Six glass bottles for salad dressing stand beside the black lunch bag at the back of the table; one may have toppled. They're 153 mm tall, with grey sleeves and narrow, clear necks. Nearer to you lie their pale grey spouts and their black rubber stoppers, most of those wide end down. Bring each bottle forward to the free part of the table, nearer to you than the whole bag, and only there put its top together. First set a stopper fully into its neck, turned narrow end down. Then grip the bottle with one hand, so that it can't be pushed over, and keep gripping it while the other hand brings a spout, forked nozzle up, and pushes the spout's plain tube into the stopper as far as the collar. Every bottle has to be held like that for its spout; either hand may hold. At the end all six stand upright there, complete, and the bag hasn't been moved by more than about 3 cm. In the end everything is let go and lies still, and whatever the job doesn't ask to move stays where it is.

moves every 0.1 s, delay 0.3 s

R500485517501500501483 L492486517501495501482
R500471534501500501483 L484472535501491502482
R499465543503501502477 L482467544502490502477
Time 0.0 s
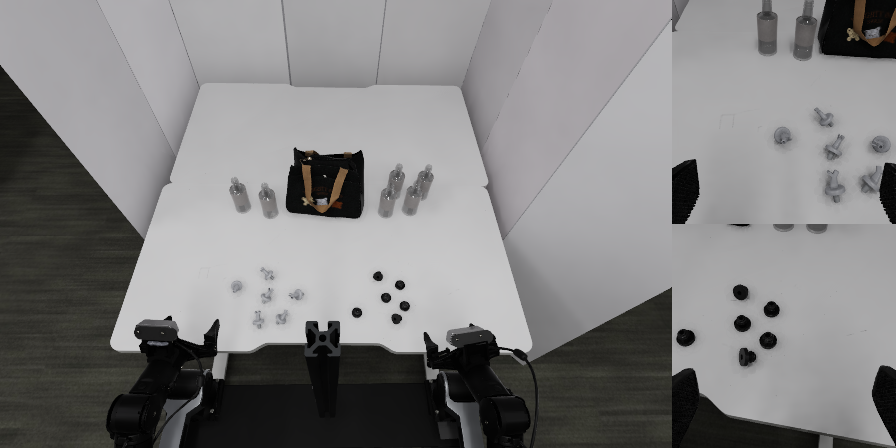C556 R567704316487558580599498517101 L425696320508551585600498492101

R499465543504501502484 L483467544504491502485
R499469541504500501492 L485472541504492502493
R498477529503500501500 L490480529503495501500
R498480531504500501500 L492482531503496501500
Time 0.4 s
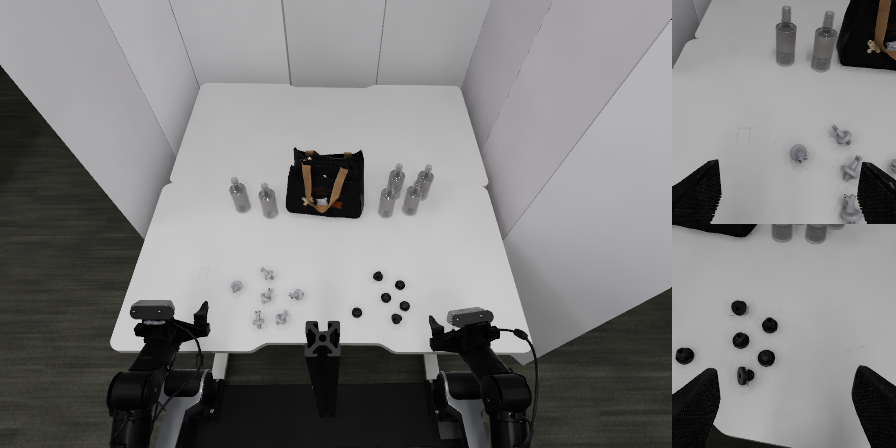C556 R567697326487559580599499516070 L420689331499552585600501501069

R498482535503500501500 L491483535503496501500
R497480541503500501500 L491481542503496502500
R498483531503500501500 L493485532503497501500
R497484533504500501500 L494487533504498502500
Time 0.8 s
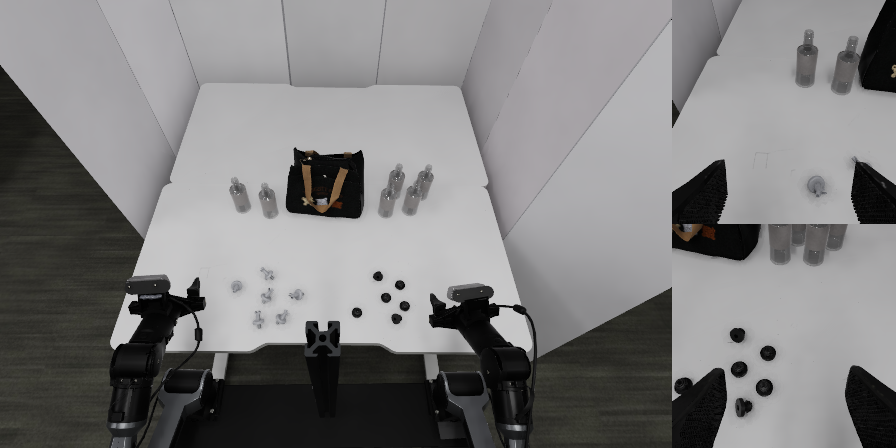C556 R566692336486558580599500517069 L417684341492551586600503507069

R497486537504500501500 L494488537503498502500
R496486543504501501500 L494488544503498502500
R497488533503501501500 L495489533503498501500
R496490533503501501500 L496492534504499502500
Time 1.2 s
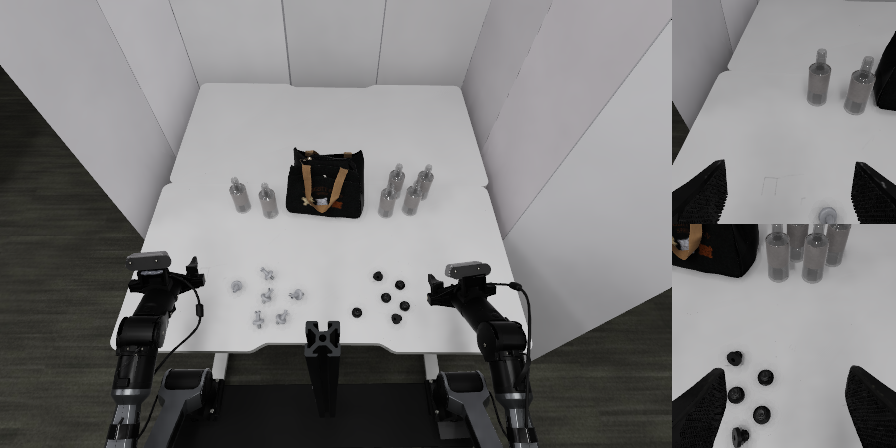C556 R566688347486557581599501516069 L415680352488549586599505510069

R496492537503500500500 L496494538503500502500
R495493544504500500500 L496495545503500502500
R497493533504500500500 L498495534503500501500
R496495534504500501500 L498497534503500501500
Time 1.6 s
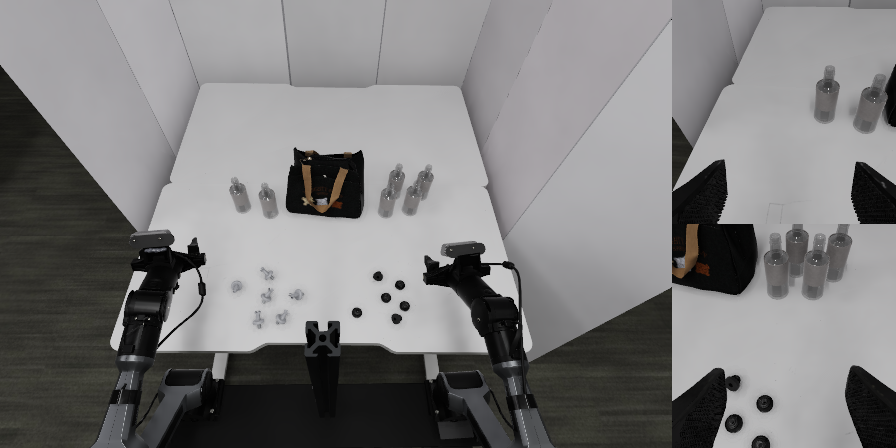C556 R565687357486557581599502516069 L413679364486548587599508512069

R494498537503500500500 L498502539502501501500
R493498543504500500500 L498501544503502501500
R494497533504500501500 L499500533503501501500
R495501533503500500500 L500504533503502501500
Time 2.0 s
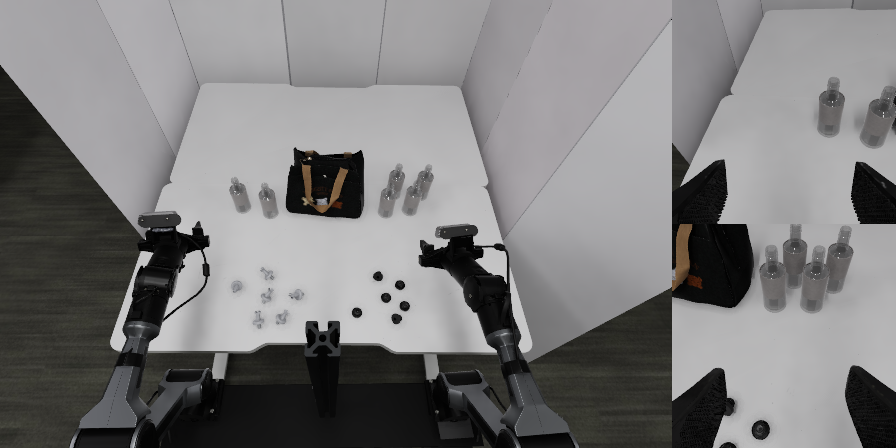C556 R564688368486556582599502516069 L412680375485548587599510512069

R494501536504500500500 L500506537503502500500
R492504542504500501500 L502509543503503500500
R494502532503500501500 L501506532502502500500
R493504531503500500500 L502509531502502499500
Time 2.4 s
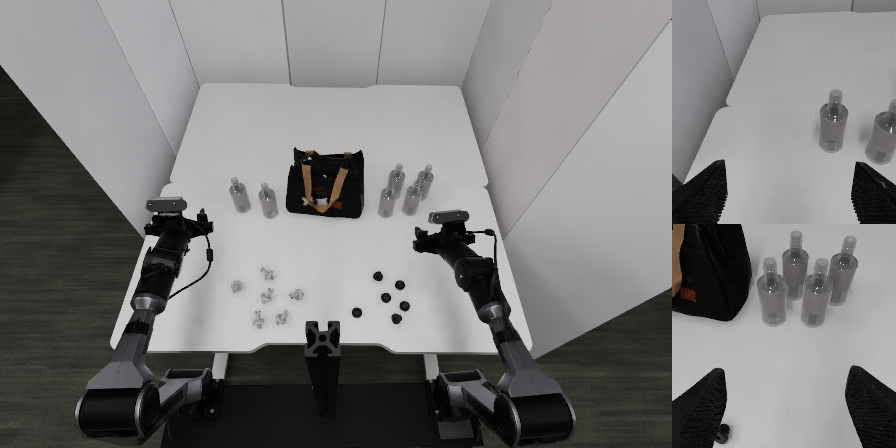C556 R562691380486556581599501516069 L412683387486547587599512510069

R492506534504500500500 L502512534502503499500
R490510539504500501500 L503516539502504499500
R493506530504500500500 L502511529502503499500
R493507529504500500500 L503513528502504499500
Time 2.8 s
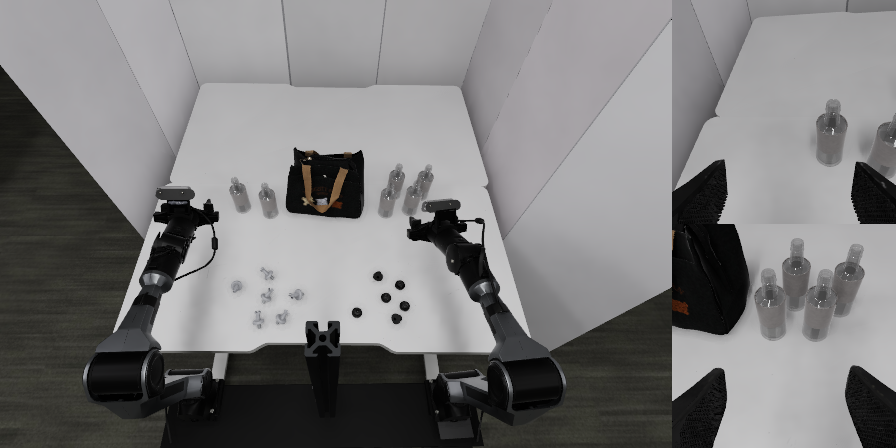C556 R561695390486556582599501515069 L413688398488547587599512507069

R492510531504500501500 L504517530502504499500
R490515536504499500500 L505522535502505499500
R492510527503499500500 L504516526502503498500
R492511526503499500500 L504517524502503498500
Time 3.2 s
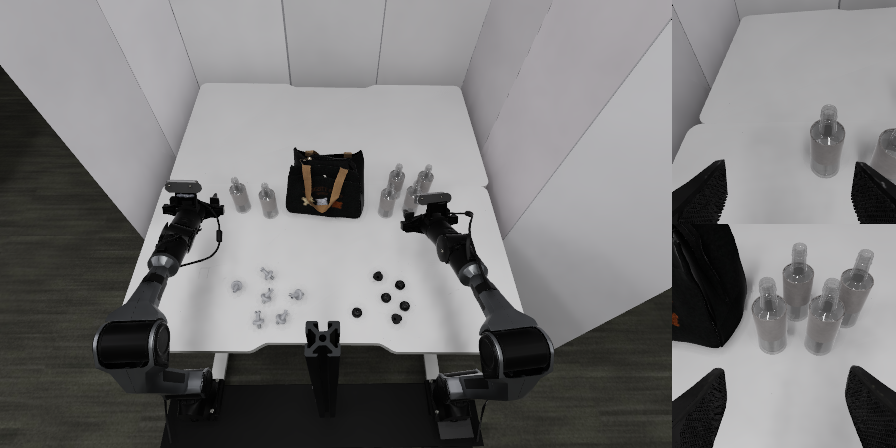C556 R559701399487555582599501515069 L414695407492547588599512502069

R491514529504500500500 L505520526502504497500
R489519533504500500500 L506526530501505497500
R492513525504500500500 L504519522501504497500
R492514523504500500500 L505521520501504497500
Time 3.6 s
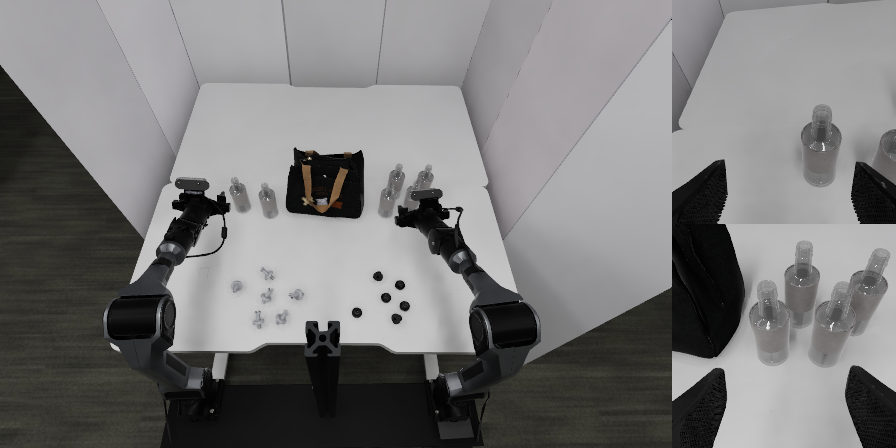C556 R557708407486555583599501516069 L416703415496548588599511498069

R491517525504499500500 L507524521501505496500
R490521527504499500500 L508528523501505496500
R491516521503499501500 L506522518500504496500
R492513518504499500500 L506519515500504497500
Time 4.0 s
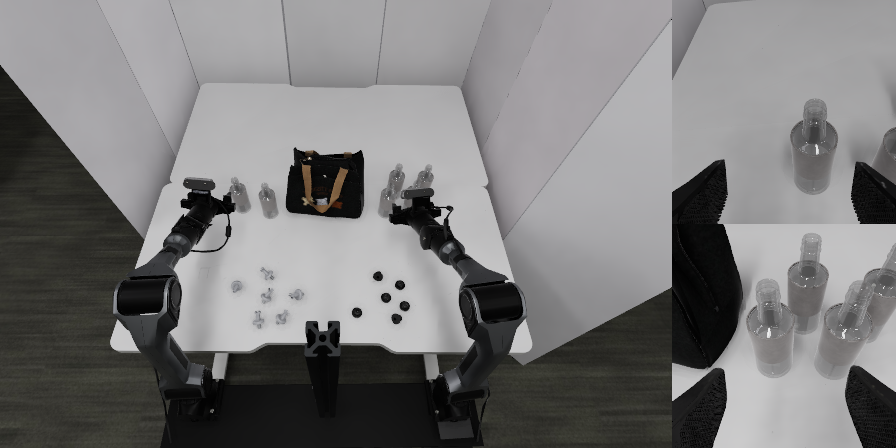C556 R555716415487554583599501515069 L417712422502549587599508493069

R493510516504500500500 L505515513501503497500
R493509515504500500500 L505514511501503497500
R494508513503500500500 L504513509501503497500
R495505512503500500500 L503510508501502497500
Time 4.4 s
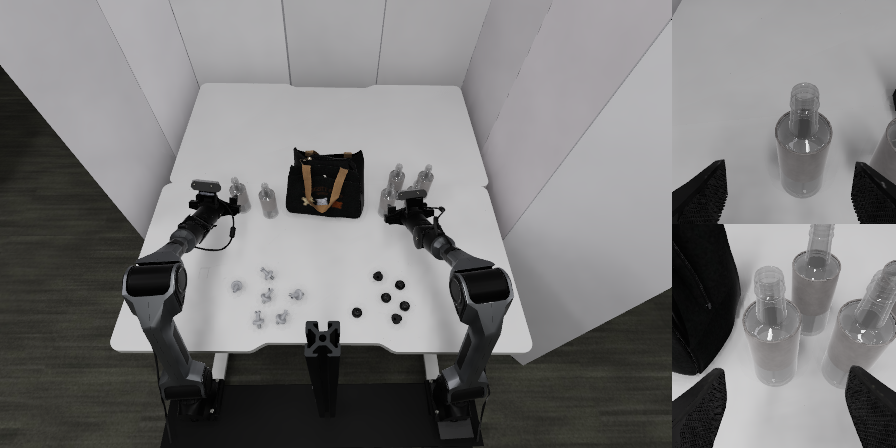C556 R553724420486554583599500516069 L420721426507551586599506488069

R495502510503499500500 L503507508501502497500
R495501509504499500500 L503506507501501498500
R496501509503500501500 L502505507501501498500
R495501509503500500500 L502505506
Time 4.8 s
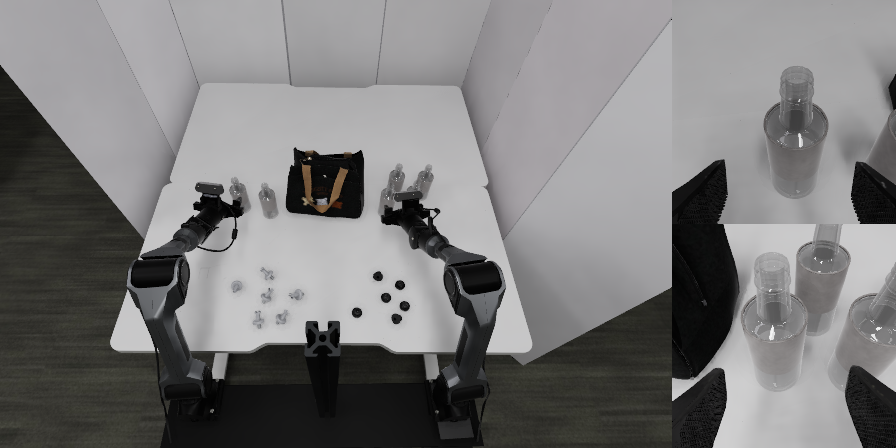C556 R552728422487554583599500516069 L421726428511551585599504485069

R495501509503499500500 L502505506501501497500
R496499508503499500500 L502503505
R497497506503500501500 L501500504
R498495505 L500498504
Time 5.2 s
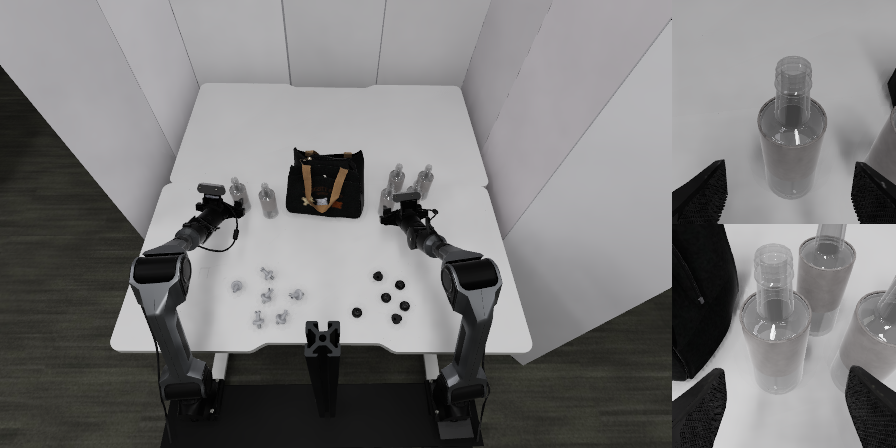C556 R551731423486553584599500516069 L421729429512552585599503484069

R498494505 L500497504
R498494505 L500497503
R498495504 L500497503
R498495504 L500498502
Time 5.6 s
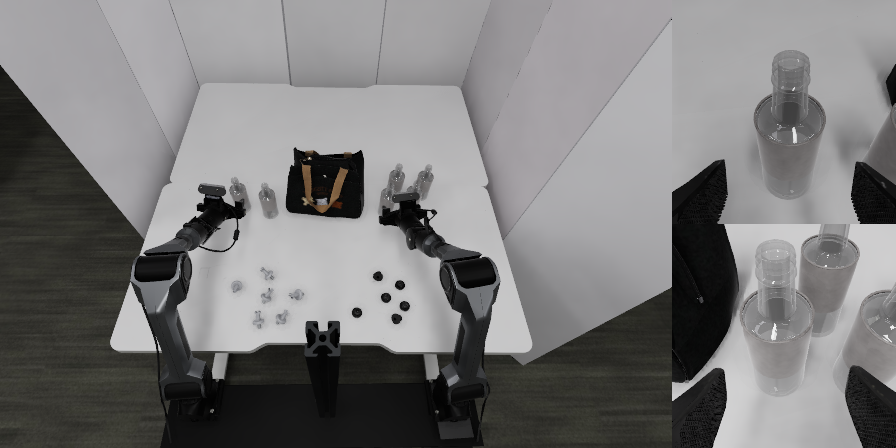C556 R551731424486553584599500516069 L422729430513552585599502484069

R498497502
R499498501
hold
hold
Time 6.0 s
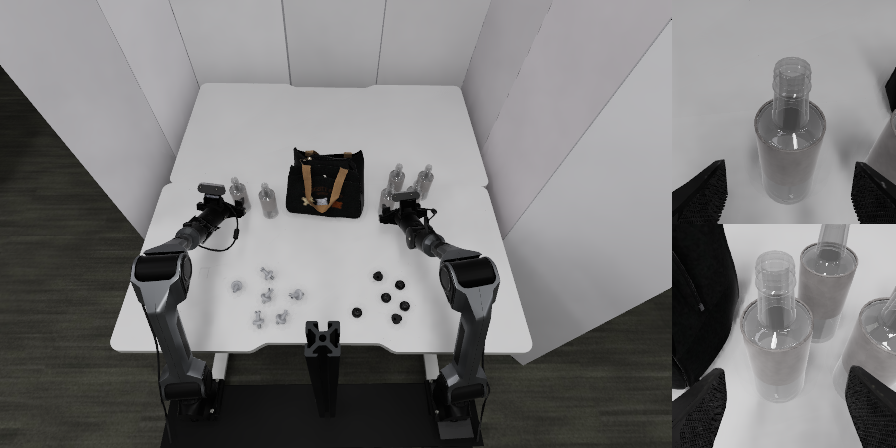C556 R551730425486551585599500516069 L422729430513551585599501484069

hold
R496507511 L501507511
R493514522 L503515522
R491519528 L505519527
R492521528 L505520527
R494518523 L506517522500500501500
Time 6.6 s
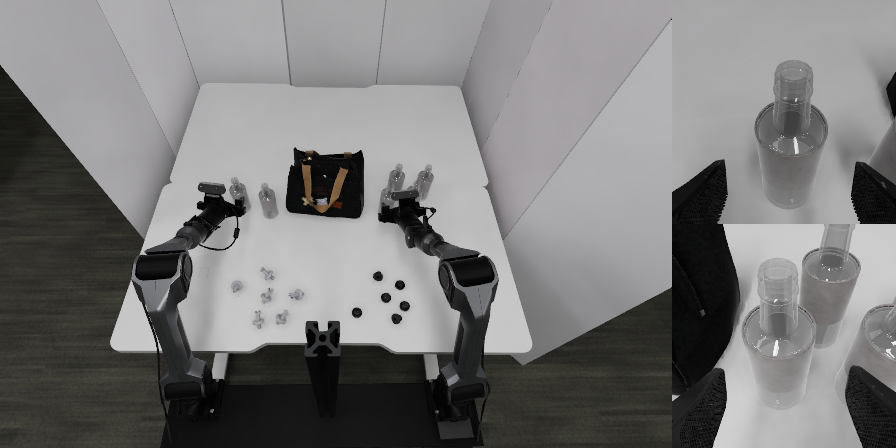C556 R549731429486550585599500516069 L422730434514550586599501484069

R496515519 L506513519
R497511513 L505510512
R498508508 L505507508
R500505503 L504504504
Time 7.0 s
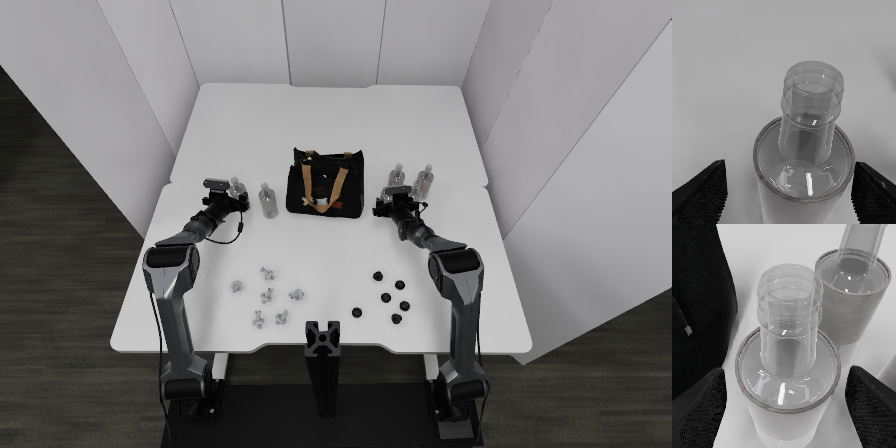C556 R547737438486550586599500516069 L422736442514549586599501484069

R500504501 L504502501
R500503499 L503501500
R501502499 L503502499
R501502498499500499460 L503501499499499500460
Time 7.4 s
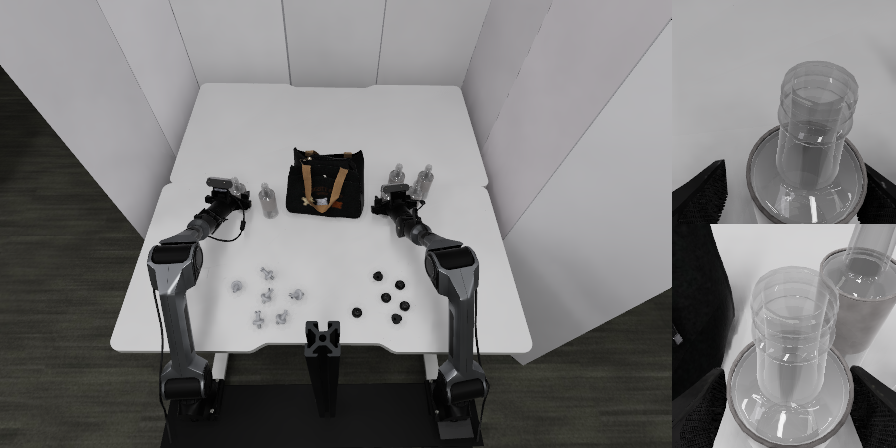C556 R547739440486550586599500516069 L423738444513549586599501484069

R501503498499500499460 L503501499499500500460
R501502499499500499460 L502501499499500500460
R500502499499500500460 L501502499499500500460
R500502499499500500460 L501502499499500501460
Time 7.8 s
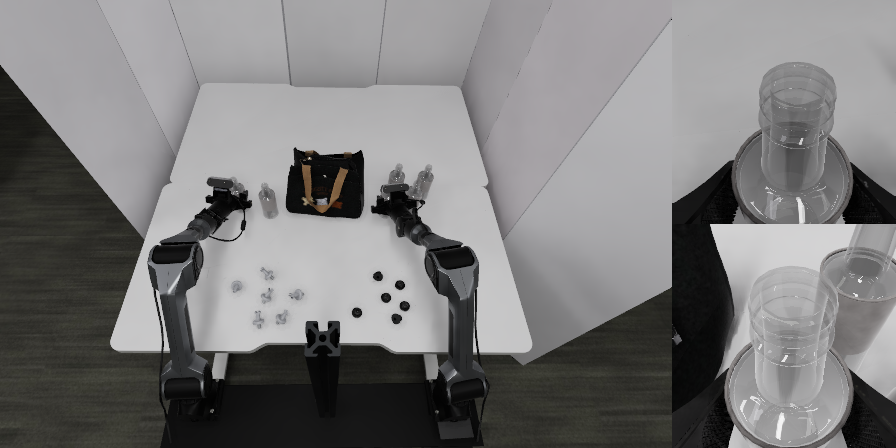C556 R547739440486550586599500516053 L423738444513549586599501484053

R500502499499500500460 L501501499499500501460
R501501499
hold
R500500499 L501500499
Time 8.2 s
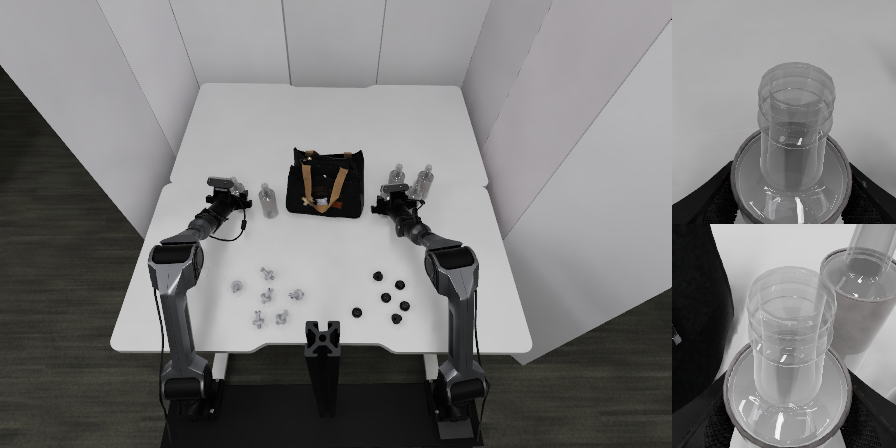C556 R547739440486550586599500516053 L423738444513550586599501484053

L501499499
R500494495 L501491491
R500487492499499499490 L502483484500502500490
R499483486500498499490 L505479472501504500490
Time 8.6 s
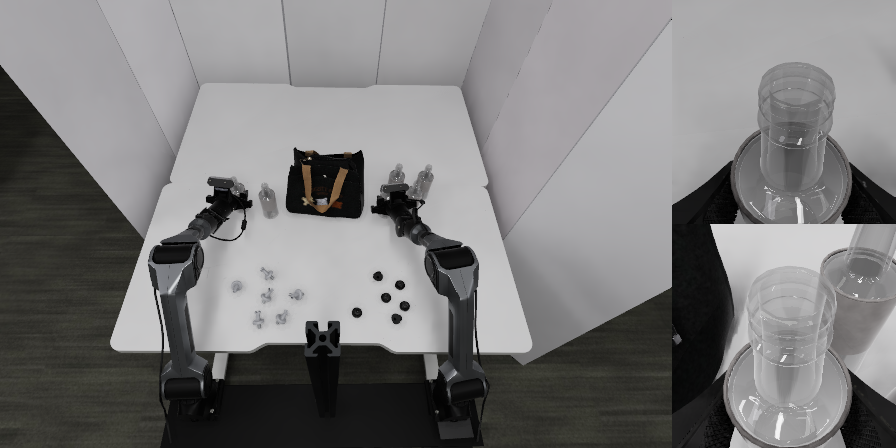C556 R547739440486550585599500516053 L423738444513550586599501485053

R497479482502497499490 L508474467502506500490
R496478486504497500490 L507474474504506499490
R493474483505496500490 L514473476506508499490
R491470480507495501490 L521473475507510498490
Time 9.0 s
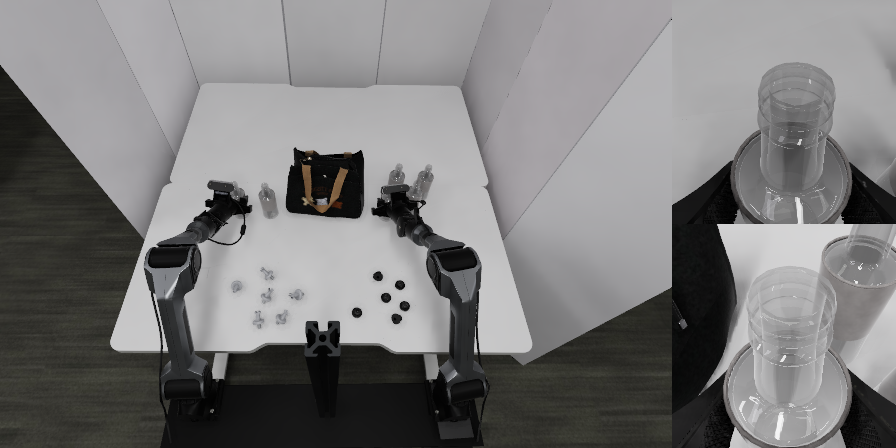C556 R547739435486555582598499518053 L425737435514555582598502482053

R491470481507495501490 L521474476507510498490
R487471482508494501490 L528476480507512499490
R484473483508493501490 L536478483507515499490
R483475484508493502490 L539480485507516498490
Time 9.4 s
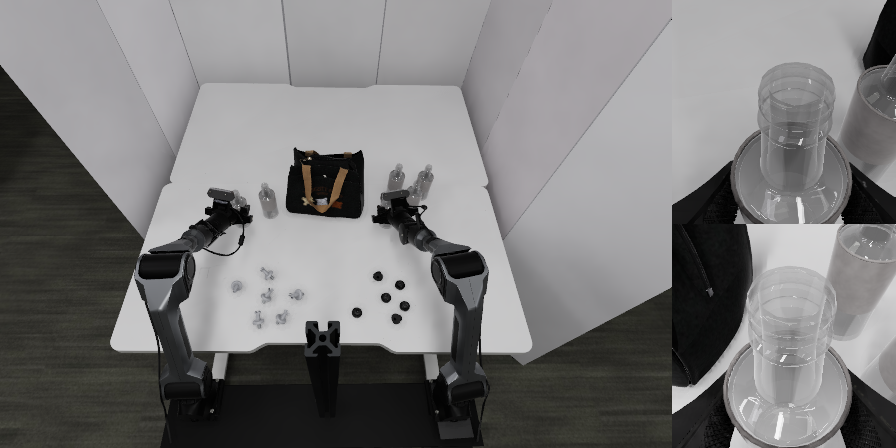C556 R545737427482557581597498523053 L429734425520555581597502474053

R479478487508492503490 L541481485506517498490
R476481490508490503490 L542482484506517497490
R474482492508490503490 L542482484505516497490
R470484492507489503490 L543483482505516497490
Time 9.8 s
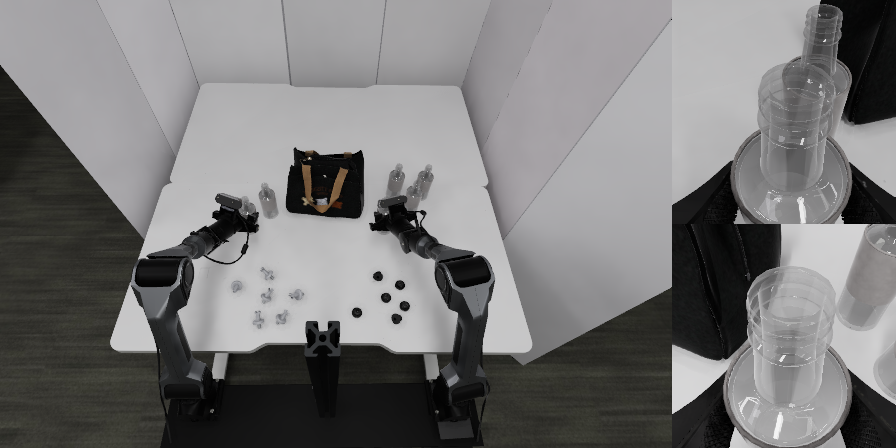C556 R541735420477556580595497530053 L439732418532554578591504460053

R466486493506488504490 L543484480504517496490
R467487494506489504490 L540485481504516496490
R464490492505488504490 L542489485503517496490
R465494490504487504490 L542492489503516496490
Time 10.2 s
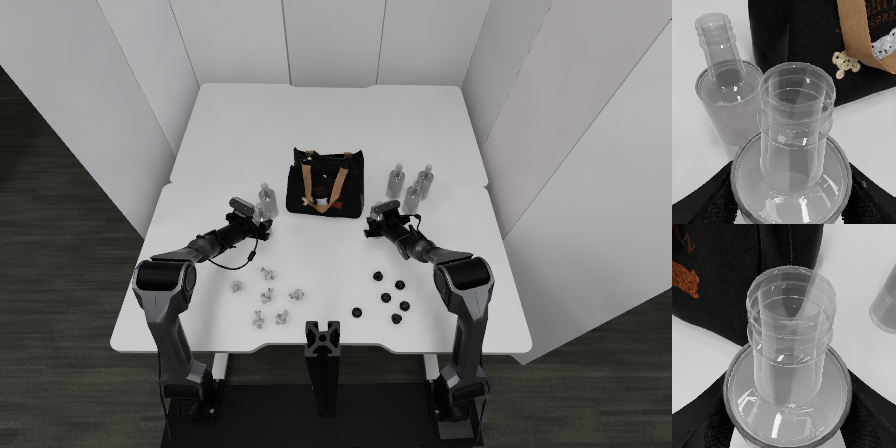C556 R533735416468555577592497540053 L452732412545554572583504445053

R468496490503488505490 L538493493502515496490
R472495491503490504490 L532496500502512495490
R477494493503492504490 L526496505502509495490
R480493494503493504490 L522496507502507495490
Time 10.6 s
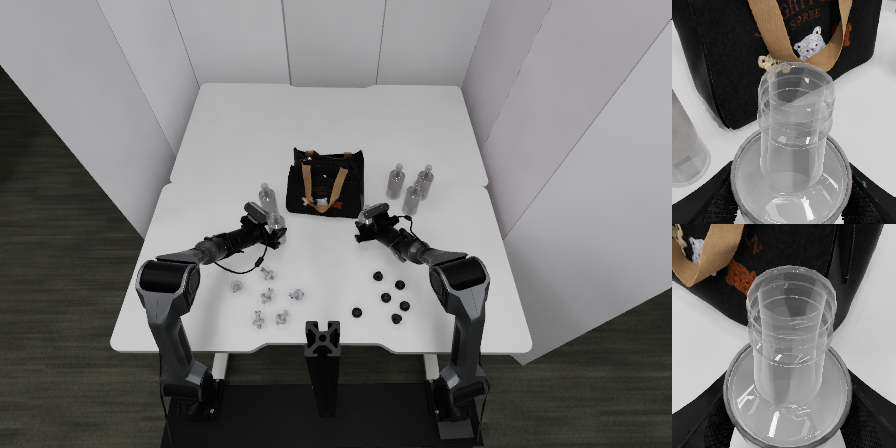C556 R524736413459554573586497551053 L464733406556554563573504431053

R483492495503494505490 L519495507502506496490
R485492496503495505490 L516493506503505496490
R486491497503495505490 L515492506503505496490
R487491497503496504490 L514492505503505496490
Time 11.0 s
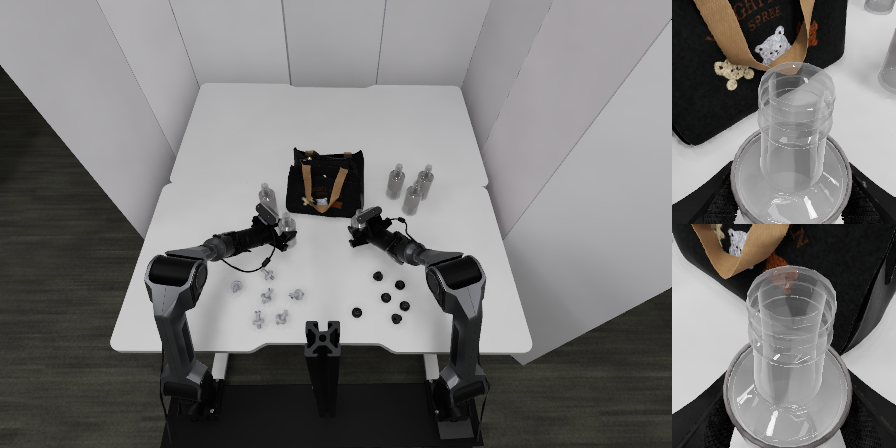C556 R520738410454555570583498556053 L470736407561554558567502426053

R487491497502496504490 L513492505502505496490
R487491497502496504490 L513492505502504495490
R488491498503496504490 L512491504502503495490
R490490499503497504490 L510489504502503495490
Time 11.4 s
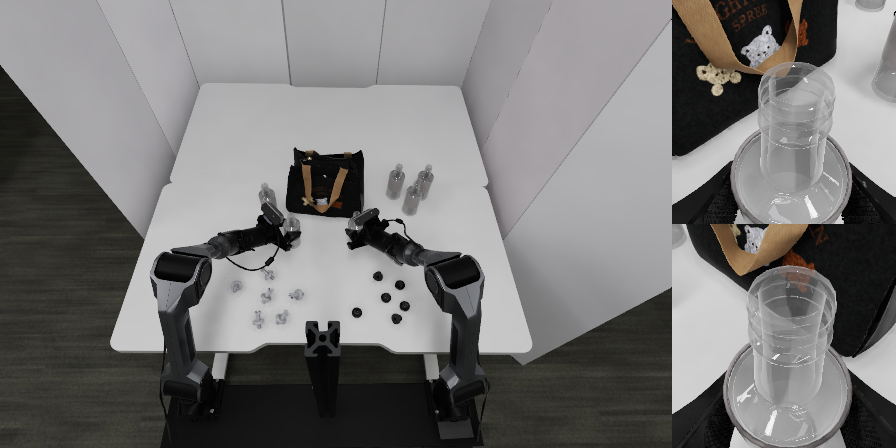C556 R518739409452555569581498558053 L472737408563554555564503424053

R491489500503497504490 L507490503502502496490
R492489500503498504490 L506489503502502496490
R492489501503498504490 L505489502502502496490
R493489501503498504490 L505489502502501496490
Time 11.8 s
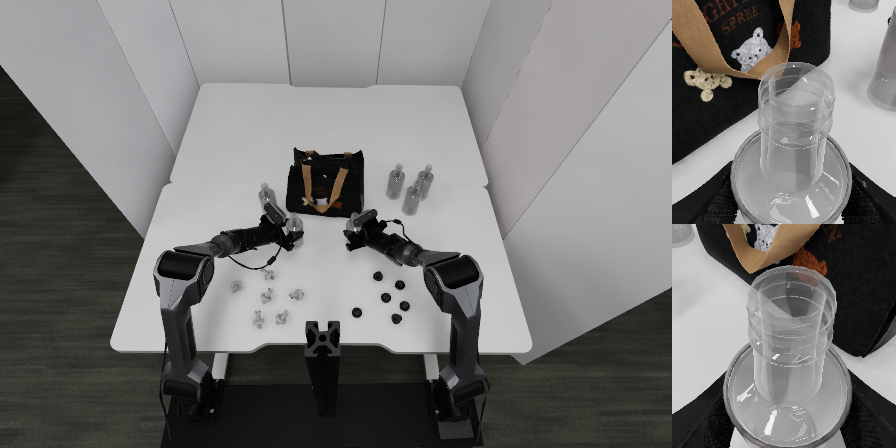C556 R516739408451555567580499560053 L474738408565554554563502422053

R494490501503498504490 L504491502502501497490
R496492501502499503490 L502493502
R498495501 L501495502
R499497501 L500497502
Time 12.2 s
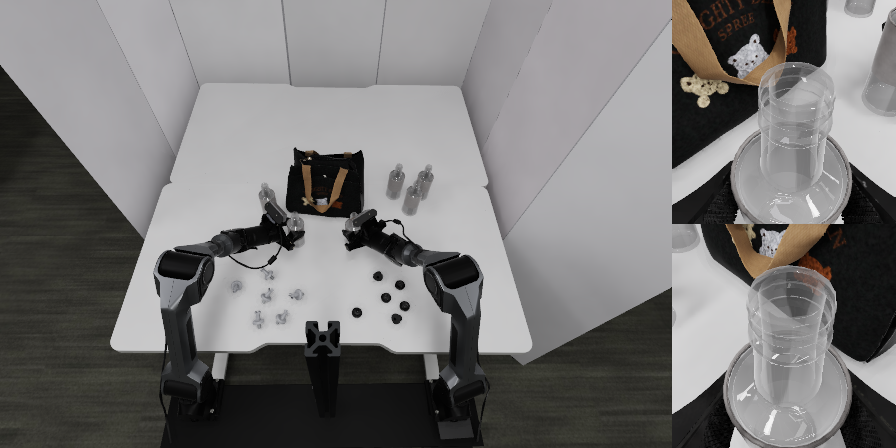C556 R515738408448553567579500561053 L475736408566552553562501422053

R500497501 L500498501
R500498501 L499498501
R500498501
R500498501
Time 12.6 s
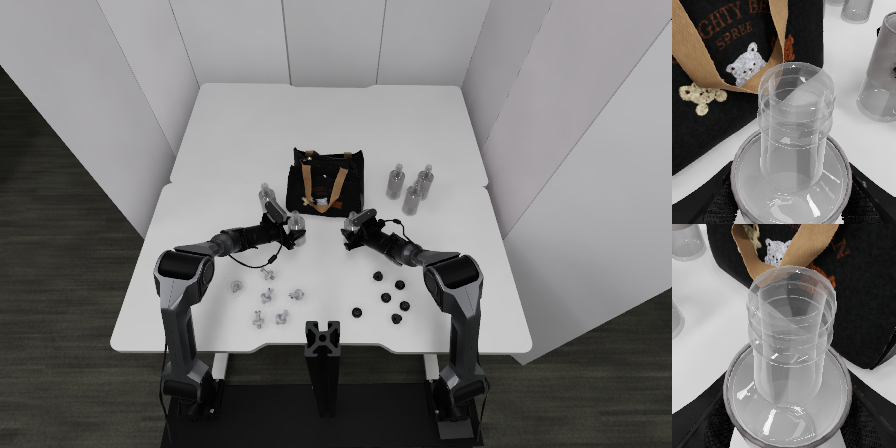C556 R514737409448552568579500561053 L476736408567551554562501421053

R500498501
R500498501
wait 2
R500502500 L500502501
R500505500 L500505501
R500508500 L500508500
R500512500 L500511500
R501512499 L500511499
R501511499 L500510498
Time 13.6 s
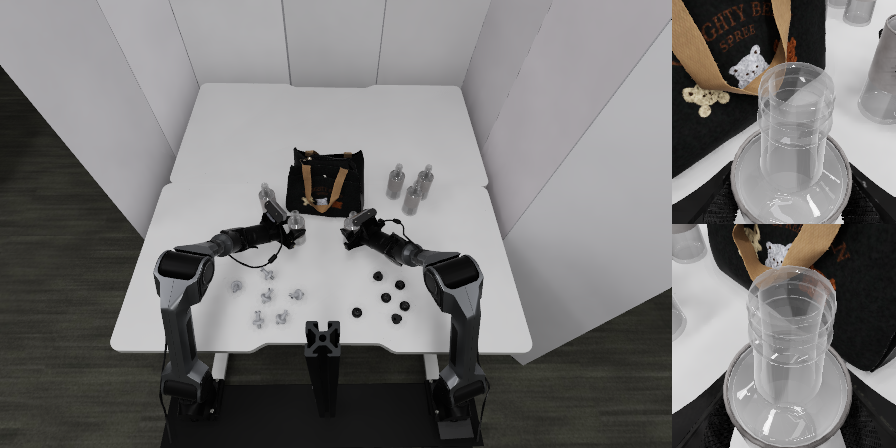C556 R514736409447551568579500561053 L476735409567550555562502422053

R501509499 L500508498
R501508498 L501506498
R501508498499500499518 L500507497498500499518
R501508499499500499517 L500507498498500499518
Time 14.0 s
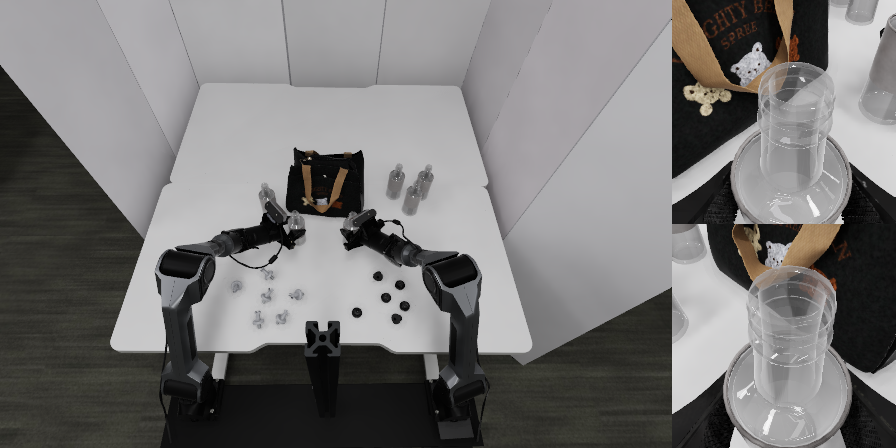C556 R514738409447550568579500561053 L476736409567550555562502422053

R501507498499500499514 L500506498499500500514
R502509498 L499508498
R503509498 L498509498
R502508498 L498509498
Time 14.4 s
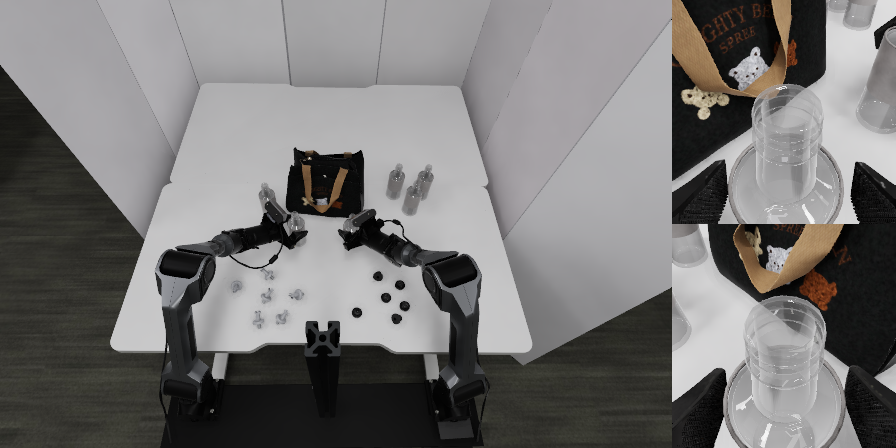C556 R514737409446549569579500562069 L476736409568548555562501422069

R502506498 L498508498
R507499492 L489498490
R512491485 L481486483498500500500
R512489486 L483484484
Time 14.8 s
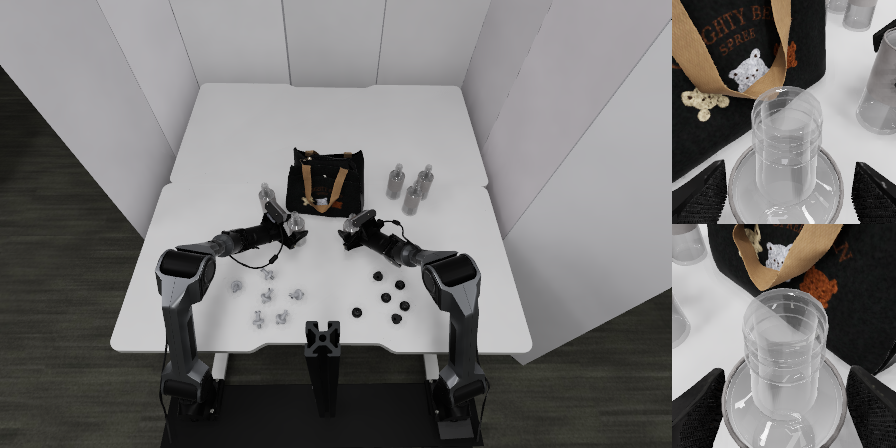C556 R514738409447550568579500562069 L476736409568549555562501422069

R512484486 L488474482499499497493
R514483485499501499500 L493467478498498494493
R512486487 L497471479497499494500
R510489486498502498491 L503469478496498491485
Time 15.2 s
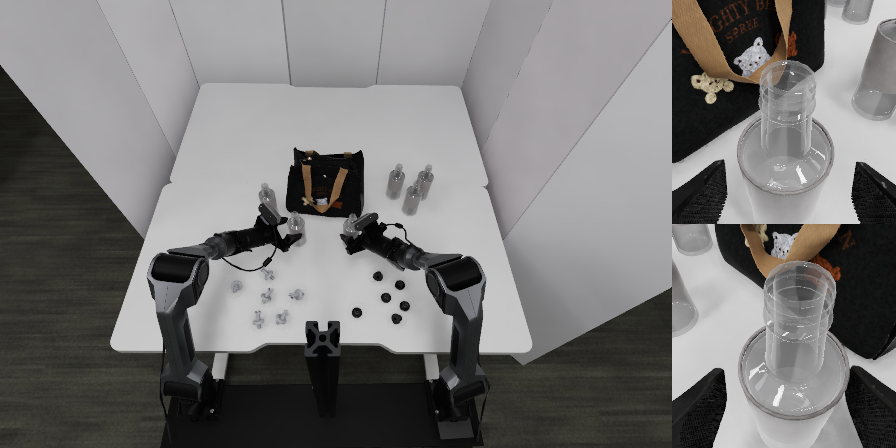C556 R516736404447551567578500562069 L471733405567550555563500423066

R509492484497502496491 L506467476495497489485
R508494482497502495495 L509467474494496488493
R507497479495503493487 L511465472493496486500
R505500476494503492487 L514465470493496485500
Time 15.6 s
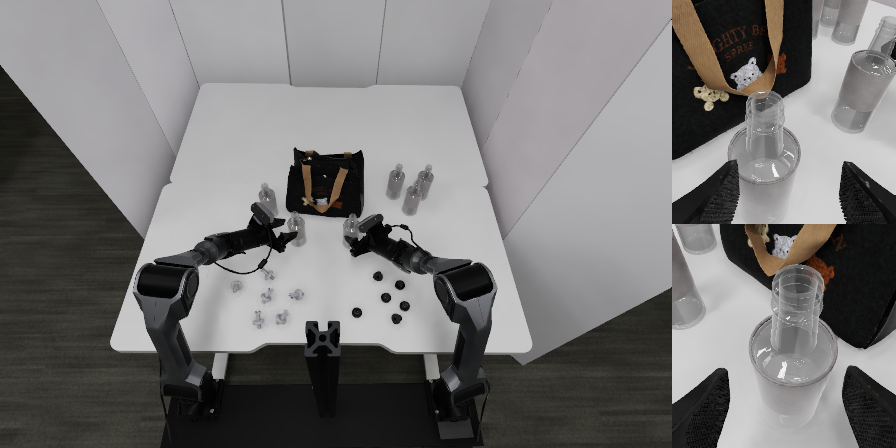C556 R520733400449554567579499561061 L470723398569547555566491425049

R505502476494503491493 L513466470492496484500
R506503473493502491487 L513466469492496484500
R506503470493502491488 L512466467491497483500
R506503472493502491494 L511470469492497484500
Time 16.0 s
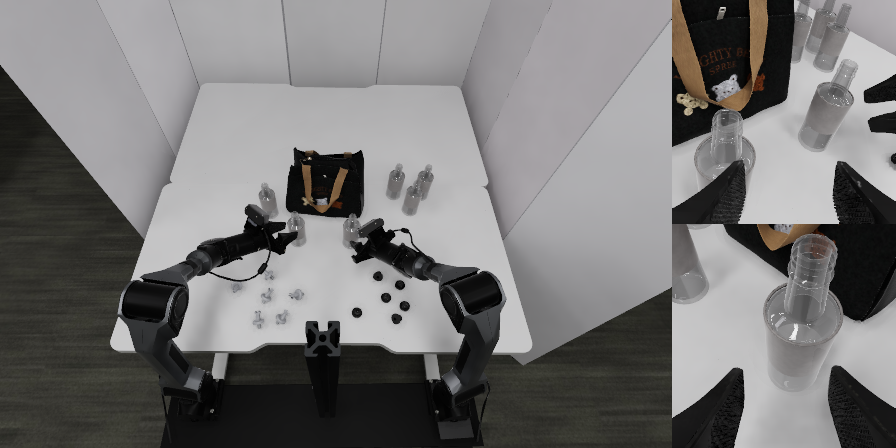C556 R521733393456562565581496559048 L473713389572541556568477430048

R507504468492501491500 L511471468491497483500
R509504464491501490500 L512472465490497482500
R509503470492501492500 L510477471492498485500
R509505469491500491500 L512478473491499483500
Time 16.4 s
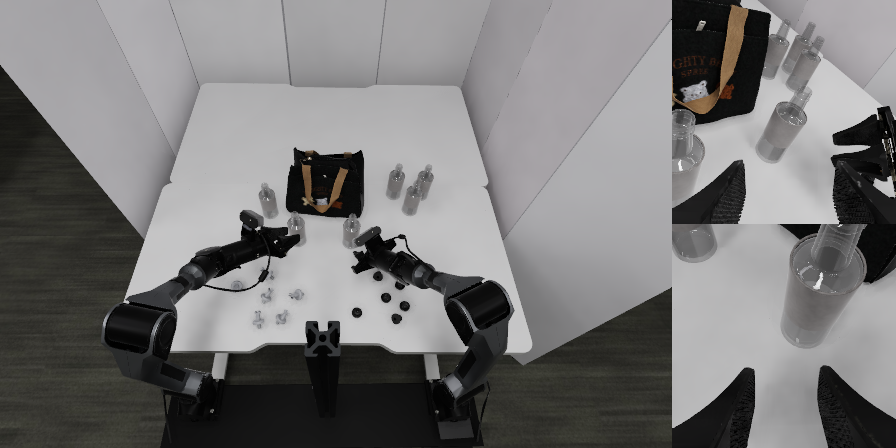C556 R522734383463571560581493559036 L476704380575535556566459437048

R509507466489500490500 L514478472490499481500
R507509466487500489500 L517479471488499478500
R506511469486500489500 L519480472487499478500
R502511475486500489500 L517482474486499478500
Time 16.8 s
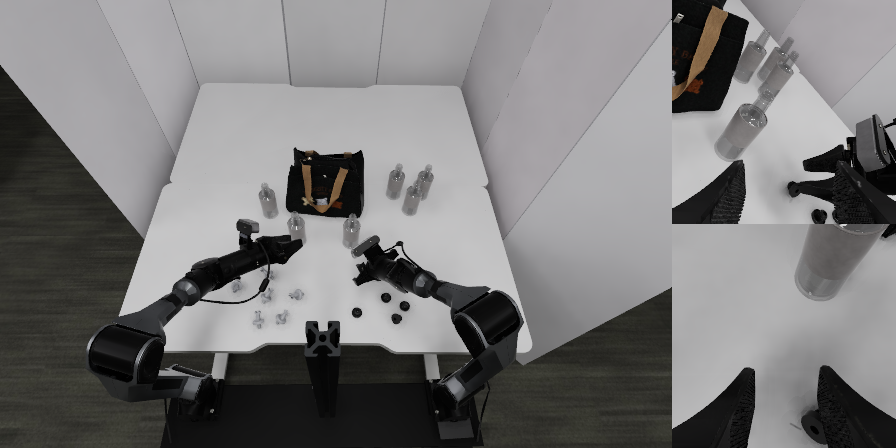C556 R524736372471580552580491559036 L479697371579527555559442444048

R498509481487500490500 L515482475486498478500
R495509482487499490500 L512484476485498478500
R495510481486499490500 L510485477485498479500
R494509479485498490500 L507488478484499480500
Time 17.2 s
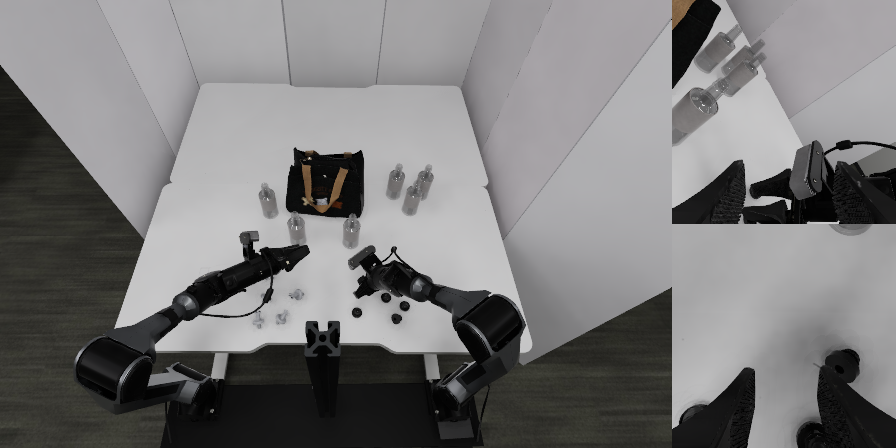C556 R525740363481591538579491561036 L485692362583517554544421457048

R494508477484498491500 L506489478484499480500
R494506477485498492500 L504491479484499481500
R495505479487498493500 L502491481486499483500
R496503482489498494500 L501491485489499486500
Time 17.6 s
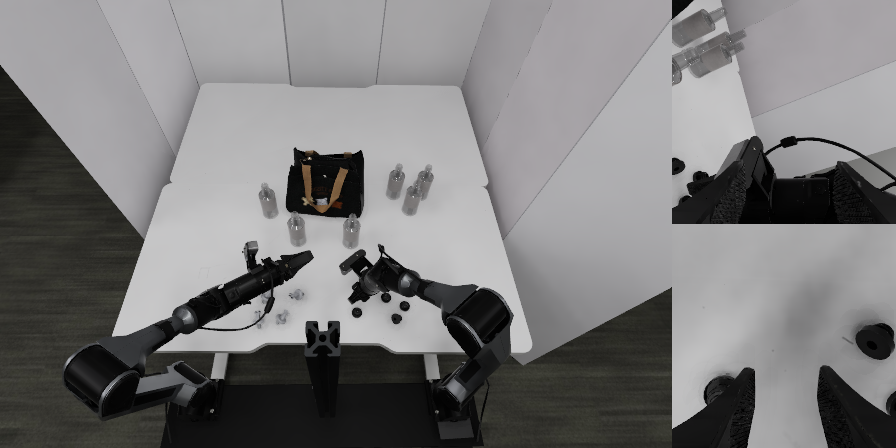C556 R523743357490597522576493564036 L488689355584509554527407474048

R496502485491498495500 L500493488491500489500
R497500488493498496500 L500494490493500491500
R497500489494498497500 L500496491494500492500
R498500490494499497500 L500496491495500493500
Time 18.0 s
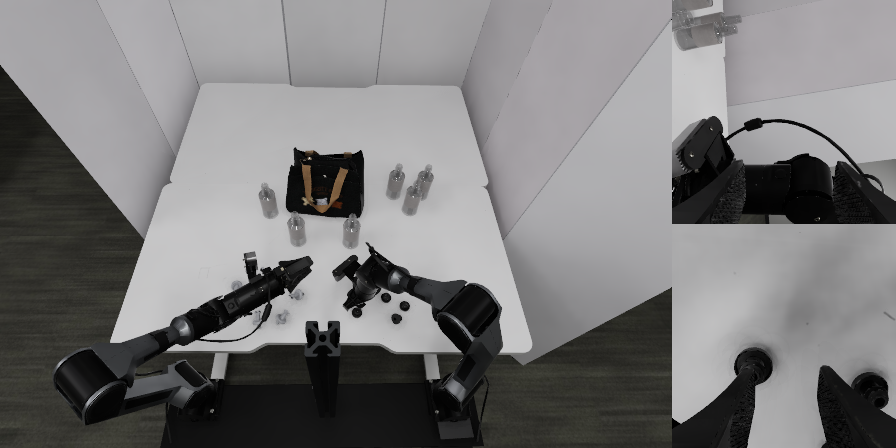C556 R521744350496600509574497567036 L488688350584504555512401489048

R498500490494499497500 L500495492495500493500
R498500490494499497500 L500495491495501493500
R499499493496499497500 L500495493497501494500
R499499496 L500496495499501496500
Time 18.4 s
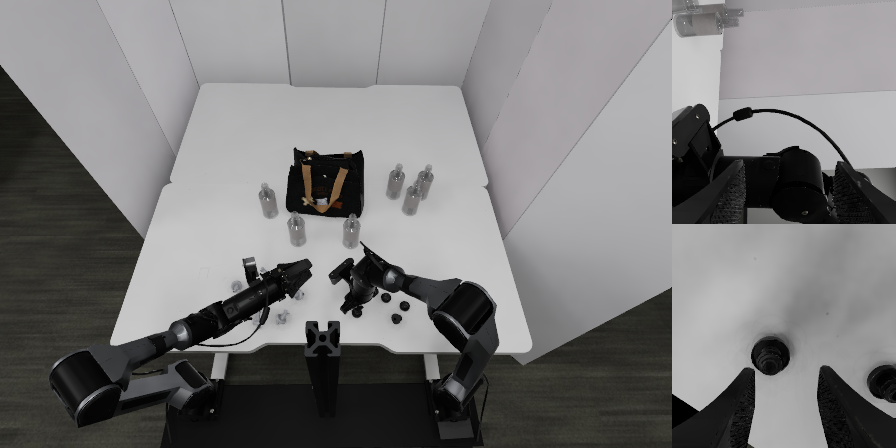C556 R520745347498600503573499568036 L488688348583503555506400497048

L500495496
L500495497
L500495497
L500495497
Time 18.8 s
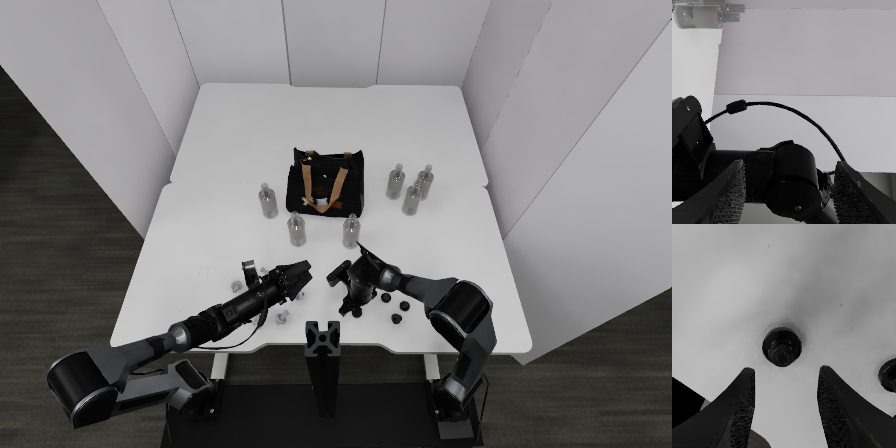C556 R519745346500600500573500569036 L488688347583502555502400500048

L500496497
L501498498
hold
hold
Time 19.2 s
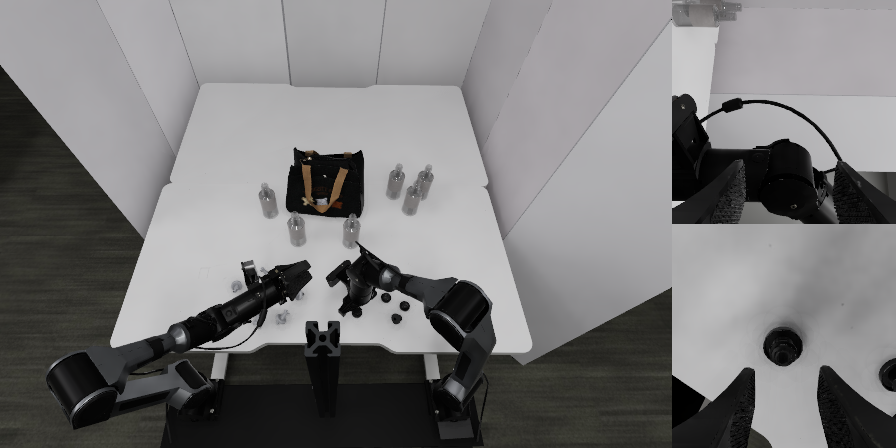C556 R519744346501600500572500569036 L488687347583501555501400500048

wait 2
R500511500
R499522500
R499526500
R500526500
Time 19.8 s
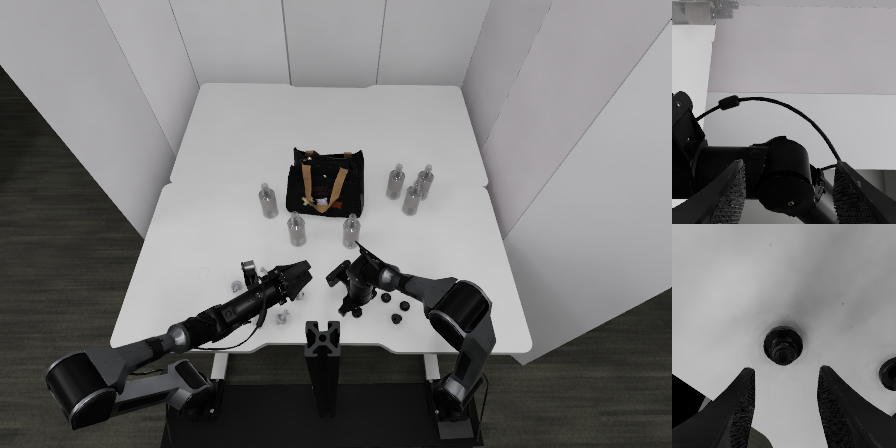C556 R520745345501600499572500569036 L488687346584500555500400500048

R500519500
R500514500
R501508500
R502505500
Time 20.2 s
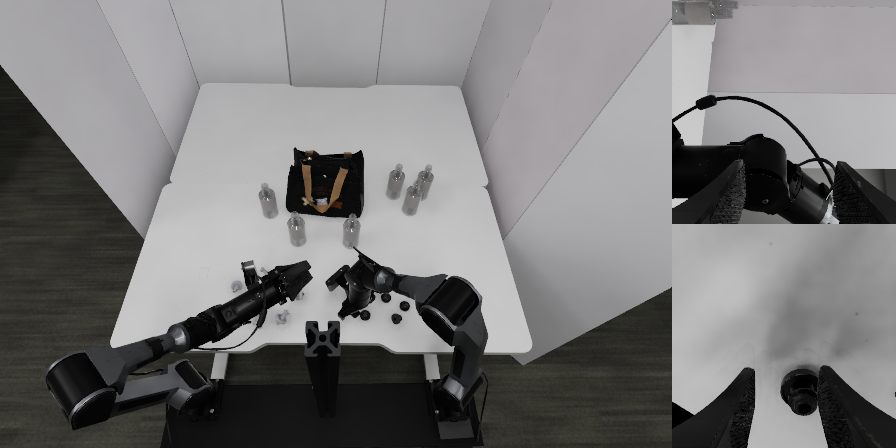C556 R519752345502600498573500569036 L488687346584500555501400499048

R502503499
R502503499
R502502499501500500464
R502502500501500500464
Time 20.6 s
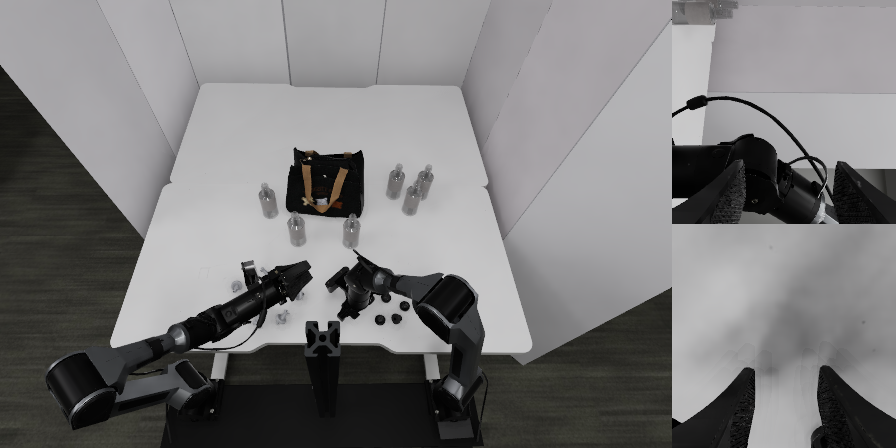C556 R519754345501600499573500569036 L488687346584500555501400499048

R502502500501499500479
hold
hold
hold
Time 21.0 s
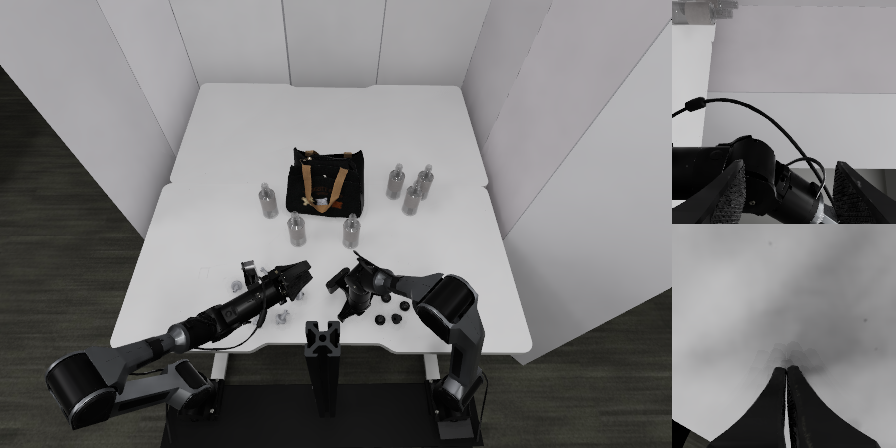C556 R519755345501600499573500569000 L488687346584500555501400499048

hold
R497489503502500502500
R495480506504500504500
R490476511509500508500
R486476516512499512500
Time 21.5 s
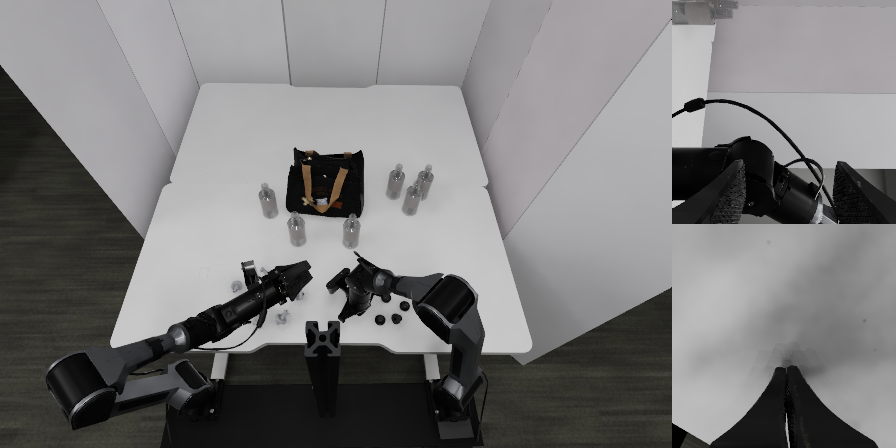C556 R519754345501600500572500569000 L488687346584500555501400499048

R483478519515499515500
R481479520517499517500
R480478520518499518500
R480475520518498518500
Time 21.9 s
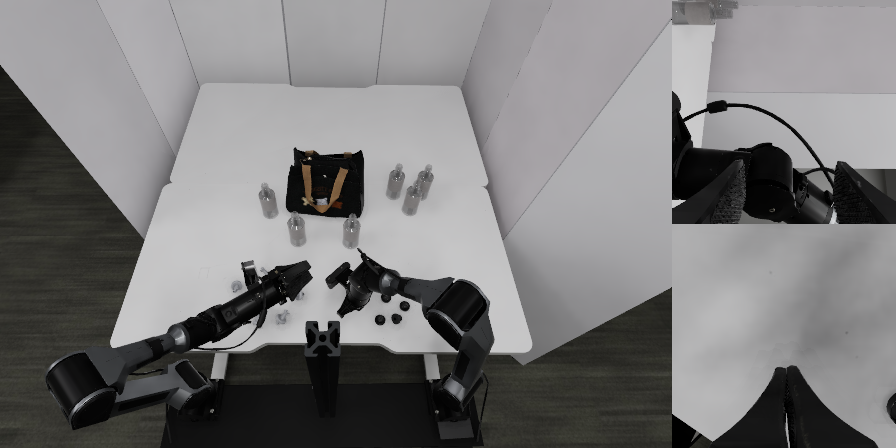C556 R516748349490599511572499569000 L488687346584500555501400499048

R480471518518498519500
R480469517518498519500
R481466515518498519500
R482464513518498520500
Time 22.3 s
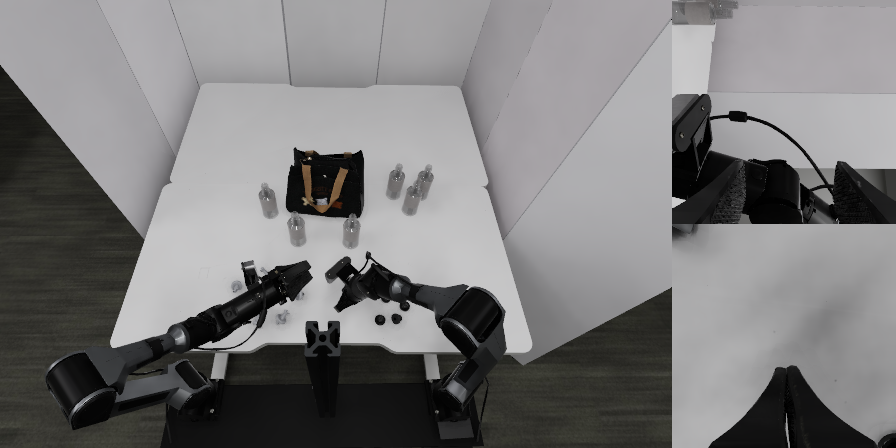C556 R510741355472591529570499571000 L488687346584500555501400499048

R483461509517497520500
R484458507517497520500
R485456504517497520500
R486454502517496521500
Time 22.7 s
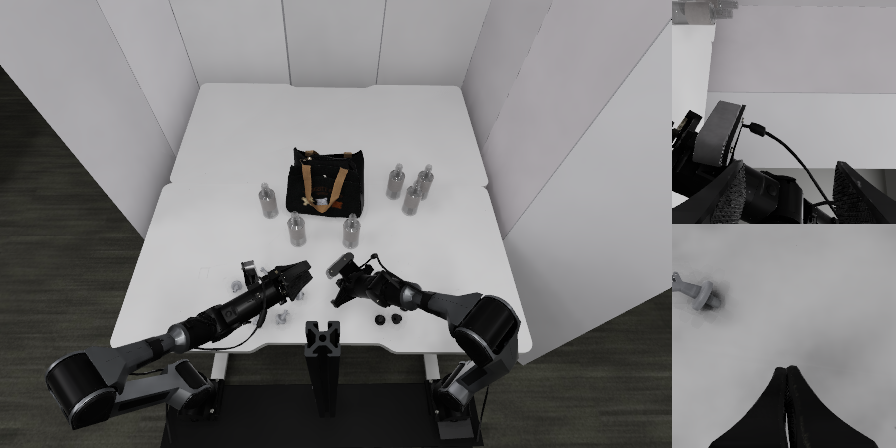C556 R504732359453576545568499573000 L488687346584500555501400499048

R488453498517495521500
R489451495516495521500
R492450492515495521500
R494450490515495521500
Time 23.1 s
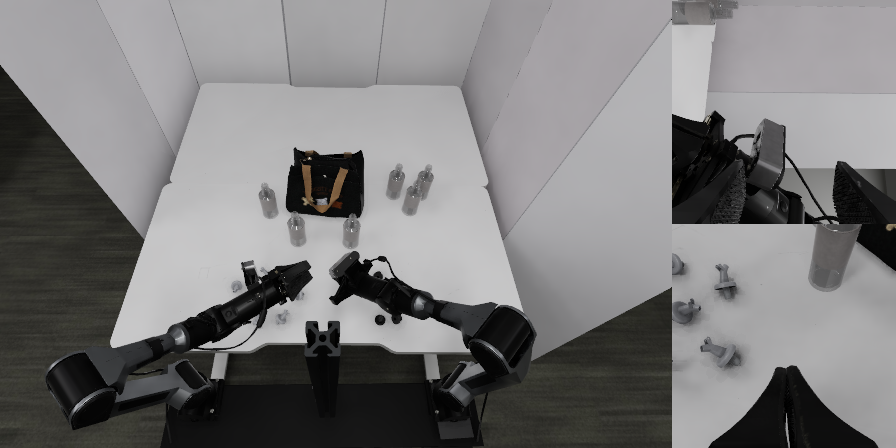C556 R500719359437555555565499576000 L488687346584500555501400499048

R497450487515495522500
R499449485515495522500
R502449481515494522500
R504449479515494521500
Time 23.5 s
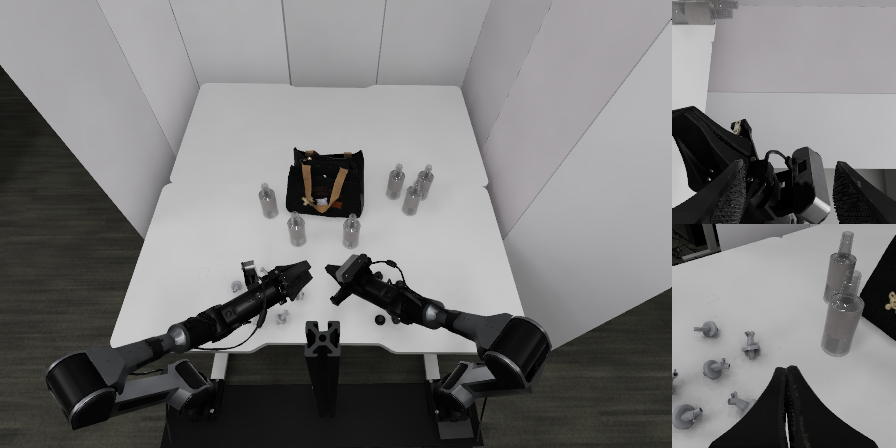C556 R497705356424531557560500580000 L488687346584500555501400499048

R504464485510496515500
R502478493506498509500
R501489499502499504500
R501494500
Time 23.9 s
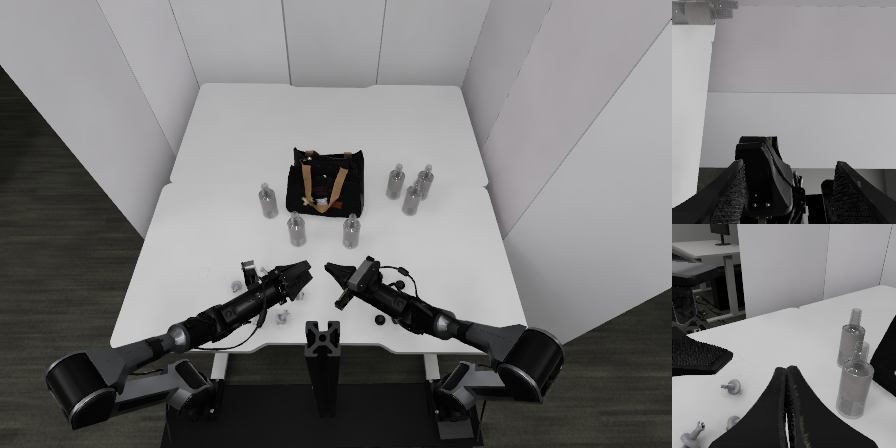C556 R498690350417505555555500583000 L488687346584500555501400499048

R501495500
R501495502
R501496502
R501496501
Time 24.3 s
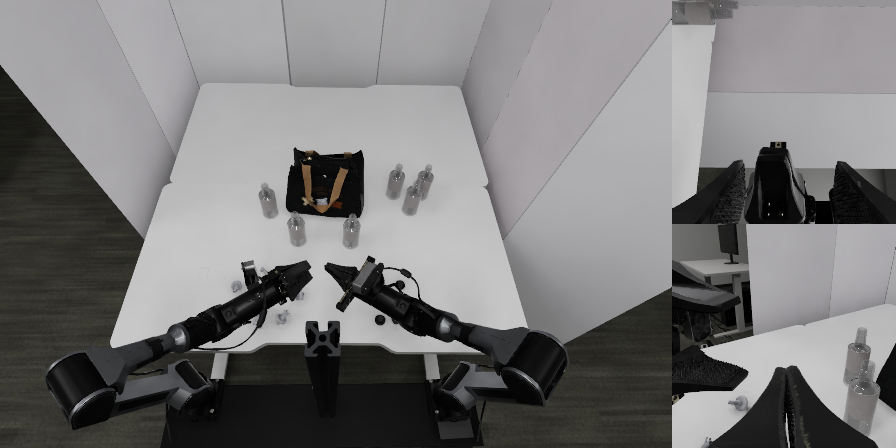C556 R497689349416502554554500584000 L488687346584500555501400499048

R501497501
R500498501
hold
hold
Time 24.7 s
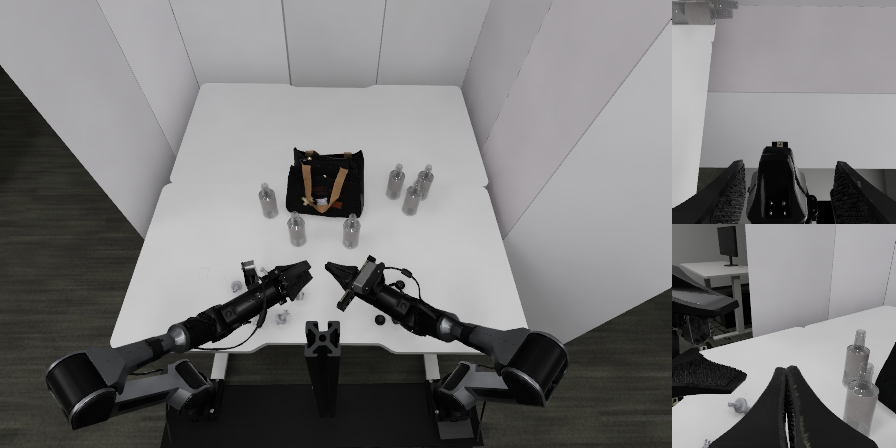C556 R498688349416502554554500584000 L488687346584500555501400499048

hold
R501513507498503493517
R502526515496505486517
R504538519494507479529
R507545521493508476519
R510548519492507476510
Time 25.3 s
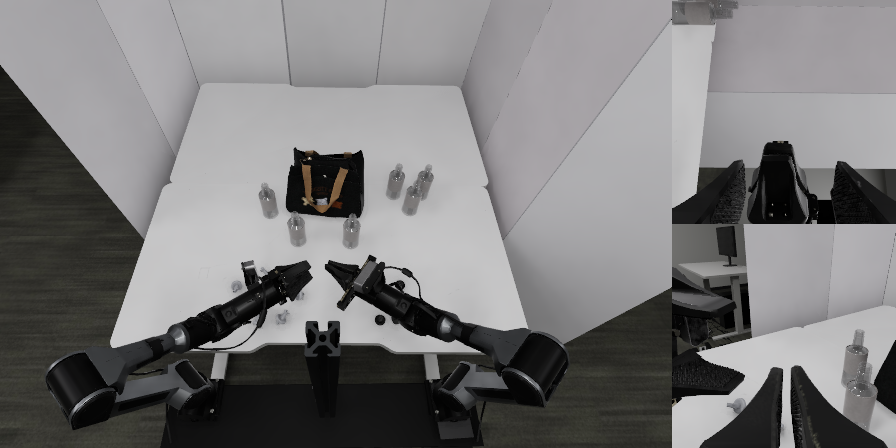C556 R498690351417505555555499583015 L488687346584500555501400499048

R513548517491506476500
R515547514491505476500
R516546511490505476500
R518546507490504476500
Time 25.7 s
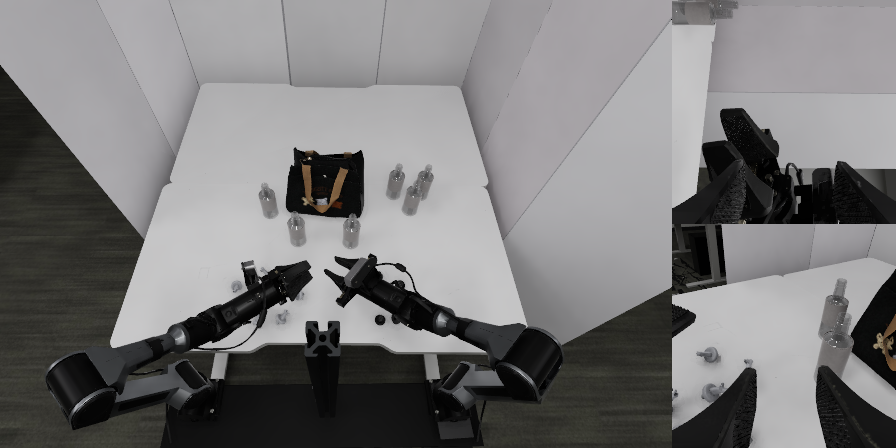C556 R501703356425529560560491579035 L488687346584500555501400499048

R520545505489503476500
R522543502488502476500
R523542499487502476500
R524540495487500476500
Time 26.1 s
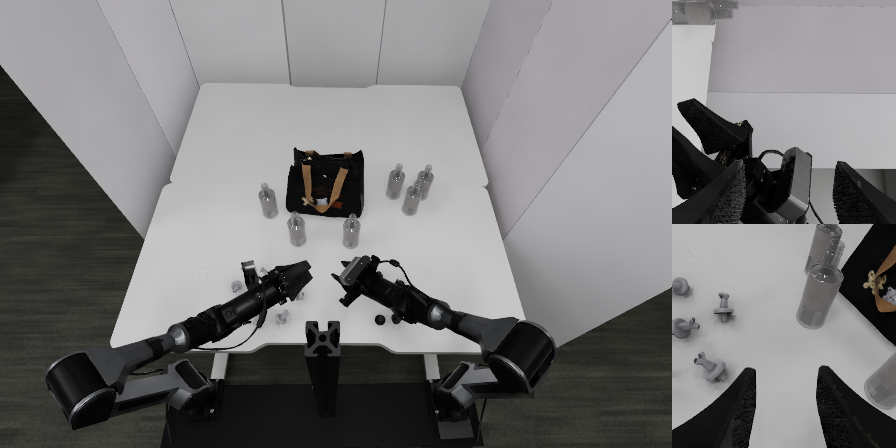C556 R506716359438553558560484578035 L488687346584500555501400499048

R525539493487499477500
R526536489486498478500
R526534487484498478500
R527531483483498479500
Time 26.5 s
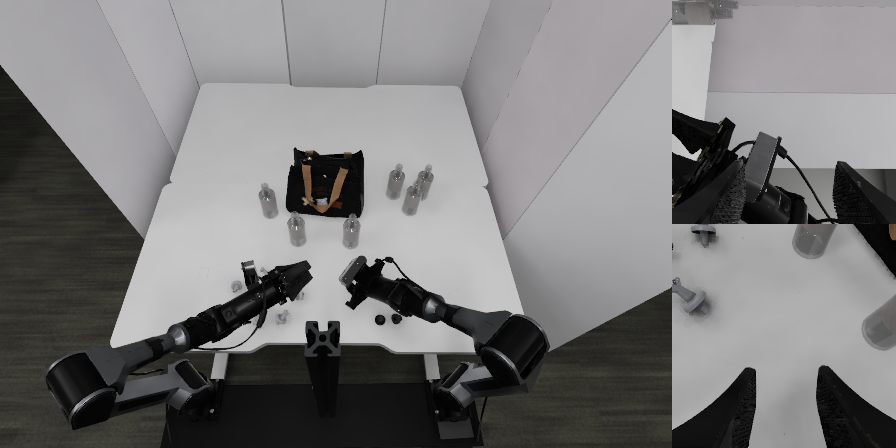C556 R514728358454573551557480580035 L488687346584500555501400499048

R528529481483498479500
R528526478482497480500
R528524477481497481500
R519516482486497487500
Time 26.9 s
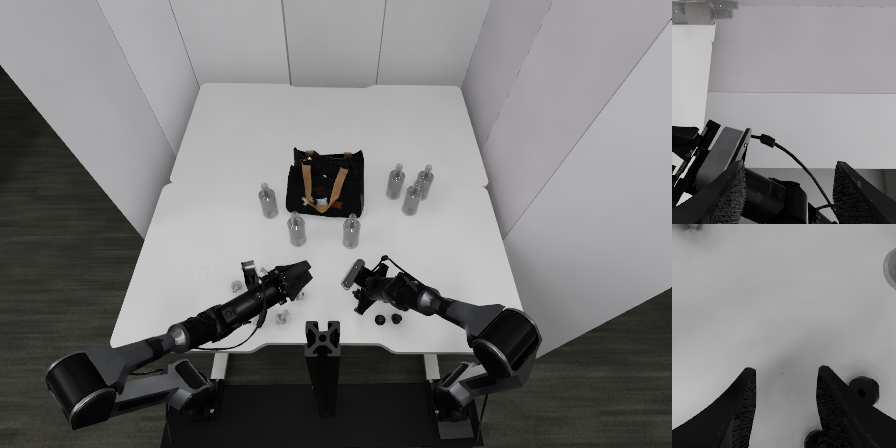C556 R522736354471588537551482584035 L488687346584500555501400499048

R517513482487497488500
R516511482487497489500
R517511481487497489500
R513508485490498492500
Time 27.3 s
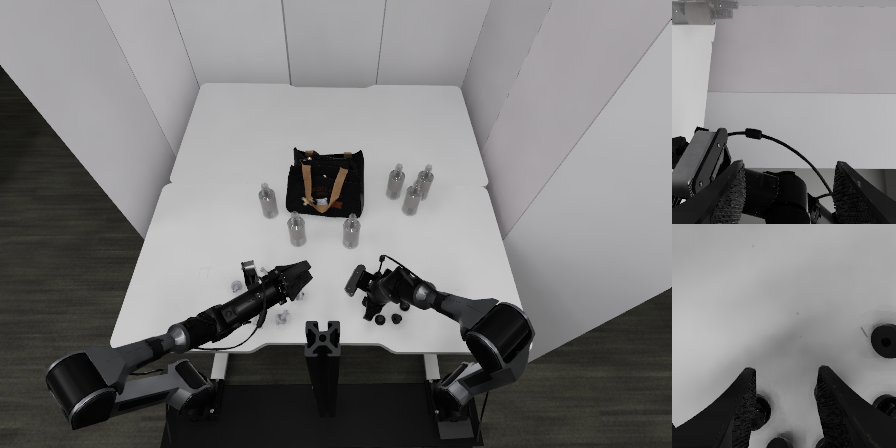C556 R528741349484596522546487588035 L488687346584500555501400499048

R511507486491498493500
R510505487491499494500
R510505487491498494500
R510505487491498494500
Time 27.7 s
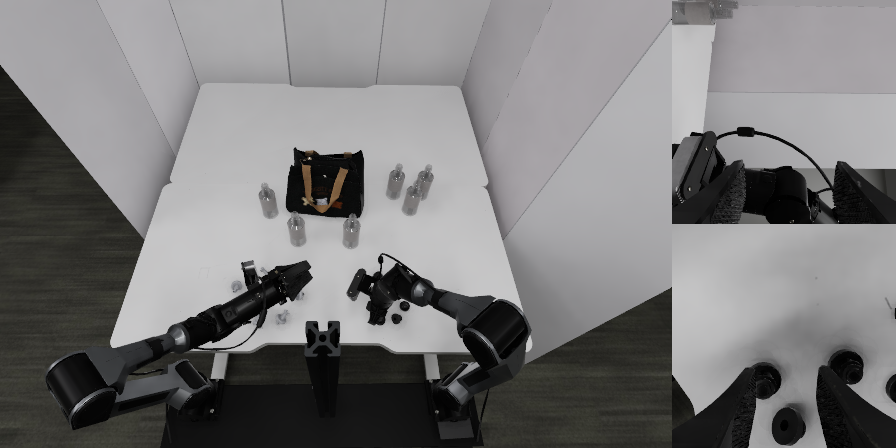C556 R532743345492599513543492590035 L488687346584500555501400499048

R509505486491498494500
R509505487491499494500
R508504488492499495500
R506504490494499496500
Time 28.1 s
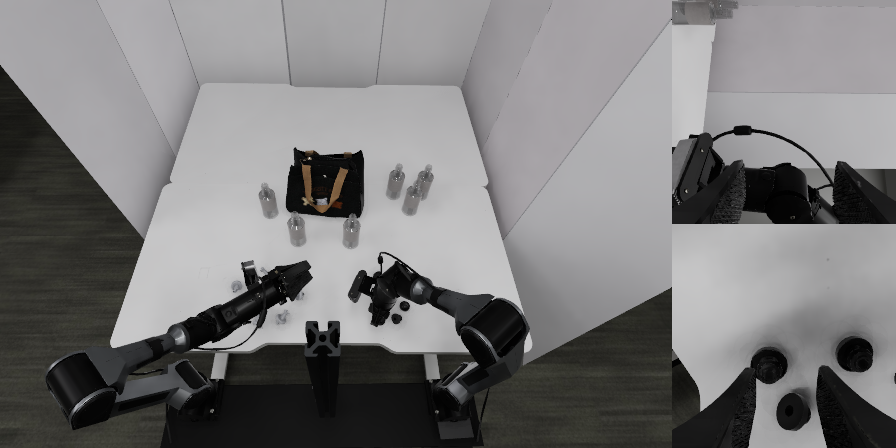C556 R534743343496600507541495591035 L488687346584500555501400499048

R504503492495499497500
R503503493496499498500
R503503494496499498500
R503503494496500498500
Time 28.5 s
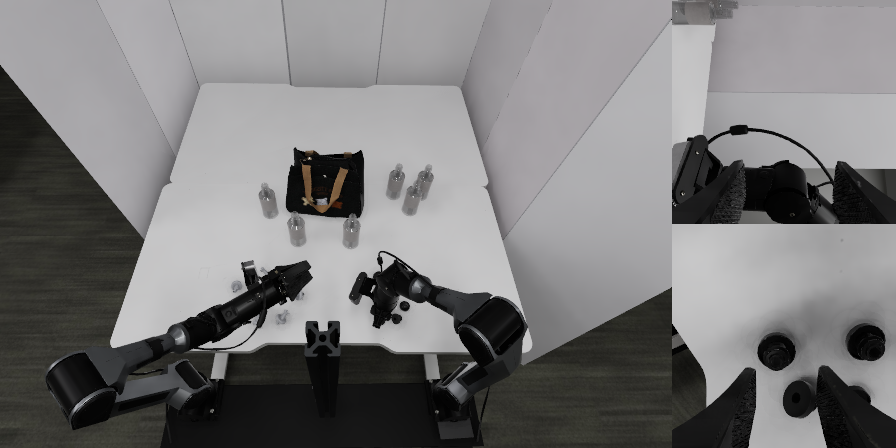C556 R535743341499600503541497591035 L488687346584500555501400499048

R503503494496500498500
R502502495497500499500
R501501497
hold
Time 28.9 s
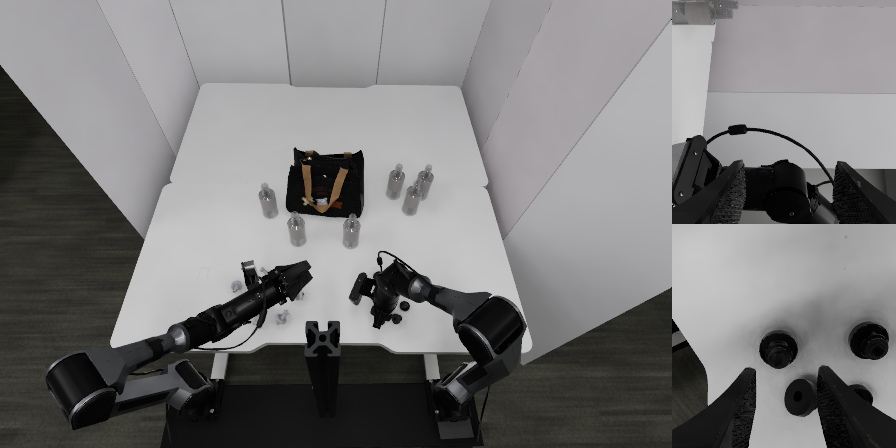C556 R536744341500600501540499592035 L488687346584500555501400499048

hold
hold
hold
R500512500
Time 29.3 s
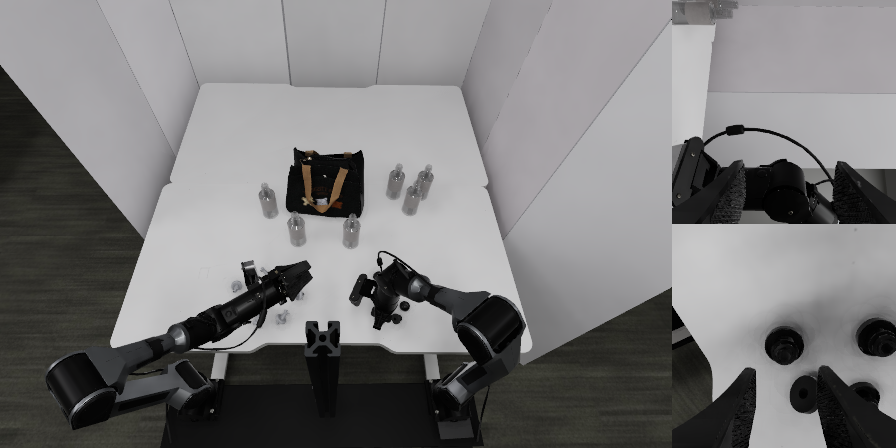C556 R536744340500600500540500592035 L488687346584500555501400499048

R500523501
R500527500
R500526500
R500519500
R500513500
R500507500
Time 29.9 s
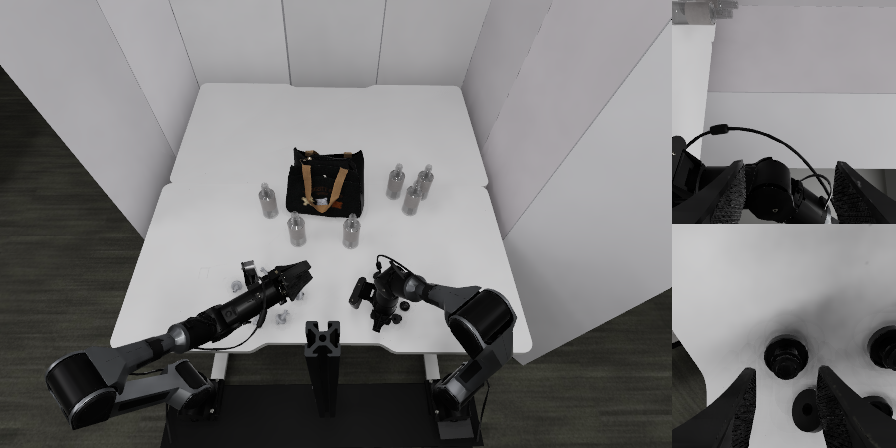C556 R536751339501600498540501592035 L488687346584500555501400499048

R501504500
R501503499
R502502499
R502502499501500499465
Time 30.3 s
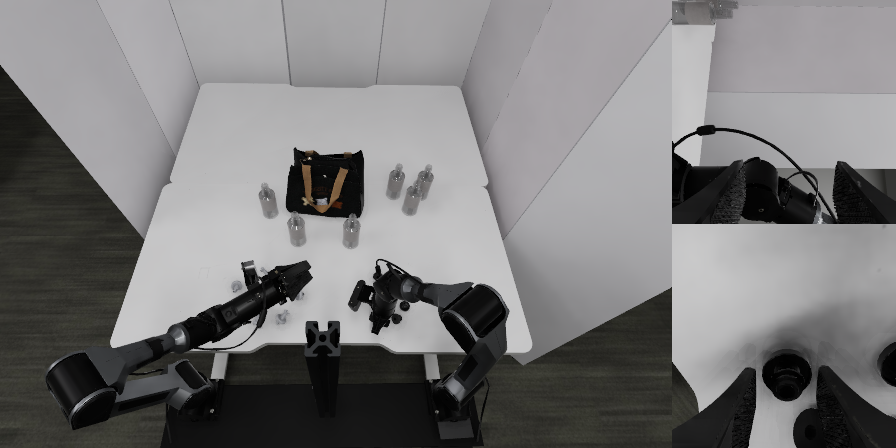C556 R536754340501600498540501592035 L488687346584500555501400499048

R501502499501500499465
R501502499500500500480
R501501500500500500488
R500501500500500500488
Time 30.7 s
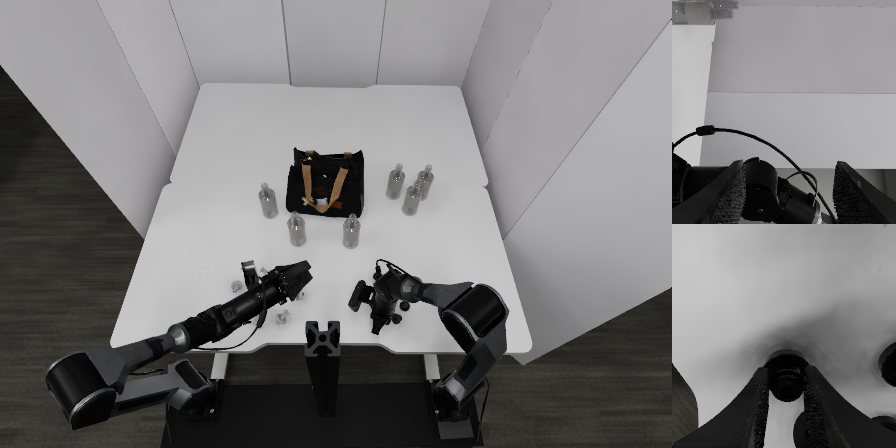C556 R536754340501600499540501592013 L488687346584500555501400499048

R500501499500500500488
R497492502502500502490
R495482506504501503490
R489479512509502506490
R484478517513503509490
R478479523516504513490
R475480525517504515490
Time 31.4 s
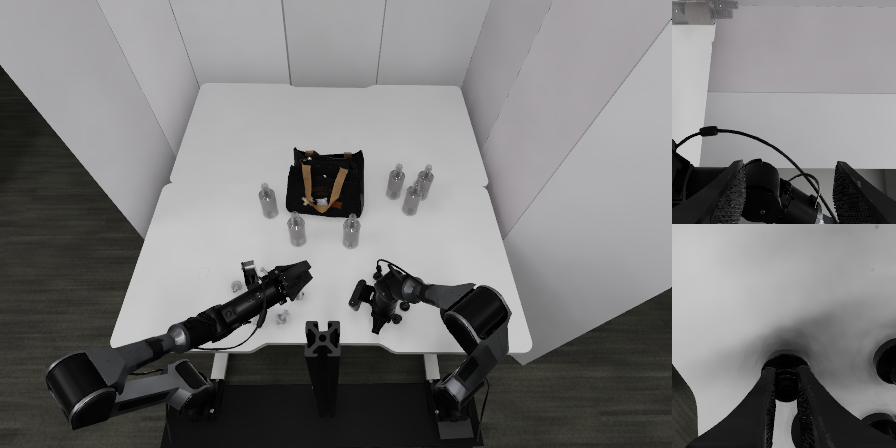C556 R535752341499600502541499591012 L488687346584500555501400499048

R474478524518504517490
R473476523518503518490
R472473521517503519490
R472471520517503519490
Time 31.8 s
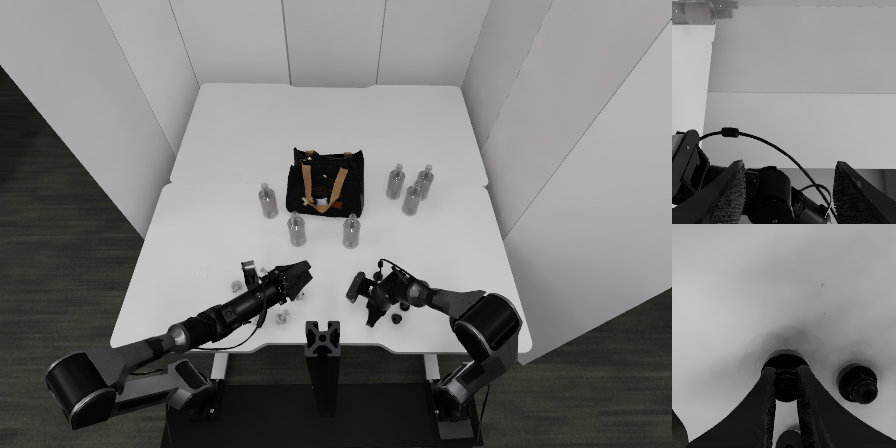C556 R529747348485597520546489588012 L488687346584500555501400499048

R472467517516502520490
R472465516515502520490
R473462513515501520490
R473460511514501521490
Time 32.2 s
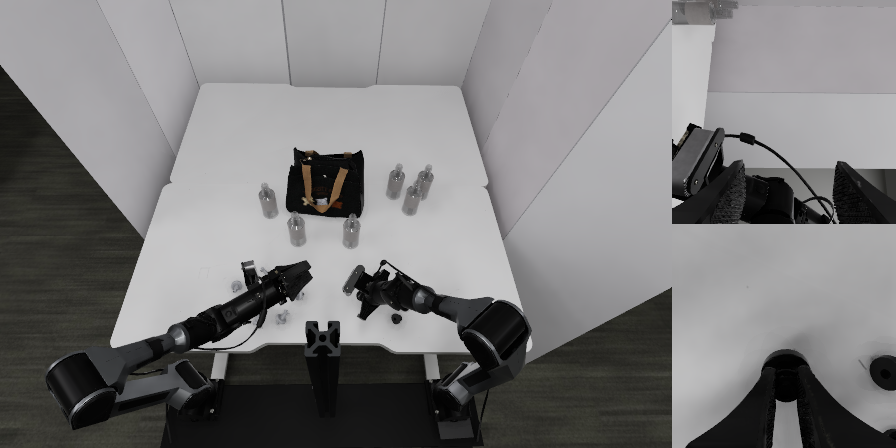C556 R521740354469587538552483583012 L488687346584500555501400499048

R474458508513501523490
R475456506513501523490
R476454503512499524490
R477452500512498523490
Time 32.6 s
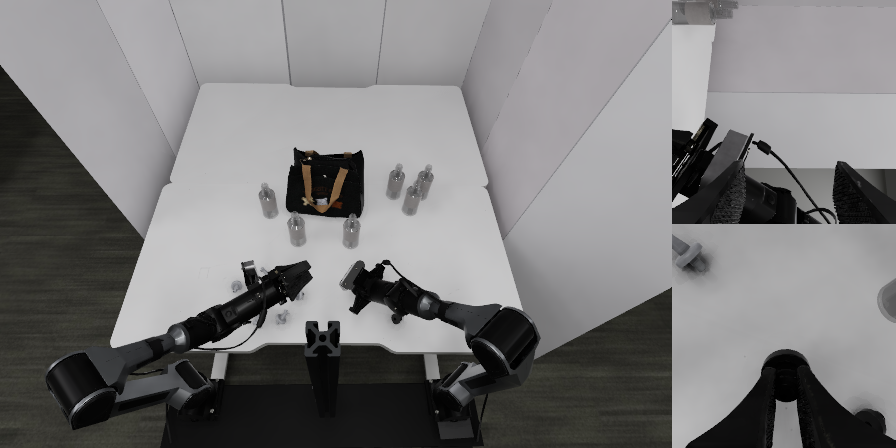C556 R513731358452572551557481580012 L488687346584500555501400499048

R479450497511498524490
R481449494511497524490
R483449492510496524490
R485448490510496524490
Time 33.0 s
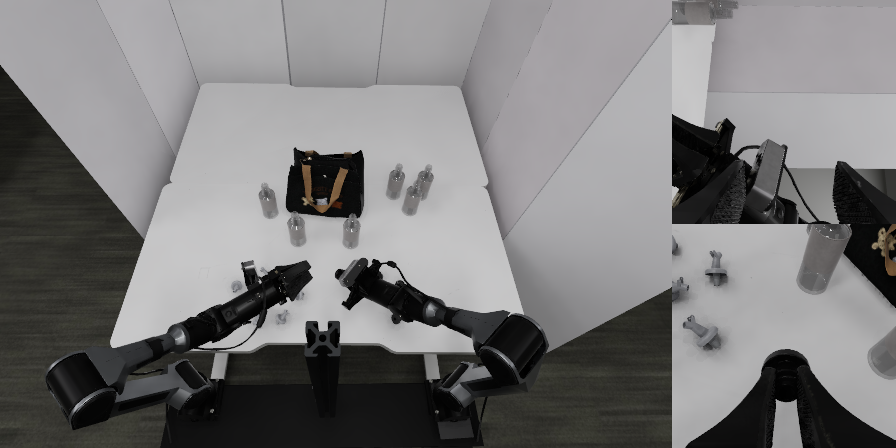C556 R506718359437552558560485579012 L488687346584500555501400499048

R487448486510495524490
R489447484509494524490
R491447482508493524490
R493447479508493524490
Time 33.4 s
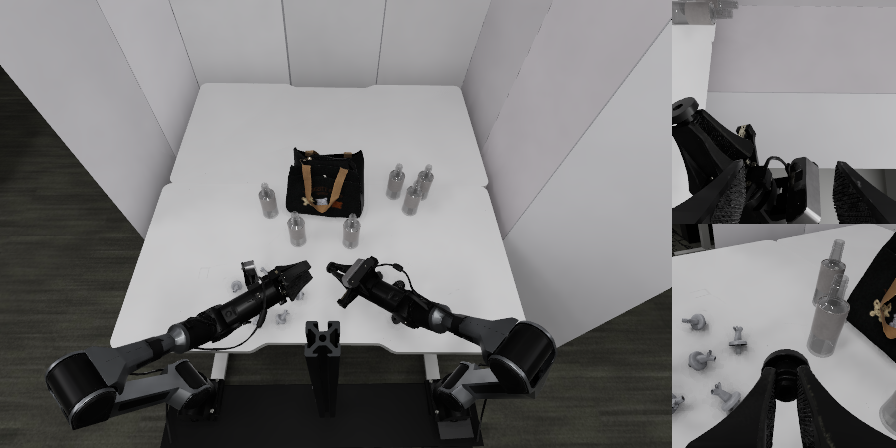C556 R501705356425529559560492580012 L488687346584500555501400499048

R496462484506495517490
R498476492504497509490
R499486497502499504490
R500490499502500503490
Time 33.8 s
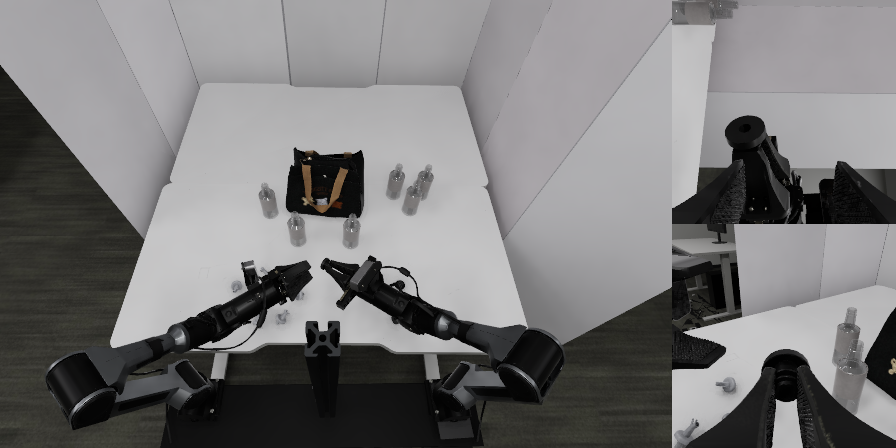C556 R498691350417506556556500583012 L488687346584500555501400499048

R500490499502500502490
R500490499
R500492500
R499495500
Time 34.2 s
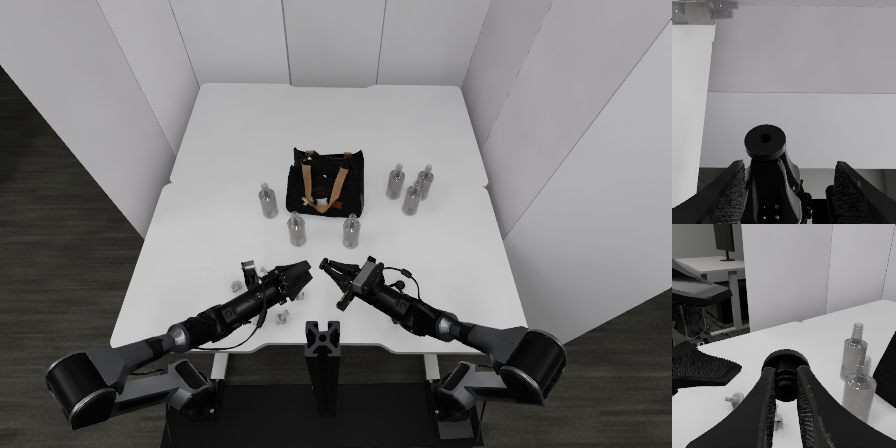C556 R498690350417503555555500584012 L488687346584500555501400499048

R499496501
R499497501
R500498501
hold
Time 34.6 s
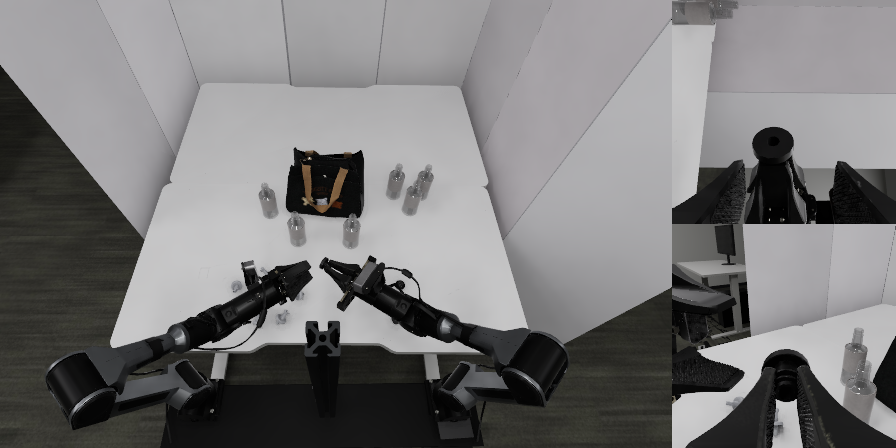C556 R498689349416502555555500584012 L488687346584500555501400499048

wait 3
L509502508
L519505515
L523502518
L522498517
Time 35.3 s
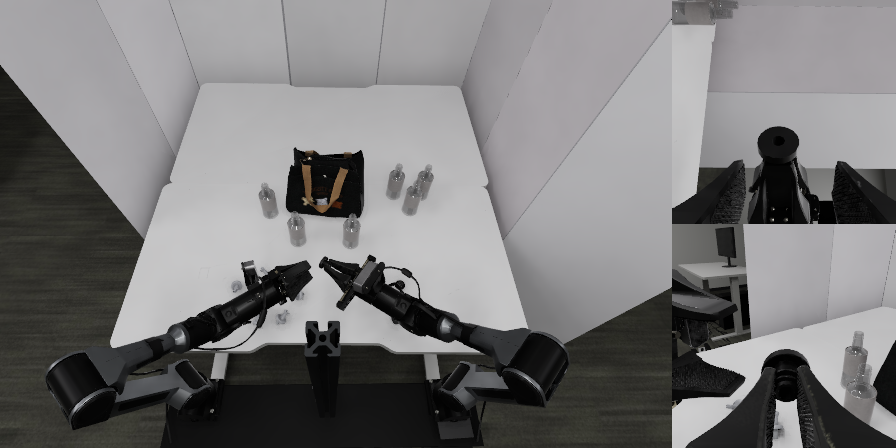C556 R498688350416501555555500584012 L489688347584501554501400500048

L516495513
L512495510
L507494506
L503494503
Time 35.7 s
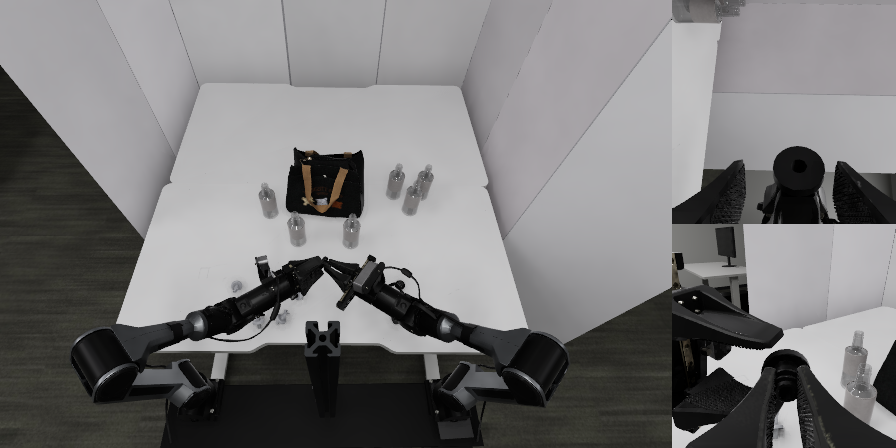C556 R498688350416502555555500584012 L496690352584502554502400501048

L501494502
L501495501
L501495501500499499460
L501495501500499499460
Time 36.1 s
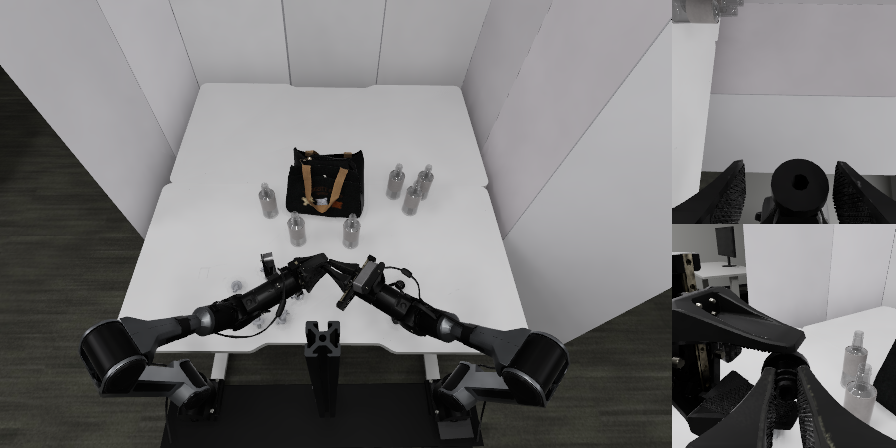C556 R498688350416502555555500584012 L498690353584502554502400501048

L500496501500500499467
L499499501500500500473
L499499501500500500473
L500499501500500500473
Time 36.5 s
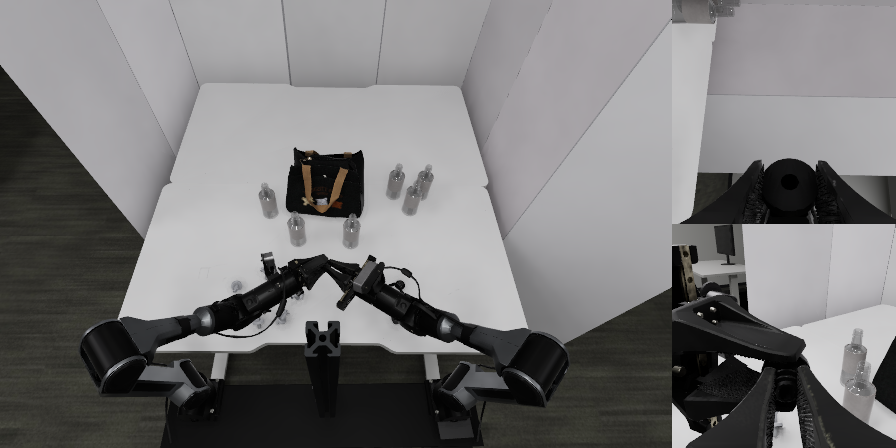C556 R498688350417502555555500584012 L498689353584501555501400500027

R500499500500500501515
R500499500500500501515
R500499500500499501511
hold
hold
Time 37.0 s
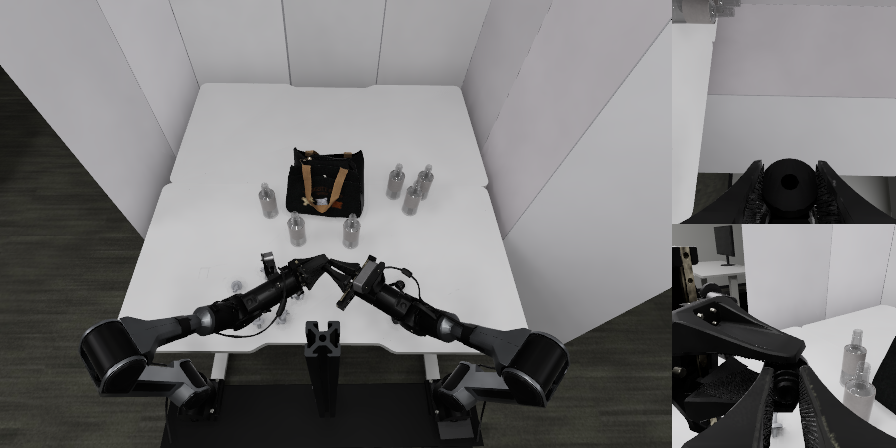C556 R498688350417501555555500583025 L498689353584501555501400501027

R499502500
R506502497 L496496499501501502490
R513502493500500499500 L493491499502503503490
R515505496500501498505 L490482496505504506490
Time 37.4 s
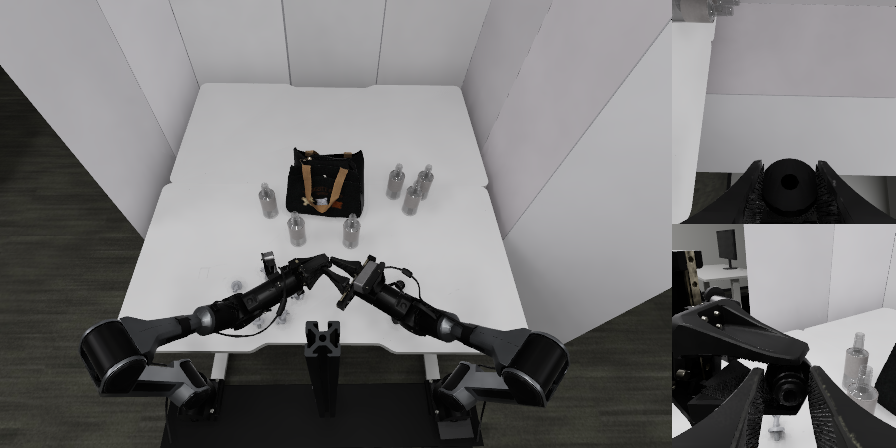C556 R498688349416501554554501584026 L498689353584501554501400501027

R514508501500501497505 L489474493509504509490
R510513513500502496512 L489474496512502514490
R507515521501502495510 L489477502514499517490
R504518526501502495514 L495487511515498518490
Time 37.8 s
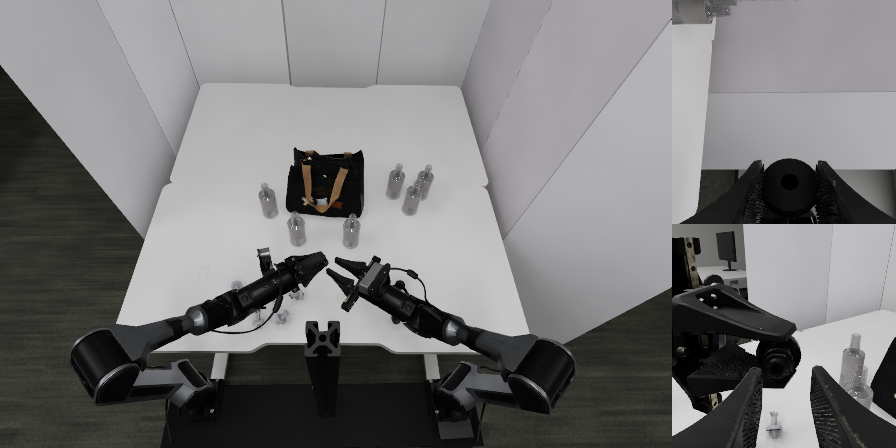C556 R501687349417501555555499583030 L495684353586503552506400495027

R502518530500501495510 L500494518516498518490
R503518530500501495514 L507501523516499518490
R505518530500501495510 L512508526516500519490
R507520529499501496514 L513513528516501520490
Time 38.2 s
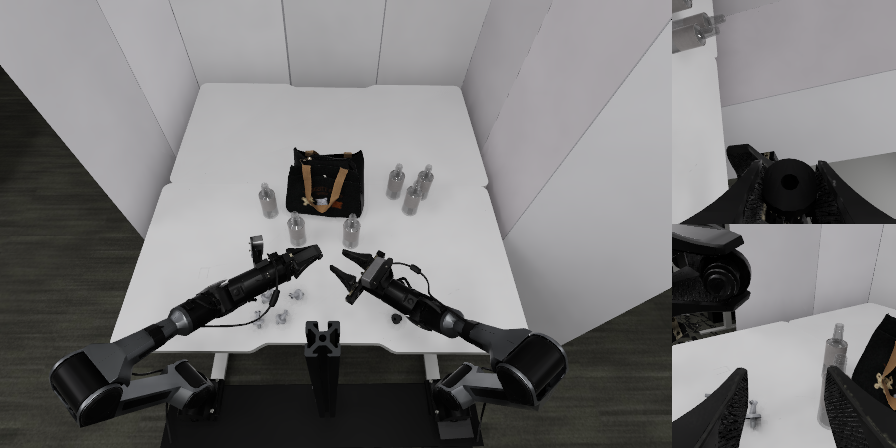C556 R504692357418504558557496582048 L493676355584509553524405478027

R508521529499501496510 L513514528516501520490
R509522528498500497507 L513514529517502520490
R510522527498500497500 L513514529517502520490
R512522525498500497500 L512516530516502520490
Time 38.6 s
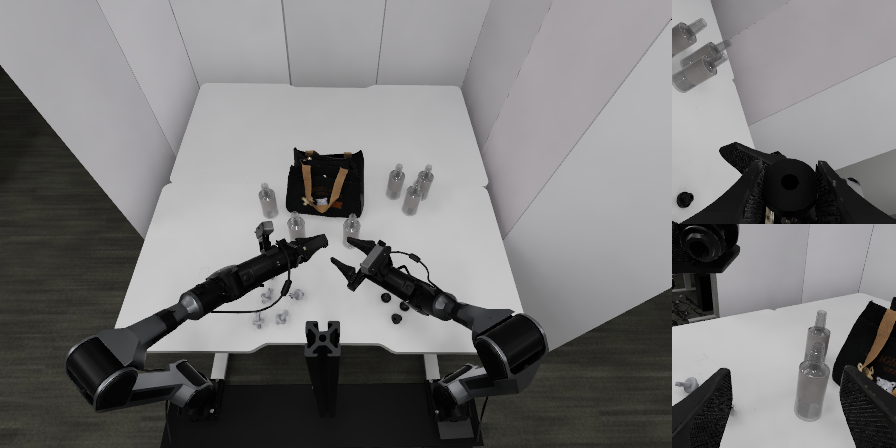C556 R506698367420509559559493581067 L498679363583516554541418461027

R513522524497500497500 L511517529516502520490
R512521525497499498500 L510518530516502520490
R510520526497498499500 L510518530516502520490
R508519527498496499500 L510519531516503520490
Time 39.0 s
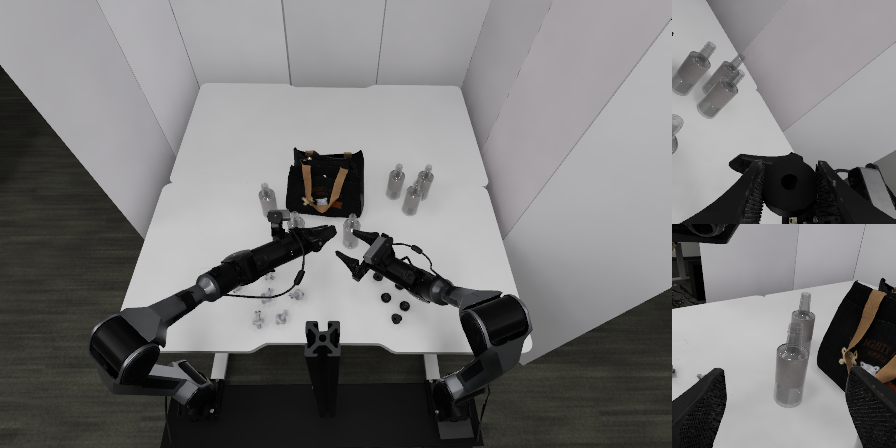C556 R510705376420512559559493581069 L502683373580522555555437445027

R507517528498494500500 L509520531516503520490
R507517527498493500500 L511522533515503519490
R508517526497493499500 L513524535514502518490
R506514518498495499500 L510518526510501512490
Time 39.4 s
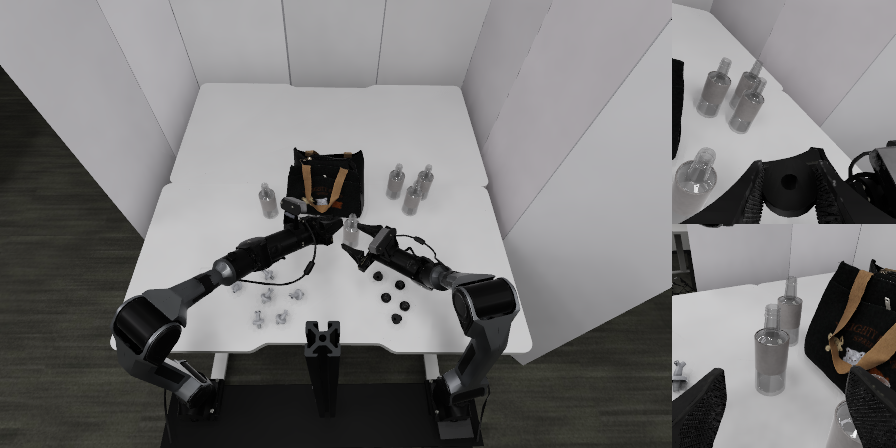C556 R514711386419514556556494582069 L506688383577529557564461433027

R506514514497495499500 L511520526509501510490
R507515514497495499500 L513521528508500509490
R509516515497495499500 L515522531508500509490
R511517514497496499500 L513525529506500508490
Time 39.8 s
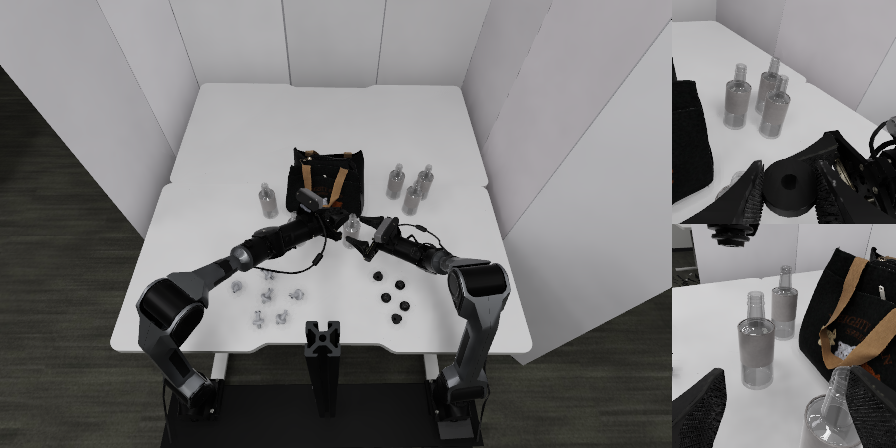C556 R516715393415516551551495586069 L510695392574533559566482427027

R510517512497496499500 L510524525505500507490
R509516510497496499500 L508521520504499505490
R508513508497497499500 L506517516503499504490
R508512507497497499500 L504513512501499503490
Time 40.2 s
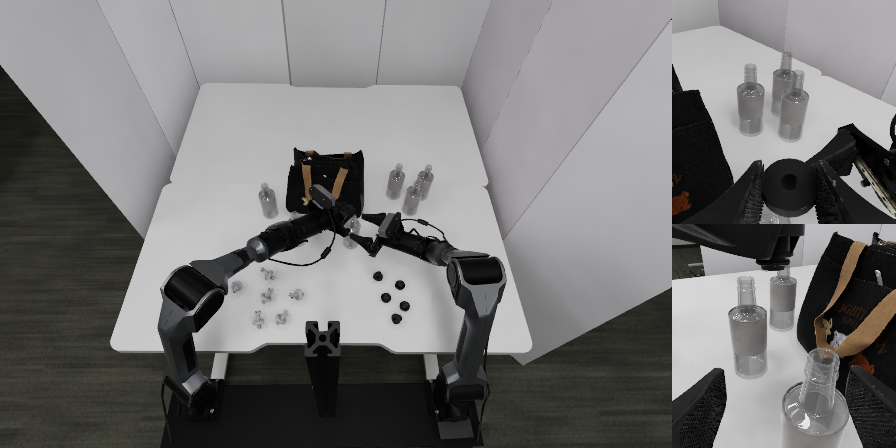C556 R519720398413517546546497589069 L515703401572535560566496425027

R507512506497498499500 L502511509
R507511505 L501509507
R506510504498499499500 L501509506499499501490
R506509503 L501508505
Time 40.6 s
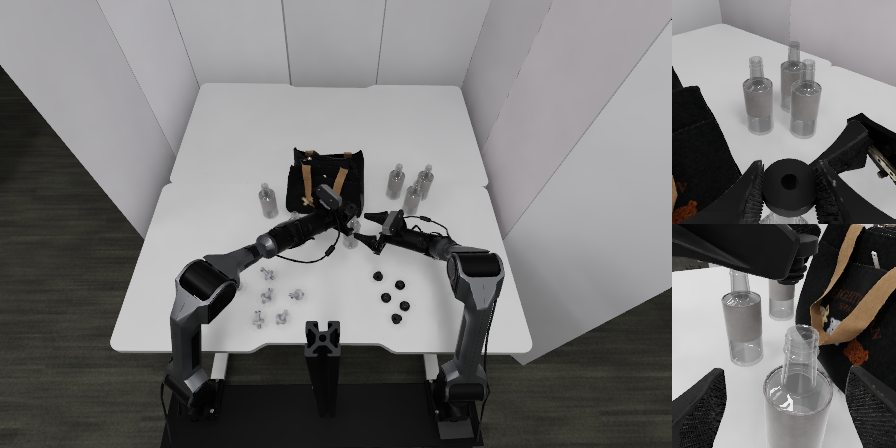C556 R522724401411519542543498590069 L517707406570536562566501425027

R505509504498498499500 L501508505
R505509504 L500508504500499501490
R504508503 L500506504
R503505501 L500503503
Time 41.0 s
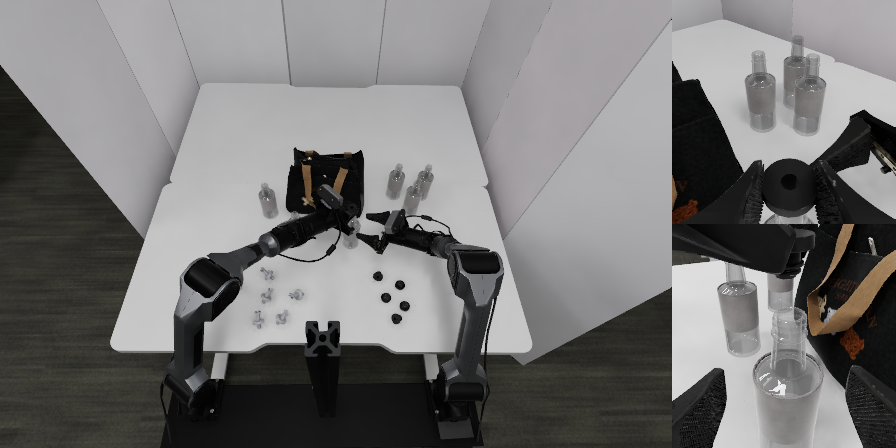C556 R523726402411520541541499591069 L517710407570537562566501425027

R502503500 L500502502
R501502500
R501502500
R501502500 L499502501
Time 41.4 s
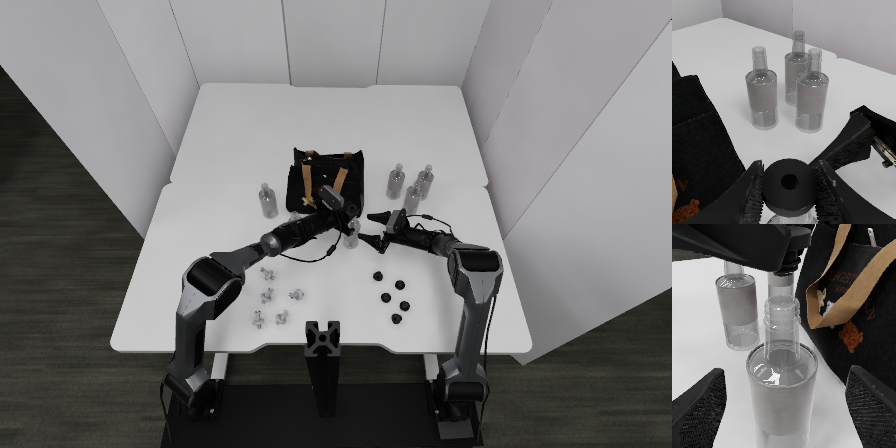C556 R524727402411521540540499591069 L517711408569537562566503425027

R501502500
R501502500
hold
hold
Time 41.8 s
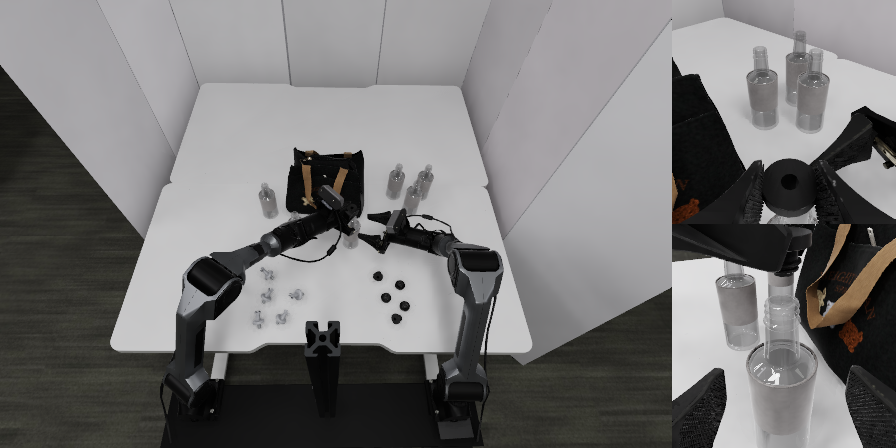C556 R524727403411521540541500591069 L517711408569537562566502425027

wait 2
L502502499
L503503497499501501490
L505504496
L506504495
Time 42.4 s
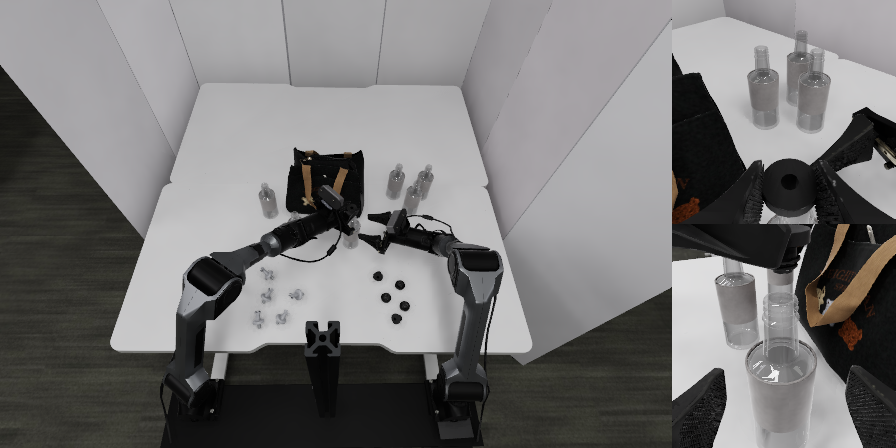C556 R525728403411521540541500591069 L517711408569537562567502425027

L506503495
L506501495
L505500496
L505500496
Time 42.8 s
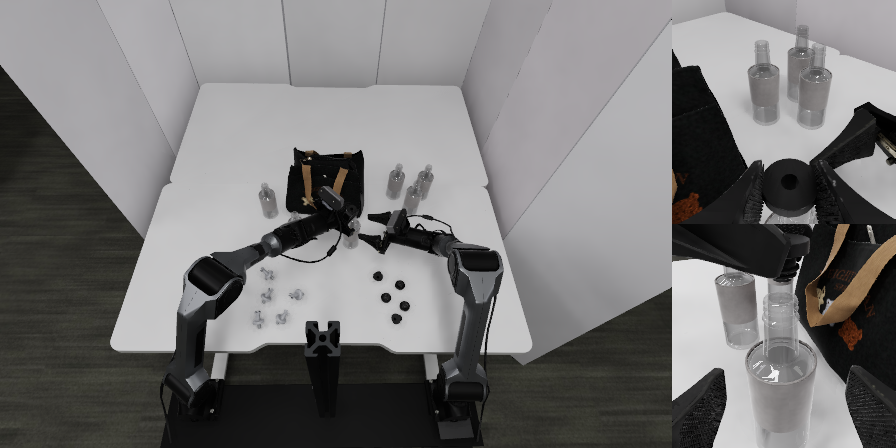C556 R525728403411521540541500591069 L517713408568538562567502425027

L505500496
L504500496
L504500497
L502500498
hold
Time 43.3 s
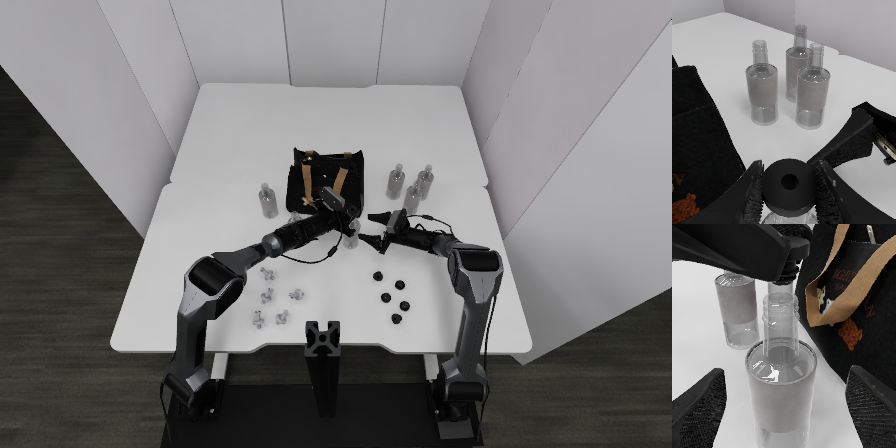C556 R525728403411521540541500591069 L518713407569538562566502425027

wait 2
L499501500
L498502501
L498503501
L498505501499500501490
L498507501
L498508501
L498507502
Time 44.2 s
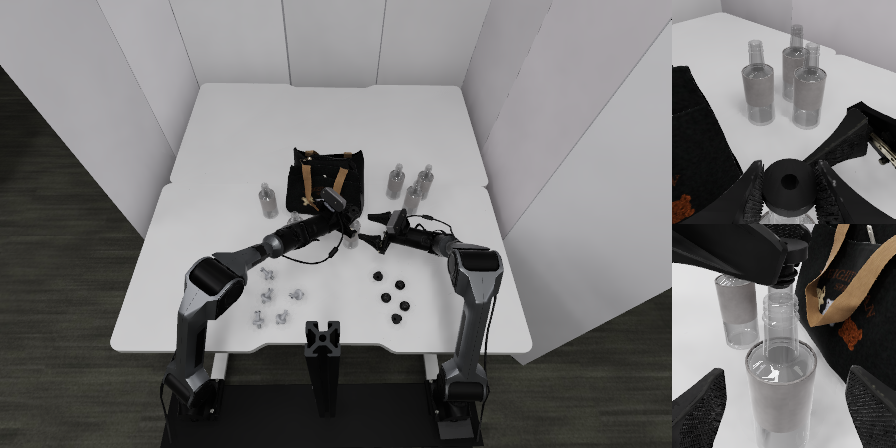C556 R525728403411521540541500591069 L518713407569538561566502425027

L498507502498500500490
L498508502
L498508502498499500490
L498509501
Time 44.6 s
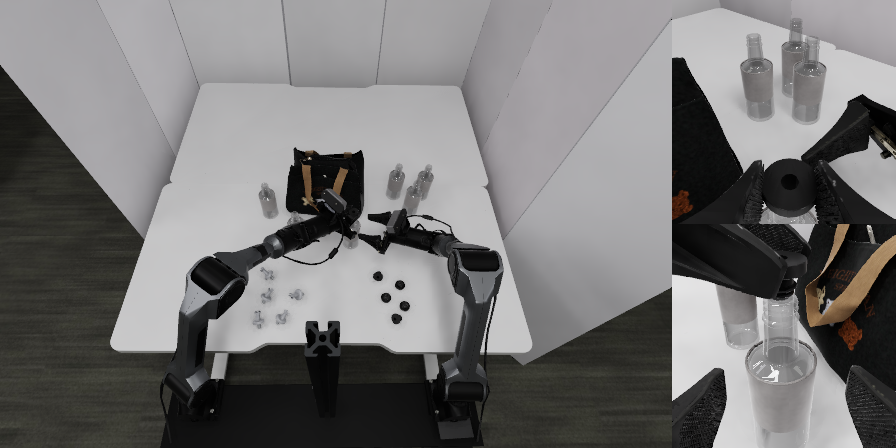C556 R525728403411521540541500591069 L519715407569540561566502425027

L498509501
L499509500
L499510499
L500507499
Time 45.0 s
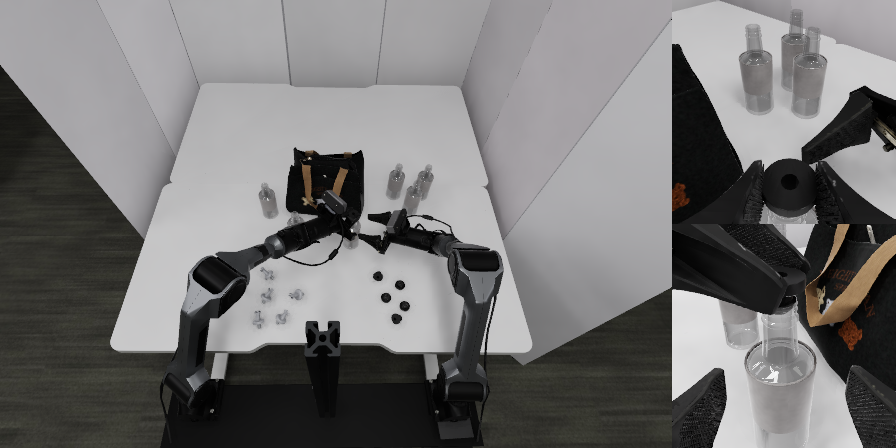C556 R525728403411521540541500591069 L518717407568541561566501425027

L500505499
L500503499
L500503499
L500503499
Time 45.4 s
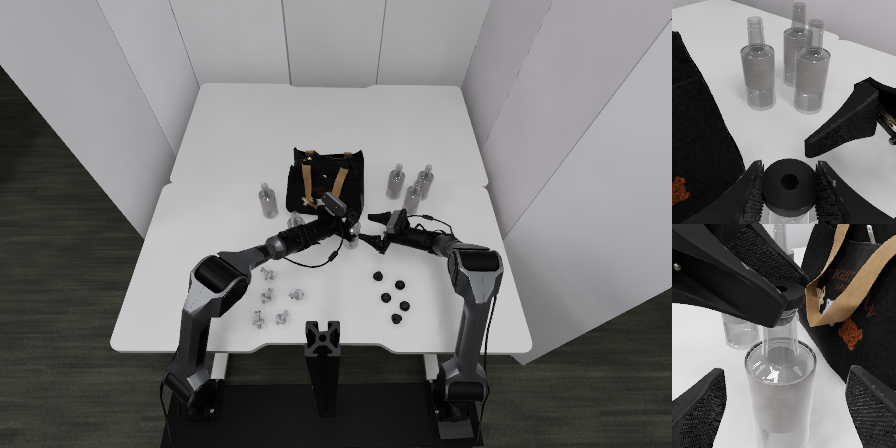C556 R525728403411521540541500591069 L518719407568541561566501425027

L500503499
L500503499
L500503499
L499503499
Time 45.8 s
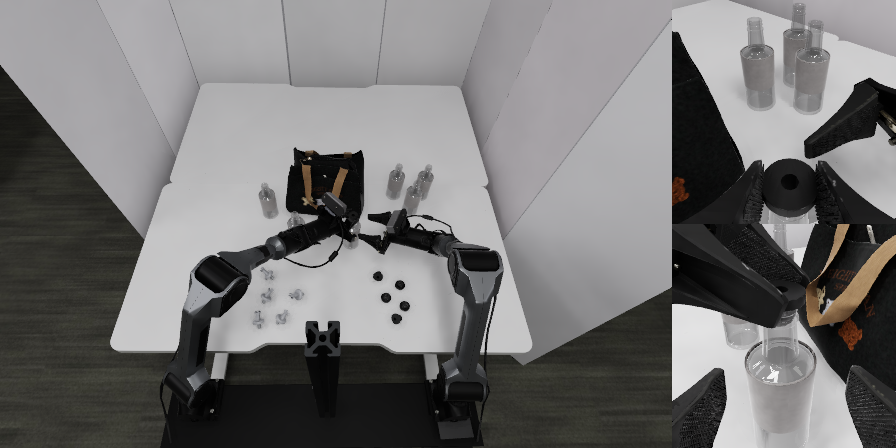C556 R525728403411521540541500591069 L518719407568541561566501425027

L499502500
L499502500
L499502500
L499502500
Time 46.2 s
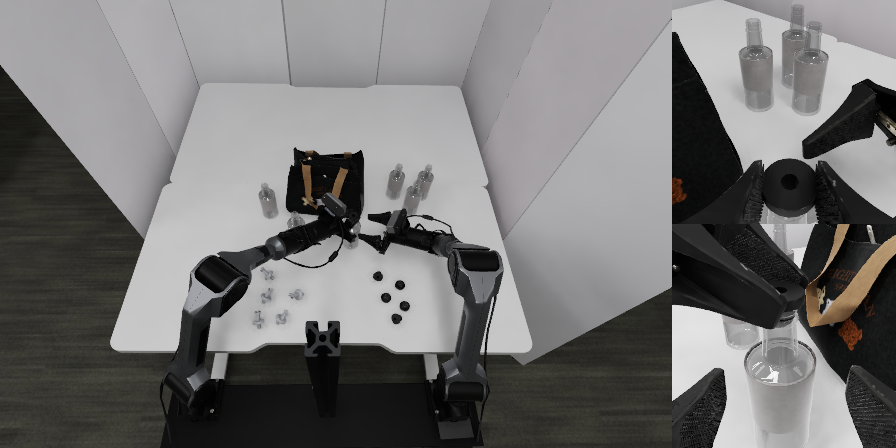C556 R525728403411521540541500591069 L519719407569540561566501425027

L499502500500500501519
L499502500500500501519
L499502500500500501515
hold
L500495501
L500495501
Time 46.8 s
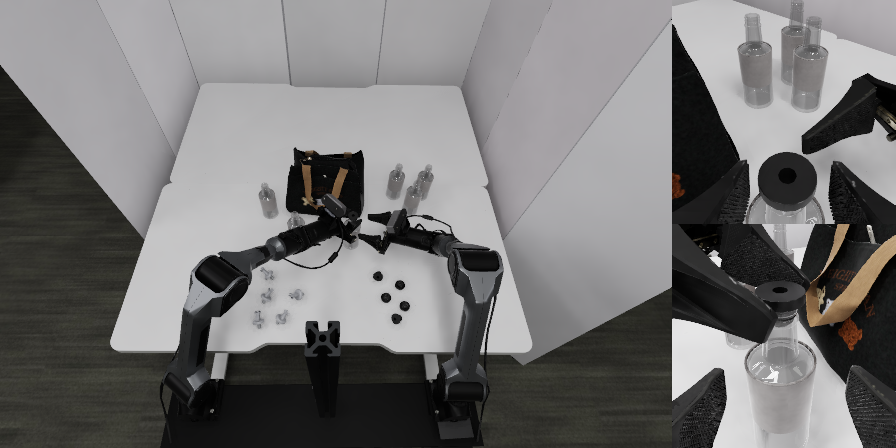C556 R525728403411521540541500591069 L518721406568542560566500425045

L500495501
R488505504 L491487494500500500500
R476511508 L482479486499499500500
R470511512 L474477484496495499500
R468508514 L472479486494492499500
R480503511 L471485491491487498500
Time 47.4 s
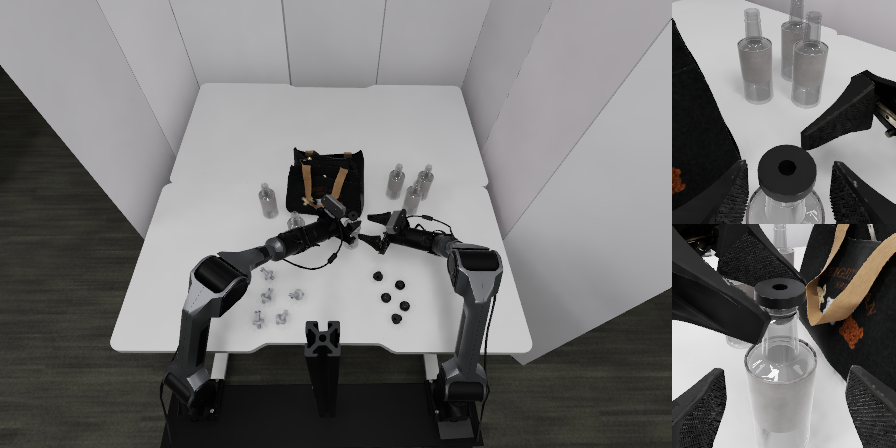C556 R522730403410521539540501592069 L516719404568543560566501424045

R490500508 L470491494488483498500
R497499505 L468494495486481498500
R499498505 L468495494485479497500
R500498505 L469494491485479496500
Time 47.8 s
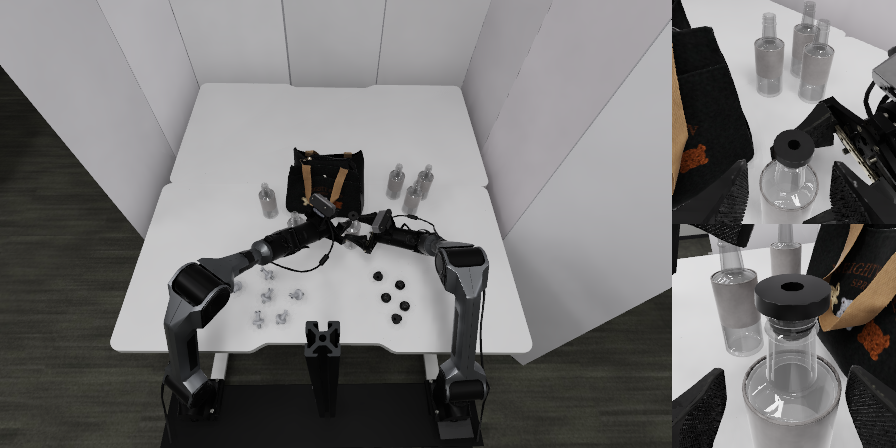C556 R514733405410522538539502592069 L508713401561547564574496432045

R500498505 L470494489486479496500
R500498504 L470496489487479495500
R500499502 L470498489488479495500
R500499501500500500460 L470503491488479496500
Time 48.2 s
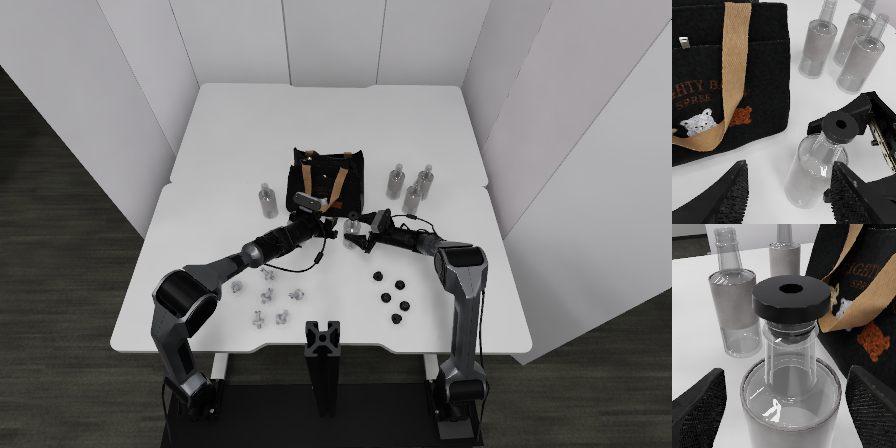C556 R515732406411522539540501591069 L497711399546556569587485454045

R499499500500500500460 L471508493487480497500
R499500500500500500460 L472515495487480497500
R500500499500500500460 L474520496486480496500
R500500499500500500460 L474523498485479495500
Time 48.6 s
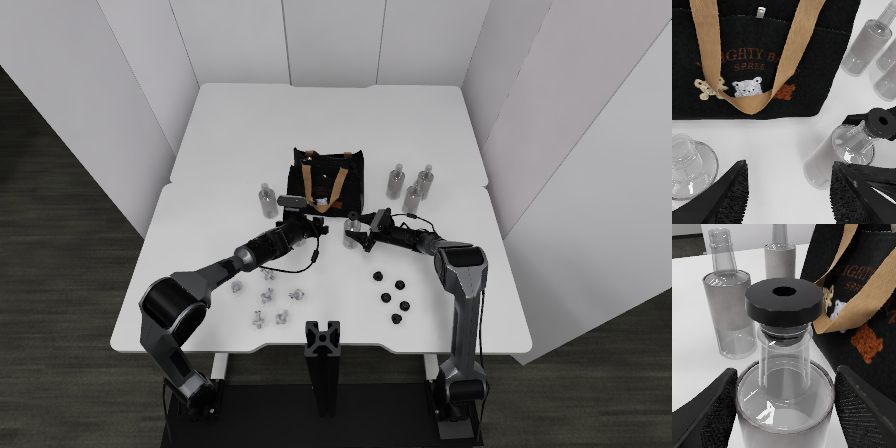C556 R515732407411522540541501591053 L487711397532564570595477478045

R500500499500500500460 L474525497485479495500
L473527496485479496500
R500500500 L475526496485478496500
R500500499 L476526494485479496500
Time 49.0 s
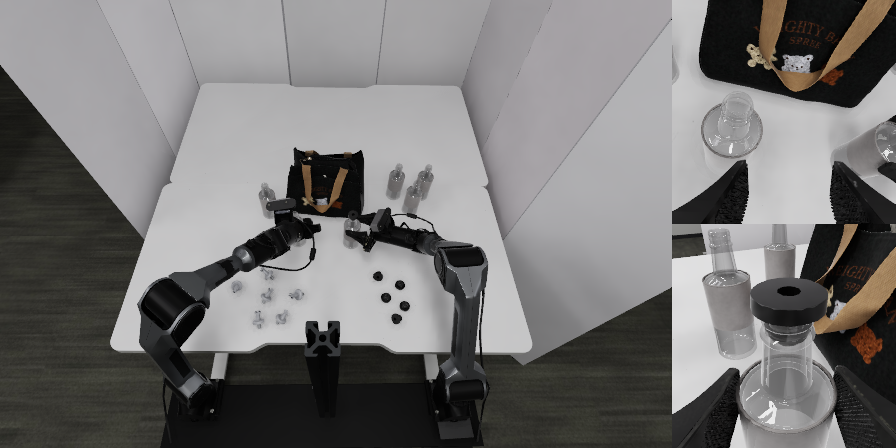C556 R515732407411522540541501591053 L479717395519573566596473502045

R500500500 L477525493485479496500
R500501500 L478524490486479496500
L478523489486478497500
L479523487486478497500
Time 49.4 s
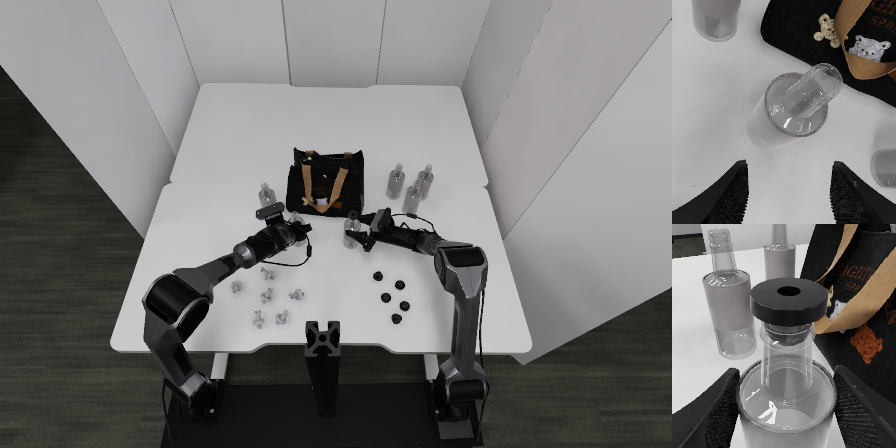C556 R515732407411522540541500591053 L470725393508582556592473527045

L479522486485478497500
L481521484485478497500
L482521483485479498500
L484520481485479498500
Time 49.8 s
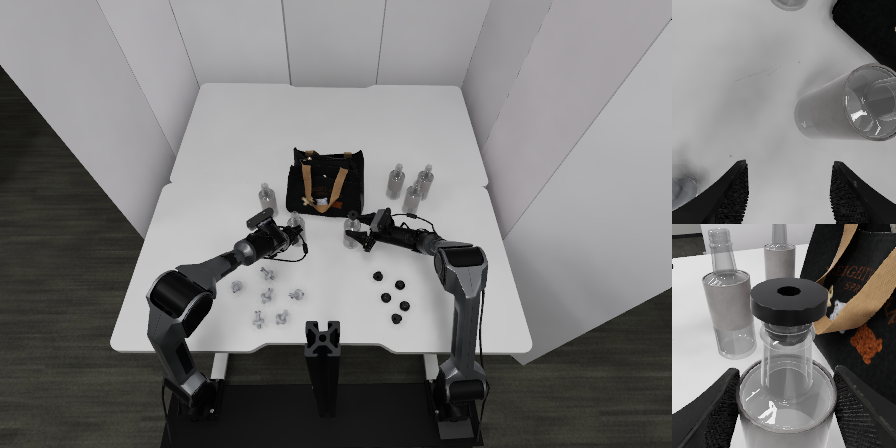C556 R515732407411522540541500591053 L463732389498590544582477552045

R500501499 L485519480486479498500
L490513486490485498500
L491511487491486499500
L492510487491487499500
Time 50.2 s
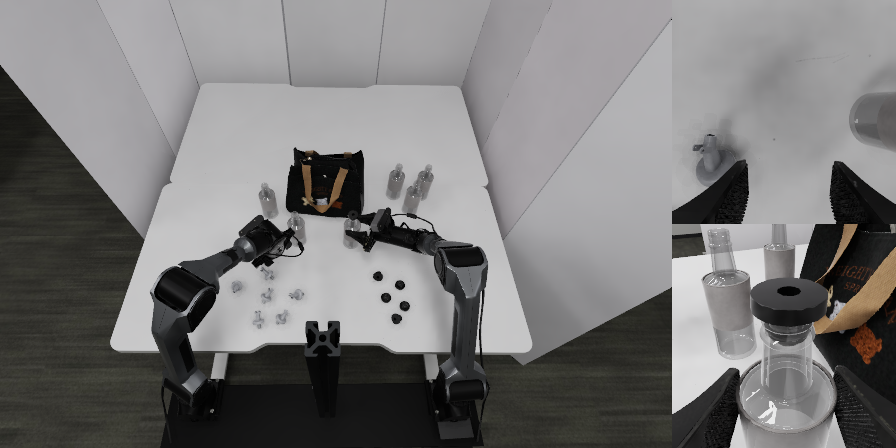C556 R515732407411522540541500591053 L458738384491595529568484571045

L492510486490486499500
L494508489492490499500
R500501500 L496507491493491500500
L497506492494492500500
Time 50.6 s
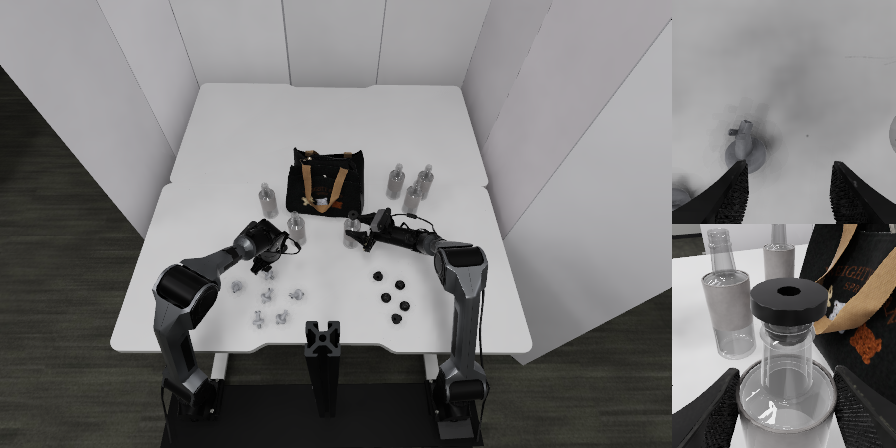C556 R515732407411522540541500591053 L455741380489597519558491581045

L496506491494491500500
R500501500 L496506490494491499500
L496506491494491499500
L496506491494492500500
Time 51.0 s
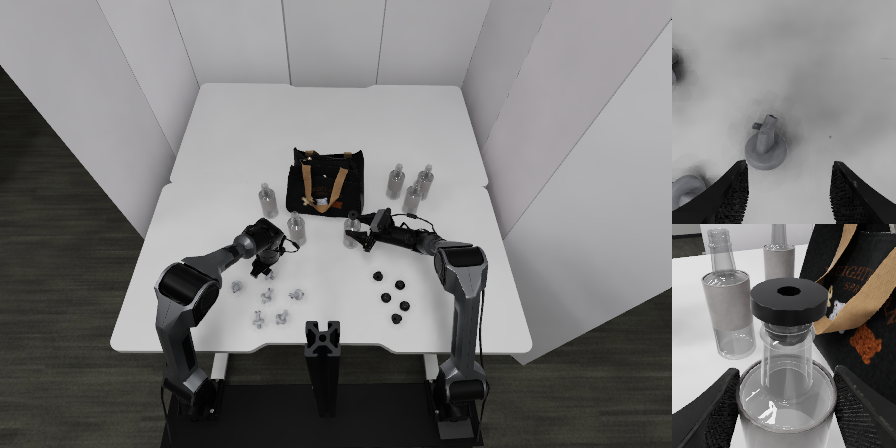C556 R515732407411521540541500591053 L454742377487598513551496586045

L497505493495494500500
L498503496497496500500
L499502498498498500500
L500502499
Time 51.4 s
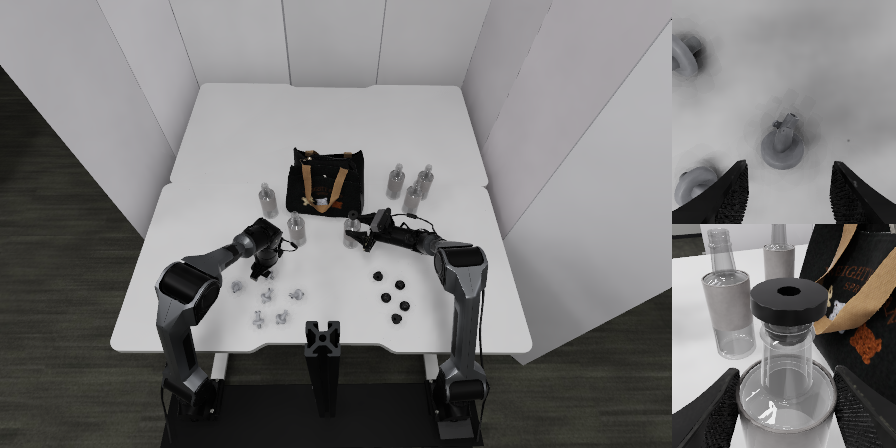C556 R515732407411521540541500591053 L453744375487599507545500589045

L500502499
L500502498
L499502498
hold
hold
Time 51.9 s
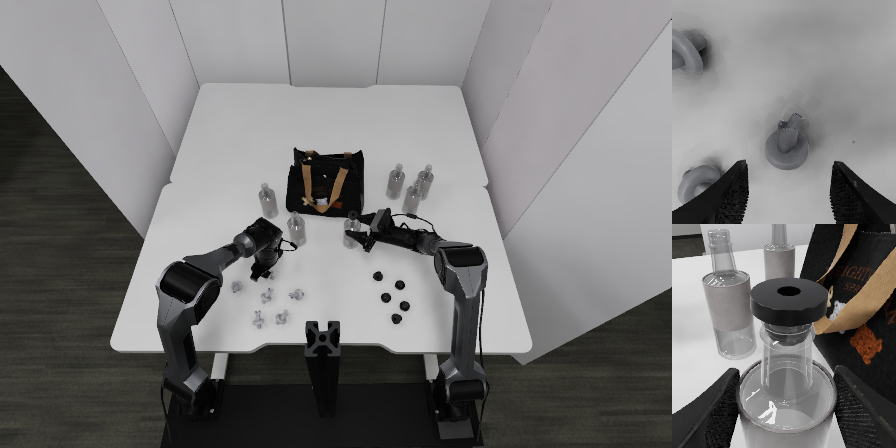C556 R515732407411521540541500591053 L453744375486599506544501590045

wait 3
L500514501500501499500
L499527503500502499500
L499535503
L499536502500503499500
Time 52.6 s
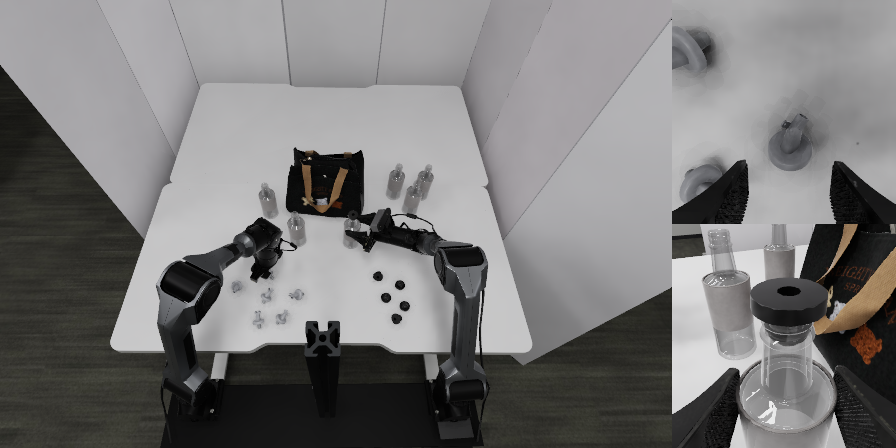C556 R515732407411521540541500591053 L452745374486599505543502590045

L499523501
L499511501
L499503501
hold
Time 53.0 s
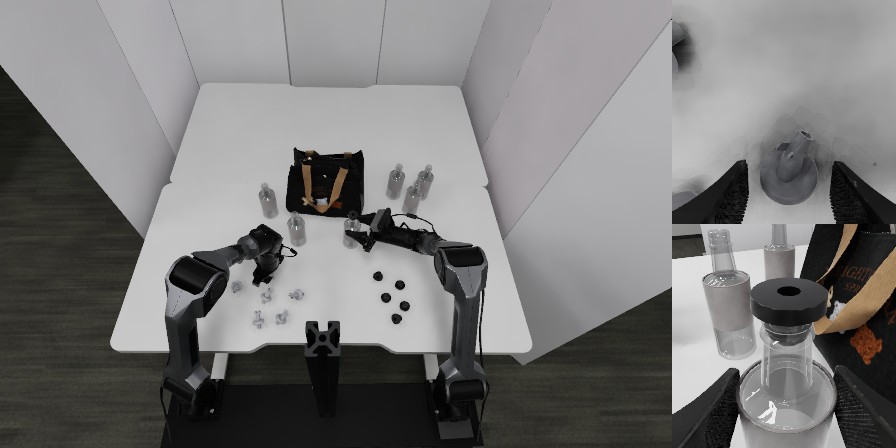C556 R515732407411521540541500591053 L452755375488599504544502590045

hold
hold
hold
hold
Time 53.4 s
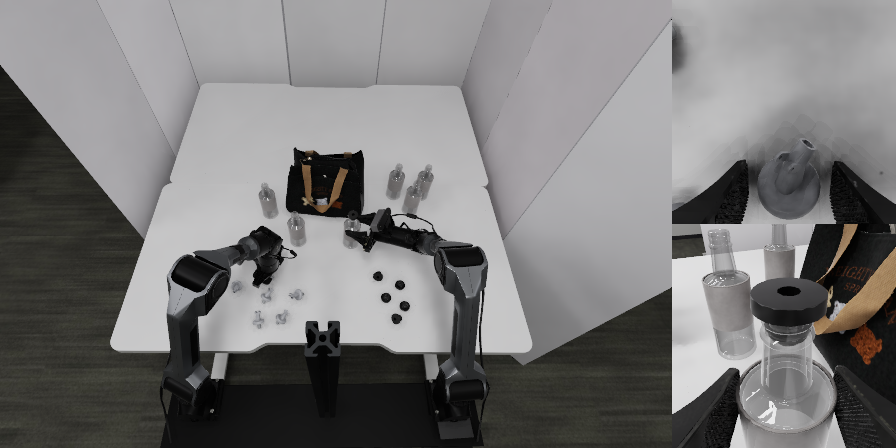C556 R515732407411521540541500591053 L452756375488599504544502590045

L500500500501500500460
L500500500500500500460
L500499500500500500469
L500499500500500500469
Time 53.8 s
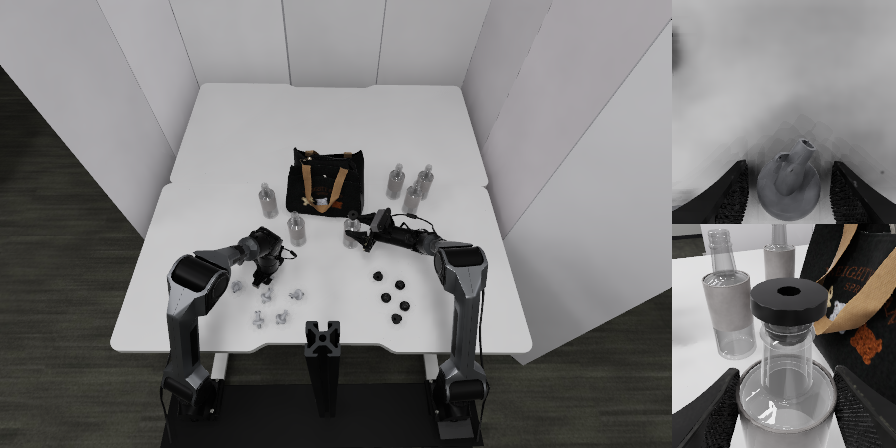C556 R515732407411521540541500591053 L452756375488599504545502589032

L500499500501500500469
L502487501501502499490
L504474502501505499490
L509469504501510497490
L515469506502514495490
L521473508503518494490
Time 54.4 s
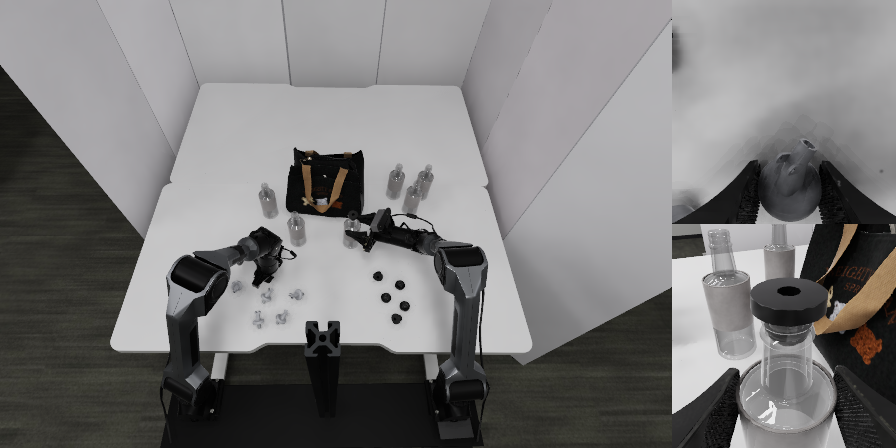C556 R515732407411521540541500591053 L452754375488599505547501588031

L524477509503520493490
L527478509504522493490
L528477508504523492490
L529476508505523492490
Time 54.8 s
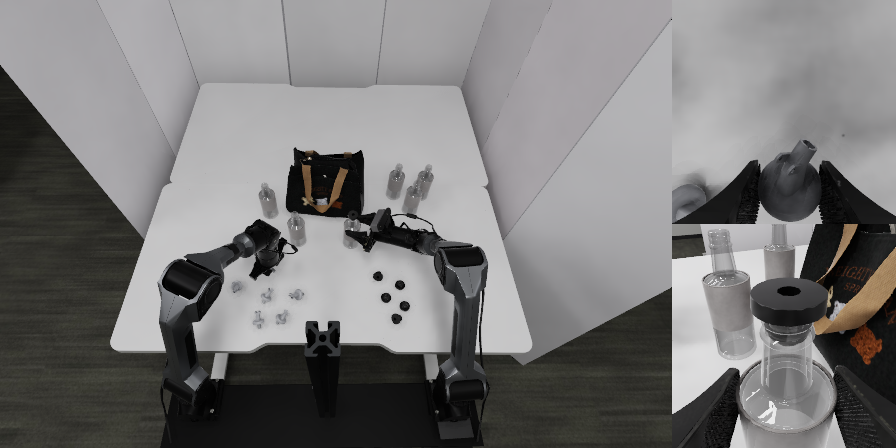C556 R515732407411521540541500591053 L456746378494599510562496579031

L529475508506523492490
L529475508508523493490
L529474508508523493490
L529473508509523493490
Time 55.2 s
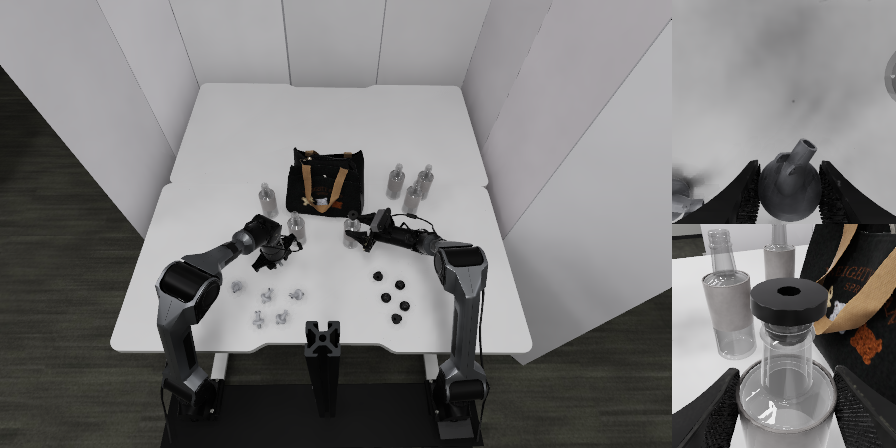C556 R515732407411521540541500591053 L463741380504599513579489560031

L529471509510523493490
L529470508511523493490
L529470508511523493490
L529469508512523494490
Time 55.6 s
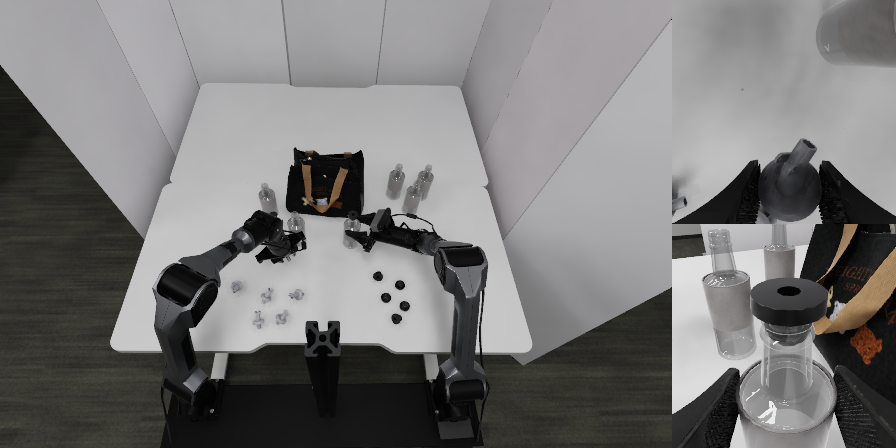C556 R515732407411521540541500591053 L470735382514598517591481537031

L528468508513523494490
L528467507513522494490
L527466506514522494490
L527465505514521494490
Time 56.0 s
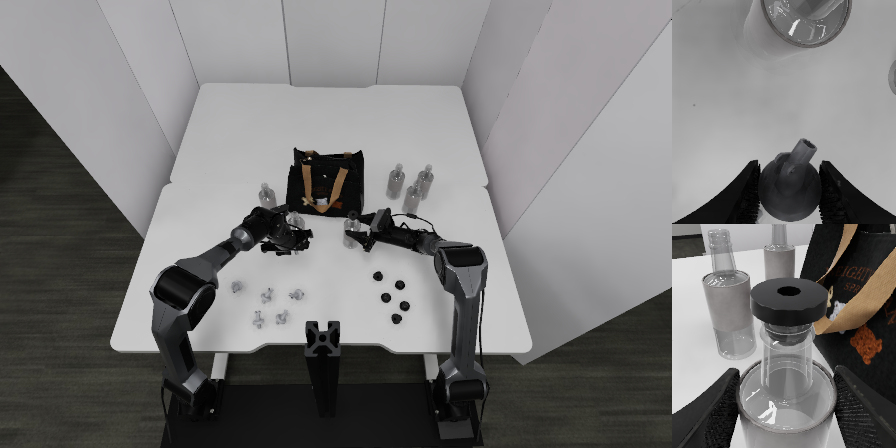C556 R515732407411521540541500591053 L477728384523595522596474511031

L527464504515521494490
L527464504515521495490
L526463504515521495490
L525462503516521495490
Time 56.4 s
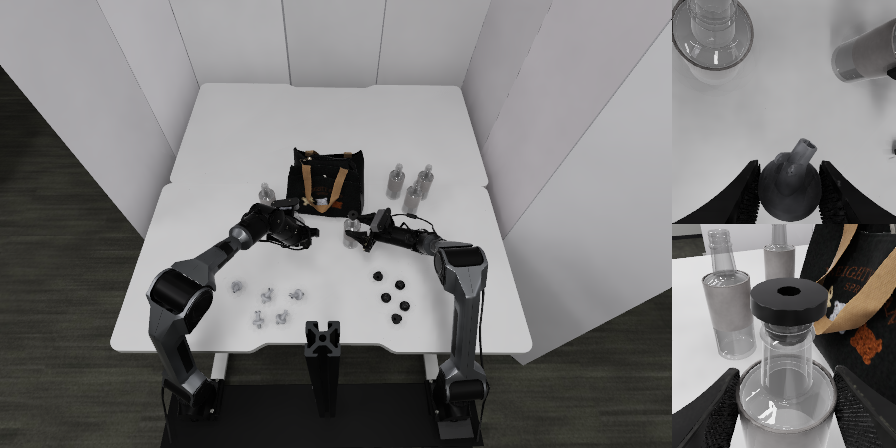C556 R515732407411521540541500591053 L483720385533590527594470484031

L525462502517520495490
L525462502517520495490
L526463503517520496490
L528469509517519496490
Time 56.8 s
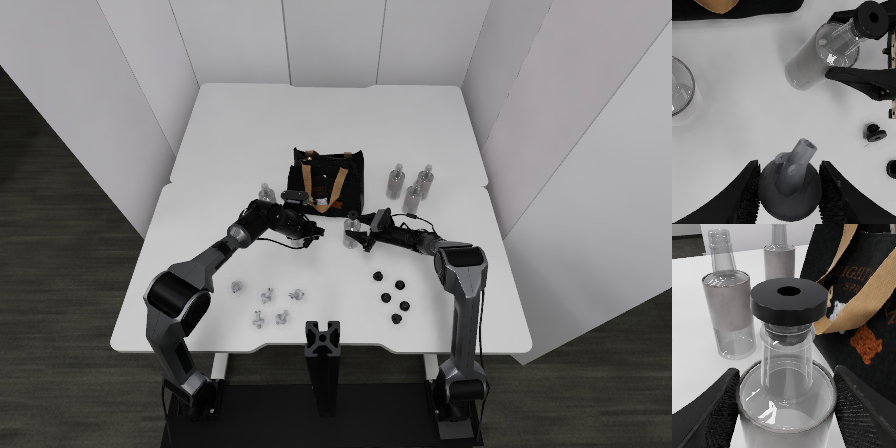C556 R515732407411521540541500591053 L489711386543585531586472458031

L531474514518519495490
L535486522517519496490
L537498527516518496490
L530501522511513497490
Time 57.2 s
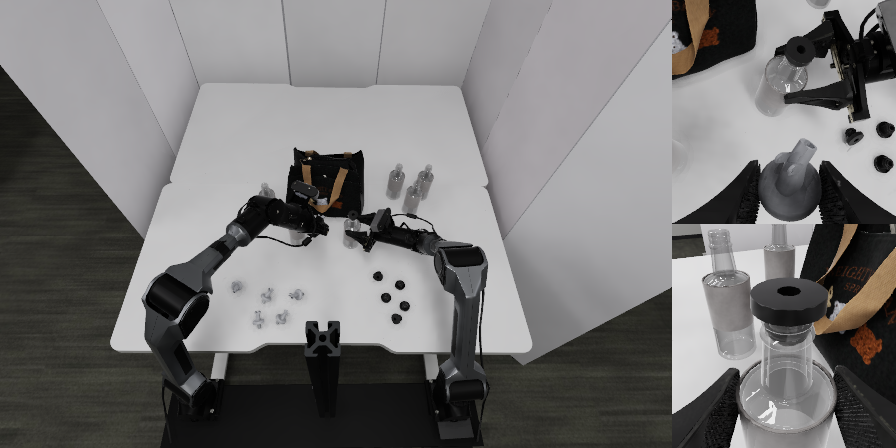C556 R515732407411521540541500591053 L496703389552578534574479436031

L529504523511512497490
L529504524512511497490
L527502523512511497490
L523503520511509497490
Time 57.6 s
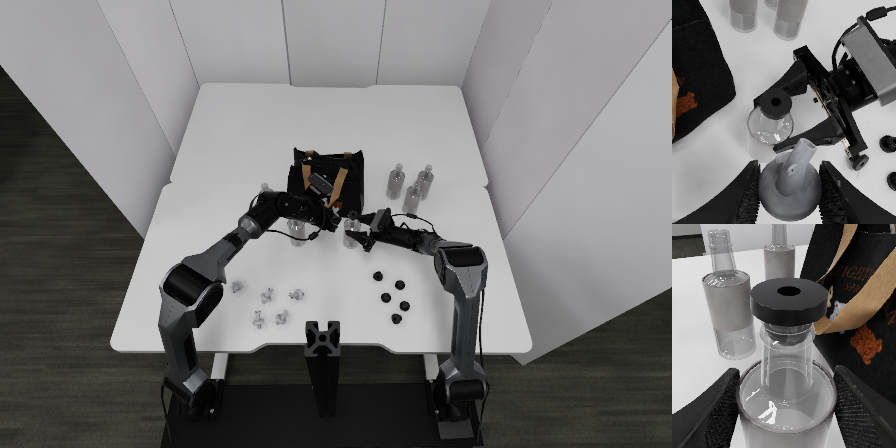C556 R515732407411521540541500591053 L505705396559573534561487422031

L520503516509507497490
L517502515507505497490
L515500513506504497490
L512497509504503497490
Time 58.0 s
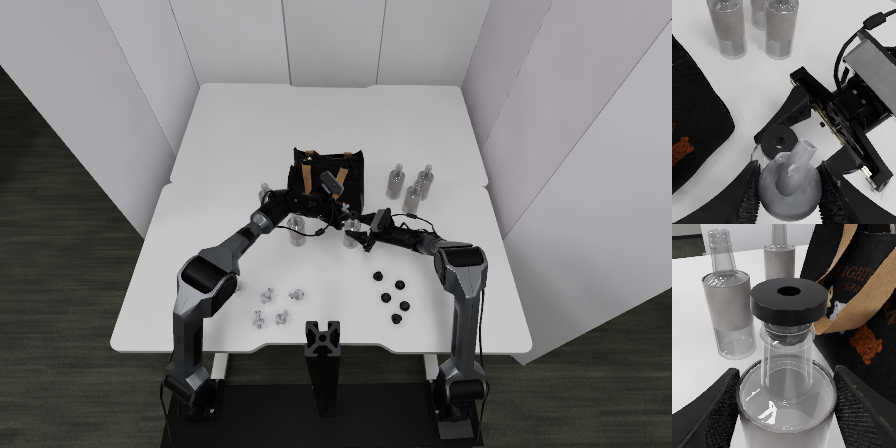C556 R515732407411521540541500591053 L512709402564569535551496414031

L510497506503502497490
L509498505502501497490
L509499505502501497490
L510500505502501497490
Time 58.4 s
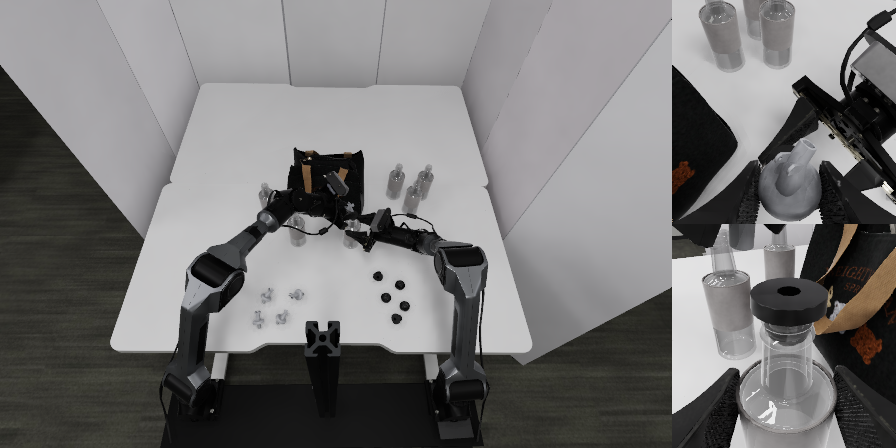C556 R515732407411521540541500591053 L515712405565567535547499412031

L510499505502501498490
L509497504502501497490
L508495503501500497490
L507493501
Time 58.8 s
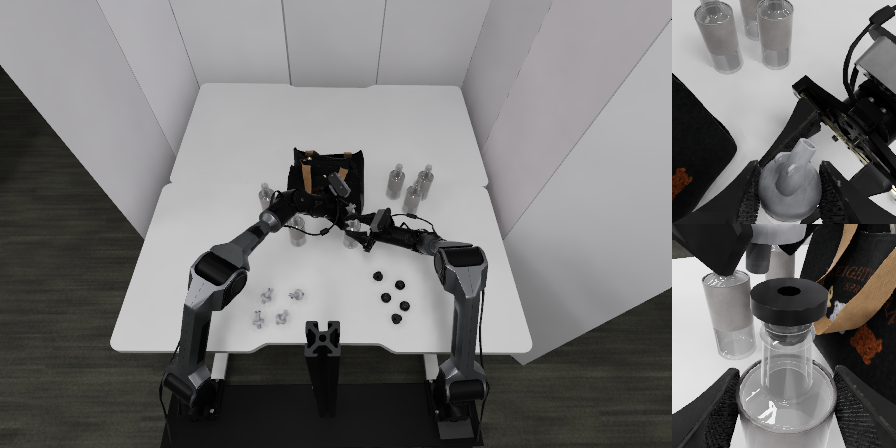C556 R515732407411521540541500591053 L516714406566567534546500411031

L506493501
L506493501
L506493501
L506494501
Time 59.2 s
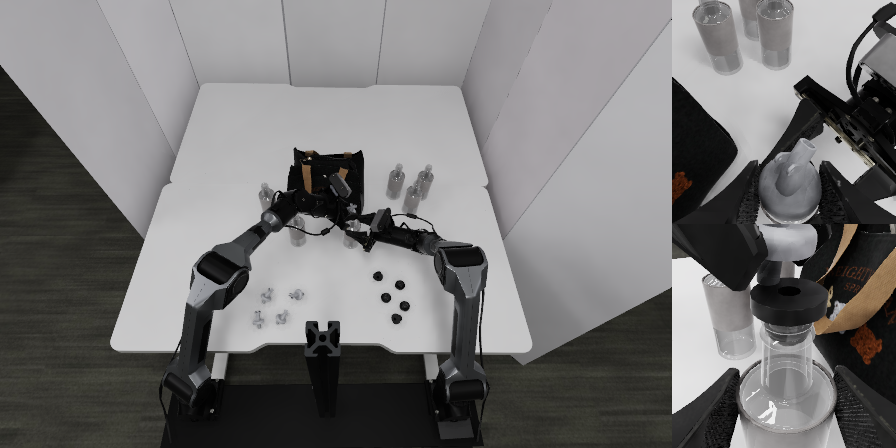C556 R515732407411521540541500591053 L516715407566567534545501411031

L505496500
L503498499
hold
hold
hold
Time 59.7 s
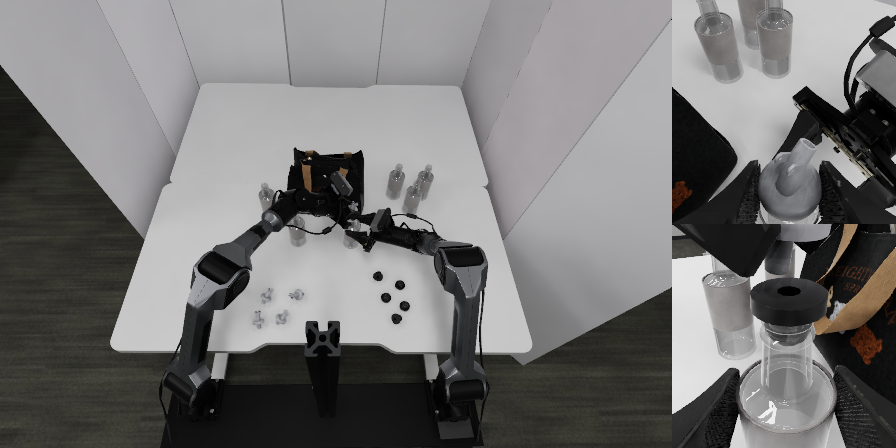C556 R515732407411521540541500591053 L518713407567565535545501411031

hold
L501502500
L503503501
L503504500
L502505500
L501505500500501501490
L500506500
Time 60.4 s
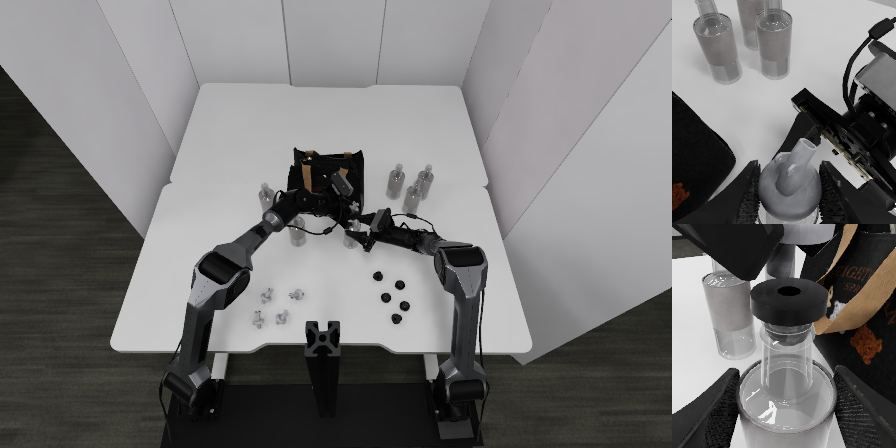C556 R515732407411521540541500591053 L518714407568565535546500411031

L502506501
L503504501
L502504501
L499505501
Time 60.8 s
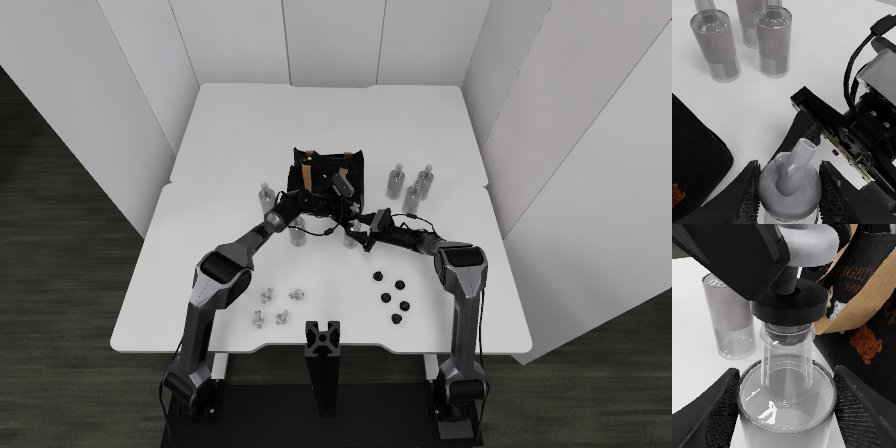C556 R515732407411521540541500591053 L519715407567565535546500411031

L498504501
L499503500
L498503501
L498503501
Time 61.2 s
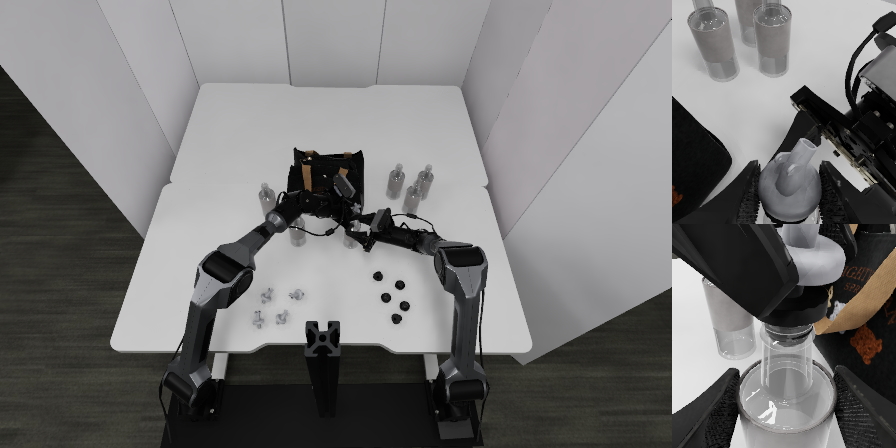C556 R515732407411521540541500591053 L520716408568565534545500411031

L498503500
L498503500
L498503500
L498503500
L498502500
L499502500
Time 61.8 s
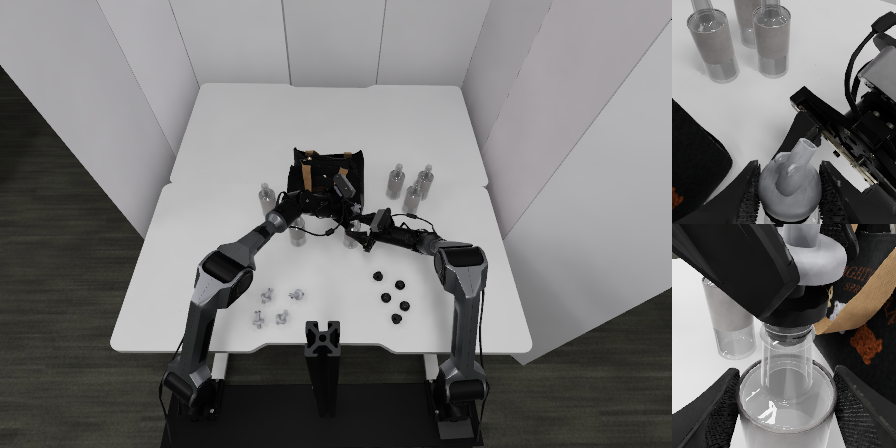C556 R515732407411521540541500591053 L520716408568565534545500411031

L499502500
L499502500
hold
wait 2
L499498501
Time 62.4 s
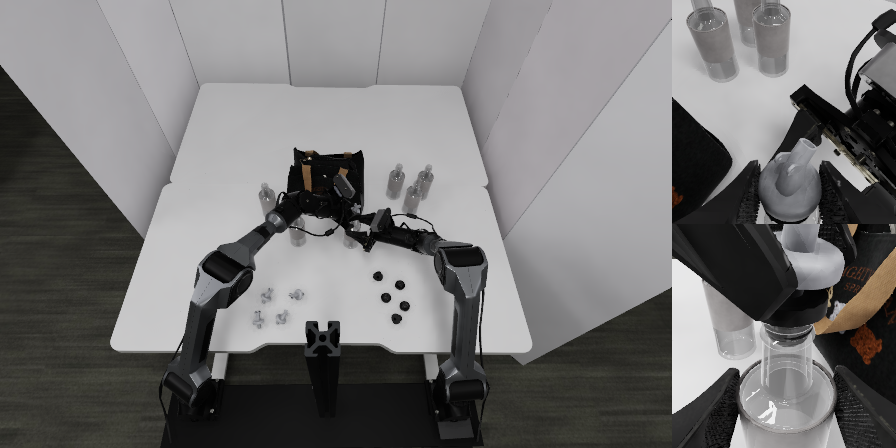C556 R515732407411521540541500591053 L519717407567566534545500411031

L499498501
L500502500501500497490
L501504499502501494490
L501504499502501494490
L500504499503500494490
L500505499503500493490
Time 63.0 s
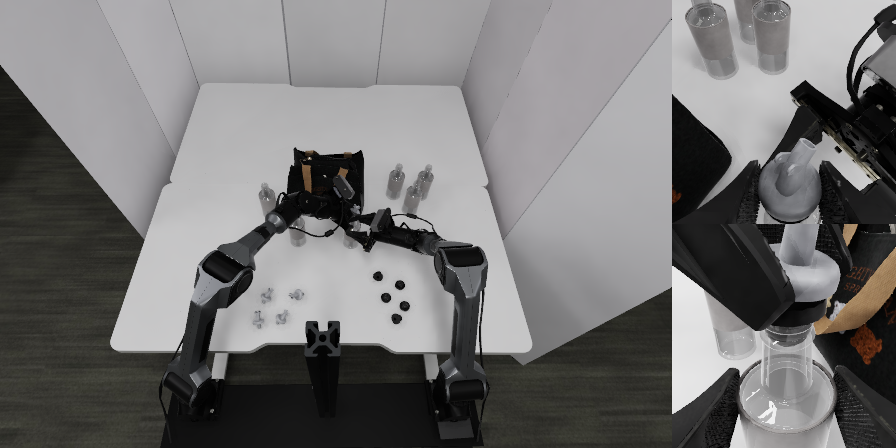C556 R515732407411521540541500591053 L519718407569564534545499411031

L500505499503500495490
L500505499503500494490
L500504499503499494490
L500503499503500496490
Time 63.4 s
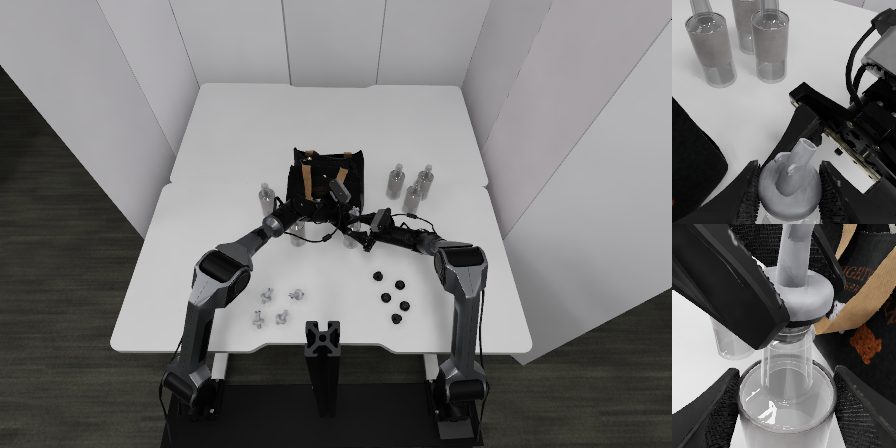C556 R515732407411521540541500591053 L519720407573558536544499410031

L500503499
L500503499
L500503499
L500503499
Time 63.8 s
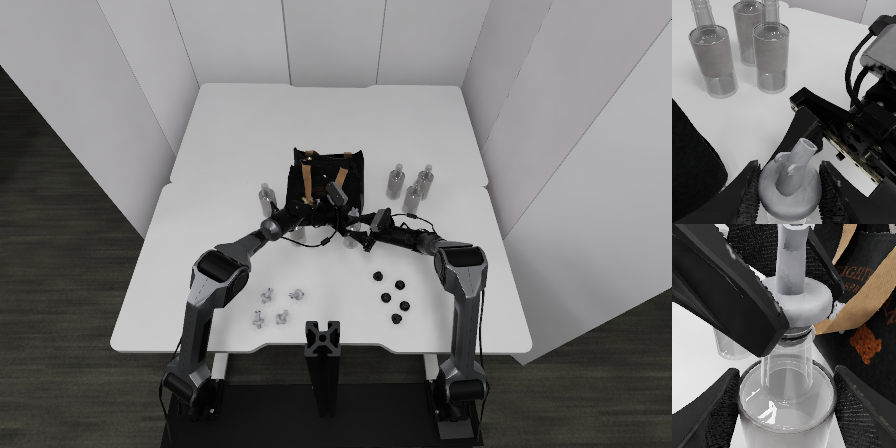C556 R515732407411521540541500591053 L519720407576552538545499410031

L500503499
L500503499
L500502499
L500502499
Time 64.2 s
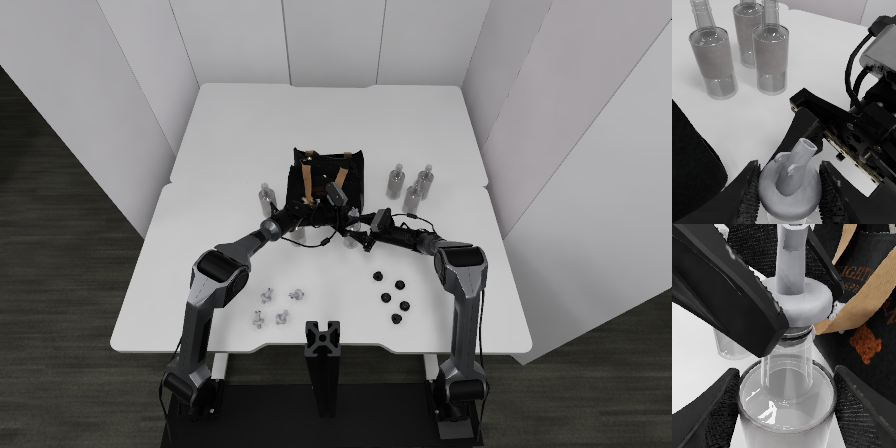C556 R515732407411521540541500591053 L519720407577552538545499411031

L500502499
L500502499
L500502499
L500502499
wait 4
L500501500500500500515
L500501499500500500515
L500501500500500500512
L502496501
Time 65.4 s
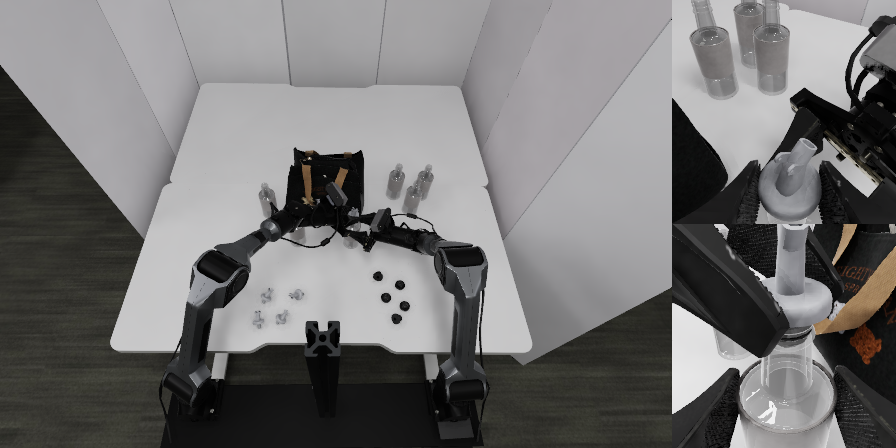C556 R515732407411521540541500591053 L519720407576552538545499411032

L502491502
L502491502
R500500500500500500518 L502492502
R500500500500500500518 L502492502
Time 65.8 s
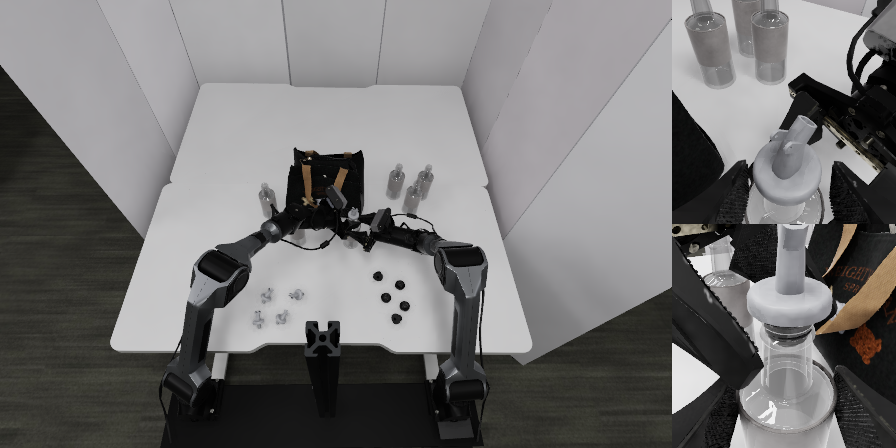C556 R515732407411521540541500591053 L519723407576554537545499411045

R500500500500500500514 L501494501
R499497499 L501496500
R499496499 L500497500
R499496499 L500498500
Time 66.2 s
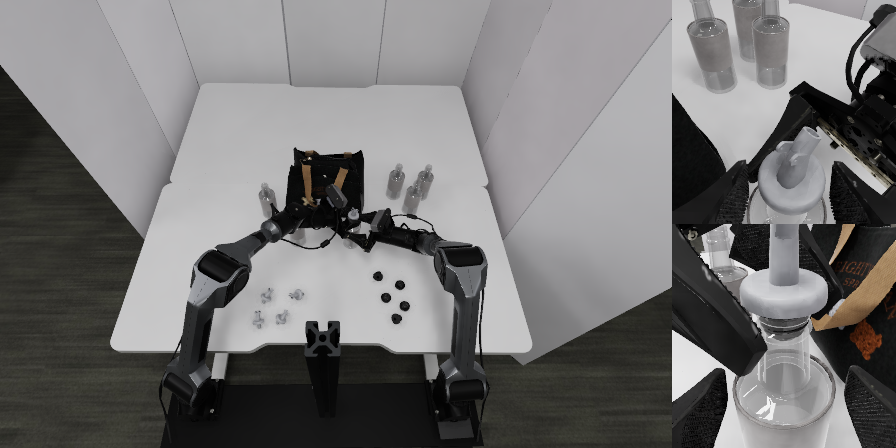C556 R515734407411522540542501591069 L519722407576553538545499411045

R499496499 L500498500
R499497499 L491489495
R499497499 L482481491
R512491494 L473479487500498503506
R526486489 L467482486500496506506
R523488491 L475493490499497505500
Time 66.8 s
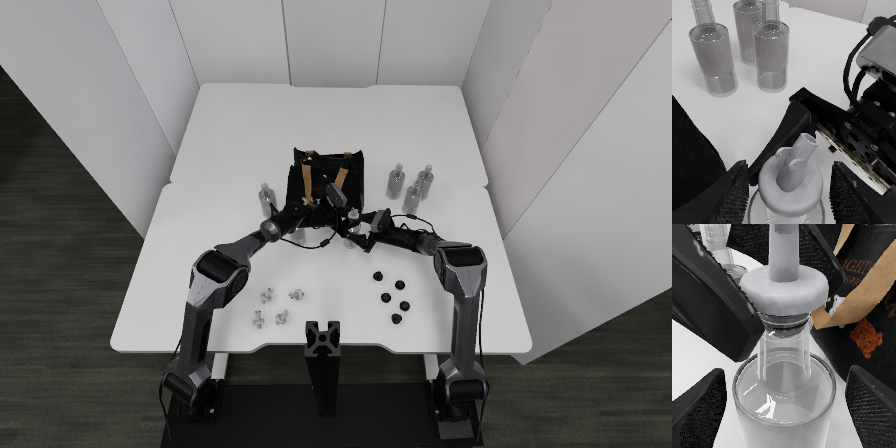C556 R515734407411522540541501591069 L518718406576552539545500411045

R525489495500505499492 L472496491500494508515
R525490495498508497492 L466496490502492511515
R525492495497513495480 L459492489504489513512
R525495499496517493484 L458487489507488512505
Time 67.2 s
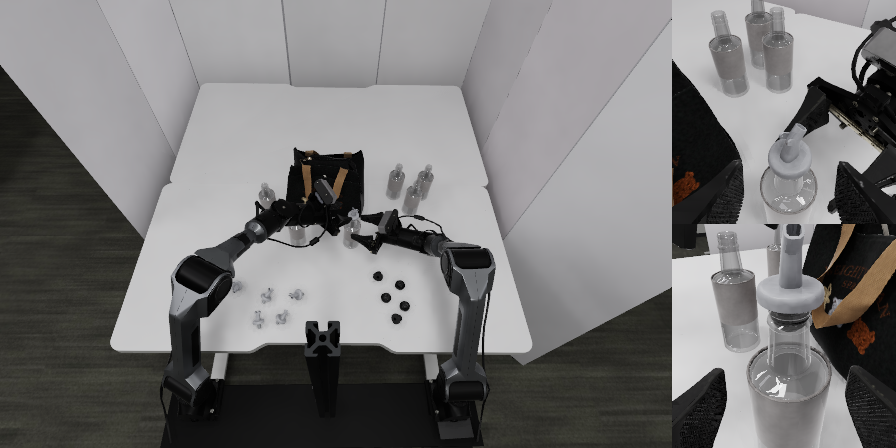C556 R521730404411522541542501591066 L510710402573554542548503412058

R520498502496515495492 L469491493506491509500
R520501502495517494500 L470490494507491507500
R523503500494519492500 L468489495509490507500
R519504500495515494500 L475494496507492506500
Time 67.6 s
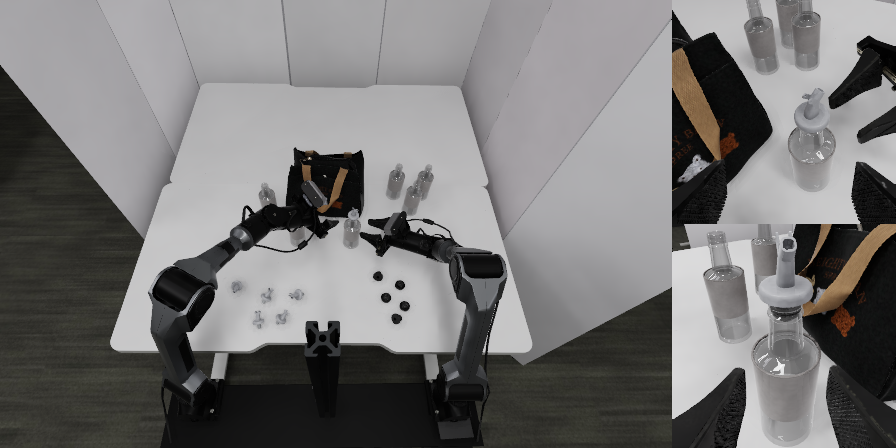C556 R527727401418529550553502585046 L497705399561559554556516419069

R518506504494515493500 L472497504508491505500
R518509506493517493500 L467501510508489505500
R518511510491519492500 L461507517509487504500
R518512514491519493500 L458510523509486504500
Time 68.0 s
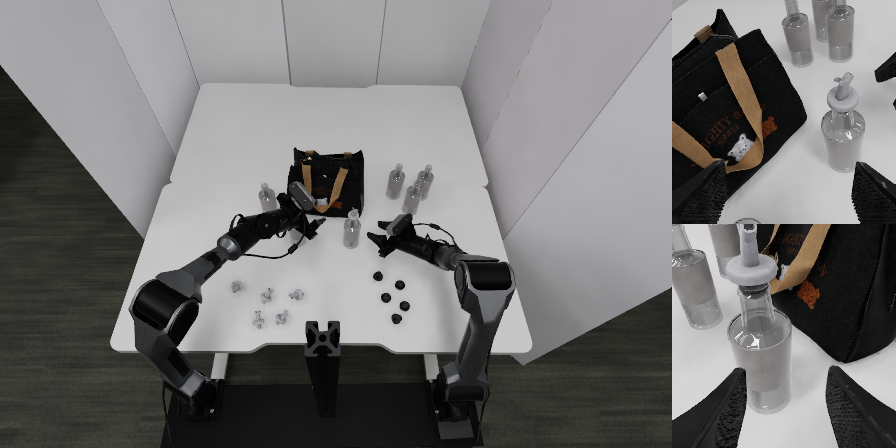C556 R533728400430537561566503575046 L489700398552557564562526426069

R515510514492516495500 L463511522508489503500
R514509513492516496500 L464512521509490502500
R513506514491517496500 L462515521510490502500
R511504513492515497500 L467516518508492501500
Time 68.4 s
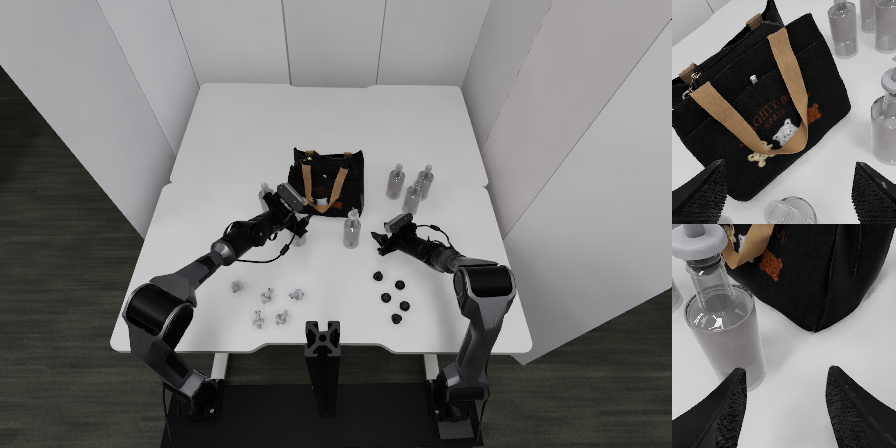C556 R537733402446549568579502561046 L477701404541551575570535438069

R512505511491517497500 L467517515509495499500
R513507509489519497500 L467518513511497498500
R513508505487521497500 L473519507511501495500
R513508502486522497500 L479520500510505492500
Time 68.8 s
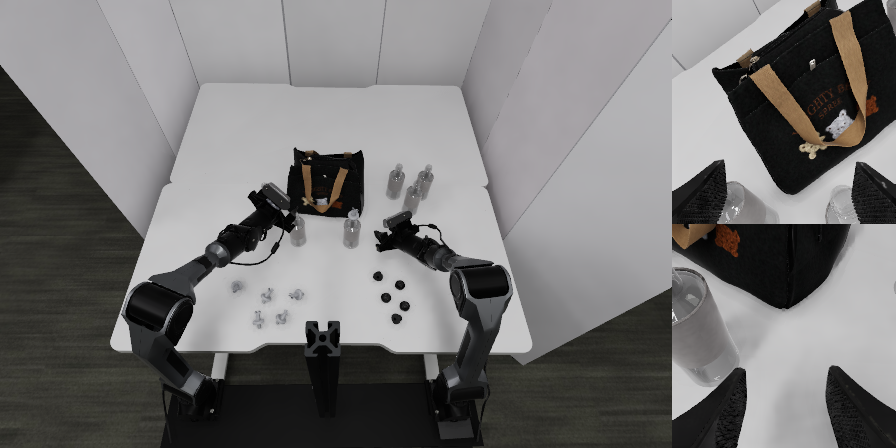C556 R540736405459559570588504548046 L467704410533543584576541450069

R511509496485521498500 L489521491506509489500
R509509492484521498500 L497522484503512488500
R506509486483520499500 L505522480500515487500
R504508482482519499500 L509522480497516486500
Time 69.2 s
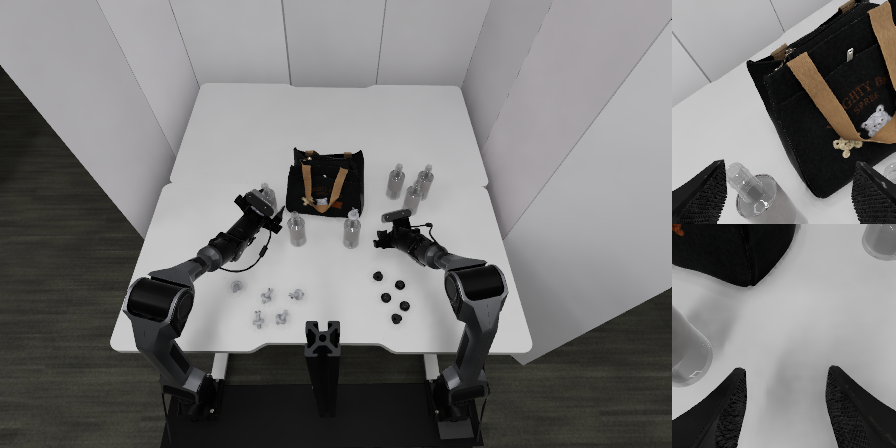C556 R544740405477571567596505527046 L458708412537529588578542454069

R501507477481519500500 L512522484495517486500
R498506473481518500500 L514522488493517487500
R495505469480516499500 L514524491492518489500
R493504466480516499500 L514524495492518490500
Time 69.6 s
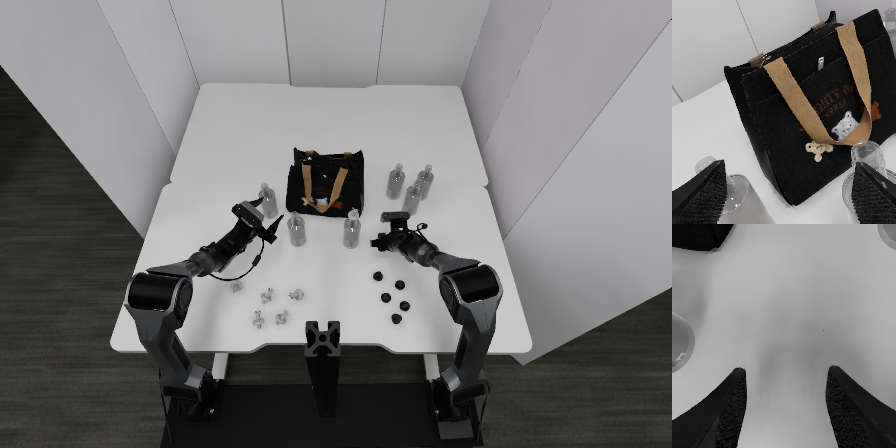C556 R545744399492583554600507505046 L459712407554522581575531442069

R491502463480514500500 L512523495491517491500
R491501465482513500500 L509522493491515492500
R492499470485510500500 L507519493492512493500
R493497476488508500500 L505516493493510494500
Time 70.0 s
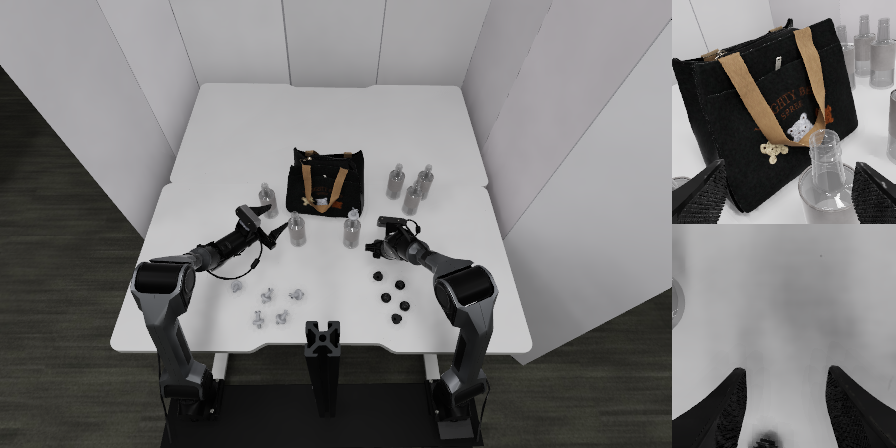C556 R542746387500593535599504488046 L463719405570521568566518427069

R494496481490506500500 L503514493493508495500
R495496484492505500500 L501513493494507496500
R496496487493505500500 L501512494495505497500
R496496489494504500500 L501511494495505498500
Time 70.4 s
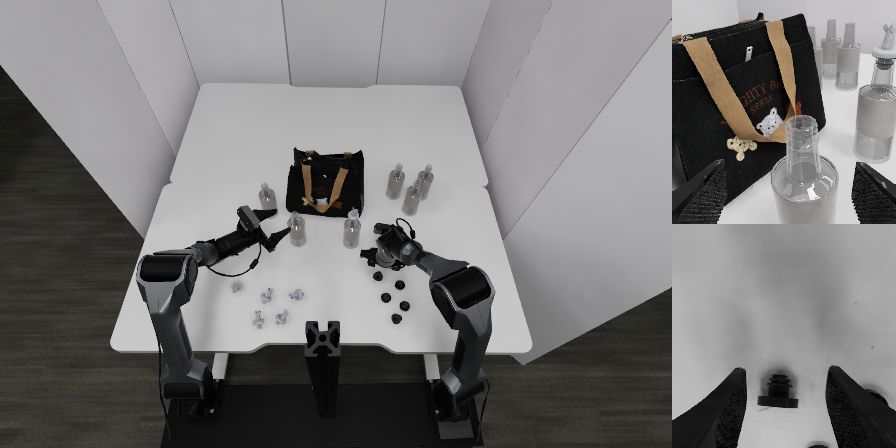C556 R539746378503598521598502479046 L465722404578521559559509419069

R496496491495504500500 L501511495495504498500
R497496491495503500500 L500510495495504498500
R497497491495503500500 L500510495496504498500
R497497492496503500500 L500510495496504498500
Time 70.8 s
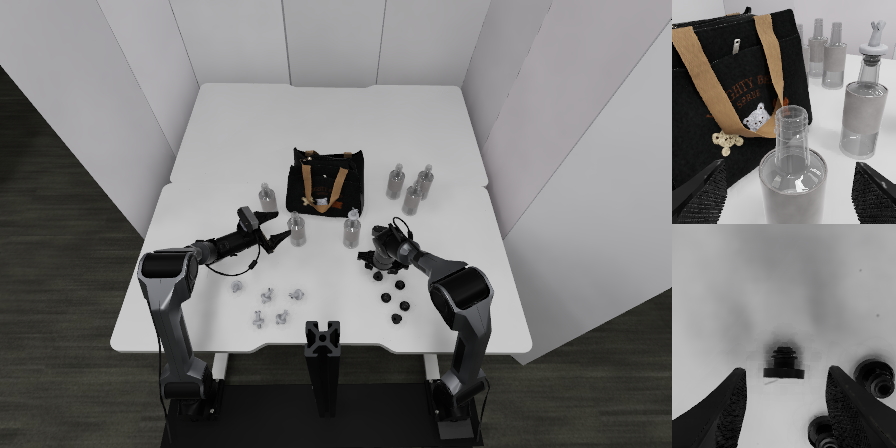C556 R537746375503599515597501476046 L466724403581521555555505417069

R498497495497503500500 L500509496497503498500
R499497498 L499508496497502498500
R500497500 L499507496497501499500
R500497500 L499506497
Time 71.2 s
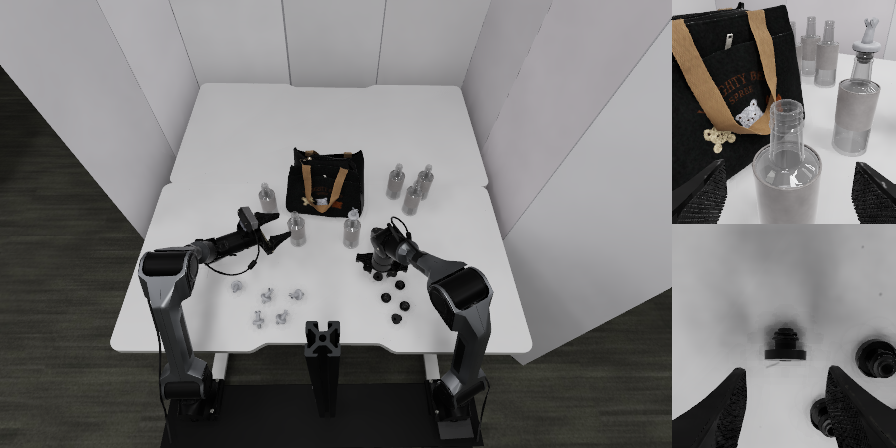C556 R536745372503599511597500475046 L466725403583521552553503415069

R500498500 L499506497
R500498500 L499506497
L499506497
L500504498
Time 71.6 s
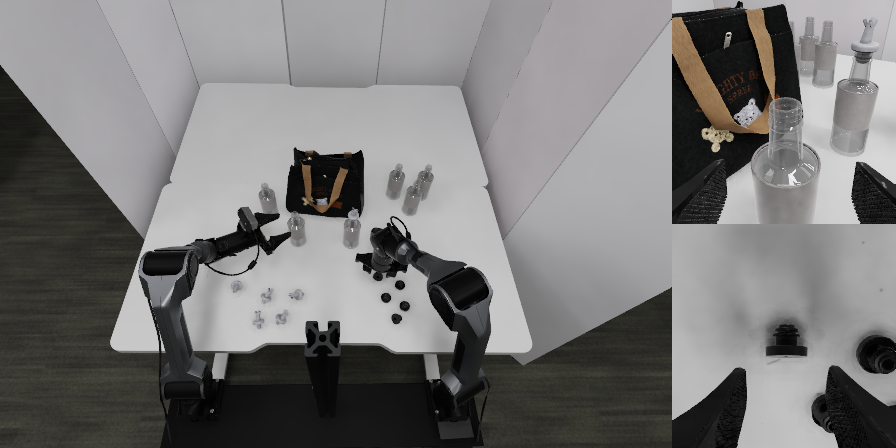C556 R536745372503599511597500474046 L466725402583521552553502415069

L500502498
L500501499
hold
hold
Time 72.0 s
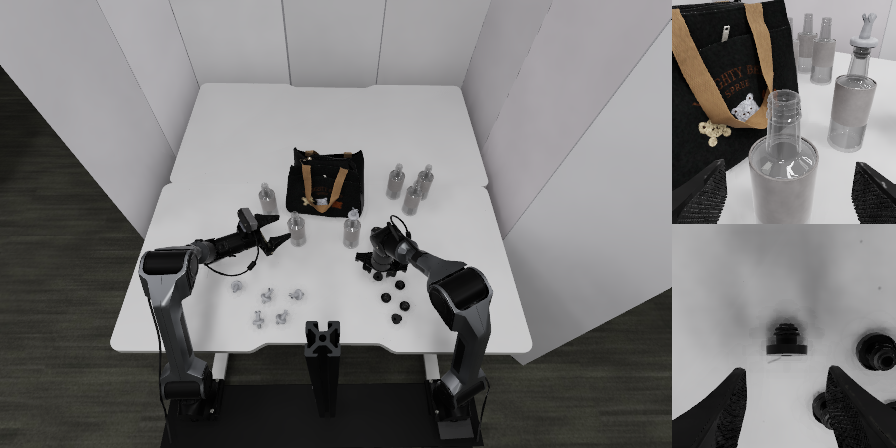C556 R536745372503599510596500473046 L466727402583522551552501415069

R501515501
R501529502
R502536502
R502538502
R503525502
R504514502
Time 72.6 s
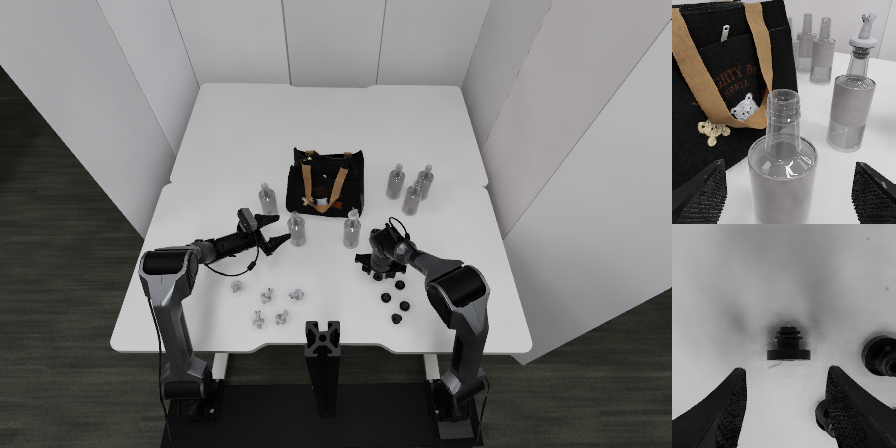C556 R535750372503600509596500472046 L466727402583522551552501415069

R504506501
R504504500
R504505500
R504504500
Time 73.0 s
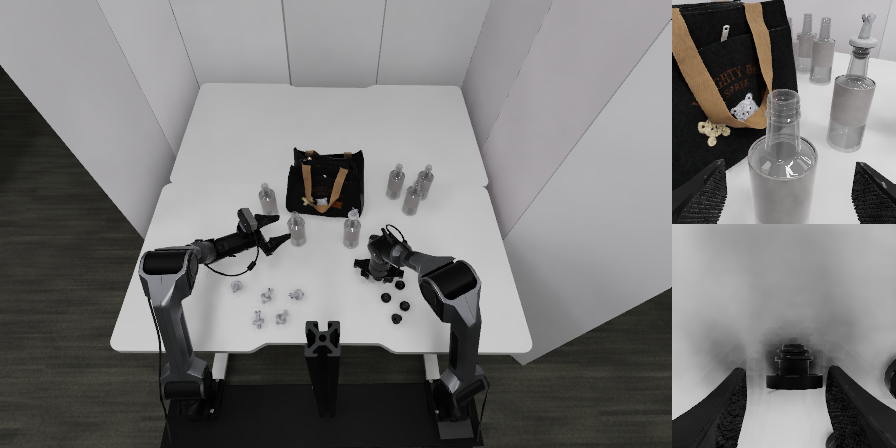C556 R535756373503600510596500472046 L466727402583522551552501415069

R503503500
R502502499
R501502499500500500460
R500501500500500500460
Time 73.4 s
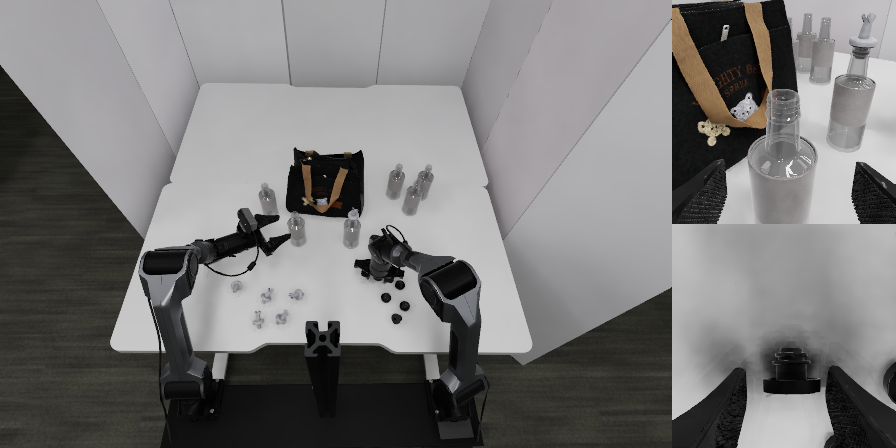C556 R536756373503599510596499473046 L466727402583522551552500415069

R500500500500500500469
R500500500500500500473
R500500500500500500473
R500500500500500500473
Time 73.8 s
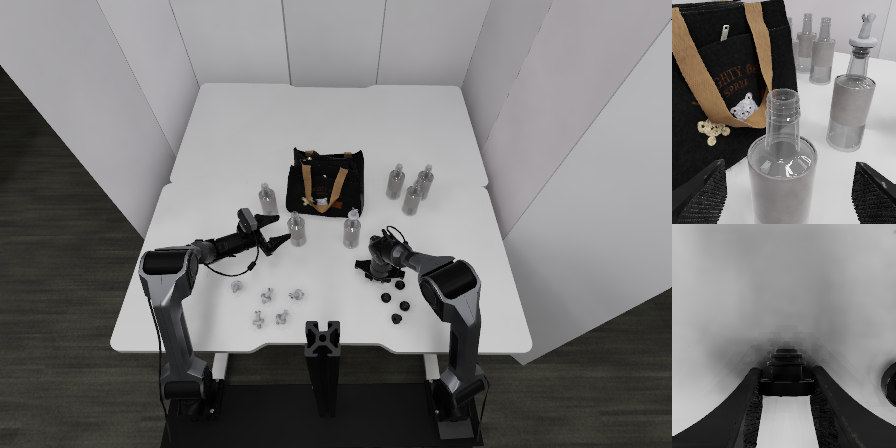C556 R536757373503599510596499473027 L466727402583522551552500415069

R496488501500502502490
R493475502501504503490
R484471504502509507490
R476469507503513511490
R469475508503516514490
R464479508502518516490
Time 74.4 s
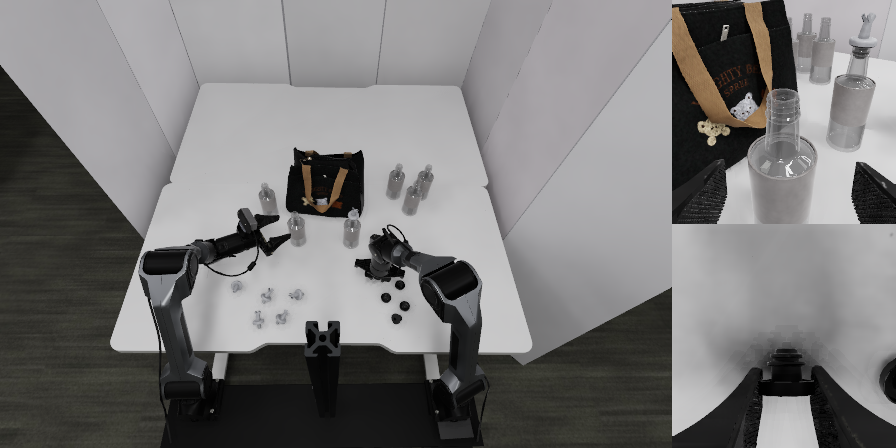C556 R535753374502599511595501470027 L466727402583522551552500415069

R461479508502519517490
R460479509501519518490
R460478510502519519490
R460477511502519519490
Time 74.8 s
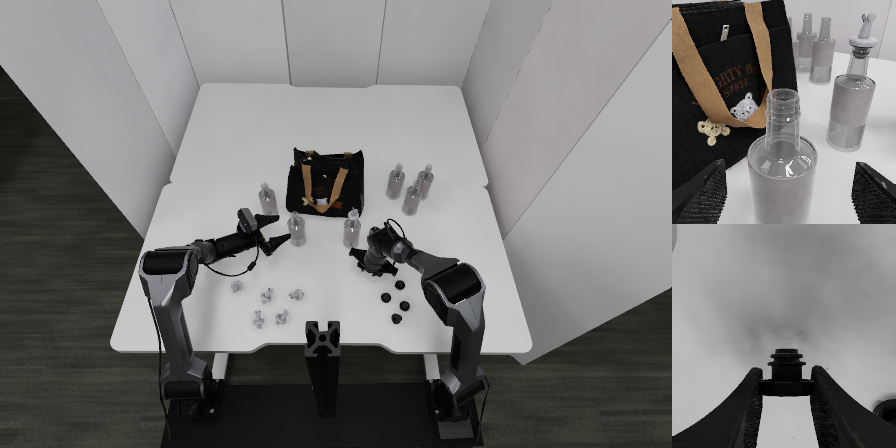C556 R527748376491599513586515452027 L466727402583522551552500415069

R460477511501519519490
R460475511500519519490
R461474510499519519490
R462475509498519519490
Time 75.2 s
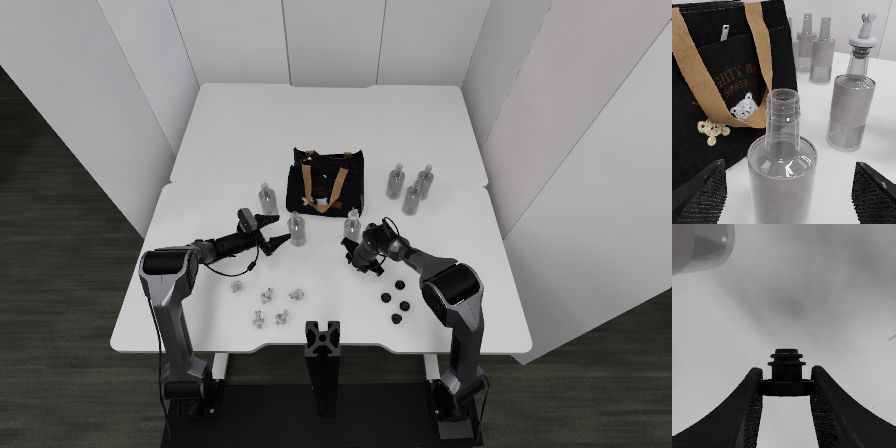C556 R516743379477596519570530435027 L466727402583522551552500415069

R463475508497518519490
R464474508497518519490
R464473508496517520490
R465472508496517520490
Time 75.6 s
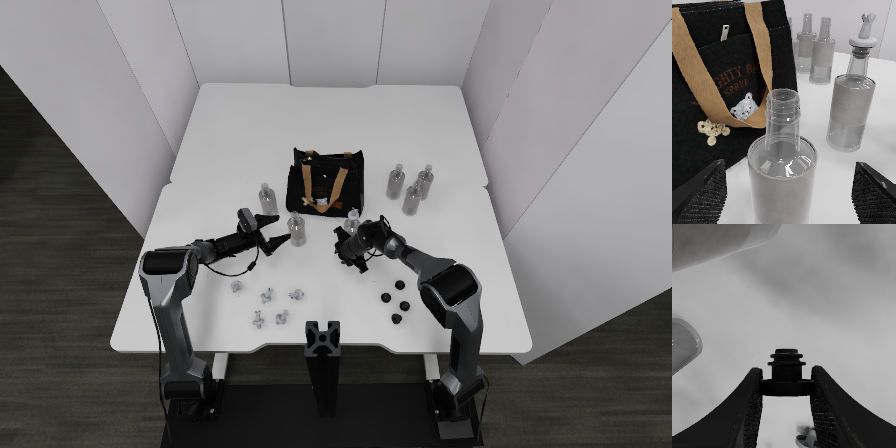C556 R505736383464590524547539421027 L466727402583522551552500415069

R465471507495517520490
R466470507495517520490
R467469507494516520490
R468469507494516520490
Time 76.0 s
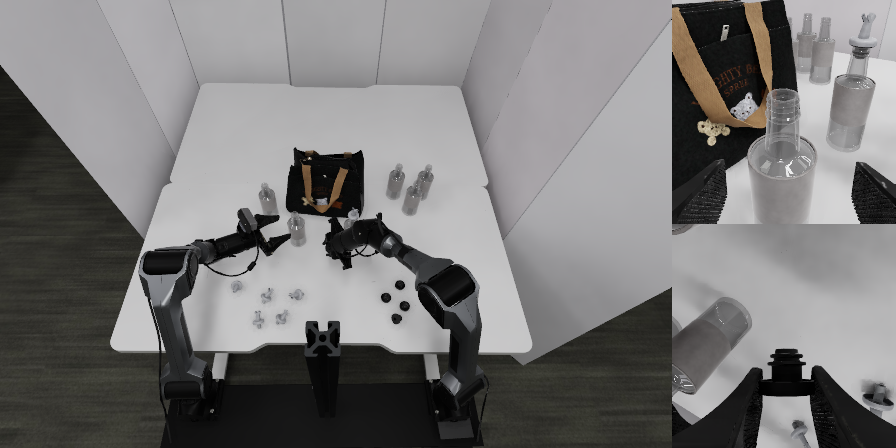C556 R495729386453583529522543412027 L466727402583522551552500415069

R469471509493515521490
R470472511493515521490
R472475516492515521490
R474477519492515521490
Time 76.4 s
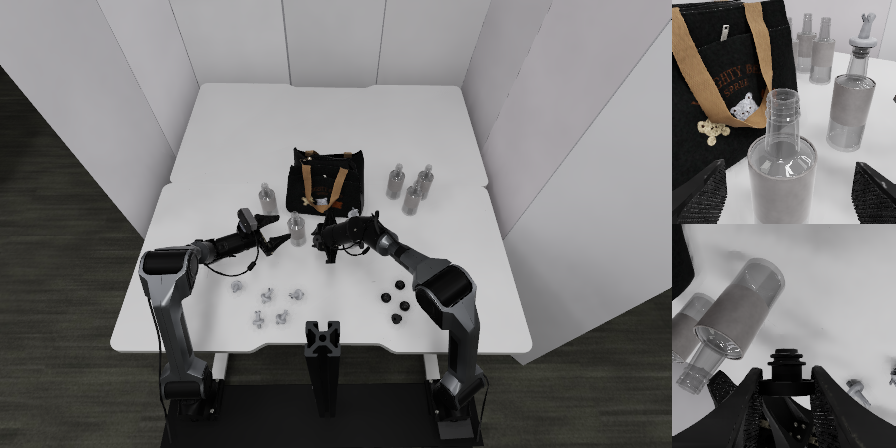C556 R486722388443575533496538408027 L466727402583522551552500415069

R476478522492515521490
R477479523492515521490
R480479524492515520490
R484480523493514518490
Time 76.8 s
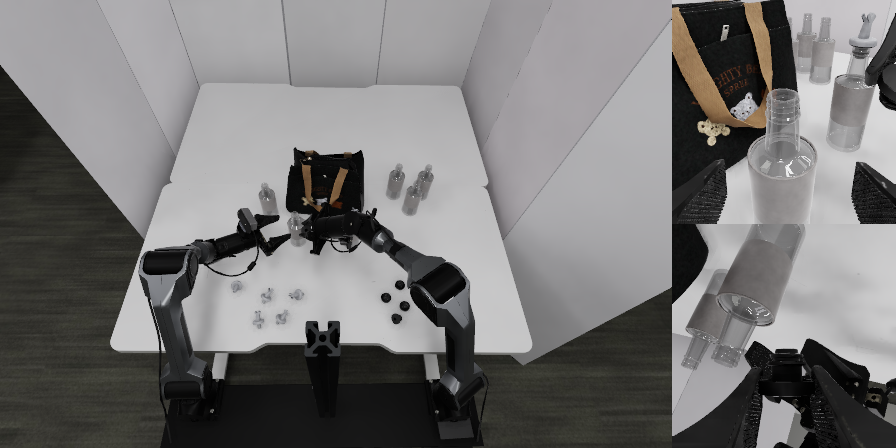C556 R479717394434565538473527407027 L466727402583522551552500415069

R488483518494511515490
R490486516495508512490
R492488514496507511490
R493489513497507510490
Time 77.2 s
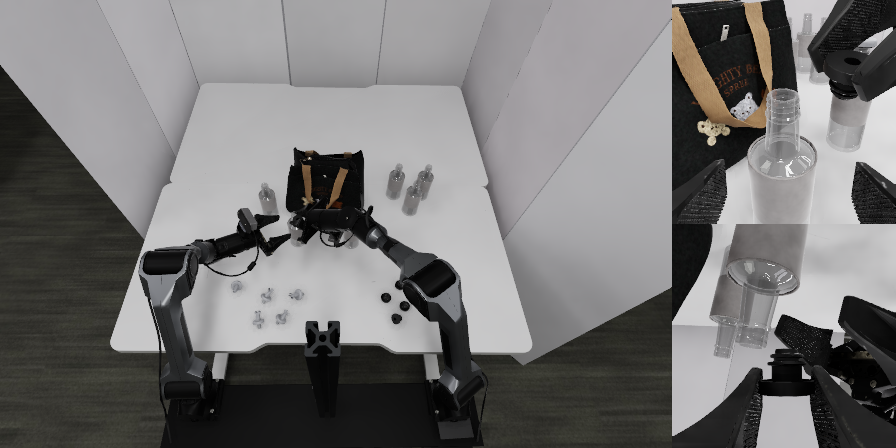C556 R473714401430556544455513411027 L466727402583522551552500415069

R495490510498506508490
R496492509498504506490
R496494508498503505490
R497496508498503504490
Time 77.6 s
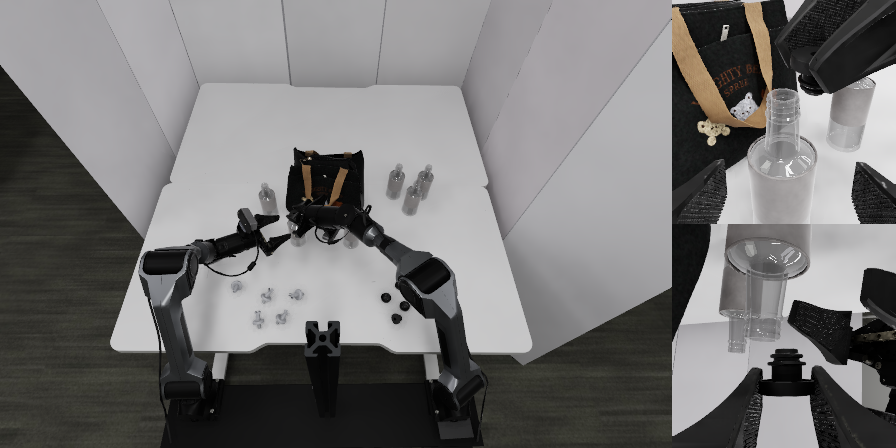C556 R472713405429552546449505414027 L466727402583522551552500415069

R497497507499502504490
R498495505499502504490
R498493504500501503490
R498493503
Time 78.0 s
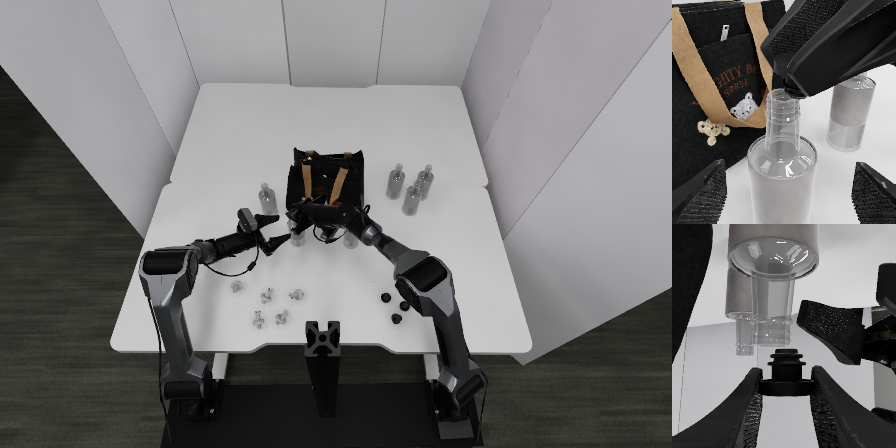C556 R471715407429552547446502416027 L466727402583522551552500415069

R498493502
R498493501
R498493501
R498494501
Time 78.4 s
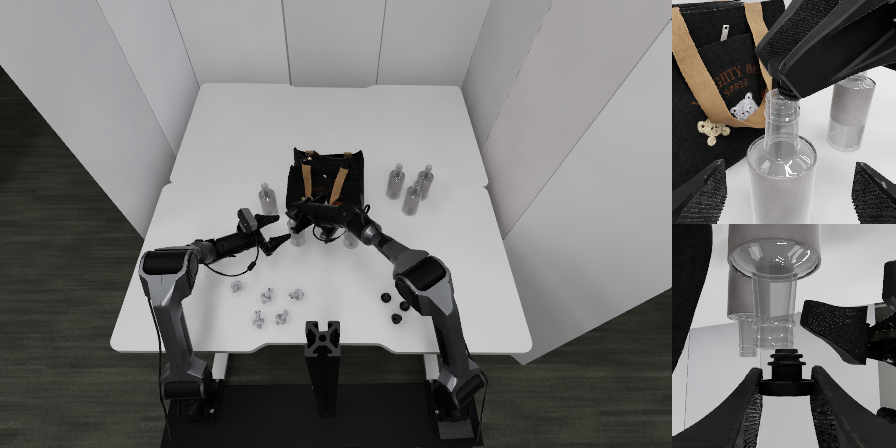C556 R471715408428551547445501416027 L466727402583522551552500415069

R499495501
R499497500
hold
hold
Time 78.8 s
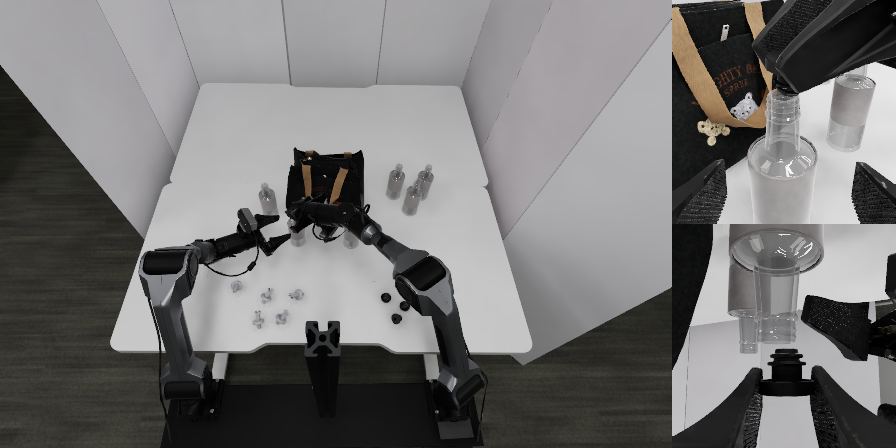C556 R471714408428551548445501416027 L466727402583522551552500415069

hold
R500499501
R501499503
R502500504501501500490
R503501505
R502504503
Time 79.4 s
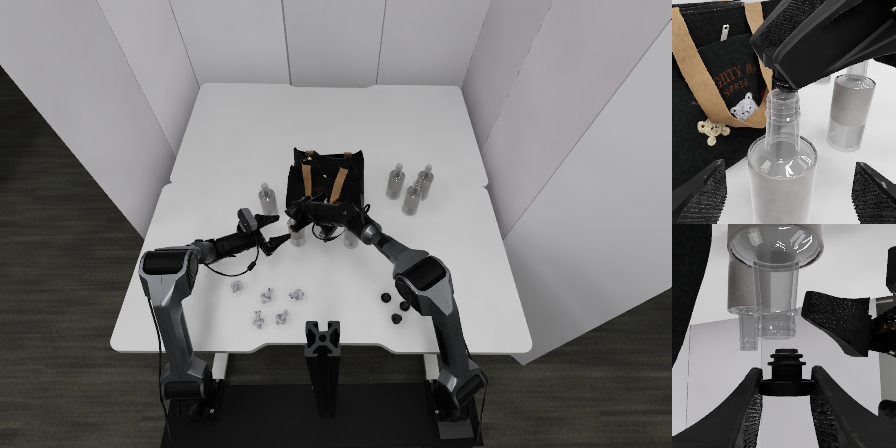C556 R470713408428550548445500417027 L466727402583522551552500415069

R502506503
R501507502
R501508501499500499490
R501508501
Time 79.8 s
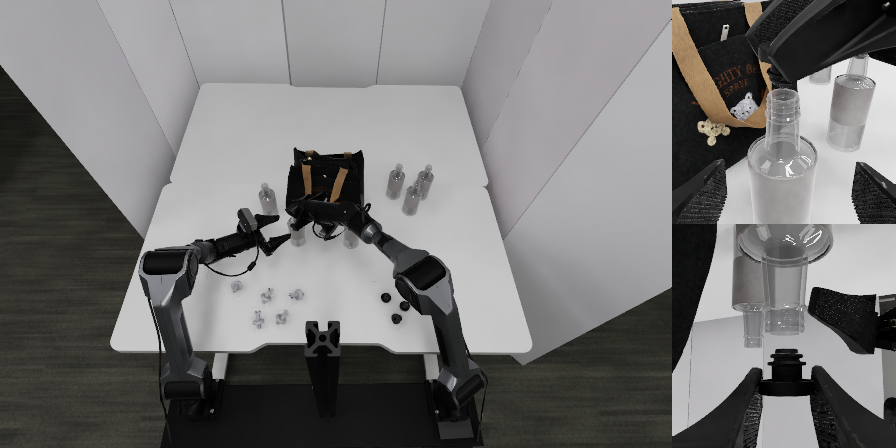C556 R471713409428549549445501417027 L466727402583522551552500415069

R501508501
R501510501498501499490
R501511501
R501509500
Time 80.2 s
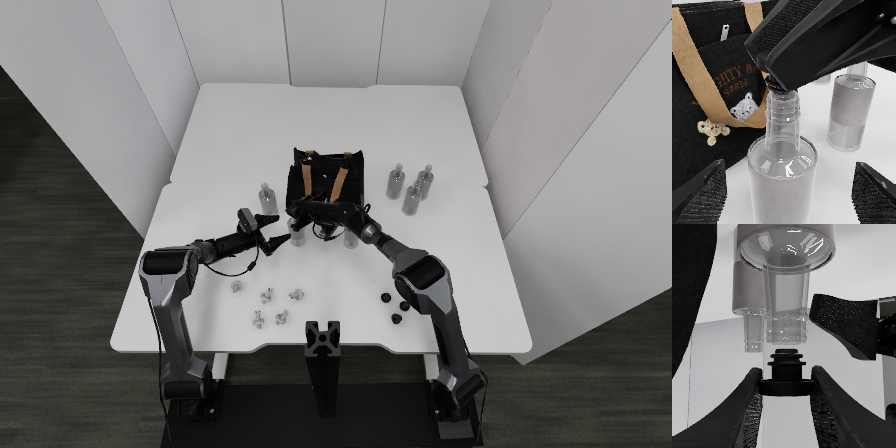C556 R471715409428550548445501417027 L466727402583522551552500415069

R501509500498500498490
R502510500
R501512500
R501513499
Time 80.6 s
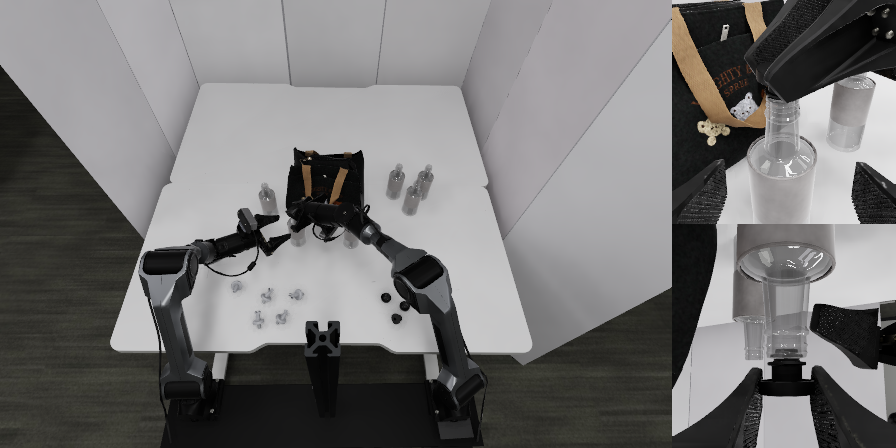C556 R471716410428550548444500417027 L466727402583522551552500415069

R501511499
R501508499
R502507499
R502507499
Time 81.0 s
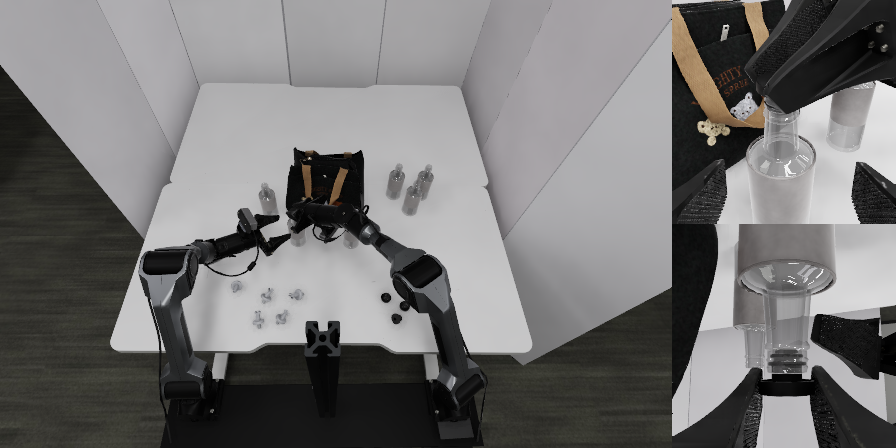C556 R471718410429551548445500417027 L466727402583522551552500415069

R502508499
R502507499
R501507499
R501505499
R501502500
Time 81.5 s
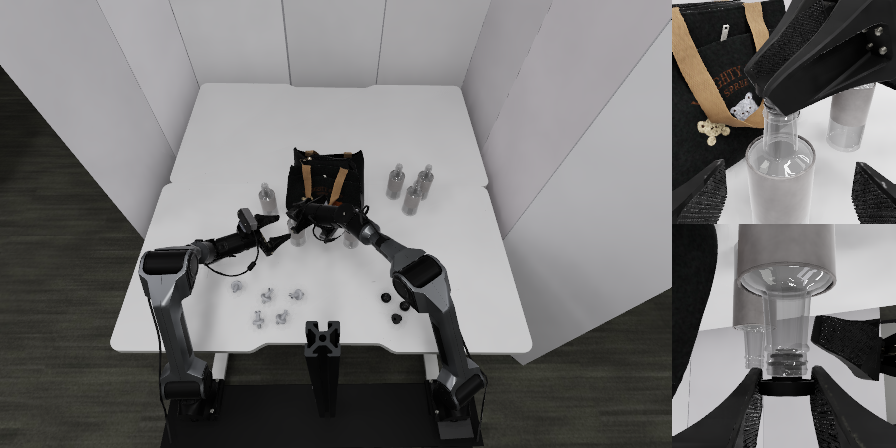C556 R471719410429552547445500417027 L466727402583522551552500415069

R501502500
R501502499
R501502500
R500502500
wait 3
R500501500499501499519
R500501500499500499519
R500501500500500499515
R499497500
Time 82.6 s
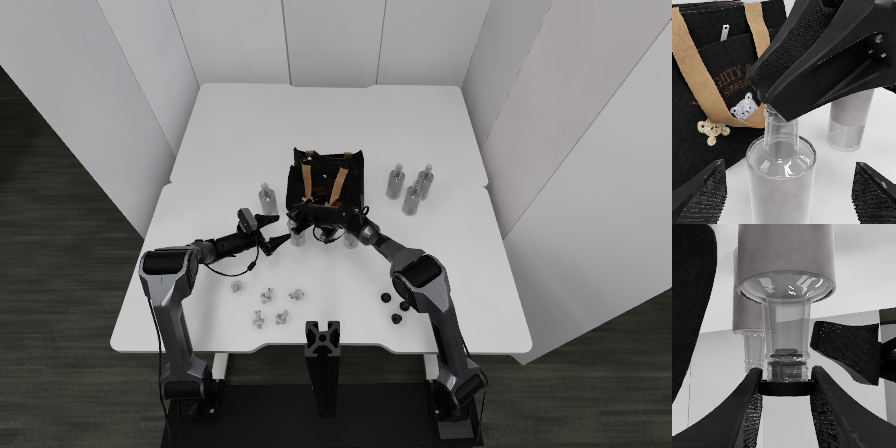C556 R471719410429552547444499417030 L466727402583522551552500415069

R498494499
R499494500
R499495500
R500495501
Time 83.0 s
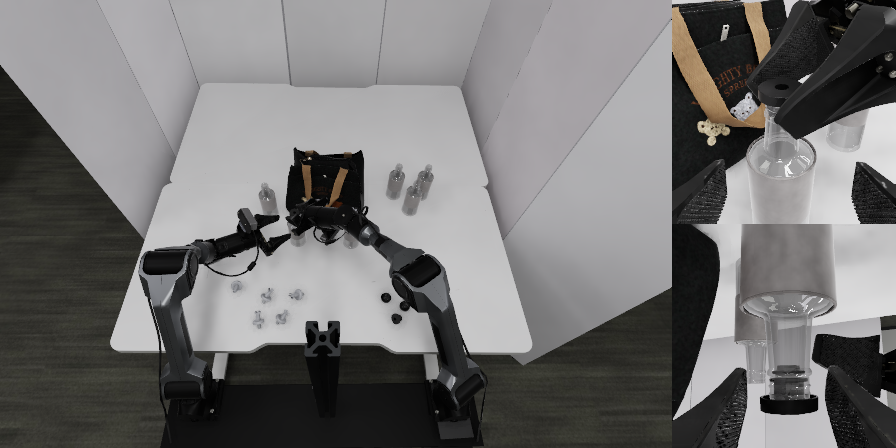C556 R472721410430554547444500417045 L466727402583522551552500415069

R500495500
R500496500
R499496500
R500497500
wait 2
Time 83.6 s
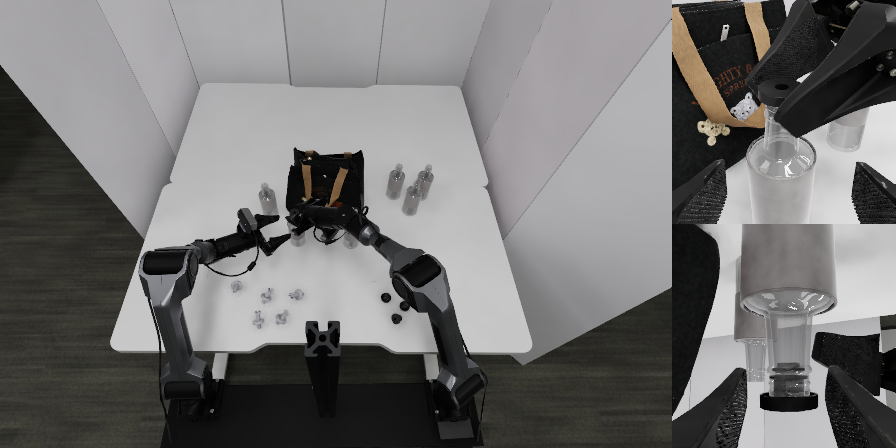C556 R472721410430554547444500417045 L466727402583522551552500415069

R510490494 L507506506
R519481487500499499500 L513511513
R515484488 L511509512
R514488486503495497500 L515506514
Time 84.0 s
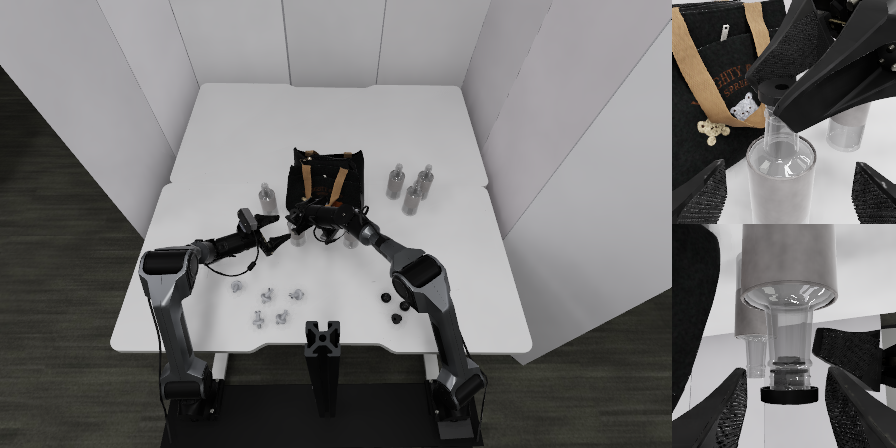C556 R472720409430553547444500417045 L466727402583522551552500415069

R513494481505492494500 L518505516
R512501476508487490500 L520504517
R509502475510484489500 L519503516
R507504474511482488500 L512500512
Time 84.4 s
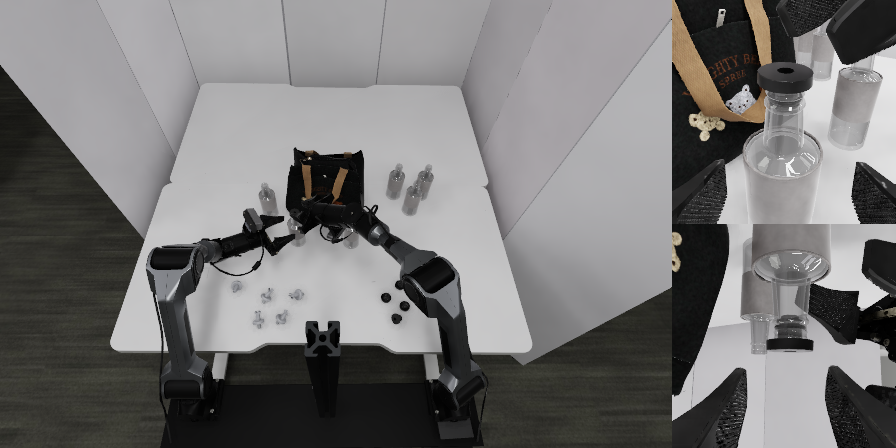C556 R478713405430553548446505416045 L470731405584522550552498414069

R506506473512481488500 L506498508
R506506473512481488500 L503497506
R506506473513480488500 L502497505
R506506473513480489500 L502497504
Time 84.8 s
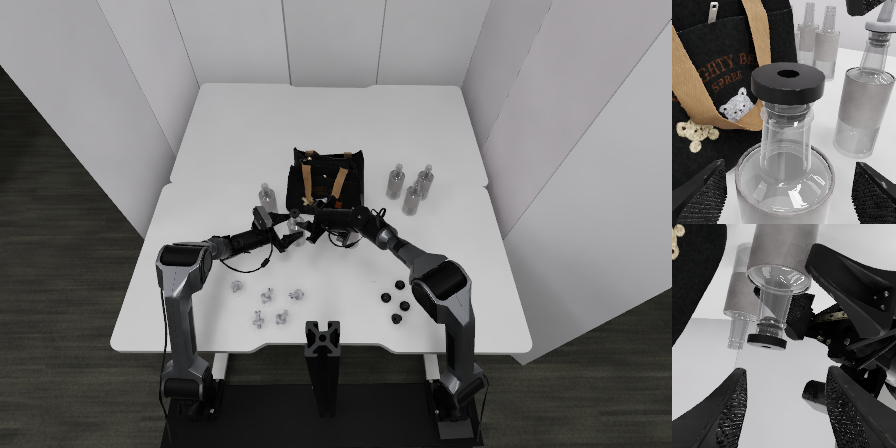C556 R480712398429556542463521410045 L474733408584522550551499414069

R507507472513479489500 L502497504
R508507472513479490500 L502498503
R508507471513480491500 L501498502
R505506473513480491500 L501499501501500500460
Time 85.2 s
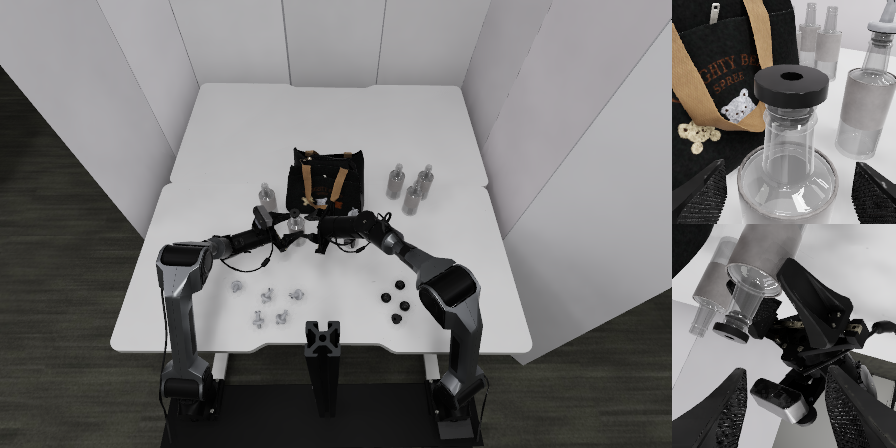C556 R483713390427559536486538409045 L475733408583522551552499415069

R503506476513479491500 L500500501501500500460
R499507480513479491500 L500500500501500500460
R497509482514479491500 L500500500500500500460
R495510485515479491500 L500500500500500500460
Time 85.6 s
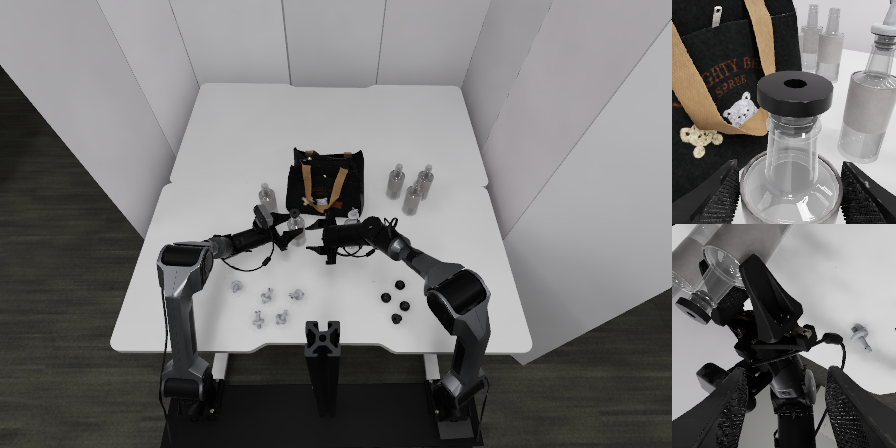C556 R485714382426561529509552415045 L475732409583522551552500415052

R492511486515478491500 L500500500500500500460
R491511486514477491500
R490512488514477491500
R490513489514478491500
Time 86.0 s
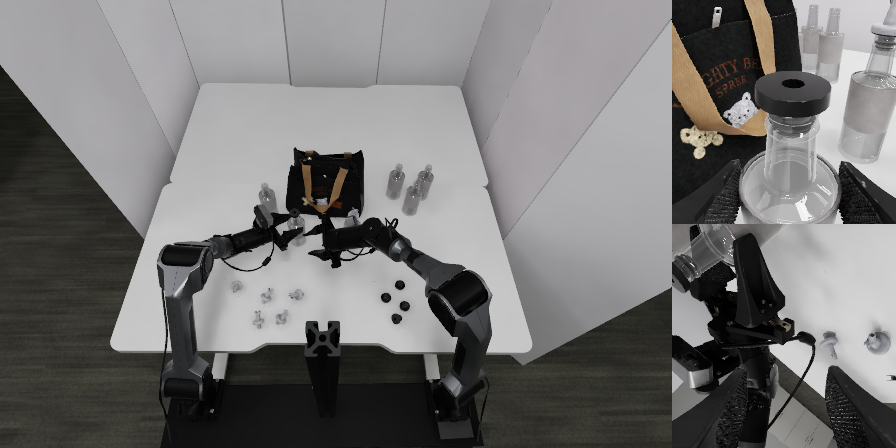C556 R484715379426563524530563428045 L475732409583522551552500415052

R490514489514478491500
R491514489514478491500
R491514489514477492500
R492513489514477492500
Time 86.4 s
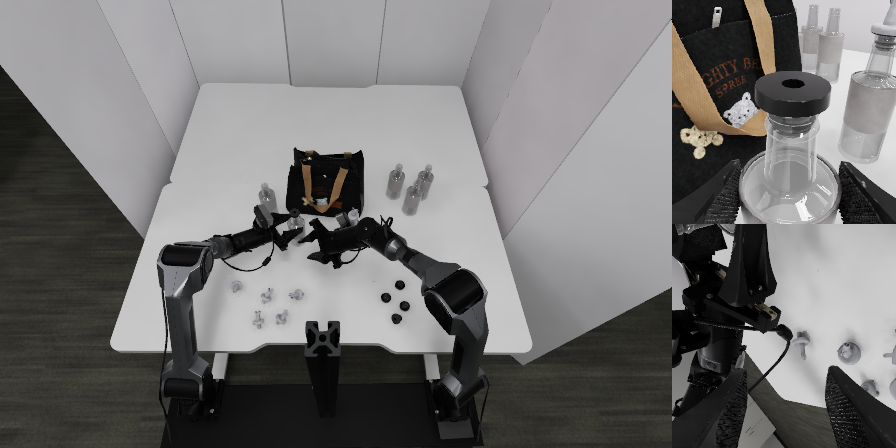C556 R481717376427566518550569448045 L475732409583522551552500415052

R492513489514477492500
R493514489514477492500
R493514489514477492500
R494514489514477492500
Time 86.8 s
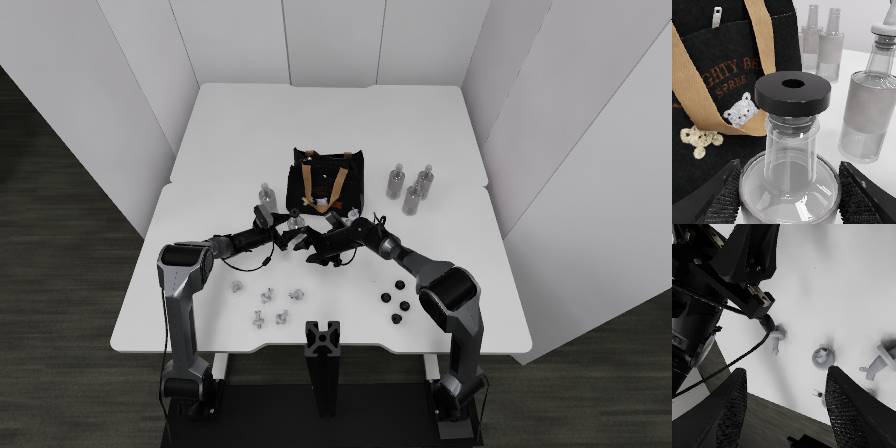C556 R479719374429569512564571472045 L475732409583522551552500415052

R494514489514477493500
R495514490513476493500
R495515490513476493500
R496515490513476493500
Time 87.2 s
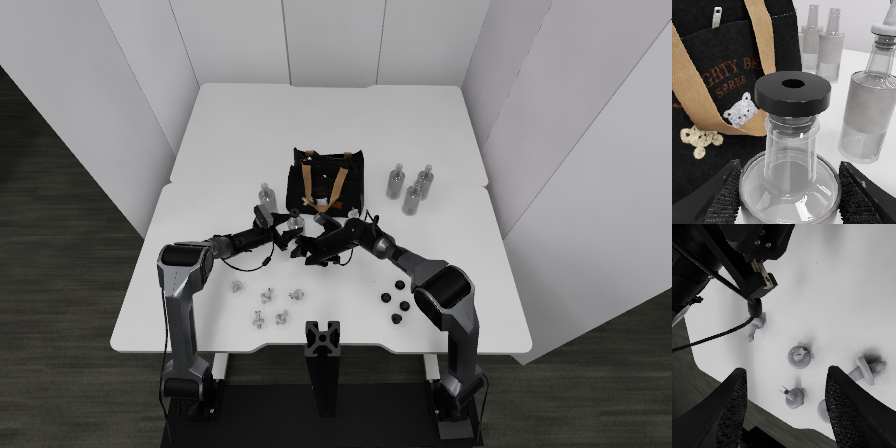C556 R478722371431572507573569499045 L475732409583522551552500415052

R496515489513476493500 L500501500
R496515490513476493500
R497514490513476493500
R497515490513476493500
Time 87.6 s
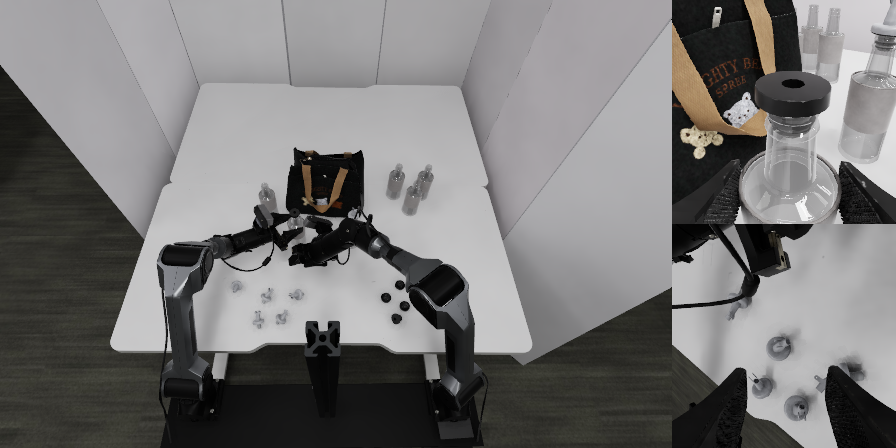C556 R476725369435576501573562527045 L475732409583522551552500415052

R498515490512476493500
R498515491512476494500
R499515491512475494500
R499515492512475494500
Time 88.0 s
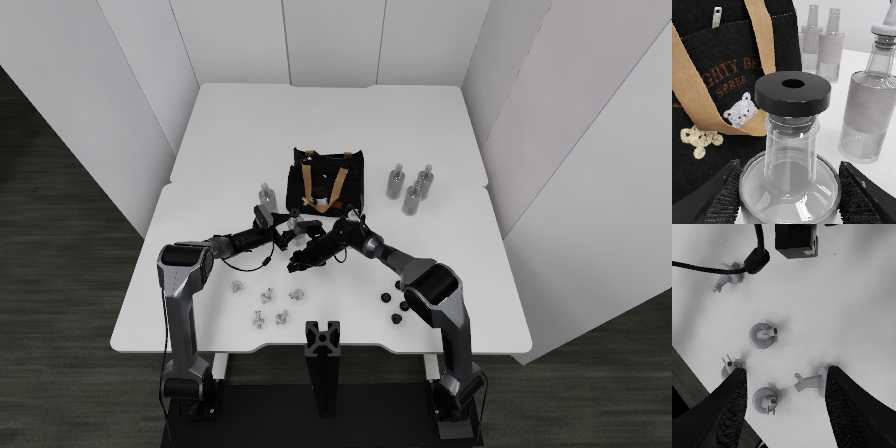C556 R475728367440580497567552553045 L475732409583522551552500415052

R499515491511475494500
R500515491511475494500
R500515492511475494500
R500515492511475494500
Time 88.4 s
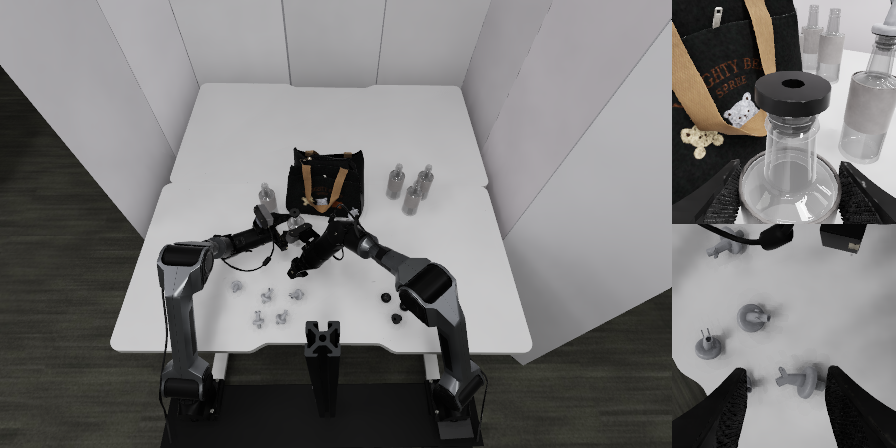C556 R475731365445583494553541574045 L475732409583522551552500415052

R501515492511475494500
R501515492510475494500
R502515493510475494500
R502515494510475494500
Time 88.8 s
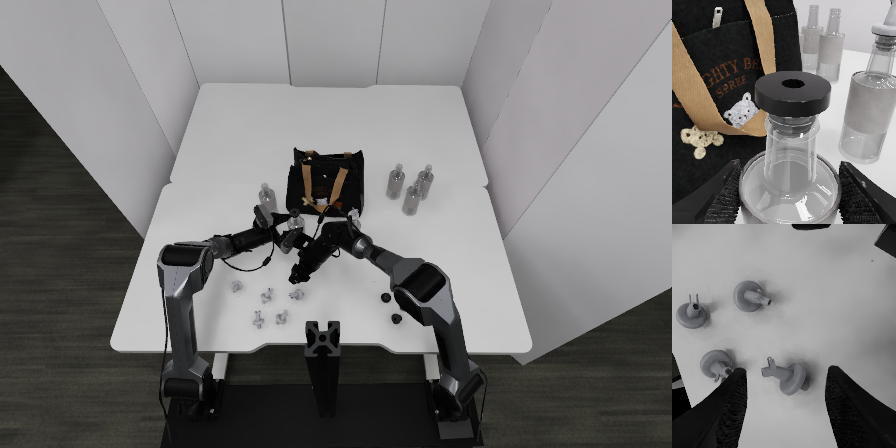C556 R475734363451586491533528590045 L475732409583522551552500415052

R503515494509475494500
R503515494509475494500
R503515494509475493500
R503514494509475493500
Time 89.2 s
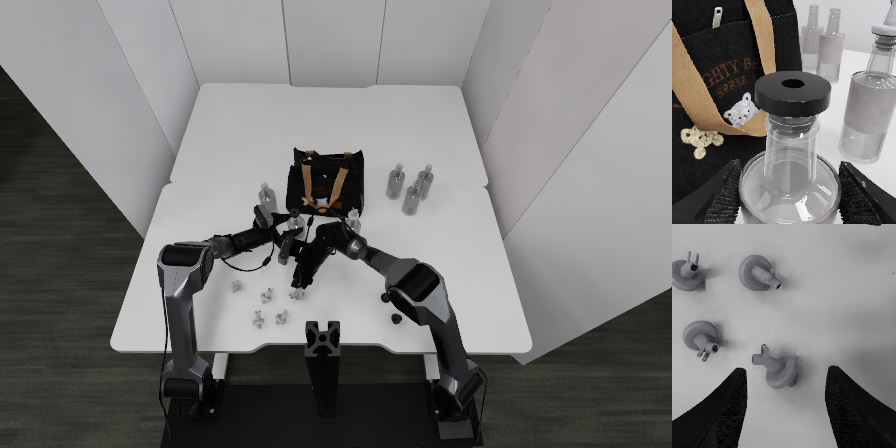C556 R476737362457590489510517598045 L475732409583522551552500415052

R503514494508474494500
R504514494508474494500 L500501500
R504514495508474494500
R505514496507474493500
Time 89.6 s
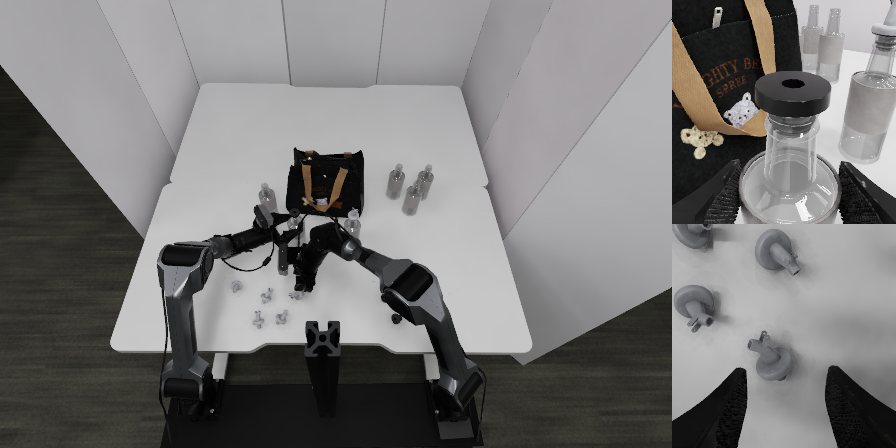C556 R476740361465593488484506598045 L475732409583522551552500415052

R505514496507474493500
R504511496504482495500
R503509496502490496500
R502507497500496497500
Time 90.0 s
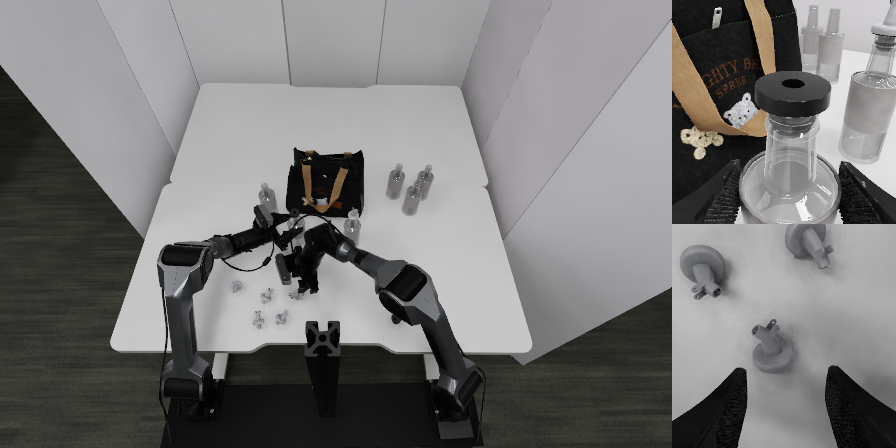C556 R477743361472595488458499591045 L475732409583522551552500415052

R501506497500498497500
R501506497499498498500
R501506497499498498500
R501504497
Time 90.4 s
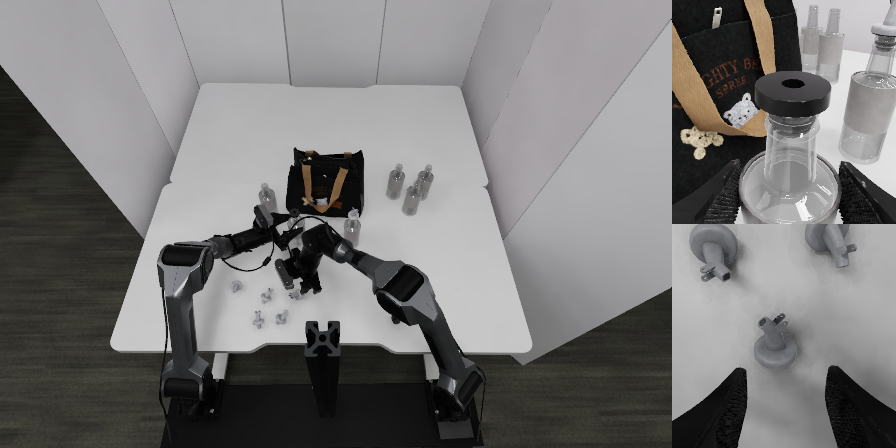C556 R478743361474596488452498587045 L475732409583522551552500415052

R501502498
hold
hold
hold
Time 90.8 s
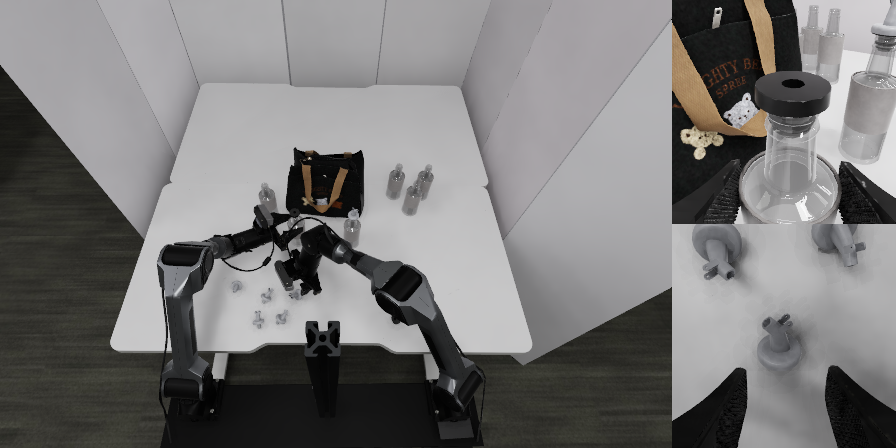C556 R478745360476596487450500587045 L475732409583522551552500415052

R497514497500503499500
R494527494501506498500
R492534493501507498500
R492536494501506499500
R495523498500504500500
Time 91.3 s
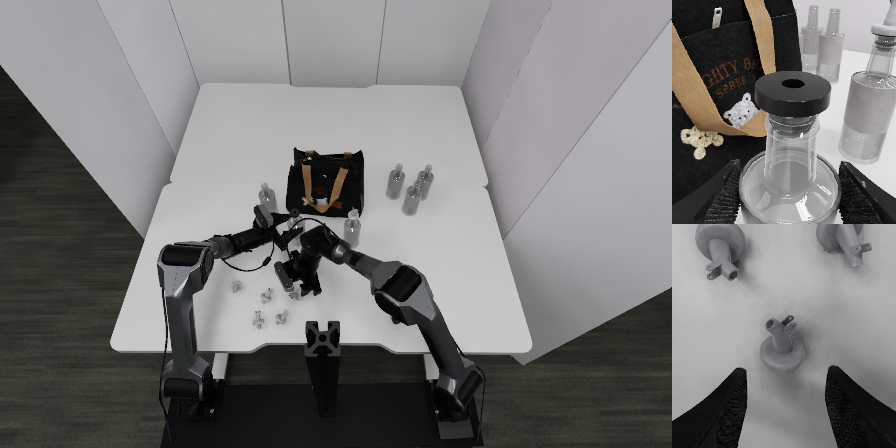C556 R477747359477597487451500587045 L475732409583522551552500415052

R498512500500503500500
R500504501
hold
hold
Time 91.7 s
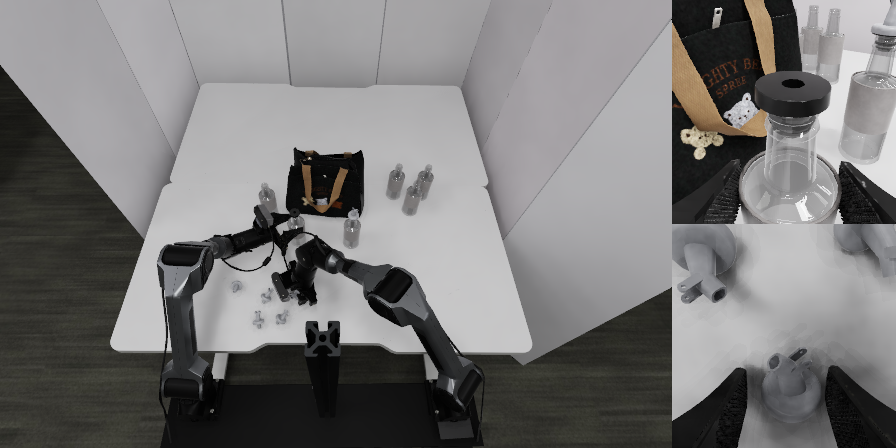C556 R476756357479597488453501588045 L475732409583522551552500415052

hold
hold
hold
R500500500500501501460
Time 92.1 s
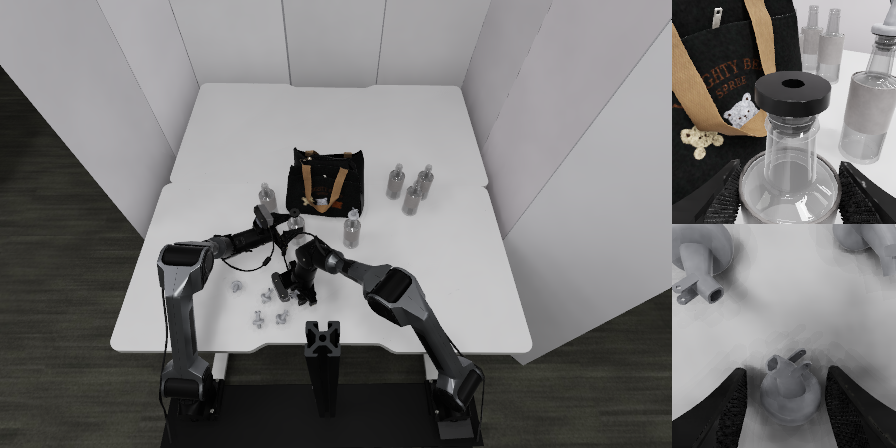C556 R476756357478597488454500589045 L475732409583522551552500415052

R500500500500500501460
R500499500500500500469
R500499500500500500469
R500499500500500500469
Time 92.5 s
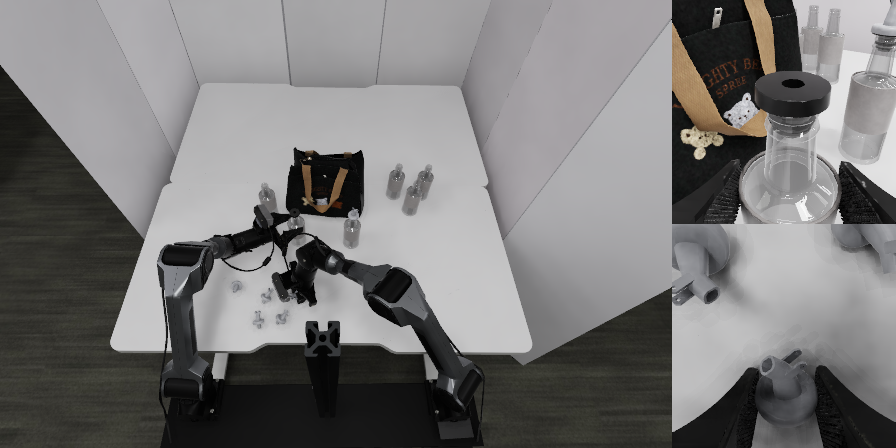C556 R476757357478597489455500589032 L475732409583522551552500415052

R500484502500502502490
R501468504500503503490
R503456508499507506490
R504450511499510509490
R506448516499514513490
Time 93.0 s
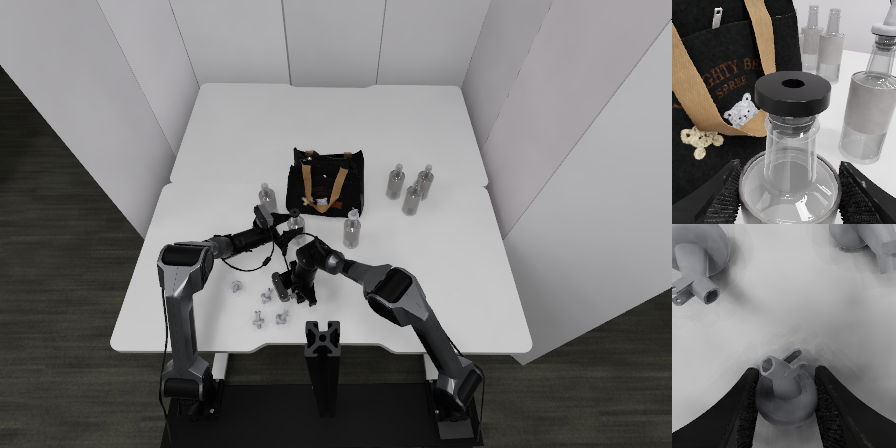C556 R475754358477597490456499590032 L475732409583522551552500415052

R508449518498516515490
R510451518498517515490
R511451519499518516490
R510451520500518516490
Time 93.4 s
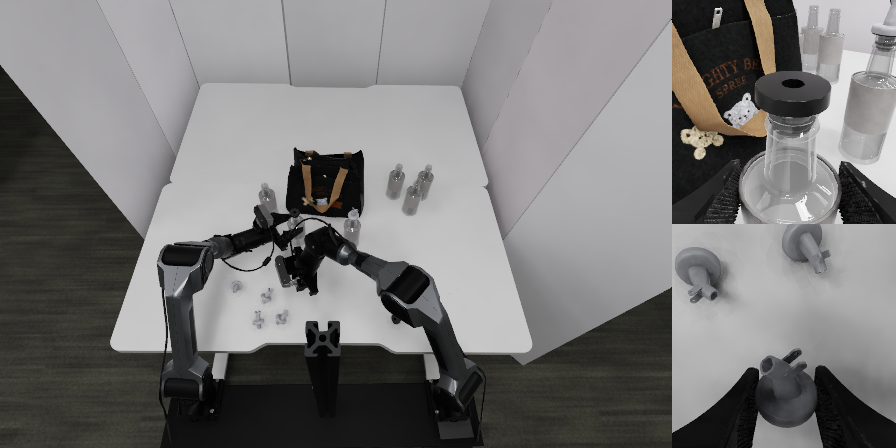C556 R477738362465593493468495595032 L475732409583522551552500415052

R510452521500518517490
R503458526500518517490
R497464530500517517490
R489474536500517517490
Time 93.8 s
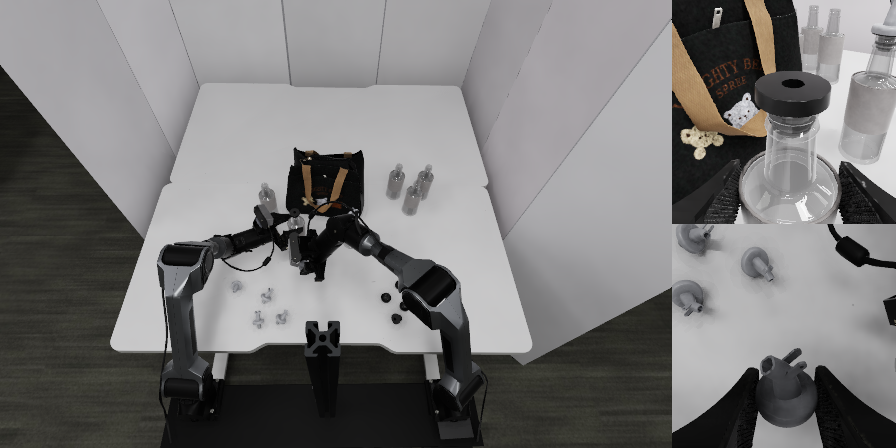C556 R481723368449586501489492599032 L475732409583522551552500415052

R483479540501516516490
R484484533502512513490
R485489534501512512490
R485490538500513513490
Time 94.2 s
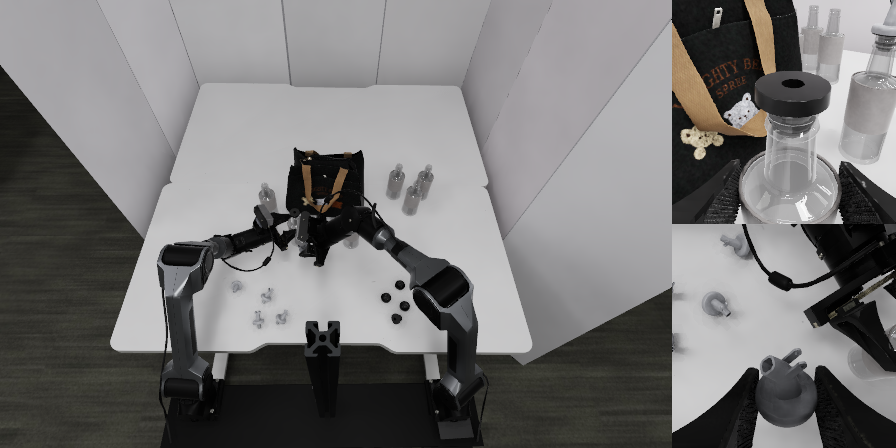C556 R479714379436576512509492599032 L475732409583522551552500415052

R487491534500512511490
R489491536500512511490
R490491535501512511490
R492491533501511511490
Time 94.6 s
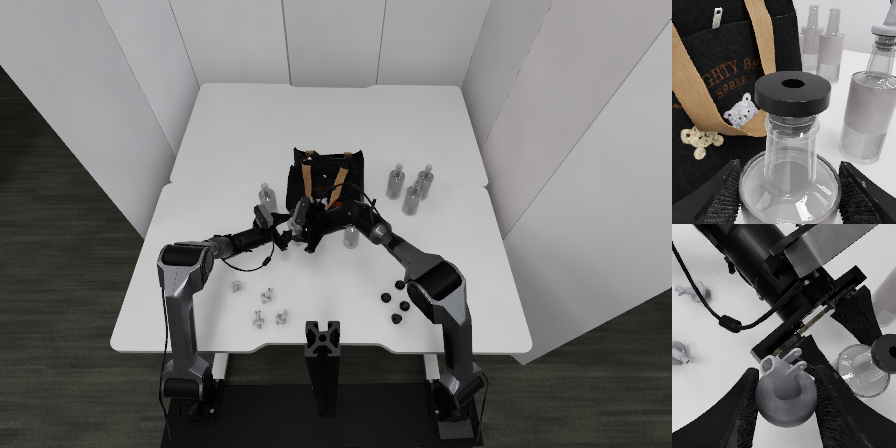C556 R474712389429567522523493597032 L475732409583522551552500415052

R494493530500511510490
R496494526500509508490
R497495522500507507490
R497496519500506505490
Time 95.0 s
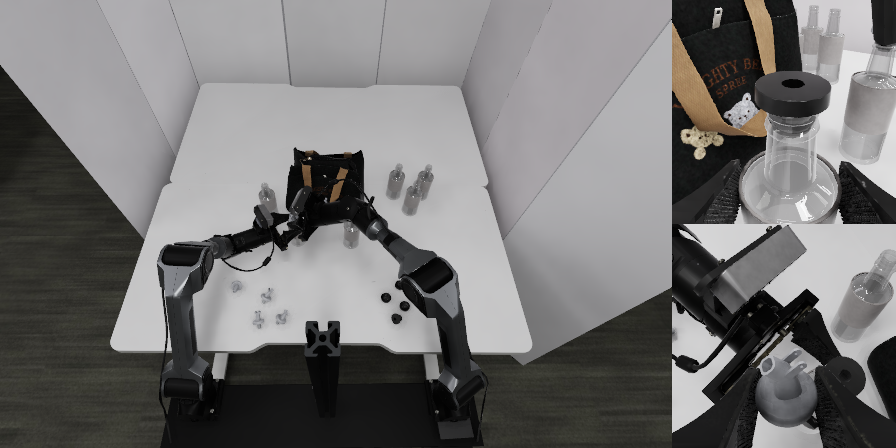C556 R472712399426560530535496593032 L475732409583522551552500415052

R498496515501504504490
R499497512501504503490
R499499510501503502490
R499500511500503502490
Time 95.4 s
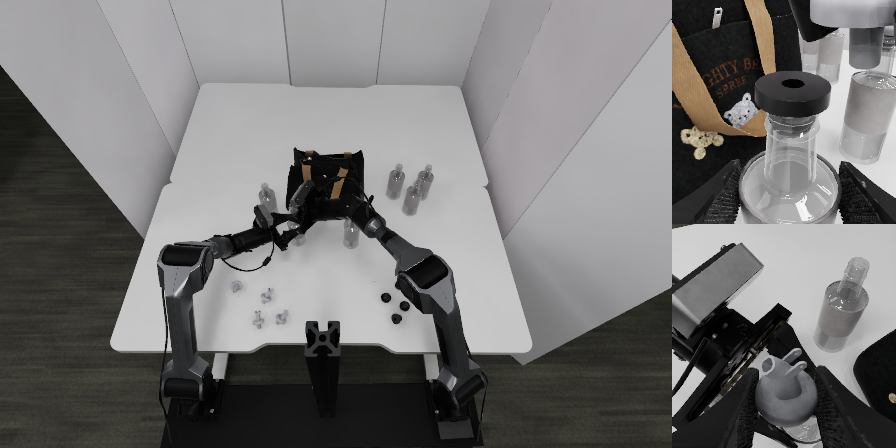C556 R471712404425557535541499591032 L475732409583522551552500415052

R499501511500502502490
R500501510500502502490
R500499507
R500497505
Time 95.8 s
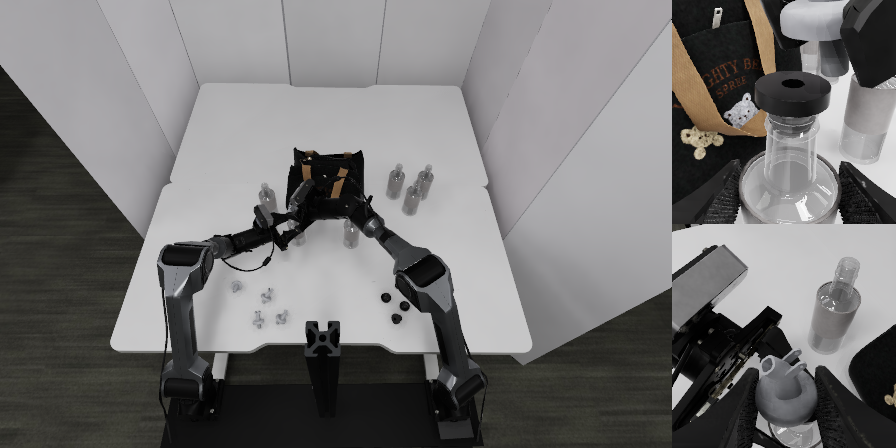C556 R471713406426556536544499590032 L475732409583522551552500415052

R499495505
R499495504
R499495504
R500495504
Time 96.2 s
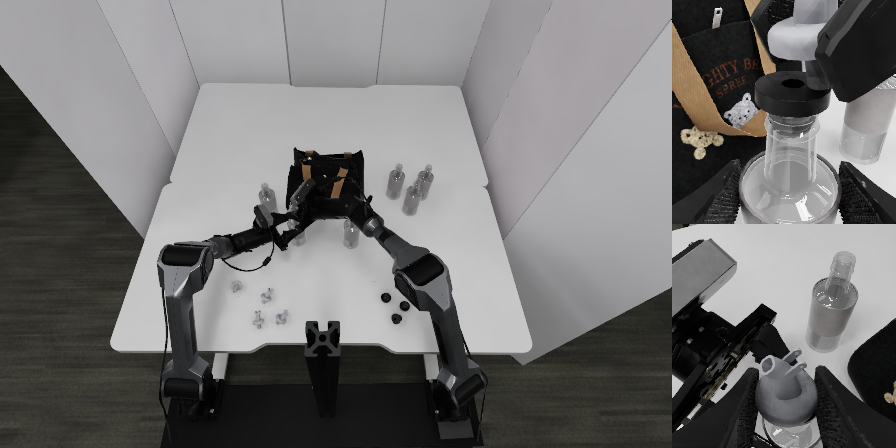C556 R471714407426556536544501590032 L475732409583522551552500415052

R500496503
R500497502
hold
hold
hold
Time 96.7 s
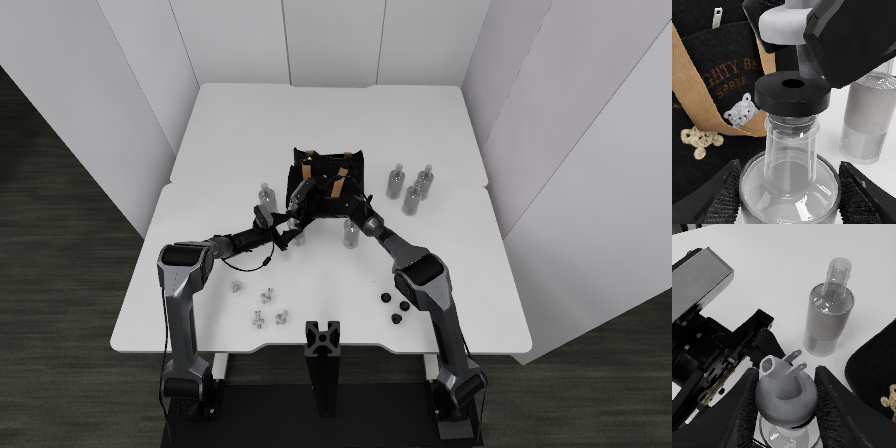C556 R471713408425555537545500589032 L475732409583522551552500415052

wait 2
R501502503
R501503505
R501504504
R501505501
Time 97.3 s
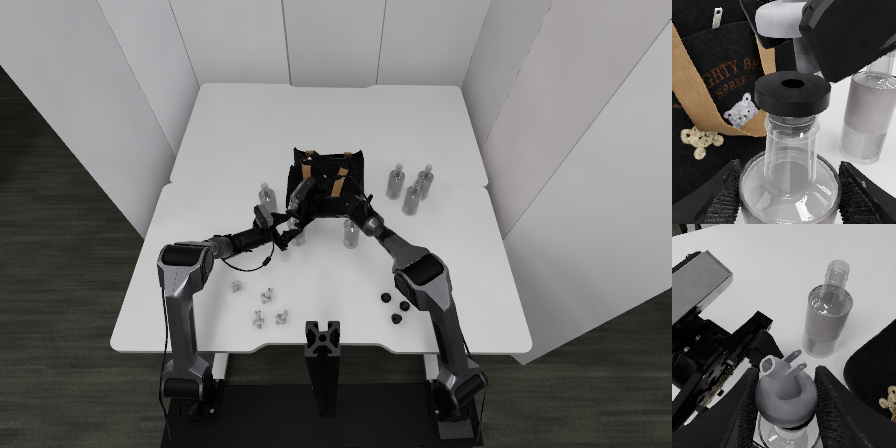C556 R471713408425555538545500589032 L475732409583522551552500415052

R500504499499500500490
R499505499
R497506499
R495506498
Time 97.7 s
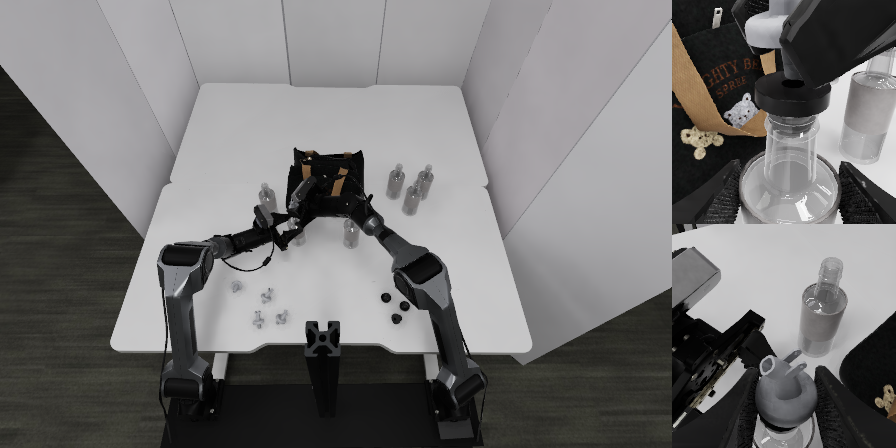C556 R471714410425555538546500589032 L475732409583522551552500415052

R497506499
R499506500
R499506499
R499506499
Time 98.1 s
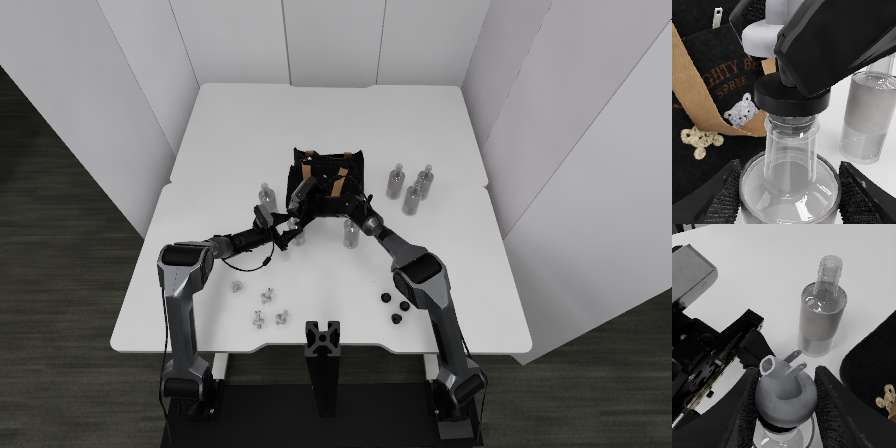C556 R471715410426555538546501589032 L475732409583522551552500415052

R499506499
R499506499
R499506499
R499506499
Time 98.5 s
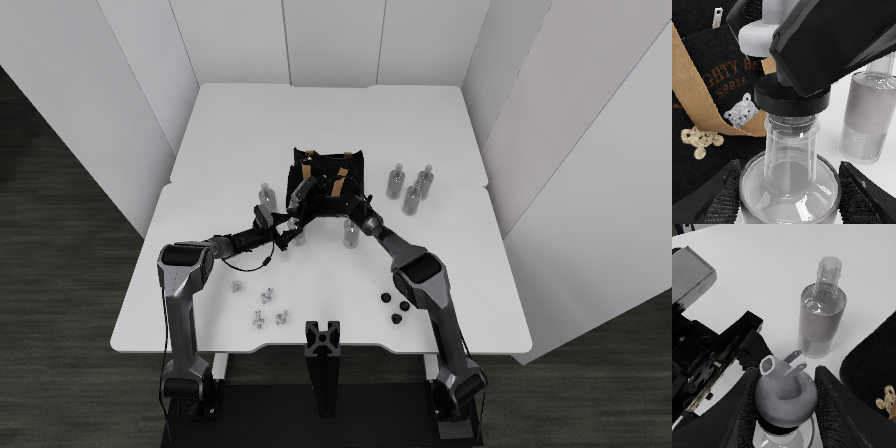C556 R471715410425554539546501589031 L475732409583522551552500415052

R499505499
R499505499
R500505499
R500505499
R500504499
R500504499
R500504499
R500504499
R500503499
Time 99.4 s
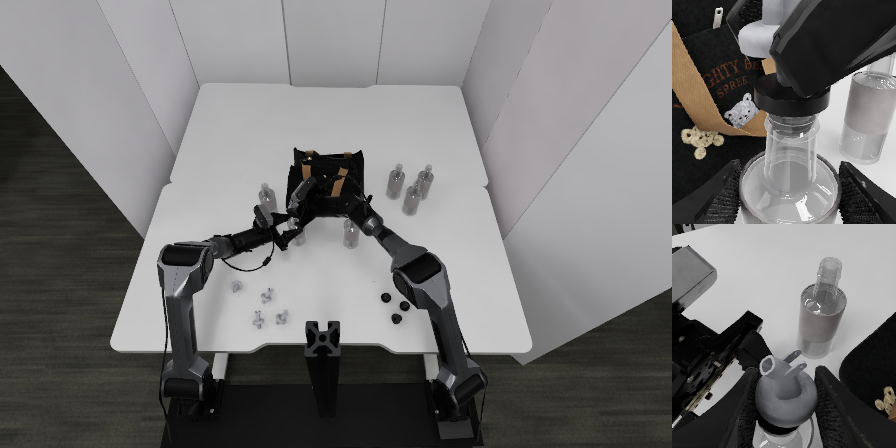C556 R471715410425554539546500589031 L475732409583522551553500415052

R500503499
R500503499
R500503499
R500503499
R500502499
R500502499
R500502499
R500502499
R500502499
R500502499
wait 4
R500505498501499501490
R500507497503498503490
R500507497502498502490
R501509497502498503490
R501512497502498503490
R501513497502498502490
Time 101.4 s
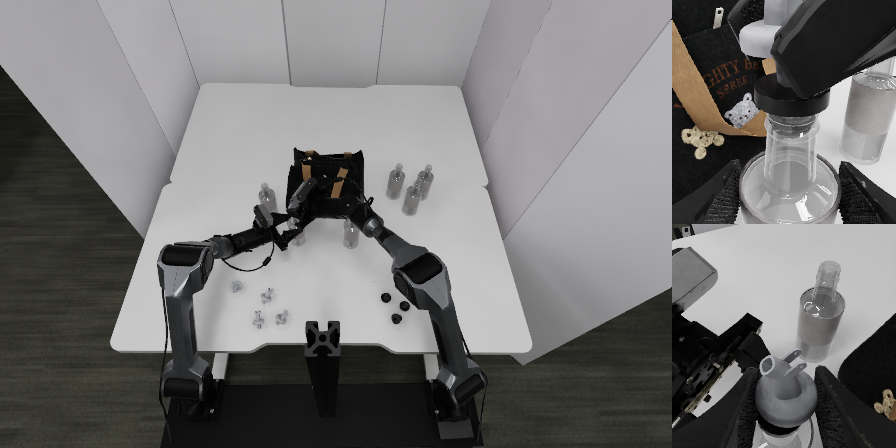C556 R471715410424550540546499589031 L475732409583522551553500415052

R501514497502498502490
R501517497503498502490
R501517497
R502517498
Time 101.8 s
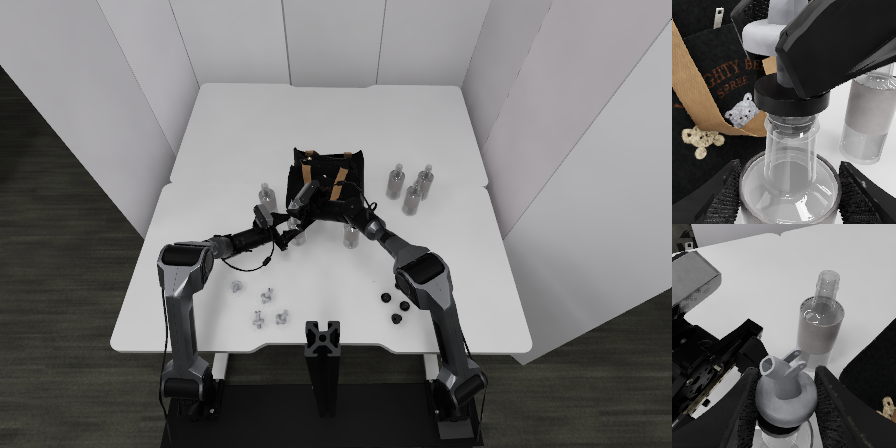C556 R471715410421545542546498589031 L475732409583522551553500415052

R502517499
R502517499498500498490
R502517499498500498490
R502517498498499497490
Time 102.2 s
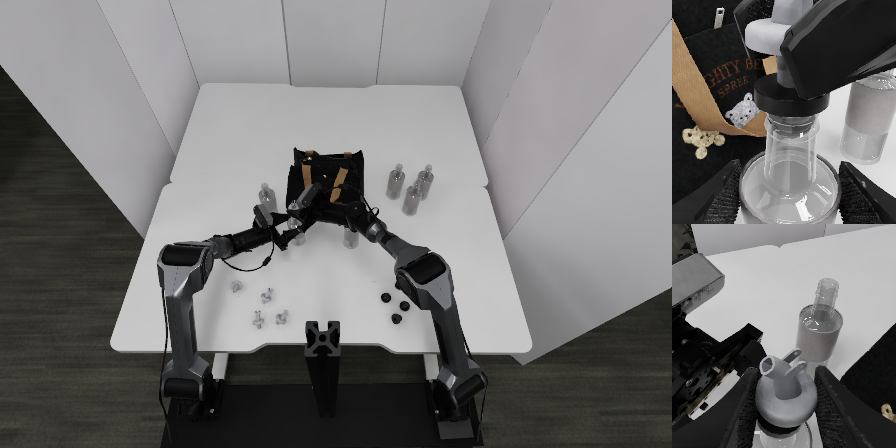C556 R471714410419541543545496589031 L475732409583522551553500415052

R502517498498499497490
R502517499498500497490
R502517499498499497490
R502517499498499497490
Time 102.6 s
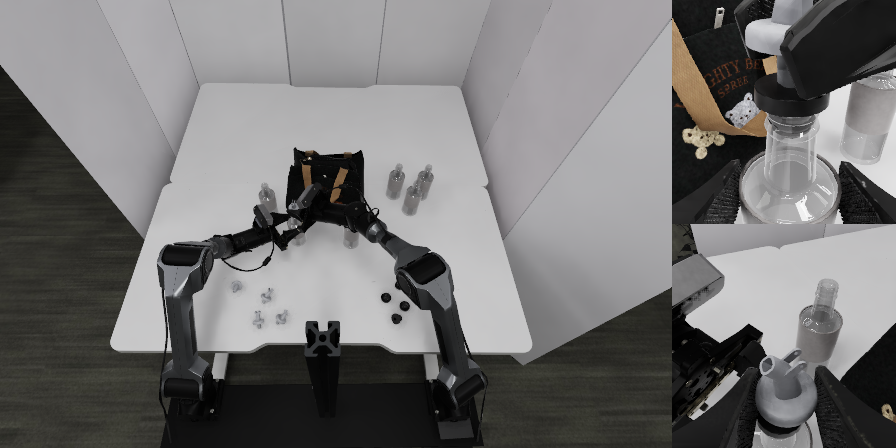C556 R471714410419541543545496589031 L475732409583522551553500415052

R502517499498500497490
R502517499498499497490
R502517499498499497490
R502517499498500497490
R501510499499499498490
R501503500500499499490
R501497499
R500492499501499499490
R500488498500498498490
R500484498500498497490
R502482498498498495490
R504481499497499494490
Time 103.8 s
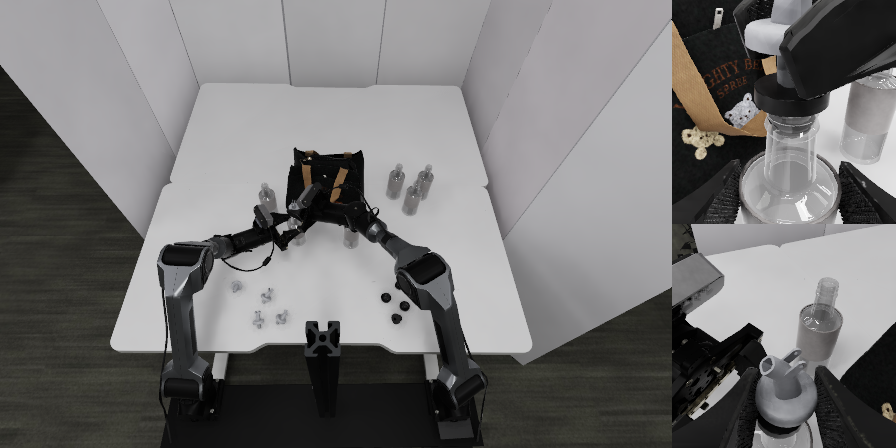C556 R471714410420542542545496589031 L475732409583522551552501415052

R505482500497500494490
R506482504498502495490
R504485505499501497490 L498501501
R502487505500501499490 L498500501
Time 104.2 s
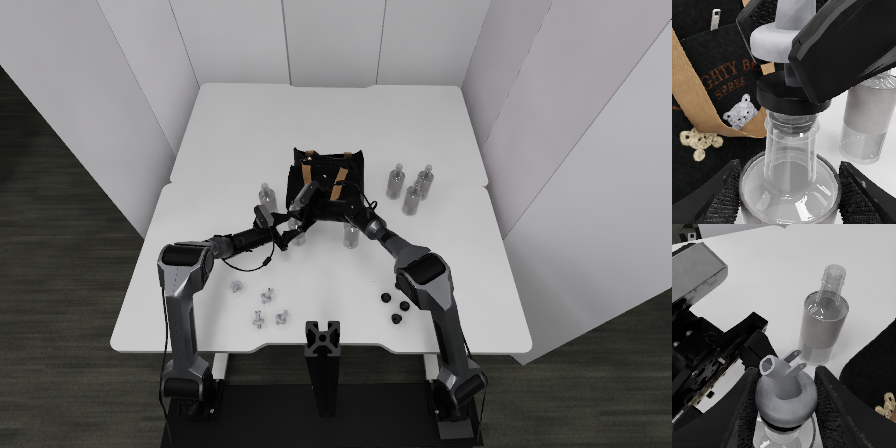C556 R472715409423551539544497590031 L476732409583521551552502414052

R501489504500500499490 L498500501
R501489504 L498501501
R502488504
R502488503
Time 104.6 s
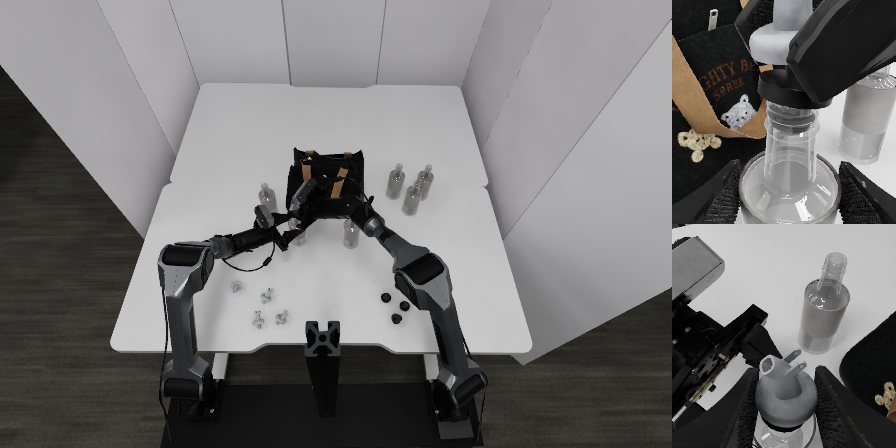C556 R472715409426555538544498590031 L476732409583521551552501414052

R502488503
R502488503
R502488503
R501488502
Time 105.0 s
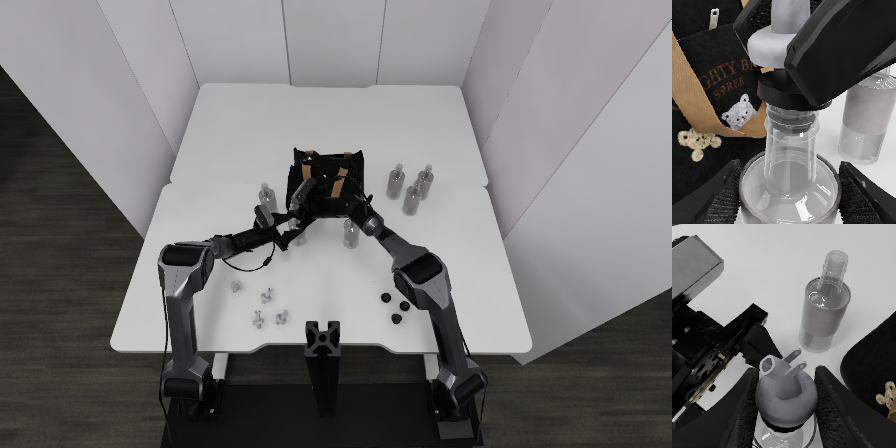C556 R472715409426556537544499590031 L476732409583521551552501415052

R501489502
R501490502
R501491502
R501492502
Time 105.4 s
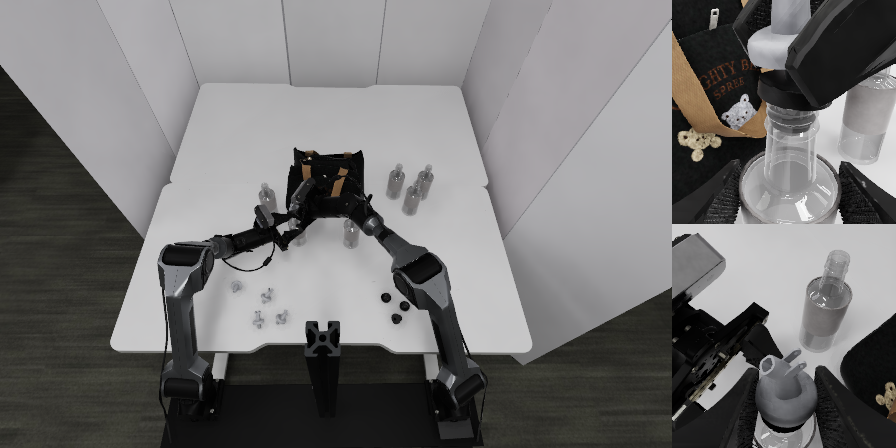C556 R472715409426557536543498590031 L476732409583521551552501415052

R500492502
R500493502
R500494501
R500496500
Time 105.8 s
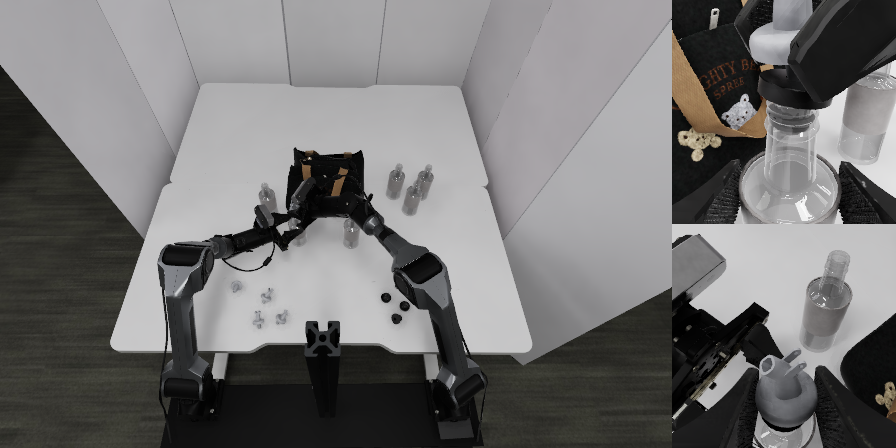C556 R472715409426557536543498590031 L476732409583521551552501415052

R499496500
R499498500
hold
hold
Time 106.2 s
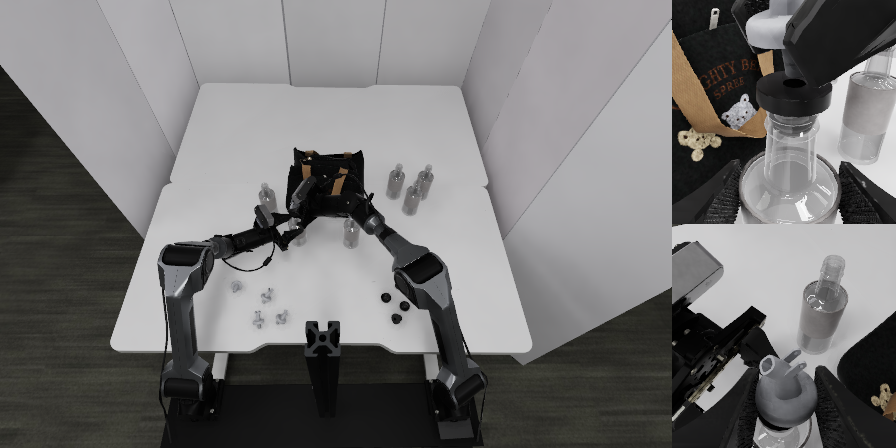C556 R472714409426556537543498590031 L476732409583521551552501415052

R499499498
R498498497
R499501498
R499504499
R499508498
R499509498
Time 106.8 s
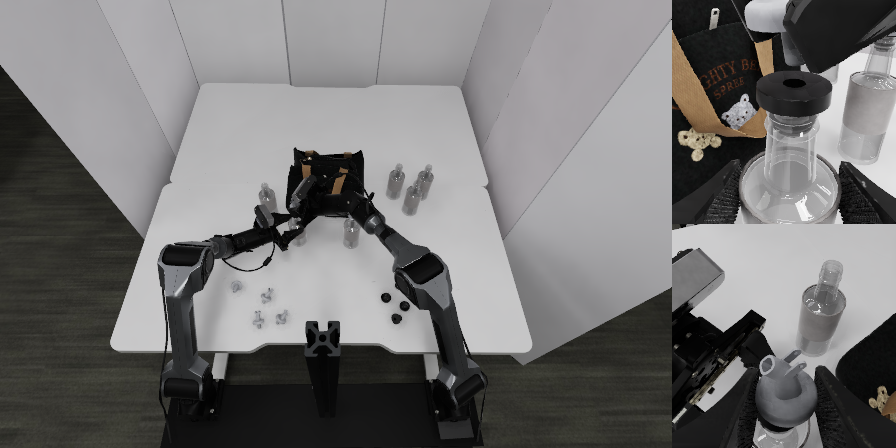C556 R472712410426555538544497590031 L476732409583521551552501415052

R497510499
R496508499
R497509500
R497511500498499499490
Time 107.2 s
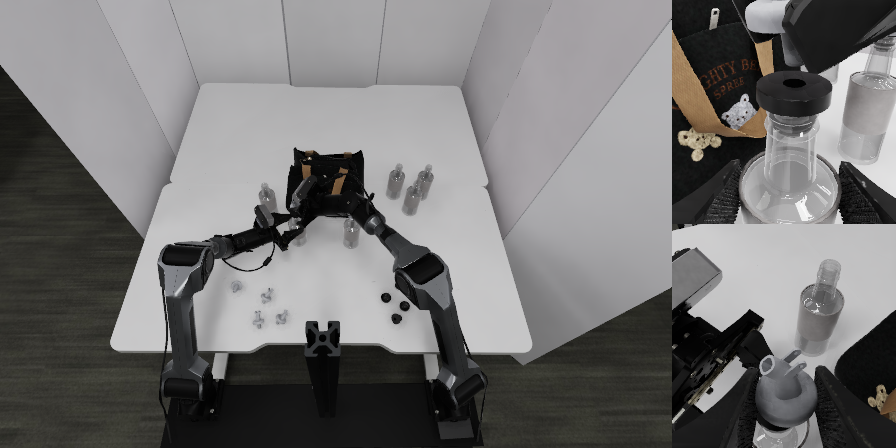C556 R472713410426555538544498590031 L476732409583521551552501415052

R497511500
R497509499
R498509498
R498509498
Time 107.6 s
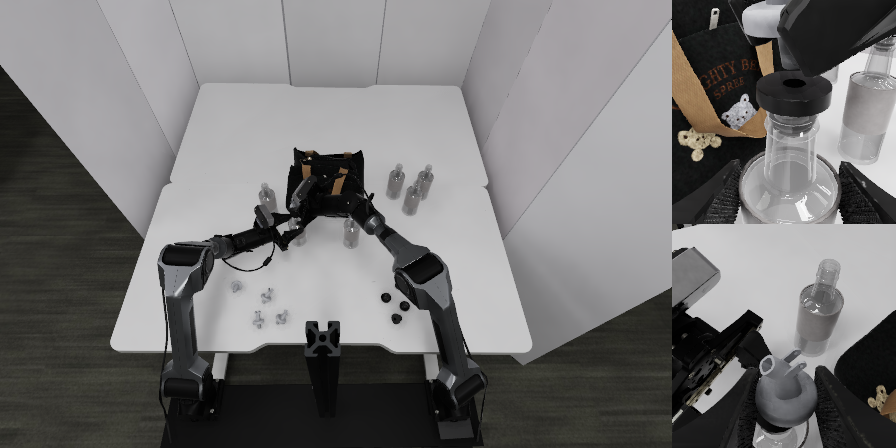C556 R472713410426555538544497590031 L476732409583521551552501415052

R499508498
R499505498
R499503498
R499503498
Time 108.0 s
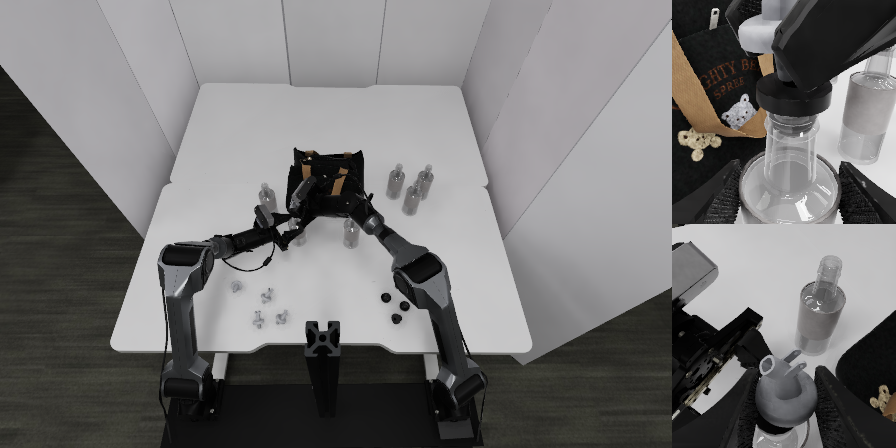C556 R472715410426556538544498590031 L476732409583521551552501415052

R499503498
R499503499
R499503499
R500502499
R500502499
R500502499
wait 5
R500495499
R500489499501501500490
R500490499
R500491500
R500491500
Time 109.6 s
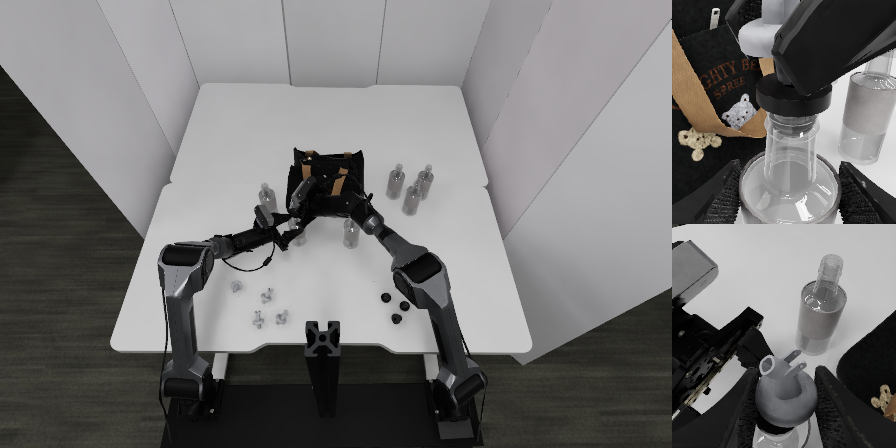C556 R472715410426556538544498590031 L476732409583521551552500415052

R500491500
R500491500
R500491500
R500492500
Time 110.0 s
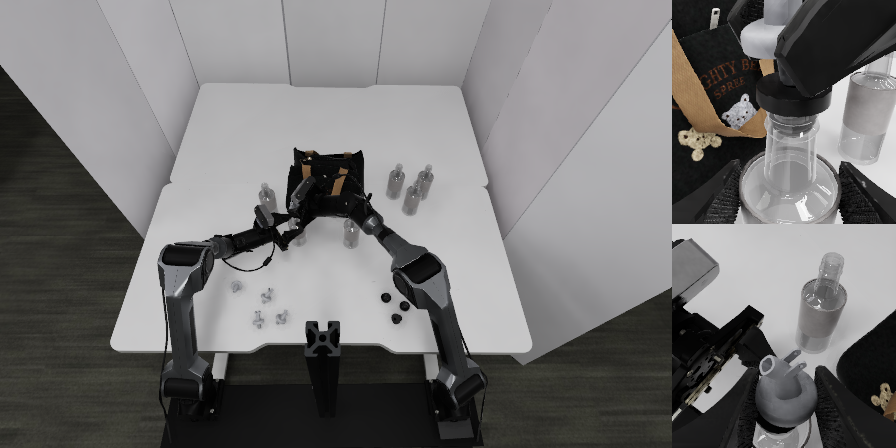C556 R472715410427557538544498590031 L476732409583521551552500415052

R501492501
R501492502
R501494503
R501497503
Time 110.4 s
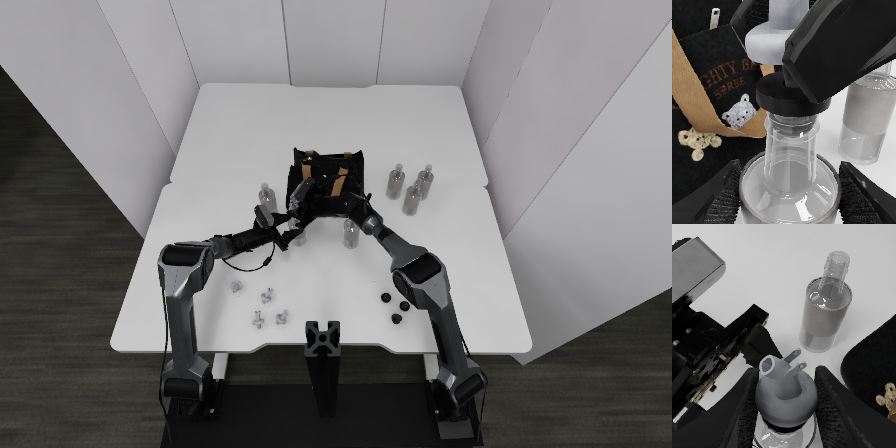C556 R471714409426557537543498590031 L476732409583521551552500415052

R501498502
R501498502
R501498502
R501499502
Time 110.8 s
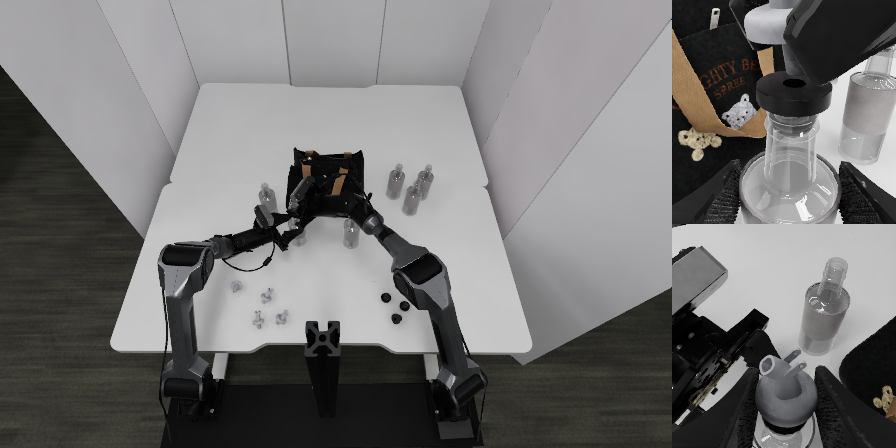C556 R471713409426556537544498590031 L476732409583521551552500415052

R501499502
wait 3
R500500499
R500501498
R500502498
R500504497499499499490
R500504497
R500504497
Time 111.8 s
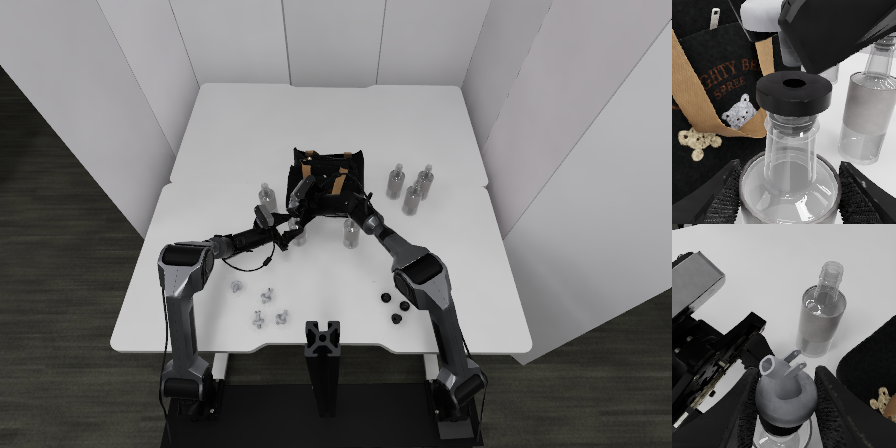C556 R471712409426556538545498589031 L476732409583521551552500415052

R500504497
R500504497
R500504497
R500504498
R500503498
R500502499
R500502499
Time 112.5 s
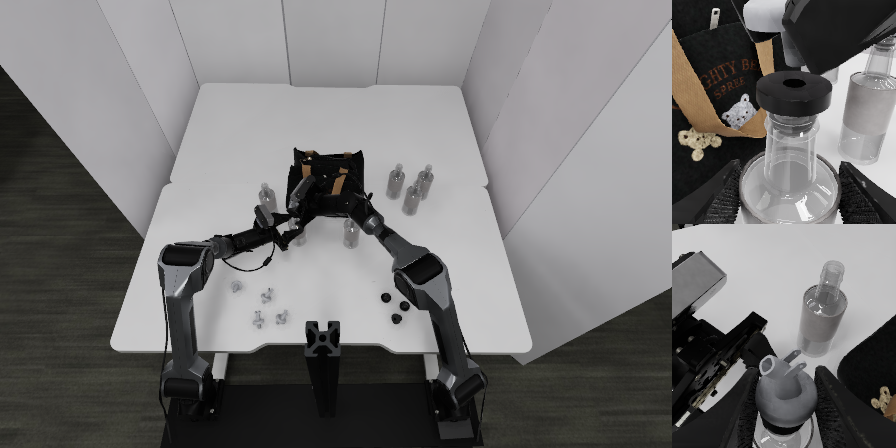C556 R471713409426556538544498590031 L476732409583521551552500415052

hold
hold
hold
hold
hold
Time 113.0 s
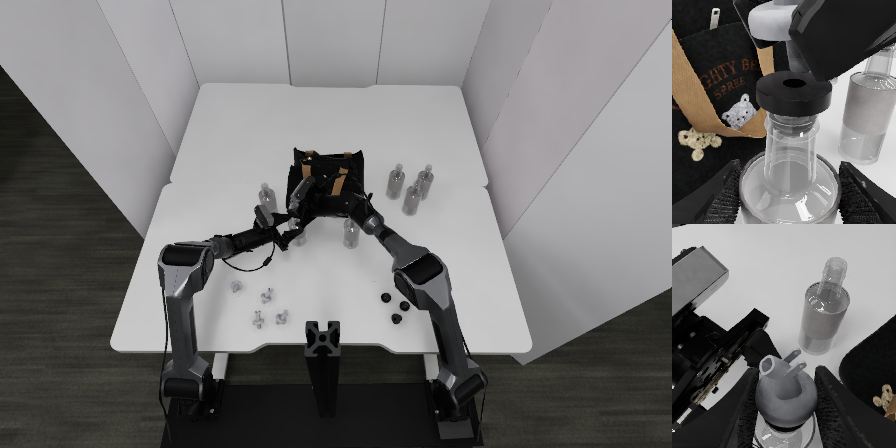C556 R471713409426557537544498590031 L476732409583521551552500415052

R500502500
R500503500
R500504501
R499503501499500500490
R497503502
R496503502
R497504502
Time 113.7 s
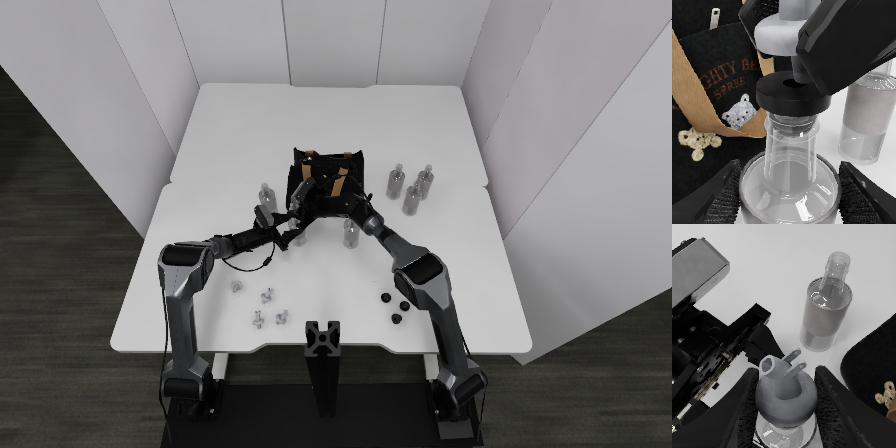C556 R472714408427557537543498590031 L476732409583521551552500415052

R497505501
R497504501
R498503501
R497504501
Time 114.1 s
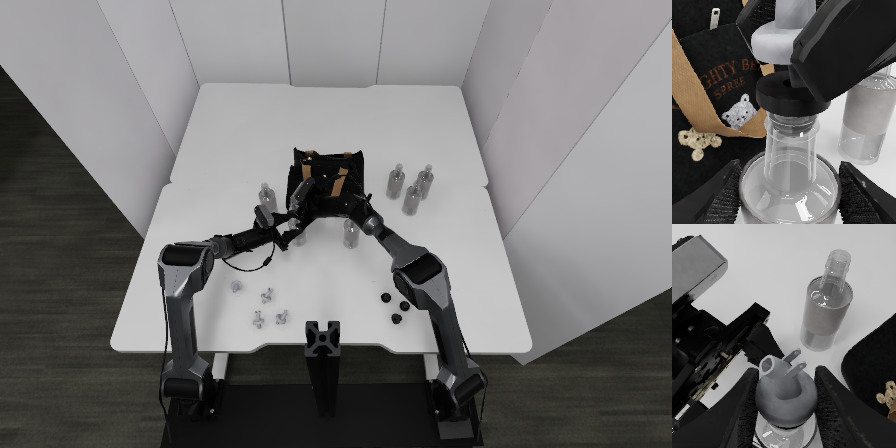C556 R471715409427557536543498590031 L476732409583521551552500415052

R497504501
R498504501
R498503501
R498503500
R498503500
hold
R500498500
R500497500
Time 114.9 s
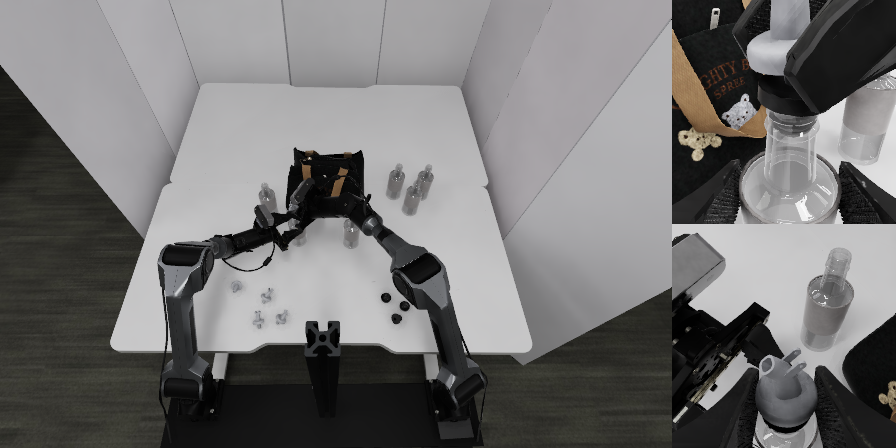C556 R471716409427558536544499590031 L476732409583521551552501415052

R500497499
R500497500
R500498500
R500498500
R500498500
R500498500
hold
R501501499501499503490
R501505499502499505490
R502505499502499504490
R502507499502500505490
R502509499503500506490
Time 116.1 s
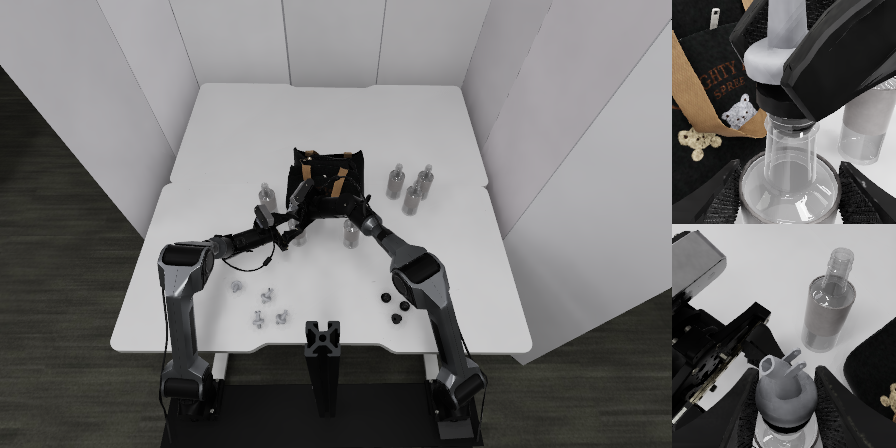C556 R471716409425555536543499590031 L476732409583521551552501415052

R502508499502500504490
R503509500502501504490
R503509500502501505490
R503509500502501504490
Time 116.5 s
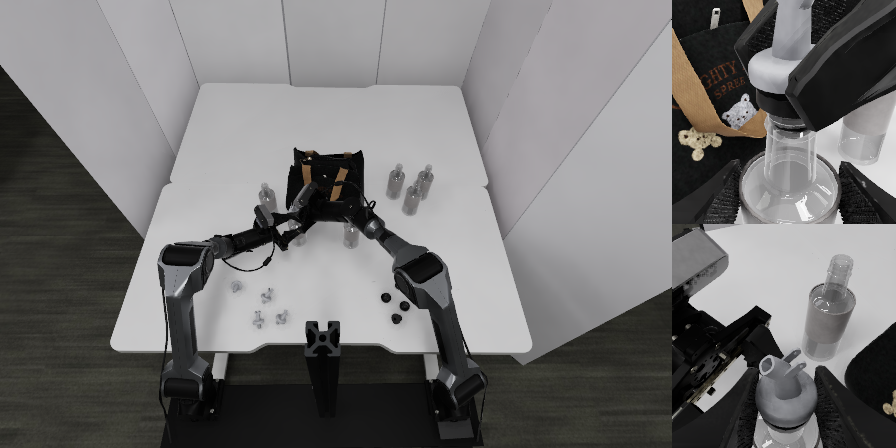C556 R471718409421549538542498591031 L475732409583521551552500415052

R503506500
R504505501
R504505501
R503505500
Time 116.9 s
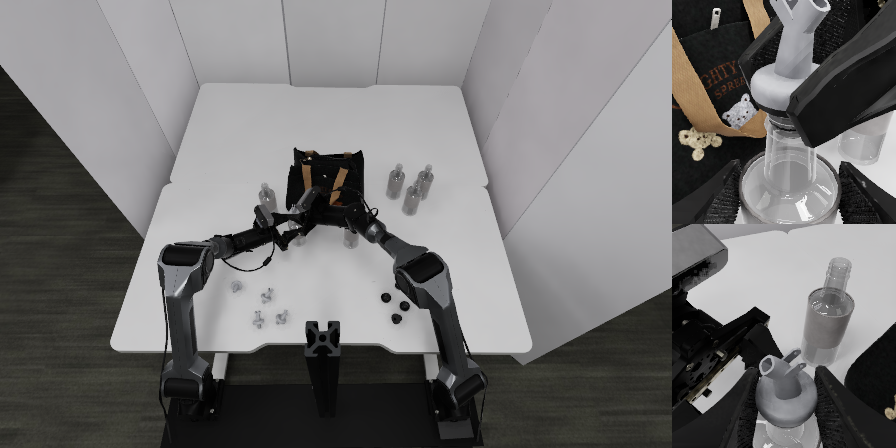C556 R471719409419544540543497590031 L475732409583521551552500415052

R504505501
R503504501
R503502501
R502502500
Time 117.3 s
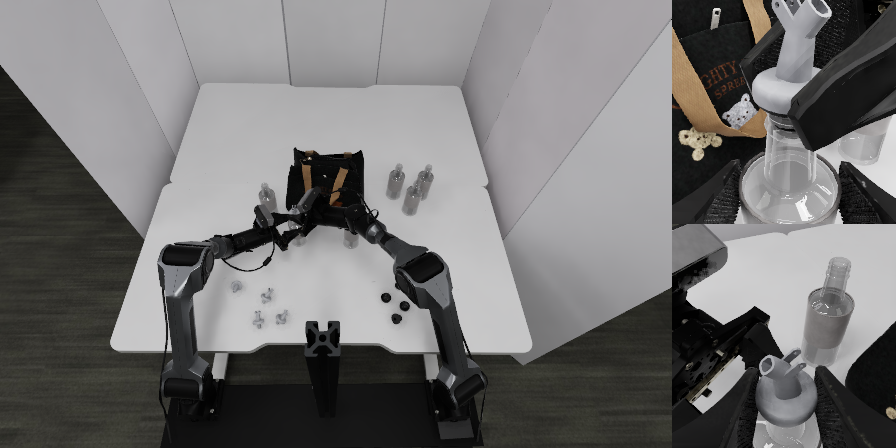C556 R471720409419544540543498590031 L475732409583521551552500415052

R501502500
hold
hold
hold
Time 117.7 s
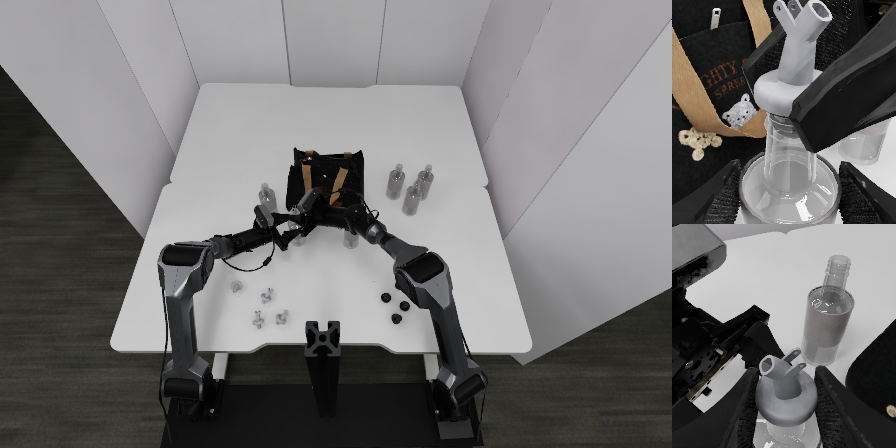C556 R471720409419544540544498590031 L475732409583521551552500415052

R500501500500500499515
R500501500500500499515
R501501500500500499512
hold
R499498500
R499497500
R499497501
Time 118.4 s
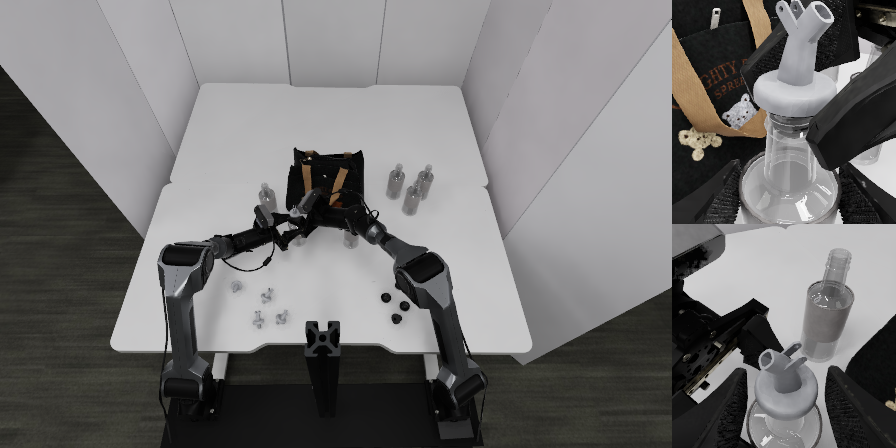C556 R472721409420545540544497590045 L475732409583521551552500415052

R499498501 L500500500500500500518
R499498501 L500500500500500500518
R499497501 L500500500500500500515
R500498501 L501494499
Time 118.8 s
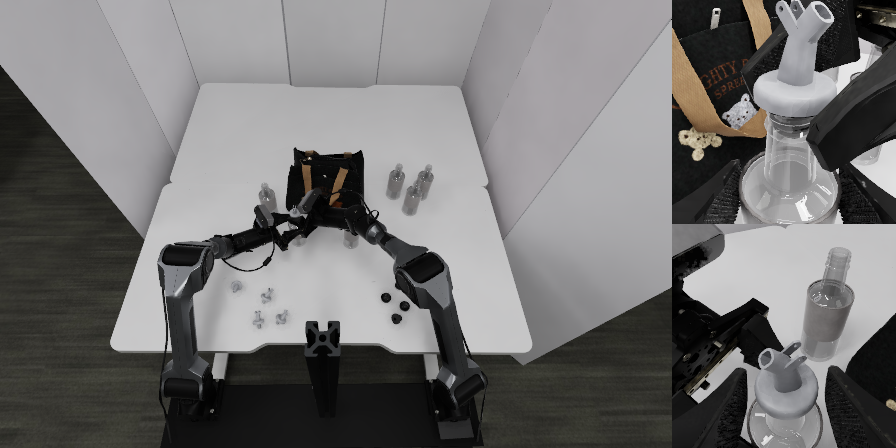C556 R472721409420545540544498590045 L475732409583522551552500415054

R500499500 L502491500502501498500
L502491500502501498500
L501491500502501498500
R511491496 L501492500
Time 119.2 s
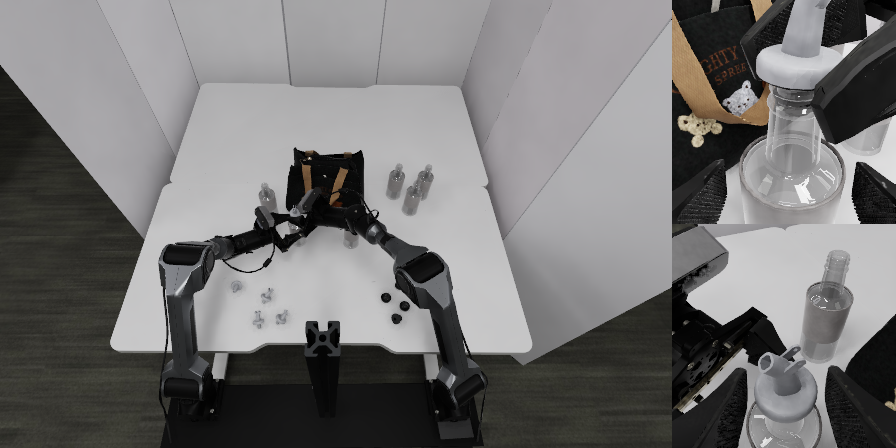C556 R472720409420545540544498590045 L475735409583524551553499415069

R523482492499501500500 L501493500
R521484492 L501495500
R526483494499503499510 L495495497
R531484495497505498511 L489494494
R530487496496506497505 L488495493
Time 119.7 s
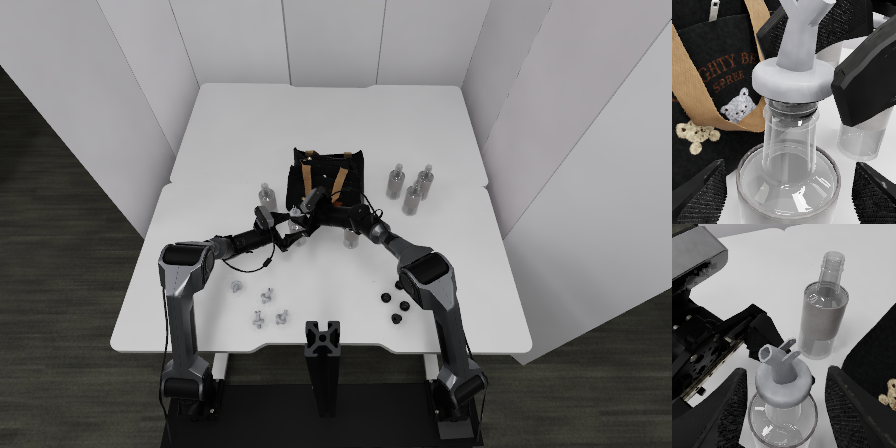C556 R476716408420544541545497589045 L475733409583522551552500415069

R533486500496509497514 L487496492
R537487502496511497513 L487497492
R540487505496513496507 L487497491
R543486506497515497500 L488496493
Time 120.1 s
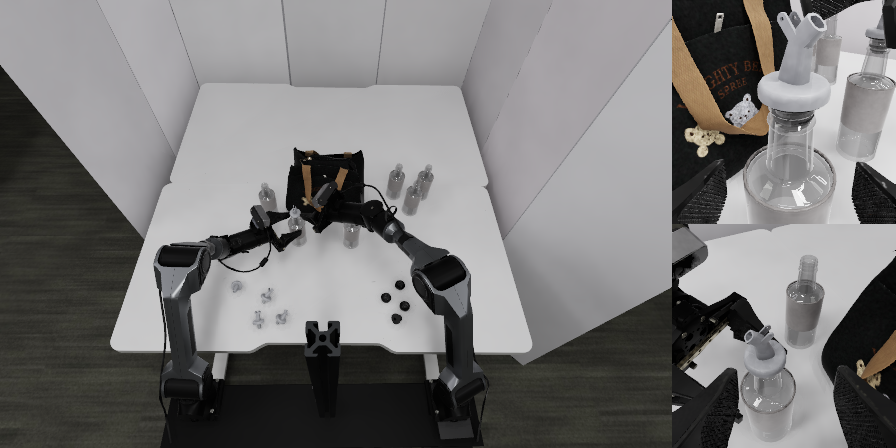C556 R485710407424547544550499587062 L472731407583521551552500415069

R544485506497516497500 L488496494499499501500
R543484506498516498500 L489496494498498501500
R544486507498517498500 L489496497497497502500
R545488507499517498500 L489496501496495502500
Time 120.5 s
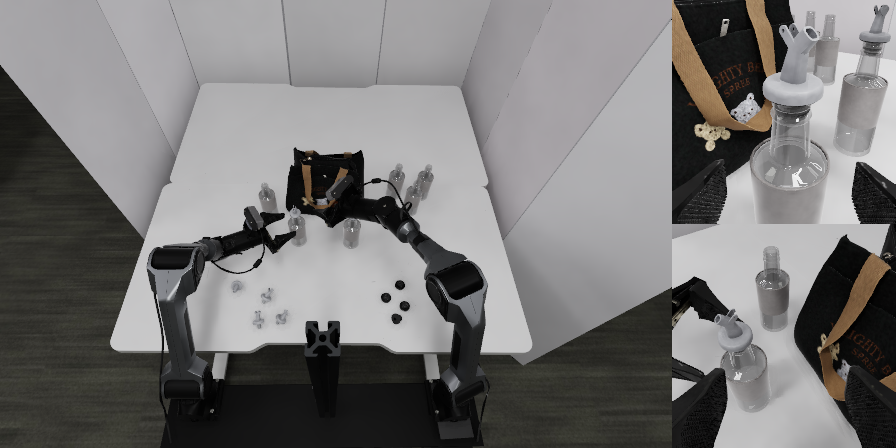C556 R498704408432551553561500579068 L468729405583521551552501415069

R541490507499516499500 L490498503495495503500
R541498510500517499500 L489500506494493504500
R542505513500517499500 L488501508494492504500
R537508513500515499500 L488501508494492504500
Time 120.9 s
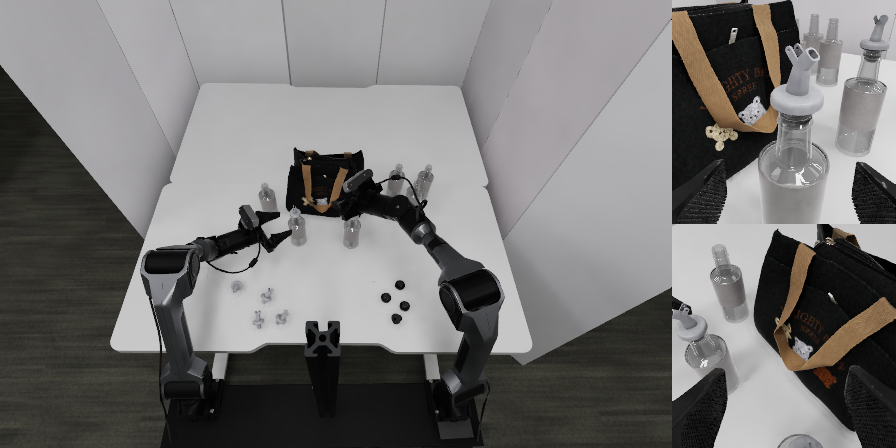C556 R511699410443554562574500567068 L466725405582523553554501416069

R536514515499515498500 L487503510494493504500
R536518516499515498500 L485505512494493504500
R536522517500515498500 L484505514494493505500
R538526518500515498500 L483505516495493505500
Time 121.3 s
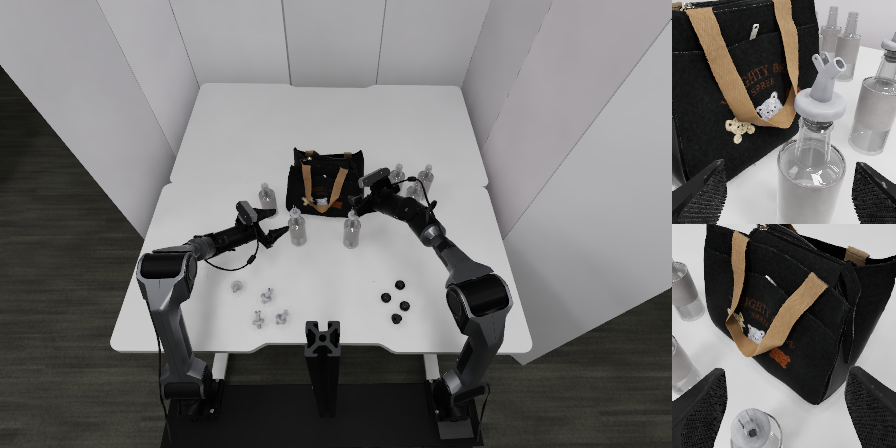C556 R523701414455555570584500554068 L463725407577528557560499420069

R538529517499515498500 L482506517495493505500
R538529516499514498500 L481507517495493505500
R539528515500514499500 L479508517495492505500
R540527514501514499500 L478509517494492505500
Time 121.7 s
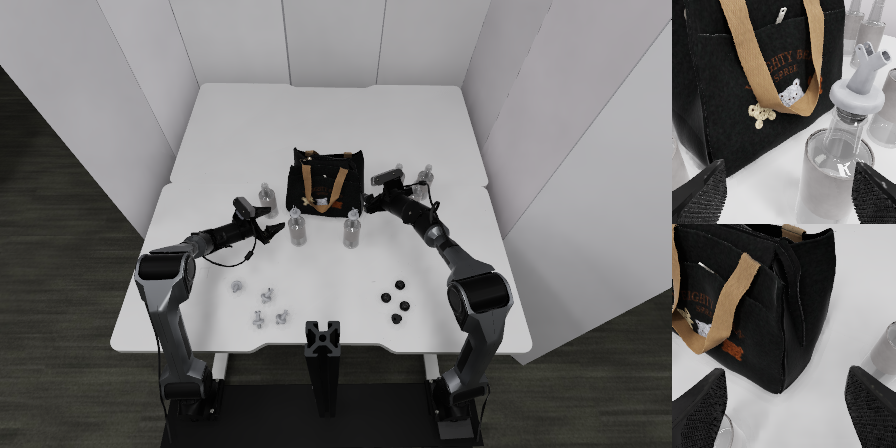C556 R534707419468556576592498540068 L459726411572535560565498424069

R539527513502514499500 L478510517494492505500
R540527511503513500500 L477511517495492505500
R539527510503513501500 L477511517495491505500
R536525508503511501500 L478511516495492505500
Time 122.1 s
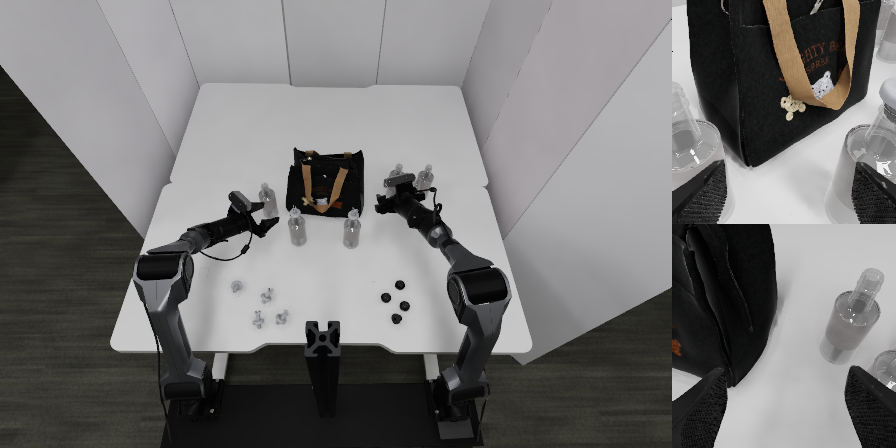C556 R547715423480556580596496526068 L453726416566541563570498428069

R527518506503508501500 L482510513496493504500
R522515504503506501500 L484509511497494503500
R518514503503505501500 L485508510497494503500
R517514502502505502500 L486507509497494503500
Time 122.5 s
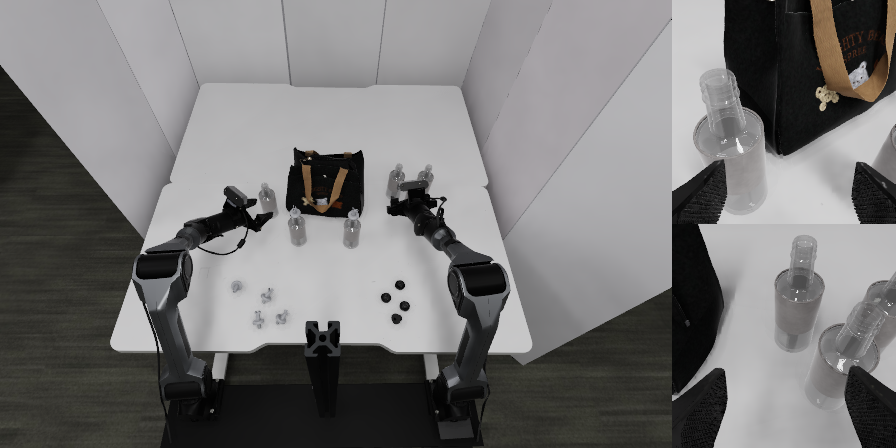C556 R559722426491554584599497513068 L448727420560546566574499433069

R515514501502504502500 L487507509497495502500
R512512500502503501500 L488507508498496502500
R510510500 L489506507498496502500
R509509500501502501500 L489507506498496502500
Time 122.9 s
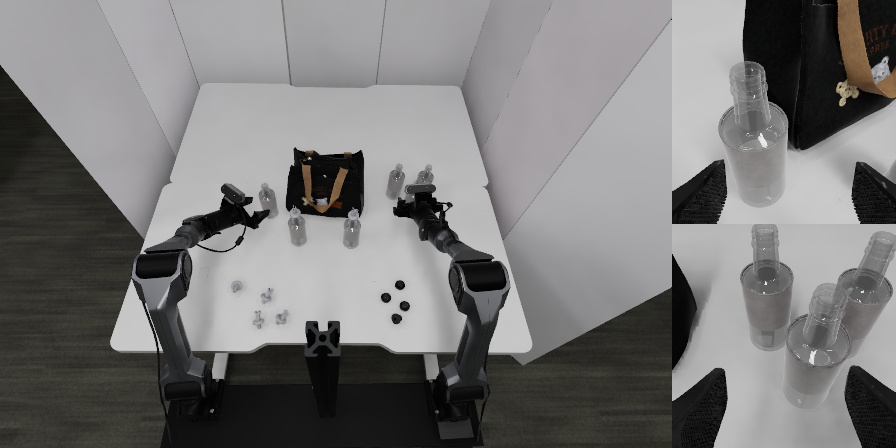C556 R564726427495552585600498507068 L445728422556548568577500436069

R509509500 L490507506498496502500
R508509500501502501500 L490506506498496502500
R507509500 L490506506498496501500
R505508499 L492506505499496501500
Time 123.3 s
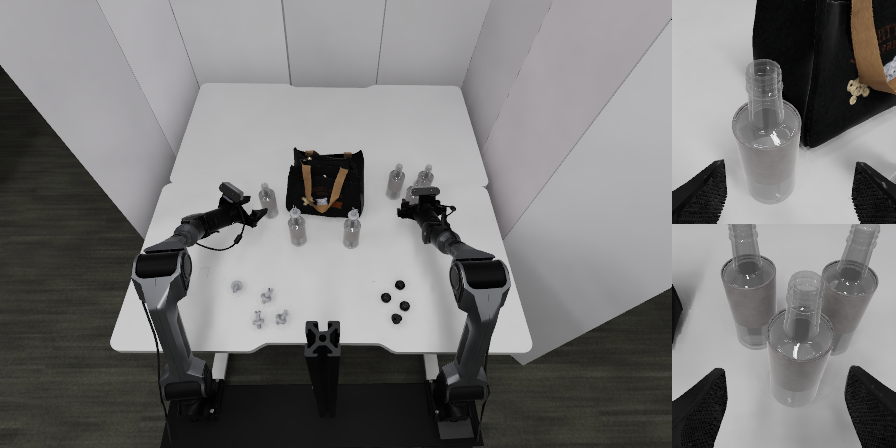C556 R567727427496551586600500505068 L443728423555549568578501437069

R503506499 L493506505499497501500
R501505499 L494507504499497501500
R501504499 L494507504499497501500
R501504499 L494506504
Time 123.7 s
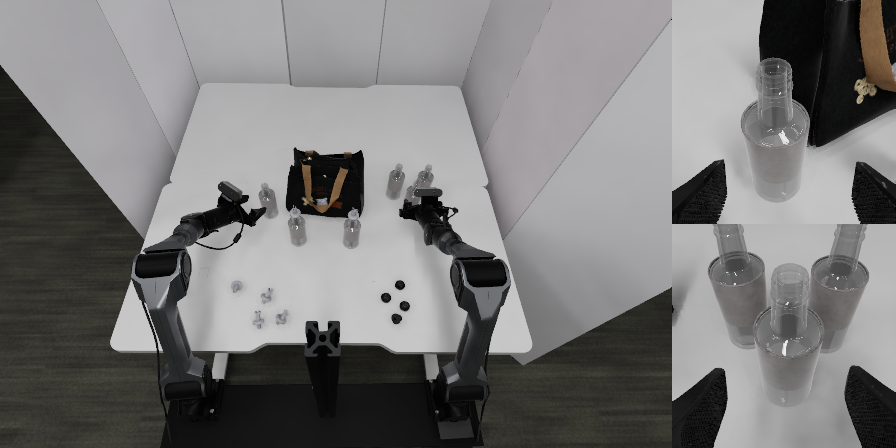C556 R569729427497551586600500504068 L442728424553549569579501438069

R501504499 L495506504
R501504499 L496504503
R500503499 L497502502
L499500502
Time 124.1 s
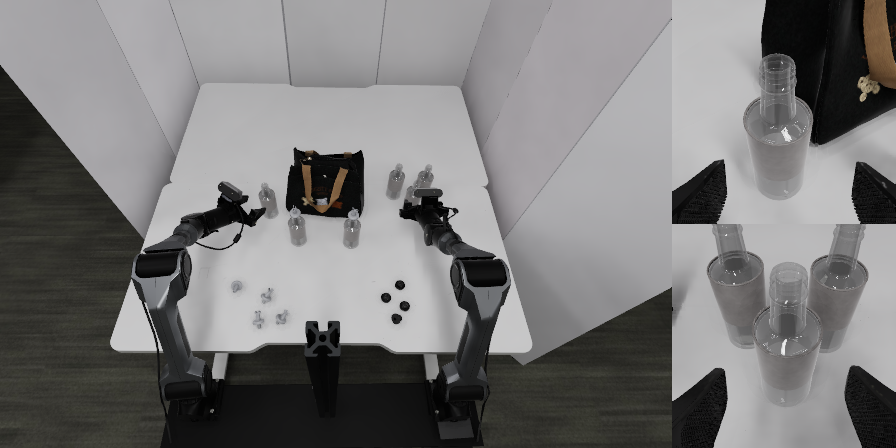C556 R569729427497550586600500504068 L441729424552550569579501439069

hold
hold
hold
hold
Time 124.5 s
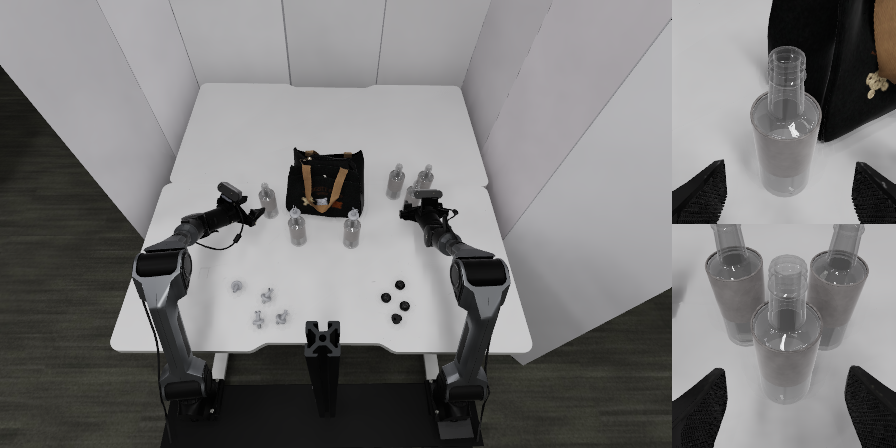C556 R569730427497550586600500504068 L441730425551551570580501440069

R500506511 L507506510
R500512523 L513512520
R499514530 L517516526
R500513532501501500500 L522517525
R500511527 L520514520
R500509523 L517512517
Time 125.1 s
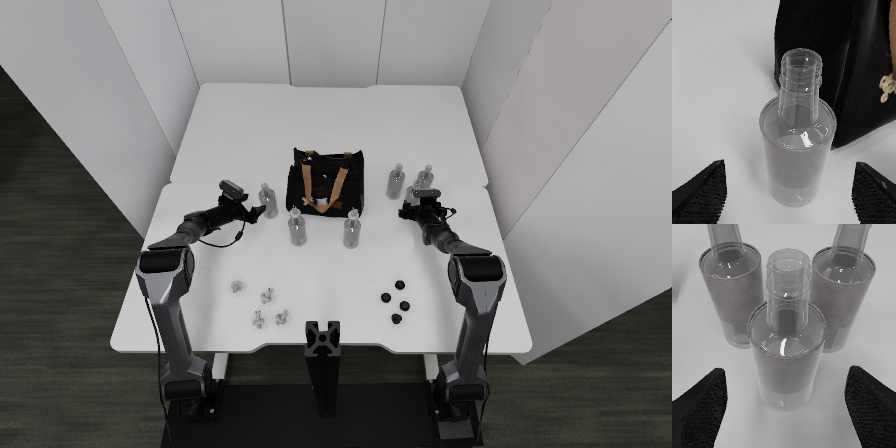C556 R569734432497551586600500504068 L442733431550551570580502441069

R499505516 L512508511
R499502511 L509505508
R499500507 L506502504
R499498504 L505500501
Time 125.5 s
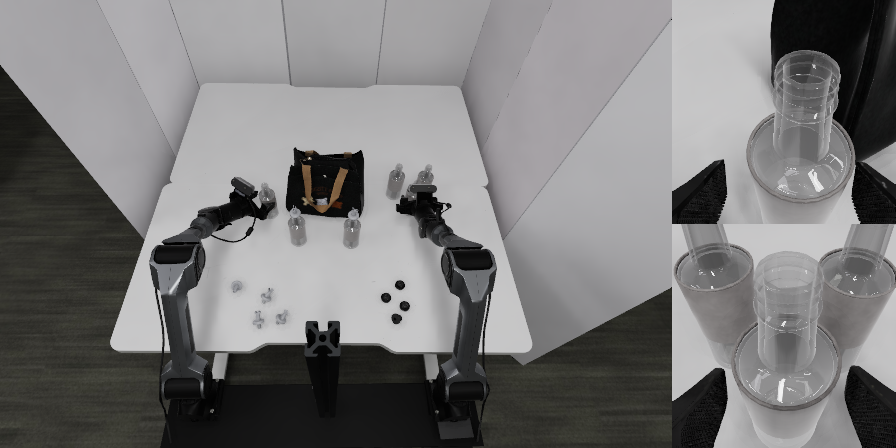C556 R569738440498550587600500503068 L447738437550551570580502440069

R499497502 L504499500
R499497502 L504499499
R499497502500499500460 L505499499500501499460
R499497502500499500460 L504500499500501499460
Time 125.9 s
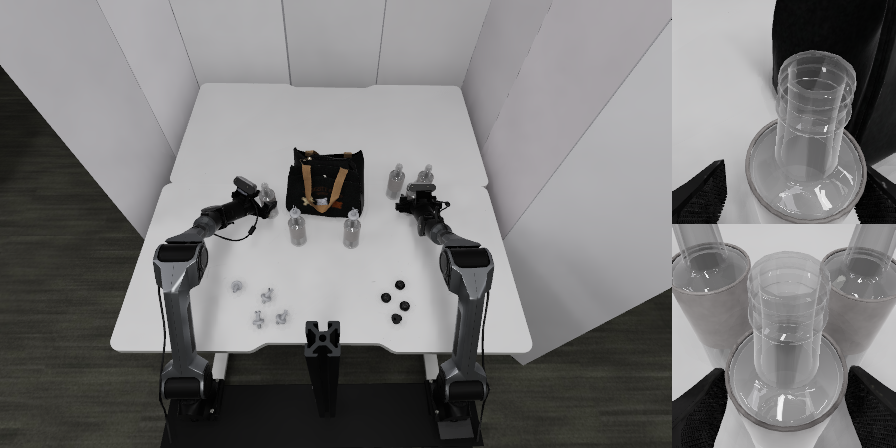C556 R569739441498550586600500503068 L448738438550551570581502441069

R500498501500500500460 L503500499500501499460
R500498501500500500460 L503500499500501499460
R500498501501500500460 L503500499500501499460
R500498501501500500460 L502500499500501499460
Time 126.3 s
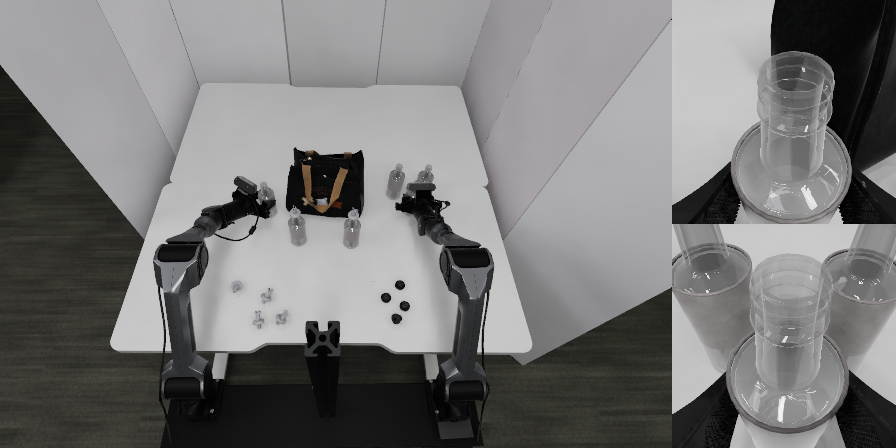C556 R569739441497550586600499503053 L448738438550551570581502441052

R500497501 L502499499
R500496501 L502499499
R496488495501498499490 L501498500
R492480489502497499490 L501498500
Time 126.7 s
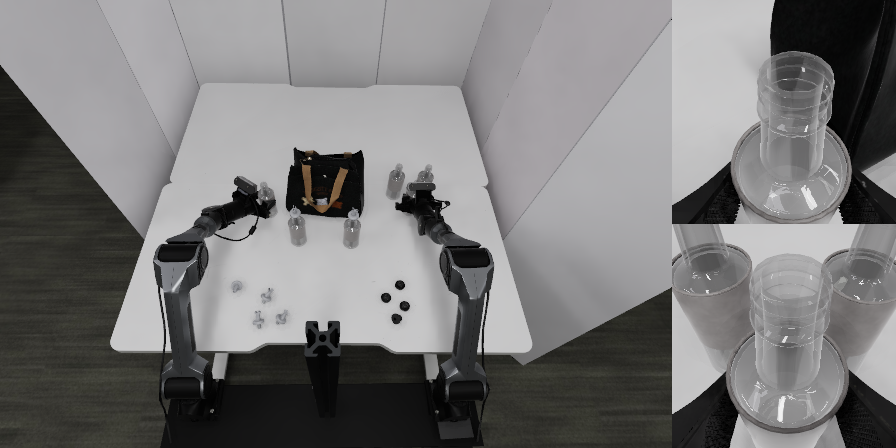C556 R569739441497551586600500503053 L449738438551550570580501441052

R483476480503493497490 L501492495
R475472476505489496490 L502485490
R476474482506490496490 L502486489499501500490
R472476481507488497490 L503483484500502501490
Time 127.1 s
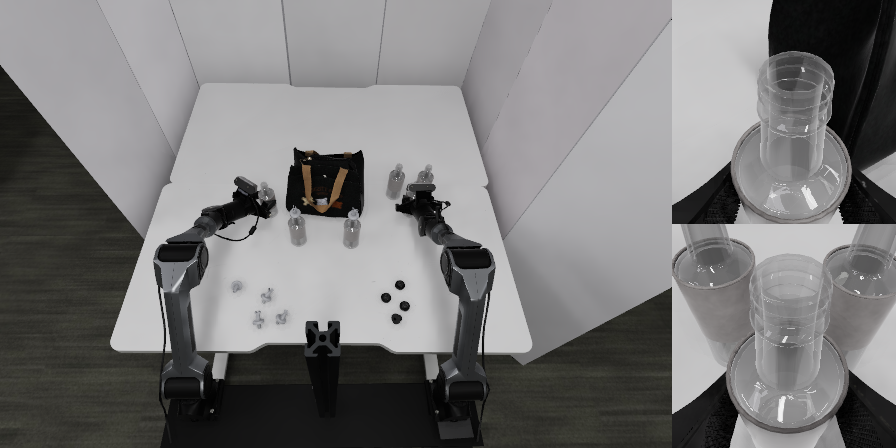C556 R568738437496552585600498505053 L449738438551550570580501440052

R469478478507486498490 L505481480501503501490
R467479475506485498490 L506479477502504501490
R464480472506484499490 L508479473502505500490
R463481470506484499490 L509480469502505500490
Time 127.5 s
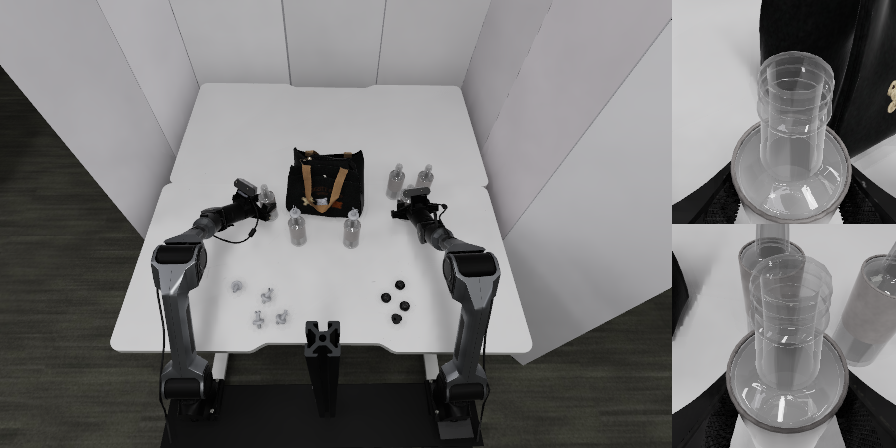C556 R560734430488551585598494518053 L449737432552553567580498440052

R463483469505484500490 L509481467503505500490
R464485467504484501490 L509482466503505500490
R465486466504483502490 L509483466503505500490
R466488465503483502490 L509483466503505499490
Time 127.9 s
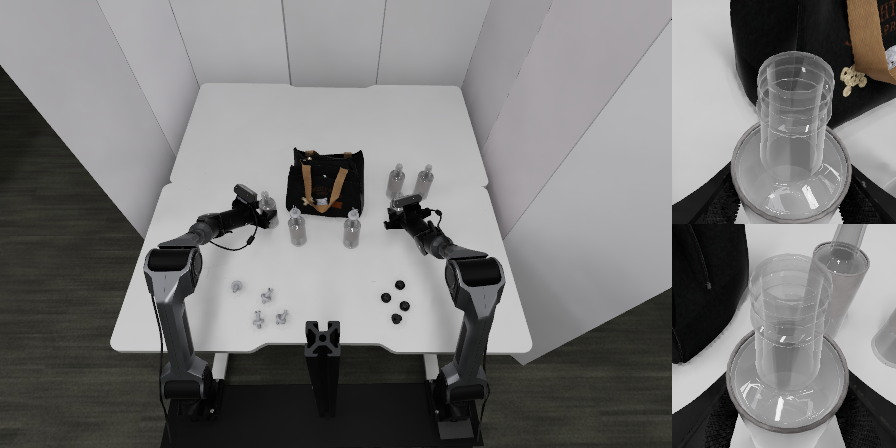C556 R550731421475550583594491534053 L452735422555554564577498436052

R468491464502483502490 L510485466503505499490
R469494462501483502490 L511487466503505499490
R471496464501484503490 L511488468504505499490
R473500463500484503490 L516492470504506499490
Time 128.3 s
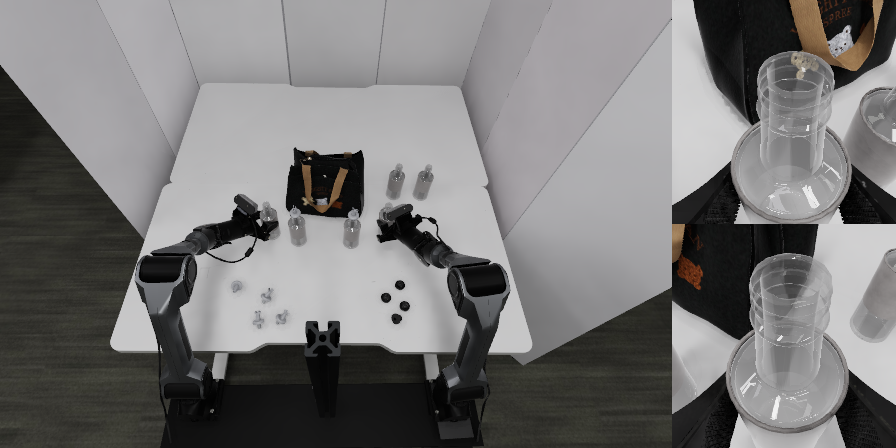C556 R541731410461550578587491549053 L454733410558554561574498432052

R474502462499484503490 L519495472504506499490
R477502464499485504490 L520497475504506499490
R483498474500489503490 L514495484504504499490
R485497478500490504490 L512495488504504499490
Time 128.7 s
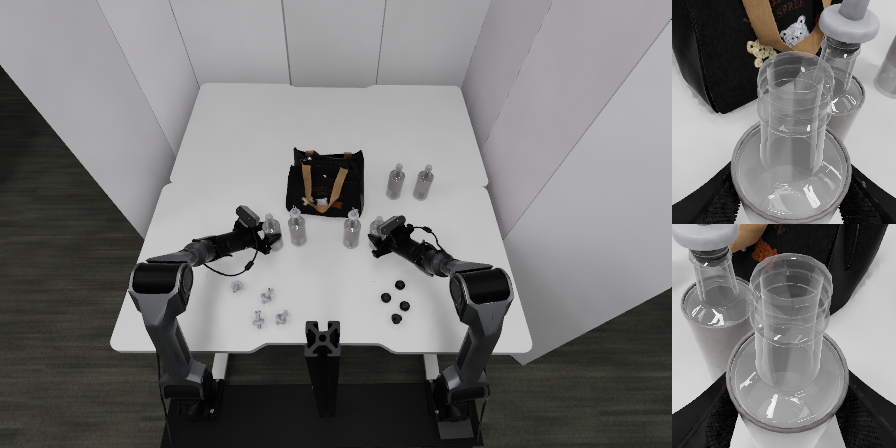C556 R533733398449551569577493563053 L459733400561554558570498428052

R487497480500491504490 L512495490504504499490
R488497480500492504490 L512496490503504499490
R490497481499493503490 L511496491503503499490
R491497484499494503490 L510495493503503499490
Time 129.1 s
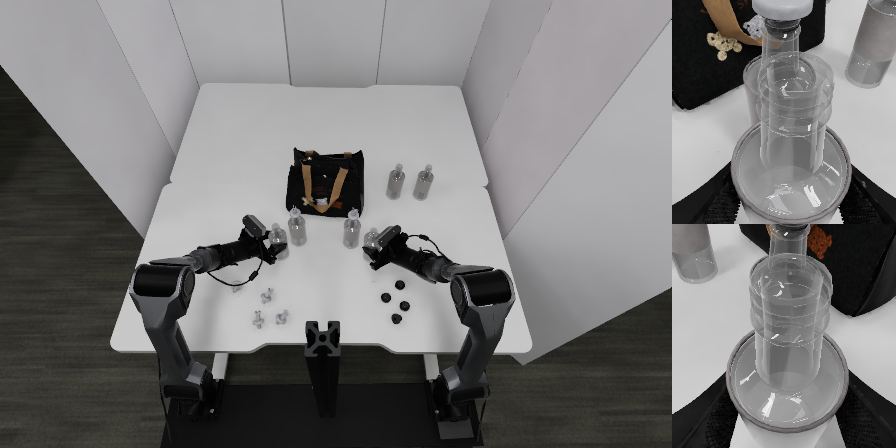C556 R529735391440552561570496572053 L463735394564553556566499425052

R492496487500495503490 L508495494503502499490
R493495488500496504490 L507495495503502499490
R493495488500496503490 L507496494503502499490
R493496488500496503490 L507496494503502499490
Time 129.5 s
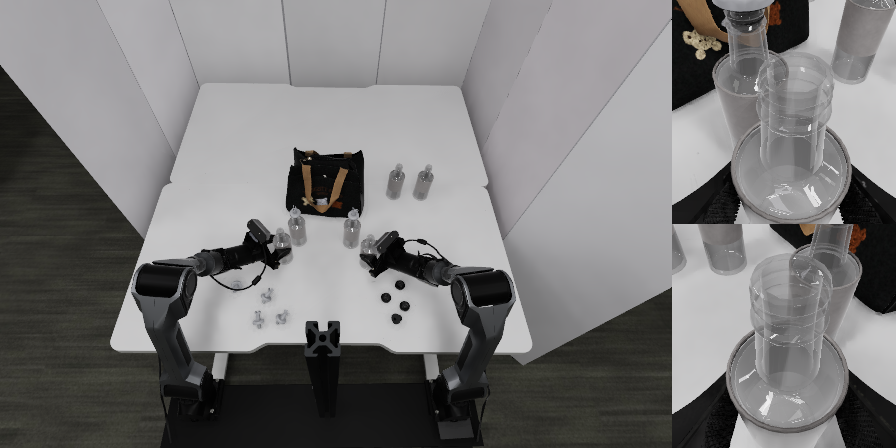C556 R527736386436552556565498576053 L466736392565553554564499423053

R494496489500496503490 L507496495502502499490
R495495492501497503490 L505495497502502499490
R495494495501498503490 L503494498
R496494496501498503490 L502494499
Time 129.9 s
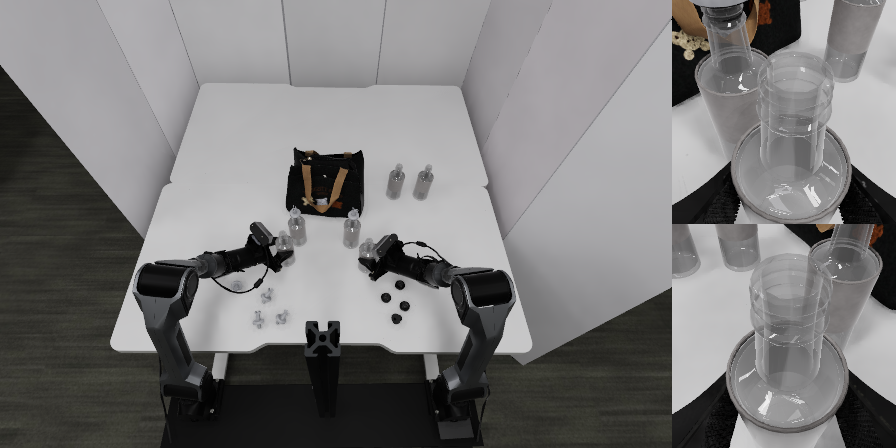C556 R526737383434553554563499578053 L467737390566553554563500422053

R496494496 L502494499
R496494496 L502494499
R497495497 L501495499
R499497498 L501495499
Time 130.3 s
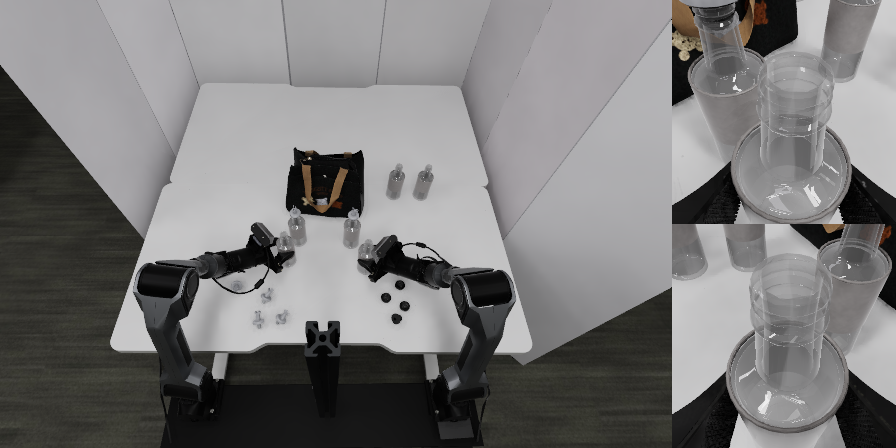C556 R525736383433552553562499579053 L468736390566552553563500422053

R499498499 L500496500
L500497501
hold
hold
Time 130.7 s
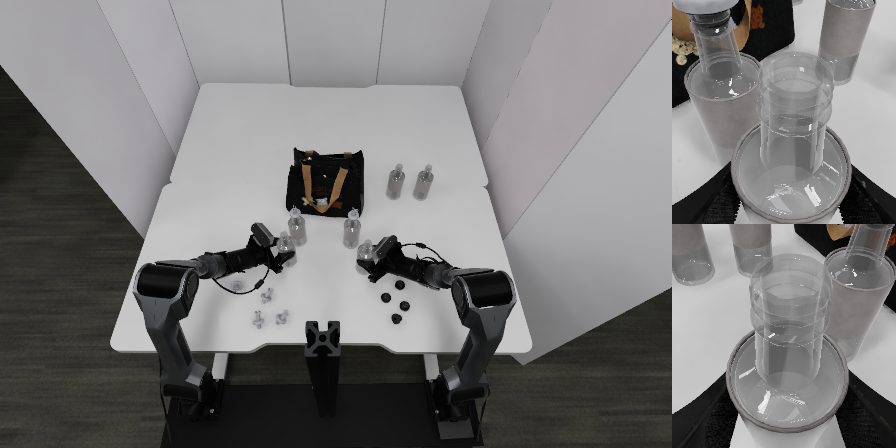C556 R524735382431550553561500579053 L468736389567551553562500422053

hold
R500503500 L499503500
R500506500 L500506500
R500509500 L500509500
R501511501 L499512500
R501513501 L499512500
R501513501 L499509499
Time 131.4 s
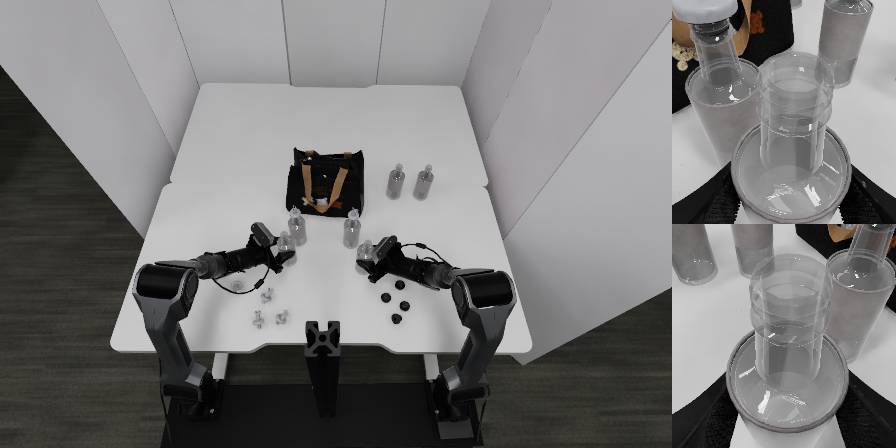C556 R524735382431550553561500579053 L469735390567550554562502421053

R501510501 L499507499
R501507501 L499506499
R501506501 L499506499498499499518
R501505501 L499506499498499499518
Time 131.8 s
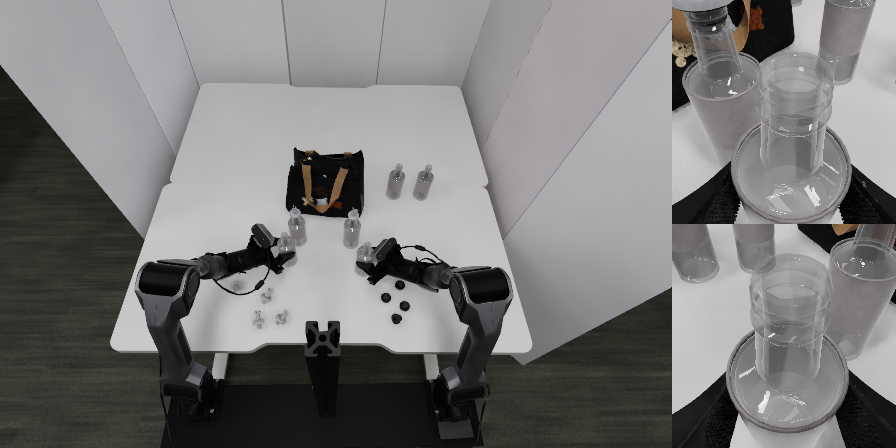C556 R524738382431550552561500579053 L469737390567550554562502421053

R501505501 L499505500499500500515
R501504501 L498507499
R501502501 L498507499
R501502500 L498505499
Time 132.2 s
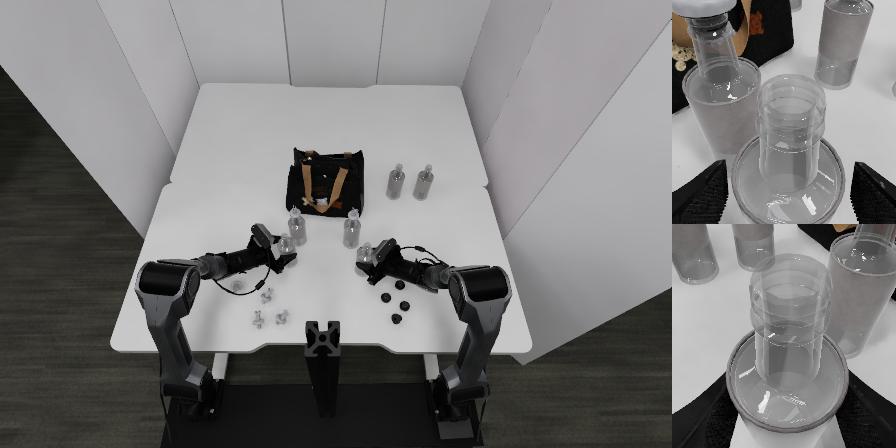C556 R524739382431550553561500579053 L469736390569549554562501421069

R501502500 L498504499
R501502500500500499518 L498503500
R501502500500500499518 L499503499
R501502500499500499514 L499502499
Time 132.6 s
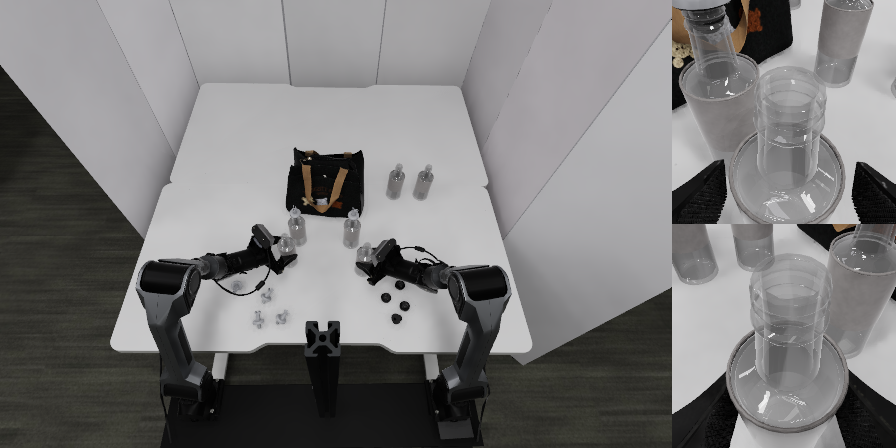C556 R524739382431549553561500579053 L469737390568549554562501421070

R501502500
R501502500
hold
hold
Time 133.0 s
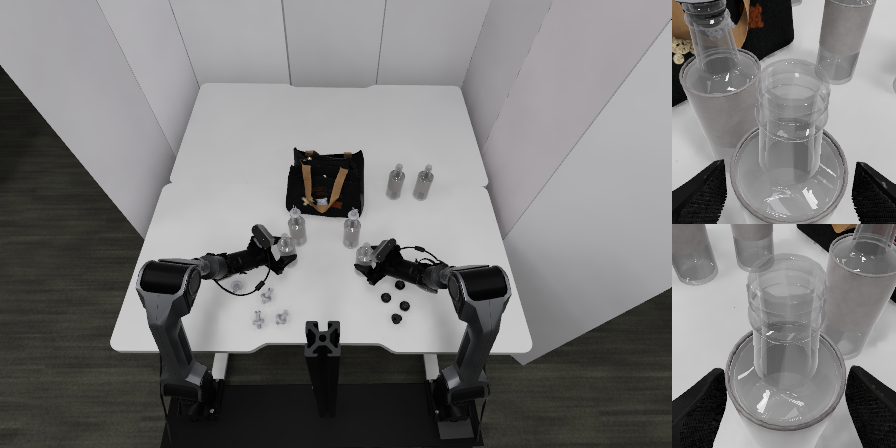C556 R524739382431549553561500579069 L469738390568550554562501421070

L498498498
L496496496
R510491493 L494493495
R519482486 L493490496
R517482486 L495490498
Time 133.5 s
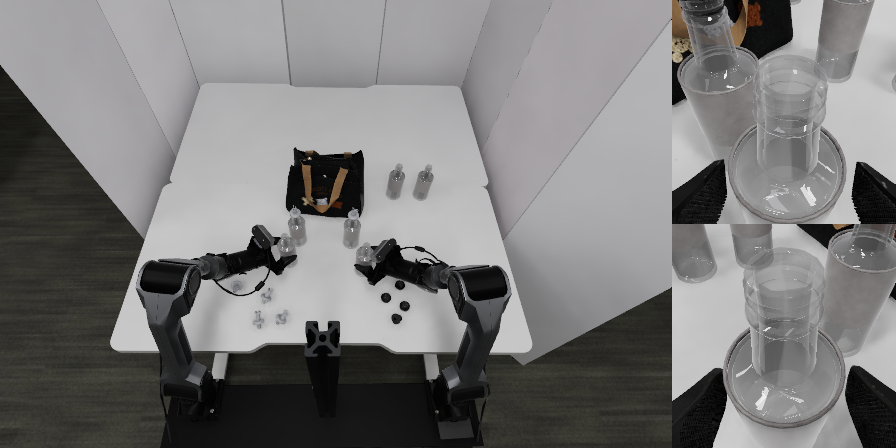C556 R524739382431550553561500579069 L468738389568551553561501421070

R516485479502500497494 L495490498
R517486474504501494494 L495489496
R518491468506501489480 L494488496
R517496465508501484482 L494487495
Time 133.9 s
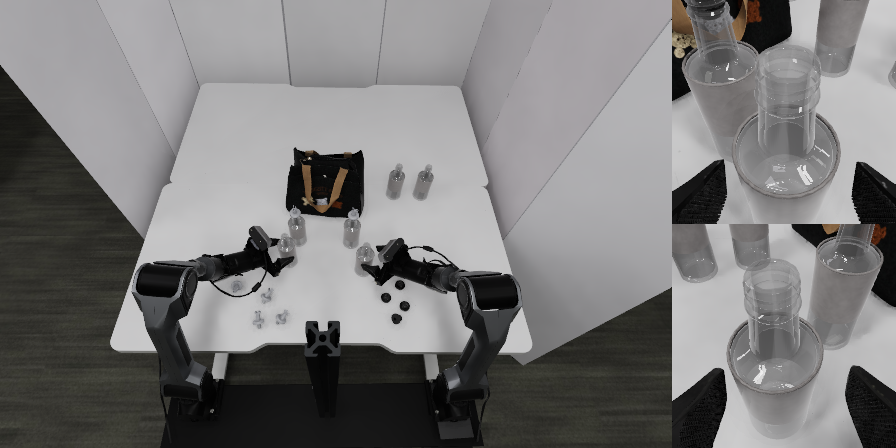C556 R529734379432550553561499579067 L466737387568552553561501421070

R518503470509501480491 L494487495
R519508476509501479500 L494487495
R519510489508500478500 L494487495
R519511498507500477500 L495487495
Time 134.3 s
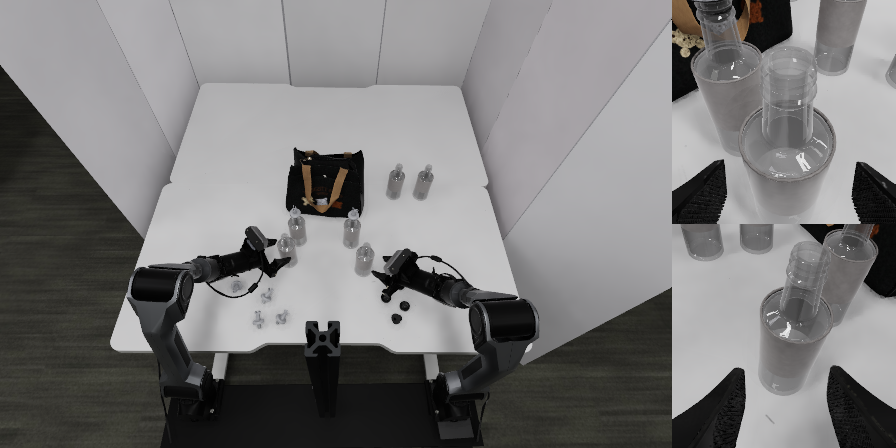C556 R536732368441556558561484578046 L464735386567552553561501421070

R519511504505499476500 L496487495
R519511505503498475500 L496487495
R518510505502497476500 L498488496501500496500
R517508504501496476500 L499489496501501496500
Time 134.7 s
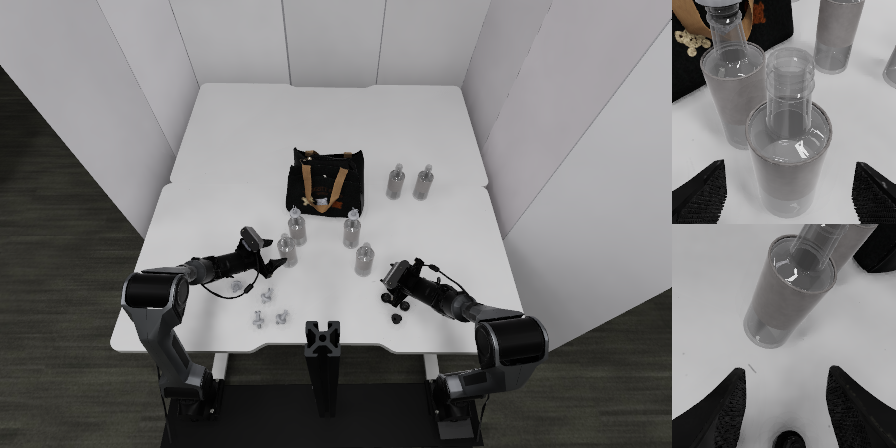C556 R542736366456565562554464576046 L462733384567552553562502421070

R515508501499495477500 L501490497502501495500
R514509498496494477500 L502491497503501494500
R512510494494492478500 L503492498504501494500
R510511491492491479500 L502492499504501493500
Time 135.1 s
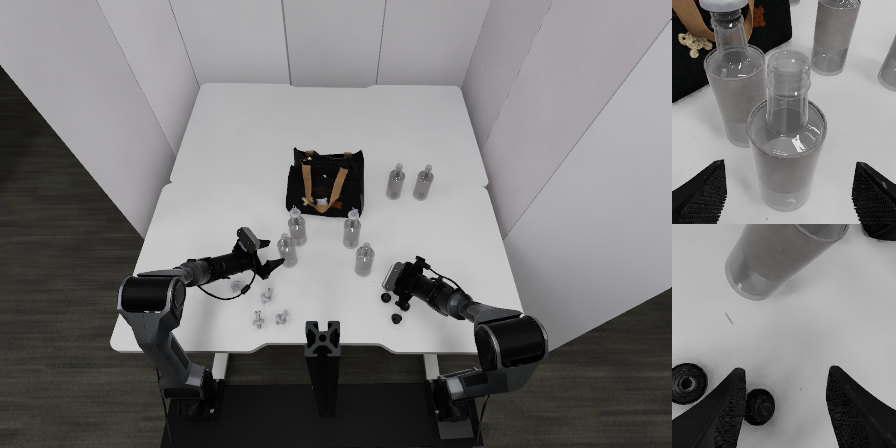C556 R548739368473575560538451578046 L461732383568551553561500421070

R508511486490489480500 L501493501504500493500
R506511483488488481500 L501494501504500493500
R503511479486487483500 L500494501504499494500
R501510476485487485500 L500493501504499494500
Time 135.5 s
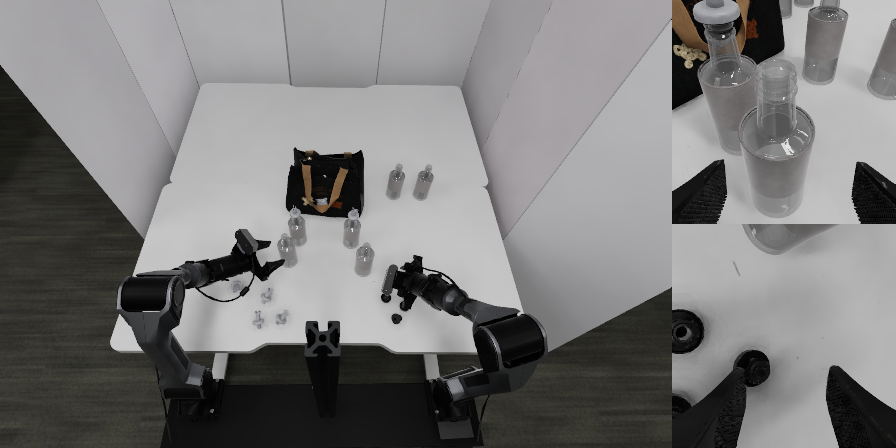C556 R553742366487584553519450584046 L461730382572545553559499420070

R498509474485485487500 L499493502504499494500
R496508472484484489500 L499493502505499493500
R494506470483483491500 L499493502505498493500
R492505469483482492500 L498493502505498494500
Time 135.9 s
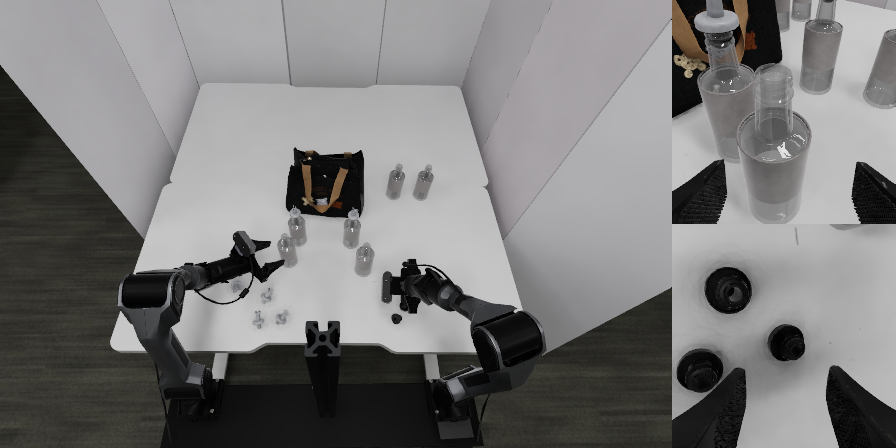C556 R554744359496592538499462593046 L461729381574540554559499419070

R491503469483483494500 L497493503504498495500
R491502472485485496500 L497493503504498495500
R492501476487487497500 L498494503504498495500
R493501479489489498500 L498494502503498496500
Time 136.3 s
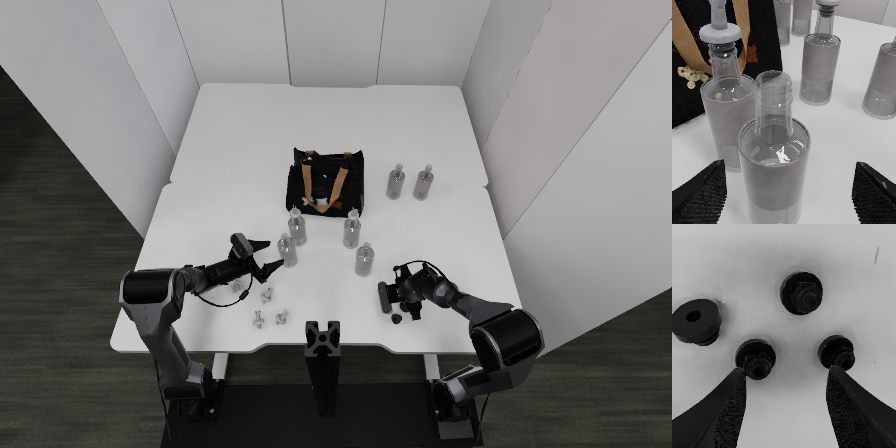C556 R552745350499598520479480596046 L461729381575534556560500420070

R493500483491491499500 L498495502503498496500
R494500485492492499500 L498495502502498497500
R494500486493493500500 L498495503502499497500
R495500487494493500500 L498495503502499497500
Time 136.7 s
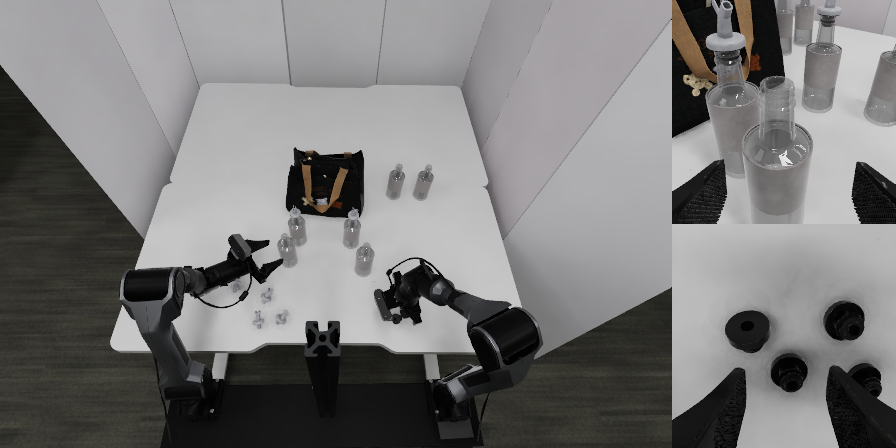C556 R550745345499600509467491594046 L461728381576531557560500420070

R495500487494493500500 L498495503502498497500
R495500488494494500500 L499495502502499497500
R496500491496496500500 L499495502502499497500
R497501493497497500500 L499496502502499498500
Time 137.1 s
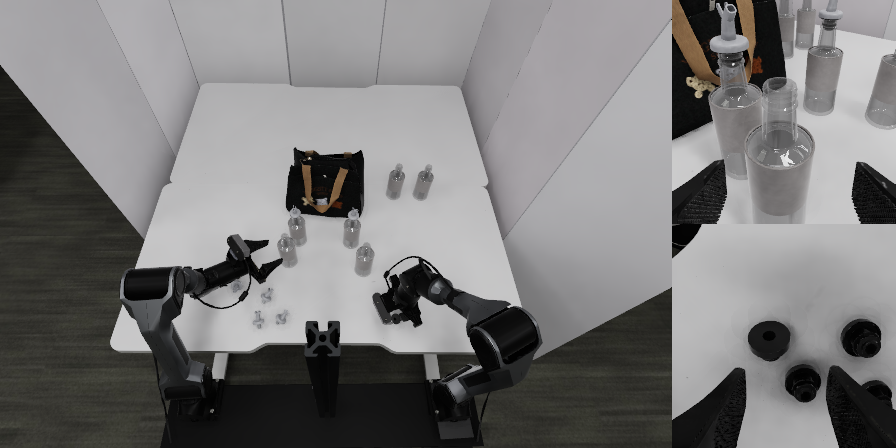C556 R548744342499600504461496592046 L460728381576529558561500420070

R498501495 L499497502
R498501496 L499498501
R498501495
R498501496
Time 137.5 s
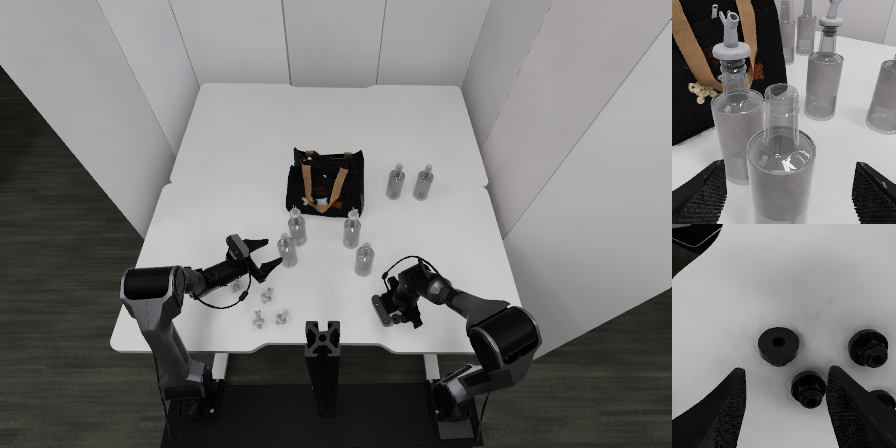C556 R548744341499600502459498591046 L460727382576527559561501421070

R498501496
R499501497
hold
hold
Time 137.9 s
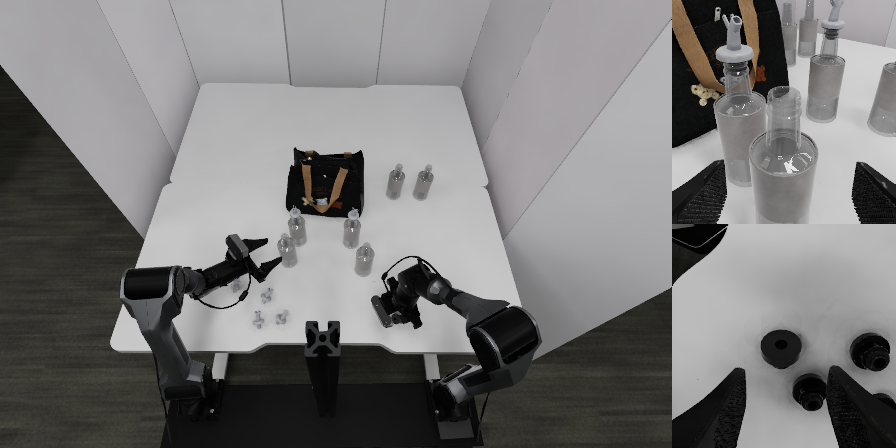C556 R547744340499600501458499591046 L460727382576527559561501421070

hold
R500514500
R499528499
R499535499
R499534500
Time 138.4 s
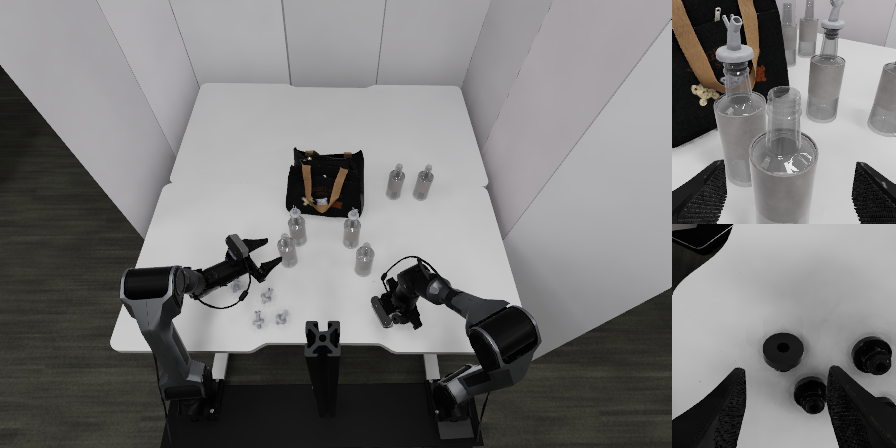C556 R547745339499600499457500590046 L460727382576527559561501421070

R499522501
R500510501
R500503501
hold
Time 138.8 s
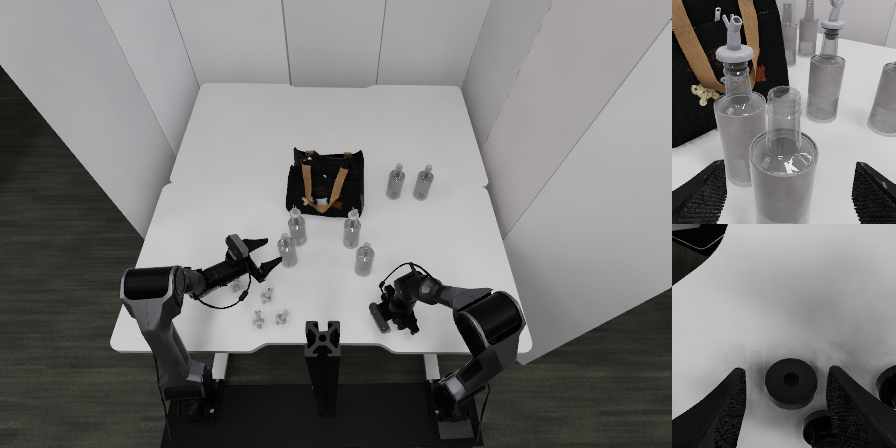C556 R547756339499600499457501590046 L460727382576527559561501421070

hold
R501502499
hold
hold
R500500501501501500460
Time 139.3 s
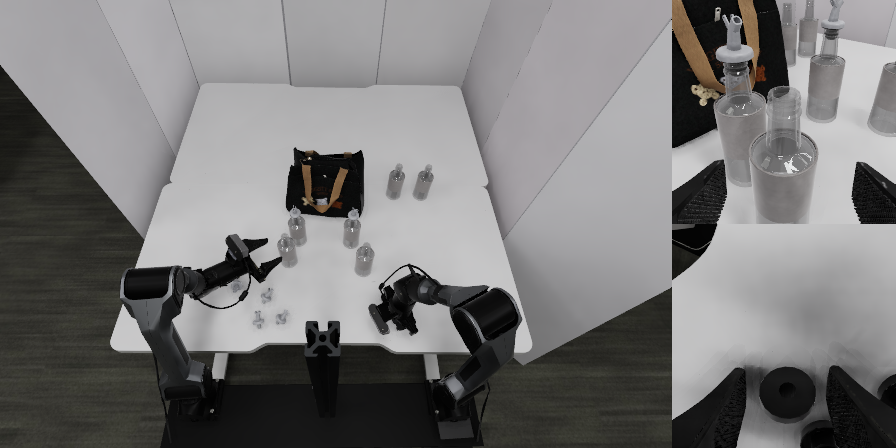C556 R547756339499600499457501590046 L460727382576527559561501421070

R500500501501501500460
R500500501500500500468
R501500500500500499473
R501500500500499499473
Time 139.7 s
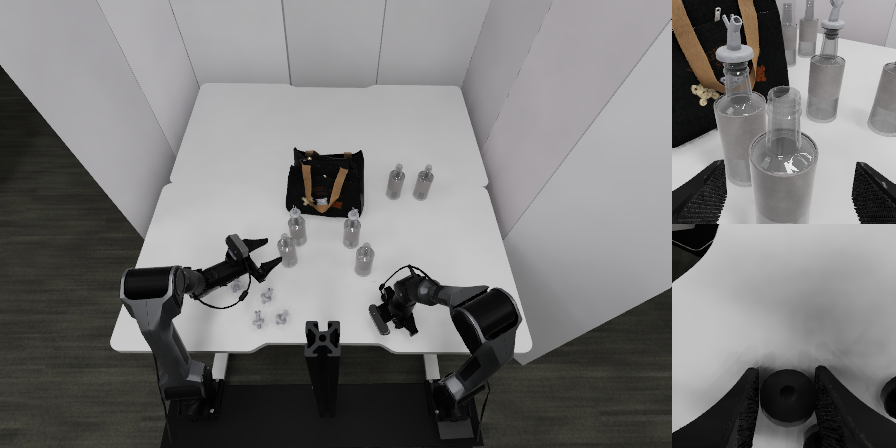C556 R547756339499600499458500591027 L460727382576527559561501421070

R500500501500500500473
R495487503500501502490
R489476505500502504490
R477472510499505508490
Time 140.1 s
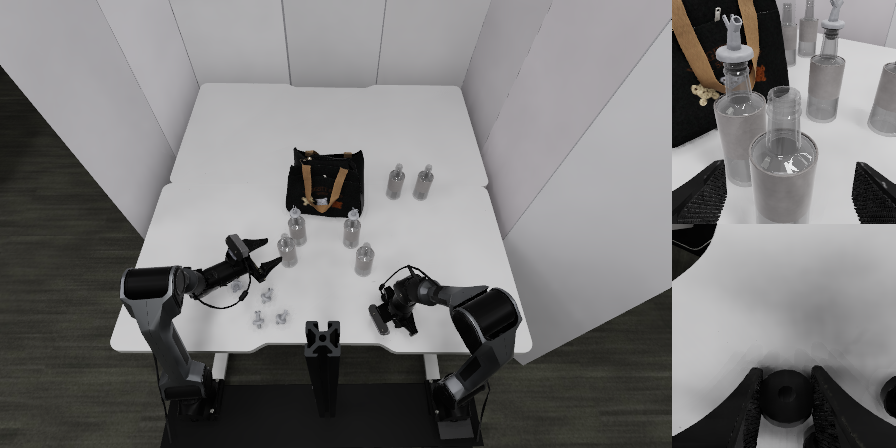C556 R547756339499600500458500591027 L460727382576527559561501421070

R466473514499506512490
R470481511499505510490
R468485512499505511490
R464487514498506513490
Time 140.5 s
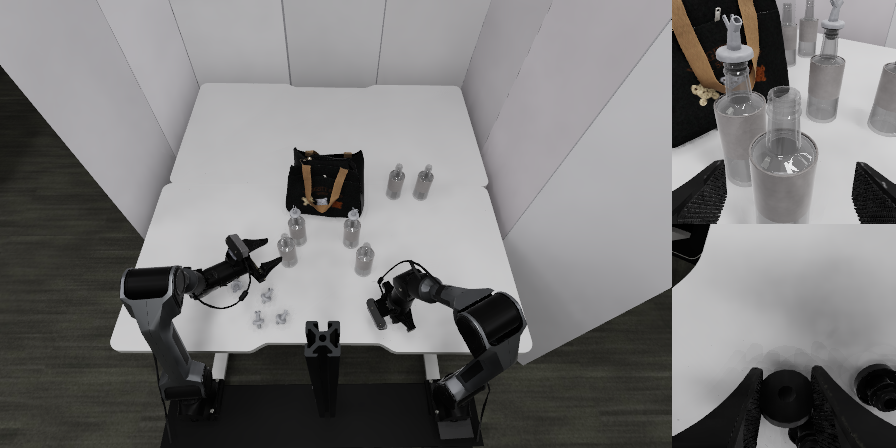C556 R542750342493600500462498593027 L460727382576527559561501421070

R461488516498507514490
R459487517498507515490
R458486517498507515490
R459485518498506515490
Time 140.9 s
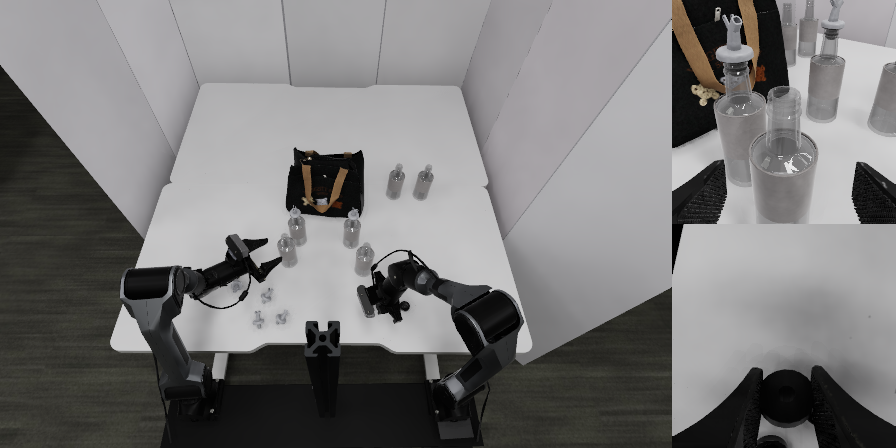C556 R531747347480598500470494595027 L460727382576527559561501421070

R459484519499506515490
R459482520499506516490
R460482520499506515490
R460480521499506516490
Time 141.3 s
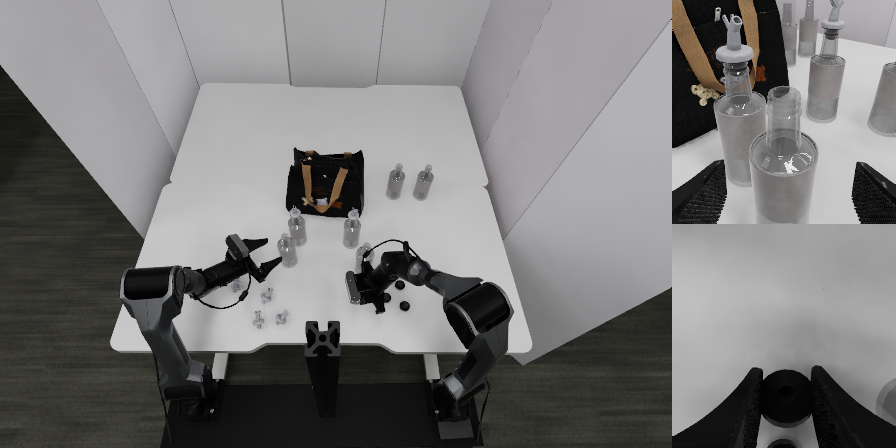C556 R519743353466594501479491597027 L460727382576527559561501421070

R460479521499506516490
R461478521500506516490
R461477521500506516490
R461476522500506516490
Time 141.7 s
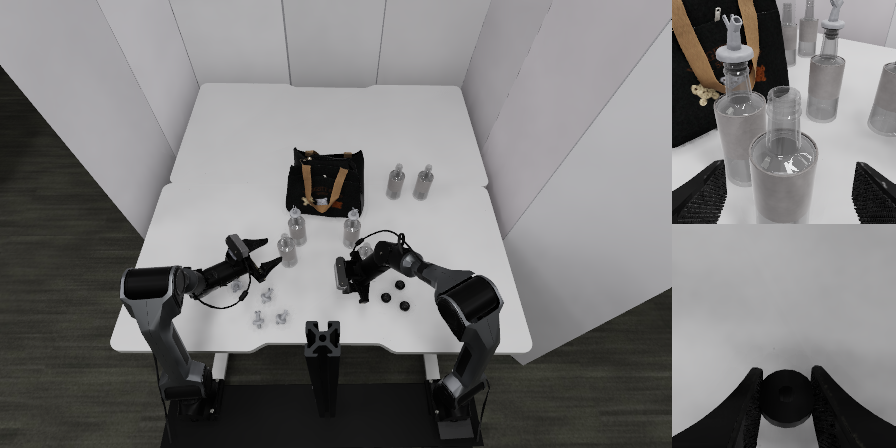C556 R507739360451587503488490599027 L460727382576527559561501421070

R463476522500506516490
R460471526500507518490
R456466530500508521490
R454461533500509523490
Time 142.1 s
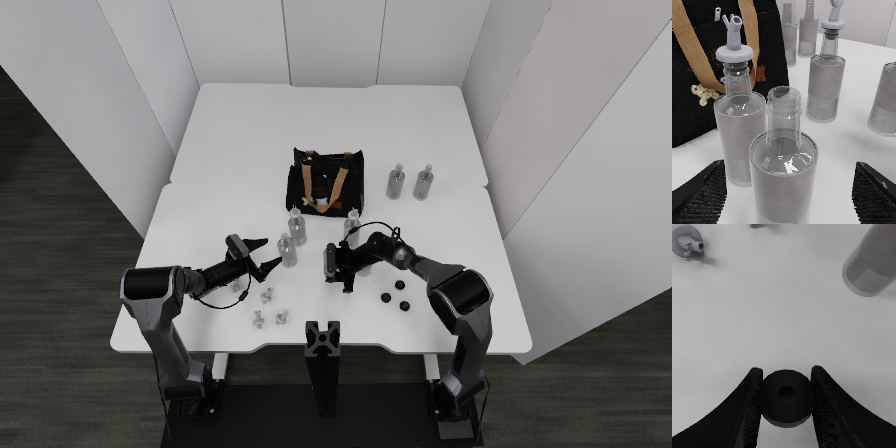C556 R495733366438579506497490599027 L460727382576527559561501421070

R455458534500509524490
R458457533500509523490
R461457533500509523490
R466462529500508521490
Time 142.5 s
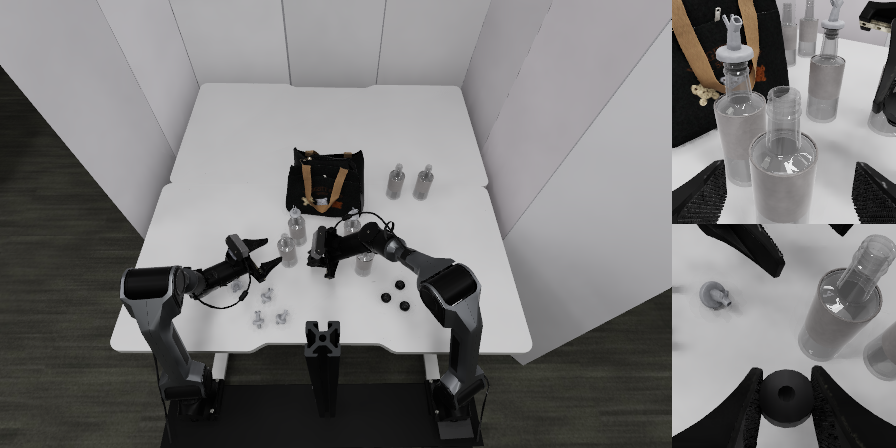C556 R481725377424563513509491599027 L460727382576527559561501421070

R471467525500507518490
R479479517500504513490
R486488511500502508490
R490493507500501505490
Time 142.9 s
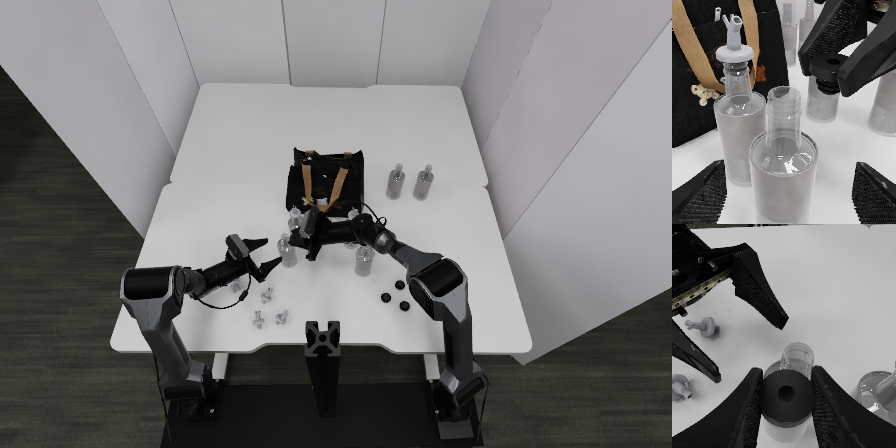C556 R470715387413546520521496598027 L460727382576527559561501421070

R492493504501500504490
R494492502501500503490
R495492501
R497492501
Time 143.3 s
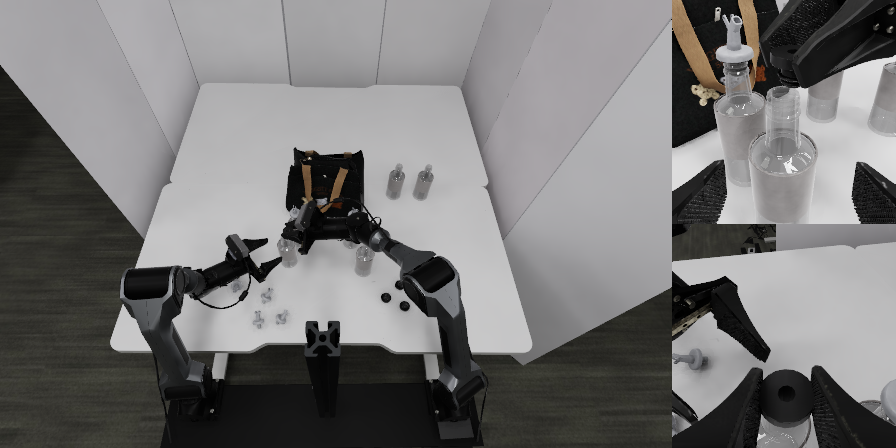C556 R467715390412541522523499597027 L460727382576527559561501421070

R497492501
R497492501
R497492501
R498493501
R499494501
R499496500
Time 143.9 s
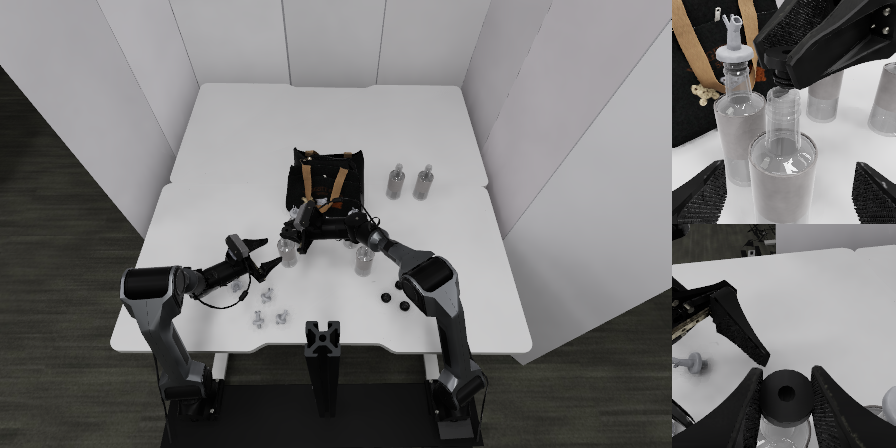C556 R466714390411540522523498597027 L460727382576527559561501421070

R500498500
hold
hold
hold
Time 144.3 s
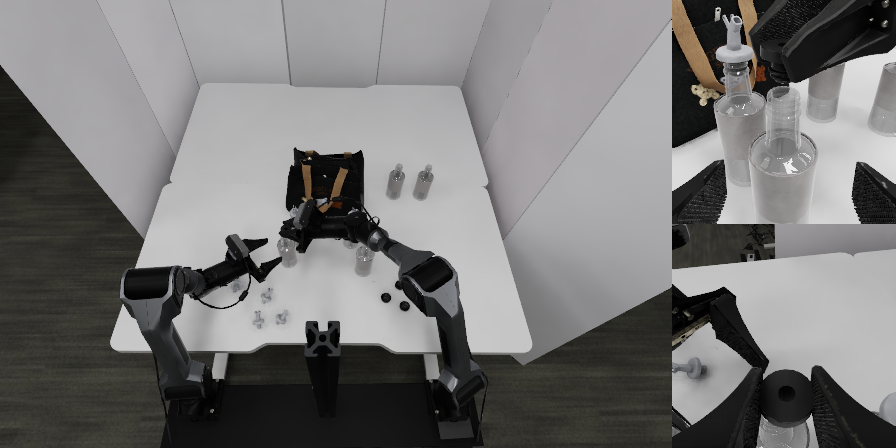C556 R466713390411540522524498597027 L460727382576527559561501421070

R499499499
R498499498
R497500497500499500490
R496500496
R496499497
R496500497
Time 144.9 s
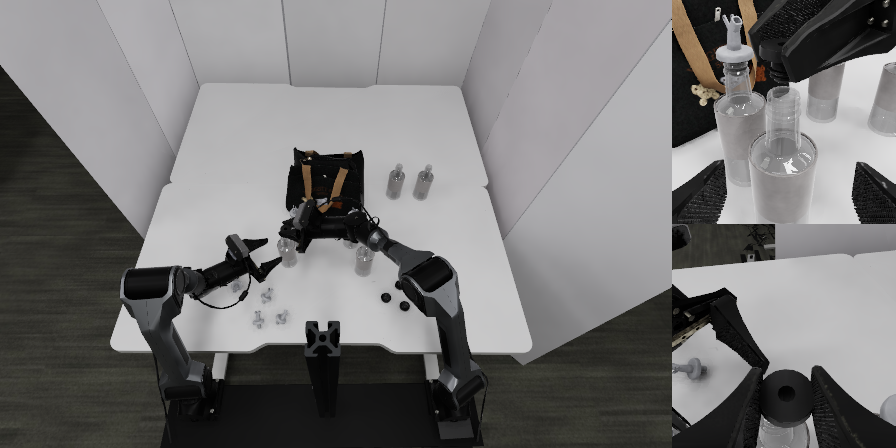C556 R465713390411539522523498597027 L460727382576527559561501421070

R497501498
R499503500
R500505501500500499490
R500507501
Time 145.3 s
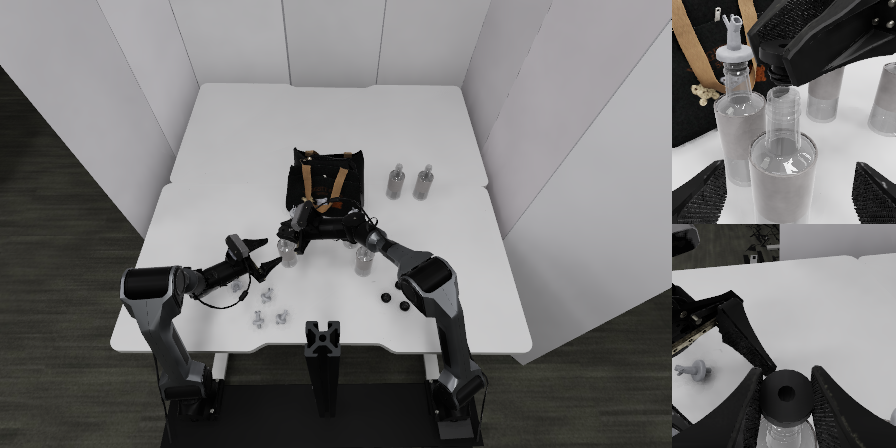C556 R464713389410539521522498598027 L460727382576527559561501421070

R501509502499500499490
R501509502
R501510502498500499490
R502511502
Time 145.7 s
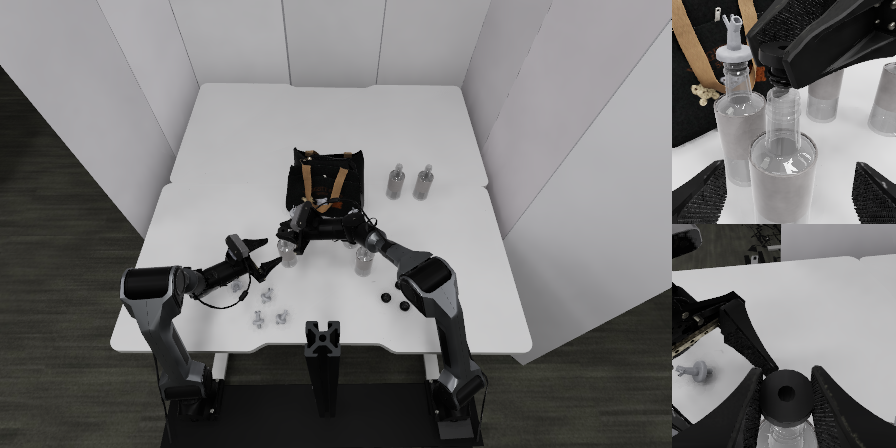C556 R464714389410539521522498598027 L460727382576527559561501421070

R502508502
R501509501498500499490
R501511500498500498490
R501512500
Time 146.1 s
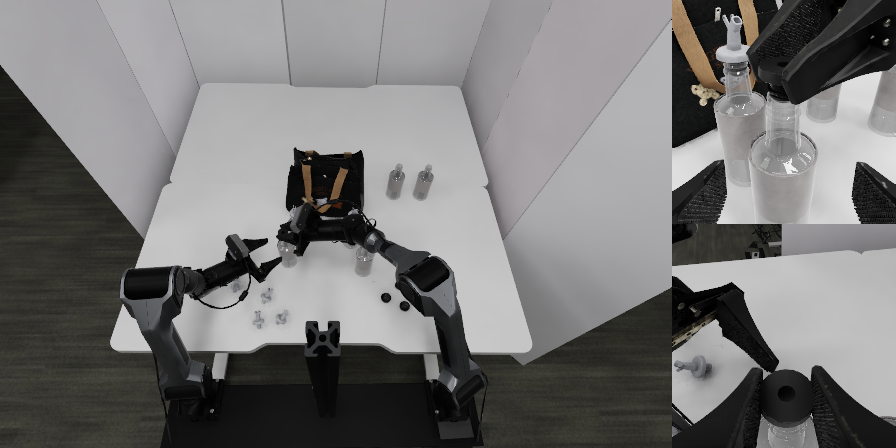C556 R464716389411540520522498598027 L460727382576527559561501421070

R501513500
R502511501
R502509501
R502507500
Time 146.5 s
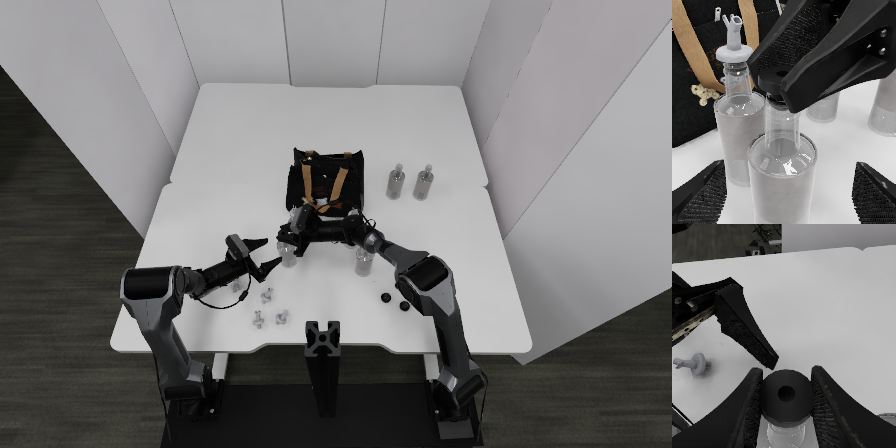C556 R464718389411541520522499598027 L460727382576527559561501421070

R502506500
R502506500
R502506500
R502505500
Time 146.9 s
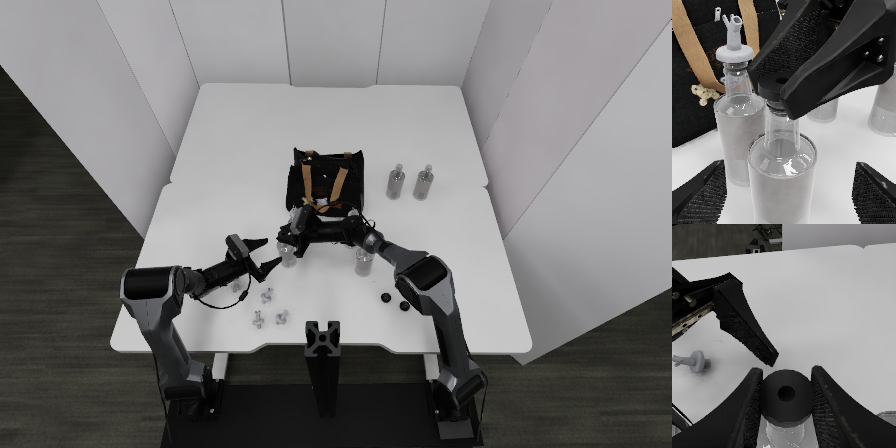C556 R464718389411541520521499598027 L460727382576527559561501421070

R501503501
R501502500
hold
R500502500500501499519
R500501500500500499519
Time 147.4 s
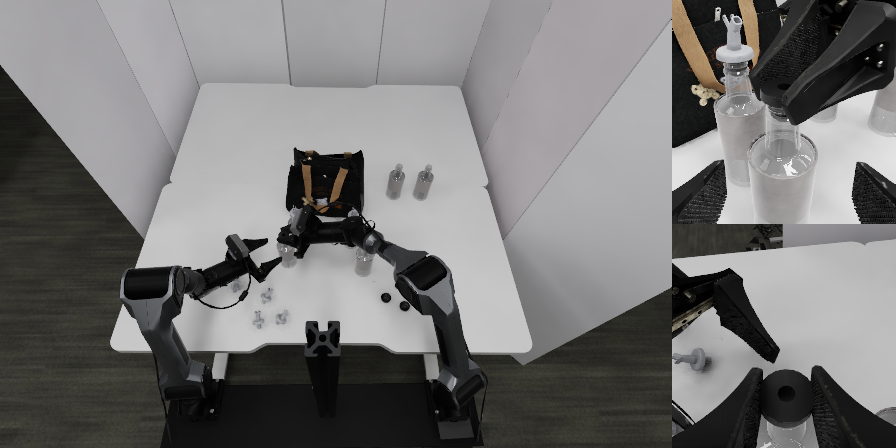C556 R464719389411541520522500598027 L460727382576527559561501421070

R501502500500500499515
R500499501
R500498500
hold
hold
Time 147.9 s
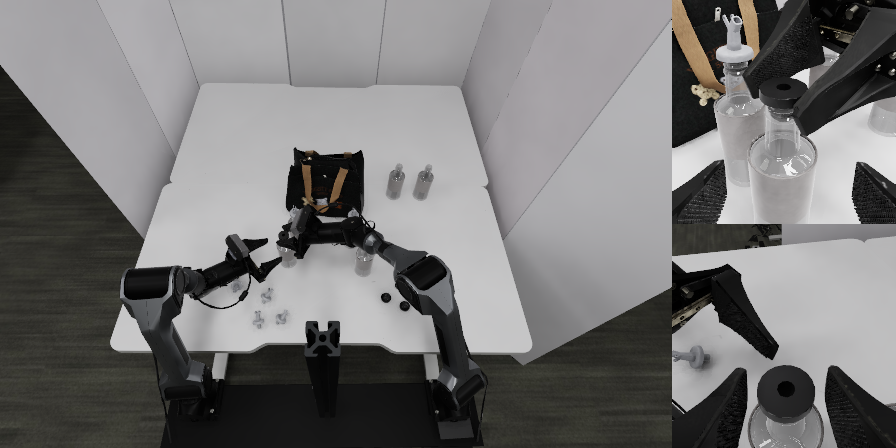C556 R464720389411542520522500598045 L460727382576527559561501421070

R511490496499500500500 L507506508
R522481491498500500500 L513511515
R524477480494500498500 L517513520
R522475471490500498500 L520512521
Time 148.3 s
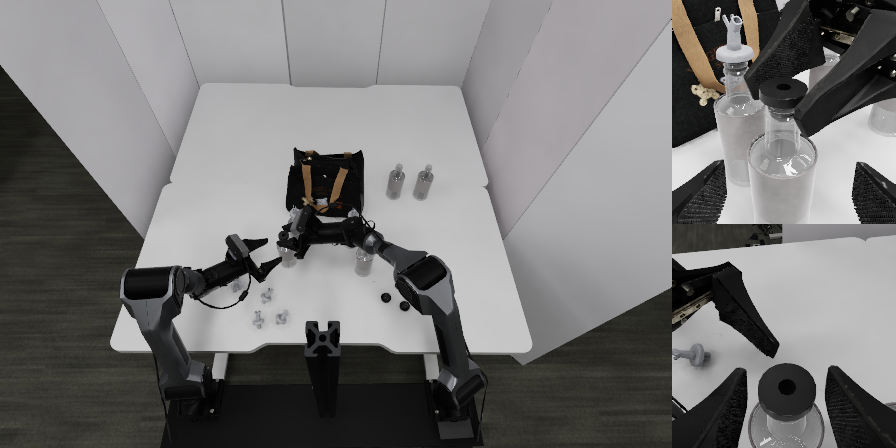C556 R465720388412543520522500598045 L460727382576527560562500421070

R515480462486500496500 L518509518
R510487455483500495500 L516507515
R505492461486499495500 L512504511
R505494460485500494500 L507502508
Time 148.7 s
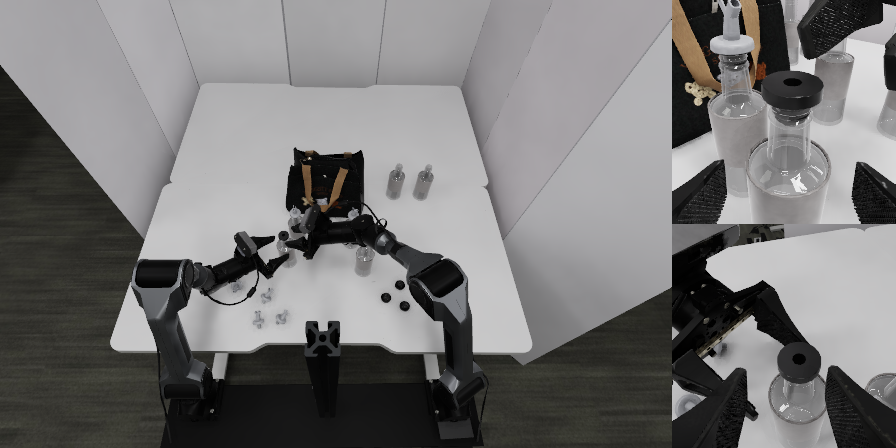C556 R473713382414547518524508597045 L466731388576526560562500421070

R508495458485502493500 L504501505
R507495464487502494500 L503501503
R510496463487503493500 L503501503
R514497461486505492500 L503501502
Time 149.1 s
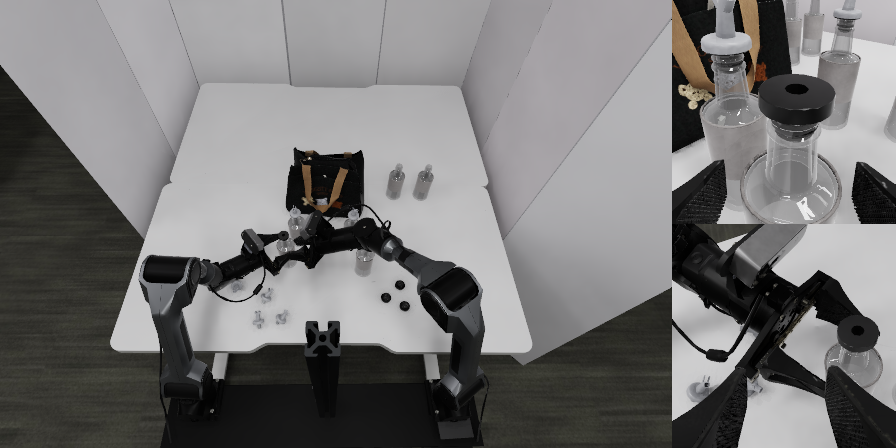C556 R475711370417555510527523594045 L468732390576526560562500422070

R512498468488504493500 L502501502
R512500468488505492500 L502501502
R513502466487506490500
R508508466486507487500
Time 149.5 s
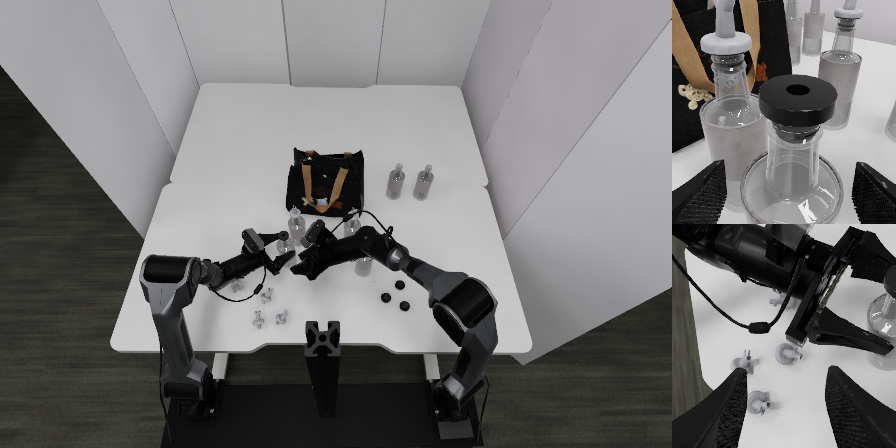C556 R479710358423563506535534587045 L468732390576527560562500421070

R502514468485507485500
R492522474487507483500 L500499500500500499460
R484526479488506482500 L500500500500500499460
R479530483490507481500 L500500500500500500460
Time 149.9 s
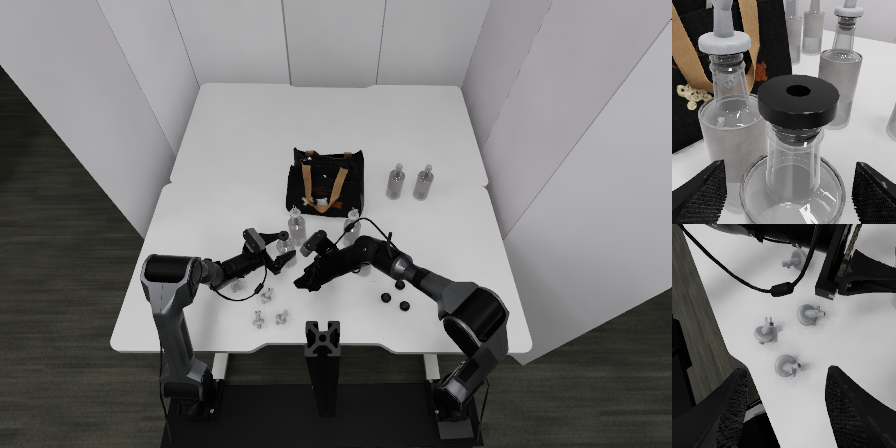C556 R481713348432573501546541579045 L469732390576527560562501421070

R478532486493509480500 L500499500500500500460
R479532487496511480500 L500499500500500499460
R479531489499512480500 L500499500500500499460
R479530492502514482500 L500500500
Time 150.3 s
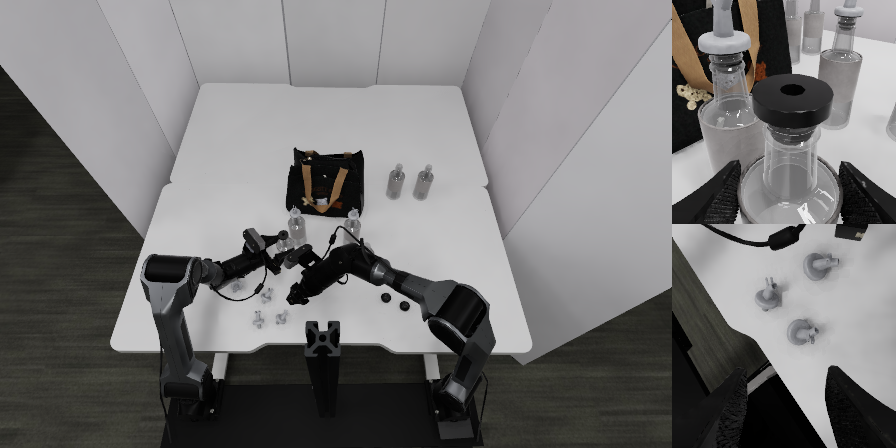C556 R475722342449586495560539570045 L469732390576527560562501421052

R479529493505516483500
R479526494508517486500
R478523495510518488500
R477520496513518491500
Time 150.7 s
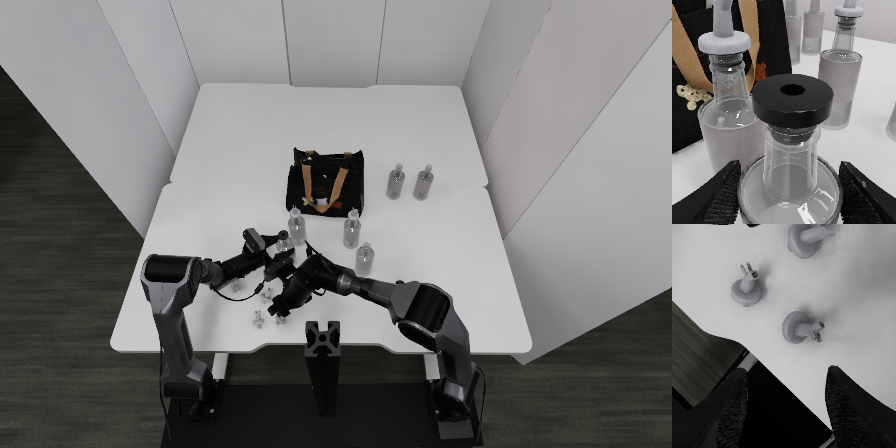C556 R468733338469595502577524560045 L469732390576526560562501421052

R477517496514518493500 L499501500
R484510498510512496500
R485507498510511499500
R485505498511510500500
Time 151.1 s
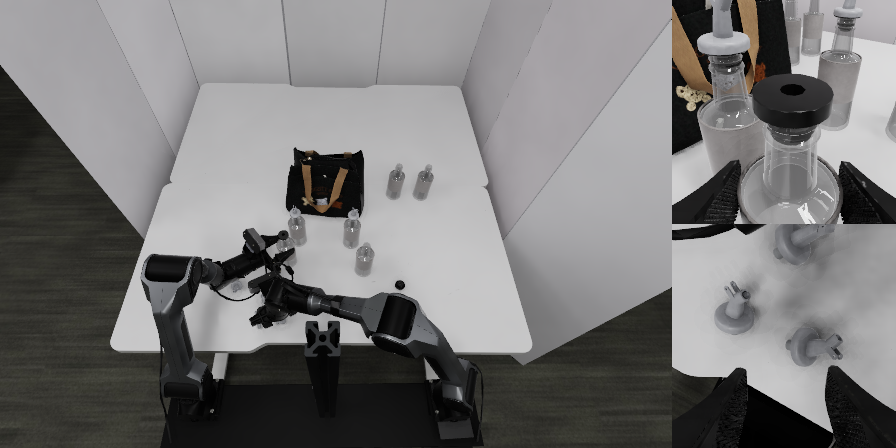C556 R461741337484597519589506545045 L469732390576526560562501421052

R485504499511511501500
R489502497508507500500
R491501497507506501500
R492500498506505501500
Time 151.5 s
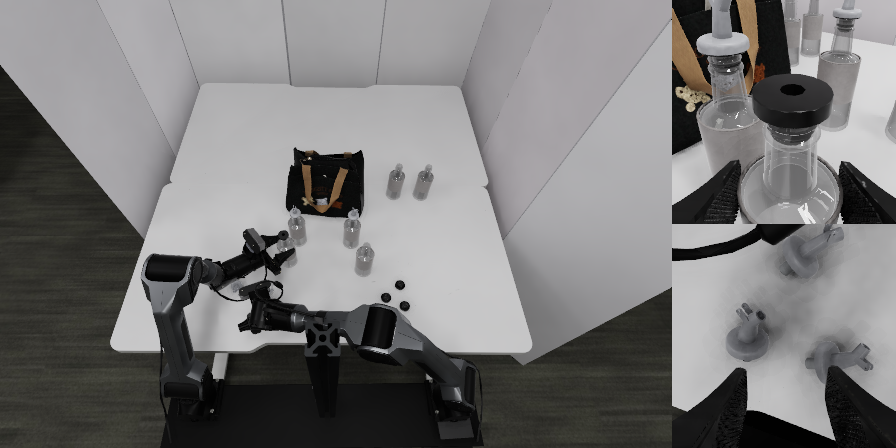C556 R455744336487594532594501535045 L469732390576526560561501421052

R491500497506505502500
R491500497506505502500
R492500497506505502500
R492500497506505502500
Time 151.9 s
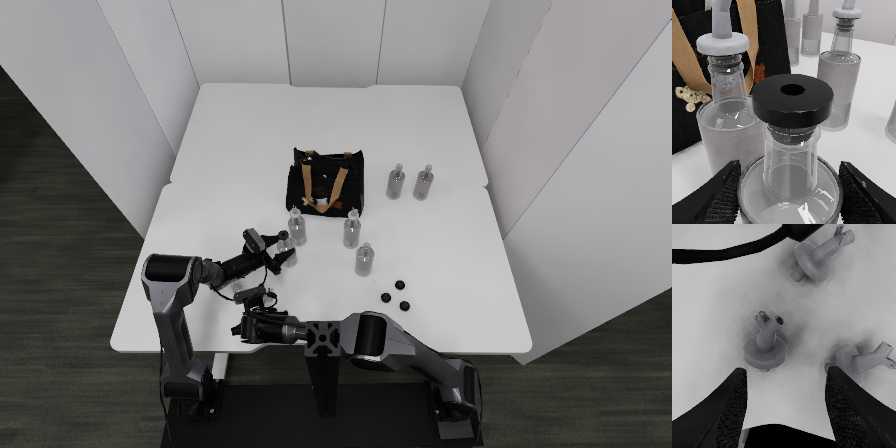C556 R452745335489592539596500529045 L469732390576526560561501421052

R494500498505503501500
R496499499504502501500
R498498499
R499498500
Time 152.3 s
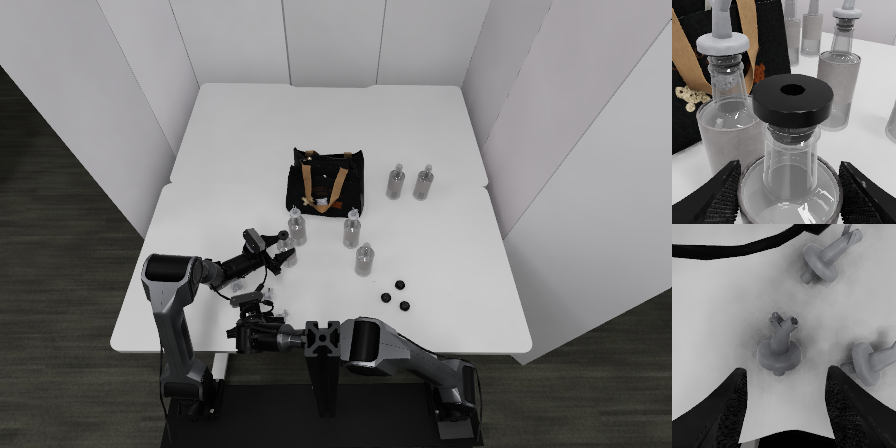C556 R450746334489589544597500523045 L469732390576526560561501421052

R499498500
hold
hold
hold
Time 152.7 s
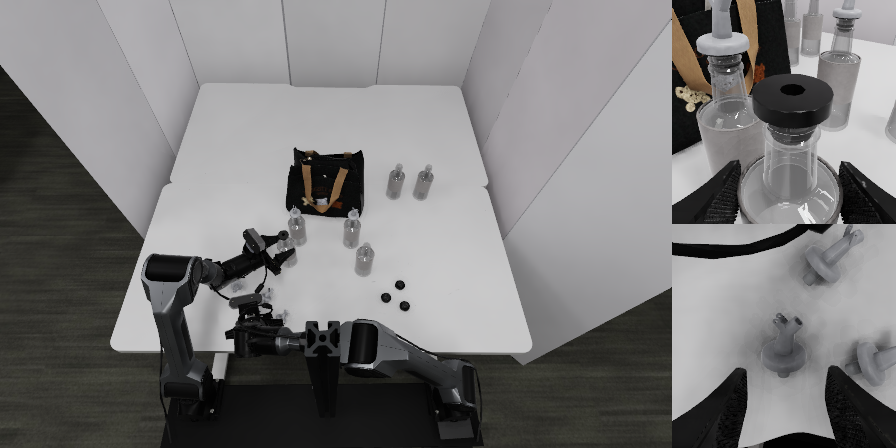C556 R450746335489588546597501522045 L469732390576526560561501421052

hold
hold
hold
R499512506500501500500
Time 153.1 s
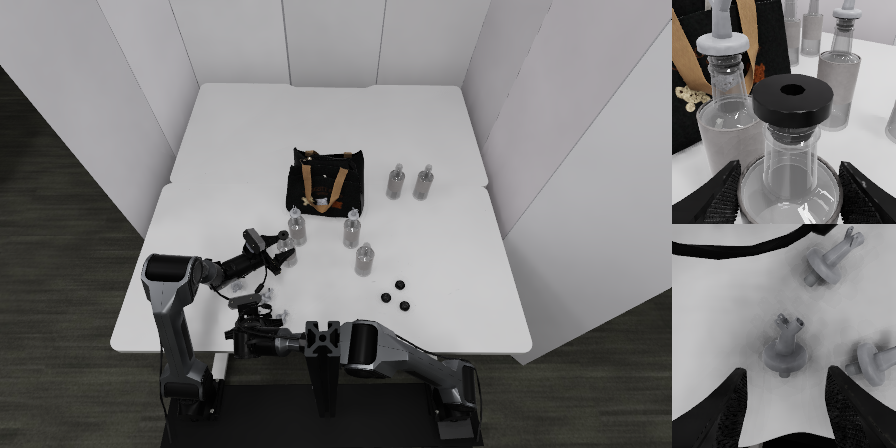C556 R449746334489588547597500523045 L469732390576526559561501421052

R497525512499502500500
R496531516
R495531517
R496518513
R496506508
R497499505
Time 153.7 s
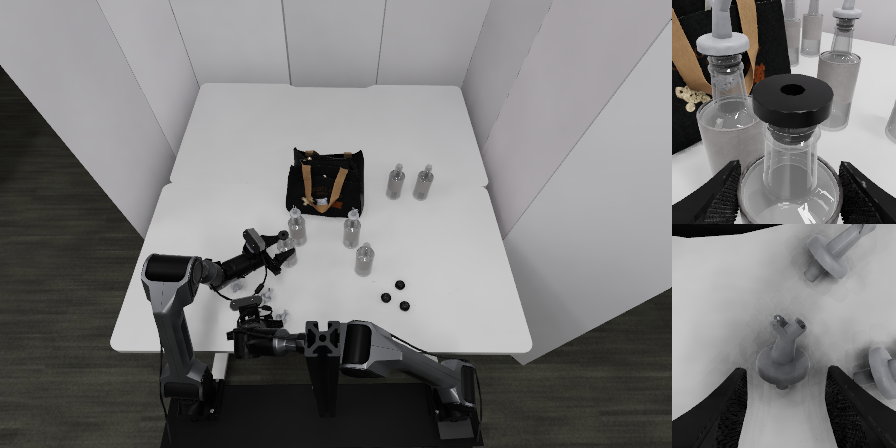C556 R450755337492588546598498521045 L469732390576526559561501421052

R497499503
R498500503
R498500503
R498500502
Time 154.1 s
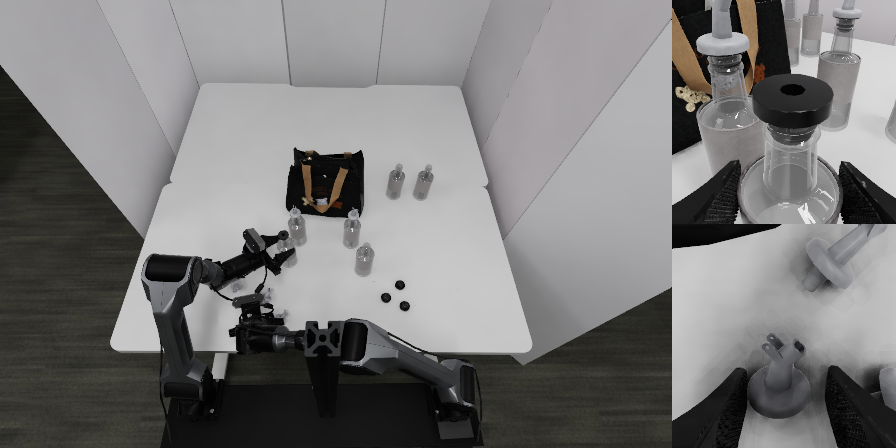C556 R449756339492588546598498521045 L469732390576526559561501421052

hold
R500500501500501500460
R500500501500501500460
R500500500500501500469
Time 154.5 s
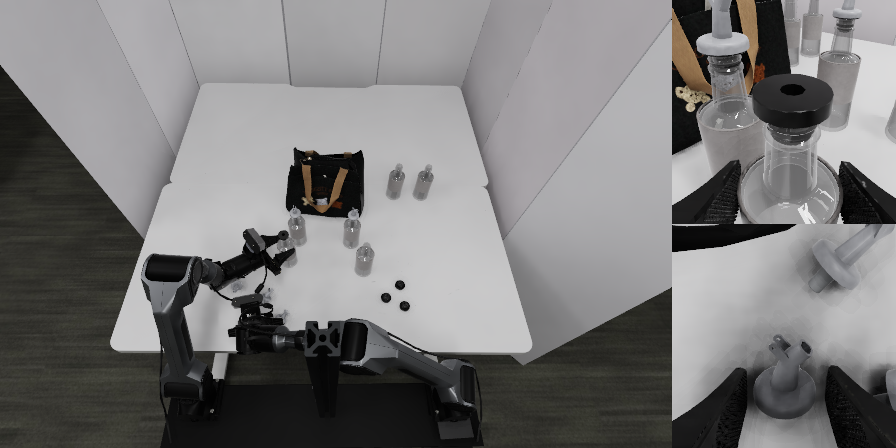C556 R449756339490588546598500521045 L469732390576526559561501421052

R501500500500501499469
R501500500500500499469
R502484501500498500490
R503468502500496501490
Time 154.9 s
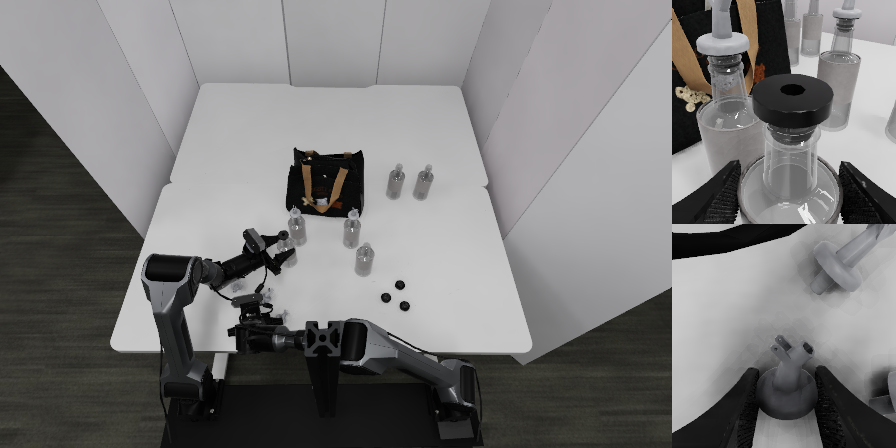C556 R448756339490588546598500521031 L469732390576526559561501421052

R505455505500490503490
R507449507500486504490
R510450508501482506490
R512452508502479508490
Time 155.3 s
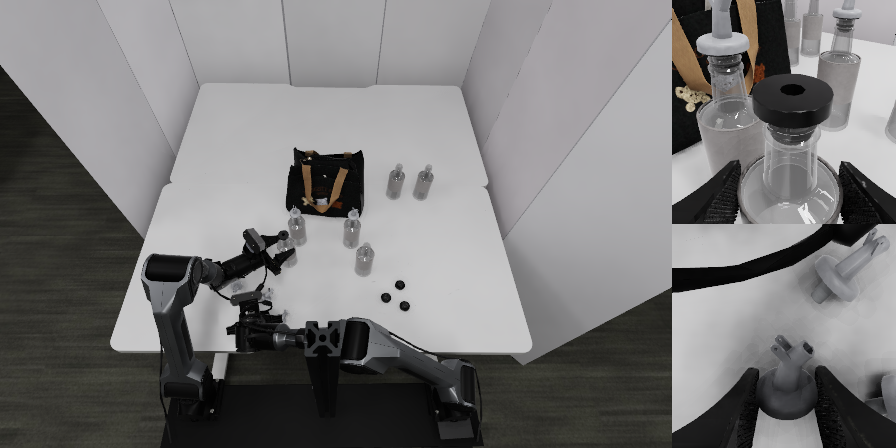C556 R448749340487588546597502524031 L469732390576526559561501421052

R515453506503478509490
R517453504505477509490
R520454503507478510490
R522455503509479511490
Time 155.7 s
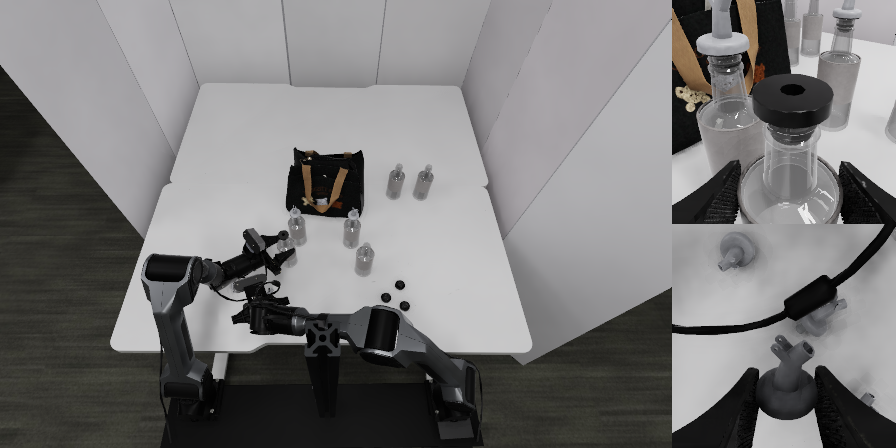C556 R453733344472586543590508543031 L469732390576526559561501421052

R521457511511484511490
R519457519512489512490
R517457531514495513490
R516457541516498514490
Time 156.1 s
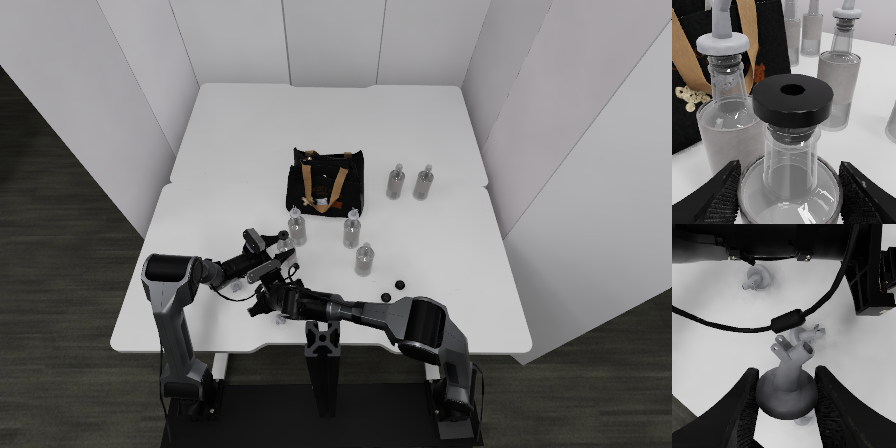C556 R460718346454578542577512562031 L469732390576526559561501421052

R517455546517499514490
R518453547517500515490
R521452544518499515490
R523452540518498514490
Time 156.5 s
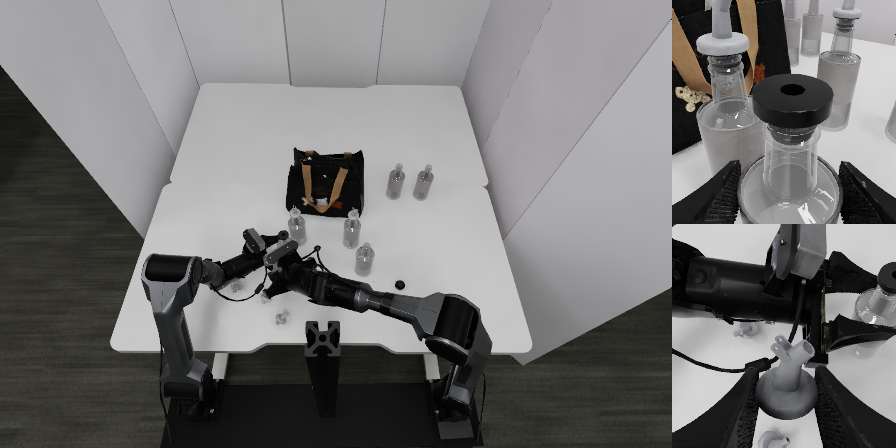C556 R466705359442563552573512567031 L469732390576526559561501421052

R515463534516493511490
R507474528515489508490
R492496522512484504490
R481514519510480501490
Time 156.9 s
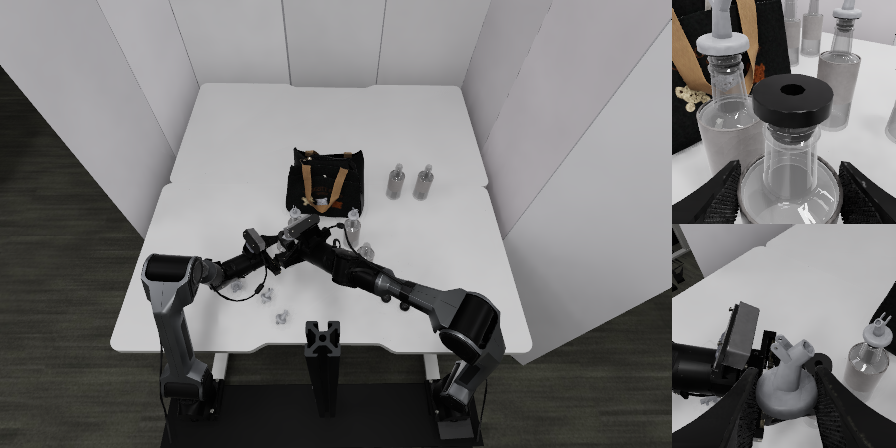C556 R474691375434542562572509569031 L469732390576526559561501421052

R481517511506485500490
R481522507504485500490
R481523507504485501490
R480522507505484501490
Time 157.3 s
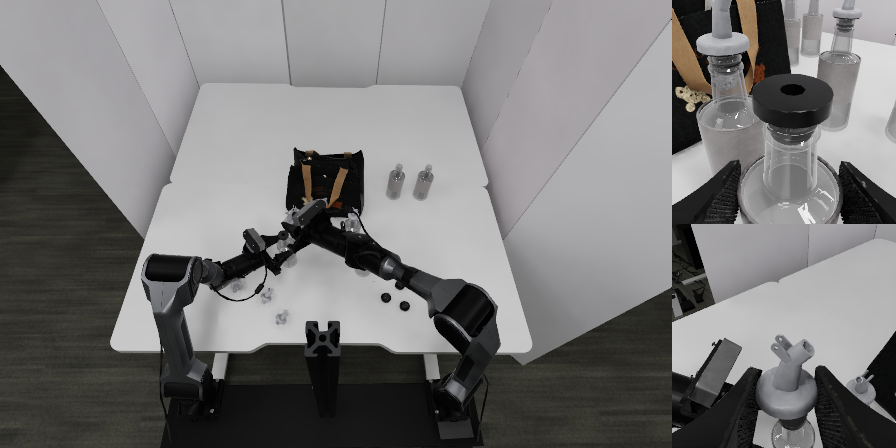C556 R471693384424534555559502581031 L469732390576526559561501421052

R485523506504486500490
R489520504503488500490
R492516502502490501490
R493512502502492501490
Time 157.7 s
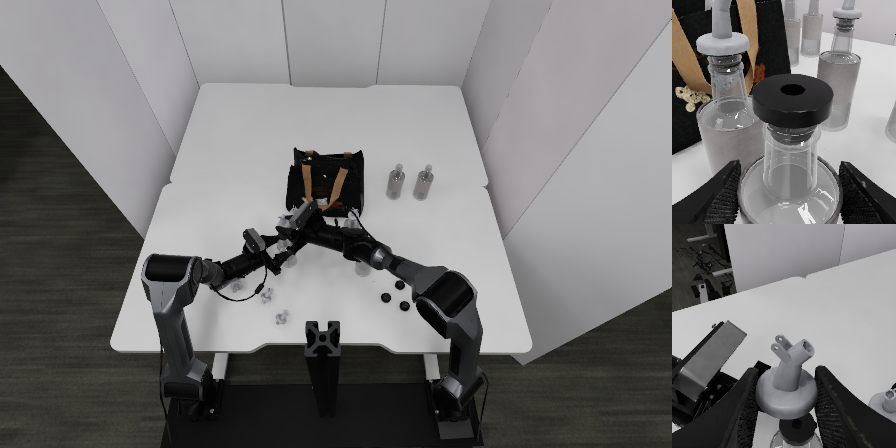C556 R466702386416533543546501589031 L469732390576526559561501421052

R495507501502494501490
R496505501502495501490
R497504500501496501490
R497504501501497501490
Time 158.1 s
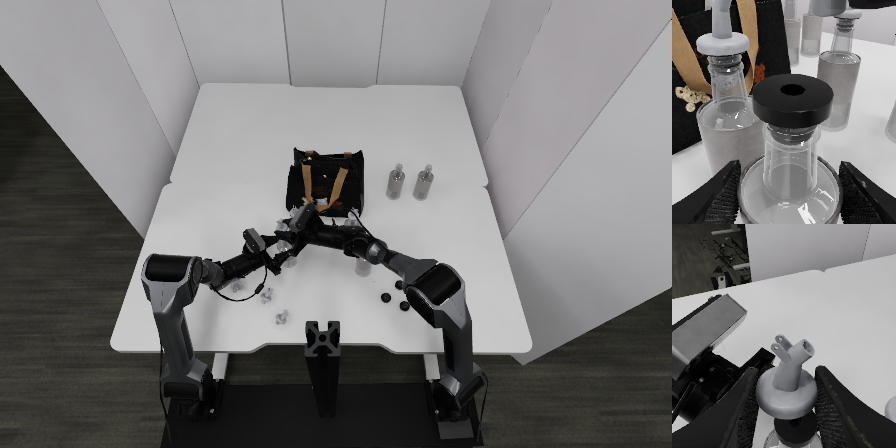C556 R464708388413533536538500592031 L469732390576526559561501421052

R497505501
R497505501501498501490
R497504501
R498500501
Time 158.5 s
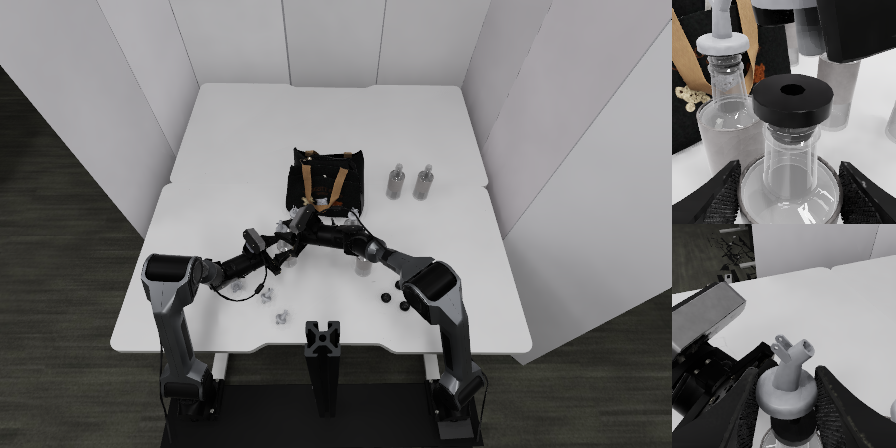C556 R464711388412533534536500593031 L469732390576526559561501421052

R498497501
R498495500
R498495500
R498495500
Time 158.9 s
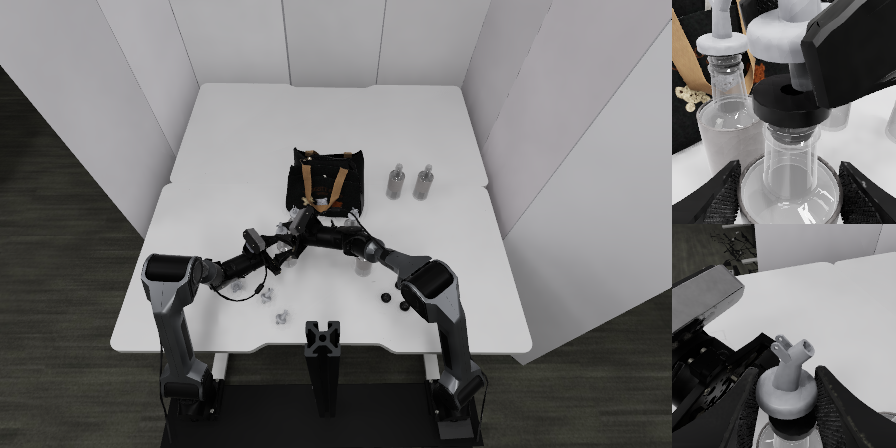C556 R464713388412534533535500594031 L469732390576526559561501421052

R498496500
R499496500
R499498500
hold
hold
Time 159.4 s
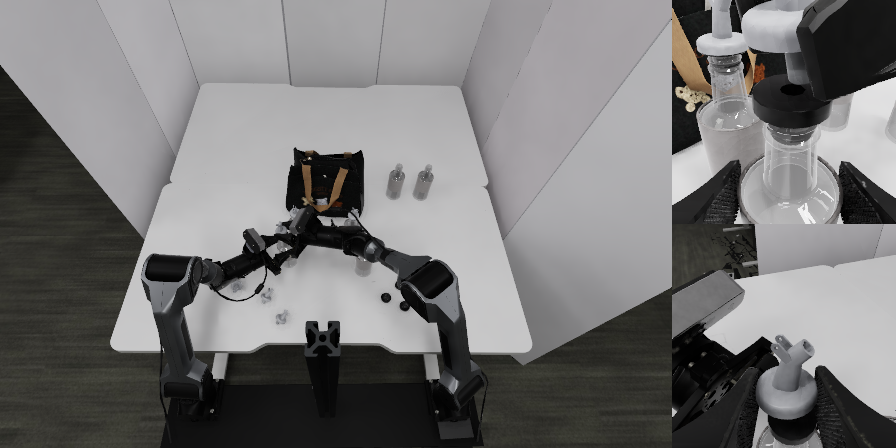C556 R463712388411533533535500594031 L469732390576526559561501421052

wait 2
R501501500499500499490
R502502501
R503503502
R503504502
R502503501
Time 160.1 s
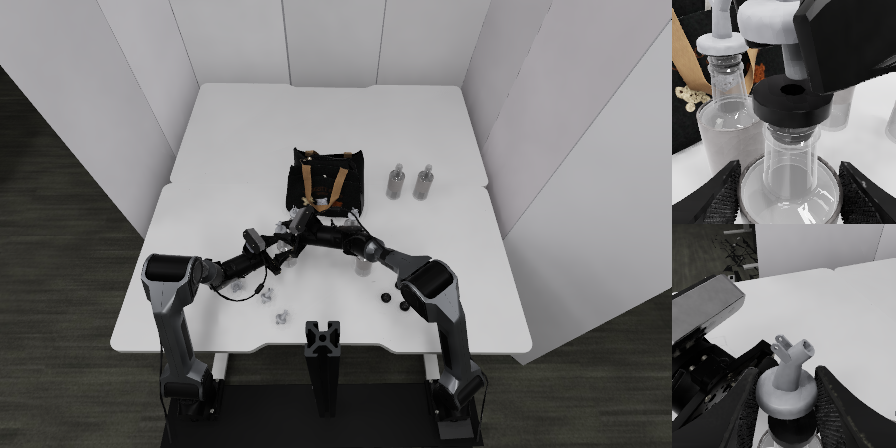C556 R463712389411532533534500594031 L469732390576526559561501421052

R501502499
R500502499
R500502499
R500501498
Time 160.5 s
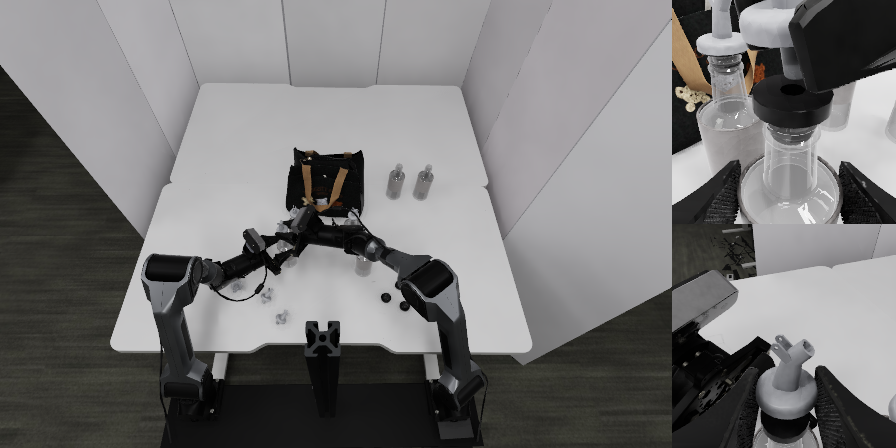C556 R464713389411533533535500594031 L469732390576526559561501421052

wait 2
R500502499
R500503499
R500504499499500499490
R500505499
R500506499
R500506499
R498506499
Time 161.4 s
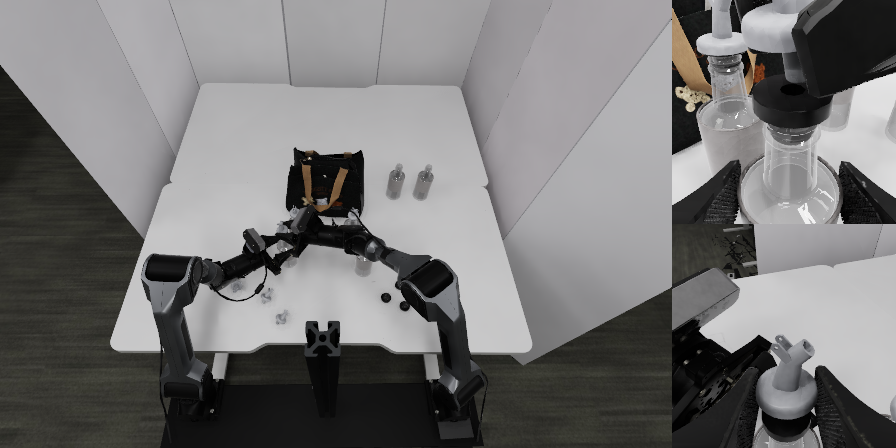C556 R464713389411533532534500594031 L469732390576526559561501421052

R497506499
R498506500499500499490
R499506500
R499505500
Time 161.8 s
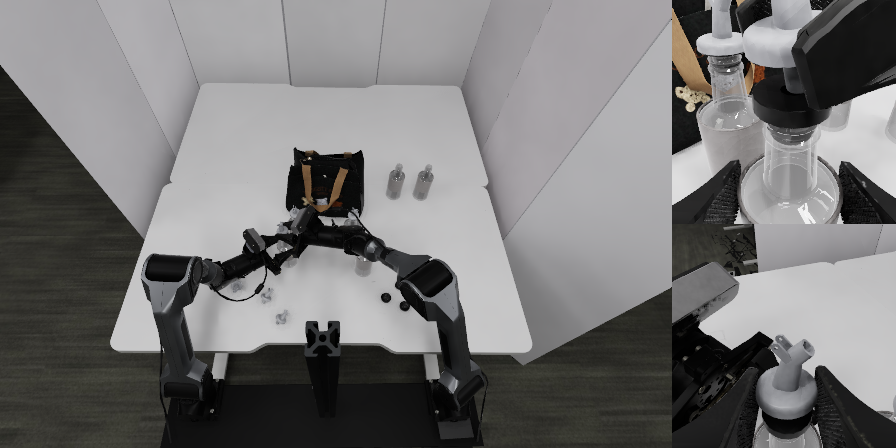C556 R464715389412534532535501594031 L469732390576526559561501421052

R499504500
R499504499
R499504499
R499504499
R499503499
R499503500
R499503500
R500502500
R500499500
R500497500
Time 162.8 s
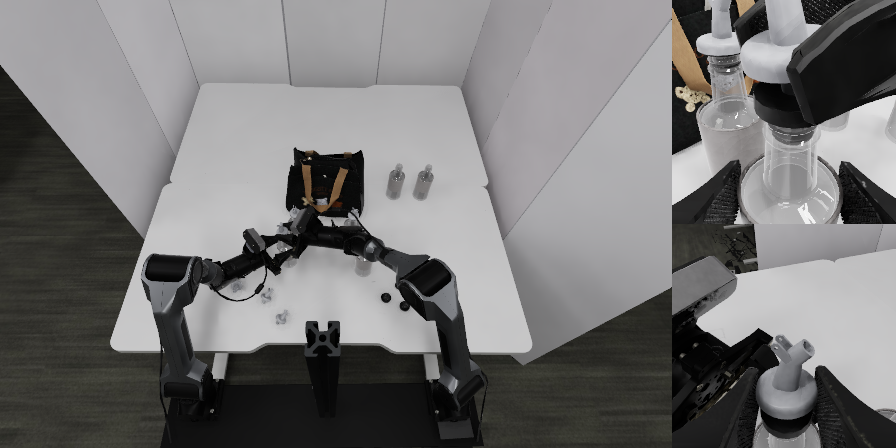C556 R464716389412535532534501594031 L469732390576526559561501421052

R500498500
R500497500
R500498500
R500498500
R500498500
R500498500
hold
R501501499501499504490
R501504499502499507490
R501506498503498509490
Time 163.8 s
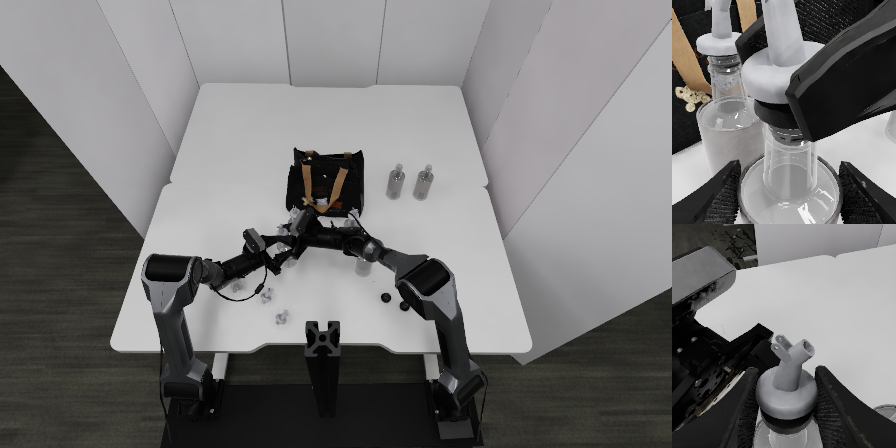C556 R464717389412535532535501594031 L469732390576526559561501421052

R502509500503499510490
R503511501504499510490
R504512501504500510490
R503510501503500507490
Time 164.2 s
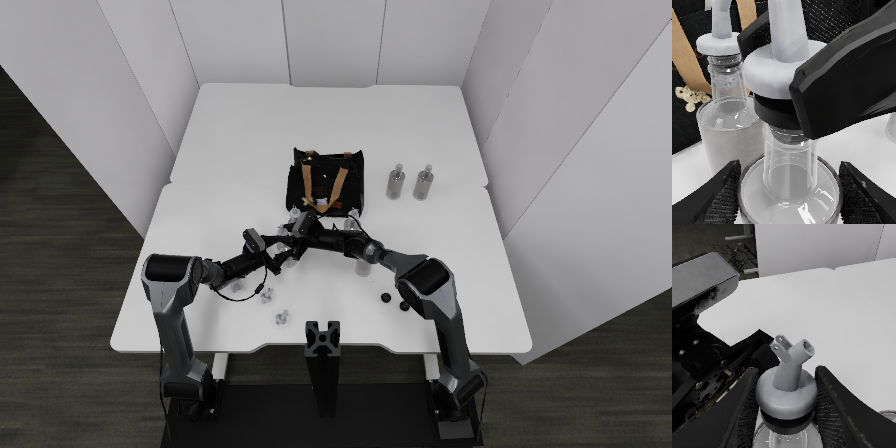C556 R464716389409527533534500594031 L469732390576526559561501421052

R503507501501500504490
R502503501
R502503501
R502503501
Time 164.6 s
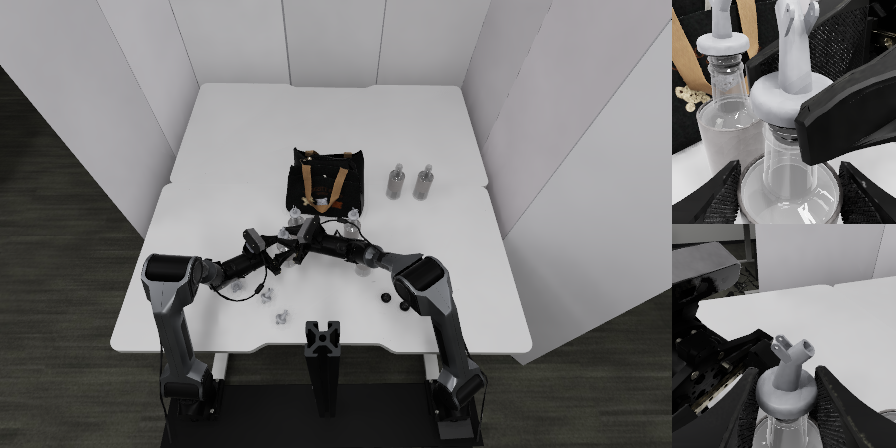C556 R464719389408519534534499594031 L469732390576526559561501421052

R502503501
R502503500
R501503500
R501503500
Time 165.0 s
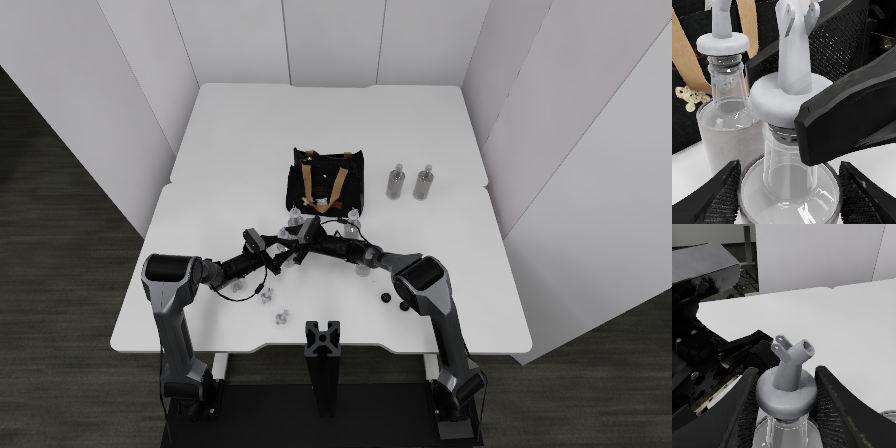C556 R464719389407518533534499594031 L469732390576526559561501421053

R500502500
R500502500
R500502500
R500502500
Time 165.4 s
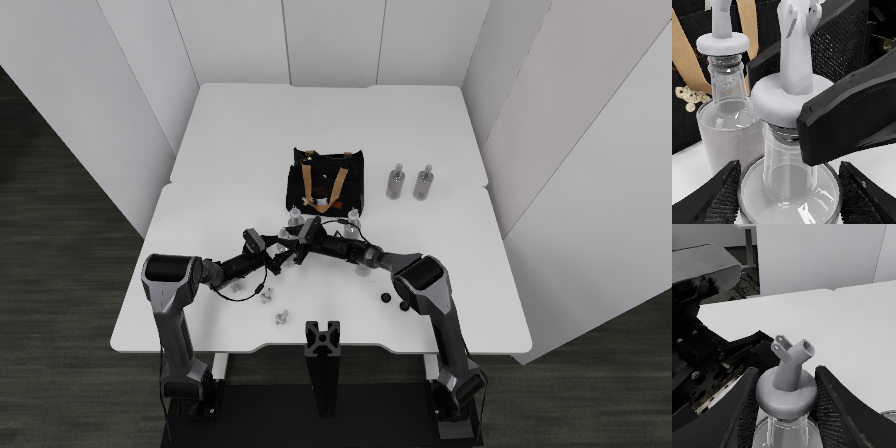C556 R464719389407517533534500594031 L469732390576526559561501421053

R501502500
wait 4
R500501500500500499515
R500501500500500499515
R500501500500500499512
hold
R500497500
R499496500
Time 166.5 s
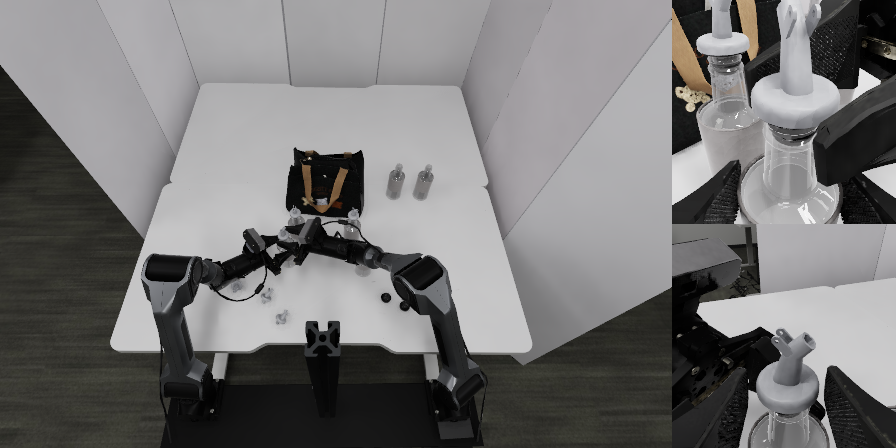C556 R464720389407519533534500594045 L469732390576526559561501421053

R499496501
R500497501 L500500500500500501518
R500496501 L500500500500500501518
R499496500 L500500500500500500515
R500497501 L501498500
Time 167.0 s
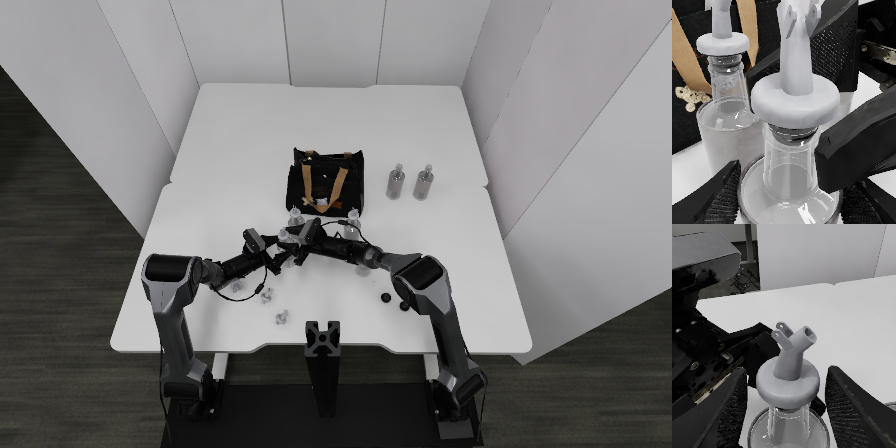C556 R464721389408519533533500594045 L469732390576526559561501421054

R500497501 L501496500
R500497501 L501496500
R499497500 L501496500
R511493496 L501496500
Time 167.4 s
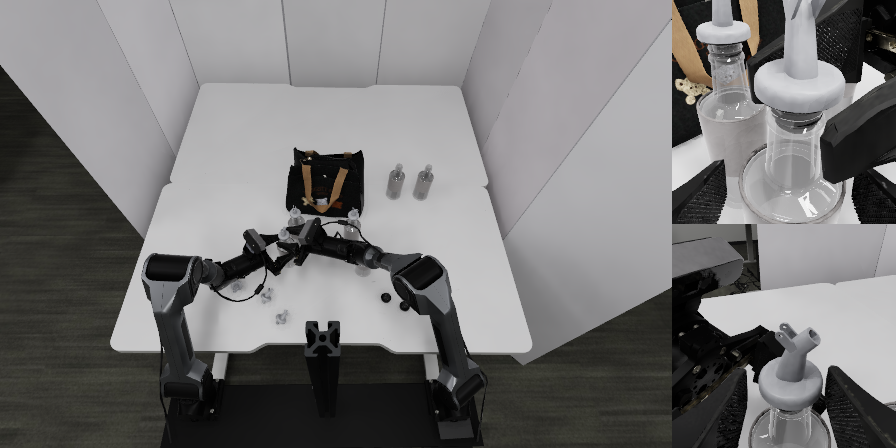C556 R464721389407519533533500594045 L469734390576528559562500421070

R523489492501501499500 L501497500
R527491490502503496491 L490491492
R525495489504504493491 L480485483
R515500491503503494495 L482486484
R512508492504505490500 L489480480497499497492
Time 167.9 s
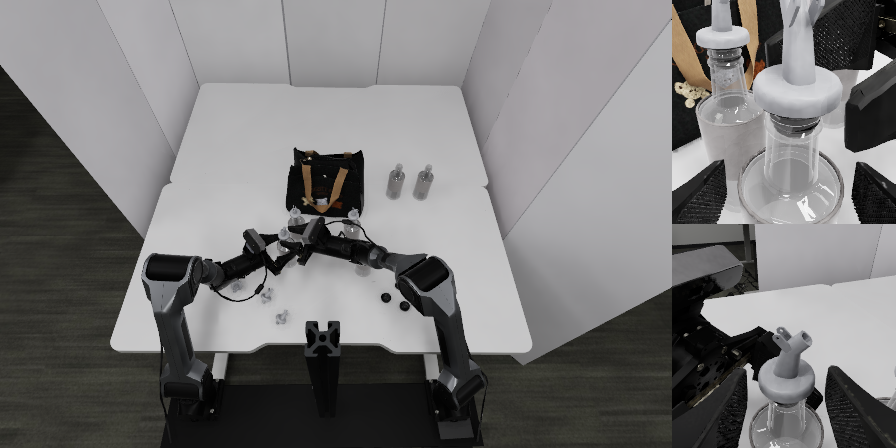C556 R470717388408520535535499594041 L468733390576527559562500421070

R511513491505507486500 L494475475494499495492
R508512491503505488500 L497480479495499495500
R508512489503504487500 L503480478493499494485
R510514488502504486500 L507478476491498492486
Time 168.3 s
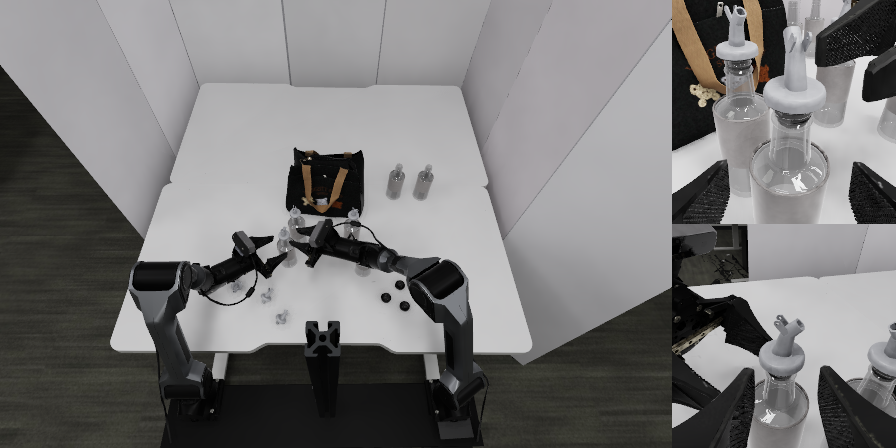C556 R475717385413527541539489591036 L463726384576525560563497422062

R510515487503504485500 L509477475490498491493
R512516485502504484500 L511478472489498490500
R515517482502504483500 L512478469487497489500
R515516483501503485500 L511481471488497490500
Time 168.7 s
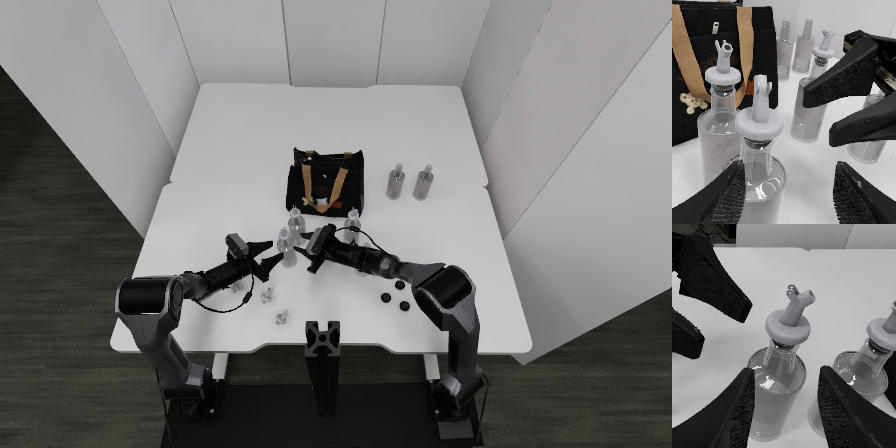C556 R478720382419538546541479589036 L464718377576523560564485425048

R520515485501503483500 L510481471487497488500
R524514486500504481500 L510480469486496486500
R520512489500504485500 L507486477489497489500
R526507493499505484500 L508487482488496488500
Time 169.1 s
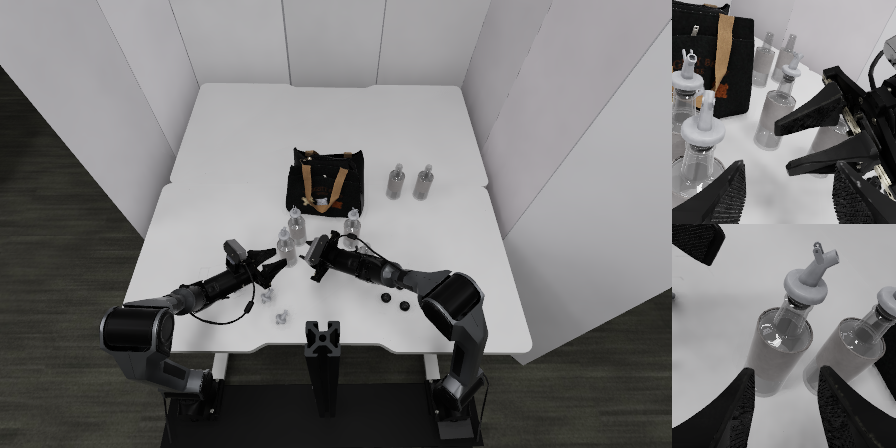C556 R483723378429550549539470587036 L468710366578521559562468429048

R533503496499507482500 L509486485487496487500
R541498496497509481500 L512485488485496484500
R544496495496510480500 L513485493485496483500
R533498494495507485500 L509490497489497488500
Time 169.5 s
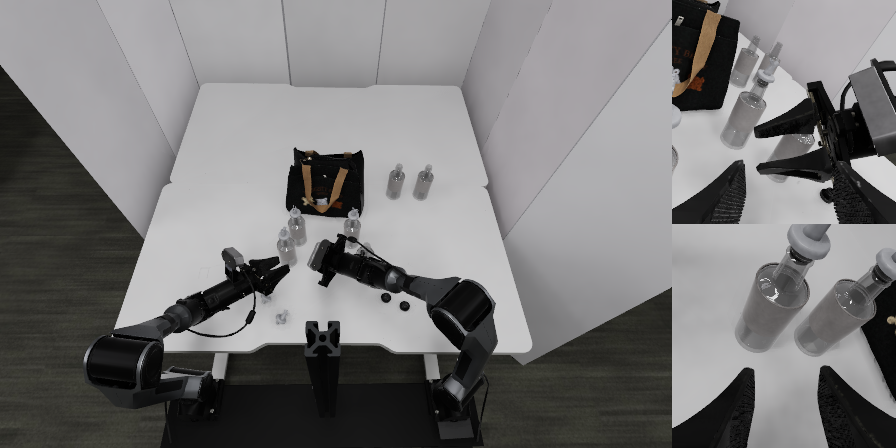C556 R491724376442561554538462584036 L471704359579517559558450436048

R532497489493506486500 L508490498489497489500
R533494486492505486500 L509489497488498488500
R530494486493504487500 L509489497489498489500
R531494482492503487500 L509488498490498489500
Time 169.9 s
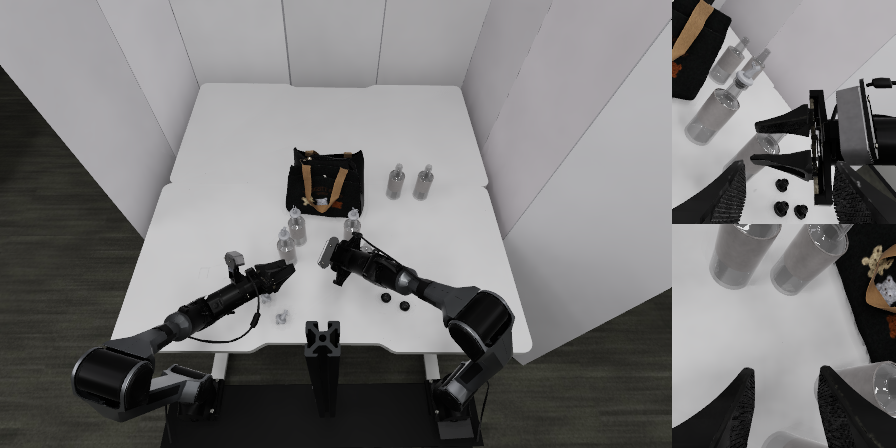C556 R504721374460573556538458582036 L475700356580513559551433446048

R533494477490503487500 L509487498490498488500
R531495477490502488500 L509487498490499489500
R532502475487501487500 L510485497488499487500
R533509474484500486500 L511484495487499485500
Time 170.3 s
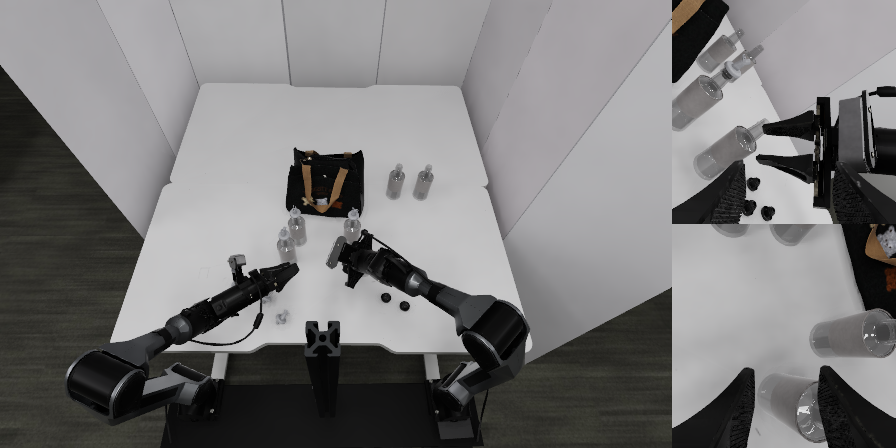C556 R514718369474582551536459584036 L479698354581510558542420456048

R525509481487500490500 L508487497490499489500
R522519487487499491500 L508488497490499490500
R521528492486499492500 L509488496489500489500
R520530495487498492500 L508488495490500490500
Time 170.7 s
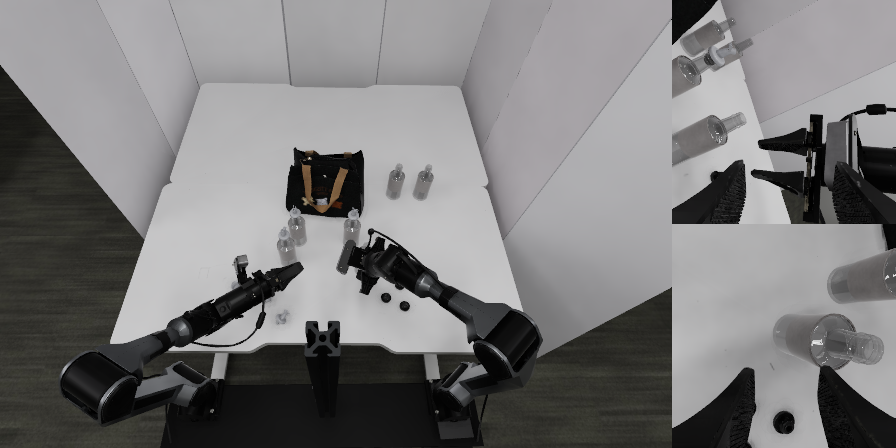C556 R524718361486591538532468589036 L482694352582506558529410469048

R521537494486498492500 L507488495490500489500
R521540494485498492500 L507488495489500490500
R521541493484498493500 L507489495489500490500
R516532492487499495500 L505490497492500493500
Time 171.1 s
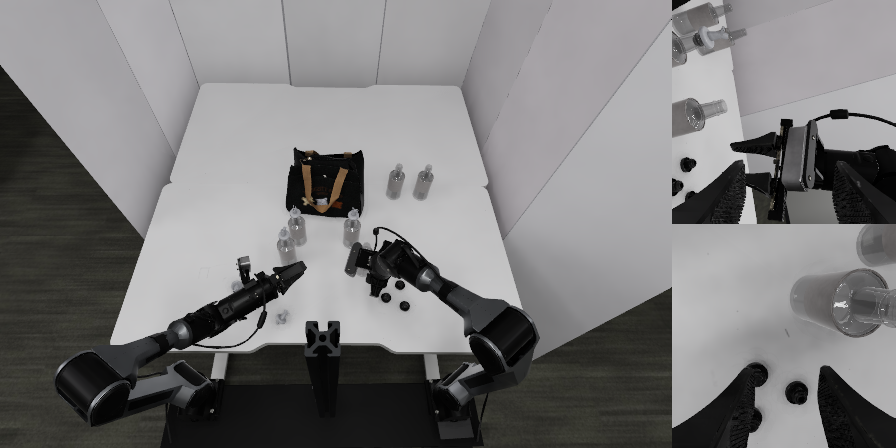C556 R531725361492596528529476593036 L484692350582505557519404480048

R513528491489499496500 L504492497494500494500
R512525490489499497500 L504492497495500495500
R512524490490499497500 L505492497495501495500
R511522490490499497500 L504493498496500496500
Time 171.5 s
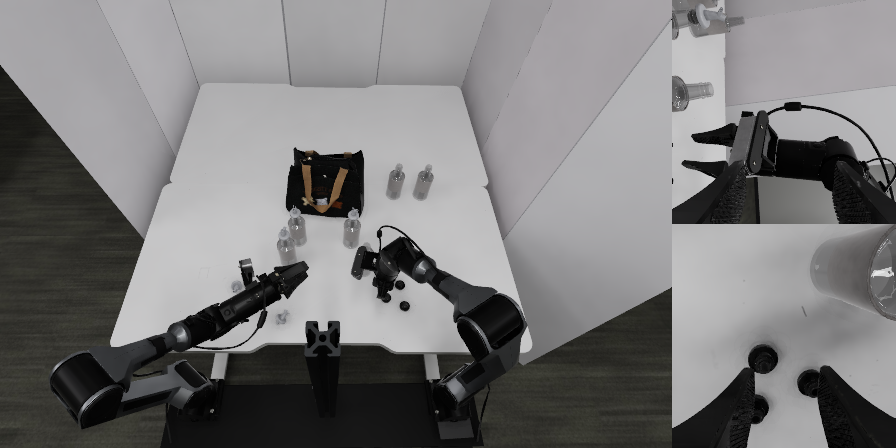C556 R536734360496599516527486595036 L486690348583503556510401491048

R509519490491499497500 L503493498497500496500
R508517491492499498500 L502493499497500497500
R507516491493500498500 L502494499497500497500
R507515491493500498500 L503494499498500497500
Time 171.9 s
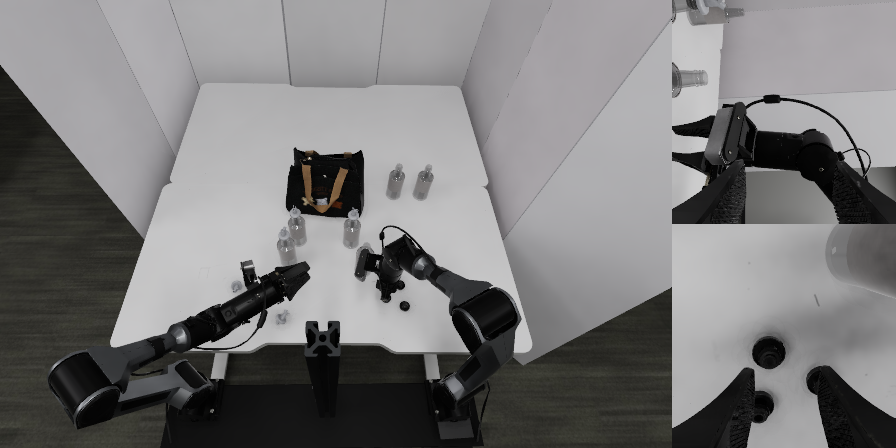C556 R539739359498600509526492596036 L487689347583502555505400496048

R507515491493500498500 L503494498498501498500
R507514491493500498500 L502494499
R505512491494500498500 L502495500
R504510491495500499500 L502495499
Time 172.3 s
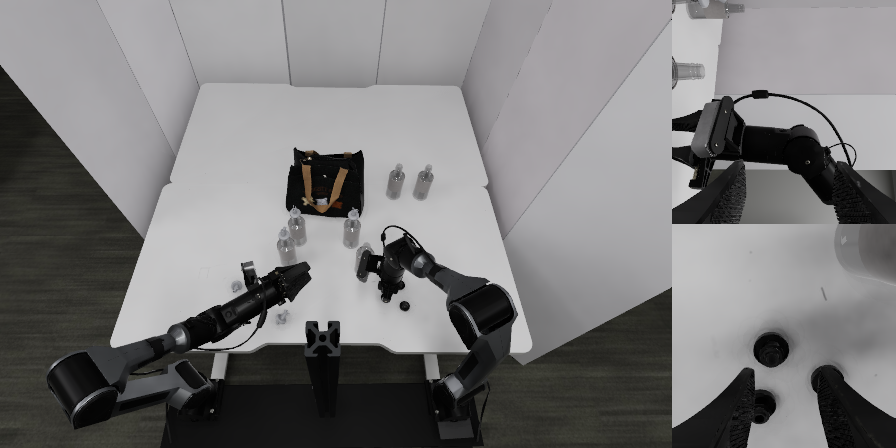C556 R540741359499600506526495596036 L488688347583502555502400500048

R503508491496500499500 L502496499
R503508492496500499500 L502496499
R502507492496499499500 L502497499
R502507493496499499500 L501498499
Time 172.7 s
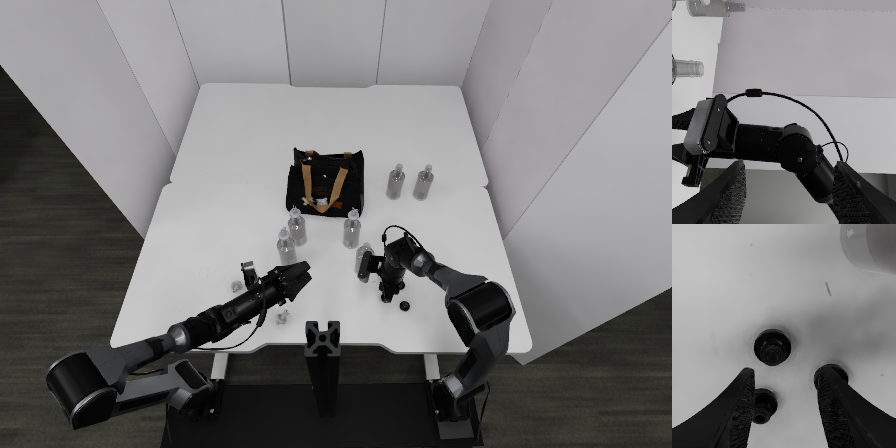C556 R541742359499600504526496597036 L488688347583502555501400502048

R502506494497500499500
R502504495
R501502497
hold
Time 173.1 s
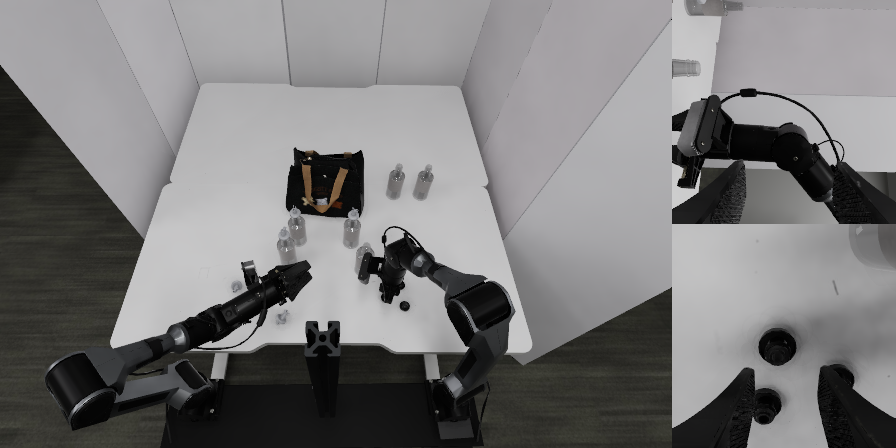C556 R541743358499600502525498597036 L488687347583502555501400501048

hold
hold
R499511500
R499523500
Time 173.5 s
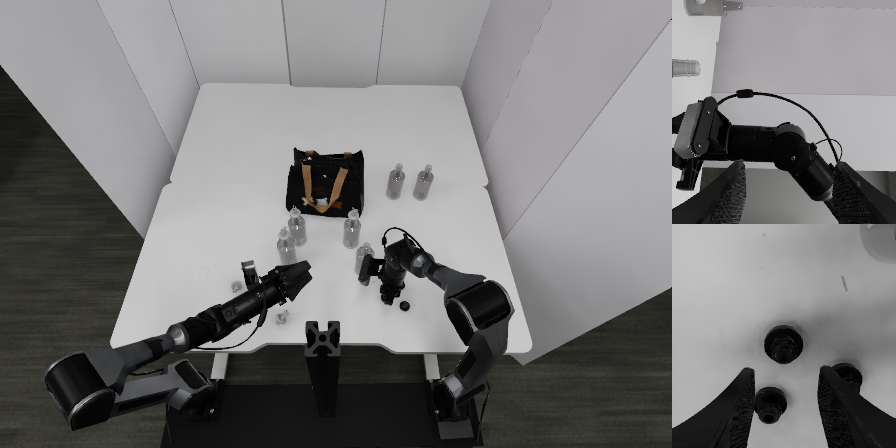C556 R542744357500600501525499597036 L488687347584502555502400501048

R499527501
R498525503
R498517505
R498511505
R499505504
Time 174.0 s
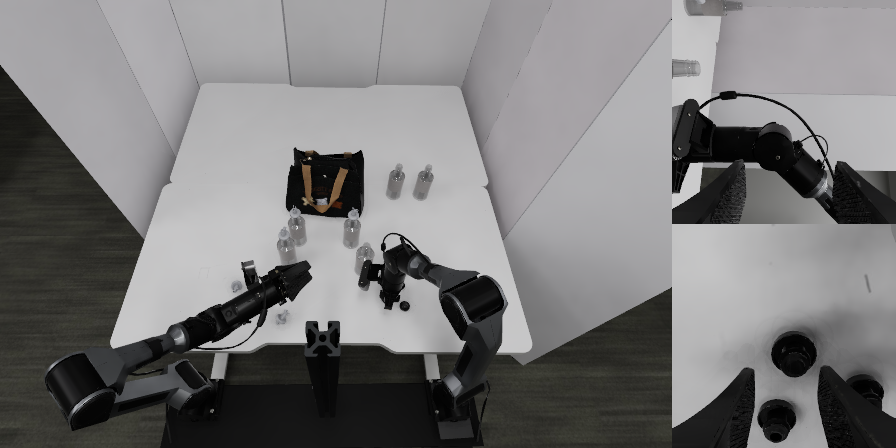C556 R542752355501600498525502597036 L488687347584502555502400501048

R499502504
R499500504
R499500504
R499500504502500501463
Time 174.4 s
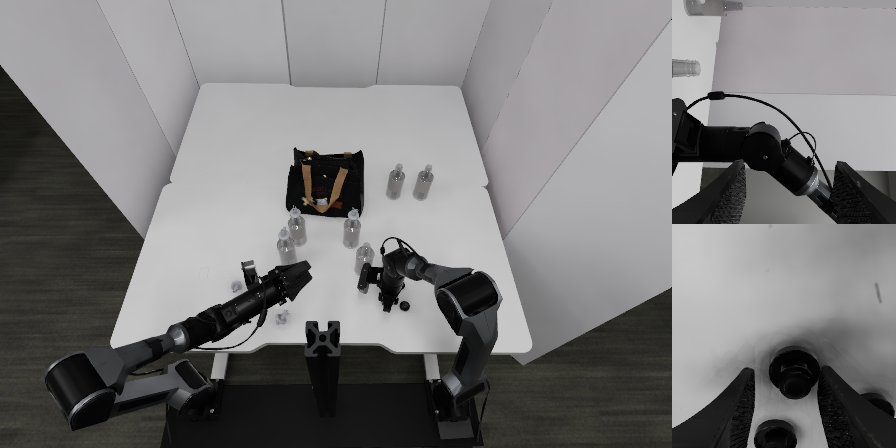C556 R542754355501600499525501597036 L488687347584502555502400501048

R499500504502500501463
R499500503501500500479
R500500501501500500487
R500500501500500500487
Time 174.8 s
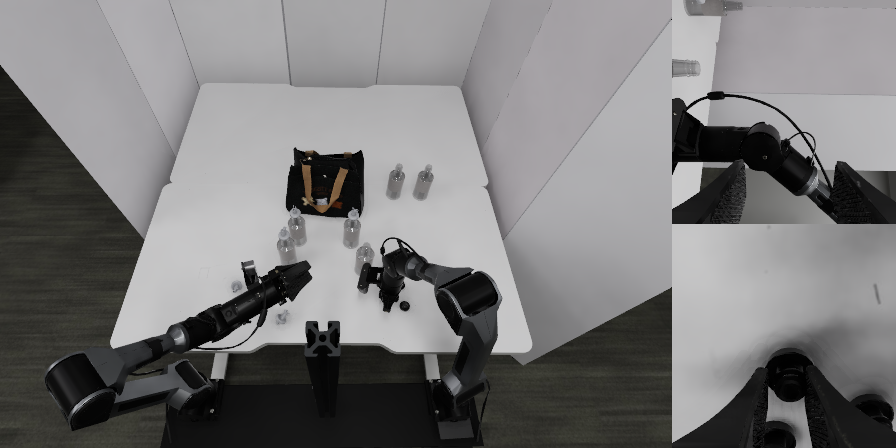C556 R542754356500600499525501597014 L488687347584502555502400501048

R500500501500500500487
R496490500503500501490
R492480500505500503490
R484476499511500506490
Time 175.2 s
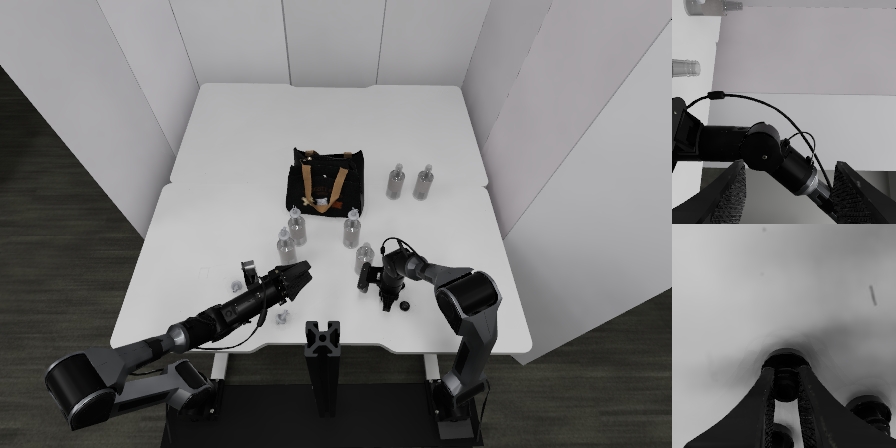C556 R542755356500600500526500597013 L488687347584502555502400501048

R478476498514499508490
R471480495517499512490
R467481495519499514490
R465480492519499517490
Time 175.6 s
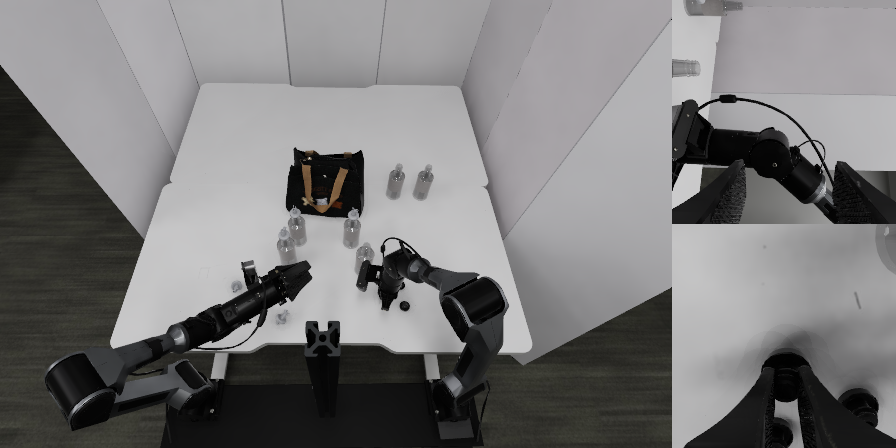C556 R538749356495600508527493596013 L488687347584502555502400501048

R465478491518499518490
R466475488516498520490
R466474485515498521490
R467472482513497522490
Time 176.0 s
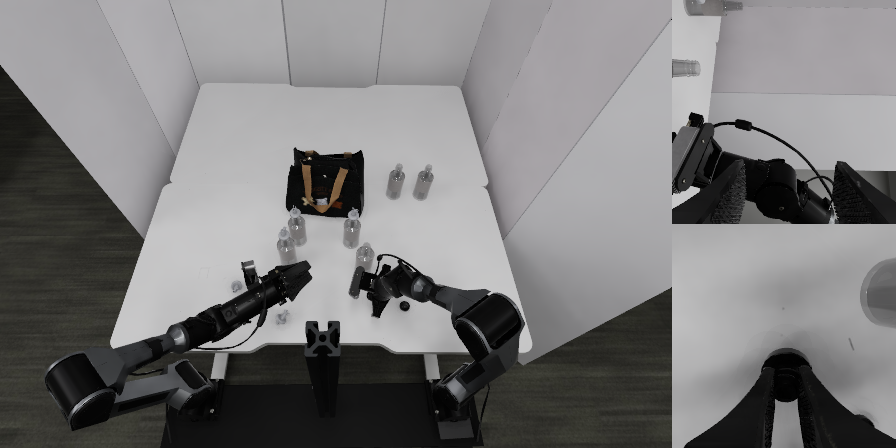C556 R528744353480594528528478593013 L488687347584502555502400501048

R468471480511497524490
R470468485511498524490
R472466489509499524490
R474462498508501525490
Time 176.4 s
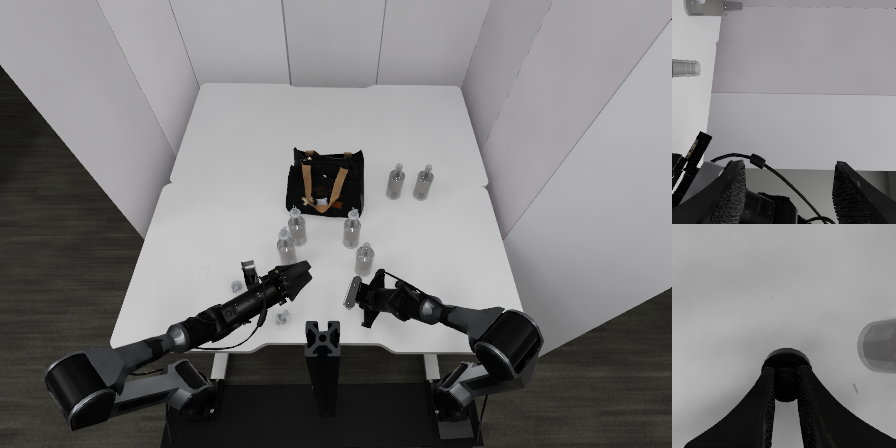C556 R518737348459582540531471590013 L488687347584502555502400501048

R476459504507503525490
R477456508507503526490
R478454509507503525490
R481453508505503526490
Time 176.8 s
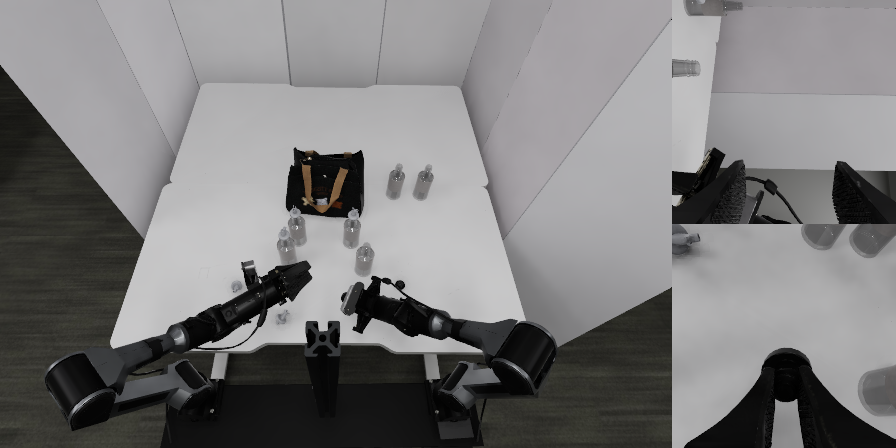C556 R510727346441565548540472587013 L488687347584502555502400501048

R483452507505502526490
R485450505505501527490
R487448504505500526490
R489447501505499526490
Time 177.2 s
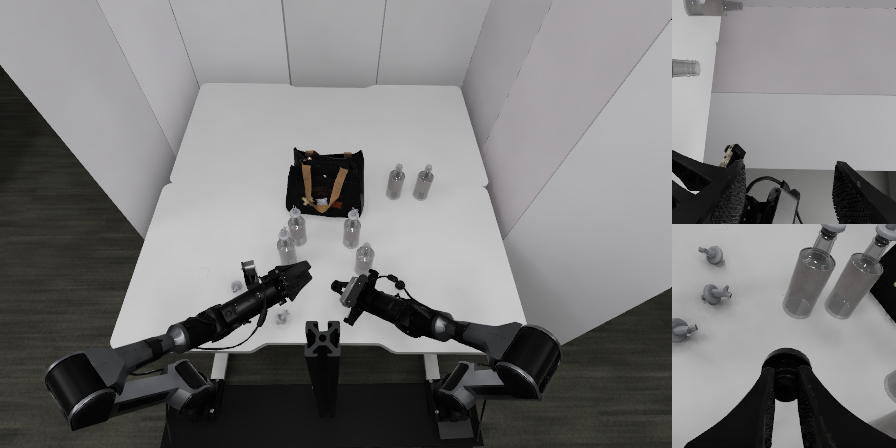C556 R503715349429545554551479584013 L488687347584502555502400501048

R491447499504498526490
R493446497504497527490
R495445495504497527490
R497459495504497519490
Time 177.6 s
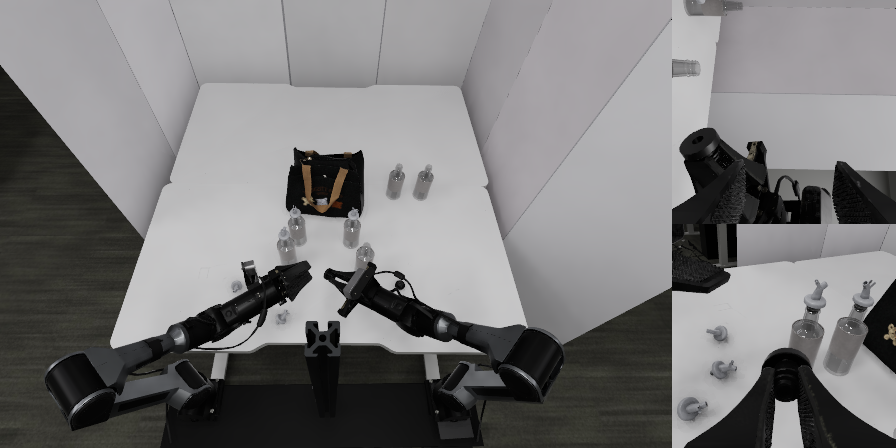C556 R499701350420522556555490583013 L488687347584502555502400501048

R499474497503498510490
R500486499502499505490
R500490499502500503490
R500490499502500502490
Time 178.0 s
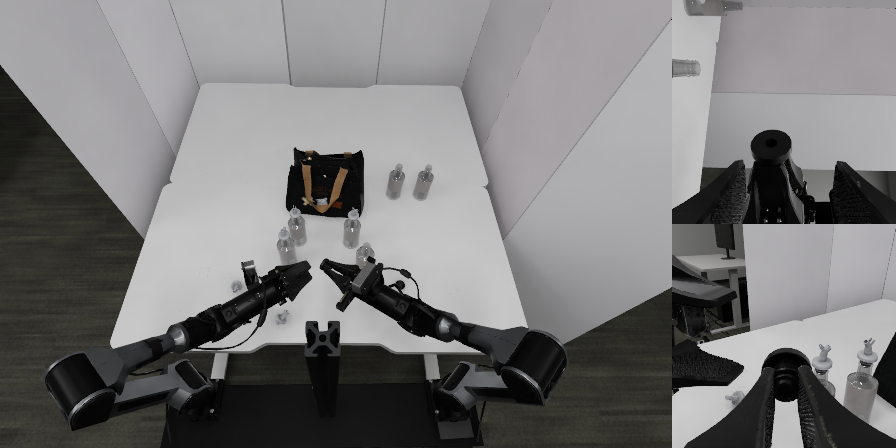C556 R498690350416503555555500584013 L488687347584502555502400501048

R500490499502500502490
R500492500
R499494500
R499496501
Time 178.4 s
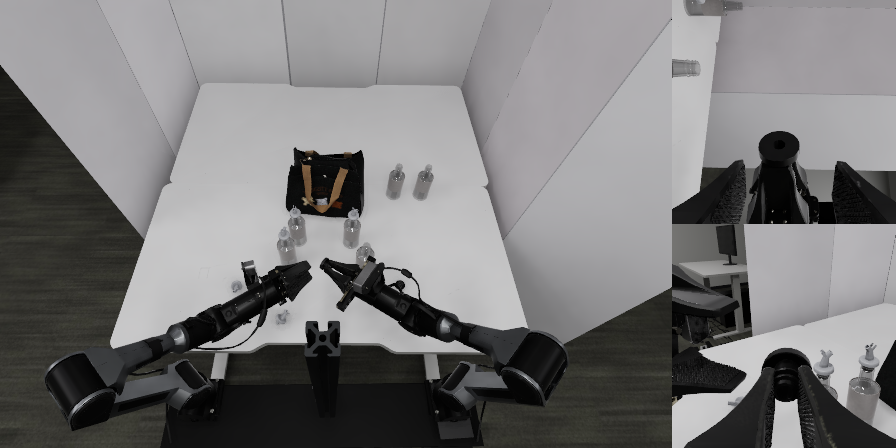C556 R498688349416502554554501584013 L488687347584502555502400500048

R500498501
hold
hold
hold
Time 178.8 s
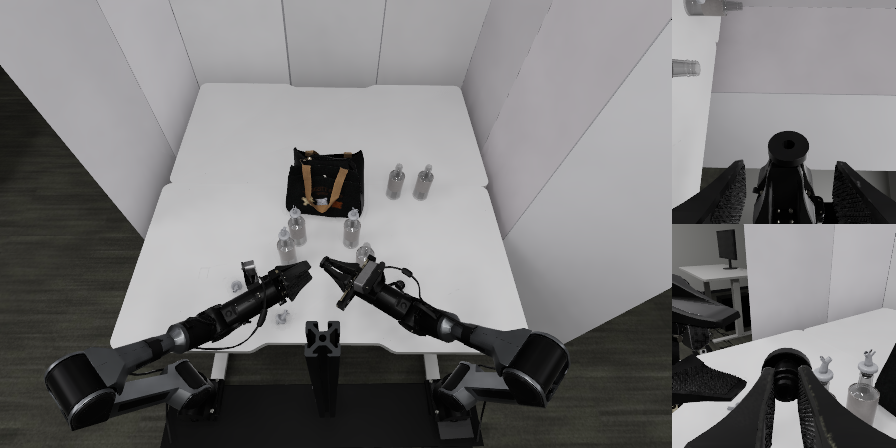C556 R498687350416501554554500584013 L488687347584502555502400500048

L511499507
L521498514
L525500517499499499500
L523501518
L517502514
L512502511
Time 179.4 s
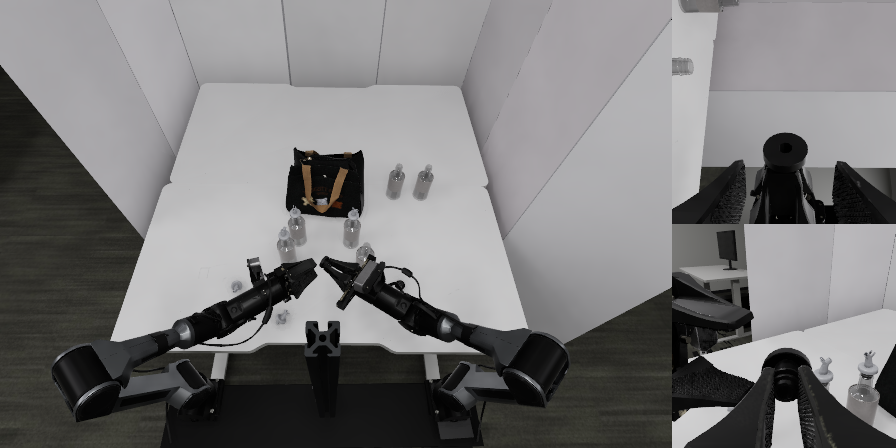C556 R498687350416500554554500584013 L494686349584502554502400499048

L506502507
L503501504
L501501503
L501502502
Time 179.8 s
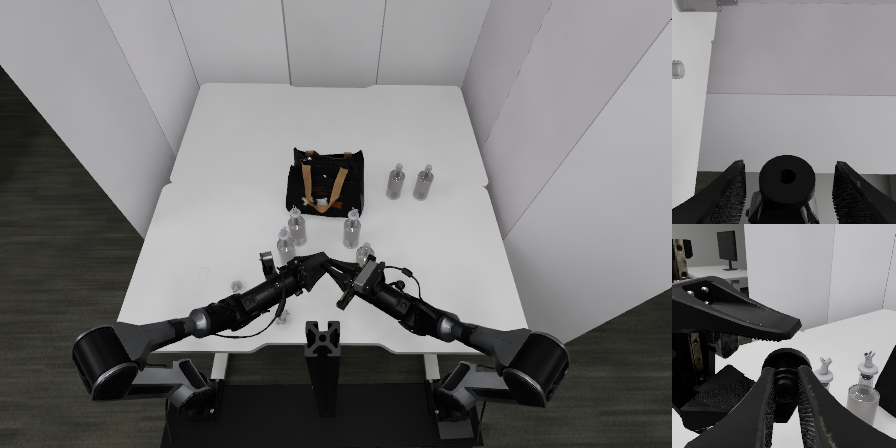C556 R498687350416500554554500584013 L498687352584502555502400500048

L501502502499500500460
L501502502499500500460
L500501502499500499467
L500501502500500499473
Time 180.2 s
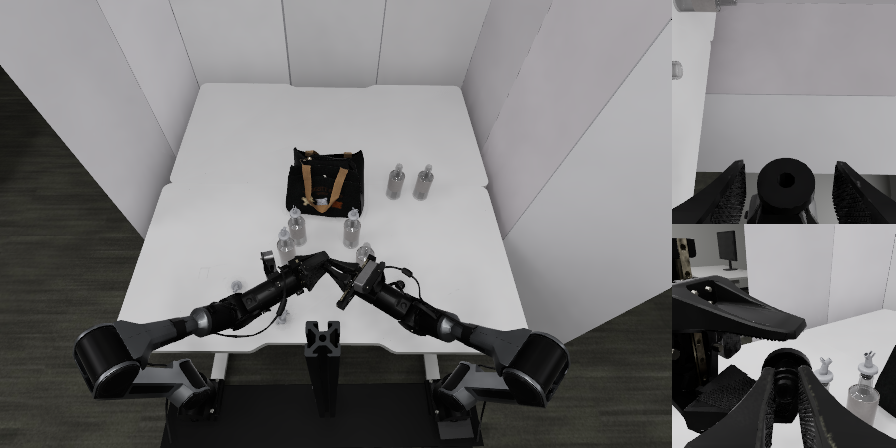C556 R498687350416500554554500584013 L498687352584502555502400500033

L500501501499500499473
L500500501499500500473
R499500499500500500515
R499500499500500500515
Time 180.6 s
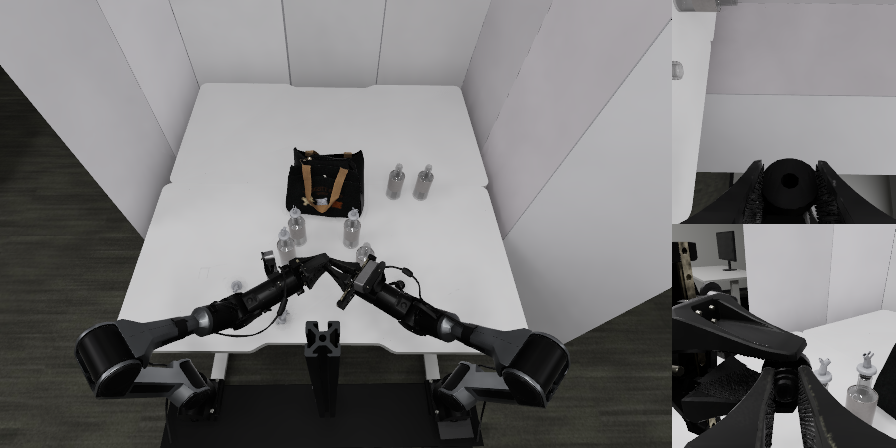C556 R498687350416500555555500584013 L499687353584501555501400500027

R499500499500500500511
hold
hold
hold
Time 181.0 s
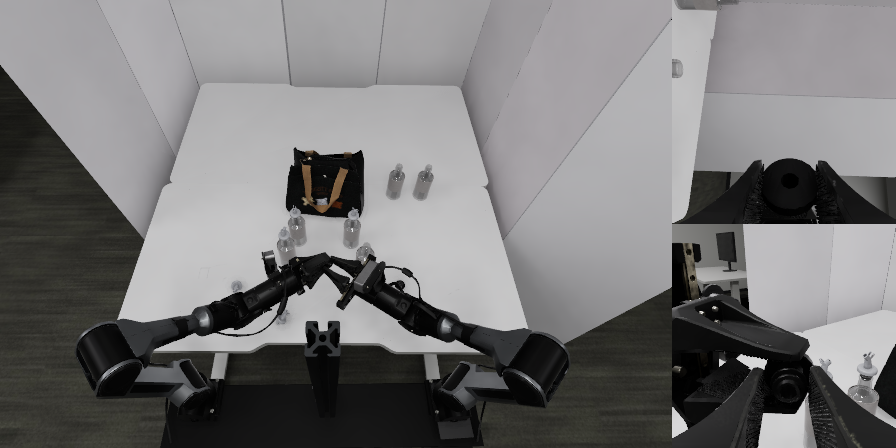C556 R498687350416500555555501584026 L499687353584501555500400502027

R506501496 L497501502503500502490
R512501493 L495501504504500504490
R516504493500500498500 L496501505508500508490
R517508495 L499502505510501511490
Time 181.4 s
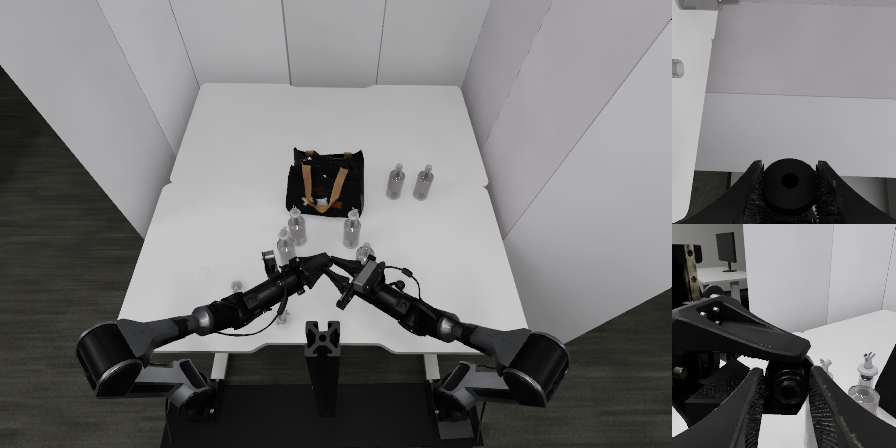C556 R498686349416500555555501584026 L499687353584502555501400502027

R516514501499502496508 L503501505514501514490
R515518506499503495508 L505502505516501516490
R515520511500503494512 L506503506517502517490
R515522514500504494508 L506505506516502518490
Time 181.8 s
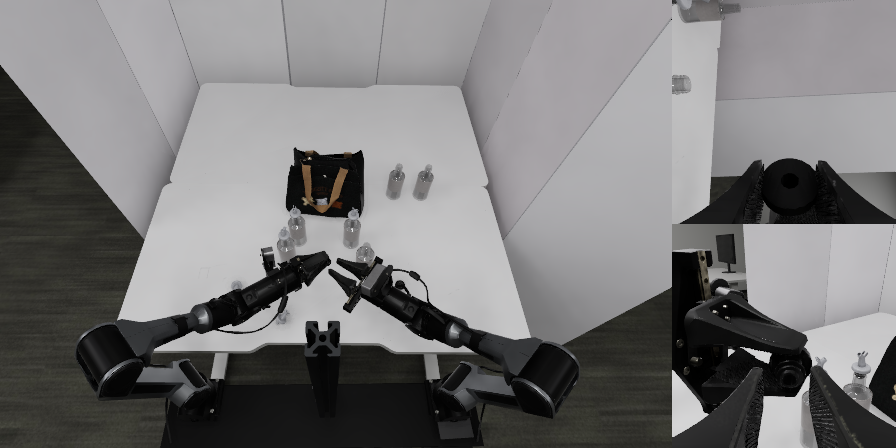C556 R503687348417500555555499583030 L498688355584505554512401491027

R515524514499503494511 L506506506516502518490
R515527514498503494508 L505506506516502518490
R516527513498503494512 L504506507516502518490
R516527512498503494508 L504505507516502518490
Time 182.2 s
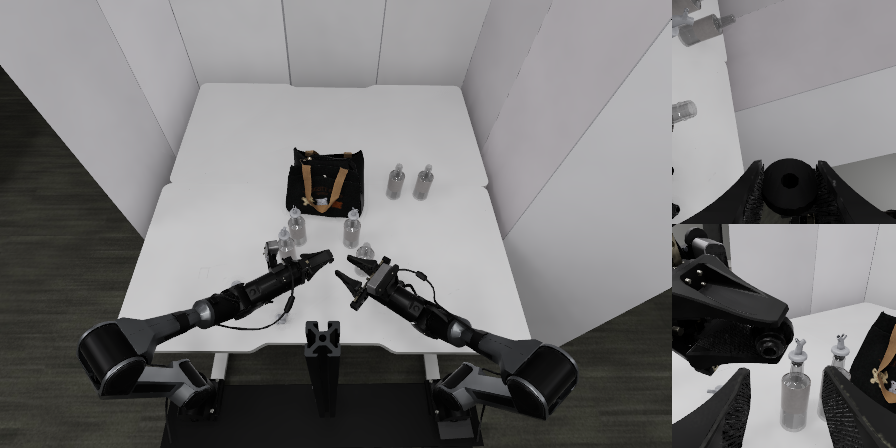C556 R508692352420504560559496580045 L500688357584510553529408472027

R517526511498503494511 L507506509516502518490
R517526510497503494508 L509507511516502518490
R518526509497503495510 L513509515516503518490
R519527508497503495506 L517510518516503518490
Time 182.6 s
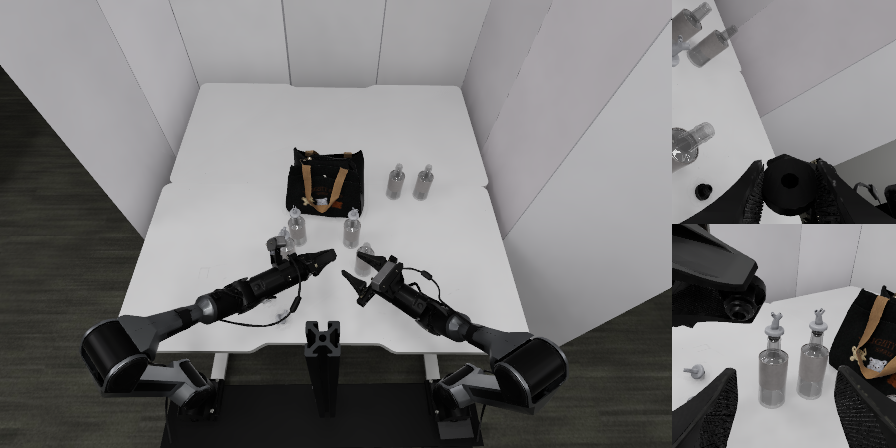C556 R513700357423510563563494578060 L502689359583516554544422456027

R519527507497503495500 L521512520516504517490
R520526506496503495500 L524514521517505517490
R519526506496502496500 L525516521516505517490
R519525505495502497500 L525517521516505517490
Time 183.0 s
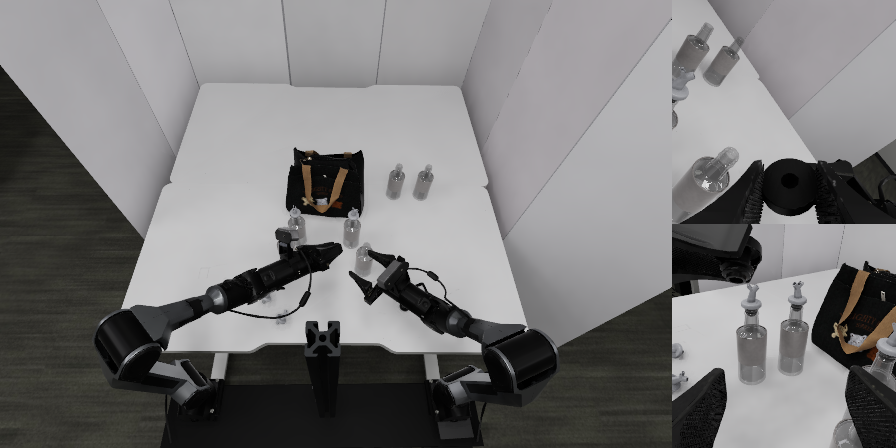C556 R520707361427515566566493575069 L506692366580523555556442441027

R516524507495500497500 L525518521515505517490
R514522509496499498500 L525519521515505516490
R511521514496497499500 L524521520514505516490
R509516517497496500500 L523521517513505515490
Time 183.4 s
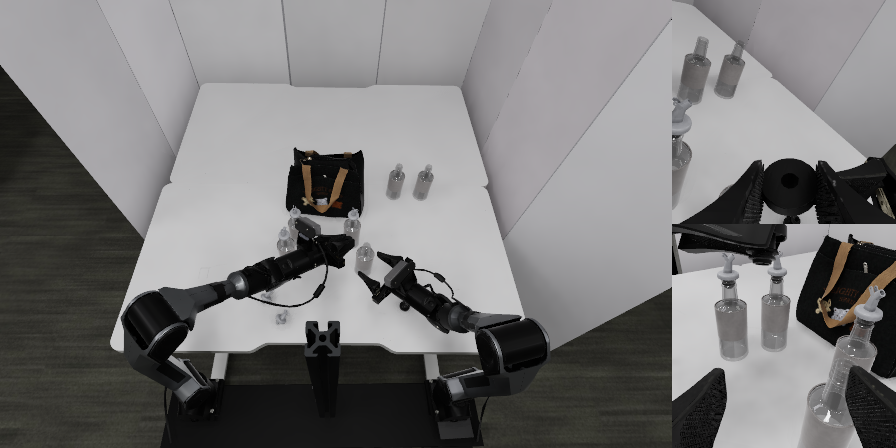C556 R526714364430521568568493573069 L515697373579528555561467428027

R505510513498496500500 L516515511509504510490
R505511511498496500500 L513514508507503508490
R505512510497497501500 L512513506505503507490
R507512510497497501500 L512513506505503507490
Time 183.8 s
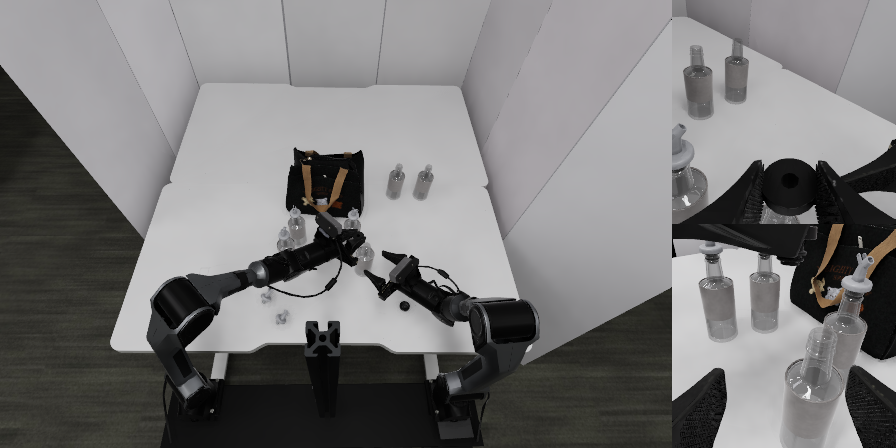C556 R530719368428524565566494575069 L522704380577533554560490421027

R505508506497498501500 L509509503503502504490
R504507505497498501500 L508508500502502503490
R504508504497498502500 L506506499
R505508505497498502500 L506506498
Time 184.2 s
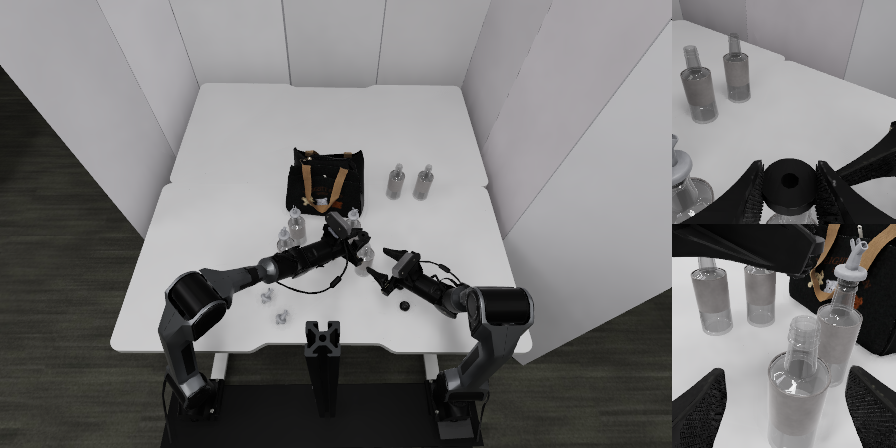C556 R531723372426525563564496577069 L524708383576535554558499419027

R505508504498498501500 L506506498499501501490
R504507504498498501500 L506505498
R504508504497498501500 L506505499
R504506503498498501500 L505504498
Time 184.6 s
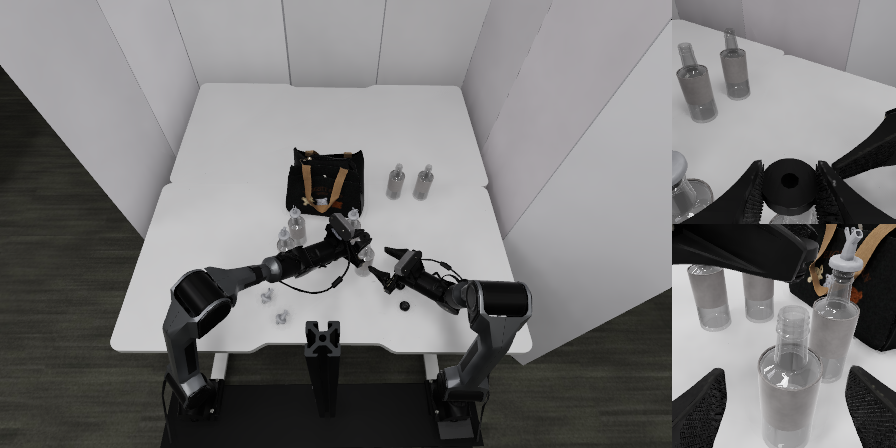C556 R533725374425525561563497578069 L525711383576537554557501418027

R502504501 L504502497
R501502499 L504500497
R501502499 L504499497
R501502499 L503499497
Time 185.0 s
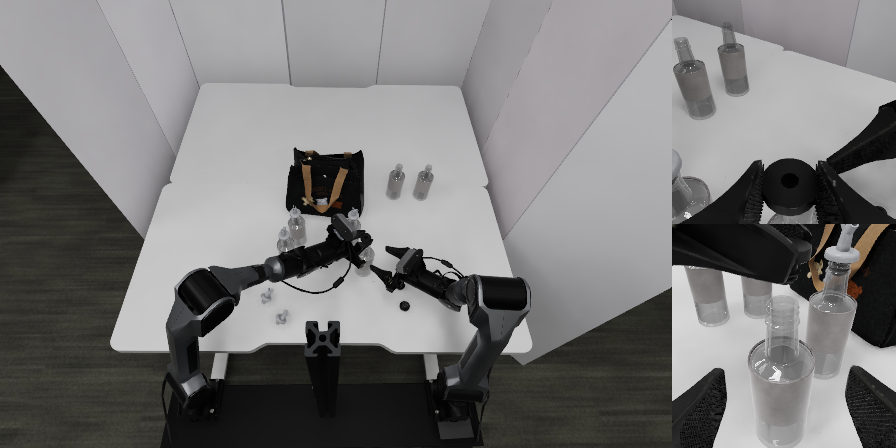C556 R534726375424526560561498579069 L526712383576538553557502418027

L503499497
L502499498
hold
hold
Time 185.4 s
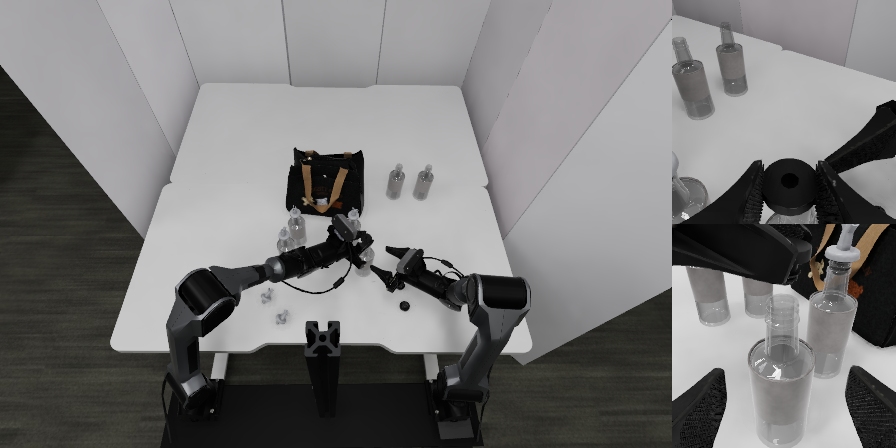C556 R534726375424526559561499579069 L527712383576538553557502418027

hold
hold
L501500499
L501501498500501501490
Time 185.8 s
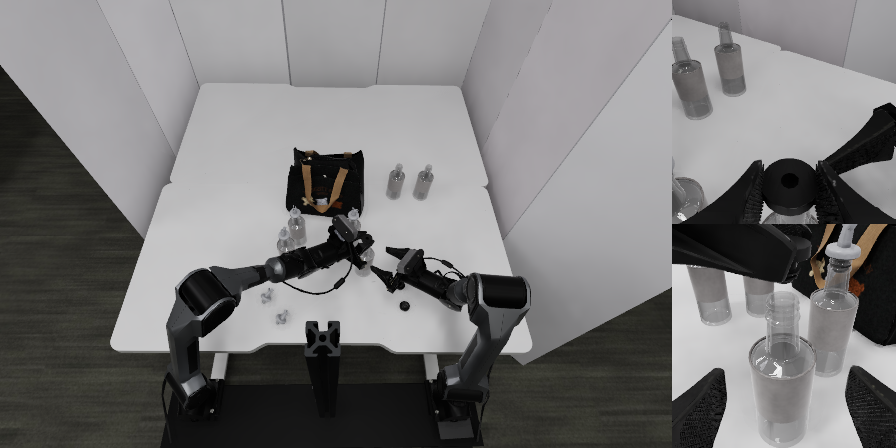C556 R534727374424526559561500579069 L527712383576537553557501418027

L502502498
L502503498
L501504499
L500505500
L500506501
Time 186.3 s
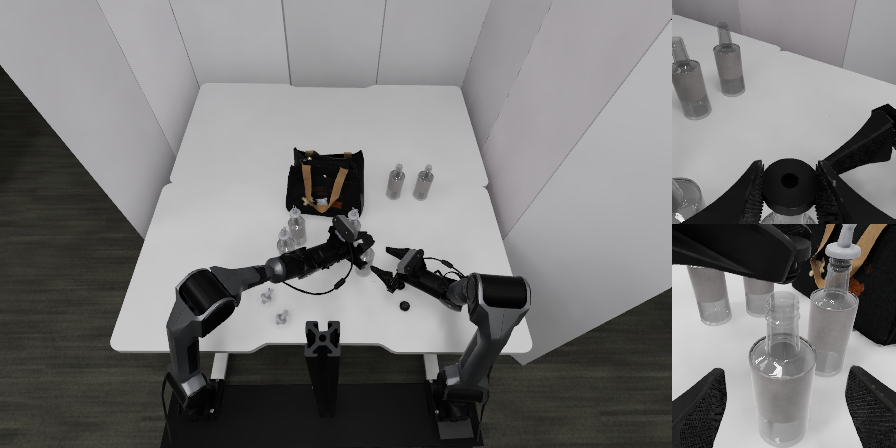C556 R534727374424526559561500579069 L527712382576537553557500418027

L499506501500500502490
L499507501
L498507501
L498509501499500502490
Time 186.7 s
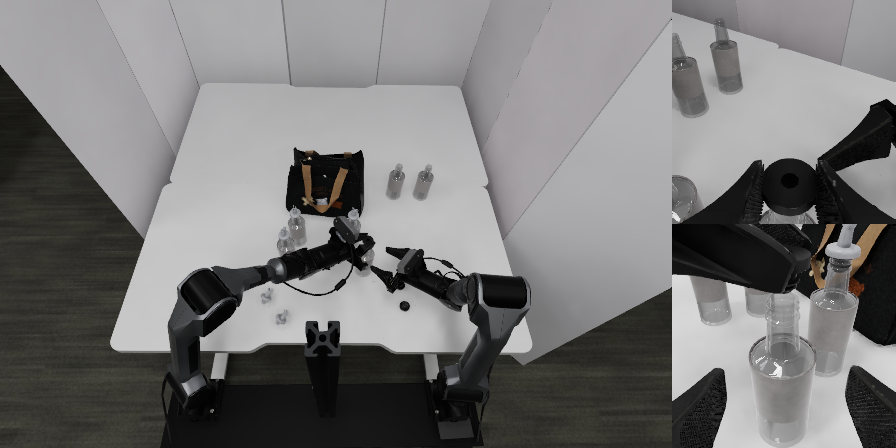C556 R534727374424526559561500579069 L528714382576538552556501417027

L498510501498500502490
L498510501
L498511500
L498511500
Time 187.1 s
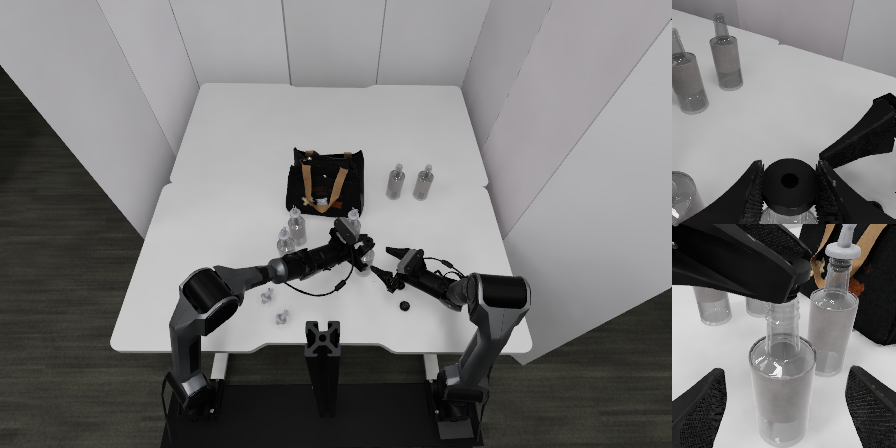C556 R534727374424526559561500579069 L528716382576539552556500417027

L498511500
L498510499
L497508499
L497507499
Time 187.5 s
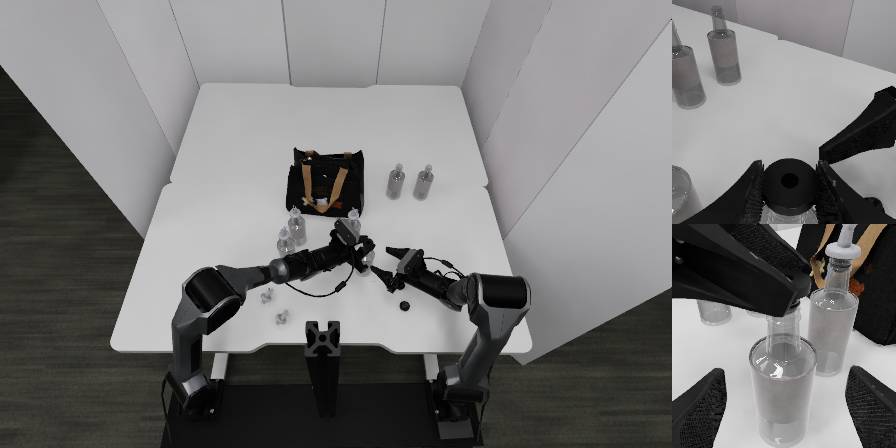C556 R534727374424526559561500579069 L528718382576539552556500417027

L498505499
L498505499
L498505499
L498505500
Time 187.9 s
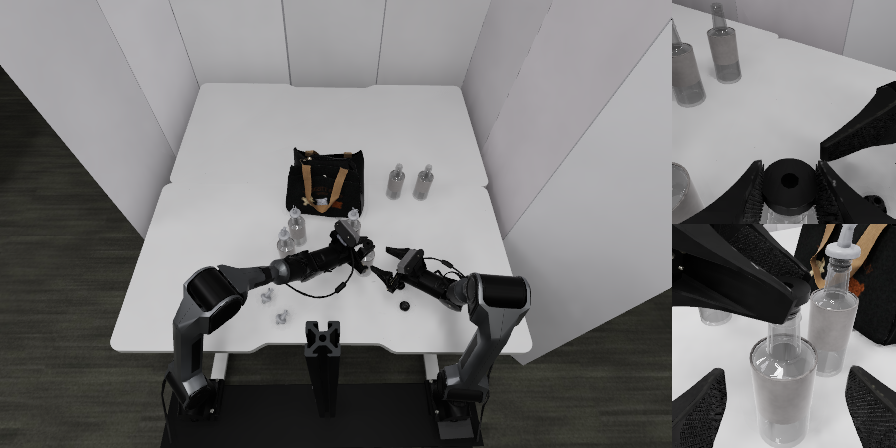C556 R534727374424526559561500579069 L528719382576540552556500417027

L499503500
hold
L499502500
hold
hold
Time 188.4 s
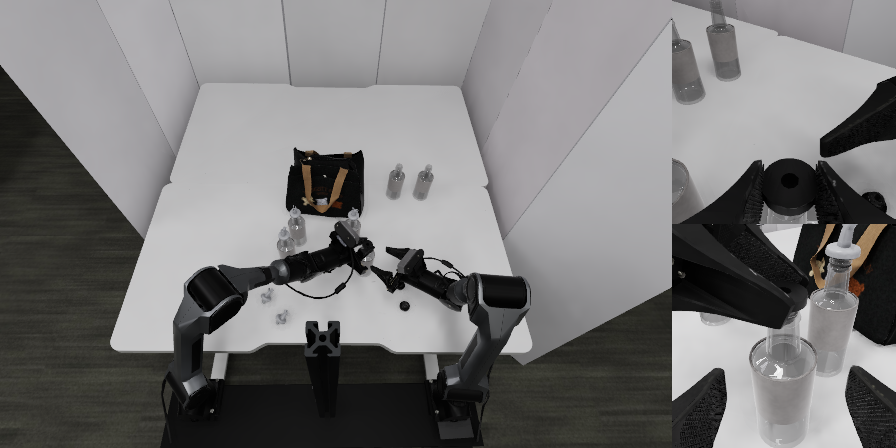C556 R534727374424526559561500579069 L528719382576540551556500417027

hold
hold
L499501500499499501519
L499501500499499501519
L499501500500500501515
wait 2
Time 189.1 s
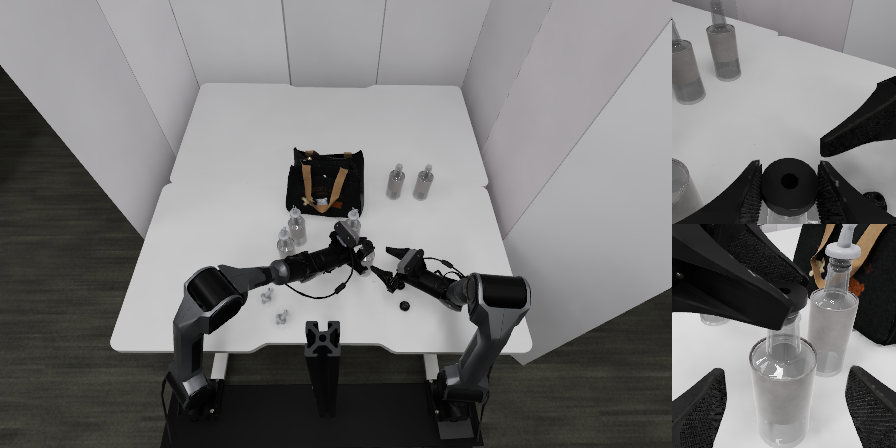C556 R534727374424526559561500579069 L527720382575541552557500418044

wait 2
R492505506 L492492495
R483510512 L484485489
R478512515 L473482487500498502500
R477511517 L467480489499496503500
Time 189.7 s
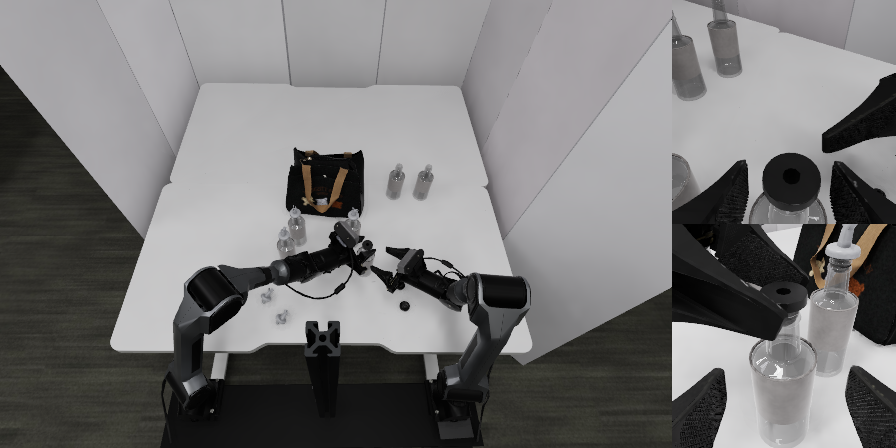C556 R534727375424526559561500579069 L527720381575542552557500418045

R480509516 L460486492499494506500
R483508514 L456493494498493508500
R489507509 L466497497498494507500
R494505505 L465500496497493507500
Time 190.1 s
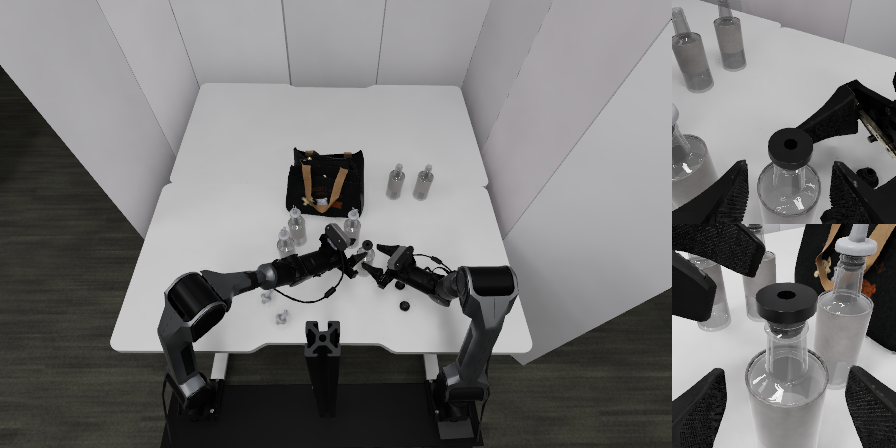C556 R526730380423525558561501580069 L518715376572545553558502418045

R498503502 L462501495496493508500
R499503501 L465501494497494507500
R499503501 L464503492496494508500
R499502501 L462504489495494508500
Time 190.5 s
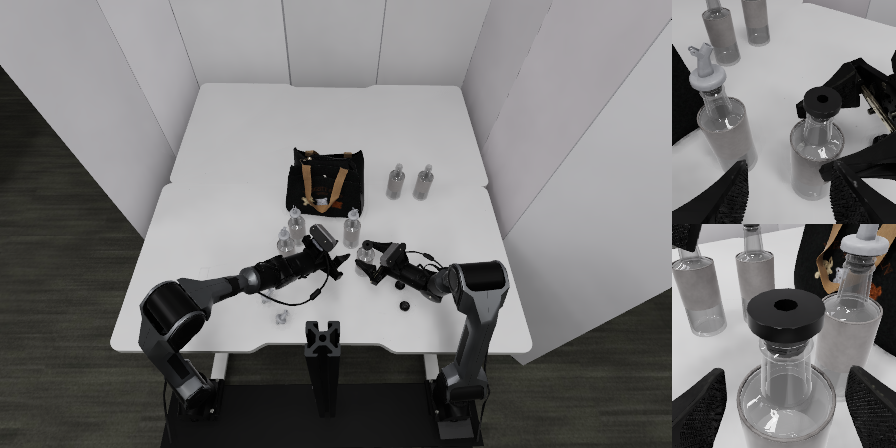C556 R524731382423525559561501579069 L506716375564553556562506422045

L467503489496495507500
L466505487495495507500
L464507484494495508500
L468506486495496507500
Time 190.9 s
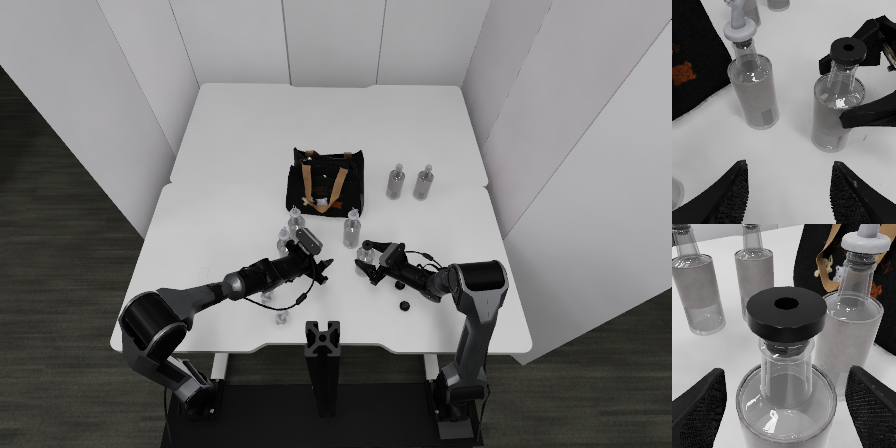C556 R524732382424526559561500579069 L494718371555562556566509426045

L468510487494496507500
L466514487493495507500
L472513490493496505500
R500500500500500501460 L471517491492495506500
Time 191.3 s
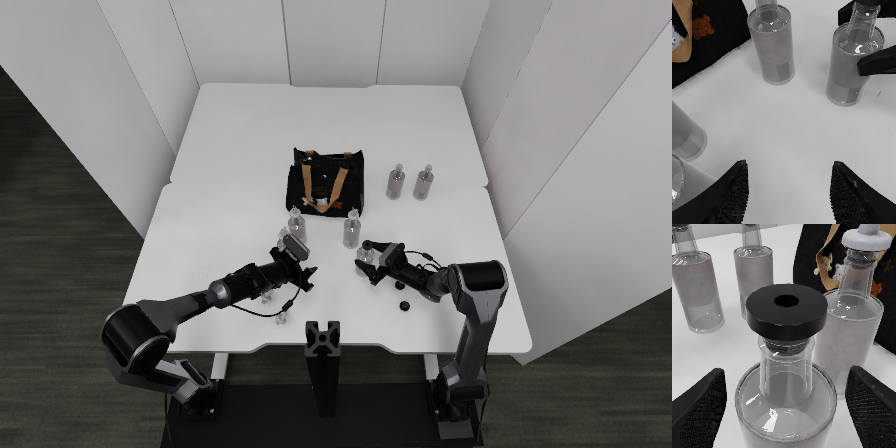C556 R524732382424526559561500579069 L484720367547570555568511428045

R500500500500500501460 L470520493492495506500
R500500500500500501460 L473518495492495505500
R500500500500501501460 L472520494491495505500
R500500500500500501460 L471522492490494506500
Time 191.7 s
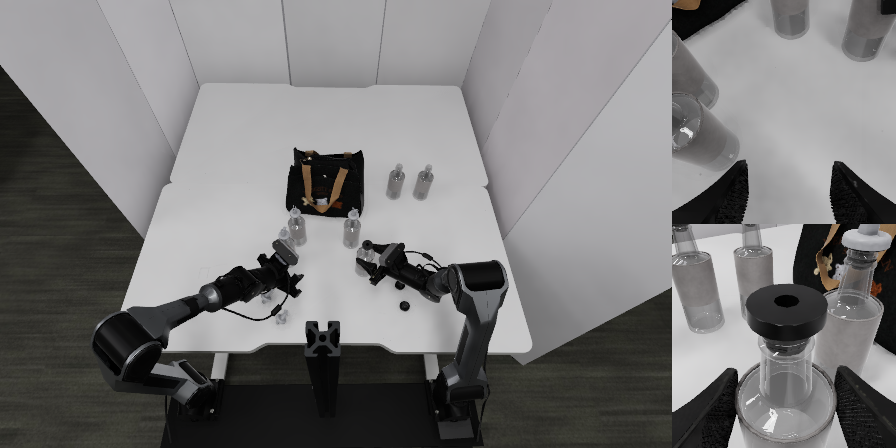C556 R524732382424526559561500579053 L474726364538578550571511430045

R500500499500500501460 L474521492491495505500
L474523489490495505500
L475523488489495504500
L476522488489495504500
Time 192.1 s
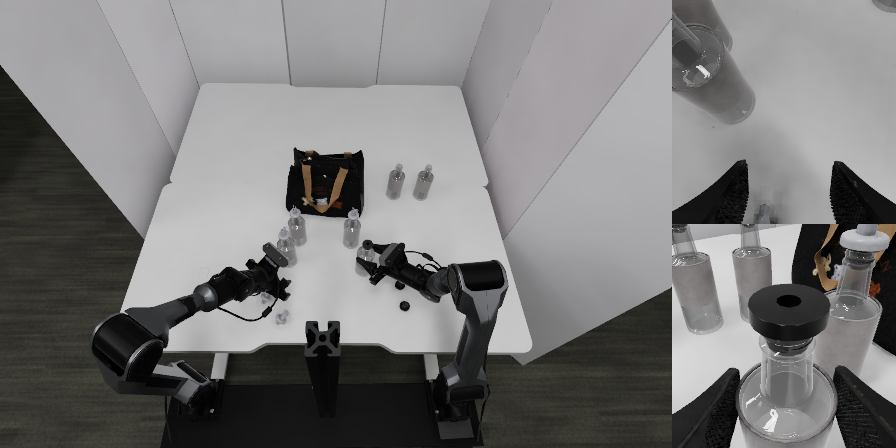C556 R524732382424526559562500579053 L465733362530584545574509433045

L483516490492496503500
L487514491493497502500
L488512491493497501500
R500501499 L488512491493497501500
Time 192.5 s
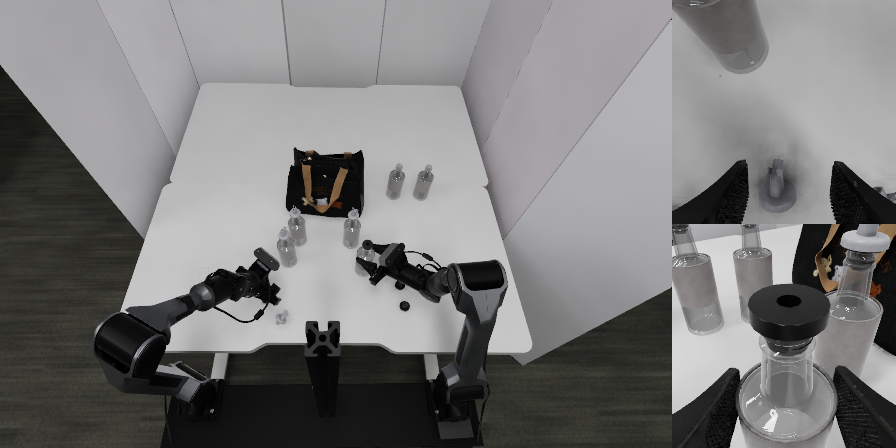C556 R524732382424526559561500579053 L457739359524590537576506436045

L490510491494498501500
L492509492495498501500
L493508493495498501500
R500501500 L493508493495498500500
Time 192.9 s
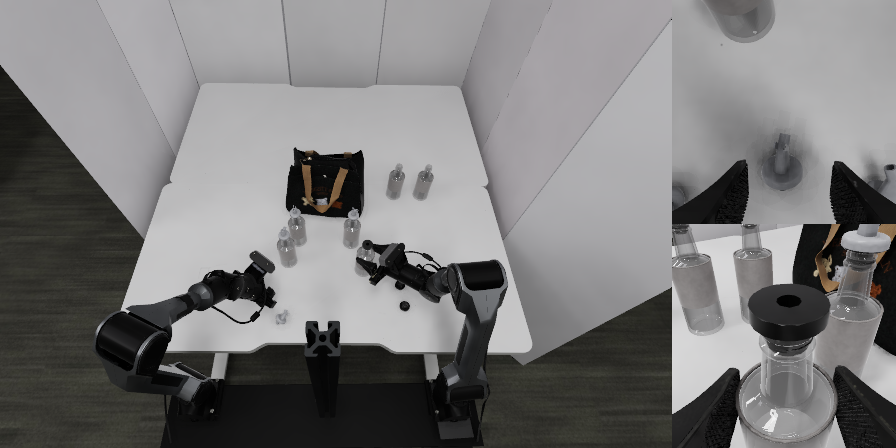C556 R523732382424525559561500579053 L454742356522592533578504437045

R501502500 L492508493495498500500
L493508493496498500500
L496506495497499500500
L498504496
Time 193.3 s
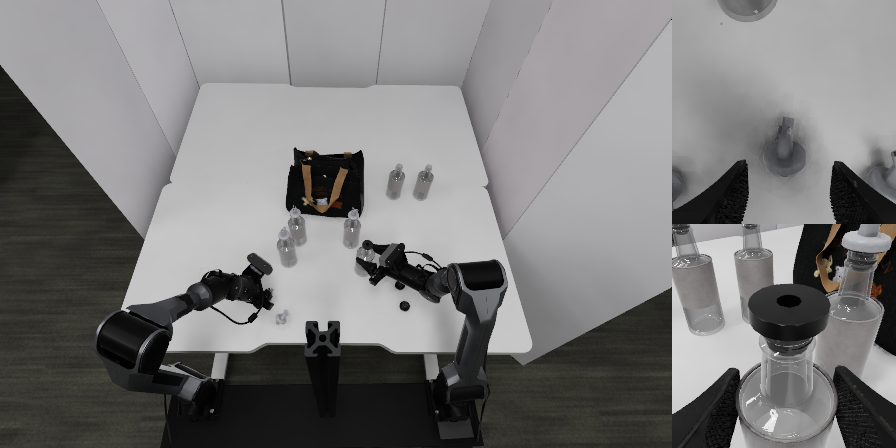C556 R523732382423525559561500579053 L452743355521593530579502438045

L499503498
L499502498
L498502498
L498502498
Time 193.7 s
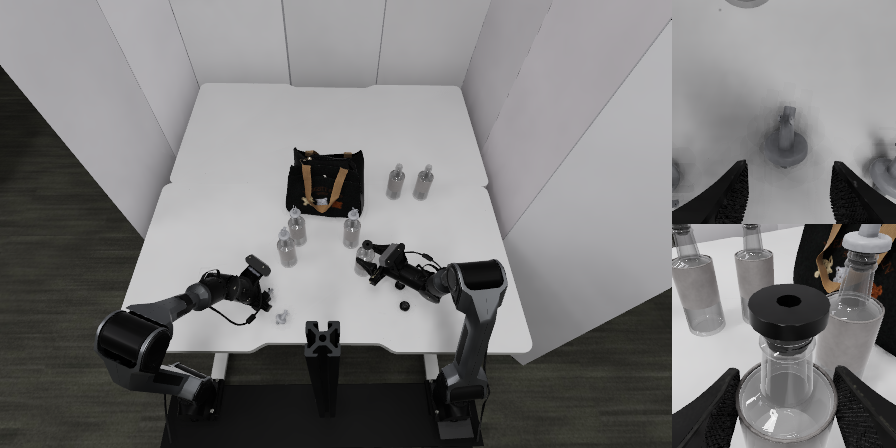C556 R523732382423525559561500579053 L451744354521593529579501438045

L499502498
L500502498
hold
hold
hold
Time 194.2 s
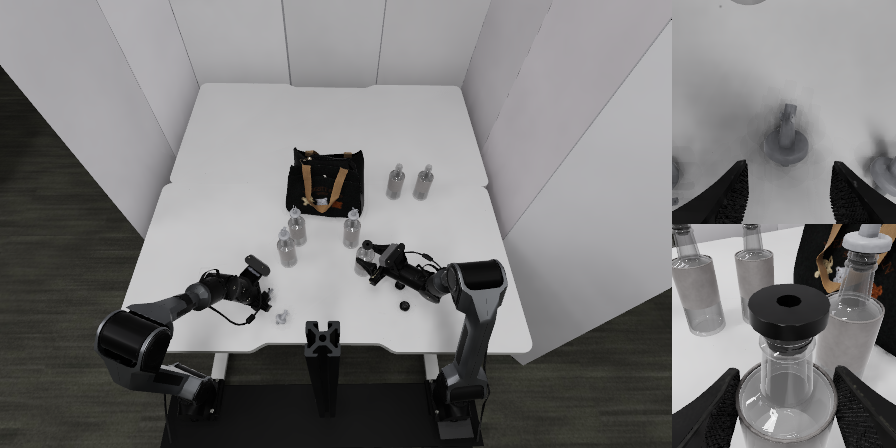C556 R523732382423525559561500579053 L451745354521594528579501439045

hold
L503513505
L507525511500502500500
L507530514
L506528515503502500500
L504516513503501500500
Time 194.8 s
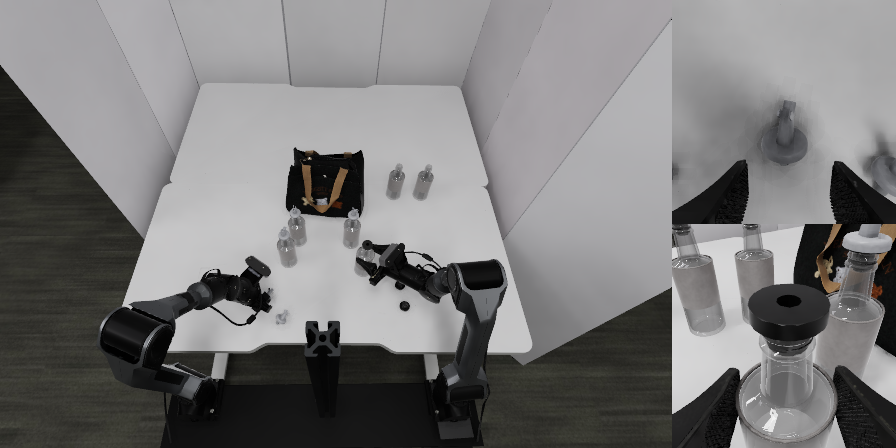C556 R523732382423525559561500579053 L451749354521595525579499439045

L501506509503500500500
L501500506
L501498506
L500498505
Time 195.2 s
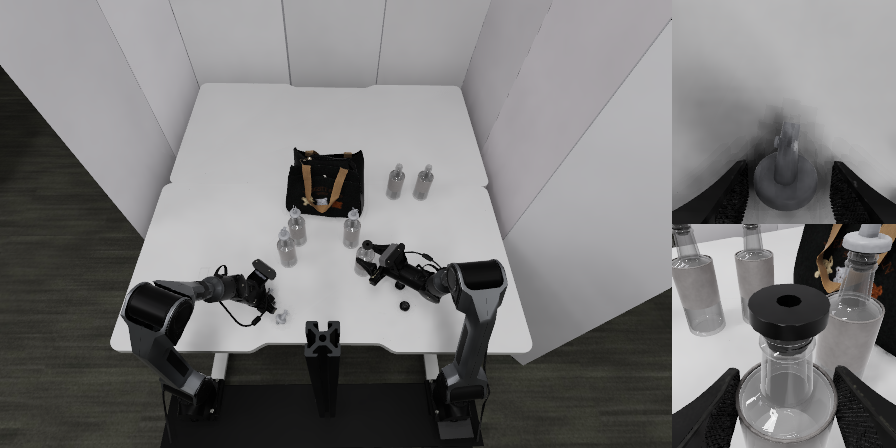C556 R523732382423525559561500579053 L453756356521595525578499437045

L500498505
L500498504
L501498503
L501499502501500500460
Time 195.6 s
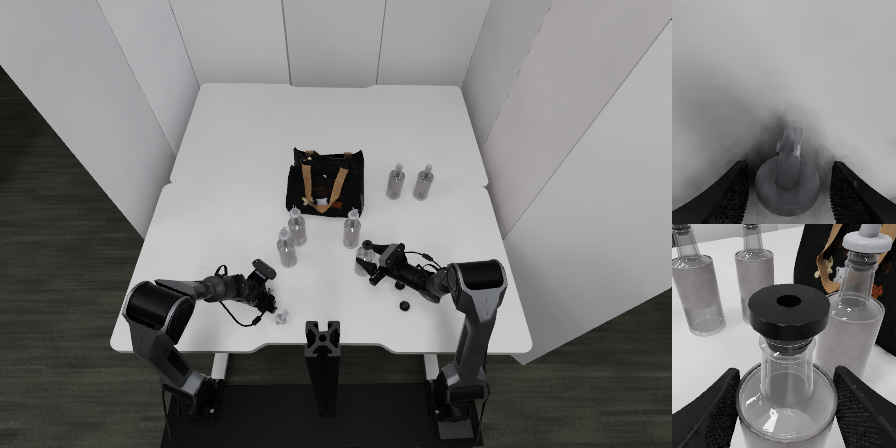C556 R523732382423525559561500579053 L453756357521594526578499438045

L501499502501500500460
L501499502501500500469
L501499501500500500469
L501499500500500500469
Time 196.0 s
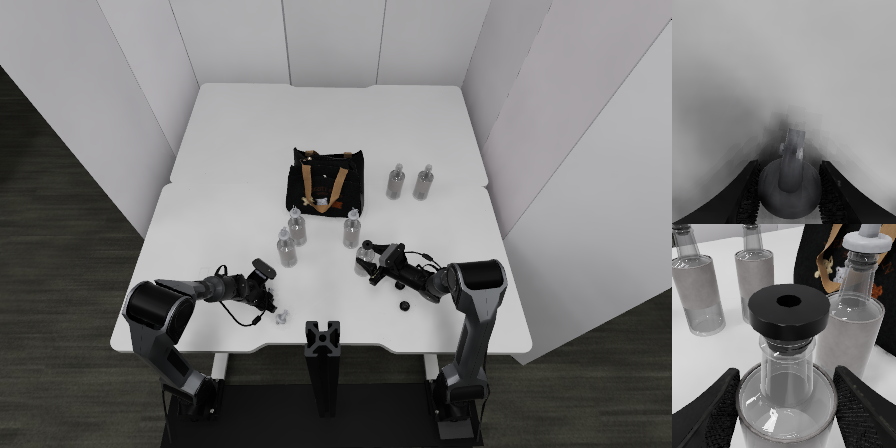C556 R523732382423525559561500579053 L453756357521594527578500438031

L502486503502501500490
L504472506503502500490
L506459514508501500490
L506453520513501500490
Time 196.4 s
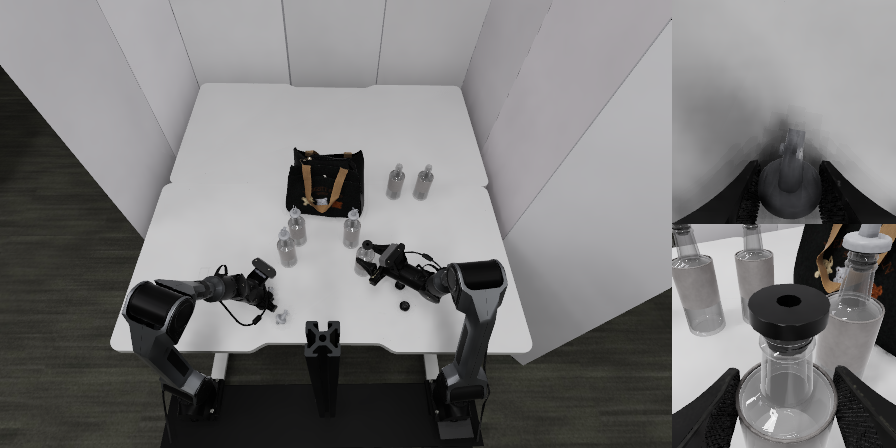C556 R523732382423525559561500579053 L453756358521594527579500439031

L510449526518501499490
L514446530521501497490
L518441530523501495490
L520437529524502494490
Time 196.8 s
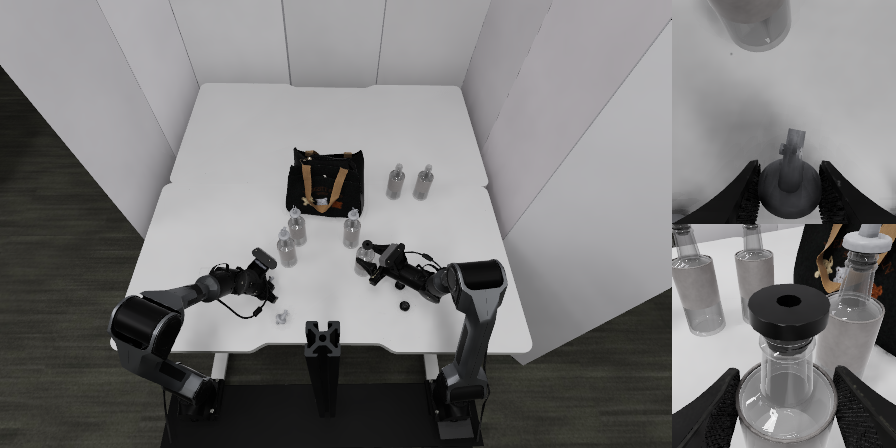C556 R523732382423525559561500579053 L455742364522589539578508438031

L522433525525502492490
L524430521524503490490
L525428514523504488490
L526427510523505488490
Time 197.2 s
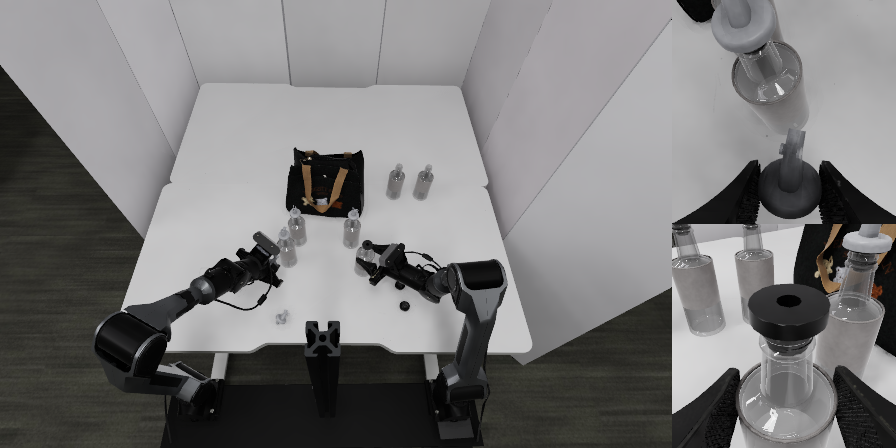C556 R523732382423525559561500579053 L461723374527576560577519440031

L530432508520507487490
L533437508518508487490
L538454509513510489490
L540469510509510490490
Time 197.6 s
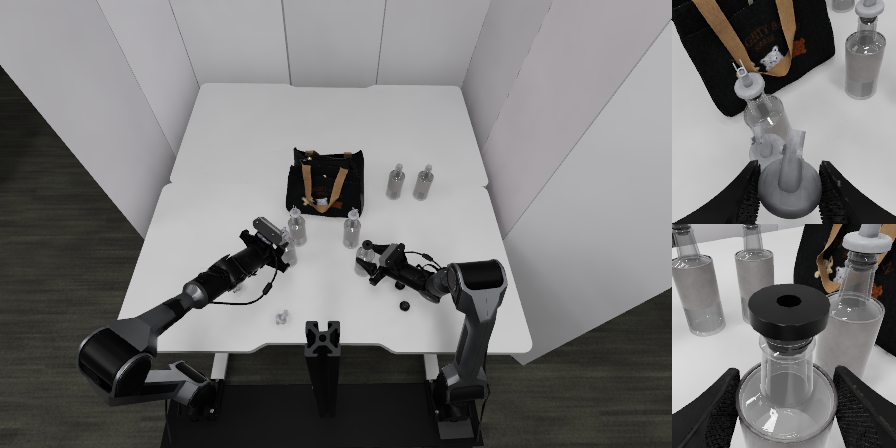C556 R523732382423525559561500579053 L470702379539555574577524441031

L539481511506510492490
L540494510502511494490
L542500510501512495490
L545503510499513495490
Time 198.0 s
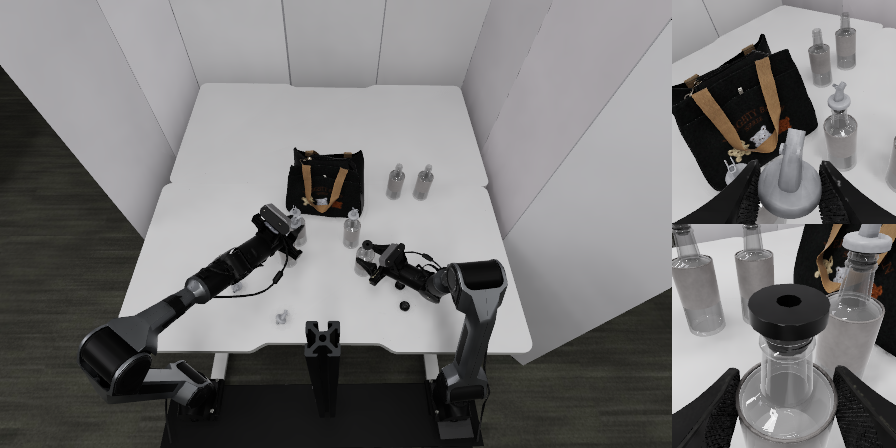C556 R523732382423525559561500579053 L482690382552541575573523436031

L533502506499510496490
L533505503498510496490
L536508501498511497490
L541511502497513496490
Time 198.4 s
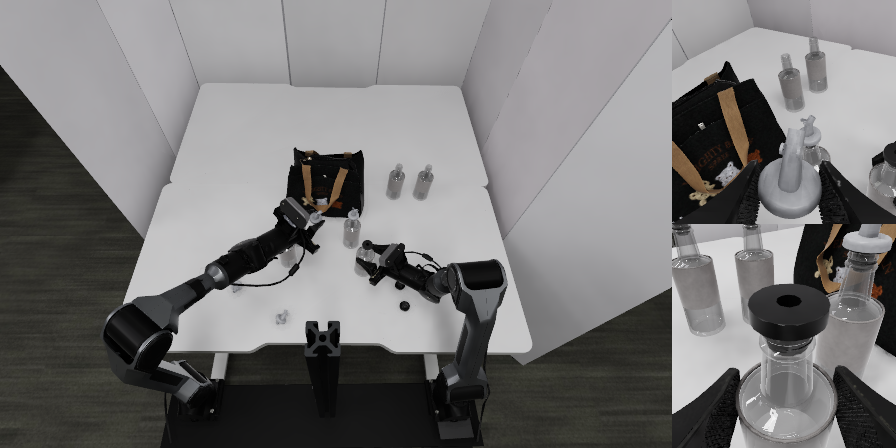C556 R523732382423525559561500579053 L496691386563538568566520428031

L531509500497510497490
L530512498496510498490
L532515496495511498490
L537519495494513497490
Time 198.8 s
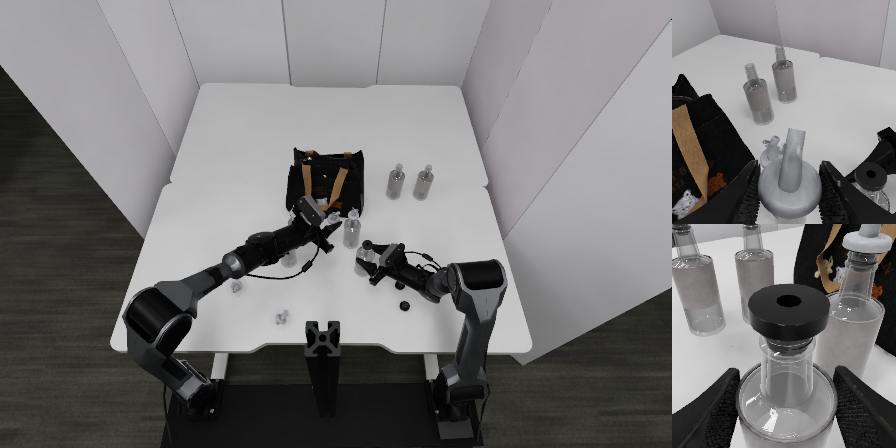C556 R523732382423525559561500579053 L507695387572538558557515420031

L528515495495510498490
L524514494496509499490
L521514494496508499490
L520514494496507500490
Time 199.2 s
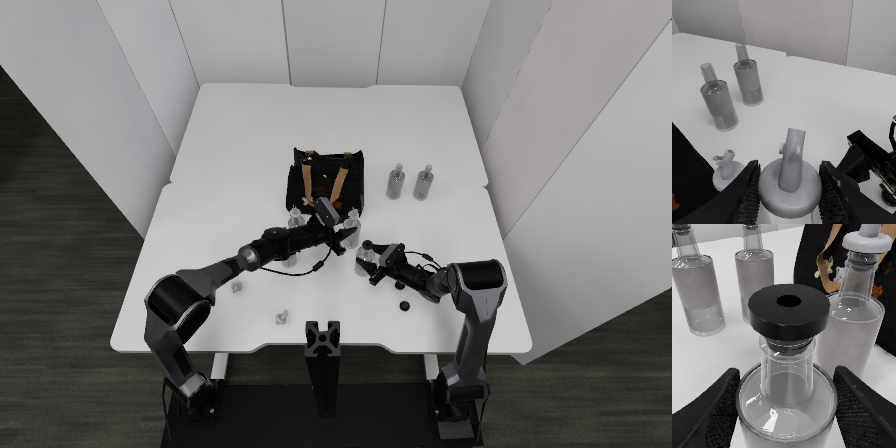C556 R523732382423525559561500579053 L517702385579540547548509412031

L517513494496506500490
L513509496497505500490
L510507497498504500490
L508506498498503500490
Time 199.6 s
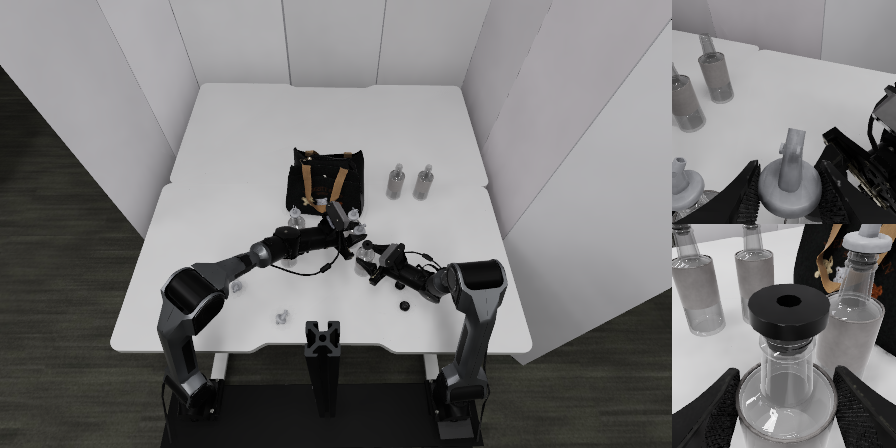C556 R523732382423525559561500579053 L523707384582542539541505409031

L506506497
L506505497498502500490
L506505498
L506505498498502500490
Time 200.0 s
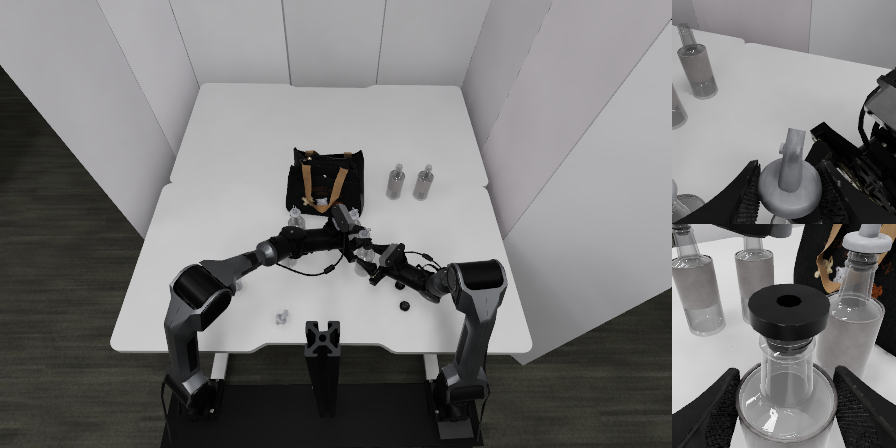C556 R523732382423525559561500579053 L526710383583544535537503407031

L505503498
L504501499
L503499499
L502498499
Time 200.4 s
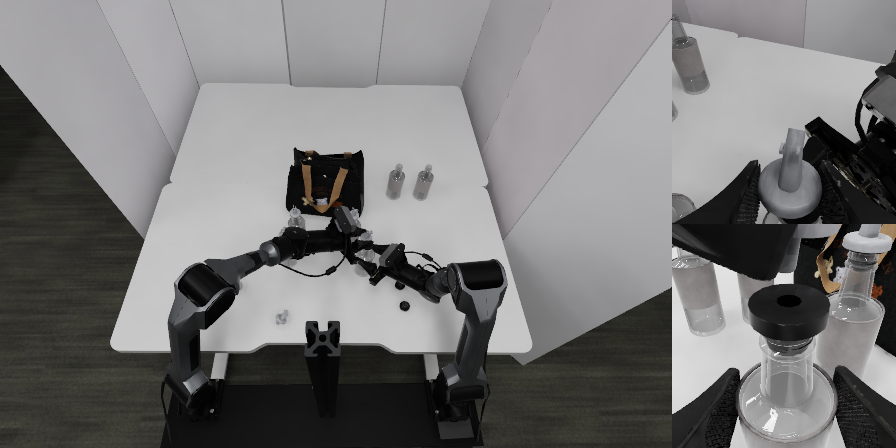C556 R523732382423525559561500579053 L527713383583545533536501407031

L501497499
L501497499
L501498499
L501498499
L501498500
L500498500
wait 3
L500500499
L501501498
L501502498
L501503497
L501505498499500500490
L500507499
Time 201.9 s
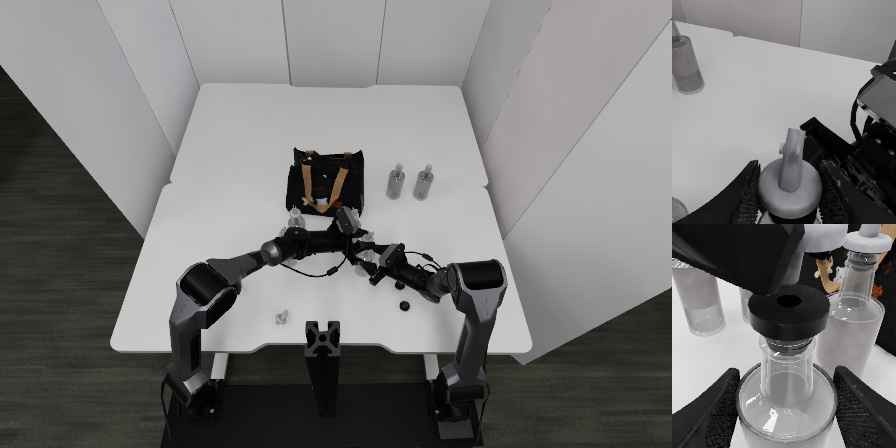C556 R523732382423525559561500579053 L528713382584545532535501406031

L499509499498500501490
L499510499
L500510500
L502510501
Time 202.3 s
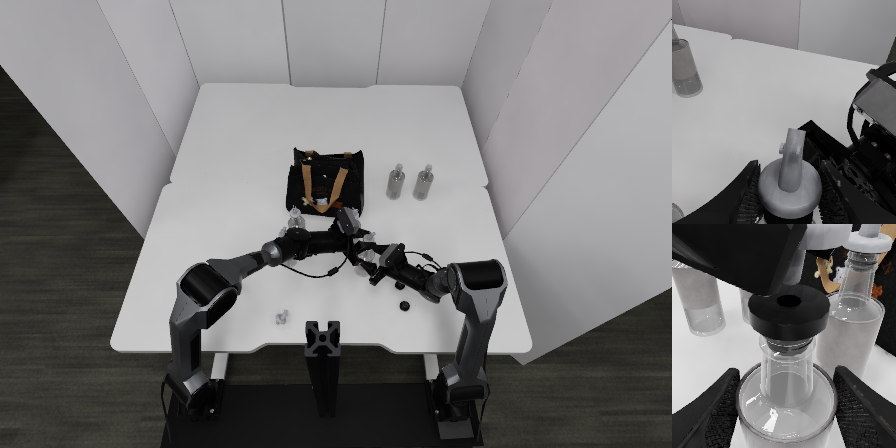C556 R523732382423525559561500579053 L529713382584544532535501406031

L501510501
L501508500498500501490
L500505500
L500503500
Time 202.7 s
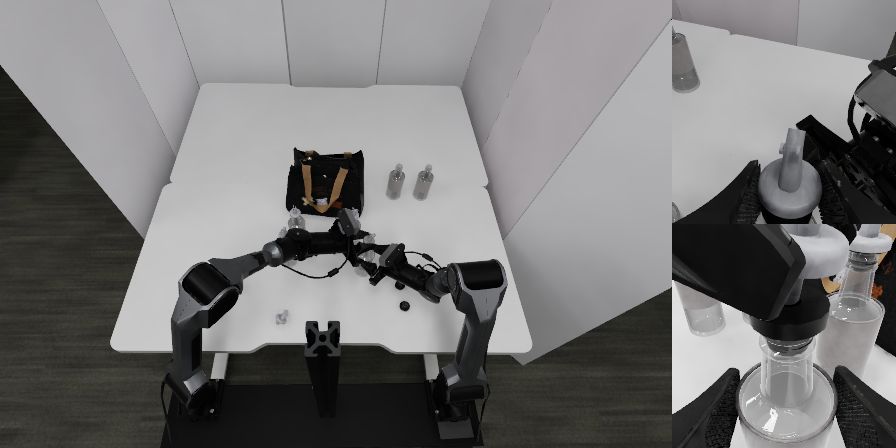C556 R523732382423525559561500579053 L529715381584545531534500406031

L500503500
L500503501
L500503500
L500503500
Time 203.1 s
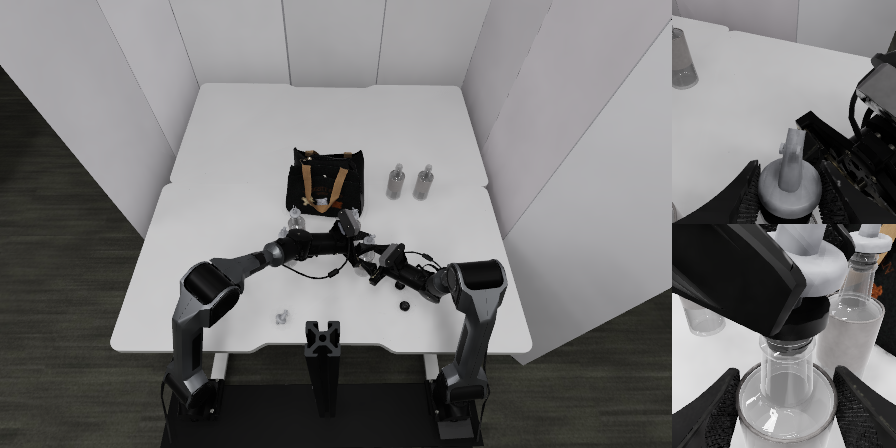C556 R523732382423525559561500579053 L529715381584546530535499406031

L500503500
L500503500
L500502500
L500502500
L500502500
L500502500
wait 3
L499504499501500498490
L498506499501500496490
L497508498502500493490
L497511498501500492490
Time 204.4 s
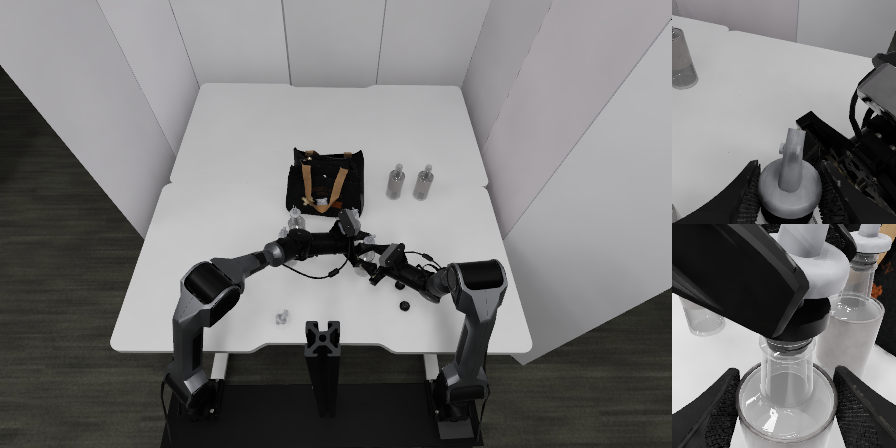C556 R523732382423525559561500579053 L529715382584545530534499406031

L496513499502500492490
L496514499502499492490
L497508499502499493490
L498502499502499495490
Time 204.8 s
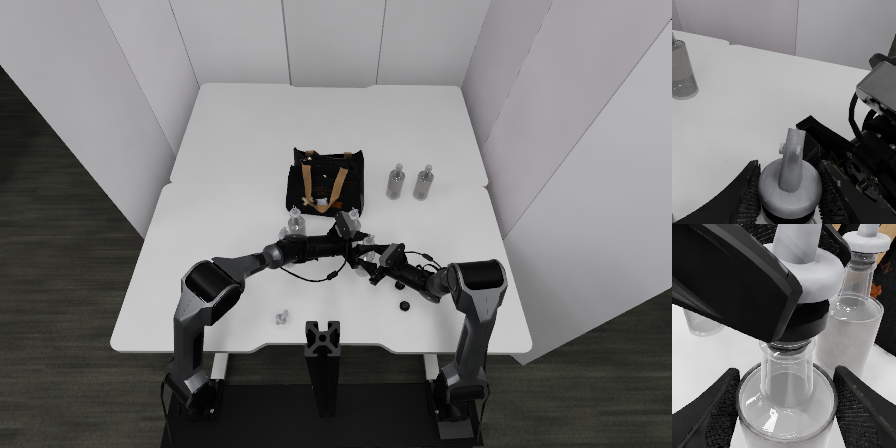C556 R523732382423525559561500579053 L529718381587538531534498406031

L498501499
L498501499
L498502499
L498502499
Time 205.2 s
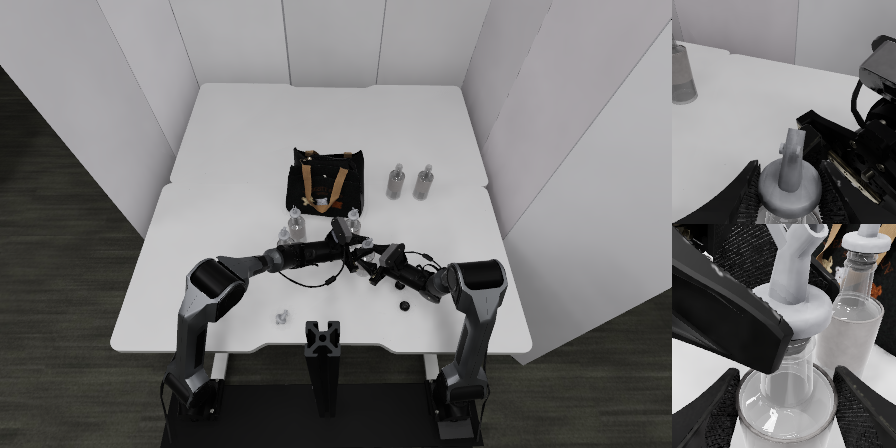C556 R523732382423525559561500579053 L528719381589532532534498406031

L498502499
L498502499
L499502499
L499501500
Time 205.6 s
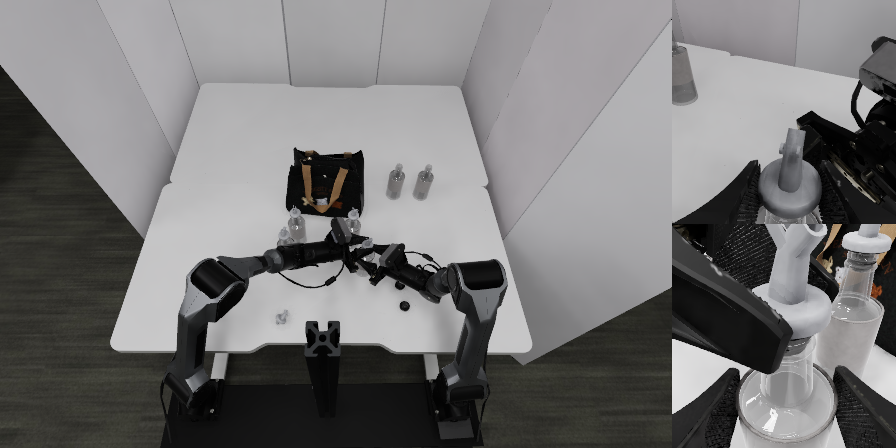C556 R523732382423525559561500579053 L528719381589531532535498406031

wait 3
L499501500500500501515
L499501500500500501515
L499501500500500501512
L501496502
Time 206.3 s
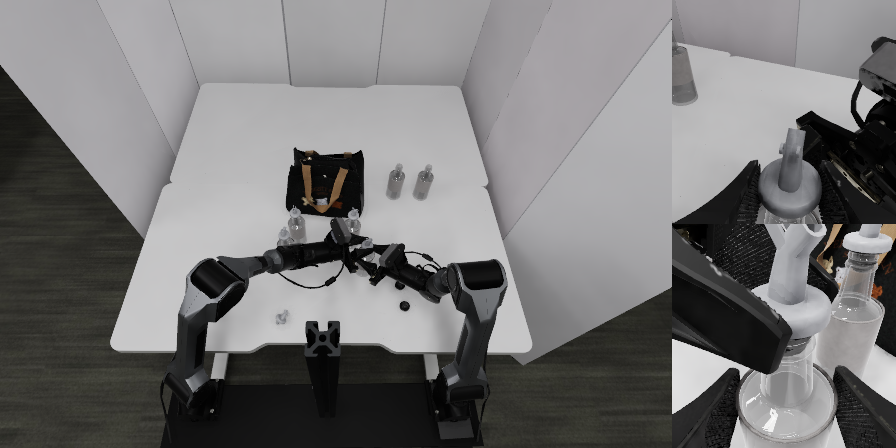C556 R523732382423525559561500579053 L528720381589531532535498406032

L502494502
L502494502
R500500500500500499518 L501494502
R500500500500500500518 L501494502
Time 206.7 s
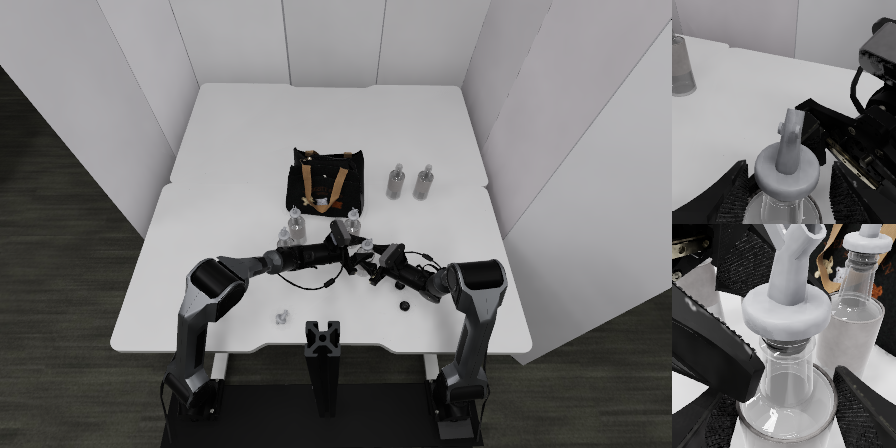C556 R523732382423525559561500579053 L527722381589533532535498406045

R500500500500500500514 L501495502
R499494501 L501496501
R498492501 L500497501
R498492501 L500499500
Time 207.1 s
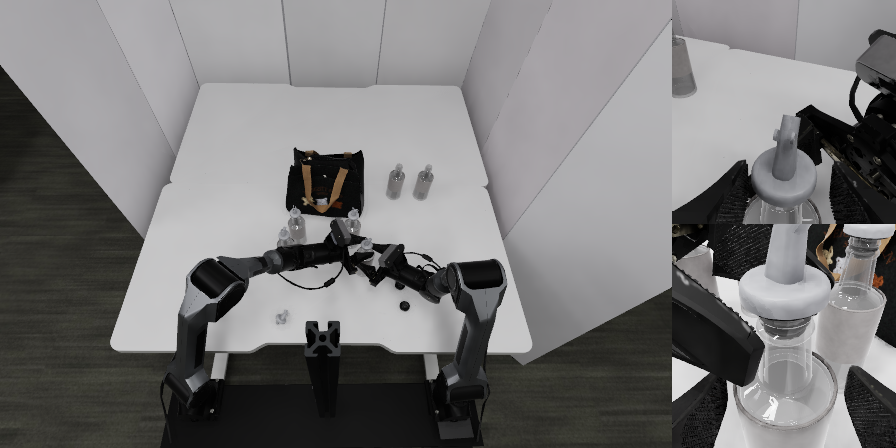C556 R524735382424528559561500579069 L528721381589533532535498406045

R498492501
R499493501 L499498499
R499495501 L498497499
R511490493 L496497499
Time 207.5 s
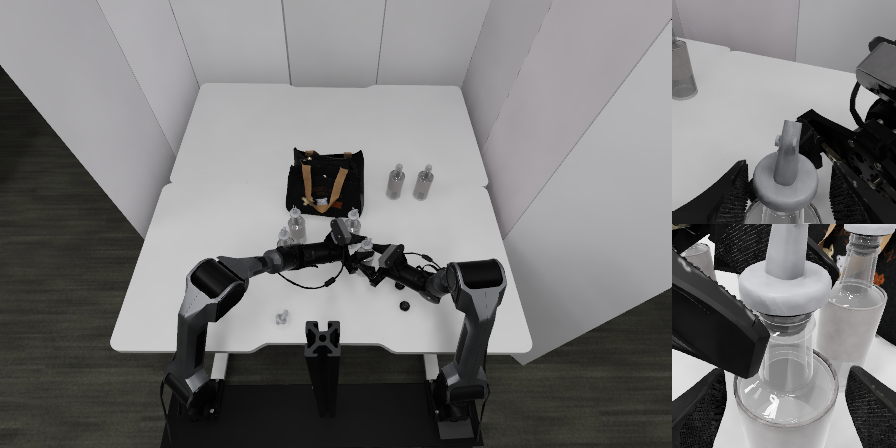C556 R524734382424527559561500579069 L528721381589533532535498406045

R523485485500501500500 L495496498
R520489486 L496498497
R521494487496501498500 L496500497
R525497489493502497500 L495501496
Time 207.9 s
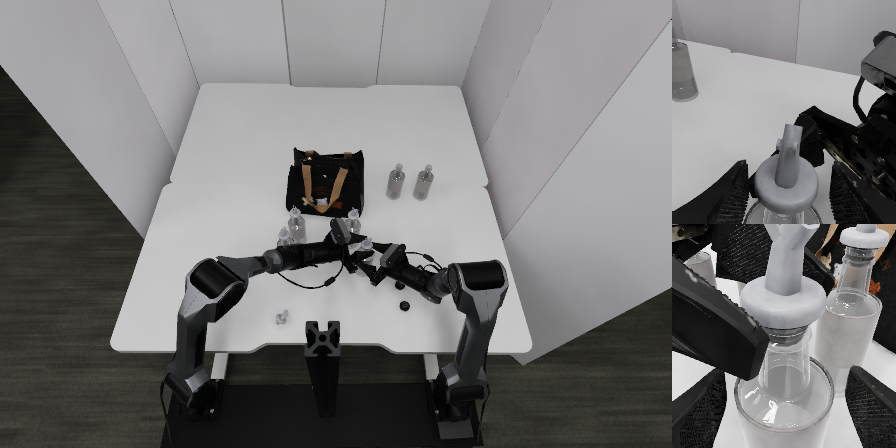C556 R527731381424525560562500578069 L527719381589532533535498406045

R533502493488506495500 L494500496
R537508497484509494500 L494500496
R540511501482513492500 L494499496
R542512504482515492500 L494500496
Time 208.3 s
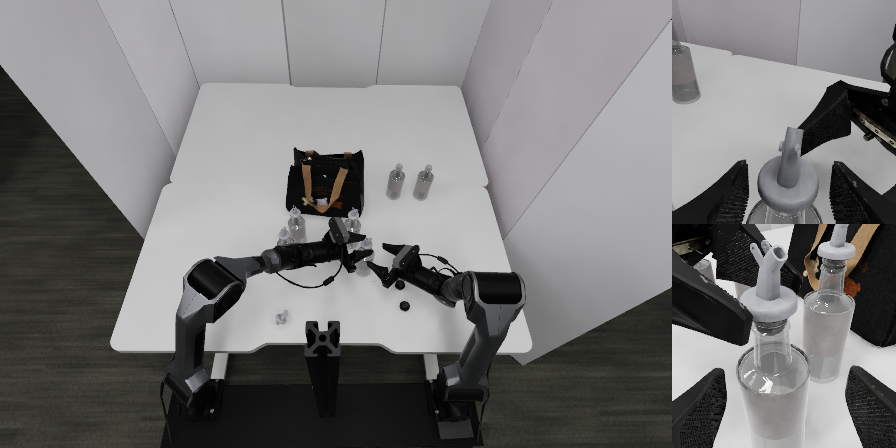C556 R535727378426529561564503577069 L526719381589532533535498406045

R539513513484517490500 L494500496
R536513521486517489500 L494500496
R525514532488517487500 L494500496
R516515538490517486500 L494499496
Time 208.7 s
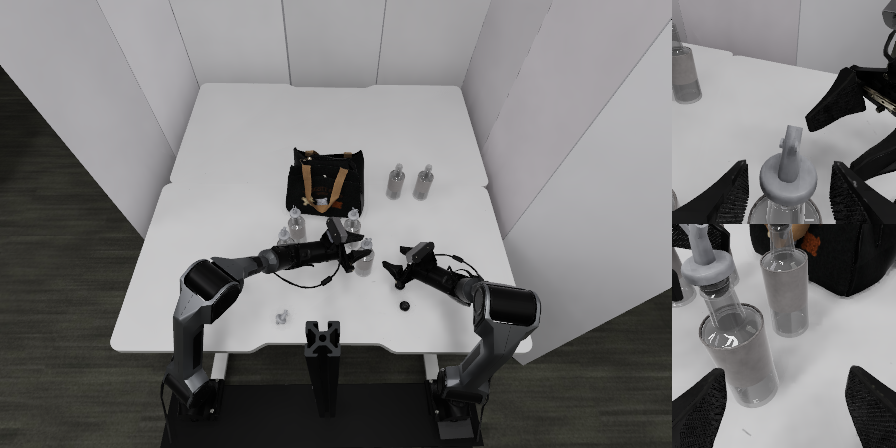C556 R547730378438546564575511565069 L525718381589532533535498406045

R508512529493512489500 L496500497
R503513530493513491500 L496500496
R499513535492514491500 L495501496
R498511531493512492500 L496501496
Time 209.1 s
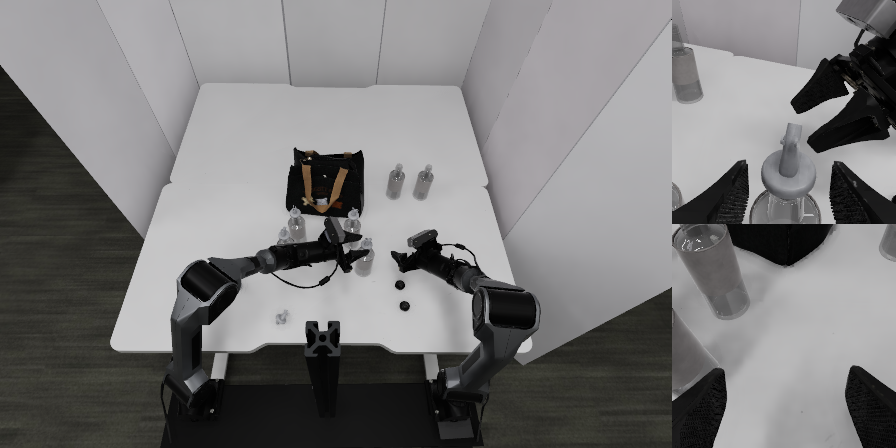C556 R553733388456560567586506551069 L524717380589531533535498406045

R501509533494513494500 L496501497
R502509537495514494500 L495501497
R503508537496514495500 L495501497
R504505538498515496500 L495501496
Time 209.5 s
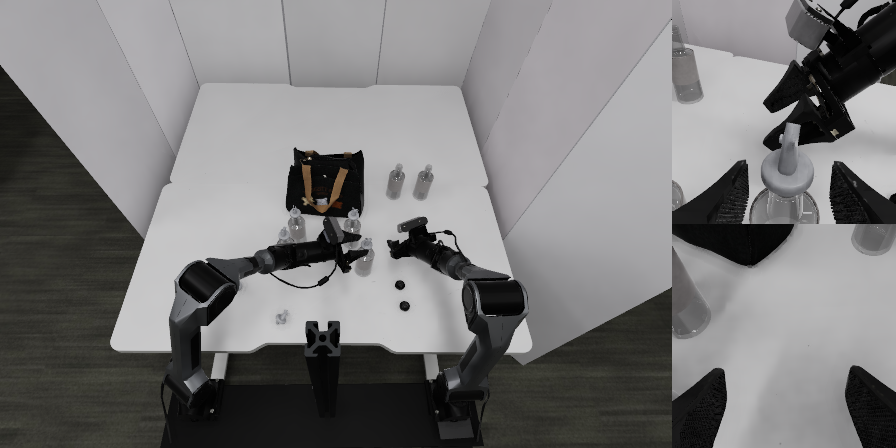C556 R552735399469567568592502540069 L523716380589531533535498406045

R506503540500515496500 L496500496
R507501543501515496500 L496500496
R508499543503517497500 L496500496
R507497543505518498500 L495501496
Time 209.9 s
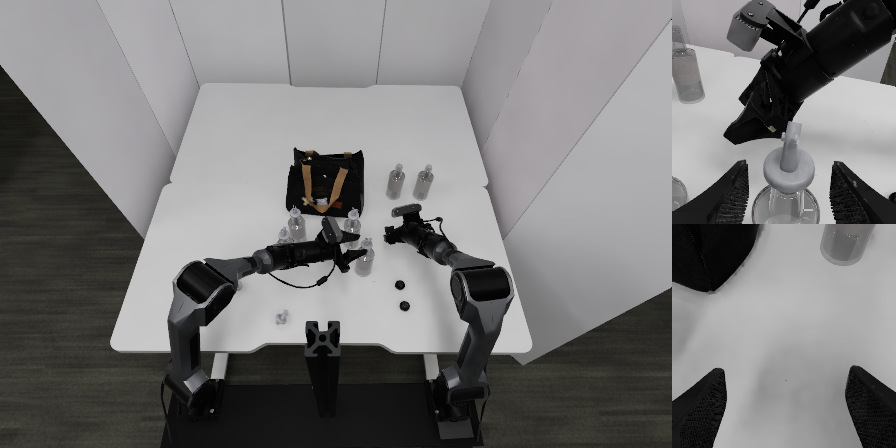C556 R552737412482569570597499526069 L522716380589531533535498406045

R507496539506517499500 L495501496
R506493538508516499500 L495501497
R506491535508514498500 L495501497
R506491531508514499500 L496501497
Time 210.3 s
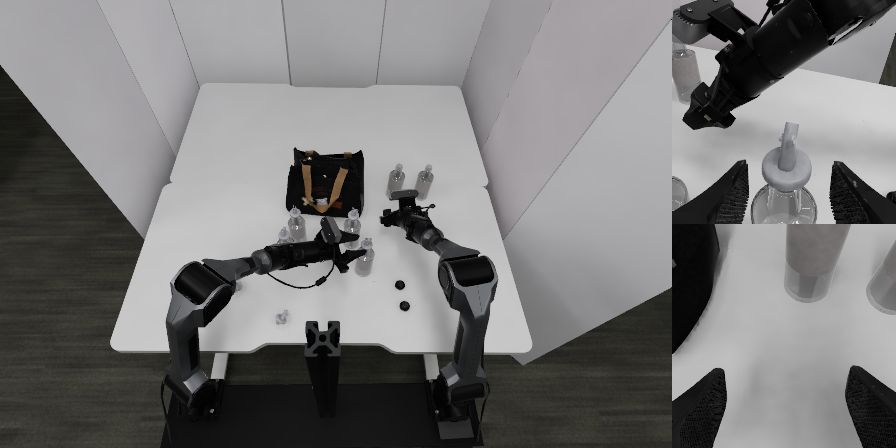C556 R553736426495566575600498508069 L522715379589531533535498406045

R505493522506510498500 L497501496
R505493518506509499500 L497502497
R504493515506508499500 L496502497
R504493514506508499500 L496502497
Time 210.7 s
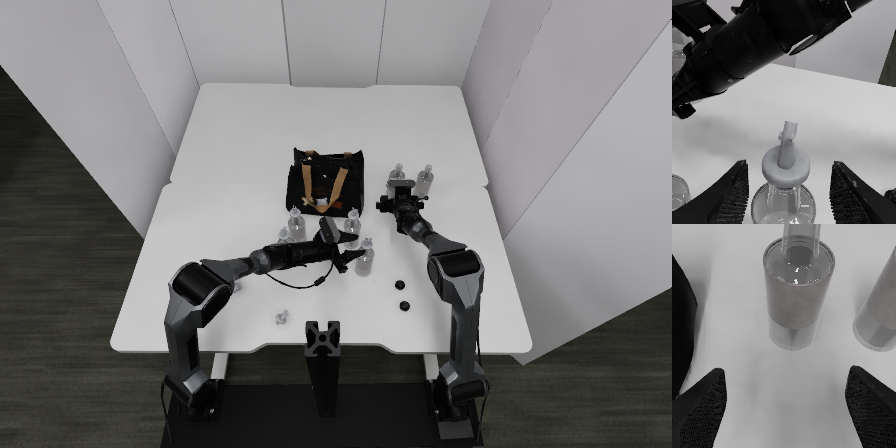C556 R553733436504559580600499495069 L521715379589531533535498406045

R504494513505507499500 L497502497
R504494511504506498500 L497502497
R504494510504505498500 L497502497
R504494510504505498500 L497502496
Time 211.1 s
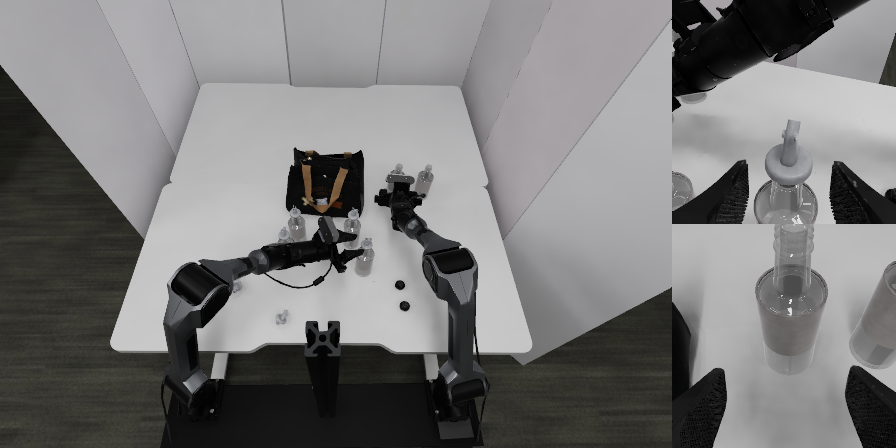C556 R553732440509555583599501489069 L520714379589531533535498406045

R504494510504506499500 L498501497
R504496507503505498500 L499501499
R504497504502503498500 L499500499
R504498502502503498500
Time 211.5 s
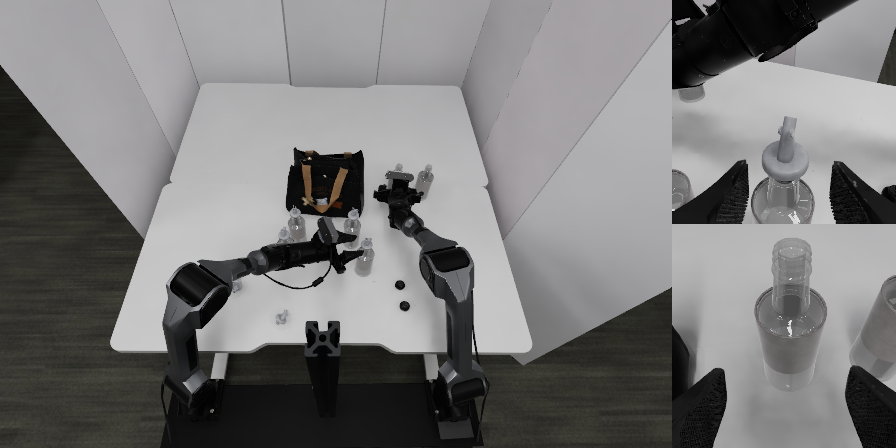C556 R553730443512552584599501485069 L520715378589532532535498406045

R504499502501502498500
R504499502501502497500
R504499502501502497500
R503499501
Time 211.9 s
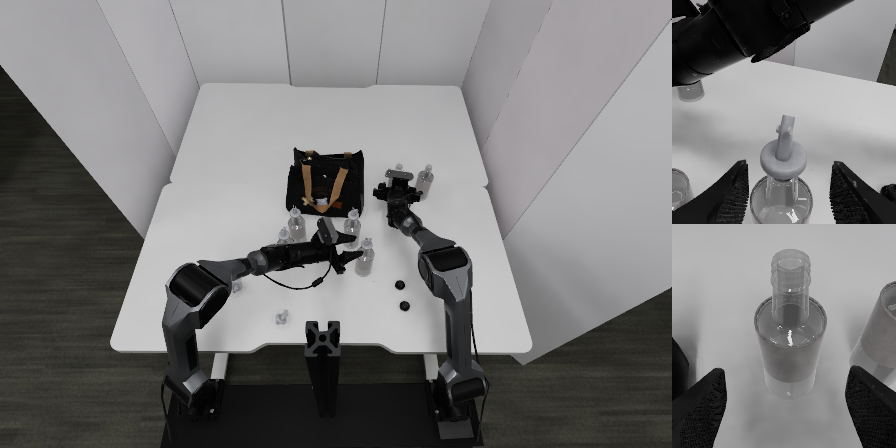C556 R553730444513551585599502484069 L520715378589532532534498406045

R502499501
hold
hold
hold
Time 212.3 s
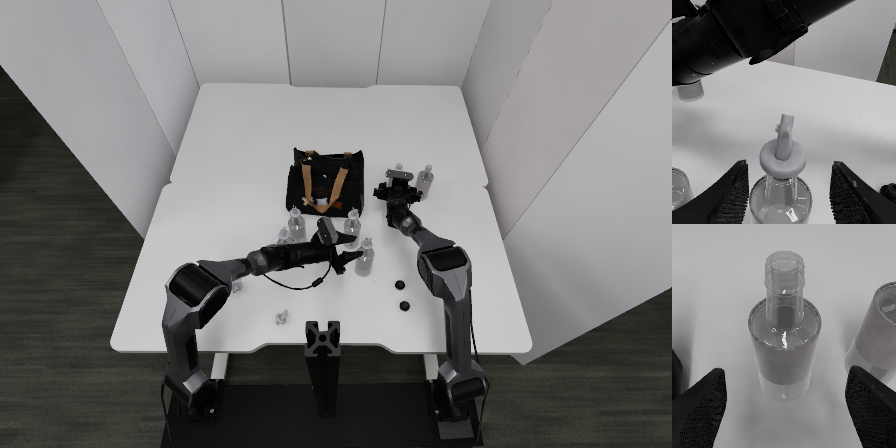C556 R554730444515551585598500483069 L520715378589532532534498406045

hold
R501506511 L496497504500498500500
R502511523 L491495508501496501500
R504515529 L488493511502494501500
R506518529 L486493512502492502500
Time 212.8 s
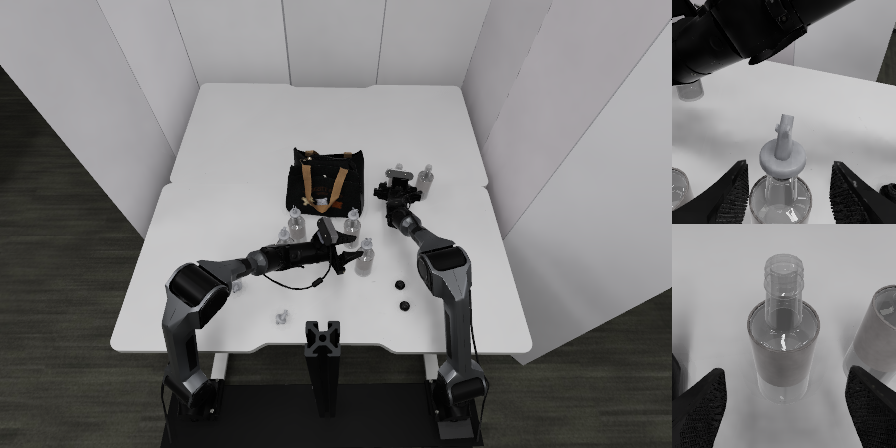C556 R554730446515550585598500482069 L520714378589532532535498406045

R507516524 L485494513502491502500
R506513520 L483494514502491502500
R504509514 L483494513502491502500
R502505510 L483494512501491503500
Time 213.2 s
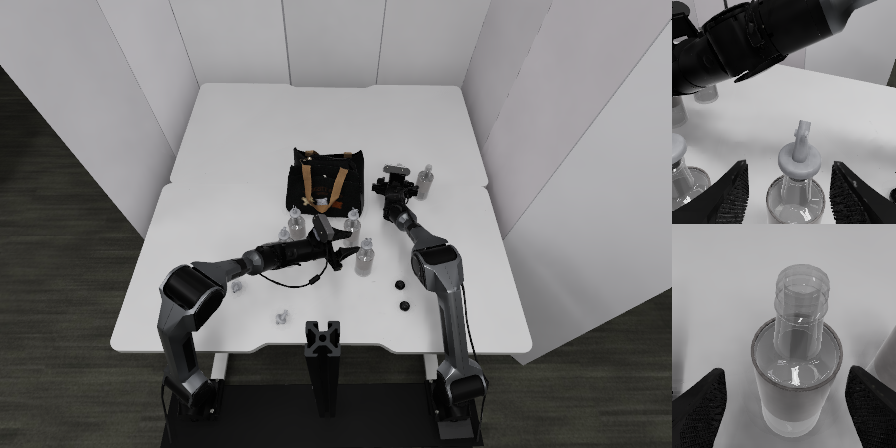C556 R555735455516550585598499482069 L516711381587532538540500408045

R502502506 L483494513501491503500
R502501503 L482494513501491503500
R502500501 L482494512501491502500
R503500501 L481495511501491502500
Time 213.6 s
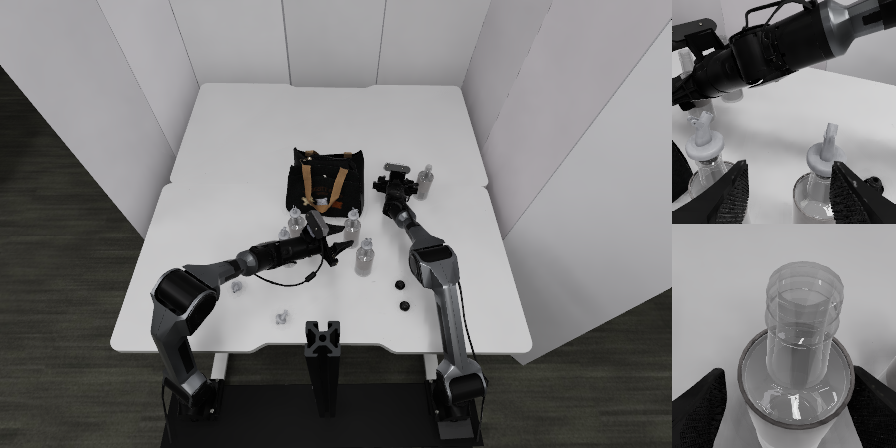C556 R555738459516550585598499482069 L511709384583532546547503412045

R503500501500499501460 L481495510501491502500
R503500501500499501460 L481495510501491503500
R502500501500499500460 L480495510500491503500
R500500500500500500460 L480495509500491503500
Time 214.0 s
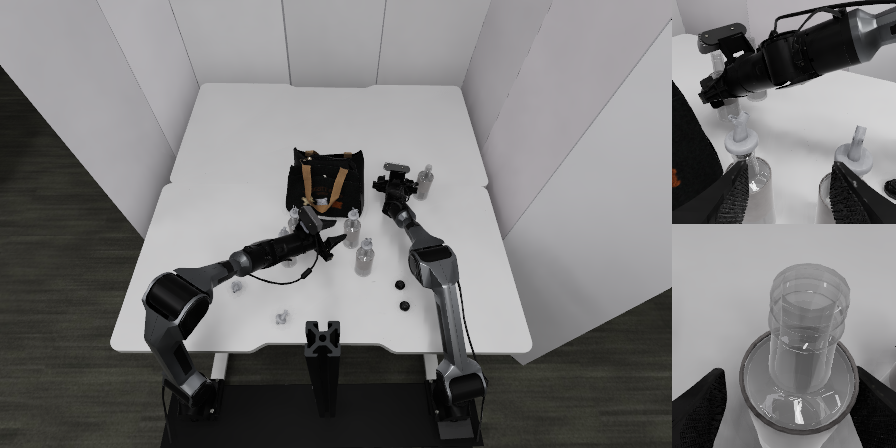C556 R556738459516550585598499482055 L506706387579532553554505416045

R500500500500500500460 L479496508500491502500
R500500500500500501460 L479496508500491502500
L479496507500491503500
R500499500 L479496507500491503500
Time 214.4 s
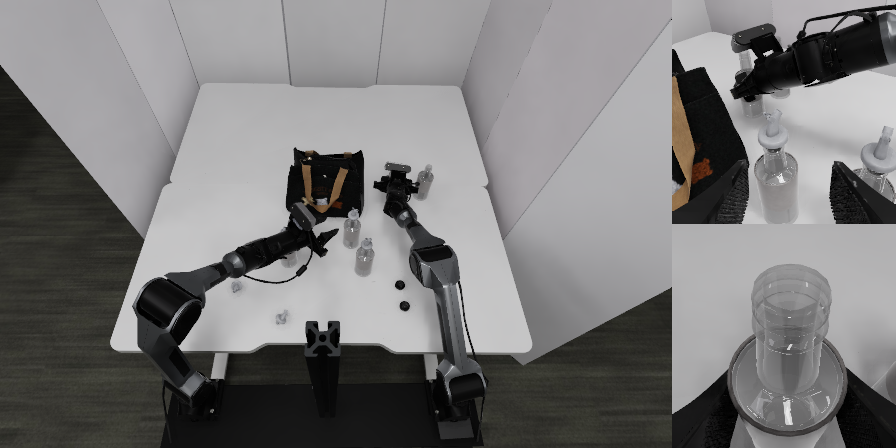C556 R556738459516550585598499482053 L500703389573533560561507421045

L479496506499492503500
R500498500 L478497506499492502500
R501484497501501500490 L478497505499491502500
R501470493 L478498504499491503500
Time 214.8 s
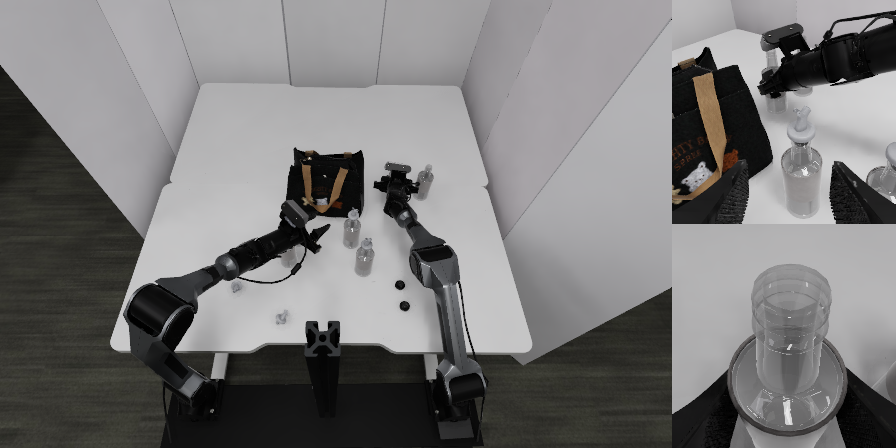C556 R556738459516550585598500482053 L494701391567534566567510427045

R501457491501502498490 L479499503498492503500
R500445492503502498490 L481499502498493502500
R501441493504502498490 L483500502498494501500
R497441491503501498490 L485500501498494502500
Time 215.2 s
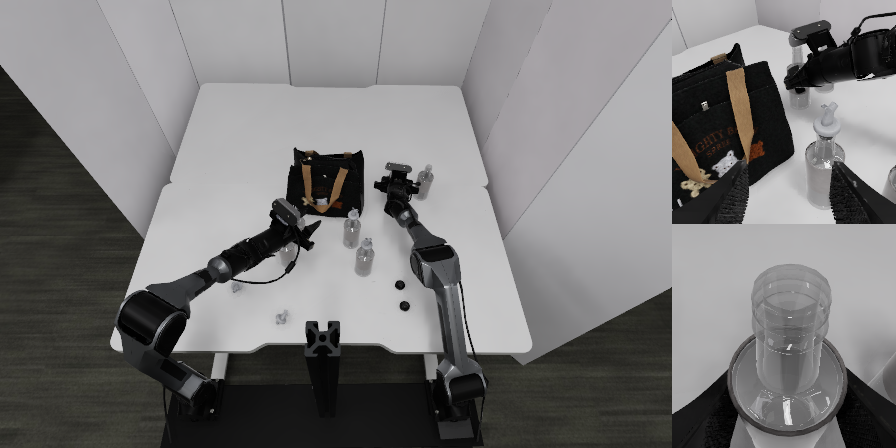C556 R557736457516552584598500482053 L487699392561536571573511432045

R492442489 L485500501498494502500
R491441488 L485500501498494502500
R492451491 L488501501499496501500
R491450490502498499490 L488501501499496501500
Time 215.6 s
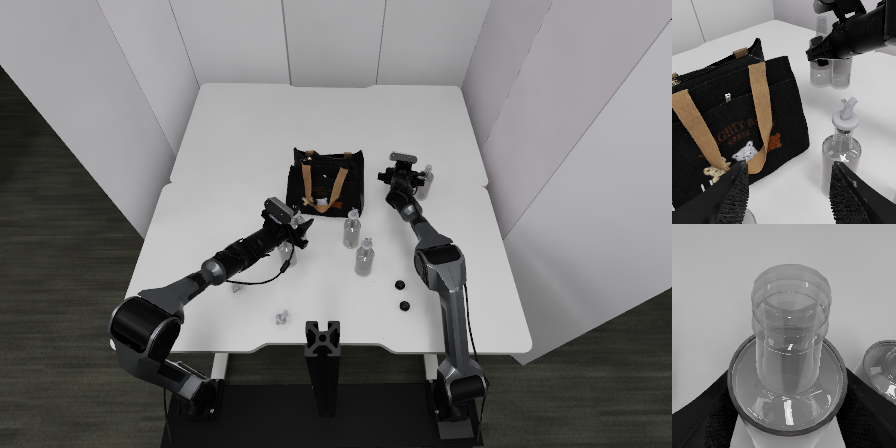C556 R558722455520552583598498478053 L482698392556537574576511436045

R490449487501497500490 L487501500498495502500
R489445483501496500490 L486500500498494502500
R490452487502497500490 L488501500498495502500
R488452485502496500490 L488502500498496501500
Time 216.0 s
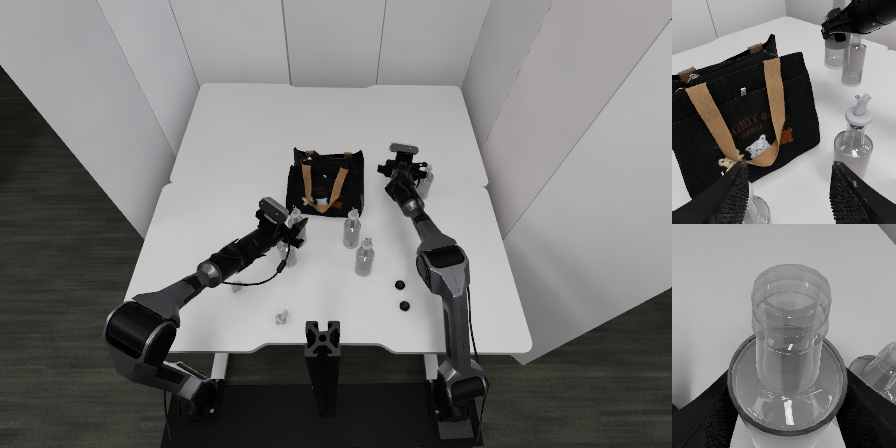C556 R557711451520553582598497479053 L479697392553538576579511439045

R485451482501494501490 L487502499498496501500
R483449478501493501490 L486501499498495501500
R486455483502494501490 L489501499498496502500
R482456482503492501490 L488502498498496502500
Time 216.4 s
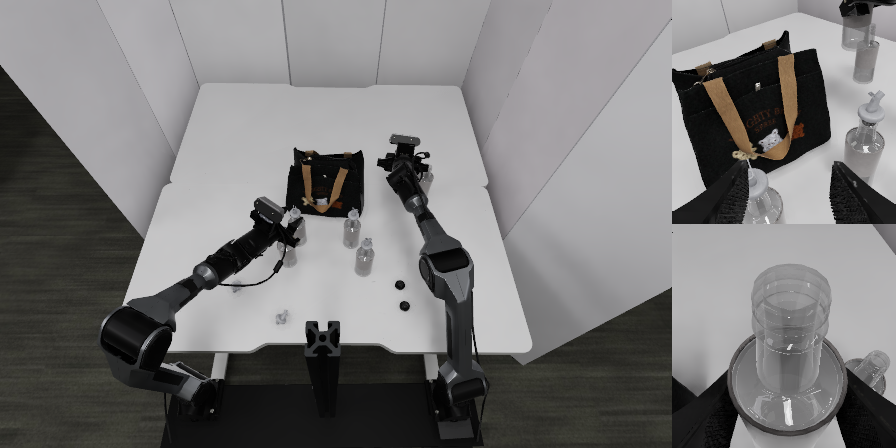C556 R554700447516556581598497482053 L475697392549539578582511443045

R478458479502490501490 L487502498497495502500
R474458475501489501490 L485502498497495502500
R468462473502488500490 L484502497497495502500
R463467472503487500490 L484502496497495501500
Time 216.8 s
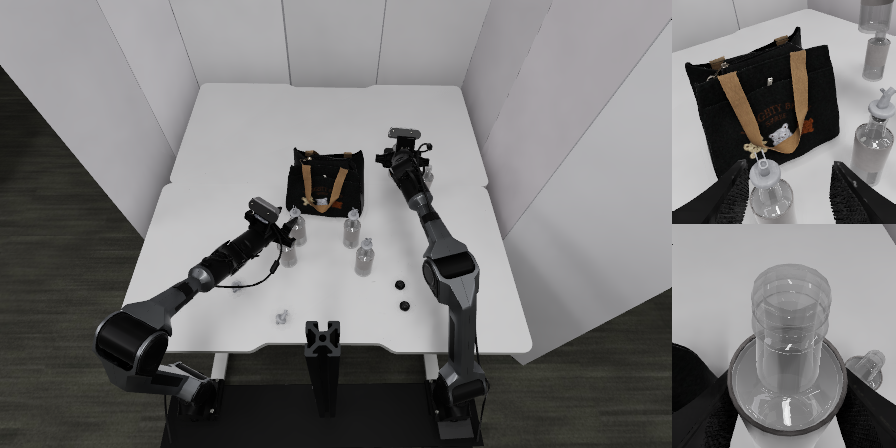C556 R550690441510557581599499489053 L472696391546540579583511446045

R461471472503486500490 L485502496497495501500
R460478471503486500490 L485503496497495502500
R460481471504486500490 L485503496497495502500
R460483471505486501490 L485503495497495502500
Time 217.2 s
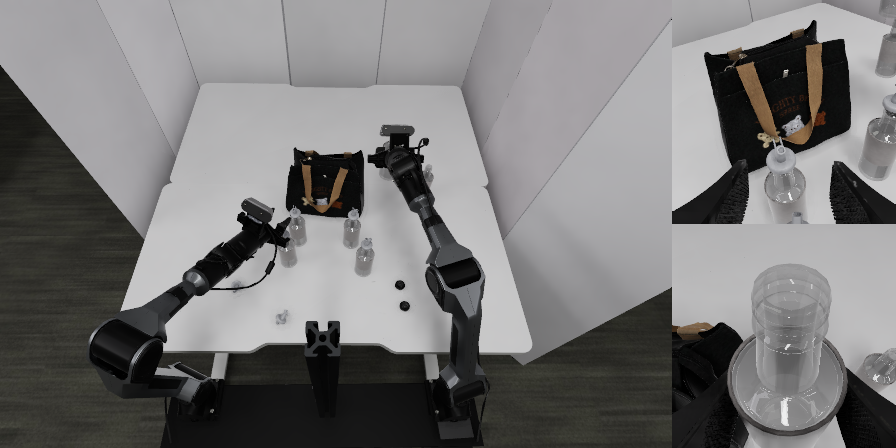C556 R539682433499559581600500502053 L467696390541542581586511450045

R469482479505489501490 L489503497497496502500
R470482478506489501490 L490503496497496501500
R469482474506488501490 L489503496497496501500
R465482469506487502490 L487503495497495501500
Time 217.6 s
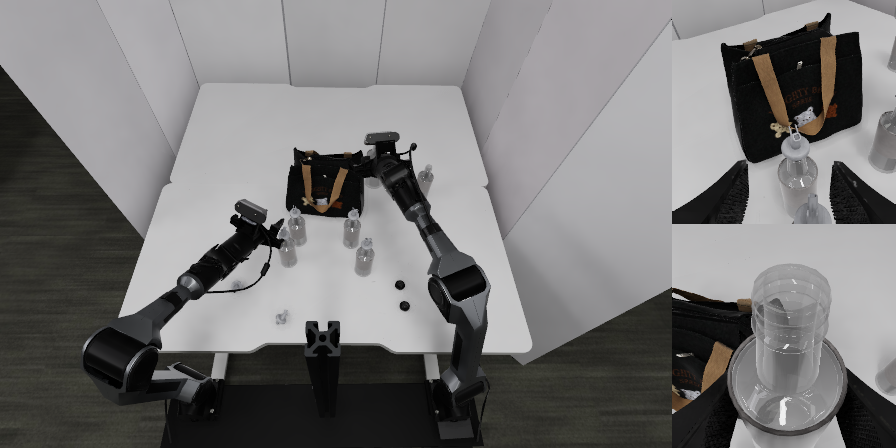C556 R528681424488560579599500515053 L463695389537544582588512454045

R471482476506489502490 L489503496497496500500
R472483475506489502490 L489504495497496500500
R472484471506488502490 L488504495496496500500
R469484466506487502490 L487504494496495500500
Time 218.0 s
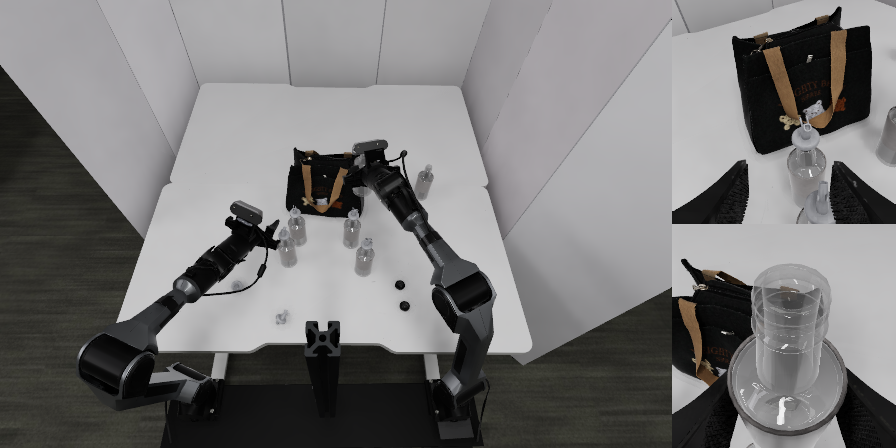C556 R519681416479559578597500526053 L460695387534545583589512457045

R474483473505490502490 L490503495496496500500
R475484472505490503490 L490504494496497501500
R476485468506489503490 L489504494496497501500
R473487463506487503490 L488505493496497501500
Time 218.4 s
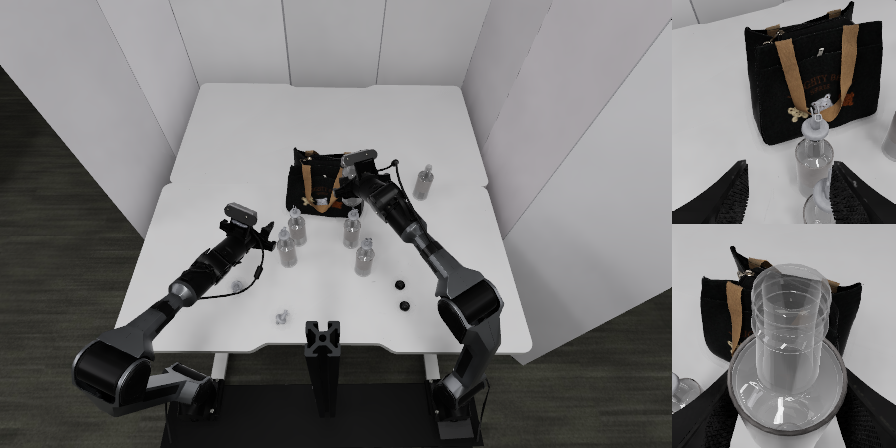C556 R511680407470558576593500537053 L456695386531547583591510460045

R477486471506489503490 L491505494497497501500
R479486470506489503490 L491505493496497501500
R479487466505488503490 L491505492496497500500
R477488460505487503490 L489505492496497501500
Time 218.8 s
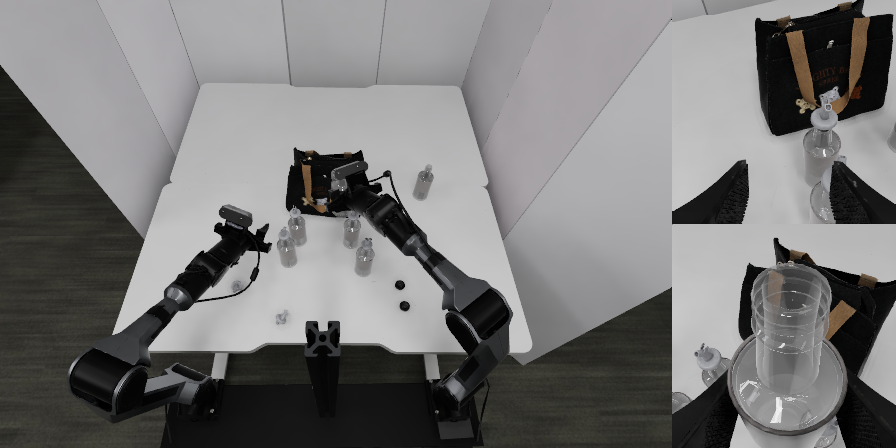C556 R504681397462557573589500547053 L453696384528549583592510463045

R481487469505490504490 L491504494497497501500
R480492471505489504490 L491505492496497500500
R478498470506488504490 L490505490495496499500
R478500472505489504490 L490506490495497501500
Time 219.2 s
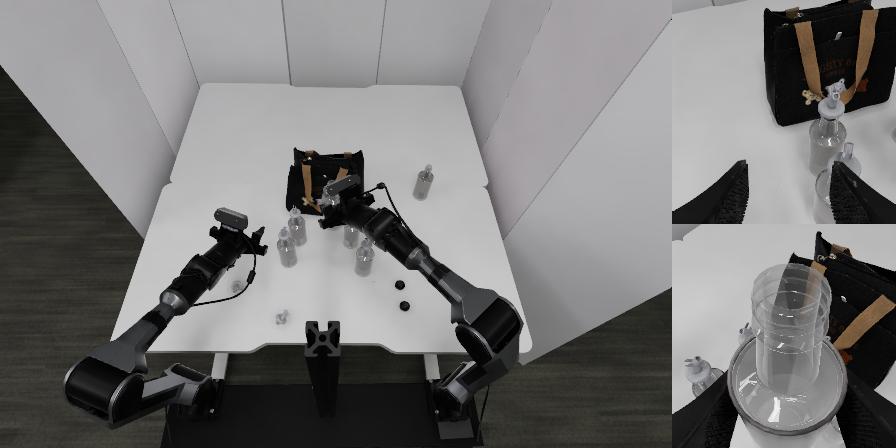C556 R498681386453556568583500556053 L450696382526551582593510465045

R475507479505490504490 L490506490495497501500
R474514488505490503490 L490507489495497500500
R475515492505491503490 L490506489495497500500
R475522497504492503490 L491506489495498500500
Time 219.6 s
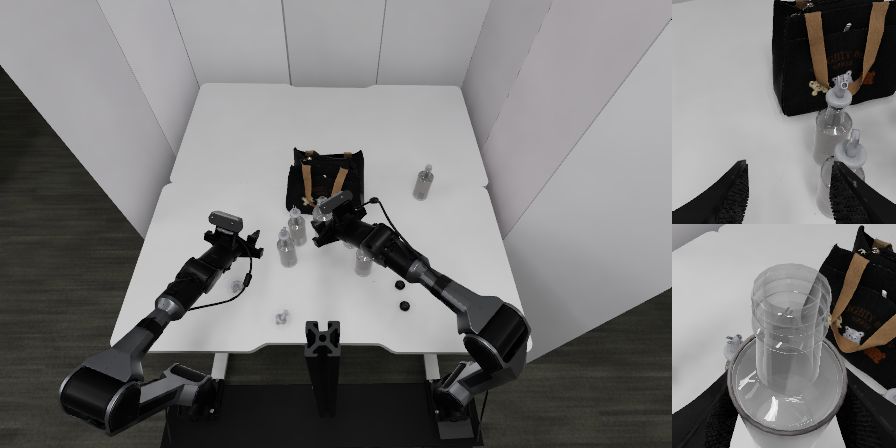C556 R493686378446555564577500564053 L447696379523553582594508468045

R475527500503493503490 L492506489495498500500
R475529502503494503490 L492507488495498500500
R480519501503495503490 L495506491496498500500
R482519499503495503490 L495506491496498500500
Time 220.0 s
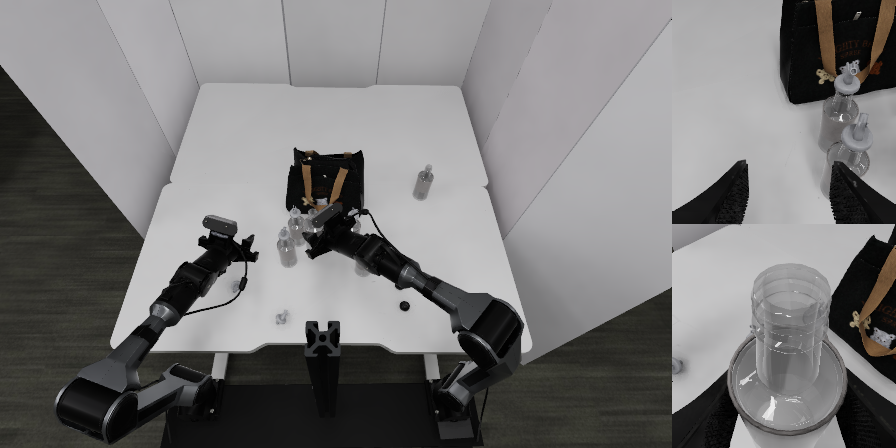C556 R487695377441554560571500570053 L444697375521556580595507471045

R482522499504495503490 L495506490496498500500
R480528499504494504490 L494507488495498500500
R483521498503495503490 L495506491496499500500
R485522497503496503490 L495506490496499500500
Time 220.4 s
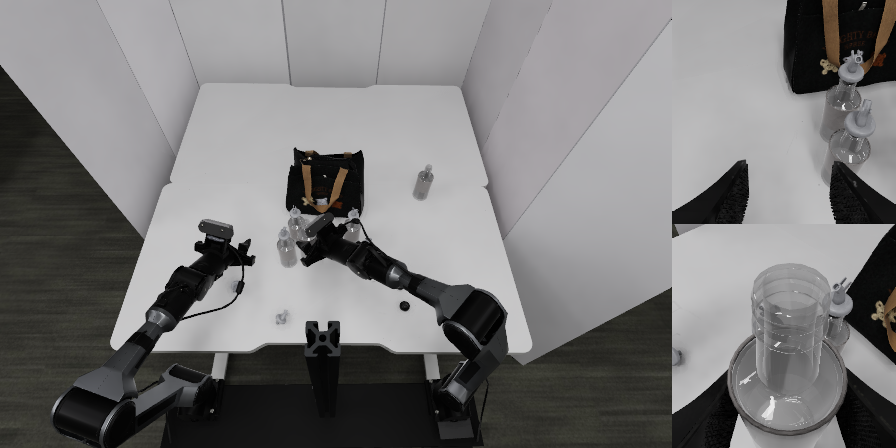C556 R483706378439554558568500573053 L442698372519558579596505473045

R485524496503496503490 L495506489495499499500
R485527496504495504490 L495507488495499499500
R488522496503496504490 L497507490495499500500
R490517496503497503490 L498506491496500500500
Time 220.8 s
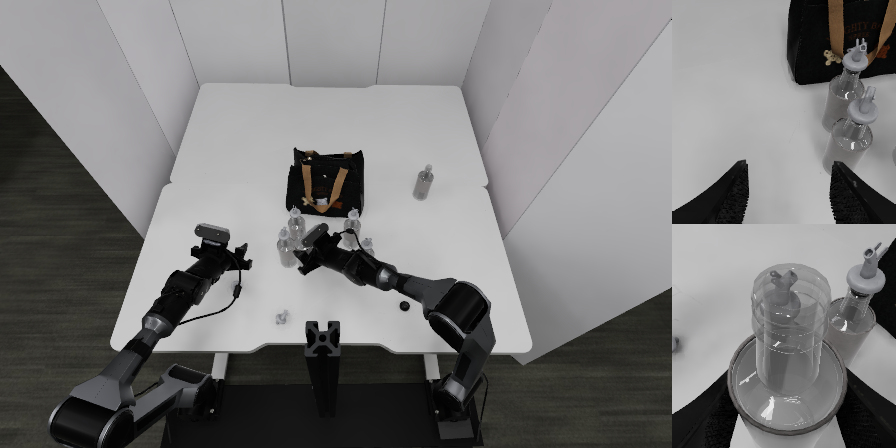C556 R479718377437554555566500575053 L440699369518560578597504474045

R491512496503497503490 L498506492496500500500
R491510496504497503490 L498505493497500500500
R492508496503498504490 L499505493497500499500
R493506496503498503490 L499505494497500499500
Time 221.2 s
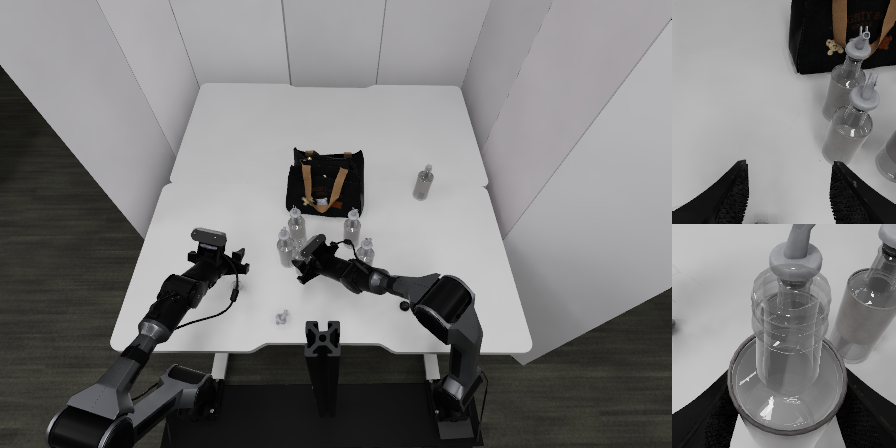C556 R478728376435554554564500577053 L439700367518562576597503475045

R493503497503498503490 L500504495497500500500
R493501497503498503490 L500504496497500500500
R493500497503498503490 L500504496
R493500497503498503490 L500504496
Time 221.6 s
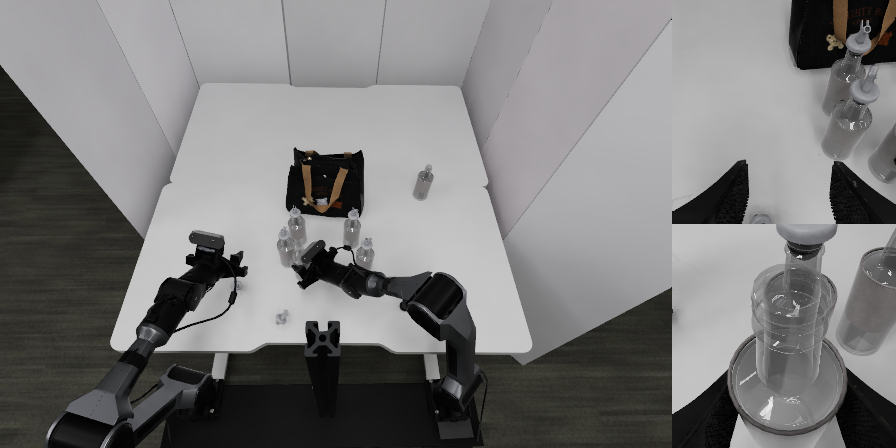C556 R478733376435554553563500577053 L439700365518563576597502476045

R493501497503498503490 L500504496
R494498497503498503490 L500504497
R494495498502498503490 L500503497
R494493498502498503490 L501503498
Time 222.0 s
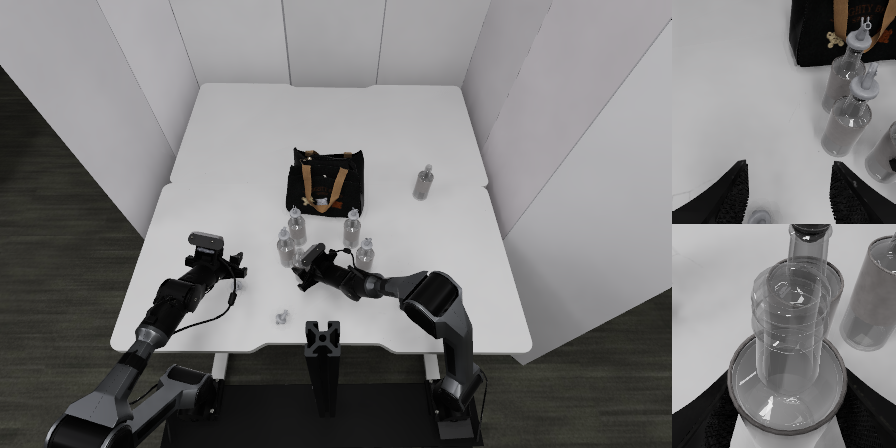C556 R478736375434553553563500578053 L438701364518563576597501476045

R494492499502499503490 L501503498
R494492499502499503490 L501503498
R494492499502499503490 L500503499
R495493499502499503490
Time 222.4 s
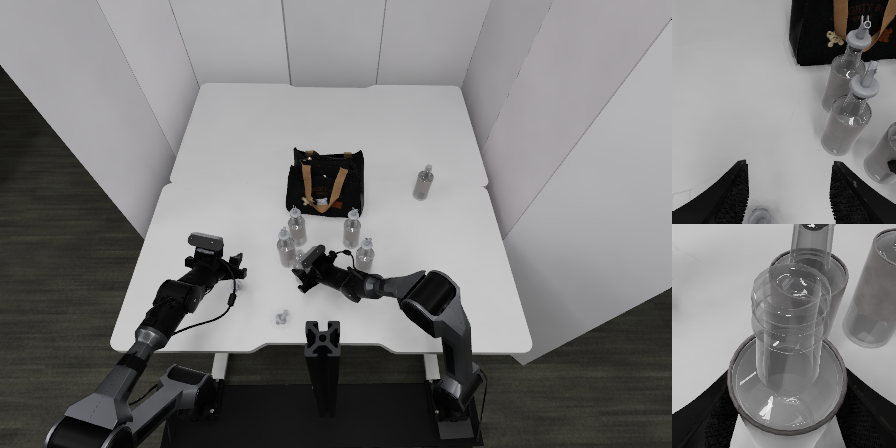C556 R478737375434553553562500578053 L438701364518563575597501476045

R496495499
R497496499
R499498499
hold
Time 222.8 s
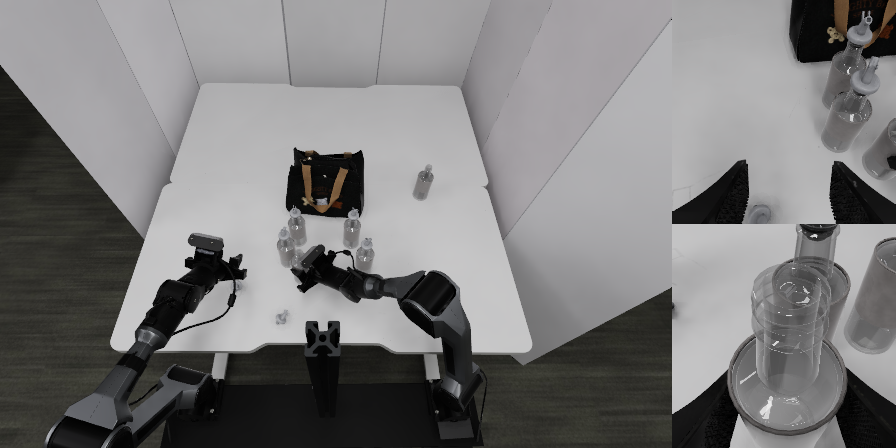C556 R476736375432551553562500579053 L438701364518564575597501476045

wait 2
R500503500 L506499504501498494500
R500507501 L512497507503496489500
R500510500 L517495509504495484500
R501513500 L520494510505495482500
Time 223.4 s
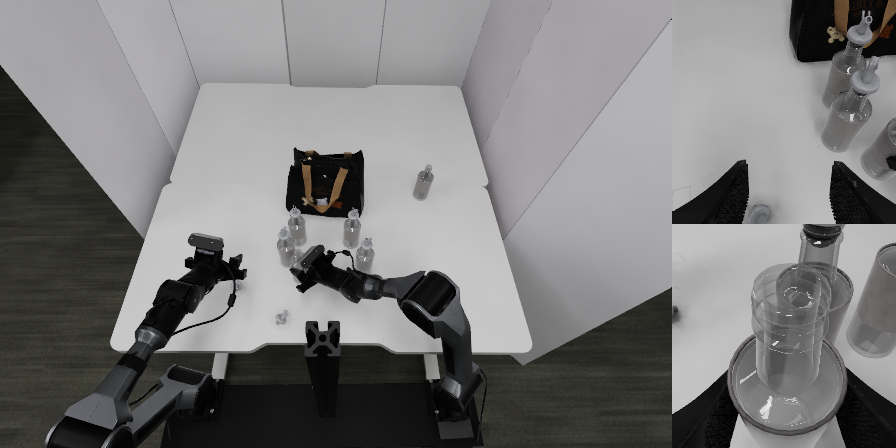C556 R476735375432550553562500579053 L438701364518564575597501476045

R501511500 L520494509506496483500
R502507500 L521493508505496482500
R502504500 L522493506505497482500
R502503501 L522493505505498482500
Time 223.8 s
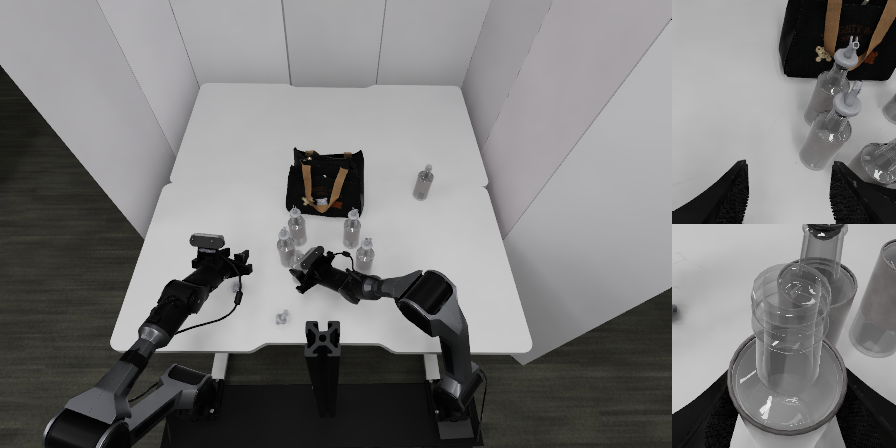C556 R476738375431550553562501579053 L444700366524558578597483482045

R502503500500500499518 L523493503504499481500
R502503501500500499518 L523492502503500481500
R501503500500500499514 L524492501503501481500
R502505500 L524491500502501481500
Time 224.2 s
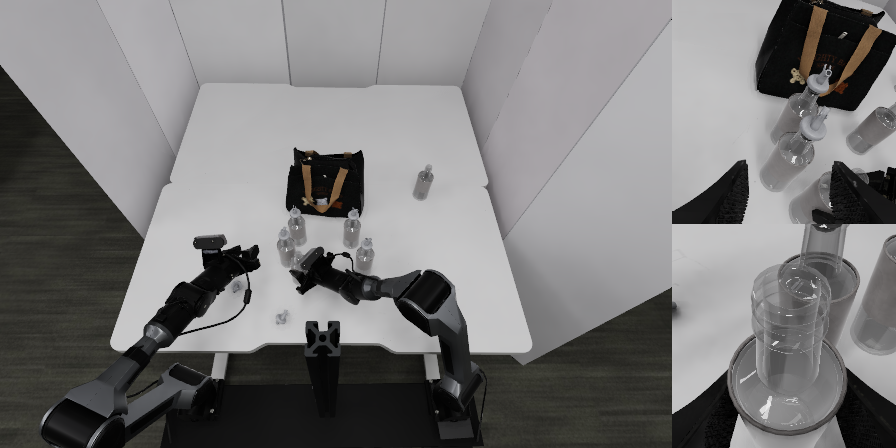C556 R476738375431550553562501579055 L450699368532549581592464485045

R512496493 L523492498501501481500
R522487486 L523492497500502480500
R520489487 L516494497500502486500
R525490488497502495495 L517494496500502486500
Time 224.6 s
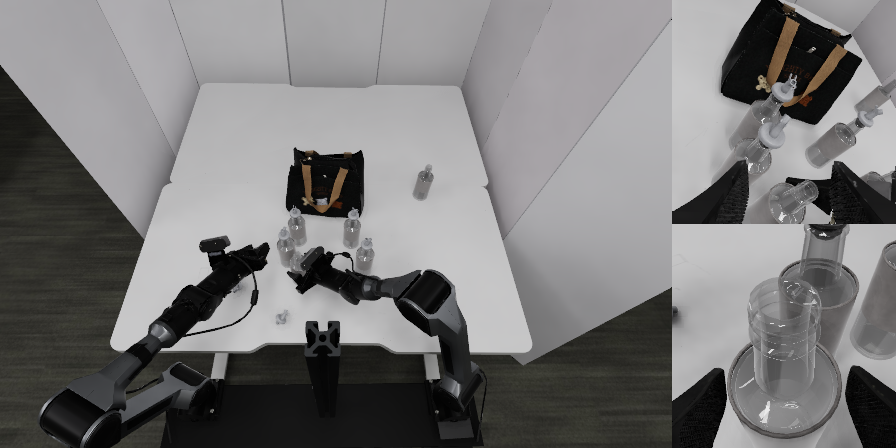C556 R476737374431549554561500579069 L458697367541541582584448484045

R533493489496503492495 L519493495500504486500
R543498490493505488480 L522493493500505484500
R547503493492506486482 L522493492499505483500
R539506495492505487491 L518494493500504488500
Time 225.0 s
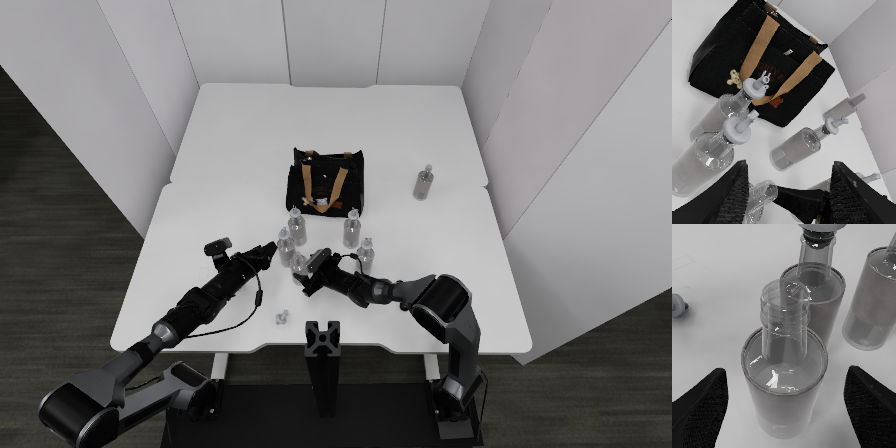C556 R483731370432551554562499579065 L463695366548534581573434485045

R540508493491505486488 L516494493499504489500
R543509491490505486488 L516494492499504488500
R542510490490505486494 L515495492498504488500
R544510487490505486500 L516495491499505488500
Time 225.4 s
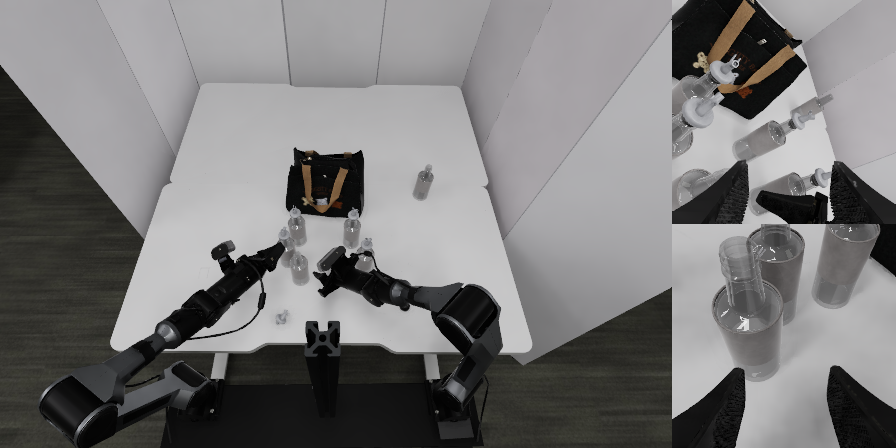C556 R496730368442562553566497575042 L468693364555528578562423483045

R545509484489505486500 L516495491498505489500
R545508483488505486500 L516494490498506489500
R545510481487506486500 L516494489498506488500
R545511480486506487500 L517495488498506488500
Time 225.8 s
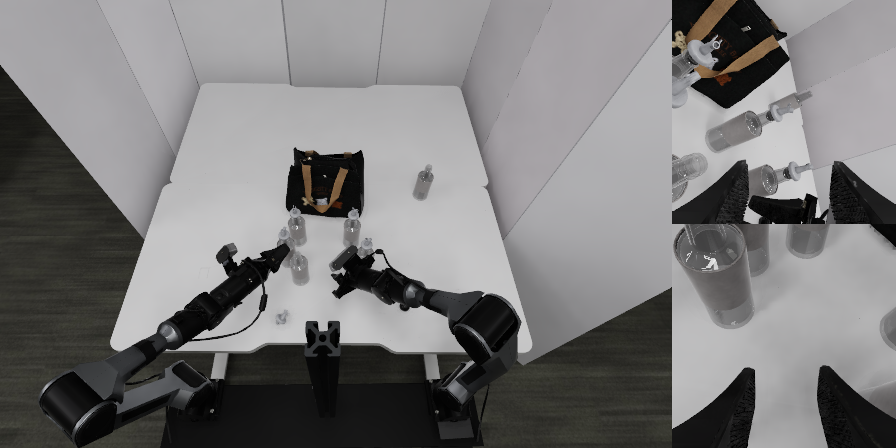C556 R509730365455574550569493572036 L472692362561523576550415485045

R543512481487506488500 L516495489498506489500
R543515484486506487500 L515494488497506488500
R544517486485507487500 L516494487496507487500
R536515488487506489500 L514495487497506490500
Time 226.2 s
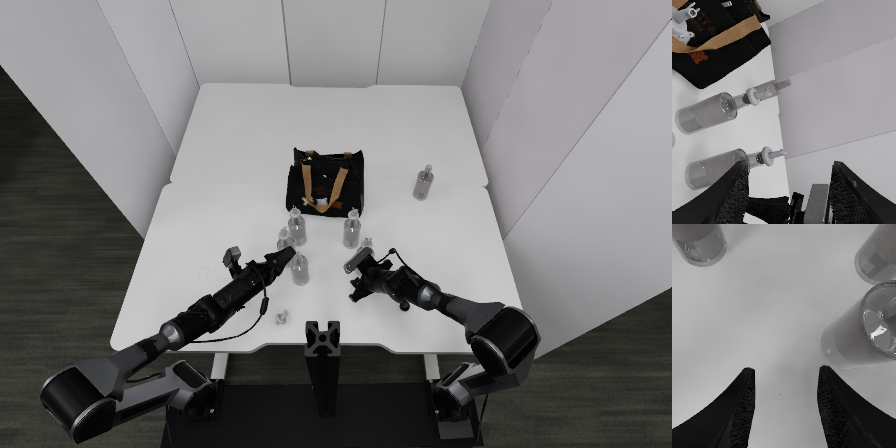C556 R522732360468584543572493569036 L477691359567517572539409486045

R535516490486506489500 L515495486496507489500
R537518491484507489500 L515495484496508488500
R530515494487506491500 L512495487496507490500
R529515491486506492500 L513495486497507491500
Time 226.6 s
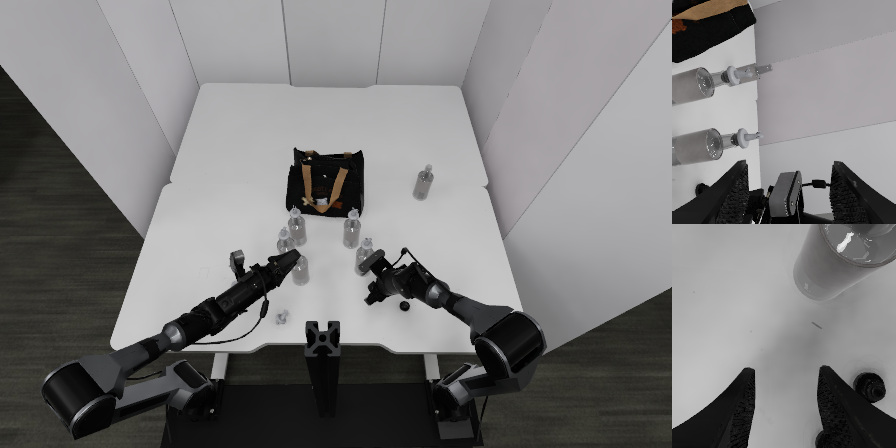C556 R534736356481593533576493564036 L480690356572512568527404489045

R527514490486506493500 L513495486497507491500
R527513490486506493500 L512496486497507491500
R519510491488504495500 L508496490497505493500
R516508491489503496500 L507497490498505495500
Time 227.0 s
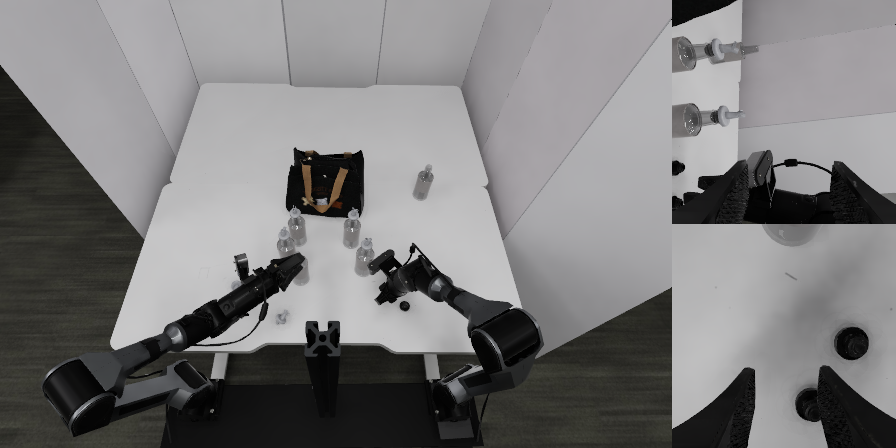C556 R544740355491597522580494560036 L484689352577508563515401494045

R514507491490503496500 L508497490498505495500
R514507491491503496500 L508497490499505495500
R512506491491503497500 L507497491499504496500
R511506492492503497500 L506498492499504497500
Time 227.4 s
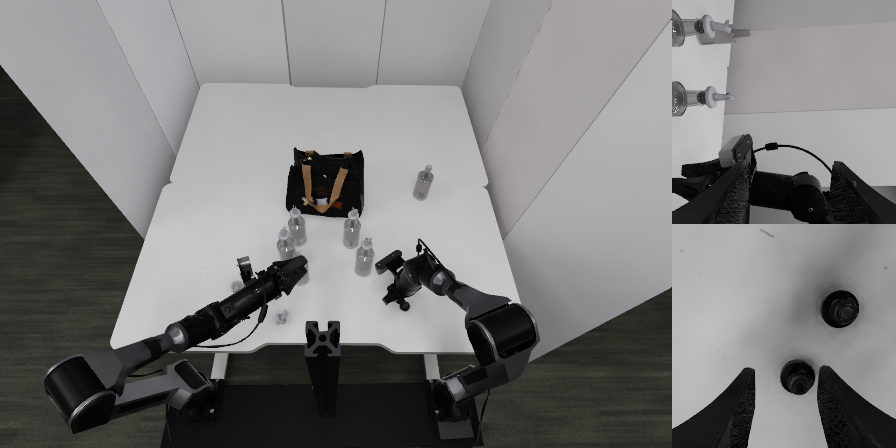C556 R549742353496599512582497557036 L486688350580505560508400498045

R511505492492503497500 L505498492499504497500
R510505491492503497500 L505498492499504496500
R510505491492502497500 L505498492499504497500
R507504493494501498500 L505498493500503498500
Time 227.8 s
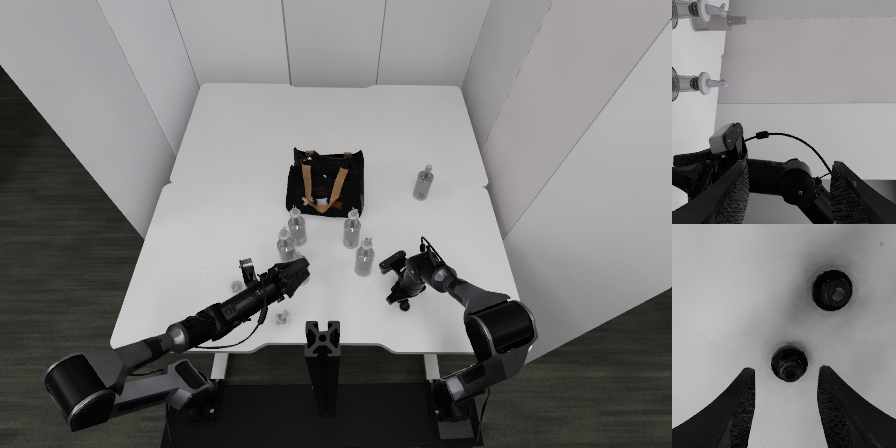C556 R552743352498600508584498555036 L487687349581503558504400500045

R505503494495501499500 L504499495501503499500
R503503495496501499500 L503499495
R502503495496501499500 L502499496
R502502495496501499500 L502499497
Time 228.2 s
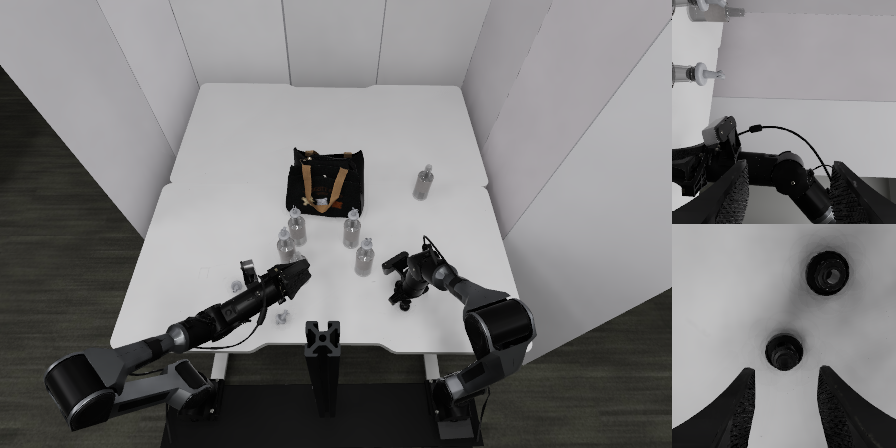C556 R554743351499600504584498554036 L488687348583502556502400502045

R502502495496501499500 L501499498
R502502496497501499500
R501501497
hold
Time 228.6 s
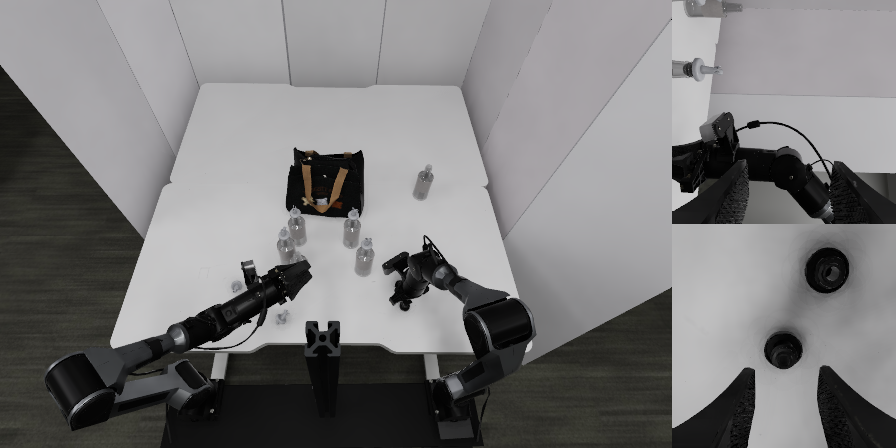C556 R555744351500600502585499553036 L488687347583501555501400501045

hold
hold
hold
R500511501
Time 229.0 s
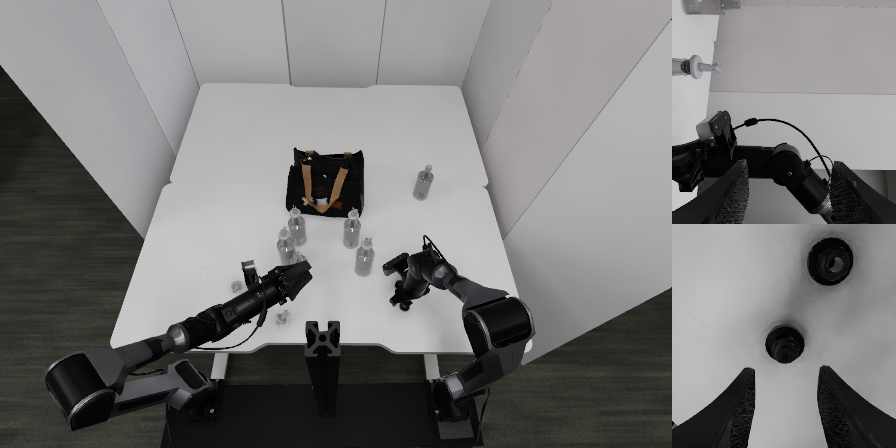C556 R555744350500600501585499553036 L488687347584501555501400500045

R500523502
R500527501
R500526501
R500519500
R501514500
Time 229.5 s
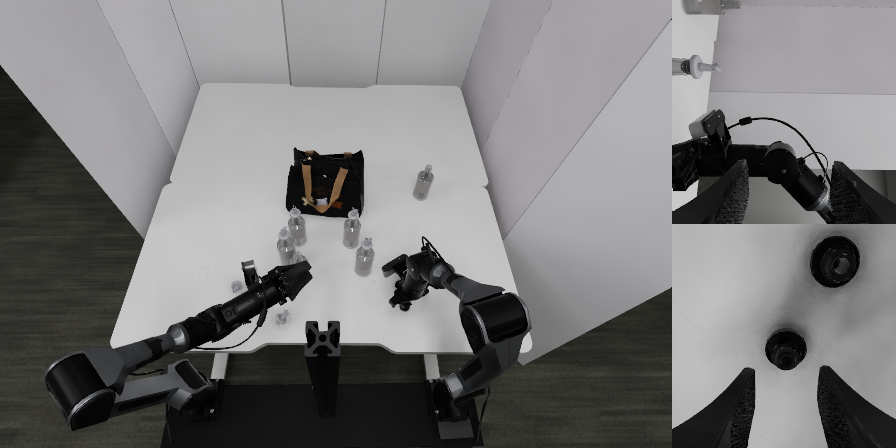C556 R555749350501600499585500553036 L488687346584501555501400500045

R501508499
R501505499
R502503499
R502503499
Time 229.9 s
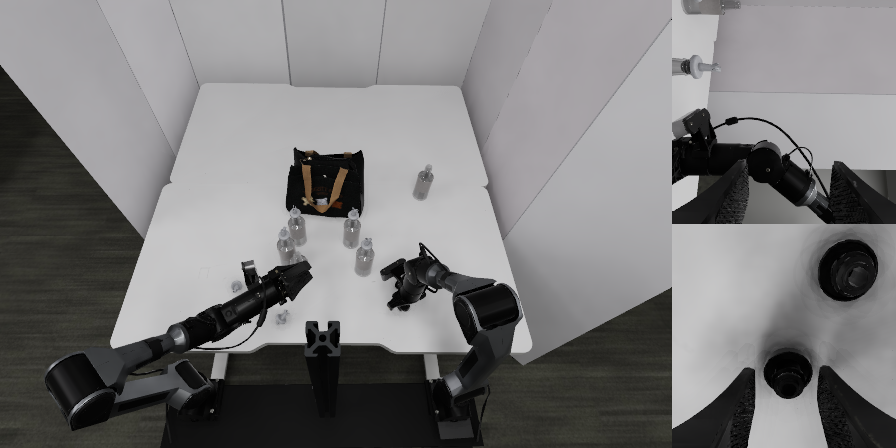C556 R554754350500600500585500553036 L488687346584501555501400500045

R502502498500499500464
R501502498500499500464
R501502499500499500479
R501501499500500500487
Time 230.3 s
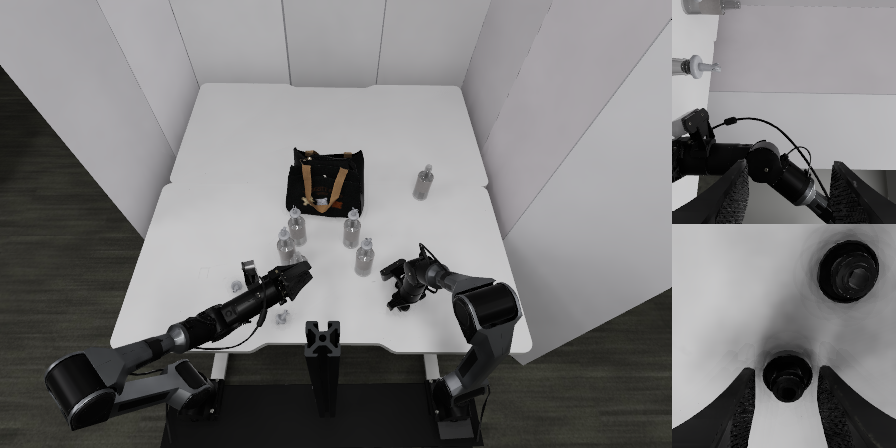C556 R555754350500600500585500553021 L488687346584501555501400500045

R500501500500500500488
R500501500500500500488
R498488499503499501490
R496475498506499501490
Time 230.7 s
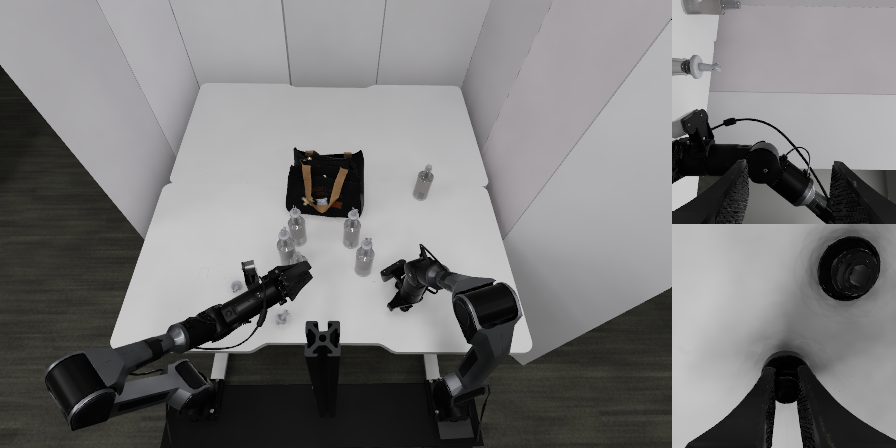C556 R555754350500600500585500553012 L488687346584501555501400500045

R492467494511498503490
R488463492515498504490
R485467491517497506490
R483470493519497508490
R478473503521496511490
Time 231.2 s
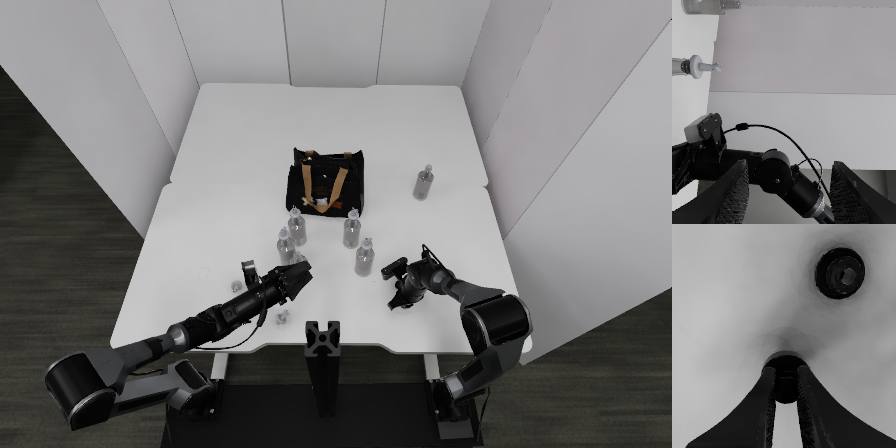C556 R553746349497599510584497554012 L488687346584501555501400500045

R473474510522496512490
R468475518522495513490
R465475523521495514490
R463473523521494515490
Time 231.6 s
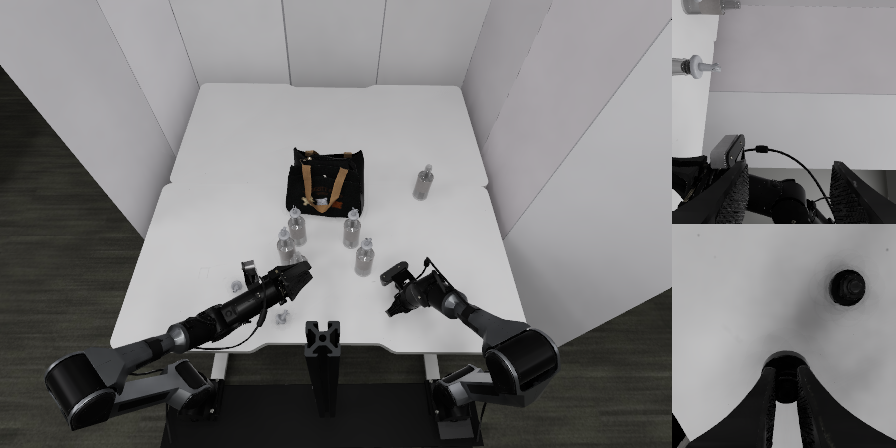C556 R547738348487594531582493556012 L488687346584501555501400500045

R461470522520493515490
R460467518520493516490
R460465515519492517490
R461463510518492518490
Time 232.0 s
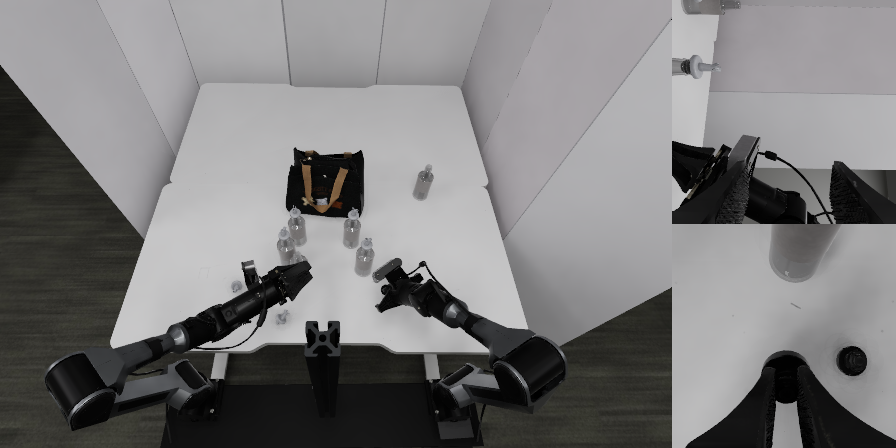C556 R536732355472583549580491560012 L488687346584501555501400500045

R461461507518492518490
R462459503517491519490
R462457501517491519490
R464455496516491520490
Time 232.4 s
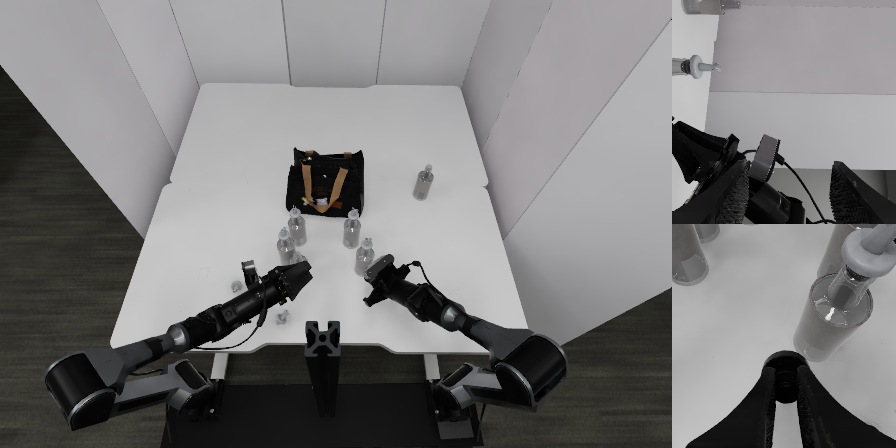C556 R524723360455565561576492565012 L488687346584501555501400500045

R465454493516490519490
R467454489514490520490
R469452486514490520490
R471452482513489521490
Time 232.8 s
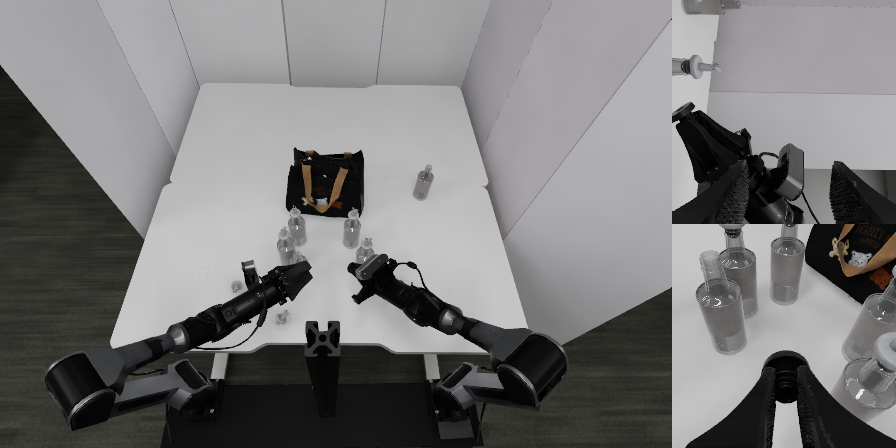C556 R513712360438544565570494571012 L488687346584501555501400500045

R474451480513488521490
R477451476512488521490
R478451473512488521490
R486465480508491515490
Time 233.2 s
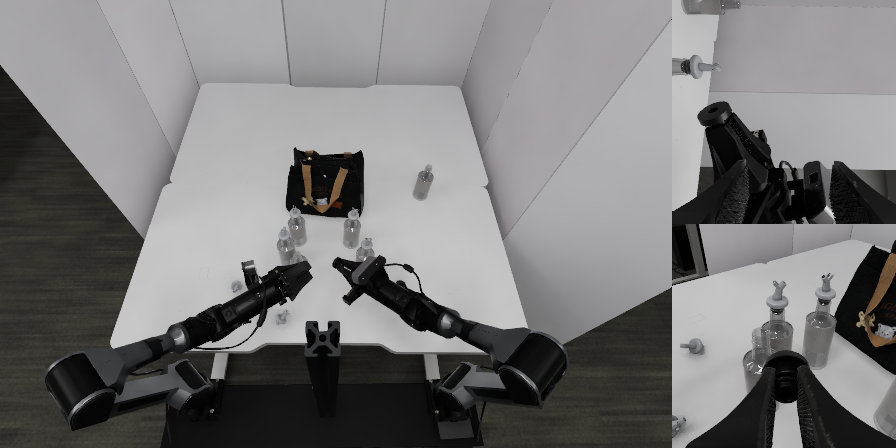C556 R504699356424521562563498578012 L488687346584501555501400500045

R493477489505495509490
R497488495502498505490
R498492496501499503490
R499492497
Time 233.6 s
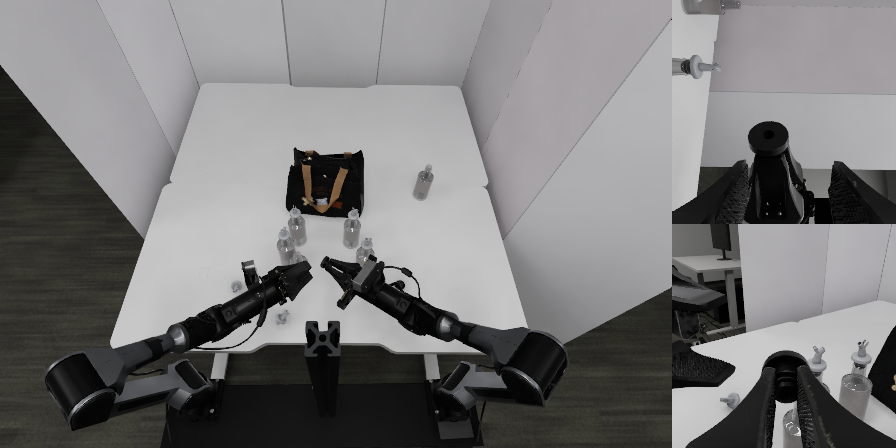C556 R498689350417502555555499583012 L488687346584501555501400500045

R499493498
R499493499
R499494499
R499495499
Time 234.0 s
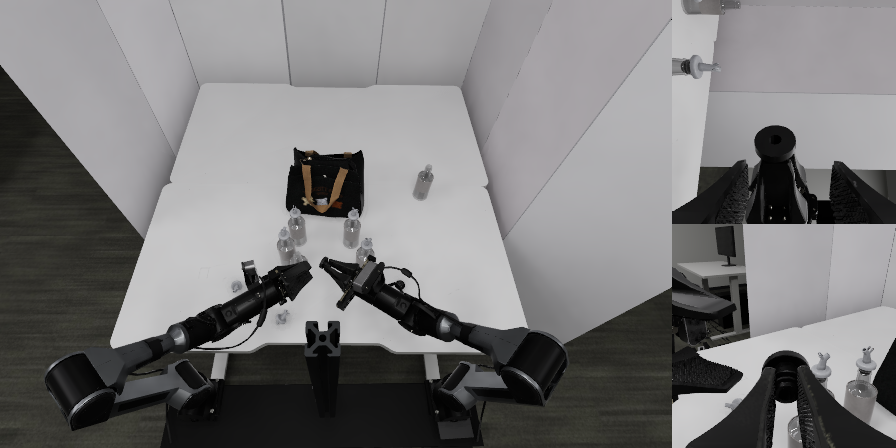C556 R498688350416502555555499584012 L488687346584501555501400500045

R500496500
R500497501
R500498501
hold
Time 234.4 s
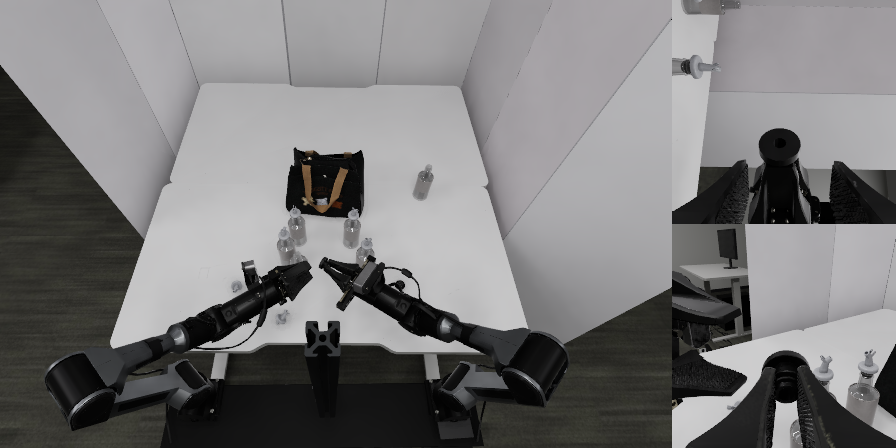C556 R498688349416501554554500584012 L488687346584501555501400500045

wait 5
L510501507
L520503515
L524500518
L523494517
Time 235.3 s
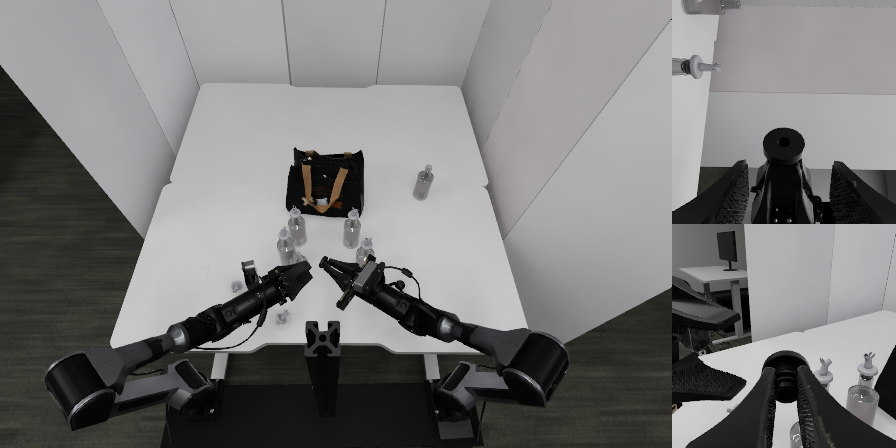C556 R498687349416500554554500584012 L489688347584502555502400501045

L517492512502499498500
L512492509
L507494506
L504494503
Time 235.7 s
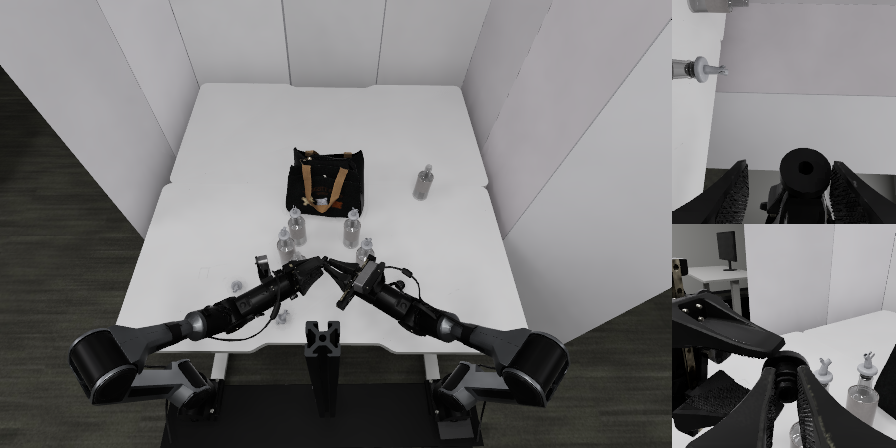C556 R498687350416500555555500584012 L496690352584503554503400502045

L503494502
L502494501
L502494501501499498460
L502494501501499498460
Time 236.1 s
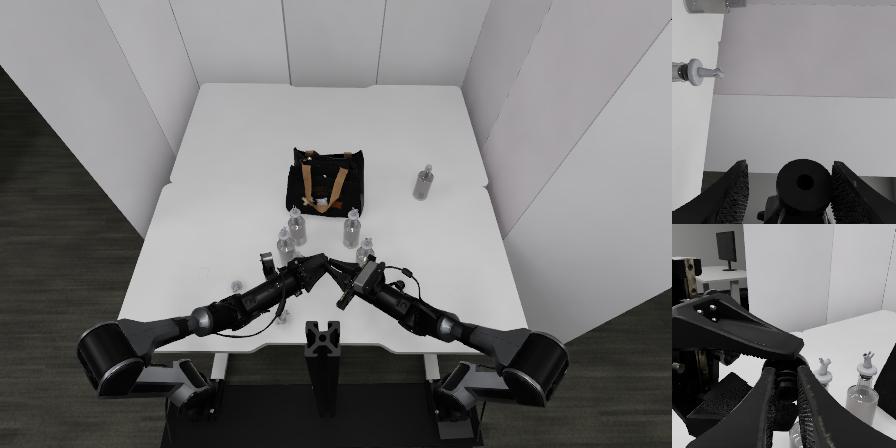C556 R498687350416500555555500584012 L497690353584503555503400502045

L501498501500500500470
L501500500500500501473
L501500500499500500473
L501500500499500500473
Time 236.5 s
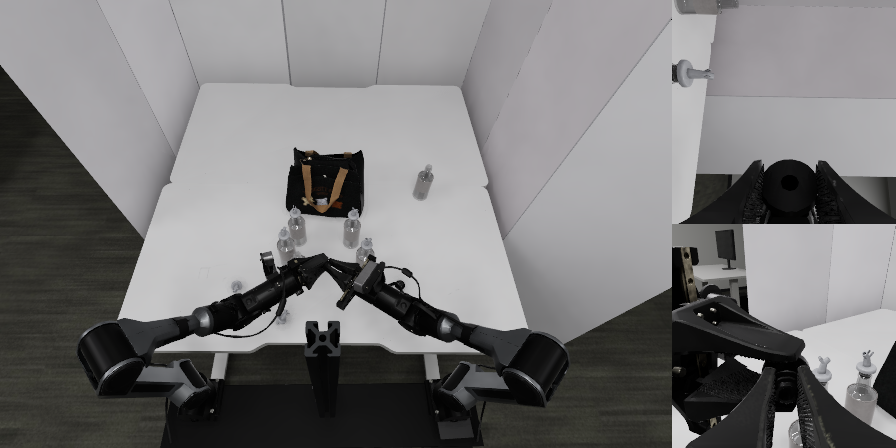C556 R498687350416501555555500584012 L498688353583501555501400500028

R500499499500499500515
R500499499500500500515
R500500499500500500511
R500502501
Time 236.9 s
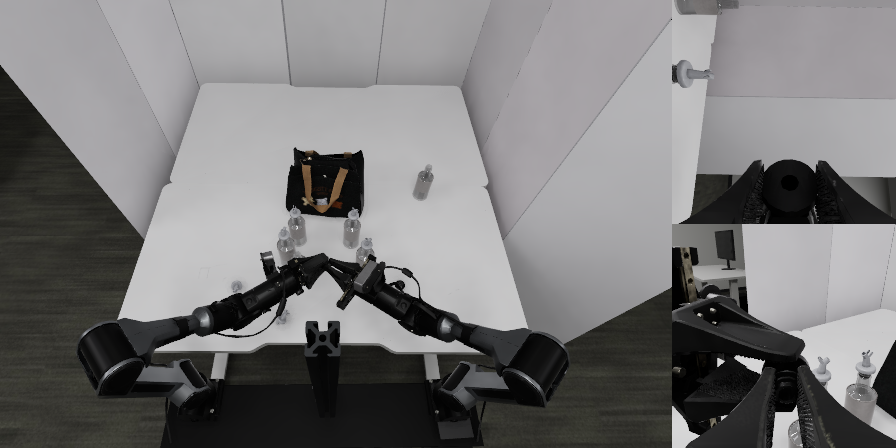C556 R498687350417500555555500583015 L498688353583501555501400500028

R501502501 L499498501
R501502501 L499498501
R501502501 L495499504502500501490
R501502502 L492500506504500503490
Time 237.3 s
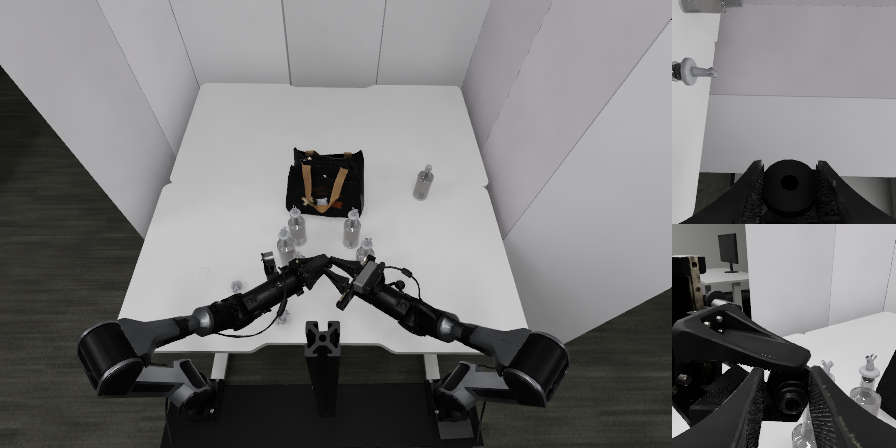C556 R497686349416499554554500584026 L498688353584502555502400501028

R501502501 L491503508508500507490
R501502501 L493504507512500510490
L494506507515500514490
L495508508517500517490
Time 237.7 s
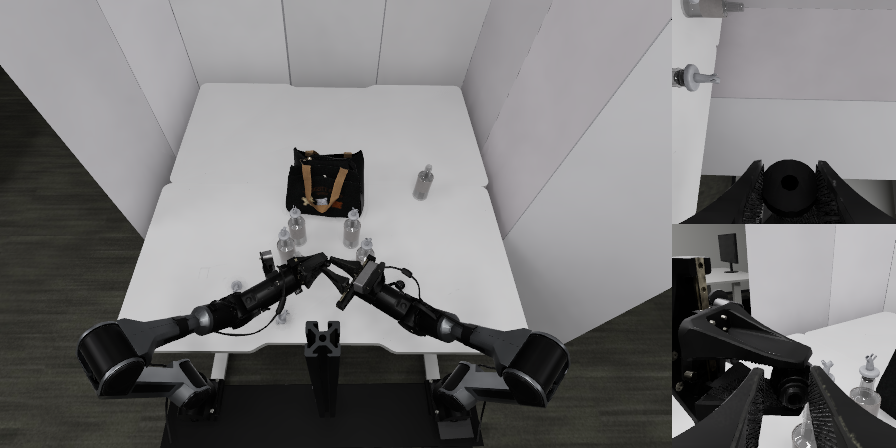C556 R497687349416500554554500584026 L496689355583503556504400500028

R506501497 L495510509518500518490
R512501493 L494511509518501519490
R512504493500499499500 L494512509518501520490
R509509496499499497500 L493512509517501520490
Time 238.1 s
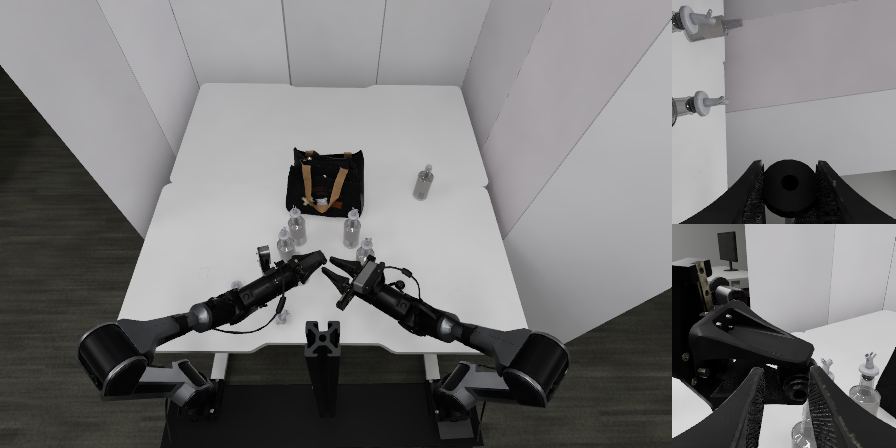C556 R498686349416500554554500584026 L495691357582506557518403483028

R500515502499498496511 L493513509517501520490
R494518508499498495511 L493513510517501520490
R489523513498497495514 L492513510517501520490
R485523516498496496509 L492513510517501520490
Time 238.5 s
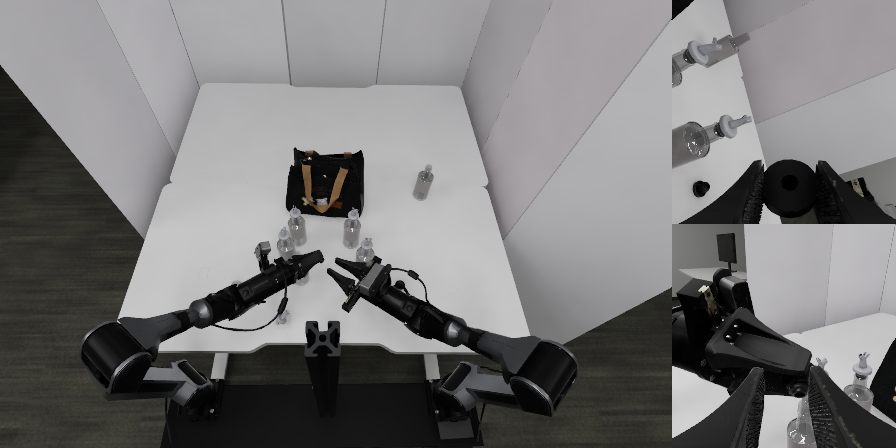C556 R501687348416500554554498584031 L493694360581512557536413466028

R484522517499496497512 L491513509517502520490
R484522517499496497509 L491513509517502520490
R485523516499496497513 L490513509517503520490
R485524516499496497509 L490513509516503521490
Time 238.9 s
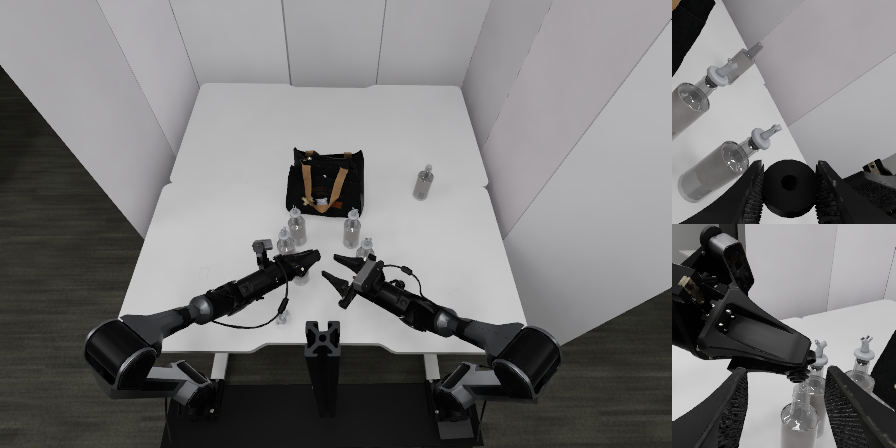C556 R497694353415507552552497585048 L491697363579517559552430451028

R487525515498496497512 L489513510516503521490
R488526514498496497509 L489513510516503521490
R489528513498496497505 L488513510515503521490
R489528513498496497500 L488513509515503521490
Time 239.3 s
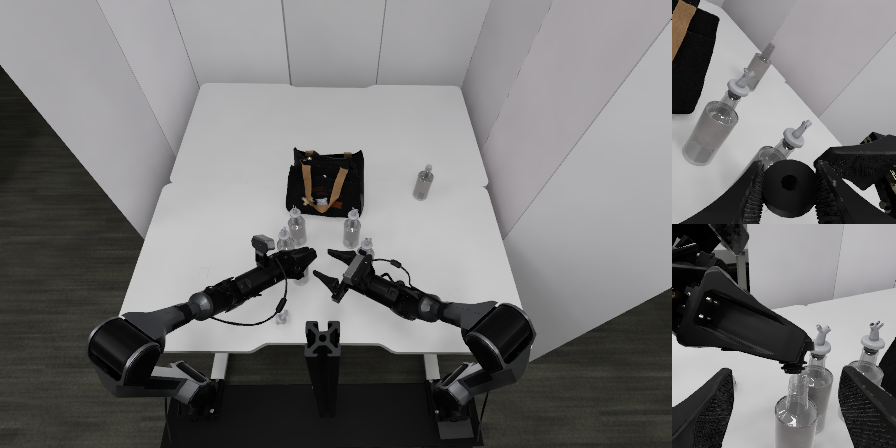C556 R493702359414511550550497587065 L488701366577523560562452438028

R490529512498495498500 L487513509515503520490
R491529511498495498500 L487514509515504520490
R493528509498496498500 L488514509512503518490
R494524507498496499500 L490513507508503515490
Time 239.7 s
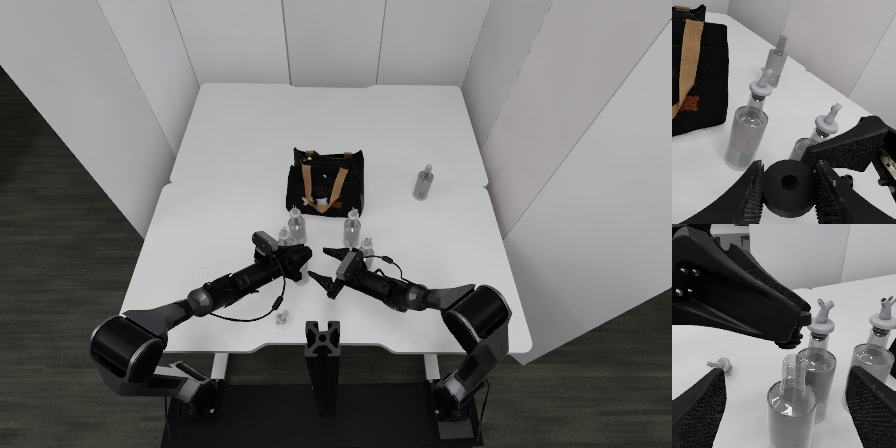C556 R490712364413516546547497588069 L485704369574528561567477430028

R495520505499497499500 L492511506506502512490
R497513503 L494508504503501508490
R497511502499497500500 L496507503502501505490
R498510502 L496507503501500504490
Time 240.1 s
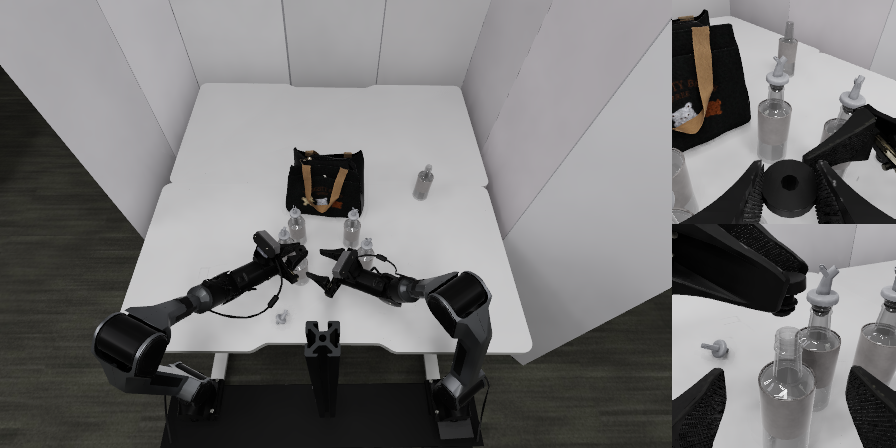C556 R488720367412519543544499590069 L482708372571533562567496426028

R498511501 L496507503500500504490
R498511501 L497506503500500503490
R498510501499498500500 L496506503
R498510501 L496507503500500503490
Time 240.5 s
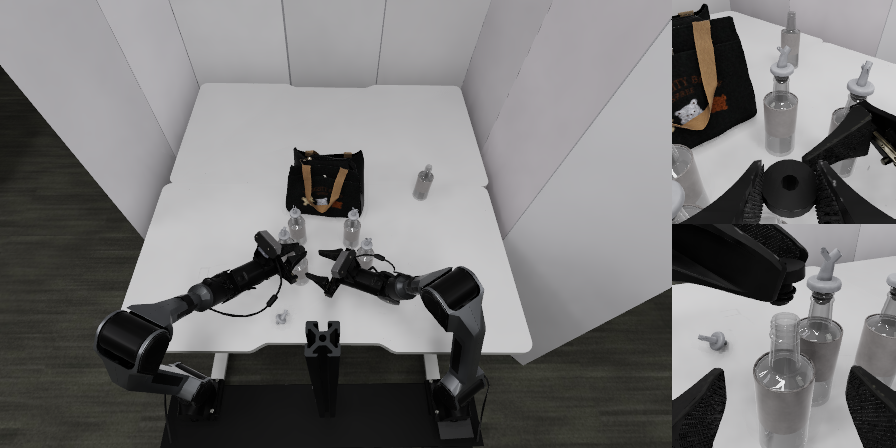C556 R487723368411520542542499591069 L481710373570535562566499425028

R499509501 L497506503
R499506500 L497504502
R499503499 L498503501
R499502499 L498502500
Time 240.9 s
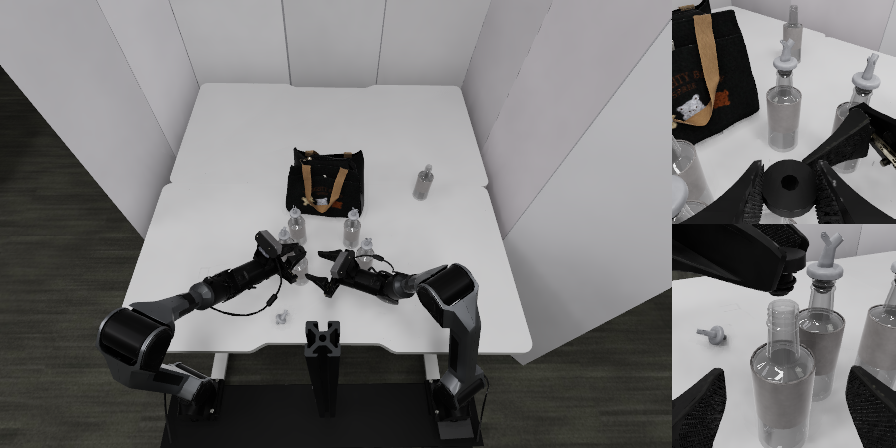C556 R487726369411521541542499591069 L481711373570537562566500425027

R499502499 L498501500
R499502498 L498501500
R500502498 L498501500
L498501500
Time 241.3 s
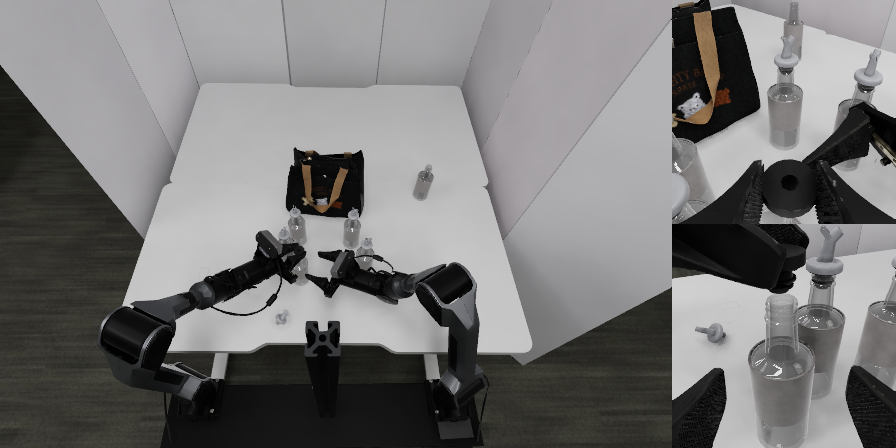C556 R487727369411521541542500591069 L481712374569537562566501425027

hold
hold
hold
hold
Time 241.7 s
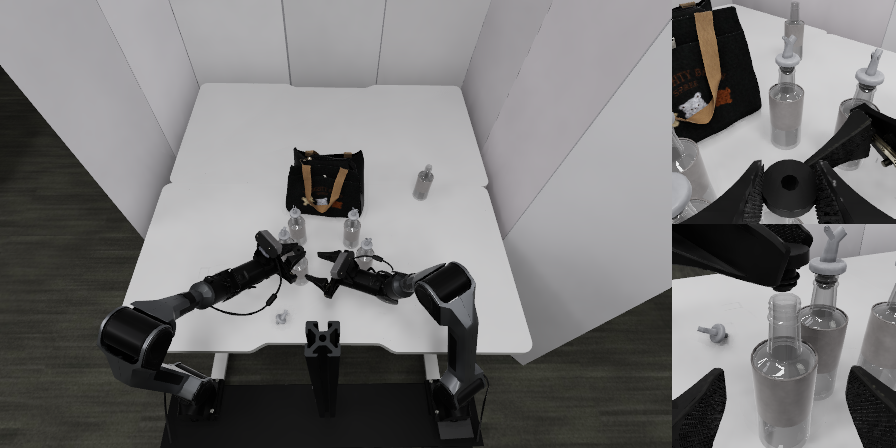C556 R487727369411520540541499591069 L480712374569537562566501425027

L499501501
L497502502499499500490
L496503503
L496503503
L498504502499499500490
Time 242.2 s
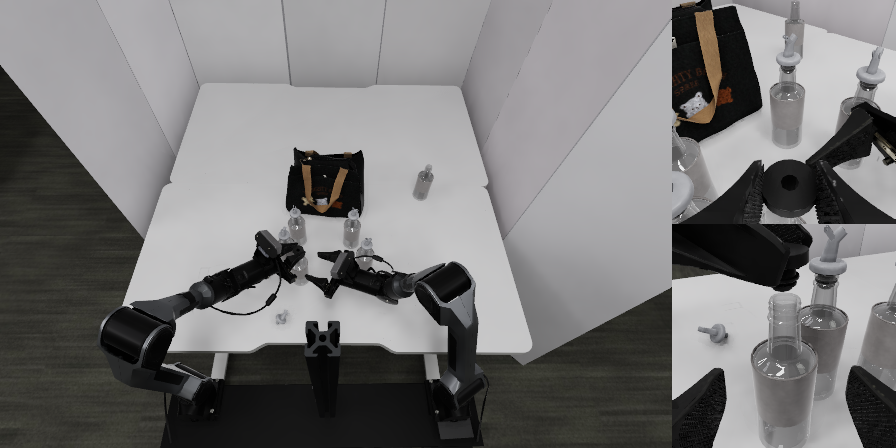C556 R487727369411520540541499591069 L480712374569537562566502425027

L500504501
L501505501498500500490
L501505501
L501505501497499499490
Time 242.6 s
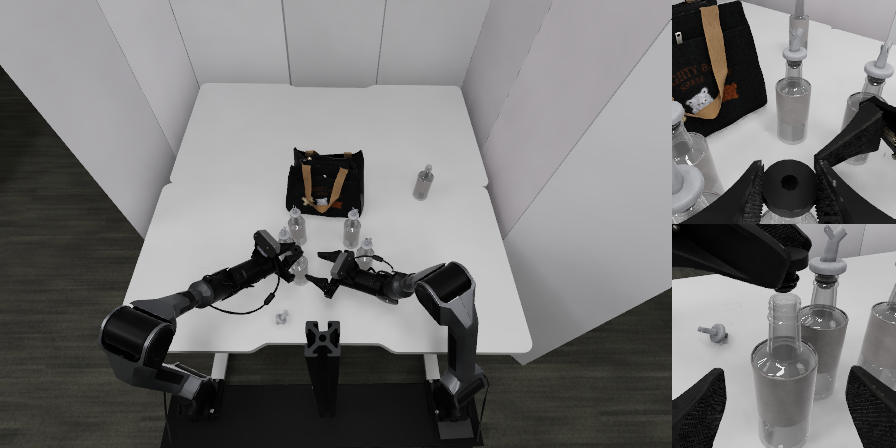C556 R487727369411520540541499591069 L479713375568539562567502426027

L501505501
L501506501497499500490
L500508501497499500490
L500506501
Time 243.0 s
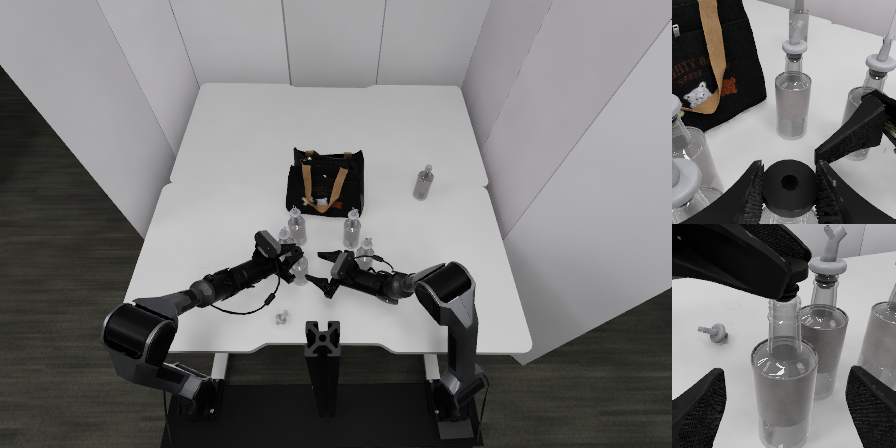C556 R487727369411520540541499591069 L479715375568540562567502426027

L500506501
L500507500
L499508500500499499490
L500509500
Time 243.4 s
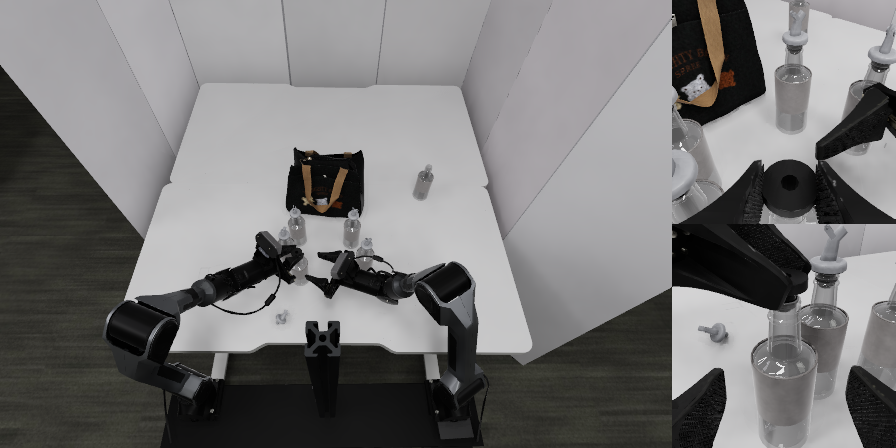C556 R487727369411520540541500591069 L479717375567542561567501426027

L500507499
L500504500
L499503499
L499503499
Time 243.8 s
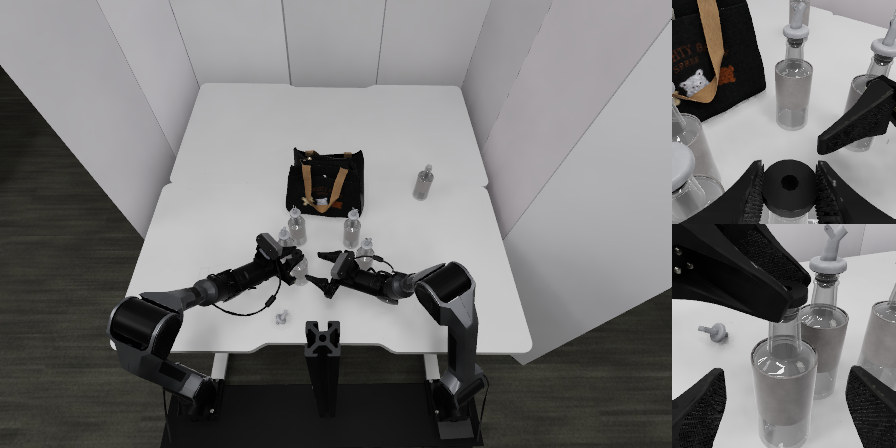C556 R487727369411520540541500591069 L479719375567541561567501426027

L499503499
L499504499
L499503499
L500503499
L500503499
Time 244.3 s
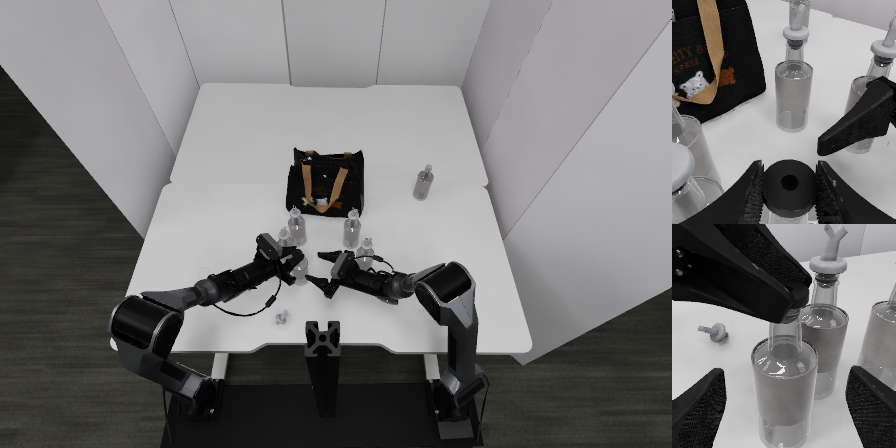C556 R487727369411520540541500591069 L479719375568540562567501426027

L499503499
L499503499
L500502500
L500502500
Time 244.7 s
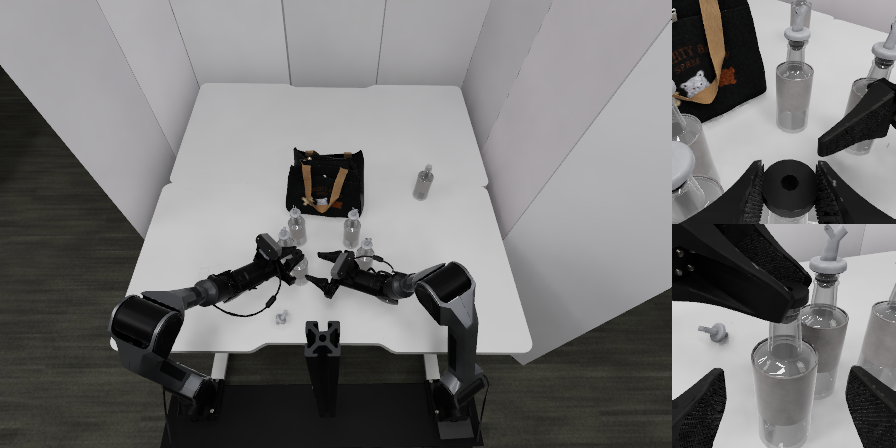C556 R487727369411520540541500591069 L479719375568540562568500426027

L500502500
L499502500
L500502500
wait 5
L500501500500500501519
L500501500500500501519
L500501500500500501515
L501494500
L503491500503501498500
L503491500502501498500
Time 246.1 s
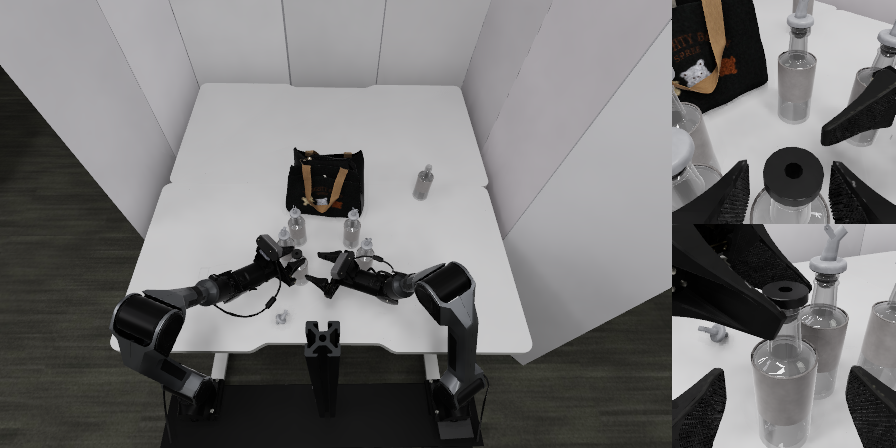C556 R487727369411520540541500591070 L478722375566544561568500427045

L502491500502501498500
R490505505 L492485494
R481509509 L482478487501499499500
R474510512 L473484490498495501500
R471508513 L468494497495490504500
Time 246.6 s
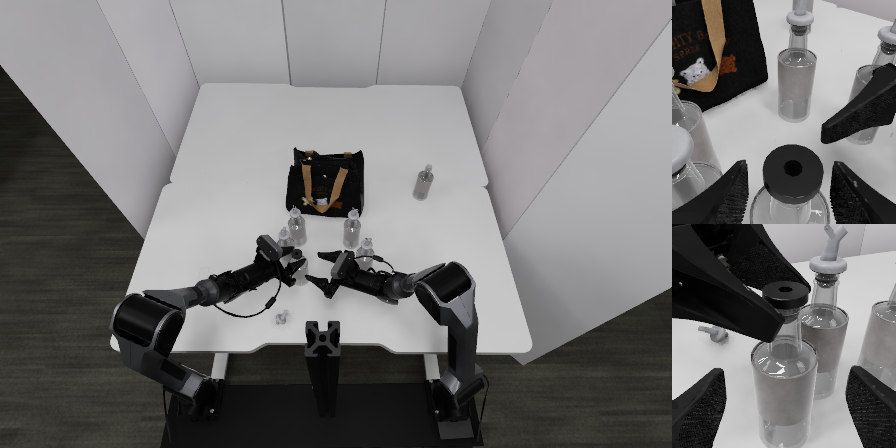C556 R487728369411521540541500591070 L478720375567542562568500426045

R474506513 L463507508492484506500
R477504512 L461514515490480508500
R485501508 L460518517488478508500
R491499505 L459517518488476507500
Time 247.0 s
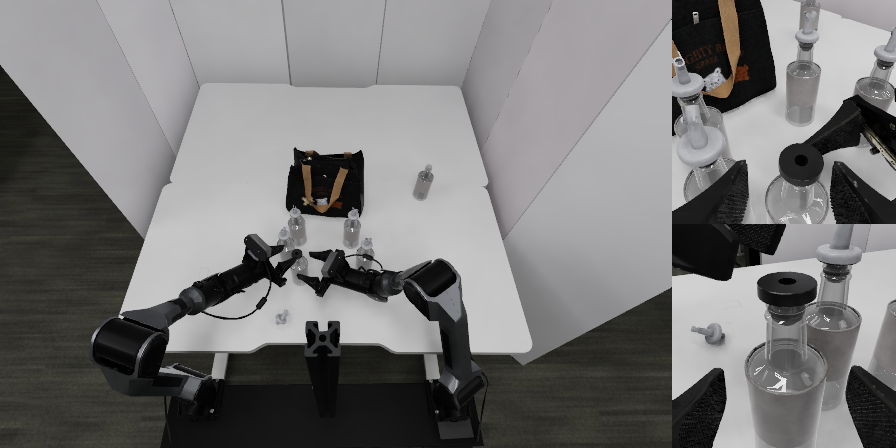C556 R479732372410521539540500592070 L470715373561544565573500431045

R496498503 L459515515488476506500
R497498503 L459516512487477506500
R497498502 L460517506486478506500
R497498502 L461517502485478505500
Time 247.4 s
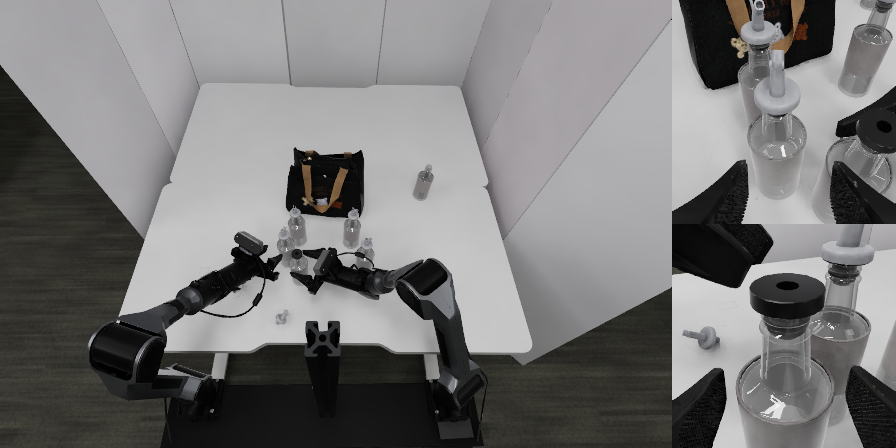C556 R476733374410521539540499592070 L458721377541557571587499451045

R498498502 L463518497484478504500
R499499501 L465519494483478504500
R499499500499500501460 L467519489482479503500
R499499500499500501460 L469519485481479503500
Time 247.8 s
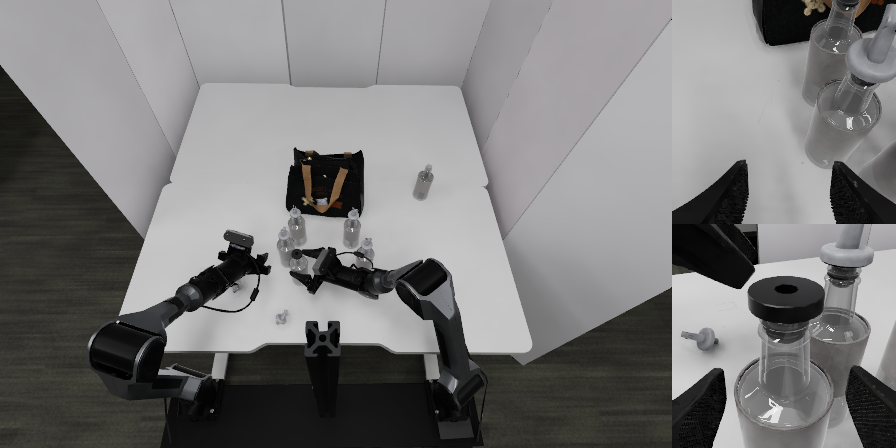C556 R475732374411521540541499591070 L447726378521570569596500471045

R499499500499500501460 L473518480480480502500
R500500500500500500460 L476517477479481502500
R500500500500500500460 L479516477478482501500
R500500500500500500460 L481516478478483501500
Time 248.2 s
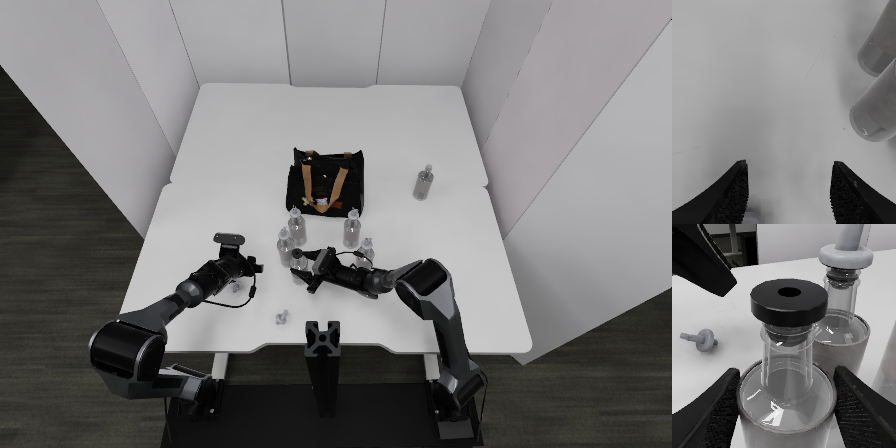C556 R475732374411521540541499591052 L438731373505582557600499492045

L484517483478484500500
L486517488478485499500
L490512493484490499500
L493512495485491498500
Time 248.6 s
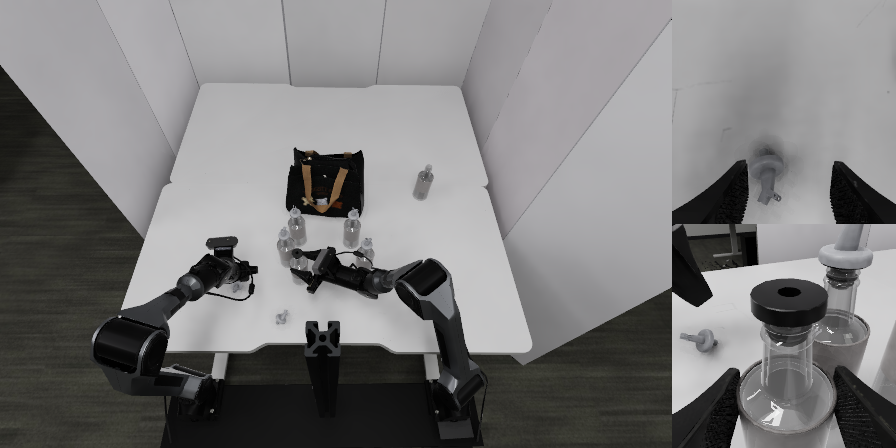C556 R475732374411521540541499591052 L433736367495593537599500512045

R500501500 L494512497486492498500
L494512498486492498500
L495509497489494498500
L496508497489494498500
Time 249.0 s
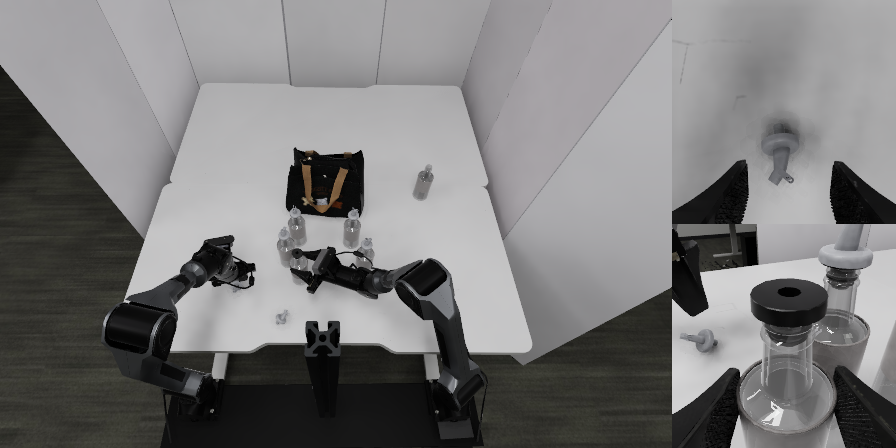C556 R475732374411521540541499591052 L431739366494598521597501522045

L496508497488494497500
L497509497487493496500
L497509496488494496500
L498506497491496498500
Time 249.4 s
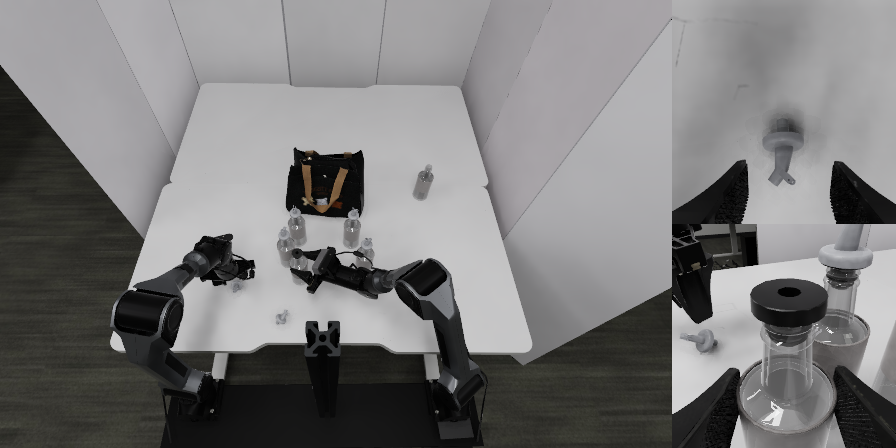C556 R475732375411521540541499591052 L430742366496599511596500529045

L498503497494498499500
L497502497496499500500
L497501497
L497501498
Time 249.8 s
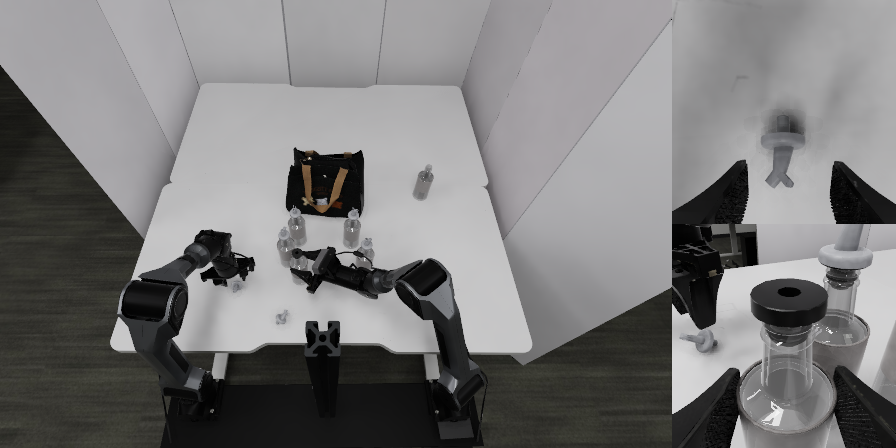C556 R475732375411521540541499591052 L430744366499600502594500533045

L497501498
L497501498
L498501498
hold
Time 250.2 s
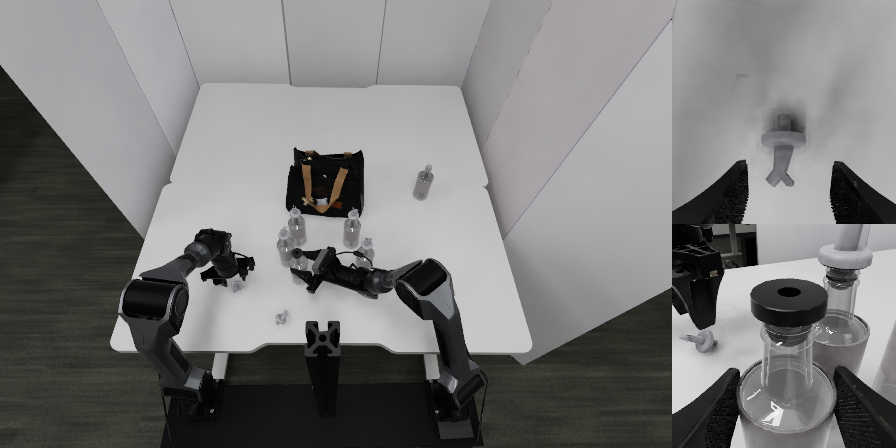C556 R475732375411521540541499591052 L430744366499600500594501533045

hold
hold
L500514501501499500500
L500529502502499501500
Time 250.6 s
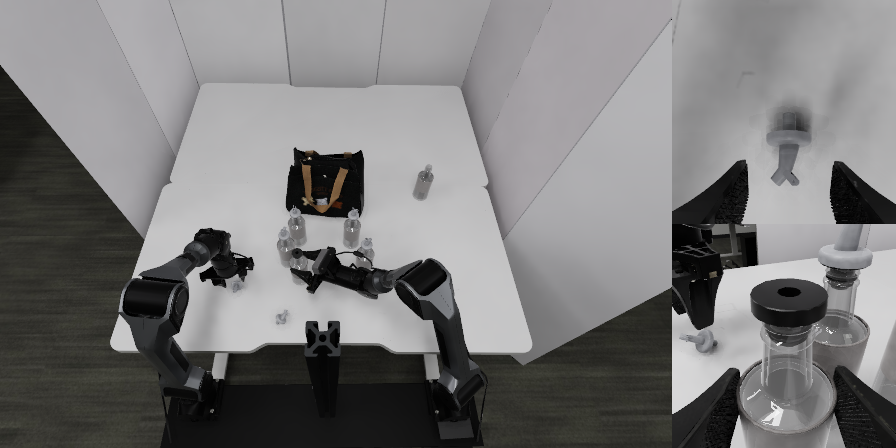C556 R475732375411521540541499591052 L430744365499600499594501534045

L499536502
L499536501
L499522501
L500511501
L500503500
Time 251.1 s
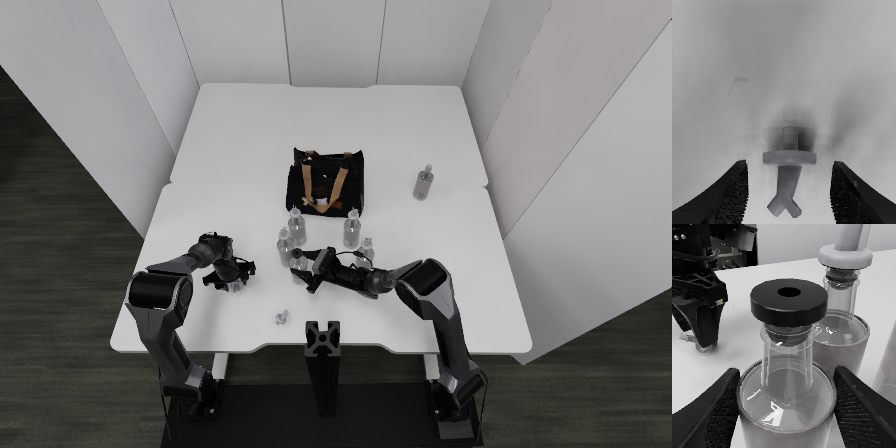C556 R475732375411521540541499591052 L430754365499600499594501534045

hold
L499502499
L499502499
hold
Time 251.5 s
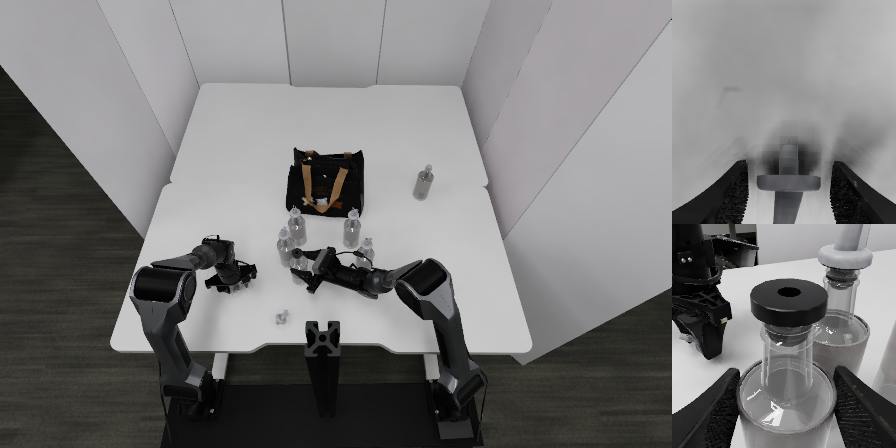C556 R475732375411521540541499591052 L430756366499600500594501535045

hold
L500500500501500500460
L500500500501500500460
L500499500501500500469
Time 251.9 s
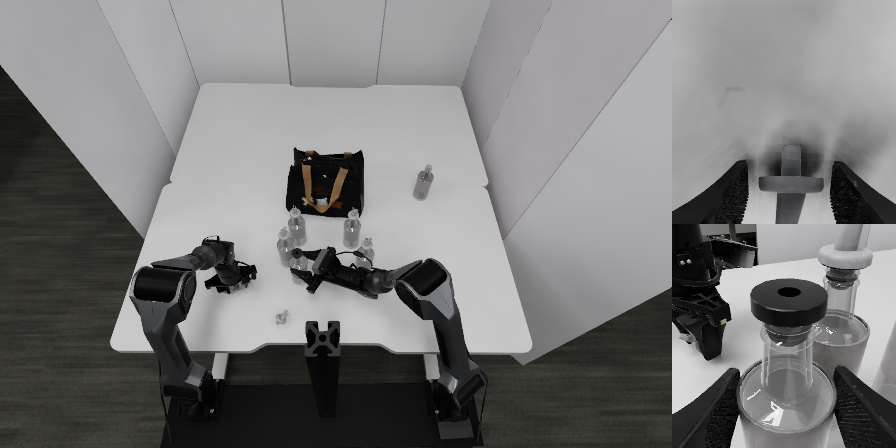C556 R475732375411521540541499591052 L429757365499600500594501535045

L500499500500500500469
L500499500500500500469
L502485500501498499490
L504472500501495498490
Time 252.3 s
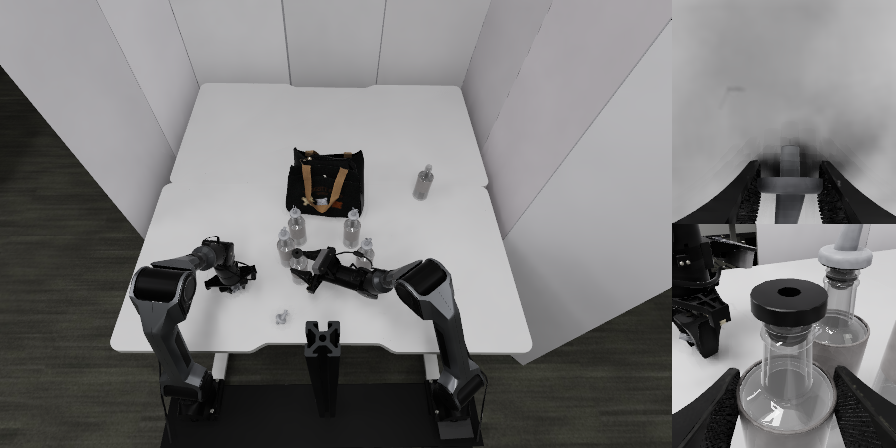C556 R475732375411521540541499591052 L429757365499600501594501535031

L509465499502490496490
L513464498502485494490
L518467499503481492490
L521470498503478490490
L522471498503477489490
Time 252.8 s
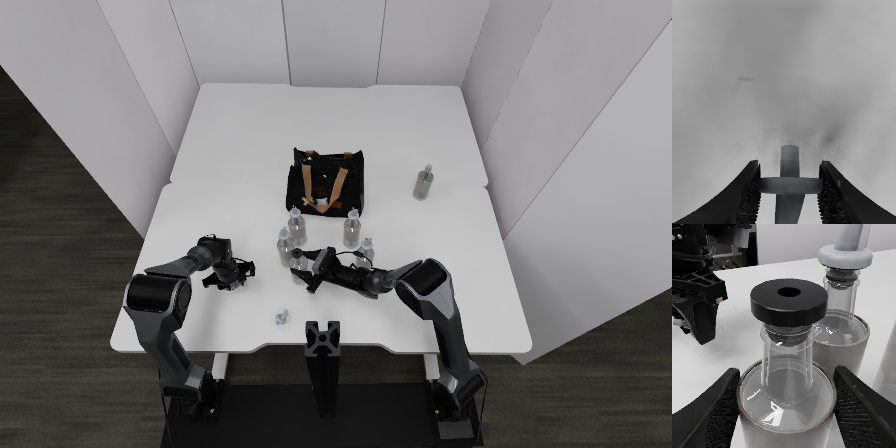C556 R475732375411521540541499591052 L430748365500600503591498542031

L523471497502477488490
L523471495501477487490
L523471494501477487490
L524470493500477486490
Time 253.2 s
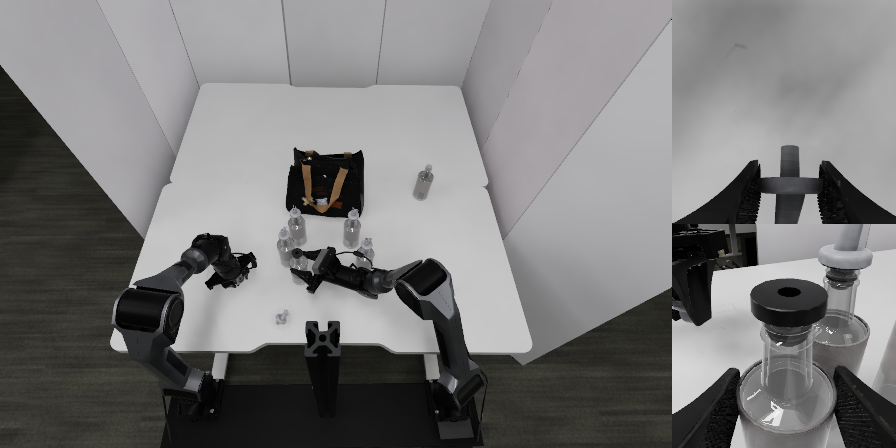C556 R475732375411521540541499591052 L436739364509599509577488563031

L524471492500478486490
L524471491499478485490
L524472491498479484490
L526475493497479484490
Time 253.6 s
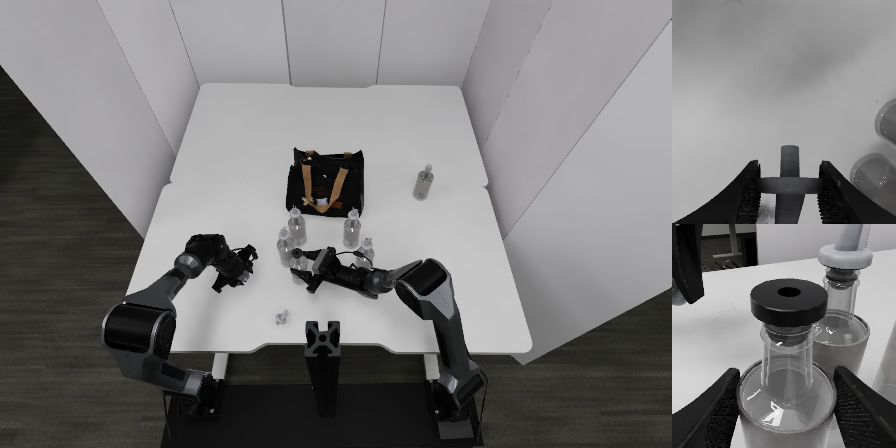C556 R475732375411521540541499591052 L442730363519597514556478580031

L527478497496480483490
L529482503496480483490
L530483509497481482490
L531482515497481482490
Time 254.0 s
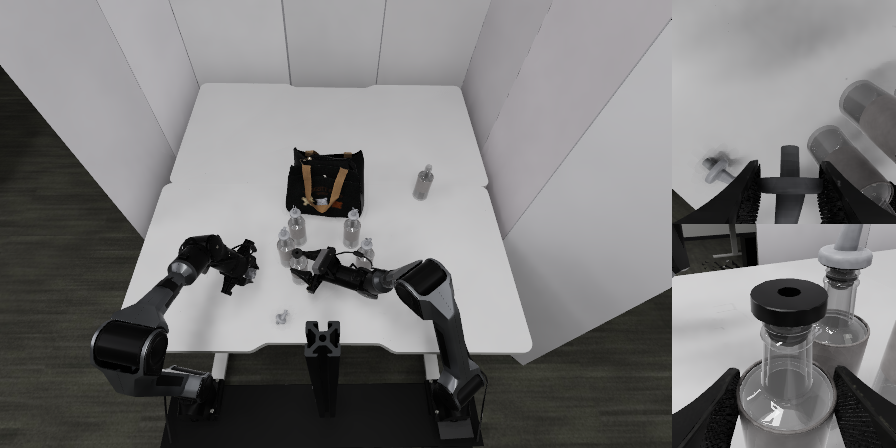C556 R475732375411521540541499591052 L449723361530594518531472591031

L531482519498480482490
L531483520496480482490
L530484519495481482490
L529484519495481482490
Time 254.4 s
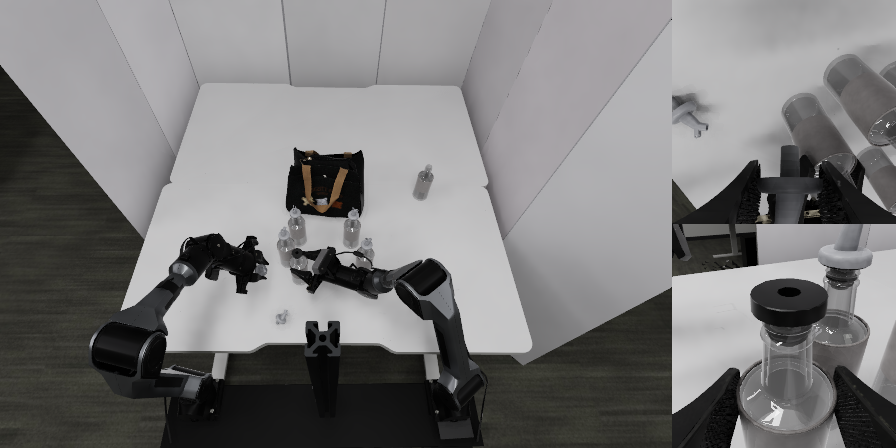C556 R475732375411521540541499591052 L458719363541588522506473596031

L528484519494481482490
L527484518494482483490
L524485516494484484490
L519487513495487487490
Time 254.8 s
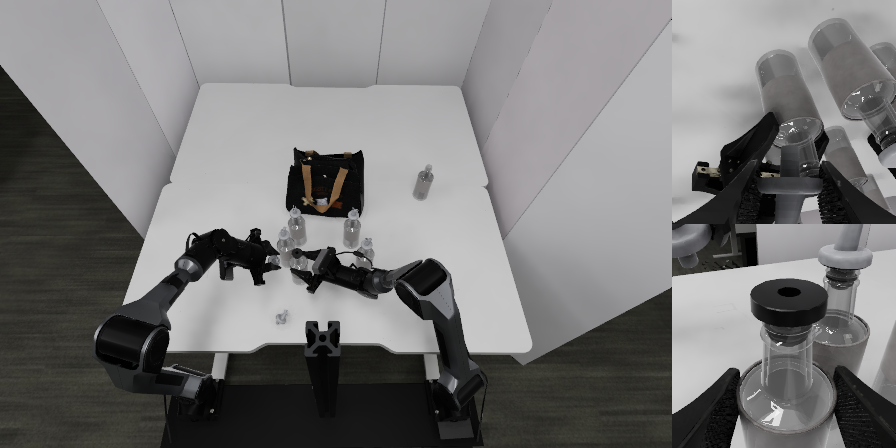C556 R475732375411521540541499591052 L466716368551582527481481596031

L517490511495490489490
L516493510496491491490
L514494510496493492490
L511494508497494493490
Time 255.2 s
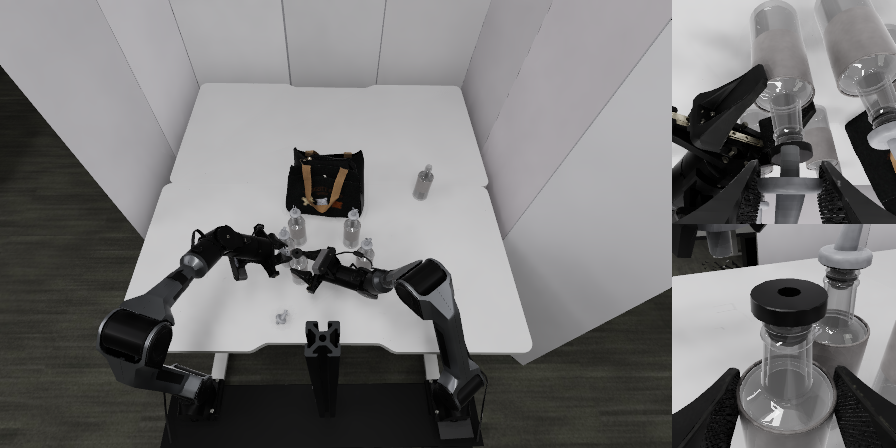C556 R475732375411521540541499591052 L472713371557576530463490593031

L510496507498496495490
L510499506498498496490
L510501506497498496490
L509501505497499497490
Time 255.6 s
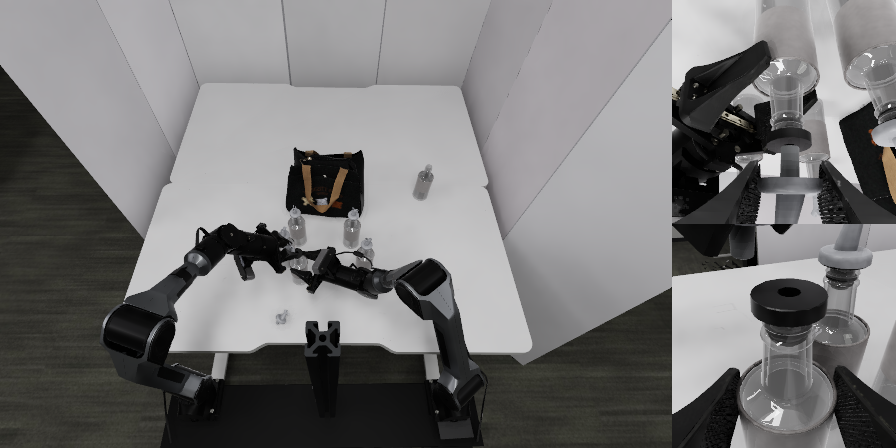C556 R475732375411521540541499591052 L475713373559575531457496590031

L508499504498499497490
L506497504
L505496503
L505495504
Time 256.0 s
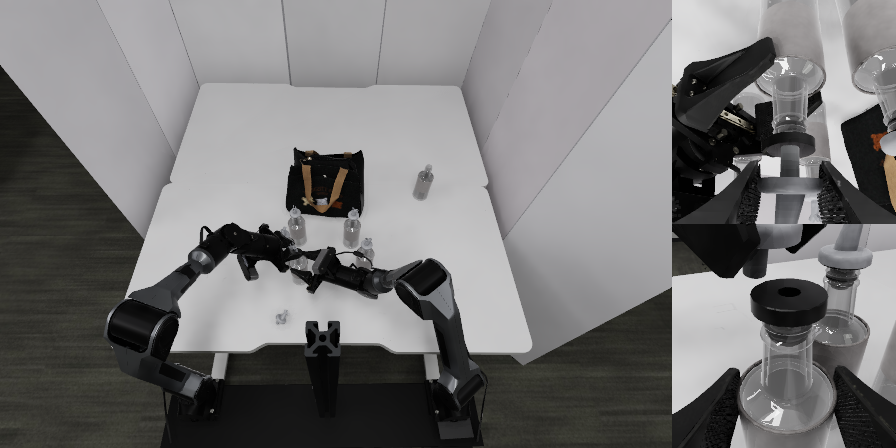C556 R475732375411521540541499591052 L476714374559575530456500590031

L505495503
L505496503
L504497502
L502498501
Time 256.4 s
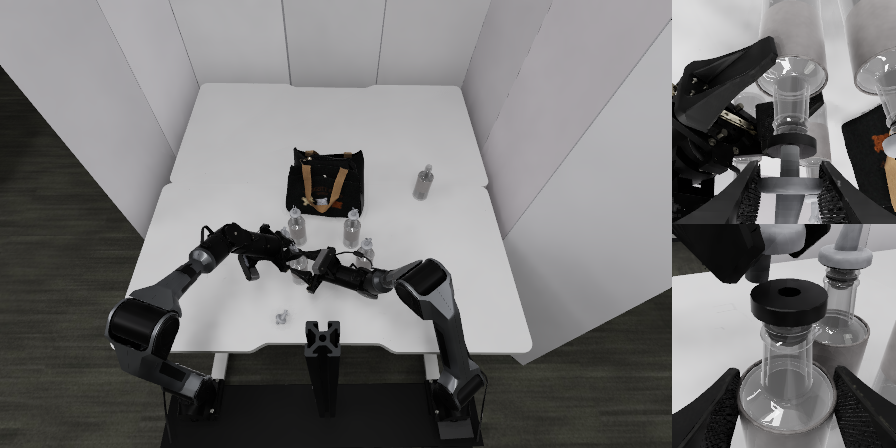C556 R475732375411521540541499591052 L477714374560575530455500589031

hold
hold
hold
hold
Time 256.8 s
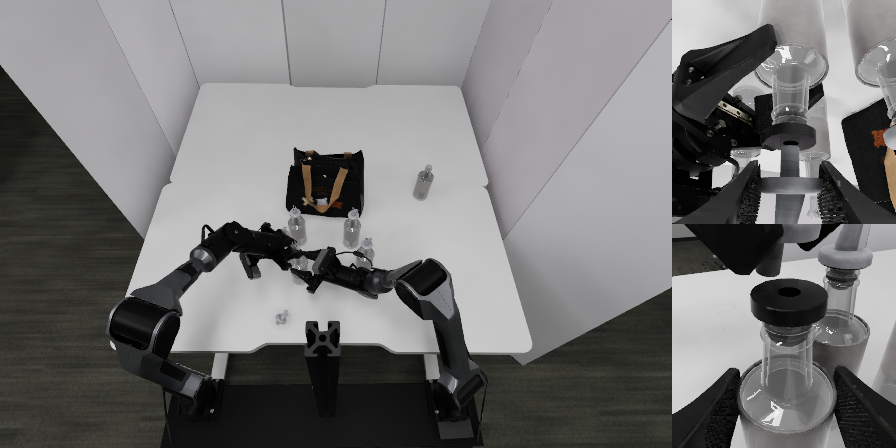C556 R475732375411521540541499591052 L478713375561574530455501589031

L501501501
L503501502
L504502502
L504502502500501500490
L502503502
L501504502499501501490
L501505501
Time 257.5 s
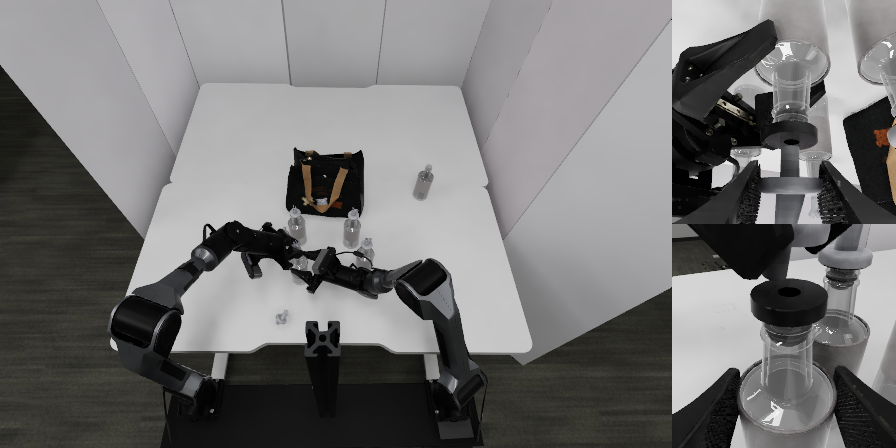C556 R475732375411521540541499591052 L479714375561574529456501590031

L500505500
L501505500
L502505501
L502505501499501501490
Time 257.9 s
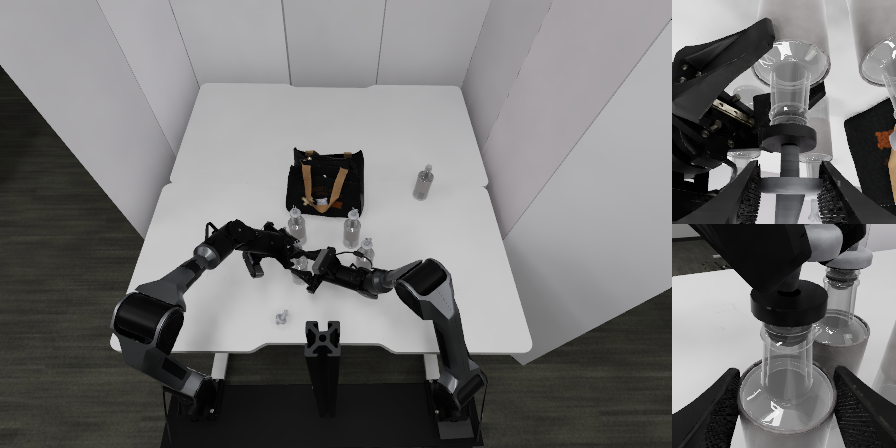C556 R475732375411521540541499591052 L479715376561574528456502590031

L500505501
L500503500
L499503499
L499503500
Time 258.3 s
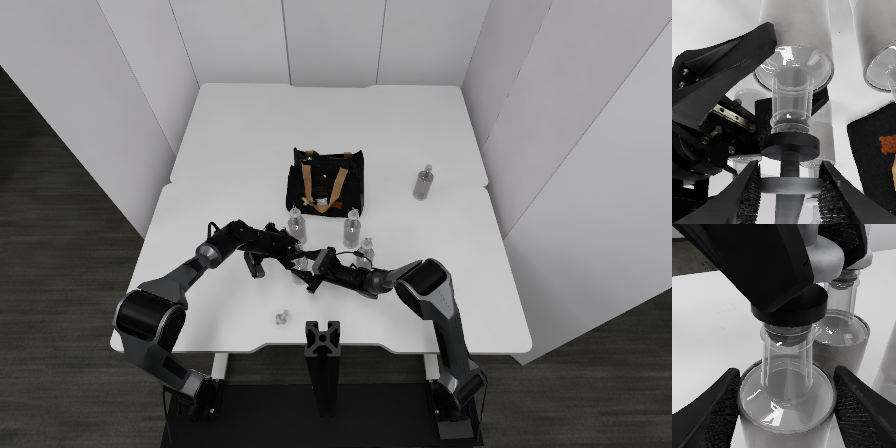C556 R475732375411521540541499591052 L480716376561574527456503590031

L499502500
L499503500
L499503499
L499502499
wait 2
L499504499501500497490
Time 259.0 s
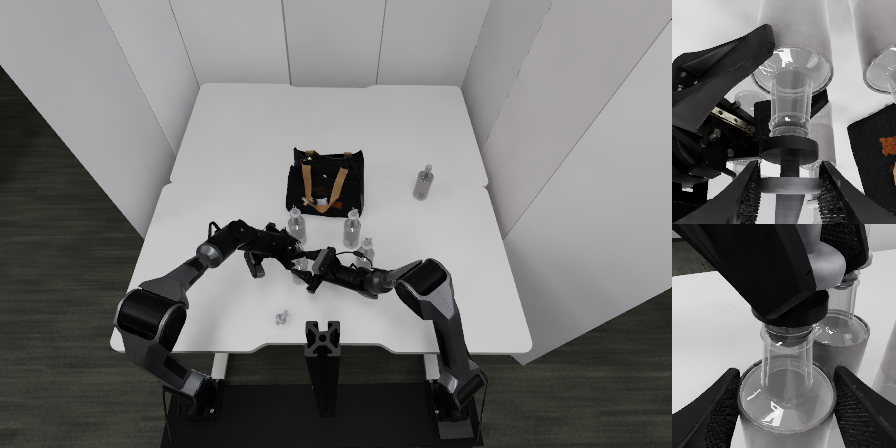C556 R475732375411521540541499591052 L480717376561575527457503590031

L499506498503501494490
L499505499503501495490
L499505499504501494490
L498506499505501493490
L498507499506501492490
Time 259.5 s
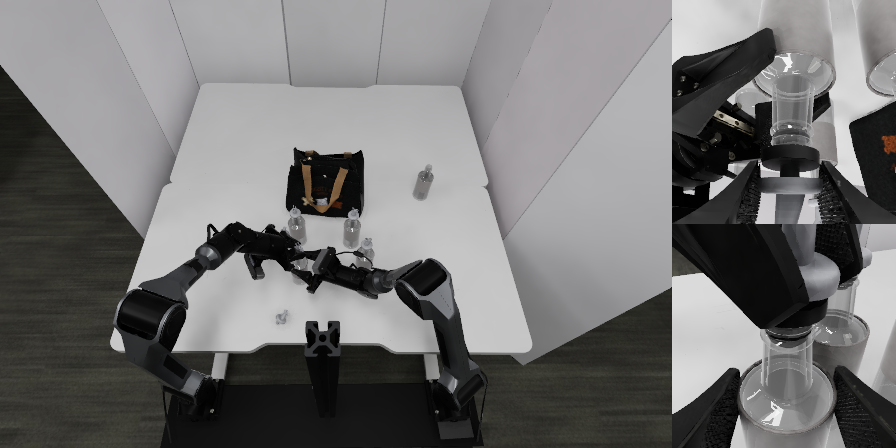C556 R475732375411521540541499591052 L480718376564571528458502591031

L498507500507501492490
L499505500504501494490
L499503500502501497490
hold
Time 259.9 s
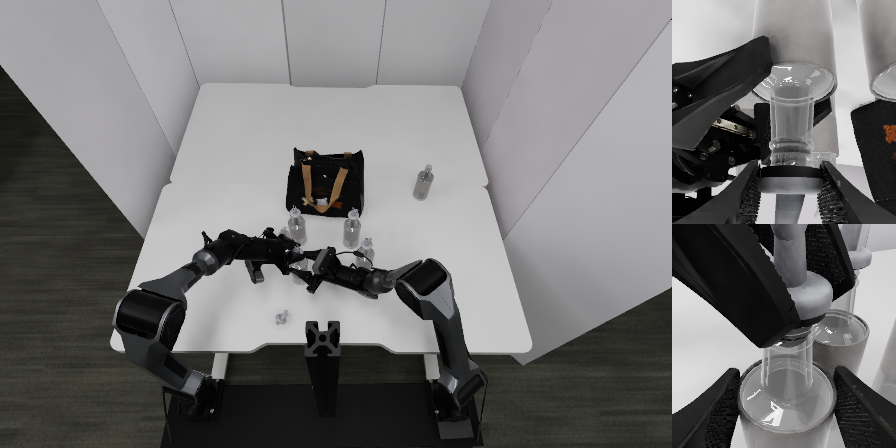C556 R475732375411521540541499591052 L480720375570564532459500591031

L499502499
L499502499
L499502499
L499502499
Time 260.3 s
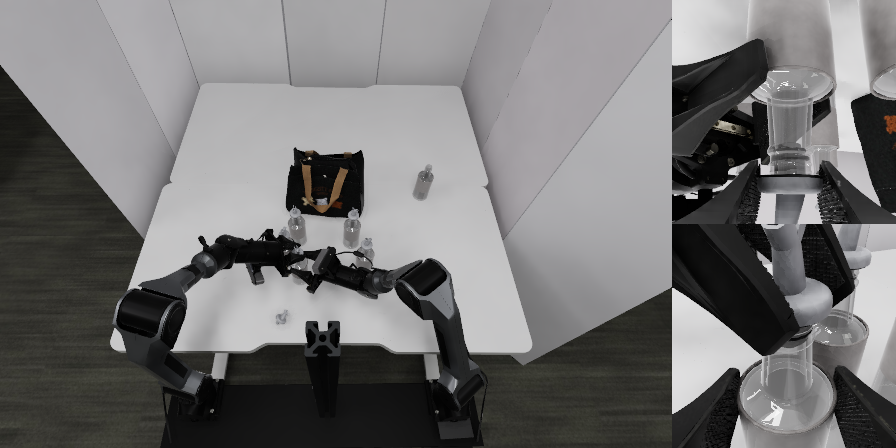C556 R475732375411521540541500591052 L480720376572561533459499591031

L499502499
L499502499
L499502499
hold
hold
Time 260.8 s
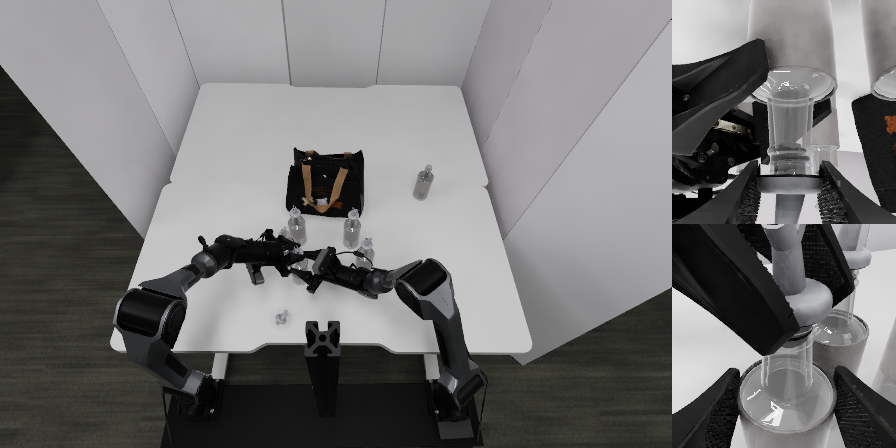C556 R475732375411521540541499591052 L480720376573561532459500591031

hold
L499501500500500501515
L499501500500500501515
L500501500500500500512
L501498501
L501496502
L501496502
R500501500500500500518 L501497501
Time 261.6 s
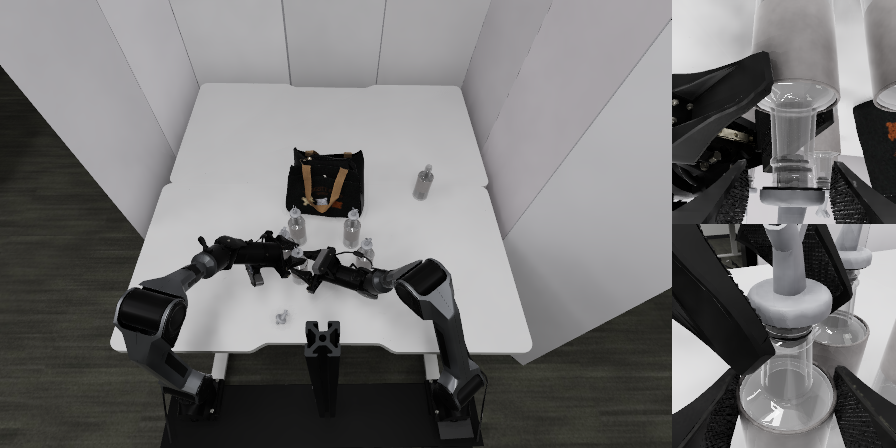C556 R475732375411521540541499591052 L479721375572562532460500591045

R500501500500500500518 L501497501
R500500500500500500515 L501497501
L500497501
R500498500 L500497501
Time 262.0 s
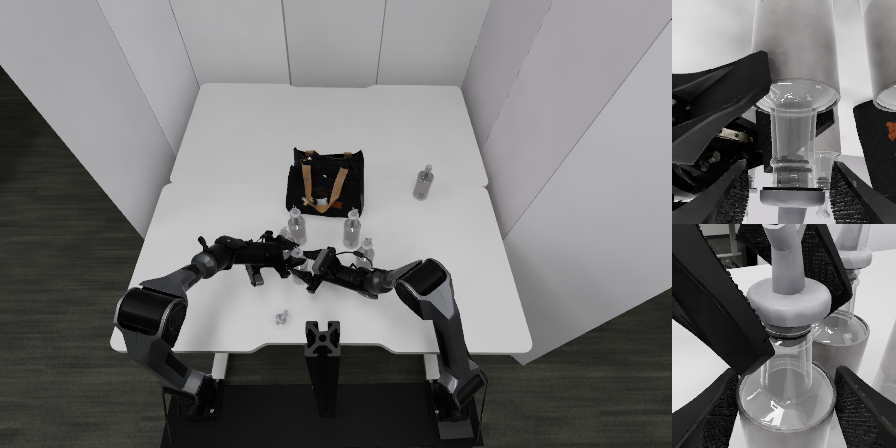C556 R475733375411521540541500591068 L479721375572562532460500592045

R500498500 L501497501
R500498500 L501498501
R500498500 L500497501
L499496501
R513492495 L498496500
R525486490 L498496499
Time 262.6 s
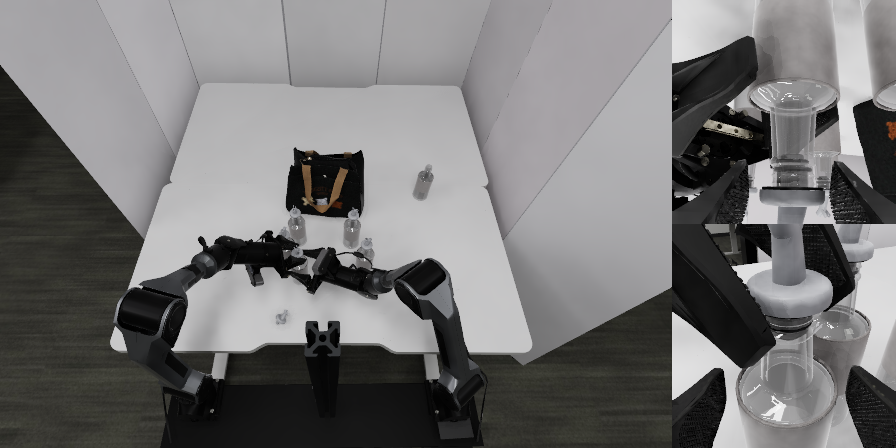C556 R475733375411521540541500591070 L479721375572561532460500591045

R522487491 L498498499
R520478490500498502500 L499499498
R519470487499497503500 L498499497
R515474488499497503500 L499499497
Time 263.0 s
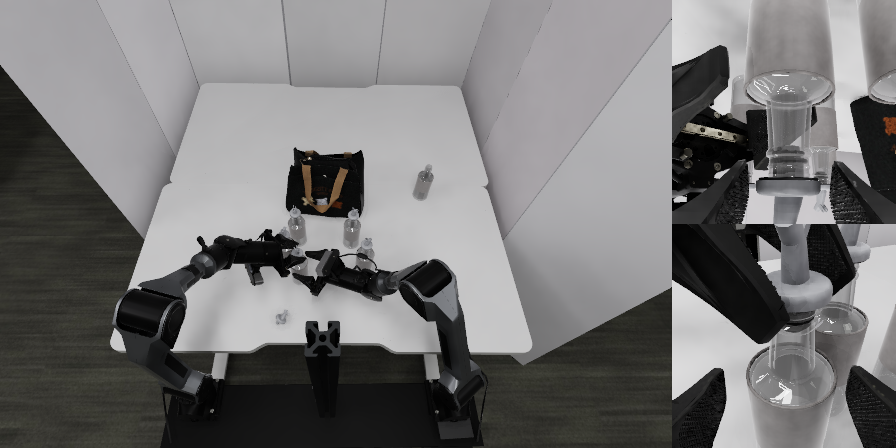C556 R480731372411522540541500591070 L479720376572561533459499591045

R513471488498497502500 L499499497
R511468486498497501500 L499499496
R511465486498497501500 L499499496
R512465484498497500500 L499499496
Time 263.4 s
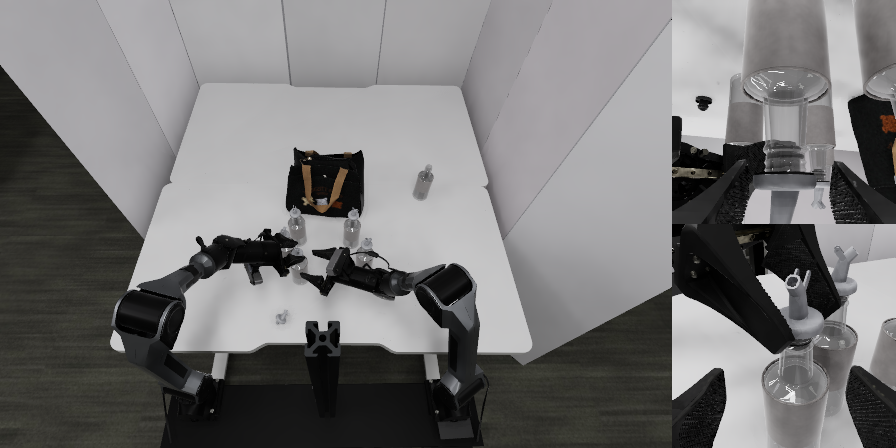C556 R484722368409519537538501593070 L479720376572561533459499591045

R514466484498498499500 L499499496
R516465483498499498500 L499499496
R512478489 L499499496
R515479491 L500499496
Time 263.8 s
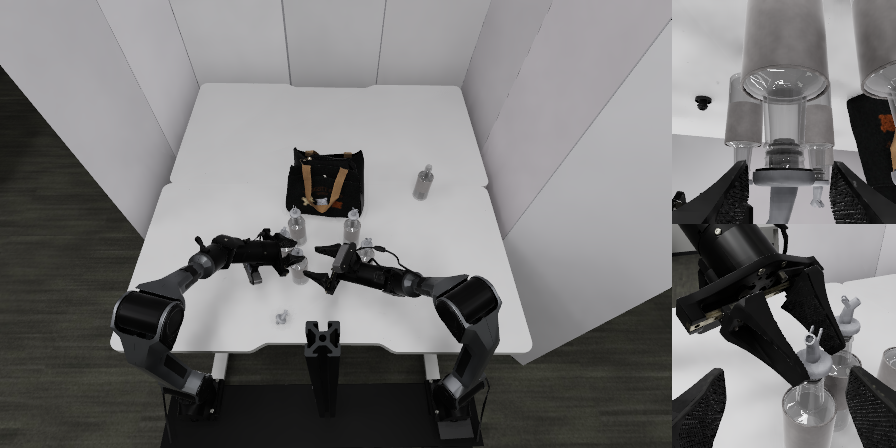C556 R487708363407518533534502594070 L478719376572561534458499591045

R519477490500503498500 L499499496
R520474490500503498500 L499499496
R523473501502508497500 L499499496
R526474512503512497500 L499499496
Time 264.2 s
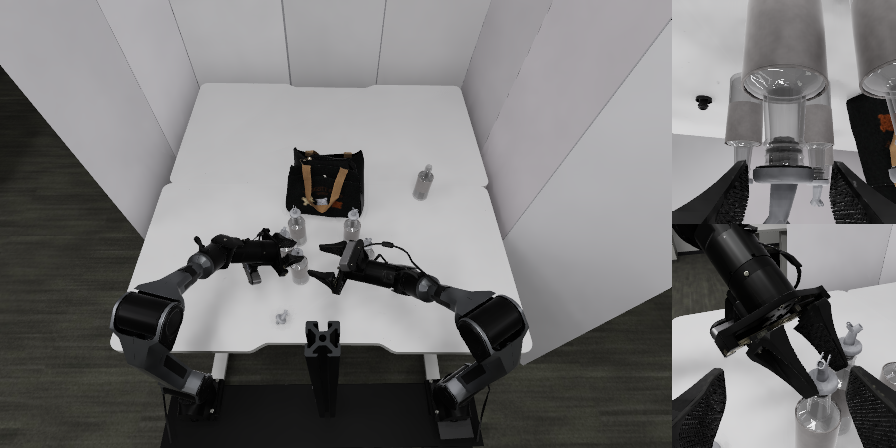C556 R491698358407519533534501594070 L478719376572561534458499591045

R527481527504515497500 L499499495
R525486537505517498500 L499499495
R521489539505516498500 L499499495
R522490540506516498500 L499499495
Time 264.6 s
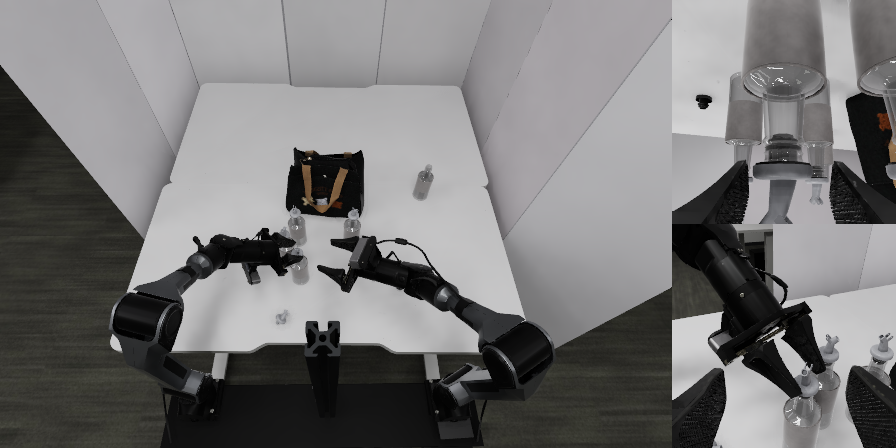C556 R498690360412520542542497590070 L477718375572561534458499591045

R524491542505516498500 L499499495
R525494542505516497500 L499500495
R527497542503517497500 L499500495
R529498542503517496500 L499500496
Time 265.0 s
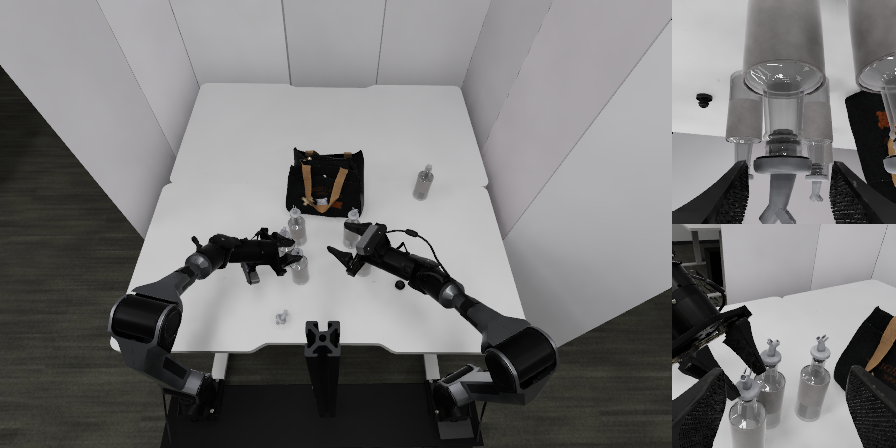C556 R505686371420519557557491582070 L477717375572561534458499591045

R530498541502517496500 L499500495
R532499540502517496500 L499500495
R533500538501516495500 L499499495
R535501537501516495500 L499500495
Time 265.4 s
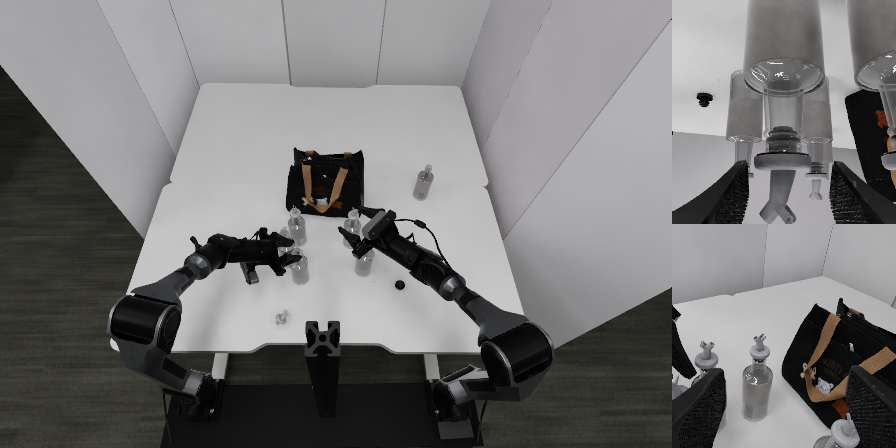C556 R514685384432519571569485570070 L476717375572561534458499591045

R536503535500516495500 L499500495
R538504534499516495500 L499500495
R539504533498517495500 L499500495
R528503523498512496500 L499500496
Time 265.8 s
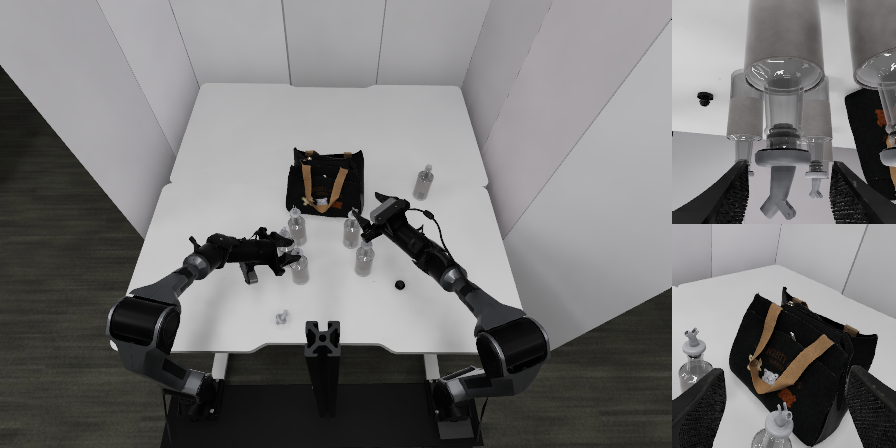C556 R524685395446522582579480557070 L476716375572560534458499591045

R528504521497511496500 L499501496
R532506522497512496500 L499500496
R539507526496514495500 L499499495
R530506519497510496500 L500500496
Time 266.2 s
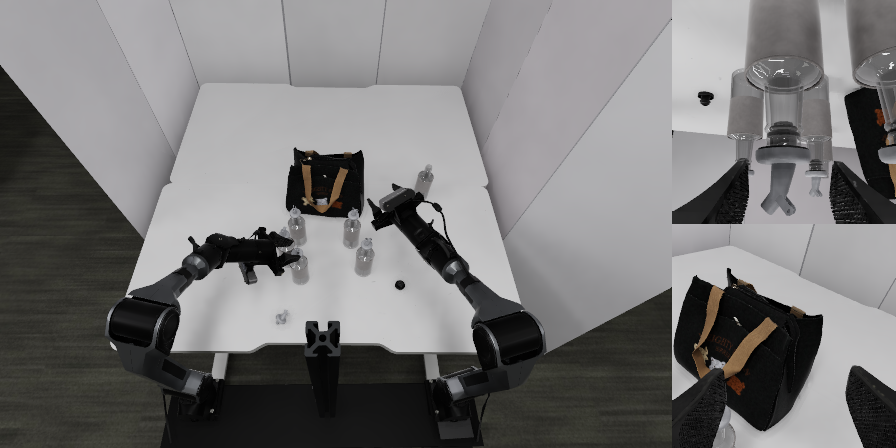C556 R534687402460526588586477546070 L476716375572561534458499591045

R531508517495510496500 L500500496
R534509518494511496500 L499500496
R540511520493513495500 L499500496
R531509515495510497500 L499500496
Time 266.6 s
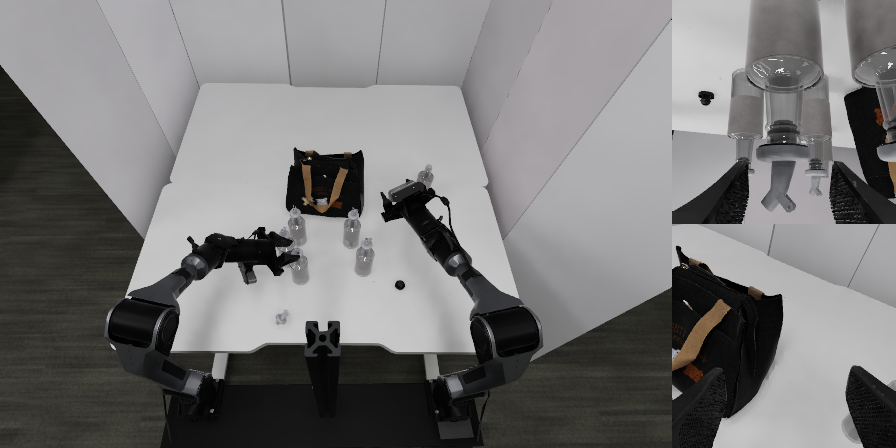C556 R544689408472531591590475536070 L475716375572561534458499591045

R532511513493509497500 L499499497
R535512514492510497500 L499499497
R541514515490511497500 L499499497
R532512511492508498500 L499500497
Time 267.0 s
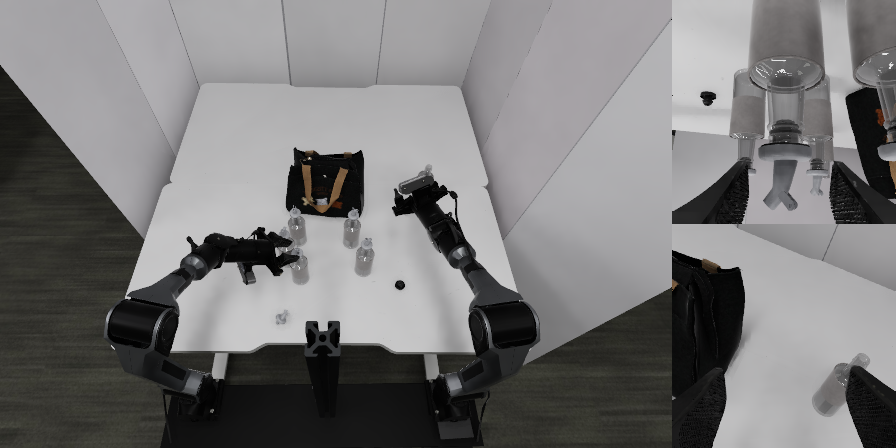C556 R555692413483538591592473528070 L475715374572561533459499591045

R532514509490506499500 L499500497
R534516509488505500500 L499499497
R536517509487505501500 L499499497
R536519508486503504500 L499499497
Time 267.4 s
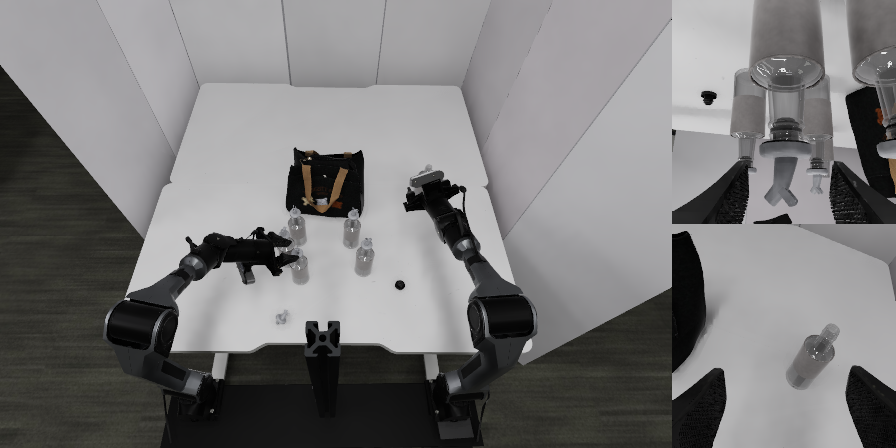C556 R566696416494547588594473521070 L475715374572561533459499591045

R536520508485500506500 L499499498
R526519513488495508500 L498498498
R514517517492492511500 L498498498
R502519524499491511500 L498498498
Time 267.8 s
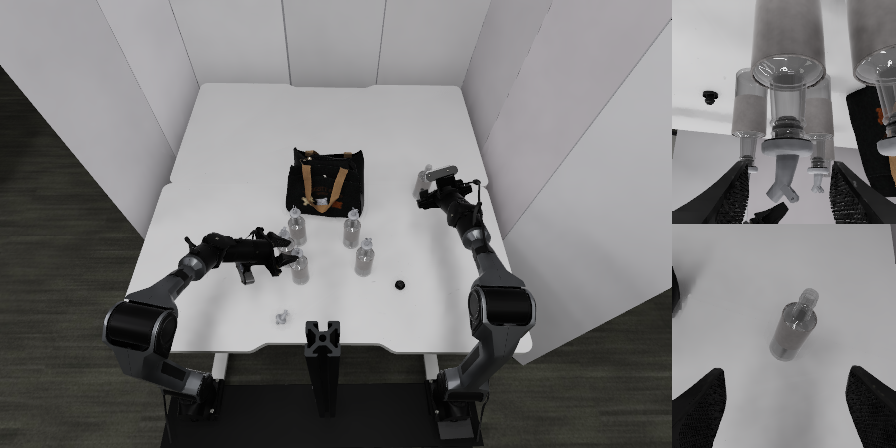C556 R578701418496560580596480521070 L474714373572561533459499591045

R495521529503491511500 L498498498
R494525533506494509500 L498498498
R495527534507497508500 L498498498
R499518525506499505500 L499498498
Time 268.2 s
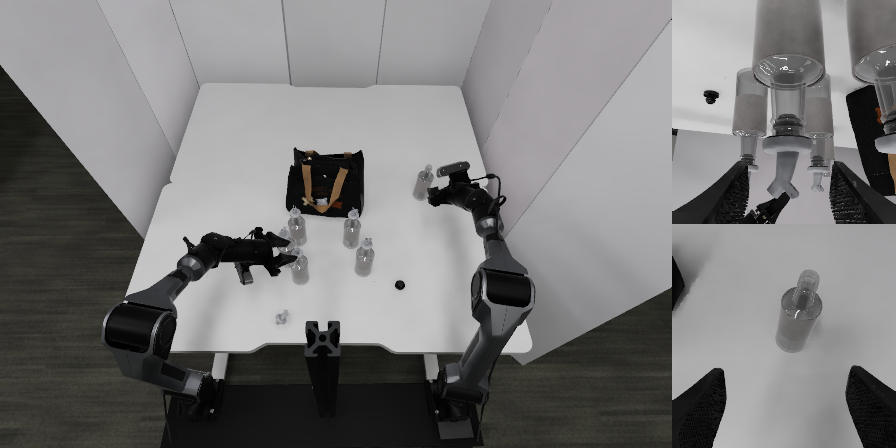C556 R580708425481562576595493529070 L474714373572561533459500591045

R505518524506502504500 L499499498
R507518523506503503500 L499499498
R509518522505504503500 L499499499
R509518518504504502500 L499499498
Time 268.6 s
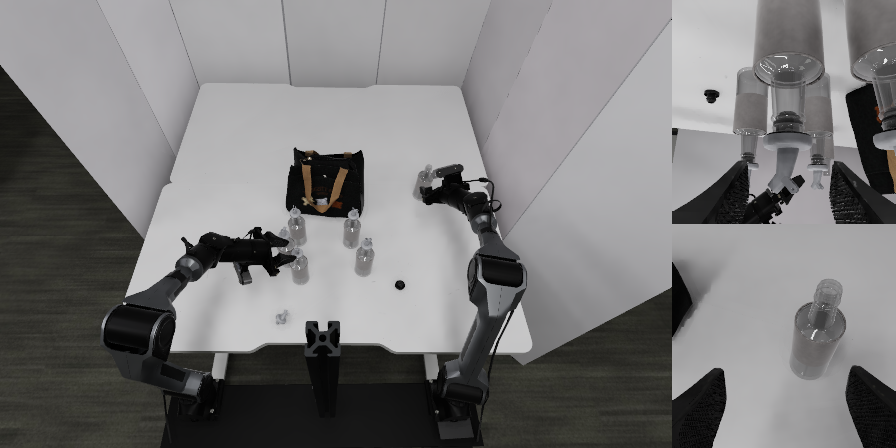C556 R578717434474556579595499532070 L473713373572561533459499591045

R509515514503504501500 L499499499
R509511512503503500500
R508509510502503501500 L499499499
R506507508
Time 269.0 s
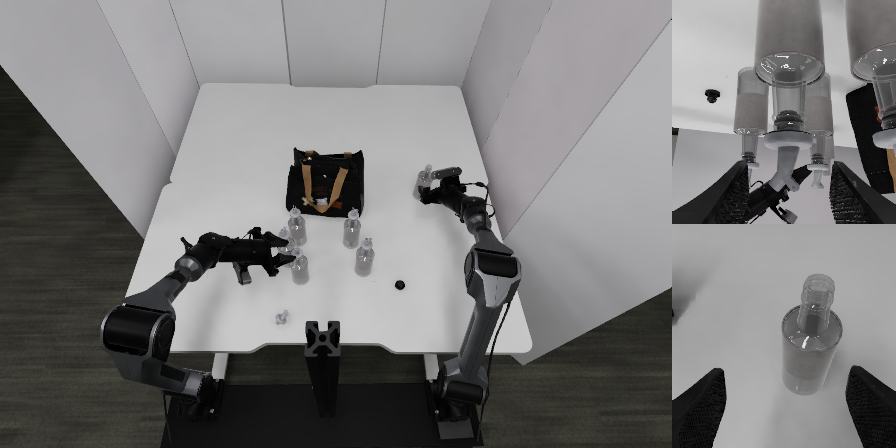C556 R580724439476553582596500528070 L473713372572561532459500591045

R506506507
R506506507502502500500
R506505506
R507506506
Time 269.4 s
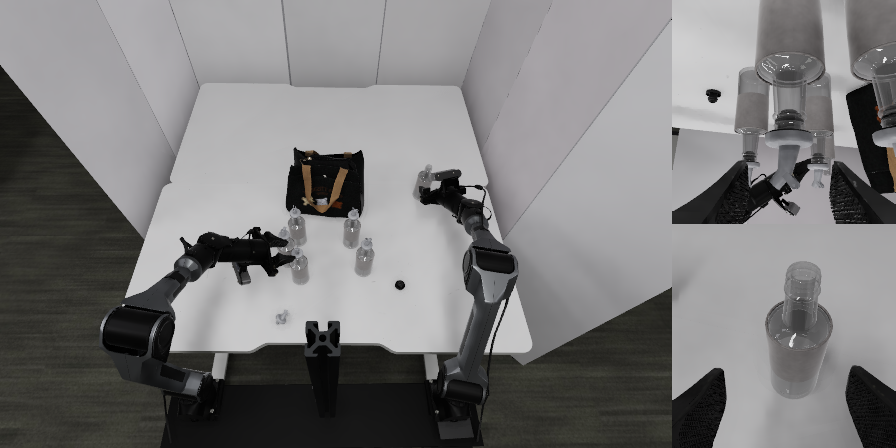C556 R581728442478552583597500526070 L473713372572561532459500591045

R505503505
R504501504
R504499503
R504498502
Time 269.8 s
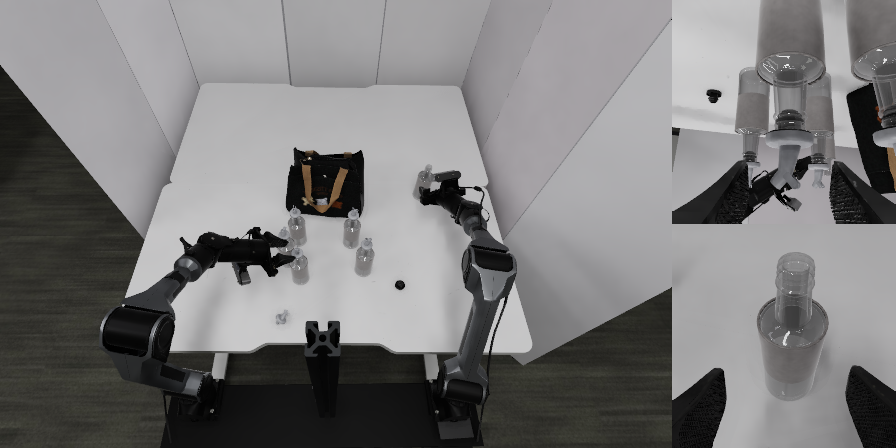C556 R582730443479551583597499524070 L473713372572561532460500591045

R504498502
R504499502
R503499501
R502500501
hold
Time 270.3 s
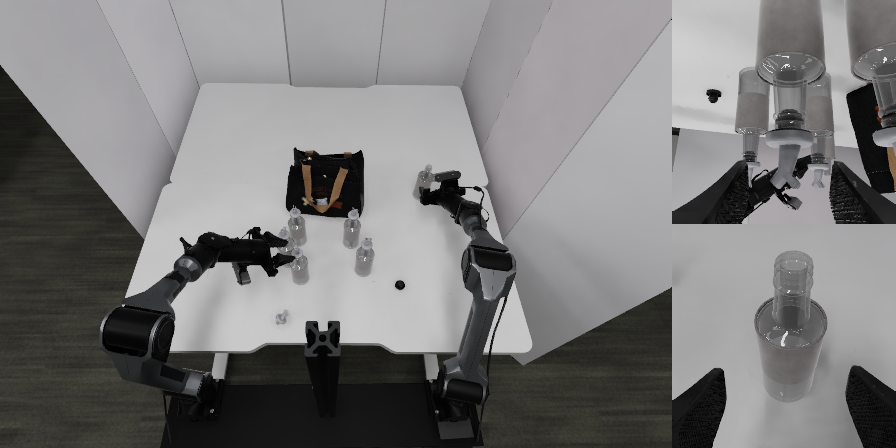C556 R583730443480551584597499524070 L473713372572561532460500591045

hold
hold
hold
R497505511
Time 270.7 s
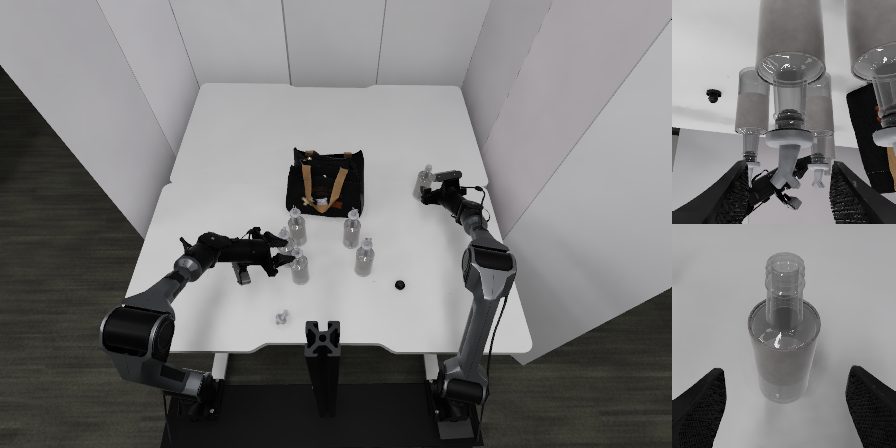C556 R583730444480550584597499524070 L473713372572561532460500591045

R494511522
R491515528
R490518528499501501500
R489516524
R491512520
R493508514
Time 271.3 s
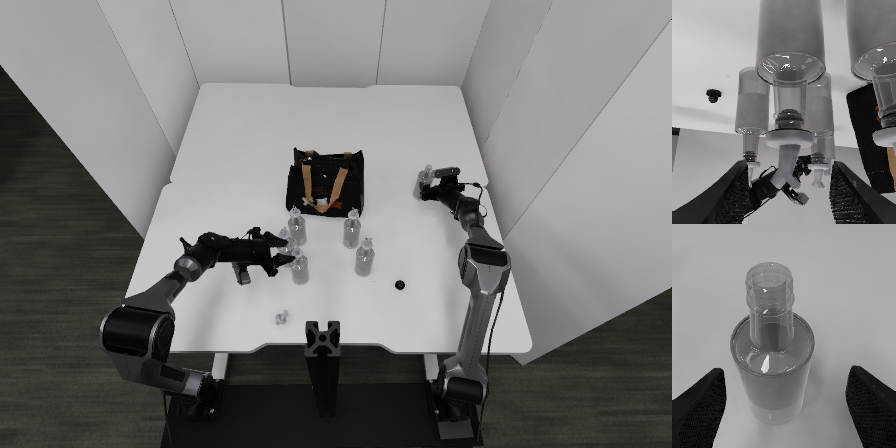C556 R583734452480550585597499523070 L473713372572561532460500591045

R495505510
R496502505
R496501502
R497500500
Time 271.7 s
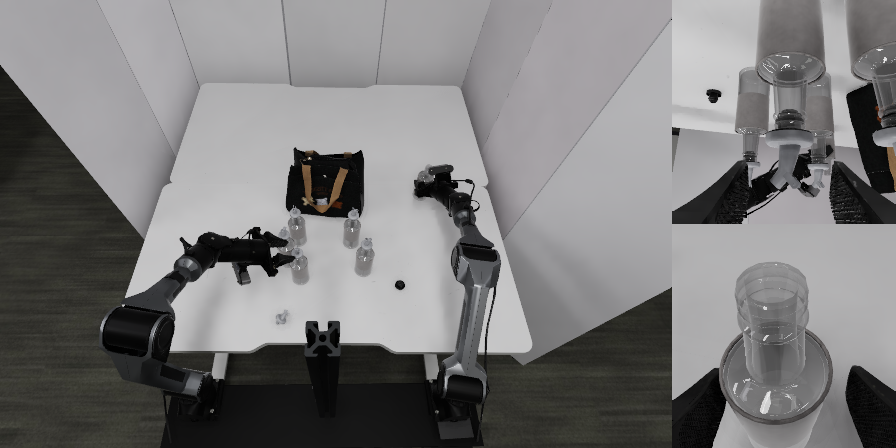C556 R581738457480550584597500523070 L473713372572561532460500591045

R497499500
R496500500500500499460
R496500500500500499460
R497500500500500499460
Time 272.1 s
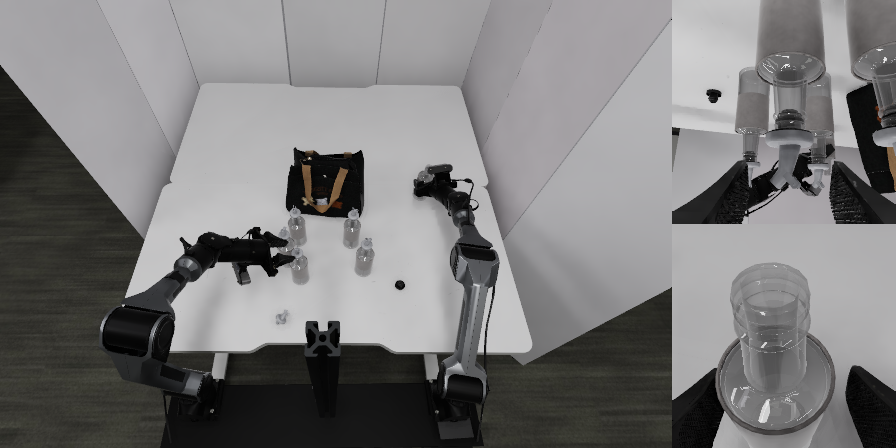C556 R581738458480550584597500523070 L473713372572561532460500591045

R499500500500500500460
R499500500500500500460
R499500500500500500460
hold
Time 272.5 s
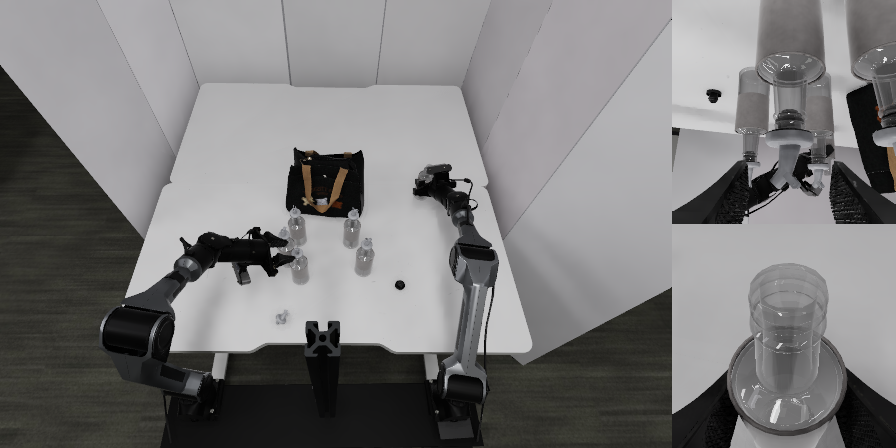C556 R581738458480550584597500523053 L473713372572561532460500591045

R499499500
hold
R499498500
R495487496500499500490
R491475491500497499490
R481463485500495499490
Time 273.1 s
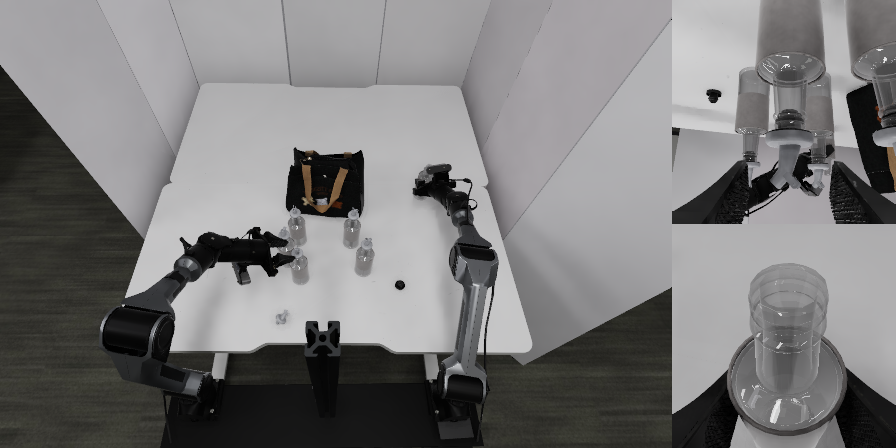C556 R580738458480550584597500523053 L473713372572561532460500591045

R473450483501493499490
R465441479502491500490
R460439475502490500490
R460442469501490499490
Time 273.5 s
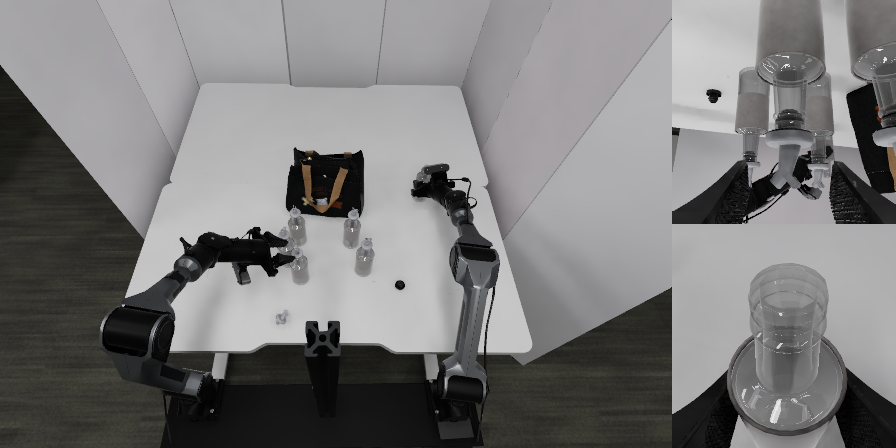C556 R576733454478553582596499527053 L473713372572561532460500591045

R461445466500491498490
R465448462499492497490
R468450459499492497490
R472452454499493496490
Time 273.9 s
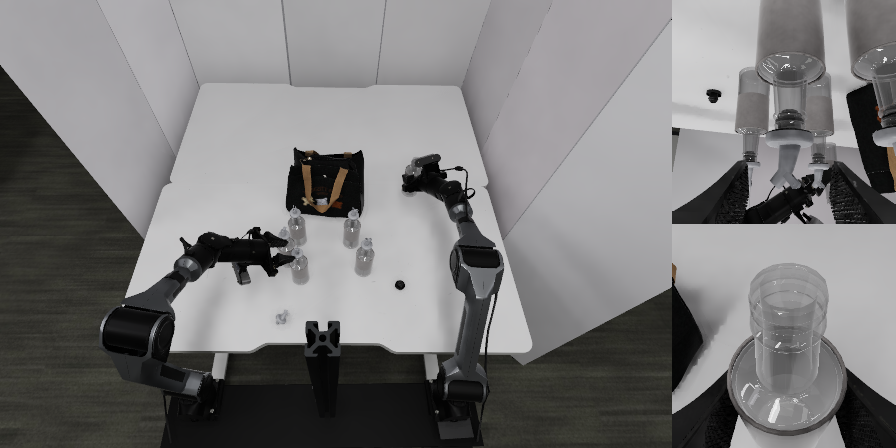C556 R561716445468554578592498539053 L473713372572561532460500591045

R474454451499494496490
R481460454499495496490
R486465459499497496490
R490469462500498496490
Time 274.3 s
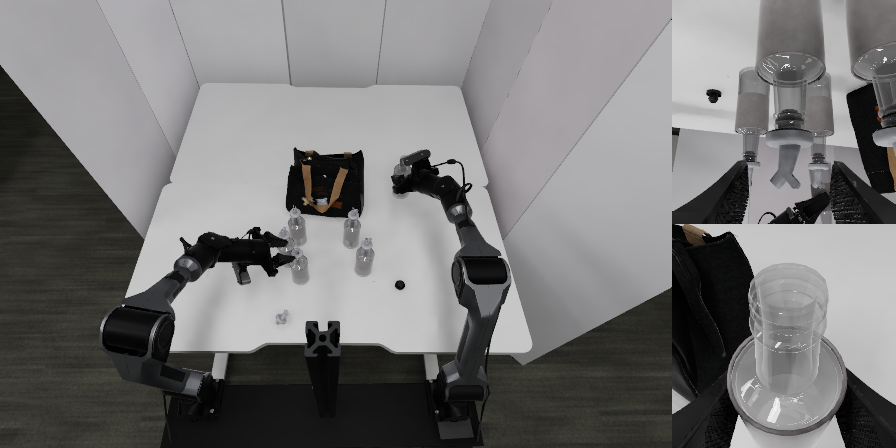C556 R550702430464558573588494548053 L473713372572561532460500591045

R495478476
R493480475501500498490
R491479471501500498490
R489478466500500498490
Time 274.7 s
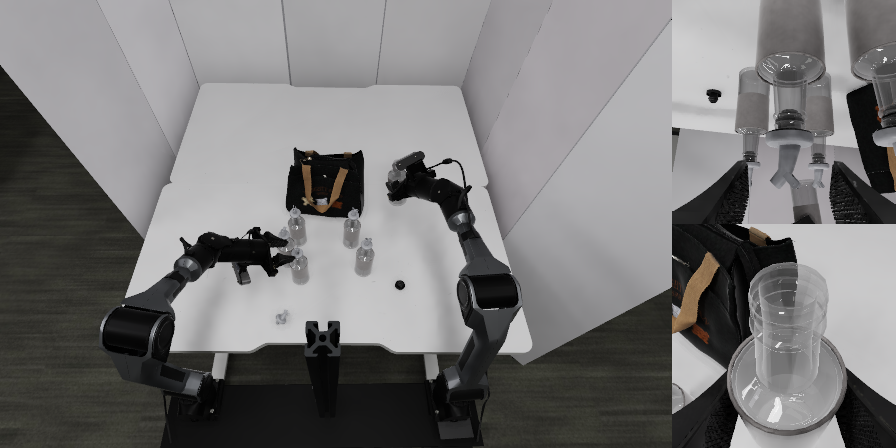C556 R545694418464562570585491552053 L473713372572561532460500591045

R484477466
R480479467
R479481468502500501490
R477482469503500502490
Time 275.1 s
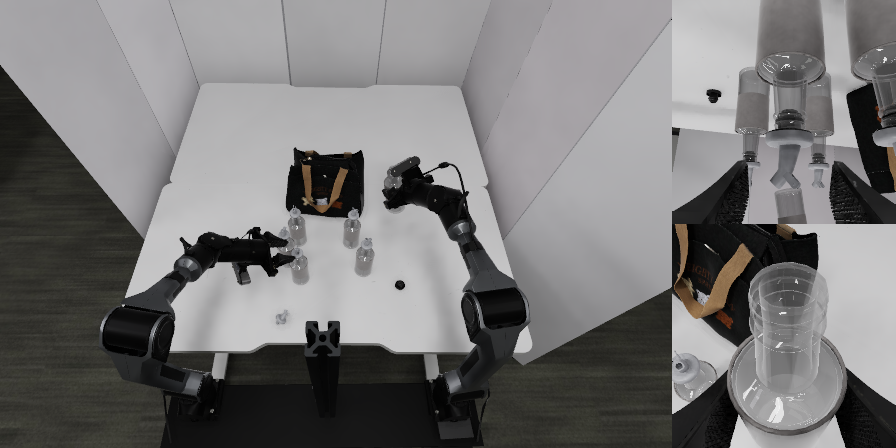C556 R541690407465565568584489554053 L473713372572561532460500591045

R476481470504500503490
R475481470504501504490
R484483481505501503490
R485481481505501504490
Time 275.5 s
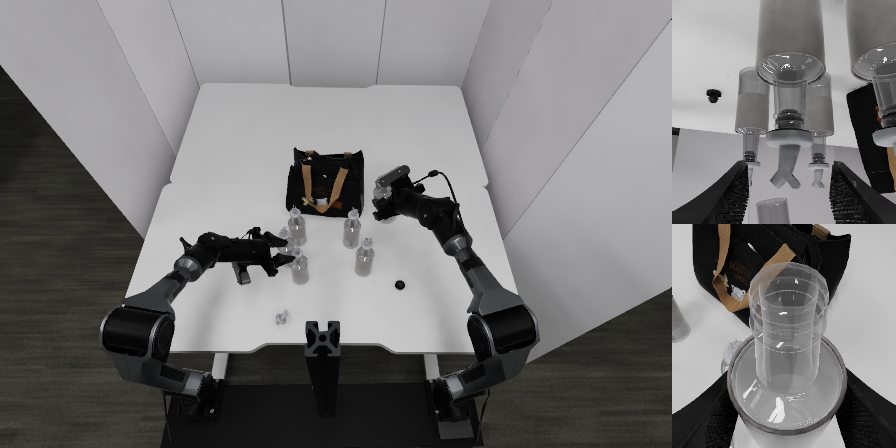C556 R532687396464565567583489555053 L473713372572561532460500591045

R482480477506500505490
R479478472507500507490
R485480481506500506490
R483484481506499507490
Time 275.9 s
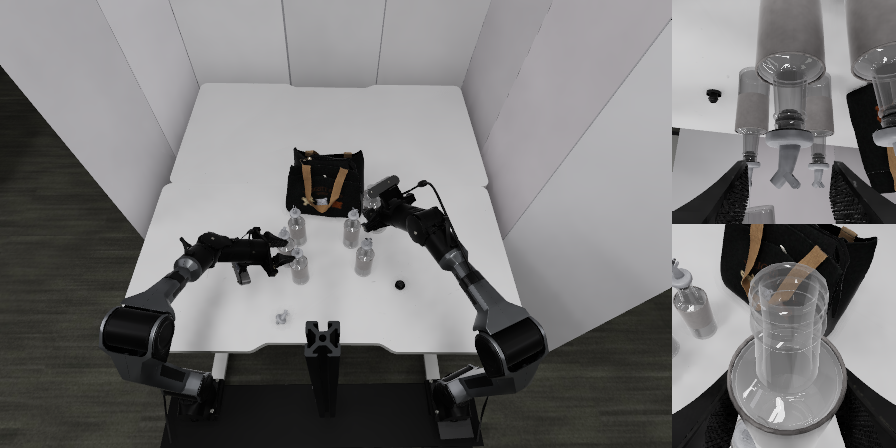C556 R525684387463564567583490556053 L473713372572561532460500591045

R478487478507497507490
R479488479506497507490
R476497483505495507490
R473506488505494507490
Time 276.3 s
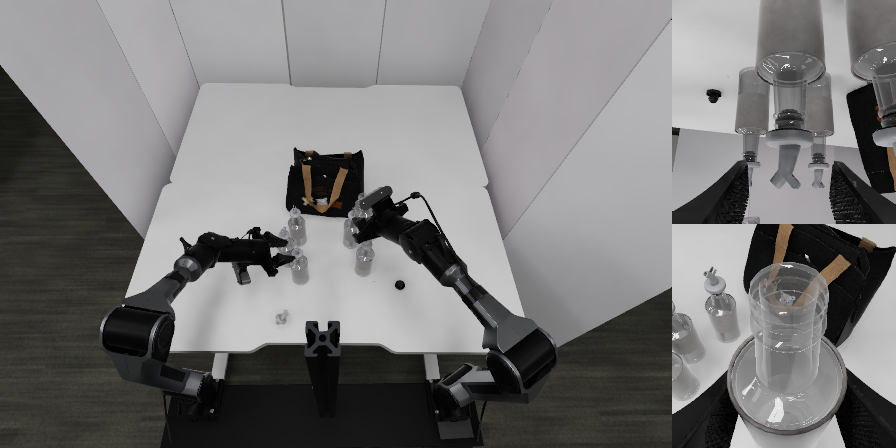C556 R518682379459560568582491557053 L473713372572561532460500591045

R476508492505494506490
R476513496504494506490
R476520499503493505490
R474527500502493505490
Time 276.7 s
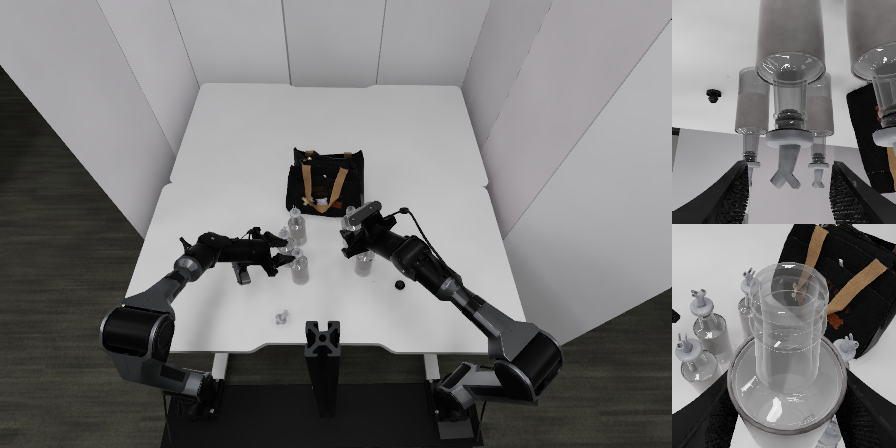C556 R510686372452557567578493562053 L473713372572561532460500591045

R481518501502495504490
R482518499502495504490
R482520497503494504490
R479527496503493504490
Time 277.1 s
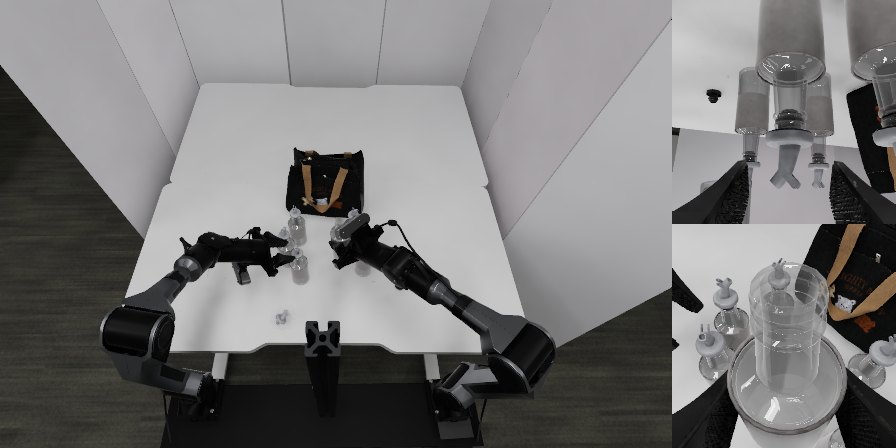C556 R504696371447556563574496567053 L473713372572561532460500591045

R484518498502495504490
R486519496502496504490
R487521494502496505490
R485528492502495505490
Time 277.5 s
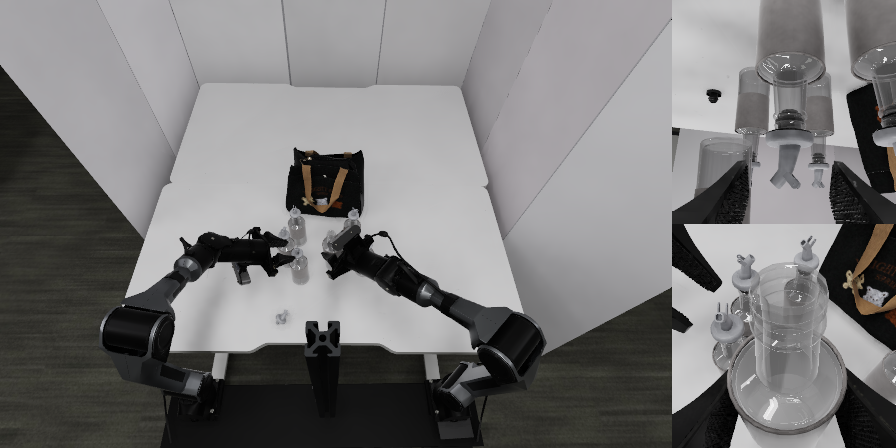C556 R499706369442556559570496571053 L473713372572561532460500591045

R489519495502497505490
R491519493502497505490
R492522491503497505490
R492526490503497505490
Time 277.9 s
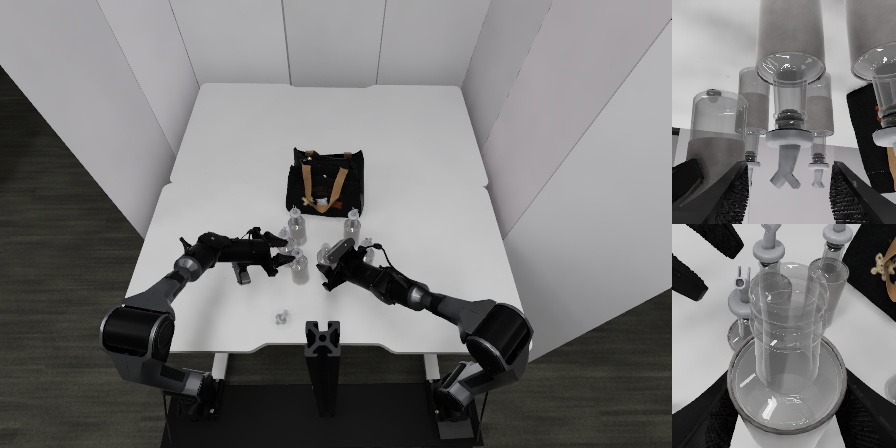C556 R496717365439556556566498575053 L473713372572561532460500591045

R494519493503498504490
R497514494503498504490
R499510495503499504490
R499509495503499504490
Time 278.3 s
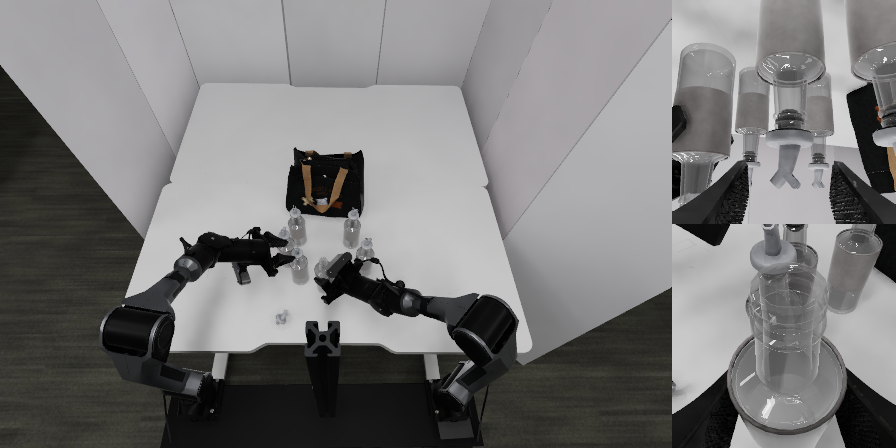C556 R494727361435555553563500577053 L473713372572561532460500591045

R500508496503499503490
R499505497503500503490
R499502499503500503490
R499501500503500503490
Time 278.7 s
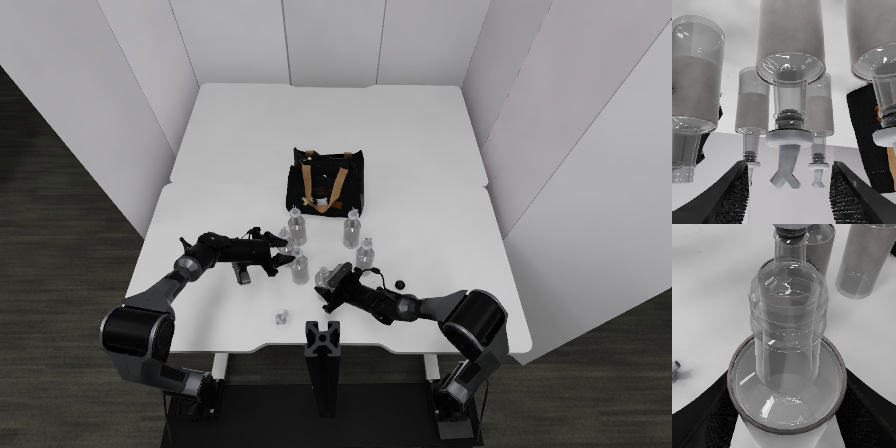C556 R495732358434554552562500579053 L473713372572561532460500591045

R500501500503500503490
R500502500503500503490
R499502500503500503490
R499499501502501502490
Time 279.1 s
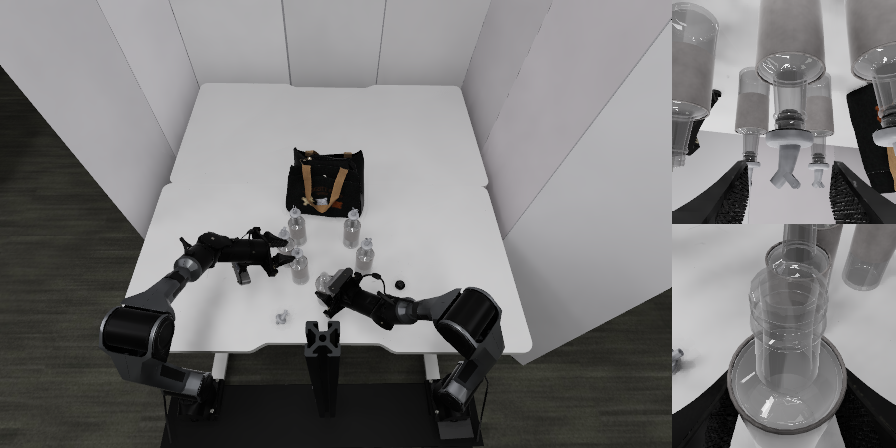C556 R495734356433553552561500579053 L473713372572561532460500591045

R499496503502501502490
R499495504502501502490
R499495504502501502490
R499495504502501502490
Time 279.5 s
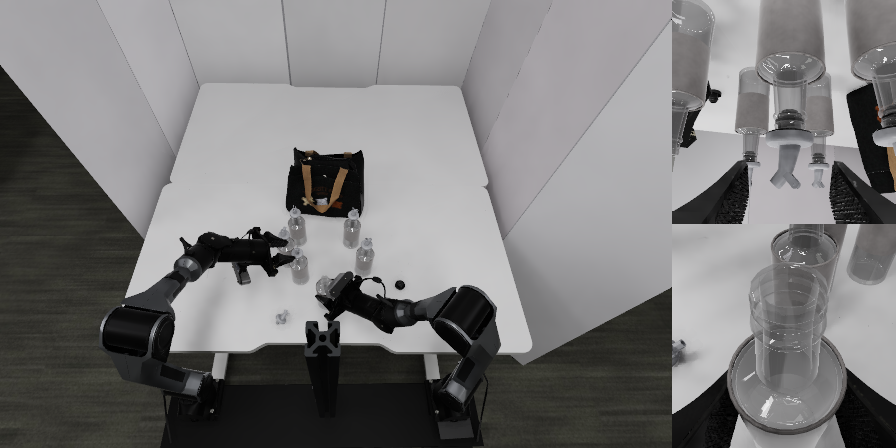C556 R495736355432553552561500579053 L473713372572561532460500591045

R499495504502501502490
R499495504502501502490
R499496503
R500498502
hold
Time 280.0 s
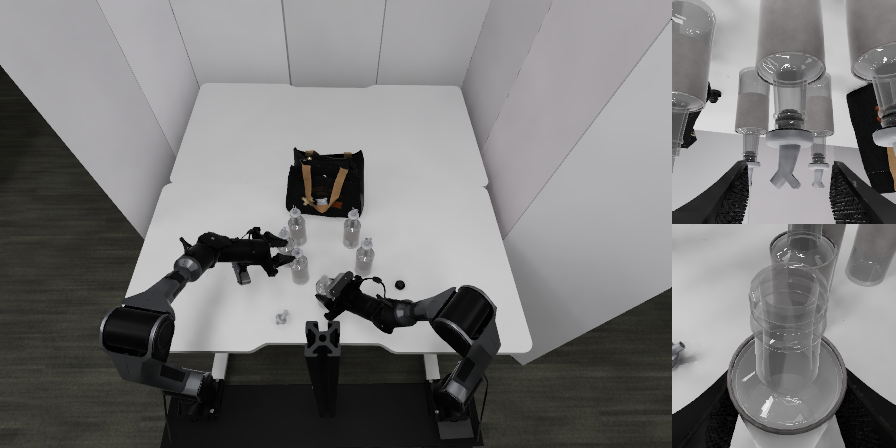C556 R495736355432552552561500579053 L473713372572561532460500591045

hold
hold
hold
R500504500 L495507498502500506500
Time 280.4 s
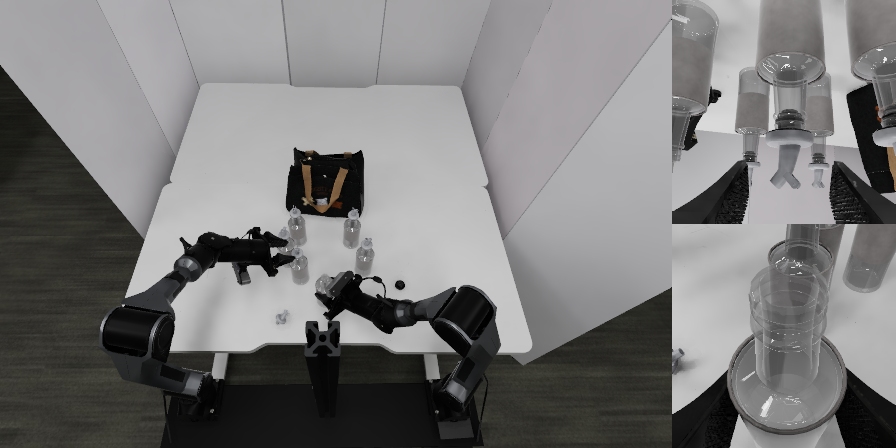C556 R495735356432550553562500579053 L473713372572561532460500591045

R500508500 L491515496503499512500
R500511500 L486520496506499517500
R501512500 L485523495506499519500
R501508499 L485520497508500518500
R501504499 L485517498509500517500
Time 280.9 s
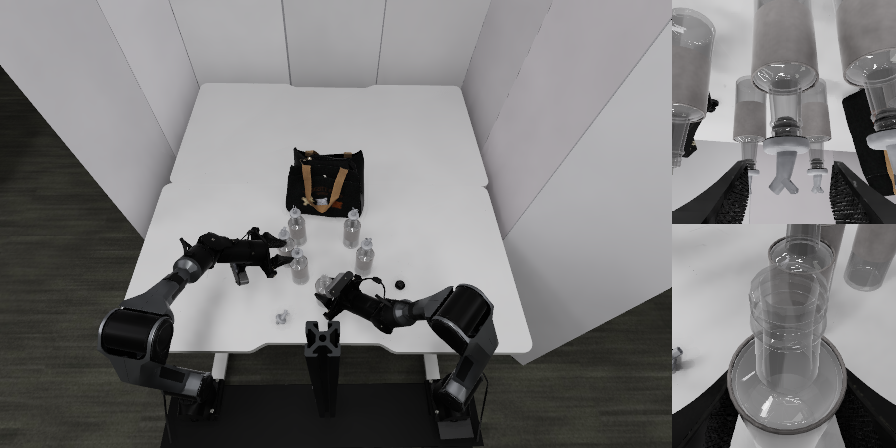C556 R494737356432550553561500579053 L470715372567566534460493591045

L486514499510500517500
L486511500511500516500
R501501500500500500518 L487508502513501515500
R501501500500500500518 L488505503514502514500
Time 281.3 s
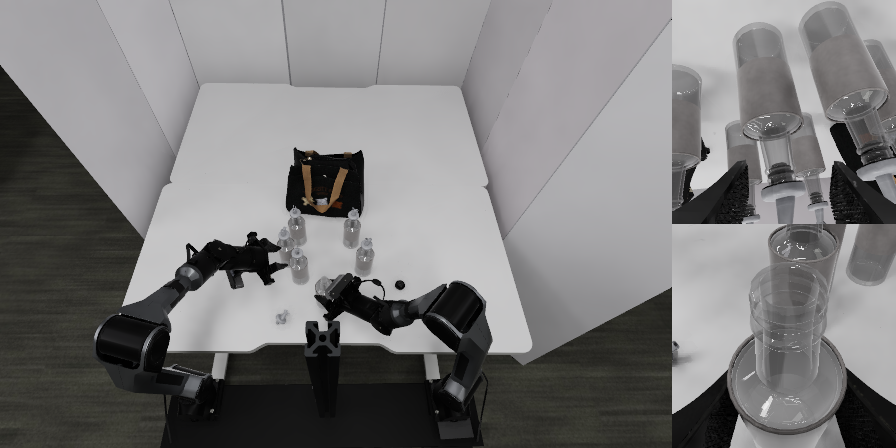C556 R494738356432550553561500579053 L466720371553574541463477590045

R501501499500500500514 L491502504515503514500
R502504498 L492499504515503513500
R512495491 L494496504516504512500
R521486485 L496494504516504510500
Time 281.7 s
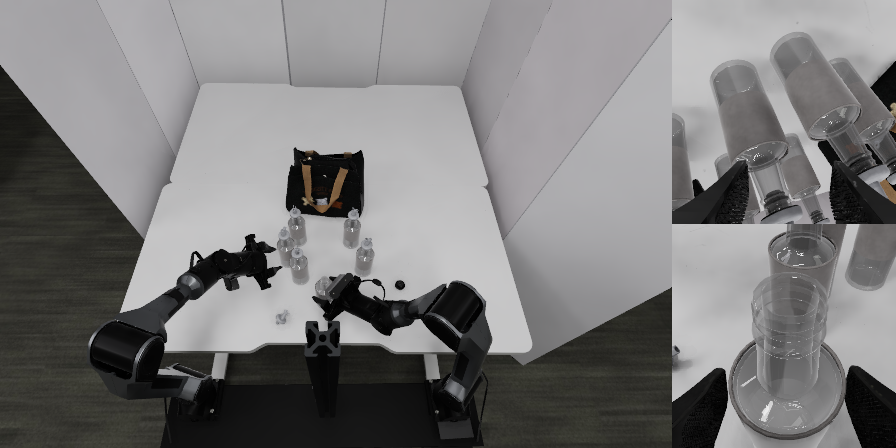C556 R494737356431548554561500579069 L462721372543575551470459586045

R519487486 L498495503512503507500
R524488487496501497494 L500493503512504506500
R530488486494502495494 L502491503514505507500
R525492488495502496500 L502493502511504506500
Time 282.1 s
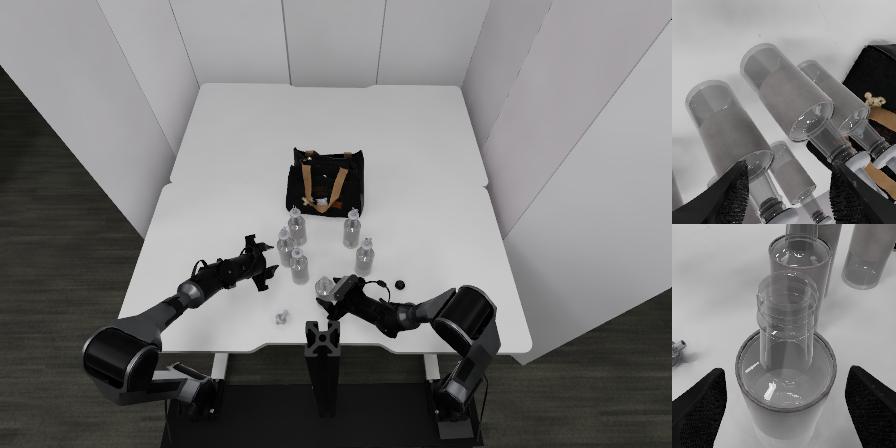C556 R498734353431548554562500579069 L460720373537570561479443579045

R530499489492505494478 L503491502512505506500
R536502491490507493478 L505489501514506505500
R532503493491507493490 L505491500512505504500
R533508497489509492493 L507488500514506504500
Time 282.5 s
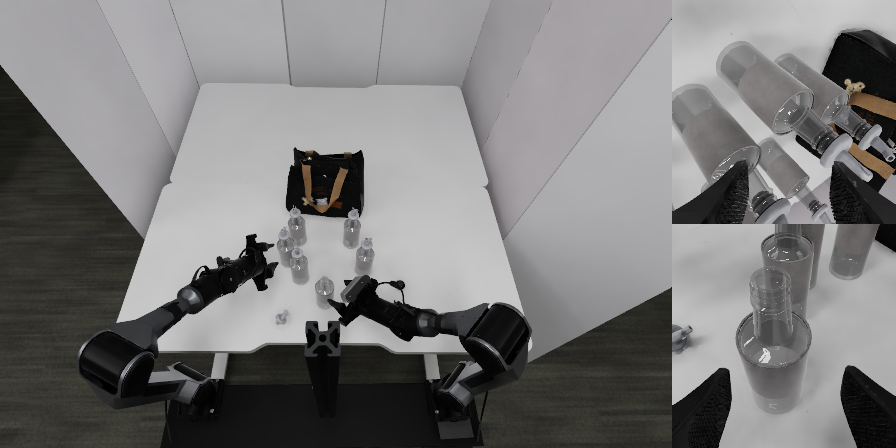C556 R506730350434553554564501577053 L461717374537565567485433573045

R535511501487511490493 L509485499515507504500
R536514508485514489500 L512482497517509503500
R533515513484515489500 L514480496518510503500
R529513516485516489500 L517479493518510501500
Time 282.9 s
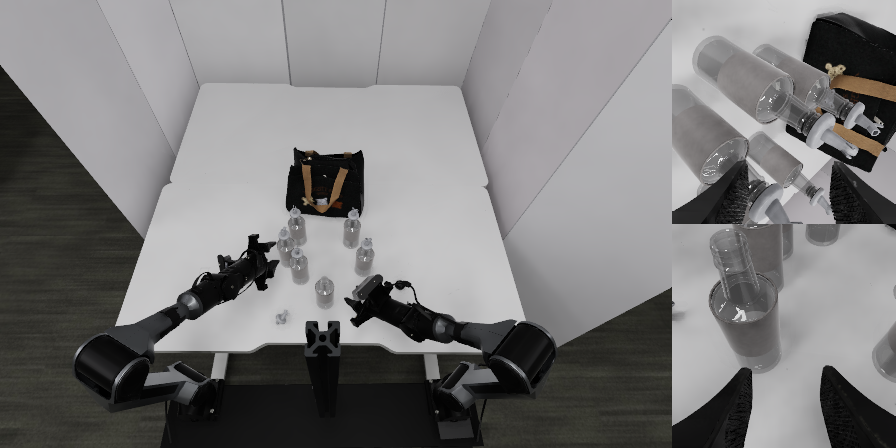C556 R517731348444564553571503570036 L463713374538557573492424564045

R529513515484516490500 L519479491518511501500
R530514512483516490500 L520478489518512500500
R530514510482515490500 L521478487517513500500
R529512507482515491500 L522478484517513499500
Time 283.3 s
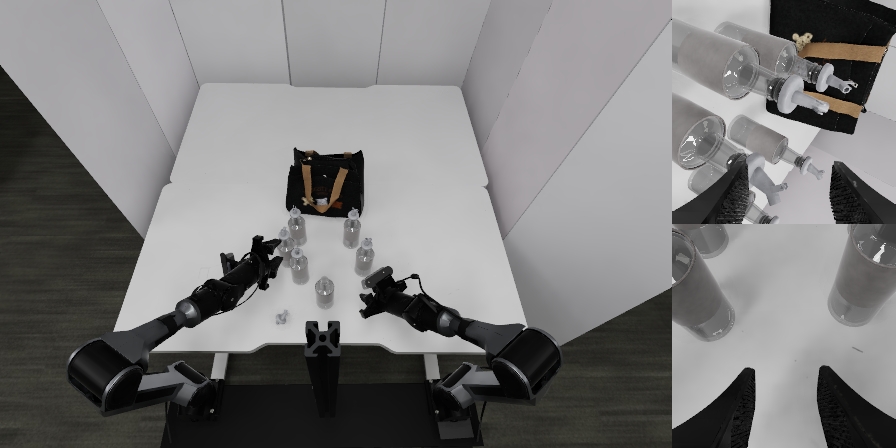C556 R527735353462577550583505556036 L467707372545544577500413550045

R530511504482515491500 L523478482516514498500
R530509501481515492500 L523478479516514498500
R530507499481516492500 L523479476516514497500
R528506498480516493500 L523479473515515497500
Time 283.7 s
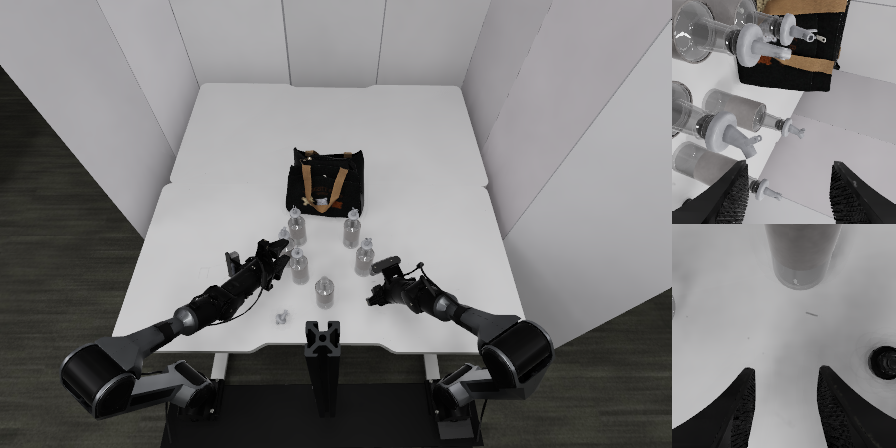C556 R537738356477589540591505540036 L473701368556531577505406534045

R527504498480517494500 L523480472515516497500
R524505505481516494500 L522481470514516496500
R519505510483515495500 L520483470512515496500
R513505510486512496500 L516487475509512496500
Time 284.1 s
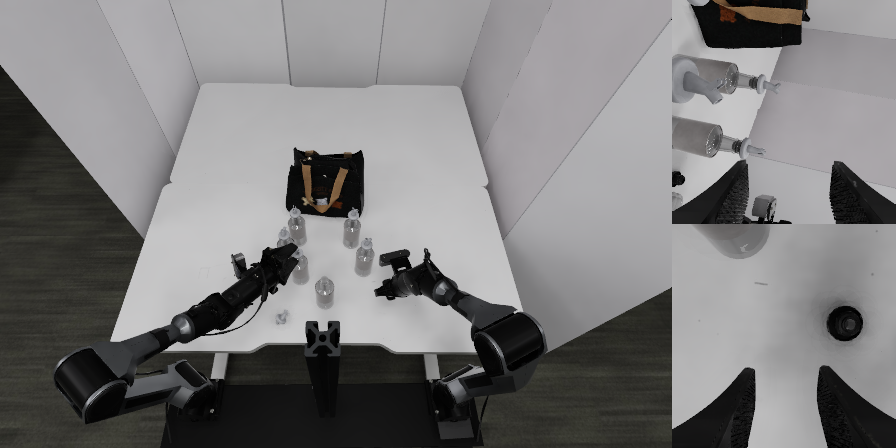C556 R546740357490596525597504524036 L480694361568518572506402519045

R510505510489509497500 L512490480507509497500
R508506510491508497500 L510492483506508497500
R506505509492507497500 L508493484505507497500
R505505508493506498500 L507494486505506498500
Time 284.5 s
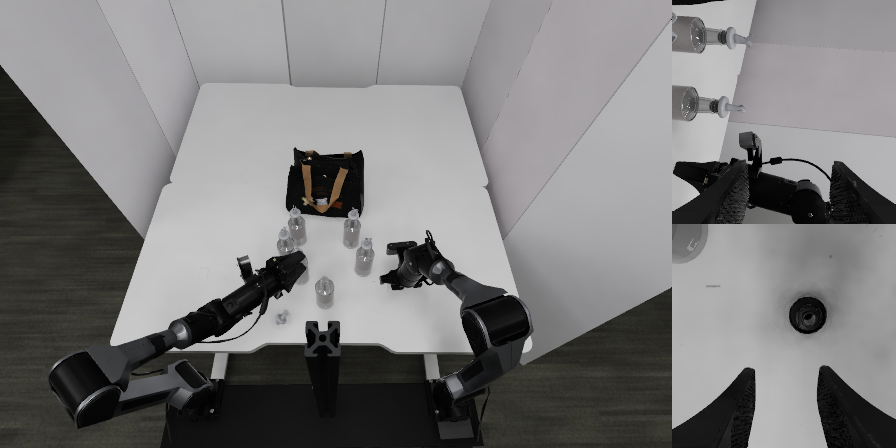C556 R550741361496599512599503510036 L485690354577509564504400509045

R505504506494505498500 L507495487504506498500
R505504504494504498500 L506495488504505498500
R505503504494504498500 L506495488504505498500
R505503505494505498500 L505496488503505498500
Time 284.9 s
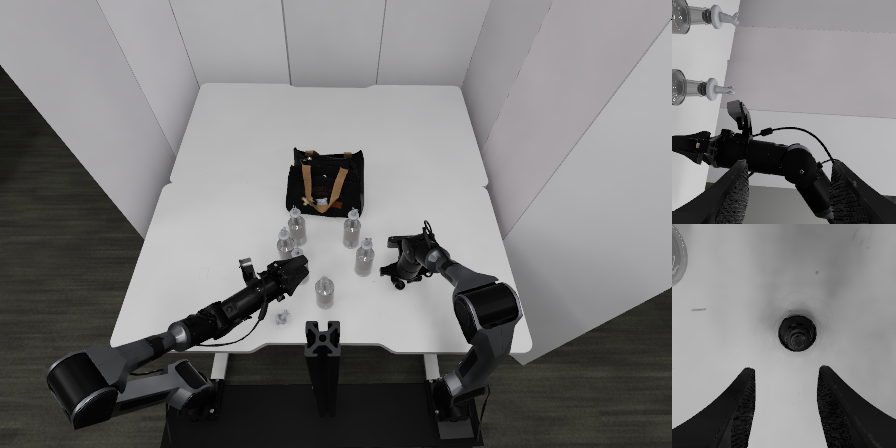C556 R551743365498600507600501505036 L486689351580505560503400505045

R505502504495505499500 L505496490503505499500
R504502501496504499500 L504497492503504499500
R503501498497502499500 L503498494502503499500
R501500497498502499500 L502498495502502499500
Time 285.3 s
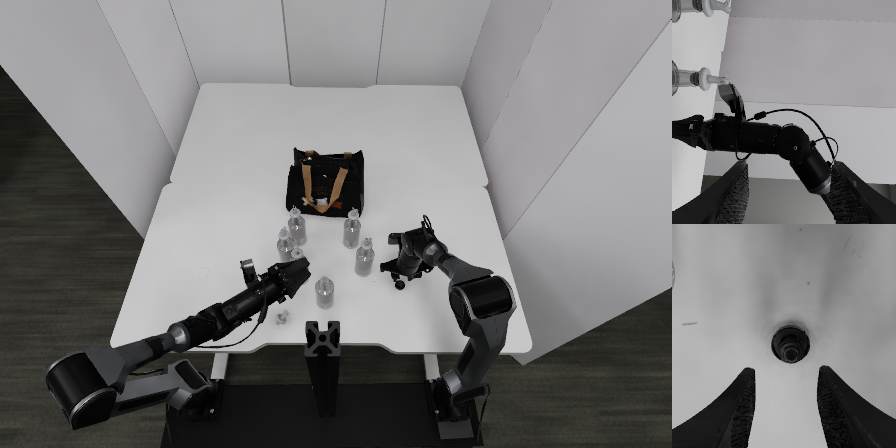C556 R552744368500600503600500502036 L487688348582503557502400503045

R501500497498502499500 L501498496
R501500497498502499500 L501498496
R501500497 L501499496
L501500497
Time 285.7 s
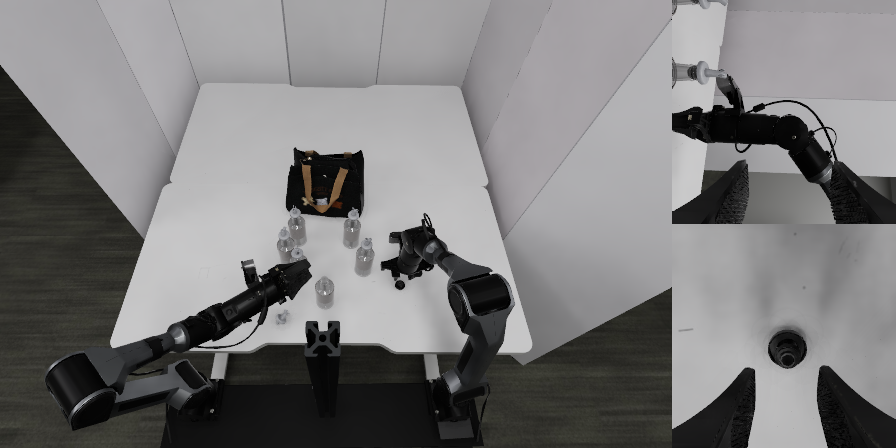C556 R553744368500600502600500501036 L488687348583503556502400502045

L501500498
hold
hold
hold
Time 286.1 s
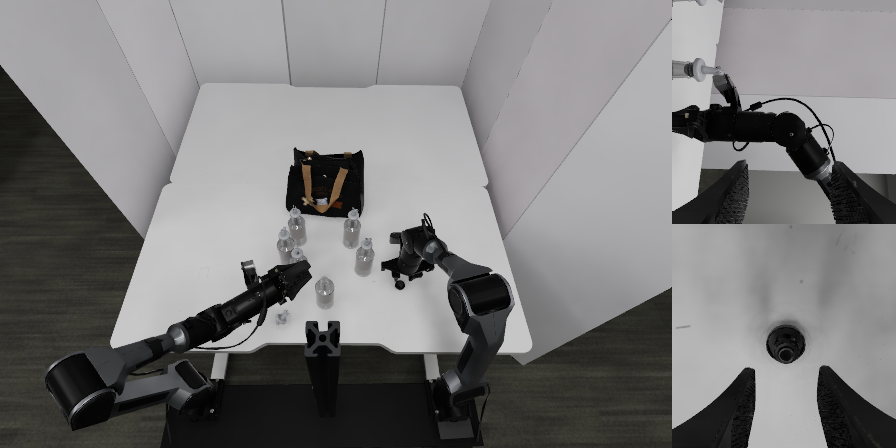C556 R553744367500600501600500499036 L488687347583502555501400501045

R501511502
R501523503
R500527502
R500526501
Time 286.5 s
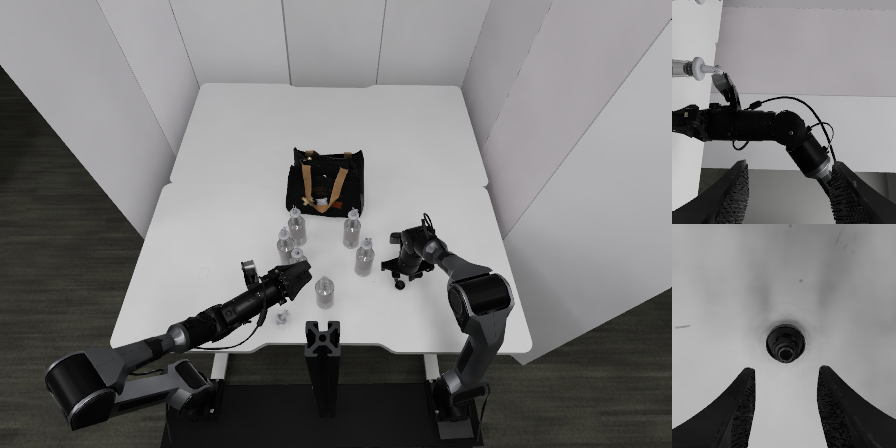C556 R553744367500600500600500499036 L488687347583502555501400501045

R501519500
R501514500
R502508500
R502505499
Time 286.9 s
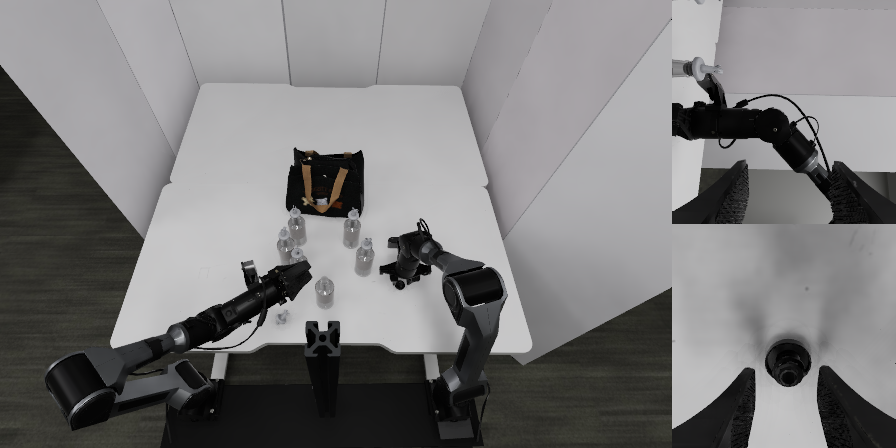C556 R553752367500600499600500499036 L488687347583502555501400501045

R502503499
R502503499
R502502499500499500464
R502502499500499500464
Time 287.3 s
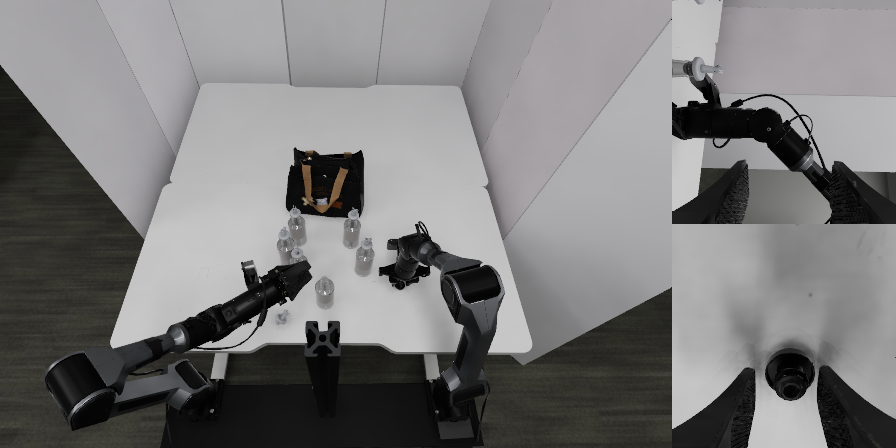C556 R553754367500600500600500499036 L488687347583502555501400501045

R502502499500499500479
R501502499500500500488
R501501500500499500488
R500500500500499500488
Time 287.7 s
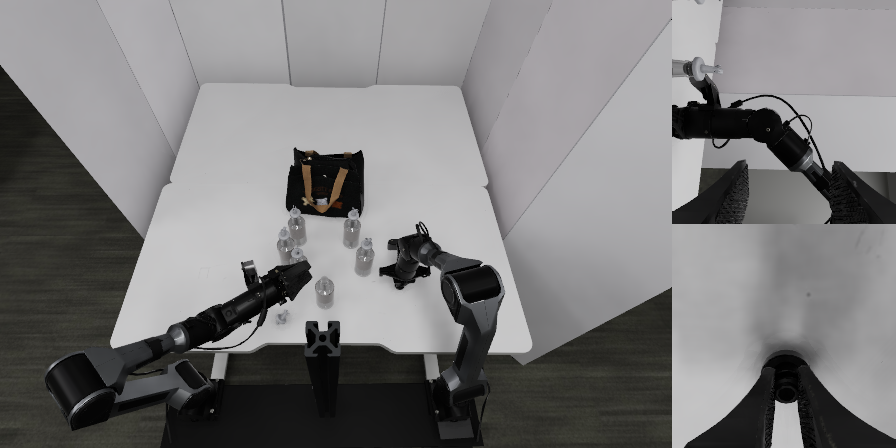C556 R553754367500600500600500499013 L488687347583502555501400501045

R497486501502498500490
R494473502505497501490
R488461504510494502490
R482454505514492503490
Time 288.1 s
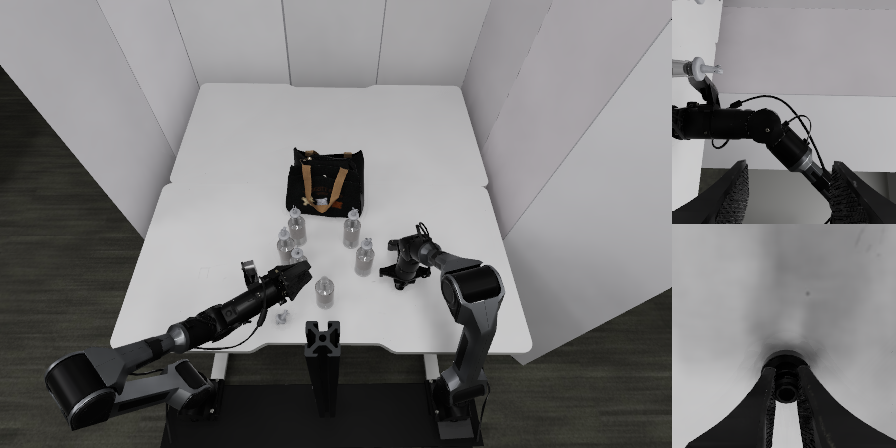C556 R553754367500600500600500499012 L488687347583502555501400501045

R476452504517490504490
R474452501519489504490
R473451499520488505490
R472450499521488506490
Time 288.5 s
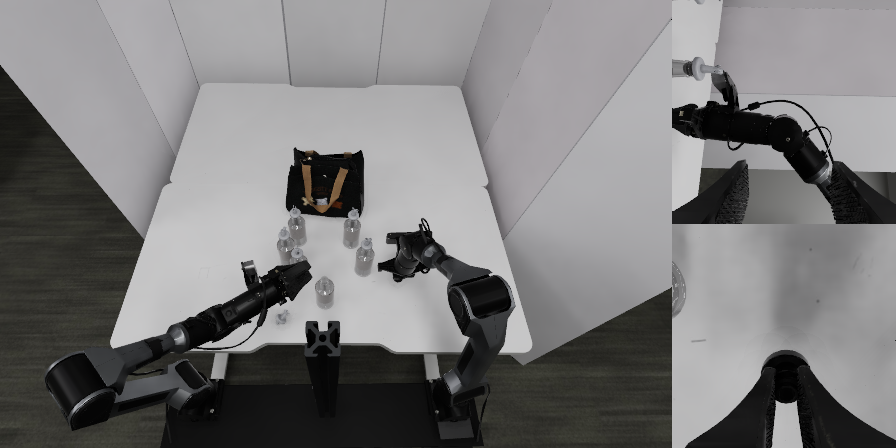C556 R549741369497599514600502506012 L488687347583502555501400501045

R472449497522489507490
R473448494522489508490
R474448491521489509490
R475447489521489510490
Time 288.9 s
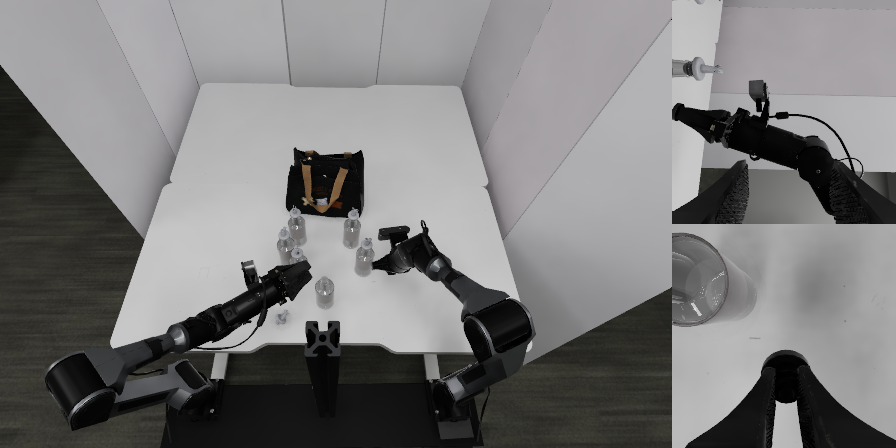C556 R540726369489593534598504521012 L488687347583502555501400501045

R476448487520489510490
R477449485520489510490
R475456488520488511490
R474463491520488511490
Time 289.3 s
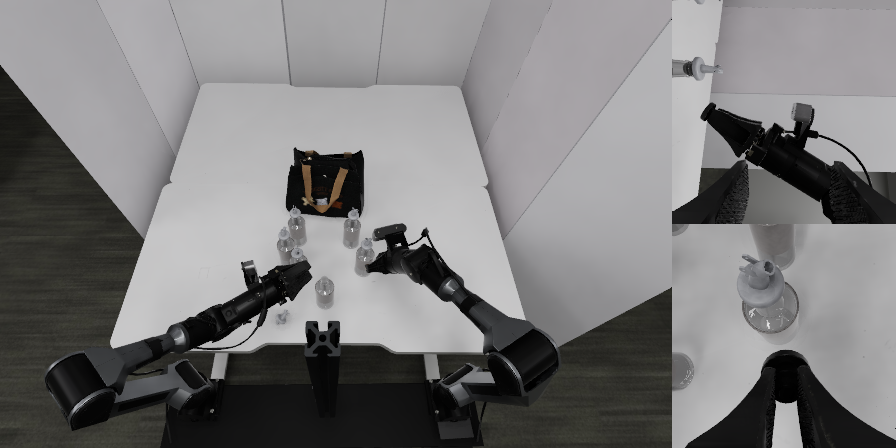C556 R533711366475582552594507534012 L488687347583502555501400501045

R469472496520488512490
R466478500520487511490
R464482500520486512490
R464483499520486513490
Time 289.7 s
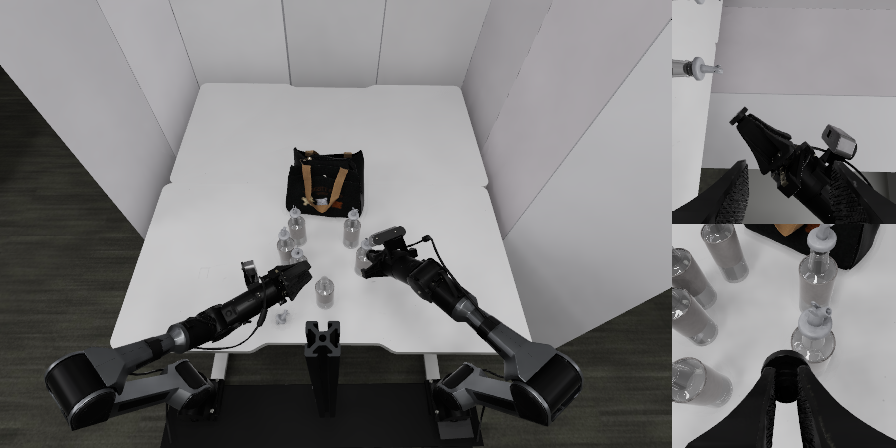C556 R525700363460566563588508548012 L488687347583502555501400501045

R464484495519486513490
R465484491518486513490
R467483487517486514490
R469482483518486514490
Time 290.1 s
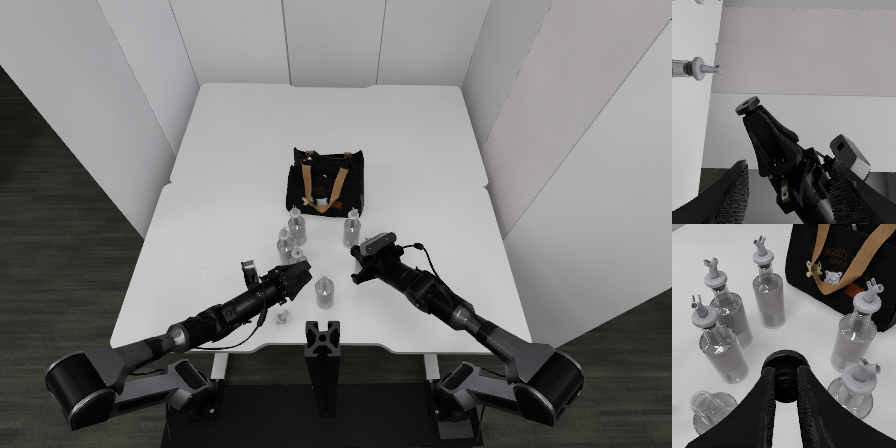C556 R514697363443546568579506562012 L488687347583502555501400501045

R473481480516486514490
R479482480514488513490
R483484482512490511490
R487486484509492509490
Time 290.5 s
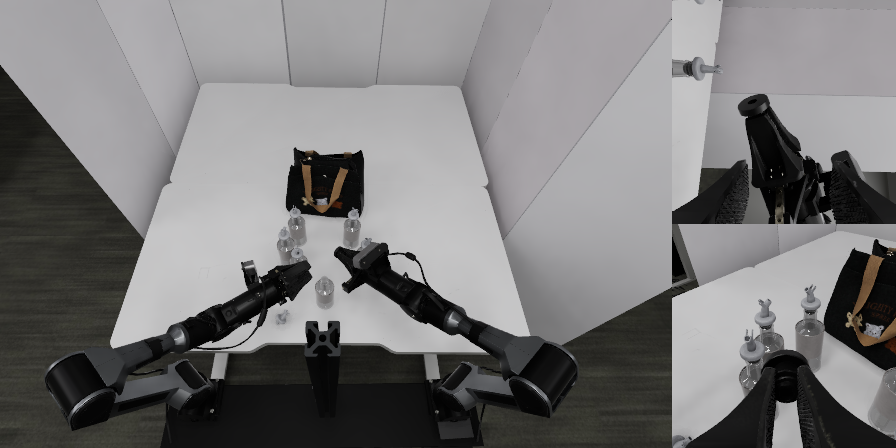C556 R504693359428525565568504573012 L488687347583502555501400501045

R490488486507494508490
R492489488506495506490
R493491490506495506490
R494491491505496505490
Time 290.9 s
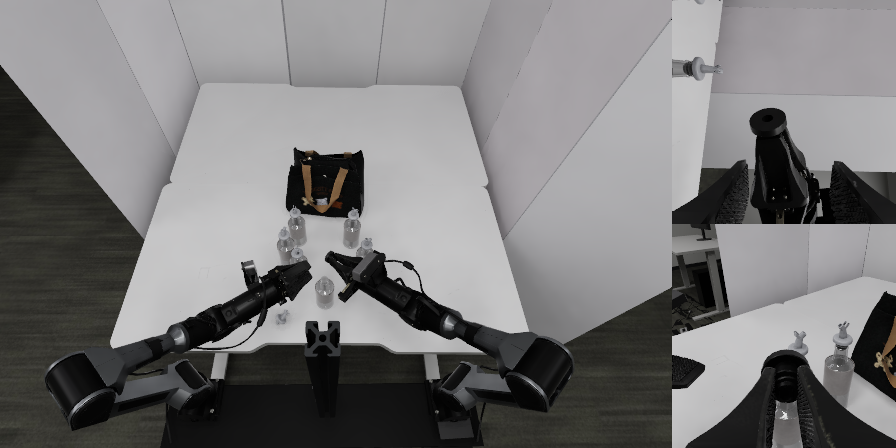C556 R500690354421511560560502580012 L488687347583502555501400501045

R494492490505496505490
R495492490505496505490
R496493493503497504490
R497494496502498503490
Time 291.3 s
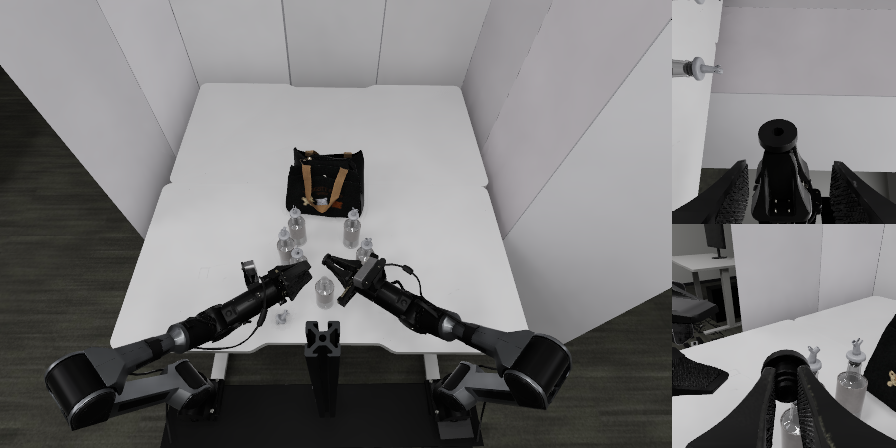C556 R499688351418504557557501582012 L488687347583502555501400501045

R497496497
R497497498
R498497498
R498497498
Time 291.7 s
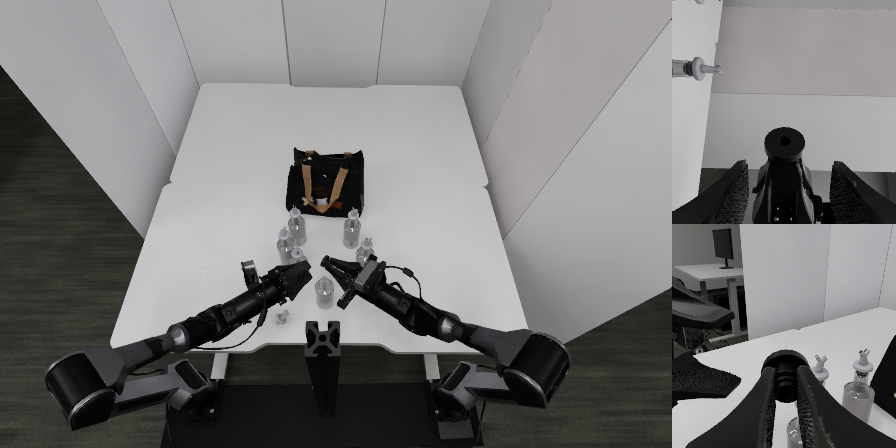C556 R498687350417501556556500583012 L488687347583502555501400501045

R498497498
R498497499
R499498500
hold
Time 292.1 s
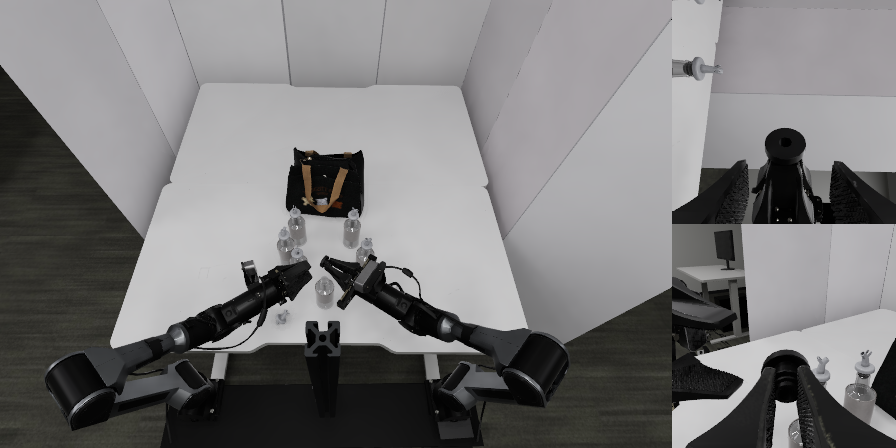C556 R498687350416500555555500584012 L488687347583502555501400501045

hold
L511500507
L521500514
L524499518
L522497519
L516497514
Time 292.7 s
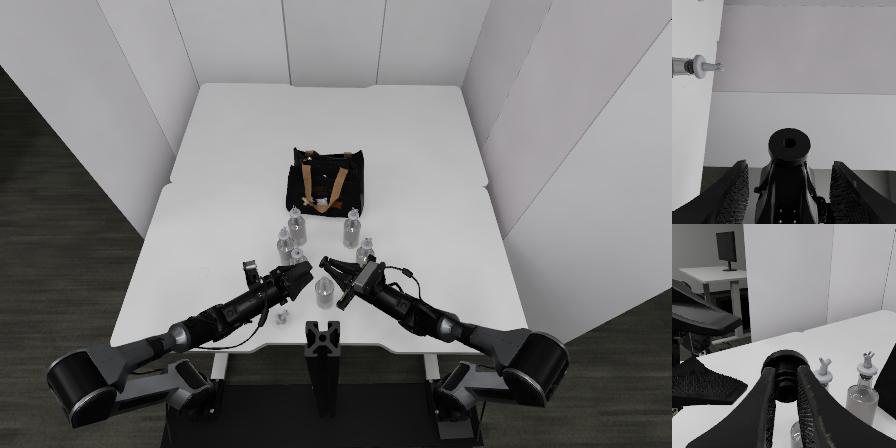C556 R498687350416500555555500584012 L491688348584503554503400501045

L511497511
L506497508
L503496505
L502497504
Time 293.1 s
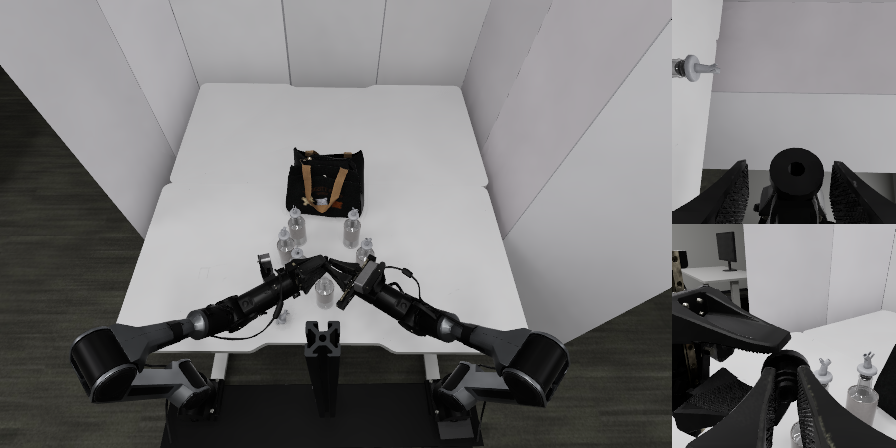C556 R498687350416500555555500584012 L497688352584503554503400501045

L501497504
L501497504500499498460
L501497504500499498460
L500498503500499499470
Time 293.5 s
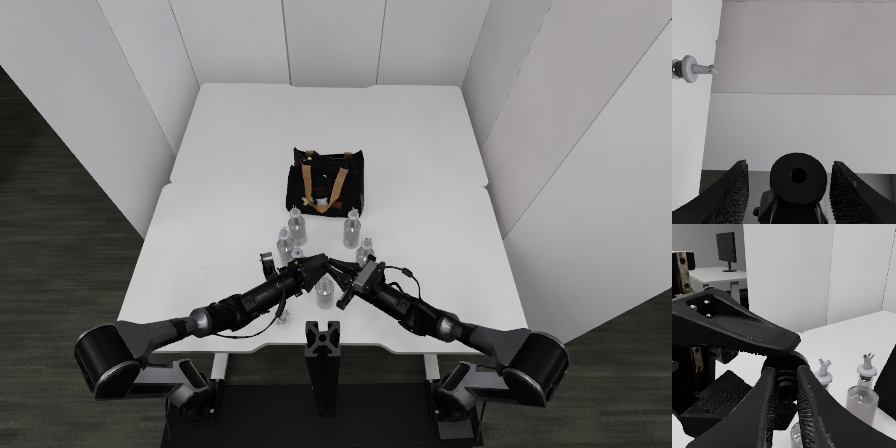C556 R498687350416500555555500584012 L498688352584503554503400501045

L500500502500499499473
L500500502500499499473
L500500502500499500473
R500499499500500500515
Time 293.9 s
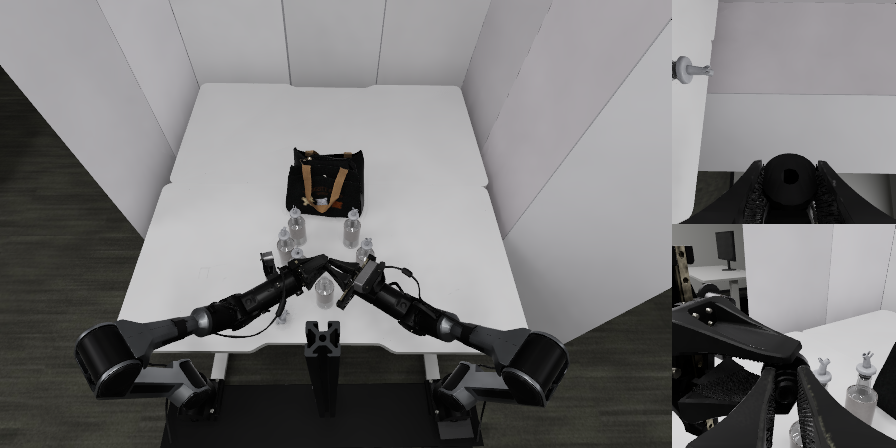C556 R498687350416500555555500584012 L498688352584501554502400500027

R500499498500499500515
R500499498500499500511
R500499500
hold
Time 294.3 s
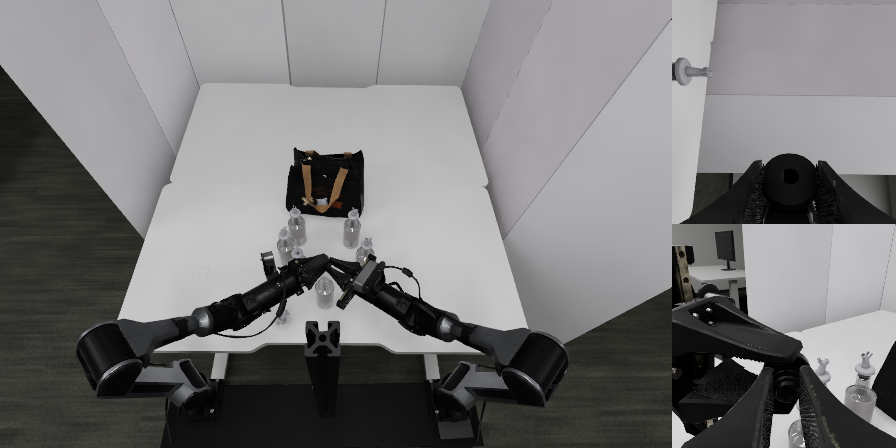C556 R498687350416500555555500584025 L498687353583501555501400500027

hold
R505500498 L497502501501500502490
R509500495 L494502503503500503490
R512502493 L494505504507500507490
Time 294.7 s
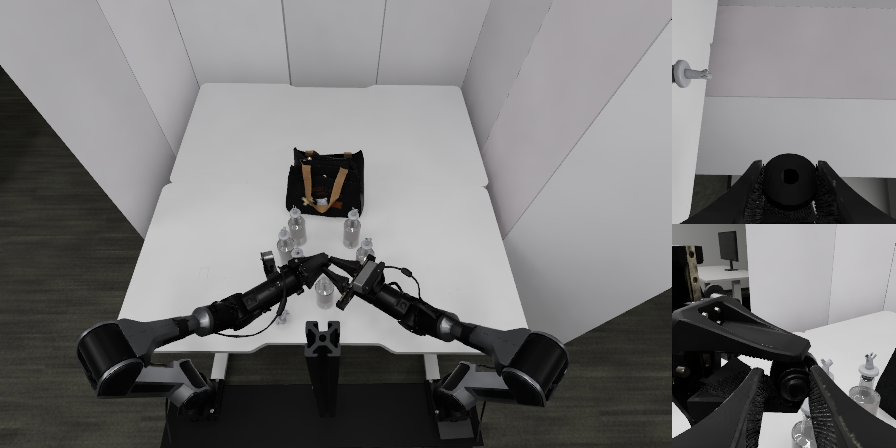C556 R497687349416500554554500584026 L498687353583501555501400500027

R514506493 L495507503510501511490
R512510495498501498500 L497509501514501515490
R509512497499500497500 L499511501516501517490
R506517500499500495508 L500512501517501518490
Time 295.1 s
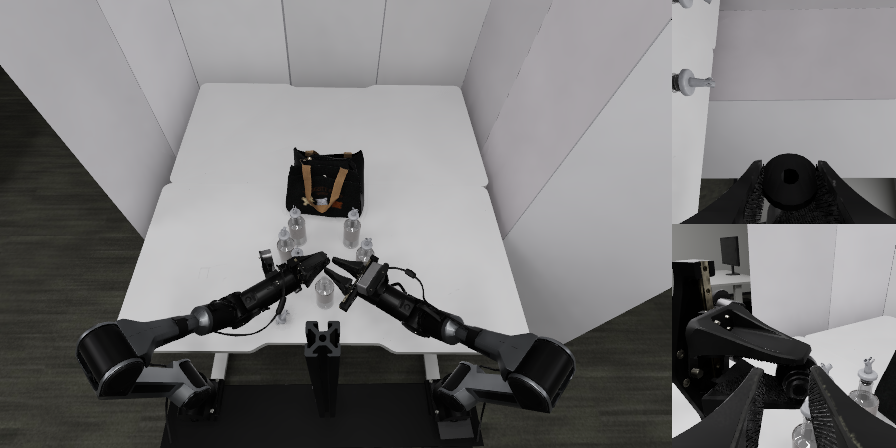C556 R500685348416498554554499584026 L497688355583502556506400495027

R504521503499500494508 L500512502517501518490
R502524504499499494509 L500513502517501518490
R500527506499499494506 L500512502517502518490
R499529506498499493509 L500511502517502519490
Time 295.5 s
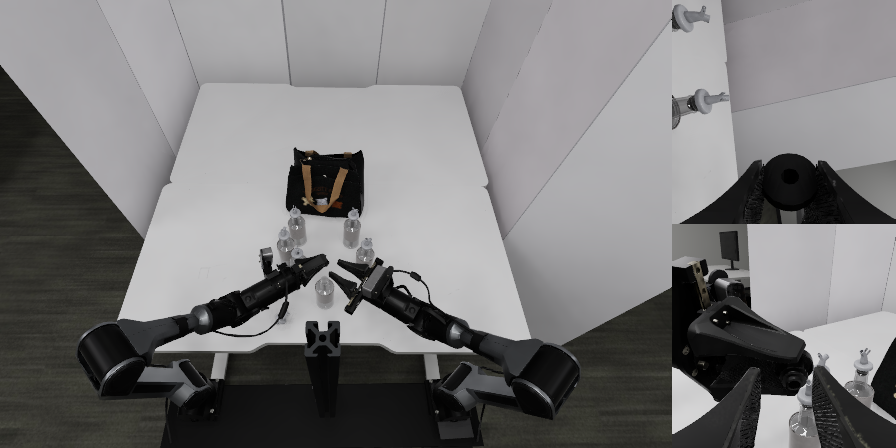C556 R502688347416501554554498584033 L497691355583508556524405478027

R500529505498499493506 L500511502517502519490
R501529505499499493508 L501512501517503519490
R501529505499498493506 L501512501517503518490
R501529504499498494509 L500512501516503518490
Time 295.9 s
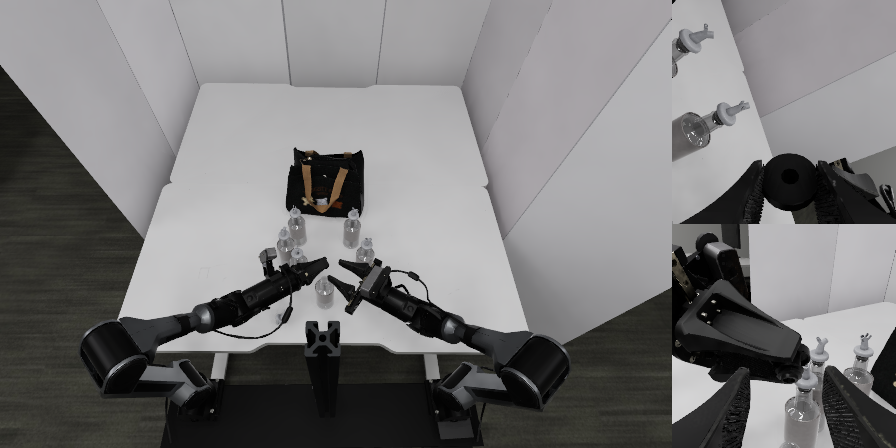C556 R502694349415506552552496585044 L496695356582514556541418460027

R501529503498498494506 L500511501517504518490
R502529502498498494508 L500511501516504518490
R503529502498498494506 L500511501516504518490
R504529501498497494509 L500511501516505518490
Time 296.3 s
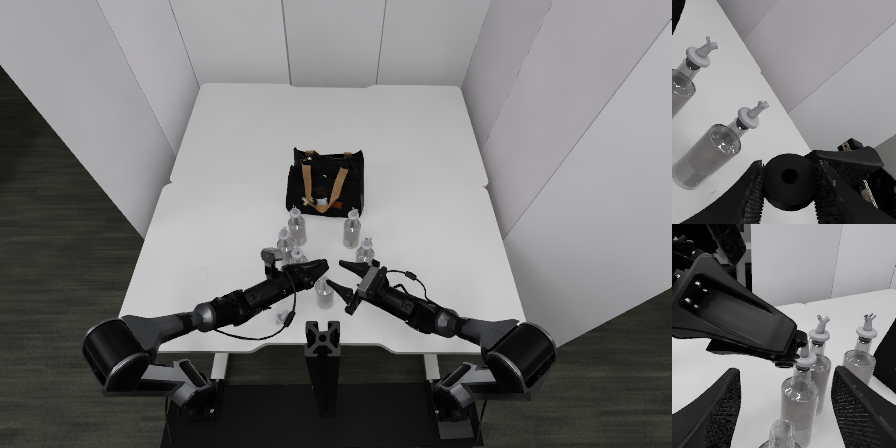C556 R502701351414510550550495586055 L496699356581519556554436445027

R504529500497497494506 L500511501516505518490
R504529499497497495506 L500511500516505517490
R504530499497497495500 L500511500516506518490
R505529498497497495500 L500511500515506517490
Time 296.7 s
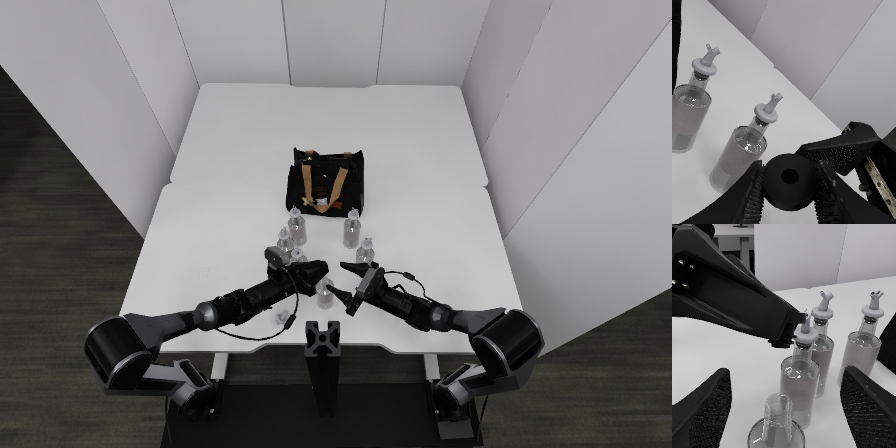C556 R502709352414515548548494588066 L496702356579525556561459432027

R505529497496497496500 L500512500515506517490
R505527497496497496500 L501512499513506515490
R505524496496498497500 L502510499509505512490
R505521496497498497500 L502509499506504509490
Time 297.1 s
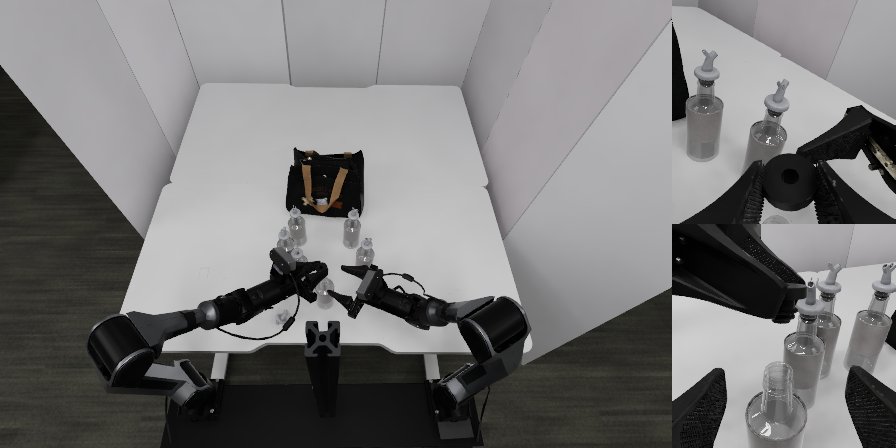C556 R503716352413520544545495589069 L496706357577530555562484423027

R505515496498499498500 L502505499503503505490
R504514496498499498500 L502505499502502503490
R504514496497499498500 L503506499501502503490
R505515496497499498500 L503507499501502503490
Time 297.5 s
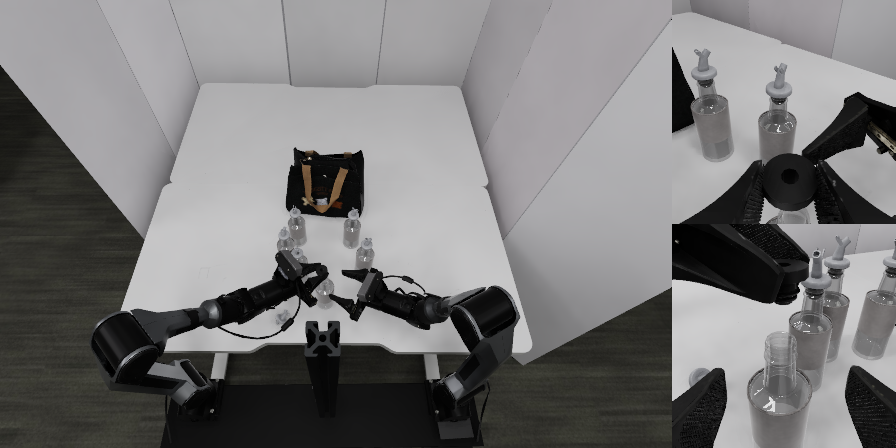C556 R504721352412522542542497590069 L496709357576534555559498419027

R505516496497498498500 L504507498500502503490
R504515496497498498500 L504506498
R503512496498499498500 L503504498
R503509496 L502502499
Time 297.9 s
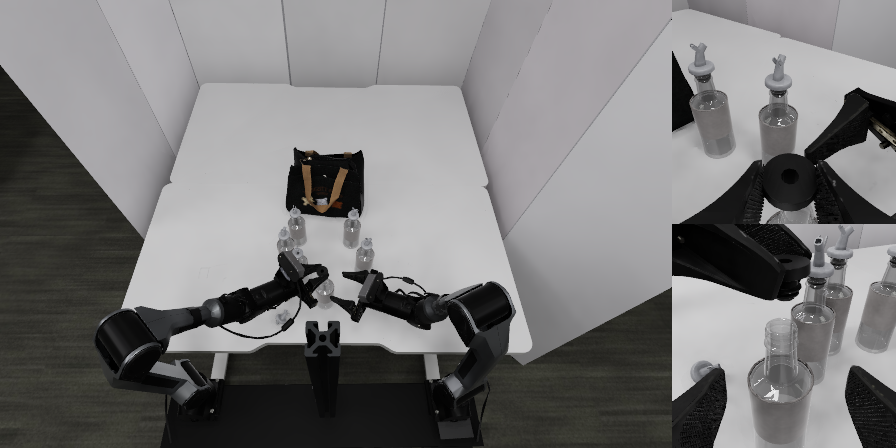C556 R504723351412523541541499591069 L496711357576536554558500418027

R503507497 L502500499
R503507497 L502499499
R503507497
R503507497
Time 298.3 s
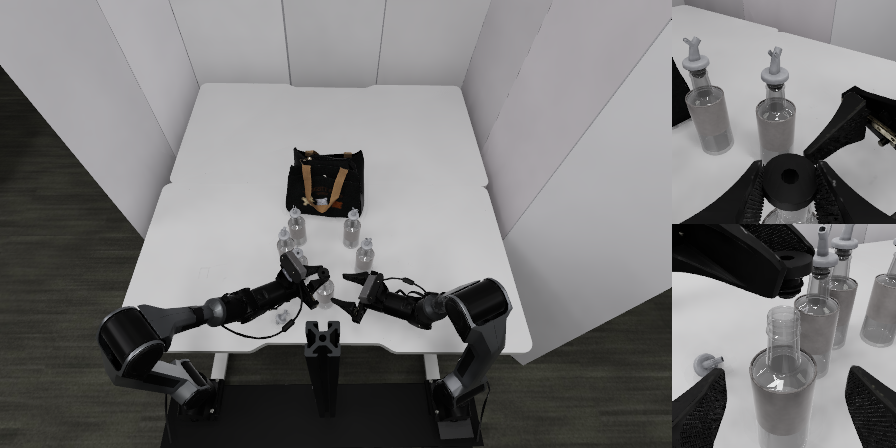C556 R504725351411524539540499592069 L497712356576538553557501418027

R502506498
R502503500
hold
hold
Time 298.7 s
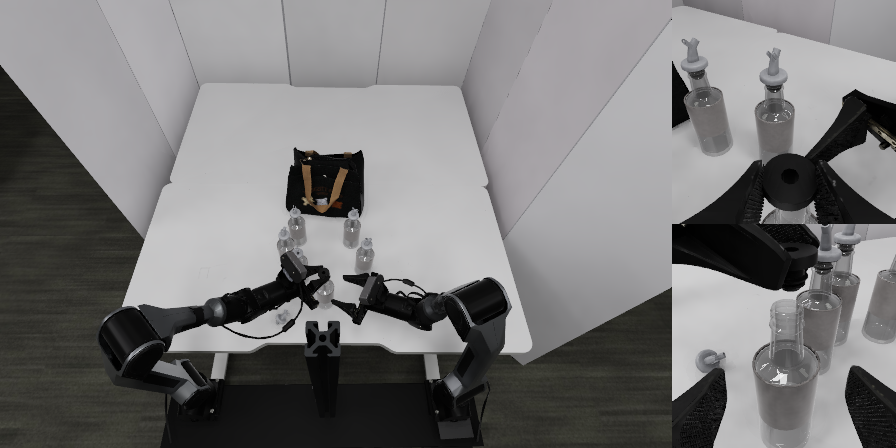C556 R505726350411525539540500592069 L497712356576537553557501418027

hold
hold
L500502499
L500503499499501501490
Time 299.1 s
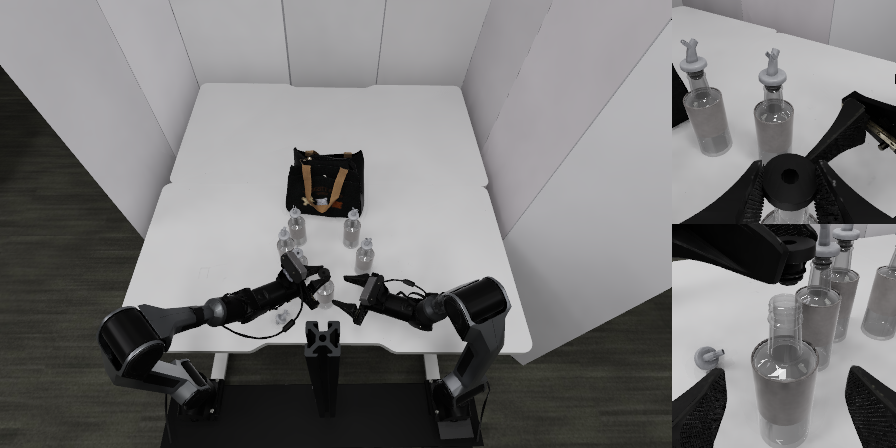C556 R505726350412525539540500591069 L497712356576537553557501418027

L501504498
L501504498
L500505498
L500506499499501501490
L500506499
L500506499499500502490
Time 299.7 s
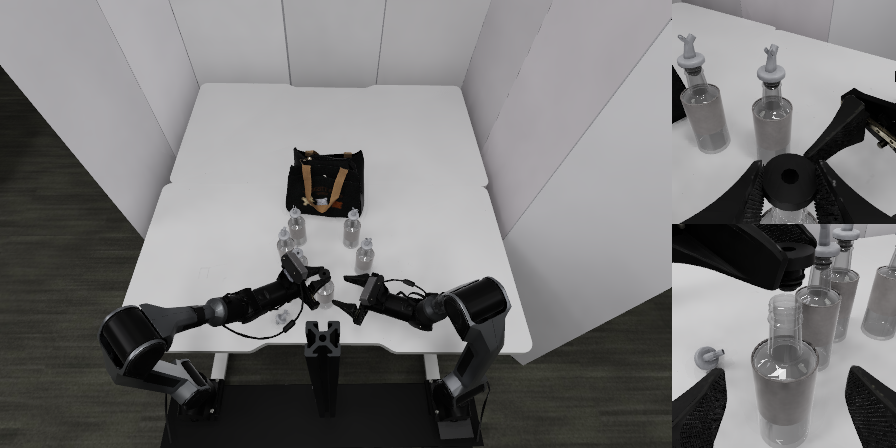C556 R505726350412525539540500591069 L498713356576538552557500418027

L499506500
L499506500
L499508500499500502490
L499509500
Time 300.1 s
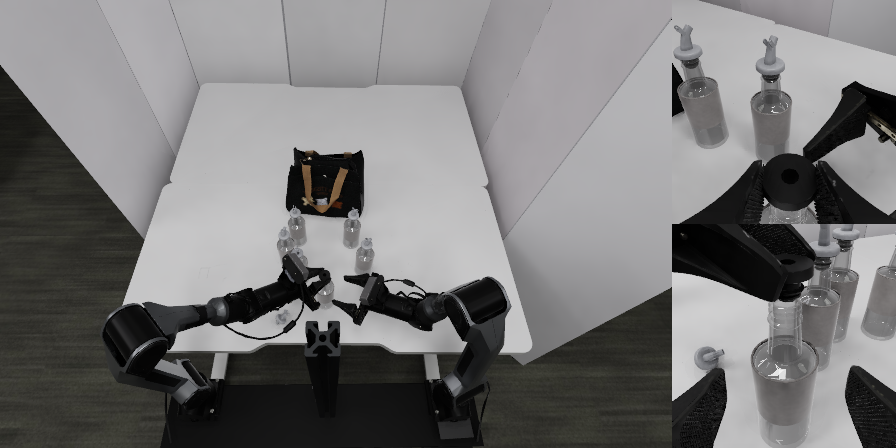C556 R505726350412525539540500591069 L498715356576540552557500418027

L499509500
L499509499
L499509498
L498510497
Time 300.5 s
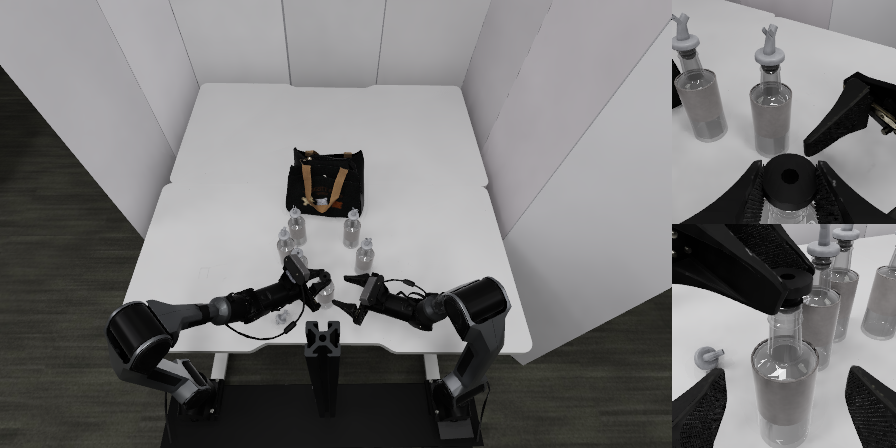C556 R505726350412525539540500591069 L498717356575542551557500418027

L498508497
L498506497
L498503498
L498503497
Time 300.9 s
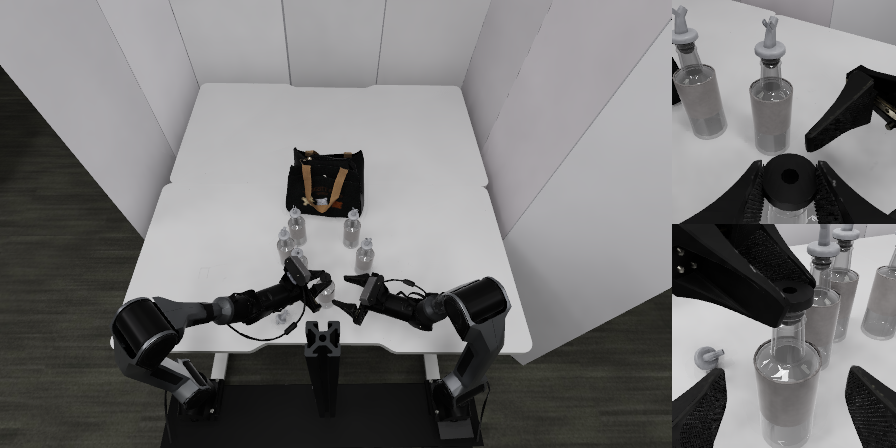C556 R505726350412525539540500591069 L498720356575542552557500418027

L498503497
L498503497
L498503498
L498503498
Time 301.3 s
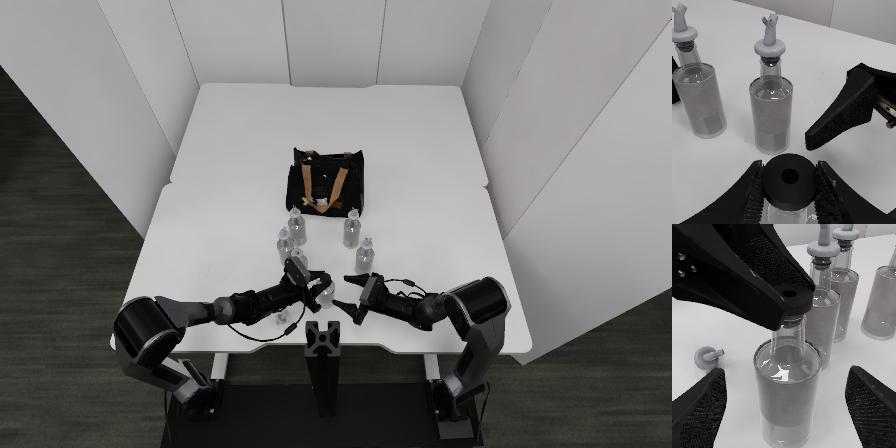C556 R505726350412525539540500591069 L498720356575541552557500418027

L499503499
L499503499
L499503499
L499502499
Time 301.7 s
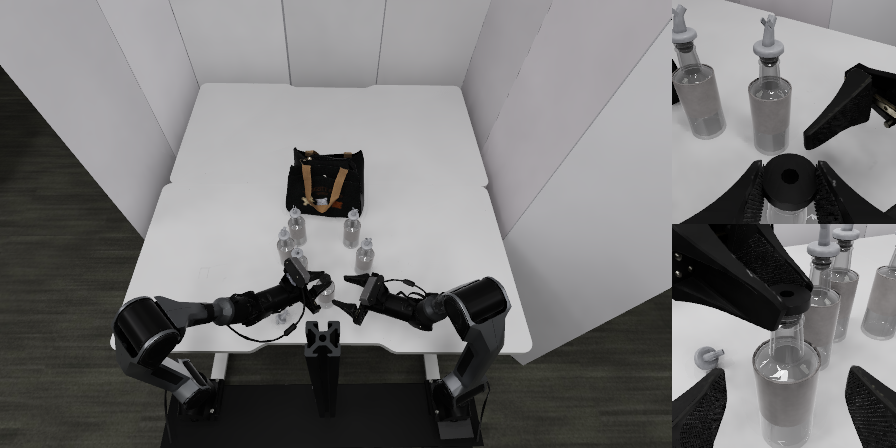C556 R505726350412525539540500591069 L498720356575541552556500417027

L499502499
L499502499
L499502499
L499502500
L499502500
L499502500
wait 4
L499501500500500501519
L499501500500500501519
L499501500500500500515
L503494502
L504491503503501497500
L504491503503501497500
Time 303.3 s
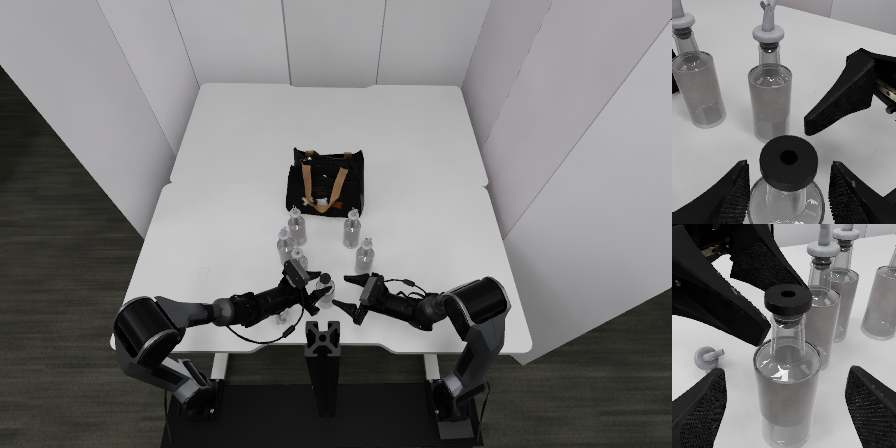C556 R505726350412525539540500591069 L496723355574545551557500418045

L504492503502500497500
R490506504 L496487497
R481511508 L488482492
R475513512 L481484490500499501500
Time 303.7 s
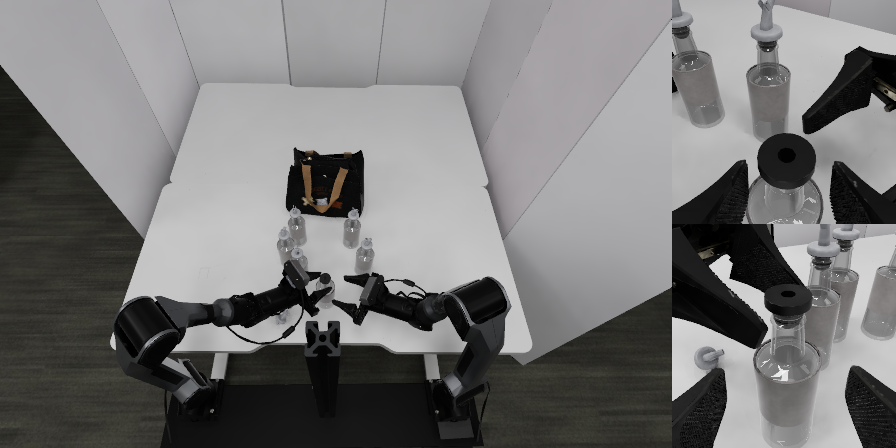C556 R505726350412525539540500591069 L497722355575543551556500417045

R473510514 L477491489499499504500
R475506512 L475503494497497508500
R478503510 L475511499497495510500
R485501507 L475519502496493512500
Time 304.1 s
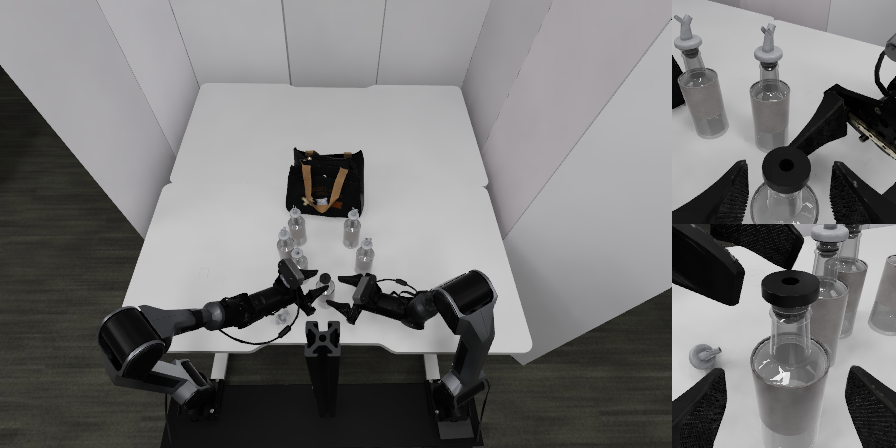C556 R499731353412527539540501591069 L493716353575541552556501417045

R492500504 L474524504495493514500
R496500502 L473526504494493515500
R497500502 L473527502493493515500
R497500502 L474526499492494515500
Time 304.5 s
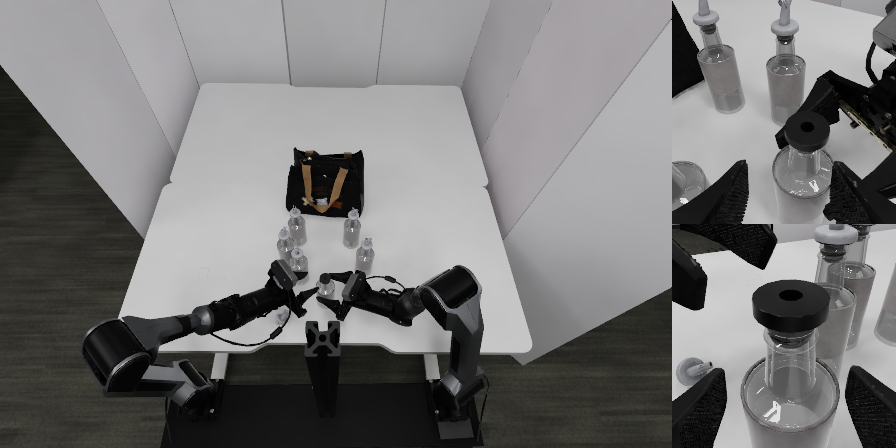C556 R495732355412526539541501591069 L486720353567551554560506420045

R497500501 L474526497491495515500
R498500501 L474527494489496515500
L476526492489496514500
R500500501500500500460 L477524489488497513500
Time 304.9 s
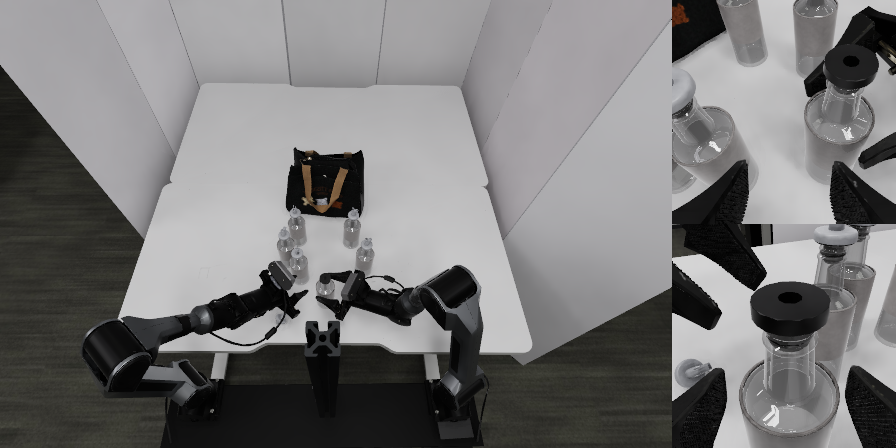C556 R494732355412526539541500591069 L478728354554565554563511423045

R500500500500500500460 L479523487488498513500
R500500500500500500460 L480522484487499512500
R500500500500500500460 L481521481486500511500
R500500500500500500460 L487515486489500508500
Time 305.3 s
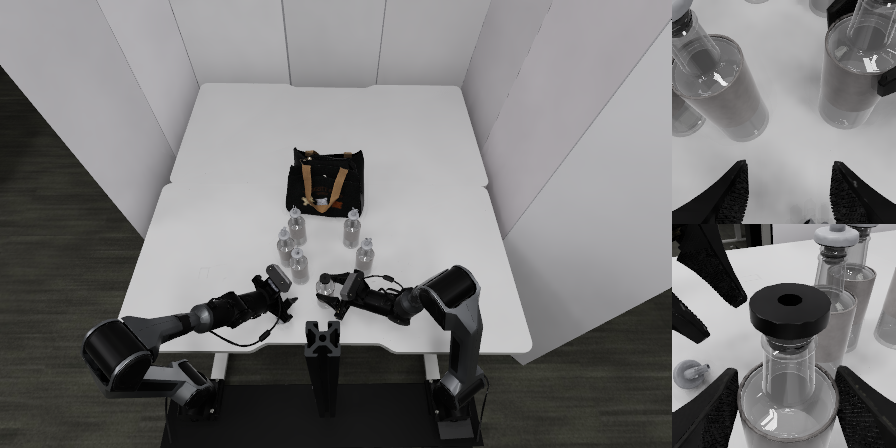C556 R494732356412526539541500591053 L471735351542578547563512423045

R500500500500500500460 L490512485489501506500
L491511485490501505500
L492511484490502505500
L494508488492501504500
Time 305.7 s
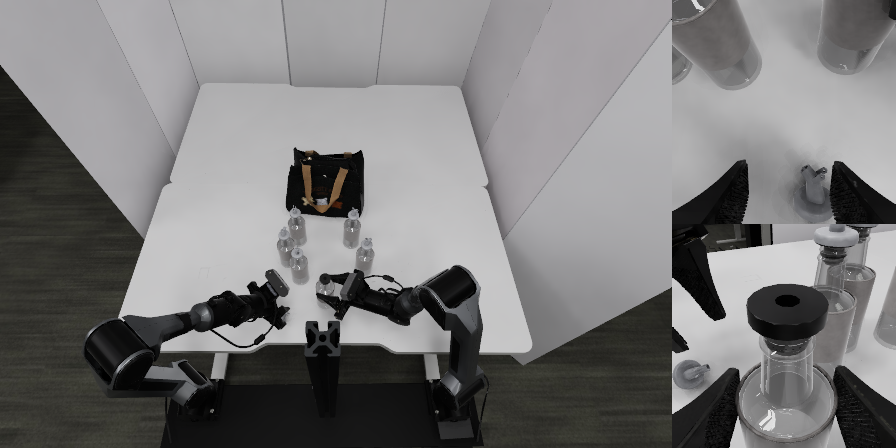C556 R494732356412526539541500591053 L466740346534586537562510422045

R500501500 L495507488492500503500
L496505489493500502500
L496505489493501502500
R500502500 L496505489493501502500
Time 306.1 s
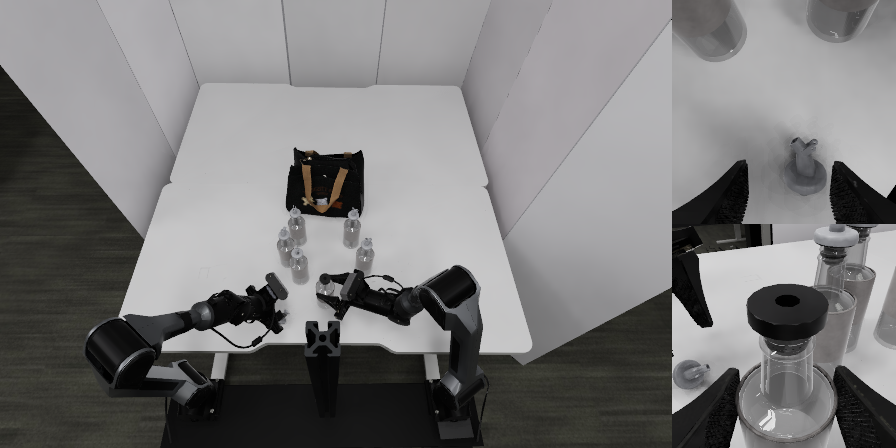C556 R494732356412526539541500591053 L464743343531590530560506420045

L496505488493501502500
L497505488493501502500
R500502499 L498504491494500502500
R500502499 L498503493496500501500
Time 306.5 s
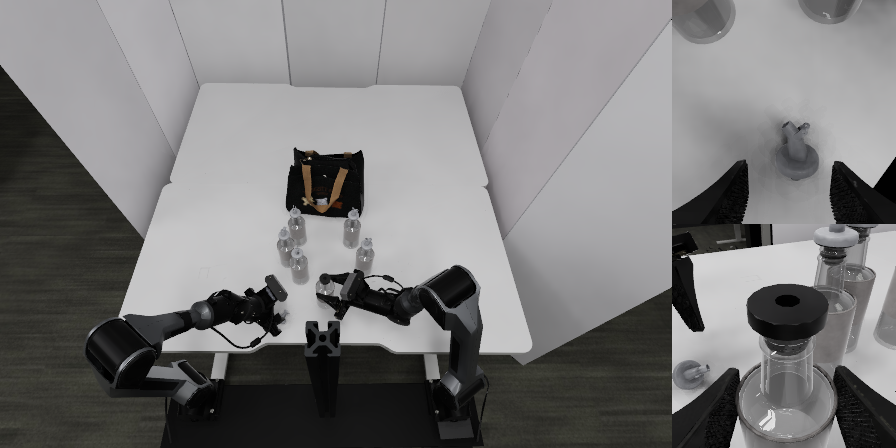C556 R494732356412525539541500591053 L463744340529592525559503419045

R500502499 L499501495497500501500
R501502500 L499501496
R501502500 L499501496
L499501497
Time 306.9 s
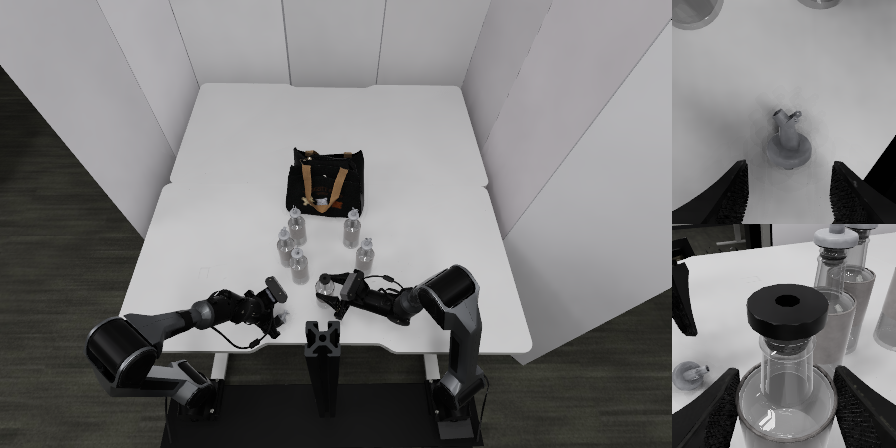C556 R494732356412525539541500591053 L463745339529593522558502418045

L500501498
hold
hold
hold
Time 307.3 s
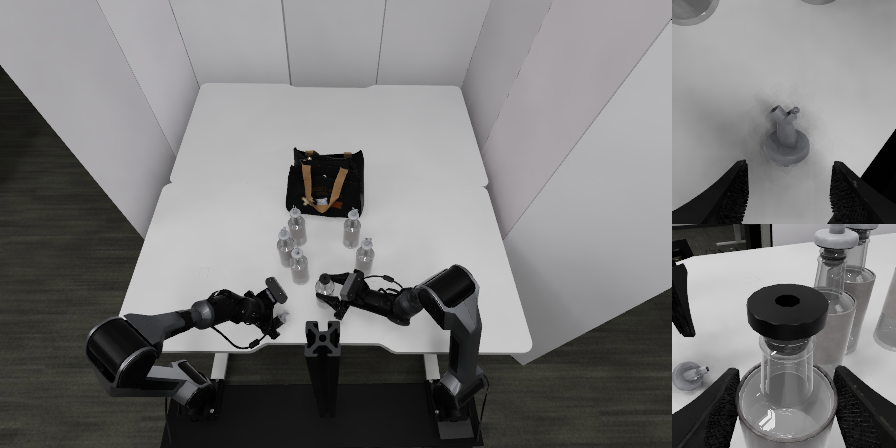C556 R494732356412525539541500591053 L462745338528594521558501418045

hold
L505512504
L510525508499502499500
L511530511
L509529512503502500500
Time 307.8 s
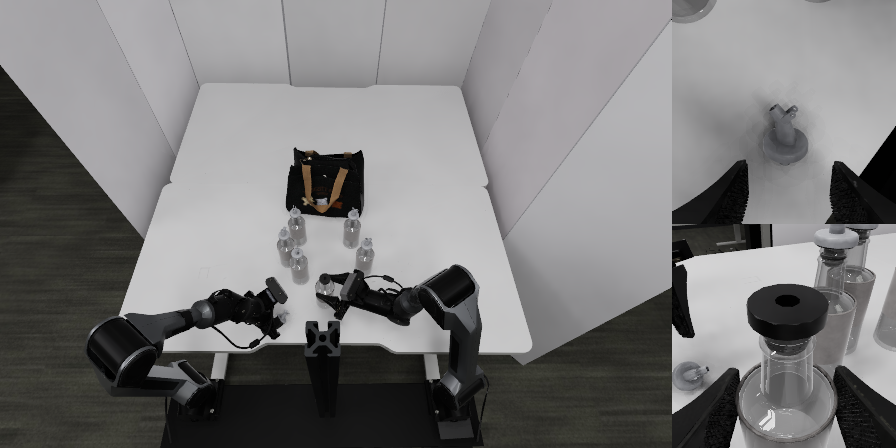C556 R494732356412525539541500591053 L462746338527594519558500419045

L505517510503500500500
L501508507503499500500
L500502503
L500500502
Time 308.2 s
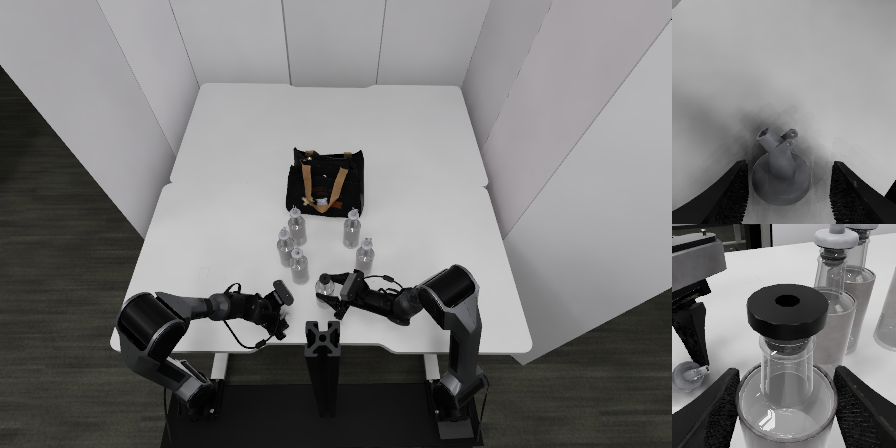C556 R494732356412525539541500591053 L466756340528594518557499418045

hold
hold
hold
hold
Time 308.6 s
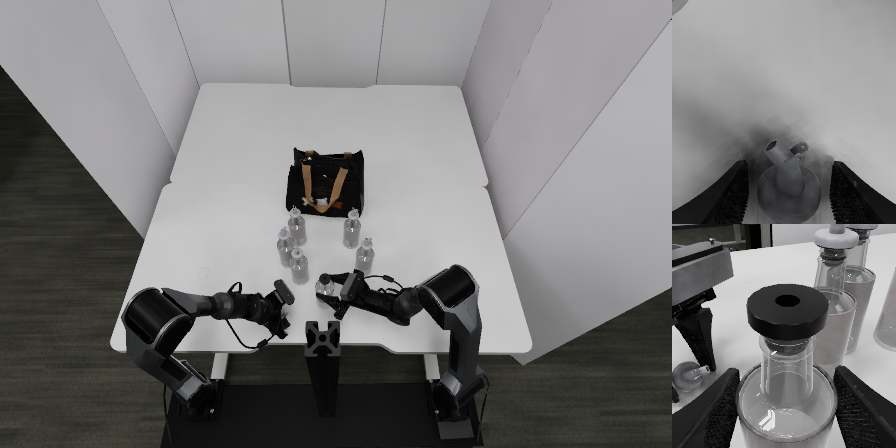C556 R494732356412525539541500591053 L466756341529594519557499418045

L499501499500501501460
L499501499500501501460
L499501498500501500469
L500501498500501500470
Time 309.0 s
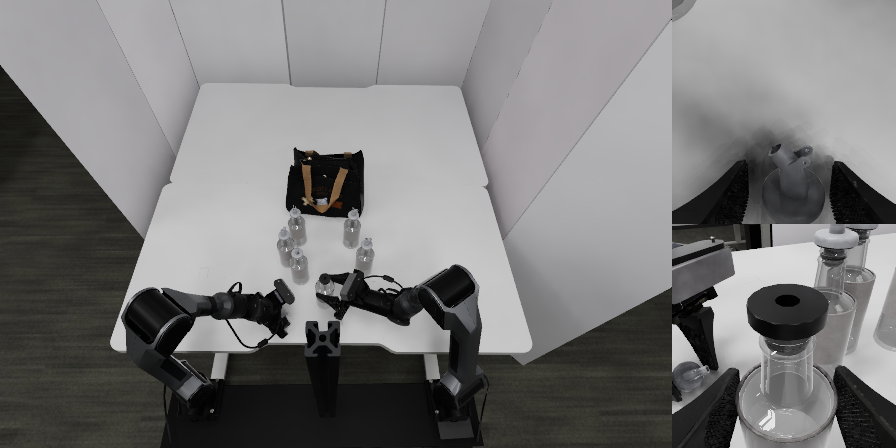C556 R494732356412525539541500591053 L466756342529594520558500418031

L499501498499500500470
L500490498499499500490
L501479498500500499490
L501465500504500498490
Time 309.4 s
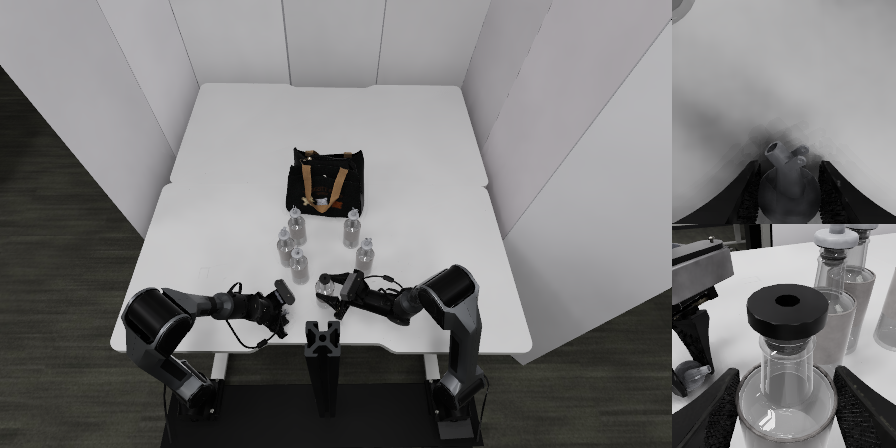C556 R494732356412525539541500591053 L466756342529594520556501417031

L502456503509501497490
L502450507514498494490
L502448509518498493490
L507451516519497490490
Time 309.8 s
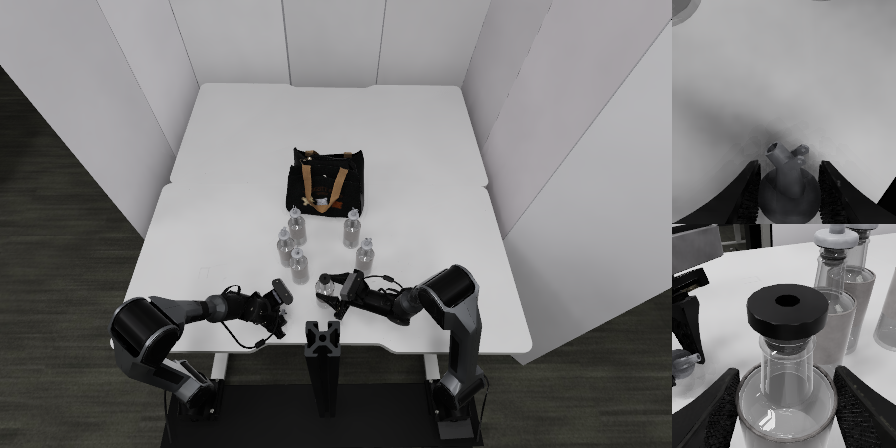C556 R494732356412525539541500591053 L465748340529593522557502418031

L510457520519497489490
L519461527518498486490
L528462532518500484490
L537461532517503482490
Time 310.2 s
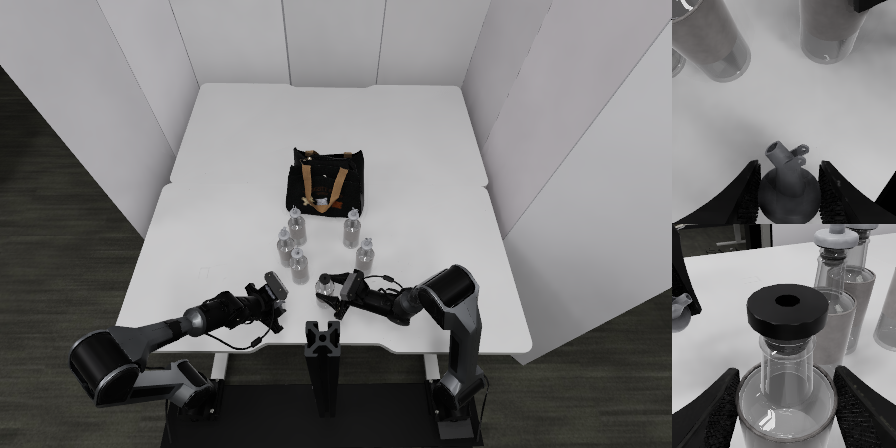C556 R494732356412525539541500591053 L466734344536584540560513421031

L542460531516504480490
L544461523513506479490
L545462516511509479490
L542466508507511480490
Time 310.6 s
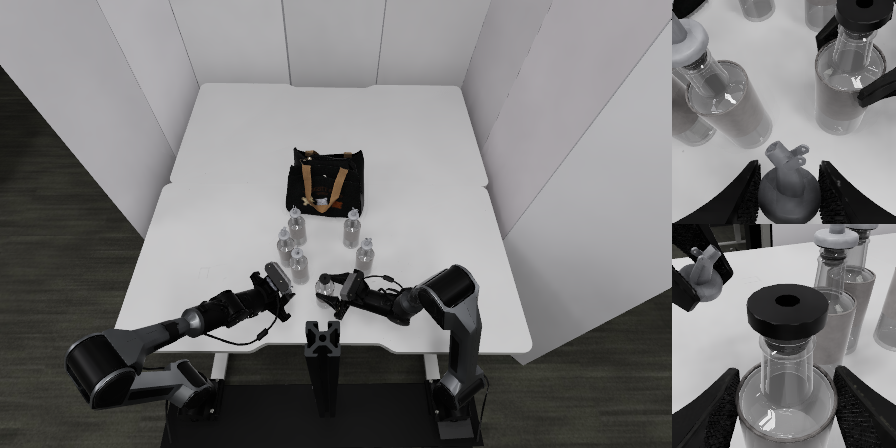C556 R494732356412525539541500591053 L476724353549569553561515422031

L537471502504511483490
L529476500503509486490
L520481502502506490490
L516485502501505492490
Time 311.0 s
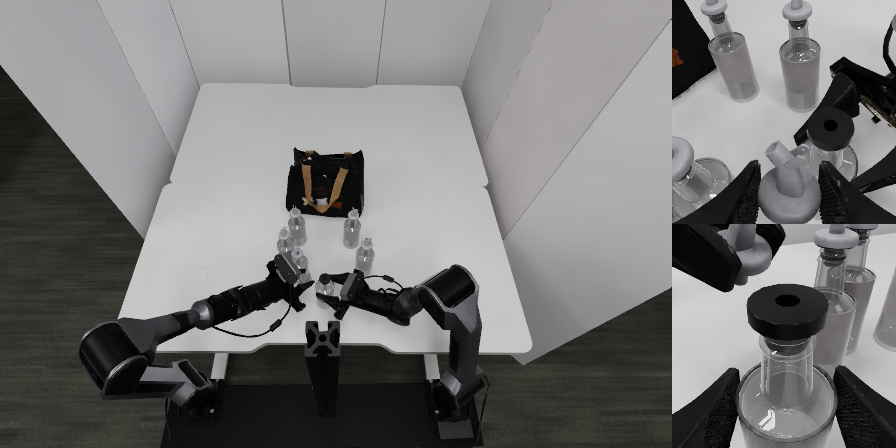C556 R494732356412525539541500591053 L489716355567553551555510417031

L515487502500504493490
L514488502501504493490
L513488502501504493490
L510489503501503495490
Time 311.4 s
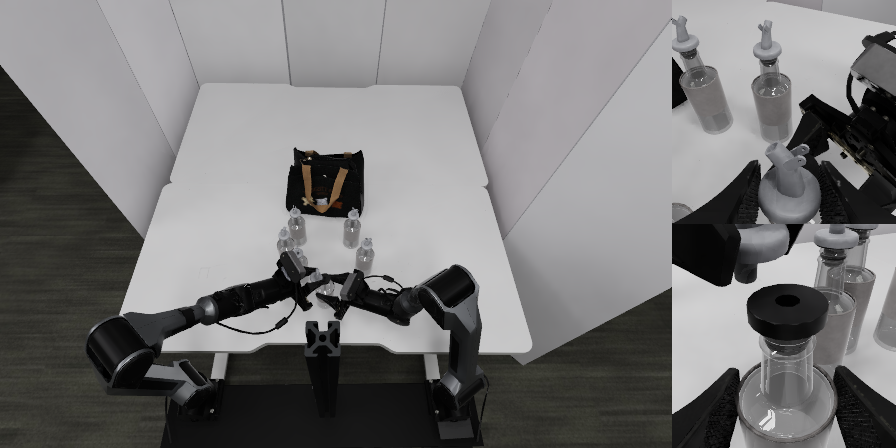C556 R494732356412525539541500591053 L495713354575548546550505414031

L508492504500502496490
L506496506500501497490
L506498507500501498490
L505496506
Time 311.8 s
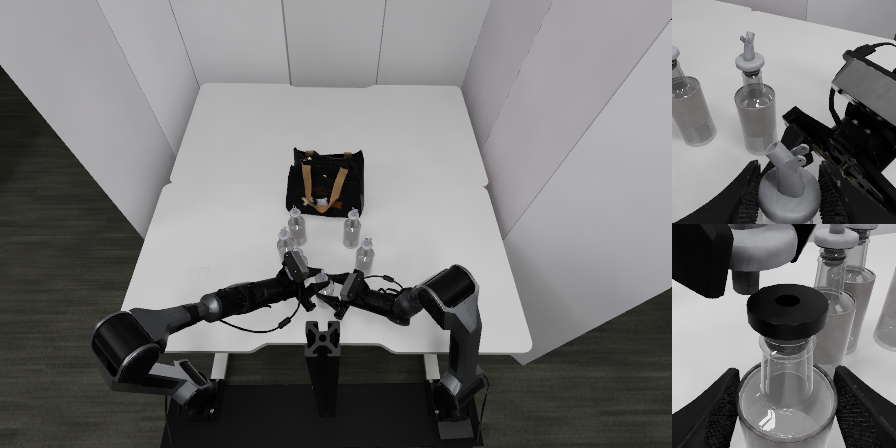C556 R494732356412525539541500591053 L497713353578546542547502412031

L503495505
L502495505
L502495505
L502495505
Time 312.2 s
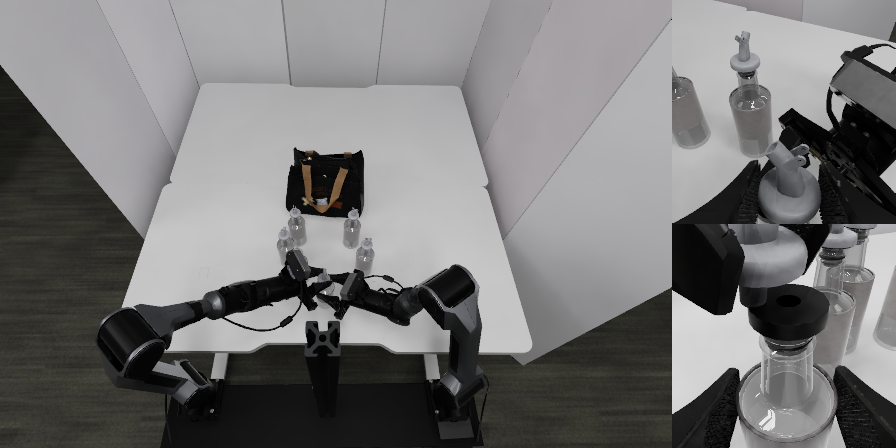C556 R494732356412525540541500591053 L499714354579546541546501411031

L501495505
L501496504
L501496503
L501496502
L501497501
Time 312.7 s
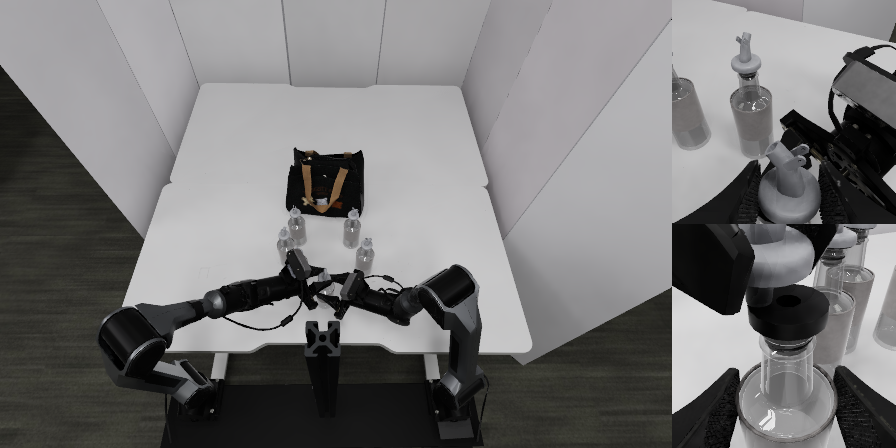C556 R494732356412525540541500591053 L499713355579546541546501411031

hold
hold
hold
L500499501
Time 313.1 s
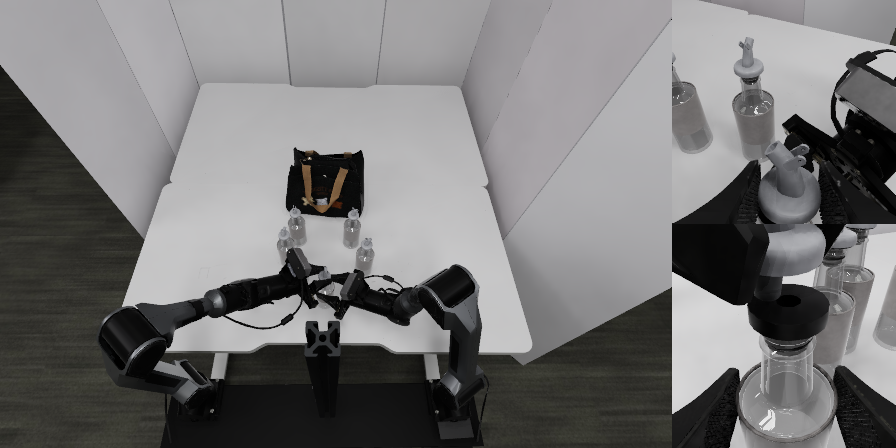C556 R494732356412525540541500591053 L499713355579545541546501411031

L500499502
L501499504
L501500504500499500490
L501501503
L500502501
L499502501
L499503501
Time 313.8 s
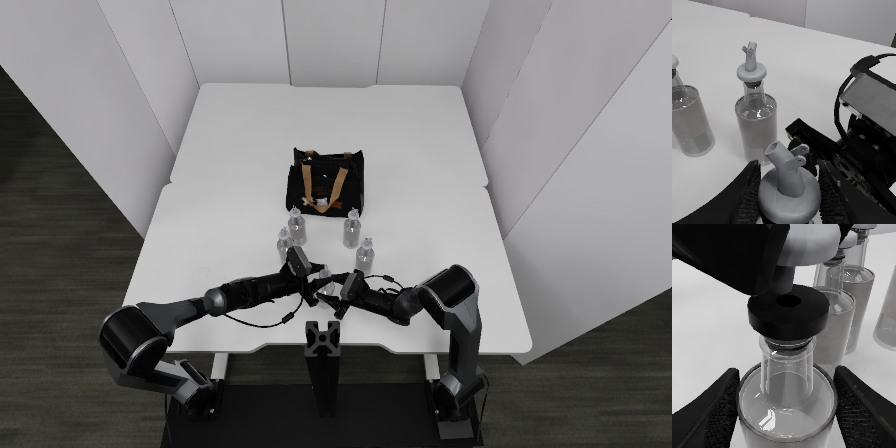C556 R494732356412525540541500591053 L499712356579544542546501411031

L499504501
L500504500498500500490
L500505500
L500505499
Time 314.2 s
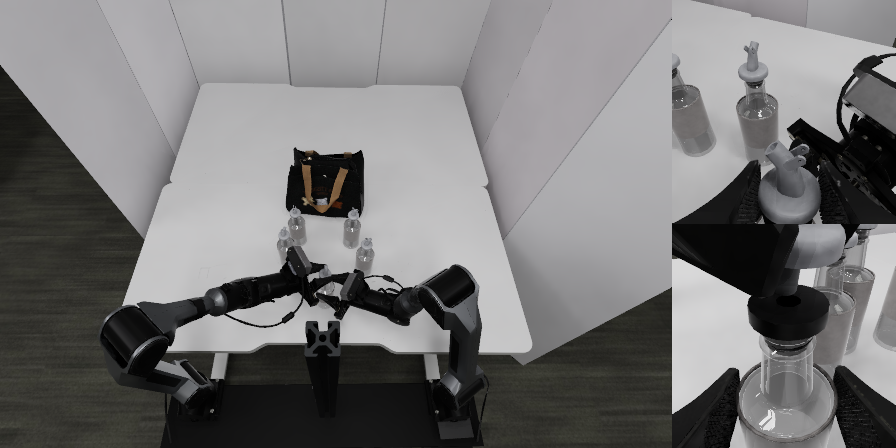C556 R494732356412525540541500591053 L499713357579544542547501412031

L502505499499501501490
L503504500
L502505500
L501505500499500502490
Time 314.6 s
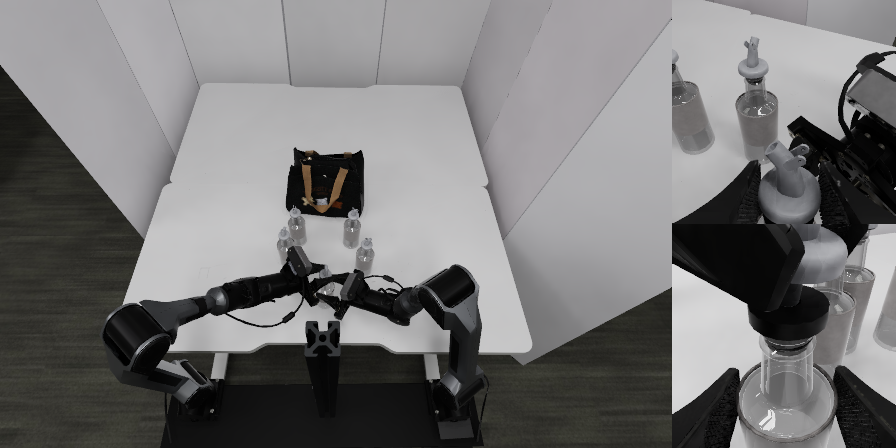C556 R494732356412525540541500591053 L500714357579545542547500412031

L500504499
L500504500
L500504500
L500503499
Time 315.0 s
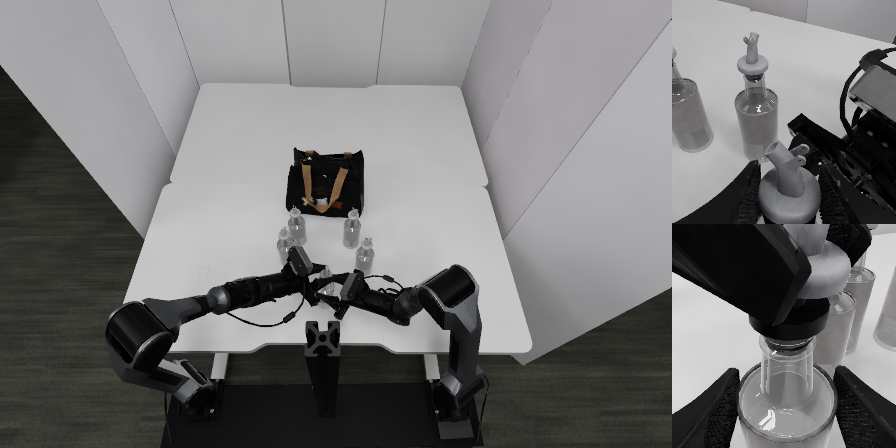C556 R494732356412525540541500591053 L500714357579546542547500412031

L500504499
L500504500
L500503499
L500503499
L500503499
L499503499
L499503499
L499502499
L499502499
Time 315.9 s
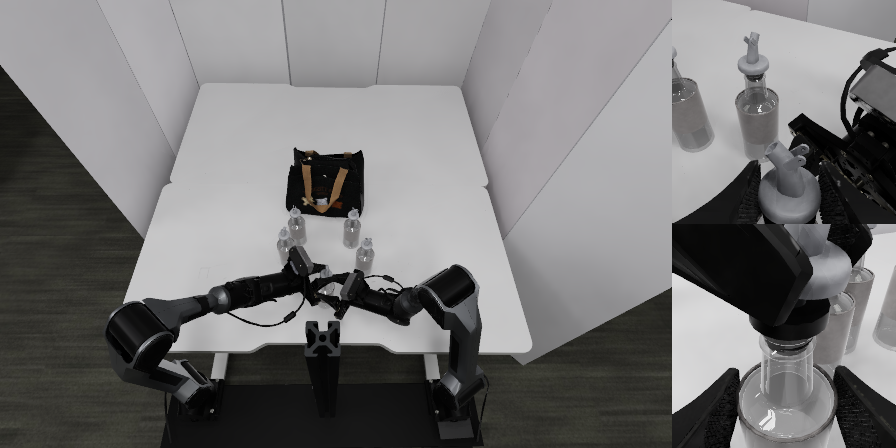C556 R494732356412525540541500591053 L500715357578546542547500412031

L499505498501501497490
L498508497502501494490
L498509497502501492490
L497511497502500491490
L495514498502499491490
L494516498503498492490
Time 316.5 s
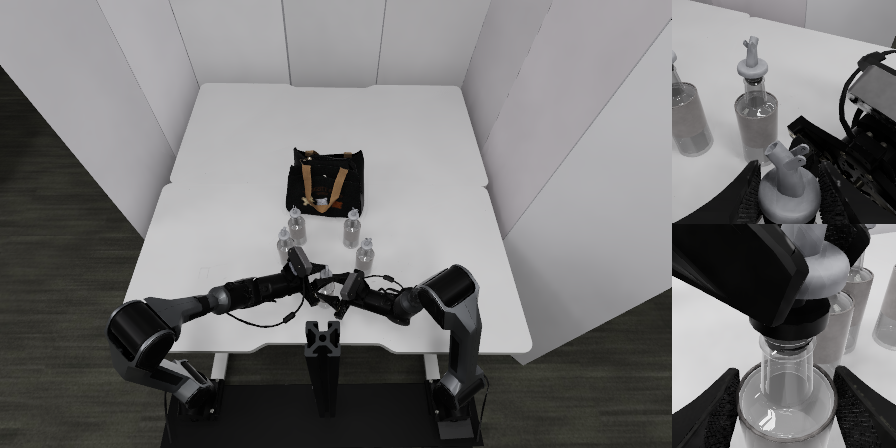C556 R494732356412525540541500591053 L500714357581540542546500411031

L496507499503498494490
L497501500503499496490
L497502500
L497502500
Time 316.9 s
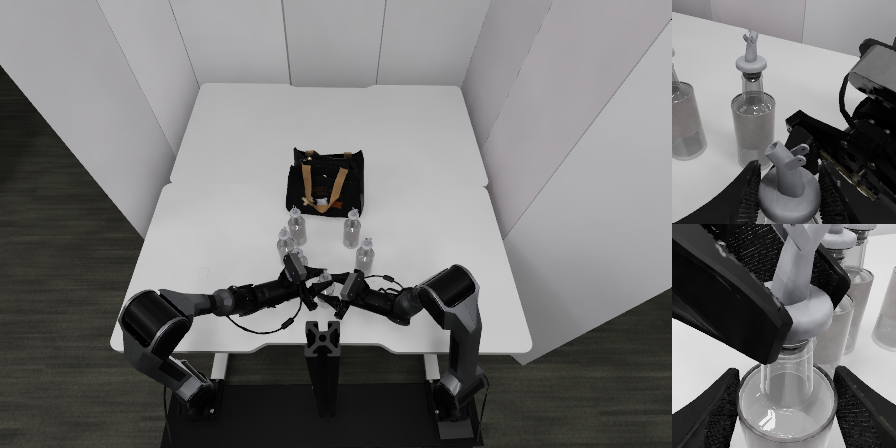C556 R494732356412525540541499591053 L499718356584532543546498411031

L497502499
L497502499
L497502500
L497502500
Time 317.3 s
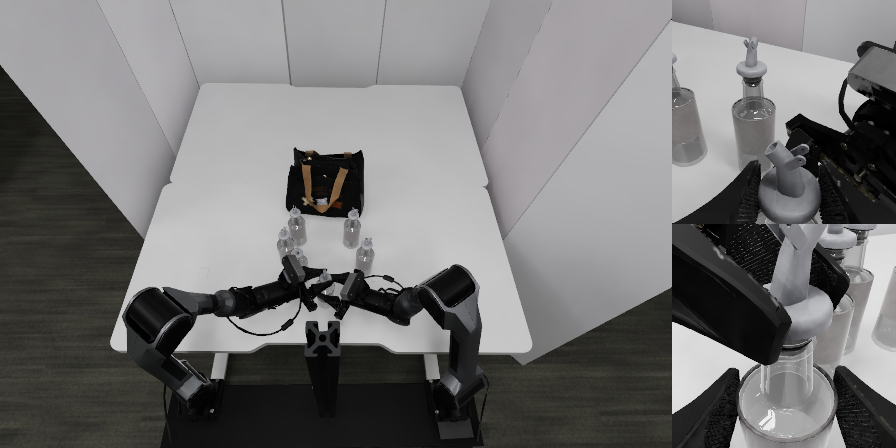C556 R494732356412525540541499591053 L499718356585530543546498411031

L498502500
L498501500
L499501500
hold
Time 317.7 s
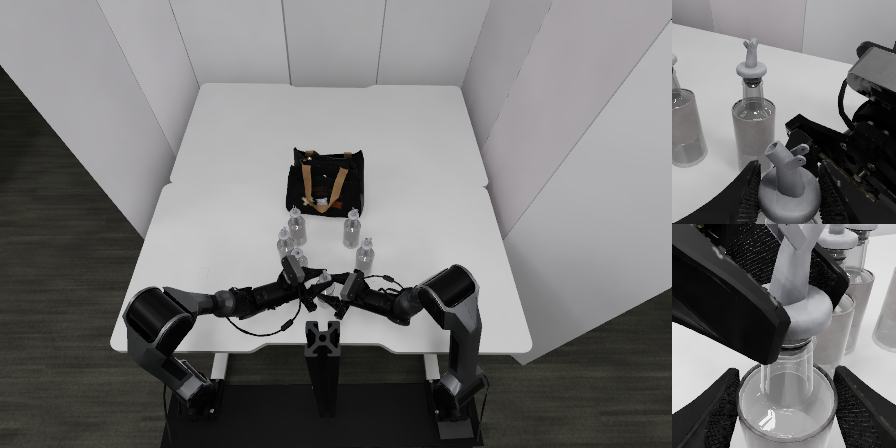C556 R494732356412525540541499591053 L499718356585530543546498411031

L499501500499500501516
L499501500499500501516
L499501500499500501512
L502495501
L503492502502500498500
L503492502502500498500
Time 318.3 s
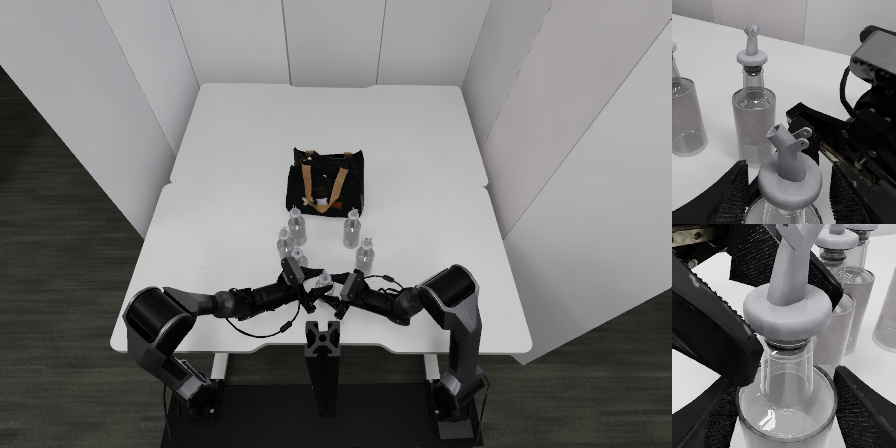C556 R494732356412525540541499591053 L498721356584534543547497412045

R500500500499500500518 L503492502502500498500
R500500499499500500518 L502492503502500498500
R500499499500500500514 L502493502
R498490500503499503500 L501494501
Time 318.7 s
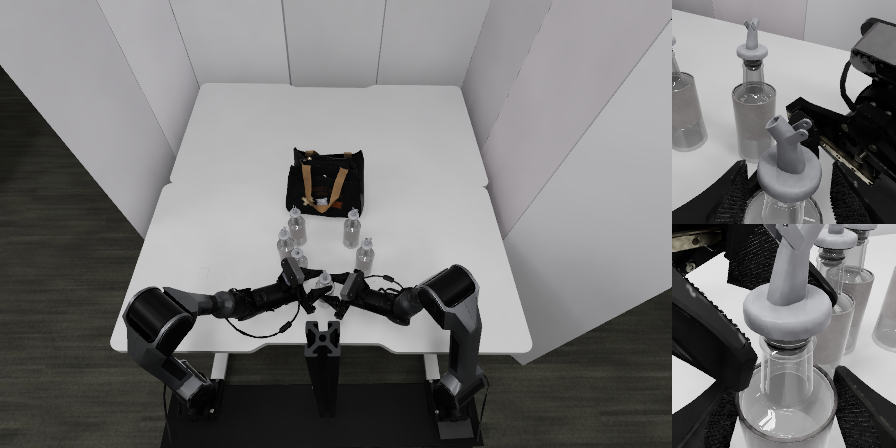C556 R494732356412525540541499591055 L498721356584534543547497412045

R497488501503499504500 L501496500
R497488501503499504500 L500497501
R497490501503500504500 L500499500
R498492501502500503500 L492493496
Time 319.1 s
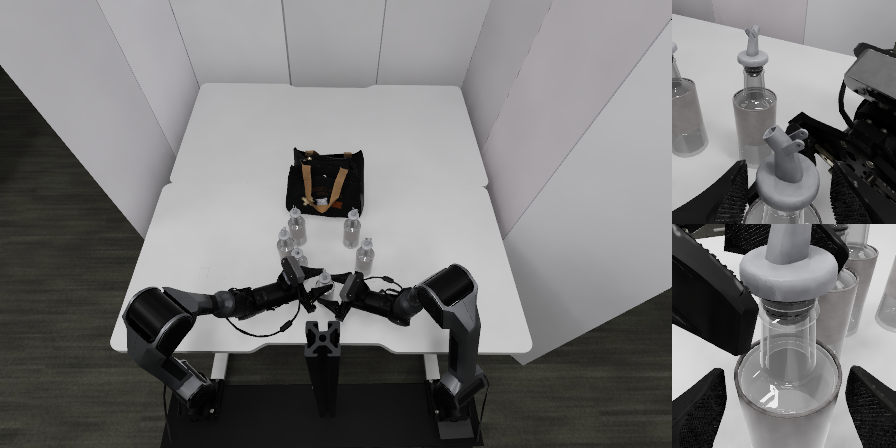C556 R495736356413530539541501591069 L498720356584532543547497412045

R499494501 L483488491
R511491496 L476484487501500500500
R524487492 L473486485501499501500
R532480488502501500500 L473482485503498500500
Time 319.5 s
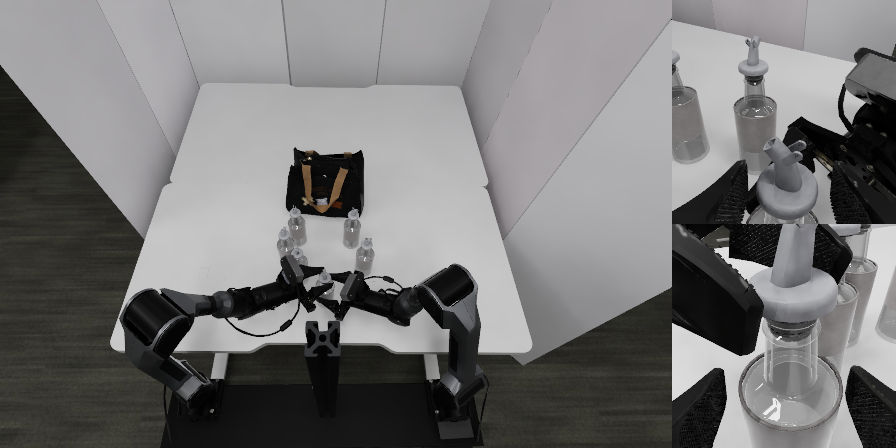C556 R494733356412526539541501591069 L497715356585529545547498412045

R534476487503502501500 L473477486505496498500
R533468487506504503500 L473474485508495497500
R533463487508506504500 L473472485509495496500
R533459485511507505500 L473474484510494496500
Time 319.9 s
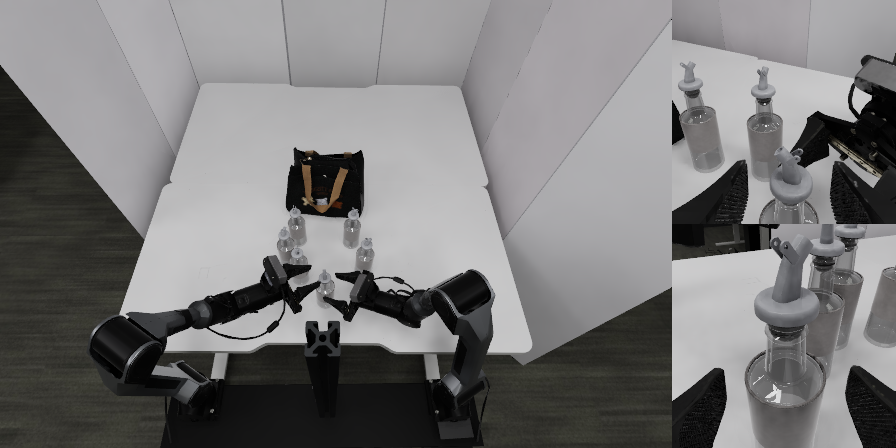C556 R502726353412524541542498591069 L488706352585523548549502413045

R534457483512508505500 L473475483511494496500
R527468484510507504500 L479484485509495497500
R519480487507506503500 L485492489505496499500
R514490491504505501500 L490497492503497500500
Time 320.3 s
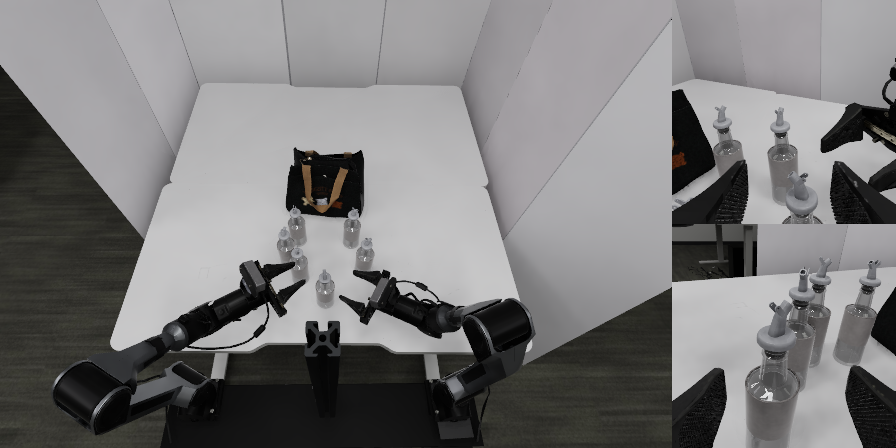C556 R513711348414513550549488587069 L480693347583509556555511417045

R511494494503504501500 L492499495502497500500
R510496497502504501500 L492503497
R509497498501503500500 L493504498500498501500
R508496499502503500500 L494505498499498501500
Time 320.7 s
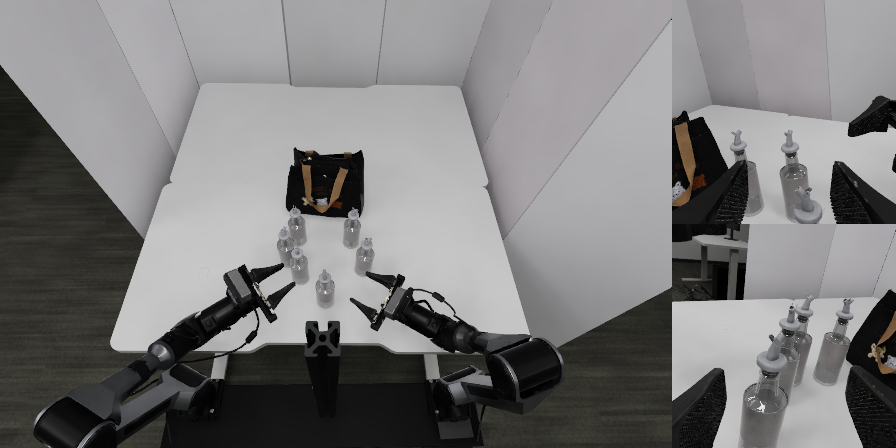C556 R518705343416505554552482583069 L476688344581501558557515419045

R508496498502503500500 L495505497499498501500
R507499497501503500500 L495505496500498500500
R505501497 L496506498
R503503499 L497508500
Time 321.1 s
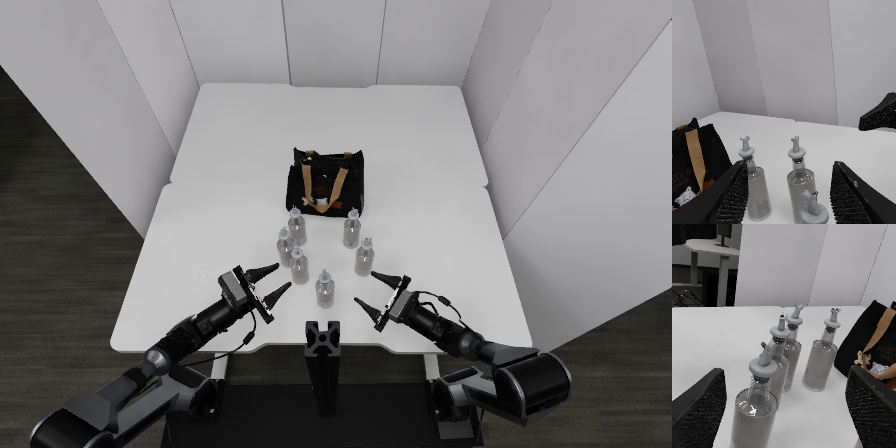C556 R520702342418502557555480581069 L474686343580499560559517421045

R503504501 L498507500
R503505502 L499507500
R502505502 L499507500
R502505502 L499507500
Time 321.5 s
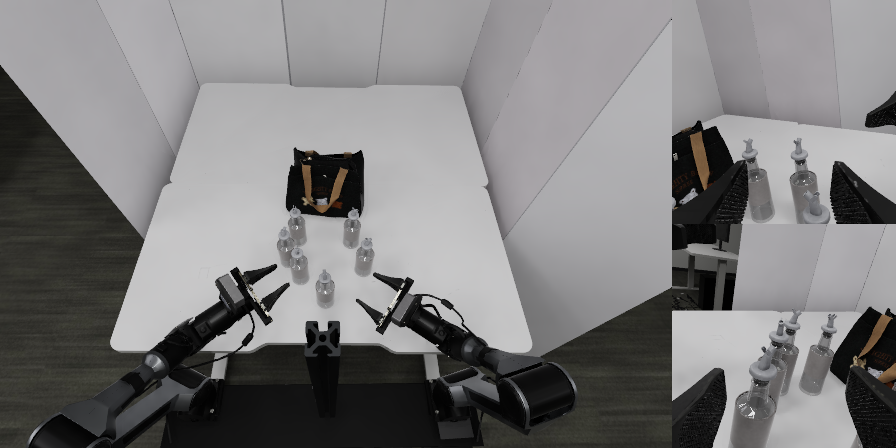C556 R521701341418501557555478580069 L473686343579498561560518422045

R502505501 L499506500
R501503501 L500505500
R501502501 L500503500
hold
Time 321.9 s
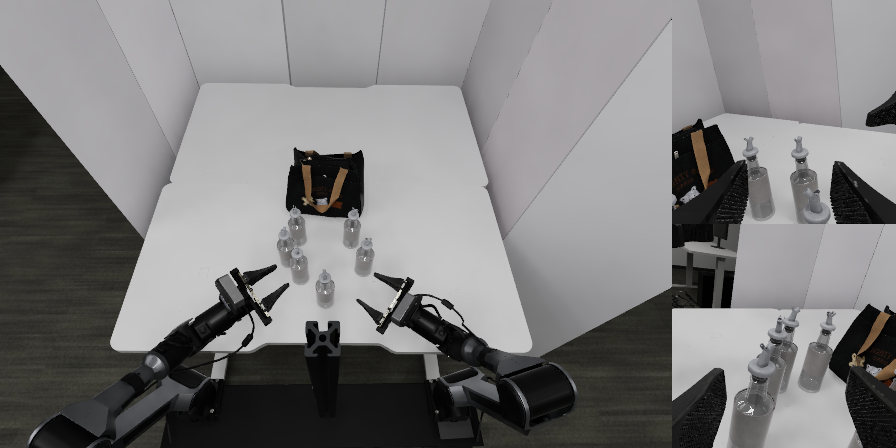C556 R521702341418502558556479580069 L473687343579498561560517422045

hold
hold
hold
hold
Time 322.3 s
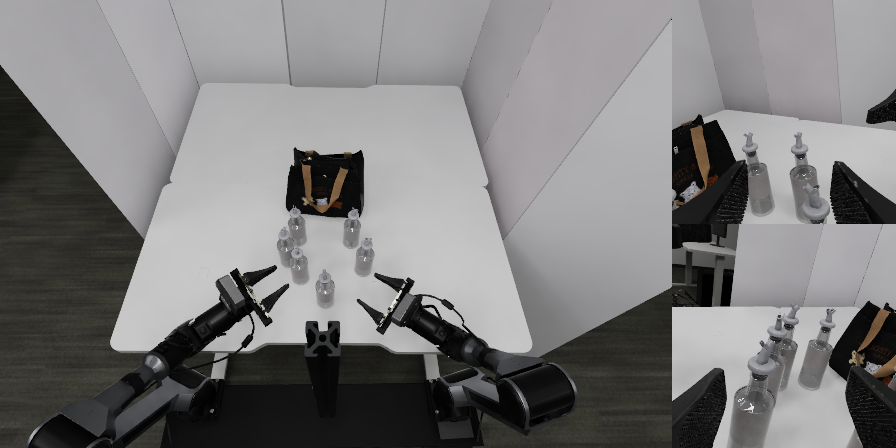C556 R521702341418502558556479580069 L473688343579499561561517422045

hold
hold
hold
hold
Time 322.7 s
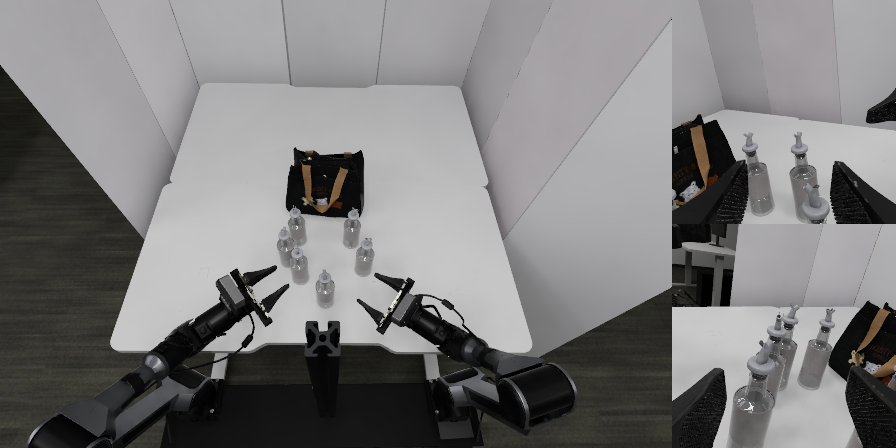C556 R521702341419502558556479580069 L473688343579499561560517422045

hold
hold
hold
hold
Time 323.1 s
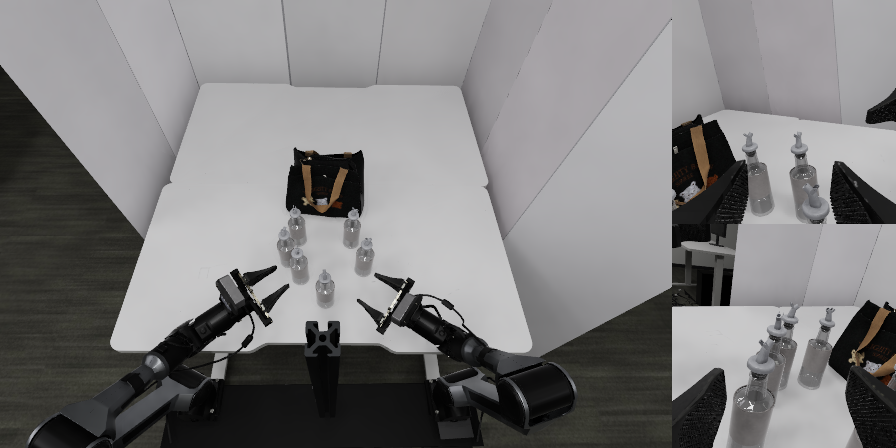C556 R521702342419502558556479580069 L473688342579499561560517422045

hold
hold
hold
hold
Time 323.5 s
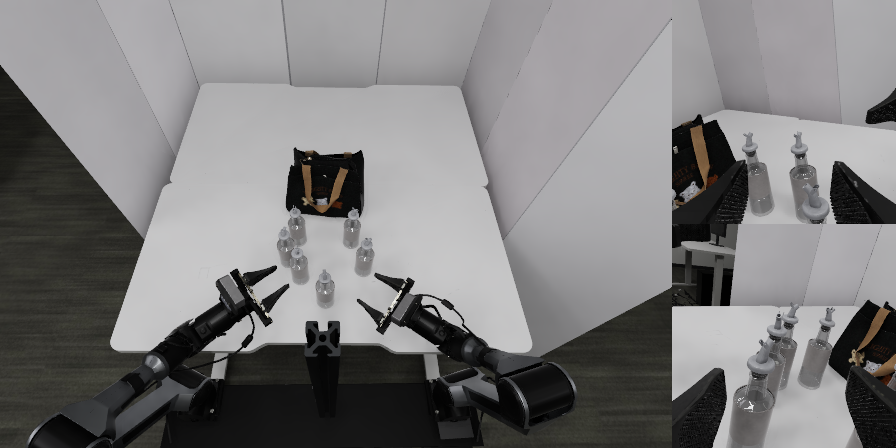C556 R521702342419502558556479580069 L473688342579499561560517422045

done
